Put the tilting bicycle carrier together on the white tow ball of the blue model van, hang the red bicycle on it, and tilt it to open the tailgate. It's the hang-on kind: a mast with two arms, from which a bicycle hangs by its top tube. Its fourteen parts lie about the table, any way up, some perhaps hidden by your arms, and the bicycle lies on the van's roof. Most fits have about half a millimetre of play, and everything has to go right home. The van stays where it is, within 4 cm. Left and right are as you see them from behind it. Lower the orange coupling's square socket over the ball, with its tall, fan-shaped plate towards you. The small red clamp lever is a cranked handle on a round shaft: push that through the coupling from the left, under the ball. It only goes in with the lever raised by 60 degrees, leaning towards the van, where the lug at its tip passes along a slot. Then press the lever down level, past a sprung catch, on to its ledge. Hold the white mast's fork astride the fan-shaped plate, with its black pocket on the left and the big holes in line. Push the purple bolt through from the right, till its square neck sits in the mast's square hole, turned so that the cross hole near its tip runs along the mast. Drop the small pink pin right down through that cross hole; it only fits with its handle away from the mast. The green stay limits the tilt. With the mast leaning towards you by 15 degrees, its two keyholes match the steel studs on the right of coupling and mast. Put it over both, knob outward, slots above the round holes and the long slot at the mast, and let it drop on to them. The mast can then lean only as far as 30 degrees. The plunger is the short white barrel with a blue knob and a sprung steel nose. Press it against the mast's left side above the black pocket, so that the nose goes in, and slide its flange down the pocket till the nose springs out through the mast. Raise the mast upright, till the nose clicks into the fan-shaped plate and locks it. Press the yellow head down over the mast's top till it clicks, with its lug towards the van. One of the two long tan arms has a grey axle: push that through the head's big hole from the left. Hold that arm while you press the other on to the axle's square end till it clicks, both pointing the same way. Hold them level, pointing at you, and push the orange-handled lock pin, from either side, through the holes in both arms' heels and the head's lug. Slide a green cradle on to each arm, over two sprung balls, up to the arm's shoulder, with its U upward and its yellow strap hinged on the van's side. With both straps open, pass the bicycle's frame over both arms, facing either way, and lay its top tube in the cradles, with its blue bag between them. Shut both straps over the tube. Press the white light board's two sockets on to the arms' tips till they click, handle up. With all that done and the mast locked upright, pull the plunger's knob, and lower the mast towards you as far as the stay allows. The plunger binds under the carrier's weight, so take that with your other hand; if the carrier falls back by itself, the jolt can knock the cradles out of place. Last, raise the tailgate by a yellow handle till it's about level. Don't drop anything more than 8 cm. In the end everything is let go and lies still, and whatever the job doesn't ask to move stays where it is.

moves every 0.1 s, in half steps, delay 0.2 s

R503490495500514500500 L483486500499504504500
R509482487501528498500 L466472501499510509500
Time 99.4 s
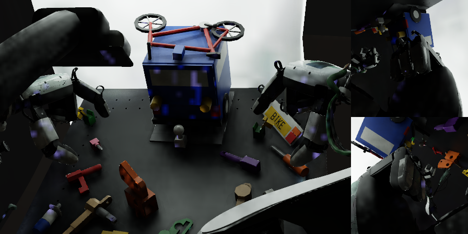C539 R519650422426566485538523411095 L436650435581550470538495593095

R515484481498536496500 L451472508502512511500
R522490481491538492500 L441476515502510511500
R520496477483534489500 L441482513500510514500
R512496475477530487500 L444484511500512514500
R505488475475522488500 L446482512501512513500
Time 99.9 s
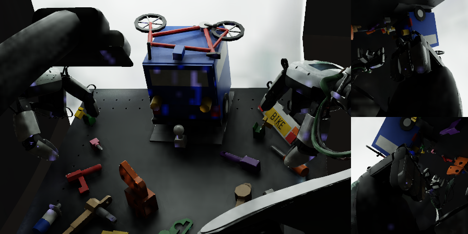C539 R520649419429570502515519403095 L428645433572554457550501587095

R501480474473514489500 L447480510499512512500
R508472481476508486500 L450478509499510512500
R512468486477506487500 L452476511501508513500
R524464492481504489500 L454476510501508513500
R533462494481504489500 L457478507501508513500
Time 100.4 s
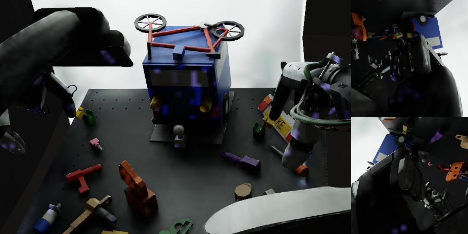C539 R521645414438578494506496400095 L417642433560561448560510579095

R542460492478506497500 L458480505498508513500
R556464492478504493500 L459482503498508513500
R562474484473500501500 L461482505498506513500
R555484479473492508500 L464482502498506511500
R535492485479496510500 L478486504498504506500
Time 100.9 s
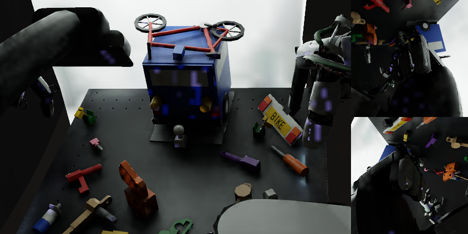C539 R531637412445581478506478403095 L407638432546567441565520574095

R527498489485492511500 L491492503
R522502489488486514500 L498496503
R521502490488490514500
R524502492489494509500
R521502495492496509500
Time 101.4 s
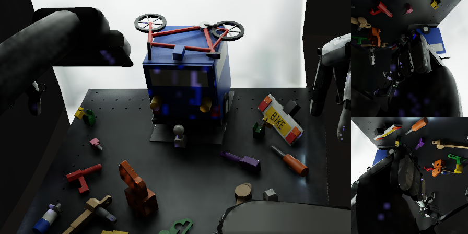C539 R538636408441572463518466408095 L404636433543568440565522573095

R518500495494496508500
R518502495494496505500
R518502495494496505500
R518500495495496507500
R511500498497498505500
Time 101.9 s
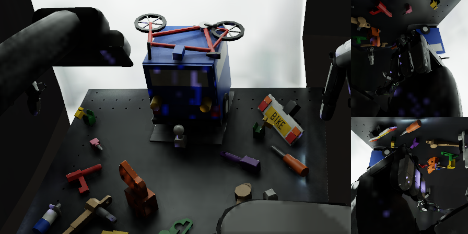C539 R542636406439566456525463410095 L404636433543568440565523573095

R507502500
hold
hold
hold
hold
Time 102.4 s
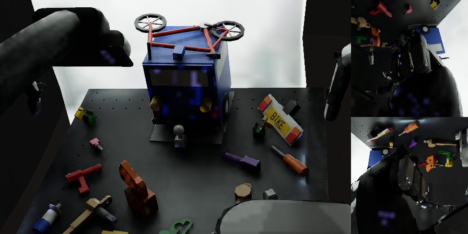C539 R544636406438564455526463411095 L404636433543568440565523573095

hold
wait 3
L527510496499504494460
L556520492500506490460
L544522492497504493460
L551524486496506492469
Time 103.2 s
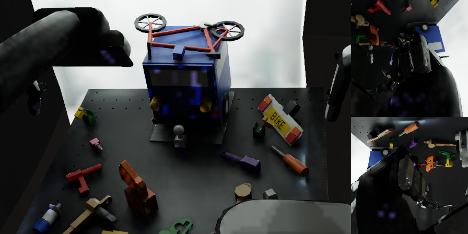C539 R544636406438564455526462411095 L407637434546566441566519573067

L561528488498508489481
L558528486497506491493
L564532481497506491500
L567534480498506489500
L565534479495506489500
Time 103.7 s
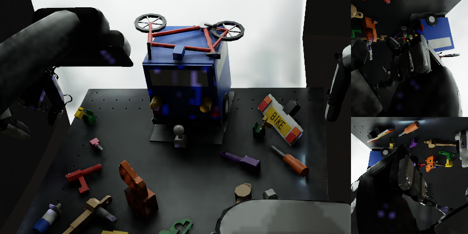C539 R544636406438564455526462411095 L420642432550562439570513570037

L566536477496506488500
L569536477497506486500
L567538473496506488500
L565536472496506488500
L557530473495504489500
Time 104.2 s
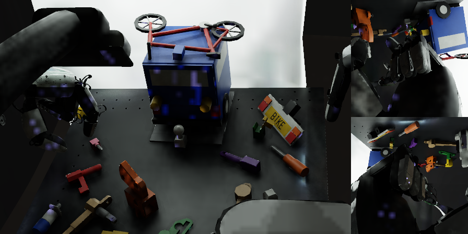C539 R544636406438564455526462411095 L435649429554556438573505568037

L549526475497504491500
L540522481498504492500
L528516483496502495500
L523512484
L518512484
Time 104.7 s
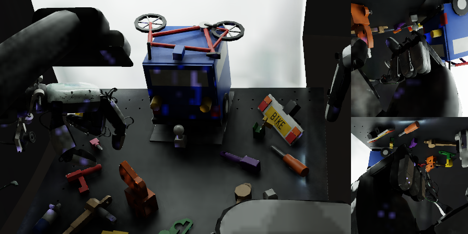C539 R544636406438564455526462411095 L445654425557551436575500567037

L516510484
L516510484
L515508486499502497500
L513508487
L512508486
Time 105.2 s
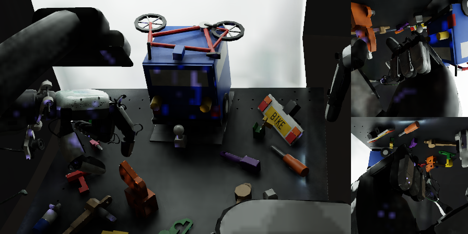C539 R544636406438564455526462411095 L448656423557551436575499567037

L510506490
L505504493
L502502497
hold
hold
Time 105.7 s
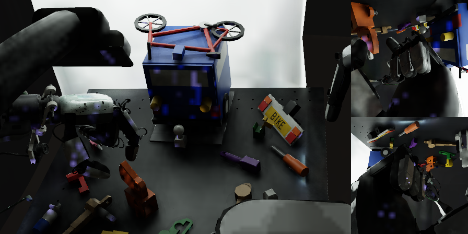C539 R544636406438564455526462411095 L449657421557550435575499566037

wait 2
L512508486500500500492
L521516473499500502492
L523520467497502501494
L522516471
L519514476
L516514480
L510508485499500502474
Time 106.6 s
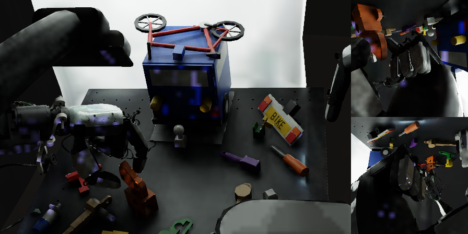C539 R544636406438564455526462411095 L454661416557551436575499566029

L505504493499500502474
L501500498500500500486
L500500500500500500494
L500498500500500500494
L500498500500500500494
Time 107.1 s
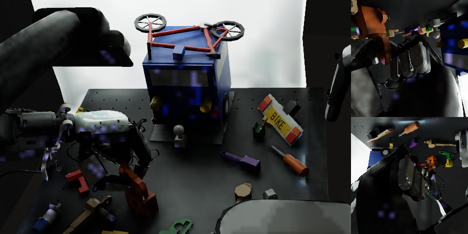C539 R544636406438564455526462411095 L455662415557551435575500566011

L500488500
L500476500
L502462501
L499450504
L498448506
L497452505
L498470506
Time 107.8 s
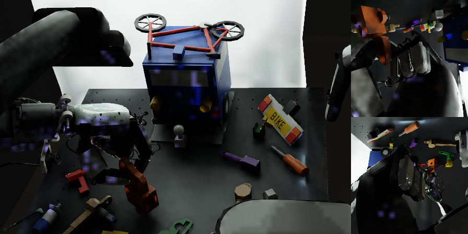C539 R544636406438564455526462411095 L456655413555551434576501565011

L498486506
L499494502
L499494502
L499494502
hold
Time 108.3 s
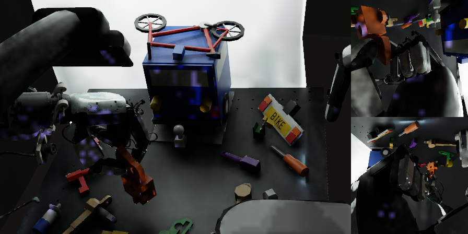C539 R544636406438564455526462411095 L456652414556551435576501565011

hold
hold
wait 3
R474498514505506496475 L505494503512506503494
R448498527510510492475 L509486508524514504494
R450496524512504493483 L512484508521512502494
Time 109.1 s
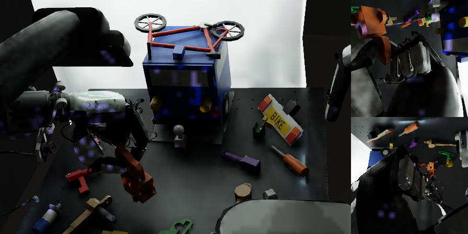C539 R543636407438565456523462411089 L456651414554554435577500564011

R446498526513504495495 L512490508518510502494
R441502533513508495500 L509498508521510505494
R434502537516508494500 L513498509522512503494
R430506535518506498500 L516498508522514503494
R426508537523504501500 L518498510524514504494
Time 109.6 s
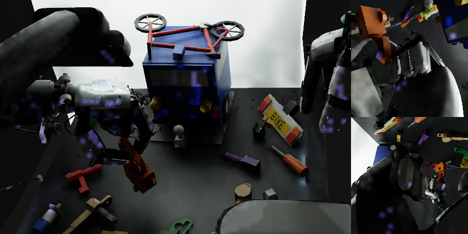C539 R530636414437571469513470405072 L457649417546568443583490555011

R431512533521504502500 L518498510522512503494
R434516530523502506500 L521498512524514504494
R431518530525500510500 L521498515528516505494
R446514519516500508500 L519498511521512502494
R448518520518502510500 L522496510521512502494
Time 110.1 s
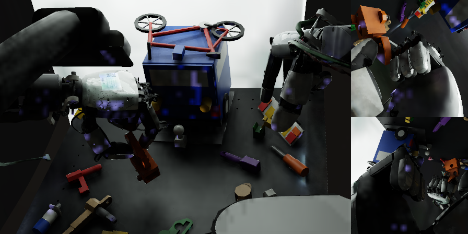C539 R514638423432572486509490401072 L460649421536581454589483541011

R443520527525504512500 L523498516528518505494
R439526529529504515500 L530496516533520505494
R433530527529500517500 L531494514534520504494
R433532527531494519500 L531494511533520505494
R433532527532490517500 L528496509533520508494
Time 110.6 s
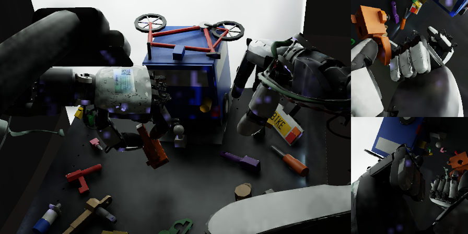C539 R502642430423564504505511401072 L465648425528592472595478523011

R439530529530484516500 L526496508534518506494
R441526525529480517500 L522494507534518506494
R463520516518486510500 L518494505533518508494
R479514505506494502500 L517494507535516509494
R487504501 L514492507535514509494
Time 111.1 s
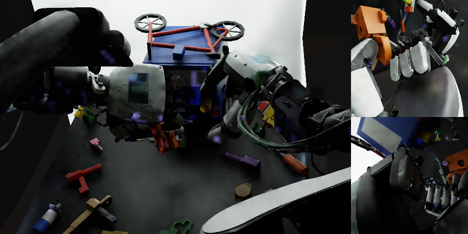C539 R491647436415551509511535407072 L469646428518598498598482502011

L514490507536514508494
L513488509536514508494
L512488511536512508494
L514486512537512506494
L514486512537512506494
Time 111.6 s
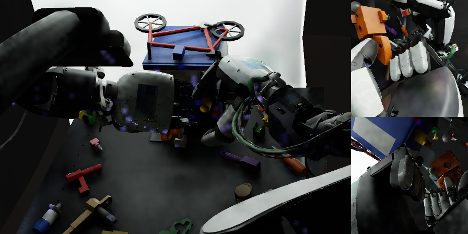C539 R489648436415552508513535407072 L471644431512595528599492486011

L511500512532510507494
L509512511523506506494
L505516506514504505494
L504516501
L502516501
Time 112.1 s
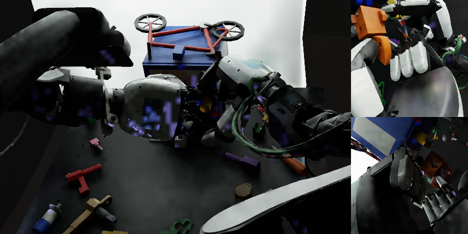C539 R489648436415552508513535407072 L473643434511586549597501477011

L501518503
L501520503
L502518501
L501512498
L501504498
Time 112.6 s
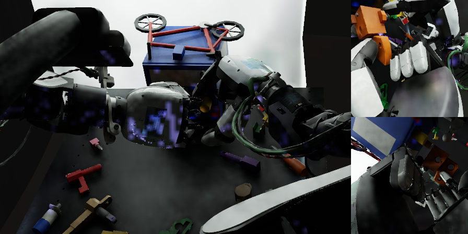C539 R489648436415552508513535407072 L473647434511586549597501477011

L502502501
hold
L501504503
L497508505501498503494
L494510505
L495510507502500504494
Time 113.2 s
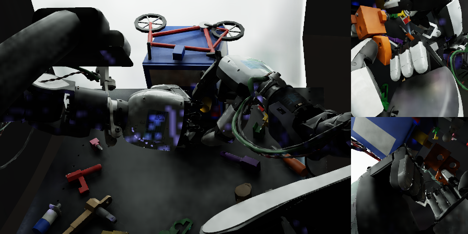C539 R489648436415552508513535407072 L473648435510586549597502477011

L498508503
L499504502
hold
hold
hold
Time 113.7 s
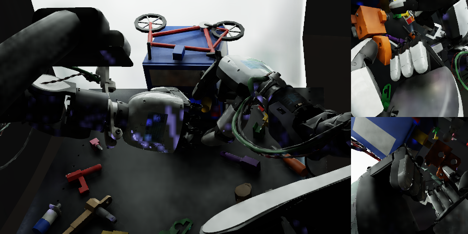C539 R489648436415552508513535407072 L473649435508586550597503478011

L500506500
L500510500
L500514500
L500516500
L500510500
L501504498
hold
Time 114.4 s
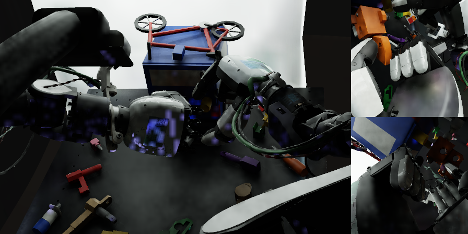C539 R489648436415552508513535407072 L473651435508586550597504478011

hold
L500508500
L500514500
L500518500
L499520497
L498520499
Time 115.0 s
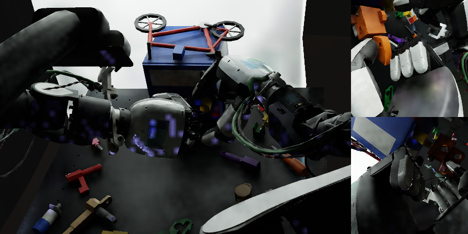C539 R489648436415552508513535407072 L473653435509586550597503477011

L500520500
L500520500
L501520498
L501518498
L500518500
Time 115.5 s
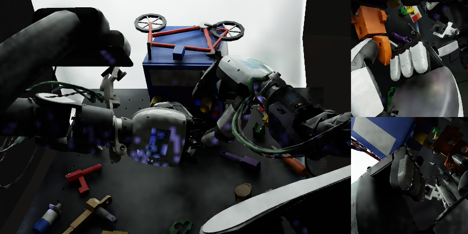C539 R489648436415552508513535407072 L473658435509586551597503478011

L500512500
L498512499
L500514500
L500512500
L500508500
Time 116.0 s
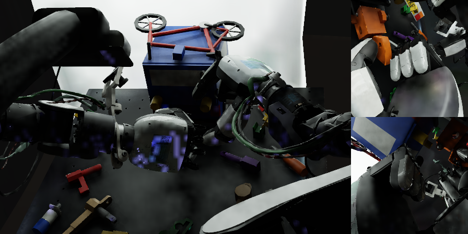C539 R489648436415552508513535407072 L473661435509586550597503478011

hold
hold
hold
L500504500
L500508500
L500508500
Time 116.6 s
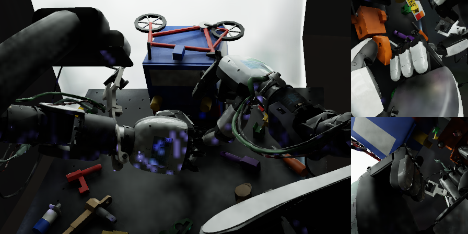C539 R489648436415552508513535407072 L473661435509586550597503477011

L500506500
L500506500
L500506500
L500506500
L500506500
L500506500
L500506500
L500506500
L500506500
L500506500
L500506500
L500506500
L500504500
L500502500500500500494
L500502500500500500522
L500502500500500500522
L500502500500500500514
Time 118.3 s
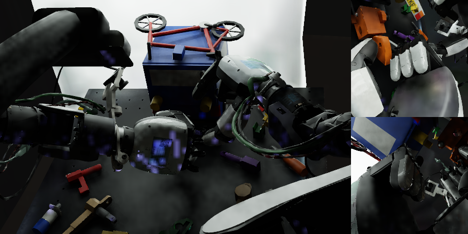C539 R489648436415552508513535407072 L473661435510586551597503477011

L498502499500500500510
L498502499500500500507
L498500499500500500505
hold
hold
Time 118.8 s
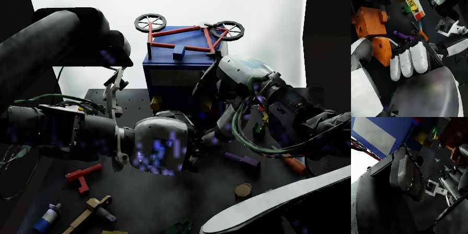C539 R489648436415552508513535407072 L473661435510586551597503477022

hold
L499484497
L498466492
L503448488
L497440493
L478448507492490497500
L459458521483480496500
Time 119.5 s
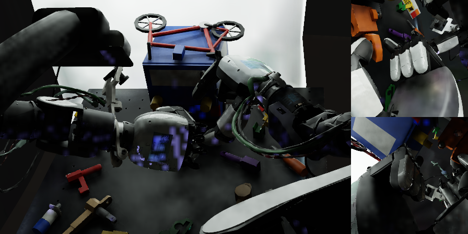C539 R489648436415552508513535407072 L474655433510586549597503476022

L449474533480476494500
L446488540477474494500
L446500540475472495514
L444502544477472494514
L443506541475472495511
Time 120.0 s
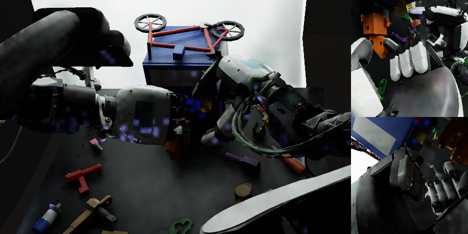C539 R489648436415552508513535407072 L464651438506595531600496496025

L440510542475470495507
L440510542478470497506
L440512539477468499505
L441512537479470498500
L444512537479470498500
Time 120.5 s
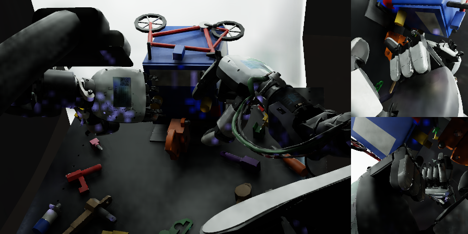C539 R489648436415552508513535407072 L451654445505600508597494523032

L444514532478468497500
L447514532478470497500
L453514526479472495500
L459514525486476495500
L466514518488480497500
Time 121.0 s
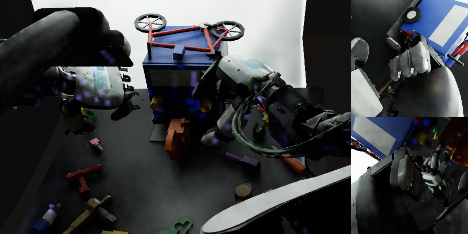C539 R489648436415552508513535407072 L437657452509599489587498549032

L482510509491490499500
L490510508497494501500
L495514504
L496518502498496499500
L494516501
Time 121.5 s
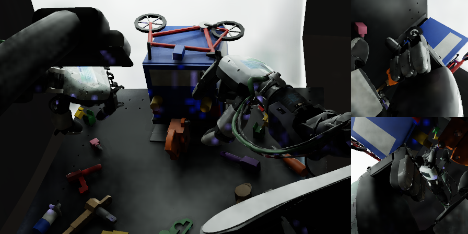C539 R489648436415552508513535407072 L433660455512598484582499557032

L494516501497496501500
L494516501497496501500
L496512502
L499506502
hold
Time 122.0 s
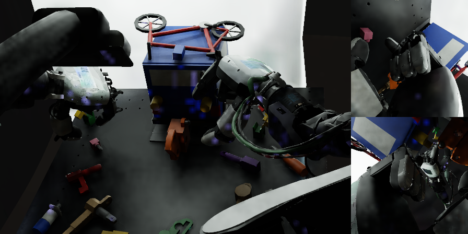C539 R489648436415552508513535407072 L431664455513598483580500560032

hold
hold
L502518497498498499496
L503536492
L503542488
L505538489
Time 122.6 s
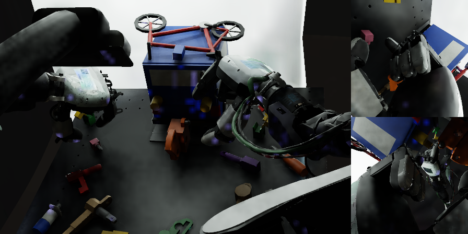C539 R489648436415552508513535407072 L431666455514598483580499560032

L506530492
L505526493
L503518495497502501489
L502512497497502501489
L502506501500500500474
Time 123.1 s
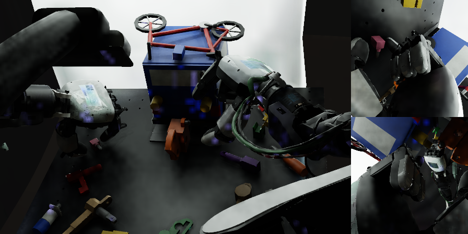C539 R489648436415552508513535407072 L432673454513597482580500560030

L500502500500500500479
L501500498500500500490
L500500500500500500491
L500500500500500500491
L500498500
L500496500
L500494500
L500492500
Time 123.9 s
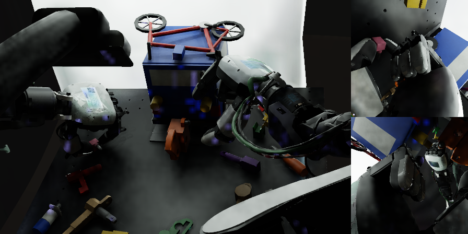C539 R489648436415552508513535407072 L432674454513597482580500560014

L501474498
L503456499
L499444504
L495440507
L495460507
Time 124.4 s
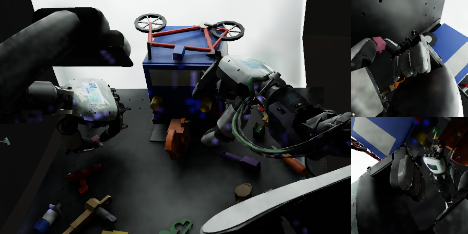C539 R489648436415552508513535407072 L434668452513597480581501559014

L497480505
L497496501
hold
hold
hold
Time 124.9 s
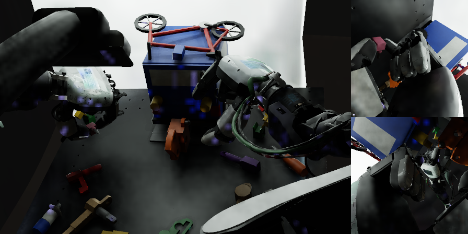C539 R489648436415552508513535407072 L433663453513597481580500559014

L511500522501512498491
L521500543501522498491
L515500542501516498491
L527502535501514498491
L529504529500516500491
L530502530500516500491
L524502526500512500491
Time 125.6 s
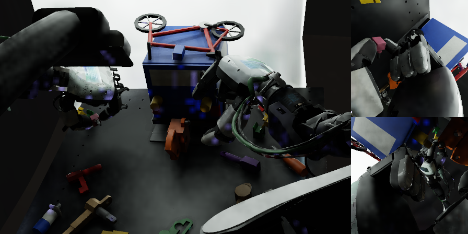C539 R489648436415552508513535407072 L435663461510598480588500548014

L519508518500506500491
L515514510
L511516505500504500491
L508516503
L507516505
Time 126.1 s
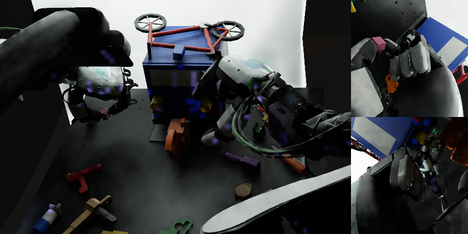C539 R489648436415552508513535407072 L438665465509598480591500542014

L507516505500504500491
L506510502
L506506499
L503502499
hold
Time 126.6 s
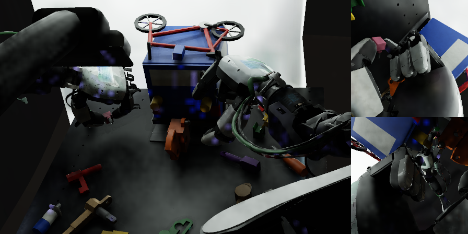C539 R489648436415552508513535407072 L439667466508598480591501541014

hold
L502510501
L503518499
L501522498
L501514498
L503512499
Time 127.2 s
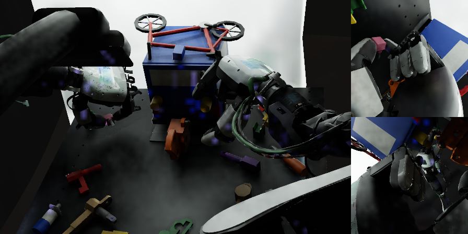C539 R489648436415552508513535407072 L439670466508598480591500540014

L502512501
L500512500
L501512498
L501512498
L501508498
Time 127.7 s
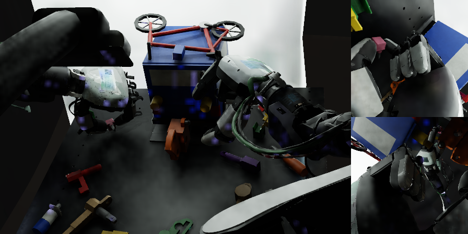C539 R489648436415552508513535407072 L439672466508598480591500540014

L501504498
hold
hold
L502500501502500501521
L502500501502500501521
L500500500500500500513
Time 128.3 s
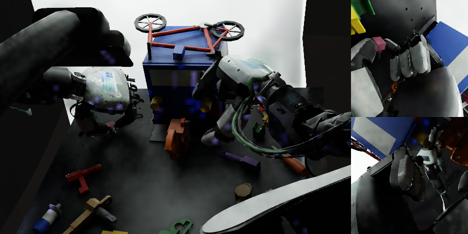C539 R489648436415552508513535407072 L439673466508598480591501540014

L500500500500500500509
L500500500500500500506
L500500500500500500505
L500500500500500500505
hold
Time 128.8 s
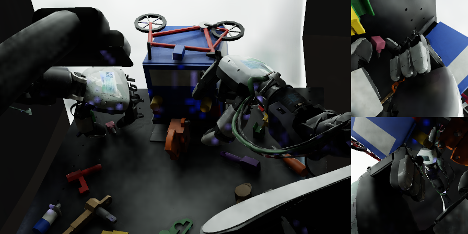C539 R489648436415552508513535407072 L439673466508598480591501540024

L498486503
L498472506
L499458509
L497452512
L493468510
L494486505
L497498501
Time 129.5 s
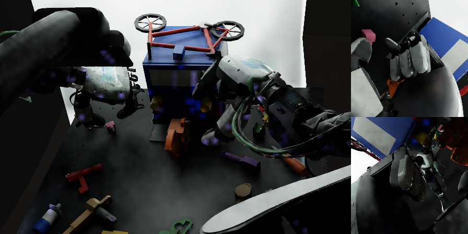C539 R489648436415552508513535407072 L440666467508598480592500540025

hold
hold
R488500492502486497463 L500474500
R475498483503470492463 L499446502
R472502484505466486474 L501422506
R473506486506470485490 L500416507
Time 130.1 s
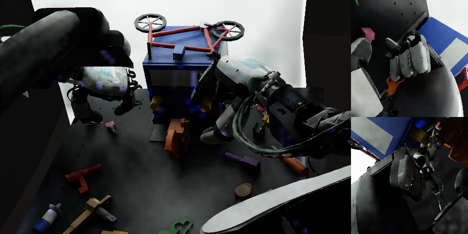C539 R487647434415552500522535409046 L440663467507597479592502539025

R480506491505478489500 L497436505
R473508486506476487500 L498436503
R464510482506470485500 L497430501
R472506488503478488500 L501446503
R459508489506478487500 L502454504
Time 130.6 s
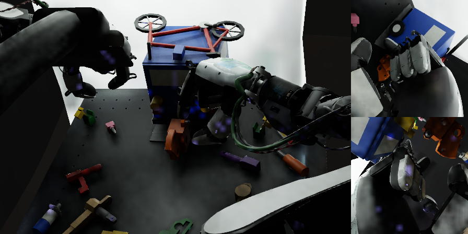C539 R481649429424562482547535419036 L440646467507598479592502540025

R445512482507472483500 L498458499
R431514484509474480500 L500468500
R417512490510480478500 L502484501
R426508491507486483500
R430516500504496476500
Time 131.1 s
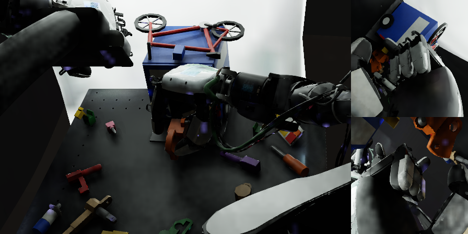C539 R469652427439575474566530432036 L440637467508598480592500540025

R429526512503506468500
R442528518499516466500
R448526516497518469500
R460524512497520469500
R469524513497522469500
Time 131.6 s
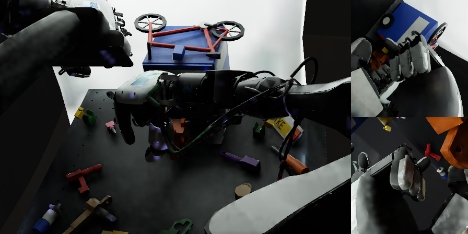C539 R457658430458588478566513427036 L440638467508598480592500540025

R469520510494522469500
R464516507492524473500
R448506506496524471500
R435500507500522468500
R418492500503512478500
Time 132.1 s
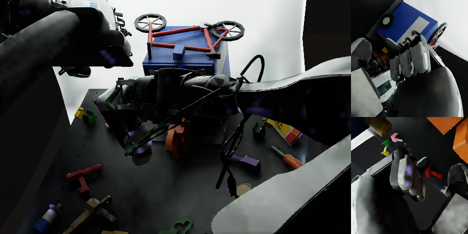C539 R454663434479596482549494413036 L440638467508598480592500540025

R412490494506502487500
R424490494506500492500
R440494496505500493500
R453494497505500493500
R472496498
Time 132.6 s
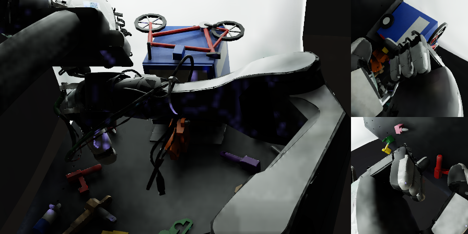C539 R438661435490599487543492410036 L440638467508598480592500540025

R479504498
R486510500501500498500
R489514502504500498500
R490516500
R488516499502498497500
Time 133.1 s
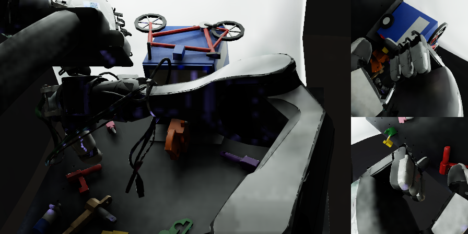C539 R435661436492599490542494409036 L440638467508598480592500540025

R487514501
R490510500
R494506498
R497502498
hold
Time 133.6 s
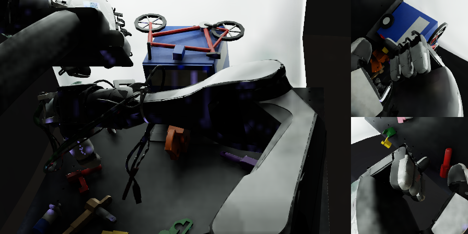C539 R433663436494599491542494409036 L440638467508598480592500540025

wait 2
R498520496498500499491
R498538496497498498491
R497542493497498498494
R496534492
R496524495500498500488
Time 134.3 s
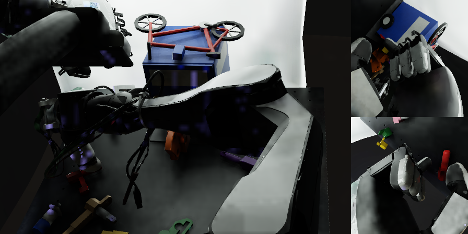C539 R433669436495599490542493410029 L440638467508598480592500540025

R497520498500498500488
R498514499500500500492
R500510500
R500506500
R500506500
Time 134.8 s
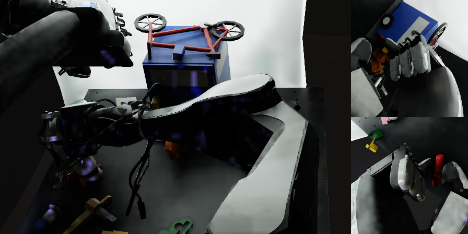C539 R432673435495599490543493410018 L440638467508598480592500540025

R500506500498500499484
R499506497498500499484
R499504497500500500494
R499504497500500500494
R501504498500500500494
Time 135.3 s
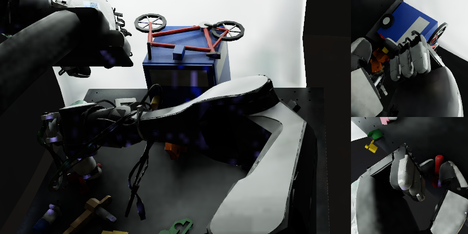C539 R432673435495599490543493410010 L440638467508598480592500540025

R501502498
R501498498
R501496498
R499494497
R500474500
R499454502
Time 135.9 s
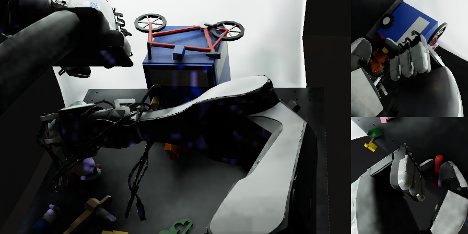C539 R431673435495599490543493410010 L440638467508598480592500540025

R501442506
R502436508
R503458507
R503482507
R502494504
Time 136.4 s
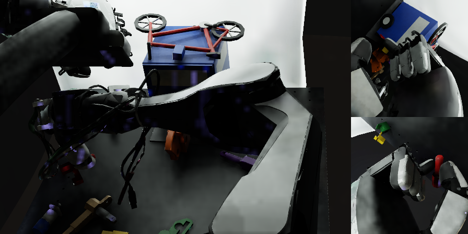C539 R431663434495599489544493410010 L440638467508598480592500540025

R503498502
R502496504
R502496504
R501496503
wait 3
R496504492497500501494
R492510483496498499494
R488512475496498499494
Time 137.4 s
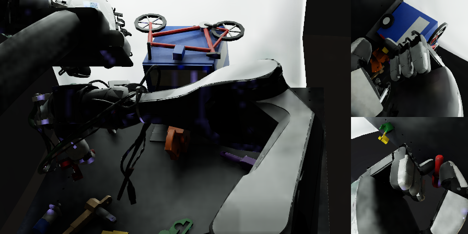C539 R431663434495599489543492410010 L440638467508598480592500540025

R484512470494500501494
R481512450494506498494
R473512433493510495494
R474498422497516498494
R479486418500522500494
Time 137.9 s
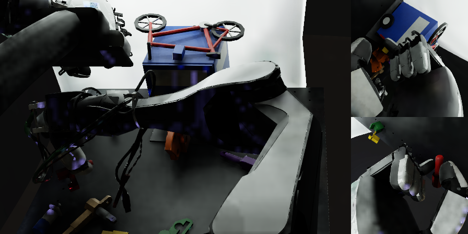C539 R430665426495599485537488408010 L440638467508598480592500540025

R488484436502518497494
R504472445504522501494
R514460444506530509494
R513468463507518505494
R531470473504518505494 L515492486501506488523
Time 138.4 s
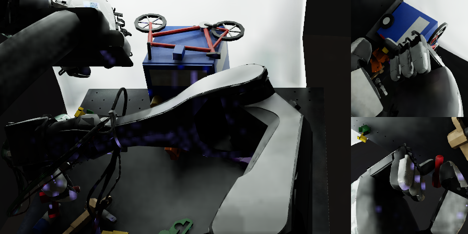C539 R428661410488598487516489402010 L440638467508598480592500540025

R545464470503526514494 L529484471501512477523
R545468477502522511494 L524486473499510480518
R555472484496518509494 L519488472500508483511
R565474483491518513494 L522486471502508479508
R571474488491520513494 L524484468500510478506
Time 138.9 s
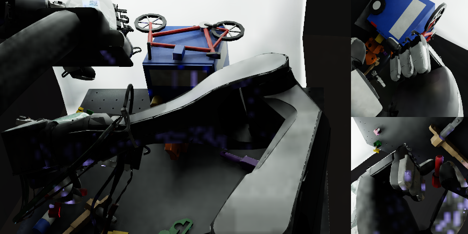C539 R435654403478597490501490400010 L446634463521596480593487533042

R579476494489520517494 L526484465500510478505
R583478491485518519494 L531480461502510475500
R573482496485514514494 L525486466502508479500
R573480504484514520494 L528486459500510478500
R574476505481516528494 L536480454502512472500
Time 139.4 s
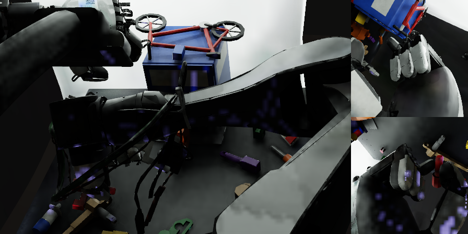C539 R451649398463591482490477403010 L454629454539590480591466525044

R554482506489512519494 L526486465499508480500
R560480519492514519494 L526488462498508482500
R554474520488512528494 L535482456504510473500
R540480515491510523494 L528486463501508481500
R555478533495516521494 L529490457500510483500
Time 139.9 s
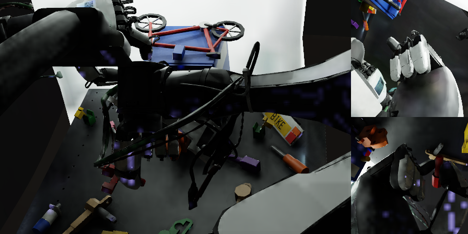C539 R461644398444579474491463408010 L462624446556580479583446517044

R559472541495516528494 L536480454504510473500
R544474535498514525494 L527486460500508478500
R556480543498516521494 L527492460500508483500
R558480547497516522494 L533488462502506479500
R557478551498516525494 L538486458500508478500
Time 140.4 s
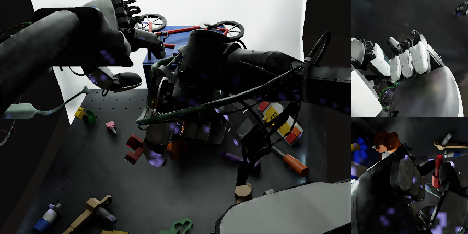C539 R472639405429566477489457410010 L469620437568570477573432511044

R560482553499516523494 L535498466500508486500
R554488549497514522494 L530504477500506493500
R545492540498512521494 L528506480498504496500
R536494532499510516494 L522504486498502496500
R526496522498508511494 L517504490
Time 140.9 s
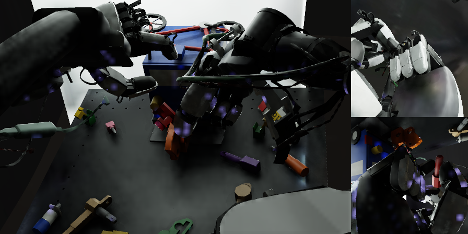C539 R482635416416551482490453412010 L475619432575562475565425508044

R518496520499506512494 L514506493
R515496517500504510494 L513508495
R513496516500504510494 L511508495
R511496515500504510494 L511508495
R513496513499504509494 L511508495
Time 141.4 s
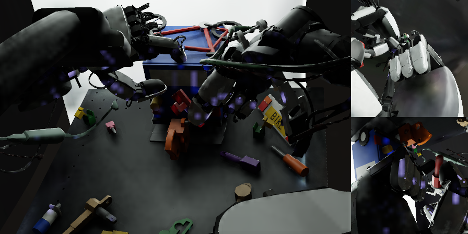C539 R486634420411543485491451413010 L477620430575561475565424508044

R513496513500504507494 L511508495
R511496515502504508494 L511508495
R506498509501502506494 L509504497
R504500505 L506502499
hold
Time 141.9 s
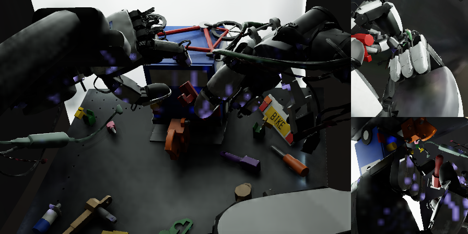C539 R489633423408537487492451413010 L479621429575561475565424508044

hold
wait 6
L499506497
L499512494496498499500
L500516493494500501500
L500510493
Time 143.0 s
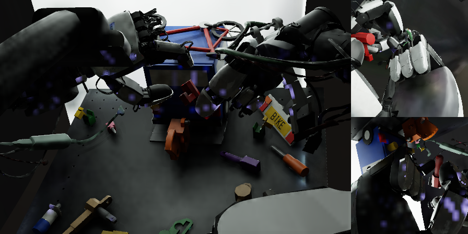C539 R489633423408537487492451413009 L479622429576561475564424509044

L501504496
hold
hold
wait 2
L507504497499498502490
L512510496499498504490
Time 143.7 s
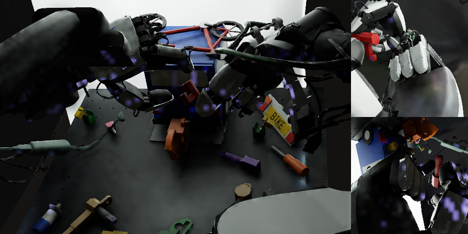C539 R489634423408537487492451413009 L479624429575561474565424510044

L511508495498500503494
L511506495
L511508495
L509506497
L509508497
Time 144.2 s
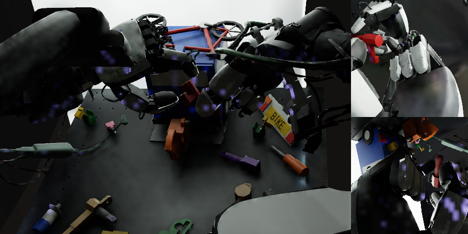C539 R489634423408537487492451413009 L481625428574562474566425511039

L509508497
L508508496
L504504498500500500464
L502500501500500500464
L502500501500500500479
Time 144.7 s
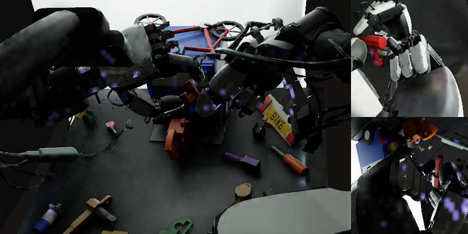C539 R489634423408537487492451413009 L483627427574562473566426511024

L502500501500500500487
L500500500500500500488
L500500500500500500488
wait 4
R500500500500500500521
R498500499500500500521
R500500500500500500513
R500500500500500500509
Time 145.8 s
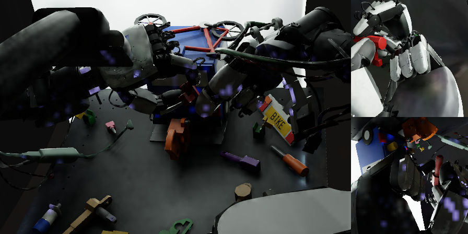C539 R489633423408537487492451413015 L483627427574562473566425511017

R500500500500500500507
R500500500500500500506
R500500500500500500505
R500500500500500500505
R512494501
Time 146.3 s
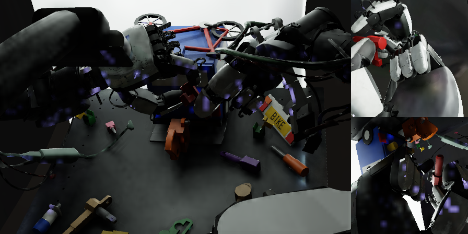C539 R489633423408537487492451413019 L484627427574562473566425511017

R522490503
R525490505
R525492505
R522494503
R519492504
R518492502
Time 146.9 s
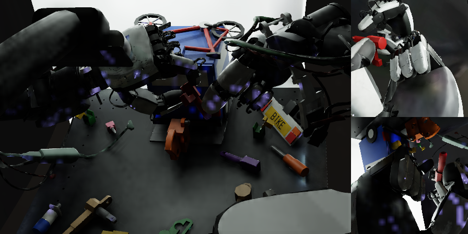C539 R493632423408537487493451413019 L484627427574562473566425511017

R518494502
R518494502
R511496502
R506498502
hold
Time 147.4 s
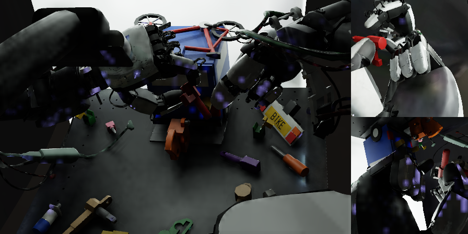C539 R496631424408537487492451413020 L484627427574562473566425511017

hold
R504488491495508487540 L500492507501498498490
R504476481489516473540 L498482513502496497490
R505476460491516467539 L498476518502496497490
R506482446494518467526 L496474519503496495490
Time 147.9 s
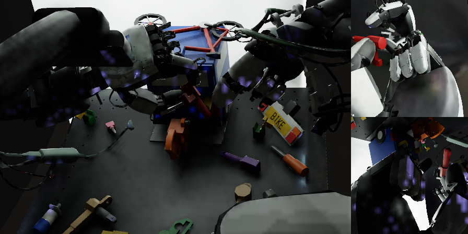C539 R498629423410544492482448417042 L484626427574561474565425511017

R510490429495518468517 L496476519503494495490
R517496422497518469510 L498480518502494497490
R513498439497512479507 L498484513
R519496440495510482505 L497484512502498497490
R527492436494514481505 L495484514
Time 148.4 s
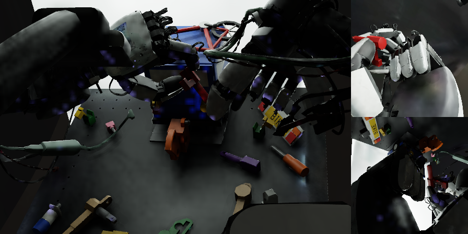C539 R500626408424564502457452423063 L484621430577559477563423511017

R530492428492516480500 L495484514502496497490
R518494452493510488500 L498488511
R530482470488506499500 L499488509
R549466478483506508500 L498484511502498497490
R561460481480512511500 L497482512503496495490
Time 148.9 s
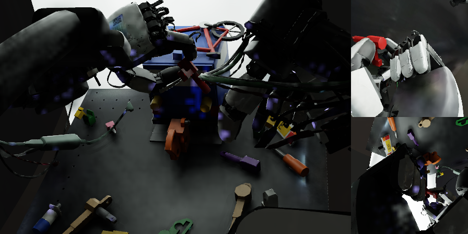C539 R505624395432573503446452430064 L484619433578558479561422512017

R556490471486518510500 L495482514
R548518458491520506500 L497482515502496497490
R545532448492516504500 L496482517
R528542444496516495500 L495484514502496497490
R511550442501516484500 L495482514
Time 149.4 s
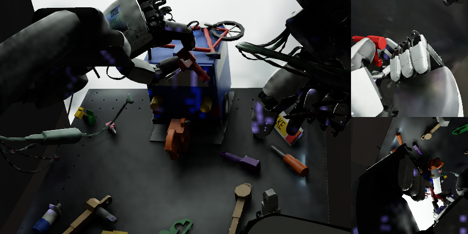C539 R517622388428570502442443442064 L483615435581556481559420512017

R499556434503510478500 L494482513502496497490
R500536454500502486500 L495488511
R480534484505496486500 L495486511
R459540511514496483500 L494482513502496497490
R458534505510488482500 L494482513502496497490
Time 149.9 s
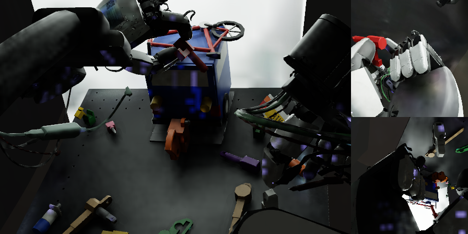C539 R518632379438577513430453447064 L483612437582555484557419512017

R457524521504484491500 L495484511502496497490
R457516548504488498500 L495482511
R458516558503490499500 L494482513502496497490
R453514562503490502500 L493482514
R449512564502490504500 L494484513502496497490
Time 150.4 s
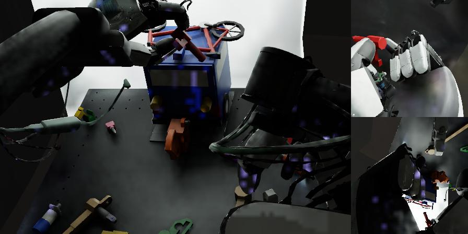C539 R509638387442580515430460440064 L482608440583553487555417512017

R448510566502490504500 L495482514
R461508543501492503500 L496488509
R459508542502494504500 L495486511501496496490
R453508551501496506500 L494484513
R456508554 L495484511502496497490
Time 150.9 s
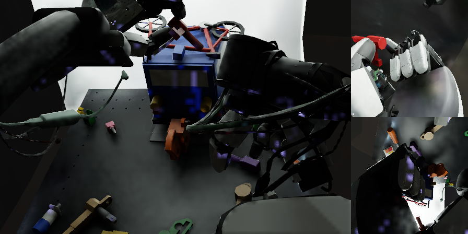C539 R500640399438577514435459437064 L481605442585552489553416513017

R448506554502494504500 L490470522503494495490
R443508555501494506500 L485456529503490492490
R448506547501496506500 L480442537503488488490
R455504537 L476440539503488488490
R467504524 L473438540503486488490
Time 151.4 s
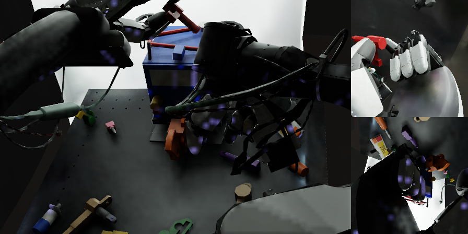C539 R491641413435575514437457435064 L479597447588547494547413514017

R475502515501496503500 L470436540503486485490
R479502513 L467436541503486485490
R489502509 L475456529501490491490
R489502509 L474456528501490491490
R486502510 L469450532501486488490
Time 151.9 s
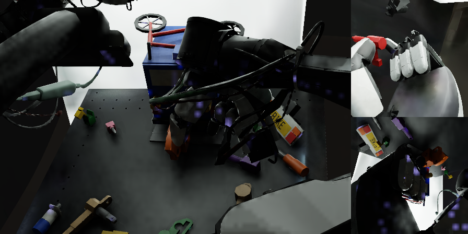C539 R486642417434574514438457434064 L473583455593537504536408516017

R485502511 L462438537500484483490
R487502508501500503500 L472456527501490488490
R487502508 L470460526498490489490
R486502510 L464454531495486487490
R485502511 L455444537492484483490
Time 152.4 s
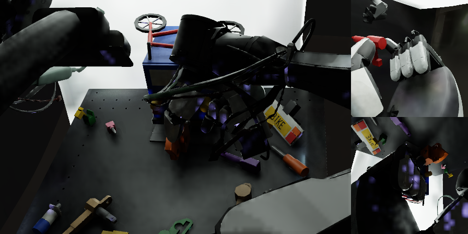C539 R484642419433573514439456434064 L468573462595528512526405520017

R487502508 L466462525496488488490
R483502510501498503500 L465472527487488487490
R480502515 L459472535479484481490
R478502519 L464492531469484481490
R475502519501498503500 L478516519464490485490
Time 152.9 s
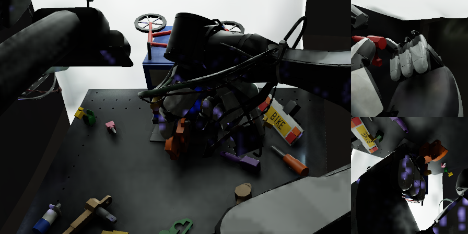C539 R481642422432572514439456434065 L458564470596517523509406533017

R470500519 L498550503462496491490
R472500517 L506568495463500494490
R473500515501498503500 L507578486462500499490
R474500514 L504578483466500501490
R479500510 L502558482474502499490
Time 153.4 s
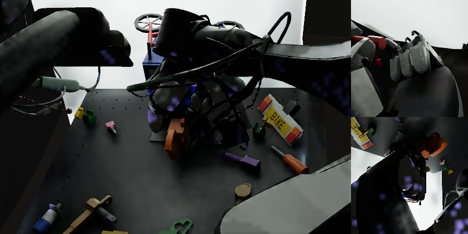C539 R476642427431571514440455434065 L456574473596516524498421561017

R480500511501500503500 L497558483476500500490
R479500513 L492564483472498498490
R482500512 L494560484474498499490
R480500511 L491562482474496502490
R478500511501498503500 L486566481471496500490
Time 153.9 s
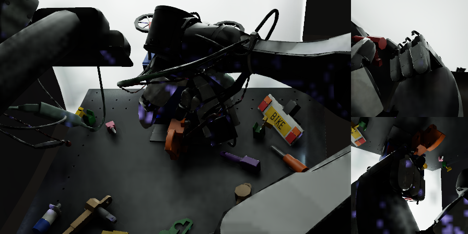C539 R472642430430570515441455434065 L455590469596520520497438578017

R479500510 L486558481475496498490
R480498511 L481560485476494500490
R479500513501500503500 L478564483471494500490
R480500511 L479554485476494500490
R479500510 L477554487476494500490
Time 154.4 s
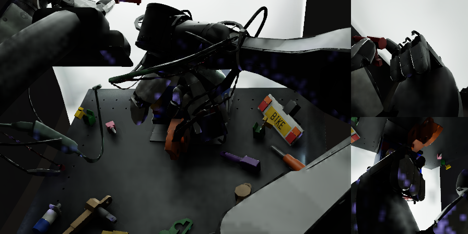C539 R469642433429569515441454433065 L452605466595523520492458590017

R479500513 L476560486472492498490
R480500511501498503500 L477554487477494499490
R485500504 L479556488476494500490
R493500500 L479564488471492500490
L481556489476494500490
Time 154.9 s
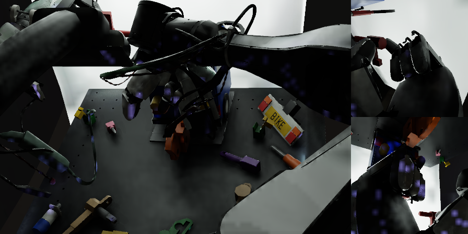C539 R465641435428567515443454433065 L447619463594526520486479597017

L486558488476498500490
L486564488472498498490
L487560491476496500490
L495562489476498500490
L506566485472502498490
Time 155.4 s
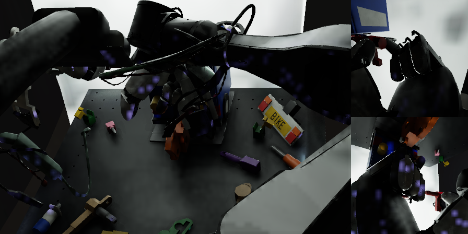C539 R465641435428567515443453433065 L442634460594530518481501598017

L508566481472504498490
L514566480475506498490
L517568478475506498490
L519568476477506499490
L524564473478508500490
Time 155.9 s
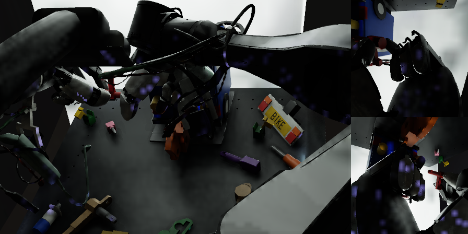C539 R465641435428567515443453433065 L443649456595531509484524596017

L524560473480510501490
L524550475483508500490
L517534482490506500490
L517526485493504500490
L516524487494504501490
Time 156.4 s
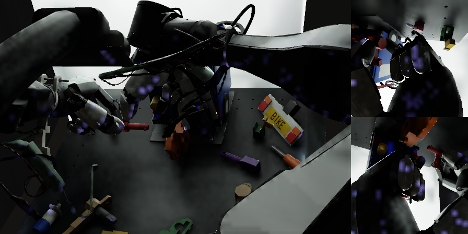C539 R465641435428567515443453433065 L448661450595531498489538592017

L518520488494504501490
L517516490
L516508494
L516506494
L515502496
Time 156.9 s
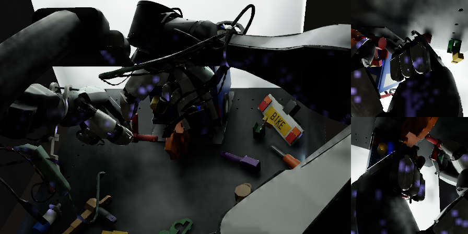C539 R465641435428567515443453433065 L451665448595532495491540591017

L518502495
L518500495
L513498495
L509498497
L504498501
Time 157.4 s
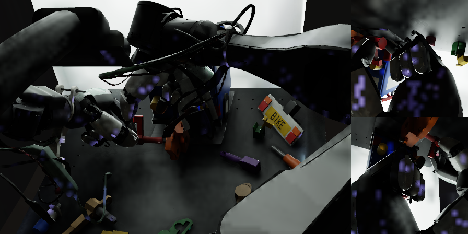C539 R465641435428567515443453433065 L454666447594532495491540591017

hold
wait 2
L506498499
L509496501501502498490
L511496502
L511496502502504501490
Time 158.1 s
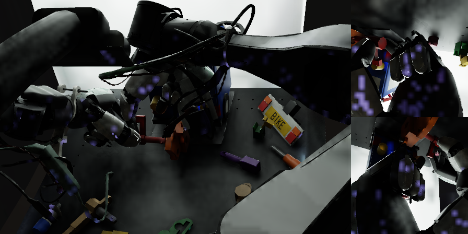C539 R465641435428567515443453433065 L455665447595532495491540591017

L506498502
L502498504
hold
hold
hold
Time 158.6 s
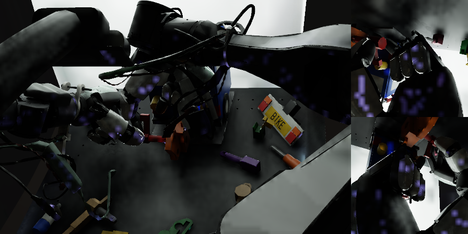C539 R465641435428567515443453433065 L456665447594533493493540592017

hold
L502500501501498498490
L504498501501496496490
hold
hold
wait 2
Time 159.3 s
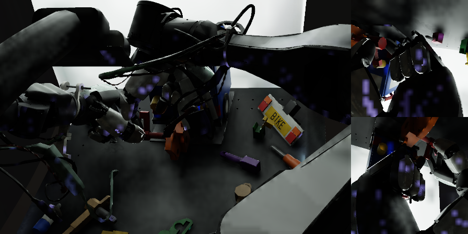C539 R465641435428567515443453433065 L456664448595531495492539592017

hold
hold
hold
L501502498502502501490
L499504497
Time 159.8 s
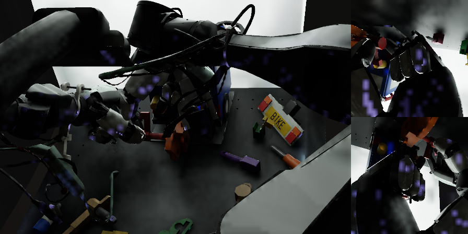C539 R465641435428567515443453433065 L457664448595531495492539592017

hold
hold
hold
hold
L506500499
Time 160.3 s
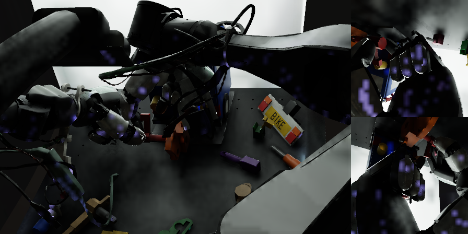C539 R465641435428567515443453433065 L457665448595531495493539592017

L508500498500502500490
L509500497
L511498498
L508498498
L508498498
L507498497
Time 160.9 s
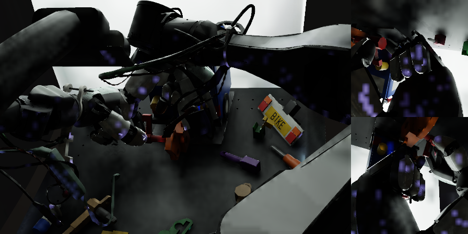C539 R465641435428567515443453433065 L457665447595532494493538592017

L507498497
L507498497
L507498497
L506500499
L506500499
L506500499
L506500499
L506500499
L504500498
L503500499
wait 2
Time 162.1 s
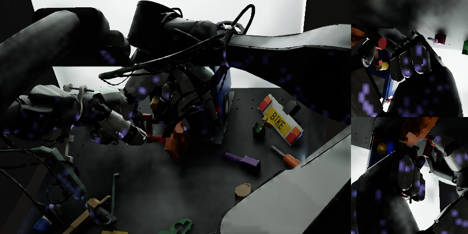C539 R465641435428567515443453433065 L457665447595532494493538592017

hold
L507498497
L509498497499498497490
L508498496
L505498496
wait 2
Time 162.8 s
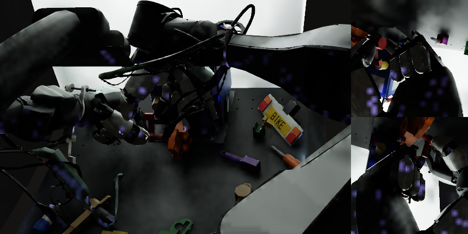C539 R465641435428567515443453433065 L459665447595531495492538592017

L503498495499498502490
L507498493496498502490
L506498495
hold
L491500503
L488500504
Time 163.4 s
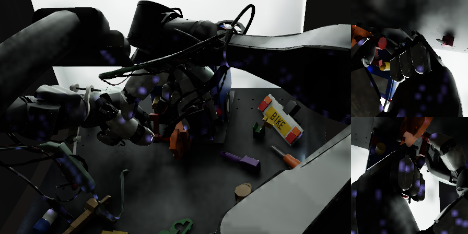C539 R465641435428567515443453433065 L461665446595531496491540591017

L488500504
L489500502
L492500502
L494502501
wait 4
L506500499
L514500497
L518500498501500503490
L518500498
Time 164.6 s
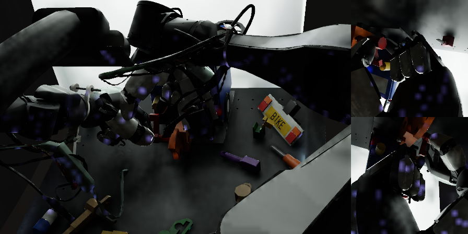C539 R465641435428567515443453433065 L461665446595531495491540591017

L522500496
L521500497
L516500498
L516500498
L518500498499498502490
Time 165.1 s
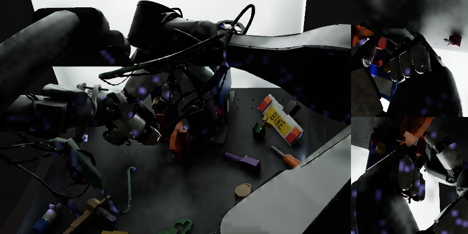C539 R465641435428567515443453433065 L465665445595532495491540591017

L516500498
L510500500
L504500501
hold
hold
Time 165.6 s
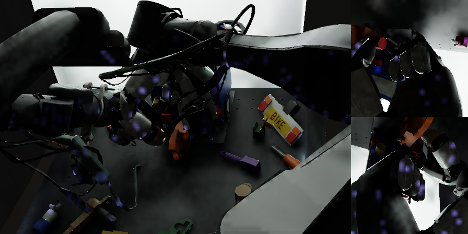C539 R465641435428567515443453433065 L467665445594533495491541591017

hold
hold
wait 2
L504500501
L507500500
L506500499
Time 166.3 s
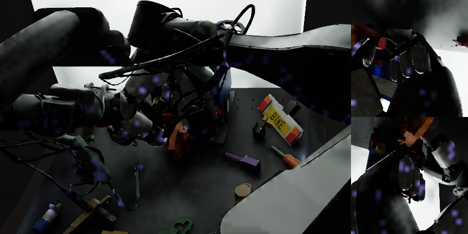C539 R465641435428567515443453433065 L467665445594533495490541591017

L504500501
L504500501
L504500501
L506500499
L504500498
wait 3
R529492496
R556482492 L500500500
R554484496
R566482499 L500500500500500500524
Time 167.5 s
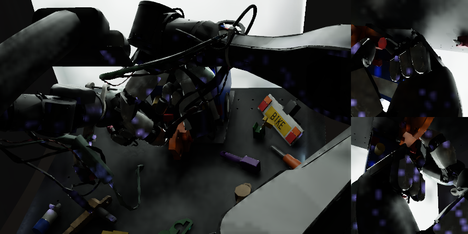C539 R467641433427567512445453432065 L468665445594533496490541591017

R573480492498502499500 L500500500500500500524
R574478490 L500500500500500500518
R581478492 L483496503500498500510
R583476491 L472490502500500500507
R579478491 L464490502500500500506
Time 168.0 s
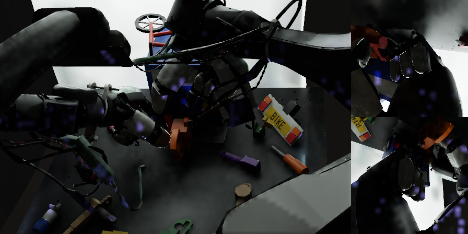C539 R482636432428568512444453432065 L468665445594533495490541591028

R582478490502506501500 L454488507501498503505
R581478488 L444486511
R571480488 L447488510
R566482489502504504500 L454492507494500491500
R561484488 L460496502484506482500
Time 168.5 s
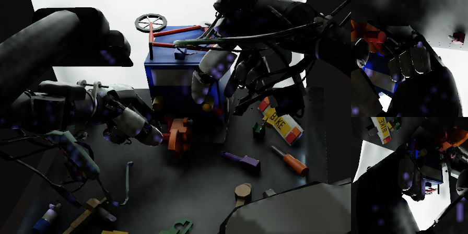C539 R499631429429569513443453432065 L463662444595532494492541591030

R541490494 L462502499477508480500
R523496499 L466502501477506477500
R508498498 L468500500475506476500
L468498497473506476500
L462496499472506481500
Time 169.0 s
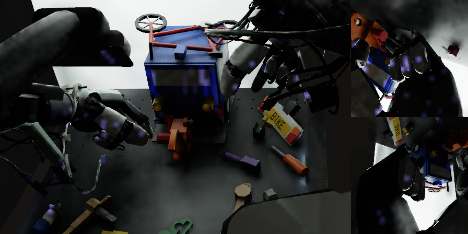C539 R507630427428568514443453433065 L458660442598507484509558581031

L463494497471506483500
L457490502471504483518
L451486508470500484518
L447482514467496487514
L444480518465494491509
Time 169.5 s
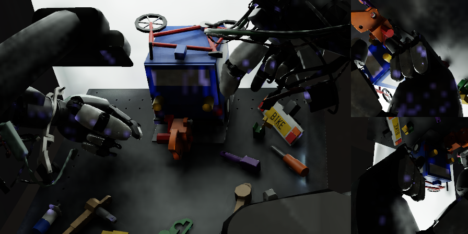C539 R507629427428567514443453433065 L452656440597482481526575561039

L447482524466490496506
L452484528467488502505
L465484530469484506505
L477484530470482509500
L495486525472482510500
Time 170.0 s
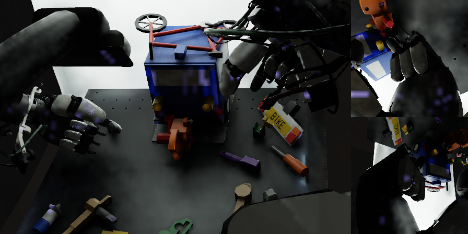C539 R506629427428567514443453433065 L442652445597475498524590535044

L509488523475482512500
L525490512477484513500
L538488501477488513500
L547488491478490511500
L553488486479492513500
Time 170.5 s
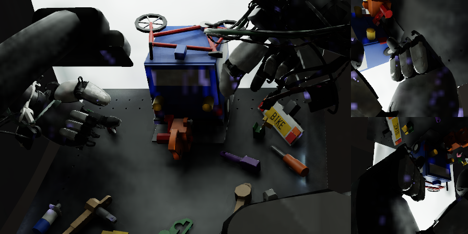C539 R506629427428567514443453433065 L446651449597488520509599513044

L557492476480494515500
L560492473482494516500
L559494470484492520500
L555494469487492523500
L550494469492492526500
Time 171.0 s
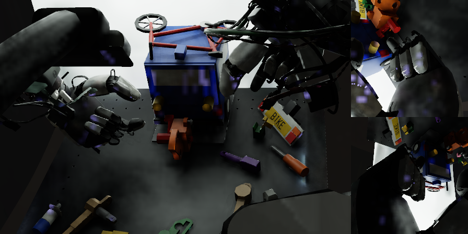C539 R506629427428567514443453433065 L460650446594509532493600494044

L545496470492488529500
L538496473497486529500
L530494477500486532500
L521492483504484529500
L515490489507482529500
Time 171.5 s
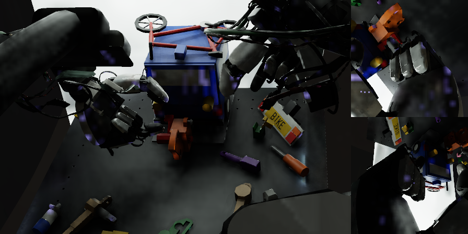C539 R506629427428567514443453433065 L469650442582534546469594485044

L508488491510482528500
L507486493512482528500
L510484492515482527500
L512486489515484525500
L512490489509492516500
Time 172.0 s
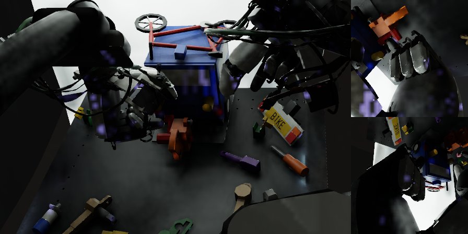C539 R506629427428567514443453433065 L470647442559546566450585485044

L513500492503500507500
L509508501
L505510506501500503500
L506512509
L501510506
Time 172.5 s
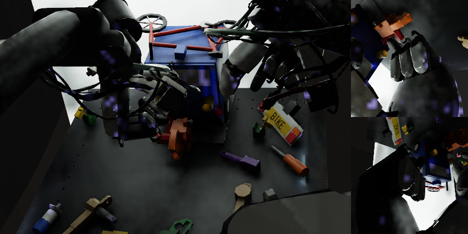C539 R506629427428567514443453433065 L474645441554547569444582487044

L498506503
L493504503
L492504504
L492504504
L492504504
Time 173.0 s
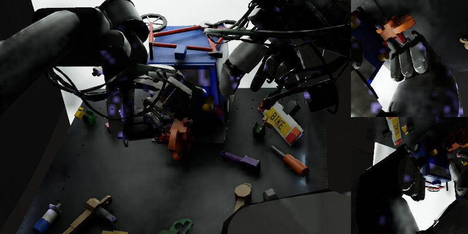C539 R506629427428567514443453433065 L475646441554548569444582487044

L493502503
L494502501
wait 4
L500502507
L500506514
L498508521
L497510522499498502500
L498510521
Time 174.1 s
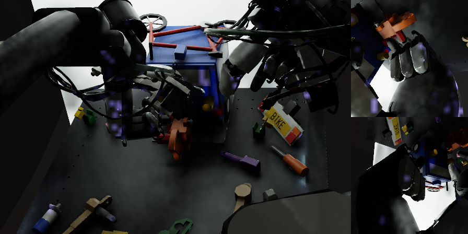C539 R506629427428567514443453433065 L474647444554548569444582487044

L501508520
L501508520
L499510519
L499510519
L499510519
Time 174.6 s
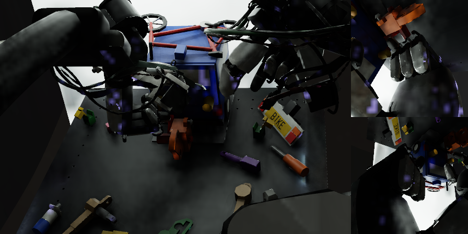C539 R506629427428567514443453433065 L473650449553548569444581487044

L502510518
L505512518
L504516515
L505516513
L504512508
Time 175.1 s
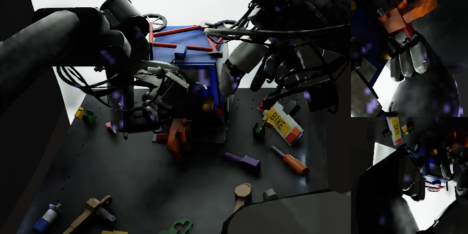C539 R506629427428567514443453433065 L473652453553548569443581487044

L505508506
L509508508
L509510511
L508514513
L505514513
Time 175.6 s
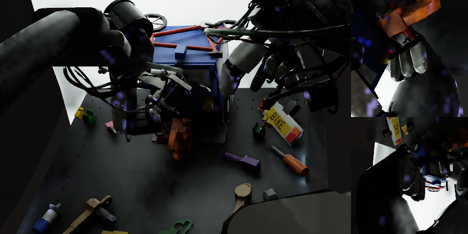C539 R506629427428567514443453433065 L474655453553551568443580485044

L504510512506498499500
L501504513506496499500
L499502512506496499500
L499502512
L499502512
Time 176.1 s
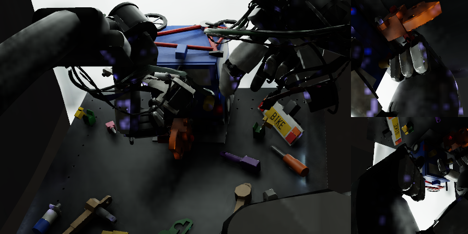C539 R506629427428567514443453433065 L475656453553551568443581485044

L499502512
L499502512
L498502513
L498502513
L499502512
L499502512
L499502512
L499502512
L497486508
L494468505
L490458493
L486454485
L486476488
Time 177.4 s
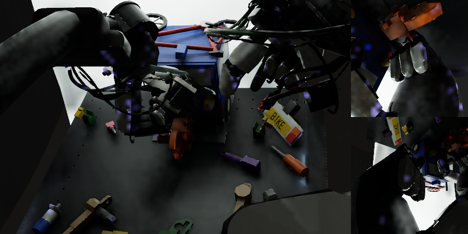C539 R506629427428567514443453433065 L476652453553548570443581487045

L491492496
L496498499
hold
hold
hold
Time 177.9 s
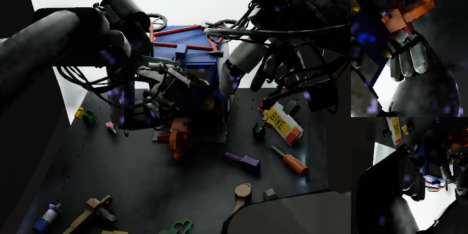C539 R506629427428567514443453433065 L474649451553548570443581487045

R517484497 L501490488502516494494
R533466494 L502480475503530488494
R549452495 L498476472505536486500
R558448493 L495476472503536488500
R552456494501506503500 L495478475502534489500
R542464495501506503500 L498478474502534489500
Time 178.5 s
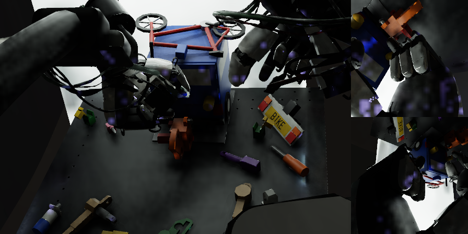C539 R513621426428568512444454431065 L475646445572543555448585502044

R525480495 L500480476503536488500
R511492498 L501480477503536488500
R503500499 L501480481505534489500
R503502499 L502480482505534489500
L505482482507534490500
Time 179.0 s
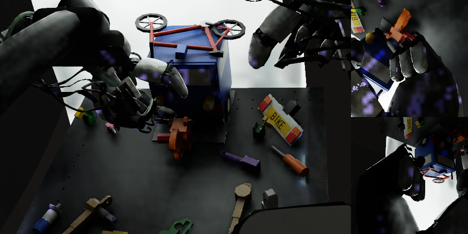C539 R518616425428567514443454432065 L476642438590535527459589521043

L506482485507534490500
L508482484510534490500
L512482486511534488500
L512486489511534488500
L514486490511532488500
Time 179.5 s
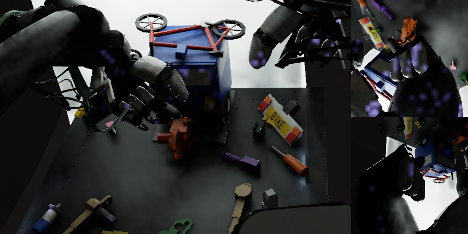C539 R518617425427567515443453432065 L478638432596527497476589539043

L516488491512532489500
L518490488513532487500
L522492486513532487500
L525492485513532487500
L526496484513532487500
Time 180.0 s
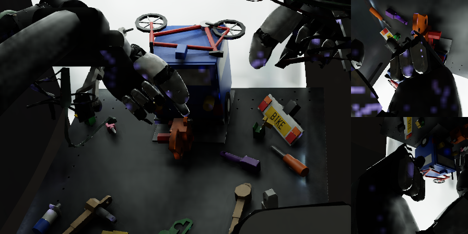C539 R518617425427567515443453432065 L480635429593520470499585553043

L530496481513532487500
L532500478515532489500
L533500476515532489500
L532502474513532487500
L532504474513532487500
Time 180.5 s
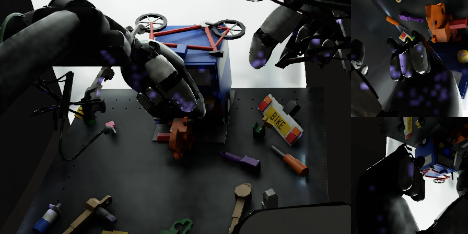C539 R518617425427567515443453432065 L486634423582517446524576560043

L534506472515532489500
L535508470515532489500
L533510469513532487500
L531512468513532487500
L529512469516532487500
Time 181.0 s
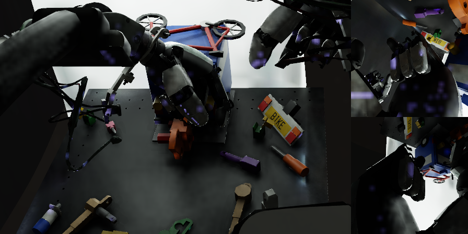C539 R518617425427567515443453432065 L493636416564519426550563559043

L529512469516532487500
L529514469516530487500
L529516469516530487500
L529516469516530487500
L529514469516528484500
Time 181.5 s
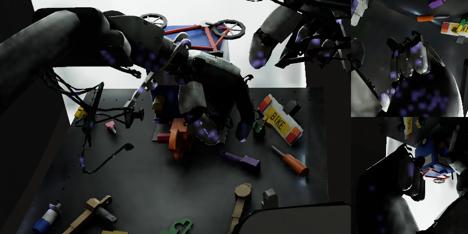C539 R518617425427567515443453432065 L498639409543526414573547550043

L527514470517528482500
L526516472517528485500
L526518472518526484500
L527518470520526482500
L526520469517524482500
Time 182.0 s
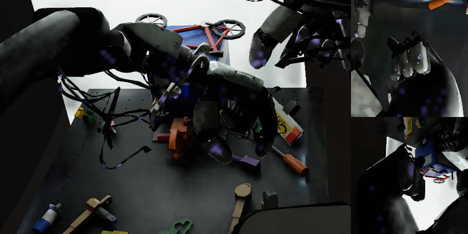C539 R518617425427567515443453432065 L504643403525538411590526536043

L524520468516522484500
L517516475510514490500
L511514476503508495500
L507512478502506497500
L505512479
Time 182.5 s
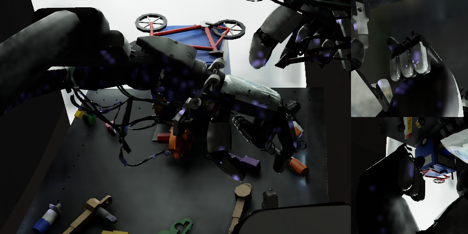C539 R518617425427567515443453432065 L508647398517547413596512525043

L505510482501502498500
L504510483
L504508483501504498500
L504510483
L502506489
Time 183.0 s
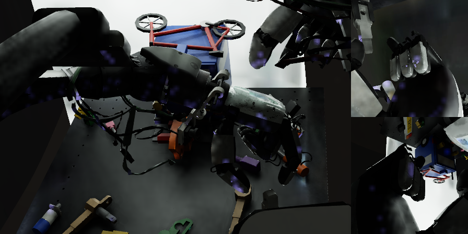C539 R518617425427567515443453432065 L509649394515548414597510522043

L503504492
L503500495
L502500497
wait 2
L501508481501500498491
L502518465501500496491
L498520460499500497494
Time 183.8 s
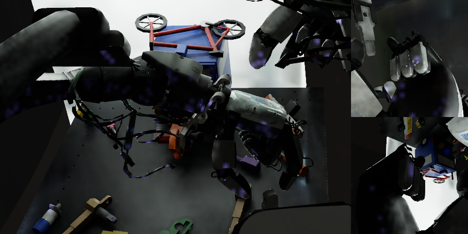C539 R518617425427567515443453432065 L510650393515549414597509522041

L498518467
L500512476
L501512481
L501508488500500500468
L499504494499500502468
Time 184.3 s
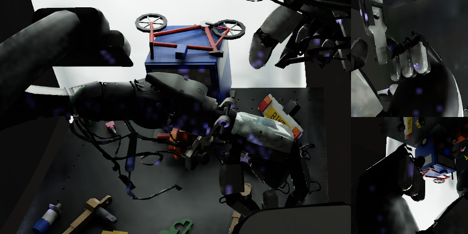C539 R518617425427567515443453432065 L511654384515549414597507521035

L499500502500500500482
L499500502500500500488
L499500502500500500488
L501500503500500500488
L499488502
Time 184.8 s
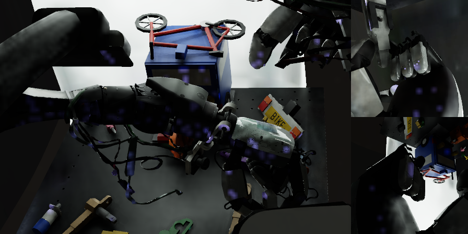C539 R518617425427567515443453432065 L510655383515548414597508521017

L499476502
L502462501
L503450502
L501450503
L501454503
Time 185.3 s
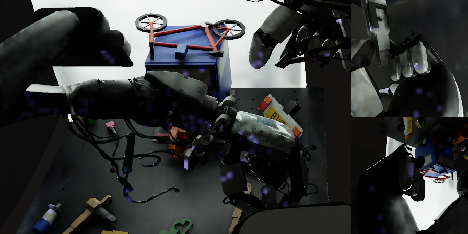C539 R518617425427567515443453432065 L510650383514548413597509521017

L501472503
L501486503
L499496502
hold
hold
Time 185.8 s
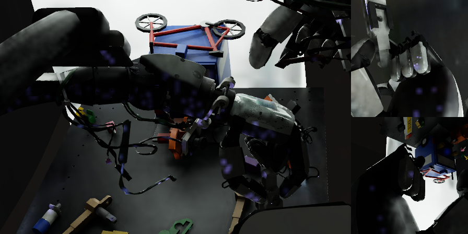C539 R518617425427567515443453432065 L510644383514548414598508521017

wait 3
R488504511490508510500 L495500489497502501490
R476510520481514521500 L491504482496504502490
R471514524477516523500 L484508477494504505490
R469510525476514525500 L481512478494502505490
R459514528478514526500 L477512480494502505490
R450520534479516527500 L475512483492500504490
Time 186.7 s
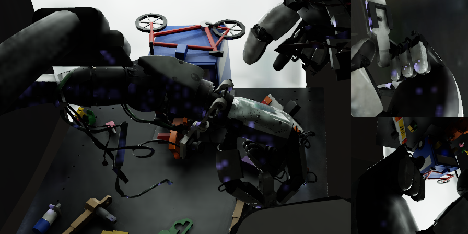C539 R515619428419556514446435447065 L508644380512546412598510518017

R440526532482516526500 L475510488492498504490
R433530531484518523500 L472510491492496504490
R442528521488512518500 L470510494494496505490
R454522515490508510500 L469508496494494505490
R466518511492508509500 L452510503491486506490
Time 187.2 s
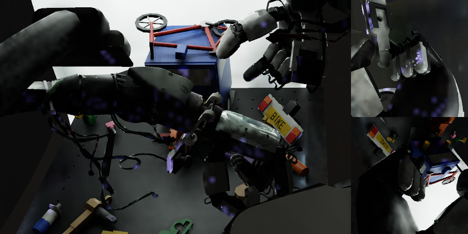C539 R503625435411540521455417467065 L502646376511540409597515519017

R471516507494506508500 L436510509490478508490
R472514505494508508500 L428512528494468508490
R472514505492508509500 L426508544500460507490
R482510502494504505500 L450504534501472506490
R482510502495504507500 L460500541508472503490
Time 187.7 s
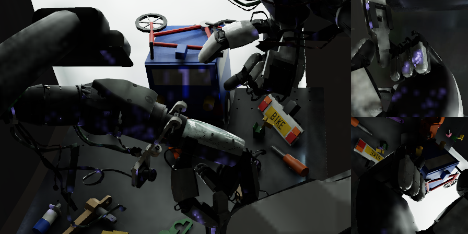C539 R496628437410534526460412476065 L490648380527536411591521536017

R478512504493508510500 L466500554513466502490
R473514504487512513500 L470492562517464500490
R472514502485512514500 L475490572523464499490
R472510502484512516500 L485480575524466497490
R473508504483512518500 L493470570524470497490
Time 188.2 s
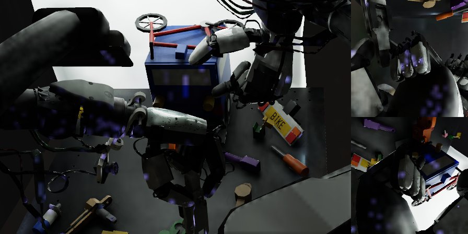C539 R492631438409528531467407487065 L483647393549546426578515561017

R482506502488508511500 L498478545517480497490
R484506506492506509500 L500474543515482496490
R482506509490508510500 L501466552519480494490
R482506509492506509500 L501464549519482494490
R482506509494504508500 L495462550516480494490
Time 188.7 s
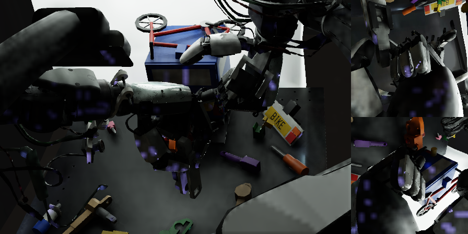C539 R487632439409521537477403499066 L483640406564554445564502577017

R482508509495504507500 L489458551514478493490
R484510509497504505500 L489456551514478493490
R483510510498504503500 L478462553512476493490
R483510510498504503500 L473468550508476491490
R484510509 L471474546507478493490
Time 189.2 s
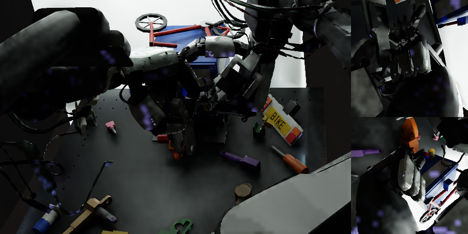C539 R484634441410518540482402504066 L481631418575556464549489586017

R488506507499502502500 L476482535505486496490
R492504504 L482494526504490498490
R494502501 L483504525503490499490
L484510523503490499490
L486510520502492501490
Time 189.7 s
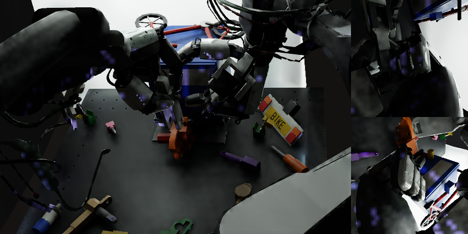C539 R482635442411517541484402506066 L476627426581553476538484591017

L491514513
L495516507
L497518505
L498520503
L499518504
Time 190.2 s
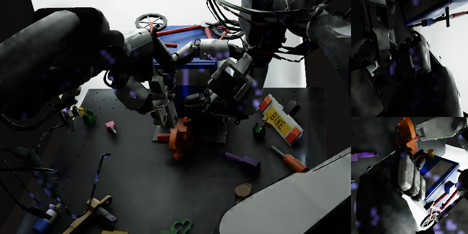C539 R482635443411517541484402506066 L474629428582553479535483592017

L501510503
L502506501
hold
hold
L503504502502498497490
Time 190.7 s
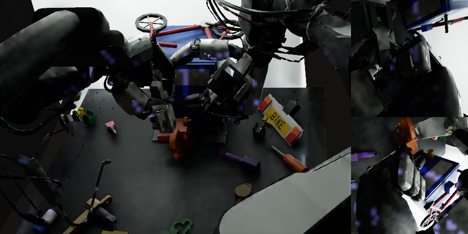C539 R482635443411517541484402506066 L474632429582553479534483592017

L508506503503498495490
L508512503505498496490
L509512501503496495490
L506508502
L503504499
hold
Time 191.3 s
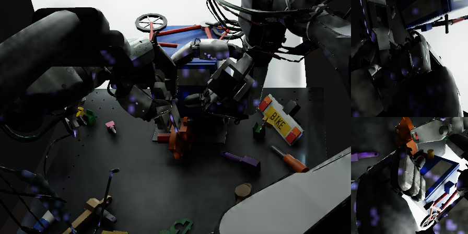C539 R482635443411517541484402506066 L475633429585550483531480593017

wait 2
L502508501
L503514499499502502490
L501520498
L501520498
L500522500
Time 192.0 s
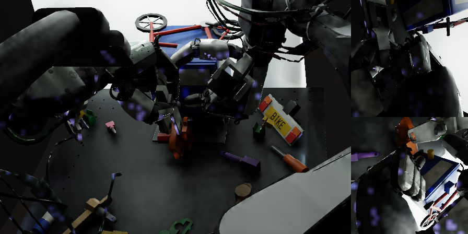C539 R482635443411517541484402506066 L476635429585550482531480593017

L502522501
L501528503
L500534500
L500536500
L500532500
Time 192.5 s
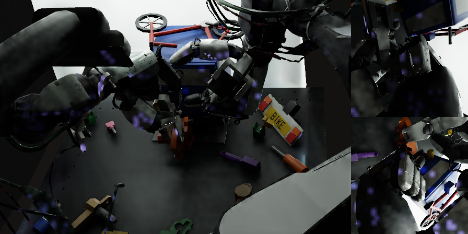C539 R482635443411517541484402506066 L476640429585550482531480593017

L502526501
L501514503
L501512503
L501512503
L500516500
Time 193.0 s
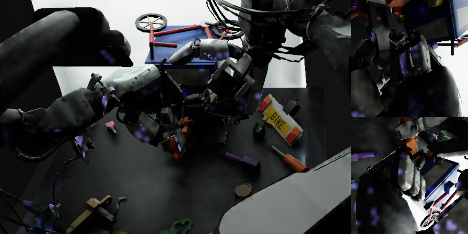C539 R482635443411517541484402506066 L476646429584551482532480593017

L500518500
L500516500
L500508500
hold
hold
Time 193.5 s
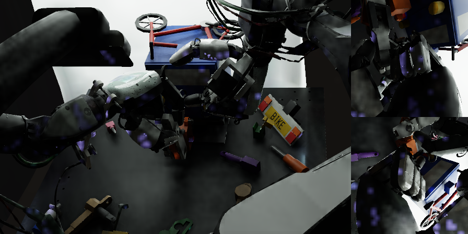C539 R482635443411517541484402506066 L476649429584551482532480593017

hold
L501498503502502501490
L499496504
L499496504
hold
hold
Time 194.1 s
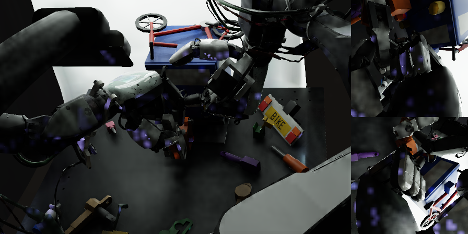C539 R482635443411517541484402506066 L476649429584551481533480592017

hold
R512506493506494487471
R524514490514490476471
R526518484517488468480
R531518483517488468492
R529518479517484468500
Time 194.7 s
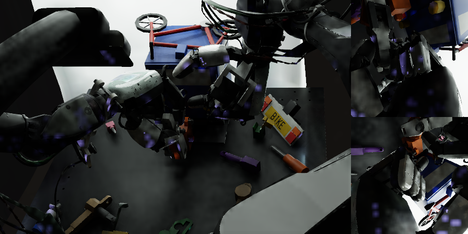C539 R485638441412527538469405497042 L476649430584551481533480592017

R526518479516484470500
R525516481516484470500
R524516480516486470500
R522516479517486468500
R520518477517484468500
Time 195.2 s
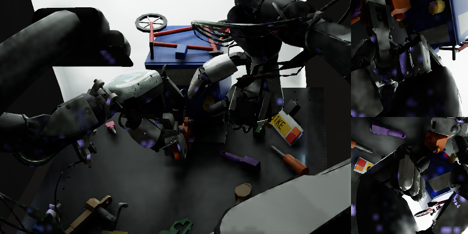C539 R491643437417546532446418479041 L476649430584551481533480592017

R521520476517484468500
R521522476517486468500
R522522474517486468500
R522524474517486468500
R524524473515486467500
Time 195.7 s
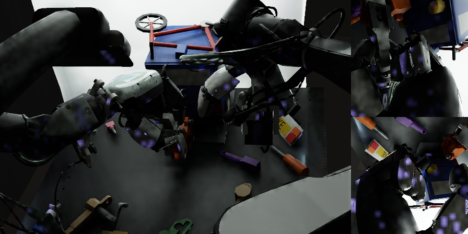C539 R496647433428562532430441459041 L476649430584551481533480592017

R526526472515486467500
R525524474517486468500
R526524472514486469500
R528522473514486469500
R527520475515484467500
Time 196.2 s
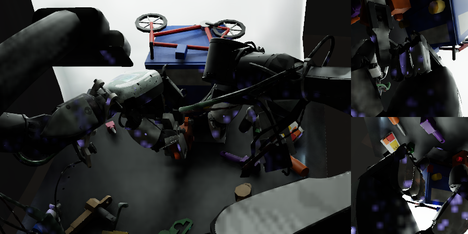C539 R501653428444575535424469443041 L476649430584551481533480592017

R527518475515484467500
R524518475516484470500
R525522478514484469500
R524524482513484470500
R515516489508490481500
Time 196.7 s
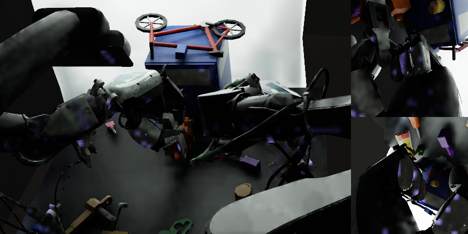C539 R507657423460583540428499431041 L476649430584551481533480592017

R506516495502496489500
R503516502502498494500
R501514506
R499516504501498496500
R499516504
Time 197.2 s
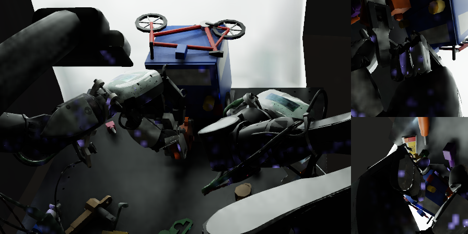C539 R510661422467585542431509428041 L476649430584551481533480592017

R499516504501498496500
R499512504
R498506503
hold
hold
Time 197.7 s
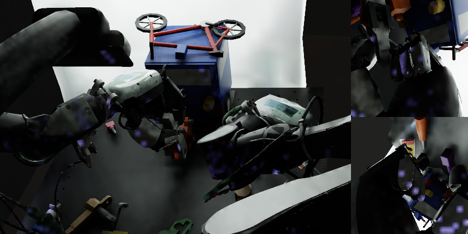C539 R510664423469585542432511427041 L476649430584551481533480592017

hold
hold
R497514508501502498491
R492530516498502499491
R487534515497500501494
R484530513
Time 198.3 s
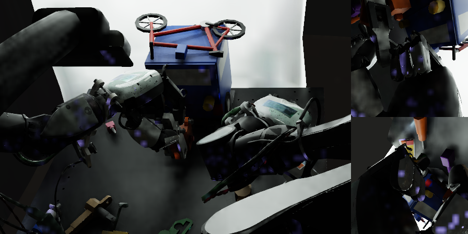C539 R510666425470586542432512428034 L476649430584551481533480592017

R486526510
R486524510
R491514506500498500469
R492508502500498500469
R497502501500500500483
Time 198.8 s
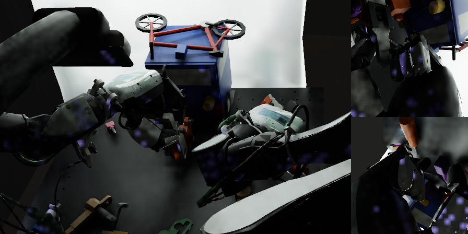C539 R508672427469586542432511427020 L476649430584551481533480592017

R500500500500500500489
R498500499500500500489
R500500500500500500489
R500488500
R498478499
R500464500
R502452504
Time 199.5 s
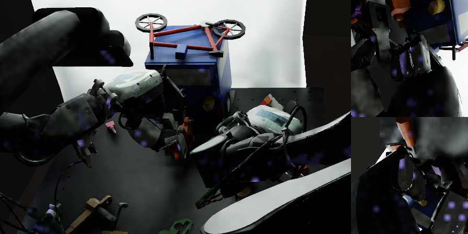C539 R506671427469586541433510427015 L476649430584551481533480592017

R505450503
R505452503
R506470502
R506486502
R504496501
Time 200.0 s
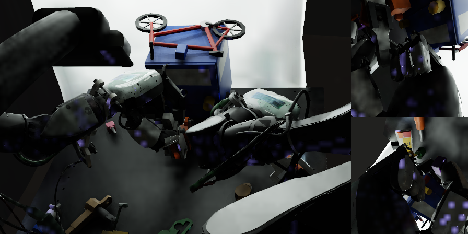C539 R506661427469586541433511427015 L476649430584551481533480592017

hold
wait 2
R496500502509488494490
R491504503518476491490
R484514499521470490490
R483522496520468489490
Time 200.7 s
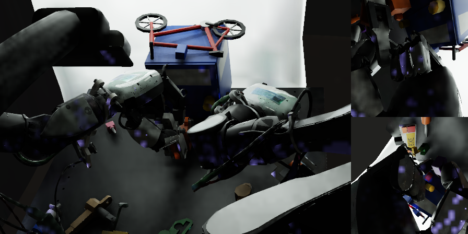C539 R506660428468583545439518423015 L476649430584551481533480592017

R487520498519468486490
R490518500521470487490
R486516500517474490490
R486516500511480491490
R486510500506486495490
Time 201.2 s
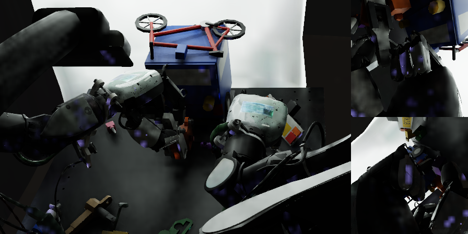C539 R502664428463577551462538416015 L476649430584551481533480592017

R483506500502492497490
R482502502
R481502504
R481502504
R484500506
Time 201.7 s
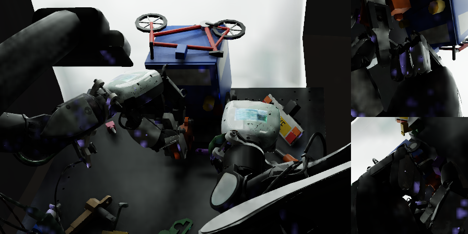C539 R499665428462577551469541414015 L476649430584551481533480592017

R489498505
R494500501
hold
hold
hold
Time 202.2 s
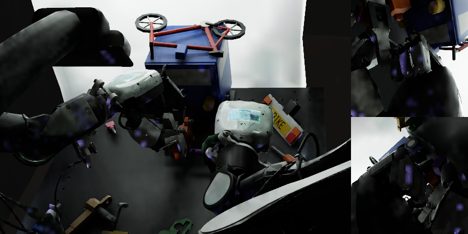C539 R497665429461577551469541414015 L476649430584551481533480592017

R494498498
R491496496499502502490
R494496498
R493498500
hold
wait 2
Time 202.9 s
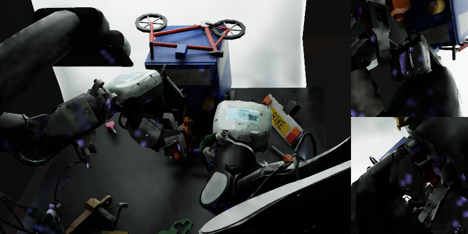C539 R496665429462577551467540414015 L476649430584551481533480592017

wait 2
R494498501
R492498502
R489498502
R488500504501498498490
R488500504
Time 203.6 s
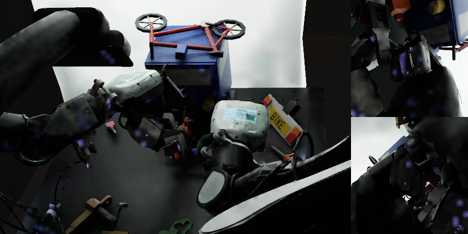C539 R495665429462577551468540414015 L476649430584551481533480592017

R488500504
R489500502
R493500500
R496500499
hold
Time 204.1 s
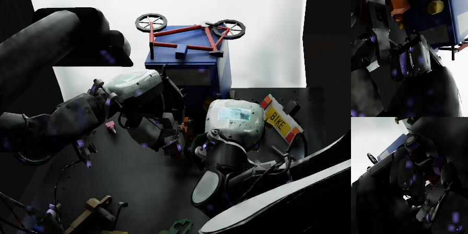C539 R493664429463577551468541415015 L476649430584551482533480592017

hold
R492500502
R486500503
R481500504
R481500504
R484500506
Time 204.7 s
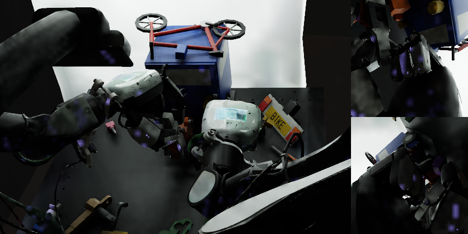C539 R492665429463578551468541415015 L476649430584551482533480592017

R478498507
R474498506499498504490
R472498505
R473496504502494504490
R476496503502494504490
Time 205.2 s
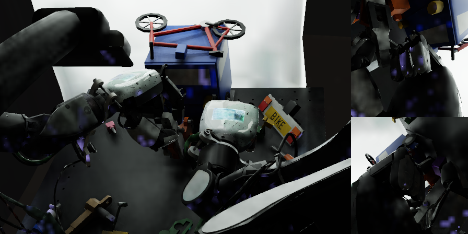C539 R491665430465578551466540415015 L475649430584551482533480592017

R476496503502494504490
R476496503502494504490
R476496503502494504490
R476496503501494503490
R476494503501494503490
R478494504502494504490
R477496501502492504490
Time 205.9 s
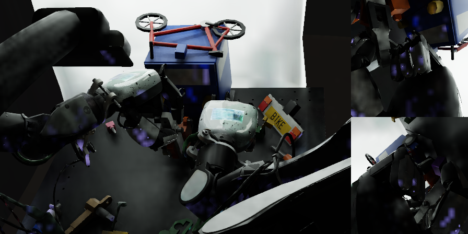C539 R491665430465578552465540415015 L475649430584552482532480592017

R477496501502492504490
R479496503502494504490
R479496503501494503490
R479494503501494503490
R479496503501494503490
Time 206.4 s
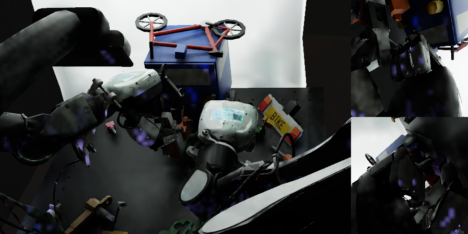C539 R491665430465578552465541415015 L475649430584552482532480592017

R480496501502494504490
R480496501502494504490
R480496501501494503490
R480494501501494503490
R482496502501494503490
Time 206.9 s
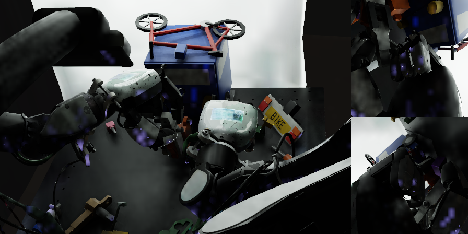C539 R491665430465578552465541415015 L475649430584552482532480592017

R482496502502494504490
R482496502502494504490
R483496500
R483496500
R490498500
hold
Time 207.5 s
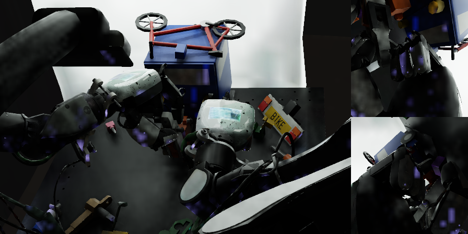C539 R488665431462577551468541415015 L475648430584551482532480592017

hold
R497500498497502501490
R493502500493504500490
R493502500494504501490
hold
R504502498
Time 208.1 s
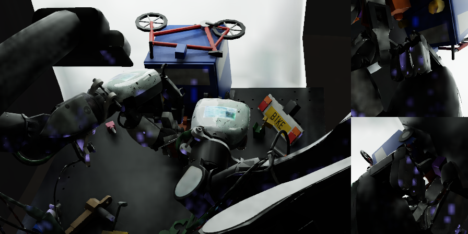C539 R487665431462578550466538414015 L475648430584551482532480592017

R506502499
R506502499
R506502499
R506502499
R504502498
R503502499
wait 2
R496502502
R488500504
R482500505
R479500505
R485500504
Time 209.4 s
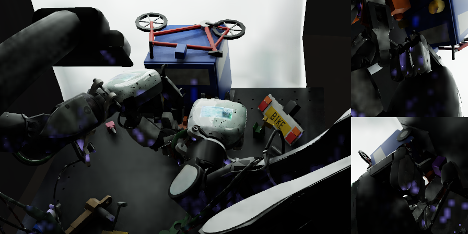C539 R485665431463578550466538414015 L475649430584552482533480592017

R485500504
R482500505
R483502503
R483500503
R481500504
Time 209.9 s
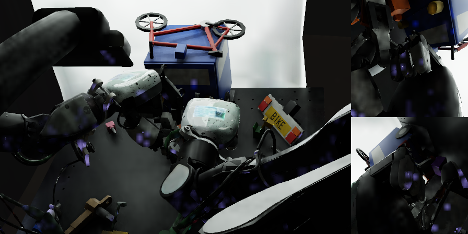C539 R484665432464579550465538415015 L475649430584552482532480592017

R488500504492498502490
R491500503486500503490
R493500503492498504490
R493500503
R496500502506498499490
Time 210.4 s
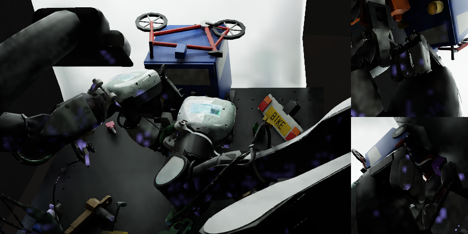C539 R482665432463581546465533413015 L475649430584552482532480592017

R494500501512498496490
R493502500514500497490
R493502500514500497490
R494502501508498498490
R493502500
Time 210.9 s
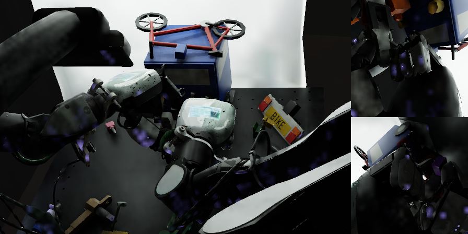C539 R482665432464577552465541416015 L475649430584552482533479592017

R494500501496498502490
R494500501491498503490
R494500501491498503490
R496500502
hold
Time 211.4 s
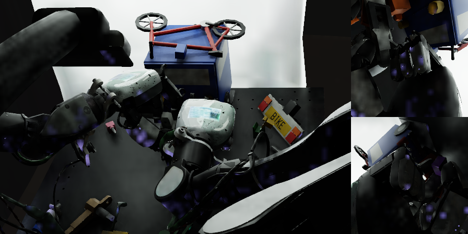C539 R482665432463578550465538414015 L475649430584551482532480592017

hold
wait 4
R494500501
R492500502
R493500500
R493500500
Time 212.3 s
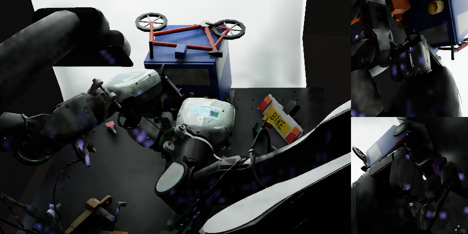C539 R482665433463579549465537414015 L475649430584552482532480592017

R493500500
R493500500
R493500500
R493500500
R493500500
R494500498
R496500499
R496500499
R496500499
R496500499
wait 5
R497500501500500500521
R497500501500500500521
R497500501500500500514
R510500500501502496510
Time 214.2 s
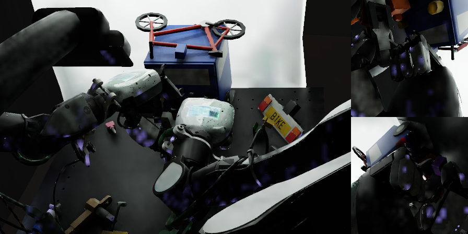C539 R480665433461578549466537414020 L475648430584551482532480593017

R510500500499502497507
R508500498501502498506
R507500500501502498505
R507500500501502498505
R511492495500502500505
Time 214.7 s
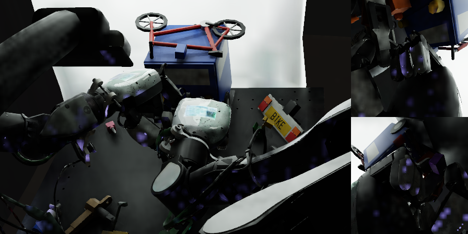C539 R480665433462578549466537414025 L475648430584551482532480592017

R514482490
R519472486
R525468485
R529468486
R531468487
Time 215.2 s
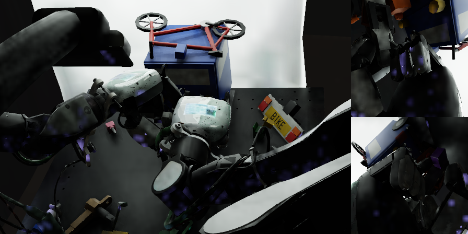C539 R480661429461578548467537413026 L476648430584551482533480592017

R529480493
R524492500501506498500
R519500504
R515502503
R515502503
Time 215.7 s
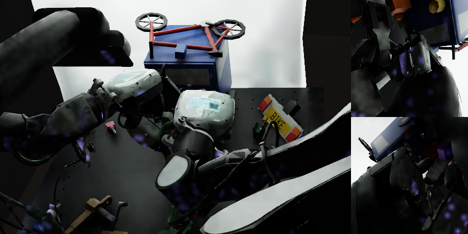C539 R481657427460578548468537413026 L476648430584551482533480592017

R515500503
R512500503
R509500501
R504500501
hold
hold
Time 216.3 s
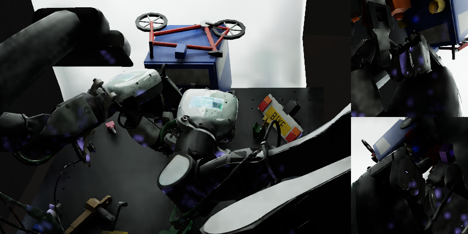C539 R483657428461578549466538414026 L476648430584551482533480592017

hold
R500504493496512509514
R500506486490524518514
R498508482487530523511
R488506482486528524508
R486508481485526526506
R489506480485524526505
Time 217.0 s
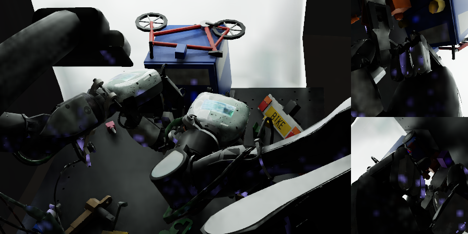C539 R485659425461577550445524420034 L476648430584551482532480592017

R494506481483524525505
R495504482481526524505
R495502482483526522505
R494502484484524523505
R494502484483524525505
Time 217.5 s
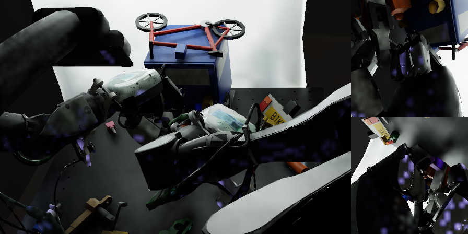C539 R485661420456576548425499434035 L476648430584551482532480592017

R498502484483526525500
R500500486483528525500
R502500487484528523500
R501498488484528523500
R501498488483526522500
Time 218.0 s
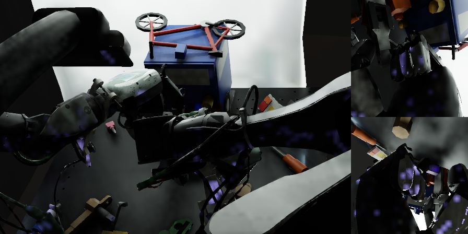C539 R483662415450573547416472454035 L476648430584551482532480592017

R501498488483526522500
R502498489484528523500
R502498489484530523500
R502498489484530523500
R501498491485530521500
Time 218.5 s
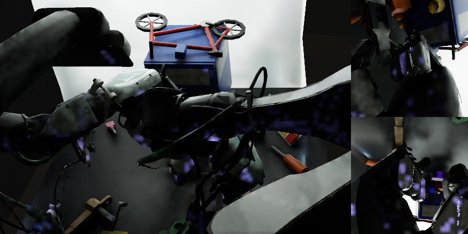C539 R483663411448570549415450481035 L476648430584551482532480592017

R501498491485530521500
R501498491484528520500
R501498491484530520500
R503498492484532520500
R504500491484530520500
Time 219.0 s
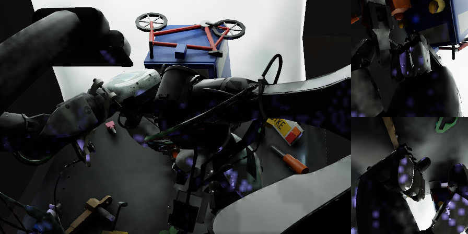C539 R483663408449568552425435511035 L476648430584551482532480592017

R504500491484530520500
R504500491482532519500
R504502491482532519500
R504502491483532518500
R502502489483532518500
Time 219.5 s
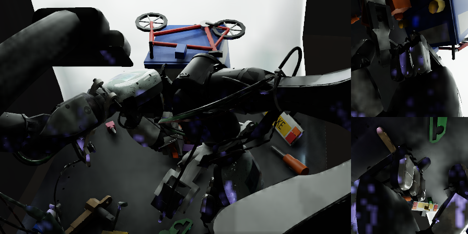C539 R483663404451568554444428540035 L476648430584551482532480592016

R502504487482530516500
R502504487482530516500
R502504487482532516500
R500502486482532516500
R500502486482532516500
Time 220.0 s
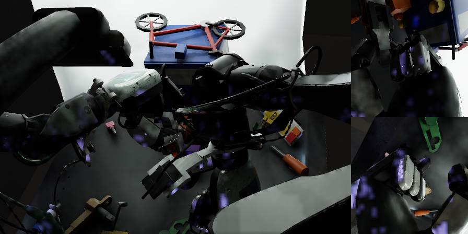C539 R482663400455570555468430564035 L476648430584551482532480592016

R500502486482532516500
R497502486482532516500
R497500486482534516500
R496500488482534516500
R495498487483532515500
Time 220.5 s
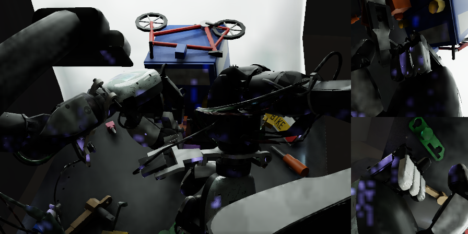C539 R480664396460574555498440580036 L476648430584551482532480592016

R495498487483532515500
R493496486481532514500
R492496487481534514500
R491494489481532514500
R491492489481532514500
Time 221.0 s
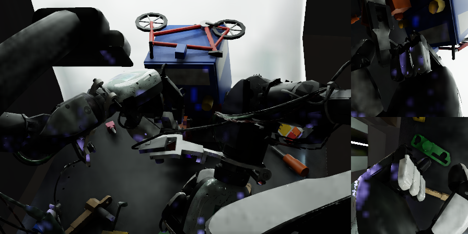C539 R478663393466578553529456585036 L476648430584551482532480592016

R492492490482534512500
R492492490482534512500
R494492491480532511500
R493492493480532511500
R493492493480534511500
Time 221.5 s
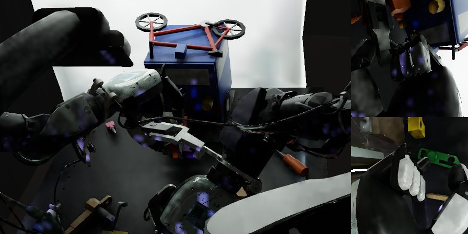C539 R475660390471583547556475579036 L476648430584551482532480592016

R493492493479534510500
R496492492478532507500
R496492495478532507500
R495494494478532507500
R496496492478532507500
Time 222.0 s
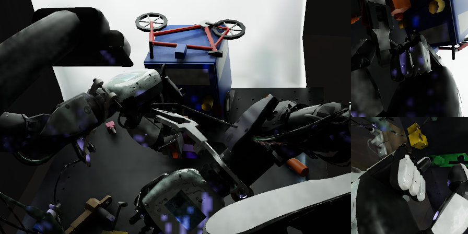C539 R473658389476589538578494562036 L476648430584551482532480592016

R496496492478532507500
R497498491476532508500
R497502491476532508500
R495504489475530505500
R496510492482520502500
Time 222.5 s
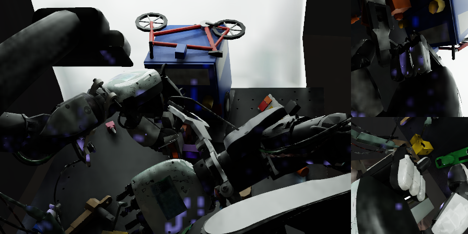C539 R471657387478594526592511538036 L476648430584551482532480592016

R494512498492510502500
R494516498494506501500
R491516499494506501500
R491516499493506503500
R494512498
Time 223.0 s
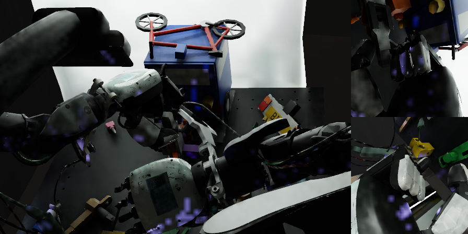C539 R470659387479596519596516525036 L476648430584551482532480592016

R497508498
hold
hold
hold
R501520503500500500496
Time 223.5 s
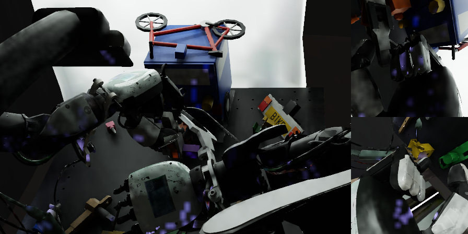C539 R470661386479596517596517524036 L476648430584551482532480592016

R501538506
R499542504
R493536503
R490530500
R488528499
R491516499499498502465
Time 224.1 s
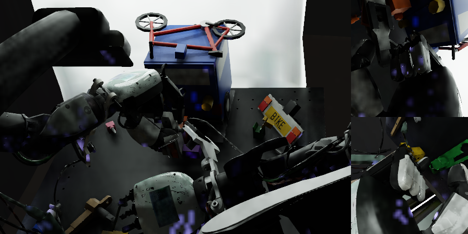C539 R470669389479596518596516523036 L476648430584551482532480592016

R494506498499498502465
R497500498499498502481
R498500499499500502487
R498500499500500500487
R498500499500498500487
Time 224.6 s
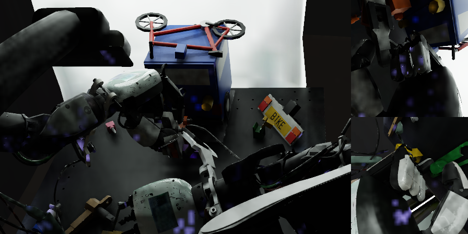C539 R469671389478596517596517523017 L476648430584551482532480592016

R498488499
R498476499
R500464500
R502454504
R504452505
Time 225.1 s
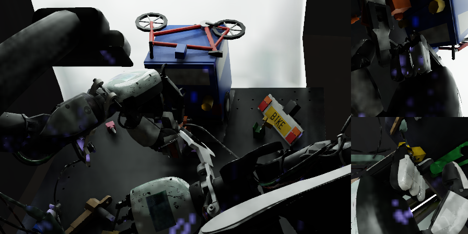C539 R468668388478596516595518524017 L476648430584551482532480592016

R505454506
R505472506
R504486505
R503496502
hold
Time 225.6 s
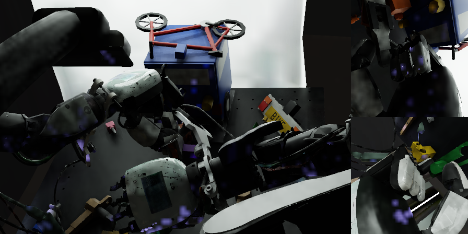C539 R468660388478596516595518525017 L476648430584551482532480592016

hold
R508486510514494497490
R511476520527486496490
R513476523532482495490
R513482521532480495490
R513488521532478495490
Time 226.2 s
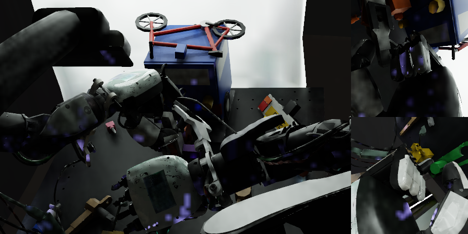C539 R470657390478593529593511534017 L476648430584551482532480592016

R514490519532478495490
R512492518531478494490
R510494517531478494490
R510496517531478494490
R511496515529478493490
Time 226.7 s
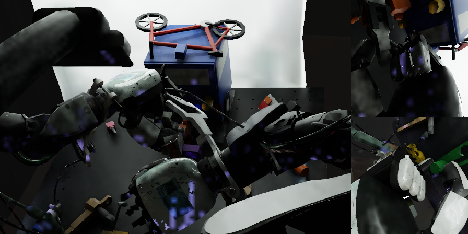C539 R472655395474583550584494553017 L476648430584551482532480592016

R513496513529476493490
R513498513529476493490
R515500513529476493490
R513500513529476493490
R514502512526476494490
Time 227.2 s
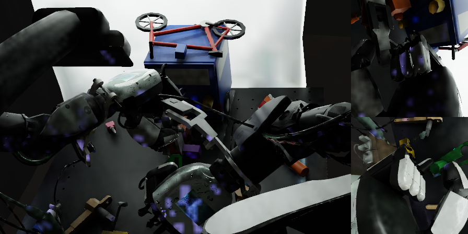C539 R475654398466569564570474566017 L476648430584551482532480592016

R515502513526476494490
R517504514527476492490
R516504516527474492490
R516504516527474492490
R516504518527476492490
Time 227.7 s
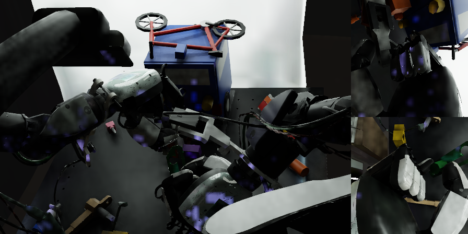C539 R479654401454554571553452570017 L476648430584551482532480592016

R517504521527476492490
R517502521527476492490
R516502523529476493490
R516502526528476495490
R516502530528476495490
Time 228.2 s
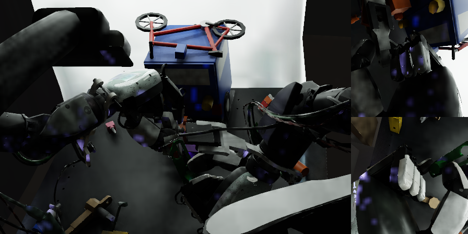C539 R483655405440538571533432565017 L476648430584551482532480592016

R515500532529476493490
R512498532529478493490
R511496534528478495490
R511496534529476496490
R510496536531478494490
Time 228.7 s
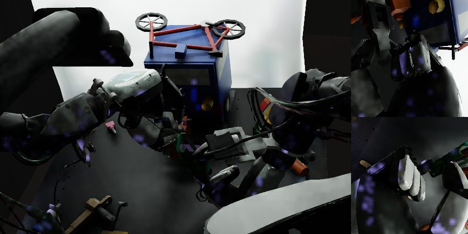C539 R486654412427524563516415551017 L476648430584551482532480592016

R508496534529478493490
R506492533528476495490
R506492533528476495490
R505494535529476493490
R505496532529476493490
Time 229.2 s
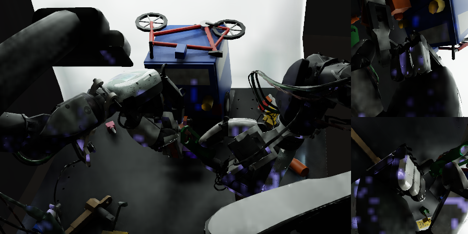C539 R489653419414513550503404529017 L475648430584551482532480592016

R503496531529476493490
R504496529527476492490
R506496531526476491490
R504496529526476491490
R504498529526474491490
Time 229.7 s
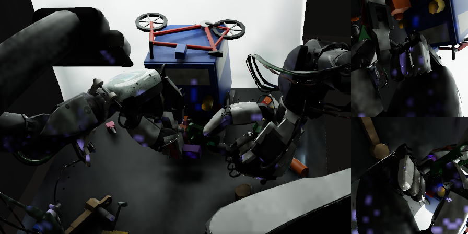C539 R492652425405509531491400504017 L475648430584551482532480592016

R505498528524474490490
R504500529525476488490
R500500532526476486490
R499500533526476486490
R486500527517484492490
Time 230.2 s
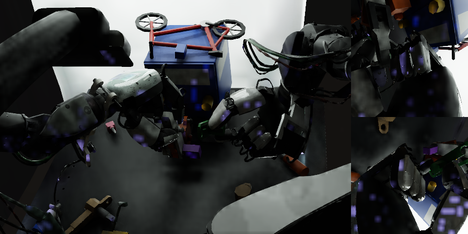C539 R494652431402515510483404479017 L475648430584551482532480592016

R478502521509494497490
R474504514
R483502508
R485502504
R485504504
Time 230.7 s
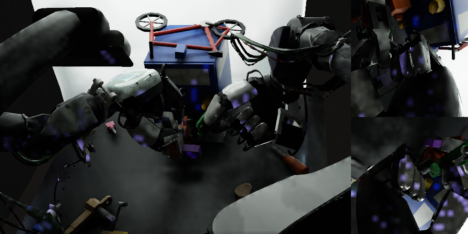C539 R491653435402519504481407469017 L475648430584551482532480592016

R485504504
R482506505
R483504503
R489504502
R496502499
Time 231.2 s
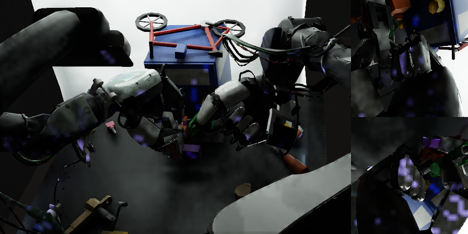C539 R488653436402518504481407469017 L475648430584551482532480592016

hold
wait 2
R498504506501502498490
R496506509499506497490
R494504505
R494502501
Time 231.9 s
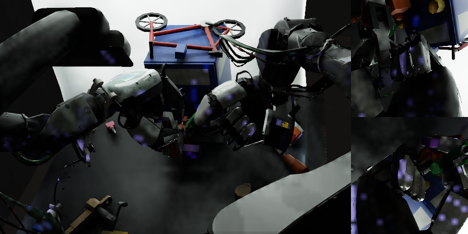C539 R488654437402520507479407469017 L475648430584551482532480592016

hold
hold
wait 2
R499500502503500502490
R497500501505502503490
hold
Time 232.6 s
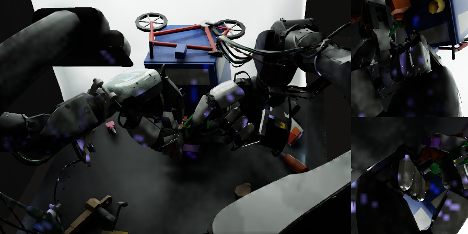C539 R487654438402519507479407469017 L475648430584551482532480592016

hold
hold
hold
hold
hold
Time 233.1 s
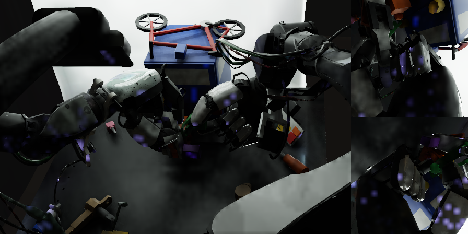C539 R486654438402518508480408467017 L475648430584551482532480592016

hold
R494500501
R492498502
R491498503
R489500502501500503490
R486500503
R486498503
R491500503
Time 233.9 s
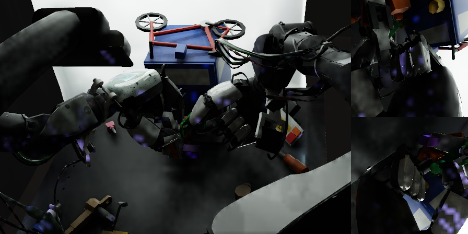C539 R485654438402517508481407467017 L475649430584551482532480592016

R491500503
R492500502
R493498503
R493500503
R493500503
R492500502
R493498503
R493498503
R494500501
R496500502
R496500502
R496500502
R496500502
R496498502
R496498502
R496500502
hold
R496500502
R493498503
R491498503503502499490
R487498501
R484498502504502501490
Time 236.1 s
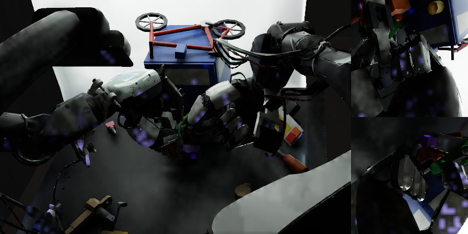C539 R485654438402518509480407468017 L475649430584551482532480593016

R486500503
R487500501
R487498501
R487500501
R487500501
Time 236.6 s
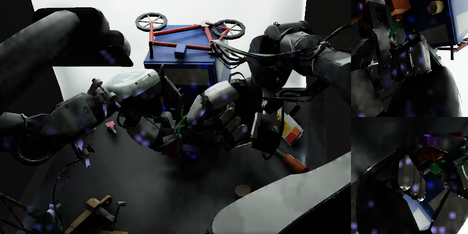C539 R485654438402519510479408467017 L475649431584552482532480593016

R487500501
R487500501
R487500501
R487500501
R487500501
R487500501
R487500501
R487498501
R488498499501500498490
R489496498500502493490
R491498496501504498490
R489502495501504506490
R489504498502500508490
R490504500502494508490
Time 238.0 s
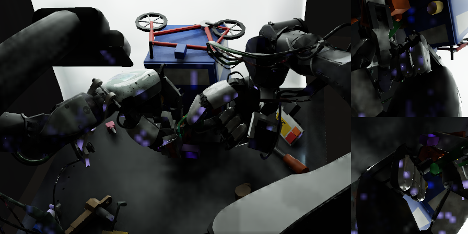C539 R485654438403521513476409468017 L475649431584552482532480593016

R492502502501492503490
R491500503498494499490
R490498500498498496490
R489496498497502493490
R491498496498502499490
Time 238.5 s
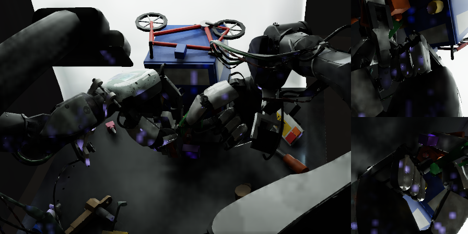C539 R484654439402520510478408466017 L475649431584552483532480593016

R492500494499500504490
R491500496
R492498497
R491498496
R491498496
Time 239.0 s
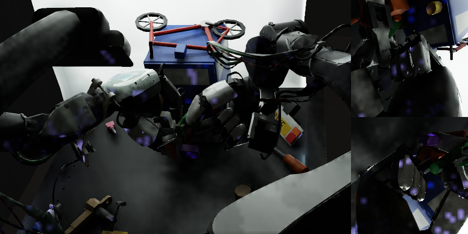C539 R484654439403521511477409467017 L475649431584552483532480593016

R492498497
R492498497
R492498497
R494498498
R494500498
R495500497
R495500497
R494498498
R494498498
R495500497
R495500497
R497500498
R497500498
R495500497
R493498500499500497490
R493494503497500493490
R492498497497500493490
R491498496499502497490
R491500496501504503490
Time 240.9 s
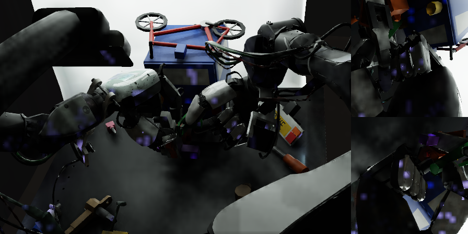C539 R484654439404524512474409468017 L475649431584551483531480593016

R492504494503506507490
R491504496503502509490
R492504497502498511490
R492506502502494508490
R493506503501492506490
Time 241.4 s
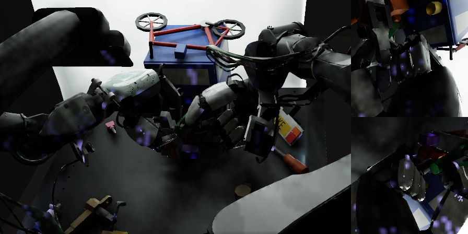C539 R484654439403519515477408467017 L475649431584552483532480593016

R492504504501490503490
R491504506501490498490
R491500506499492494490
R491498506498494492490
R491496503500498490490
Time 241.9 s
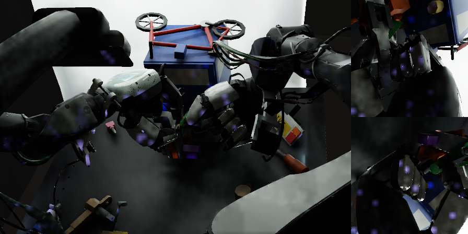C539 R484654439402517509481408466017 L475649431584551483532479593016

R490496500500502490490
R492496497500504493490
R492498497501506498490
R492502497502502504490
R491504499502500508490
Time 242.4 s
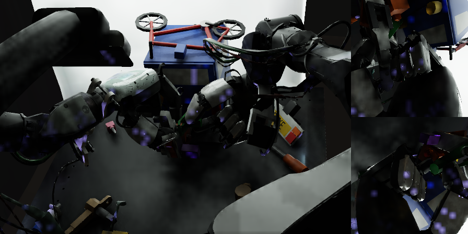C539 R484654439404524511473409468017 L474648431584551483532480593016

R491502499503500507490
R491502499
R491502499
R491502499
R491502499
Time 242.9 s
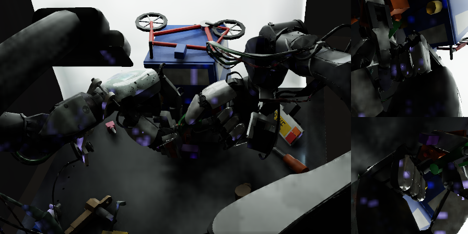C539 R484654439403521512476409467017 L475649431584552483532479593016

R491500499
R491500499
R491502499
R491502499
R491500499
R491502499
R491502499
R491500499
R497502498
R502502497
R507502497
R512502496
R511502498
R508500498
R508502498
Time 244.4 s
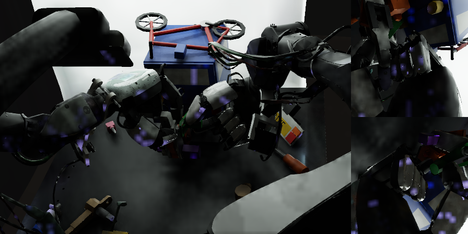C539 R484654439403519512478409466017 L475649431584552482532480592016

R508502498
R508502498
R508502498
R508502498
R508500498
R506500499
R506502499
R506502499
R506500499
R504500501
R504502501
R506502499
R504500501
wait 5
R498500499502506497490
R496500499505510496490
R493498495508510496490
R491496496509510497490
R491498496508504498490
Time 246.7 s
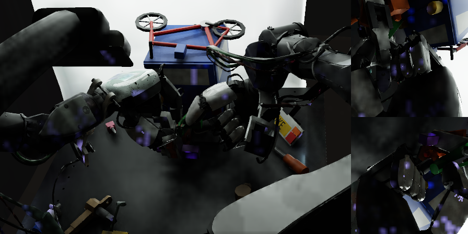C539 R484654439404521519474409467017 L475649431584552482532480593016

R492498497
R491498499
R491498499
R491498499
R491498499
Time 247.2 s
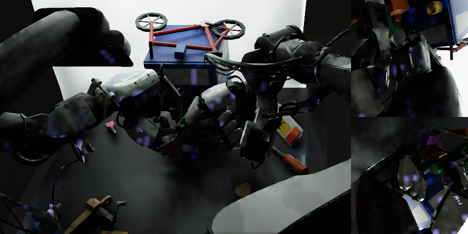C539 R484654439405522522471411465017 L475649431584552482532480593016

R492498497
R492500497
R494500498
R494500498
R494500498
R494500498
R494500498
R494500498
R496500499
R496500499
R496500499
R496500499
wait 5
R494498498
R489498498503502502490
R487498498504504501490
R485496497506504502490
R485496497
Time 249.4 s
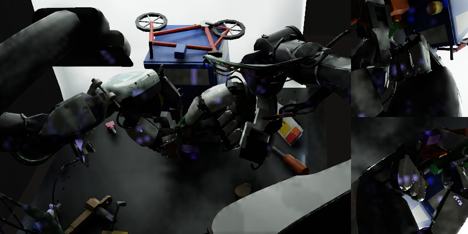C539 R484654439406522524470412464017 L475649431584552483532480593016

R485496497
R485496497
R485498497
R487496498
R485496497
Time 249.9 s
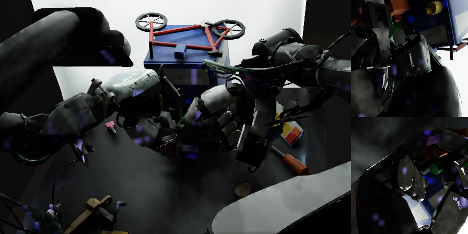C539 R484654439406522526469412463017 L475649431584552483532480593016

R484496499
R487496498
R487498498
R487498498
R486496500
R486496500
R487496498
R487494498503500499490
R489494498504502498490
R490496493504504498490
R490498490503504502490
R488500492504500505490
R490502493503498509490
R489502498502494508490
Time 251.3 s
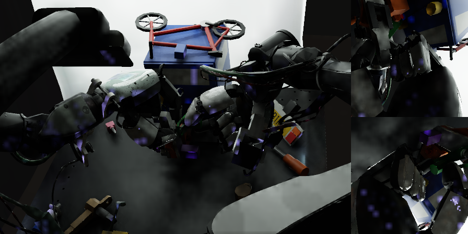C539 R484654438408522531467413463017 L474649431584552483532480593016

R492500502501492506490
R491496503500492500490
R491494503501494496490
R490496500499498494490
R489494498501502496490
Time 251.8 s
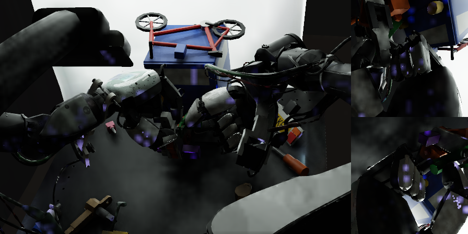C539 R484655438406521527470413462017 L475649431584552482532480593016

R488496497502502501490
R488500497
R489498498
R488496499
R488496499
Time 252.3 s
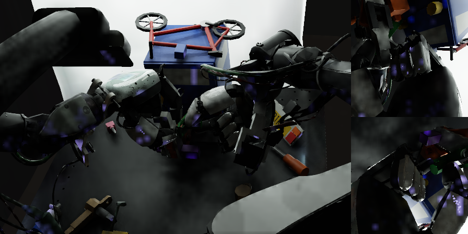C539 R484655438407523529467413462017 L475649431584552483532480593016

R488496499
R488496499
R488496499
R488496499
R488496499
R488496499
R488496499
R488496499
R488496499
R488496499
R490494500501498498490
R490494500498500492490
R489498498497502493490
R489500495500504500490
R490502493503504507490
R489504495503504509490
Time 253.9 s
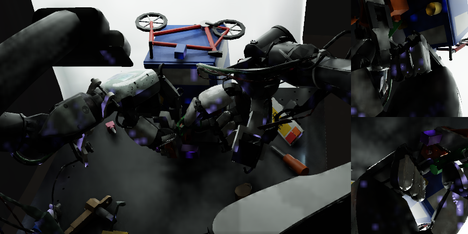C539 R484654438408526531463414464017 L474649431584552483532480593016

R489506498502498511490
R491506499502494511490
R492506504503492507490
R492504504502490504490
R491502506501490498490
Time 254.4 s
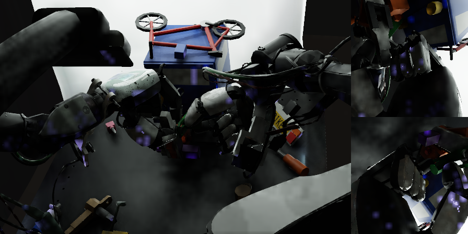C539 R484655438407519530470412462017 L475649431584552483532480593016

R491500506499492494490
R489498505500496490490
R489496502500500490490
R489496498500502493490
R491496496501506496490
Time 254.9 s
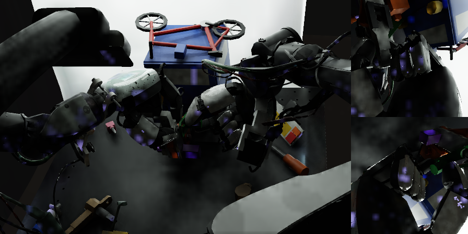C539 R484654439407525526467413463017 L475649431584551483531480593016

R489500498503504502490
R489504498503500509490
R488502499503498509490
R490500500
R490500500
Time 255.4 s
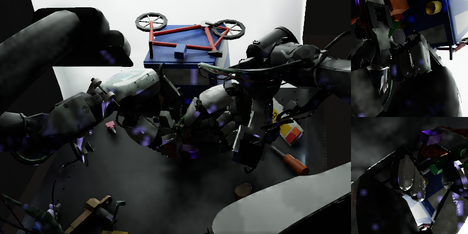C539 R484654439407523529467413463017 L475649431584552483532479593016

R488500499
R488500499
R490502500
R488502499
R488500499
R488500499
R488502499
R488502499
R488500499
R488500499
R496502499
R501502498
R506500499
R511500498500500500490
R510500500
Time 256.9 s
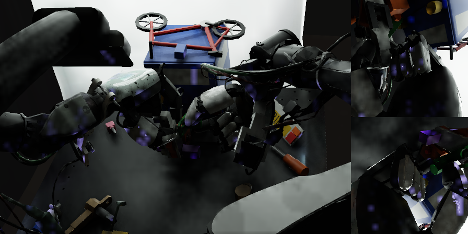C539 R484654438407522529468413463017 L475649431584552483532479593016

R507500500
R507500500
R507500500
R507500500
R507500500
R507500500
R507500500
R506500502
R504500501
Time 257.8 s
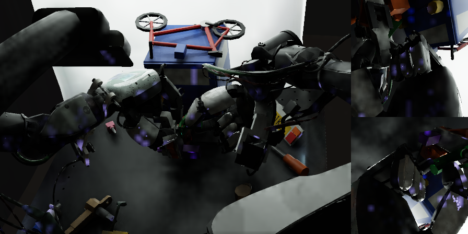C539 R484654438407522529468413463017 L475649431584552482532479592016

R504500501
R504500501
R504500501
R504502501
R504500501
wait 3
R500500500503504499490
R497500501506508499490
R496500499507508497490
R494498501507508497490
R492500502507508497490
R490500500507508500490
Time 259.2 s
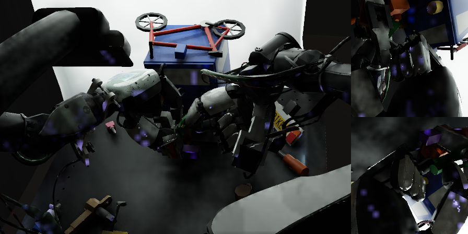C539 R484654438409522534465415461017 L475649431584552482532480592016

R490500500504504501490
R491500499
R492500502
R492500502
R490500500
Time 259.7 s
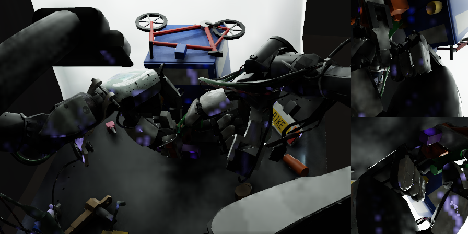C539 R484654438410522538463416461017 L475649431584552482532479592016

R490500500
R492500502
R493500500
R493500500
R492500502
R492500502
R493500500
R493500500
R491498499498506499490
R489496498496512499490
R491498496496510502490
R490502493498508506490 L504502498
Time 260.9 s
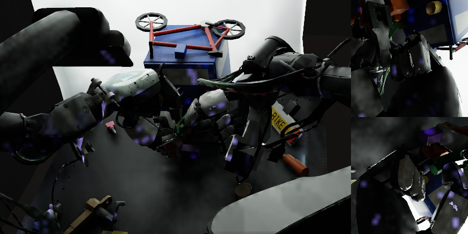C539 R484654438412524542460416463017 L474648431584552483532480593016

R491504496502502508490 L504502498
R491506499503494509490 L504502498
R492504502502492504490
R492500504500492500490
R492498502499496494490
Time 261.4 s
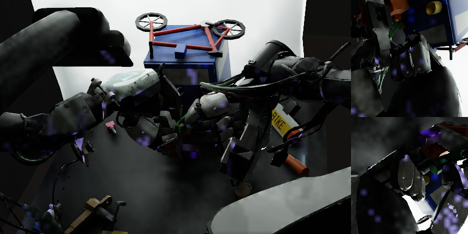C539 R484654438412519544463414464017 L475649431584552483532480593016

R491496499497500493490
R489498498499500497490
R489502498501500503490
R489502498
R489502498
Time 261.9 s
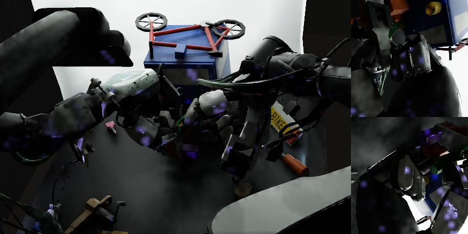C539 R484654438412523543461415464017 L474649431584551483531480593016

R491500499
R489500498
R489502498
R489500498
R491500499
R491500499
R491500499
R491500499
R489502498
R489502498
R491500499
R490498500499498497490
R492496502499500494490
R491496499499502494490
R489496498499502497490 L502500497
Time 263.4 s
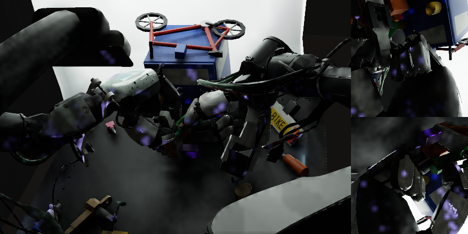C539 R484654438413524543460415465017 L474648431584551483531480593016

R491500496500504500490 L502502497
R489504495501504506490 L504502498
R491506496502502508490 L505502496
R492506497502498511490 L504500498
R493506500503494509490 L504502498
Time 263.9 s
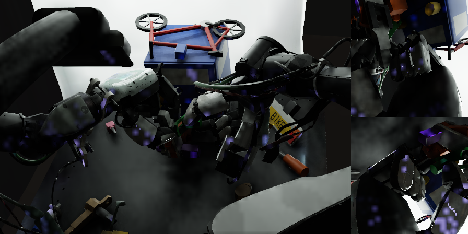C539 R484654438415523547459415466017 L474648431584551483531480593016

R493506503503492507490 L505500496
R494502505502490504490 L504498498
R494500508500490500490
R493498507501492496490
R493496507500496493490
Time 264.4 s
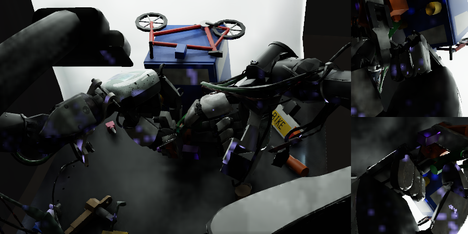C539 R484654438411519541465414463017 L475649431584552483532479593016

R492494504498500492490
R492492502498502492490
R491494499501504496490
R491496499501504498490
R491500499502502504490 L502500497
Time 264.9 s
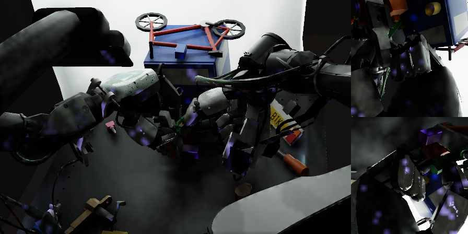C539 R484654438413526541459416465017 L474649431584551483531480593016

R491502499502500508490 L502500497
R490500500502500508490 L504500498
R490500500 L504500498
R490498500 L502500497
R490498500
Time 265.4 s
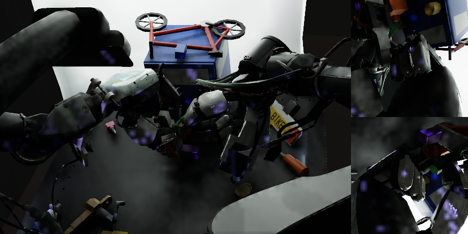C539 R484654438413523543460415465017 L474649431584552483531480593016

R490498500
R490498500
R490498500
R490498500
R490498500
R490498500
R490498500
R490498500
R490498500
R496500499
R503500499
R507500497500500500490
R511500498
R510500500
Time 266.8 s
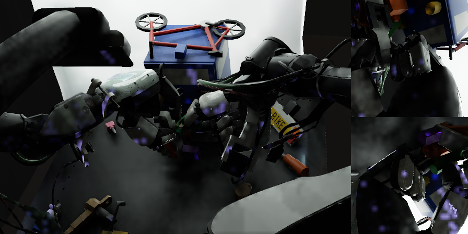C539 R484654438412522543461415465017 L474649431584552483532479592016

R510498500
R507500500
R507500500
R509500501
R507498500
R507500500
R506500502
R506500502
R504500501
R504500501
hold
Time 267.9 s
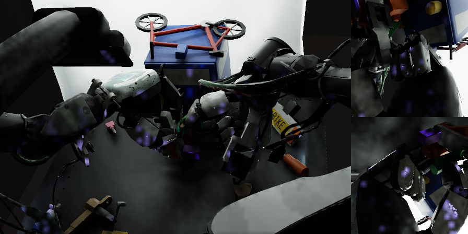C539 R485654438412522543461415465017 L475648431584552483532479592016

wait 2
R511500498499500497490
R519502496499502494490
R531496490497498486490
R541490482496496481490
R542486488495490475490 L498500503
R536480498498484474490 L495502504
R521478512502482475490 L495502504
R510486517504484473490 L496502502
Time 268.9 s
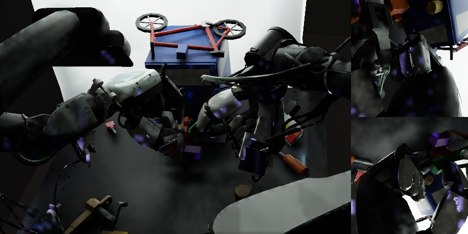C539 R491653433414538532451421463017 L475648430584551482532480592016

R492496516504492483490 L496502502
R479500513502498494490 L496500502
R478504507 L496502502
R488504507 L496502502
R493504507
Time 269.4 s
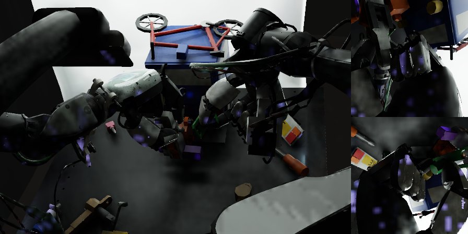C539 R490651435416548527445428458017 L476648430584551482532479592016

R492504509
R492504509
R488506507
R494504505
R498502506
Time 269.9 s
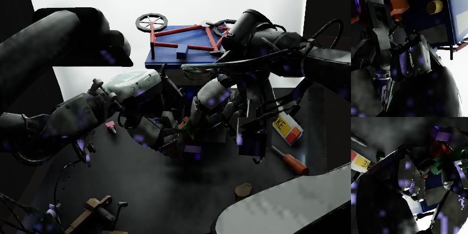C539 R487652436416548527445428458017 L475648430584551482532479592016

R504500505
R504500505
R505500503
R505500503
R505500503
R503500502
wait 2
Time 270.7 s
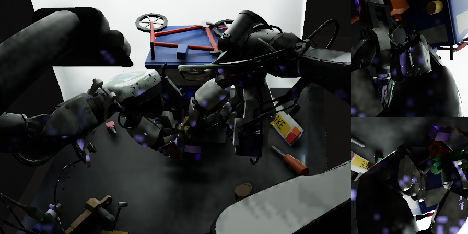C539 R487652437417548527445428458017 L475648430584551482532479592016

hold
R508500498502506511490
R515498496503512524490
R524500490504516529490
R533500491505520528490
R533502491505520528490
R528500490505518528490
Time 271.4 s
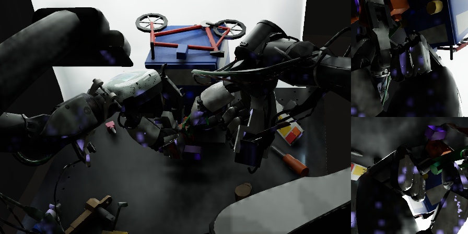C539 R488652436413532537454420461017 L475648430584551482532479592016

R511504495504510515490
R497506501
R488504504
R483502500
R483502500
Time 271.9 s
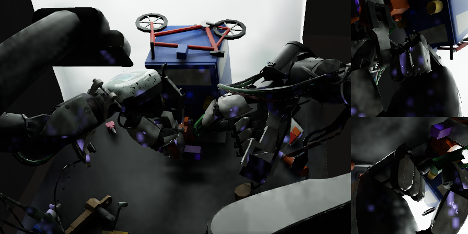C539 R491653435413521545460416463017 L475648430584551482532479592016

R484504502
R482504502
R481504504
R486504503
R493502500
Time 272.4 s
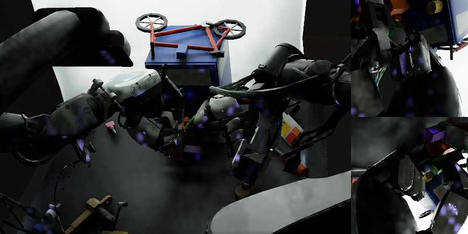C539 R488654436413520545461416462017 L475648430584551482532479592016

hold
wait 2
R499500502497500501490
R501500503496502499490
hold
hold
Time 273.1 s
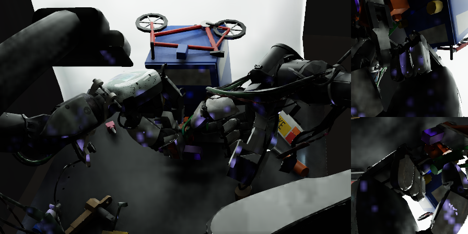C539 R487654436413521545460416463017 L475648430584551482532479592016

R497498501
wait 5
R510502500498500499490
R518504498498502496490
R532502495496502492490
R540500491493498488490
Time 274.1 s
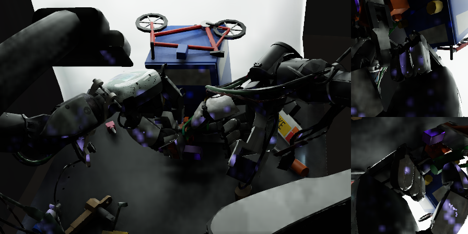C539 R488655436413522545460415465017 L475648430584551482532479592016

R532466495495492487490
R515432503498486484490
R499436512506486480490
R492462512508488474490
R497504501502488475490
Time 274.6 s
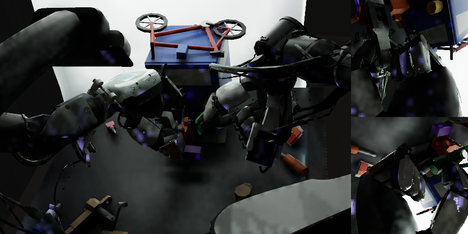C539 R494646436414535537451421462017 L475648430584551482532479592016

R499526494496488481490
R505532493494492484490
R505524496497496491490
R494514501
R485510504
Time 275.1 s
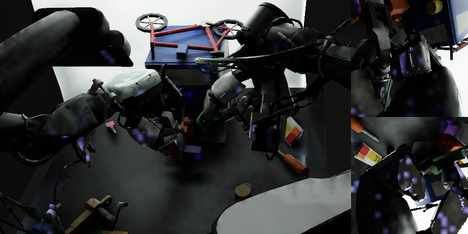C539 R494649435418549530442429459017 L475648430584551482532479592016

R485508504
R483508503
R483508503
R483508503
R483508503
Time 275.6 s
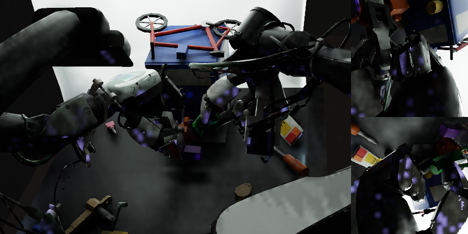C539 R492651436418549530442429459017 L475648430584551482532479592016

R489506502
R493504500
R498502499
hold
hold
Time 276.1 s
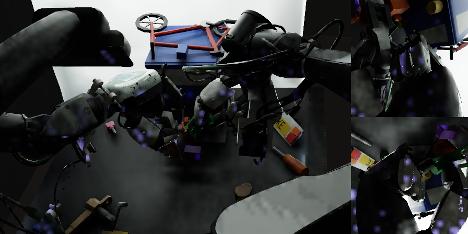C539 R489652437418549530443429459017 L475648430584551482532479592016

R497502501496506502490
R493502503493512507490
R494502501495508504490
hold
hold
hold
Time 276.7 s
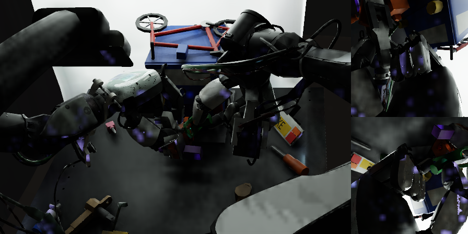C539 R488652437418548533443427463017 L475648430584551482532479592016

hold
R498502499502504508490 L500500500500500500514
R498502499502506518490 L500498500501500498510
R499504497504508522490 L497500501501500498506
R508506498504510522490 L492498504
R507506497504510522490 L488498507
R507504497504510522490 L487500508
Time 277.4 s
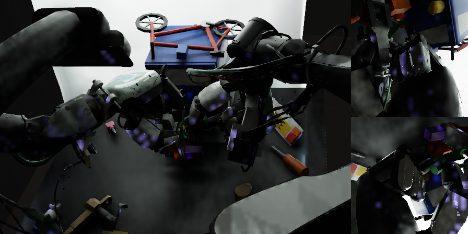C539 R487653437414536537451420464017 L476648429584550481533479592017

R505504496505508521490 L488502507502498501481
R504504498505510521490 L491502506501498503481
R506502499504506512490 L495500504502500501488
R504502498 L495500504502500501488
L494502505502498501488
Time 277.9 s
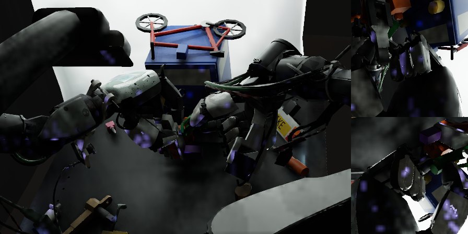C539 R487654437413520545462414465017 L475648429584550480533480592017

L495502507
L497500505
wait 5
L499500502500500500514
L499500502500500500511
L499500502500500500507
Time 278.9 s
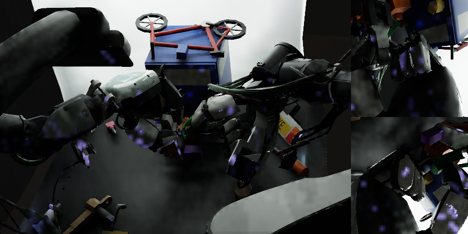C539 R487654437413519545463414465017 L475648429584550481533479592017

hold
hold
L502500497
hold
L498500499
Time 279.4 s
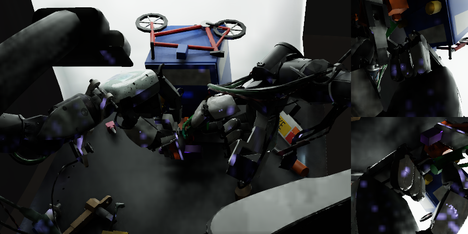C539 R487654437413519545463414465017 L475648430584550481533479592018

hold
L496500499
L497500501500500500480
L497500501500500500480
L498500499500500500488
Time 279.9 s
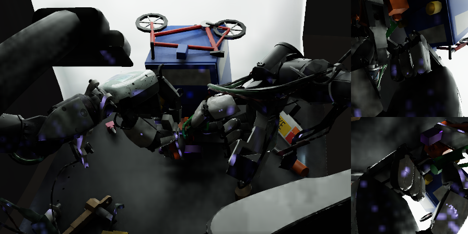C539 R487654437413519545463414465017 L474648430584550481533479592017

L500500500500500500488
L500500500500500500488
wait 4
R498500499504496501490 L498502499503500499490
R496498499511492502490 L498502496507500500490
R498500499507494500490
hold
hold
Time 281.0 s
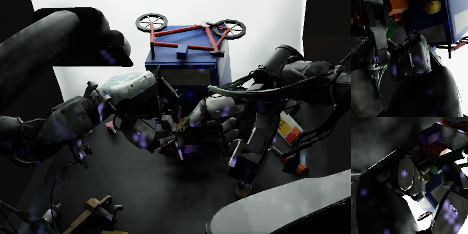C539 R486654437411516543465415460017 L474648429585550482533477591017

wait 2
R497500501
R494500501
R492500502
R489502502499502502490
R487502501
R487502501
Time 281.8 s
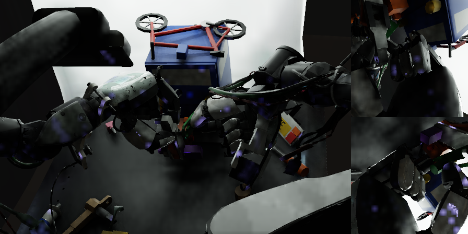C539 R486654437412517544464416460017 L474648429585550482533476591017

R487502501
R487500501
R490500500
R490502500
R490502500
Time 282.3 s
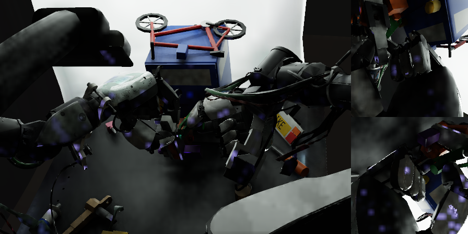C539 R485654437412517544464416461017 L474648429585550483533476591017

R490500500
R490500500
R491500499
R493500500
R496500499
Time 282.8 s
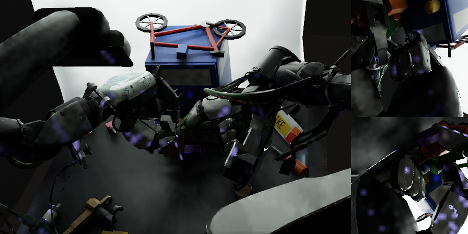C539 R485654437412517544464416461017 L474648430585550483533476591017

R496500499
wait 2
R496500499500502500490
R491498499499502497490
R491498499499502497490
R489498498499502497490
R489498498
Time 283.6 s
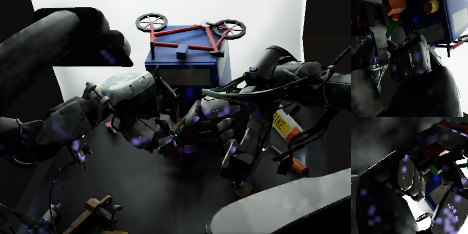C539 R484654437413519546462416461017 L473648430585551483532476592017

R489500498
R494500498
R495498497
R495498497
R497498498
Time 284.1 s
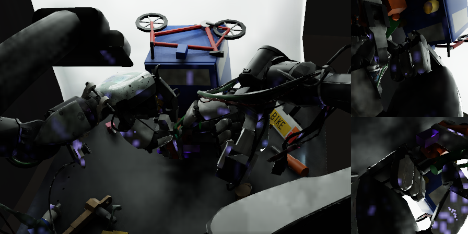C539 R484654438414520547460416462017 L473648430584551483533476591017

R497498498
R497498498
R497498498
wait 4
R498502499
R497504498
R495506497502500501490
R493508495
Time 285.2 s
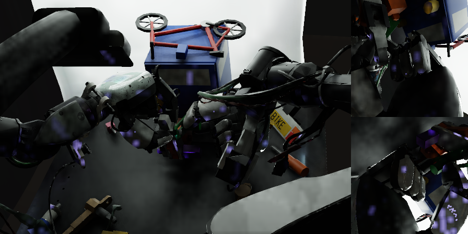C539 R484654437414519547461416462017 L473648430584551483533476591017

R493508495503498502490
R492510494
R493510495
R493508495
R495508497
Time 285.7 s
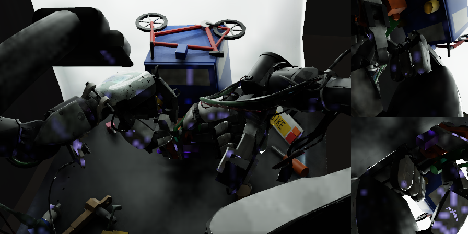C539 R483655437414516548462417460017 L473648430584551483533476591017

R495508497
R493508495
R495508497
R495508497
R495508497
R495508497
R493508495
R495508497
R495508497
R495508497
R496506495
R495504494
R496504492
R497502493
R497502493
R497504493
R497506493
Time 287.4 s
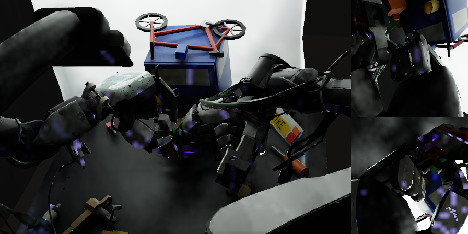C539 R483655437414517548462417460017 L473648430584551483533476591017

R497508493
R497508493
R496506495
R496506495
R496506495
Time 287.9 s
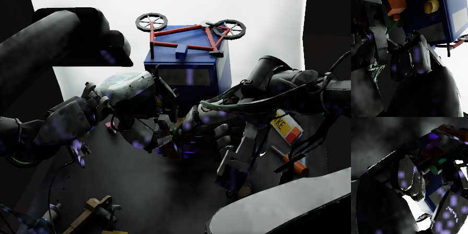C539 R483655437414516548462416460017 L473648430584551483533476591017

R498504496
R498504496
R498504496
R498504496
R498504496
R498504496
R499504497
R499504497
R499502497
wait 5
R498502499
R498502499500500500517
R498502499500500500517
R498502499500500500513
R499498502500500500508
R498496503502500501506
R498496503502500501505
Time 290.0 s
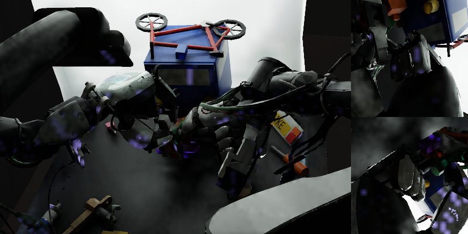C539 R483657436414518547461417460022 L473648430584551483533476591016

R498494503502500501505
R498496503501500503505
R507490507501500503505
R515484513502500501505
R525478517502502501505
R536472525502504501505
R546466532503508502500
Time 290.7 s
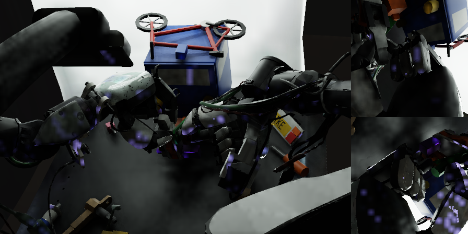C539 R483657435412519543463416460023 L473648430584551483533476591016

R555464537506512502500
R553474532504512501500
R551486525501512498500
R546492522502512497500
R544492520502512497500
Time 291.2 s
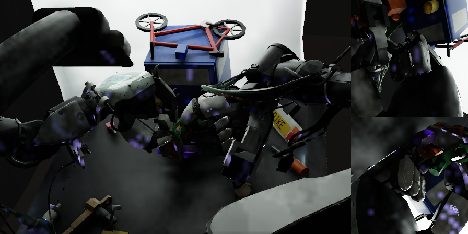C539 R483652437410516541466415459024 L473648430584551483533476592016

R544492518502510497500
R545492519502510497500
R536496515502510497500
R523498509501506498500
R509500501
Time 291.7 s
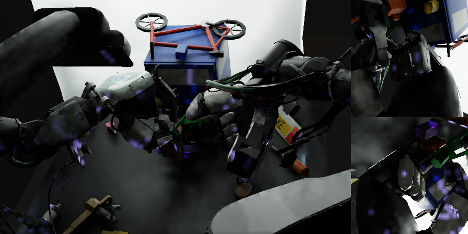C539 R488651439412516545464416459024 L473648430584551483533476592016

hold
hold
hold
L499502494509500497490
L497504486521500495490
L497504491515498496490
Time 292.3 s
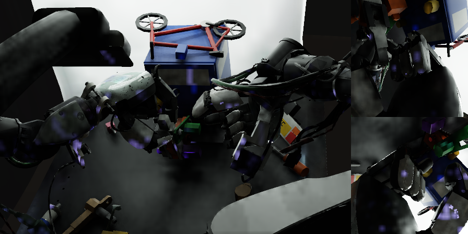C539 R489651439413517546463416460024 L473648430585550484532474591016

L497504491514498497490
L496506488518500495490
L497504491515500496490
L497506491515498496490
L498508489521498495490
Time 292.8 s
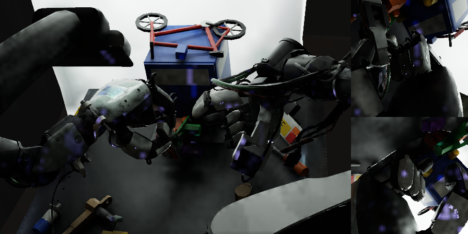C539 R489651439413517546463416460024 L472650427586550492531460586016

L498506489518498495490
L500504493507500497490
L501502498
hold
hold
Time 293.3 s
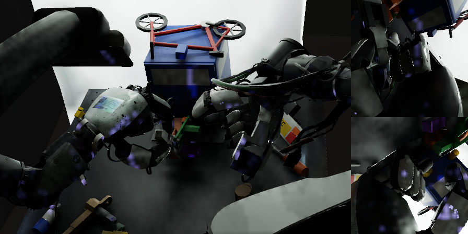C539 R489651439413517546463416460024 L472650425588548497530451582016

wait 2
L500498500500500500522
L500500500500500500523
L500500500500500500518
L500500500500500500510
L500500500500500500507
L500500500500500500505
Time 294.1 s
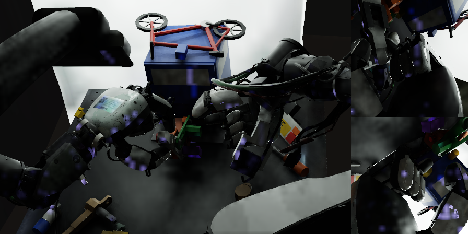C539 R489651439413517546463416460024 L472650425588548497530451582027

hold
hold
L484496502
L468492505
L452492506
L439490514
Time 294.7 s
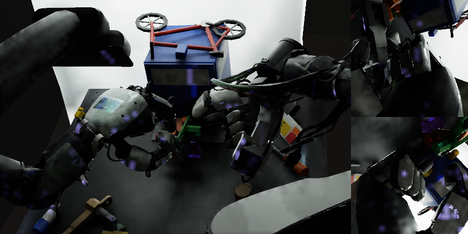C539 R489651439413517546463416460024 L471650424588547495531451582028

L438494520506502509500
L439498526510508517500
L446504536512514525500
L452510545513518531500
L460508552516518530508
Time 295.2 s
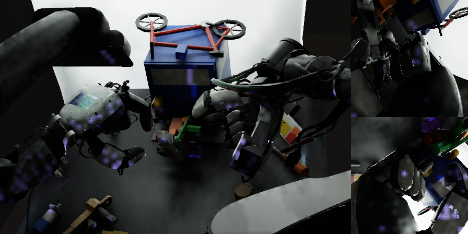C539 R489651439413517546463416460024 L459650427583554491541451577028

L462504556519516530508
L462502559520516531507
L463500562520514531505
L464500563517512531505
L468498561517514531500
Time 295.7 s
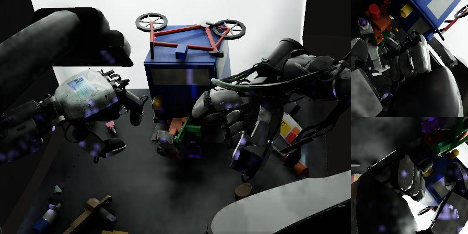C539 R489651439413517546463416460024 L452652437564575486566455560032

L473500557517514531500
L476502554517512531500
L484508545516510533500
L489510538515508532500
L494512534515504532500
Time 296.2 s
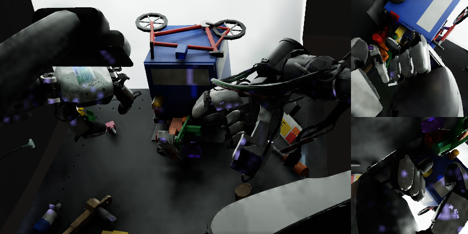C539 R489651439413517546463416460024 L445653449537592491584470545033

L496514534516502533500
L499514530519500532500
L500514532520498531500
L497514532520496528500
L501514527520498524500
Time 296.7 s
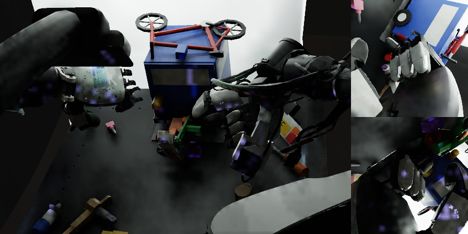C539 R489651439413517546463416460024 L441657457508600505591491541033

L502512518513498516500
L503516509506498509500
L502516508504500505500
L499518504502500504500
L495516507
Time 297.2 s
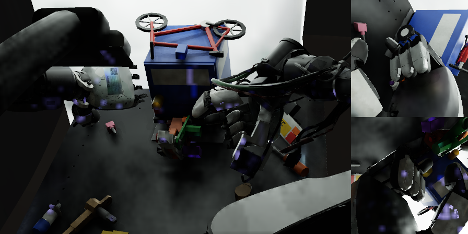C539 R489651439413517546463416460024 L442660462495599516591498542033

L495516507502498504500
L495516507
L498514503501500503500
L499510502
L500504500
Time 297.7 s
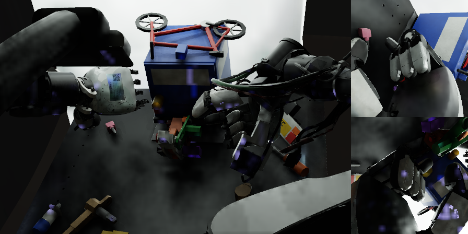C539 R489651439413517546463416460024 L440663463493598517591499542033

hold
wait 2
L495518504500500500495
L490534508498500499495
L490540508
L493534507
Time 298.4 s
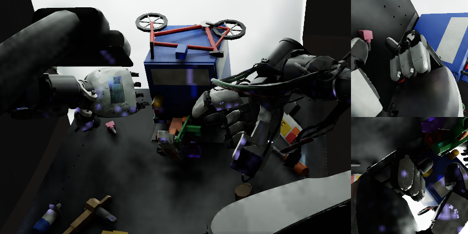C539 R489651439413517546463416460024 L440666464493598518591499542033

L499528504
L501526503
L502520501499502502489
L500514500499500502489
L502506501500500500474
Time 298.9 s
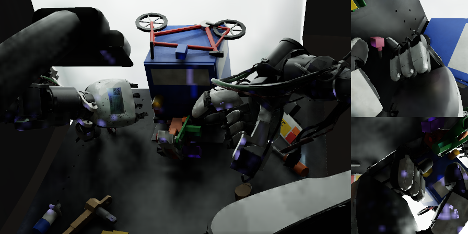C539 R489651439413517546463416460024 L438673466492598517591500542029

L500502500500500500479
L499500502500500500491
L499500502500500500491
L499500502500500500491
L500498500
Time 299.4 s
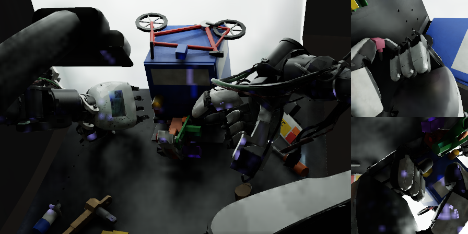C539 R489651439413517546463416460024 L438673466492598517591500542014

L500496500
L500494500
L500492500
L500474500
L503456499
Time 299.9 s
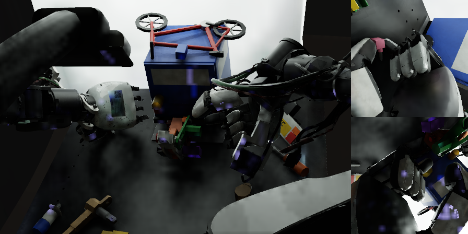C539 R489651439413517546463416460024 L439673465492598516591501542014

L499442504
L494440505
L494460505
L495480504
L496494502
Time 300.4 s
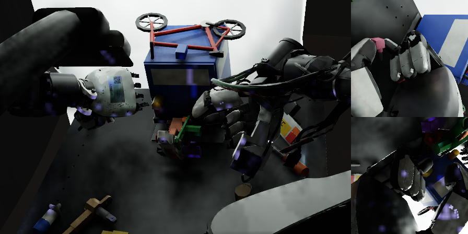C539 R489651439413517546463416460024 L440663465493598516591500541014

hold
hold
L500490476498510496491
L501482452496520492491
L502488433497524493491
L499498427500522493491
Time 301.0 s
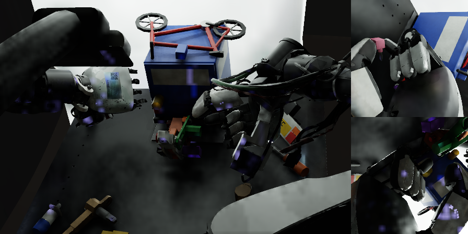C539 R489651439413517546463416460024 L441662461496599516594498535014

L497504440499516494491
L501504438497512501491
L507502432499508504491
L512500433501508503491
L513504439499508504491
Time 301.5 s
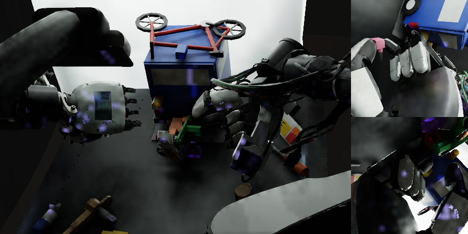C539 R489651439413517546463416460024 L442661446500599517597496522014

L509506451499508504491
L508506460501506503491
L507506468501506503491
L504506476
L503510488
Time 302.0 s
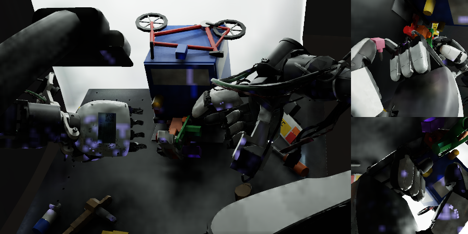C539 R489651439413517546463416460024 L445663435499598518599499516014

L502514494
L501518496
L502516497
L503518495497502501491
L505516496
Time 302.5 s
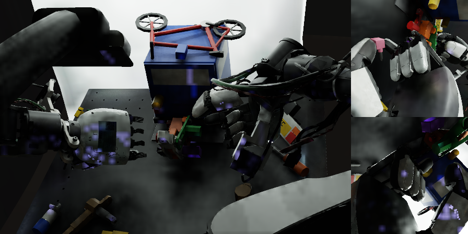C539 R489651439413517546463416460024 L444665434498598518599500516014

L503510499
L503504499
hold
hold
L499512502
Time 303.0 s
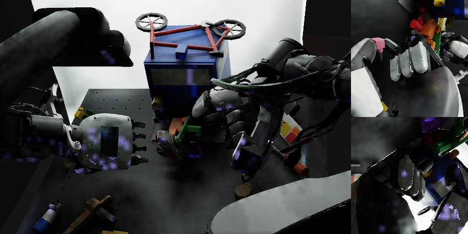C539 R489651439413517546463416460024 L444667433498598518599500515014

L499520502
L497524501
L500514500
L501512498
L502514501
L500514500
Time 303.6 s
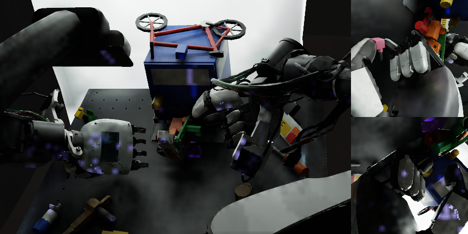C539 R489651439413517546463416460024 L444670434498598518599500515014

L500514500
L501514498
L501510498
L501504498
hold
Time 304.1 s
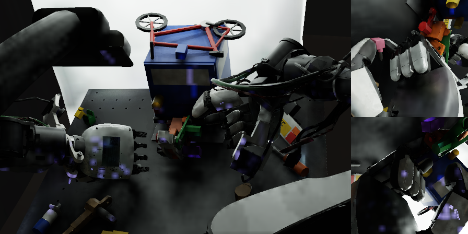C539 R489651439413517546463416460024 L444673434497598518599500515014

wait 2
L502500501501500498521
L502500501501500498521
L501502498500500500514
L498502499500500500510
L500502500500500500507
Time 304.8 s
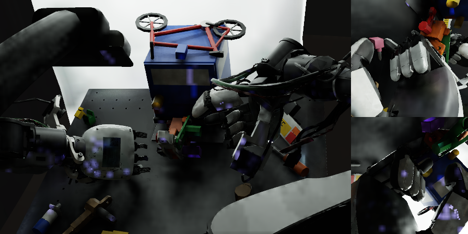C539 R489651439413517546463416460024 L444673434498598518599499514021

L500500500500500500505
hold
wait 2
L501484496
L502466494
L503456495497500498500
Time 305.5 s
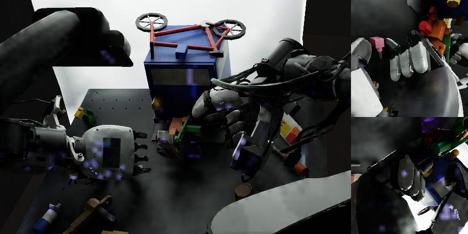C539 R489651439413517546463416460024 L444673433498598518599500515024

L499454502493498493500
L492476516485498487512
L490496525474498482512
L486504531469500486510
L486502531468504490507
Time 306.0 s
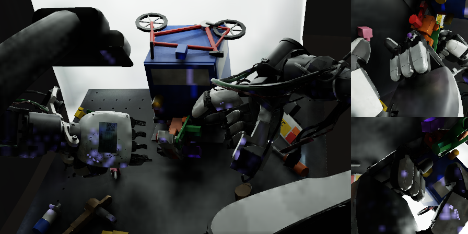C539 R489651439413517546463416460024 L445667432507600502598493516029

L497496529467506492505
L499494533466508494500
L504490537466508496500
L507490536470506499500
L511492527481504499500
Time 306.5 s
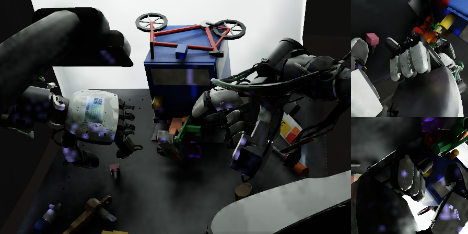C539 R489651439413517546463416460024 L441667438511594468599494515032

L510492517477504501500
L509488508467504502500
L510494507476502500500
L510504500486500500500
L508510488487502501500
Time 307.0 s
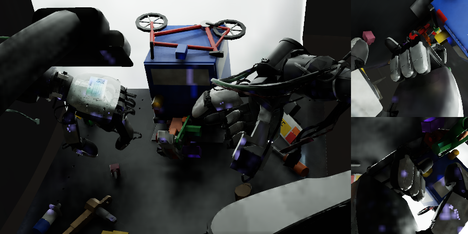C539 R489651439413517546463416460024 L442664442510585447599498515032

L505510486490502500500
L502506494
L499504497
hold
hold
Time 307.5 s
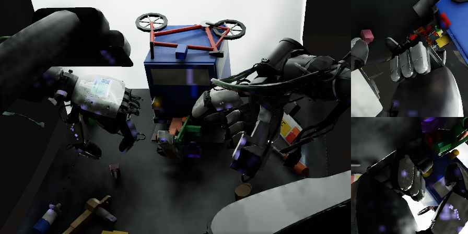C539 R489651439413517546463416460024 L443666440509581442599499514032

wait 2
L499514487499498502496
L500526476497494501500
L498530472
L497526476
L498518484499500502489
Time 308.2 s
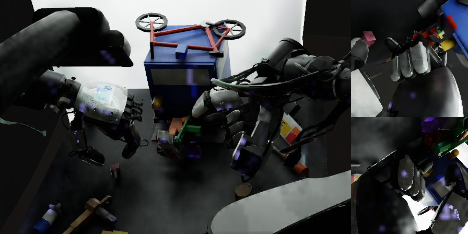C539 R489651439413517546463416460024 L445670436510580441599499516032

L499516487500500500489
L500512493500500500493
L498508496
L498504499502500501480
L498502499500500500480
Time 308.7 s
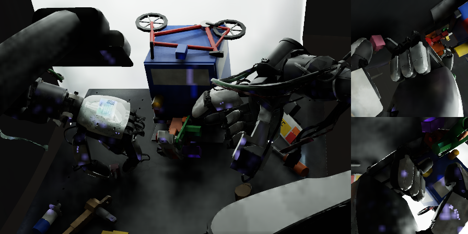C539 R489651439413517546463416460024 L444673434510580441599499516022

L498500499500500500491
L498500499500500500491
L500500500500500500491
L500498500
L500496500
L499492502
L499492502
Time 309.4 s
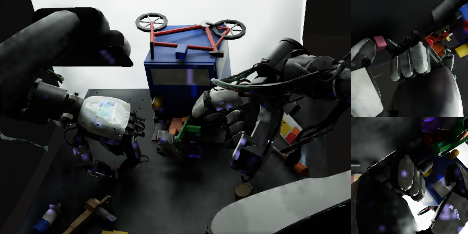C539 R489651439413517546463416460024 L444674434510580441599499516014

L501472503
L502456501
L502444504
L499442504
L498462503
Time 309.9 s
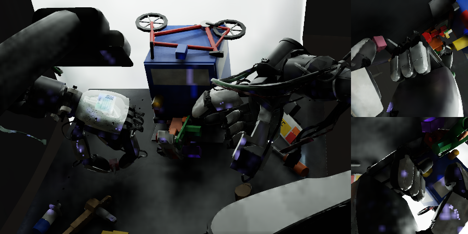C539 R489651439413517546463416460025 L445667433510579440599500516014

L498482503
L497496501
hold
hold
hold
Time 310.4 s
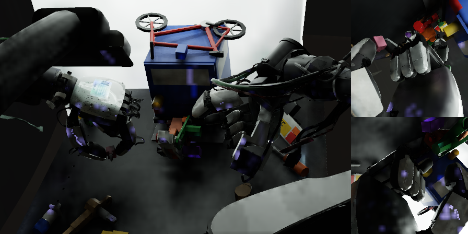C539 R489651439413517546463416460025 L444662434510580441599499516014

hold
L502476497504492491491
L505452493508484484491
L500446486512478479491
L497452483513472477491
R487480484502506504522 L491460474510470482491
R474458468504510508522 L489466470509470487491
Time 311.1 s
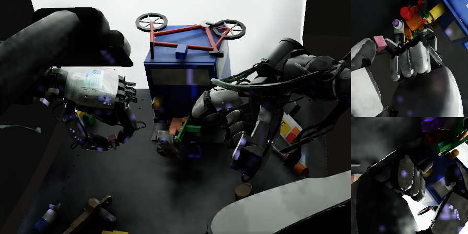C539 R489651439413517546463416460025 L448653433531581450594482529014

R475462466504504505518 L491476477504480491491
R474466463504506508512 L492480476502484494491
R472462456505510511508 L496476481507480493491
R466462450505508511506 L500472476506480492491
R462462450506508509505 L501472474503482492491
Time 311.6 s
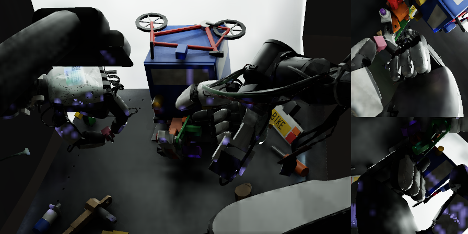C539 R482642432417508555466415461041 L447646429548580465584470545014

R457462449506508509505 L502472475503482492491
R455460445506506509505 L505470475503482492491
R470474463504502505505 L504480481502490497491
R468468451504506505505 L507470478503486495491
R461456437506516509505 L512452479507478490491
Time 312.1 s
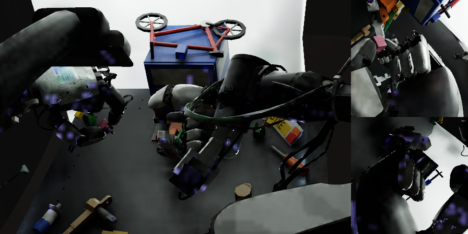C539 R472633421421498561471413459042 L448640424557578475574463556014

R445446417509512516505 L514440469506476487491
R438444410509510518500 L513438467505476489491
R447462442507504512500 L510444468502478489491
R455478474505496503500 L508452471503482492491
R465486495503498502500 L505462475501486496491
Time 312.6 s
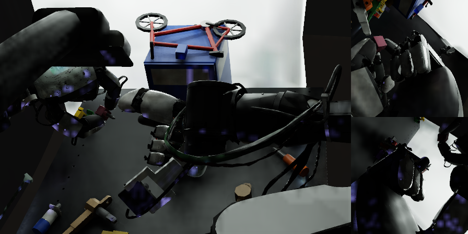C539 R463622407432485571476412458042 L450628420566575494558454568014

R475490498 L504476483499492497491
R482496502 L503480488499496497491
R487496508 L501482491499496497491
R489498509 L503480492502494497491
R490498508 L502482494502494497491
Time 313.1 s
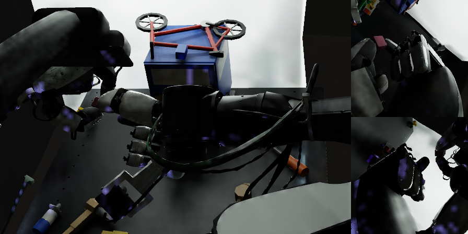C539 R458620407431483571477413457042 L451622417568573500551453572014

R488498507 L504482491
R490498508 L503482492501496498491
R491498506 L501484496
R495500504 L503492495
L501496498
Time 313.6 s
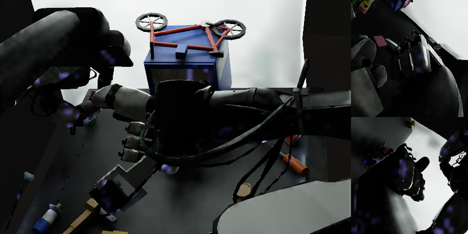C539 R456619409431483571477413457042 L451618415569572503548452573014

hold
hold
hold
R490496508499500502490
R482494512499500502490
R484494509501500503495
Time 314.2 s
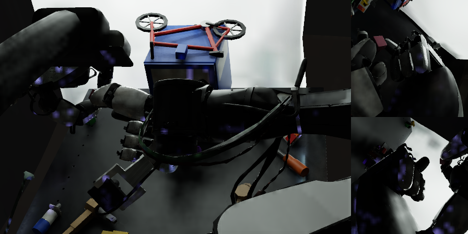C539 R456619410432483571477413457042 L451618415569572503548451573014

R486496507
R484498509
R486496510
R486496510
R486496510
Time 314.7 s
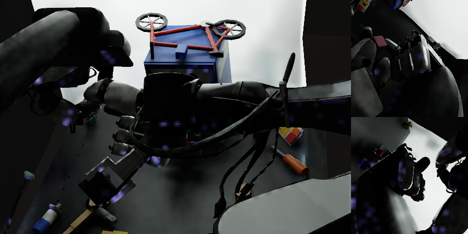C539 R453618412432482571478412457038 L451618415569572503548451573014

R488498511
R491498506500500500464
R496500502500500500464
R498500499500500500480
R498500499500498500486
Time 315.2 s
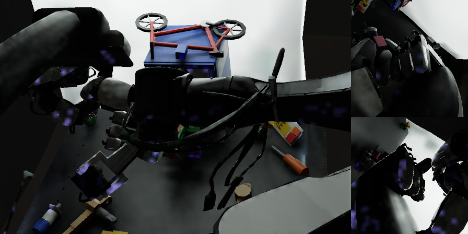C539 R451618414432482572478412458018 L451618415569573504548451573014

R498500499500498500486
R500500500499500497486
hold
hold
hold
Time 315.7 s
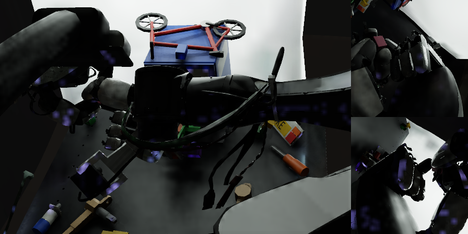C539 R451618414432483572478412458018 L451618415569572504548451573014

hold
L500500500500498500521
L500500500500498500521
L501500498500500500516
L500500500500500500510
L500500500500500500507
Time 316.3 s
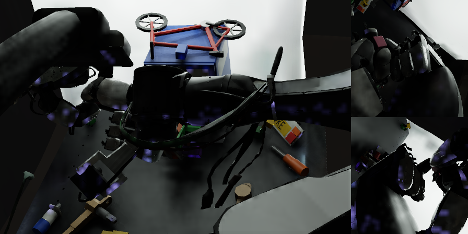C539 R450618414432483571478412458017 L451618415569572504547451574021

L499500502500500500505
hold
hold
hold
L488488499
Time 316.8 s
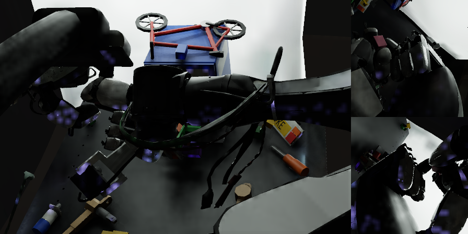C539 R450618414432483571478412458017 L451618415569572503547451574024

L479478498
L466468504
L462464503
L473476504
R503504499 L484488506
R503504499 L494498501
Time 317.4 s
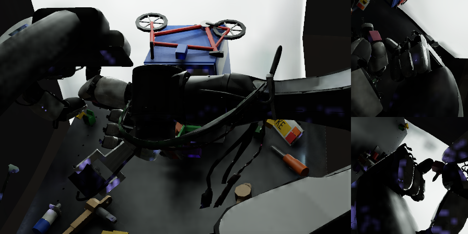C539 R450617414432482571478412457017 L446611415569572503547451573024

hold
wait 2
R496506492496496502490
R492512483492492502490
R497516479490488508490
R503516478489486512490
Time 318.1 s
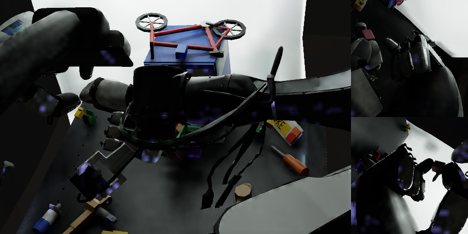C539 R450618413430484570479411459017 L445612415569573503547452574025

R510520475488486514490 L517504507493502488520
R519522476489488517490 L533512508484504477520
R532524481490488522490 L538520511478508475515
R545530484486488527490 L542522509478512475510
R557526495489494531490 L539520510480512476507
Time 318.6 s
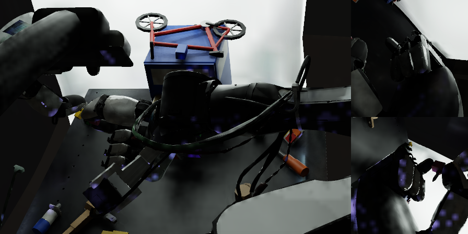C539 R451623406422481560496406465017 L450612415579561495542453578037

R571522510493500532490 L538522509479514478505
R577516519502504528490 L538520509479516478505
R580510525508506527490 L535520512480516479500
R575500522516502526490 L533520515480516479500
R573490521520502528490 L530520516480518479500
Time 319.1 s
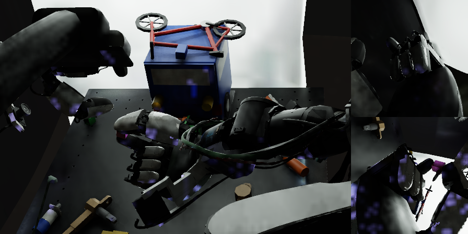C539 R463628405426463556522408468017 L458615417588539475541459581040

R564478517525500527490 L528518516480518479500
R558470515527500528490 L528518516480516479500
R549466524521506529490 L527516514480516479500
R536470525518508524490 L526516508482516483500
R521478519510506517490 L521514505488512489500
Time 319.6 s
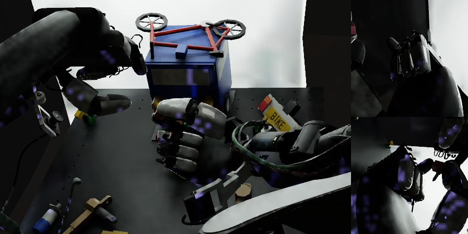C539 R477622410438436546542424451017 L464616420589514456546465582040

R506490509503502509490 L523512499491508492500
L526508494492506494500
L527506489493504495500
L520506492495504497500
L517504492
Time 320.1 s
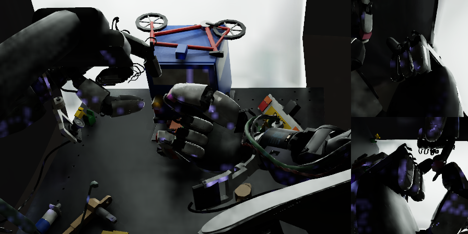C539 R480619412444430545546429447017 L469618419586504449549468581040

L514504493
L516504491
L516502491
L517502490
L513502492
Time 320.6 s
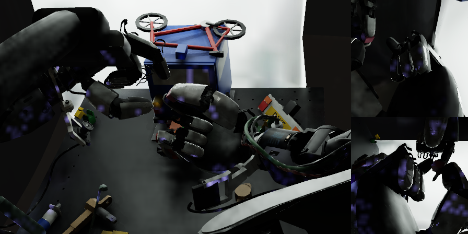C539 R480619412444430545546429447017 L472618418586503449549468581040

L506502495
L504502498
hold
hold
L510502492499500502490
L516500487499500502490
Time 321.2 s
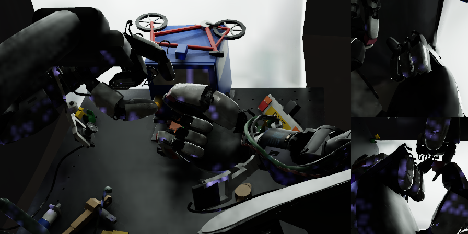C539 R480619412444430545546429447017 L474618417586502448550468581041

L515500486497502501494
L513500487
L512500489
L512500489
L515500489
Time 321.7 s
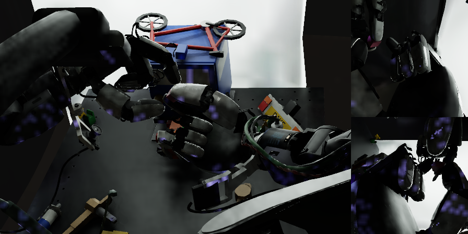C539 R480619412444430545546429447017 L476619415586503449550470581035

L515502489
L514500490
L509500494500502500467
L505500496500500500467
L501500498500500500482
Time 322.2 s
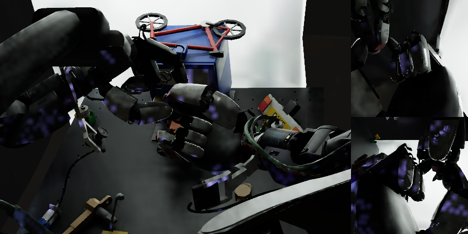C539 R480619412444430545546429447017 L479619413586503448550470581021

L501502498500500500491
L500502500500500500491
L501502498500502500491
hold
hold
hold
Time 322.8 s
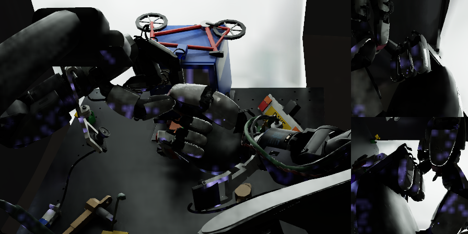C539 R480619412444430544546429447017 L479619414586502448550470581014

hold
R500500500500500500520
R500500500500500500520
R500500500500500500512
R501500498501500498509
R501500498501500498507
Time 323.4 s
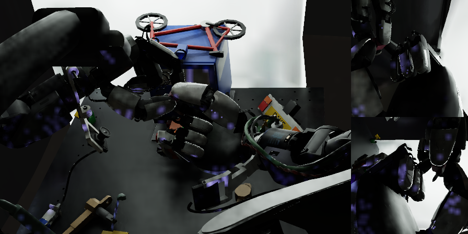C539 R480619412445430545546429447024 L479619413585503448551469581014

R500500500500500500506
R500500500500498500505
R498500499500498500505
R507510493
R514518490
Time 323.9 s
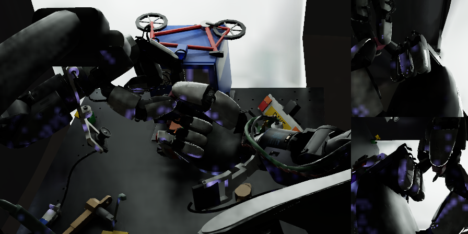C539 R480619412444430545547429447026 L479619413585503448551469581014

R515520489
R513518492
R510512492
R511512495
R509512494
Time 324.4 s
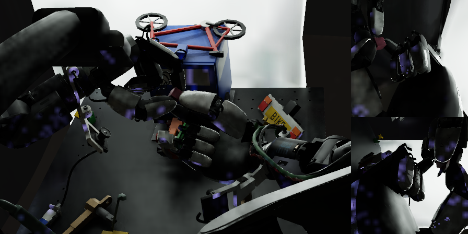C539 R483623410444430544547429447027 L479619413585503448550469581014

R510512492
R509510494
R505506496
hold
hold
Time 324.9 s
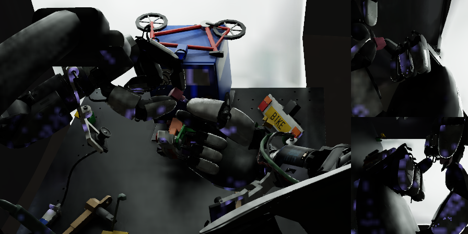C539 R485625409444430544546429447027 L479619413585503448550469581014

hold
R508518496486506495540 L491500506502496504491
R516534491475514490540 L484500513504492508491
R513540495467514487531 L480508515508488510491
R511536505465514488518 L474512524511484512491
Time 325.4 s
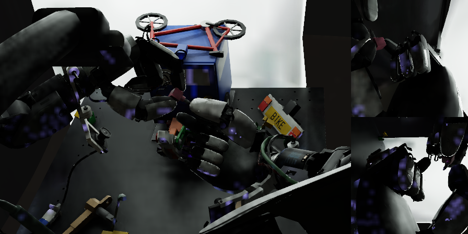C539 R485628408445435552543424450050 L479620413586505449550470581014

R504532515466514486511 L471520524514480515491
R501530520466514486507 L470528523516476516491
R496532524467512485506 L470530519518476517491
R494532527469512486505 L473528515518476517491
R490532529467514487500 L476526510516476518491
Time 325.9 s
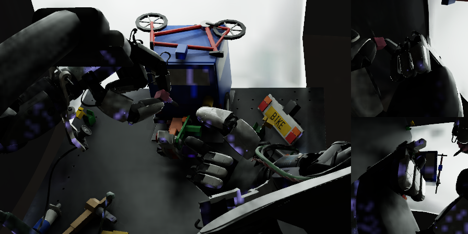C539 R487638411446461574528408472063 L472625421592523469538463585014

R485532529470512484500 L477526506515476520491
R478530526471508483500 L480528501515478520491
R478530526469512486500 L483532500515480520491
R474526521468514490500 L482540502515480520491
R470526516468512490500 L481548506515478520491
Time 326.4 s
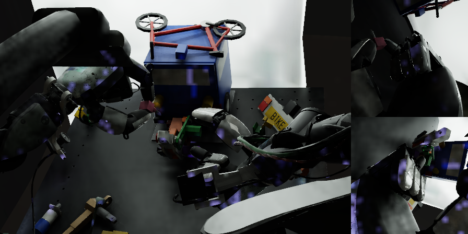C539 R486646419454491588514401497064 L465633425589545496526455585014

R467520509470510491500 L482560505511480520491
R467516506470508491500 L484566506508482517491
R473512504477504494500 L489552505505488513491
R474508502479504495500 L495548507505490511491
R480508501478508497500 L499546509503492509491
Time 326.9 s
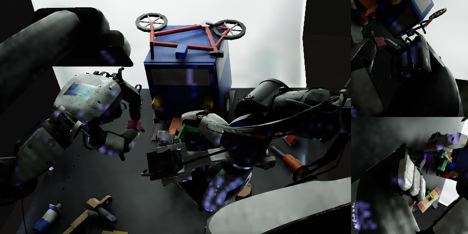C539 R480651421463517591508403521064 L458646428579559517519450585014

R482506502481506496500 L502544508502494508491
R484504502488502497500 L503530502501496506491
R489502502485504497500 L513520502
R489502502479504498500 L518516502
R488500504481504499500 L521514502
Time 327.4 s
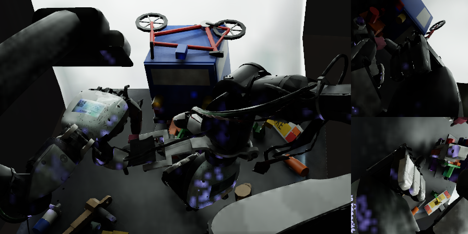C539 R478653421469532589506407536064 L458653430574563522518449584014

R491498506488502499500 L513508502
R493498503 L513504502
L515504503
L518506502
L519508501
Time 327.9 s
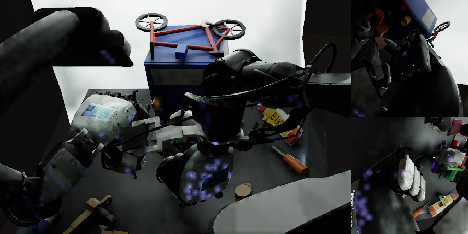C539 R476653421470540587507411544064 L461656430574564522518450585014

L513506502
L509502501
L504500501
hold
hold
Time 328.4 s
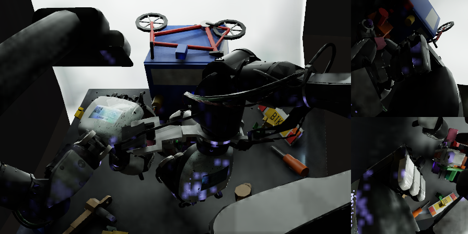C539 R476653421470540586507411544064 L463657430574563522518450585014

hold
L505500506503502499491
L509502508507504497491
L507502505
L503504499
L499504497
hold
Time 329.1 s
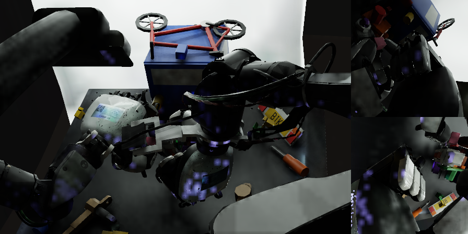C539 R476653421470540586507411544064 L464657432575562523519447583014

hold
L498504499
L498506499502502501491
L498506499
L500504500
hold
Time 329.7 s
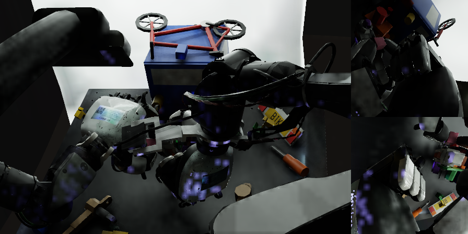C539 R476653421470540586507411544064 L464658432575562523520446582014

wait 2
L502504501
L502508504
L501510506
L501512506
L503512507
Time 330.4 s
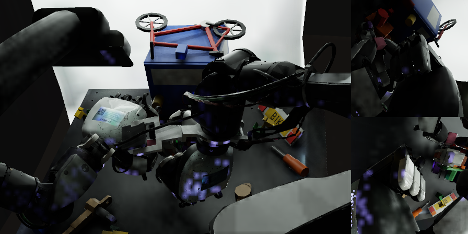C539 R476653421470540586507411544064 L464659432575562523519446582014

L503514507499502502491
L503516507
L502514508
L501512506
L501506503
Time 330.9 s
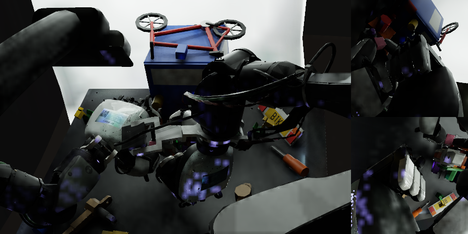C539 R476653421470540586507411544064 L465662434575562522520446582014

hold
hold
hold
L501504503
L501506503
L501506503
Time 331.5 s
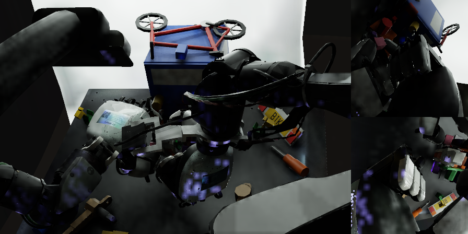C539 R476653421470540586507411544064 L465663435575562522520446582014

L500504500
L500504500
L500504500
L501504498
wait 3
L500500500500500500491
L500500500502500501523
L500500500500500500523
L500500500500500500515
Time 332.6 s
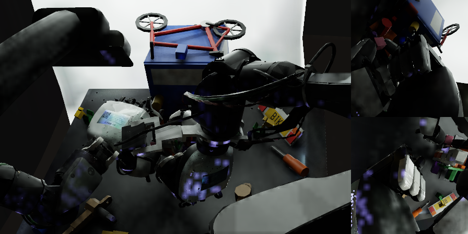C539 R476653421470540586507411544064 L465663435575562522520446582014

L500494500503500499510
L499492502504500498507
L499492502504500498506
L497494501501500498505
hold
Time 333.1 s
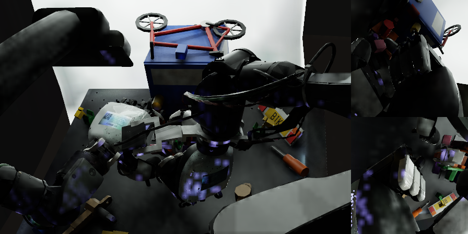C539 R476653421470540586507411544064 L465663435575562522521446582026

L483494500
L468490500
L453488502
L444484508
L438486499496494499500
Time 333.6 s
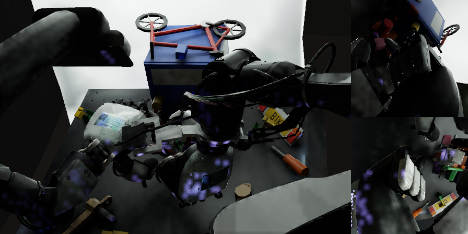C539 R476653421470540586507411544064 L462663434576562521521447582026

L434488491489488498500
L435492482482480495500
L440494478477476494500
L449494472477474491514
L454494468477474491514
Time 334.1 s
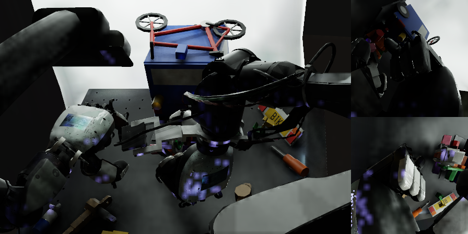C539 R476653421470540586507411544064 L447662431575562523508457590026

L456494465477472491511
L457496464477472491507
L458496462476472493506
L457496461477474494505
L454492461477474494500
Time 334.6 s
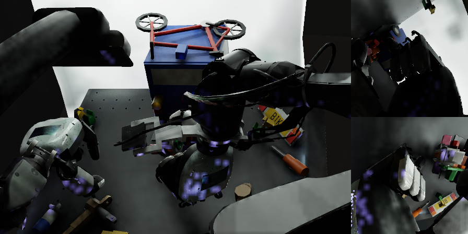C539 R476653421470540586507411544064 L436662423573562528482478596036

L451492462477472494500
L449490465477470494500
L450490466478472493500
L450490466480472491500
L450492466480472494500
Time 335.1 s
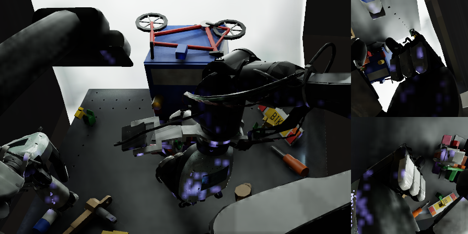C539 R476653421470540586507411544064 L424663414569565532458500591036

L453494466480470494500
L459494467481472492500
L476492479489484495500
L481496485492484497500
L481500482491482496500
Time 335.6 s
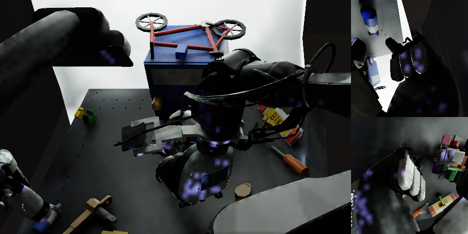C539 R476653421470540586507411544064 L414663405565567536439517578036

L485502480489484495500
L489500488493488495500
L496504495497492498500
L501510498498494499500
L504514501498494499500
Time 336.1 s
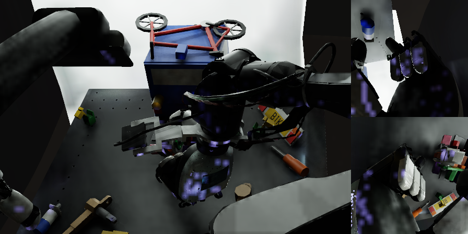C539 R476653421470540586507411544064 L410663402562568539431524568036

L506516502496496499500
L508516503496496499500
L507510505
L504506501
hold
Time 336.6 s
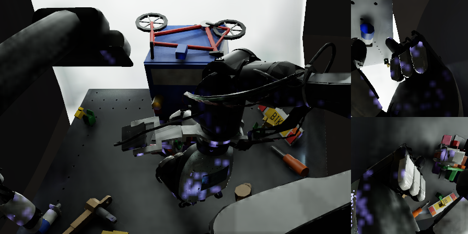C539 R476653421470540586507411544064 L410666402560569540428525565036

hold
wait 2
L515508513502498501496
L532516524
L537520523
L535522516501500498500
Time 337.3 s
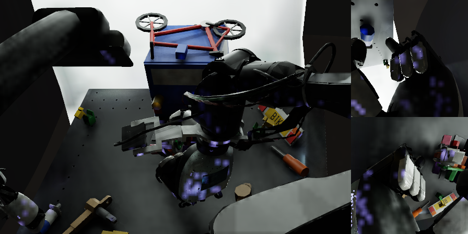C539 R476653421470540586507411544064 L412668405558570542427523564036

L522522510500498500489
L520520506498500499489
L514514505498500499493
L506508502
L503504499500500500476
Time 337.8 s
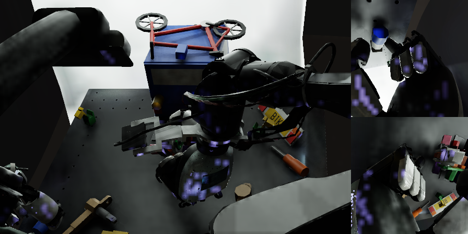C539 R476653421470540586507411544064 L417672407559569542426524563027

L502502501500502500476
L502500501500502500488
L500500500500500500490
L498500499500500500490
L500500500500500500490
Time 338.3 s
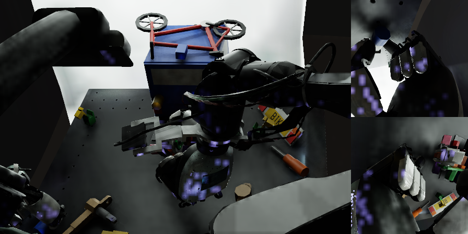C539 R476653421470540586507411544064 L418672408559569542427524564015

L500498500
L500496500
L498494499
L501492498
L501474498
L502456501
L501444506
L498440506
L499460504
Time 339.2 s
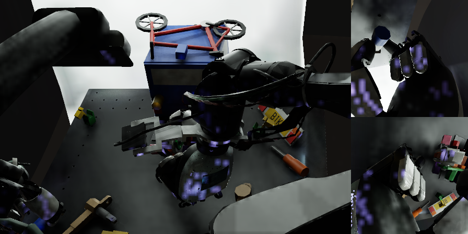C539 R476653421470540586507411544064 L418667407559570540427525564015

L497482505
L499496502
hold
hold
L500508500
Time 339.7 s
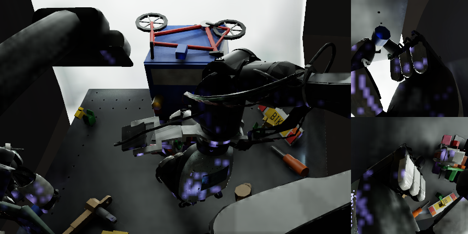C539 R476653421470540586507411544064 L418662407559569541427524564015

L500520500
L498528499
L501532498
L503532499
L503532499
L503532499
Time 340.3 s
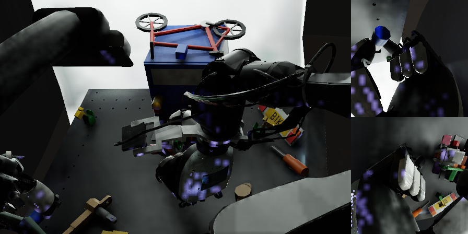C539 R476653421470540586507411544064 L417667407559569542426524563015

L503532499
L503520499500502500524
L503510499500502500524
L502502501500500500516
L500502500500500500510
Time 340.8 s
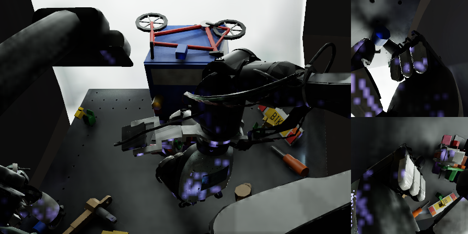C539 R476653421470540586507411544065 L418672407559569542427524564022

L499502502500500500507
L500502500500500500505
L502500501500500500505
hold
L489488495
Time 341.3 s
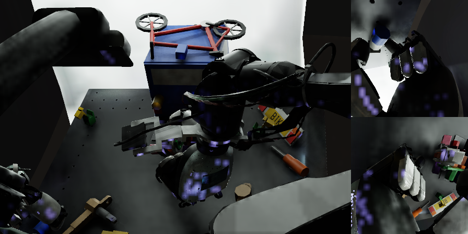C539 R476653421470540586507411544065 L418672407559569542427524564028

L477478487
L469468479498502499500
L460462480
L472472488
L483486496
L494494501
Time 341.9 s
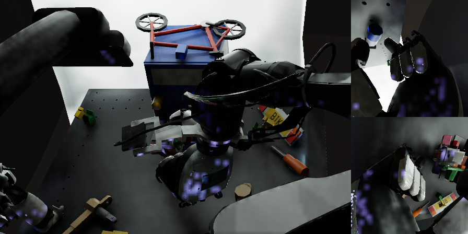C539 R476653421470540586507411544065 L412667404560569540428525564029

hold
hold
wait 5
L504500498502510501511
L505498496502522504511
L501500496501516506509
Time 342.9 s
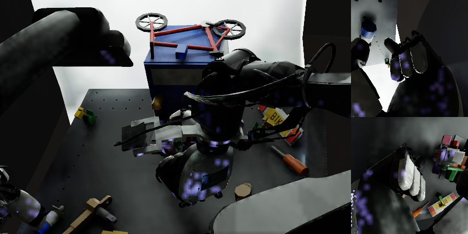C539 R476653421470540586507411544065 L413666404561568540429525566031

L496500499501504503507
L496500502500500500506
L496500502500500500505
L496498502
L496498502
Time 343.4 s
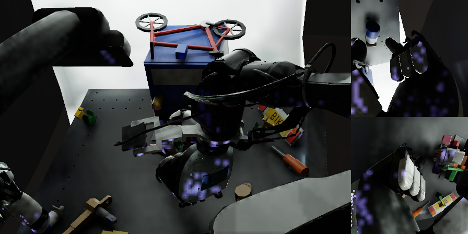C539 R476653421470540586507411544065 L413666403563569535434524571036

hold
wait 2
L512512508502500501496
L523522516
L529526515
L530526509
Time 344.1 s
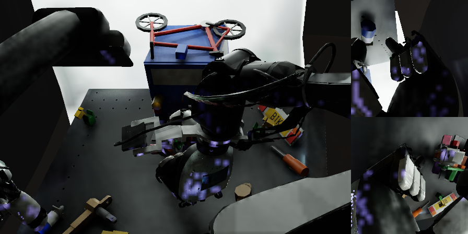C539 R476653421470540586507411544065 L413667405561570537433521571036

L523522506498502499489
L518518505498500499489
L512514503500500500493
L507510500
L506506499500500500476
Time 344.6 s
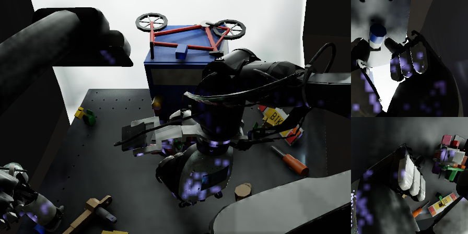C539 R476653421470540586507411544065 L417672407562570536433522571027

L503504499498500499476
L502502501498500499489
L502502501500500500491
L501502498500500500491
L501502498500500500491
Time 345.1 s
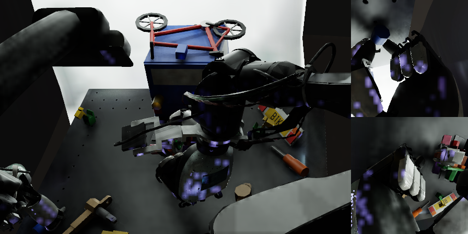C539 R476653421470540586507411544065 L418672407562570536434522572014

L501500498
L501498498
L501494498
L500492500
L500474500
L503456499
L501442503
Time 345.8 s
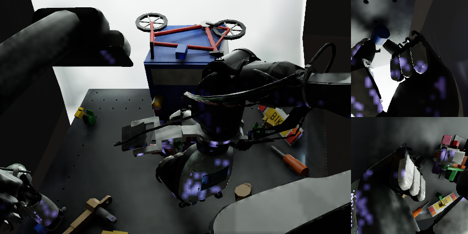C539 R476653421470540586507411544065 L418671406562570535434523572014

L498438506
L497458505
L497480505
L497494501
hold
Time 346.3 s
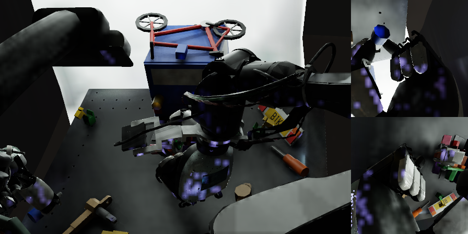C539 R476653421470540586507411544065 L419662407562570535434522572014

hold
hold
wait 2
L499510502
L500520500
L498530499
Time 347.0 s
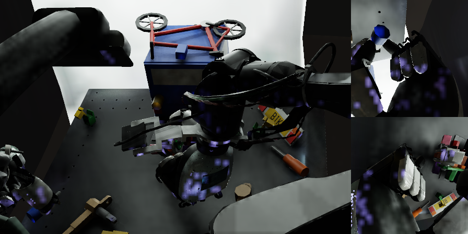C539 R476653421470540586507411544065 L418662407562569536434522572014

L501532498
L501532498
L503532499
L503534499
L503534499
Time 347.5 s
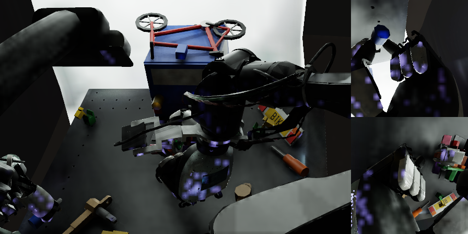C539 R476653421470540586507411544065 L418668407562569537433522571014

L502522497497502501525
L502510497497502501525
L502504501500500500517
L499502502500500500511
L500502500500500500507
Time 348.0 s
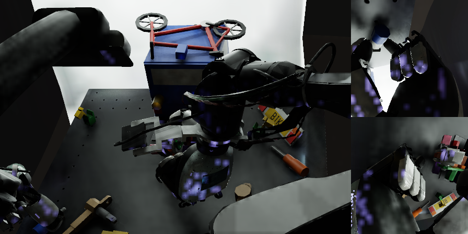C539 R476653421470540586507411544065 L418672407562570536434522572025

L500502500500500500505
hold
hold
L489488495
L479476488
L468468483
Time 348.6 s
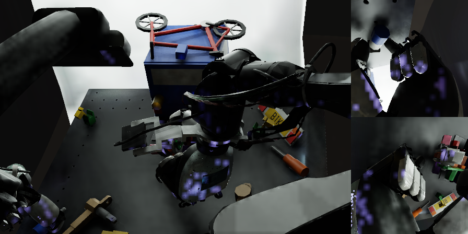C539 R476653421470540586507411544065 L418672406563569535434523572028

L460462485
L472472491
L487486498
L496494499
hold
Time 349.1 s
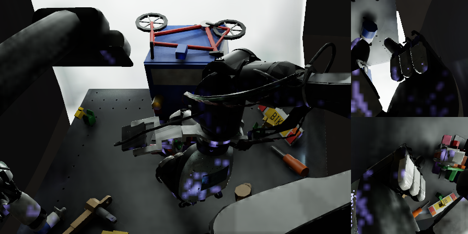C539 R476653421470540586507411544065 L412666404562570536433522571028

hold
hold
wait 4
L502500501500512500512
L502502501503524499512
L494502501503516499510
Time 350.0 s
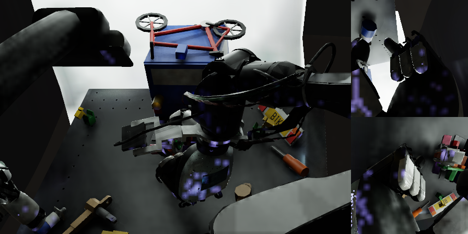C539 R476653421470540586507411544065 L413666403564569533437523574030

L488502499499504502507
L491500503499498502505
L495498504502498501505
L497498505
L498498503
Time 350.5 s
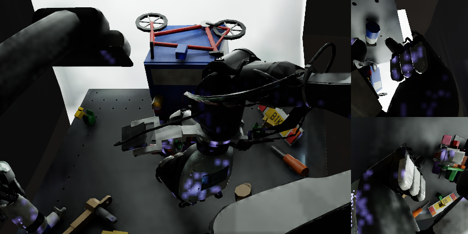C539 R476653421470540586507411544065 L413666403567569529442523578036

hold
hold
L512510508500500500496
L524522514
L528524516
L532524507
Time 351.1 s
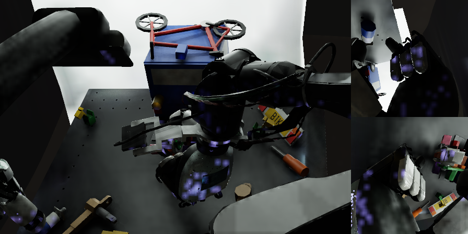C539 R476653421470540586507411544065 L413667405565569531441520578036

L524520504500502500489
L521518505500502500489
L514514500498500499493
L508510498
L503506499500500500476
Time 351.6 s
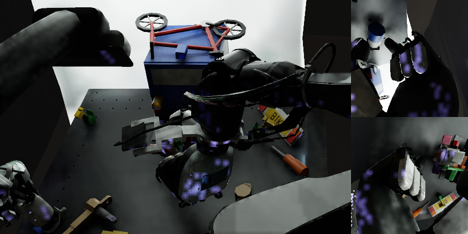C539 R476653421470540586507411544065 L418671407566569530442521578027

L503504499500500500476
L501502498500500500489
L501502498500500500491
L501502498500500500491
L501502498500500500491
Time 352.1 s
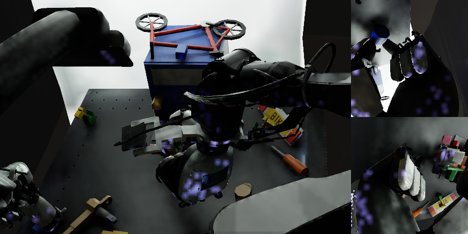C539 R476653421470540586507411544065 L418672407566569530442521578014

L501500498
L501498498
L501494498
L500492500
L500474500
L503456499
L502442504
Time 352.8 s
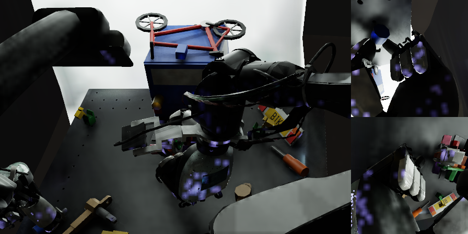C539 R476653421470540586507411544065 L418671406566570529442522578014

L498438506
L497460505
L497480505
L497492501
L500496500
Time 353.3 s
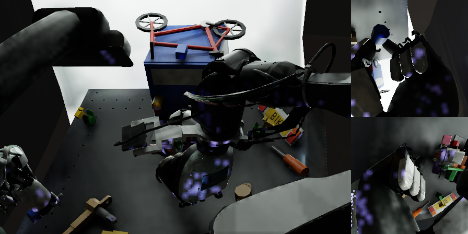C539 R476653421470540586507411544065 L419662406566569530442522579014

hold
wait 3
L500510500
L500522500
L498530499
L499534497
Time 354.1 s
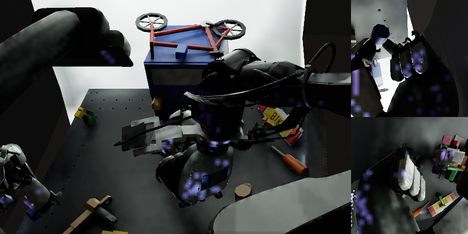C539 R476653421470540586507411544065 L418662407566568531441521578014

L501534498
L501534498
L501534498
L501534498
L499522497499502502525
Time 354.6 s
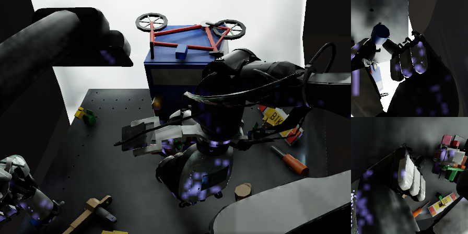C539 R476653421470540586507411544065 L418669407566569531441521578014

L499512497499502502525
L500504500500500500517
L499504502500500500511
L499502502500500500508
L500502500500500500506
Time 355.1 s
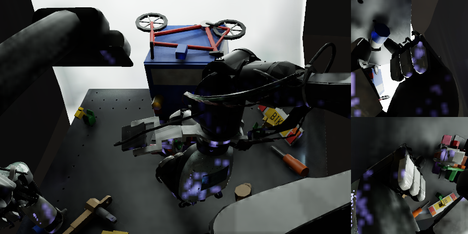C539 R476653421470540586507411544065 L418671407566569530442521579026

L500502500500500500505
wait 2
L489488495
L476478489
L467468485
L457462488
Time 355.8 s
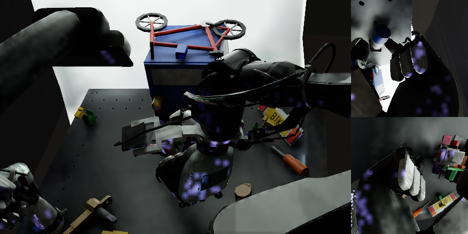C539 R476653421470540586507411544065 L418671405567568529443523579029

L470472494
L484486499
L494494501
hold
hold
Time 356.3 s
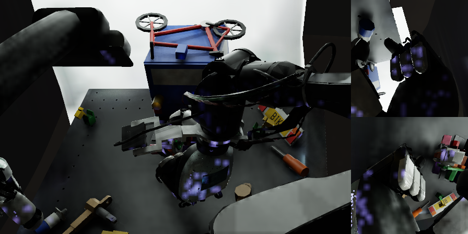C539 R476653421470540586507411544065 L412666404566569531442521578029

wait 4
L500500500497510498511
L502500501497520498511
L495500504497514501509
L488498507501502503507
L491498506502498501506
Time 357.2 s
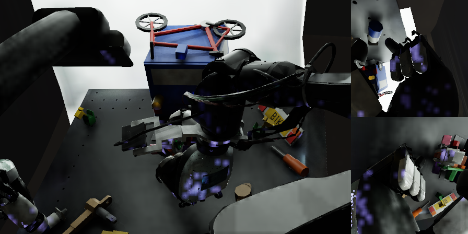C539 R476653421470540586507411544065 L414666403570568522450525583034

L495500504500500500505
L496500502
L495498504
L498498503
hold
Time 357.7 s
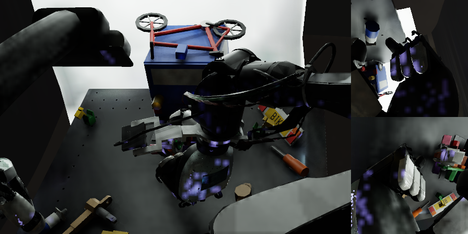C539 R476653421470540586507411544065 L413666403570568522450524583036

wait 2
L513512506502500501496
L527522511
L532526510
L536526500
L526522501499502497489
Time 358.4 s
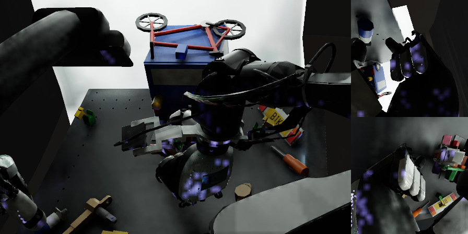C539 R476653421470540586507411544065 L414668406568569524449522583036

L522520500500502500489
L514514500500500500493
L511510498
L507506497498500499476
L504504498498502499476
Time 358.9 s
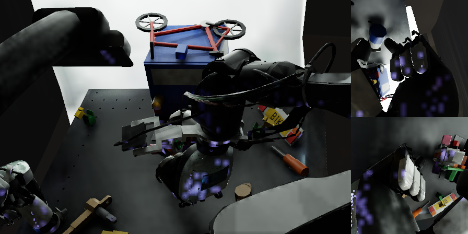C539 R476653421470540586507411544065 L418672407569569524449522583026

L501502498500500500488
L501502498500500500491
L502502497500500500491
L502502497498500499491
L502500497
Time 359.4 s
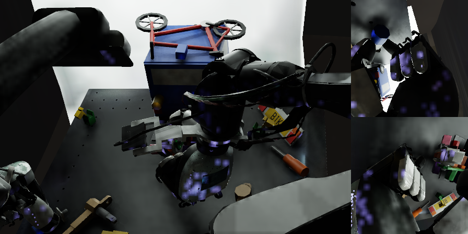C539 R476653421470540586507411544065 L418672407569569524449522583014

L501496498
L501494498
L500492500
L503474499
L502456501
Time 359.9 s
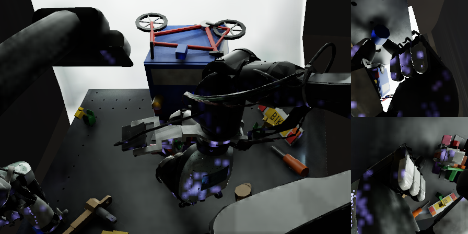C539 R476653421470540586507411544065 L419672406569569523450523583014

L499442504
L497440505
L497460505
L498480506
L496494502
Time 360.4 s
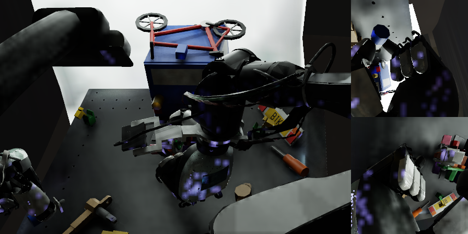C539 R476653421470540586507411544065 L419662406569569522450523583014

L499496502
hold
hold
hold
hold
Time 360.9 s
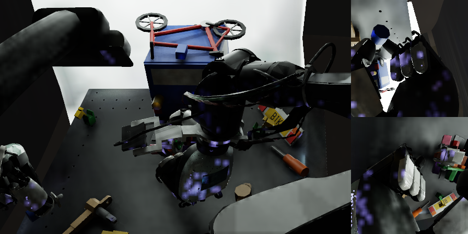C539 R476653421470540586507411544065 L419662406569568523450523583014

L500510500
L500522500
L499530497
L499534497
L501534498
L501534498
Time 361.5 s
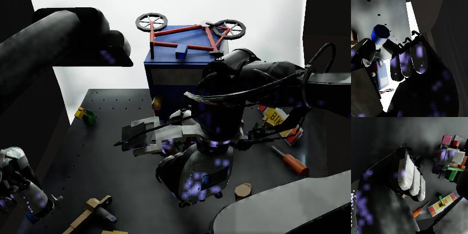C539 R476653421470540586507411544065 L418665406569568524449522583014

L501534498
L501534498
L499522497499502502525
L501512498499502502525
L500504500500500500517
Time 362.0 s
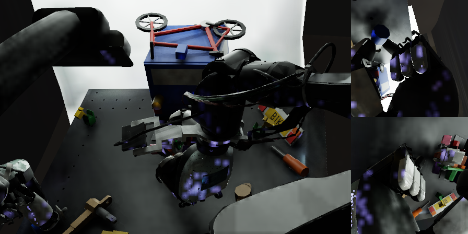C539 R476653421470540586507411544065 L418671406569569523450523583015

L499502502500500500511
L499502502502500501507
L499502502502500501505
hold
hold
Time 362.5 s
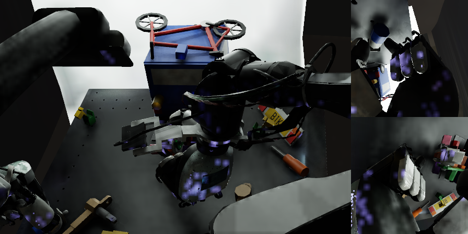C539 R476653421470540586507411544065 L418672406569569524450522584028

hold
L489488495
L477478491
L466468486497498501500
L456460490
L471472497
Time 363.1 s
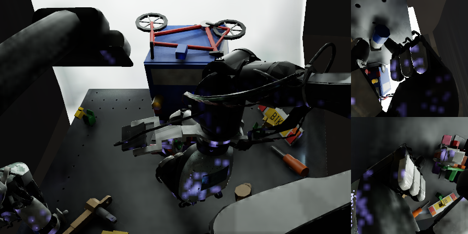C539 R476653421470540586507411544065 L416670404570568522450524583028

L483486500
L494494501
hold
hold
hold
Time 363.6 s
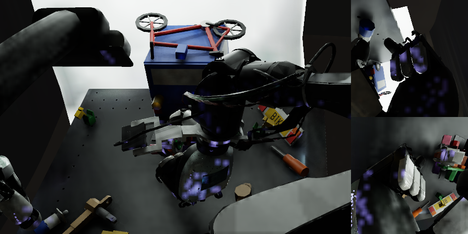C539 R476653421470540586507411544065 L412666404568569524449523583028

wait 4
L497494493508496506512
L496488485515492513512
L502496487512494511510
L515510489504498505507
L515514496502500504505
L510508500502500501505
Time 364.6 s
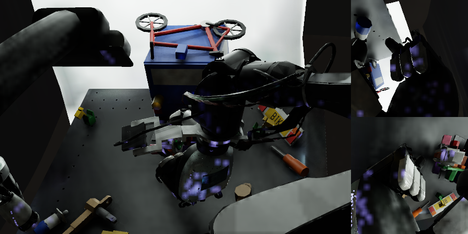C539 R476653421470540586507411544065 L411664403562571532444512582035

L507504500
hold
hold
hold
L499500504501502498500
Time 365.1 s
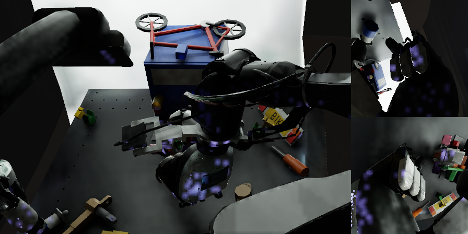C539 R476653421470540586507411544065 L413665402562571532444512582036

L498500506501506498500
L496502502
L494502501
hold
hold
hold
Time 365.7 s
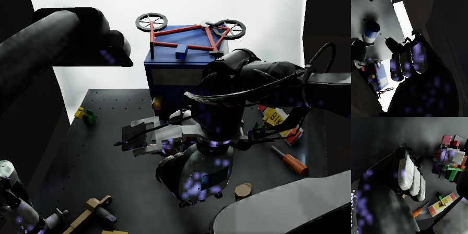C539 R476653421470540586507411544065 L413666402564571530447512584036

L510510507500500500496
L523524513
L529526515
L532526507
L525524505
L523522506
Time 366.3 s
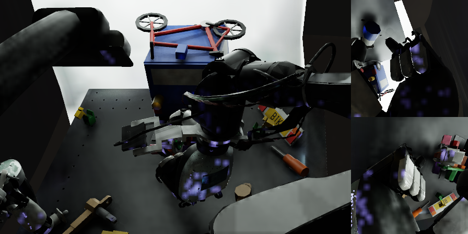C539 R476653421470540586507411544065 L416670405563571531447511584036

L516514501498502499466
L510506500498502499466
L504502501500502500481
L503500499500500500489
L503500499500500500489
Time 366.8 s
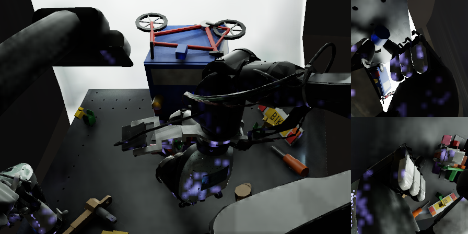C539 R476653421470540586507411544065 L418672406563571530447512584016

L503500499500500500489
L503490499
L501478498
L500462500
L498452503
L497450505
L498452503
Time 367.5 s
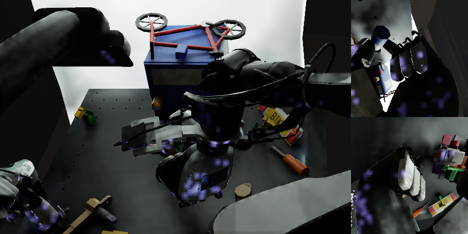C539 R476653421470540586507411544065 L420668405564572529448513584016

L498468503
L498484503
L497496501
hold
hold
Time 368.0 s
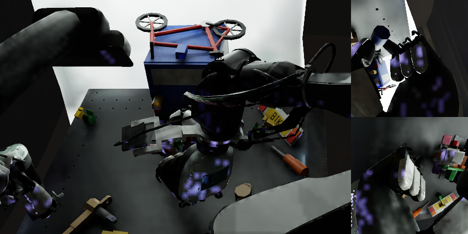C539 R476653421470540586507411544065 L419662406564571530447512584016

L499510497
L498522499
L498530499
L501532498
L501532498
L500532500
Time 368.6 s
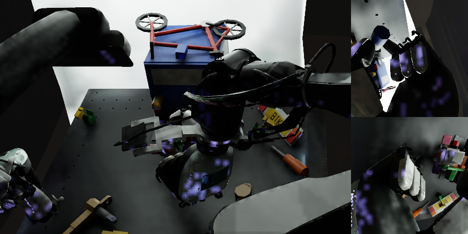C539 R476653421470540586507411544065 L419665406564571530447512584016

L501532498
L501532498
L501522498500502500523
L500512500500502500523
L500504500500500500514
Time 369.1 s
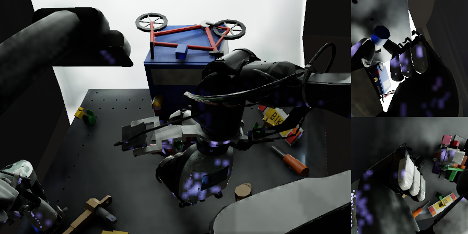C539 R476653421470540586507411544065 L419672406564571530447512584016

L500502500500500500511
L500502500500500500507
L500502500500500500506
L498502499500500500505
hold
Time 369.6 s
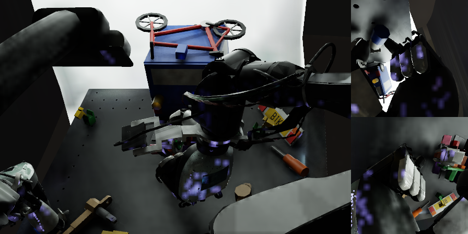C539 R476653421470540586507411544065 L419672406564571530448512584028

hold
L489488495
L478476490
L469466486
L460460487
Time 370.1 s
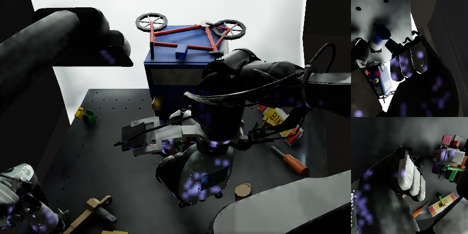C539 R476653421470540586507411544065 L418671405565570529448513585029

L471472492
L485486497
L496494499
hold
hold
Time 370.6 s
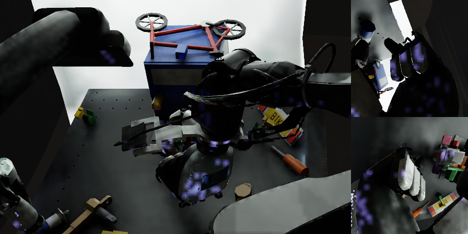C539 R476653421470540586507411544065 L413666404564571530447511584029

hold
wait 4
L502500501498500499511
L503500502498500499511
L501500503500500500509
L501498503500500500507
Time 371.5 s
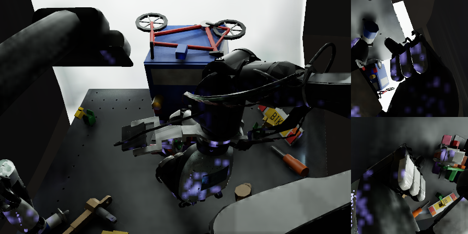C539 R476653421470540586507411544065 L414666403565571529448513584033

L502500501500500500506
L501500503500500500505
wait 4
L511512505502500501496
L522524510
L528528509
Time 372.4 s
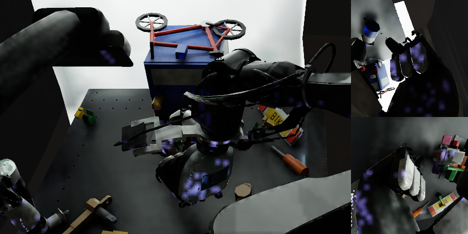C539 R476653421470540586507411544065 L413666404563571530448511584036

L528528505
L523524506
L523520506
L515514503499502497466
L510506500499502497466
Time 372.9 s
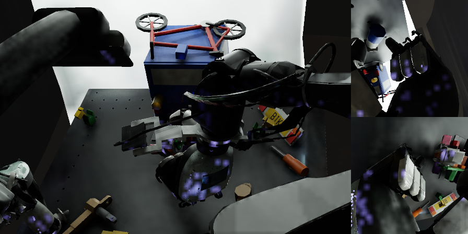C539 R476653421470540586507411544065 L418672406563571530448511584036

L503502499500500500481
L501502498500500500489
L501502498500500500489
L501502498500500500489
L500490500
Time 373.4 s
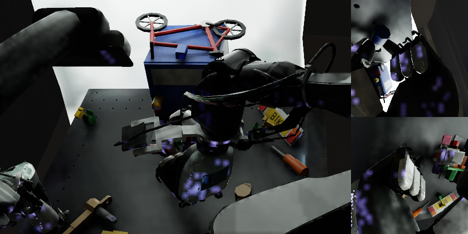C539 R476653421470540586507411544065 L419672406564570530448512585016

L500478500
L501464498
L499452502
L498448503
L498450503
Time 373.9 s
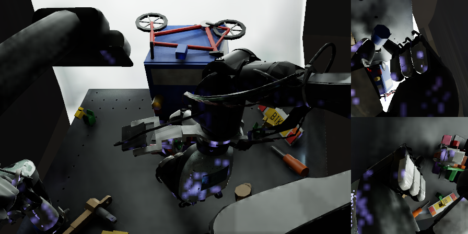C539 R476653421470540586507411544065 L420668405565571528449513585016

L498468503
L498484503
L497496501
hold
hold
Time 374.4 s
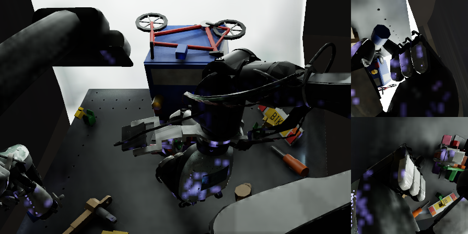C539 R476653421470540586507411544065 L420662406565571529448512585016

L500508500
L500520500
L498528499
L501532498
L501534498
L501534498
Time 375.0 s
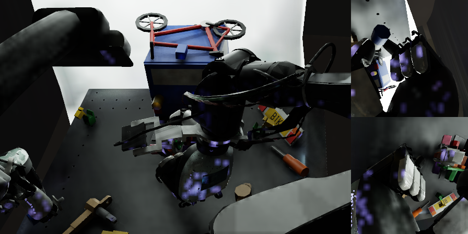C539 R476653421470540586507411544065 L419665406564570530448512585015

L501534498
L501532498
L501520498499500502523
L501510498499500502523
L502504501500500500514
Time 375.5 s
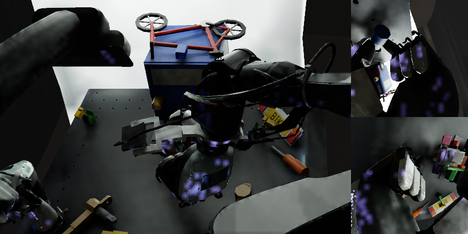C539 R476653421470540586507411544065 L419672406564571530448512585016

L501502503500500500511
L499502502500500500507
L500500500500500500506
L500500500500500500505
hold
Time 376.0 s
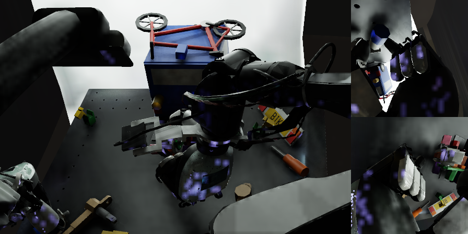C539 R476653421470540586507411544065 L419672406564571530448512585028

hold
L489490495
L478476490
L467468485
L459460489
L471472492
L484486499
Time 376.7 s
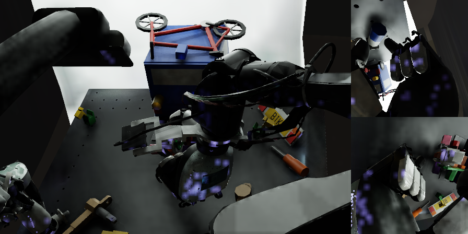C539 R476653421470540586507411544065 L415668403565570529449513585029

L494494501
hold
hold
hold
hold
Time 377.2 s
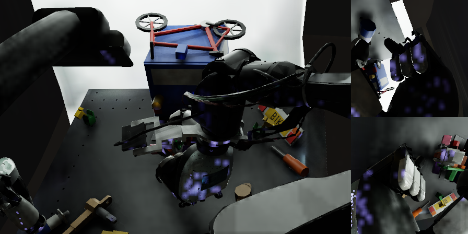C539 R476653421470540586507411544065 L413666403564571529448512585029

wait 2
L501500496498498499511
L502500494498496499511
L501500496498498499510
L500500500500500500507
L499500502500500500506
L501500503500500500505
hold
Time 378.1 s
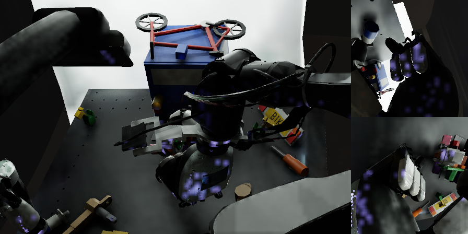C539 R476653421470540586507411544065 L413666402564571529447513584036

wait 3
L511512505502500501496
L522524510
L528528509
L528528505
L523524506
L520522506
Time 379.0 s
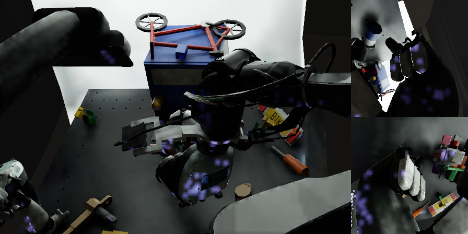C539 R476653421470540586507411544066 L417670405564571530447512584036

L514514505500502500466
L507506500500502500466
L501502498500500500481
L500502500500500500489
L500502500500500500489
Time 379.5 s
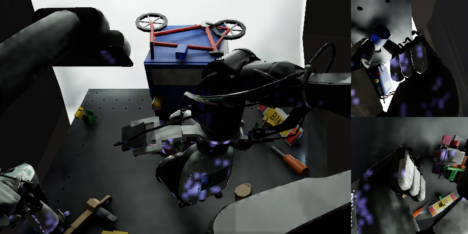C539 R476653421470540586507411544066 L419672406564571530447512584016

L500500500500500500489
L500488500
L500478500
L502464501
L498452503
L498450503
L498452503
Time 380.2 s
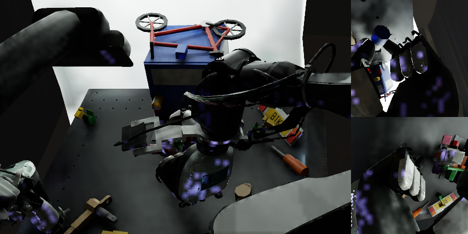C539 R476653421470540586507411544066 L420668405564571528448513585016

L496470502
L498484503
L497494501
hold
hold
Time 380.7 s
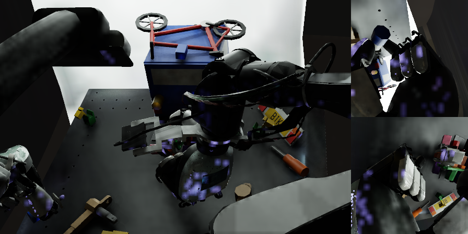C539 R476653421470540586507411544066 L420662405564571529448512584016

L498510499
L500522500
L498530499
L501532498
L501532498
L501534498
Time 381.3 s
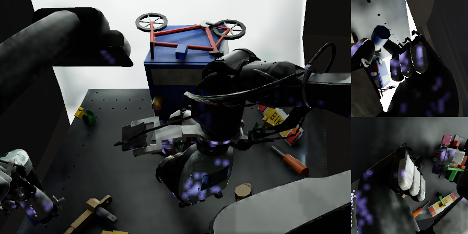C539 R476653421470540586507411544066 L419665406564571530447512584016

L501534498
L501534498
L501522498499502502523
L501510498499500502523
L500502500500500500514
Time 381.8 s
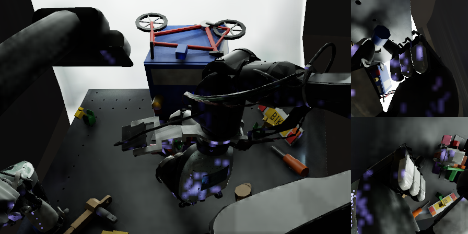C539 R476653421470540586507411544066 L419672406564571530447512584016

L500502500500500500510
L498502499500500500507
L500502500500500500506
L498502499500500500505
hold
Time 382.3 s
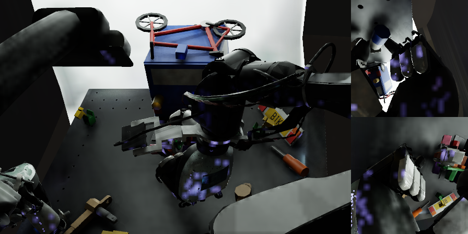C539 R476653421470540586507411544066 L419672406564571530448512584028

L489488495
L478476490
L469466486498498499500
L459460486
L471472492
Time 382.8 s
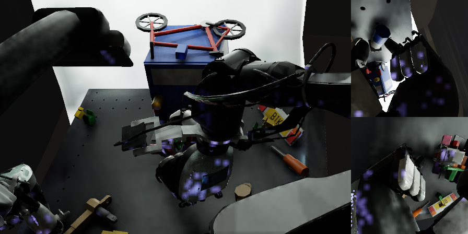C539 R476653421470540586507411544066 L417670403565570529448514584028

L485486497
L496494499
hold
hold
hold
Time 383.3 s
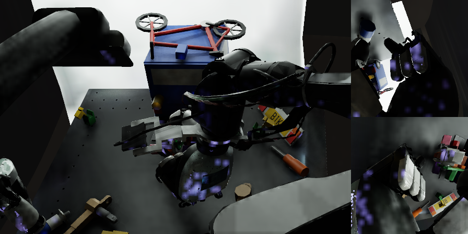C539 R476653421470540586507411544066 L413666403564571530447513584029

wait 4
L503500499500500500512
L504500501502502501512
L504500501502502501509
L502500501500500500507
L500500500500500500505
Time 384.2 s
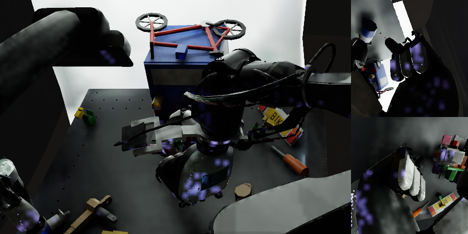C539 R476653421470540586507411544066 L413666403564571530447512584035

L500500500500500500505
hold
hold
hold
L500500500501502503500
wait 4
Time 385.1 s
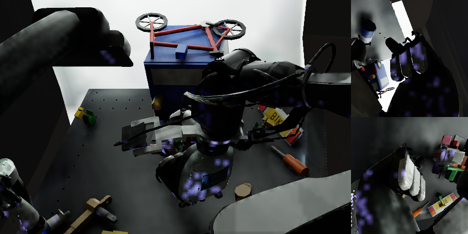C539 R476653421470540586507411544066 L413666403563571530448511585036

hold
L498500499
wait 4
L512514503500500500496
L525526505
L533530505
L530528506
L524524507
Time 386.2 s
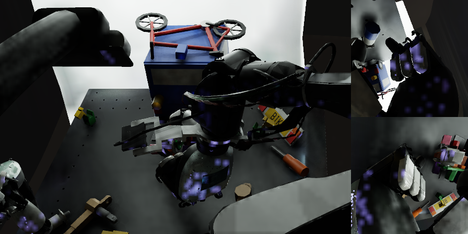C539 R476653421470540586507411544066 L417669403563572529448511585036

L522522507
L515514506499500497466
L510510500498500499466
L504504498498500499480
L500502500498500499489
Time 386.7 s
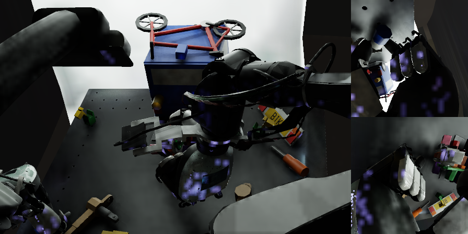C539 R476653421470540586507411544066 L420672405564571530448511585016

L500502500498500499489
L500502500500500500489
L500492500
L500480500
L500464500
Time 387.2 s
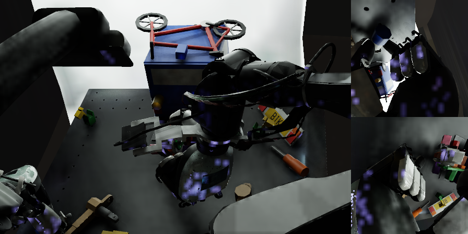C539 R476653421470540586507411544066 L420672405564571530448511585016

L501450503
L497448508
L495450507
L495468504
L497482505
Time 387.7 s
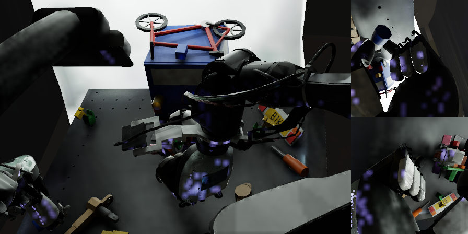C539 R476653421470540586507411544066 L421664404564571528449513585016

L498492503
L499496502
L499496502
L499496502
hold
hold
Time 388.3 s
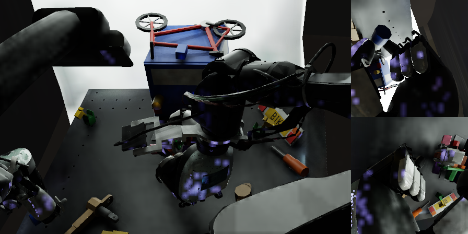C539 R476653421470540586507411544066 L421662404564571529448512585016

hold
L500510500
L500522500
L498530499
L499534497
L501534498
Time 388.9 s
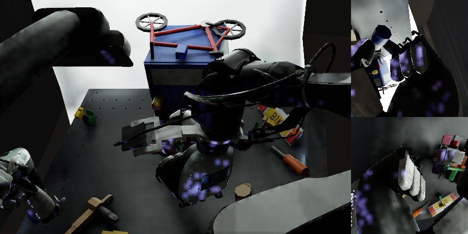C539 R476653421470540586507411544066 L420664405564571530448511585016

L501534498
L501534498
L501534498
L501524498499500502523
L501512498497500501523
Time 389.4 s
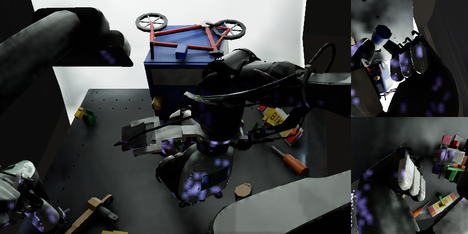C539 R476653421470540586507411544066 L420671405564571530448511585016

L501504498498500499514
L500502500500500500510
L500504500500502500507
L500504500500500500506
L498502499500500500505
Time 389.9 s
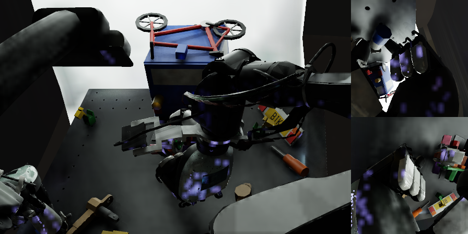C539 R476653421470540586507411544066 L421672405564571530448512585027

hold
L487490494
L478478490
L469468486
L460460487
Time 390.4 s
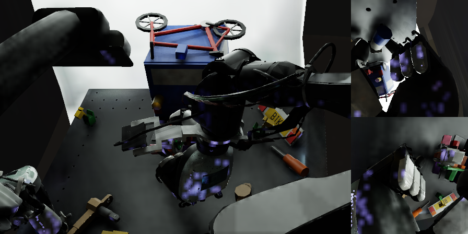C539 R476653421470540586507411544066 L420672403565571528449513585028

L473470494
L484486499
L496494502
hold
hold
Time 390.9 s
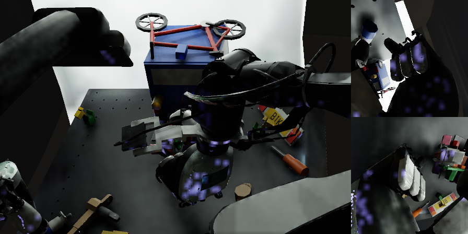C539 R476653421470540586507411544066 L414667402564571529448512585029

L501492498494502508512
L502486497488504518512
L506476502487504515509
L508472506490502515507
L507486507494500508505
L515498510499500502505
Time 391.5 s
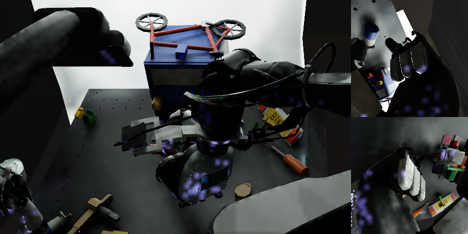C539 R476653421470540586507411544066 L414665400553583518450514585035

L511510505498500503500
L508508506
L508504503
hold
hold
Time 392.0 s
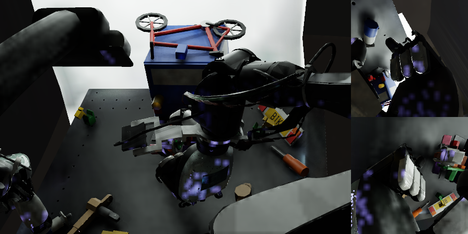C539 R476653421470540586507411544066 L416665401552584518449514585036

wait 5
L509514504497502501496
L519530508
L522532507
L522530503
L518528502
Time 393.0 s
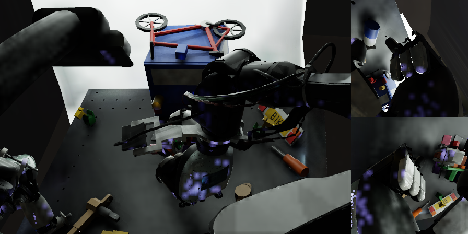C539 R476653421470540586507411544066 L418668403551584517449514585036

L516526501
L510518500500502500466
L506508499500502500466
L502504497498500499481
L501502498498500499489
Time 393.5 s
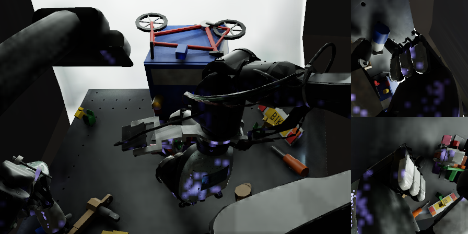C539 R476653421470540586507411544066 L421672404551584517450514585016

L501502498500500500489
L501502498500500500489
L501490498
L501478498
L500464500
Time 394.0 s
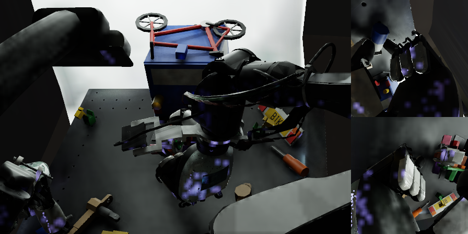C539 R476653421470540586507411544066 L421672404551584517450514585016

L498452503
L497448505
L497450505
L497468505
L497484505
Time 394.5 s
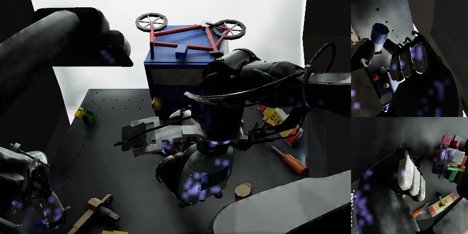C539 R476653421470540586507411544066 L422664403551584515451515586016

L497494501
hold
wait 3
L499510502
L500522500
L498530499
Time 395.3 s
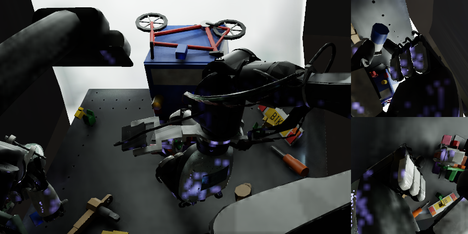C539 R476653421470540586507411544066 L421662403552584517450514585016

L499534497
L501534498
L501534498
L501532498
L501532498
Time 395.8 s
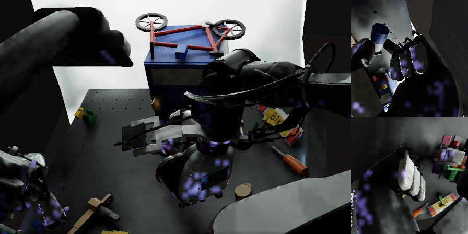C539 R476653421470540586507411544066 L421669404552584517449514585016

L501522498499500502523
L501512498499500502523
L500504500500500500514
L500502500500500500510
L500502500500500500507
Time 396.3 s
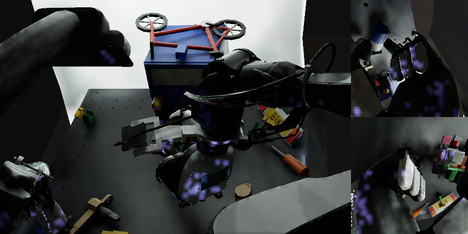C539 R476653421470540586507411544066 L421672403551584517449514585025

L500502500500500500506
L500502500498500499505
hold
L492486497
L483472493
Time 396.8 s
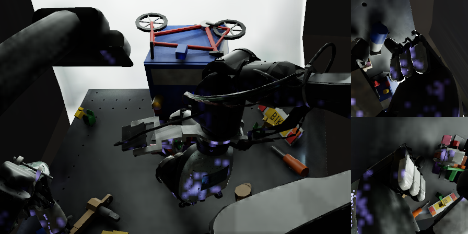C539 R476653421470540586507411544066 L421672404551584517449514585028

L475460490502500501500
L466452496
L477468499
L488484504
L496494502
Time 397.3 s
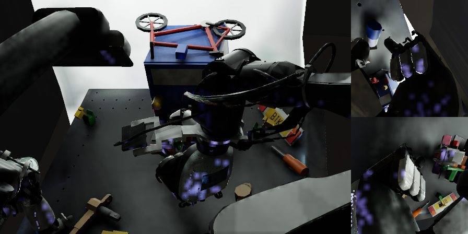C539 R476653421470540586507411544066 L417666402551584517450514585029

hold
hold
hold
hold
hold
hold
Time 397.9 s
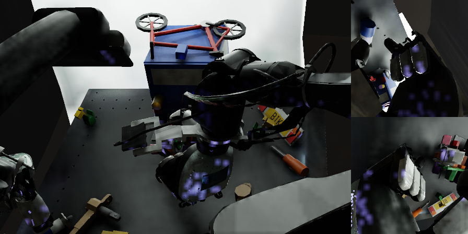C539 R476653421470540586507411544066 L416665402551584517450513585029

hold
L488500489506500492513
L476498481509500487513
L469502479503500495510
L467500485504500498507
L478496490506500495505
L476498486504500498505
L479498488503500495500
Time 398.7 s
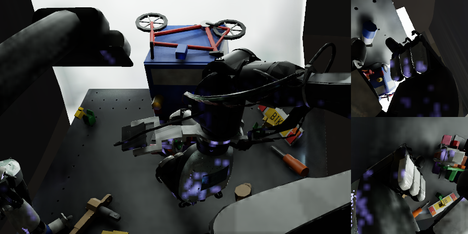C539 R476653421470540586507411544066 L413665399560577522451513586037

L486500493
L488506497502500501500
L498510499504502498500
L503516499502502497500
L499514497
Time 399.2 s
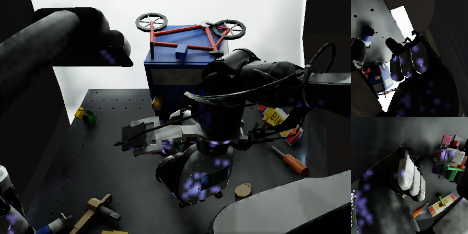C539 R476653421470540586507411544066 L410665398563574525451512587037

L500508500
hold
hold
hold
hold
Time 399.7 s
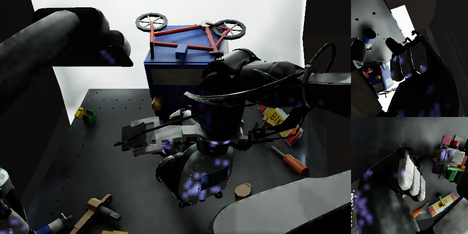C539 R476653421470540586507411544066 L411666397563573524452513587037

L509492508502500497500
L521484515502502494500
L521490515
L515500510
L508508506
L508508506
L509506501
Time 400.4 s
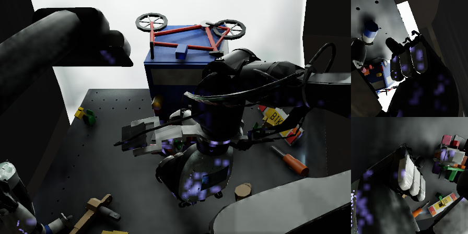C539 R476653421470540586507411544066 L414665400565572525453513587037

L504502501
hold
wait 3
L497500501503502499500
hold
hold
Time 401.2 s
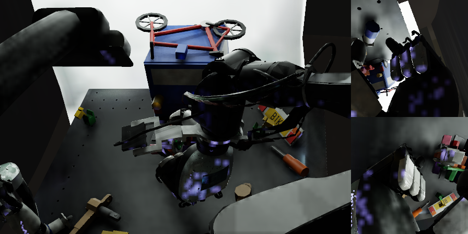C539 R476653421470540586507411544066 L415666400566571525454513588037

hold
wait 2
L513514509500498500495
L526526518501496503495
L536530518
L540528513
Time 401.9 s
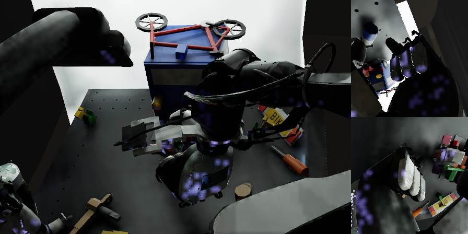C539 R476653421470540586507411544066 L415668402563573526452511587037

L532526507
L526524508
L517514504501498498465
L510508500499500497465
L508506496497500498481
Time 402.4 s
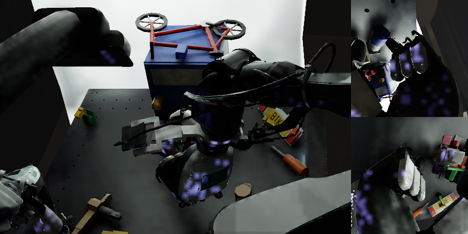C539 R476653421470540586507411544066 L421673405564572528451510587023

L506504495498500499488
L506504495498500499488
L506504495498502499488
L505490496
L505478496
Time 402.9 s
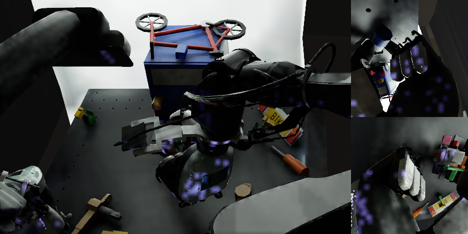C539 R476653421470540586507411544066 L422673405564572528451510586017

L501464498
L499452502
L490446510
L490448510
L492464509
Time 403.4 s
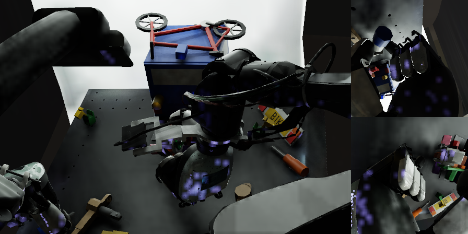C539 R476653421470540586507411544066 L424668403565572524453514587017

L493480507
L494492505
L495494504
L494494505
L494494505
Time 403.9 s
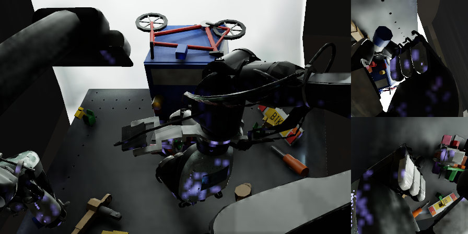C539 R476653421470540586507411544066 L423664403565572525452513587017

L495496504
L498496503
hold
hold
hold
hold
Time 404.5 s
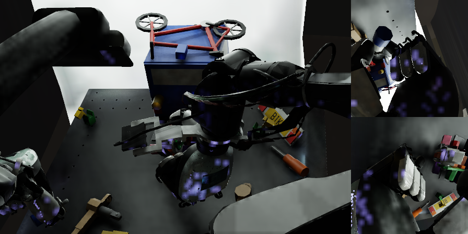C539 R476653421470540586507411544066 L423663404565572526452512587017

L512482511507510500490
L526462522514520500490
L535464534522528500490
L535478538524530500490
L535494534522530503490
L532502531521530505490
L540502530521532502490
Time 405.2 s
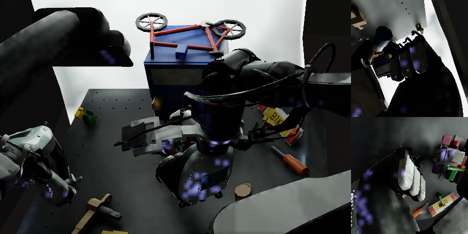C539 R476653421470540586507411544066 L430655412569568524473494596017

L540502530521532502490
L538498536522530500490
L536496539522530500490
L533496540523530501490
L532496541524528504490
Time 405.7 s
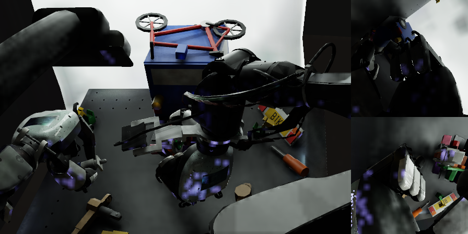C539 R476653421470540586507411544066 L441653420575564516501474597017

L536498536524528504490
L540498530522528503490
L526502518513518502490
L524502511508508503490
L526500508506506502490
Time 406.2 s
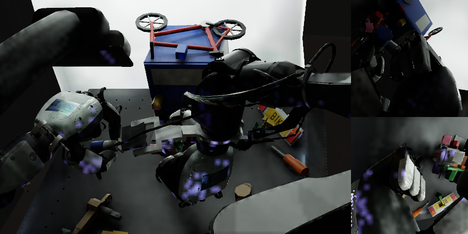C539 R476653421470540586507411544066 L449651427577564510524457587017

L531496504506506499490
L525500502504504501490
L517502500
L516502498
L516500498
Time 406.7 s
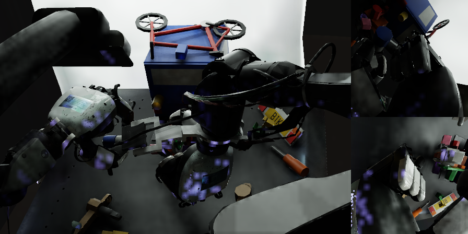C539 R476653421470540586507411544066 L454651428576564511527454585017

L517500497
L518500495
L517502497
L512502496
L507502497
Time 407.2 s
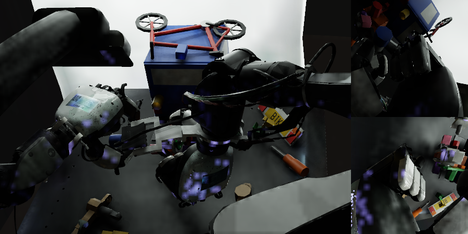C539 R476653421470540586507411544066 L457651428576564511527453584017

hold
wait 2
L507502500499500502490
L512504501499498504490
L517504500
L520504499498500503490
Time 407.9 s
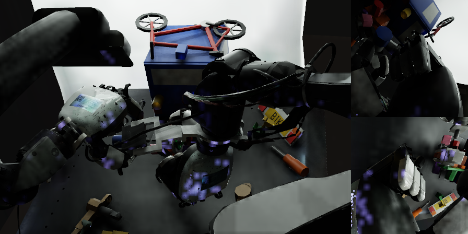C539 R476653421470540586507411544066 L458651428574566512527454585017

L514504497
L508500498
hold
hold
hold
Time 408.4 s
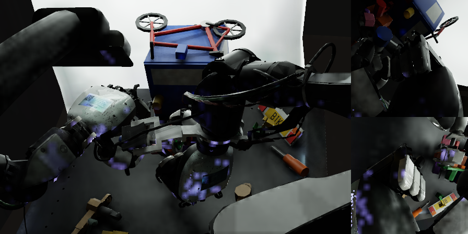C539 R476653421470540586507411544066 L460652428573567511528455585017

L506500499
L509498497501500503490
L514498497501500506490
L515498496
L519498494501502503490
L516498494499502504490
L519496494499502504490
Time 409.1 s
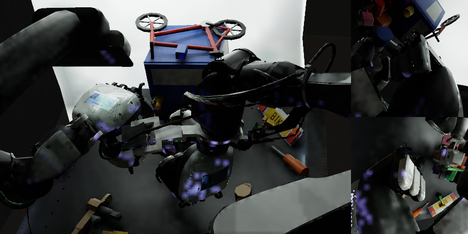C539 R476653421470540586507411544066 L462652428570570513529455585017

L519496494499502504490
L520496492501502503490
L521498490501502503490
L518498491
L513498492
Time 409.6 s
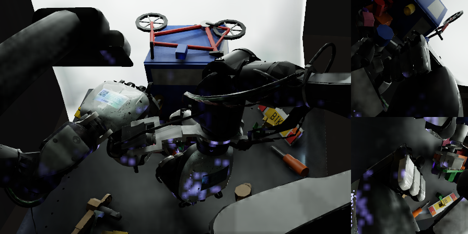C539 R476653421470540586507411544066 L464652428566574514531456584017

L510498492
L509498494
L507498493
L507498493
L507498493
L505500496
L504500498
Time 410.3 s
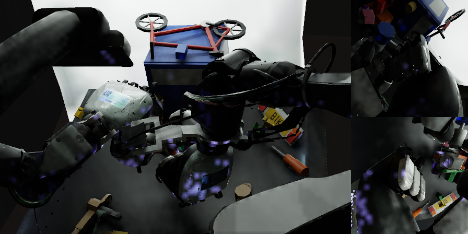C539 R476653421470540586507411544066 L465651427566574514531456585017

hold
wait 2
L502504501497500498490
L503508502495498497490
L504512505495498497490
L505512506494498498490
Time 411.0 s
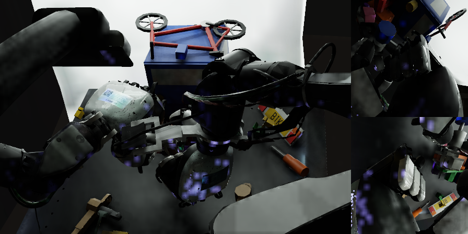C539 R476653421470540586507411544066 L466652427567573513530457585017

L505510503
L504506501
L504502498
L504502498
L504502498
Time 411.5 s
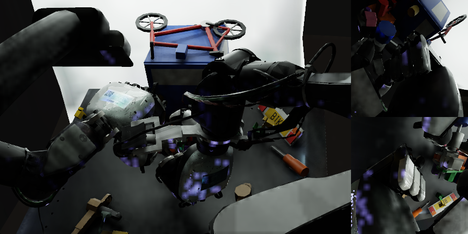C539 R476653421470540586507411544066 L466653429568573512529459587017

L504502498
L502502497
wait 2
L502506501
L504512505498502499490
L503516507
L502520508
L500518510500500500490
L500518507
L498514506
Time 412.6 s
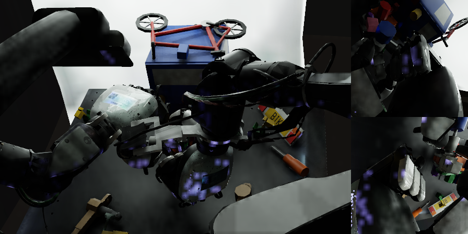C539 R476653421470540586507411544066 L467656430569572511529459587017

L498512506
L500514507498502499490
L498512506
L498508503
L497506501
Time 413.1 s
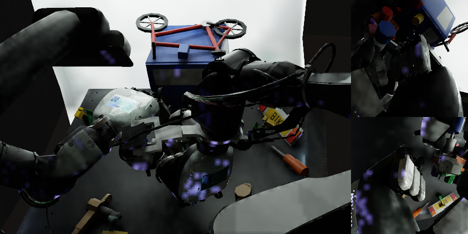C539 R476653421470540586507411544066 L468658431570571510529459586017

L497504501
L497504501
L497504501
L497504501
hold
hold
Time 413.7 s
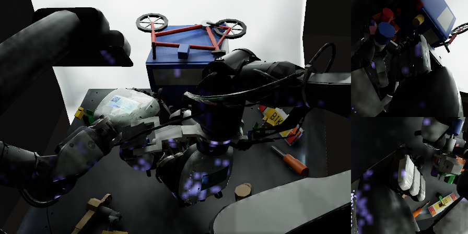C539 R476653421470540586507411544066 L468658431570571510529459586017

hold
hold
L499504502
L499506504
L499506502
L500504500
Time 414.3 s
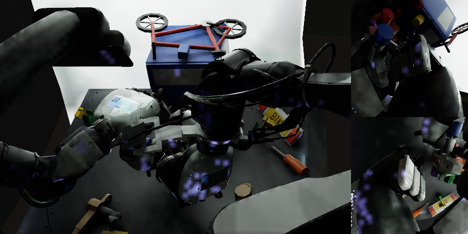C539 R476653421470540586507411544066 L468658432570571510530459586017

L500504500
L500504500
L500504500
L500504500
L500504500
L500504500
L500504500
L500504500
L500504500
L500504500
L500504500
L500502500
L498500499
L500502500500500500524
L497502501502500501524
L497502501500500500515
L496500502500498500511
L498498503500498500507
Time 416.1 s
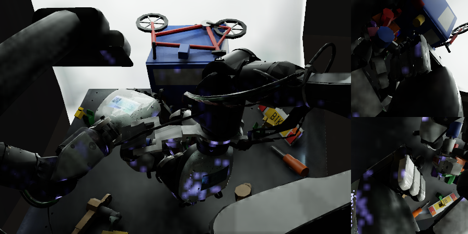C539 R476653421470540586507411544066 L468659432570571510530459586027

L499498502502500501505
L499498502502500501505
hold
L492492494
L485486490
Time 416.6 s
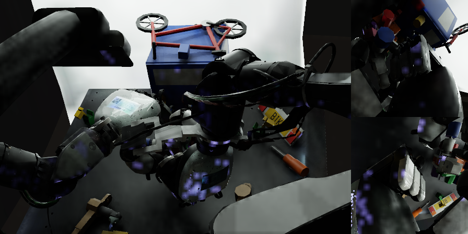C539 R476653421470540586507411544066 L468659432570571510530459586030

L477480484
L470478484
L467476485
L467474487
L476482496
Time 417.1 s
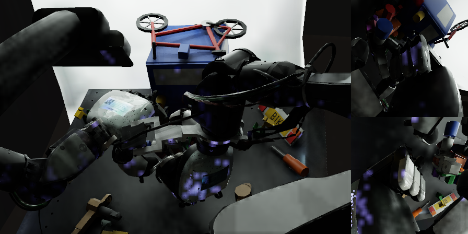C539 R476653421470540586507411544066 L465656426570571508531460586031

L482490505
L486494510
L489496509
L492496509
L492496509
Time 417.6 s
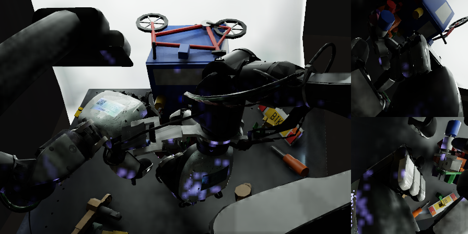C539 R476653421470540586507411544066 L464654425570571507531460586031

L493496507
L495498507
L498498503
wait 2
R503498495500508510460 L471496507
R506496492500514522460 L442494514
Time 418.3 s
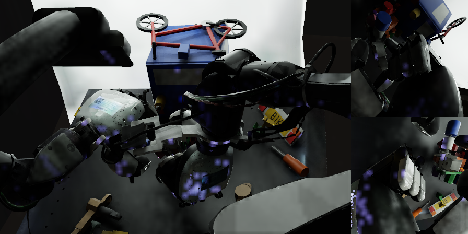C539 R476653421470540586507411544066 L463654425570571508531459586031

R503498488498518525469 L424498519
R508502488496520524486 L423504520504494505500
R503508485491518523495 L454504515502496504500
R500512483489516524500 L480502508
R498514484490518522500 L496500502
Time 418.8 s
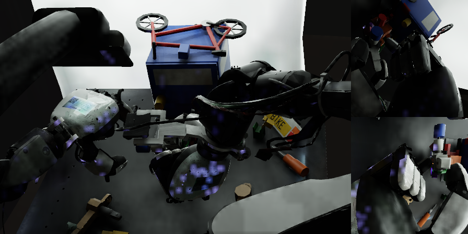C539 R476650422476534591532415541028 L450654428570571509530459586031

R498512489493520522500
R496510492494520523500
R497512493493520522500
R502516494494522520500
R502520494495524518500
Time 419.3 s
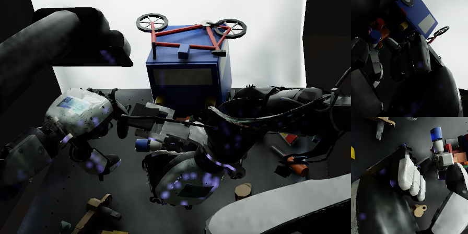C539 R475651421484534593556426537028 L450653428570571509530459586031

R500520493498524518500
R497518491500522517500
R495514487502524518500
R491514484502524518500
R487510479504522519500
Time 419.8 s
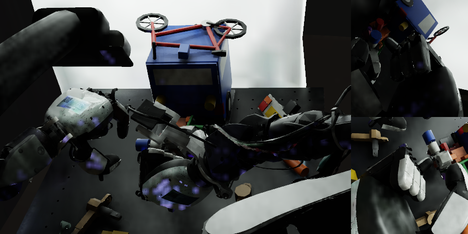C539 R475652422499530595574436521028 L450653428570571509530459586031

R481504478506522519500
R484496477509524523500
R486492478510528524500
R491492477508528524500
R496496473504528527500
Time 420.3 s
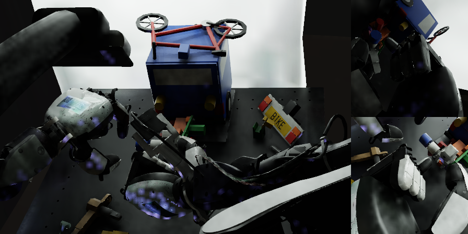C539 R474652418515525596587450499028 L450653428570571509530459586031

R501496477503526524500
R504498481504524519500
R504500483502520516500
R502504494499512512500
R502506504498506506500
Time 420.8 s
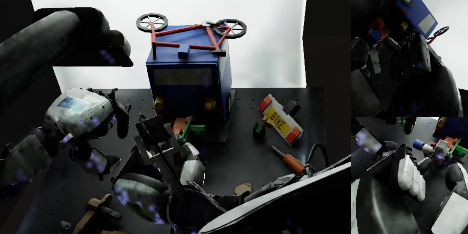C539 R475651414532526591592467477027 L450653428570571509530459586031

R503504509
R507504512501504503500
R504502508
hold
hold
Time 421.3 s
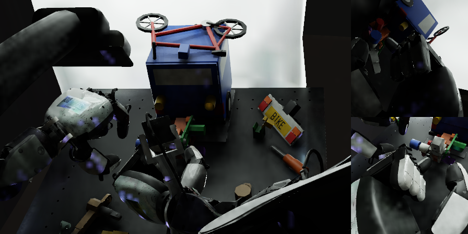C539 R476652415534529590592470474027 L450653428570571509530459586031

hold
R502496511
R505490521
R508482527
R508480527
R510480531
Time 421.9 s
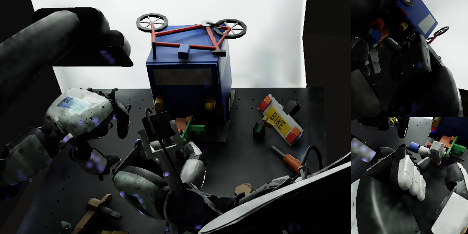C539 R476651418533529590592471475027 L450653428570571509530459586031

R512480532
R512482532
R512486528
R511490520
R508492513
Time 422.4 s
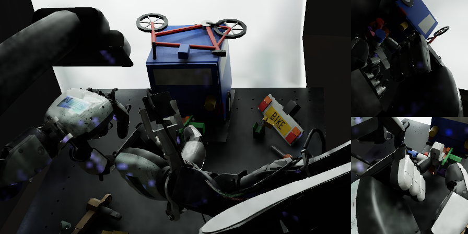C539 R477647424533529590592471476027 L450653428570571509530459586031

R507494512
R507494512
R507494512
R507494512
R507496512
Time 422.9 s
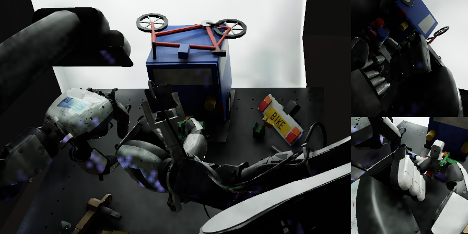C539 R477647426533529590592470475027 L450653428570571509530459586031

R507496512
R505498511
R503498507
R502498504
hold
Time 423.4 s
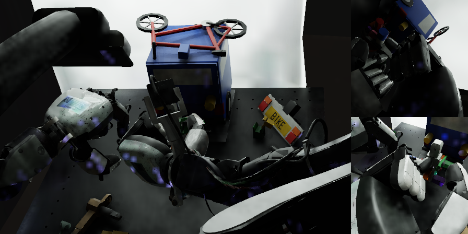C539 R478646428533528590592470475027 L450653428570571509530459586031

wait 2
R496498481
R491496460
R484496445
R479500442497496501500
R471508444488484497500
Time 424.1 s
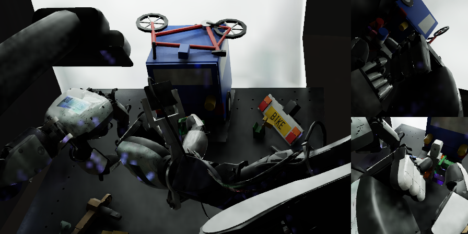C539 R477645423534527590592471474027 L450653428570571509530459586031

R467514449480472494500
R470514455478466493500
R479510464480466491500
R485506468481468489521
R488504468481468489521
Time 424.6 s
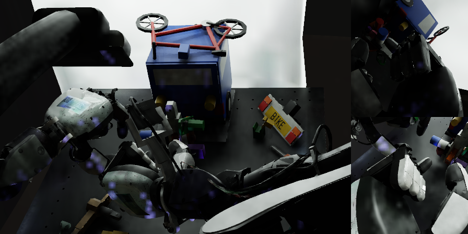C539 R469648411516539591593464499027 L450653428570571509530459586031

R489504463480468491514
R491504460480468491509
R491504460478468493507
R491502460480466494506
R489504463480466494505
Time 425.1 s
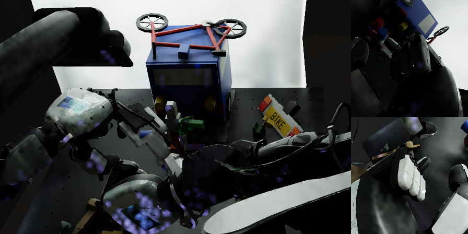C539 R465650402494555583586460532038 L450653428570571509530459586031

R487506462478466493505
R483508464480466494505
R480510465479466495505
R479514464479464495505
R477514463478464497505
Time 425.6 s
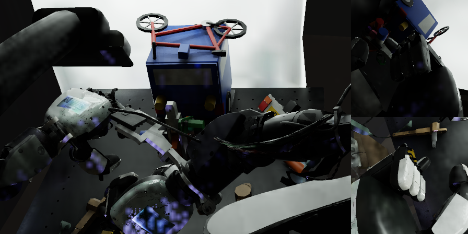C539 R463652393476569568570464561039 L450653428570571509530459586031

R479516464478464497500
R480516465478464497500
R480520465478466497500
R481522468479468498500
R484518474486476500500
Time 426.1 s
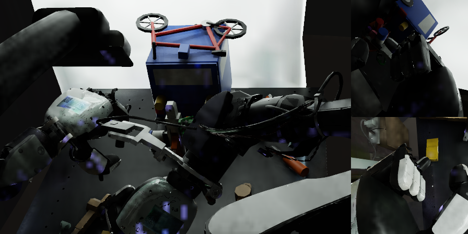C539 R460655385462581545548475584039 L450653428570571509530459586031

R484518484491486499500
R485520490494492498500
R488518492496494499500
R488516492497494501500
R490516493497494501500
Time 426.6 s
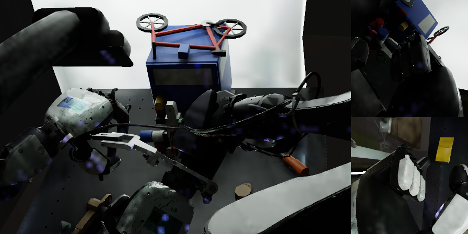C539 R457659383458584535539481590039 L450653428570571509530459586031

R490516493496494499500
R493514493496496499500
R493508493
R497504493
R498502496
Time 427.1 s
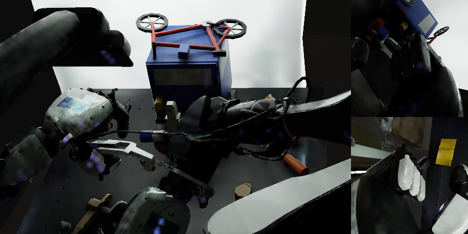C539 R456662382457584532536483592039 L450653428570571509530459586031

R498502496
R499502494
R499502494
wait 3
R497514505497498501496
R492528512496496499500
R489532512
R486526510
R487522505
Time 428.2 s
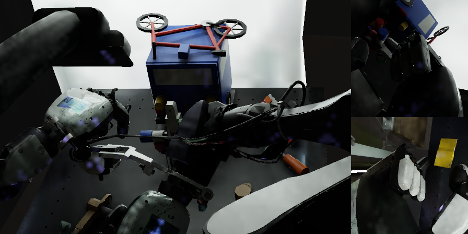C539 R455666384457585530535485593039 L450653428570571509530459586031

R487522505
R492514504500500500462
R494506501500500500462
R497502501500500500478
R499500502500500500482
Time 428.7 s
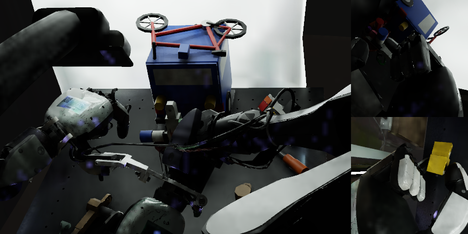C539 R453670384457585529534486593023 L450653428570571509530459586031

R501500503500500500482
R501500503500500500482
R501490503
R501478503
R501464503
R500452500
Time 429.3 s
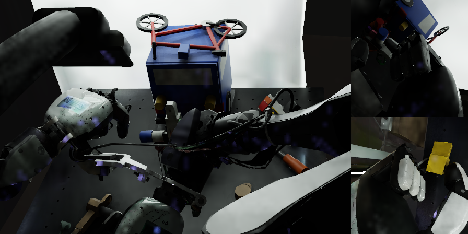C539 R452669384457586529533486593023 L450653428570571509530459586031

R500450500
R502452501
R502470501
R502486501
hold
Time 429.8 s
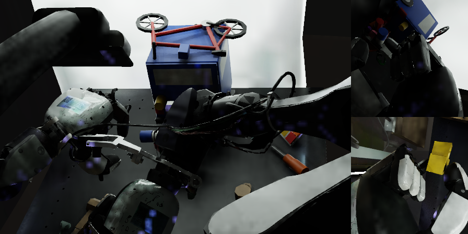C539 R452659384456585529533485593023 L450653428570571509530459586031

hold
hold
R504488498511488502490 L504496508514506507537
R506476499520476506490 L509494516527510514537
R507476500524470507490 L511494520531512514528
R506480502524470507490 L516498516530512513516
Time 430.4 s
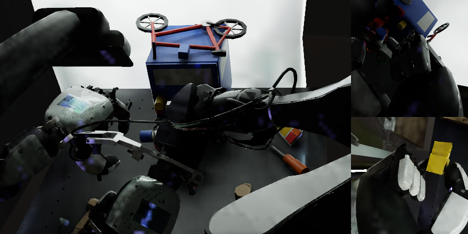C539 R453657384452582531526480594023 L450652430567573515535452581052

R506486502524470507490 L514498515531512514510
R506488502523470509490 L514496515531512514507
R506488502523470509490 L511496515531512514505
R508490503523470506490 L511496515531512514505
R509490504523470506490 L510498514531510514500
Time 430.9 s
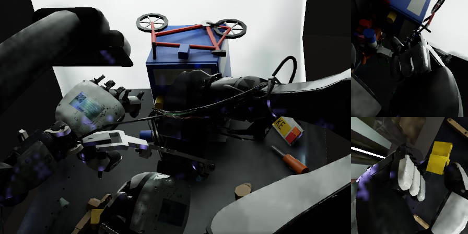C539 R454654384437571532502460592023 L453650434559575529551438559064

R509490504523470506490 L511496512533510513500
R510492507523470506490 L510496510533510513500
R510492507523470506490 L510496507533510513500
R510494507521470505490 L510496507533510513500
R512492508521470505490 L508496506533510513500
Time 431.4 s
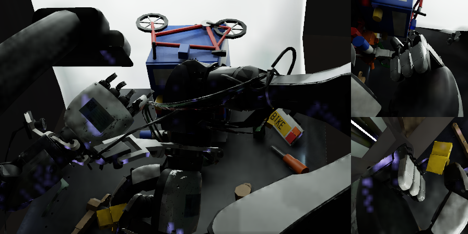C539 R457652385425561526481442579023 L455648437553571547564431534065

R513492509522468503490 L507498505533510513500
R512492508522468503490 L508498503533510513500
R510492510521468505490 L507496500534510511500
R512492511519468504490 L507496500532510510500
R514492515521470502490 L507498497532510510500
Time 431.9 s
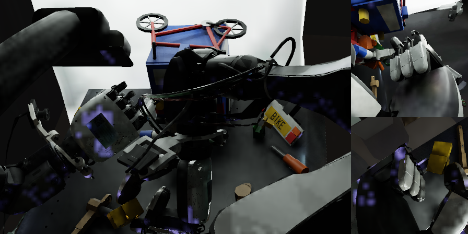C539 R460650386416553513463428559023 L457646438550560562574433506065

R514492515522468503490 L505496496534510511500
R513492516522468503490 L505498493534512511500
R512492518521468502490 L505498493534512511500
R512490518521468502490 L503498492533510508500
R513488521521468502490 L502496489533510508500
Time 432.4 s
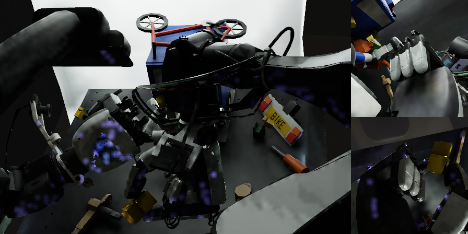C539 R464649389413550497452418532023 L458644436551544574579443479065

R513488521521468502490 L505498486533512508500
R511488522521468502490 L503498485533512508500
R510488524521468505490 L503500485534512506500
R509488526521468505490 L501500484534514506500
R509488526521468502490 L502500482534514506500
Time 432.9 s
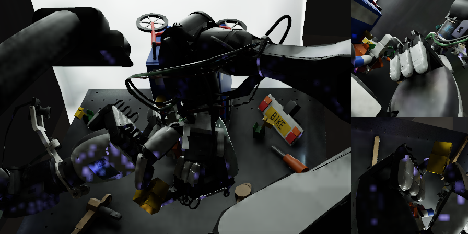C539 R468646393416550479448415502023 L459642433557524579579459455065

R509486526521468502490 L500498483534512506500
R506484526521468505490 L500500483533512505500
R506484526521468505490 L499500480533514505500
R506484526519468504490 L499500480534514504500
R506484526519468504490 L499498480534514504500
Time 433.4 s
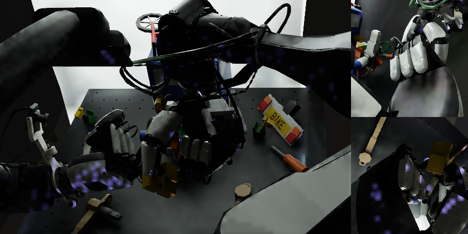C539 R471643398424553463454416472023 L459642427566503575574481436065

R504484527521468505490 L500500490521508502500
R503486524521468505490 L501500498506502499500
R503486524518466505490 L503498502
R504486522518466505490
R503486524519468504490
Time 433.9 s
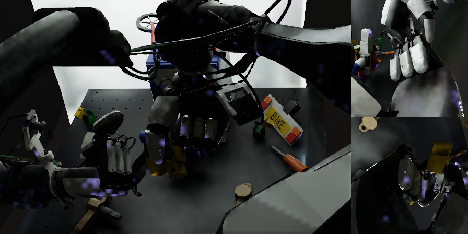C539 R474640403437559449470421446023 L459642425570494571571492430065

R503486524519468504490
R503486521519466504490
R503486521518466505490
R503488521519468504490
R504488519518468502490
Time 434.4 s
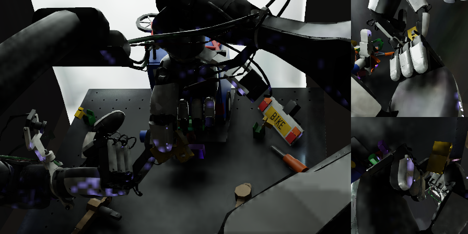C539 R475637408453566441492431428023 L459642425570493571570492430065

R503490517518466502490
R500490517518468502490
R500490517518468502490
R502490518518466502490
R502492518521466502490
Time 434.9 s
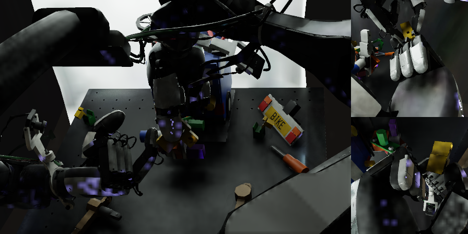C539 R476636412472575440516442420023 L459642425570493571570492430065

R502492518521468502490
R500492517519468501490
R500492517519470501490
R499492519520470499490
R502494518521468497490
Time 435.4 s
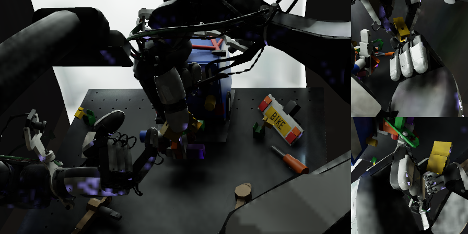C539 R477634417491585448541456420023 L459642425570493571570492430065

R501494520521468497490
R499494519520470499490
R499494519523470499490
R500494517524470497490
R500494517522472496490
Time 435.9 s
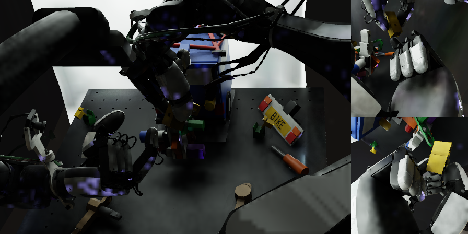C539 R478633422507594466562469428023 L459642425570493571570492430065

R500494517522472496490
R499494519522472496490
R498494518522474496490
R499494516523474494490
R499494516524474492490
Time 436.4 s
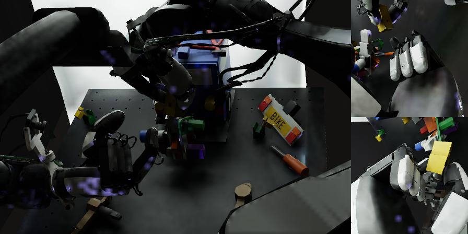C539 R477631427519598490579478442023 L459642425570493571570492430065

R497492515524474492490
R496492517524474492490
R494492515524474492490
R495492514524476492490
R497496508515488496490
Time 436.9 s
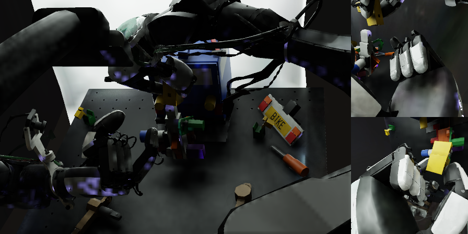C539 R476629431527595518590482460023 L459642425570493571570492430065

R497496505514490497490
R496494509519484494490
R494494508516486494490
R493500507515488496490
R490502508517488497490
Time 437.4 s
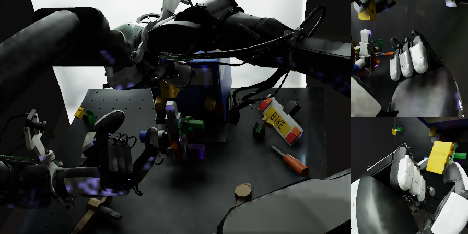C539 R475627434528589536594482470023 L459642425570493571570492430065

R489504505511490498490
R494504501506496499490
hold
hold
hold
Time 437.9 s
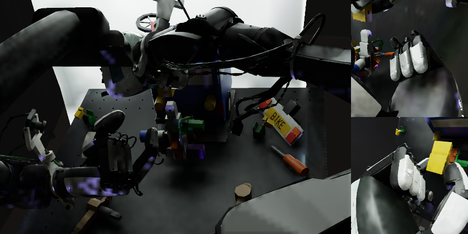C539 R474628435528585545595483475023 L459642425570493571570492430065

hold
R500504500
R500510500
R502516501
R502518501
R500514500
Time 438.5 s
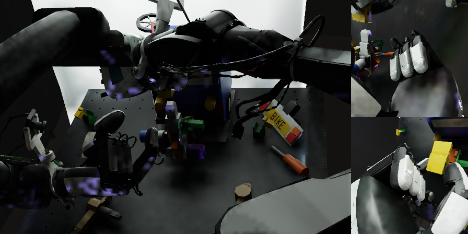C539 R473629435527585546595483475023 L459642425570493571570492430065

R500508500
hold
hold
hold
hold
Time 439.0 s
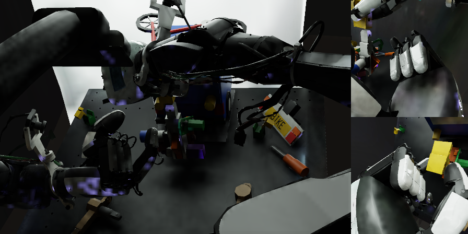C539 R473631435527585546595483475023 L459642425570493571570492430065

R501502496
R503506492502500497490
R502506494
R501504496
hold
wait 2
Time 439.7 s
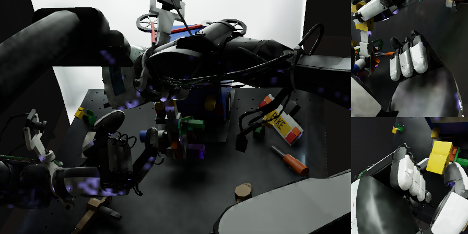C539 R474632434529584546595482474023 L459642425570493571570492430065

hold
R500504500
R500506500497500501490
R500508500
R501510498
R501512498
R500510500
R500506500
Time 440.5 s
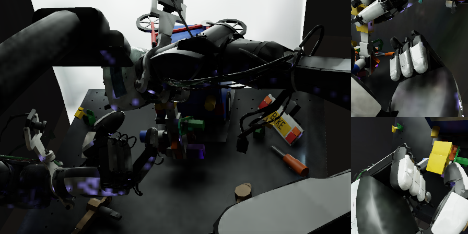C539 R474634433528584546595482474023 L459642425570493571570492430065

hold
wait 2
R500508500497498501490
R500516500
R501520498
R503522499
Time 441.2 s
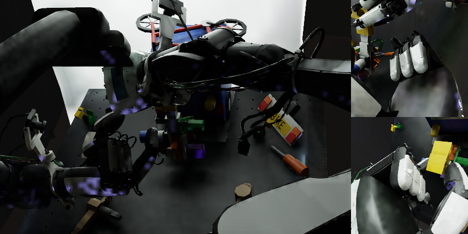C539 R474635434528585546595482475023 L459642425570493571571492430065

R501518498
R501516498
R500516500498498499490
R501516498
R501510498
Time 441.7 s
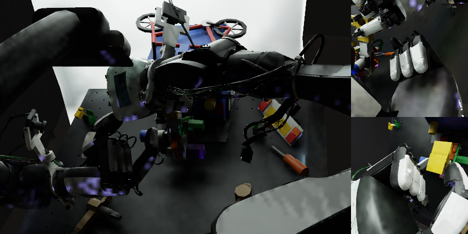C539 R474639433528585545595482476023 L459642425570493571571492430065

R501506498
R501506498
R501506498
R501506498
R501506498
R501504498
R501504498
R500504500
R500504500
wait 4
R501506498
R501510498
R501510498
R501510498
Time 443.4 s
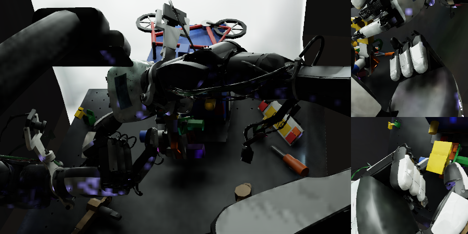C539 R474639434527585546595483476023 L459642425570493571570492430065

R501510496
R501510496
R501510496
R501510496
R501508496
R501510496
R501510496
R501508496
R501510496
R501510496
R501508496
R501504498
R499500502500500500490
R500500500500500500522
R498500499500500500522
R498502499500500500515
R497494501502500501510
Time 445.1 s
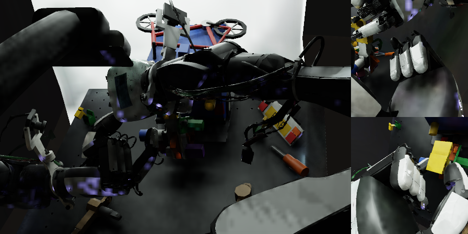C539 R474641434527585545595482476028 L459642425570493571571492430065

R498488503502500501507
R498488503503500502506
R496492502502500501505
R499494502502500501505
R496490492502500501505
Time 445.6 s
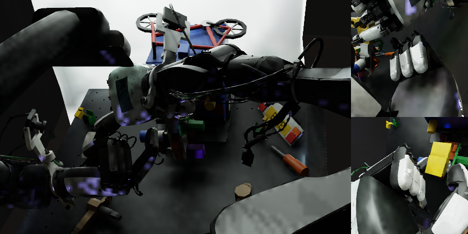C539 R474641434528585545595482476033 L459642425570493571571492430065

R494488481
R490484476
R493486478
R495488482
R498492489
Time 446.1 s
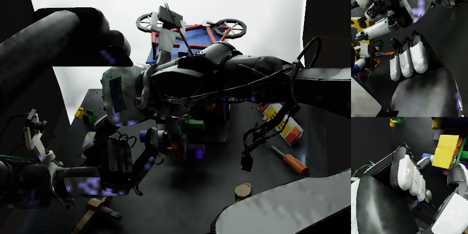C539 R472638430527585545595483475033 L459642425570493571571492430065

R498492489
R498492489
R496492488
R496492488
R496494488
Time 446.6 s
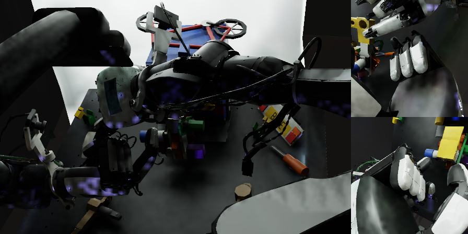C539 R471637427527585545595483475033 L459642425570493571571492430065

R498496492
hold
hold
hold
hold
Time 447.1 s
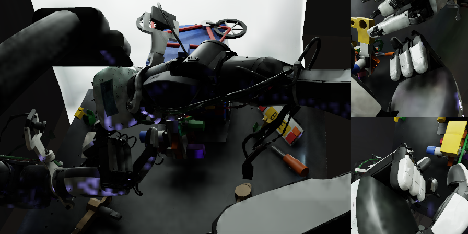C539 R471636425527585546595483476034 L459642425570493571571492430065

L487508491488502511468
L474516482476502520468
L466516475473500525479
L460512480475498526493
L461510479475498526500
L461512476475498526500
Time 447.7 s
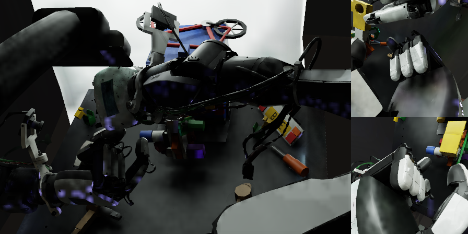C539 R471636425527585546595483476034 L455646421570517569571488431038

L460512473475498526500
L461514471475498526500
L461514471476498527500
L461514471476496527500
L463512472476496525500
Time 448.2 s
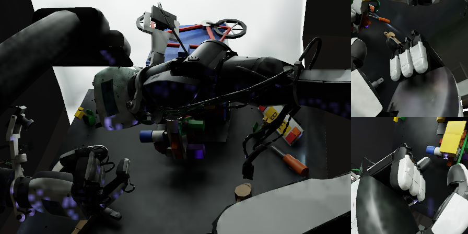C539 R471636425527585546595483476034 L447651414562548562574488434038

L463510470476496525500
L463510470476496527500
L464510471476496527500
L466508472478494526500
L465508469476494525500
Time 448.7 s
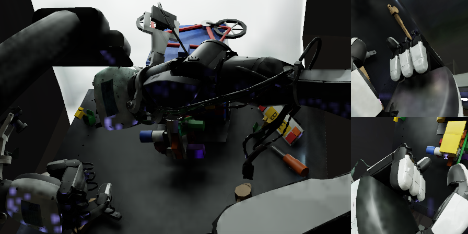C539 R471636425527585546595483476034 L439656407547574549579490439038

L469512471477494523500
L474514478484496520500
L479514481486496517500
L488506489493498510500
L497508498498500503500
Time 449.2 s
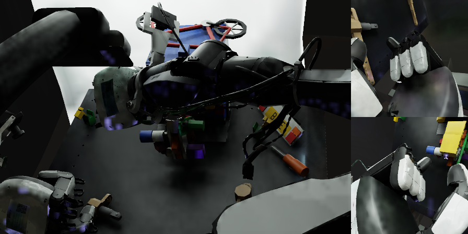C539 R471636425527585546595483476034 L433660400529589534583494445038

L499512502498500503500
L500516500
L502516501499498502500
L501518498496498502500
L501518498
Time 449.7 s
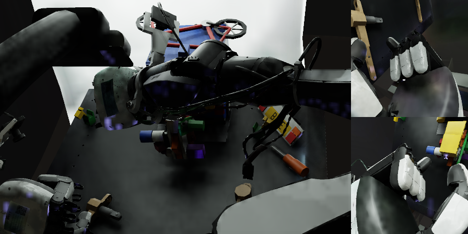C539 R471636425527585546595483476034 L432662400526591533584496445038

L500516500
L498510499
L498506499
hold
hold
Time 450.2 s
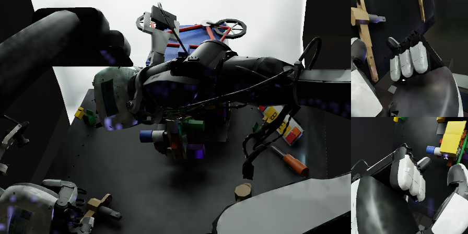C539 R471636425527585546595483476034 L432665400525591532584496446038

hold
L500518507498498506491
L501534513499496509491
L504536515501498506494
L508532510501498503500
L509526508
L508522506
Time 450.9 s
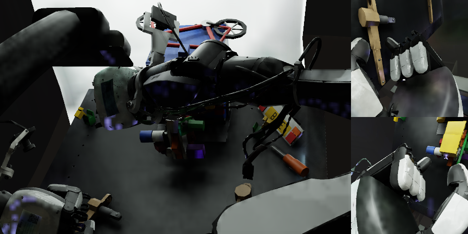C539 R471636425527585546595483476034 L432671403520592533585500448030

L507516505500500500489
L505512503500500500489
L503508499500502500477
L505506496498502499482
L505504496498500499493
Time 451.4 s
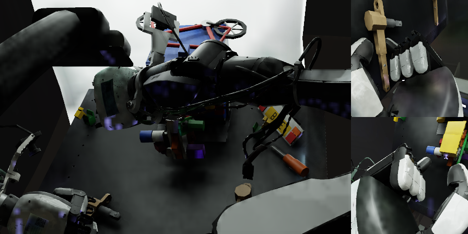C539 R471636425527585546595483476034 L432674404520592533585500448012

L502504497499500502493
L502504497499500502493
L502502497
L501498498
L501496498
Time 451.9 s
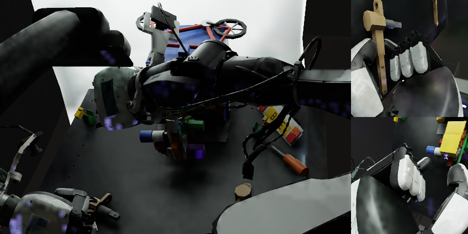C539 R471636425527585546595483476034 L433674404520592533585500448011

L499494497
L499474497
L498456499
L502442501
L499436509
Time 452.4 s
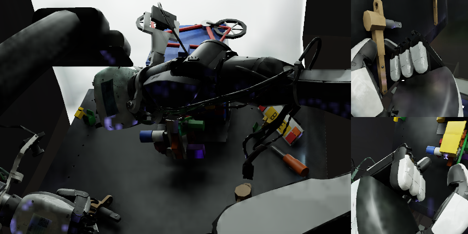C539 R471636425527585546595483476034 L434672402519593530585500447011

L497454508
L498476506
L498490503
L500494500
L500494500
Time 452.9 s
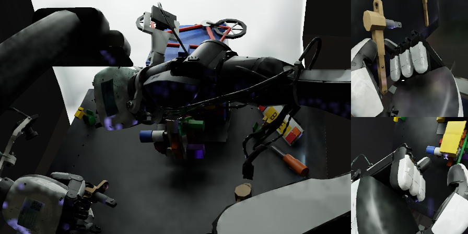C539 R471636425527585546595483476034 L433664403519593532585500448011

L500494500
L499496502
hold
hold
hold
hold
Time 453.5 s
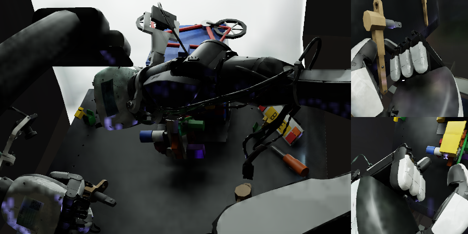C539 R471636425527585546595483476034 L433664403520593532585500448011

R498490499499502502520
R494480498498504506520
R494474498500502507516 L511472498505500493494
R494474498500502507510 L521444495507500486494
R497480498499504504507 L519444494506498487494
R497482498499504504506 L521444495510496485494
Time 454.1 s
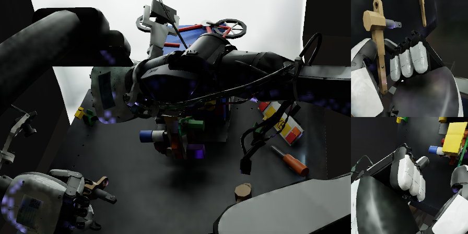C539 R470632425525586544596486474047 L435659403524591534585497447011

R495480497499502504505 L526438494515496479494
R494482498499502504505 L526444491512496479494
R497482498499502504505 L525446488510496482494
R497482498499502504505 L526440486511496481494
R495482497498504506505 L529434486512496479494
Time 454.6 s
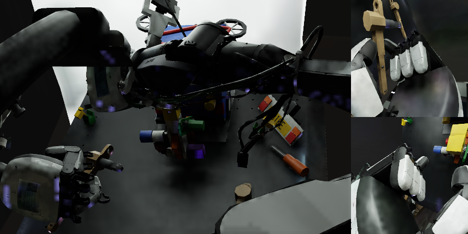C539 R469628424522588543595489471049 L442645402537581545586489449011

R495480497498504506505 L532434485513496477494
R495478497501502506505 L536436486513494477494
R495478497501502506500 L535444485512494479494
R491464492498506511500 L535448485511496481494
R487446487496508517500 L536450486511496481494
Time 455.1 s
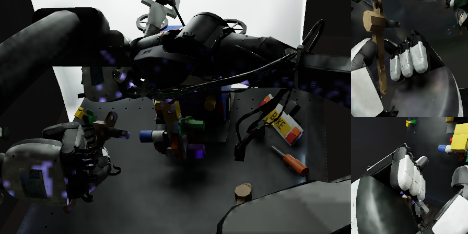C539 R467623423519589541595494469049 L449629400549566557585479451011

R482430483500508522500 L524468492506498487494
R482426480500506524500 L510490492
R483430479499506523500
R482434473498502525500
R479436467502498526500
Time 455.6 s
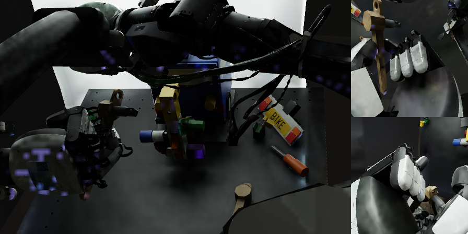C539 R463608418504594535592510462049 L454622399553558561584475452011

R480444465499498526500
R488476453509492526500
R495506441515486527500
R513532439511494530500
R530540448506506533500
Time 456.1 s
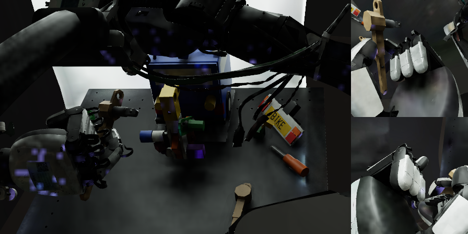C539 R458598408481589541590532471049 L454622399553559561584474452011

R540526469505512535500
R540516481501514537500
R536508493495512540500
R532504503493508539500
R530500513497504537500
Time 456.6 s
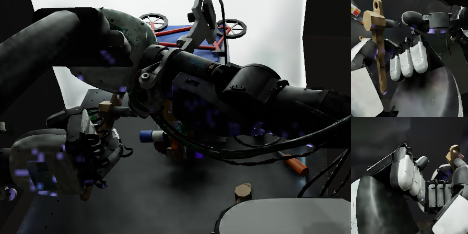C539 R462604399456579543574559468049 L454622399553559561584474452011

R525500520496502538500
R523504523497498537500
R519506522497494537500
R514510519495488535500
R510514517496484534500
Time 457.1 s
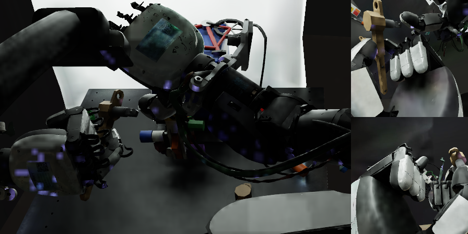C539 R468603402431561539551579465049 L454622399553559561584474452011

R510522517497482532500
R507528514497478532500
R500538510497476529500
R495544507498474528500
R481542504498478521500
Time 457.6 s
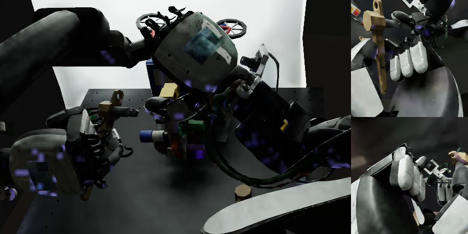C539 R471607405411540522532589468049 L454622399553559561584474452011

R472534502499486512500
R468526497499490509500
R473518496500492507500
R478512500499496504500
R481506499
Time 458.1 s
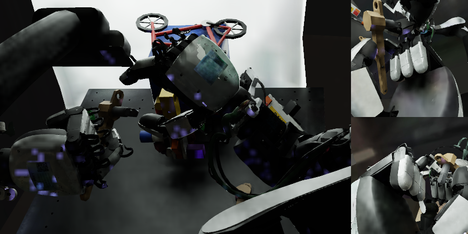C539 R467614405405530511526592471049 L454622399553559561584474452011

R481506499
R483506500
R483506500
R487504501
R493502503
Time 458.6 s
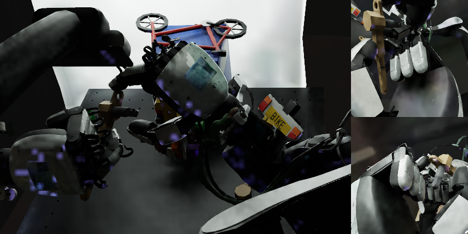C539 R463616405405529510525592471049 L454622399553559561584474452011

hold
hold
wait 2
R501498496
R500494490498500499500
R500496490
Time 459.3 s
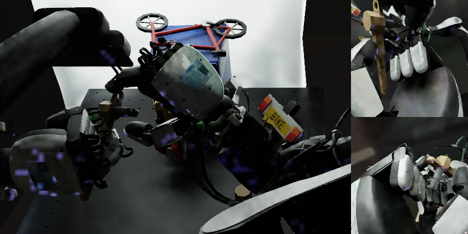C539 R462616405405529510525592471049 L454622399553559561584474452011

R501498496
R503500499
hold
hold
R493500500500500500490
R486502500500500500490
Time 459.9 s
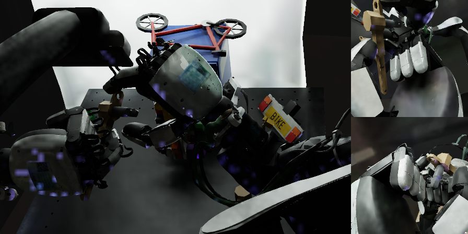C539 R462616404405529510525592470049 L454622399553559561584474452011

R487502498497498501495
R485502497
R484504499
R486502500
R486504500
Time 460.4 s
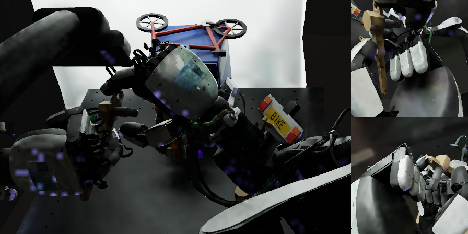C539 R460616404405530510526592469046 L454622399553559561584474452011

R484504502
R487504501
R493502500500500500460
R497500501502500501460
R498498499502500501473
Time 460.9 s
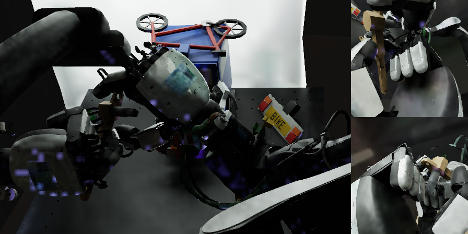C539 R457617404405530509526592469030 L454622399553559561584474452011

R498500499500500500479
R498500499500500500479
R500500500500500500479
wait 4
L500500500500500500521
L500500500500500500521
L500500500500500500513
L499502502500500500509
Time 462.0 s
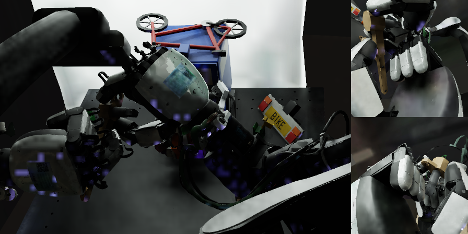C539 R457617405405530509526592469025 L454622398554559561583474451016

L499502502500500500506
L500502500500500500505
L500500500500500500505
hold
L491492492
L484482482
L476474474
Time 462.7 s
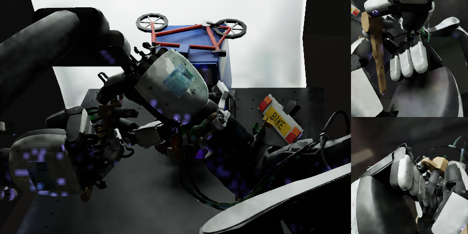C539 R457617405405530509526592469025 L454622398554559561583474451022

L475470473
L482480483
L492492494
L497498501
hold
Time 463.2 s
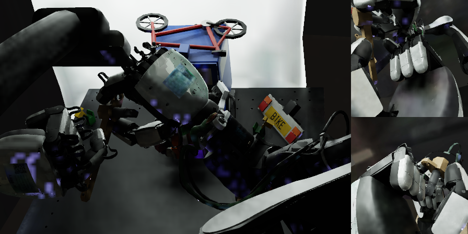C539 R457617405405530509526592469025 L450617393554558561583474451022

hold
R519504496488492497490
R538508494476482493490
R557514498473482489490
R568518503476486489490
R570522500477486487490
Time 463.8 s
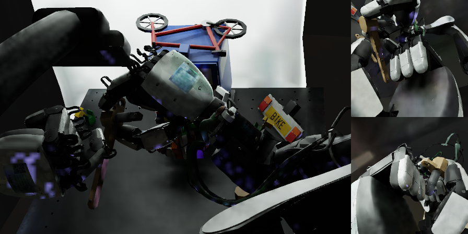C539 R460618401405531492532586459025 L449617393554558561583474451022

R568522496476484486490
R546516500485492490490
R541514504490496490490
R538514494483492493490
R537514496484492492490
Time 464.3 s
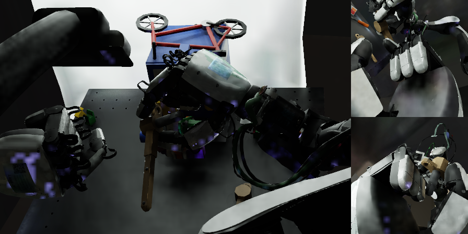C539 R473622399410534473543575449025 L449617393554558561583474451022

R526510501490496493490
R522508503492498494490
R520508499491496496490
R520508499493496495490
R520508499493496495490
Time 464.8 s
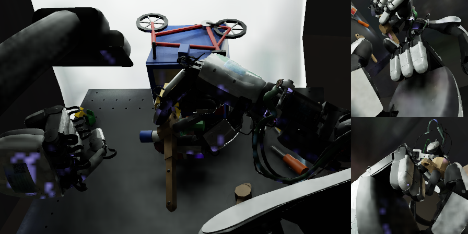C539 R478624398413534463549567445025 L449617393554558561583474451022

R518506498493496495490
R517506500493496495490
R514506500495498497490
R509504501
R504502501
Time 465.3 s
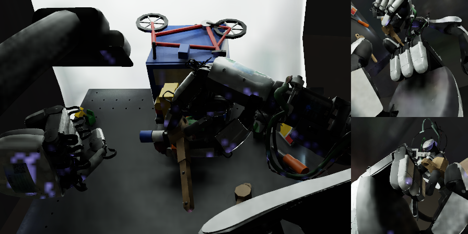C539 R482625397416534458554562443025 L449617393554558561583474451022

hold
hold
hold
L504502501485498494532
L509506501471496490532
L511506502465494488525
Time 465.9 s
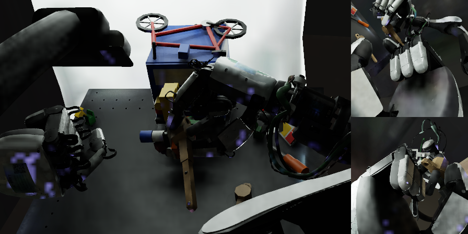C539 R482625397416534458554562443025 L449618393554561559584471453029

L512506501463494487515
L513506502466494486510
L514508500465494488507
L514508500465494488505
L513506502465494488500
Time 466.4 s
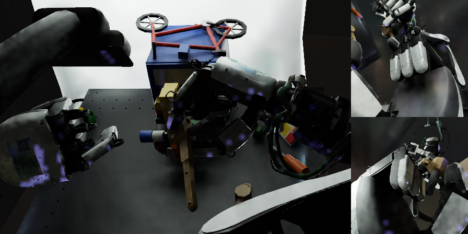C539 R482626397416534458554562443025 L452620394557572540582450472050

L514508500463496487500
L513506502465494488500
L513506502465494488500
L513506502465494488500
L514506500465494488500
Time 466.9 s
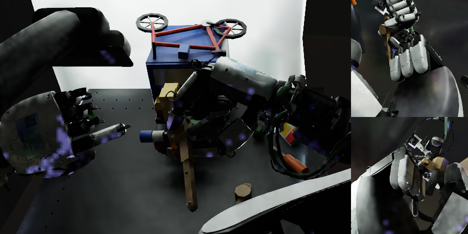C539 R482626397416534458554562443025 L454621394563575518577436496050

L513506502465494488500
L513506502465496488500
L513506502465496488500
L511506505466494486500
L512506503464494485500
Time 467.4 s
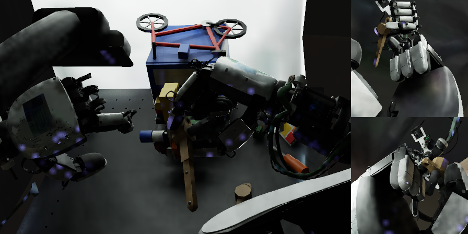C539 R482626397416534458554562443025 L457623394571571497570432522050

L512506503463496487500
L512508503465496488500
L511508505466494486500
L509508504466494486500
L511508502465496488500
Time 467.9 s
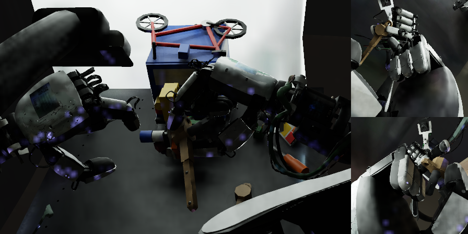C539 R482626397416534458554562443025 L460624395579558480559435548050

L509510504463496487500
L509512504463496487500
L509512504465496488500
L508512503465496488500
L508512503465496488500
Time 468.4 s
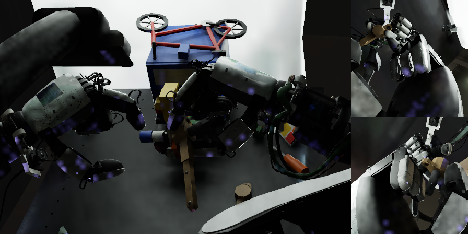C539 R482626397416534458554562443025 L462625396586538467550448570050

L509514501465496488500
L509514501465496488500
L507514500463496487500
L507512500463496487500
L507514500465496488500
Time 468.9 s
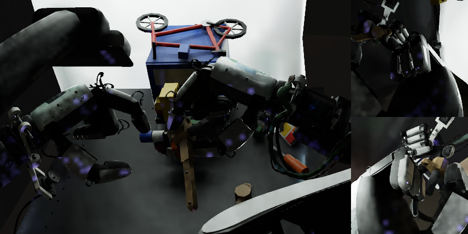C539 R482626397416534458554562443025 L463627396591515461541468585050

L510514500465496488500
L510512500463496487500
L508512498463496487500
L508512498465496488500
L508512498465496488500
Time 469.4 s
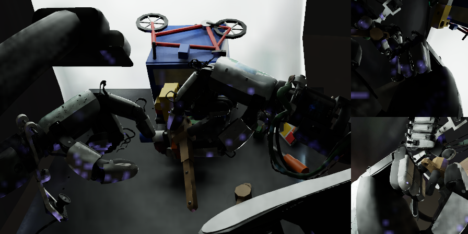C539 R482626397416534458554562443025 L465629397593491464535494593050

L510510500463496487500
L510512500463496487500
L510512500465496488500
L510510500465496488500
L510510500465496488500
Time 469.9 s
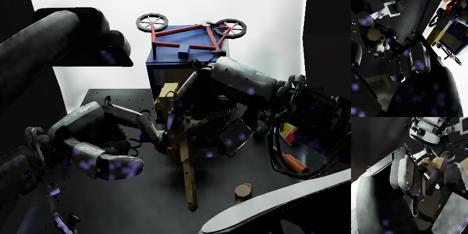C539 R482626397416534458554562443025 L467630397592469475532520593050

L513510499465494488500
L514510497463494487500
L515508496463496487500
L523504494468498490500
L527498492474498492500
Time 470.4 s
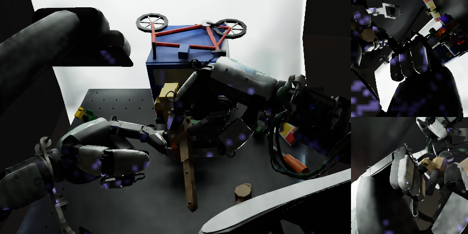C539 R482626397416534458554562443025 L469632398588453493530546584050

L526494491483500493500
L529488493492500494500
L534482496
L525484495
L513492495
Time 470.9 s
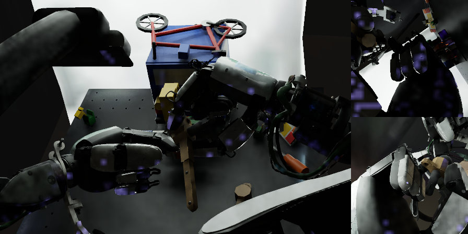C539 R482626397416534458554562443025 L475631398587450502530555578050

L505500496
hold
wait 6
L499494497
L499488494503500499500
L498488496
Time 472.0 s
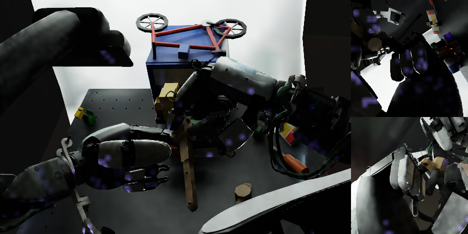C539 R482626397416534458554562443025 L477630396586449501532555577050

L498492499
L499496502
hold
hold
hold
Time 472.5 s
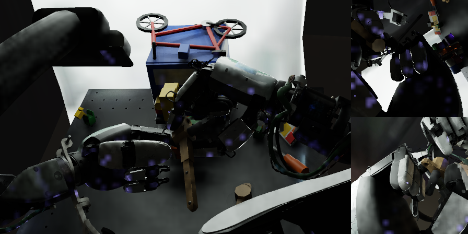C539 R482626397416534458554562443025 L477629395586448501532554577050

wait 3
L497500505
L495500511499502497500
L494502515
L495504514
L496504509
L498502503
hold
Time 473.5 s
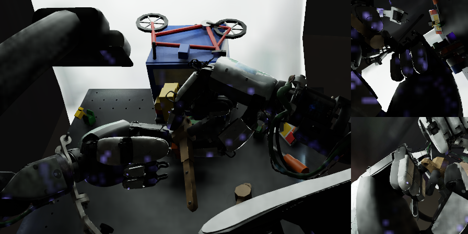C539 R482626397416534458554562443025 L476629397585447500534554577050

hold
hold
L507498505500500500490
L514494505501500498490
L512492503499500497494
L512492501
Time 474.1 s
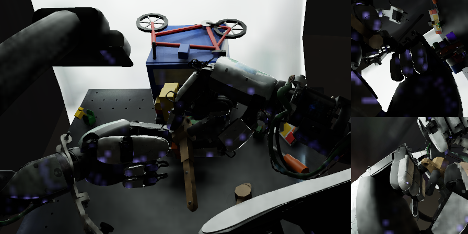C539 R482626397416534458554562443025 L477628398585447500534553578047

L514492497
L517490497
L518490495
L513492495499500497460
L509496494499500497460
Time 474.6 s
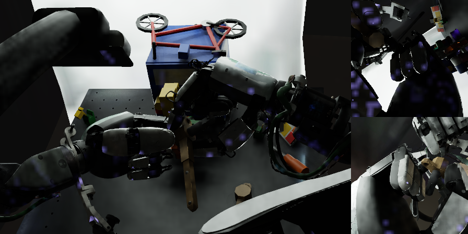C539 R482626397416534458554562443025 L479626399585447500533553578045

L503500495500502500474
L503500495500502500482
L502500497500502500483
L503500495498502499483
L502500497
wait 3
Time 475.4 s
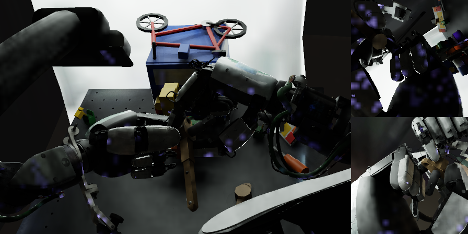C539 R482626397416534458554562443025 L480626399585447500533553578023

hold
R500500500500500500520
R500500500500500500520
R500500500500500500515
R502500501500500500509
R502500501500500500506
R500500500500500500505
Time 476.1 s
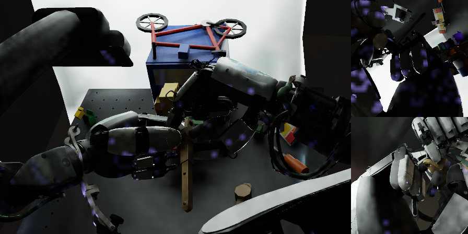C539 R482626397416534458554562443032 L480626399584446500534553578020

R500500500500500500505
R500500500500500500505
R513496506500500500505
R521492512
R523492513
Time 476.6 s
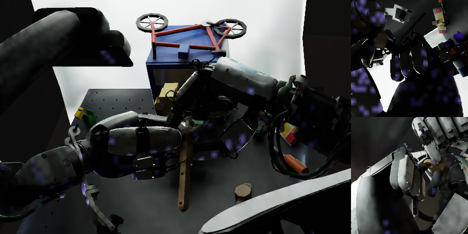C539 R483625397416533457554562442033 L480626399584446500534553578019

R519492511
R516494508
R514494507
R514496507
R514496507
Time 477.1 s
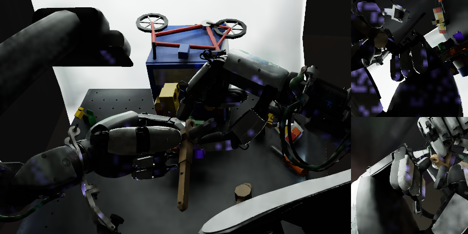C539 R487624399416533458553562442033 L480626399584446500534553578019

R514496507
R509496504
R503498502
hold
hold
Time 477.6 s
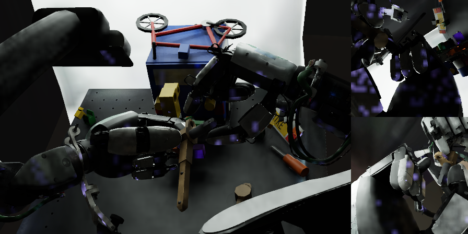C539 R489623401416533458553562442034 L480626399584446500534553578019

hold
R503504521494514498534 L486510524504500512490
R504508544491528496534 L470522547507502522490
R504506537492522497526 L471514546506500516490
R501506527492518497515 L463516557508498517490
R497506529492522497509 L459524557506502519490
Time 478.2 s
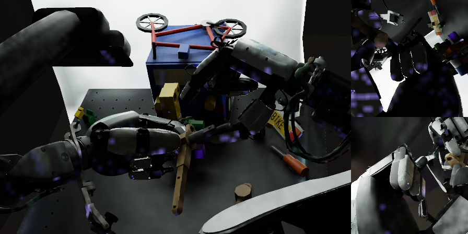C539 R490623407411533467546559434059 L477629403589454497531555578019

R496506531489526498507 L454530561505504521490
R493504532488526499505 L447524570503502524490
R490504532487526498505 L444516571504504527490
R489504527487522498500 L449506564504502522490
R485504526487522498500 L448504569503502521490
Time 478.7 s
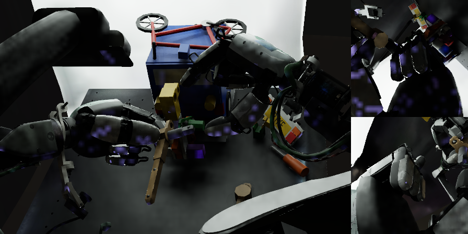C539 R489625415407534485532553421064 L468635414595472490526558577019

R481506531487524498500 L448502569501504523490
R479504527486520500500 L452502567501502523490
R472504527483518500500 L454498571501502520490
R467504531481520499500 L456498572501504520490
R465502522484516502500 L466494564499502512490
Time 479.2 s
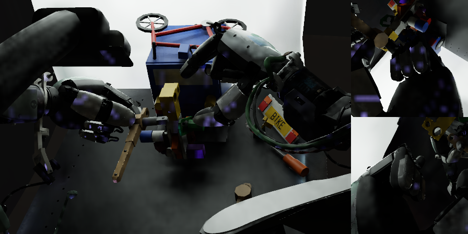C539 R487626424407536501516544411064 L457637428598492484517561577018

R457500521483514503500 L486494553498498506490
R450500527480514501500 L502498540498496503490
R447496524479512503500 L521498519
R449494518481508504500 L529498503
R460494509487504505500 L524500497
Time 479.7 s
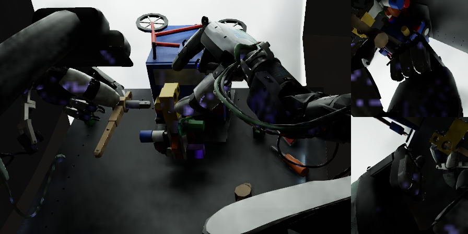C539 R480627432409540512501531405064 L453636439599499486512562577018

R466494508487502505500 L512500496
R472498510486502503500 L506498499
R473496508486502503500
R477498506486500500500
R477498506483500500500
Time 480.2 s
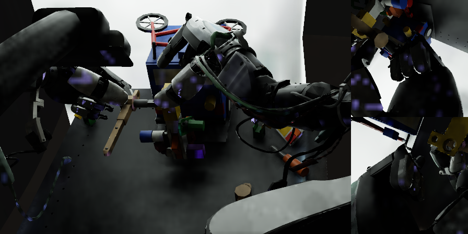C539 R474627435409541511496519402064 L455636439599499485512562577018

R481498504484498502500
R485492494484488502500
R492492487485480497500
R497490493488486499500
R498492499495494504500
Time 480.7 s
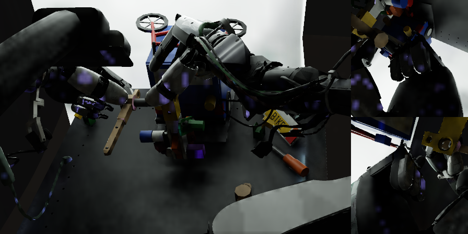C539 R471627434411545499504506400064 L456636439599499485512562577018

R500496500
hold
hold
hold
hold
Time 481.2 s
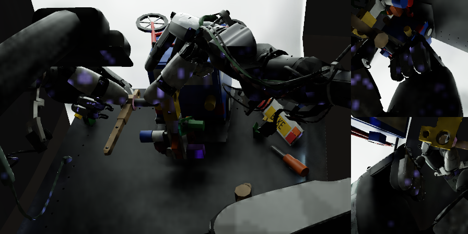C539 R470625434410543496506504400064 L456636439599499485512562577018

L502498501
L502496504502498501490
L502494504503496502490
L503494502
L503496499
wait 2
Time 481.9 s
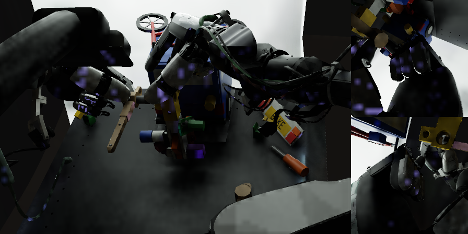C539 R470625434410543496507504400064 L457635440599500487511561578018

hold
L500502500
L506500499
L508500498
L512500496
L511500495
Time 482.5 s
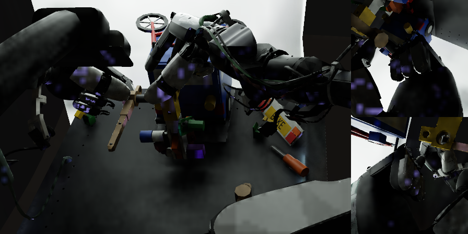C539 R470625434410543496507504400065 L457635440599500488510561579018

L508500496
L504500498
hold
hold
L507498497499500502490
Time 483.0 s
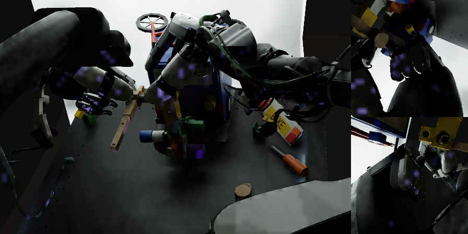C539 R470625434410543496507504400065 L458635440599500488510561579018

L511496498498500506490
L517492497500500510490
L519490496500500510490
L522492493501502506490
L523496491
L520500492
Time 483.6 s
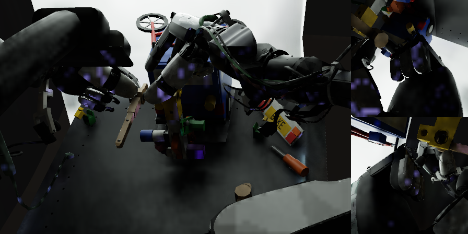C539 R470625434410543496507504400065 L461633440599506489505562578018

L519502494
L512500496
L513500495
L515500496
L513500495
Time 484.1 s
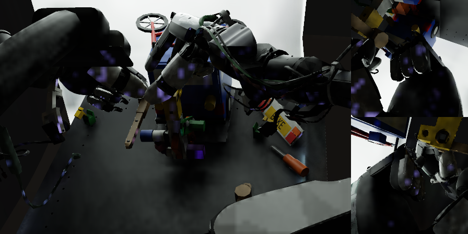C539 R470625434410543496507504400065 L464633439599506489505562578018

L508500496
hold
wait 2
L507500500
L512502496501500496490
L512502496
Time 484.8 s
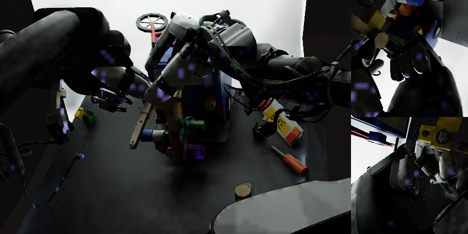C539 R470625434410543496507504400065 L466633438599506488505562578018

L513504495501502496490
L515504496
L512504496501502496490
L507502497
hold
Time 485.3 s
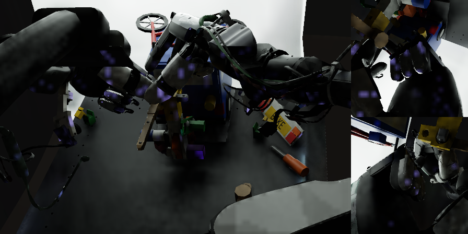C539 R470625434410543496507504400065 L469634438599503488508561579018

hold
hold
L503502499
L507502497
L506500499
hold
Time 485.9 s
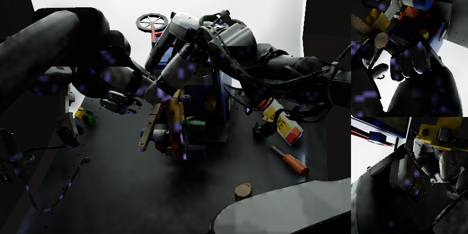C539 R470625434410543496507504400065 L470634438599502488509561579018

hold
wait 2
R521504480506498487481
R539510461512494475481
R549506446515494471488
R554502442515494471495
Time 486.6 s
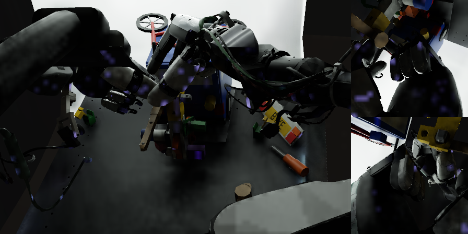C539 R473627431414551496510508401055 L470634438599502488509561579018

R552504446513496470500
R548508451513496470500
R539516457512494472500
R536526464511494469500
R532540474508494467500
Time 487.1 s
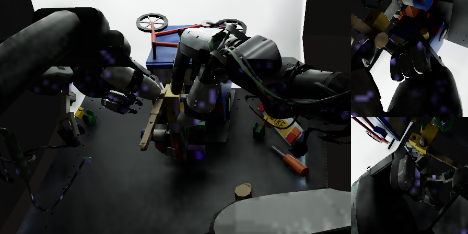C539 R483629419432573499521517404051 L470634438599502488509561579018

R528546480505492465500
R525552485504492466500
R516554487501492470500
R519556486502490465500
R513554485503490468500
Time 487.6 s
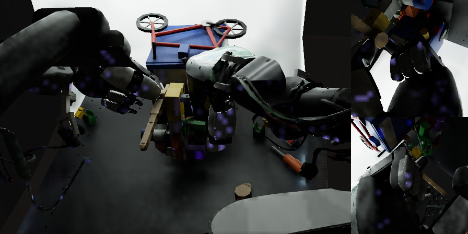C539 R492641415459591501532516407051 L470634438599502488508561579018

R514552483503490468500
R518550481502490465500
R518546481500492471500
R512542482500492478500
R512534486501494481500
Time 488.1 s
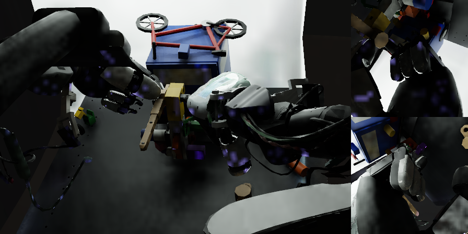C539 R498652412487599502542507410051 L470634438599502488508561579018

R508524491502496487500
R502520494500498493500
R501520496
R499518497
R501518498501498496500
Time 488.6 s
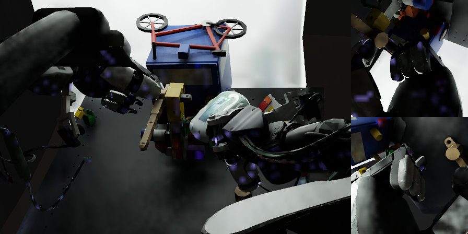C539 R500658410497600503546504411051 L470634438599502488508561579018

R503518499
R501518498
R501516498
R500510500
hold
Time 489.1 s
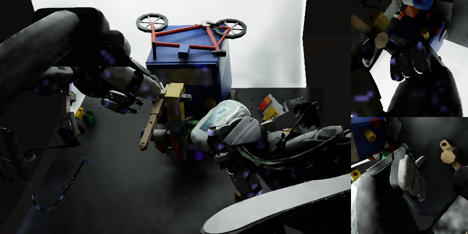C539 R500662410498600503547503412051 L470634438599502488509561579018

hold
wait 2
R503518499501502498491
R504536501504502498491
R503540499501500498494
R499536497
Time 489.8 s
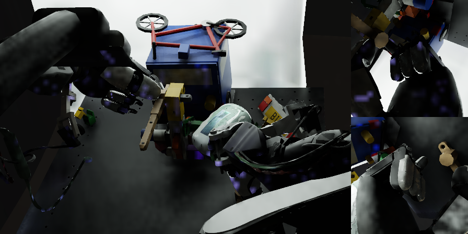C539 R501665410499600504545504411045 L470634438599502488509561579018

R497530501
R499528502
R497518501500500500460
R498508499500500500460
R496502499500500500475
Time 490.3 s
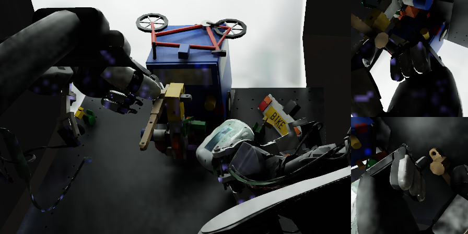C539 R501672410499600504546504411028 L470634438599502488509561579018

R498502499500500500480
R498502499500500500480
R498500499500500500480
R498490499
R498478499
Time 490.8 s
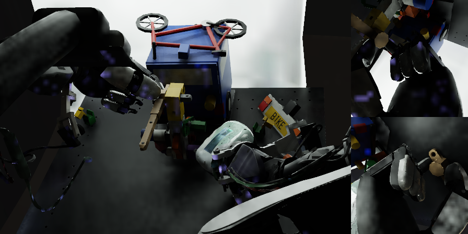C539 R501672410499600504545504411025 L470634438599502488509561579018

R498462499
R502452501
R505450503
R505452503
R503468502
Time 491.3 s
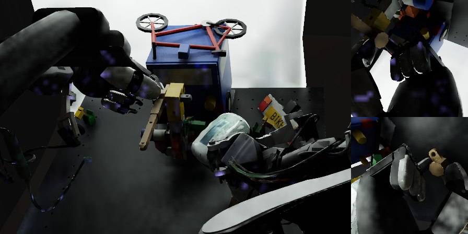C539 R500665410500600504546503411025 L470634438599502488509561579018

R502484501
R503494499
hold
hold
hold
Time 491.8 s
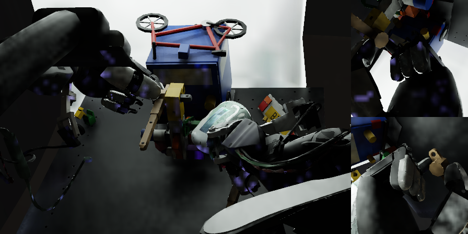C539 R501662410499600504546504411025 L470634438599502488509561579017

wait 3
R492482509504504512490
R483464518506508523490
R489464524509510526490
R493472524510512528490
R499482523511510527490
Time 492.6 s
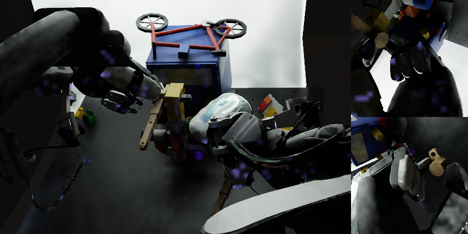C539 R497656412484598506540512409024 L470634438599502488509561579017

R503486524512508525490
R503486524513506523490
R501486523514504522490
R499484523516500526490
R497484522517498528490
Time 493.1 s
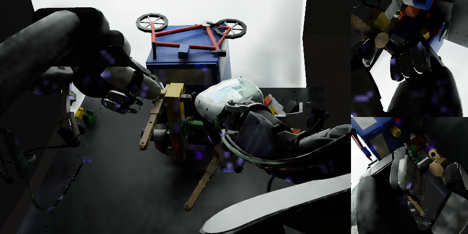C539 R494651417459590516529530409024 L470634438599502488509561579017

R501486523518498527490
R500486522520496528490
R500486522519496530490
R500486524519496530490
R502486526517496531490
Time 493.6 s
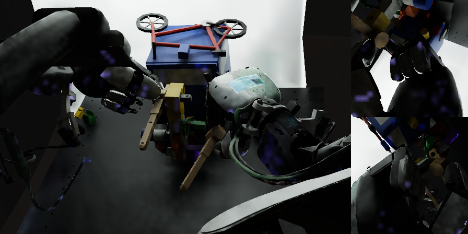C539 R493646422435571526519549415024 L470634438599502488509561579017

R503486524517494531490
R504488522517494531490
R504488522516494533490
R504490519514494533490
R504492519515492532490
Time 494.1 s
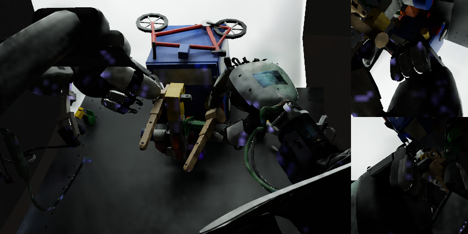C539 R495641427416544530506563423024 L470634438599502488509561579017

R502492516515490532490
R499494512514490533490
R495494507514488533490
R492496504512488532490
R484500506509490526490
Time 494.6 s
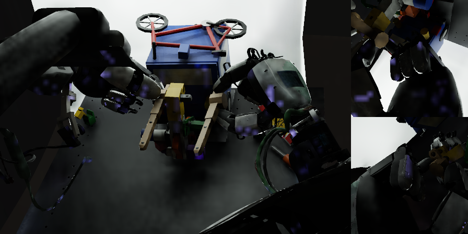C539 R496637430404514525492571430024 L470634438599502488509561579017

R475502505508494517490
R474504502504494512490
R477502501502496508490
R481502504
R482500502
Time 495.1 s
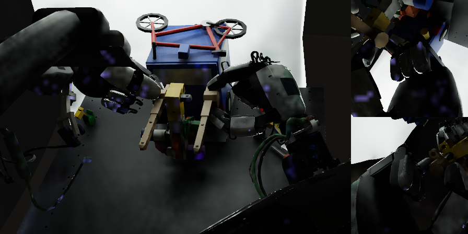C539 R492637431402499519486572432024 L470634438599502488509561579017

R483500503
R486500503
R492500502
R496500499
hold
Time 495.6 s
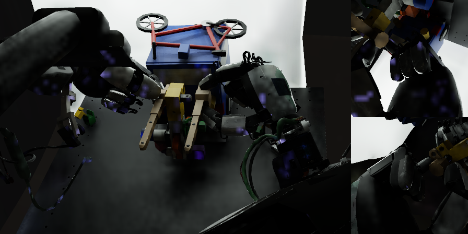C539 R490636432402498520485573433024 L470634438599502488509561579017

hold
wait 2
R496500499
R492500502
R489498502
R487500501499502502490
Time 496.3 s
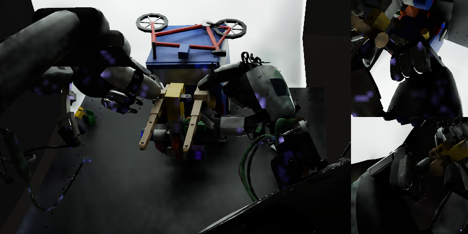C539 R489636432402498520485573433024 L470634438599502488509561579017

R490500500
R488500499
R493500500
hold
hold
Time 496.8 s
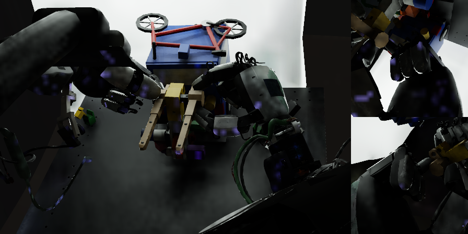C539 R487636432402498521484573433024 L470634438599502488509561579017

hold
R494500501
R489500502498500499490
R483500503
R481500504497500498490
R482500502
R484500502497498498490
R490500500
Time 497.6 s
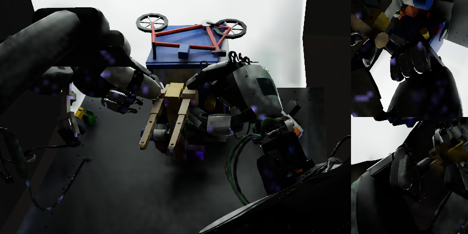C539 R484636433402499522484572432024 L470634438599502488508561579017

R494500501
R496500499
R496500499
R496500499
R496500499
R496500499
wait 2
R494500501
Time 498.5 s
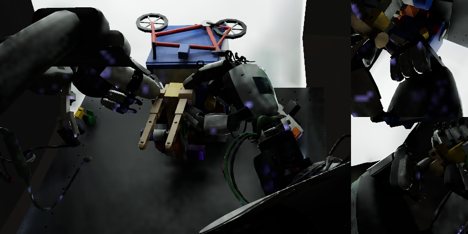C539 R483636433402500521485571432024 L469634438599502488508561579017

R492500502
R493500500
R493500500
R496500499
R494500498
R494500498
R494500501
R496500499
R496500499
R496500499
R496500499
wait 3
R500500500
hold
R500500500500502500522
R502500501500502500522
R500500500500500500517
R501502498500500500510
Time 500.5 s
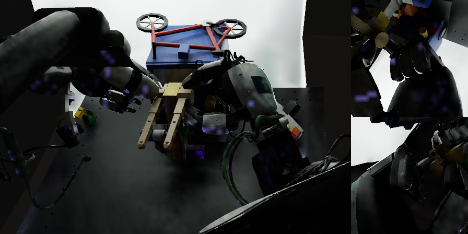C539 R483636434403500523484572432029 L469634438599502488508561579017

R501504498500498500508
R499504497500498500507
R499504497501500498506
R499504497500500500505
R507504490498500499505
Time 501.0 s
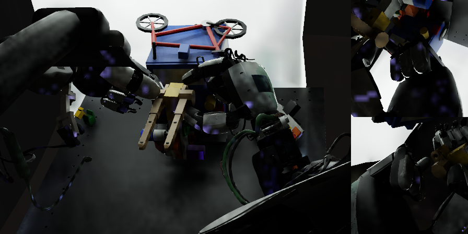C539 R483635434403500523484572433034 L470634438599502488508561579017

R514504483498500499505
R522500479500498500505
R530498481500502500505 L496502502
R540498488501506498505 L496502502
R534498492 L496502502
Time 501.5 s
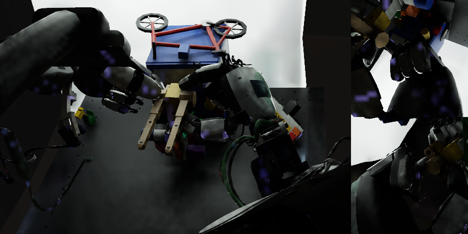C539 R482636430402499520485571431036 L470634437599502487509561579017

R535500495 L495502504
R536500498502506497500 L495502504
R538498497502506497500 L495502504
R538500497502506497500 L495502504
R537500499499506497500 L495502504
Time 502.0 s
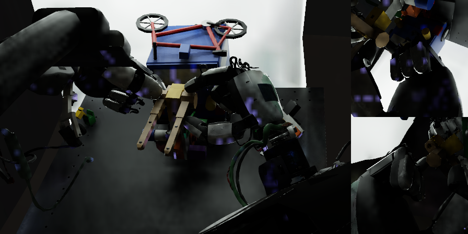C539 R485635427402498519486572432037 L471633437599501487509561579016

R534500504499508497500 L495502504
R530500509501508496500 L496502502
R527500511502508497500
R527500511501508498500
R527500511501508498500
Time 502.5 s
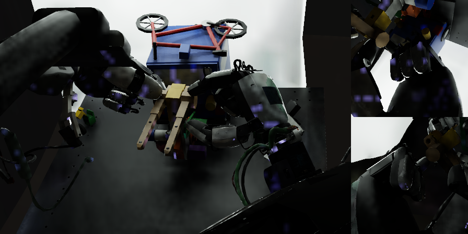C539 R486636425402498518486571431037 L471633437599501487509561579016

R528498512499508497500
R522498510499506497500
R514496505
R506496502
hold
hold
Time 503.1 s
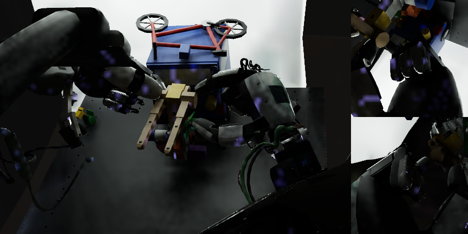C539 R489636426402500521485571431037 L470633437599501488509561579016

hold
R506500499491512499500
R511500498478524497500
R517504492472526498500
R524508490472526498500
R534516489471528497500
R537520489471528497500
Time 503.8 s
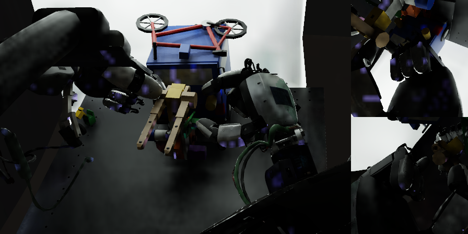C539 R492638427408507539473561425037 L470633437599501488509561579016

R537522489472526495500
R535524488472526495500
R535526485469526496500
R535526485468526497500
R533522486471526497500
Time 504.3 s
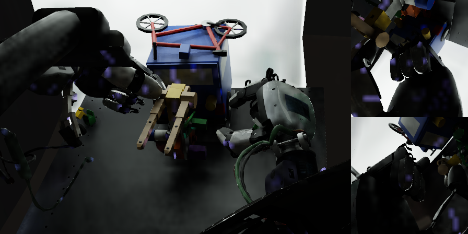C539 R501645425421524556456543421037 L470633437599501488509561579016

R532518488472526498500
R532516488472526498500
R532516488471526497500
R532514488472524498500
R532512488472524498500
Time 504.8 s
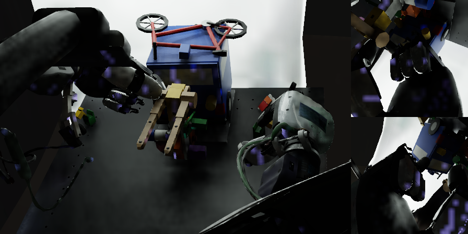C539 R511652422438545565439525425037 L470633437599501488509561579016

R535512488472526498500
R535512488471526500500
R535514488472526498500
R535516488472526498500
R531518490474524499500
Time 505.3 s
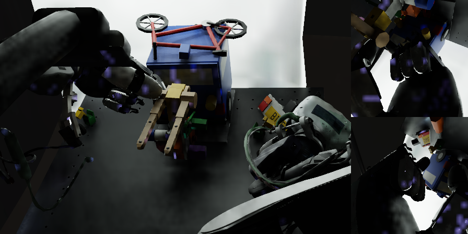C539 R521657418455564562424509435037 L470633437599501488509561579016

R526518494480520501500
R522514496484516499500
R511510498491508499500
R503510507497504501500
R500514507497504501500
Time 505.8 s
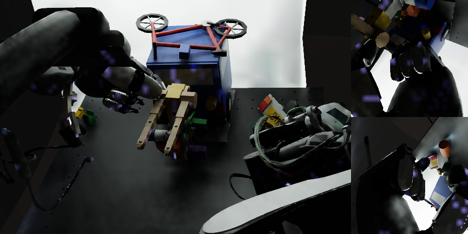C539 R528661415466576556415500448037 L470633437599501488509561579016

R500518507496504499500
R498516506
R498516506497502498500
R499516504
R499514504497502501500
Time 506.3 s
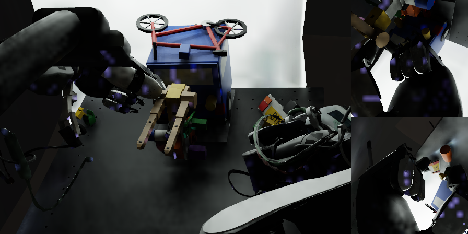C539 R529663417468577556413500450037 L470633437599501488509561579016

R499510502
R497504501
R496502499
R497502501
hold
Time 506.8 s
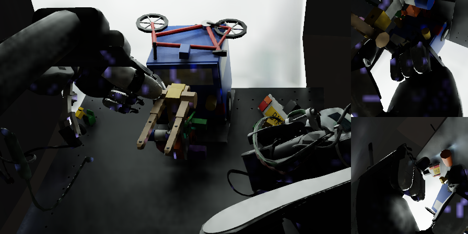C539 R529665418469578555413500451037 L470633437599501488509561579016

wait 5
R496512509501498498493
R493526522501498498493
R489530524
R485528519
R485524514
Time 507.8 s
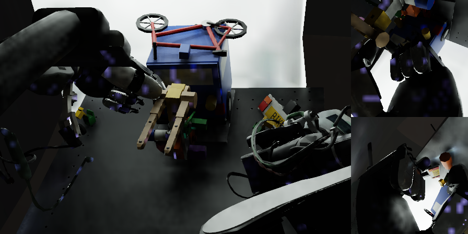C539 R529669420470578555413501451036 L470633437599501488509561579016

R487522515
R490514510500498500467
R492506504500498500467
R497502501500500500481
R501502498500500500488
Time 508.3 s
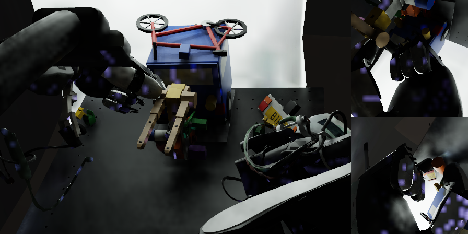C539 R527672423469577555413501450016 L470633437599501488509561579016

R501502498498500499488
R499502497498500499488
R501490498
R501478498
R500464500
R501452503
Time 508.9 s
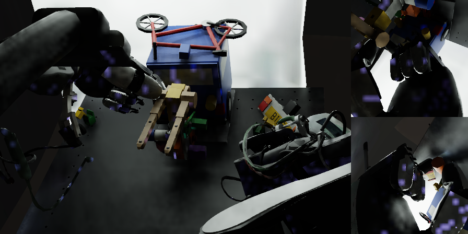C539 R526672422469579553414500450016 L470633437599501488509561579016

R504448505
R507448505
R508466503
R508482503
R506492502
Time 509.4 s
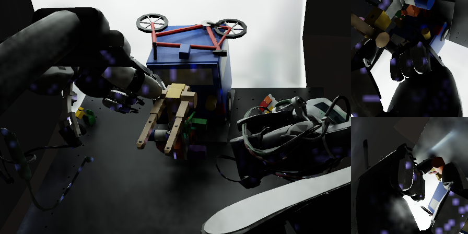C539 R526663423468578553414500449016 L470633437599501488509561579016

R503496502
R502496501
R502496501
R502496501
hold
hold
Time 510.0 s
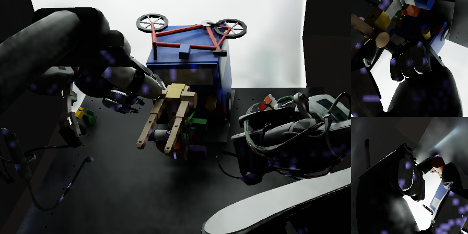C539 R527662423469578554414500450016 L470633437599501488509561579016

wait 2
R493480507508492496490
R484460513516482491490
R481458514523476487490
R485466511525474485490
R484480506522474486490
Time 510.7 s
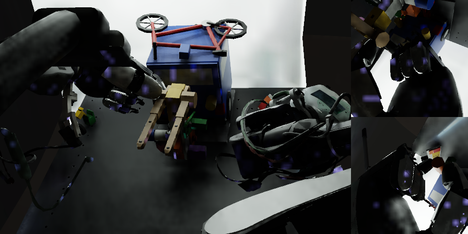C539 R524655426467573559419511442016 L470633437599501488509561579016

R482484502522474486490
R479486503522472486490
R477486501522470486490
R483484503522472486490
R487482505522474486490
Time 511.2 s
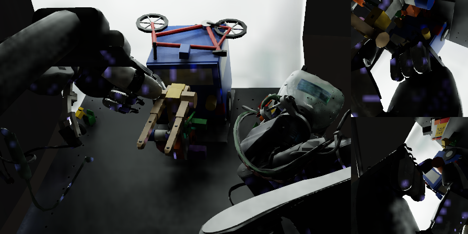C539 R518649428460564566437534430016 L470633437599501488509561579016

R492478509523474484490
R495476511523474484490
R496476509523476484490
R496478509524476482490
R487478508524474482490
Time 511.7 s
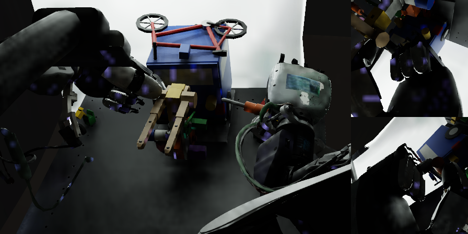C539 R514643430450554568460555426016 L470633437599501488509561579016

R483480508521474483490
R478484507515482489490
R481492506508490491490
R479496505506494495490
R479496505504494498490
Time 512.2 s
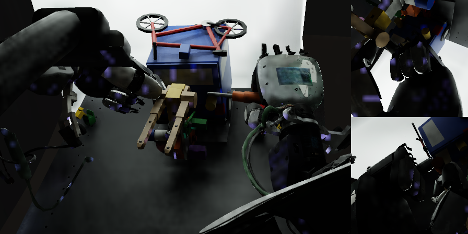C539 R510638431444550567480570431016 L470633437599501488509561579016

R481498504
R485500504
R483502503
R481502504
R483502503
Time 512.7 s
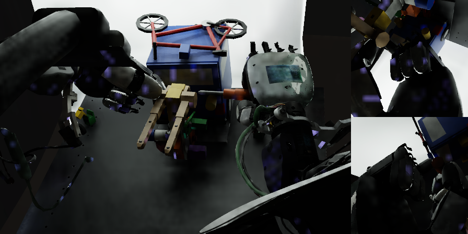C539 R506636432444549567483572433016 L470633437599501488509561579016

R489502502
R496504499
hold
hold
hold
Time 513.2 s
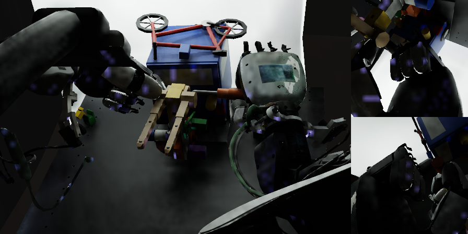C539 R504637433443549566483571432016 L470633437599501488509561579016

L500500500504500501490
L500500500508500498490
hold
hold
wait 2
R497498501501500498490
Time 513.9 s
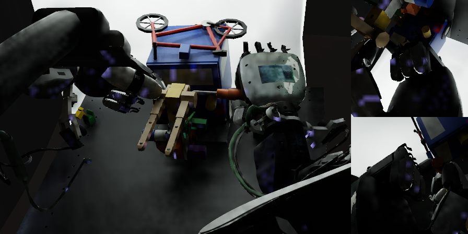C539 R504637433443549566482571432016 L470633438599501488510558581016

R494496498504500498490
R494496498
R496498499
hold
hold
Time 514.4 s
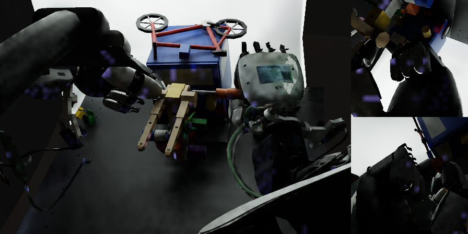C539 R503636432444549567483572433016 L470633437599501488510558581016

hold
R494500501
R490500500
R486500503502498501490
R486498503
R483498503
R481496504503498499490
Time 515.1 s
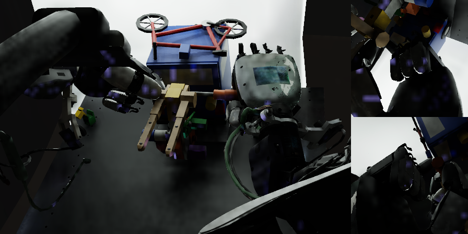C539 R502637433444549567483573433016 L470633438599501488510558581016

R482498502
R487500501
R493502500
R496502499
hold
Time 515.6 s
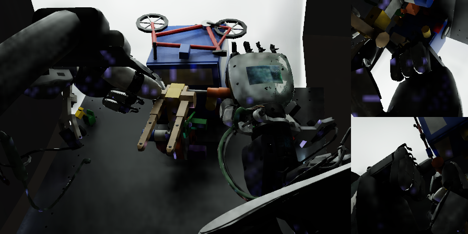C539 R500636433444548568483574435016 L470633437599501488510558581016

hold
R492500502
R486500503
R482500502502500501490
R479502503
R479502503
R479502503
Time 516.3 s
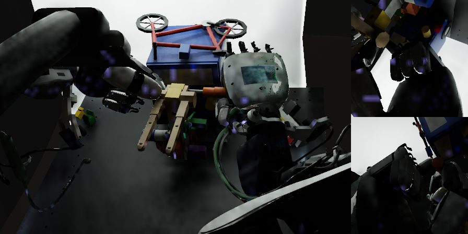C539 R497636434444547569484575435016 L470633437599501488510558581016

R487502501
R487500501502500501490
R484500502
R484500502
R490502500
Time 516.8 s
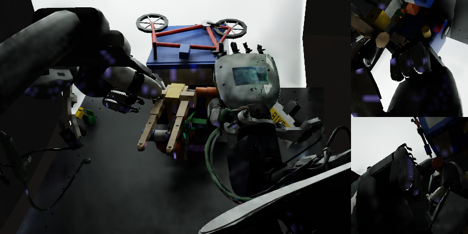C539 R494636434445546569483575436016 L470633437599501488510558581016

R496502499
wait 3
R493500500
R488500499
R486500500
R484500502501500498490
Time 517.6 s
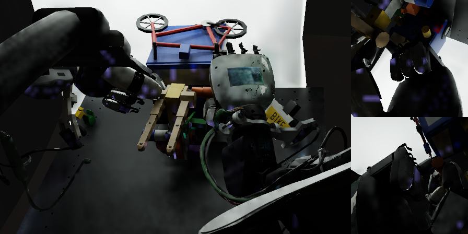C539 R493636435445546570483575436016 L470633437599501488510558581016

R486500500
R487500498
R488502499
R488502499
R488500499
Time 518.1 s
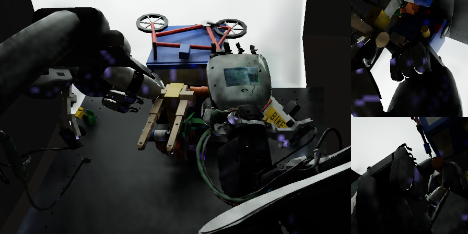C539 R492636435446546571483576437016 L470633438599501488509558581015

R489500498
R489500498
R491500499
R491500499
R492500497
R494500498
R494500498
R494500498
R494500498
R496500499
R496500499
R497500498
R497500498
R496500499
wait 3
R496500499497500501490
R490500500496498499490
R487498501495498497490
R487498501493498495490
R490500500 L504500498
R491500499 L505498496
R492502497 L506498495
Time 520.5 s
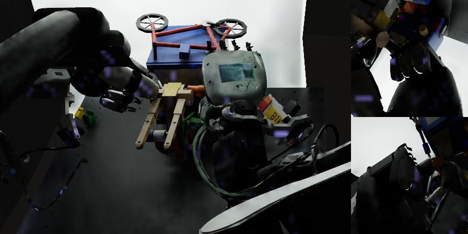C539 R491635436448550569484574435016 L469634438599501489508558581015

R494502498 L506498495
R494502498 L505498496
R492502497 L507498497
R494502498 L508498496
R494500498 L508498496
R494500498 L508498496
R494502498 L508498496
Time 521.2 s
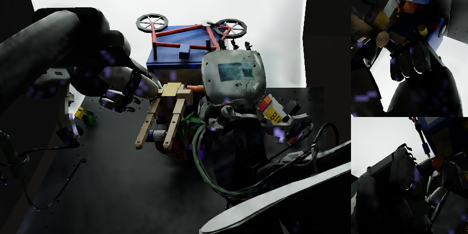C539 R491635436448550569484574434016 L469634438599502489508558581015

R494502498 L508498496
R495500497 L508498496
R494500498 L508498496
R496502499 L508498496
R493500500 L508498496
R488500499497498498490 L508498496
R488500499495498497490 L508498496
R486498500494498498490 L508498496
R488500499 L509498494
R489500498 L511498495
R489502498 L512498493
R489502498 L512498493
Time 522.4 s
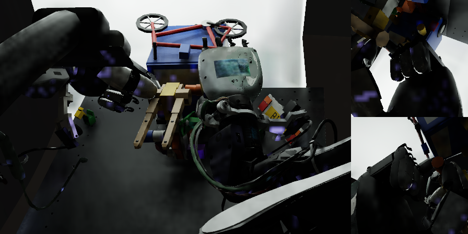C539 R491635436449553568485572433016 L468634439599502490507558581015

R491502499 L512498493
R491502499 L512498493
R489502498 L512498493
R489502498 L509498494
R489502498 L512498493
R491502499 L512498493
R489502498 L512498493
R489500498 L511498495
R489502498 L512498493
R491500499498496496490 L512498493
R490496500494496491490 L512498493
R489496498496498492490 L512498493
R491498496498502496490 L512498493
R491504496499502502490 L512498493
R491506496500500507490 L512498493
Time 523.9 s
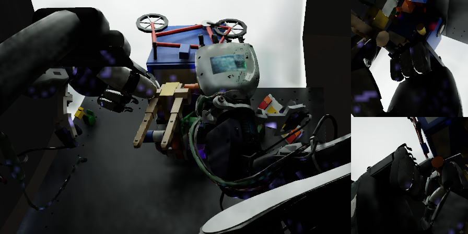C539 R490634436452557567488572431016 L468634439599502490507558581015

R491506499502496508490 L512498493
R492506502500492507490 L512498493
R493502503499490502490 L512498493
R493498503498490496490 L512498493
R493496500497496493490 L512498493
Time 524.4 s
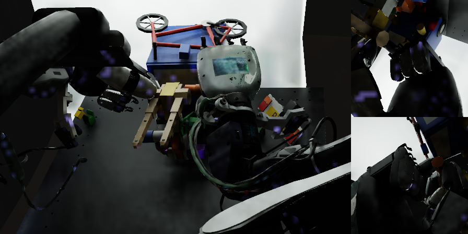C539 R490635437449554567486571431016 L468634439599502489507558581015

R491496496498500492490 L513498492
R489500495500502500490 L513498492
R491504496501500506490 L512498493
R491504496 L513498492
R489504498 L513498492
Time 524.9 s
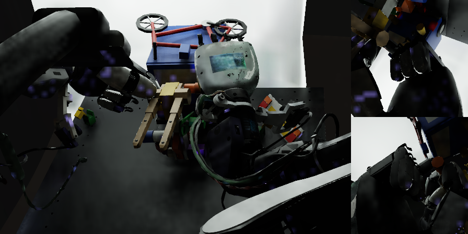C539 R490634437451556566489572431016 L468634439599502490507558581015

R489502498 L512498493
R491502499 L512498493
R491502499 L513498492
R491502499 L512498493
R491502499 L512498493
R491502499 L513498492
R489502498 L512498493
R489502498 L513498492
R491502499 L513498492
R491502499 L513498492
R491502499 L513498492
R491500499498498499490 L512498493
R490496500499498494490 L513498492
R490496500497500493490 L513498492
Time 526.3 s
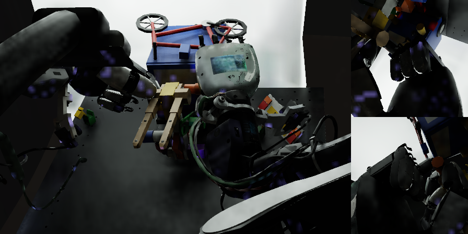C539 R490634437451556567488572431016 L468634439599502490507558581015

R489498498498502496490 L513498492
R489500495500504500490 L513498492
R489502495501504506490 L513498492
R489504495502502511490 L513498492
R489506498502500511490 L513498492
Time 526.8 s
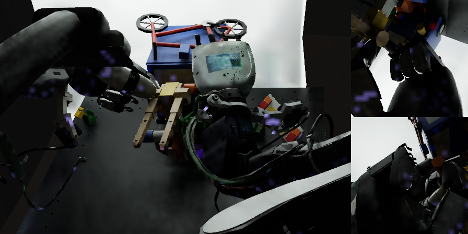C539 R490634436455558568488571431016 L468634439599502490507558581015

R490506500502494511490 L512498493
R492506502502492508490 L513498492
R492504504501490503490 L513498492
R492502504500488500490 L513498492
R492500504498488496490 L513498492
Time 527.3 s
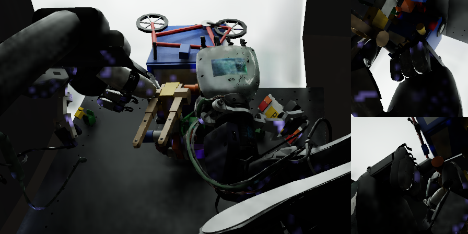C539 R490635437450553568484572432016 L468634439599502490507558581015

R492498504498490492490 L513498492
R492496502497494491490 L513498492
R492496497497500491490 L514498490
R492498494497502493490 L514498490
R490500493498504499490 L514498490
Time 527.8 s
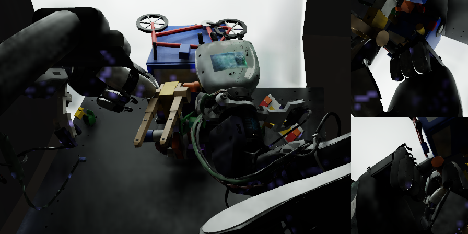C539 R490634438451557566491572431016 L468634439600502490507558581015

R491504496499502504490 L514496493
R491506496500500510490 L514496493
R491506496500500507490 L514496493
R491504499 L514498493
R491504499 L514498493
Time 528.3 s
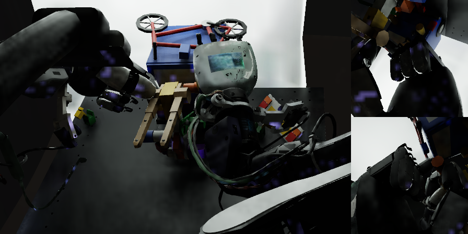C539 R490634437452556567488572431016 L468634439599503490507558581015

R491504499 L514496493
R491504499 L514496493
R491504499 L513498492
R491504499 L514498493
R491504499 L514498493
R491504499 L514496493
R491504499 L514496493
R491504499 L514498493
R491504499 L513498492
R491504499 L514496493
R491504499 L509498494
R491504499 L502500497498500499490
R491504499 L497500501
R491504499 L493502503500500500490
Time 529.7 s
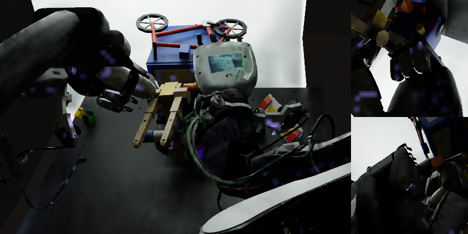C539 R490634437452556567488572432016 L468634439599503490507558581015

R492504497 L496502502500500500532
R492504497 L496500502500498500532
R492504497 L496500502500498500523
R500504500 L501490503499498494514
R504504501 L499486509500496493509
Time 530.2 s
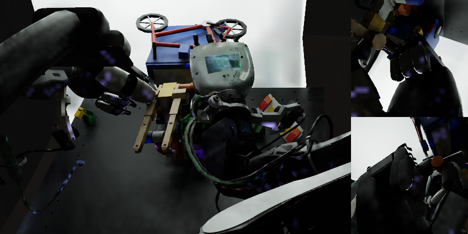C539 R488634437450556566489572431016 L467636438599506488507558581031

R507504500 L494486513499496494507
R506504502 L493488510501496496505
R506504502 L495488511501496496505
R506504502 L498492506
R504502501 L491492503
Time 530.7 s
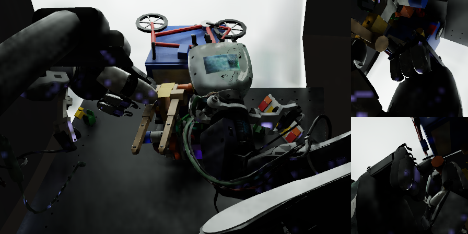C539 R487634437450556566489572431016 L468636438599504488507558581036

R504502501 L480494501
R504502501 L472494502
R508502503 L468494505
R508500503 L471496504
R506500502 L476502503
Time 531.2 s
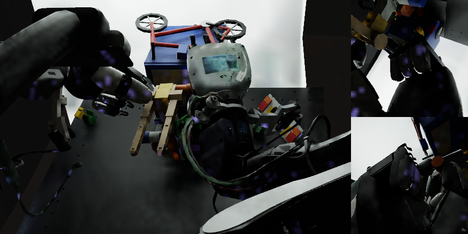C539 R487634436449555566489572431016 L465634438599502488509558581037

R506500502 L480504501
R506500502 L481506499
R506500502 L478506500
R506500502 L477506499
R504500501 L478508500
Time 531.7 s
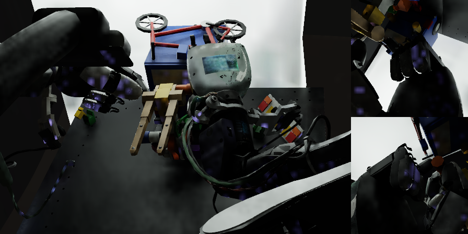C539 R487634436449555566489572431016 L461633438599501488509557581037

R504500501 L484508499
R504500501 L491508499
R504500501 L494508498
L494508498
L494508498
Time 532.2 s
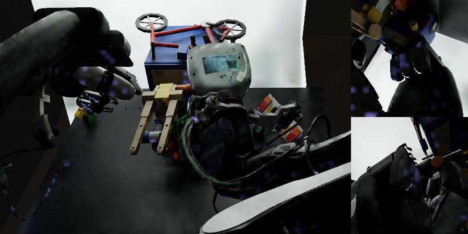C539 R487634436449556566489572431016 L459633439599501488509557581037

L496508499
L496504499
hold
hold
hold
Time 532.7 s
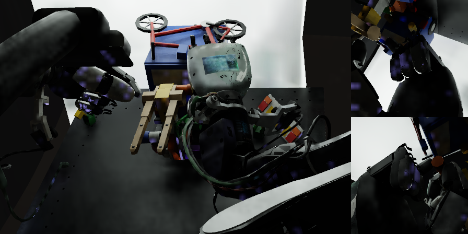C539 R487634436449556566489571431016 L458634438599502488508558581037

hold
R500500500
hold
R500500500500500500522
R497500501500500500522
R497500501500500500514
R502496501502500501510
R503494502502500501507
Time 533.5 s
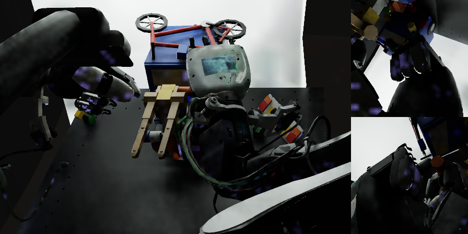C539 R486635436449556565490571430024 L458634438599502488508558581037

R503496502501502498506
R502496501501502498505
R500498500502500501505
R506492492502500501505
R512488486
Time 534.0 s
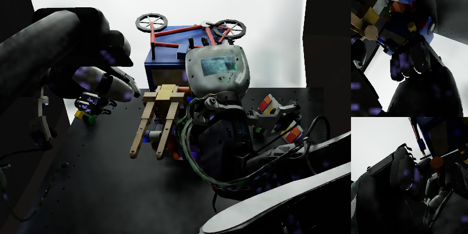C539 R486635436449556565490571430027 L458634438599502488508558581037

R516482480
R525478478
R529476476
R529476476
R520484485
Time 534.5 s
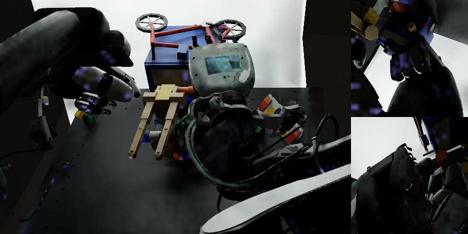C539 R488631431448556565490571430028 L458634438599502488508558581037

R512492493
R506498499
hold
hold
R502514504490490508520
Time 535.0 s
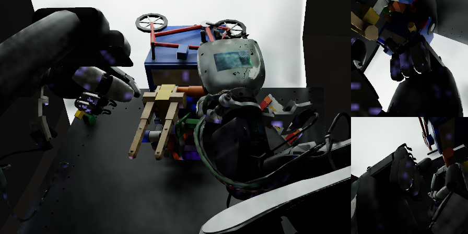C539 R491629430449556565489571431028 L458634438599502488508558581037

R503526509482480516520
R516526516480480515516
R524518521480482515510
R526516522480482515507
R526518525478484514506
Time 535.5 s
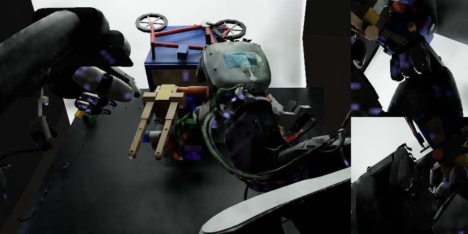C539 R490634431430554547491559420041 L458634438599502488508558581037

R525524527478484514506
R520526528477484516505
R511534522477484513505
R504536519477484513505
R493540510474482514505
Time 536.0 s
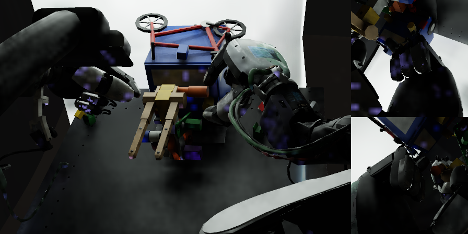C539 R493638436415547524496540408043 L458634438599502488508558581037

R491542503474484514500
R488540499477488509500
R488536499482492505500
R488530497484492506500
R488524497488494504500
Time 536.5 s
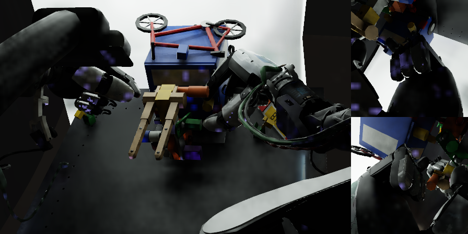C539 R491646436408539505504520402043 L458634438599502488508558581037

R488518499493498500500
R486512500
R484510499
R484510499
R484508499
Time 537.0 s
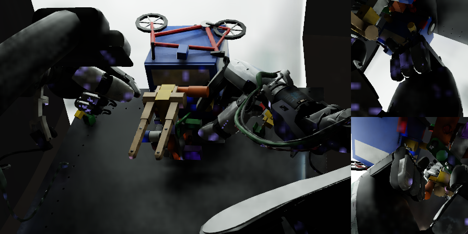C539 R488650435407537500505514401043 L458634438599502488508558581037

R488506499
R496502499
hold
hold
hold
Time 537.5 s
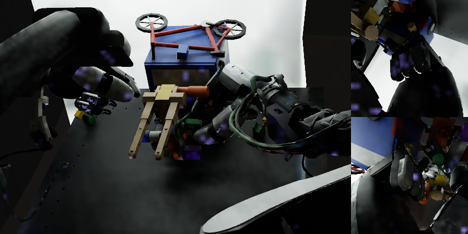C539 R486651435407537500506514401043 L458634438599502488508558581037

R499502497
R498504492
R498504489
R498504489
R498504492
R500504490
R500506490
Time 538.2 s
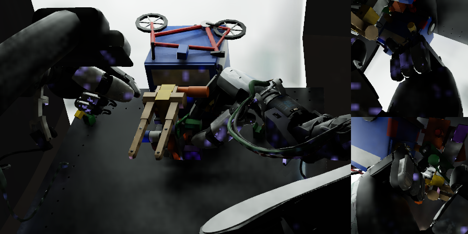C539 R485652433407537500506514401043 L458634438599502488508558581037

R498506489
R498506489
R496508488
R498508489
R498508492
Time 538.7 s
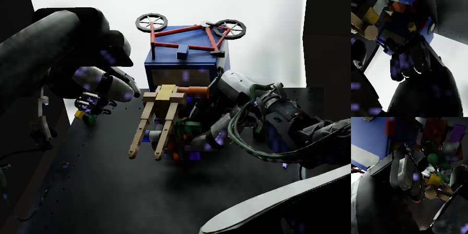C539 R486652432407536501505515401044 L458634438599502488508558581037

R499508494
R499508494
R499508494
R499508494
R499508494
R499506494
R501506496
R499506497
R499506497
R499504497
R499504497
R499504497
R499504497
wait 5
R508492510
R517484521
R520482524
R521480522
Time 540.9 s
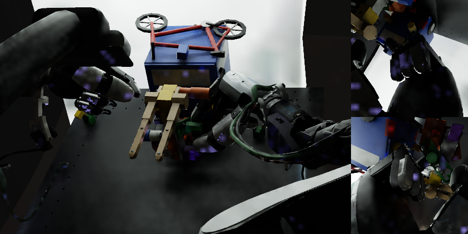C539 R486652432407536498507513401045 L458634438599502488508558581037

R521476522505502503500
R520472521507502505500
R521472522508504503500
R517468521509504504500
R511466522508504506500
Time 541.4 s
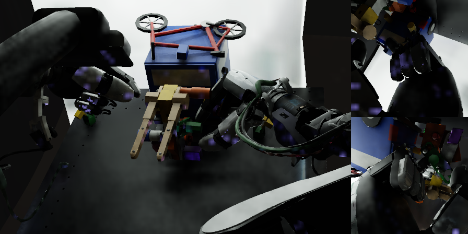C539 R489653432408539496509510401045 L458634438599502488508558581037

R508468520510504507500
R505468518510504507500
R503470517509504508500
R503468517509504508500
R502468518509504508500
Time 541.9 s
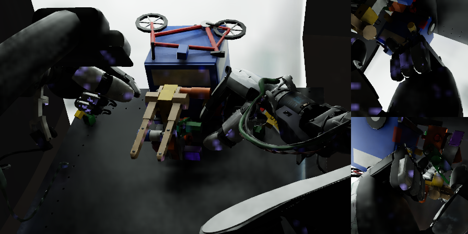C539 R490653433408540496509509401045 L458634438599502488508558581037

R503476514507502505500
R502486508
R502494504
hold
hold
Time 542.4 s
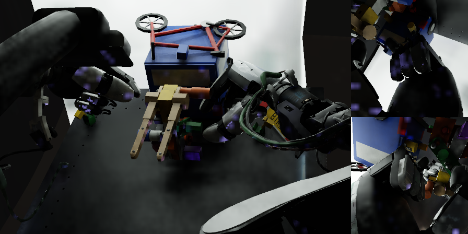C539 R490650435407538498507513401045 L458634438599502488508558581037

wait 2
L485512519497494515500
L469526535494490530500
L460528545495486535500
L460530548497484537500
L466528542500484536500
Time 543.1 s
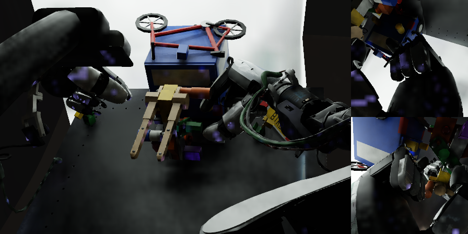C539 R491650435407537499507513401045 L451638444598520494493560580037

L467528541501484534500
L470528537504486534500
L471530539504484534500
L475530534505484535500
L477530530505484535500
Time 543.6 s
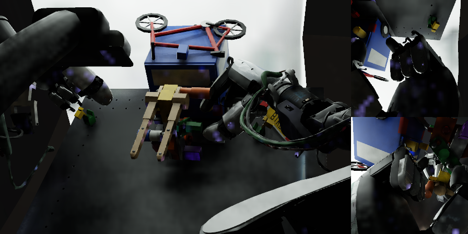C539 R491650435407537499507513401045 L441645454587549509463552577037

L479530527504484537500
L479532524504484537500
L480532523505484535500
L479534520504486534500
L479532520505484535500
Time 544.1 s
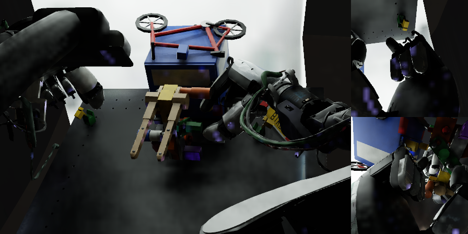C539 R491650435407537499507513401045 L433652461565572524438532572037

L478530521507484536500
L480530518506484533500
L487528515504486527500
L489526512503490521500
L497522512504494512500
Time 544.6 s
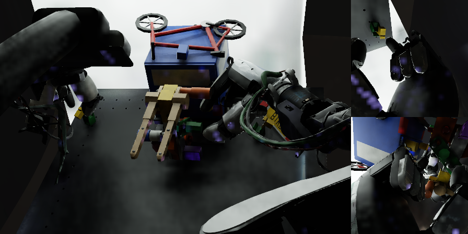C539 R491650435407537499507513401045 L425658466538585536423509563037

L500522510503496507500
L502518508501498506500
L500516507
L500516507501498503500
L500516507501498503500
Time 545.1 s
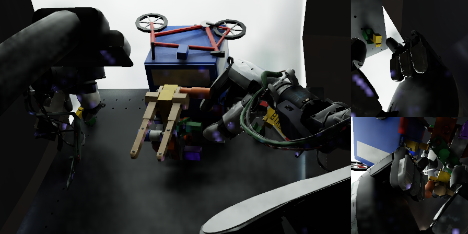C539 R491650435407537499507513401045 L424662469531587538420502560037

L500514507501498503500
L502508504
L503504502
hold
hold
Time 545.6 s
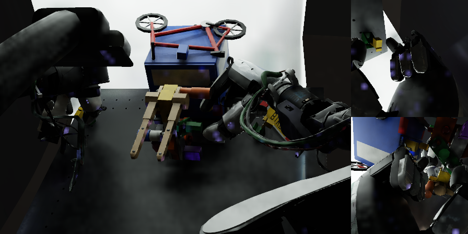C539 R491650435407537499507513401045 L423665470529587539419501559037

hold
L508514513502500501493
L514526522503500499493
L517530521501500498495
L516528516
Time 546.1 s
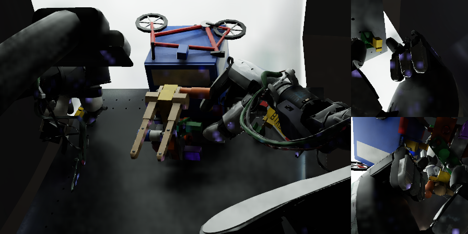C539 R491650435407537499507513401045 L424667472529587540419500558037

L514524512
L512524508
L511518505500502500489
L508514503500502500489
L507510500500500500472
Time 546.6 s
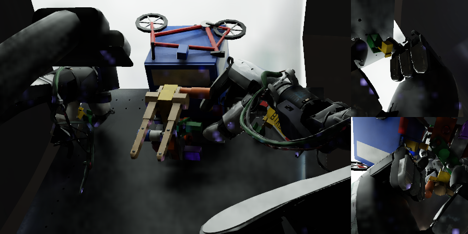C539 R491650435407537499507513401045 L426672475529587541419499559031

L507506497498500499477
L505506496498500499489
L505506496498500499489
L505506496498502499489
L505504496
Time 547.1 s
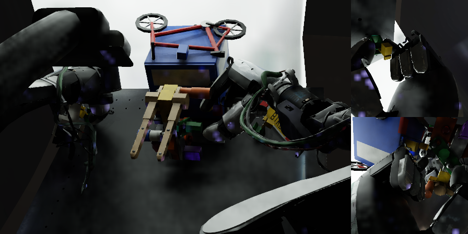C539 R491650435407537499507513401045 L426672476528587541419499559016

L502502497
L502498497
L502496497
L501476498
L500456500
L498440506
L496434509
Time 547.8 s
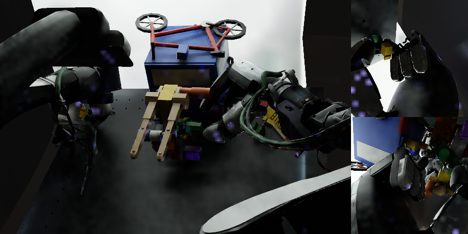C539 R491650435407537499507513401045 L428671474530587538420501560016

L486454510
L486476507
L489488505
L492490504
L491490506
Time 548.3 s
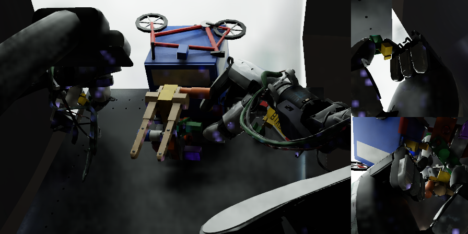C539 R491650435407537499507513401045 L429663475531587539420501560016

L491490506
L492492504
L496494502
L499496502
hold
hold
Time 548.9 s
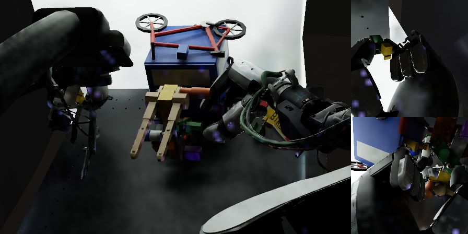C539 R491650435407537499507513401045 L428662475530587540420500560016

hold
L514488490493512500490
L528476480486526503490
R501496488489504512523 L532470478486534500490
R502492479479506524523 L526474476486534500490
R504492473475508526518 L515478474486534500490
R506496473474508524511 L511478473486534500490
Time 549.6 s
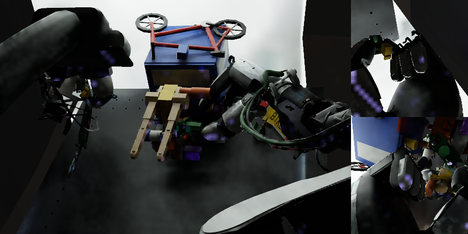C539 R490647433404528498504507400057 L434658470534591523435505575016

R506494473473508525507 L509476472488534499490
R505494475473508522505 L508474471489534498490
R504494476471508521505 L508474467489536498490
R504494476471508524500 L506472466489536498490
R503496478471508524500 L505470465491536499490
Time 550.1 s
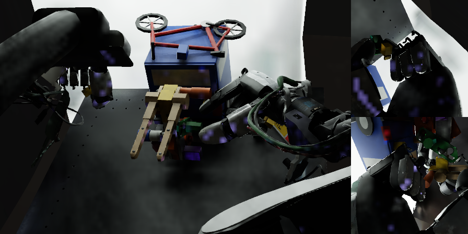C539 R490645428400505501498483401064 L437652463536593501462514591016

R500498478471508521500 L505470465492536497490
R497496479471508521500 L504468462492536494490
R497496479473508522500 L504468459493536493490
R496498481473508522500 L502466458496534492490
R495500479471508524500 L503466456496534492490
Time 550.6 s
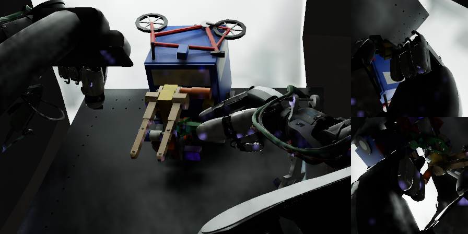C539 R490643423402484510498459409064 L439645453533592481495522597016

R494500481471508524500 L504468455496536492490
R492502480473508522500 L505468453496536492490
R491502482473508522500 L505470450495534489490
R491502482473508522500 L506472448495534489490
R491502482473508522500 L508474450495534489490
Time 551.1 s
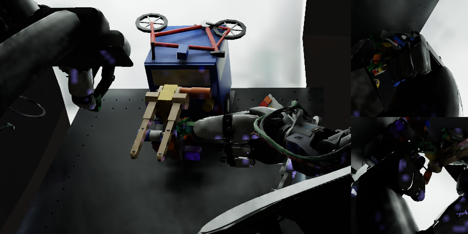C539 R488642419409466524503438422064 L441638441528590466529526592016

R491502482473510522500 L509476448495534489490
R488504482474510524500 L511480449497534491490
R490502483473510525500 L509484448496534492490
R488502482473508525500 L511488449496534492490
R486502481474508524500 L512490450496534492490
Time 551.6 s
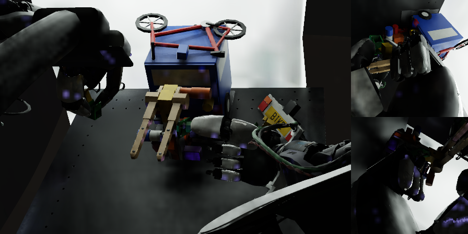C539 R486642416422454542512423438064 L444633428520587455559526576016

R488504482474510524500 L511494452495536494490
R488504482473510525500 L513496453496536495490
R488502482473510525500 L513498456496536495490
R487502484474510524500 L513498456497536493490
R487502484473510522500 L514502459499536494490
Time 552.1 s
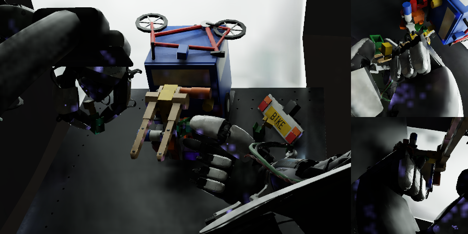C539 R484641413438449560526415455064 L447631417508585448582524552016

R488502482471510524500 L514504459499536494490
R488500482473510525500 L515506460498536496490
R488500482474510524500 L517508461499536494490
R488500482474510524500 L518510464502536494490
R486500481473510522500 L520512463501536496490
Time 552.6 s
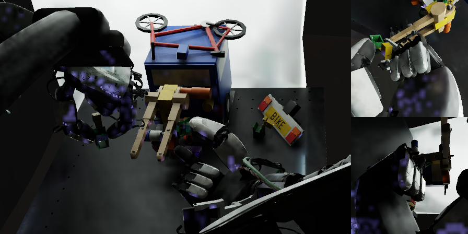C539 R482641411457454578542413472064 L450631408496586449596518523016

R486500481473510522500 L523512463500538493490
R486500481473510522500 L526514462500538493490
R486500481474510524500 L526518465500536493490
R488498482475510522500 L526518469501534496490
R489498488485506514500 L519512479498522499490
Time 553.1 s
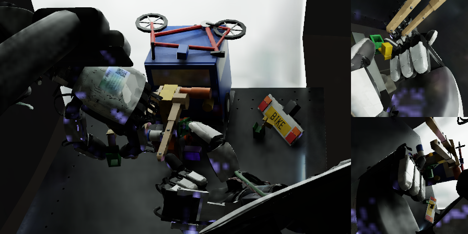C539 R479641407474468591558419488064 L456634399487589456599510490016

R491498489485504514500 L520510489498518499490
R492500490482508516500 L521510495499518497490
R489498488485506514500 L521512495498516499490
R491500489487506513500 L513508502497508501490
R491500492489504512500 L508502510
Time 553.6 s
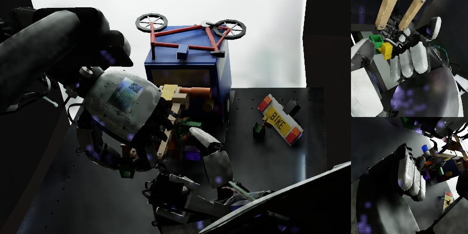C539 R478642405484480597568427496064 L460637397481589459596508473016

R493500493489504512500 L507500514
R491498492489504512500 L507500514
R491498492490504510500 L507500512
R492498494497500505500 L505500506
R497500498 L503498502
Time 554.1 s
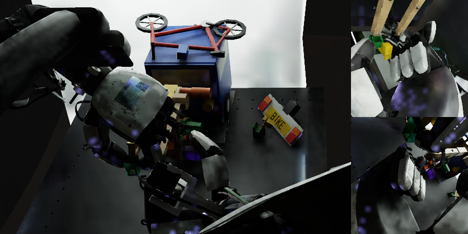C539 R477641403490488599574433499064 L462637399480589458596509472016

hold
hold
hold
hold
L496500502504500501490
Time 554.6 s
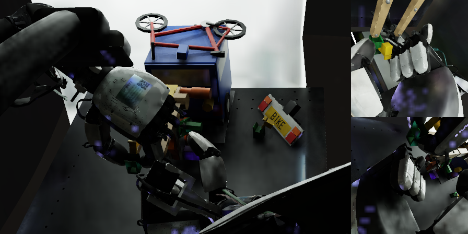C539 R476641403490488599575434499064 L462637400480589458596509472016

L490500508507498500490
L490500508507498500490
L493500503
hold
hold
hold
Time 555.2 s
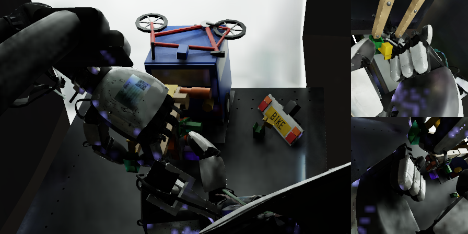C539 R476641403490488599575434499064 L461637400480590461596510473016

hold
L497500505503500499490
L495500507506500499490
L495500504
hold
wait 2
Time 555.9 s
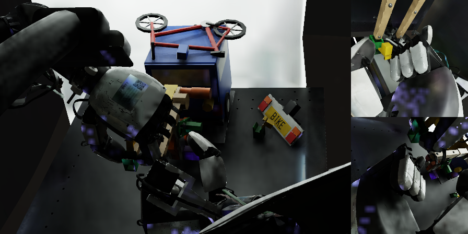C539 R476641403490488599575434499064 L460637401480591464596510473016

hold
L502498504
L502498508
L503500509
L502500511
L503500509
L503500509
L503500507
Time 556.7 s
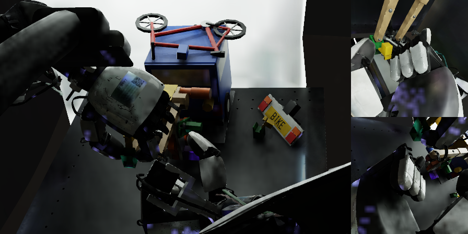C539 R476641403490488599575434499064 L460637403480591464596510474016

hold
hold
hold
L503494507496500499490
L502486511490500500490
L504482515487500501490
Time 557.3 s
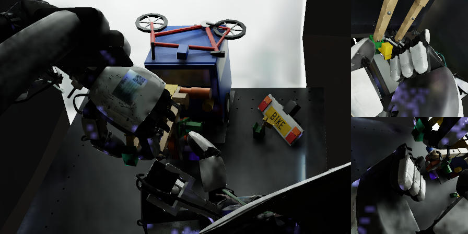C539 R476641403490488599575434499064 L460636404480591463596510473016

L506482516486500503490
L506484516486502503490
L506484516489502502490
L508488517492500502490
L508492520
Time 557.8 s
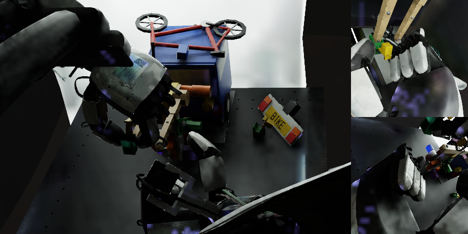C539 R476641403490488599575434499064 L461632407478585452595508471016

L508498520
L506500516
L505500513
L506500516
L506500516
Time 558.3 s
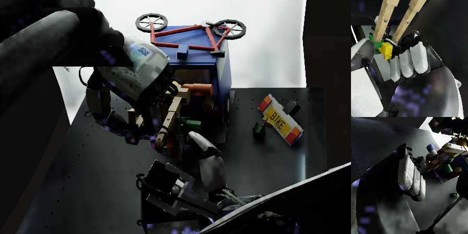C539 R476641403490488599575434499064 L462631410478584451595508471016

L506502516
L505502513
L504502508
L503500507
L502500504
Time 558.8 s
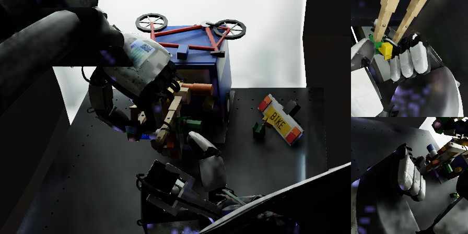C539 R476641403490488599575434499064 L462631412478584450595508470016

L502500504
L502500504
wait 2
L503500509499500502490
L504502515
L508502517
L506502516
L504502515501502503490
L504502515
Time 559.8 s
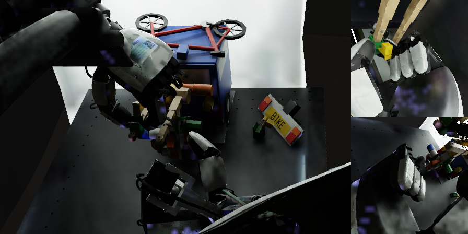C539 R476641403490488599575434499065 L463632415477584450595508471016

L504500508
L505500506496500502490
L503500509
L503500507
hold
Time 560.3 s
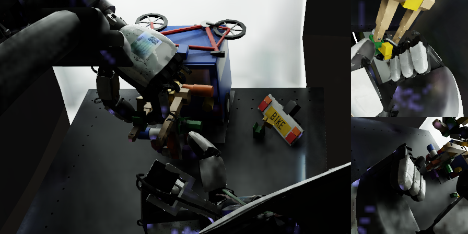C539 R476641403490488599575434499065 L464632419476583450595510471016

hold
L501500496
L501500496
L499502497
L498502496
hold
L502500504
L502502511501500503490
L504502515
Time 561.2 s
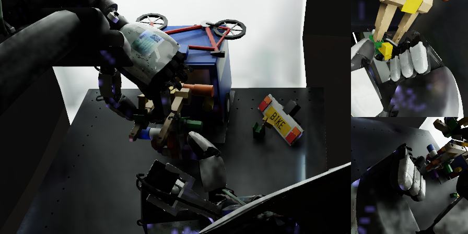C539 R476641403490488599575434499065 L465632419476583450595510470016

L508502517
L508504517
L506502516
L505502511
L505502511501500503490
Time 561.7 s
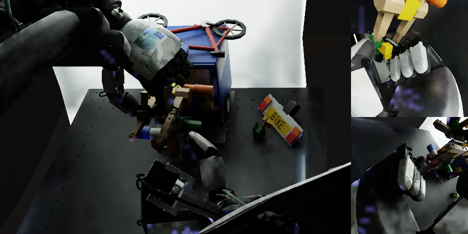C539 R476641403490488599575434499065 L466632423475583450595511471015

L505502513
L505502511
L504502508
hold
hold
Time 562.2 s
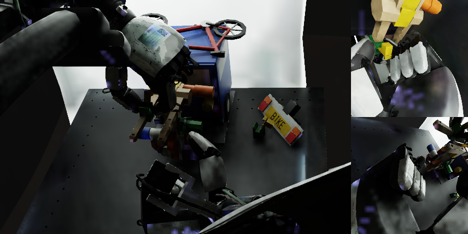C539 R476641403490488599575434499065 L466633424474582450595512470015

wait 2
L499502504
L500502507
L500502507
L501502506
L501500506
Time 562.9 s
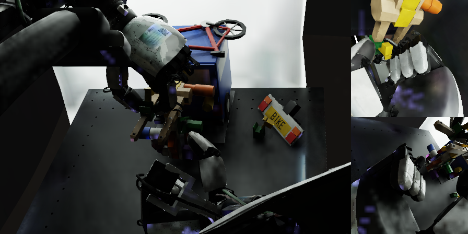C539 R476641403490488599575434499065 L467632425473582450595512470015

L499502504
L499502504
L501502503
L502500504
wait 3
L499504494508500498490
L496508488514500497490
L496510481518500495490
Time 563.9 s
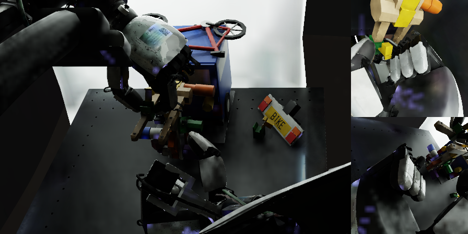C539 R476641403490488599575434499065 L467633424474583451594512470015

L493508478519502494490
L493504486512502496520
L492502490504502501520
L495500494499500502516
L496498488494502501509
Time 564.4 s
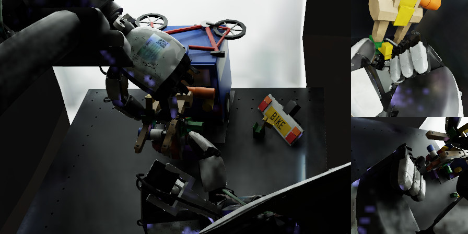C539 R476641403490488599575434499065 L467635423477590463595513472020

L497496483494504501507
L497496483494504501505
L498498489
L499498494
L501488498
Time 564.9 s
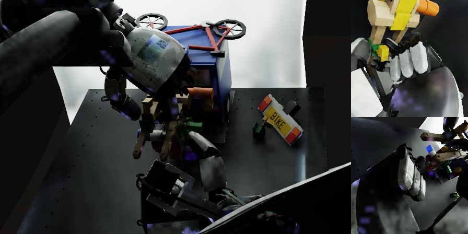C539 R476641403490488599575434499065 L467635422476590463595513471025

L502478501
L504468505
L504464508
L506464509
L508464506
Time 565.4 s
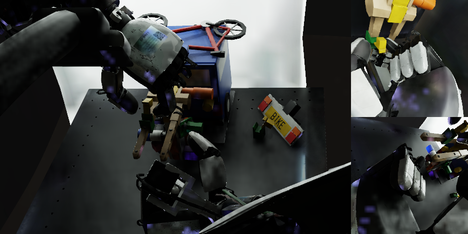C539 R476641403490488599575434499065 L466629423476589461595513472025

L505478503
L503492502
hold
hold
hold
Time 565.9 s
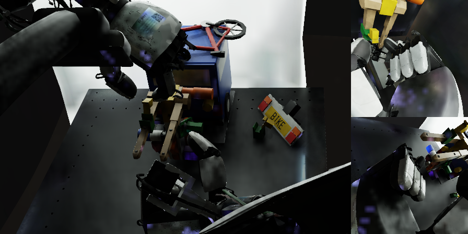C539 R476641403490488599575434499065 L467624424477590462595512472025

hold
R501504506505494486473
R503510514509488472473
R510514521508486467482
R515512525508486467494
R516510523514484466500
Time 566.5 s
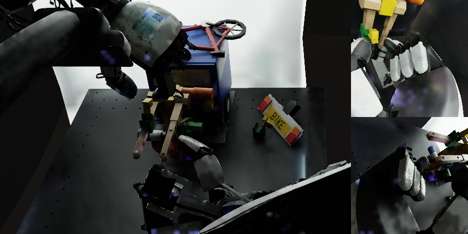C539 R476643404480485597565424502044 L467624424477589462595513472025

R516510523514484466500
R516510523513484467500
R514508522513482467500
R514510522513480467500
R516512523511480469500
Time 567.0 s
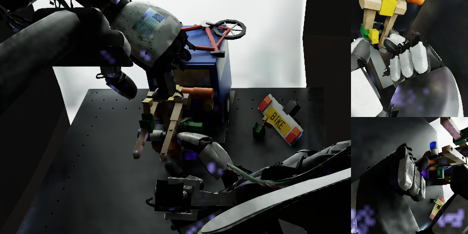C539 R478646409459482590540408500043 L467625424477589462595513472025

R519512525510482471500
R519512522509482470500
R519510522509480470500
R517510521510478471500
R518512524510478471500
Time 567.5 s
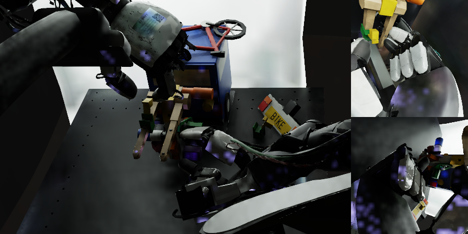C539 R482648413439488578514401495043 L467625424477589462595513472025

R516512523509478470500
R518512524508478471500
R516510523508476471500
R518510524508478471500
R516510526510478471500
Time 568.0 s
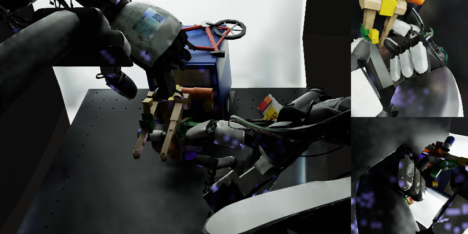C539 R486652418421500562490401487043 L467625424477589462595513472025

R516510526510478471500
R515510525510478471500
R515510525510478471500
R515510525510478471500
R515508525510480471500
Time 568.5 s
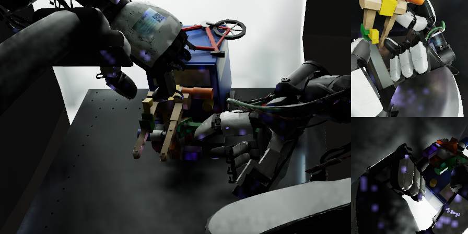C539 R491654423413517545468409473043 L467625424477589462595513472025

R515508525511480469500
R512508525511480469500
R512506525511480469500
R512504525511478469500
R513504523511478469500
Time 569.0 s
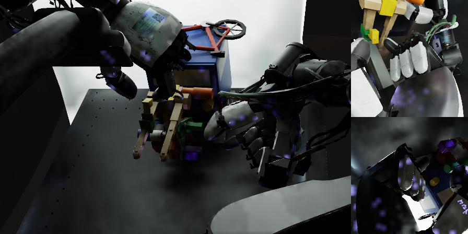C539 R496657429413538532451424457043 L467625424477589462595513472025

R514504526511480469500
R512504525511480469500
R512502525511480469500
R511500522510478471500
R513500523510478471500
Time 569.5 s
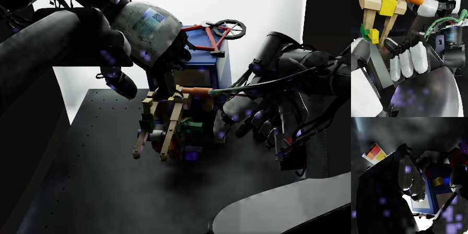C539 R501658435422559521442445440043 L467625424477589462595513472025

R514500526513480470500
R513500523511480469500
R511500522510480468500
R511500522511480469500
R513500523511480469500
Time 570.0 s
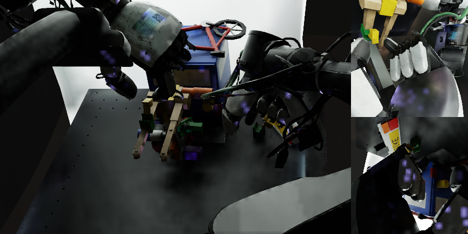C539 R505658441438577515442467425043 L467625424477589462595513472025

R515502520508480467500
R518504520508480467500
R519508518507482468500
R521512515505486472500
R517512511502490479500
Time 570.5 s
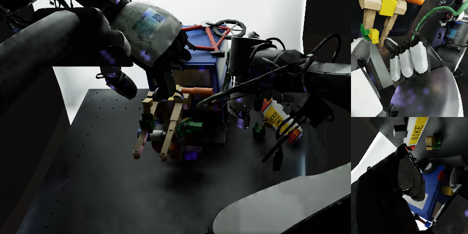C539 R511657446460591513450490414043 L467625424477589462595513472025

R510516507501494488500
R505516503502498494500
R504518501501498496500
R506516502499498494500
R506516502
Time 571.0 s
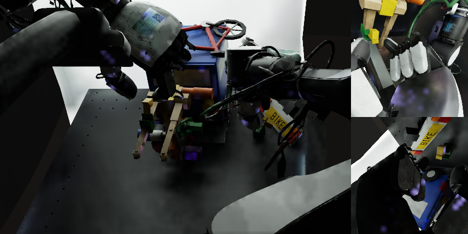C539 R514661448469594513454497411043 L467625424477589462595513472025

R505514503501500496500
R503510502
R500506500
hold
hold
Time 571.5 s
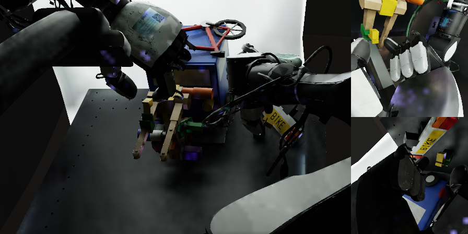C539 R515663448472595513454498411043 L467625424477589462595513472025

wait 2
R499518502501500498491
R495534504502500497491
R492538502501500496493
R487534501
R486528503
R491526503
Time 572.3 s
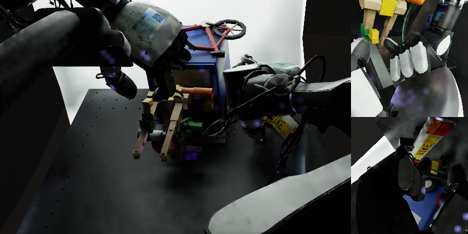C539 R514669449473595514453500411035 L467625424477589462595513472025

R494516501500500500467
R496508499500498500467
R497502501500498500482
R499500502500500500488
R500500500500500500488
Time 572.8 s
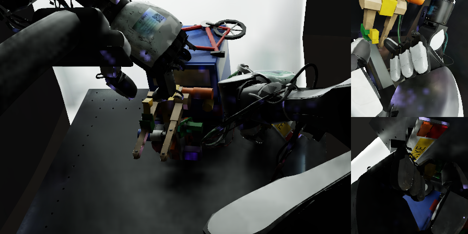C539 R513672450474595514454501411016 L467625424477589462595513472025

R500500500500500500488
R500488500
R500476500
R498462499
R502454501
R506452502
R506454502
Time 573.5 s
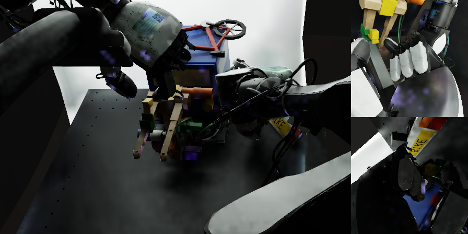C539 R511667449474596513455500411016 L467625424477589462595513472025

R504470501
R503488502
R504498501
hold
hold
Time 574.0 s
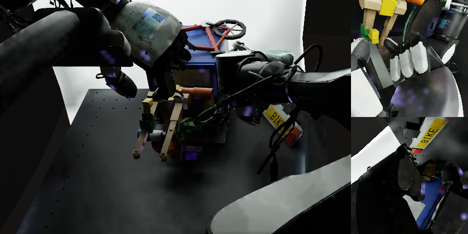C539 R512661450473595515454501411016 L467625424477589462595513472025

R512492493496504502490 L501490513513494506521
R521486490491506506490 L502480528527488514521
R514476483483506515490 L504472534534486514516
R503468478476506520490 L505470532535488512510
R487458477476506527490 L500476532534488514507
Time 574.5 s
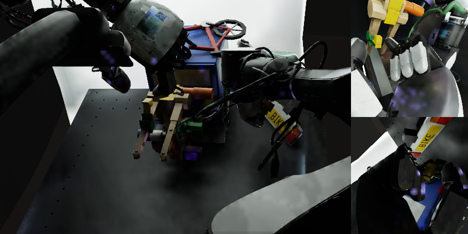C539 R514660447470595507453492412016 L466622429471592473595525482039

R475450476477504530490 L499478530534488514506
R469444474475504529490 L497480529535490512505
R468438476476504527490 L495480528535490512500
R480456486486504517490 L499486516522496507500
R481456485484502516490 L498488518521496505500
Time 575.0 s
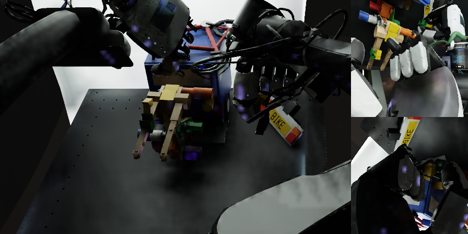C539 R508649439450585485457461418016 L465618437460591497591540503042

R476450471478500519490 L493484524529490508500
R480458479484502516490 L495486518523494506500
R480454479483500518490 L499484516524496504500
R477448470475498519490 L493480524530490506500
R483462479483500515490 L496486517521494505500
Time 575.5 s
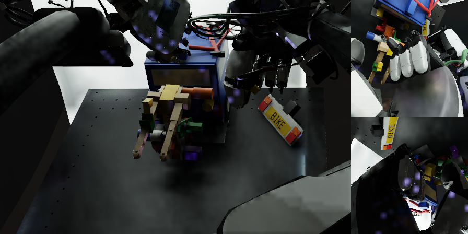C539 R504639433440575473464444426016 L464615443454588512588544518042

R481460482484500516490 L498484513522496503500
R476454471476498520490 L495480521532492503500
R473446469473498525490 L498474525539492503500
R470444473474496528490 L500472522538494501500
R471446475475496529490 L503470517537496499500
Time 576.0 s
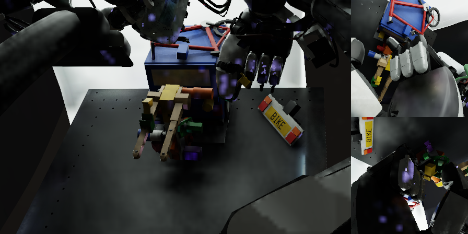C539 R499629425429557458476425439016 L462609450449580531584539537042

R470446477475496529490 L505468513538496497500
R473450476478494526490 L509468508538500494500
R475452476478494521490 L513470506537502492500
R485470487487496513490 L516468501538506487500
R492488497 L518468498536508486500
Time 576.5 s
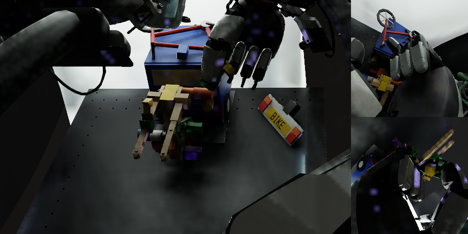C539 R493617419421529446498410456016 L463600454451568554583520552042

R497496501 L523470491533512484500
L528470488531516483500
L531472483527522482500
L533474479524524482500
L537476474520528482500
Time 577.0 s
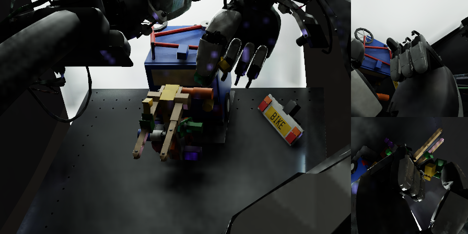C539 R492615418421526444500409458016 L470591453468555577589491544042

L539480471516532484500
L541486465510536485500
L540490462506538487500
L538496458502538494500
L535500456498540499500
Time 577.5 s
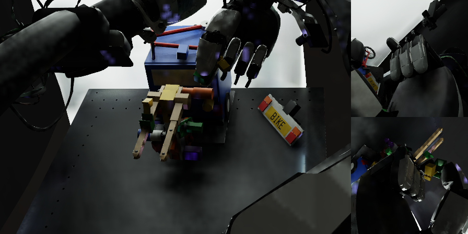C539 R492615418421526444500410457016 L481585445500548588595472515042

L533504452494540501500
L527508450495538504500
L522512450492536509500
L519516447491536513500
L513520446489534517500
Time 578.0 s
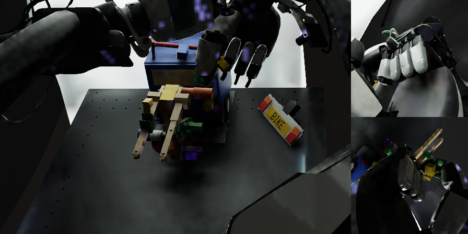C539 R492615418421526444500409457016 L490588433528552580595474484042

L506522446491534520500
L500526447493532524500
L494532448492528526500
L490534454497524529500
L487536459499522533500
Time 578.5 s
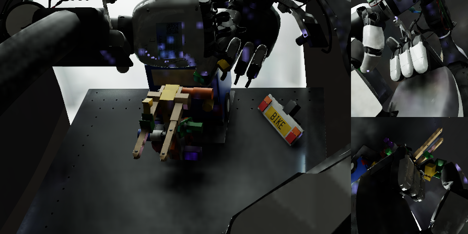C539 R492615418421526444500409457016 L493595419538566565591488459042

L491520474501514520500
L494520481508512520500
L492528483512512525500
L496522485508510520500
L506518492511508515500
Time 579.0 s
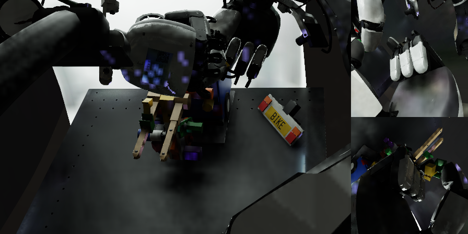C539 R492615418421526444500409457016 L489603414529572563585511449042

L511518498515506513500
L511518498513506509500
L508516498507504505500
L507512505
L506510509
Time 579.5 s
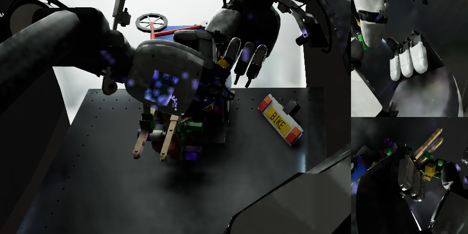C539 R492615418421526444500409457016 L490607413525568568582523447042

L505510511
L503512509
L503508507
L501504503
hold
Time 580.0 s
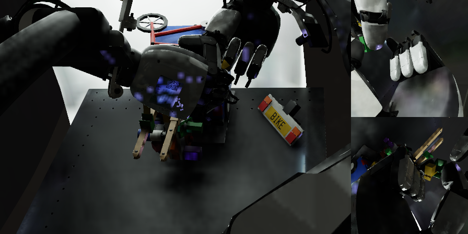C539 R492615418421526444500409457016 L491610415525568569581524447042

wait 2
L498504503497500501500
L494506508
L494506508
L492506509498498503500
L489506509
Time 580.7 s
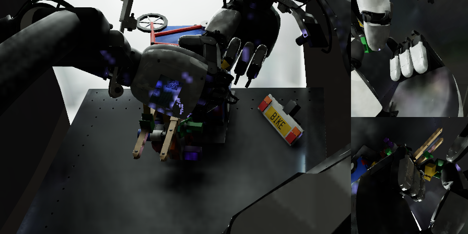C539 R492615418421526444500409457016 L491610416525569568581523447042

L492504509499498502500
L495502504
hold
hold
hold
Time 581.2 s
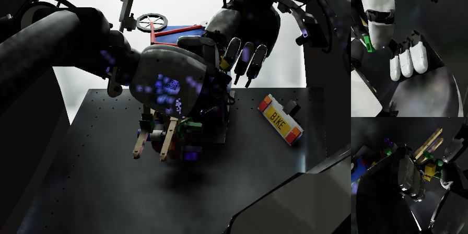C539 R492615418421526444500409457016 L490611417524570568581524446042

L497506508498498499490
L498512513497498498490
L497510512498498499494
L498510513
L502510511
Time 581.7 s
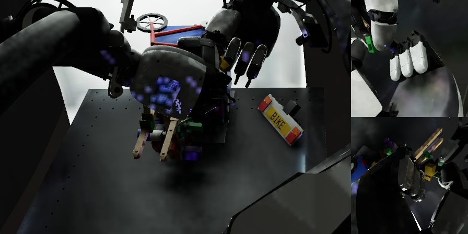C539 R492615418421526444500409457016 L490612418524570567582523447038

L500510510
L502508508
L503508509
L503508509
L501506506498500499466
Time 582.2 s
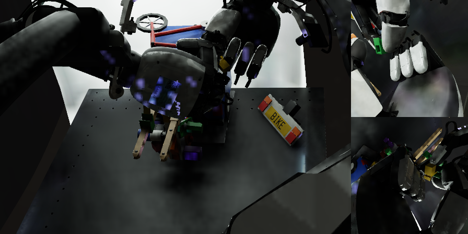C539 R492615418421526444500409457016 L490614421524570567582523448037

L501502503498500499466
L499502504500500500480
L499500504502498501490
L498500506500498500490
L499498504500500500490
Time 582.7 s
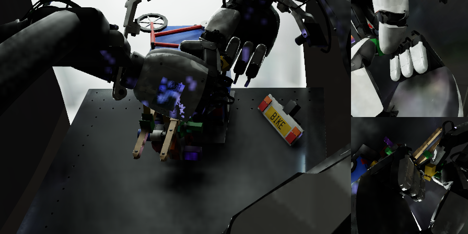C539 R491615418421526444501410457016 L491615420525571566581522446015

hold
hold
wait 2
R500500500500500500520
R500500500500500500520
R500500500500500500512
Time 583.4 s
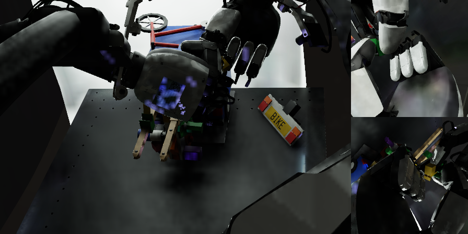C539 R492615418421526445500410457016 L491615420525571566581522446015

R498500499500500500509
R498498496499500502507
R498498496499500502506
R498498496500500500506
R498498496500498500506
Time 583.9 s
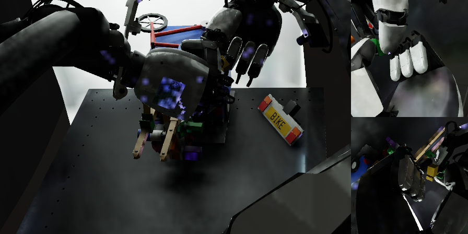C539 R492615419420527446499410457023 L491615420525571566581522446015

R508496506500498500506
R518492512500498500505
R520492514498502499505
R518494517500504500505
R516498518503502499505 L499502494
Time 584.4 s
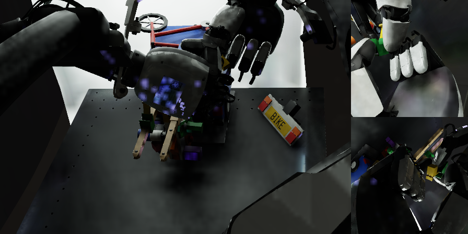C539 R494614419422526444501409458025 L491615421525570567582522447015

R515500520504504498505 L501504491
R515498520504506498500 L501504491
R518498520504504498500 L502502494
R518500520504504498500 L502500497
R510502517502506497500
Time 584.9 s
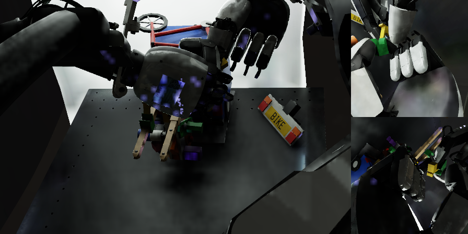C539 R497612421422524442502409459026 L491615421524571567582522447015

R504504515505504496500
R502504511505504496500
R504504512504504498500
R505506511
R507506512504504498500
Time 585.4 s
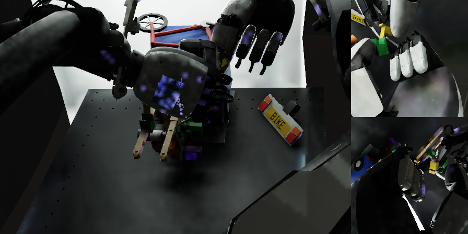C539 R498612421422524443502409459026 L491615421524571567582522447015

R504504508
R501502506
hold
hold
hold
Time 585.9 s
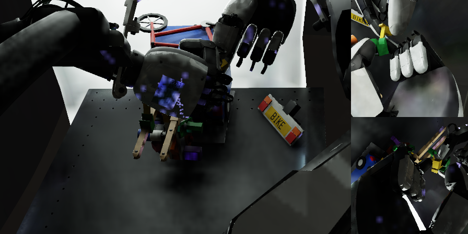C539 R498612423421526444501409458026 L491615421524571566582522447015

hold
L494494505491494499490
L488490514481488496490
L484488516477484494490
L482492519476482493490
L481496514476484493490
L481498514476486493490
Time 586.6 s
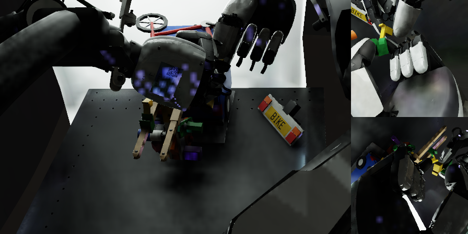C539 R498612423421526444500409458026 L489614422521580556587511451015

L479498513471486492490
L478500511468484493490
L477502509468482493490
L478504507467484492490
L479504505467484492490
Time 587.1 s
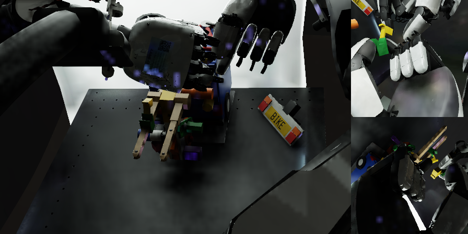C539 R498612423421526444500409458026 L485614423520591535592494462015

L477506506466484494490
L477508501466486494490
L477508501465486491490
R490500493492514502520 L477510499464486492490
R477502487483528503520 L478512497464484492490
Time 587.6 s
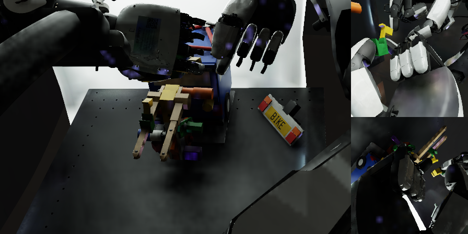C539 R498612423421526444500409458026 L481615422525596508595477477015

R475504480482530505515 L479510495466486494490
R480506479482530505510 L479510495464488492490
R484506482482532505507 L478508497464488492490
R482504483482532505506 L479510495463486494490
R484504482482532505506 L479508495464486492490
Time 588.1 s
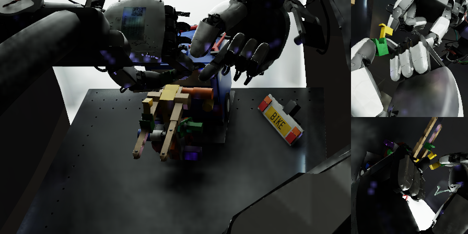C539 R490612421407516466493404473040 L477617419533592479594466497015

R482504480482532505505 L480508494464488492490
R483506479482530505505 L480508494464488492490
R482504476481530506505 L482508495464488492490
R482504473479530505505 L481506496464488492490
R477504470479528505500 L481506496466486494490
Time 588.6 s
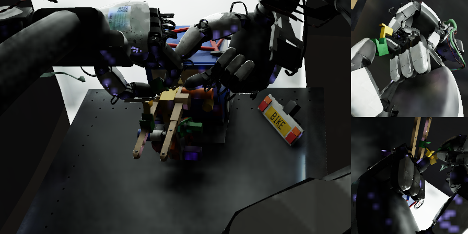C539 R485613419400509497491401491041 L473618416542578454591462518015

R475502466478526507500 L481506499464486492490
R473500462478524507500 L481506499464484492490
R468500459478524507500 L482506502464484492490
R464500456477522509500 L481508506465482495490
R461498454477520509500 L483508508465482495490
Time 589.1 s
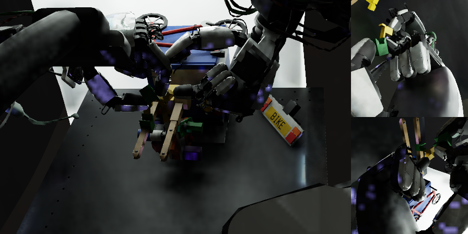C539 R481614417404507529496401510041 L470618412551556434586464536015

R458496452477520509500 L483508510465480495490
R452492450476518510500 L482508512465478495490
R447490447476518510500 L484510513465478495490
R441488445476518510500 L485510514465478495490
R437488443477516513500 L485512514465478498490
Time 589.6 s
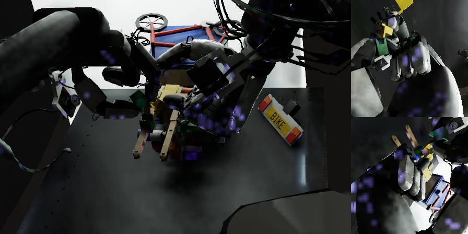C539 R477616415419511557505404526042 L467618410562528426579474556015

R434484441477514516500 L487516515467478499490
R431480441477514516500 L487522513467478502490
R445484460482522512500 L490520500464484500490
R470496477485528504500 L493506493466486494490
R479498478485530504500 L493504495466486494490
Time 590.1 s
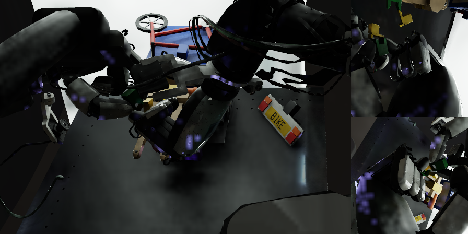C539 R465614406432518571521412542043 L464620412575503433566491574015

R477498477484530506500 L493504495465486495490
R477498477483528508500 L492504497465484495490
R477498477483528508500 L492504497466484494490
R479500478483528508500 L493502495466484494490
R477502477483526508500 L495502497465486495490
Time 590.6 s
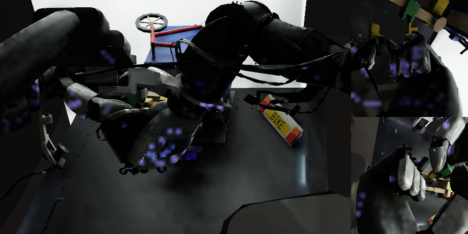C539 R462615403456529585539421548043 L463620412582478448556512582015

R475508488484522506500 L493500495464486492490
R471514500486516507500 L492502497466486494490
R475516515492506504500 L493502495466486494490
R481516524 L495502497470488494490
R488510521 L496500495479492495490
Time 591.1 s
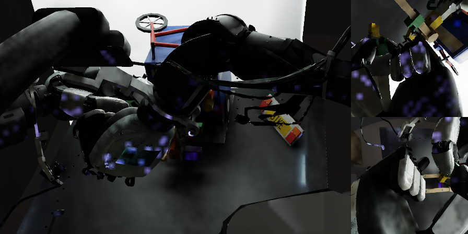C539 R457617402470538587553430548043 L462620412586459469546535582015

R493506510 L496500495476490496490
R496502499 L493500495468486493490
L490502493465486491490
L490502493465486491490
L488506492465486491490
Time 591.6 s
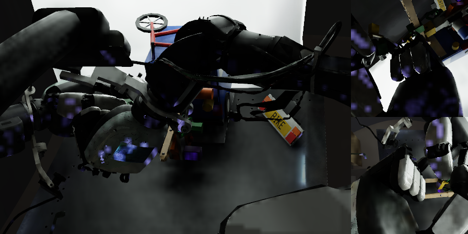C539 R456618405470538588553430548043 L461620412585448490541552575015

L487506491465488491490
L488508489470490494490
L487508491476490496490
L487506491477490494490
L492504494488494497490
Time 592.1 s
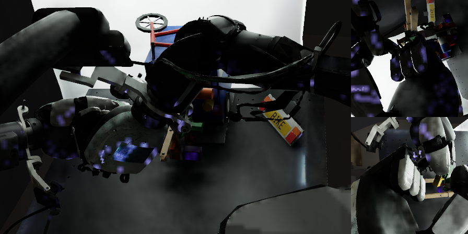C539 R456618405470538587552430548043 L458621411581443515537569562015

L496500495
hold
hold
hold
hold
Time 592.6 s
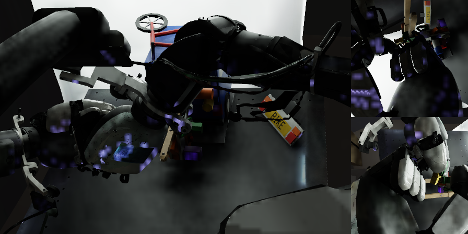C539 R456618405470538587552430549043 L457622410579442520537572559015

R503504499
R507510497499502502500
R509512497
R510508500
R506502502
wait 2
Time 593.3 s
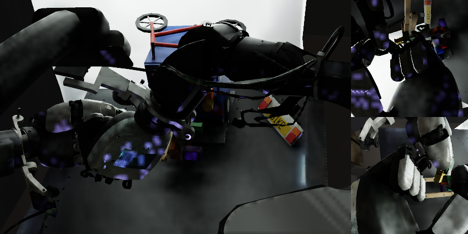C539 R457620404470539587553431549043 L457622410579442520537572559015

hold
R497502508498502499489
R492506512498502499489
R490504510498502499494
R492506509
R492506512
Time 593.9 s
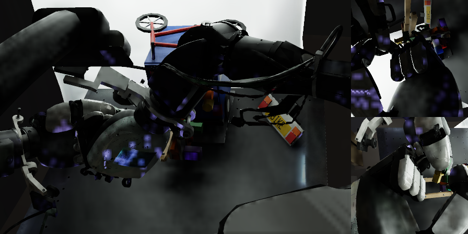C539 R456620405472540587553431549038 L457622410579442520537572559015

R495504511
R495504511
R494506513
R497504512
R498502506500500500465
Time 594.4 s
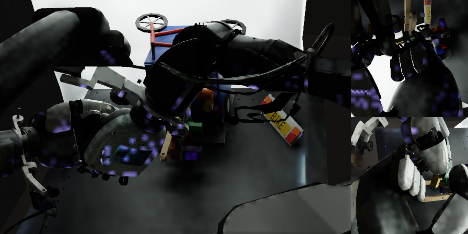C539 R455622407472541587553431549037 L457622410579443521537572559015

R501502506502500501465
R501502503500500500481
R500502500500500500488
R500502500500500500488
R498500499500500500488
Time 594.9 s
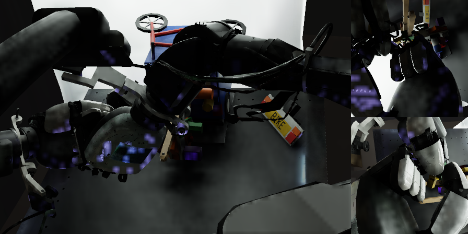C539 R455622409472540587554431549016 L456622410580443520536572559015

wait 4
L502498501500500500522
L502498501500500500522
L500500500500500500515
L498504499499500502510
L498508499498500503507
L498506499499500502505
hold
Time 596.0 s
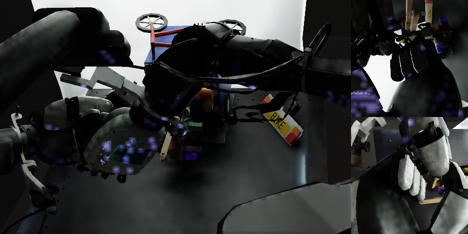C539 R455622408472540587554431549016 L456621410579442521537572560026

hold
hold
L489508498
L482514495
L479516495
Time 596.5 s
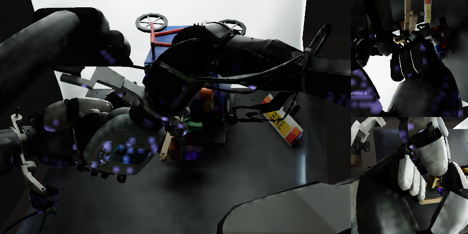C539 R455622408472540587554431549016 L456622410579442521537572559026

L482514498
L484512499
L486510500
L487510498
L487510498
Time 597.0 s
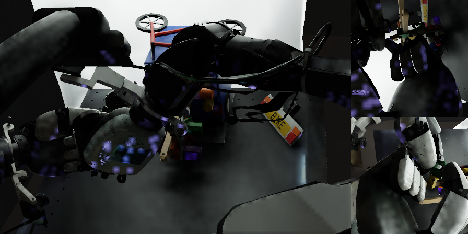C539 R455622408472540587554431549016 L452625409579443521537572559026

L487510498
L493506500
hold
hold
hold
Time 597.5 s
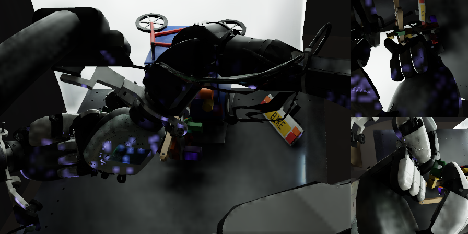C539 R455622408472540587554431549016 L450626408579443521536572559026

R511484498498484499490 L513498502505498511520
R522466496497470498490 L525494502511496522520
R537454503494470498490 L528482502510502524516
R539448507494468501490 L523476501511508527510
R523464509498482503490 L514474505511516527506
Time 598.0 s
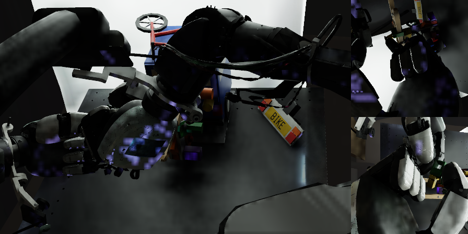C539 R459618407458543580542431559016 L454626409586451517528571564040

R509482508 L507466507504520522505
R499496502 L497470512507522522500
L486470520505520521500
L482476519508524520500
L480474518508528517500
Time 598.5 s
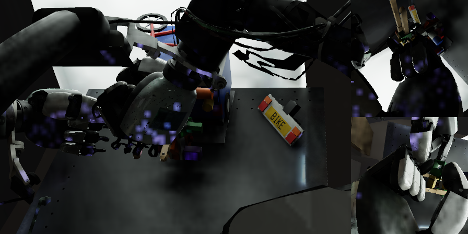C539 R461613408451543576539432563016 L456621409596472496523573565042

L494472513505526511500
L504474508505522506500
L512484501503514502500
L514492497500506500500
L514498497
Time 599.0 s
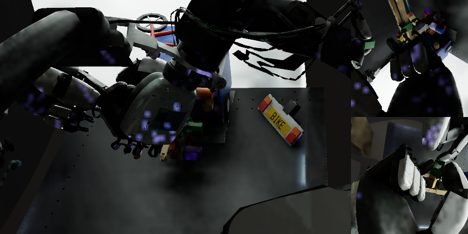C539 R461613408451543576538432563016 L454616411596483476528571565042

L515498496
L518496495
L517496492
L514496493
L509496494
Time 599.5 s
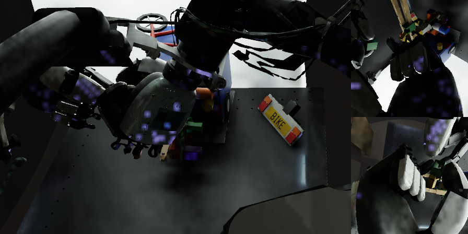C539 R461613408451543576538432563016 L456616411596484477528571564042

L505498496
L502498497
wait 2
L504492498502500501500
L507488497503500502500
L505490496
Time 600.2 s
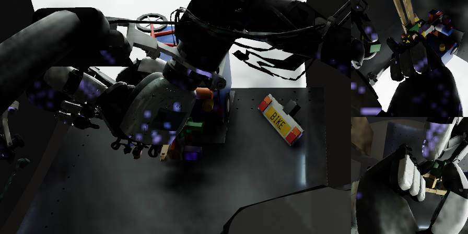C539 R461613408451543576538432563016 L458616411596484476528571565042

L502496497
hold
hold
hold
L508500498502500501490
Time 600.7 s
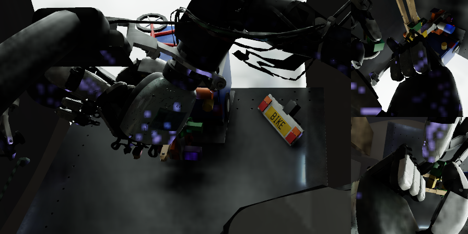C539 R461613408451543576538432563016 L458614410596485476528570565042

L514498497503500502490
L513498495502502501494
L514498493
L516498494
L512498493
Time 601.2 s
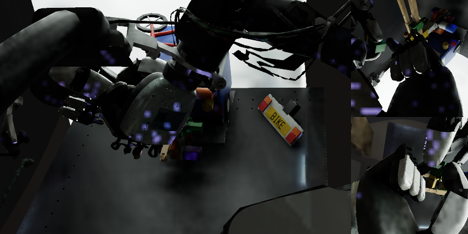C539 R461613408451543576538432563016 L460614410596486476527570566037

L512498493
L513498495
L512498496
L508500496500502500466
L504500498500500500466
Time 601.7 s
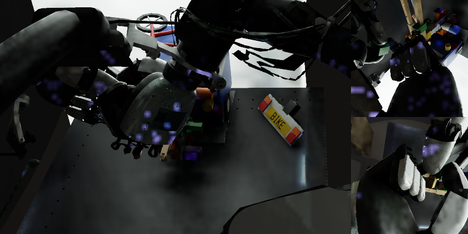C539 R461613408451543576538432563016 L463614409596486476527570566037

L500500500500500500480
L500500500500500500489
L500500500500500500489
L500500500500500500489
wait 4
R502500501500500500520
R502500501500500500520
R500500500500500500512
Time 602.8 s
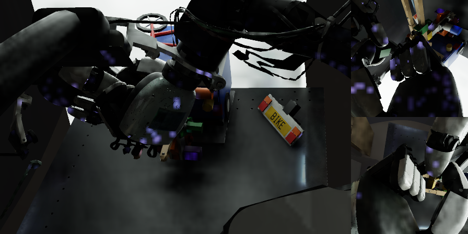C539 R461613408451542576538432563016 L463614409596486476527570566016

R498500499500500500509
R498500499500500500507
R500498500500500500506
R500500500500500500505
R500500500500500500505
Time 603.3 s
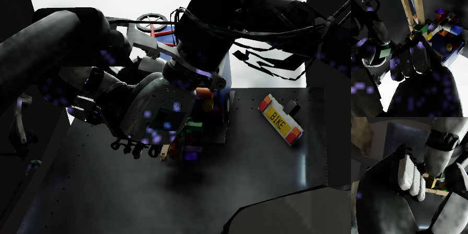C539 R461613408451543576538432563025 L463614409596486476527570566016

R505494489
R511488481
R512488479
R514490483
R513492487
R511492488
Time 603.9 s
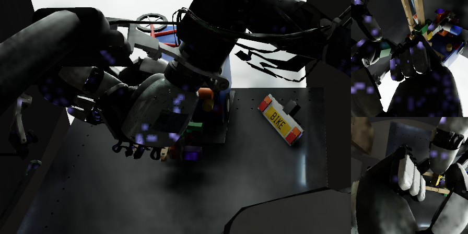C539 R463612405451543576538432563026 L463614409596486476527570566016

R511492488
R509492487
R509492487
R507494493
R504498498
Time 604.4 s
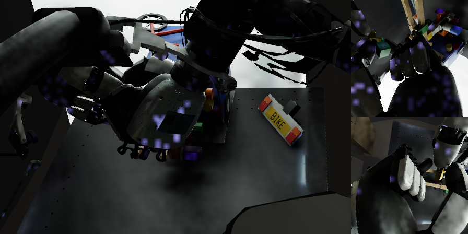C539 R465610402451543576538432563026 L463614409596486476527570566016

hold
hold
hold
R491502503495502514520 L488504504495502511490
R480506508491504528520 L478510507490504522490
R479510513489506531516 L473510515488502525490
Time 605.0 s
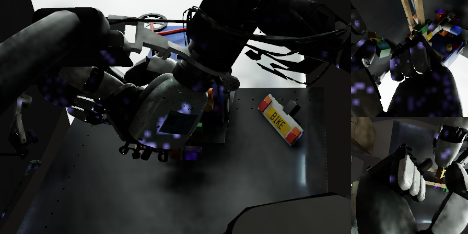C539 R464609401449541575540434563030 L463614408596489475526572565016

R484512516489508531510 L471506521488502525490
R492510512492508519507 L483502515492500516490
R493512514493506510506 L487500513493500514490
R487508515496504509505 L483502510492502516490
R486508517496504509505 L484502513493502517490
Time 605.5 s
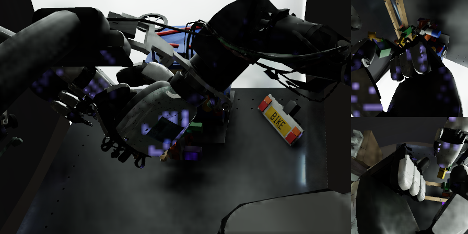C539 R460611403443535574555448566040 L457616411596504474512581557016

R489506509498502506505 L490502510496500509490
R492506509499500502505
R492506509500500500505
R489506512500500500505
R489506512500500500505
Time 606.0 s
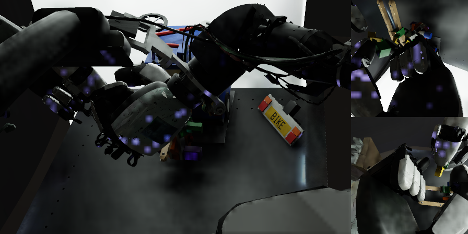C539 R458612406443534575558452566041 L455617413596510473507583555016

R490506510
R494502505
R496502502
hold
hold
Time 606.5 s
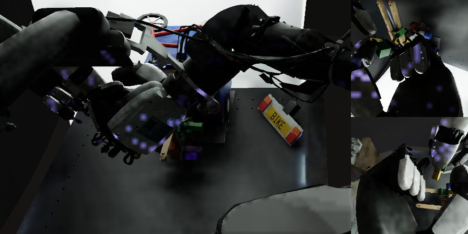C539 R456613408444534575558452565041 L455617413596510473507583555016

hold
R493506507501498498490
R489510512503498499490
R490508510503500499495
R492508509
R490506510
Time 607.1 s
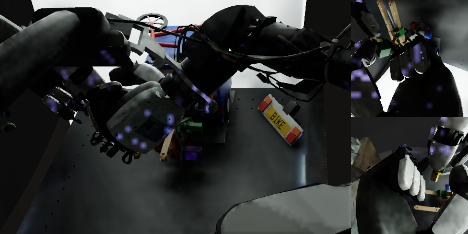C539 R455614409443533575558451565038 L455617413596510473507583555016

R490506510
R490506510
R489506509
R490506510
R494504505500498500465
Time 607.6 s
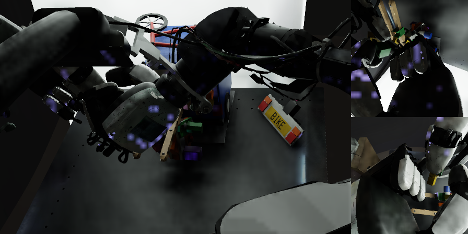C539 R453616412444533576558451565037 L455617413596510473507583555016

R496502502500498500465
R497500501500500500480
R500500500500500500488
R500500500500500500488
R500500500500500500488
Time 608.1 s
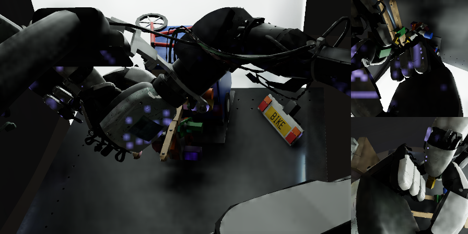C539 R452616413443533575557450565016 L455617413596510473507584555015

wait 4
L500500500500500500521
L500500500500500500521
L500500500500500500517
L502498501500500500510
L502498501500500500507
L500500500500500500505
L500500500
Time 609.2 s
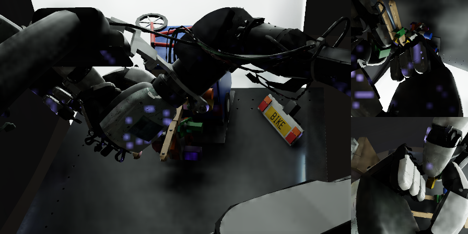C539 R452616413443533575557450565016 L455617413596510473507584554026

hold
L488498504
L478496507
L476496508
L477498509
L478498507
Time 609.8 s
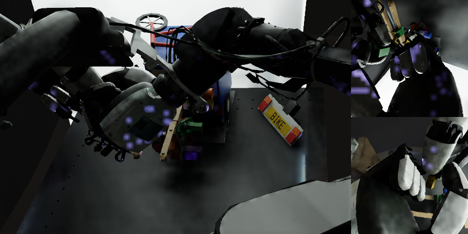C539 R452616413443533575557450565016 L453616413595511471507583555026

L481498506
L484498506
L484498506
L484498506
L488498504
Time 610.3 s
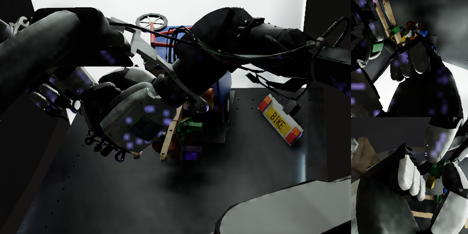C539 R452616413443533575557450565016 L449616414595511471507583555026

L493498503
hold
hold
hold
L491498506501506506520
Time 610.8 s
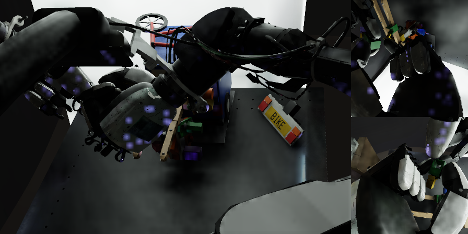C539 R452616413443533575557450565016 L448616415595511472507583555026

L484498513504514512520
L488494525504516515516
L498490528504518515510
R498494518504508508490 L505488528505518513507
R496490534509514518490 L508488527506518516505
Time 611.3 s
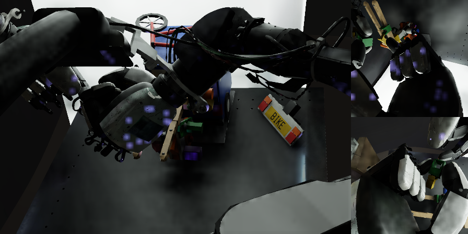C539 R452616413443533575557450565016 L443616419590521463505582557041

R495494547510520524490 L510484531506522519505
R497502551509522523490 L515480535507526522500
R494506552507522522490 L519478540506526523500
R492506548508522520490 L521476543508526524500
R491508528504514512490 L521476541508526524500
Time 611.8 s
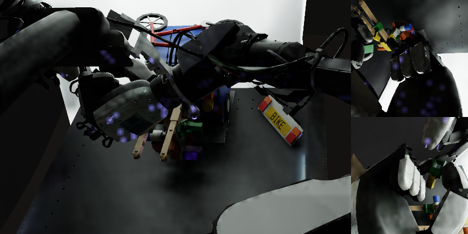C539 R451613423450514585575457551016 L442613426576538448502580561042

R494508508499506504490 L522476535506526523500
R496504499 L521482522504516515500
L526492508504512512500
L524500500505516513500
L517502500505512511500
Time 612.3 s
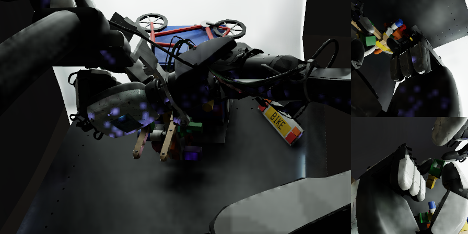C539 R450614427455510589580461545016 L445609433558552438500576565042

L516504494501504506500
L511508491
L508510488
L508510488
L510510490
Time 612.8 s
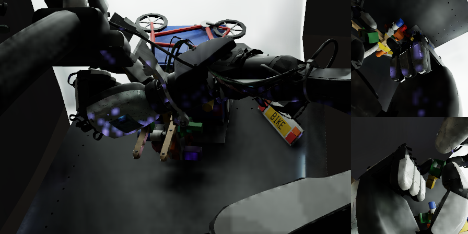C539 R450614427455510589580461545016 L448610432553556436499575566042

L505508493
L502506497
hold
hold
hold
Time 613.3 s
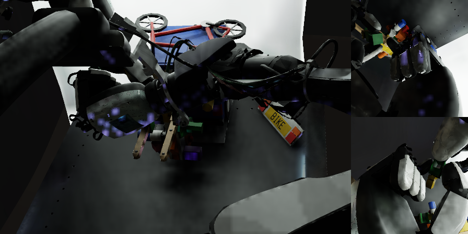C539 R450614427455510589580461545016 L450611431552557436499575566042

hold
L503508492497500501490
L507512486496500502490
L503510488496502502494
L504508491
L507508490
L507508490
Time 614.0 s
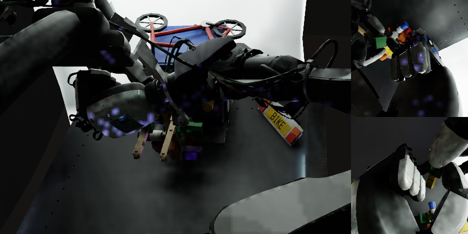C539 R450614427455510589580461545016 L451613429552556435499576565037

L507508490
L507508490
L506508492
L502504494500500500466
L501502498500500500466
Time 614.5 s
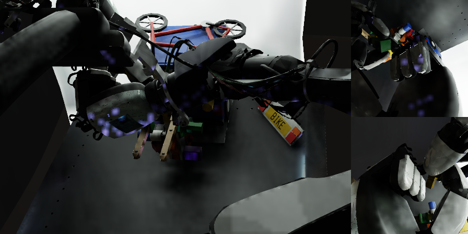C539 R450614427455510589580461545016 L452615427551556435499576564037

L500500500500500500480
L500500500500500500489
L500498500500500500489
L500498500500500500489
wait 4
R500500500498500499520
R501500498498500499520
R501500498500498500512
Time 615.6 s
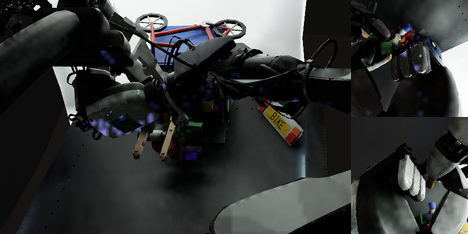C539 R450614427455510589580461545016 L452615426551556435499576564016

R500498500502498501509
R500498500500500500507
R500498500500500500506
R498498499500500500505
R500498500500500500505
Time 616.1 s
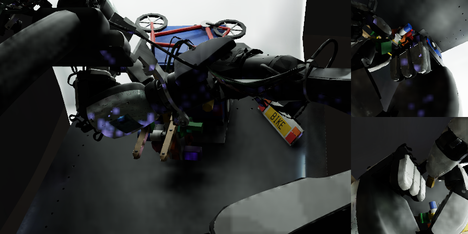C539 R450614427455511589580461546025 L452615426551556435499577564016

R506498487
R510498478
R513496477
R514498483
R511498483
R508498481
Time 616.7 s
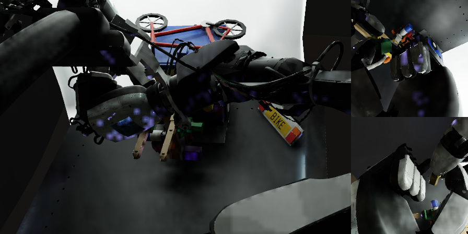C539 R452614423455510589580461545026 L452615426551555434499577564016

R507498483
R508500484
R509500487
R505500489
R502500494
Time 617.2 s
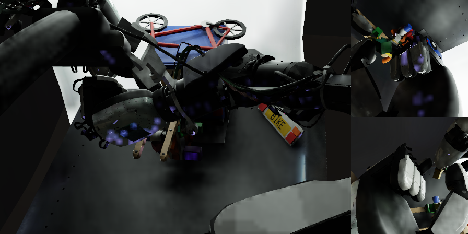C539 R454613420455510589580461545026 L452615426551556435499577564016

hold
hold
hold
R502498489498500499520
R508496481495498497520
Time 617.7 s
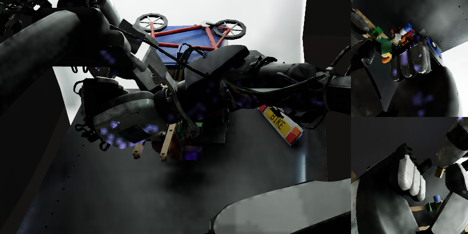C539 R454613419455510589580461545026 L452615426551556435499577564016

R511494476495498497515
R516490477495500497510
R516492477495502497507
R516490477495500497506
R516490477495500497505 L517490500509500494490
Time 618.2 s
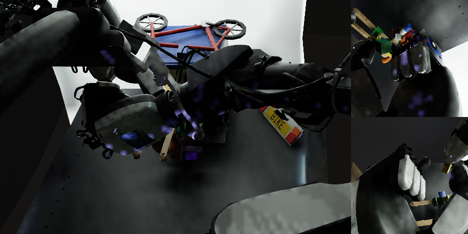C539 R455613414454516587578461548040 L452615426551556435499577564016

R515488479497500498505 L536480500519500486490
R515488479497502498505 L548488497527502482490
R514488476495502497505 L551502493529502479490
R517482471496502495505 L549514488529504479490
R521476466496502495505 L546518485529504479490
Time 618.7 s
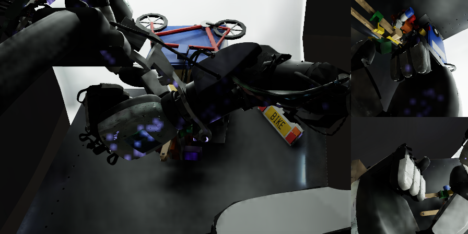C539 R458611408455523586577462550041 L462613427560559445506565576016

R527456470502502494500 L544518482528504480490
R534438475507500493500 L542516480527504482490
R529444486509500497500 L528514483518504488490
R534446506517498500500 L532514485519506486490
R541446521522496500500 L538514490524504482490
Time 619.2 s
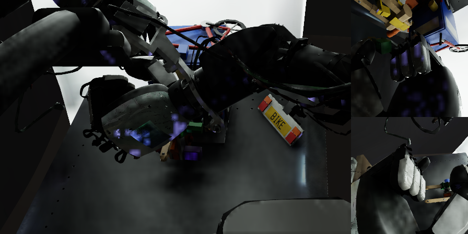C539 R463601401456524587575457550041 L473616424569559457516545588016

R536460522514498500500 L527512489517504490490
R548476525517494500500 L528512488516506487490
R562484526527484499500 L538510494522504481490
R552494523514492500500 L526510491515506489490
R558514518510496500500 L525510485515510489490
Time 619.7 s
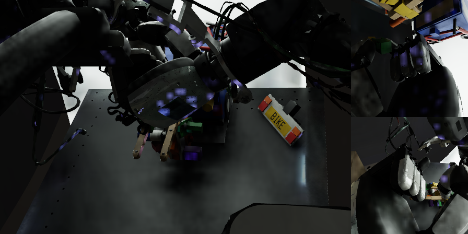C539 R471593404446506584569446548041 L482618424578554468522525594016

R564526502520488499500 L534508489521510480490
R549526502508494498500 L522510489513508487490
R557534505507498497500 L517512485511510491490
R559534495520492499500 L524506492515510486490
R562550491523494494500 L516506491510508492490
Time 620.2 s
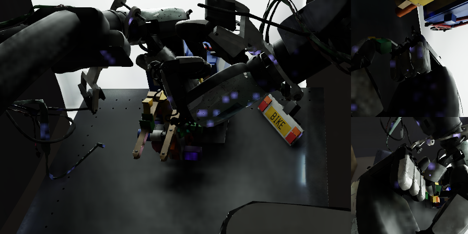C539 R483596405440494579566440546041 L489619422582548470529510595016

R565554496526498491500 L503508492
R555552501528500490500 L499504497
R546548507530502489500
R534548514529504486500
R526548518530504484500
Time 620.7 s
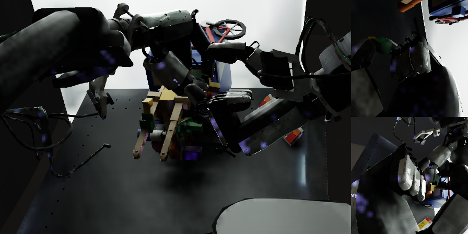C539 R494607402432477570558425531041 L491620421583546469533504594016

R516548523531502483500
R510548528531502483500
R498546535531502483500
R492544536527502482500
R492528526517502490500
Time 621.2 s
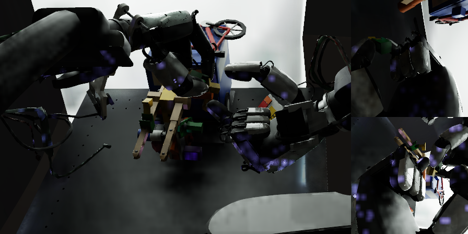C539 R498617407428467561546412506041 L491620421583546469533505594016

R490518525510502492500
R489512527510500492500
R489510527510500492500
R488504521508500496500
R488500514
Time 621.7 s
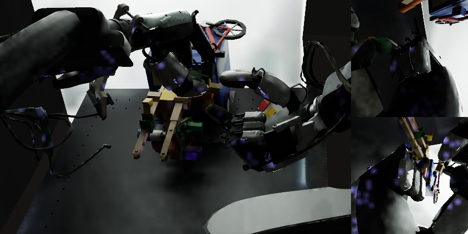C539 R496622413426466558539408495041 L491620421583546469533505594016

R488496511
R488494511
R487492513
R487494513
R492496509
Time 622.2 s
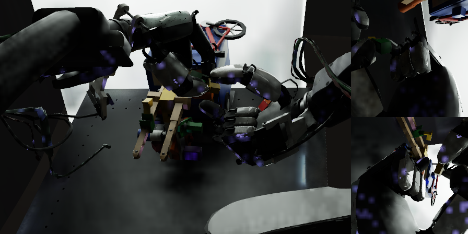C539 R493622416426466557538408494041 L491620421583546469533505594016

R495498504
hold
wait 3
R503500507
R503500509502496501500
R503500507
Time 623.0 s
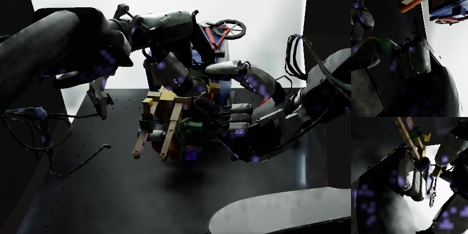C539 R492621417425465557538408493041 L491620421583546469533505594016

R499500504
hold
hold
hold
hold
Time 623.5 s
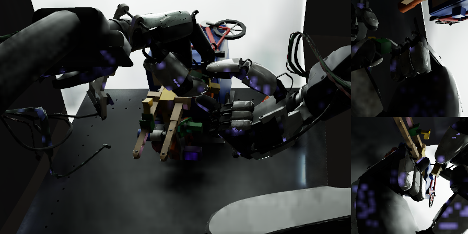C539 R493621418425465556538408493041 L491620421583546469533505594016

R495496504500498500490
R488494507500498500490
R488496507500498500495
R487496505
R488496507
R489496505
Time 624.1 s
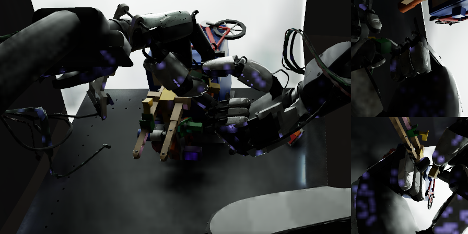C539 R491620419424465555538408494037 L491620421583546469533505594016

R489496505
R488496507
R489496505
R493498503500500500465
R497500501500500500465
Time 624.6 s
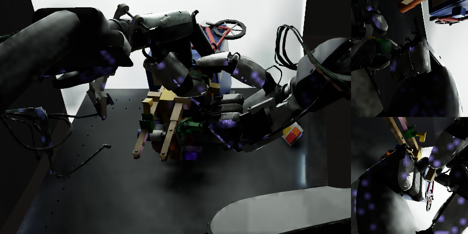C539 R489619421424465555538408494037 L491620421583546469533505594016

R498500499500500500480
R500500500500500500488
R500500500500500500488
R500500500500500500488
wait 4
L500500500500500500521
L500500500500500500521
L500500500500500500517
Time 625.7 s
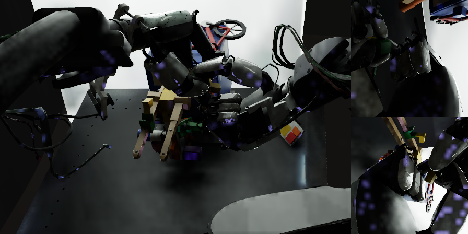C539 R488619421424465555538408494016 L491620421583546468533505594016

L501498498500500500510
L501498498500500500507
L503498499498500499505
hold
hold
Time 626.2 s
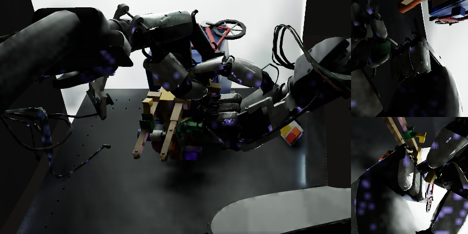C539 R488619421424465555538408494016 L491620421583547469533505594026

hold
L489494505
L480488508
L478486511
L478488511
L482490509
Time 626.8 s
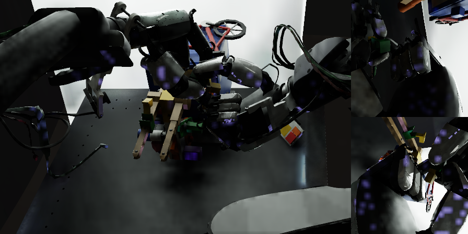C539 R488619421424465555538408494016 L488619422583547468534505594026

L484490509
L486490507
L486490507
L486490507
L491494506
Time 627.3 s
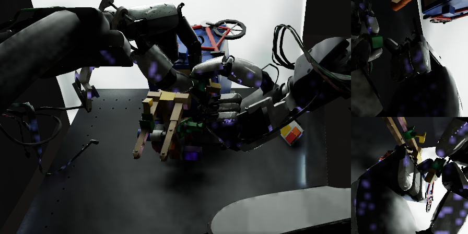C539 R488619421424465555538408494016 L485617423583547468533505594026

L495496504
hold
hold
hold
hold
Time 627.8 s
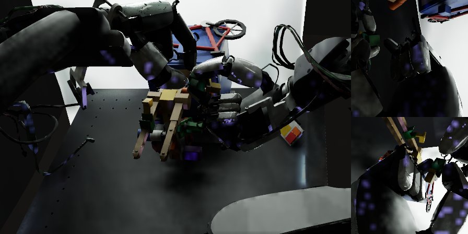C539 R488619421424465555538408494016 L484616424583546468533505594026

R511508512500512490490
R521516522501524481490
R521514522509528480490
R521512522514530483490
R506502509518530495490
R492496497521528505490
R479494481521522512490
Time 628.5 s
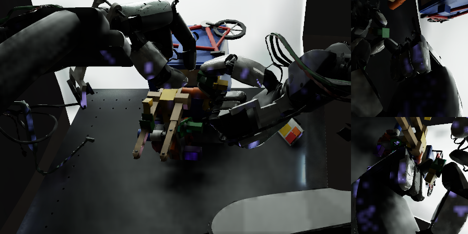C539 R492622428437469572525405481016 L484616424583546468533505594026

R474492470522516517490
R479496464519516522490
R487500462515518525490
R495506461514516526490
R497508459518512524490
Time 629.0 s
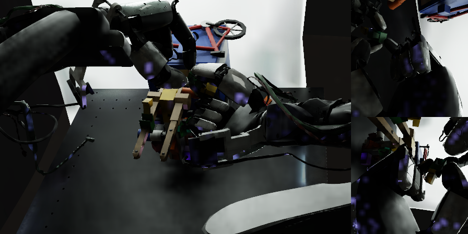C539 R489620422460449576535415461016 L484616424583546468533505594026

R492506458519500525490 L496496481503506509520
R490504464517492531490 L490492462506512519520
R483502469518482524490 L490482454506514519515
R484502477511478520490 L489482459506514516510
R487500484508482513490 L490486472504510512507
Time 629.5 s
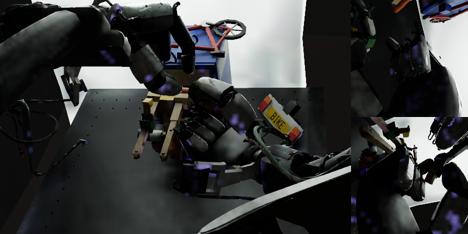C539 R489620414476431568554432450016 L482615418575557465539505592039

R487500487509480511490 L500498478502506508506
R492500487507478512490 L508504481501504506505
R492502487506478509490 L510508482501504506500
R495504494505488503490 L506506487
R499502494505490503490 L510508490
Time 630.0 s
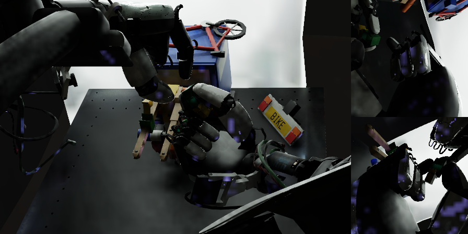C539 R486619411473425560570442458016 L481614414569562463543506590042

R502498494503486507490 L510512492
R505498493504484508490 L511514491
R505498493504484508490 L512512489
R503500495504488505490 L511510491
R499502497503494502490 L506506495
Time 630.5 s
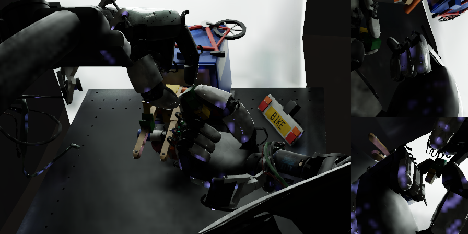C539 R487619410471422555577447465016 L482616412568563463543506590042

L503504495
L502502497
hold
hold
hold
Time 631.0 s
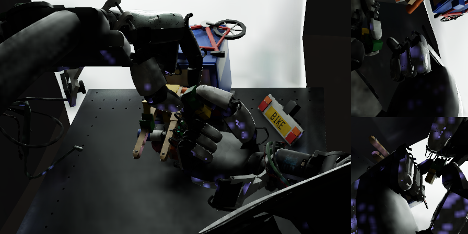C539 R487619410471421553579448466016 L483617412568563462544507590042

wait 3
L505506496499500502490
L510510492499500502490
L510508492499500502494
L509508494
L511508495
L508508496
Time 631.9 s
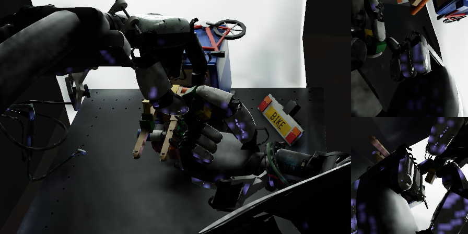C539 R487619409471421553579448466016 L485618411568563462543507590037

L508508496
L509510494
L506508495
L503504495500502500466
L501500498500500500466
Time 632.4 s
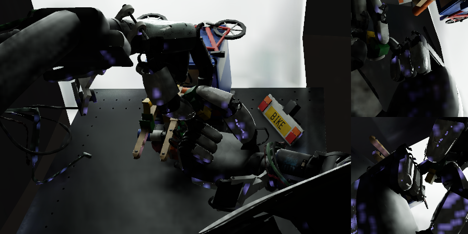C539 R487619409471421553579448466016 L487620409567563462543508590037

L500500500500500500481
L500500500500500500489
L500500500500500500489
L500500500500500500489
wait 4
R502500501500500500520
R500500500500500500520
R500500500500500500512
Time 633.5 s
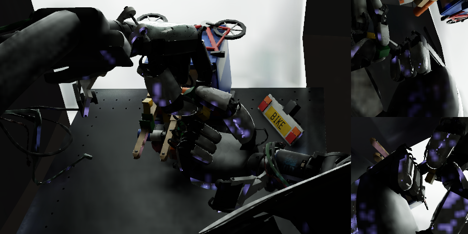C539 R487619409471420553579449467016 L487620410567564462543507590015

R498498496501500498509
R498498496501500498507
R498498496500498500506
R499498497500498500505
R500498500502500501505
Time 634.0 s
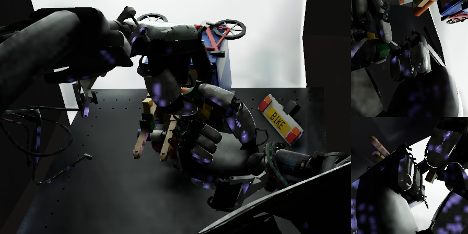C539 R487619409471421554579448467025 L487620409567564462543507590015

R505510493
R506520487
R507522486
R505520489
R504514491
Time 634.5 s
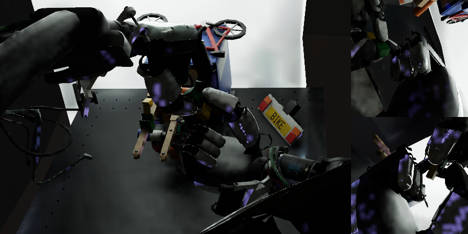C539 R488621408471421553578448466026 L487620409567564462543507590015

R503514492
R504514491
R504514491
R503514492
R502508497
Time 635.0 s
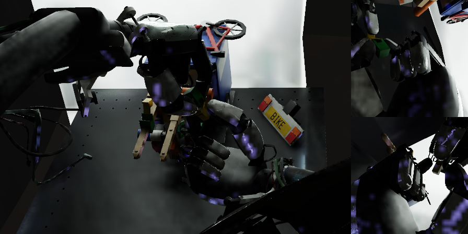C539 R489624405471421553579448466026 L487620409567564462543507590015

hold
hold
hold
R508504506513500492520
R515506513525498485520
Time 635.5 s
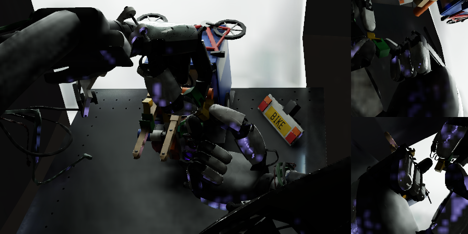C539 R490625405471421553579448466026 L487620409567564462543507590015

R521508519531500483516 L509498504512504496490
R523508520533500484510 L517498507524508490490
R521508519530500484507 L519504504527512489490
R519508518531500483506 L516512501524514492490
R520506521531500483506 L512512508523512494490
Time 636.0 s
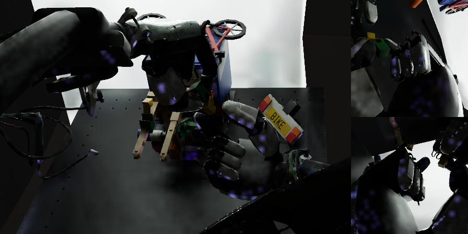C539 R494627408459415533571447453040 L491619411570564468547493588015

R520504521531498483505 L511508512523512494490
R517502521533498484505 L509502518521518495490
R515502520533498484505 L508500524519524496490
R506494519526500486505 L500500522513514499490
R499486516518500488500 L493504517
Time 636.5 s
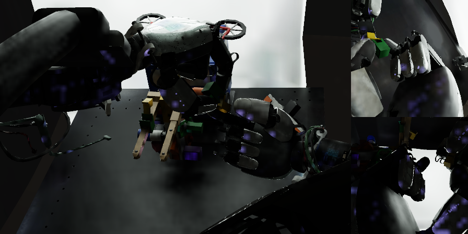C539 R499628412445417508564452440041 L495619412569565468560473576015

R496486509510500492500 L494502508
R495488504505500496500 L497502505
R494488501 L497500505
R493486500 L497500505
R492484502 L498500503
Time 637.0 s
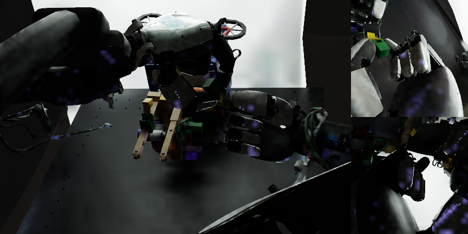C539 R498626414441419501562454436041 L495620413569566469561472574015

R493486500
R496492499
hold
hold
hold
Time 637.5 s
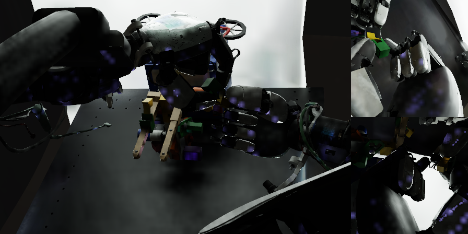C539 R496624414441419501562454436041 L494620414569566469561472574015

R503492495499500502500
R506484492498498503500
R506488495
R504494498
hold
hold
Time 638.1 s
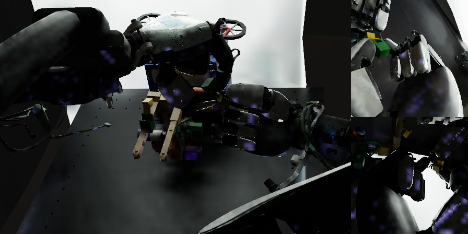C539 R497622413441419501562454437041 L494620414569566469561472574015

hold
R497492498500500500490
R492484497500498500490
R489482498500500500495
R490484500
R492486502
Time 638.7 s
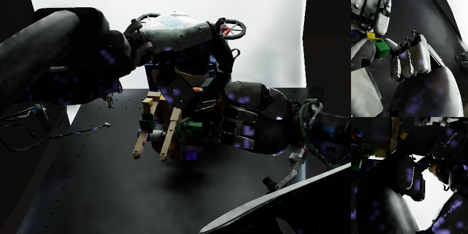C539 R496620413442419501563454437038 L494620414569566469561472574015

R492486502
R496490499500500500465
R498496499500500500465
R502500501500500500480
R502500501500500500488
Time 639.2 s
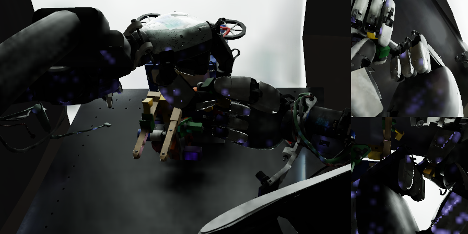C539 R494617413442419501563454437016 L495620413569566469561472574015

R502500501500500500488
R502500501500500500488
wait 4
L499500502500500500522
L500500500500500500522
L500500500500500500515
L501500498498500499509
L501500498498500499506
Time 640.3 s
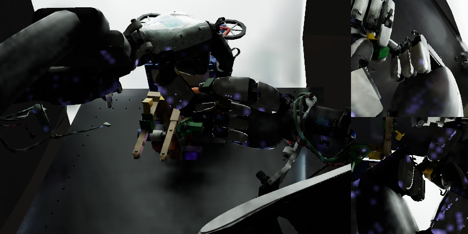C539 R494617413442419500563454437016 L494620414569566470560472575024

L501500498500500500505
L501502498500500500505
hold
L491490503
L480478508
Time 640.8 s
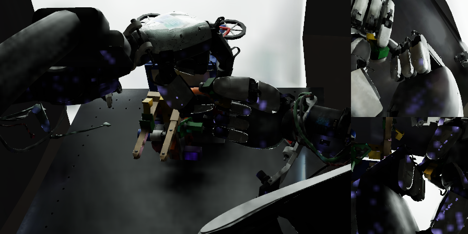C539 R494617413442419500563454437016 L494620414569566470560472575027

L471468514
L466464518
L478476511
L491488503
L498496499
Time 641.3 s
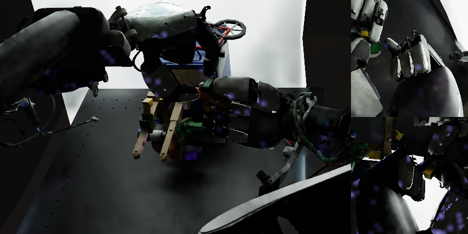C539 R494617413442419501563454437016 L488615417569566470560472575027

L502498497
hold
hold
R497494505491510506490 L495494507502492501519
R495488511481518514490 L490490515505484503519
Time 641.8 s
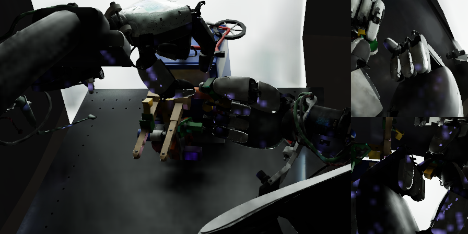C539 R494617413442419501563454437016 L488614417569566470560472575027

R494492508474522516490 L491494520504482505515
R494498505474522514490 L493500522500482507510
R494498505473522515490 L494512527494486513507
R495496507474522516490 L497518529489490519506
R495494507474522516490 L502516528485496519505
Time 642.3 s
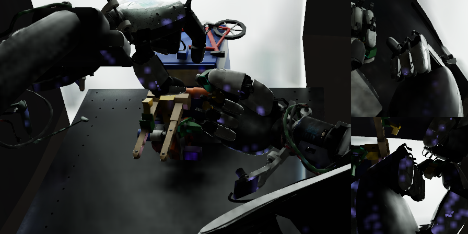C539 R493615416456414526557450435016 L485615422567572480551475582041

R493492507473522515490 L509512526484500513500
R494490508472522517490 L514502522484504509500
R494490508472520517490 L514496519484506509500
R497490508473520518490 L513488521484508506500
R497492508473520518490 L511482522483508503500
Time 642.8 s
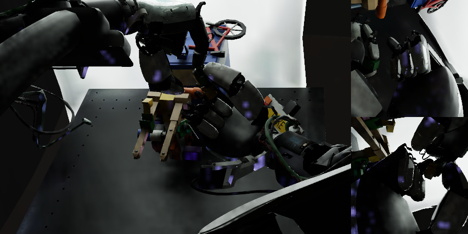C539 R492614419475419553552443437016 L485619427555577469555494583042

R498494503483510510490 L509478526484506502500
R497496498494502505490 L506476526484508502500
L503478524483510503500
L501478523481510504500
L500480517477512506500
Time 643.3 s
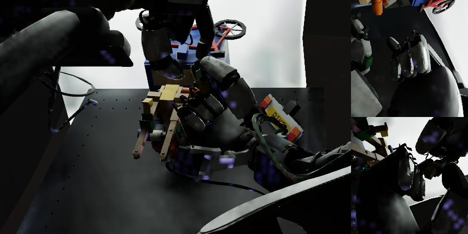C539 R491613420486424564551439439016 L485615431548574453563507577042

L501482513474516506500
L504484505471522504500
L509484501472524502500
L516484494471524500500
L522484489473526496500
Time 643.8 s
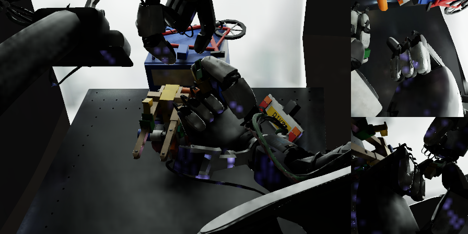C539 R491613420486424564551439439016 L484612433534564431576525560042

L527492482479520495500
L525500481483514496500
L518504481488512497500
L511504488493506500500
L506506492
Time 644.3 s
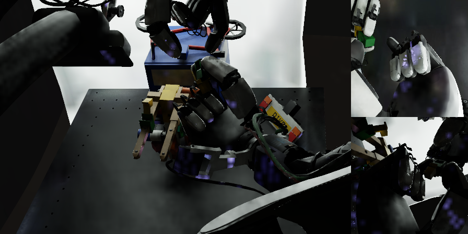C539 R491613420486424564551439439016 L489609429524550417586530542042

L505508489
L505508486
L503510485
L502510487
L499508494
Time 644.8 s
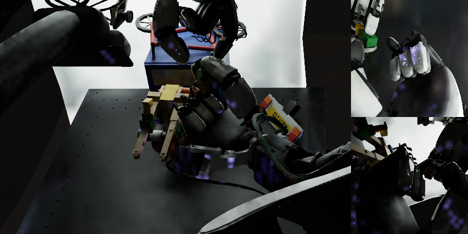C539 R491613420486424564551439439016 L491610425522549416586530540042

L497504498
hold
hold
hold
hold
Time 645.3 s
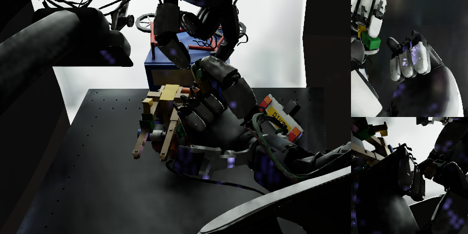C539 R491613420486424564551439439016 L491611424522549416586531540042

L493502500
L488502499498502499500
L486502500
L490500500
L494500501
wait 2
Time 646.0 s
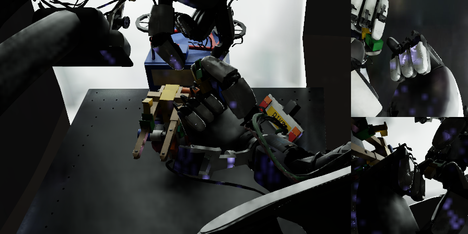C539 R491613420486424564551439439016 L489612425522548415586531540042

hold
L500504493498502499490
L500506486498502499490
L499506487500500500494
L501506488
L502508489
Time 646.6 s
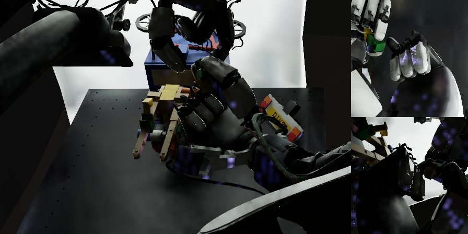C539 R491613420486424564551439439016 L489612422521548415587530539038

L500508493
L501508491
L502508489
L501506491
L499504497500500500466
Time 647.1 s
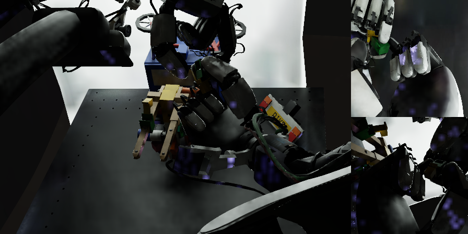C539 R491613420486424564551439439016 L490614420522548415587530539037

L499500502500500500466
L499500502500500500480
R503502502 L498500499500500500489
R503502502 L498500499500502500489
R503502502 L497500501500500500489
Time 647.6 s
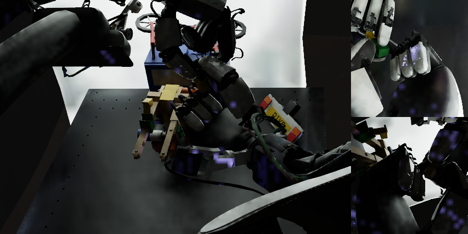C539 R491613420486424563552440439016 L490614420522548415587530539015

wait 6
R502500501500500500520
R502500501500500500520
R502500501500500500513
R493496495502498497509
R490496493501496498507 L507500500
R493498495500498500506 L506500499
R494498498501498498505
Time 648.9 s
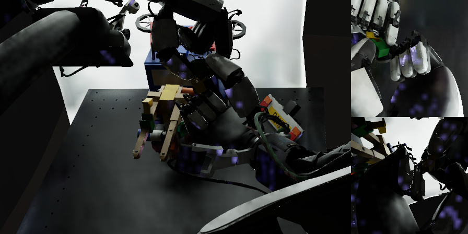C539 R492613420486425564551439439025 L489614420522548415587530539015

R496498499
R501510491
R503518485
R504522483
R503518485
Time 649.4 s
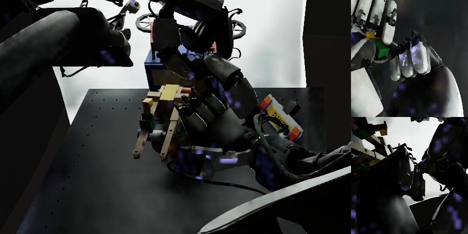C539 R492614419485424564551439439025 L489614420522548415587530539015

R501514488
R500514490
R501512488
R501514488
R500512490
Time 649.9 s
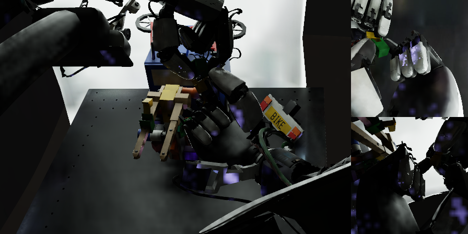C539 R493618416485424564551439439025 L489614420522548415587530539015

R499508494
R499504497
hold
hold
hold
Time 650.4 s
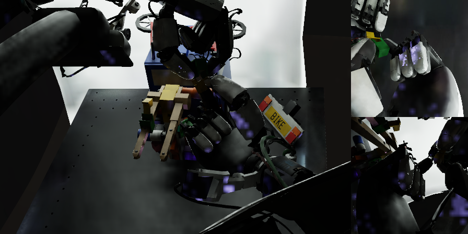C539 R493619415486424564551439439025 L489614420522548415587530540015

L493484517494490491490
L488468535490480483490
L489460541487474477490
L491462542485470473490
L499464530482472473490
L505468525484472474490
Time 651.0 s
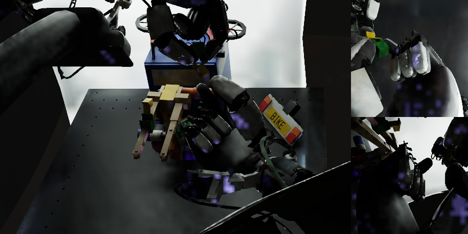C539 R493619415486424564551439439025 L490607425540536416585521549015

L513472521482474476490
L516474518482474476490
L521478519484472477490
L522482517483470479490
L526486515485470480490
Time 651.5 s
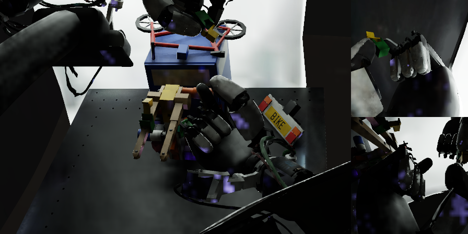C539 R493619415486424564551439439026 L494599430564512424575512565015

L527488514484470482490
L529492510484468482490
L532496507485468483490
L532500500487468484490
L532502495489466485490
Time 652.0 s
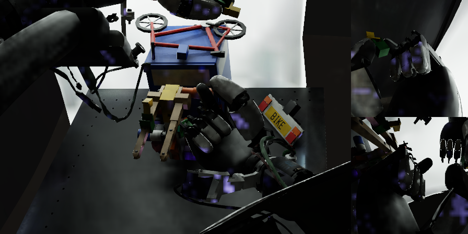C539 R493619415486424564551439439026 L502596434583489445556511582015

L528500488489466485490
L522498481489466485490
L510494478489466485490
L501494477489466485490
L487494479485466487490
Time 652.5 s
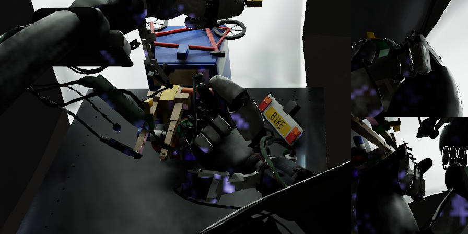C539 R493619415486424564551439439026 L508595433593472474531514594015

L478496483482468490490
L466500486479468495490
L458506493475470498490
L455512496472472498490
L452516499473474501490
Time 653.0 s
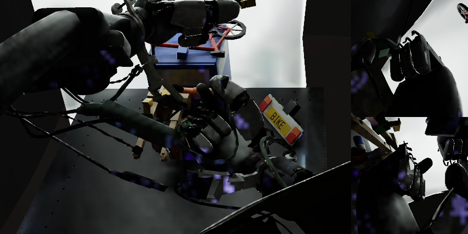C539 R493619415486424564551439439026 L502595430593464507505530595015

L453522497469478503490
L456524497466480504490
L458524493466482504490
L462526491466484504490
R501492498509502487520 L467528487464486502490
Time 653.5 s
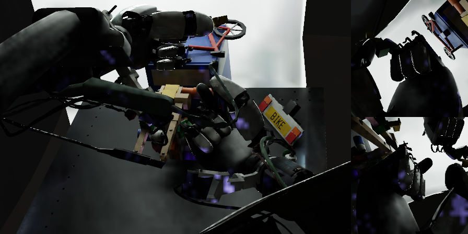C539 R493619415486424564551439439026 L492602428590474533486556582015

R502486497517502475520 L469528486464486502490
R507484497519500472516 L474526482464488502490
R510482500523500470511 L479524478464490502490
R509482501523500470508 L484520474464490500490
R509484501523502470506 L486518474464488500490
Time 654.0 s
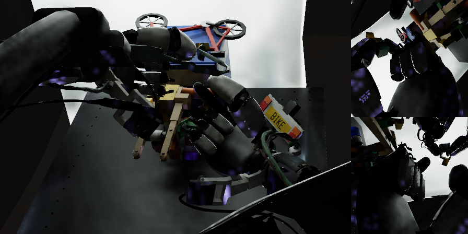C539 R492617413469421553539439431039 L485610423587490549477578557015

R509486501523502470505 L491518470464488502490
R509488501520500470505 L494516469464488502490
R509490501521500469505 L500512468465488505490
R511490502524502468505 L505508467464488507490
R511490502523502470500 L509504465469486510490
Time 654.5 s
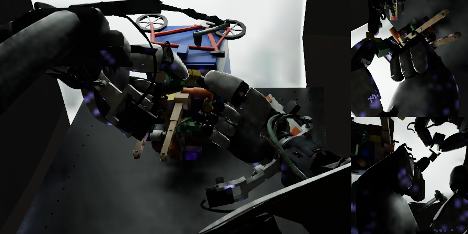C539 R493615413447423536524446420041 L482616415581510558470592526015

R509490501522502471500 L512502465471482514490
R509490501523504470500 L513498477483492510490
R507490500523504470500 L511496491
R507490500522504471500 L506496502
R507490497522504471500
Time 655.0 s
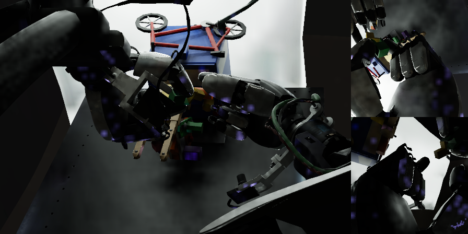C539 R493615412427436522509459409041 L484617408574528561462592504015

R505490496522502471500
R503488495522502471500
R503488495525502471500
R502488494524502473500
R502490494522502471500
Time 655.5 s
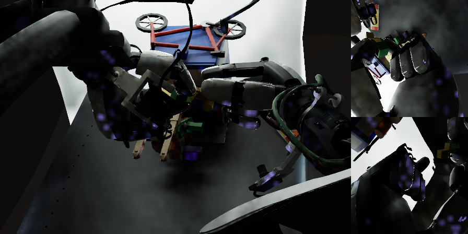C539 R494614411412455512499477403041 L484617409574528561462592504015

R501492491522502471500
R503492492522500471500
R505492493522500471500
R505492493523500470500
R506492492523500470500
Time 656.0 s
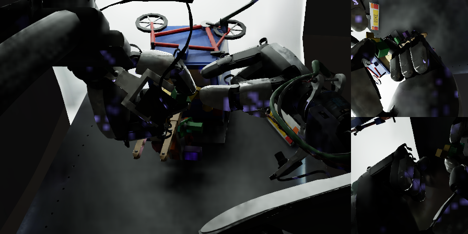C539 R494613410402479505495498400041 L484617409574528561462592504015

R507494493523500470500
R509494494520500470500
R504496498518502474500
R498498499517502478500
R489498498508500491500
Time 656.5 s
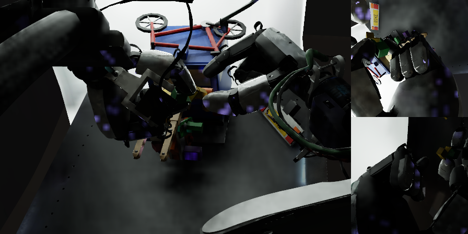C539 R495613408400506504498519402041 L484617409574528561462592504015

R485496497
R483498500
R483498500
R481500499
R485500497
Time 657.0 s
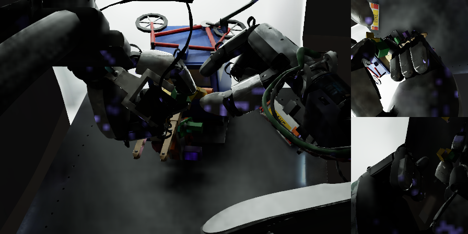C539 R492613408401511505498523403041 L484617409574528561462592504015

R491500499
R496500499
hold
hold
hold
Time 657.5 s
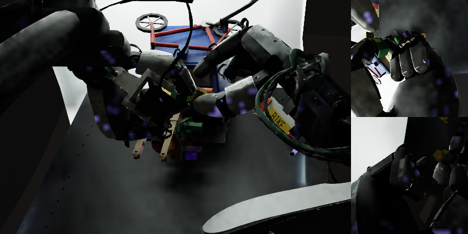C539 R491613408401510504498523403041 L484617409574528561462592504015

R494502498
R489506498499500502500
R485506494
R487506494498498503500
R493502495
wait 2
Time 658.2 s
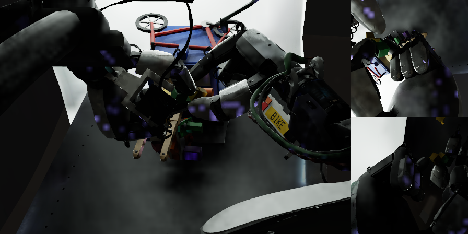C539 R489614408400509504498522402041 L484617409574528561462592504015

hold
R491502499499500502490
R484502499499500502490
R484502499499498502495
R484500499
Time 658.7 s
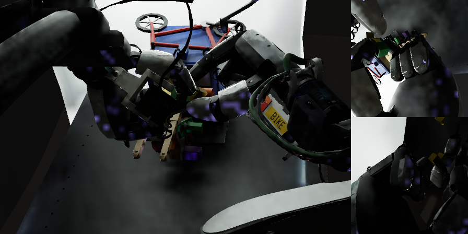C539 R488615408400509504498521402039 L484617409574528561462592504015

R486500500
R488500499
R486502500
R483500500
R486500500
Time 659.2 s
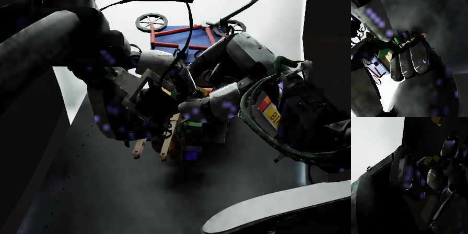C539 R485615408400509504498521402037 L484617409574528561462592504015

R492500497499498502465
R497500498499500502465
R500500500500500500481
R498500499500500500487
R498500499500500500487
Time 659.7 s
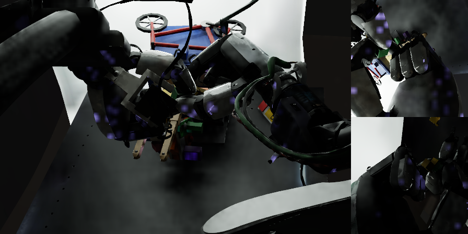C539 R483615408400508503498521402017 L484617408574528561462592504015

R500500500500500500487
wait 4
L499500502500498500522
L499500502500498500522
L499500502500500500514
L499500497500502500509
L501500498500500500507
L501500498500502500505
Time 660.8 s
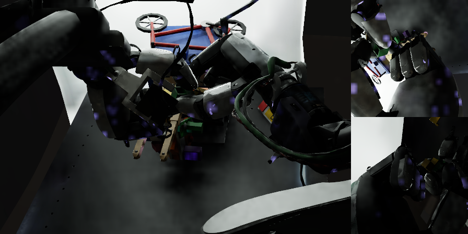C539 R483615408400508504498521402017 L484616409574528562462592504025

hold
hold
hold
L490496490
L482494483
L480494484
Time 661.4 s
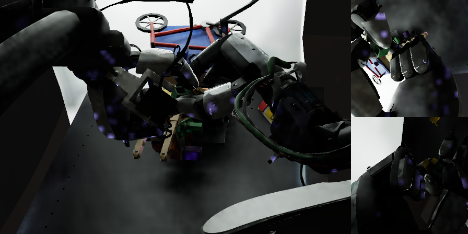C539 R483615408400508504498521402017 L483616409574528561462592505026

L482496488
L483496489
L486496488
L486496488
L487496491
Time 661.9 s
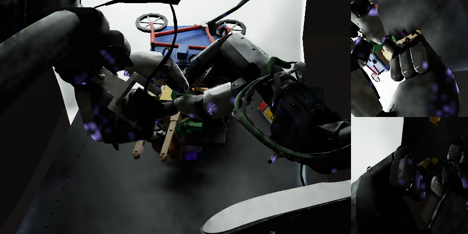C539 R483615408400508504498521402017 L480615405574528561462592505026

L487498491
L492500494
L495500497
hold
hold
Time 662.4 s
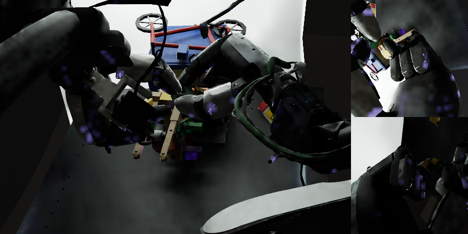C539 R483615408400508504498521402017 L478614404574528561462592505026

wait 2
R495500494507496486490 L488496514511494488540
R489500485516492472490 L480492530520490477540
R487500484522490471490 L477492537524490473532
R490506486524492473490 L480492537523490470519
R492512487524492473490 L482490536523492467512
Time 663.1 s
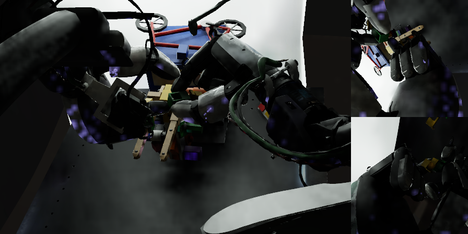C539 R481616405403523500507530405017 L476612408574510567473595515056

R490510486524490473490 L485490536521494469508
R489510488525490474490 L477494537520492467506
R491510489525492474490 L470498537518492466505
R489510488527490475490 L456512528510492468500
R487510487527490475490 L445520523504492469500
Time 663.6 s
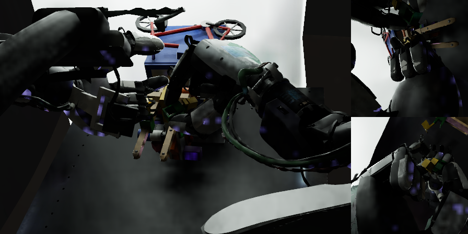C539 R479620403412547501524546415017 L473608418567475570501594533064

R486510488527490475490 L441534513498496472500
R484510484526488476490 L437546503491500474500
R482512483526488476490 L439558497480504479500
R482514483524490475490 L443564495475506483500
R481516482524490475490 L452564496471508483500
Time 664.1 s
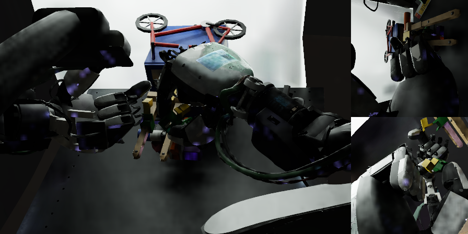C539 R477622400425566509543558431017 L462616419558462572526593527064

R482518480525488474490 L463568490470514484500
R483520479524488473490 L475564490469514481500
R485522480521488473490 L487562491469516481500
R486522481521490473490 L506558485472522481500
R488524482522490471490 L519554479476526479500
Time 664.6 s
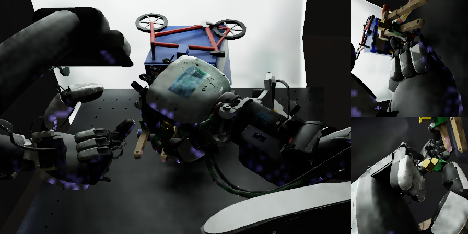C539 R474627396442579520563559449017 L453630418557472577544590500064

R486522481522488471490 L529546479473522476500
R488522482524488473490 L539540475471522478500
R490520483522488474490 L547522469474524482500
R491520482521490476490 L549510471476524489500
R493512488513494485490 L534500482487516494500
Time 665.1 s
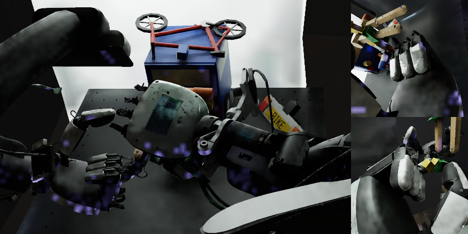C539 R472632393461585535581550468017 L460639412567479571556578470064

R492512487512492486490 L516496494498506496500
R494512491522488479490
R492516487524486475490
R491516489524486475490
R493514500521486480490
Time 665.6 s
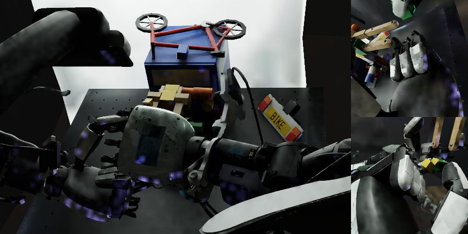C539 R471635392473583549591538484017 L464639410571481567556574462064

R496512509516488484490
R499508512510494490490
R501502513
R500500514
R503498517
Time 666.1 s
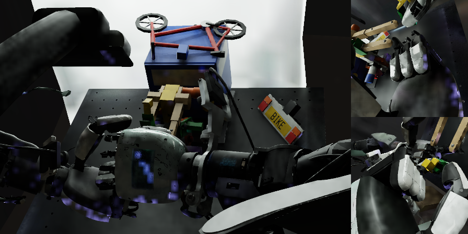C539 R470637392479580556596528495017 L464639410571481567556574462064

R505498518
R504498515
R502498511
R501500506
hold
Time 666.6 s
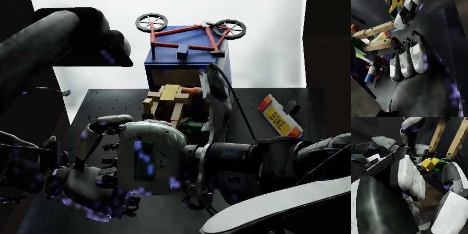C539 R470637395479580556596528495017 L464639410571481567556574462064

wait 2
R504502501500494500490
R510506500500488500490
R511502505503492499490
R507500507
R503500502
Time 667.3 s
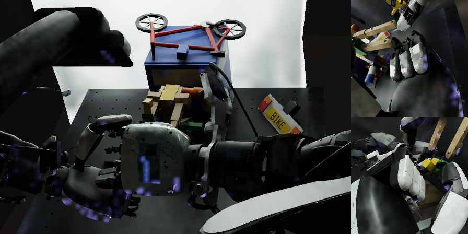C539 R471638395476580555596528501017 L464639410571481567556574462064

hold
hold
R502498501
R504498501501500498490
R504500501
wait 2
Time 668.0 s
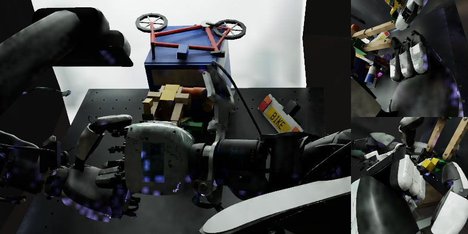C539 R472638396476580555596528501017 L464639410571481567556574462064

hold
R502500504
R503498507
R503498509
R502498511501502498490
R502498511
R500498510
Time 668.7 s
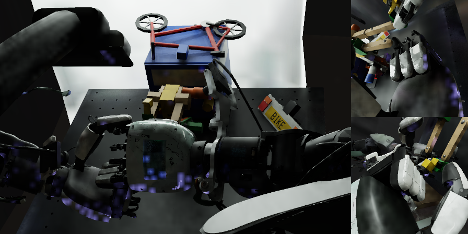C539 R472638397477580556596527500017 L464639410571481567556574462064

R500500507
R499500504
hold
hold
R501494506494500501490
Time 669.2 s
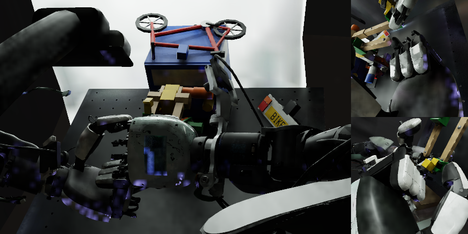C539 R473637398478580556596527500017 L464639410571481567556574462064

R502488508490500500490
R504480515492500502490
R505478518493498503490
R508480520493498503490
R508478520492500502490
R505480521494500501490
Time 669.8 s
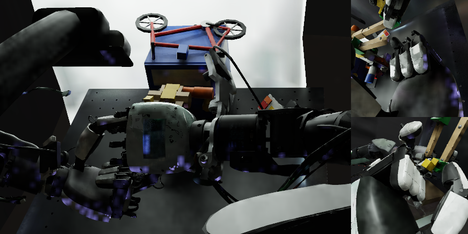C539 R473635400475586545596529498017 L464639410571481567556574462065

R506482523497500501490
R506492523
R506496526
R505500518
R503500517
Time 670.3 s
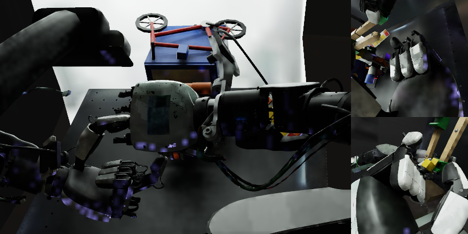C539 R474632404474588540595530497017 L464639410571481567556574462065

R505500518
R505500518
R504500512
R503500507
hold
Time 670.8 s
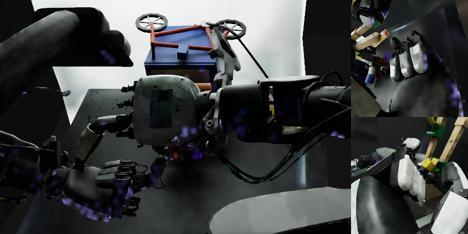C539 R474632406474588541595530497017 L464639410571481567556574462065

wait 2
R502500508501500498490
R503500514502498497490
R504500519
R504500519502498497490
R502500518
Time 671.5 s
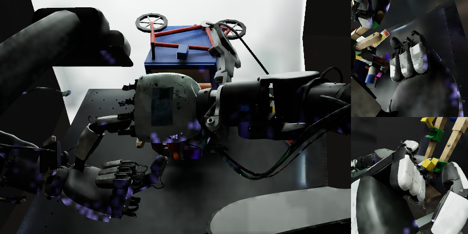C539 R475632408475588541596529498017 L464639410571481567556574462065

R502498518502498497490
R500498510
R499498512
R501498513501498498490
R501498513
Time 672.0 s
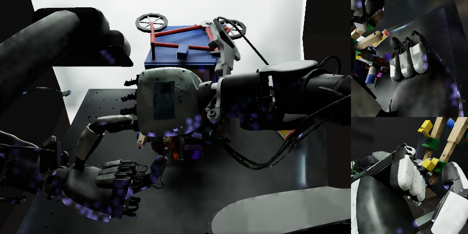C539 R476633411476588541596527499017 L464639410571481567556574462065

R500498507
hold
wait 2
R502500508
R502502516504498498490
R504502519
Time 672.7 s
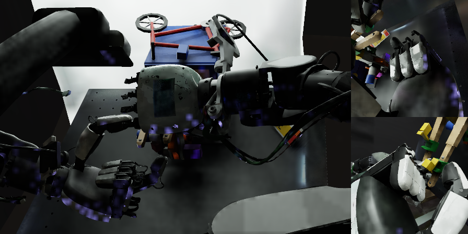C539 R476632413476588541597526500017 L464639410571481567556574462065

R501502520
R502504518499500497490
R502504518501498496490
R498500513
R498500511
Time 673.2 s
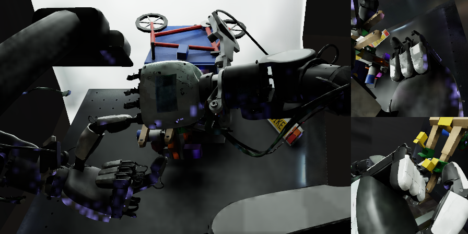C539 R477633417478588542597523502017 L464639410571481567556574462065

R499502512
R498502511501498498490
R498500506
hold
hold
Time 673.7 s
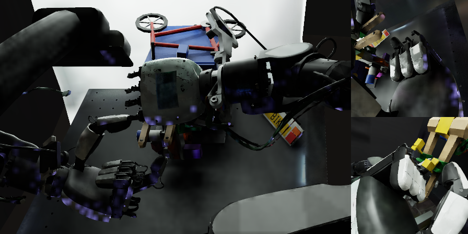C539 R477634419479588542597522503017 L464639410571481567556574462065

hold
R499504497507500500490
R500508490514500497490
R498512484515500496490
R500512483515500496490
R499508487508500498514
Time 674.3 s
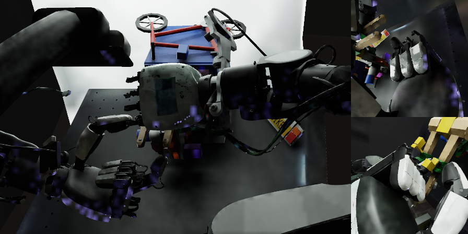C539 R476635418479584550598521505017 L464639410571481567556574462065

R501504491500500500512
R501502496497500501508
R499502497500500500505
R498502496500500500505
R499504494497500501505
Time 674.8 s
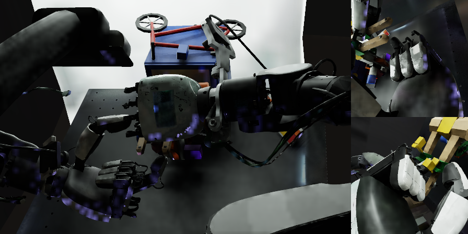C539 R476635418480582554598519506018 L464639410571481567556574462065

R498498484
R499492477
R499490473
R501490474
R503490478
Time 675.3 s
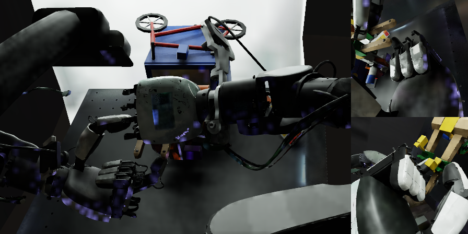C539 R475634414480583553598520506018 L464639410571481567556574462065

R505494486
R503494488
R503494488
R500494486
R500494486
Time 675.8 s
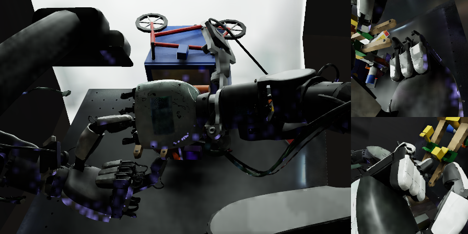C539 R476633410480583553598520506019 L464639410571481567556574462065

R502494487
R502496494
hold
hold
hold
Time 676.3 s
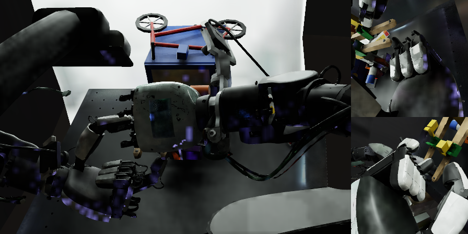C539 R476632408480583553598520506019 L464639410571481567556574462065

hold
R504486498513502502510 L472500505
R505474496525504502510 L447500510
R506486492512504503508 L454504510
R508486491511504502506 L454502515
R509478497519506501506 L454498510
R506482495513504502505 L463500508
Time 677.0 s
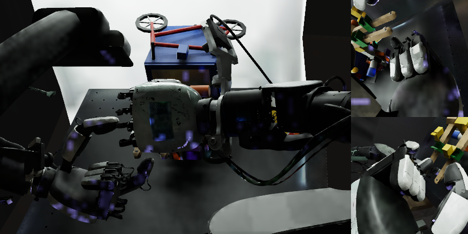C539 R476627408480573565598520507023 L457639411572480567556573462065

R505484493513504502505 L478500507
R507480497519506501505 L493500503
R503486495513504502500
R502502501
R499510509
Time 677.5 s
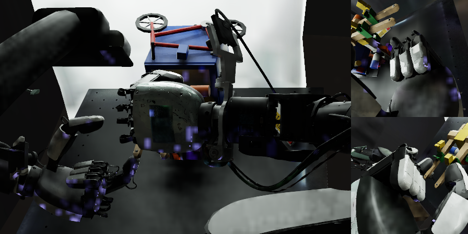C539 R477621408482561577598520507025 L453639412572480567556574462065

R497510512
R494510513
R494510513
R494508508
R495504504
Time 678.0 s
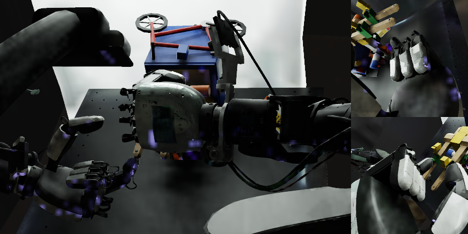C539 R478623410483561577598520506025 L453639412572481567556574462065

R496502499
hold
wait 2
R495510507500498500496
R493516514
R494516513
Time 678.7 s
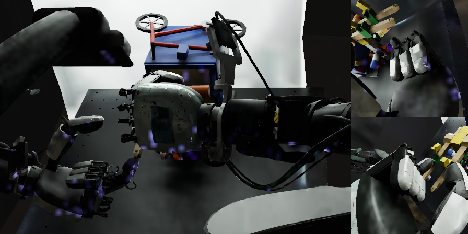C539 R477624411482561577598520507025 L453639412572481567556574462065

R492514512
R493512510
R495510511
R493510510
R495510511
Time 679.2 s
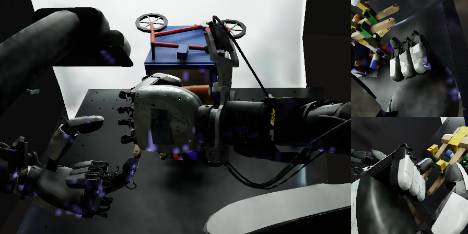C539 R476627414482561577598520507025 L453639412572481567556574462065

R495510511
R497506505498498499476
R499502502498498499476
R499498502500500500488
R499498502502500501494
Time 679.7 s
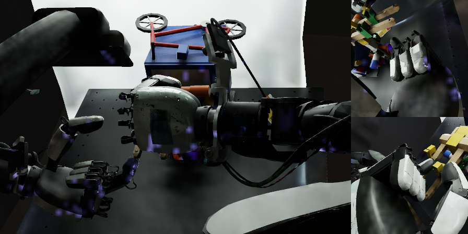C539 R475629416482562576598519507010 L453639412572481567556574462065

R499500502500500500494
R500500500500500500494
hold
hold
hold
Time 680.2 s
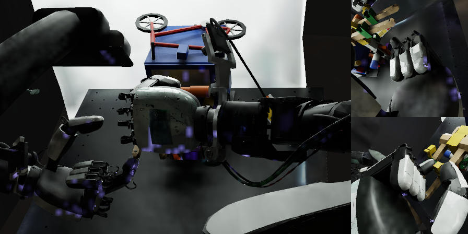C539 R475629416482562576598520508010 L453639412572481567556574462065

hold
R501498503489500502494
R501498503478500504494
R502492508475502505494
R502492508476500503494
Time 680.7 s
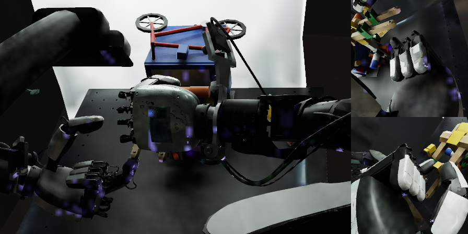C539 R475629416480568570597523506010 L453639412572481567556574462065

R502492511476500503494
R502492511478500504494
R502492511475500505494
R500494510472500505494
R500492514472500505494
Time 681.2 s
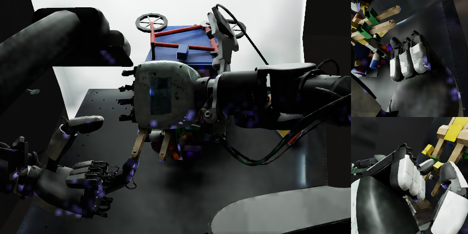C539 R476628416477584549596528498010 L453639412572481567556574462065

R500494514472500505494
R500494514472500505494
R498496513469500506494
R498496513469498506494
R500498514469498506494
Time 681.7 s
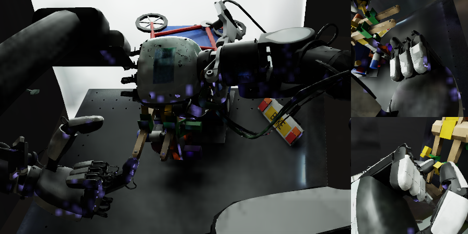C539 R476628418472593523594531488010 L453639412572481567556574462065

R500500514469500506494
R498500513468500505494
R497500512468498505494
R497500515469498506494
R495502514467498506494
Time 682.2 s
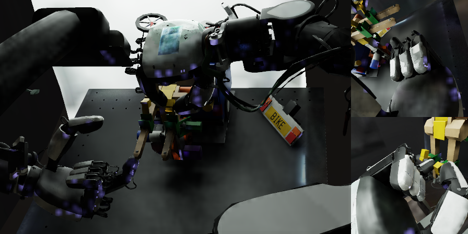C539 R477628419467594493592531478010 L453639412572481567556574462065

R497504512467500506494
R495504511467500506494
R496506509467498506494
R495508511467498506494
R494508508467498506494
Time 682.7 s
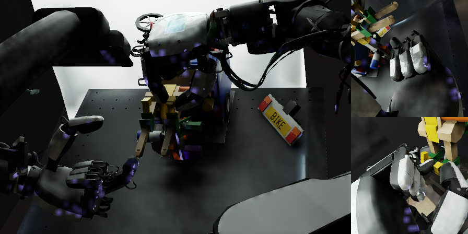C539 R477628421461585465590529469010 L453639412572481567556574462065

R494508508468500505494
R494508508468500505494
R495508507481498504516
R494506505494498501516
R494504501498500499511
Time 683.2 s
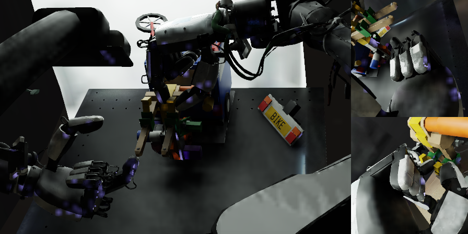C539 R477629423457570444589524461010 L453639412572481567556574462065

R497502501500500500507
R500502500501500498506
R501502498500500500505
R500500500500500500505
R500500500500500500505
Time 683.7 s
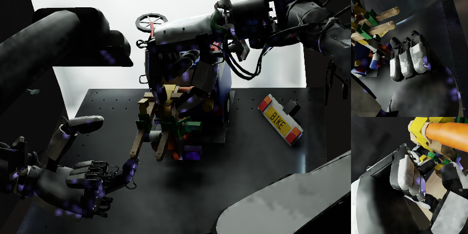C539 R477630423457571444589524462015 L453639412572481567556574462065

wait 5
R500500500500500500511
R499500502500500500511
R500500500500500500509
R500500500500500500507
R500500500500500500505
R500500500500500500505
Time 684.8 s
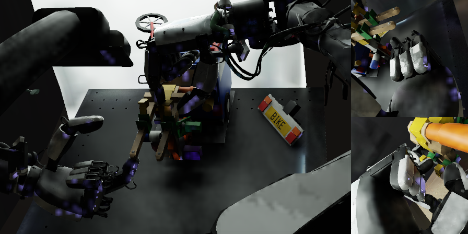C539 R476630423457571444589524462022 L453639412572481567556574462065

R500500500500500500505
R508488510500500500505
R514476519
R519466530
R519460532
R512470535515500496500
R506482538527500492500
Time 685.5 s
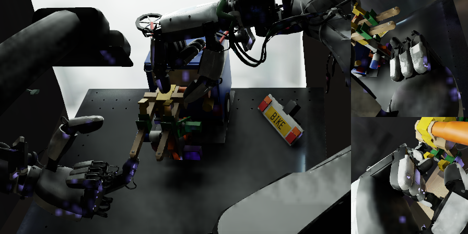C539 R481625427457570444589523461023 L453639412572481567556574462065

R500492532531500490500
R498498525534502489500
R498498521536502490514
R502498518534502489514
R506498519535504488511
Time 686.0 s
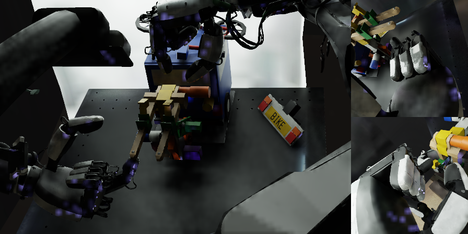C539 R480623435464587466591526469025 L453639412572481567556574462065

R506496519537504489508
R503494517537502489506
R505496518535504488505
R504498519533504486505
R503498521533504486505
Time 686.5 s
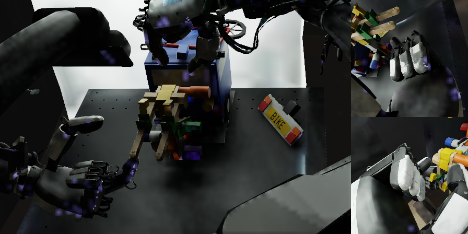C539 R480622440474596497594525475032 L453639412572481567556574462065

R501500520535504488505
R501500520535504488505
R500502517533504486500
R502504518532506485500
R502502516532506485500
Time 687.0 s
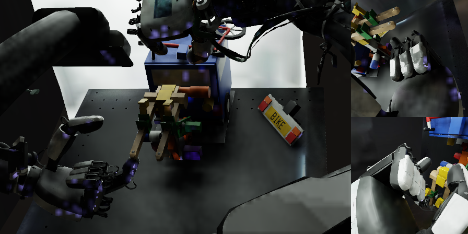C539 R480621447485594529596521480033 L453639412572481567556574462065

R501500513533504484500
R502498511533504484500
R501498513532504485500
R502504511521504490500
R502510508508502496500
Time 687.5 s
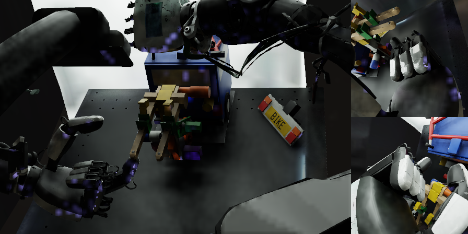C539 R480620451499582558598513483033 L453639412572481567556574462065

R502512511504502498500
R501510513506502499500
R501510513504502498500
R497508508
R498504503
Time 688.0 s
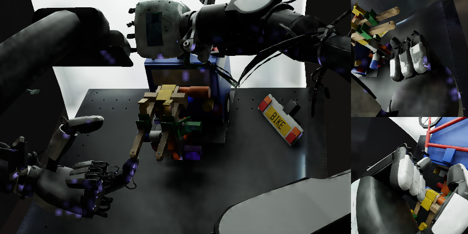C539 R481622454503578563598511482033 L453639412572481567556574462065

hold
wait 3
R500518510504500498496
R502534518507500497500
R502540518
R500534514
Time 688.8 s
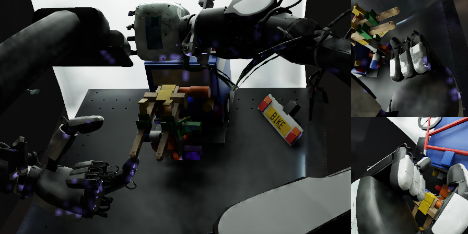C539 R481625456504575566598510483033 L453639412572481567556574462065

R499524516
R496522517
R496514509499500502468
R496506502499500502468
R496504499500500500483
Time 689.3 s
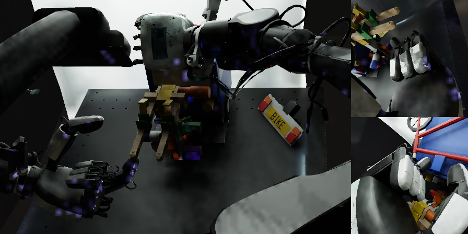C539 R482631460505575565598511481019 L453639412572481567556574462065

R497502501500500500487
R497502498497498501487
R498502499498498499487
R498490499
R498478499
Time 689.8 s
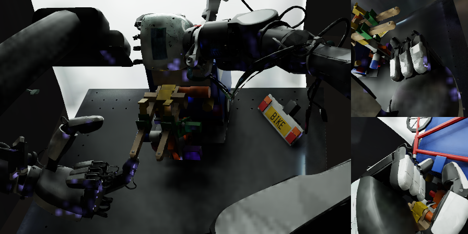C539 R482631460504576565598510481017 L453639412572481567556574462065

R500462500
R500450500
R502444504
R505446506
R508466506
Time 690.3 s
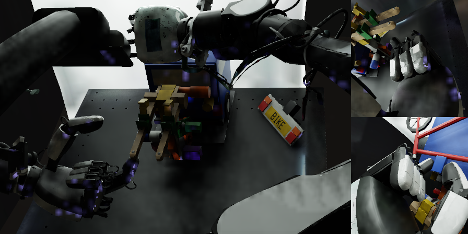C539 R480625459503577563598510482017 L453639412572481567556574462065

R507482505
R506492502
R506494502
R506494502
R505494503
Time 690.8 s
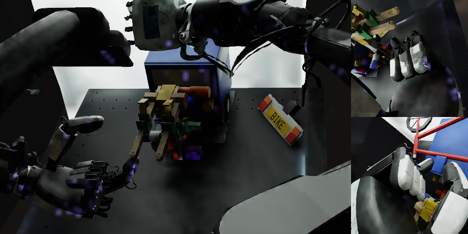C539 R480621460504577564598510482017 L453639412572481567556574462065

R503496502
hold
hold
hold
L487506487509512504471
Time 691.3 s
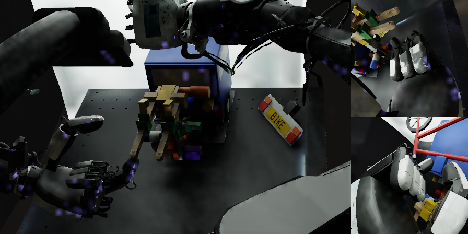C539 R481620460504576565598510482017 L453639412572481567556574462065

L476512471520522506471
L468514469524526511482
L469510471525524512494
L472496474527524511500
L474488475527522511500
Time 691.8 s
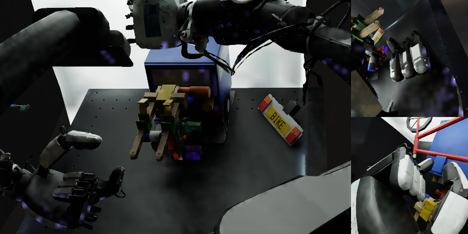C539 R481620460504576565598510482017 L448641405583475549545583466041

L477478477530522509500
L480470479530522506500
L484464482530520506500
L484458484531520504500
L487450487533520501500
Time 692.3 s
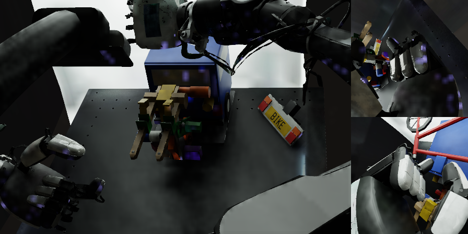C539 R481620460504576565598510482017 L443637398593473524532593480041

L487446487534518499500
L486444488536516498500
L486442488536516498500
R501484474489500512490 L485440490537516496500
R501468445478498521490 L486438488536514493500
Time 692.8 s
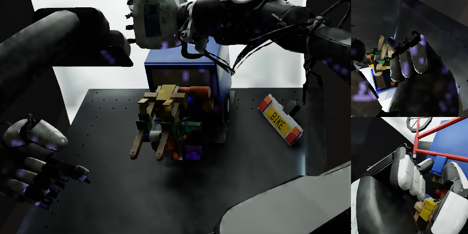C539 R481620460504576565598510482017 L439626394596471498529596502041

R510460432478498526490 L485446490534512492500
R519462433480498525490 L485450490532512493500
R523476453486500517490 L487464494523508494500
R524480451486502517490 L490466493523508494500
R518480438481504524490 L487470491528510495500
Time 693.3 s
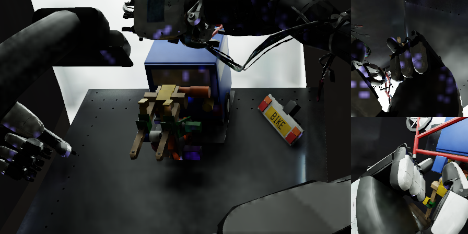C539 R481613446487586549595525481017 L436615392593469479535590524041

R514484444485502519490 L490470493523508494500
R514486444485502519490 L490474493523508494500
R512486436480502523490 L488476492528510495500
R512488443484502520490 L490480493522508493500
R511492442485502519490 L491482496523508494500
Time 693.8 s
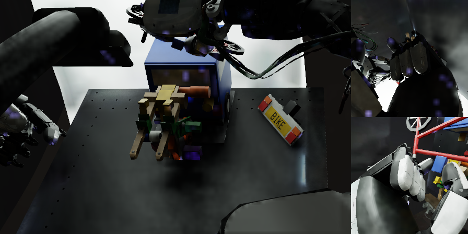C539 R482609432472589535589538475017 L433610390590474465539583540041

R505494433478502521490 L491486496527510496500
R505496443482502516490 L496484499522508496500
R502496443482502516490 L497486501522510496500
R496496435477502523490 L497490501530512499500
R498498446482502516490 L499490502523508499500
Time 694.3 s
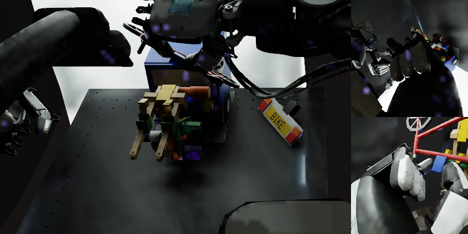C539 R482607418458588521582547468017 L431607389586481453545572552041

R495502443479500517490 L501490503523508499500
R490504437475500519490 L502492504529512500500
R492504451480500515490 L502492504522510500500
R489504449478498514490 L505490506523510501500
R481504439471496521490 L505492511532512503500
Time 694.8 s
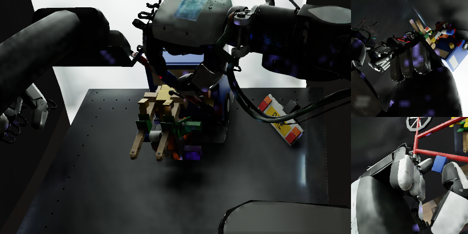C539 R479607404444583505574553460017 L430606390583492444549560563041

R472508430464494524490 L507488514537514503500
R469510433464492524490 L510486514535514505500
R463512444467488524490 L510486517537514506500
R457516446466484525490 L513486516537514506500
R440526474476480525490 L515486517536512508500
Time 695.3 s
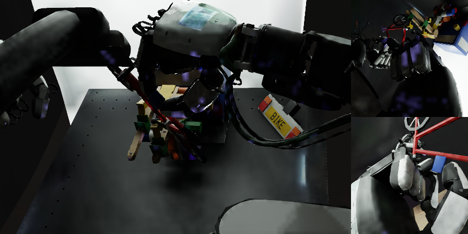C539 R474606392428568485564557448017 L430605394576514437553542573041

R430524500487480530490 L514486519536512508500
R444518503490486522490 L509488511524508504500
R448520506497488515490 L511486512523508506500
R448518516507490514490 L513488516532510510500
R463512511502492511490 L518484520538512509500
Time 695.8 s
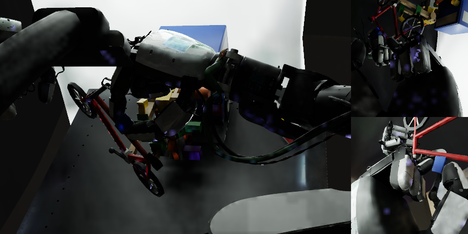C539 R463612390421554472560562450017 L432603398569535437557527578041

R476506496498492506490 L521482519538512509500
R488500492 L521484522537512510500
R497498498 L523484520537512510500
L526486518537512510500
L529490517538512511500
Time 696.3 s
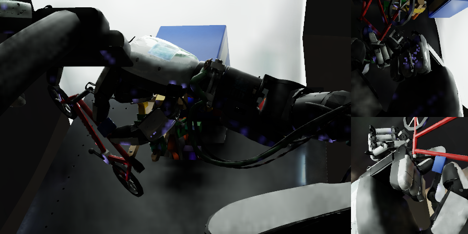C539 R458613392419551470559566453017 L435600404560560446563507577041

L532498510531508511500
L530506501522506507500
L524510497515506506500
L515510496509504504500
L511510495
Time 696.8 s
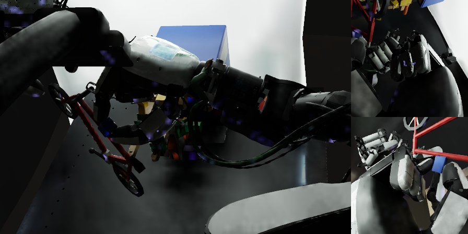C539 R459613392419551470559566453017 L441600406552575458568494574041

L510512492
L510512492
L508512491
L505508496
L501504498
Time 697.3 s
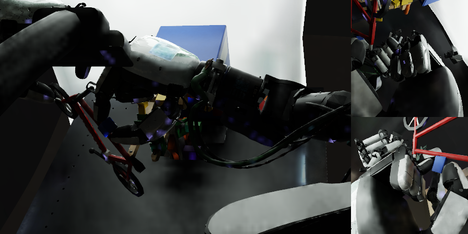C539 R459613392419551470559566453017 L444603405550577460569493572041

hold
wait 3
L499504502505508496500
L494506505509514494500
L494506505502506494500
L493504507
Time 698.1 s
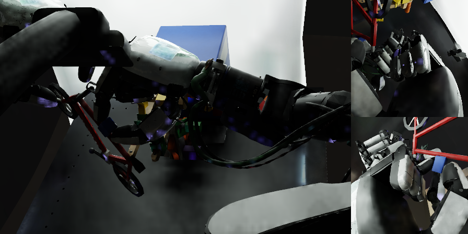C539 R459613392419551470559566453017 L444604404548578459574489567041

L498502503
hold
hold
L504508498500502500486
L507514497498502499486
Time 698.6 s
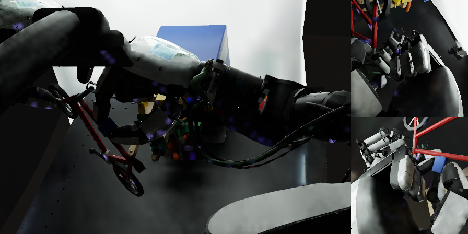C539 R459613392419551470559566453017 L444604405549577460573489568041

L505512496497500501491
L503510495
L506510495
L506510495
L507510493
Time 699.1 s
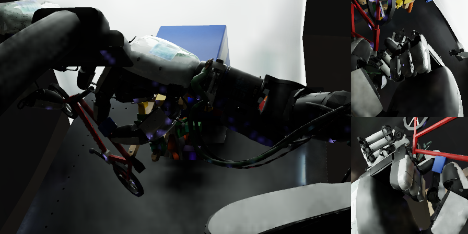C539 R459613392419551470559566453017 L445607405550576459573489567028

L507510493
L506510492
L503506495500502500475
L501502498500502500475
L500500500500500500487
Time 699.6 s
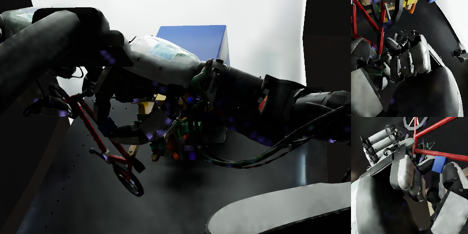C539 R459613392419551470559566453017 L446609403549576458573489567016

hold
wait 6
R500500500500500500518
R500500500500500500518
R500500500500500500514
R498500499500500500509
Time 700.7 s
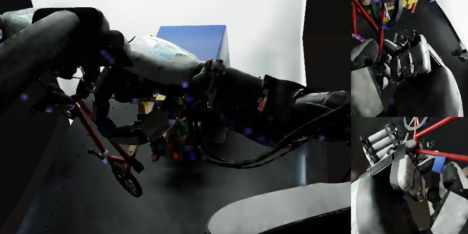C539 R458613392419550469559566453020 L446609403549577458574490567008

R500500500500500500507 L503498499
R500500500500500500506
R500500500500500500505
hold
R512492503
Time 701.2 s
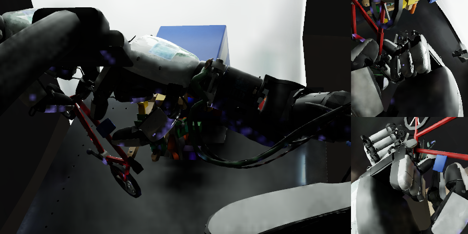C539 R458613392419550469559566453024 L446609403549577458573489567008

R525484510
R536478518
R544476520
R530486516
R515494510
R505500503
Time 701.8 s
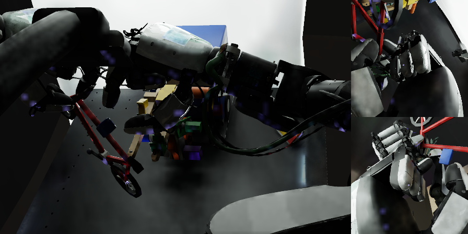C539 R465609394419550469558566453024 L446609403549576458573489567007

hold
hold
R504494498511496488540 L495510497489492498497
R508486496520492477540 L488520492479484495497
R508480498528494473534 L483540493476478496497
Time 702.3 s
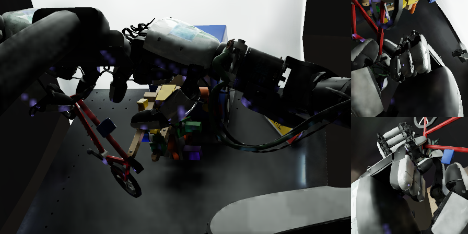C539 R465609394421553469561565455034 L446609403551574457572490569007

R511482502529498471521 L483552496476474493497
R502490497526496469512 L487558498477472491497
R495494494525494471508 L490558500480470491497
R489496495526492472506 L494552501486472493497
R486498495526488472505 L500548500490476490497
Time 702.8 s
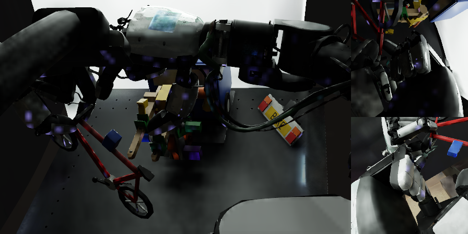C539 R466607392440577478579554472063 L445620402566560455555501583007

R493496503526486472500 L509542497493482488497
R498496511525484471500 L512540496496486488497
R516500526525484471500 L518534491500492483497
R532504539525484471500 L521534483504498483498
R532518541520488467500 L525530478497496479498
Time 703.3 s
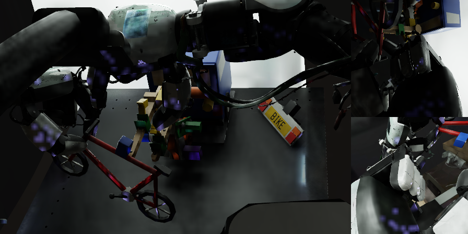C539 R467608394463593490593536490064 L446629403580549465540500592007

R525532541516492465500 L525526478497496476498
R504542534515496464500 L517522478498496474498
R488544525513496467500 L510520478495496475498
R484528513509496480500 L506516485497496483498
R479522505508496484500 L497512491498494482498
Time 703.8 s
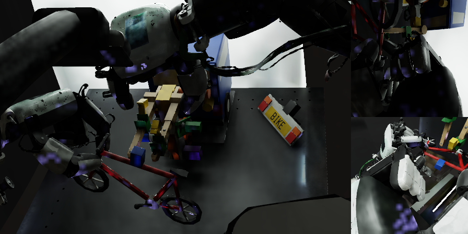C539 R473615404492600502600508497064 L450634398590531469535494594007

R478522507508498484500 L489506495498490474498
R485516504507498490500 L489510495500494483498
R488506499 L497508505497496486498
R494500498 L502500516496496485498
L500500517496496488498
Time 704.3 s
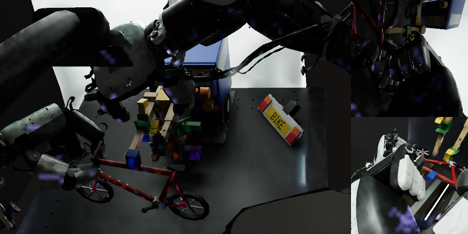C539 R470619405502600507600498499064 L449635397595516473528491596007

L503502514499498494498
L505502513
L504500515
L505498518
L505498513
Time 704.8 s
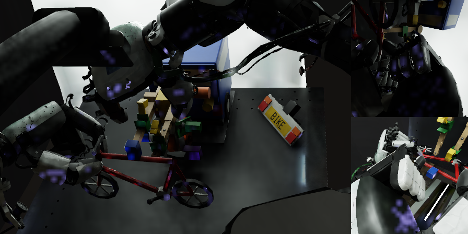C539 R470619405502600507600498499064 L449635401596510475526491596007

L503498507
hold
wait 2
L484500482
L464500464
R504520491513504506460 L452504450
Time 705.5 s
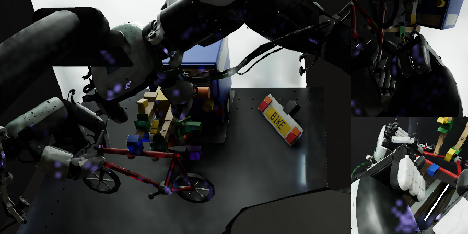C539 R470619405502600507600498499064 L449635402597509475525490596007

R507540483524506514460 L450500449
R512536479513506509471 L469500467
R520532477512514508487 L474500470
R516524484522516510500 L473498469
R513524477514512507500 L476500474
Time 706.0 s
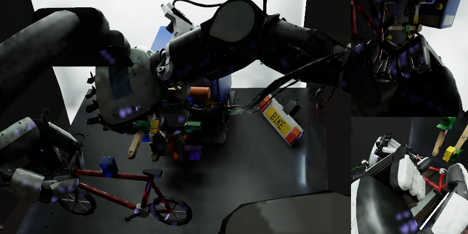C539 R469625403495597523600506497027 L440635392596509475526491596007

R519526479512512501500 L490500486
R520522485516512498500 L497498493
R517520482514510497500
R514518483508510498500
R509516494506506499500
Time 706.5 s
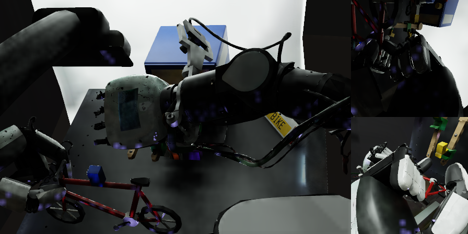C539 R472630399495593538599509490027 L437636389596510475525491596007

R504516501
R502516504
R501516506
R499512504
R497508501
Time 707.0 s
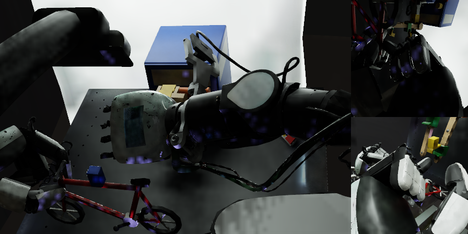C539 R474633399497591541599509488027 L437635389596510475526491596007

hold
hold
hold
hold
R504500508
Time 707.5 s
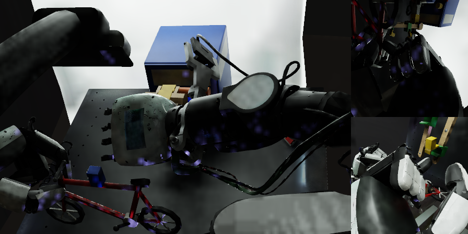C539 R473634399497592540599509488027 L437635389596510475526491596007

R508500513
R509500518
R506498519
R505496521
R506496523
R506496523
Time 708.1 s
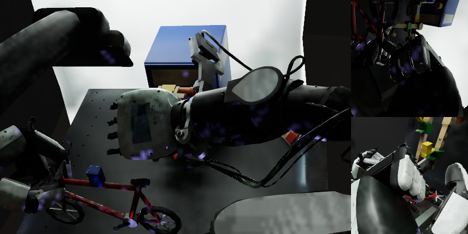C539 R475634403497592540599509487027 L437635389596510475526491596007

R504496522
R504496519
R503498517
R505498518
R506496519
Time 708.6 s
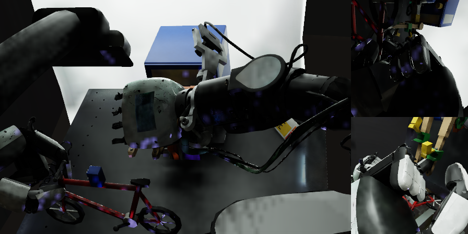C539 R476634407496592539599509488027 L437635389596510475526491596007

R508496517
R510498521
R512498525504504498500
R511496522504506498500
R513498523504506498500
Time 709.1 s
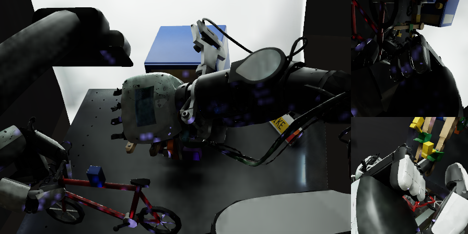C539 R475633408495593537599510490027 L437635389596510475526491596007

R515498527505506496500
R516498526505506496500
R518498524507506497500
R518498524507506497500
R519500522507508497500
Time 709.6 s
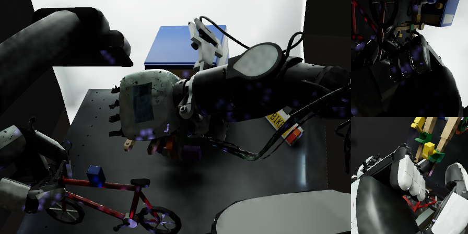C539 R475633409494593537599510491026 L437635389596510475526491596007

R517500521507508497500
R518500520505508496500
R516500518505506496500
R516500518507506497500
R516500518507506497500
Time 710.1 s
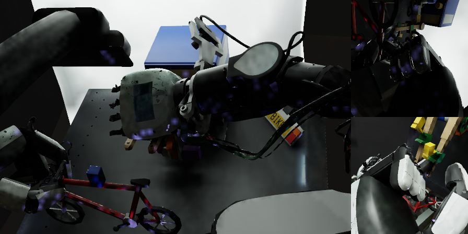C539 R475633409494593537599510491026 L437635389596510475526491596007

R516500518504506498500
R516500516504506498500
R516500516504506498500
R516500516504506498500
R514500515504506498500
R514500515504506498500
R514500515504506498500
R514500515504506498500
R514500515504506498500
R514500515504506498500
R514500515504506498500
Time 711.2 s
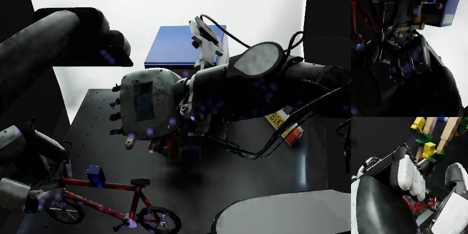C539 R475633410494593537599510490026 L437635389596510475526491596007

R511496515504506498500
R510494514504504498500
R510492514507504497500
R508490513506504499500
R505488511504504498500
R503488509
R500488507
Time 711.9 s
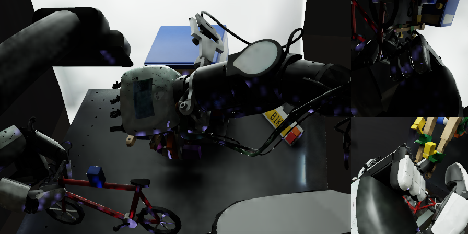C539 R476632411496593537599509488026 L437635389596510475526491596007

R498488506
R499492509
R502494511
R503496514
R506496516
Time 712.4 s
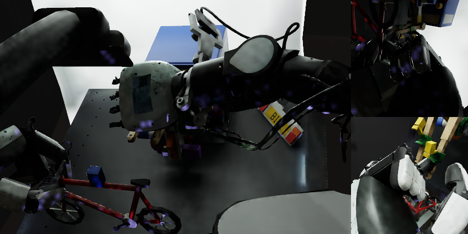C539 R475631411497593538599508488026 L437635389596510475526491596007

R508496520
R509496523
R512496525506504499500
R514496529506504499500
R515496527506506499500
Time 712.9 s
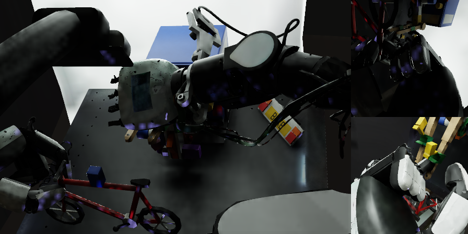C539 R475631412495593536599509490026 L437635389596510475526491596007

R515496525508506498500
R514494522508506498500
R515494520506508499500
R515494520506508499500
R515494520508506498500
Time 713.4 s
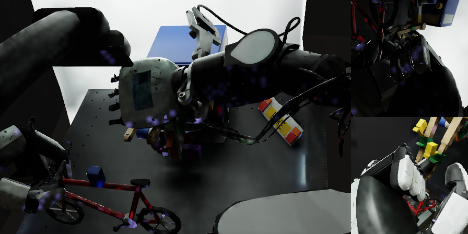C539 R475631413495593536599509491026 L437635389596510475526491596007

R514496519506506499500
R513496516506506499500
R511496512504506498500
R510496514503506499500
R510496514506504499500
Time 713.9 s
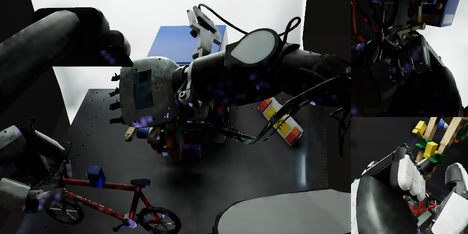C539 R475631414495593536599509490026 L437635389596510475526491596007

R510496514506504499500
R509496511
R508498510
R509498508
R507498507
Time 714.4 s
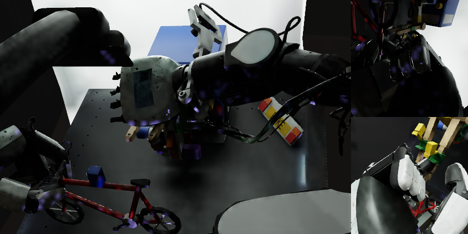C539 R476631414496593538599509489026 L437635389596510475526491596007

R507498507
R507496507
R507496507
R507498507
R507498507
R507498507
R507498507
R507498507
R505498506
R504498505
R501496503
R499496502
hold
R503500507
R503500509
R504500512
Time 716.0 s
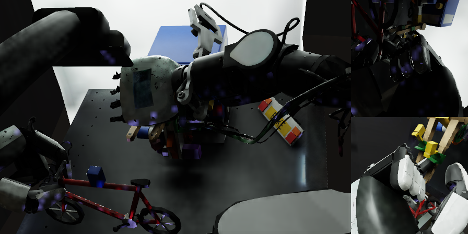C539 R476631414497592538599509488026 L437635389596510475526491596007

R504500515
R505498513
R507498512
R506498509
R507500507
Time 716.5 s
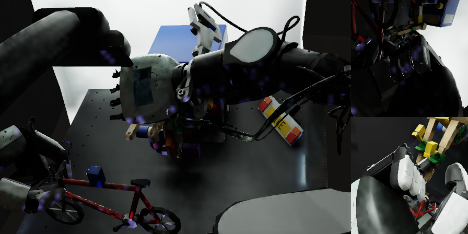C539 R475631415496593538599509489026 L437635389596510475526491596007

R506498509
R506498509
R506498509
R507500507
R507500507
R506498509
R506498509
R507498507
R507498507
R503500502503500499500
R499502497504498498500
R500504490508498498500
R500508483512496496500
R499512477511496498500
R498512472508494498500
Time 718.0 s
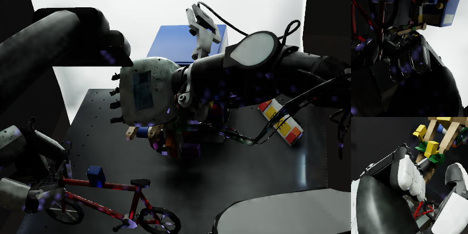C539 R475631415497589545599508491026 L437635389596510475526491596007

R495514465506494499500
R490516462504492501500
R485512458499492502500
R482506459495492504500
R477490460495490504500
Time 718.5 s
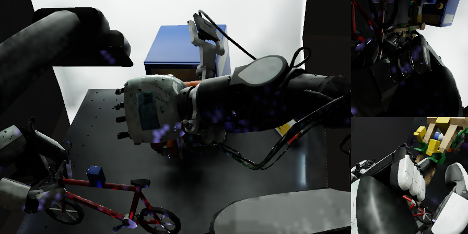C539 R478633414500583556600505492026 L437635389596510475526491596007

R473480458491490506500
R470480465498490511500
R469492471498490513500
R470508470492492516500
R470508470493490517500
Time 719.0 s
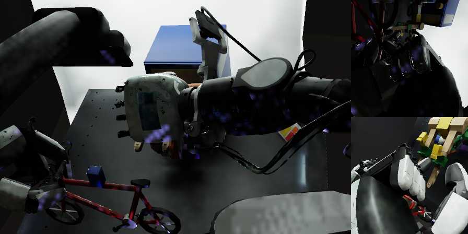C539 R478629413500580560599507491026 L437635389596510475526491596007

R470508473491492520500
R469506474491492523500
R466504475493492524500
R464502475494492527500
R465498474493490522500
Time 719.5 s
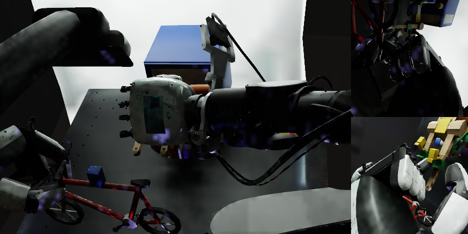C539 R479631414494577563598515490026 L437635389596510475526491596007

R465496474492490516500
R465490476494490513500
R465488476494490513500
R467488477497490512500
R467488477497490512500
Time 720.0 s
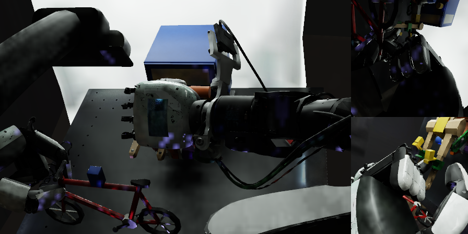C539 R478632413491578562598519490026 L437635389596510475526491596007

R474492482496492509500
R483494489498496506500
R493496495
R497498498
hold
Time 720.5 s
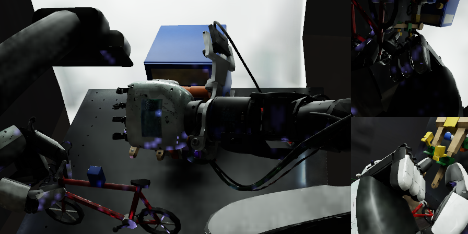C539 R475631411485578561597524493026 L437635389596510475526491596007

hold
R501506503499496504506
R504514505500494507506
R505520511
R501520513
R497512508
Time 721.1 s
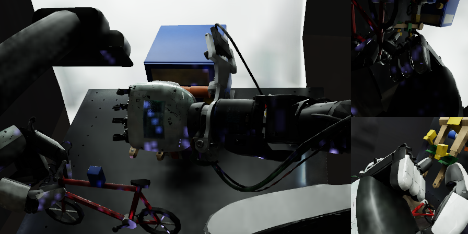C539 R475632411481578560596527496026 L437635389596510475526491596007

R495510507
R497510508
R499510509
R499512509
R499514509
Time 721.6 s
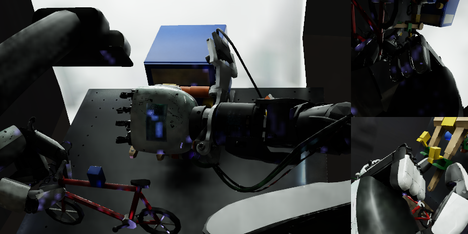C539 R474635413481578560596527496026 L437635389596510475526491596007

R500512507
R499506504500500500472
R499502502500500500472
R500500500500500500486
R502500501500500500487
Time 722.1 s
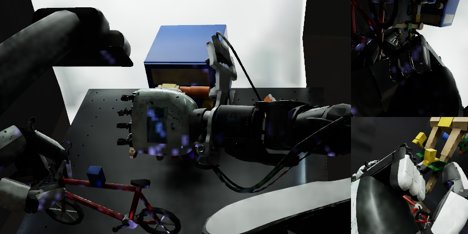C539 R474637414481578560596527496017 L437635389596510475526491596007

R502500501500500500487
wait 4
R503496507494500501490
R504492512489500502490
R505486518489500502490
R505486521489502502490
R504486522492502502490
R504486522492502502490
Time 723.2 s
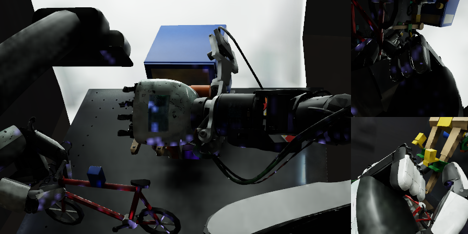C539 R474635416478583551595529493017 L437635389596510475526491596007

R504490519
R506494519
R506500516
R503500514
R502500511
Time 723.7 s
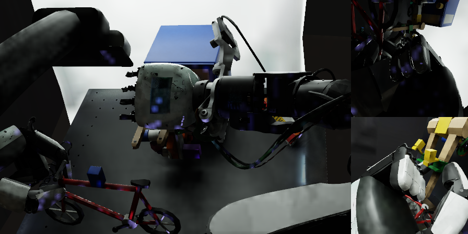C539 R475634419477585547595530492017 L437635389596510475526491596007

R503498509
R503500507
R504500505
R504500505
R504500505
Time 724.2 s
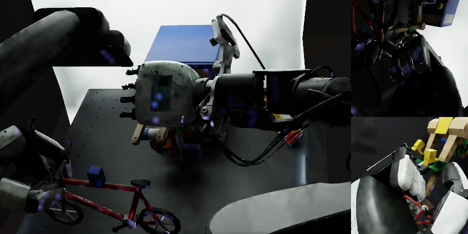C539 R475634420477585547595530492017 L437635389596510475526491596007

R504500505
R503500502
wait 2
R499504494508500498490
R497510491515500496490
R494514481515498496490
R495516479514498497490
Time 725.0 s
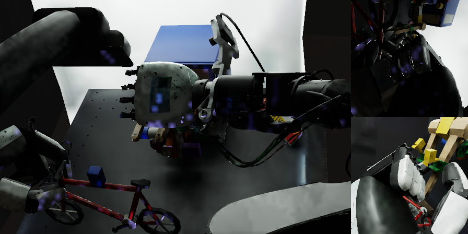C539 R475634420479582553596529494017 L437635389596510475526491596007

R497512483506500499514
R498506489499500502510
R499502494499500502506
R498500496
R498500496
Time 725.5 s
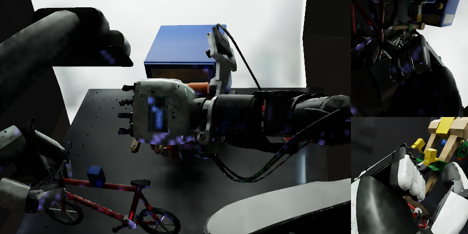C539 R474636418480578559596528496018 L437635389596510475526491596007

R498500496
R499496487
R500492476
R500488471
R502488472
R502486475
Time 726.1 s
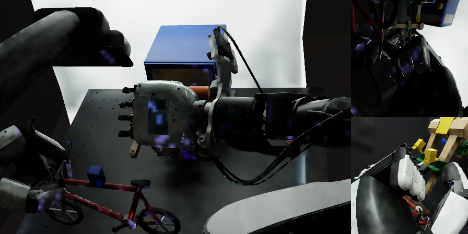C539 R475635415481579559596527495018 L437635389596510475526491596007

R498490482
R498492484
R498492484
R498490482
R498490482
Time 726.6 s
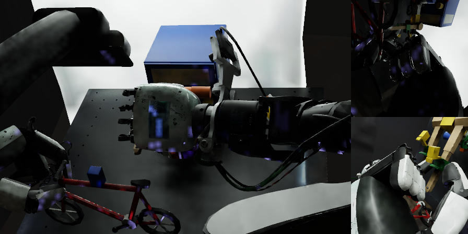C539 R475634412481579559596527495018 L437635389596510475526491596007

R498492484
R500494490
R497496493
R496496495
R497496498
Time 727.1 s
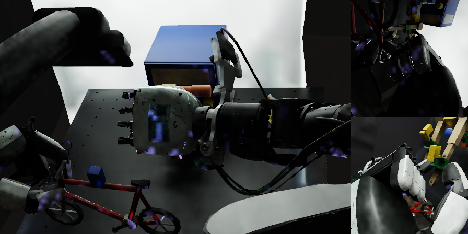C539 R476633409481579559596527495018 L437635389596510475526491596007

R497498498
hold
hold
hold
hold
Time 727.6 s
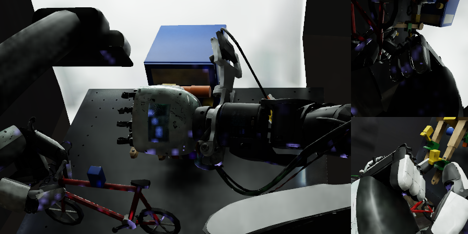C539 R475632409480579559596528495018 L437635389596510475526491596007

R499492502492498502511
R498484506483496503511
R502474516486496503509
R505474518486496503507
R506476519484498502506
R508476520486500500505
R508474524487500498505
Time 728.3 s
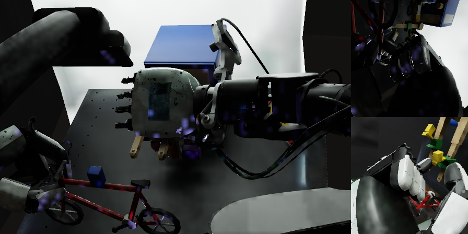C539 R475629409476588540595530492024 L437635389596510475526491596007

R508474524484500499505
R505472528485500497500
R504470529483500496500
R500468532482500495500
R497466532482500495500
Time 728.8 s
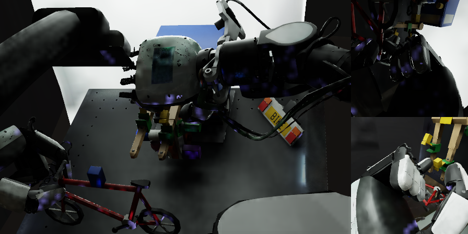C539 R478624413477595522595527485025 L437635389596510475526491596007

R497464532478502493500
R496462531477502491500
R492478526489500495500
R487496515
R489512505498500499500
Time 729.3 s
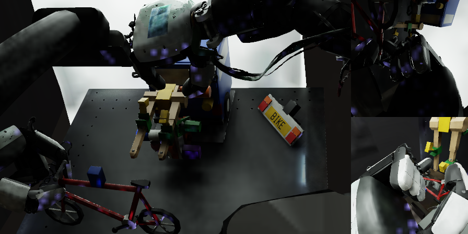C539 R479617419481598504596519477025 L437635389596510475526491596007

R493516503
R495516504496502499500
R498510503
R498504503
hold
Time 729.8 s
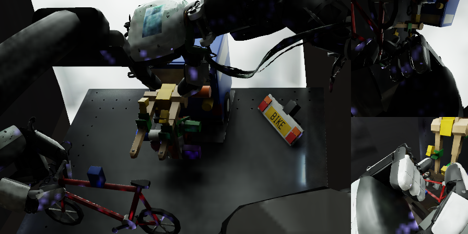C539 R477620420483598502596517478025 L437635389596510475526491596007

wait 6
R497512498502498497496
R495522494503496495500
R495520494502496494500
R495518494
R495516497
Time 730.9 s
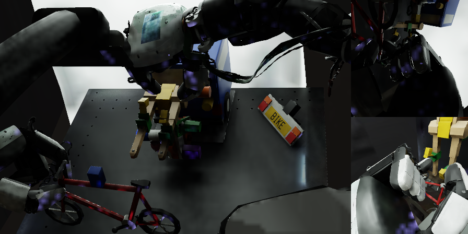C539 R477623419485599503597515479025 L437635389596510475526491596007

R497516498
R497510498
R498510499
R497512501
R498516499
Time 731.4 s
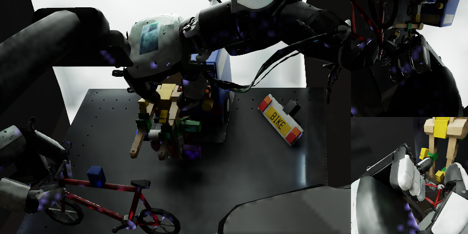C539 R476626419486599503597515479025 L437635389596510475526491596007

R498510499
R498504499500498500476
R498500499502498501476
R500500500500500500488
hold
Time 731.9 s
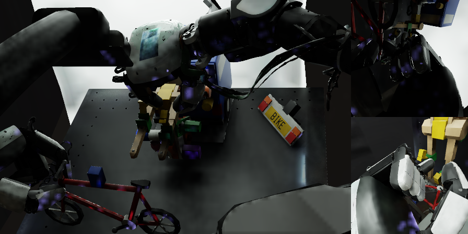C539 R475628419485599503597515480000 L437635389596510475526491596007

hold
hold
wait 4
R500500500501500498525
R500500500500500500525
R498500499500500500520
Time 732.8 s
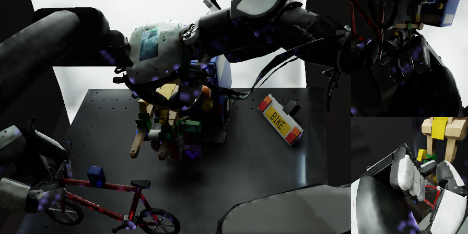C539 R476628419486599503597514480002 L437635389596510475526491596007

R498500499500500500513
R500500500500500500509
R500500500500500500507
R500500500500500500505
R500500500500500500505
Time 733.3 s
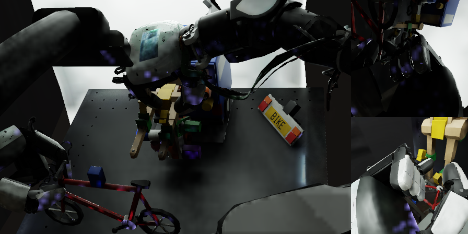C539 R475628419486599503597514480018 L437635389596510475526491596007

R500500500500500500505
R498500492504500501500
R497500483508500498500
R496500478508500498500
R501502481507500500500
R502502487507500500500
R502502487
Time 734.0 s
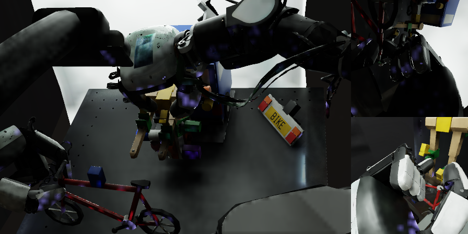C539 R474628416486599509597515482019 L437635389596510475526491596007

R501500484506502499500
R500500486507500500500
R502502489504500501479
R503502495500502500479
R503500499500502500489
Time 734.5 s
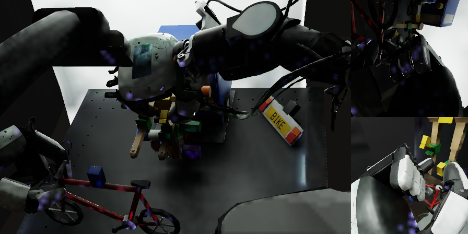C539 R473628413486598513597516483013 L437635389596510475526491596007

R502500501500500500494
R502500501500500500494
R502500501500500500494
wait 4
R501500503486500503494
R502500504472502505494
R500502507469500506494
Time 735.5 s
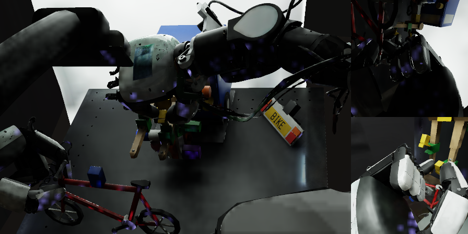C539 R474628413485598510597516481010 L437635389596510475526491596007

R497502508469498506494
R497502508469498506494
R497502508469498506494
R495502507468498507494
R494502508468498507494
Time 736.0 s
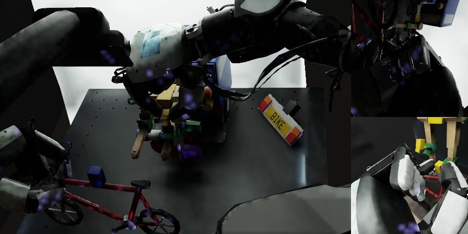C539 R475628414479596482596516475010 L437635389596510475526491596007

R495504507468498505494
R495506507468498505494
R494506505468498507494
R494506505468498507494
R494506505467498506494
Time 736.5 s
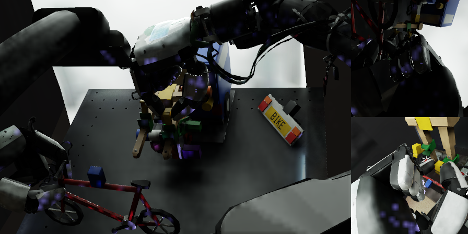C539 R476629416473586456595514471010 L437635389596510475526491596007

R492506504467498506494
R492506504481498504494
R492504502494498501494
R494502498
R497502498
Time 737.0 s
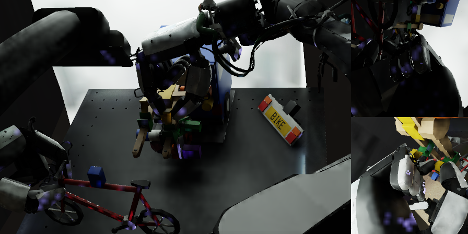C539 R475629417470574440594512468010 L437635389596510475526491596007

R497502498
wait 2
R499500504502498501494
R502498508502498504494
R503496514498500503494
R503494517493502503494
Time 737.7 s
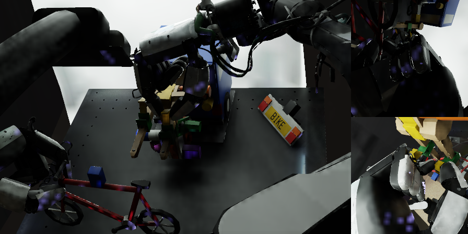C539 R475629417470574440594514470010 L437635389596510475526491596007

R502492518491502503494
R501492520489500502494
R501492520489500502494
R498492521489500505494
R498492521492500504494
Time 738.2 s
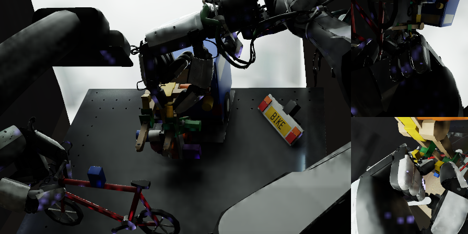C539 R477628420468568434594512468010 L437635389596510475526491596007

R497494522494502501494
R497498522
R497500522
R499502523
R499502526
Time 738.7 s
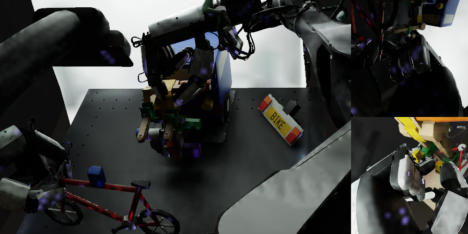C539 R477627423468563429594512469010 L437635389596510475526491596007

R500504529503504499494
R503504531506506499494
R500504524504506498494
R496498509
R497500505
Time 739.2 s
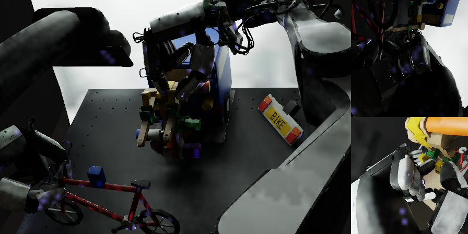C539 R478627427468564430594512468010 L437635389596510475526491596007

R499500504
R501500506
R501498506
R499500504
hold
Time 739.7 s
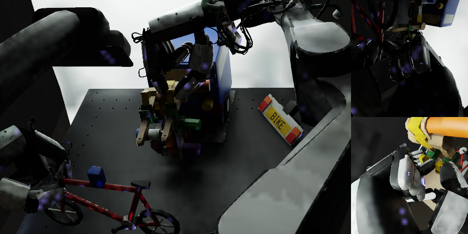C539 R477627427468564430594512468010 L437635389596510475526491596007

hold
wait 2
R501500503
R501498506
R503498507
R501500506
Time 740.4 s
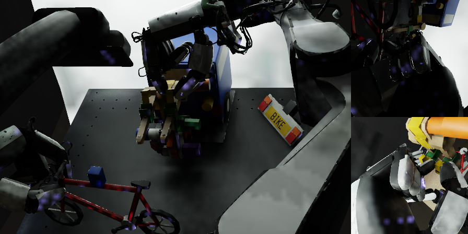C539 R477627427468564430594512468010 L437635389596510475526491596007

hold
hold
hold
hold
R501502498503500499495
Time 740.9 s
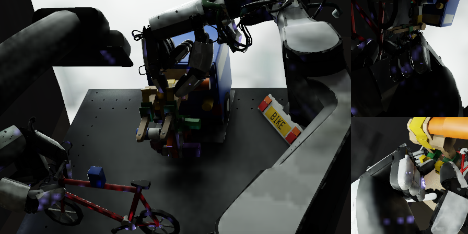C539 R477627428468564430594512468009 L437635389596510475526491596007

R501502496506500499495
R500502493506500499495
R501502491508500498495
R501502488509500497495
R500504486511500498495
R502504482511500498495
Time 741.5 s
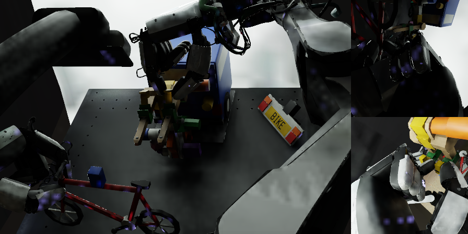C539 R476628427469568434594513469009 L437635389596510475526491596007

R502504479511498498495
R505502486507498497521
R506500492501500498521
R502500494500498500513
R501498491499498502509
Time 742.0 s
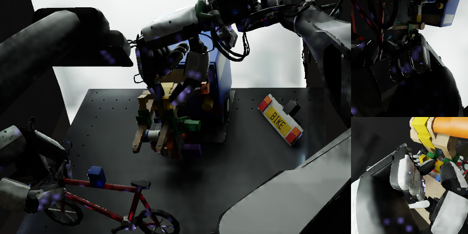C539 R476629425470574440594513469015 L437635389596510475526491596007

R498498489497496501507
R498498492497496501506
R497498493499498502505
R498498496499498502505
R503490499
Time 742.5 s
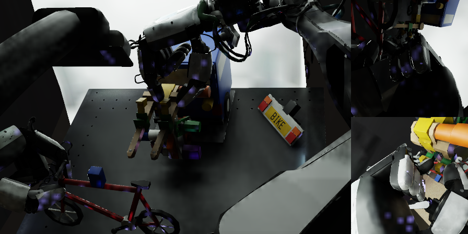C539 R476629425470574440594514470019 L437635389596510475526491596007

R507486505
R510474510
R514466512
R515464513
R515464513
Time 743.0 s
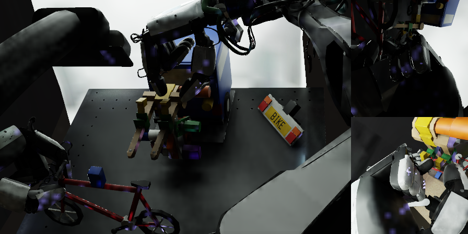C539 R479624426470574439595514470020 L437635389596510475526491596007

R507478507
R501490503
hold
hold
hold
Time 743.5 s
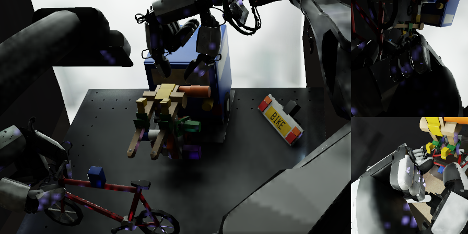C539 R480619427470574440594514470020 L437635389596510475526491596007

hold
L518500517501500498498
L535500534503500495498
L544496542507500493498
L540498541506500495498
L531500529502502494498
L525500524
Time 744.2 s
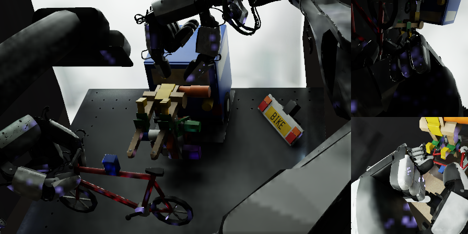C539 R480620427470574440594514470020 L444635395596509475526487596007

L519502522502500497498
L517500521
L515500517
L509500511
L505500511
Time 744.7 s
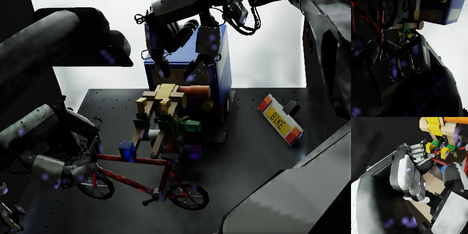C539 R480620427470574440594514470020 L448635400596507475526485595007

L504500515
L505500518
L505500518
L502500511
L501500506
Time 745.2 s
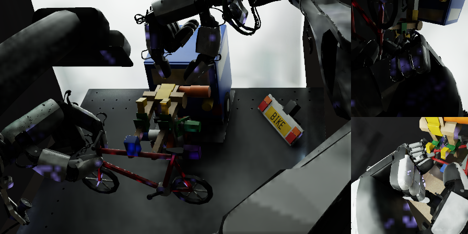C539 R480620427470574440594514470020 L449635403596507475526485595007

hold
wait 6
L504498515501500498498
L508498527
L509496533
L509498533
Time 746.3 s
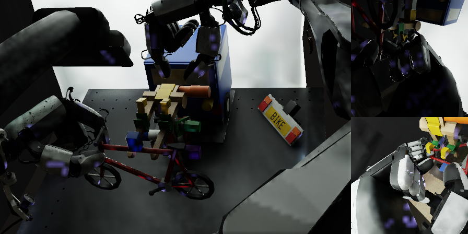C539 R480620427470574440594514470020 L450635406597506475526485595007

L508498534
L508498534
L508498534501498498498
L511498534
L511498530
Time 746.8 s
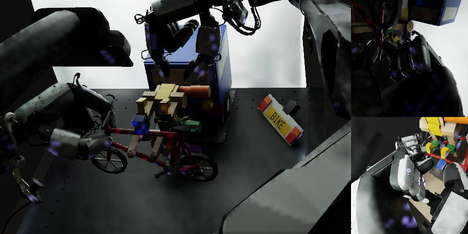C539 R480620427470574440594514470020 L452634414597506475525484595007

L509498526
L505498521
L504500512
L503500509
L504500512
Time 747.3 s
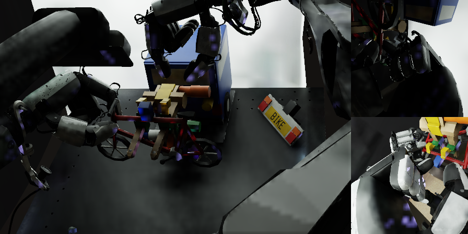C539 R480620427470574440594514470020 L454633420597505476524484596007

L504500515
L504500515
L504500512
L501500506
hold
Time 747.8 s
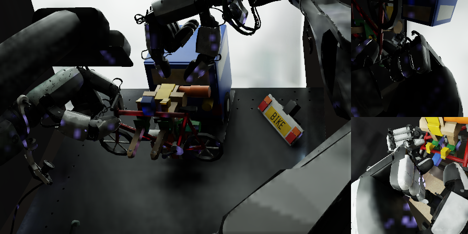C539 R480620427470574440594514470020 L455633423597505476525484596007

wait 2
L500504500
L499508502499498502498
L499512502
L500514500
L500514500
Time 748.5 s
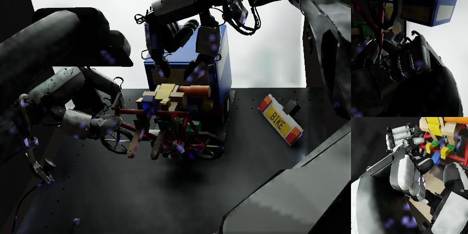C539 R480620427470574440594514470020 L455634424597505477524484596007

L500514500
L500512500
L502512501
L500508500
L500506500
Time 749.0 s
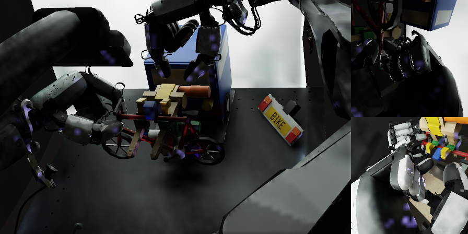C539 R480620427470574440594514470020 L455637423597506476524485596007

L499502502
hold
hold
L497504501
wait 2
R492510504490504490528
R483520510482508480528
R472526512480510476521
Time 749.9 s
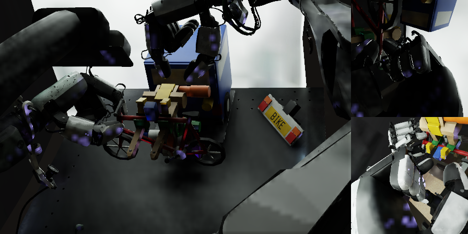C539 R481620427471572437594511469026 L455637424597505476524485596007

R466524511480508479513
R474516506489504488509
R476514503490504486507
R480514501487506487506
R482516505490506486505
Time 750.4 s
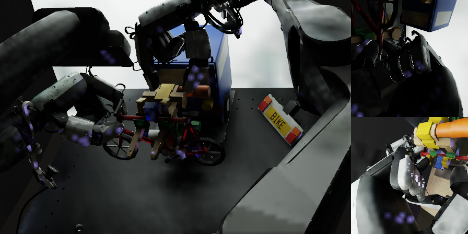C539 R476625429477566428592491462042 L455637424597505476524485596007

R486510503494502491505
R488508497498500496505
R490508493500500500505
R495510489500500500505
R501512488
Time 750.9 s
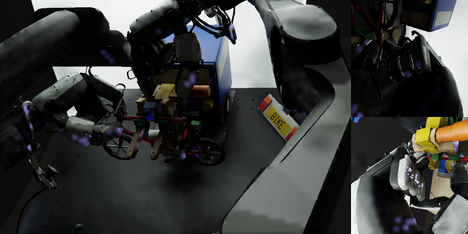C539 R473627428480564426590483461043 L455637424597505476524485596007

R505508493
R506504499
R503502502
hold
hold
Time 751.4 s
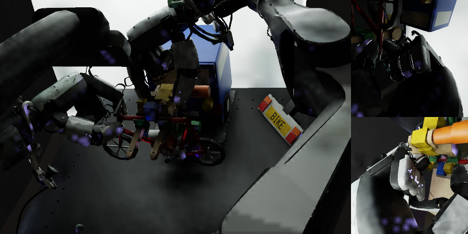C539 R473629427480564426590482461043 L455637424597505476524485596007

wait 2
R500496493
R498490484500502500500
R498482484
R501476491
R499476487
R497478483
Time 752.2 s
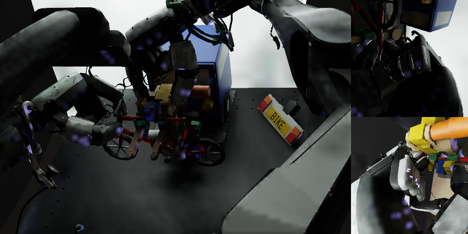C539 R473627425479564426589482458043 L455637424597505476524485596007

R496484478
R497488476
R495492475
R497496476
R500500483
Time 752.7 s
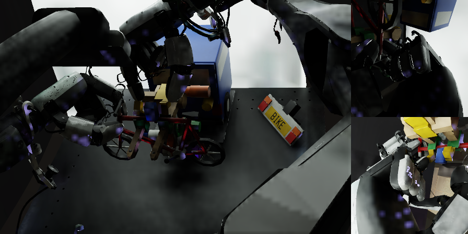C539 R471623421478564426589482459043 L455637424597505476524485596007

R502502487
R502504487
R501506484
R501504488
R501508491
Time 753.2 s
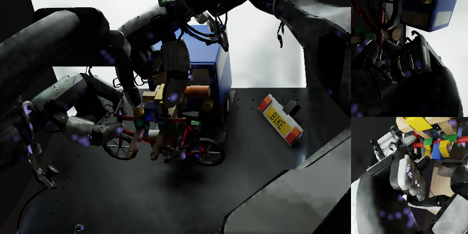C539 R470623417478564426590483459043 L455637424597505476524485596007

R501512491
R501510491
R503508495
R503504499
R503504499
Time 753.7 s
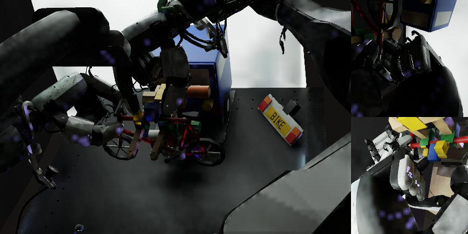C539 R469624416478563426590483459043 L455637424597505476524485596007

R503504499
R503504499
R503504499
R503504499
R503504499
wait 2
R504482505
R505462511
R505454521502504504500
R501452530504508512500
R495468525506510526500
R488486518510512536500
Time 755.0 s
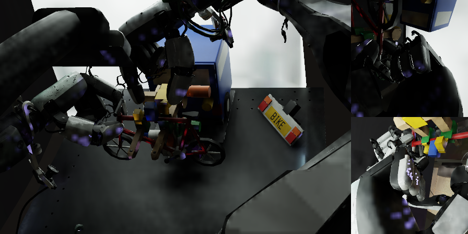C539 R472620419476564427588483456044 L455637424597505477524485596007

R487494508507518539500
R495498507506520538500
R504494505507524536500
R507490505505526535500
R513488502504528534500
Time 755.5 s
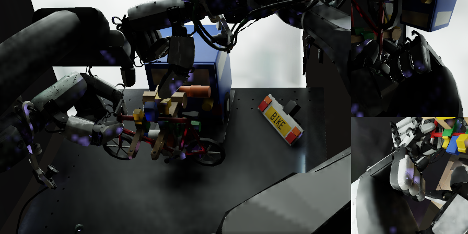C539 R469619422450560438583515446044 L455637424597505477524485596007

R517490504502532533500
R523490501500536529500
R527490499498538525500
R530490499495538521500
R533490498493540517500
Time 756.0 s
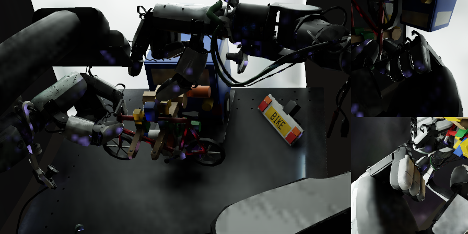C539 R471618423423548458561537430044 L455637424597505477524485596007

R528492498492540512500
R525492495490538508500
R508490498489532498500
R496488502490528490500
R484488509486520481500
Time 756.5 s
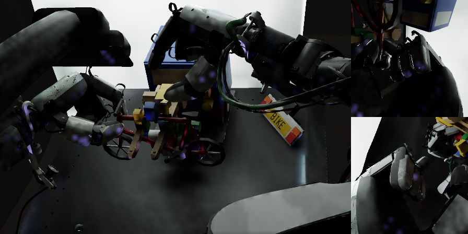C539 R477619424412546485534537413044 L455637424597505477524485596007

R472488510479512478500
R476494510476506474500
R477496501474504475500
R488502499475504473500
R506508502479504467500
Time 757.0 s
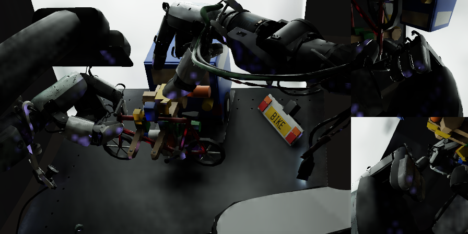C539 R475620426423562485529514405044 L455637424597505477524485596007

R505506489471506475500
R510508482471506475500
R509508477473506479500
R504508476479504485500
R502506479482502490500
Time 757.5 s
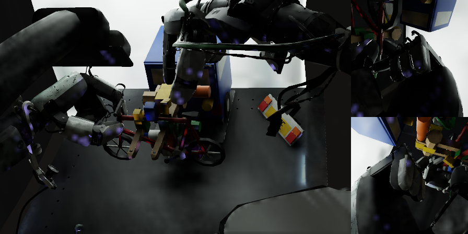C539 R480624424441577475524487404044 L455637424597505477524485596007

R498504484486502493500
R493502488491500496500
R487504491
R484504492
R487506491496500502500
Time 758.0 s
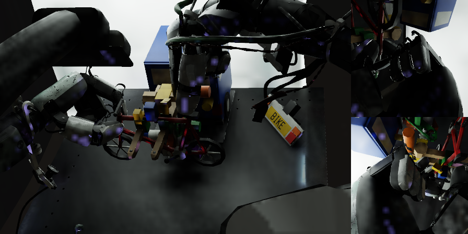C539 R481627421447579469521476405044 L455637424597505477524485596007

R486508488
R488502492
R490498493
R491494496
R491494499
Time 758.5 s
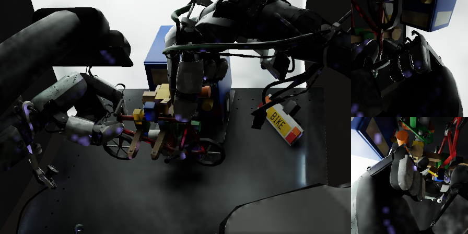C539 R480629420447578467521475405044 L455637424597505477524485596007

R491494499
R492494497
R494496498
R496496499
hold
hold
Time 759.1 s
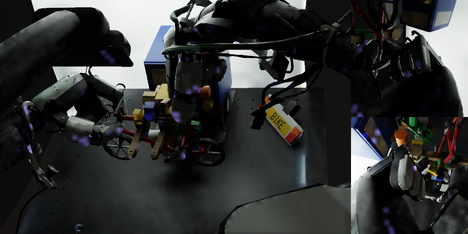C539 R480629419447578467521475406044 L455637424597505477524485596007

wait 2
R496494495
R492490487498498499500
R495482487
R497478491
R495478487
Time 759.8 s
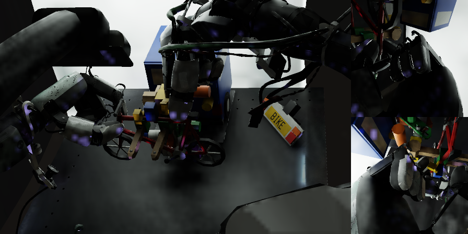C539 R479627418447578467522474406044 L455637424597505476524485596007

R494480484
R495484479
R494488477
R495494475
R497500476
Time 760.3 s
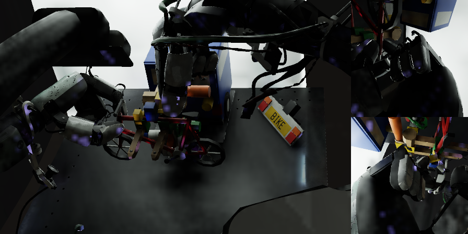C539 R477622414447578466523474406044 L455637424597505476524485596007

R500502483
R500504486
R500506486
R500508486
R502506489
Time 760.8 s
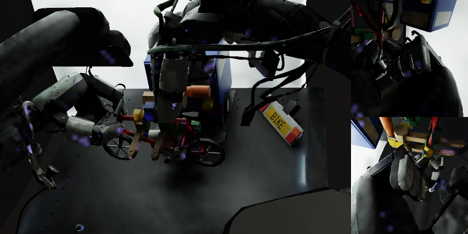C539 R475622411447578466523475406044 L455637424597505476524485596007

R502510489
R501514491
R503514492
R503510495
R503510495
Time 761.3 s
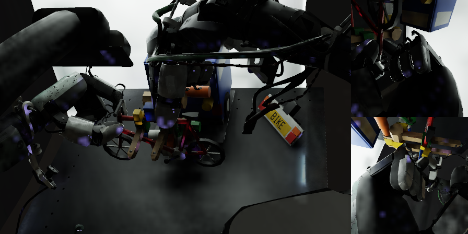C539 R475623409445577467523476406044 L455637424597505476524485596007

R505508496
R505508496
R505508496
R503508495
R502504497
hold
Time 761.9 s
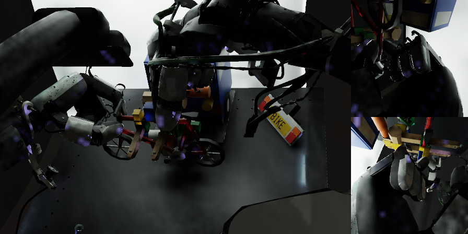C539 R475623408446577467523475406044 L455637424597505476524485596007

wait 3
L501500498500500500532
L500500500500500500532
L501500498500500500522
L501498498501500498514
L501498498501500498509
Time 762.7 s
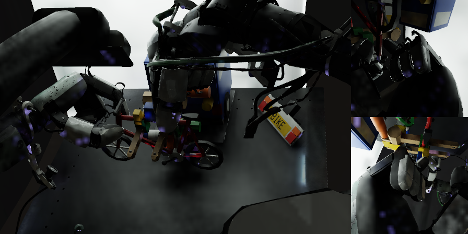C539 R475624408446577466523475406044 L455637424597506477524485596023

L501500498500500500506
L501502498500500500505
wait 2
L490492500
L477486501
L466482504
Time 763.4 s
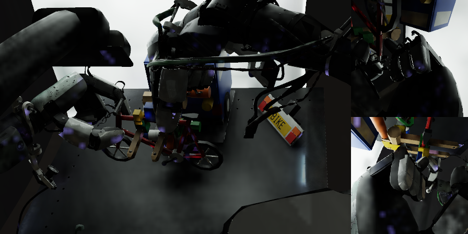C539 R475624408446577466523475406044 L455637424597505477524485596028

L458478508
L458476508
L459476506
L472484505
L488492504
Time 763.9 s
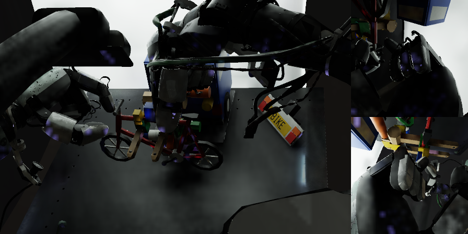C539 R475624408446577466523475406044 L447633424597504476524485596028

L497498501
hold
hold
R503480502
R507460505
R514450515
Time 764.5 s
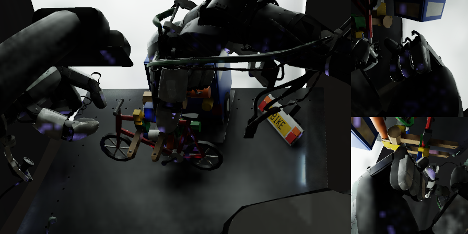C539 R475623408447578465523474406044 L445632424597505477524484596028

R518448524506502502500
R525476541513510495500
R529504556521514487500
R523512547518510488500
R520518545518508491496
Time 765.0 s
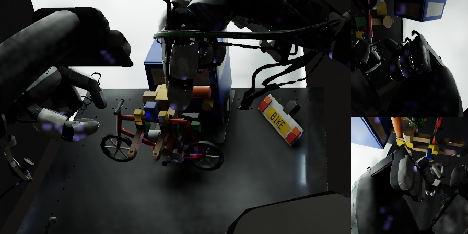C539 R483618414451583473515478404044 L446632424597505477524484596028

R520524552524508490500
R521524548522506489500
R522528546521502490500
R523532552523500491500
R524532550521500490500
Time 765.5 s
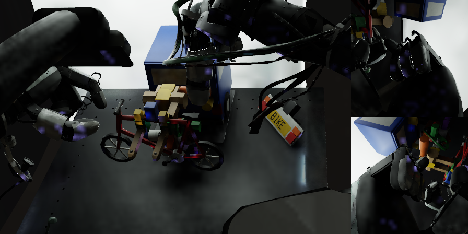C539 R489625426458590491506493400044 L446632424597505477524484596029

R529534546517498492500
R531536547516494494500
R535540548515494496500
R525524531509496497500
R529522529506494499500
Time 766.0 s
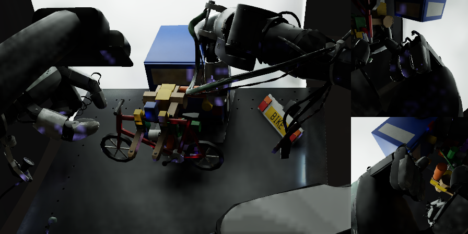C539 R497635437464593504506507400044 L446632424597505477524484596029

R533524537506492502500
R544528542506492502500
R551528542505492503500
R554524544505492503500
R559522545505492503500
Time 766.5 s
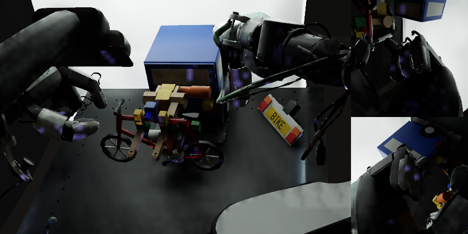C539 R506642445465593506511510401044 L446632424597505477524484596029

R535512531505494503500
R532512527505490503500
R541514533506484502500
R547516534505486503500
R551520528504486501500
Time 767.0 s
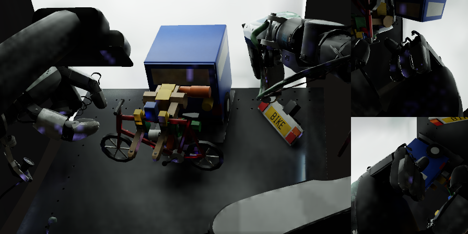C539 R518647453463593506518514403044 L446632424597505477524484596029

R544520520507486497500
R533518515506488499500
R517512511503488502500
R508508510502490501500
R502510508502494501500
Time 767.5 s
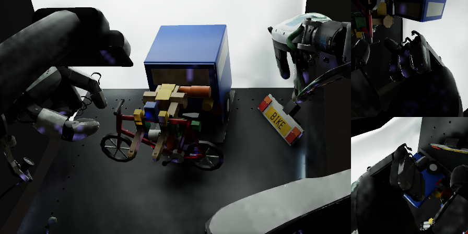C539 R530653457465593506526516405044 L446632424597505477524484596029

R498510506
R493510503
R495510504502496501500
R495508504
R495508504
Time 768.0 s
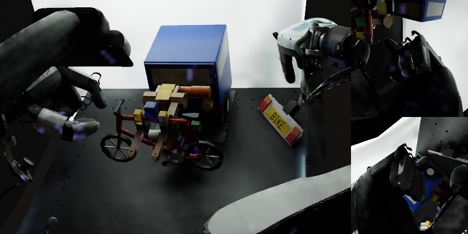C539 R533656458466594506528516405044 L446632424597505477524484596029

R493504503502496501500
R492500504
R491496503
R491494503
R490494500
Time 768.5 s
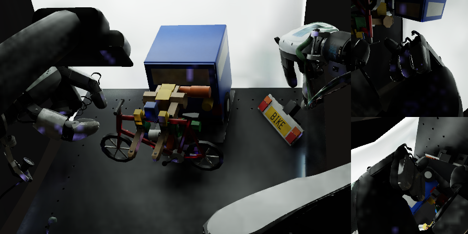C539 R533658459467594506529516406044 L446632424597505477524484596029

R492494502
R494494501
R496496502
hold
hold
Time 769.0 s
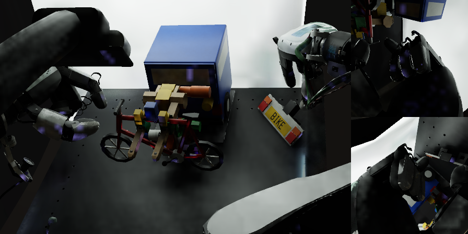C539 R533658458466594506530516406044 L446632424597505477524484596029

hold
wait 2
R496516499499502502491
R491532499498502506491
R487538498498500506494
R487536498
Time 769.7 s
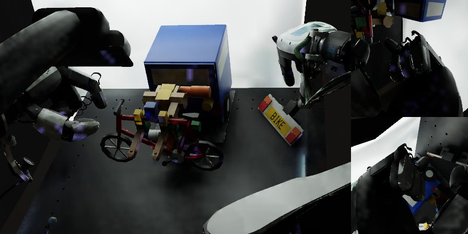C539 R532660459464593506528518406039 L446632424597505477524484596029

R486530500
R486528500
R490518500498500499465
R494508498498500499465
R496504499500500500480
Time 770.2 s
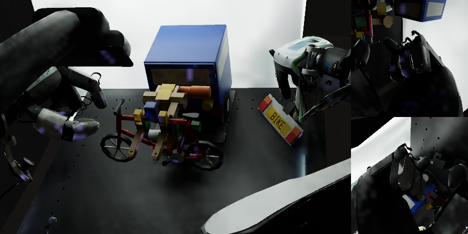C539 R530666459463593506529517406022 L446632424597505477524484596029

R500502500500500500484
R501502498499500502484
R499504497498500499484
R501492498
R501478498
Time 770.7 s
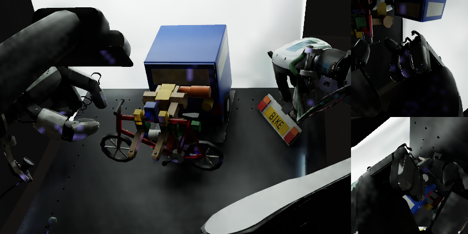C539 R529666459463593506529518406020 L446632424597505477524484596029

R503464499
R502452501
R508448503
R512450503
R511468502
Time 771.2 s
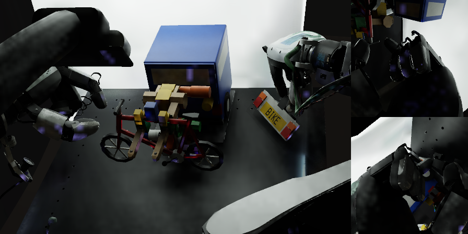C539 R527659459463593504530516406020 L446632424597505477524484596029

R509482501
R504494501
R502496501
R502496501
R502496501
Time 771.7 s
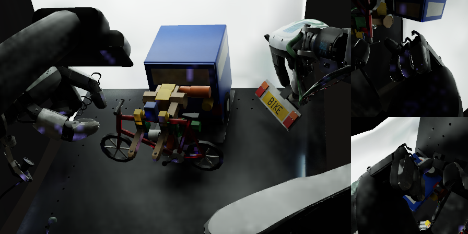C539 R529656459464593505530516406020 L446632424597505477524484596029

R502496501
hold
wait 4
R496472492503494502490 L497520505488492499539
R491444482507488505490 L495542511477482499539
R496446485507490505490 L497540505478486500530
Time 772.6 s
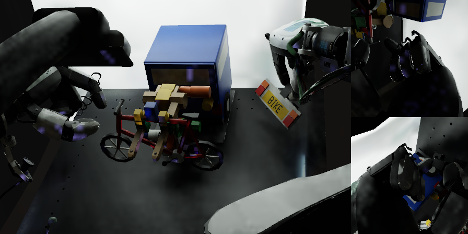C539 R528654458463593505530517406020 L445632425598504479521486597038

R499446477506488502490 L501538496480490501517
R495444468507484500490 L497536501480488501511
R490434462509482501490 L493540503477486501507
R494454474506490502490 L497526498486492503506
R497460469507490500490 L496526495484492502505
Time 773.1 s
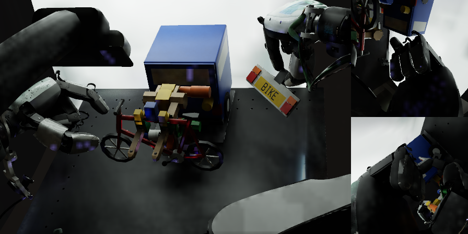C539 R524640452460591504542522412020 L442641428600502492508504600063

R490456457506486499490 L491530499480488501500
R486446447506482499490 L488536499477486501500
R492462466506488499490 L495524497486492503500
R493468461507490497490 L496522495484494502500
R486466449506486495490 L493526495480492501500
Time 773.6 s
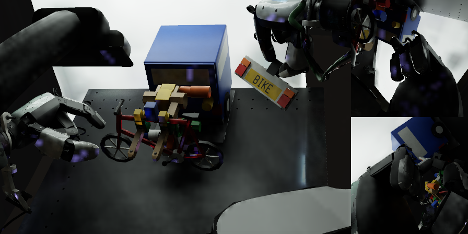C539 R521630443459591504552526419020 L440648428600503501498518598064

R480458438508482496490 L489532495477488501500
R488472458507490497490 L493520495484492502500
R489478456506492495490 L497518493483496500500
R481478446508490491490 L496520492478494500500
R472470438511486491490 L493524493474492499500
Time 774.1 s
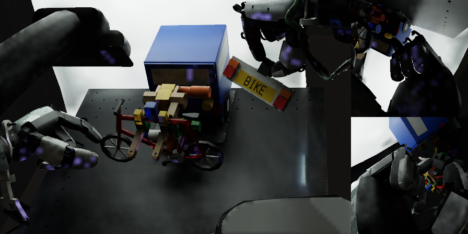C539 R517624433463593504561527425020 L438654426600505507491533594065

R482480456507492493490 L496514495484496499500
R478482458510494492490 L498510496484498499500
R467482453515492489490 L499512494479496498500
R455478442518490488490 L499514494475496498500
R469486460512492493490 L498508499485498497500
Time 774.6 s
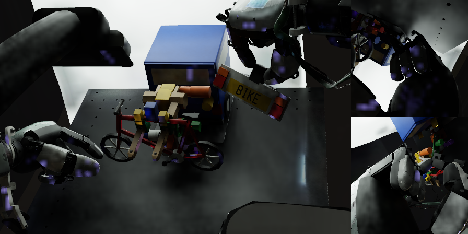C539 R510618421470595509569528433020 L438659424599505510488551586065

R465486466513494495490 L498504499485498497500
R454486464517496492490 L501504496479498495500
R439482454521492490490 L503504492475500495500
R458488466514492493490 L500502500485500497500
R454490471513494495490 L499500502485500497500
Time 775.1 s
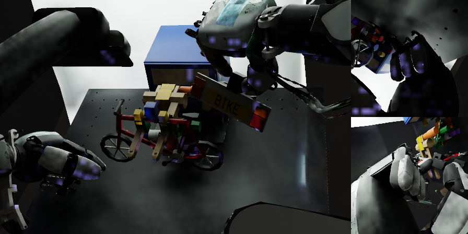C539 R499615411476595520575531442020 L439661421599504510490566574065

R449492472518494495490 L501500498479500495500
R433490464522490493490 L503498495476502496500
R450498471512494496490 L500498500485500497500
R450500473513494495490 L502496501486500495500
R441504472519492494490 L502496497479502495500
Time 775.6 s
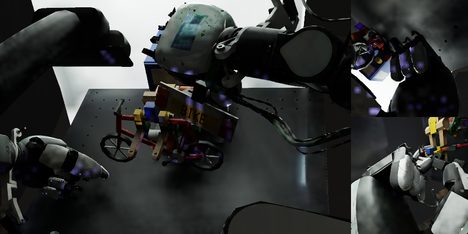C539 R487612404479592532580535451020 L440661420600502509493577563065

R428506463522490493490 L503498495476502496500
R447508468509492497490 L500498500485502497500
R451522472510492492490 L500496500483500496500
R449534475519494486490 L501494496476500493500
R445542467515494486490 L501492496474500492500
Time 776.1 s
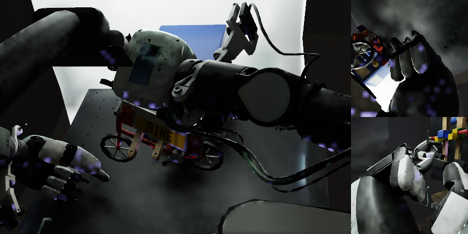C539 R476613399482588544583537459020 L440660419600501508495587550065

R447558461510490482490 L502492494470498491500
R455570467513490477490 L504490491464498492500
R471550478510492482490 L505494493477500494500
R473540479505490489490 L504494491477500494500
R479532488513488485490 L505490486467498492500
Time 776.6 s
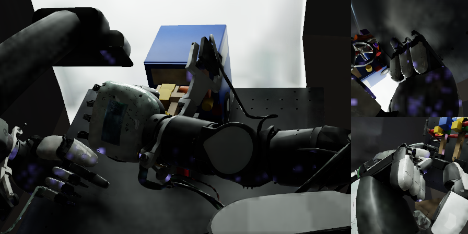C539 R468626393495583556591527468020 L440658416600497509500596527065

R482534490512486482490 L508486481463498490500
R481532489510486485490 L511486481462494489500
R479524488509484487490 L513486477463494487500
R476520489508482488490 L512484475464494485500
R480514494505486493490 L512486475462494484500
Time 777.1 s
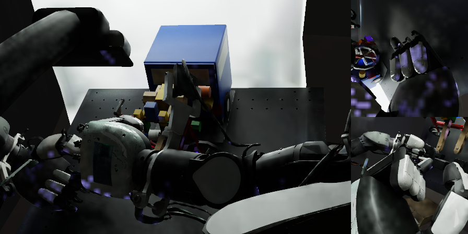C539 R465632392499576564596518480020 L442654412598491515510599497065

R484508499499490497490 L514486473464494482500
R494502515 L514486473465492484500
R502498528 L512486472465492484500
R503496524 L511486473465492481500
R502496511 L512486472466492479500
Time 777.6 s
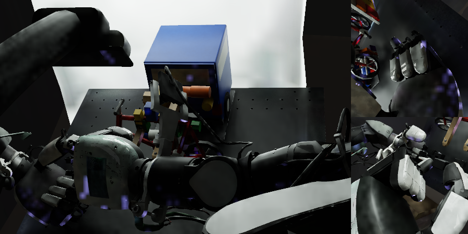C539 R462634393497577564598515487020 L445650406595483527526591469065

L509490472466490479500
L506492473467490480500
L505498479480496486500
L504498481482496488500
L502494487479494485500
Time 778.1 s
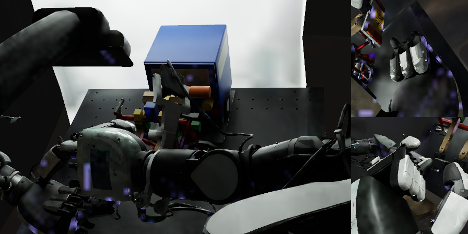C539 R463634394497576565598514487020 L447646401589475539543575450065

L500496483479496485500
L500496483481496485500
L497496483481494485500
L497498483480494484500
L497500486485498487500
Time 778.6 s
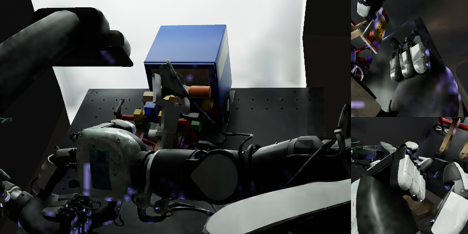C539 R463633394497576565598514487020 L447644398583471549555560442065

L501502491492500494500
hold
hold
hold
hold
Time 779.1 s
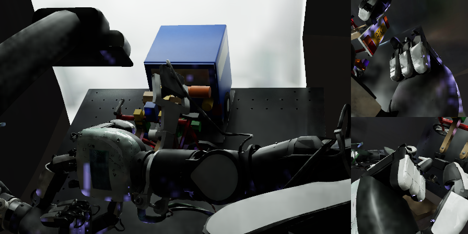C539 R463633394497576565598515487020 L447644396581470551559553439065

R501500503495500504490
R501500506490500508490
R503498509491502506490
R507496512492502504490
R506498509493502503490
R506498509
R505500503
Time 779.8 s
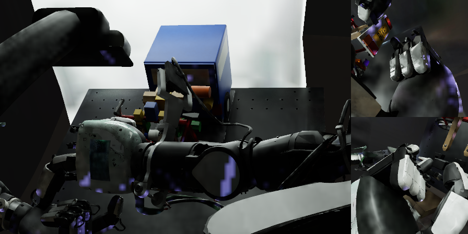C539 R462633394492581557597520486020 L447644396580470551559553439065

hold
R503502502
R503502502
hold
R503502502
R503502502498502496490
R502500504499502494490
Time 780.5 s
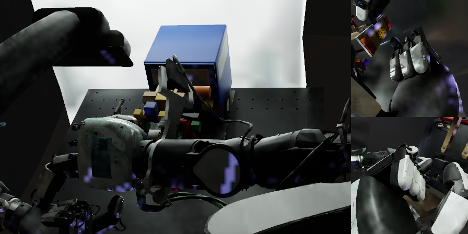C539 R462633395492581558597519486020 L447644396580470551559553439065

R498502499495502497490
hold
R497502498
hold
hold
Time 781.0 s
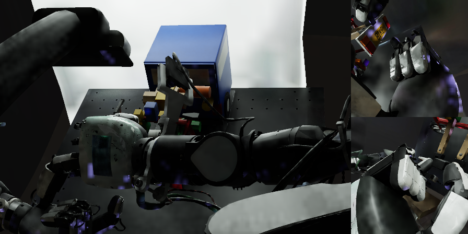C539 R463634396497582557597515484020 L447644396580470551559553439065

hold
hold
hold
R501500503
R500500507
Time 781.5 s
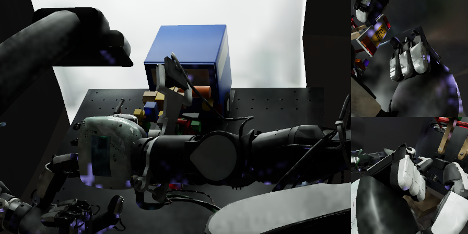C539 R463634396496582557597515484020 L447644396580470551559553439065

R500498510499500497490
R499498512
R500500507
R502500504
R504500505
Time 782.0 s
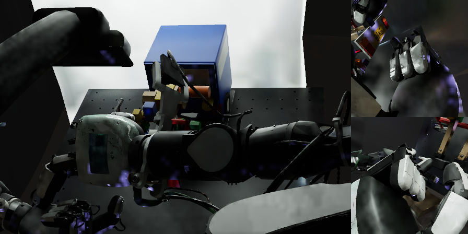C539 R462633397497583556598514485020 L447644396580470551559553439065

R504500505
R504500505
R502500504
R502500504
R503500502
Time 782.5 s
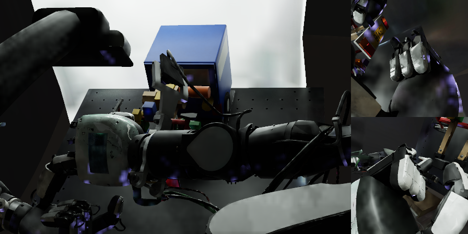C539 R462633397497583556598514485020 L447644396580470551559553439065

R503500502
hold
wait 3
R501500506502504501490
R500500510502508501490
R498500506
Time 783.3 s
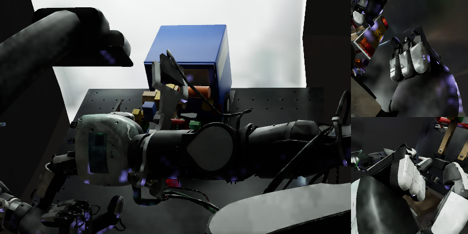C539 R462633397497582557598515484020 L447644396580470551559553439065

hold
hold
hold
hold
hold
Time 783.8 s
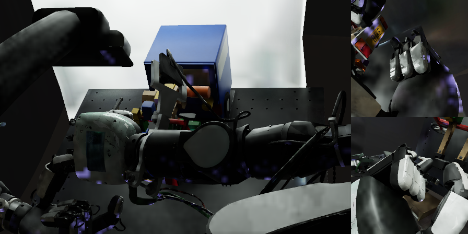C539 R462633397498582557597515482020 L447644396580470551559553439065

R503494507494502501490
R504486512489502505490
R503484514487502508490
R503480517492502504490
R504482515493502503490
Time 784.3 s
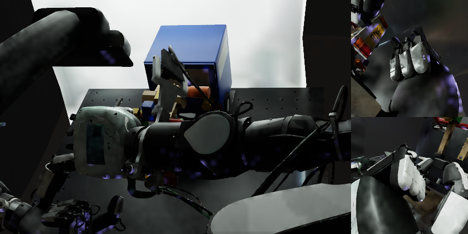C539 R462632398496586551597516480020 L447644396580470551559553439065

R504484512493502503490
R503488509496502502490
R499490504493502503490
R492490494493498503490
R489490495495496504490
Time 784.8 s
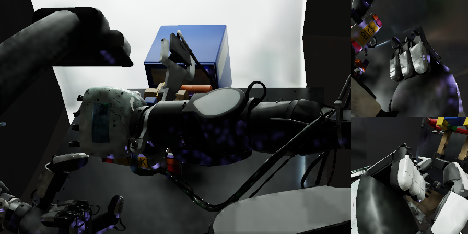C539 R464630402496588548596517477020 L447644396580470551559553439065

R489490495496496502490
R490490493
R490492493496496502490
R490492493495496504490
R491490496
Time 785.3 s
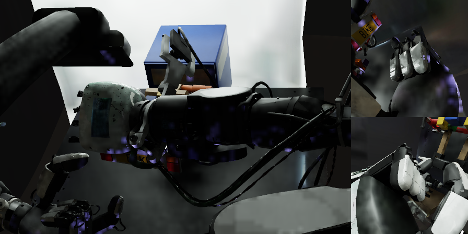C539 R464629402496589546596517476020 L447644396580470551559553439065

R491490496
R491490496
R491490496496496502490
R491492496
R493492495496496502490
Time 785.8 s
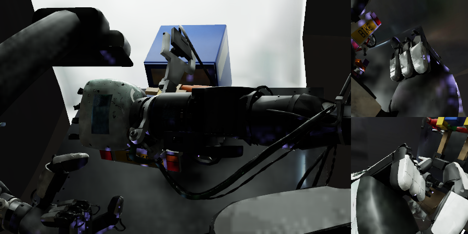C539 R464628403496589545596517476020 L447644396580470551559553439065

R493492495
R491492496497496505490
R492492497497498505490
R496492499
R496494499
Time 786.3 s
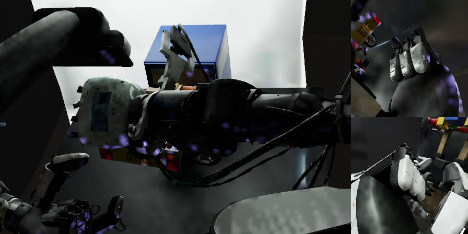C539 R463628403495590543595517475020 L447644396580470551559553439065

R496494499
R497494501
R497496501499498502490
R497496501
R496496502
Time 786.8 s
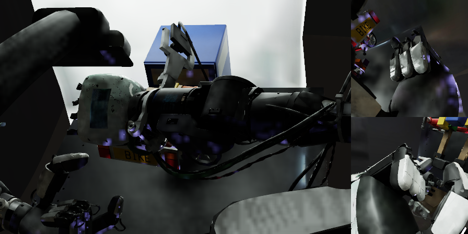C539 R463627403495590543595517475020 L447644396580470551559553439065

R498496503
hold
R501498503
R499498504
R499500504
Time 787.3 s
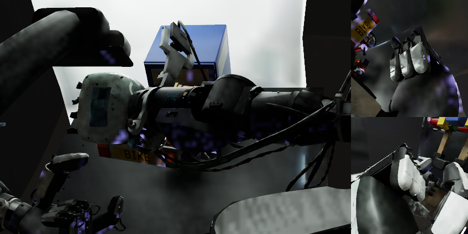C539 R463627403495590543596517476020 L447644396580470551559553439065

R501500506
R501500506
R501498506
R503498507
R503500507
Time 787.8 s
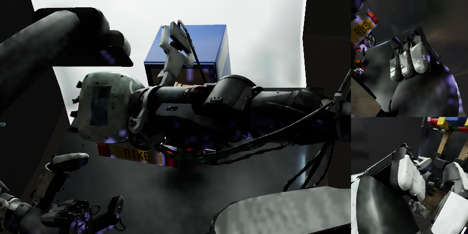C539 R463627404494590542596517476020 L447644396580470551559553439065

R505500511
R504500515
R506500516
R507500514
R509502511
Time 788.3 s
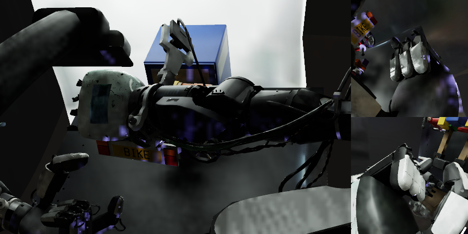C539 R463627405494590542596517477020 L447644396580470551559553439065

R508502510
R508502510
R509502511
R509500511
R509500508
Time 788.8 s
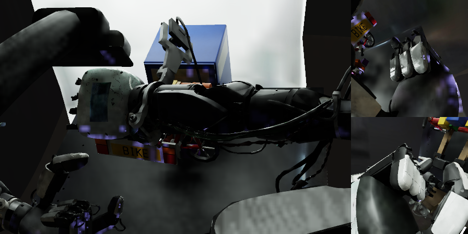C539 R463627405493590542596518478020 L447644396580470551559553439065

R509500508
R509500508
R509500508
R507500507
R507500507
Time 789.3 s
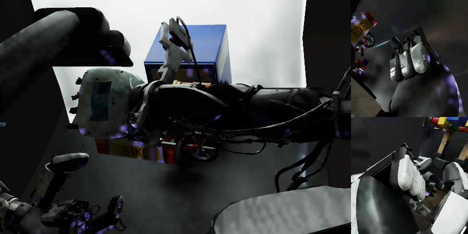C539 R463627405493591542596518478020 L447644396580470551559553439065

R508500510
R506500509
R506500509500502500490
R506498509
R506498509499502497490
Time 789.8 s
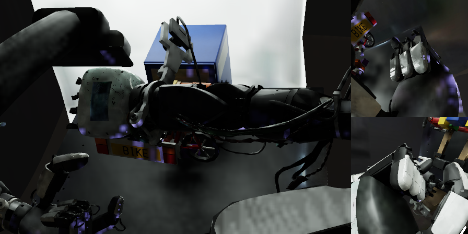C539 R463627405493591541596518478020 L447644396580470551559553439065

R506498509
R506498509
R504498508499502497490
R504498508
R506496509
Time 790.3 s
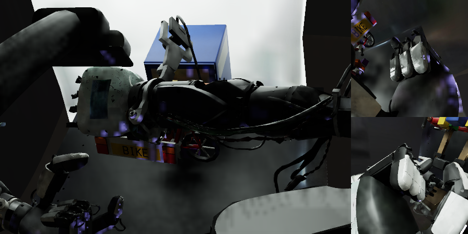C539 R463627405493592539596517477020 L447644396580470551559553439065

R504498508501500496490
R504498508
R504496508
R503496507501500496490
R504496508
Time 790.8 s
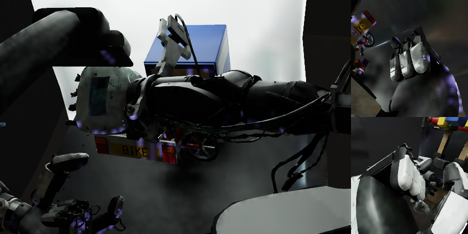C539 R462627405494592538596516477020 L447644396580470551559553439065

R504496508
R503496507501500496490
R503498507502502497490
R503500507
R503498507
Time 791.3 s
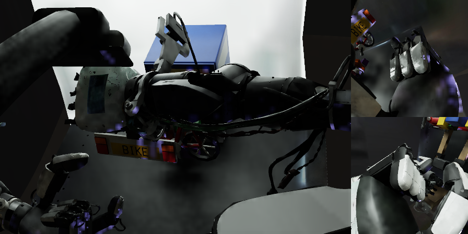C539 R462626406495593536596514476020 L447644396580470551559553439065

R504498505506502499490
R504498508506504499490
R504498508506502499490
R505500506505502496490
R505500506503502495490
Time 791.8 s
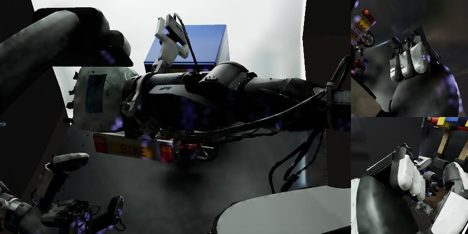C539 R462626406495593537596515475020 L447644396580470551559553439065

R505500506506500492490
R505502506506500492490
R508504506507500490490
R508504506508498488490
R508502506508498491490
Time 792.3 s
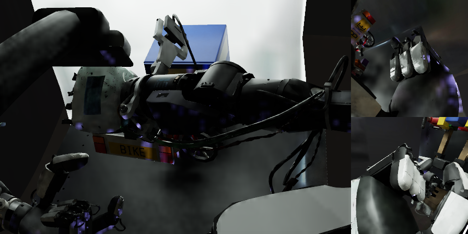C539 R461627406496592538595515474020 L447644396580470551559553439065

R509500504506498495490
R511500505506498495490
R511502505505498496490
R510502507
R510500507
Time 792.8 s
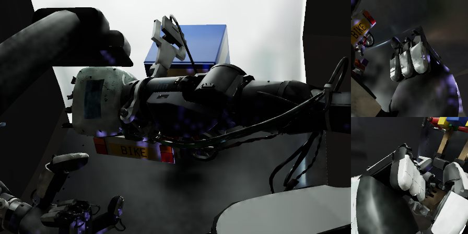C539 R462627406496591540596514477020 L447644396580470551559553439065

R510500507504500498490
R508500506
R508500506
R508500506
R510500507502500497490
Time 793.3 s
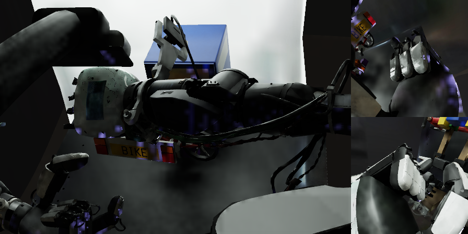C539 R462627406495591541596515477020 L447644396580470551559553439065

R509500504
R508500506503500499490
R508500506
R508500506
R508498506
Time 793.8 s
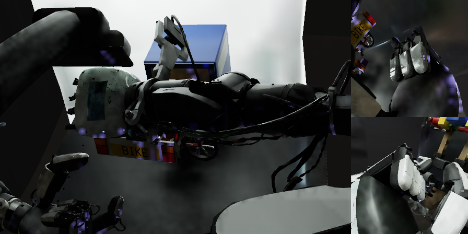C539 R462627406495591541596515478020 L447644396580470551559553439065

R508496506499498497490
R508496506495498497490
R508496506494500498490
R505494506
R504496505499502497490
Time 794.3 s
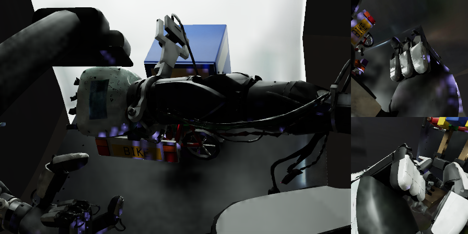C539 R463627406495592538597514480020 L447644396580470551559553439065

R504496505498502496490
R503496507502502497490
R501496506503504499490
R501498506506504499490
R504502505508502498490
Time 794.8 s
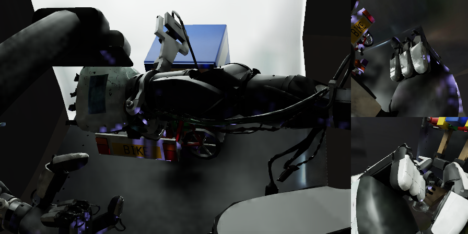C539 R462626406496593536596513477020 L447644396580470551559553439065

R504502505507502497490
R505500506
R505498506
R507498505
R507500505
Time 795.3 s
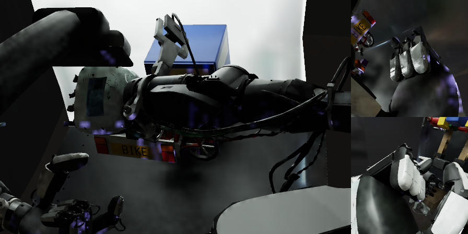C539 R462627406496592538596514477020 L447644396580470551559553439065

R507500505
R505498506
R507498505
R507500505
R507500505
R507500505
R505498506
R507498505
R505502503
R506504502505500496490
R504504501507500497490
R506506499505500496490
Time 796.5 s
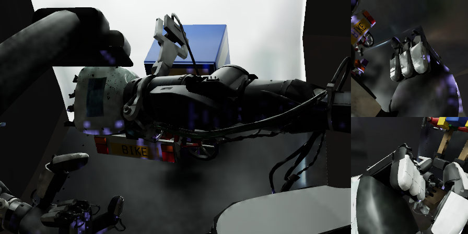C539 R462627406496592539596514477020 L447644396580470551559553439065

R504506498505502496490
R503506499505502496490
R503506499505500493490
R504508498505500493490
R504508498503500495490
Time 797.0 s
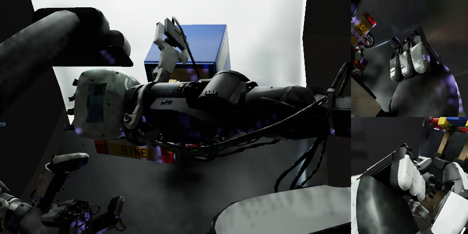C539 R462627405495590543596516477020 L447644396580470551559553439065

R504508498502500494490
R505508496502500494490
R503510495502500494490
R503512495
R503512495502502494490
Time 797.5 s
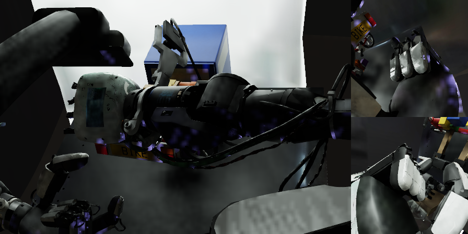C539 R462628405496589546596516478020 L447644396580470551559553439065

R502512494502502494490
R502512494502502494490
R502512494502502494490
R502512494503502492490
R500512493505502493490
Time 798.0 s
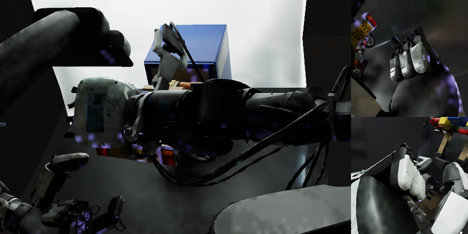C539 R462628405496588548596516479020 L447644396580470551559553439065

R500514493503504495490
R501510496503504495521
R501504498502504497521
R502504501498504499514
R494502491493502503510
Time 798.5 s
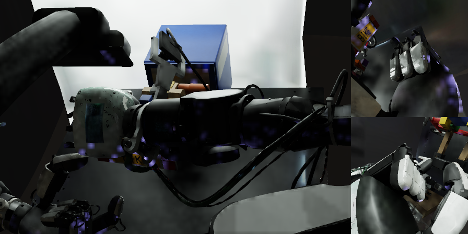C539 R463630405500585553597512479025 L447644396580470551559553439065

R487502484492500504507
R484502482492500504506
R487500487495500504505
R491500492
R497492493
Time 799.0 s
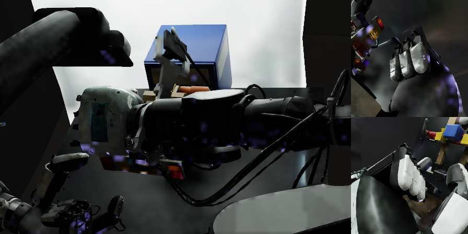C539 R463631405501586551597512477030 L447644396580470551559553439065

R501486491
R503480485
R506478485
R506478485
R507478486496502502500
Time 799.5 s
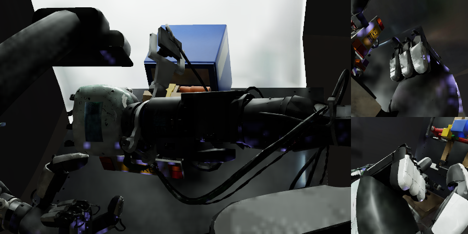C539 R463627402500585552597512479030 L447644396580470551559553439065

R507488490
R505498493495504504500
R504502498
hold
hold
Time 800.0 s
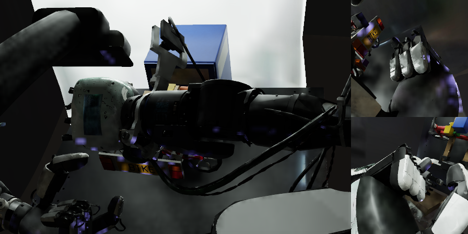C539 R463624400500586551597513478030 L447644396580470551559553439065

hold
hold
hold
hold
hold
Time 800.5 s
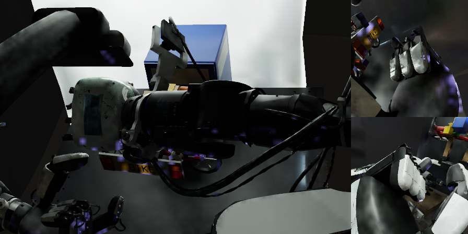C539 R464624400500586551597513478030 L447644396580470551559553439065

hold
hold
hold
hold
hold
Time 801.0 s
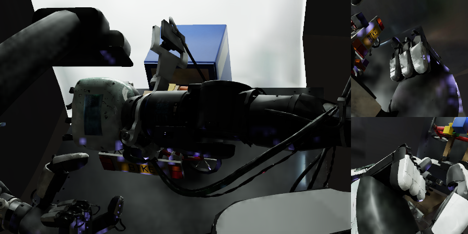C539 R464624400500586551597513478030 L447644396580470551559553439065

hold
hold
hold
hold
hold
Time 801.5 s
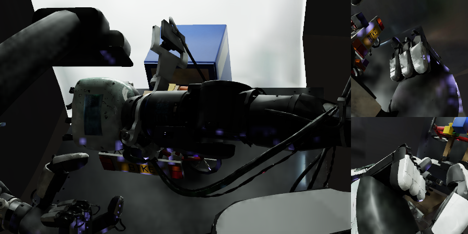C539 R464624400500586551597513478030 L447644396580470551559553439065

hold
hold
hold
hold
hold
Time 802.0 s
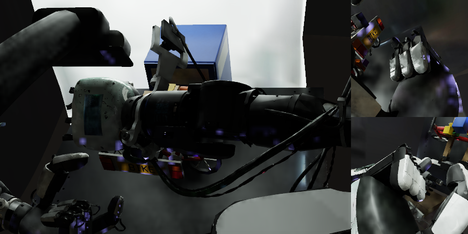C539 R464624400500586551597513478030 L447644396580470551559553439065

hold
hold
hold
hold
hold
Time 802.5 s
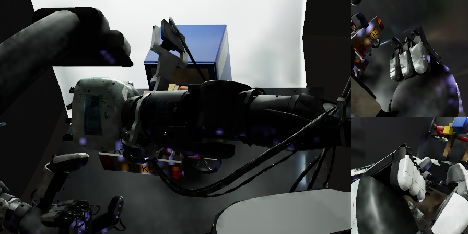C539 R464624400500586551597513478030 L447644396580470551559553439065

hold
hold
hold
hold
hold
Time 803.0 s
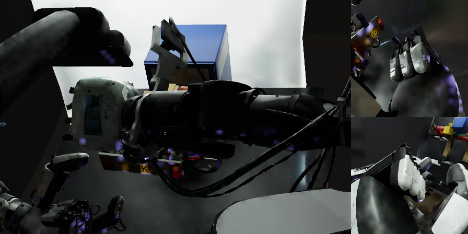C539 R464624400500586551597513478030 L447644396580470551559553439065

hold
hold
hold
hold
hold
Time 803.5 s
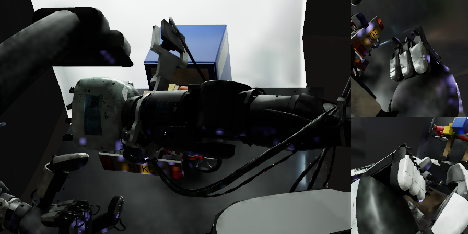C539 R464624400500586551597513478031 L447644396580470551559553439065

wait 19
R493506503506500485491 L490502522513506506474
R487510505510500471491 L478504546525510512474
R477510501512498465500 L470504562530510516483
R470508494509494465500 L468502565532512517494
R470508487505490465500 L464504563532512517500
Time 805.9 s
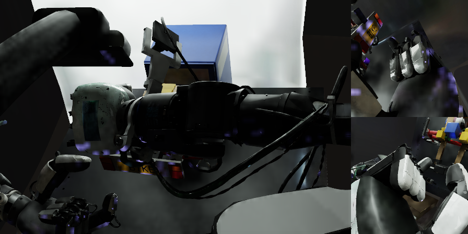C539 R464626402516582555597498475028 L444646401586471543551563442045

R472508484500490464500 L463504565533510515500
R476508481495488465500 L465506566532512517500
R480506484492488466500 L468508565532512517500
R484506484491486467500 L477510566533510515500
R489504485492484466500 L485512565530512516500
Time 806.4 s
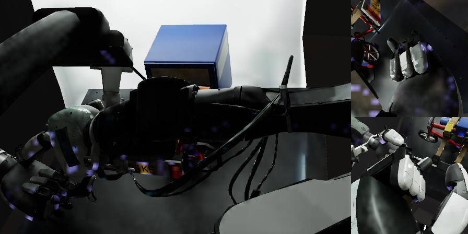C539 R461628399537574557593468482027 L435648416594476524532584457044

R493506486489484466500 L500514560530512516500
R493504488488484468500 L511514558533512513500
R496502492487484469500 L526516551531514511500
R497500493489482470500 L535518548531514511500
R497500493489482470500 L550516544531514511500
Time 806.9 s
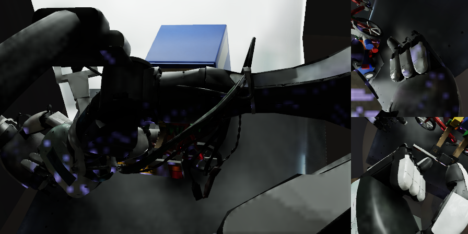C539 R461630397549566557580441499027 L433652429599486508515597479044

R499500494489480470500 L557516541531514511500
R498498496488480472500 L562514533528512509500
R498496499490484476500 L562510526522510507500
R497496501492488483500 L552508516515508506500
R497496501491488484500 L546504507509506501500
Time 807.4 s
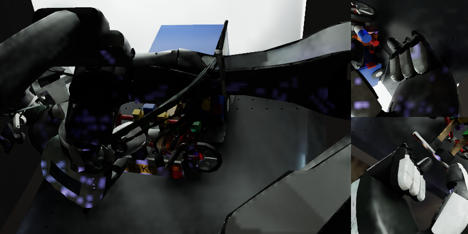C539 R462630396555558560562424517027 L444657438600498495503600502044

R498498499490486483500 L536502500
R498498499491488484500 L531500497
R497498501495492489500 L524500497
R497496501491486484500 L514498497
R497496501486478478500 L507498497
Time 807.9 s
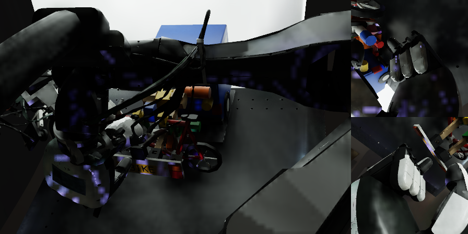C539 R463629396556555561550418528027 L451657439600499493502600506044

R500498500482478476500
R498498499481478478500
R501502503489484485500
R503506507496494492500
R506510509498498496500
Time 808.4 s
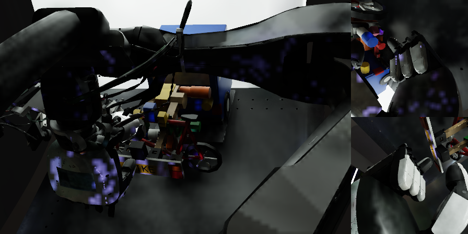C539 R463629396554554565529416546027 L452657439600499492502600506044

R507510507
R505506503
hold
hold
hold
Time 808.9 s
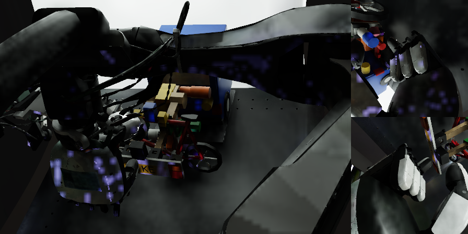C539 R464630397554553565526416547027 L452657439600499492502600506044

R502500508500498500500
R502500516500496500500
R503498517
R504496512
R503494509
R503492507
R502490508
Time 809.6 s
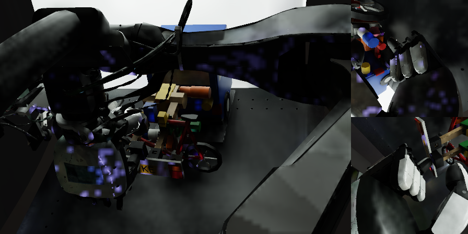C539 R464630400553553566525416548027 L452657439600499492502600506044

R502490508
R502490508
R503490509
R502492508
R501494506
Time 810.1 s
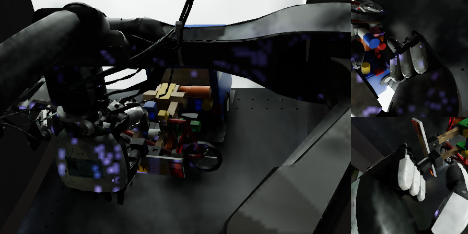C539 R465629401553554566525416549027 L452657439600499492502600506044

R499496504
R499496504
R499496504
R501496503
hold
hold
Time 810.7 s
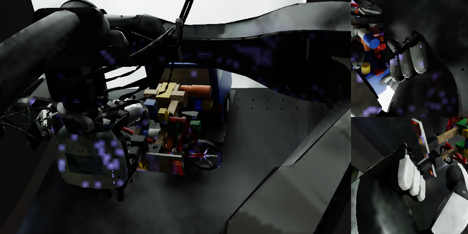C539 R465628401553554566525416548027 L452657439600499492502600506044

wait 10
L514502505494496498494
L523502509491494496494
L523504506492496497500
L521506502
L519504501498498499500
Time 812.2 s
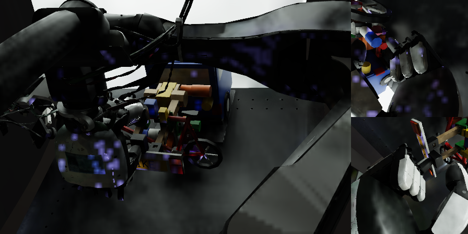C539 R465628401553553566525416548027 L455657440600497495504600502039

L518502502
L512500501
L513500499
L514500500
L517500500
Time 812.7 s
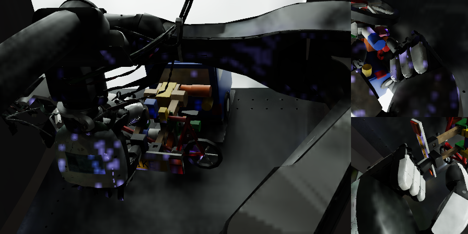C539 R465628401553553566525416548027 L458658441600496497504600501038

L513498499
L508500498498500499464
L503500499498500499464
L501502498500500500480
L500502500500500500486
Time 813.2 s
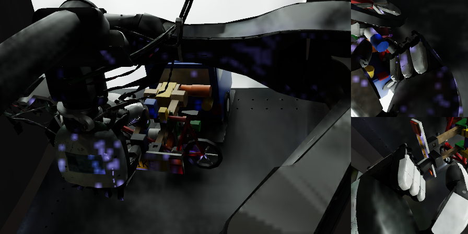C539 R465628401553553566525416548027 L460657440600496496504600501019

L500500500500500500486
L500500500500500500486
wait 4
L496500502
L491500503
L488500504
L486500503
L485500504
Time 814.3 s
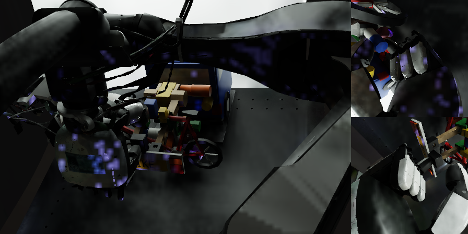C539 R465628401553553566525416548027 L460657441600495496505600501019

L483502503
L487502501
L490502500
L492500502
L492500502
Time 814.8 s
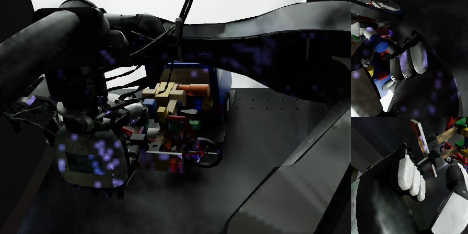C539 R465628401553553566525416548027 L459657441600495496505600501019

L492502502
L493500500
L496500499
hold
hold
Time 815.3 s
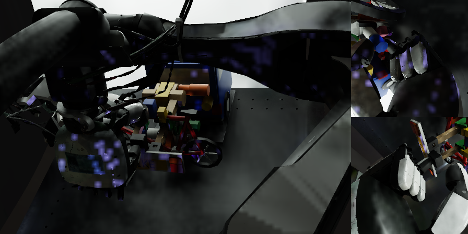C539 R465628401553553566525416548027 L458657441600495496505600501019

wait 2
L494500501
L491502503
L493502503
L496500499
L501500498
hold
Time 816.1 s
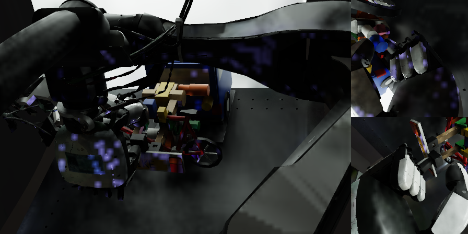C539 R465628401553553566525416548027 L457657441600495496505600501019

hold
R498506496 L500500500503500499490
R498512492 L498500499506500499490
R498516489 L498502499508500498490
R498518489 L497502498508498498490
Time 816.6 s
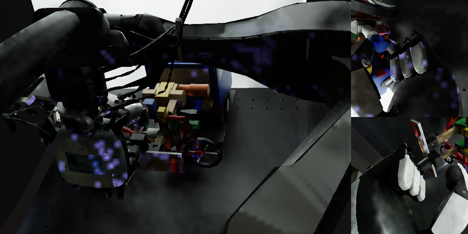C539 R465628401553553566525416547027 L457657441600495496505600502019

R498516489 L498500496509498497490
R498516489 L497500498511500498490
R497516491 L497500498511500498490
R498516492 L497500498508500498490
R498516492 L497502498508498498490
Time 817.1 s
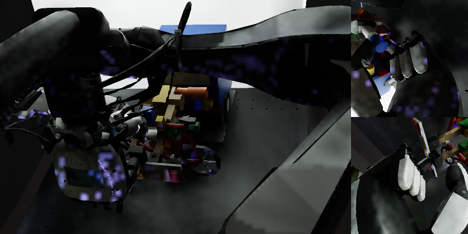C539 R464632398553554566525416548027 L457658440600493495507599510019

R498514492 L497502498508498498490
R499510494 L496500499507498497490
R499510494 L497500498507500500490
R499512494 L498502499507500500490
R499510494 L498502499506500499490
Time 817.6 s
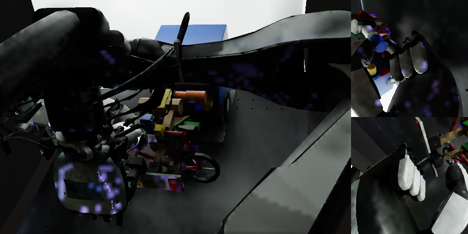C539 R463635396553554566525416548027 L457658440600492495509598515019

R499506497
hold
hold
hold
hold
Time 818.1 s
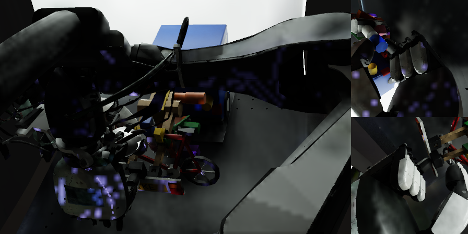C539 R463636395553553566525416548027 L457658439599491495509598517019

hold
hold
hold
hold
hold
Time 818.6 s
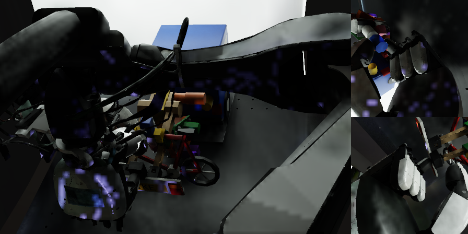C539 R463636395553553566525416548027 L457658439599491495510598517019

hold
hold
hold
hold
hold
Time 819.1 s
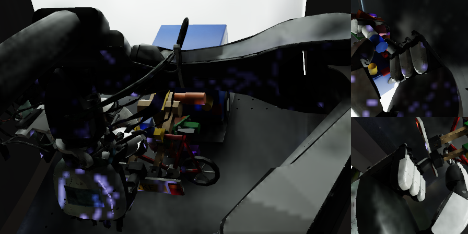C539 R463636395553553566525416548027 L457658439599491495510598517019

hold
hold
hold
hold
hold
hold
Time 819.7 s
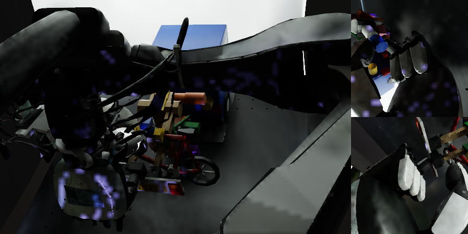C539 R463636395553553566525416548027 L457658439599491495509598517019

hold
hold
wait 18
L511498498
L522498493
L519498494499500502523
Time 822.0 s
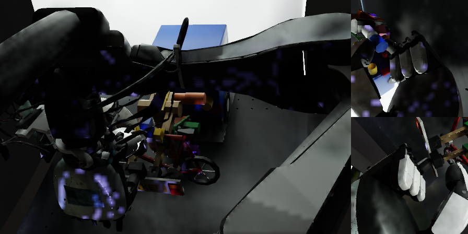C539 R463636395553553566525416548027 L457658439600491495509598517019

L509498497500500500523
L508498498500500500518
L511494498498500496510
L512490496499502494507
L513490499498500496506
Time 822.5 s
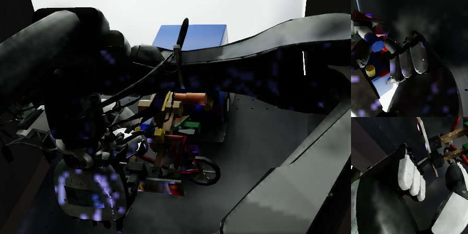C539 R463637395553553566525416548027 L457659439600495496506598518029

L508494498499500497505
L506496499
L499496509
L490496518
L486496527
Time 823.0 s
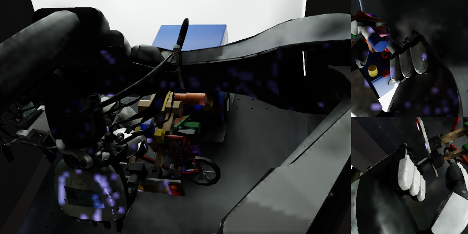C539 R463637395553553566525416548027 L458658439600493495508598517031

L486498527
L491498523
L495498514
L498498511
L497498512
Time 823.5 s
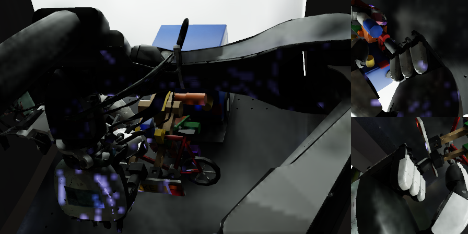C539 R463637395553553566525416548027 L454657444600493496507598518031

L495498514
L494498515
L497498512
L500500507
L502500504
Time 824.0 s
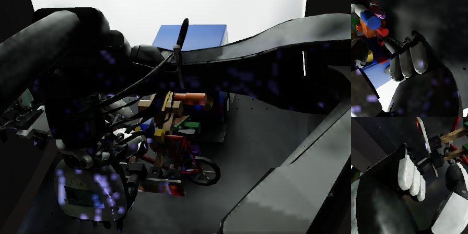C539 R463637395553553566525416548027 L452657447600493496507598518031

hold
hold
hold
R499508497
R498516492
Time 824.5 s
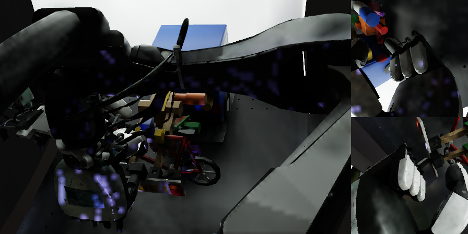C539 R463637395553553566525416548027 L452657448600493496508598518031

R497522491
R497522491
R497520491
R497520491
R496520492
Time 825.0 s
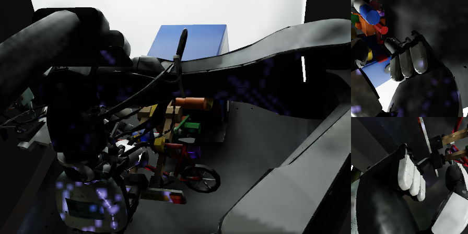C539 R463641393553554565525416548027 L452657448600493496508598518031

R496522492
R497520493
R499518494
R499514497
R498512499
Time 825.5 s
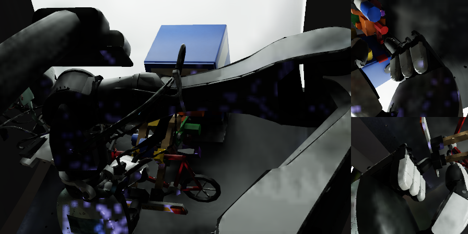C539 R462647391553554565525416548027 L453657448600493496508598518031

R498512499
R497512501
R499512502
R500512500
R502512501
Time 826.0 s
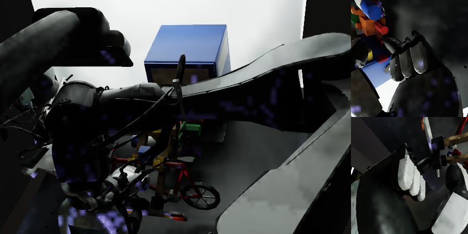C539 R462650390553554565525416549027 L453657448600493496508598518031

R501512503
R501512503
R501512503
R499512502
R498512499
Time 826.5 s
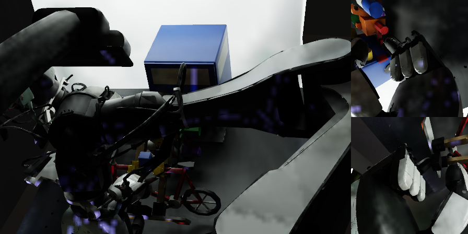C539 R462653390553554566525416548027 L453657448600493496508598518031

R498514499
R498514496
R499516494
R497516493
R499510494
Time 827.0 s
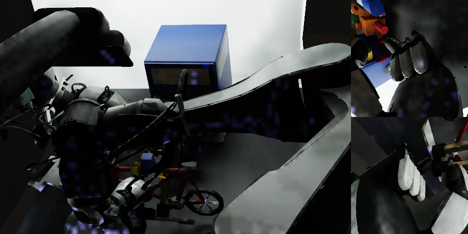C539 R462656391553552567525415547027 L453657448600493496508598518031

R497506493
R497502493
R498502492
R498502492
R498502492
R499502494
R498502496
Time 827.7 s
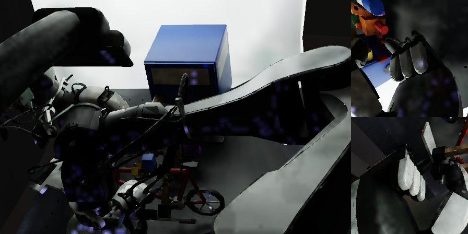C539 R463657391553552566525415547027 L453657448600493496508598518031

hold
hold
hold
hold
R500500500501500503520 L475488490
R500500500501500503520 L449478480
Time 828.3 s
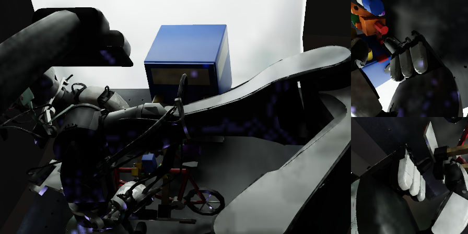C539 R462657390553553566525416547027 L453657448600493496508598518031

R502500501500500500514 L454482483
R492492497501500498510 L439480487499498502500
R481484492500500500507 L433476481
R477482491500498500506 L434474477
R470478491502498501505 L429472476
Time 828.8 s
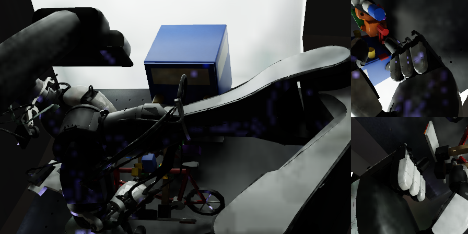C539 R461657389554553566526416547037 L444652443600492495509598517031

R466474489502498501505 L427470472
R469478489500496500505 L436476476
R468466500504504505505 L444478479
R468454512508514510500 L447478478
R470446526512520518500 L465484484
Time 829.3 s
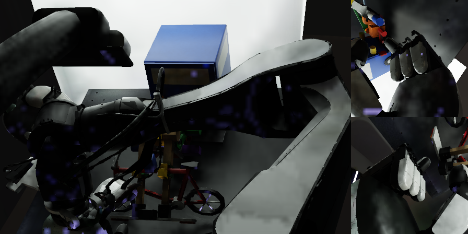C539 R455651387554554565527416547038 L430646437600492495509598517031

R475448534513524523500 L480494494
R480456540512526528496 L493500500
R486460546511526530500
R491466556511526530500
R493468563510528531500
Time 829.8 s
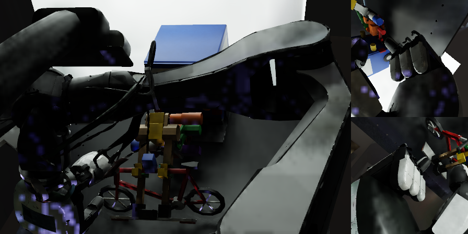C539 R449640393556559559551420532038 L425644436600492496508598517031

R498476574509526530500
R501482580508524527500
R506488562506520519500
R509494562506518516500
R509500569506520519500
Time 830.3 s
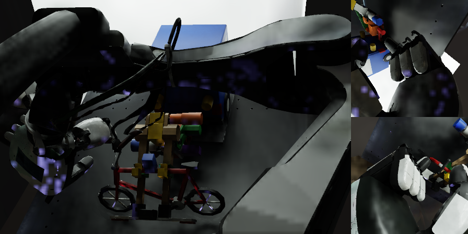C539 R448635409553567552572432514038 L425644436600493496508598517031

R508500571506520519500
R516506572506522516500
R517510575506522519500
R517510567506520516500
R524514567506524516500
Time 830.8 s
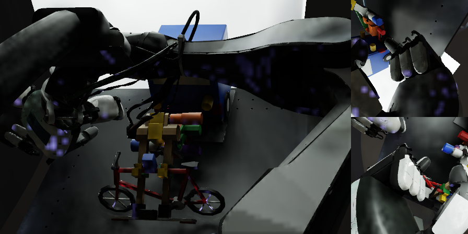C539 R448636424549573547583444499038 L425644436600493496508598517031

R525516570506526519500
R522514556506520516500
R525516556506522516500
R527518560508524520500
R523514547507518514500
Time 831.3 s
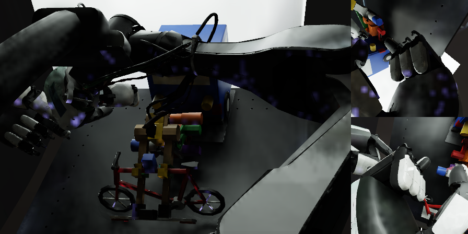C539 R453639439547578542588457481038 L425644436600493496508598517032

R525514539505514511500
R524514536505514511500
R524514536505512511500
R523512530503510509500
R516508518503508507500
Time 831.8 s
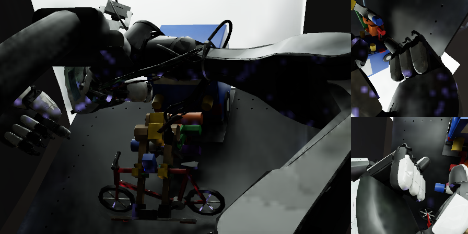C539 R458643449543581540589468468038 L425644436600493496508598517032

R513508513
R509510511
R510512510
R509512508
R509512508
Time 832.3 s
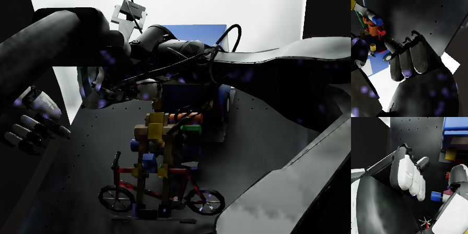C539 R461645452542582539589471464038 L425644436600493496508598517032

R509510508
R507506507
R505502503
hold
hold
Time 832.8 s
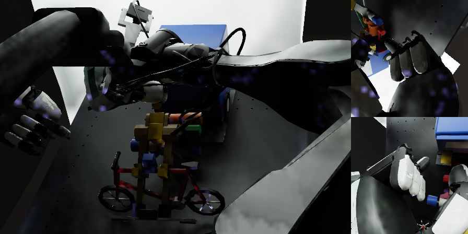C539 R463648453542582539589471464038 L425644436600493496508598517032

hold
R505510503502500501495
R510520507502500501495
R512520503
R512518503
R508514506
R509512508
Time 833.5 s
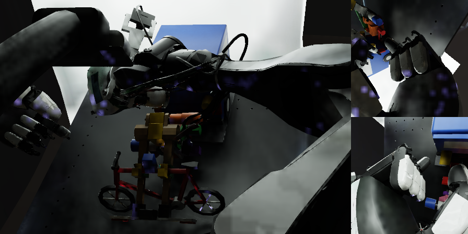C539 R463651454542582539589472465036 L425644436600493496508598517032

R507508505
R505508503
R505510506
R507514507
R505510503
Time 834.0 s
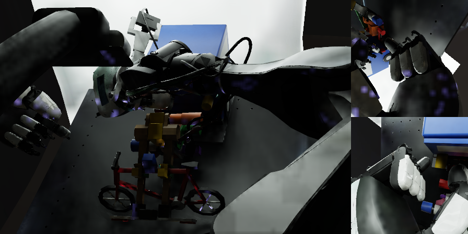C539 R466653455542582540589472464036 L425644436600493496508598517032

R502504501499500502466
R500500500499500502466
R500498500500500500482
R502498501500500500486
R502498501500500500486
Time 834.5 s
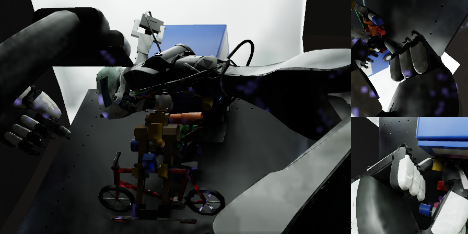C539 R466655456541582539589472464018 L425644436600493496508598517032

R500500500500500500486
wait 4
R496494485492500502490
R493488468481500504490
R490480457475500505490
R489474456474498506490
R491470460475498505490
R492466463475498505490
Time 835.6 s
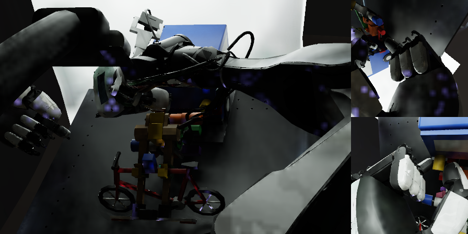C539 R465652450539588528590470468018 L425644436600493496508598517032

R491460467475498505490
R493458471475498505490
R496456478475498505490
R495452482475500505490
R495450489475500505490
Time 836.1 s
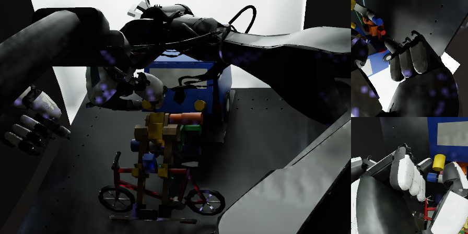C539 R463643443534593509592469475017 L425644436600493496508598517032

R497448493478498504490
R497446501478498504490
R500446507478498504490
R498464506486498503490
R498482506
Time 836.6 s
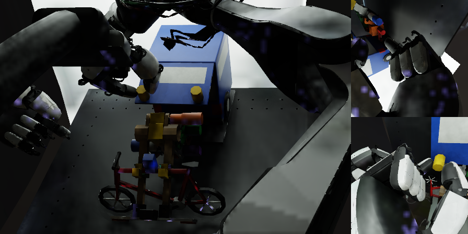C539 R463633441530595489593468482015 L425644436600493496508598517032

R499490504
R499492504
R499492504
R499492504
R501494503
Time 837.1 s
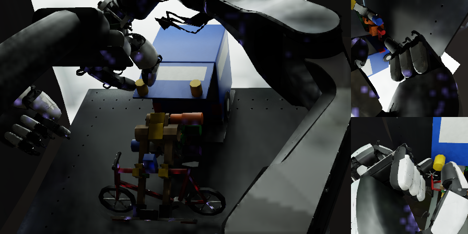C539 R463631442530594486593468483015 L425644436600493496508598517032

R501496503
hold
hold
hold
hold
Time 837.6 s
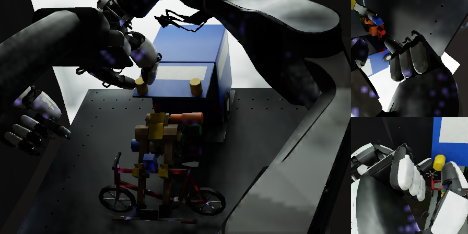C539 R463631442530594487593468483014 L425644436600493496508598517032

R501496503
R501492503
R502490504
R501488506
R501492506
R501494503
R501498503
hold
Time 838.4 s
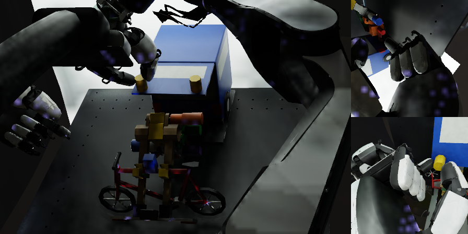C539 R463629442530594486593468484014 L425644436600493496508598517032

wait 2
R501500503502502501529
R501500503502500501529
R502500501500500500520
R501506491496500499513
R498508492496498499508
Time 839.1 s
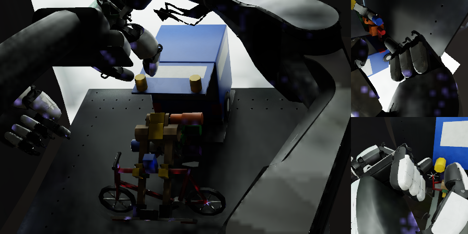C539 R463627444529595490593469482027 L425644436600493496508598517032

R499506494498498499506
R499504494498500499505
R499500497500500500505
R500500500500500500505
R496490495500500500505
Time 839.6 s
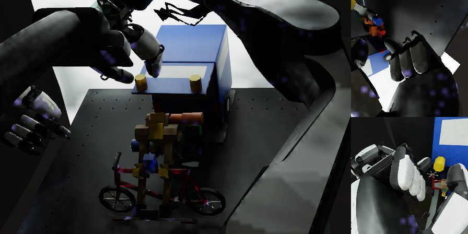C539 R463628443530595488593468483031 L425644436600493496508598517032

R492478490500500500505
R487468487
R483460486
R484460484
R486462485
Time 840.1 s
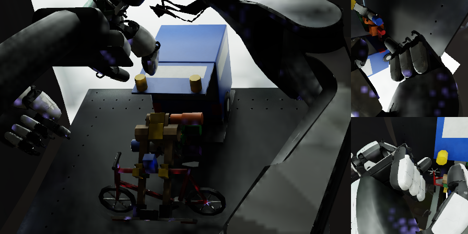C539 R461624441530595487593468482032 L425644436600493496508598517032

R490476490
R495490497
hold
hold
hold
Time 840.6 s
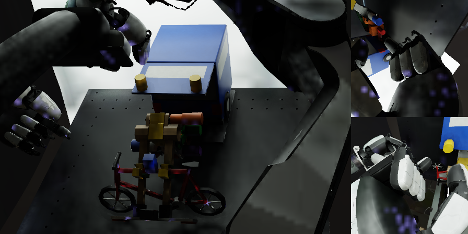C539 R460618439530595488593469482032 L425644436600493496508598517032

hold
hold
hold
hold
hold
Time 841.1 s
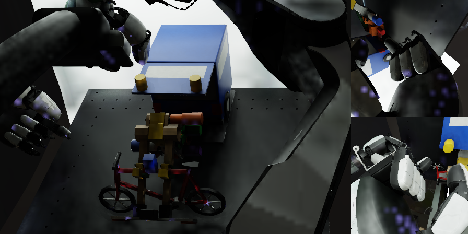C539 R460618439530595488593469482032 L425644436600493496508598517032

hold
hold
hold
hold
hold
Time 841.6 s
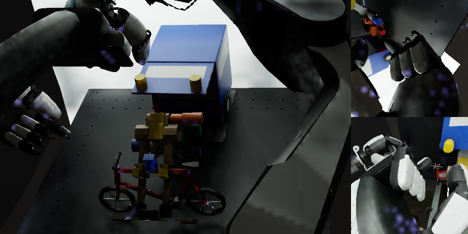C539 R460618439530595488593469482032 L425644436600493496508598517032

done
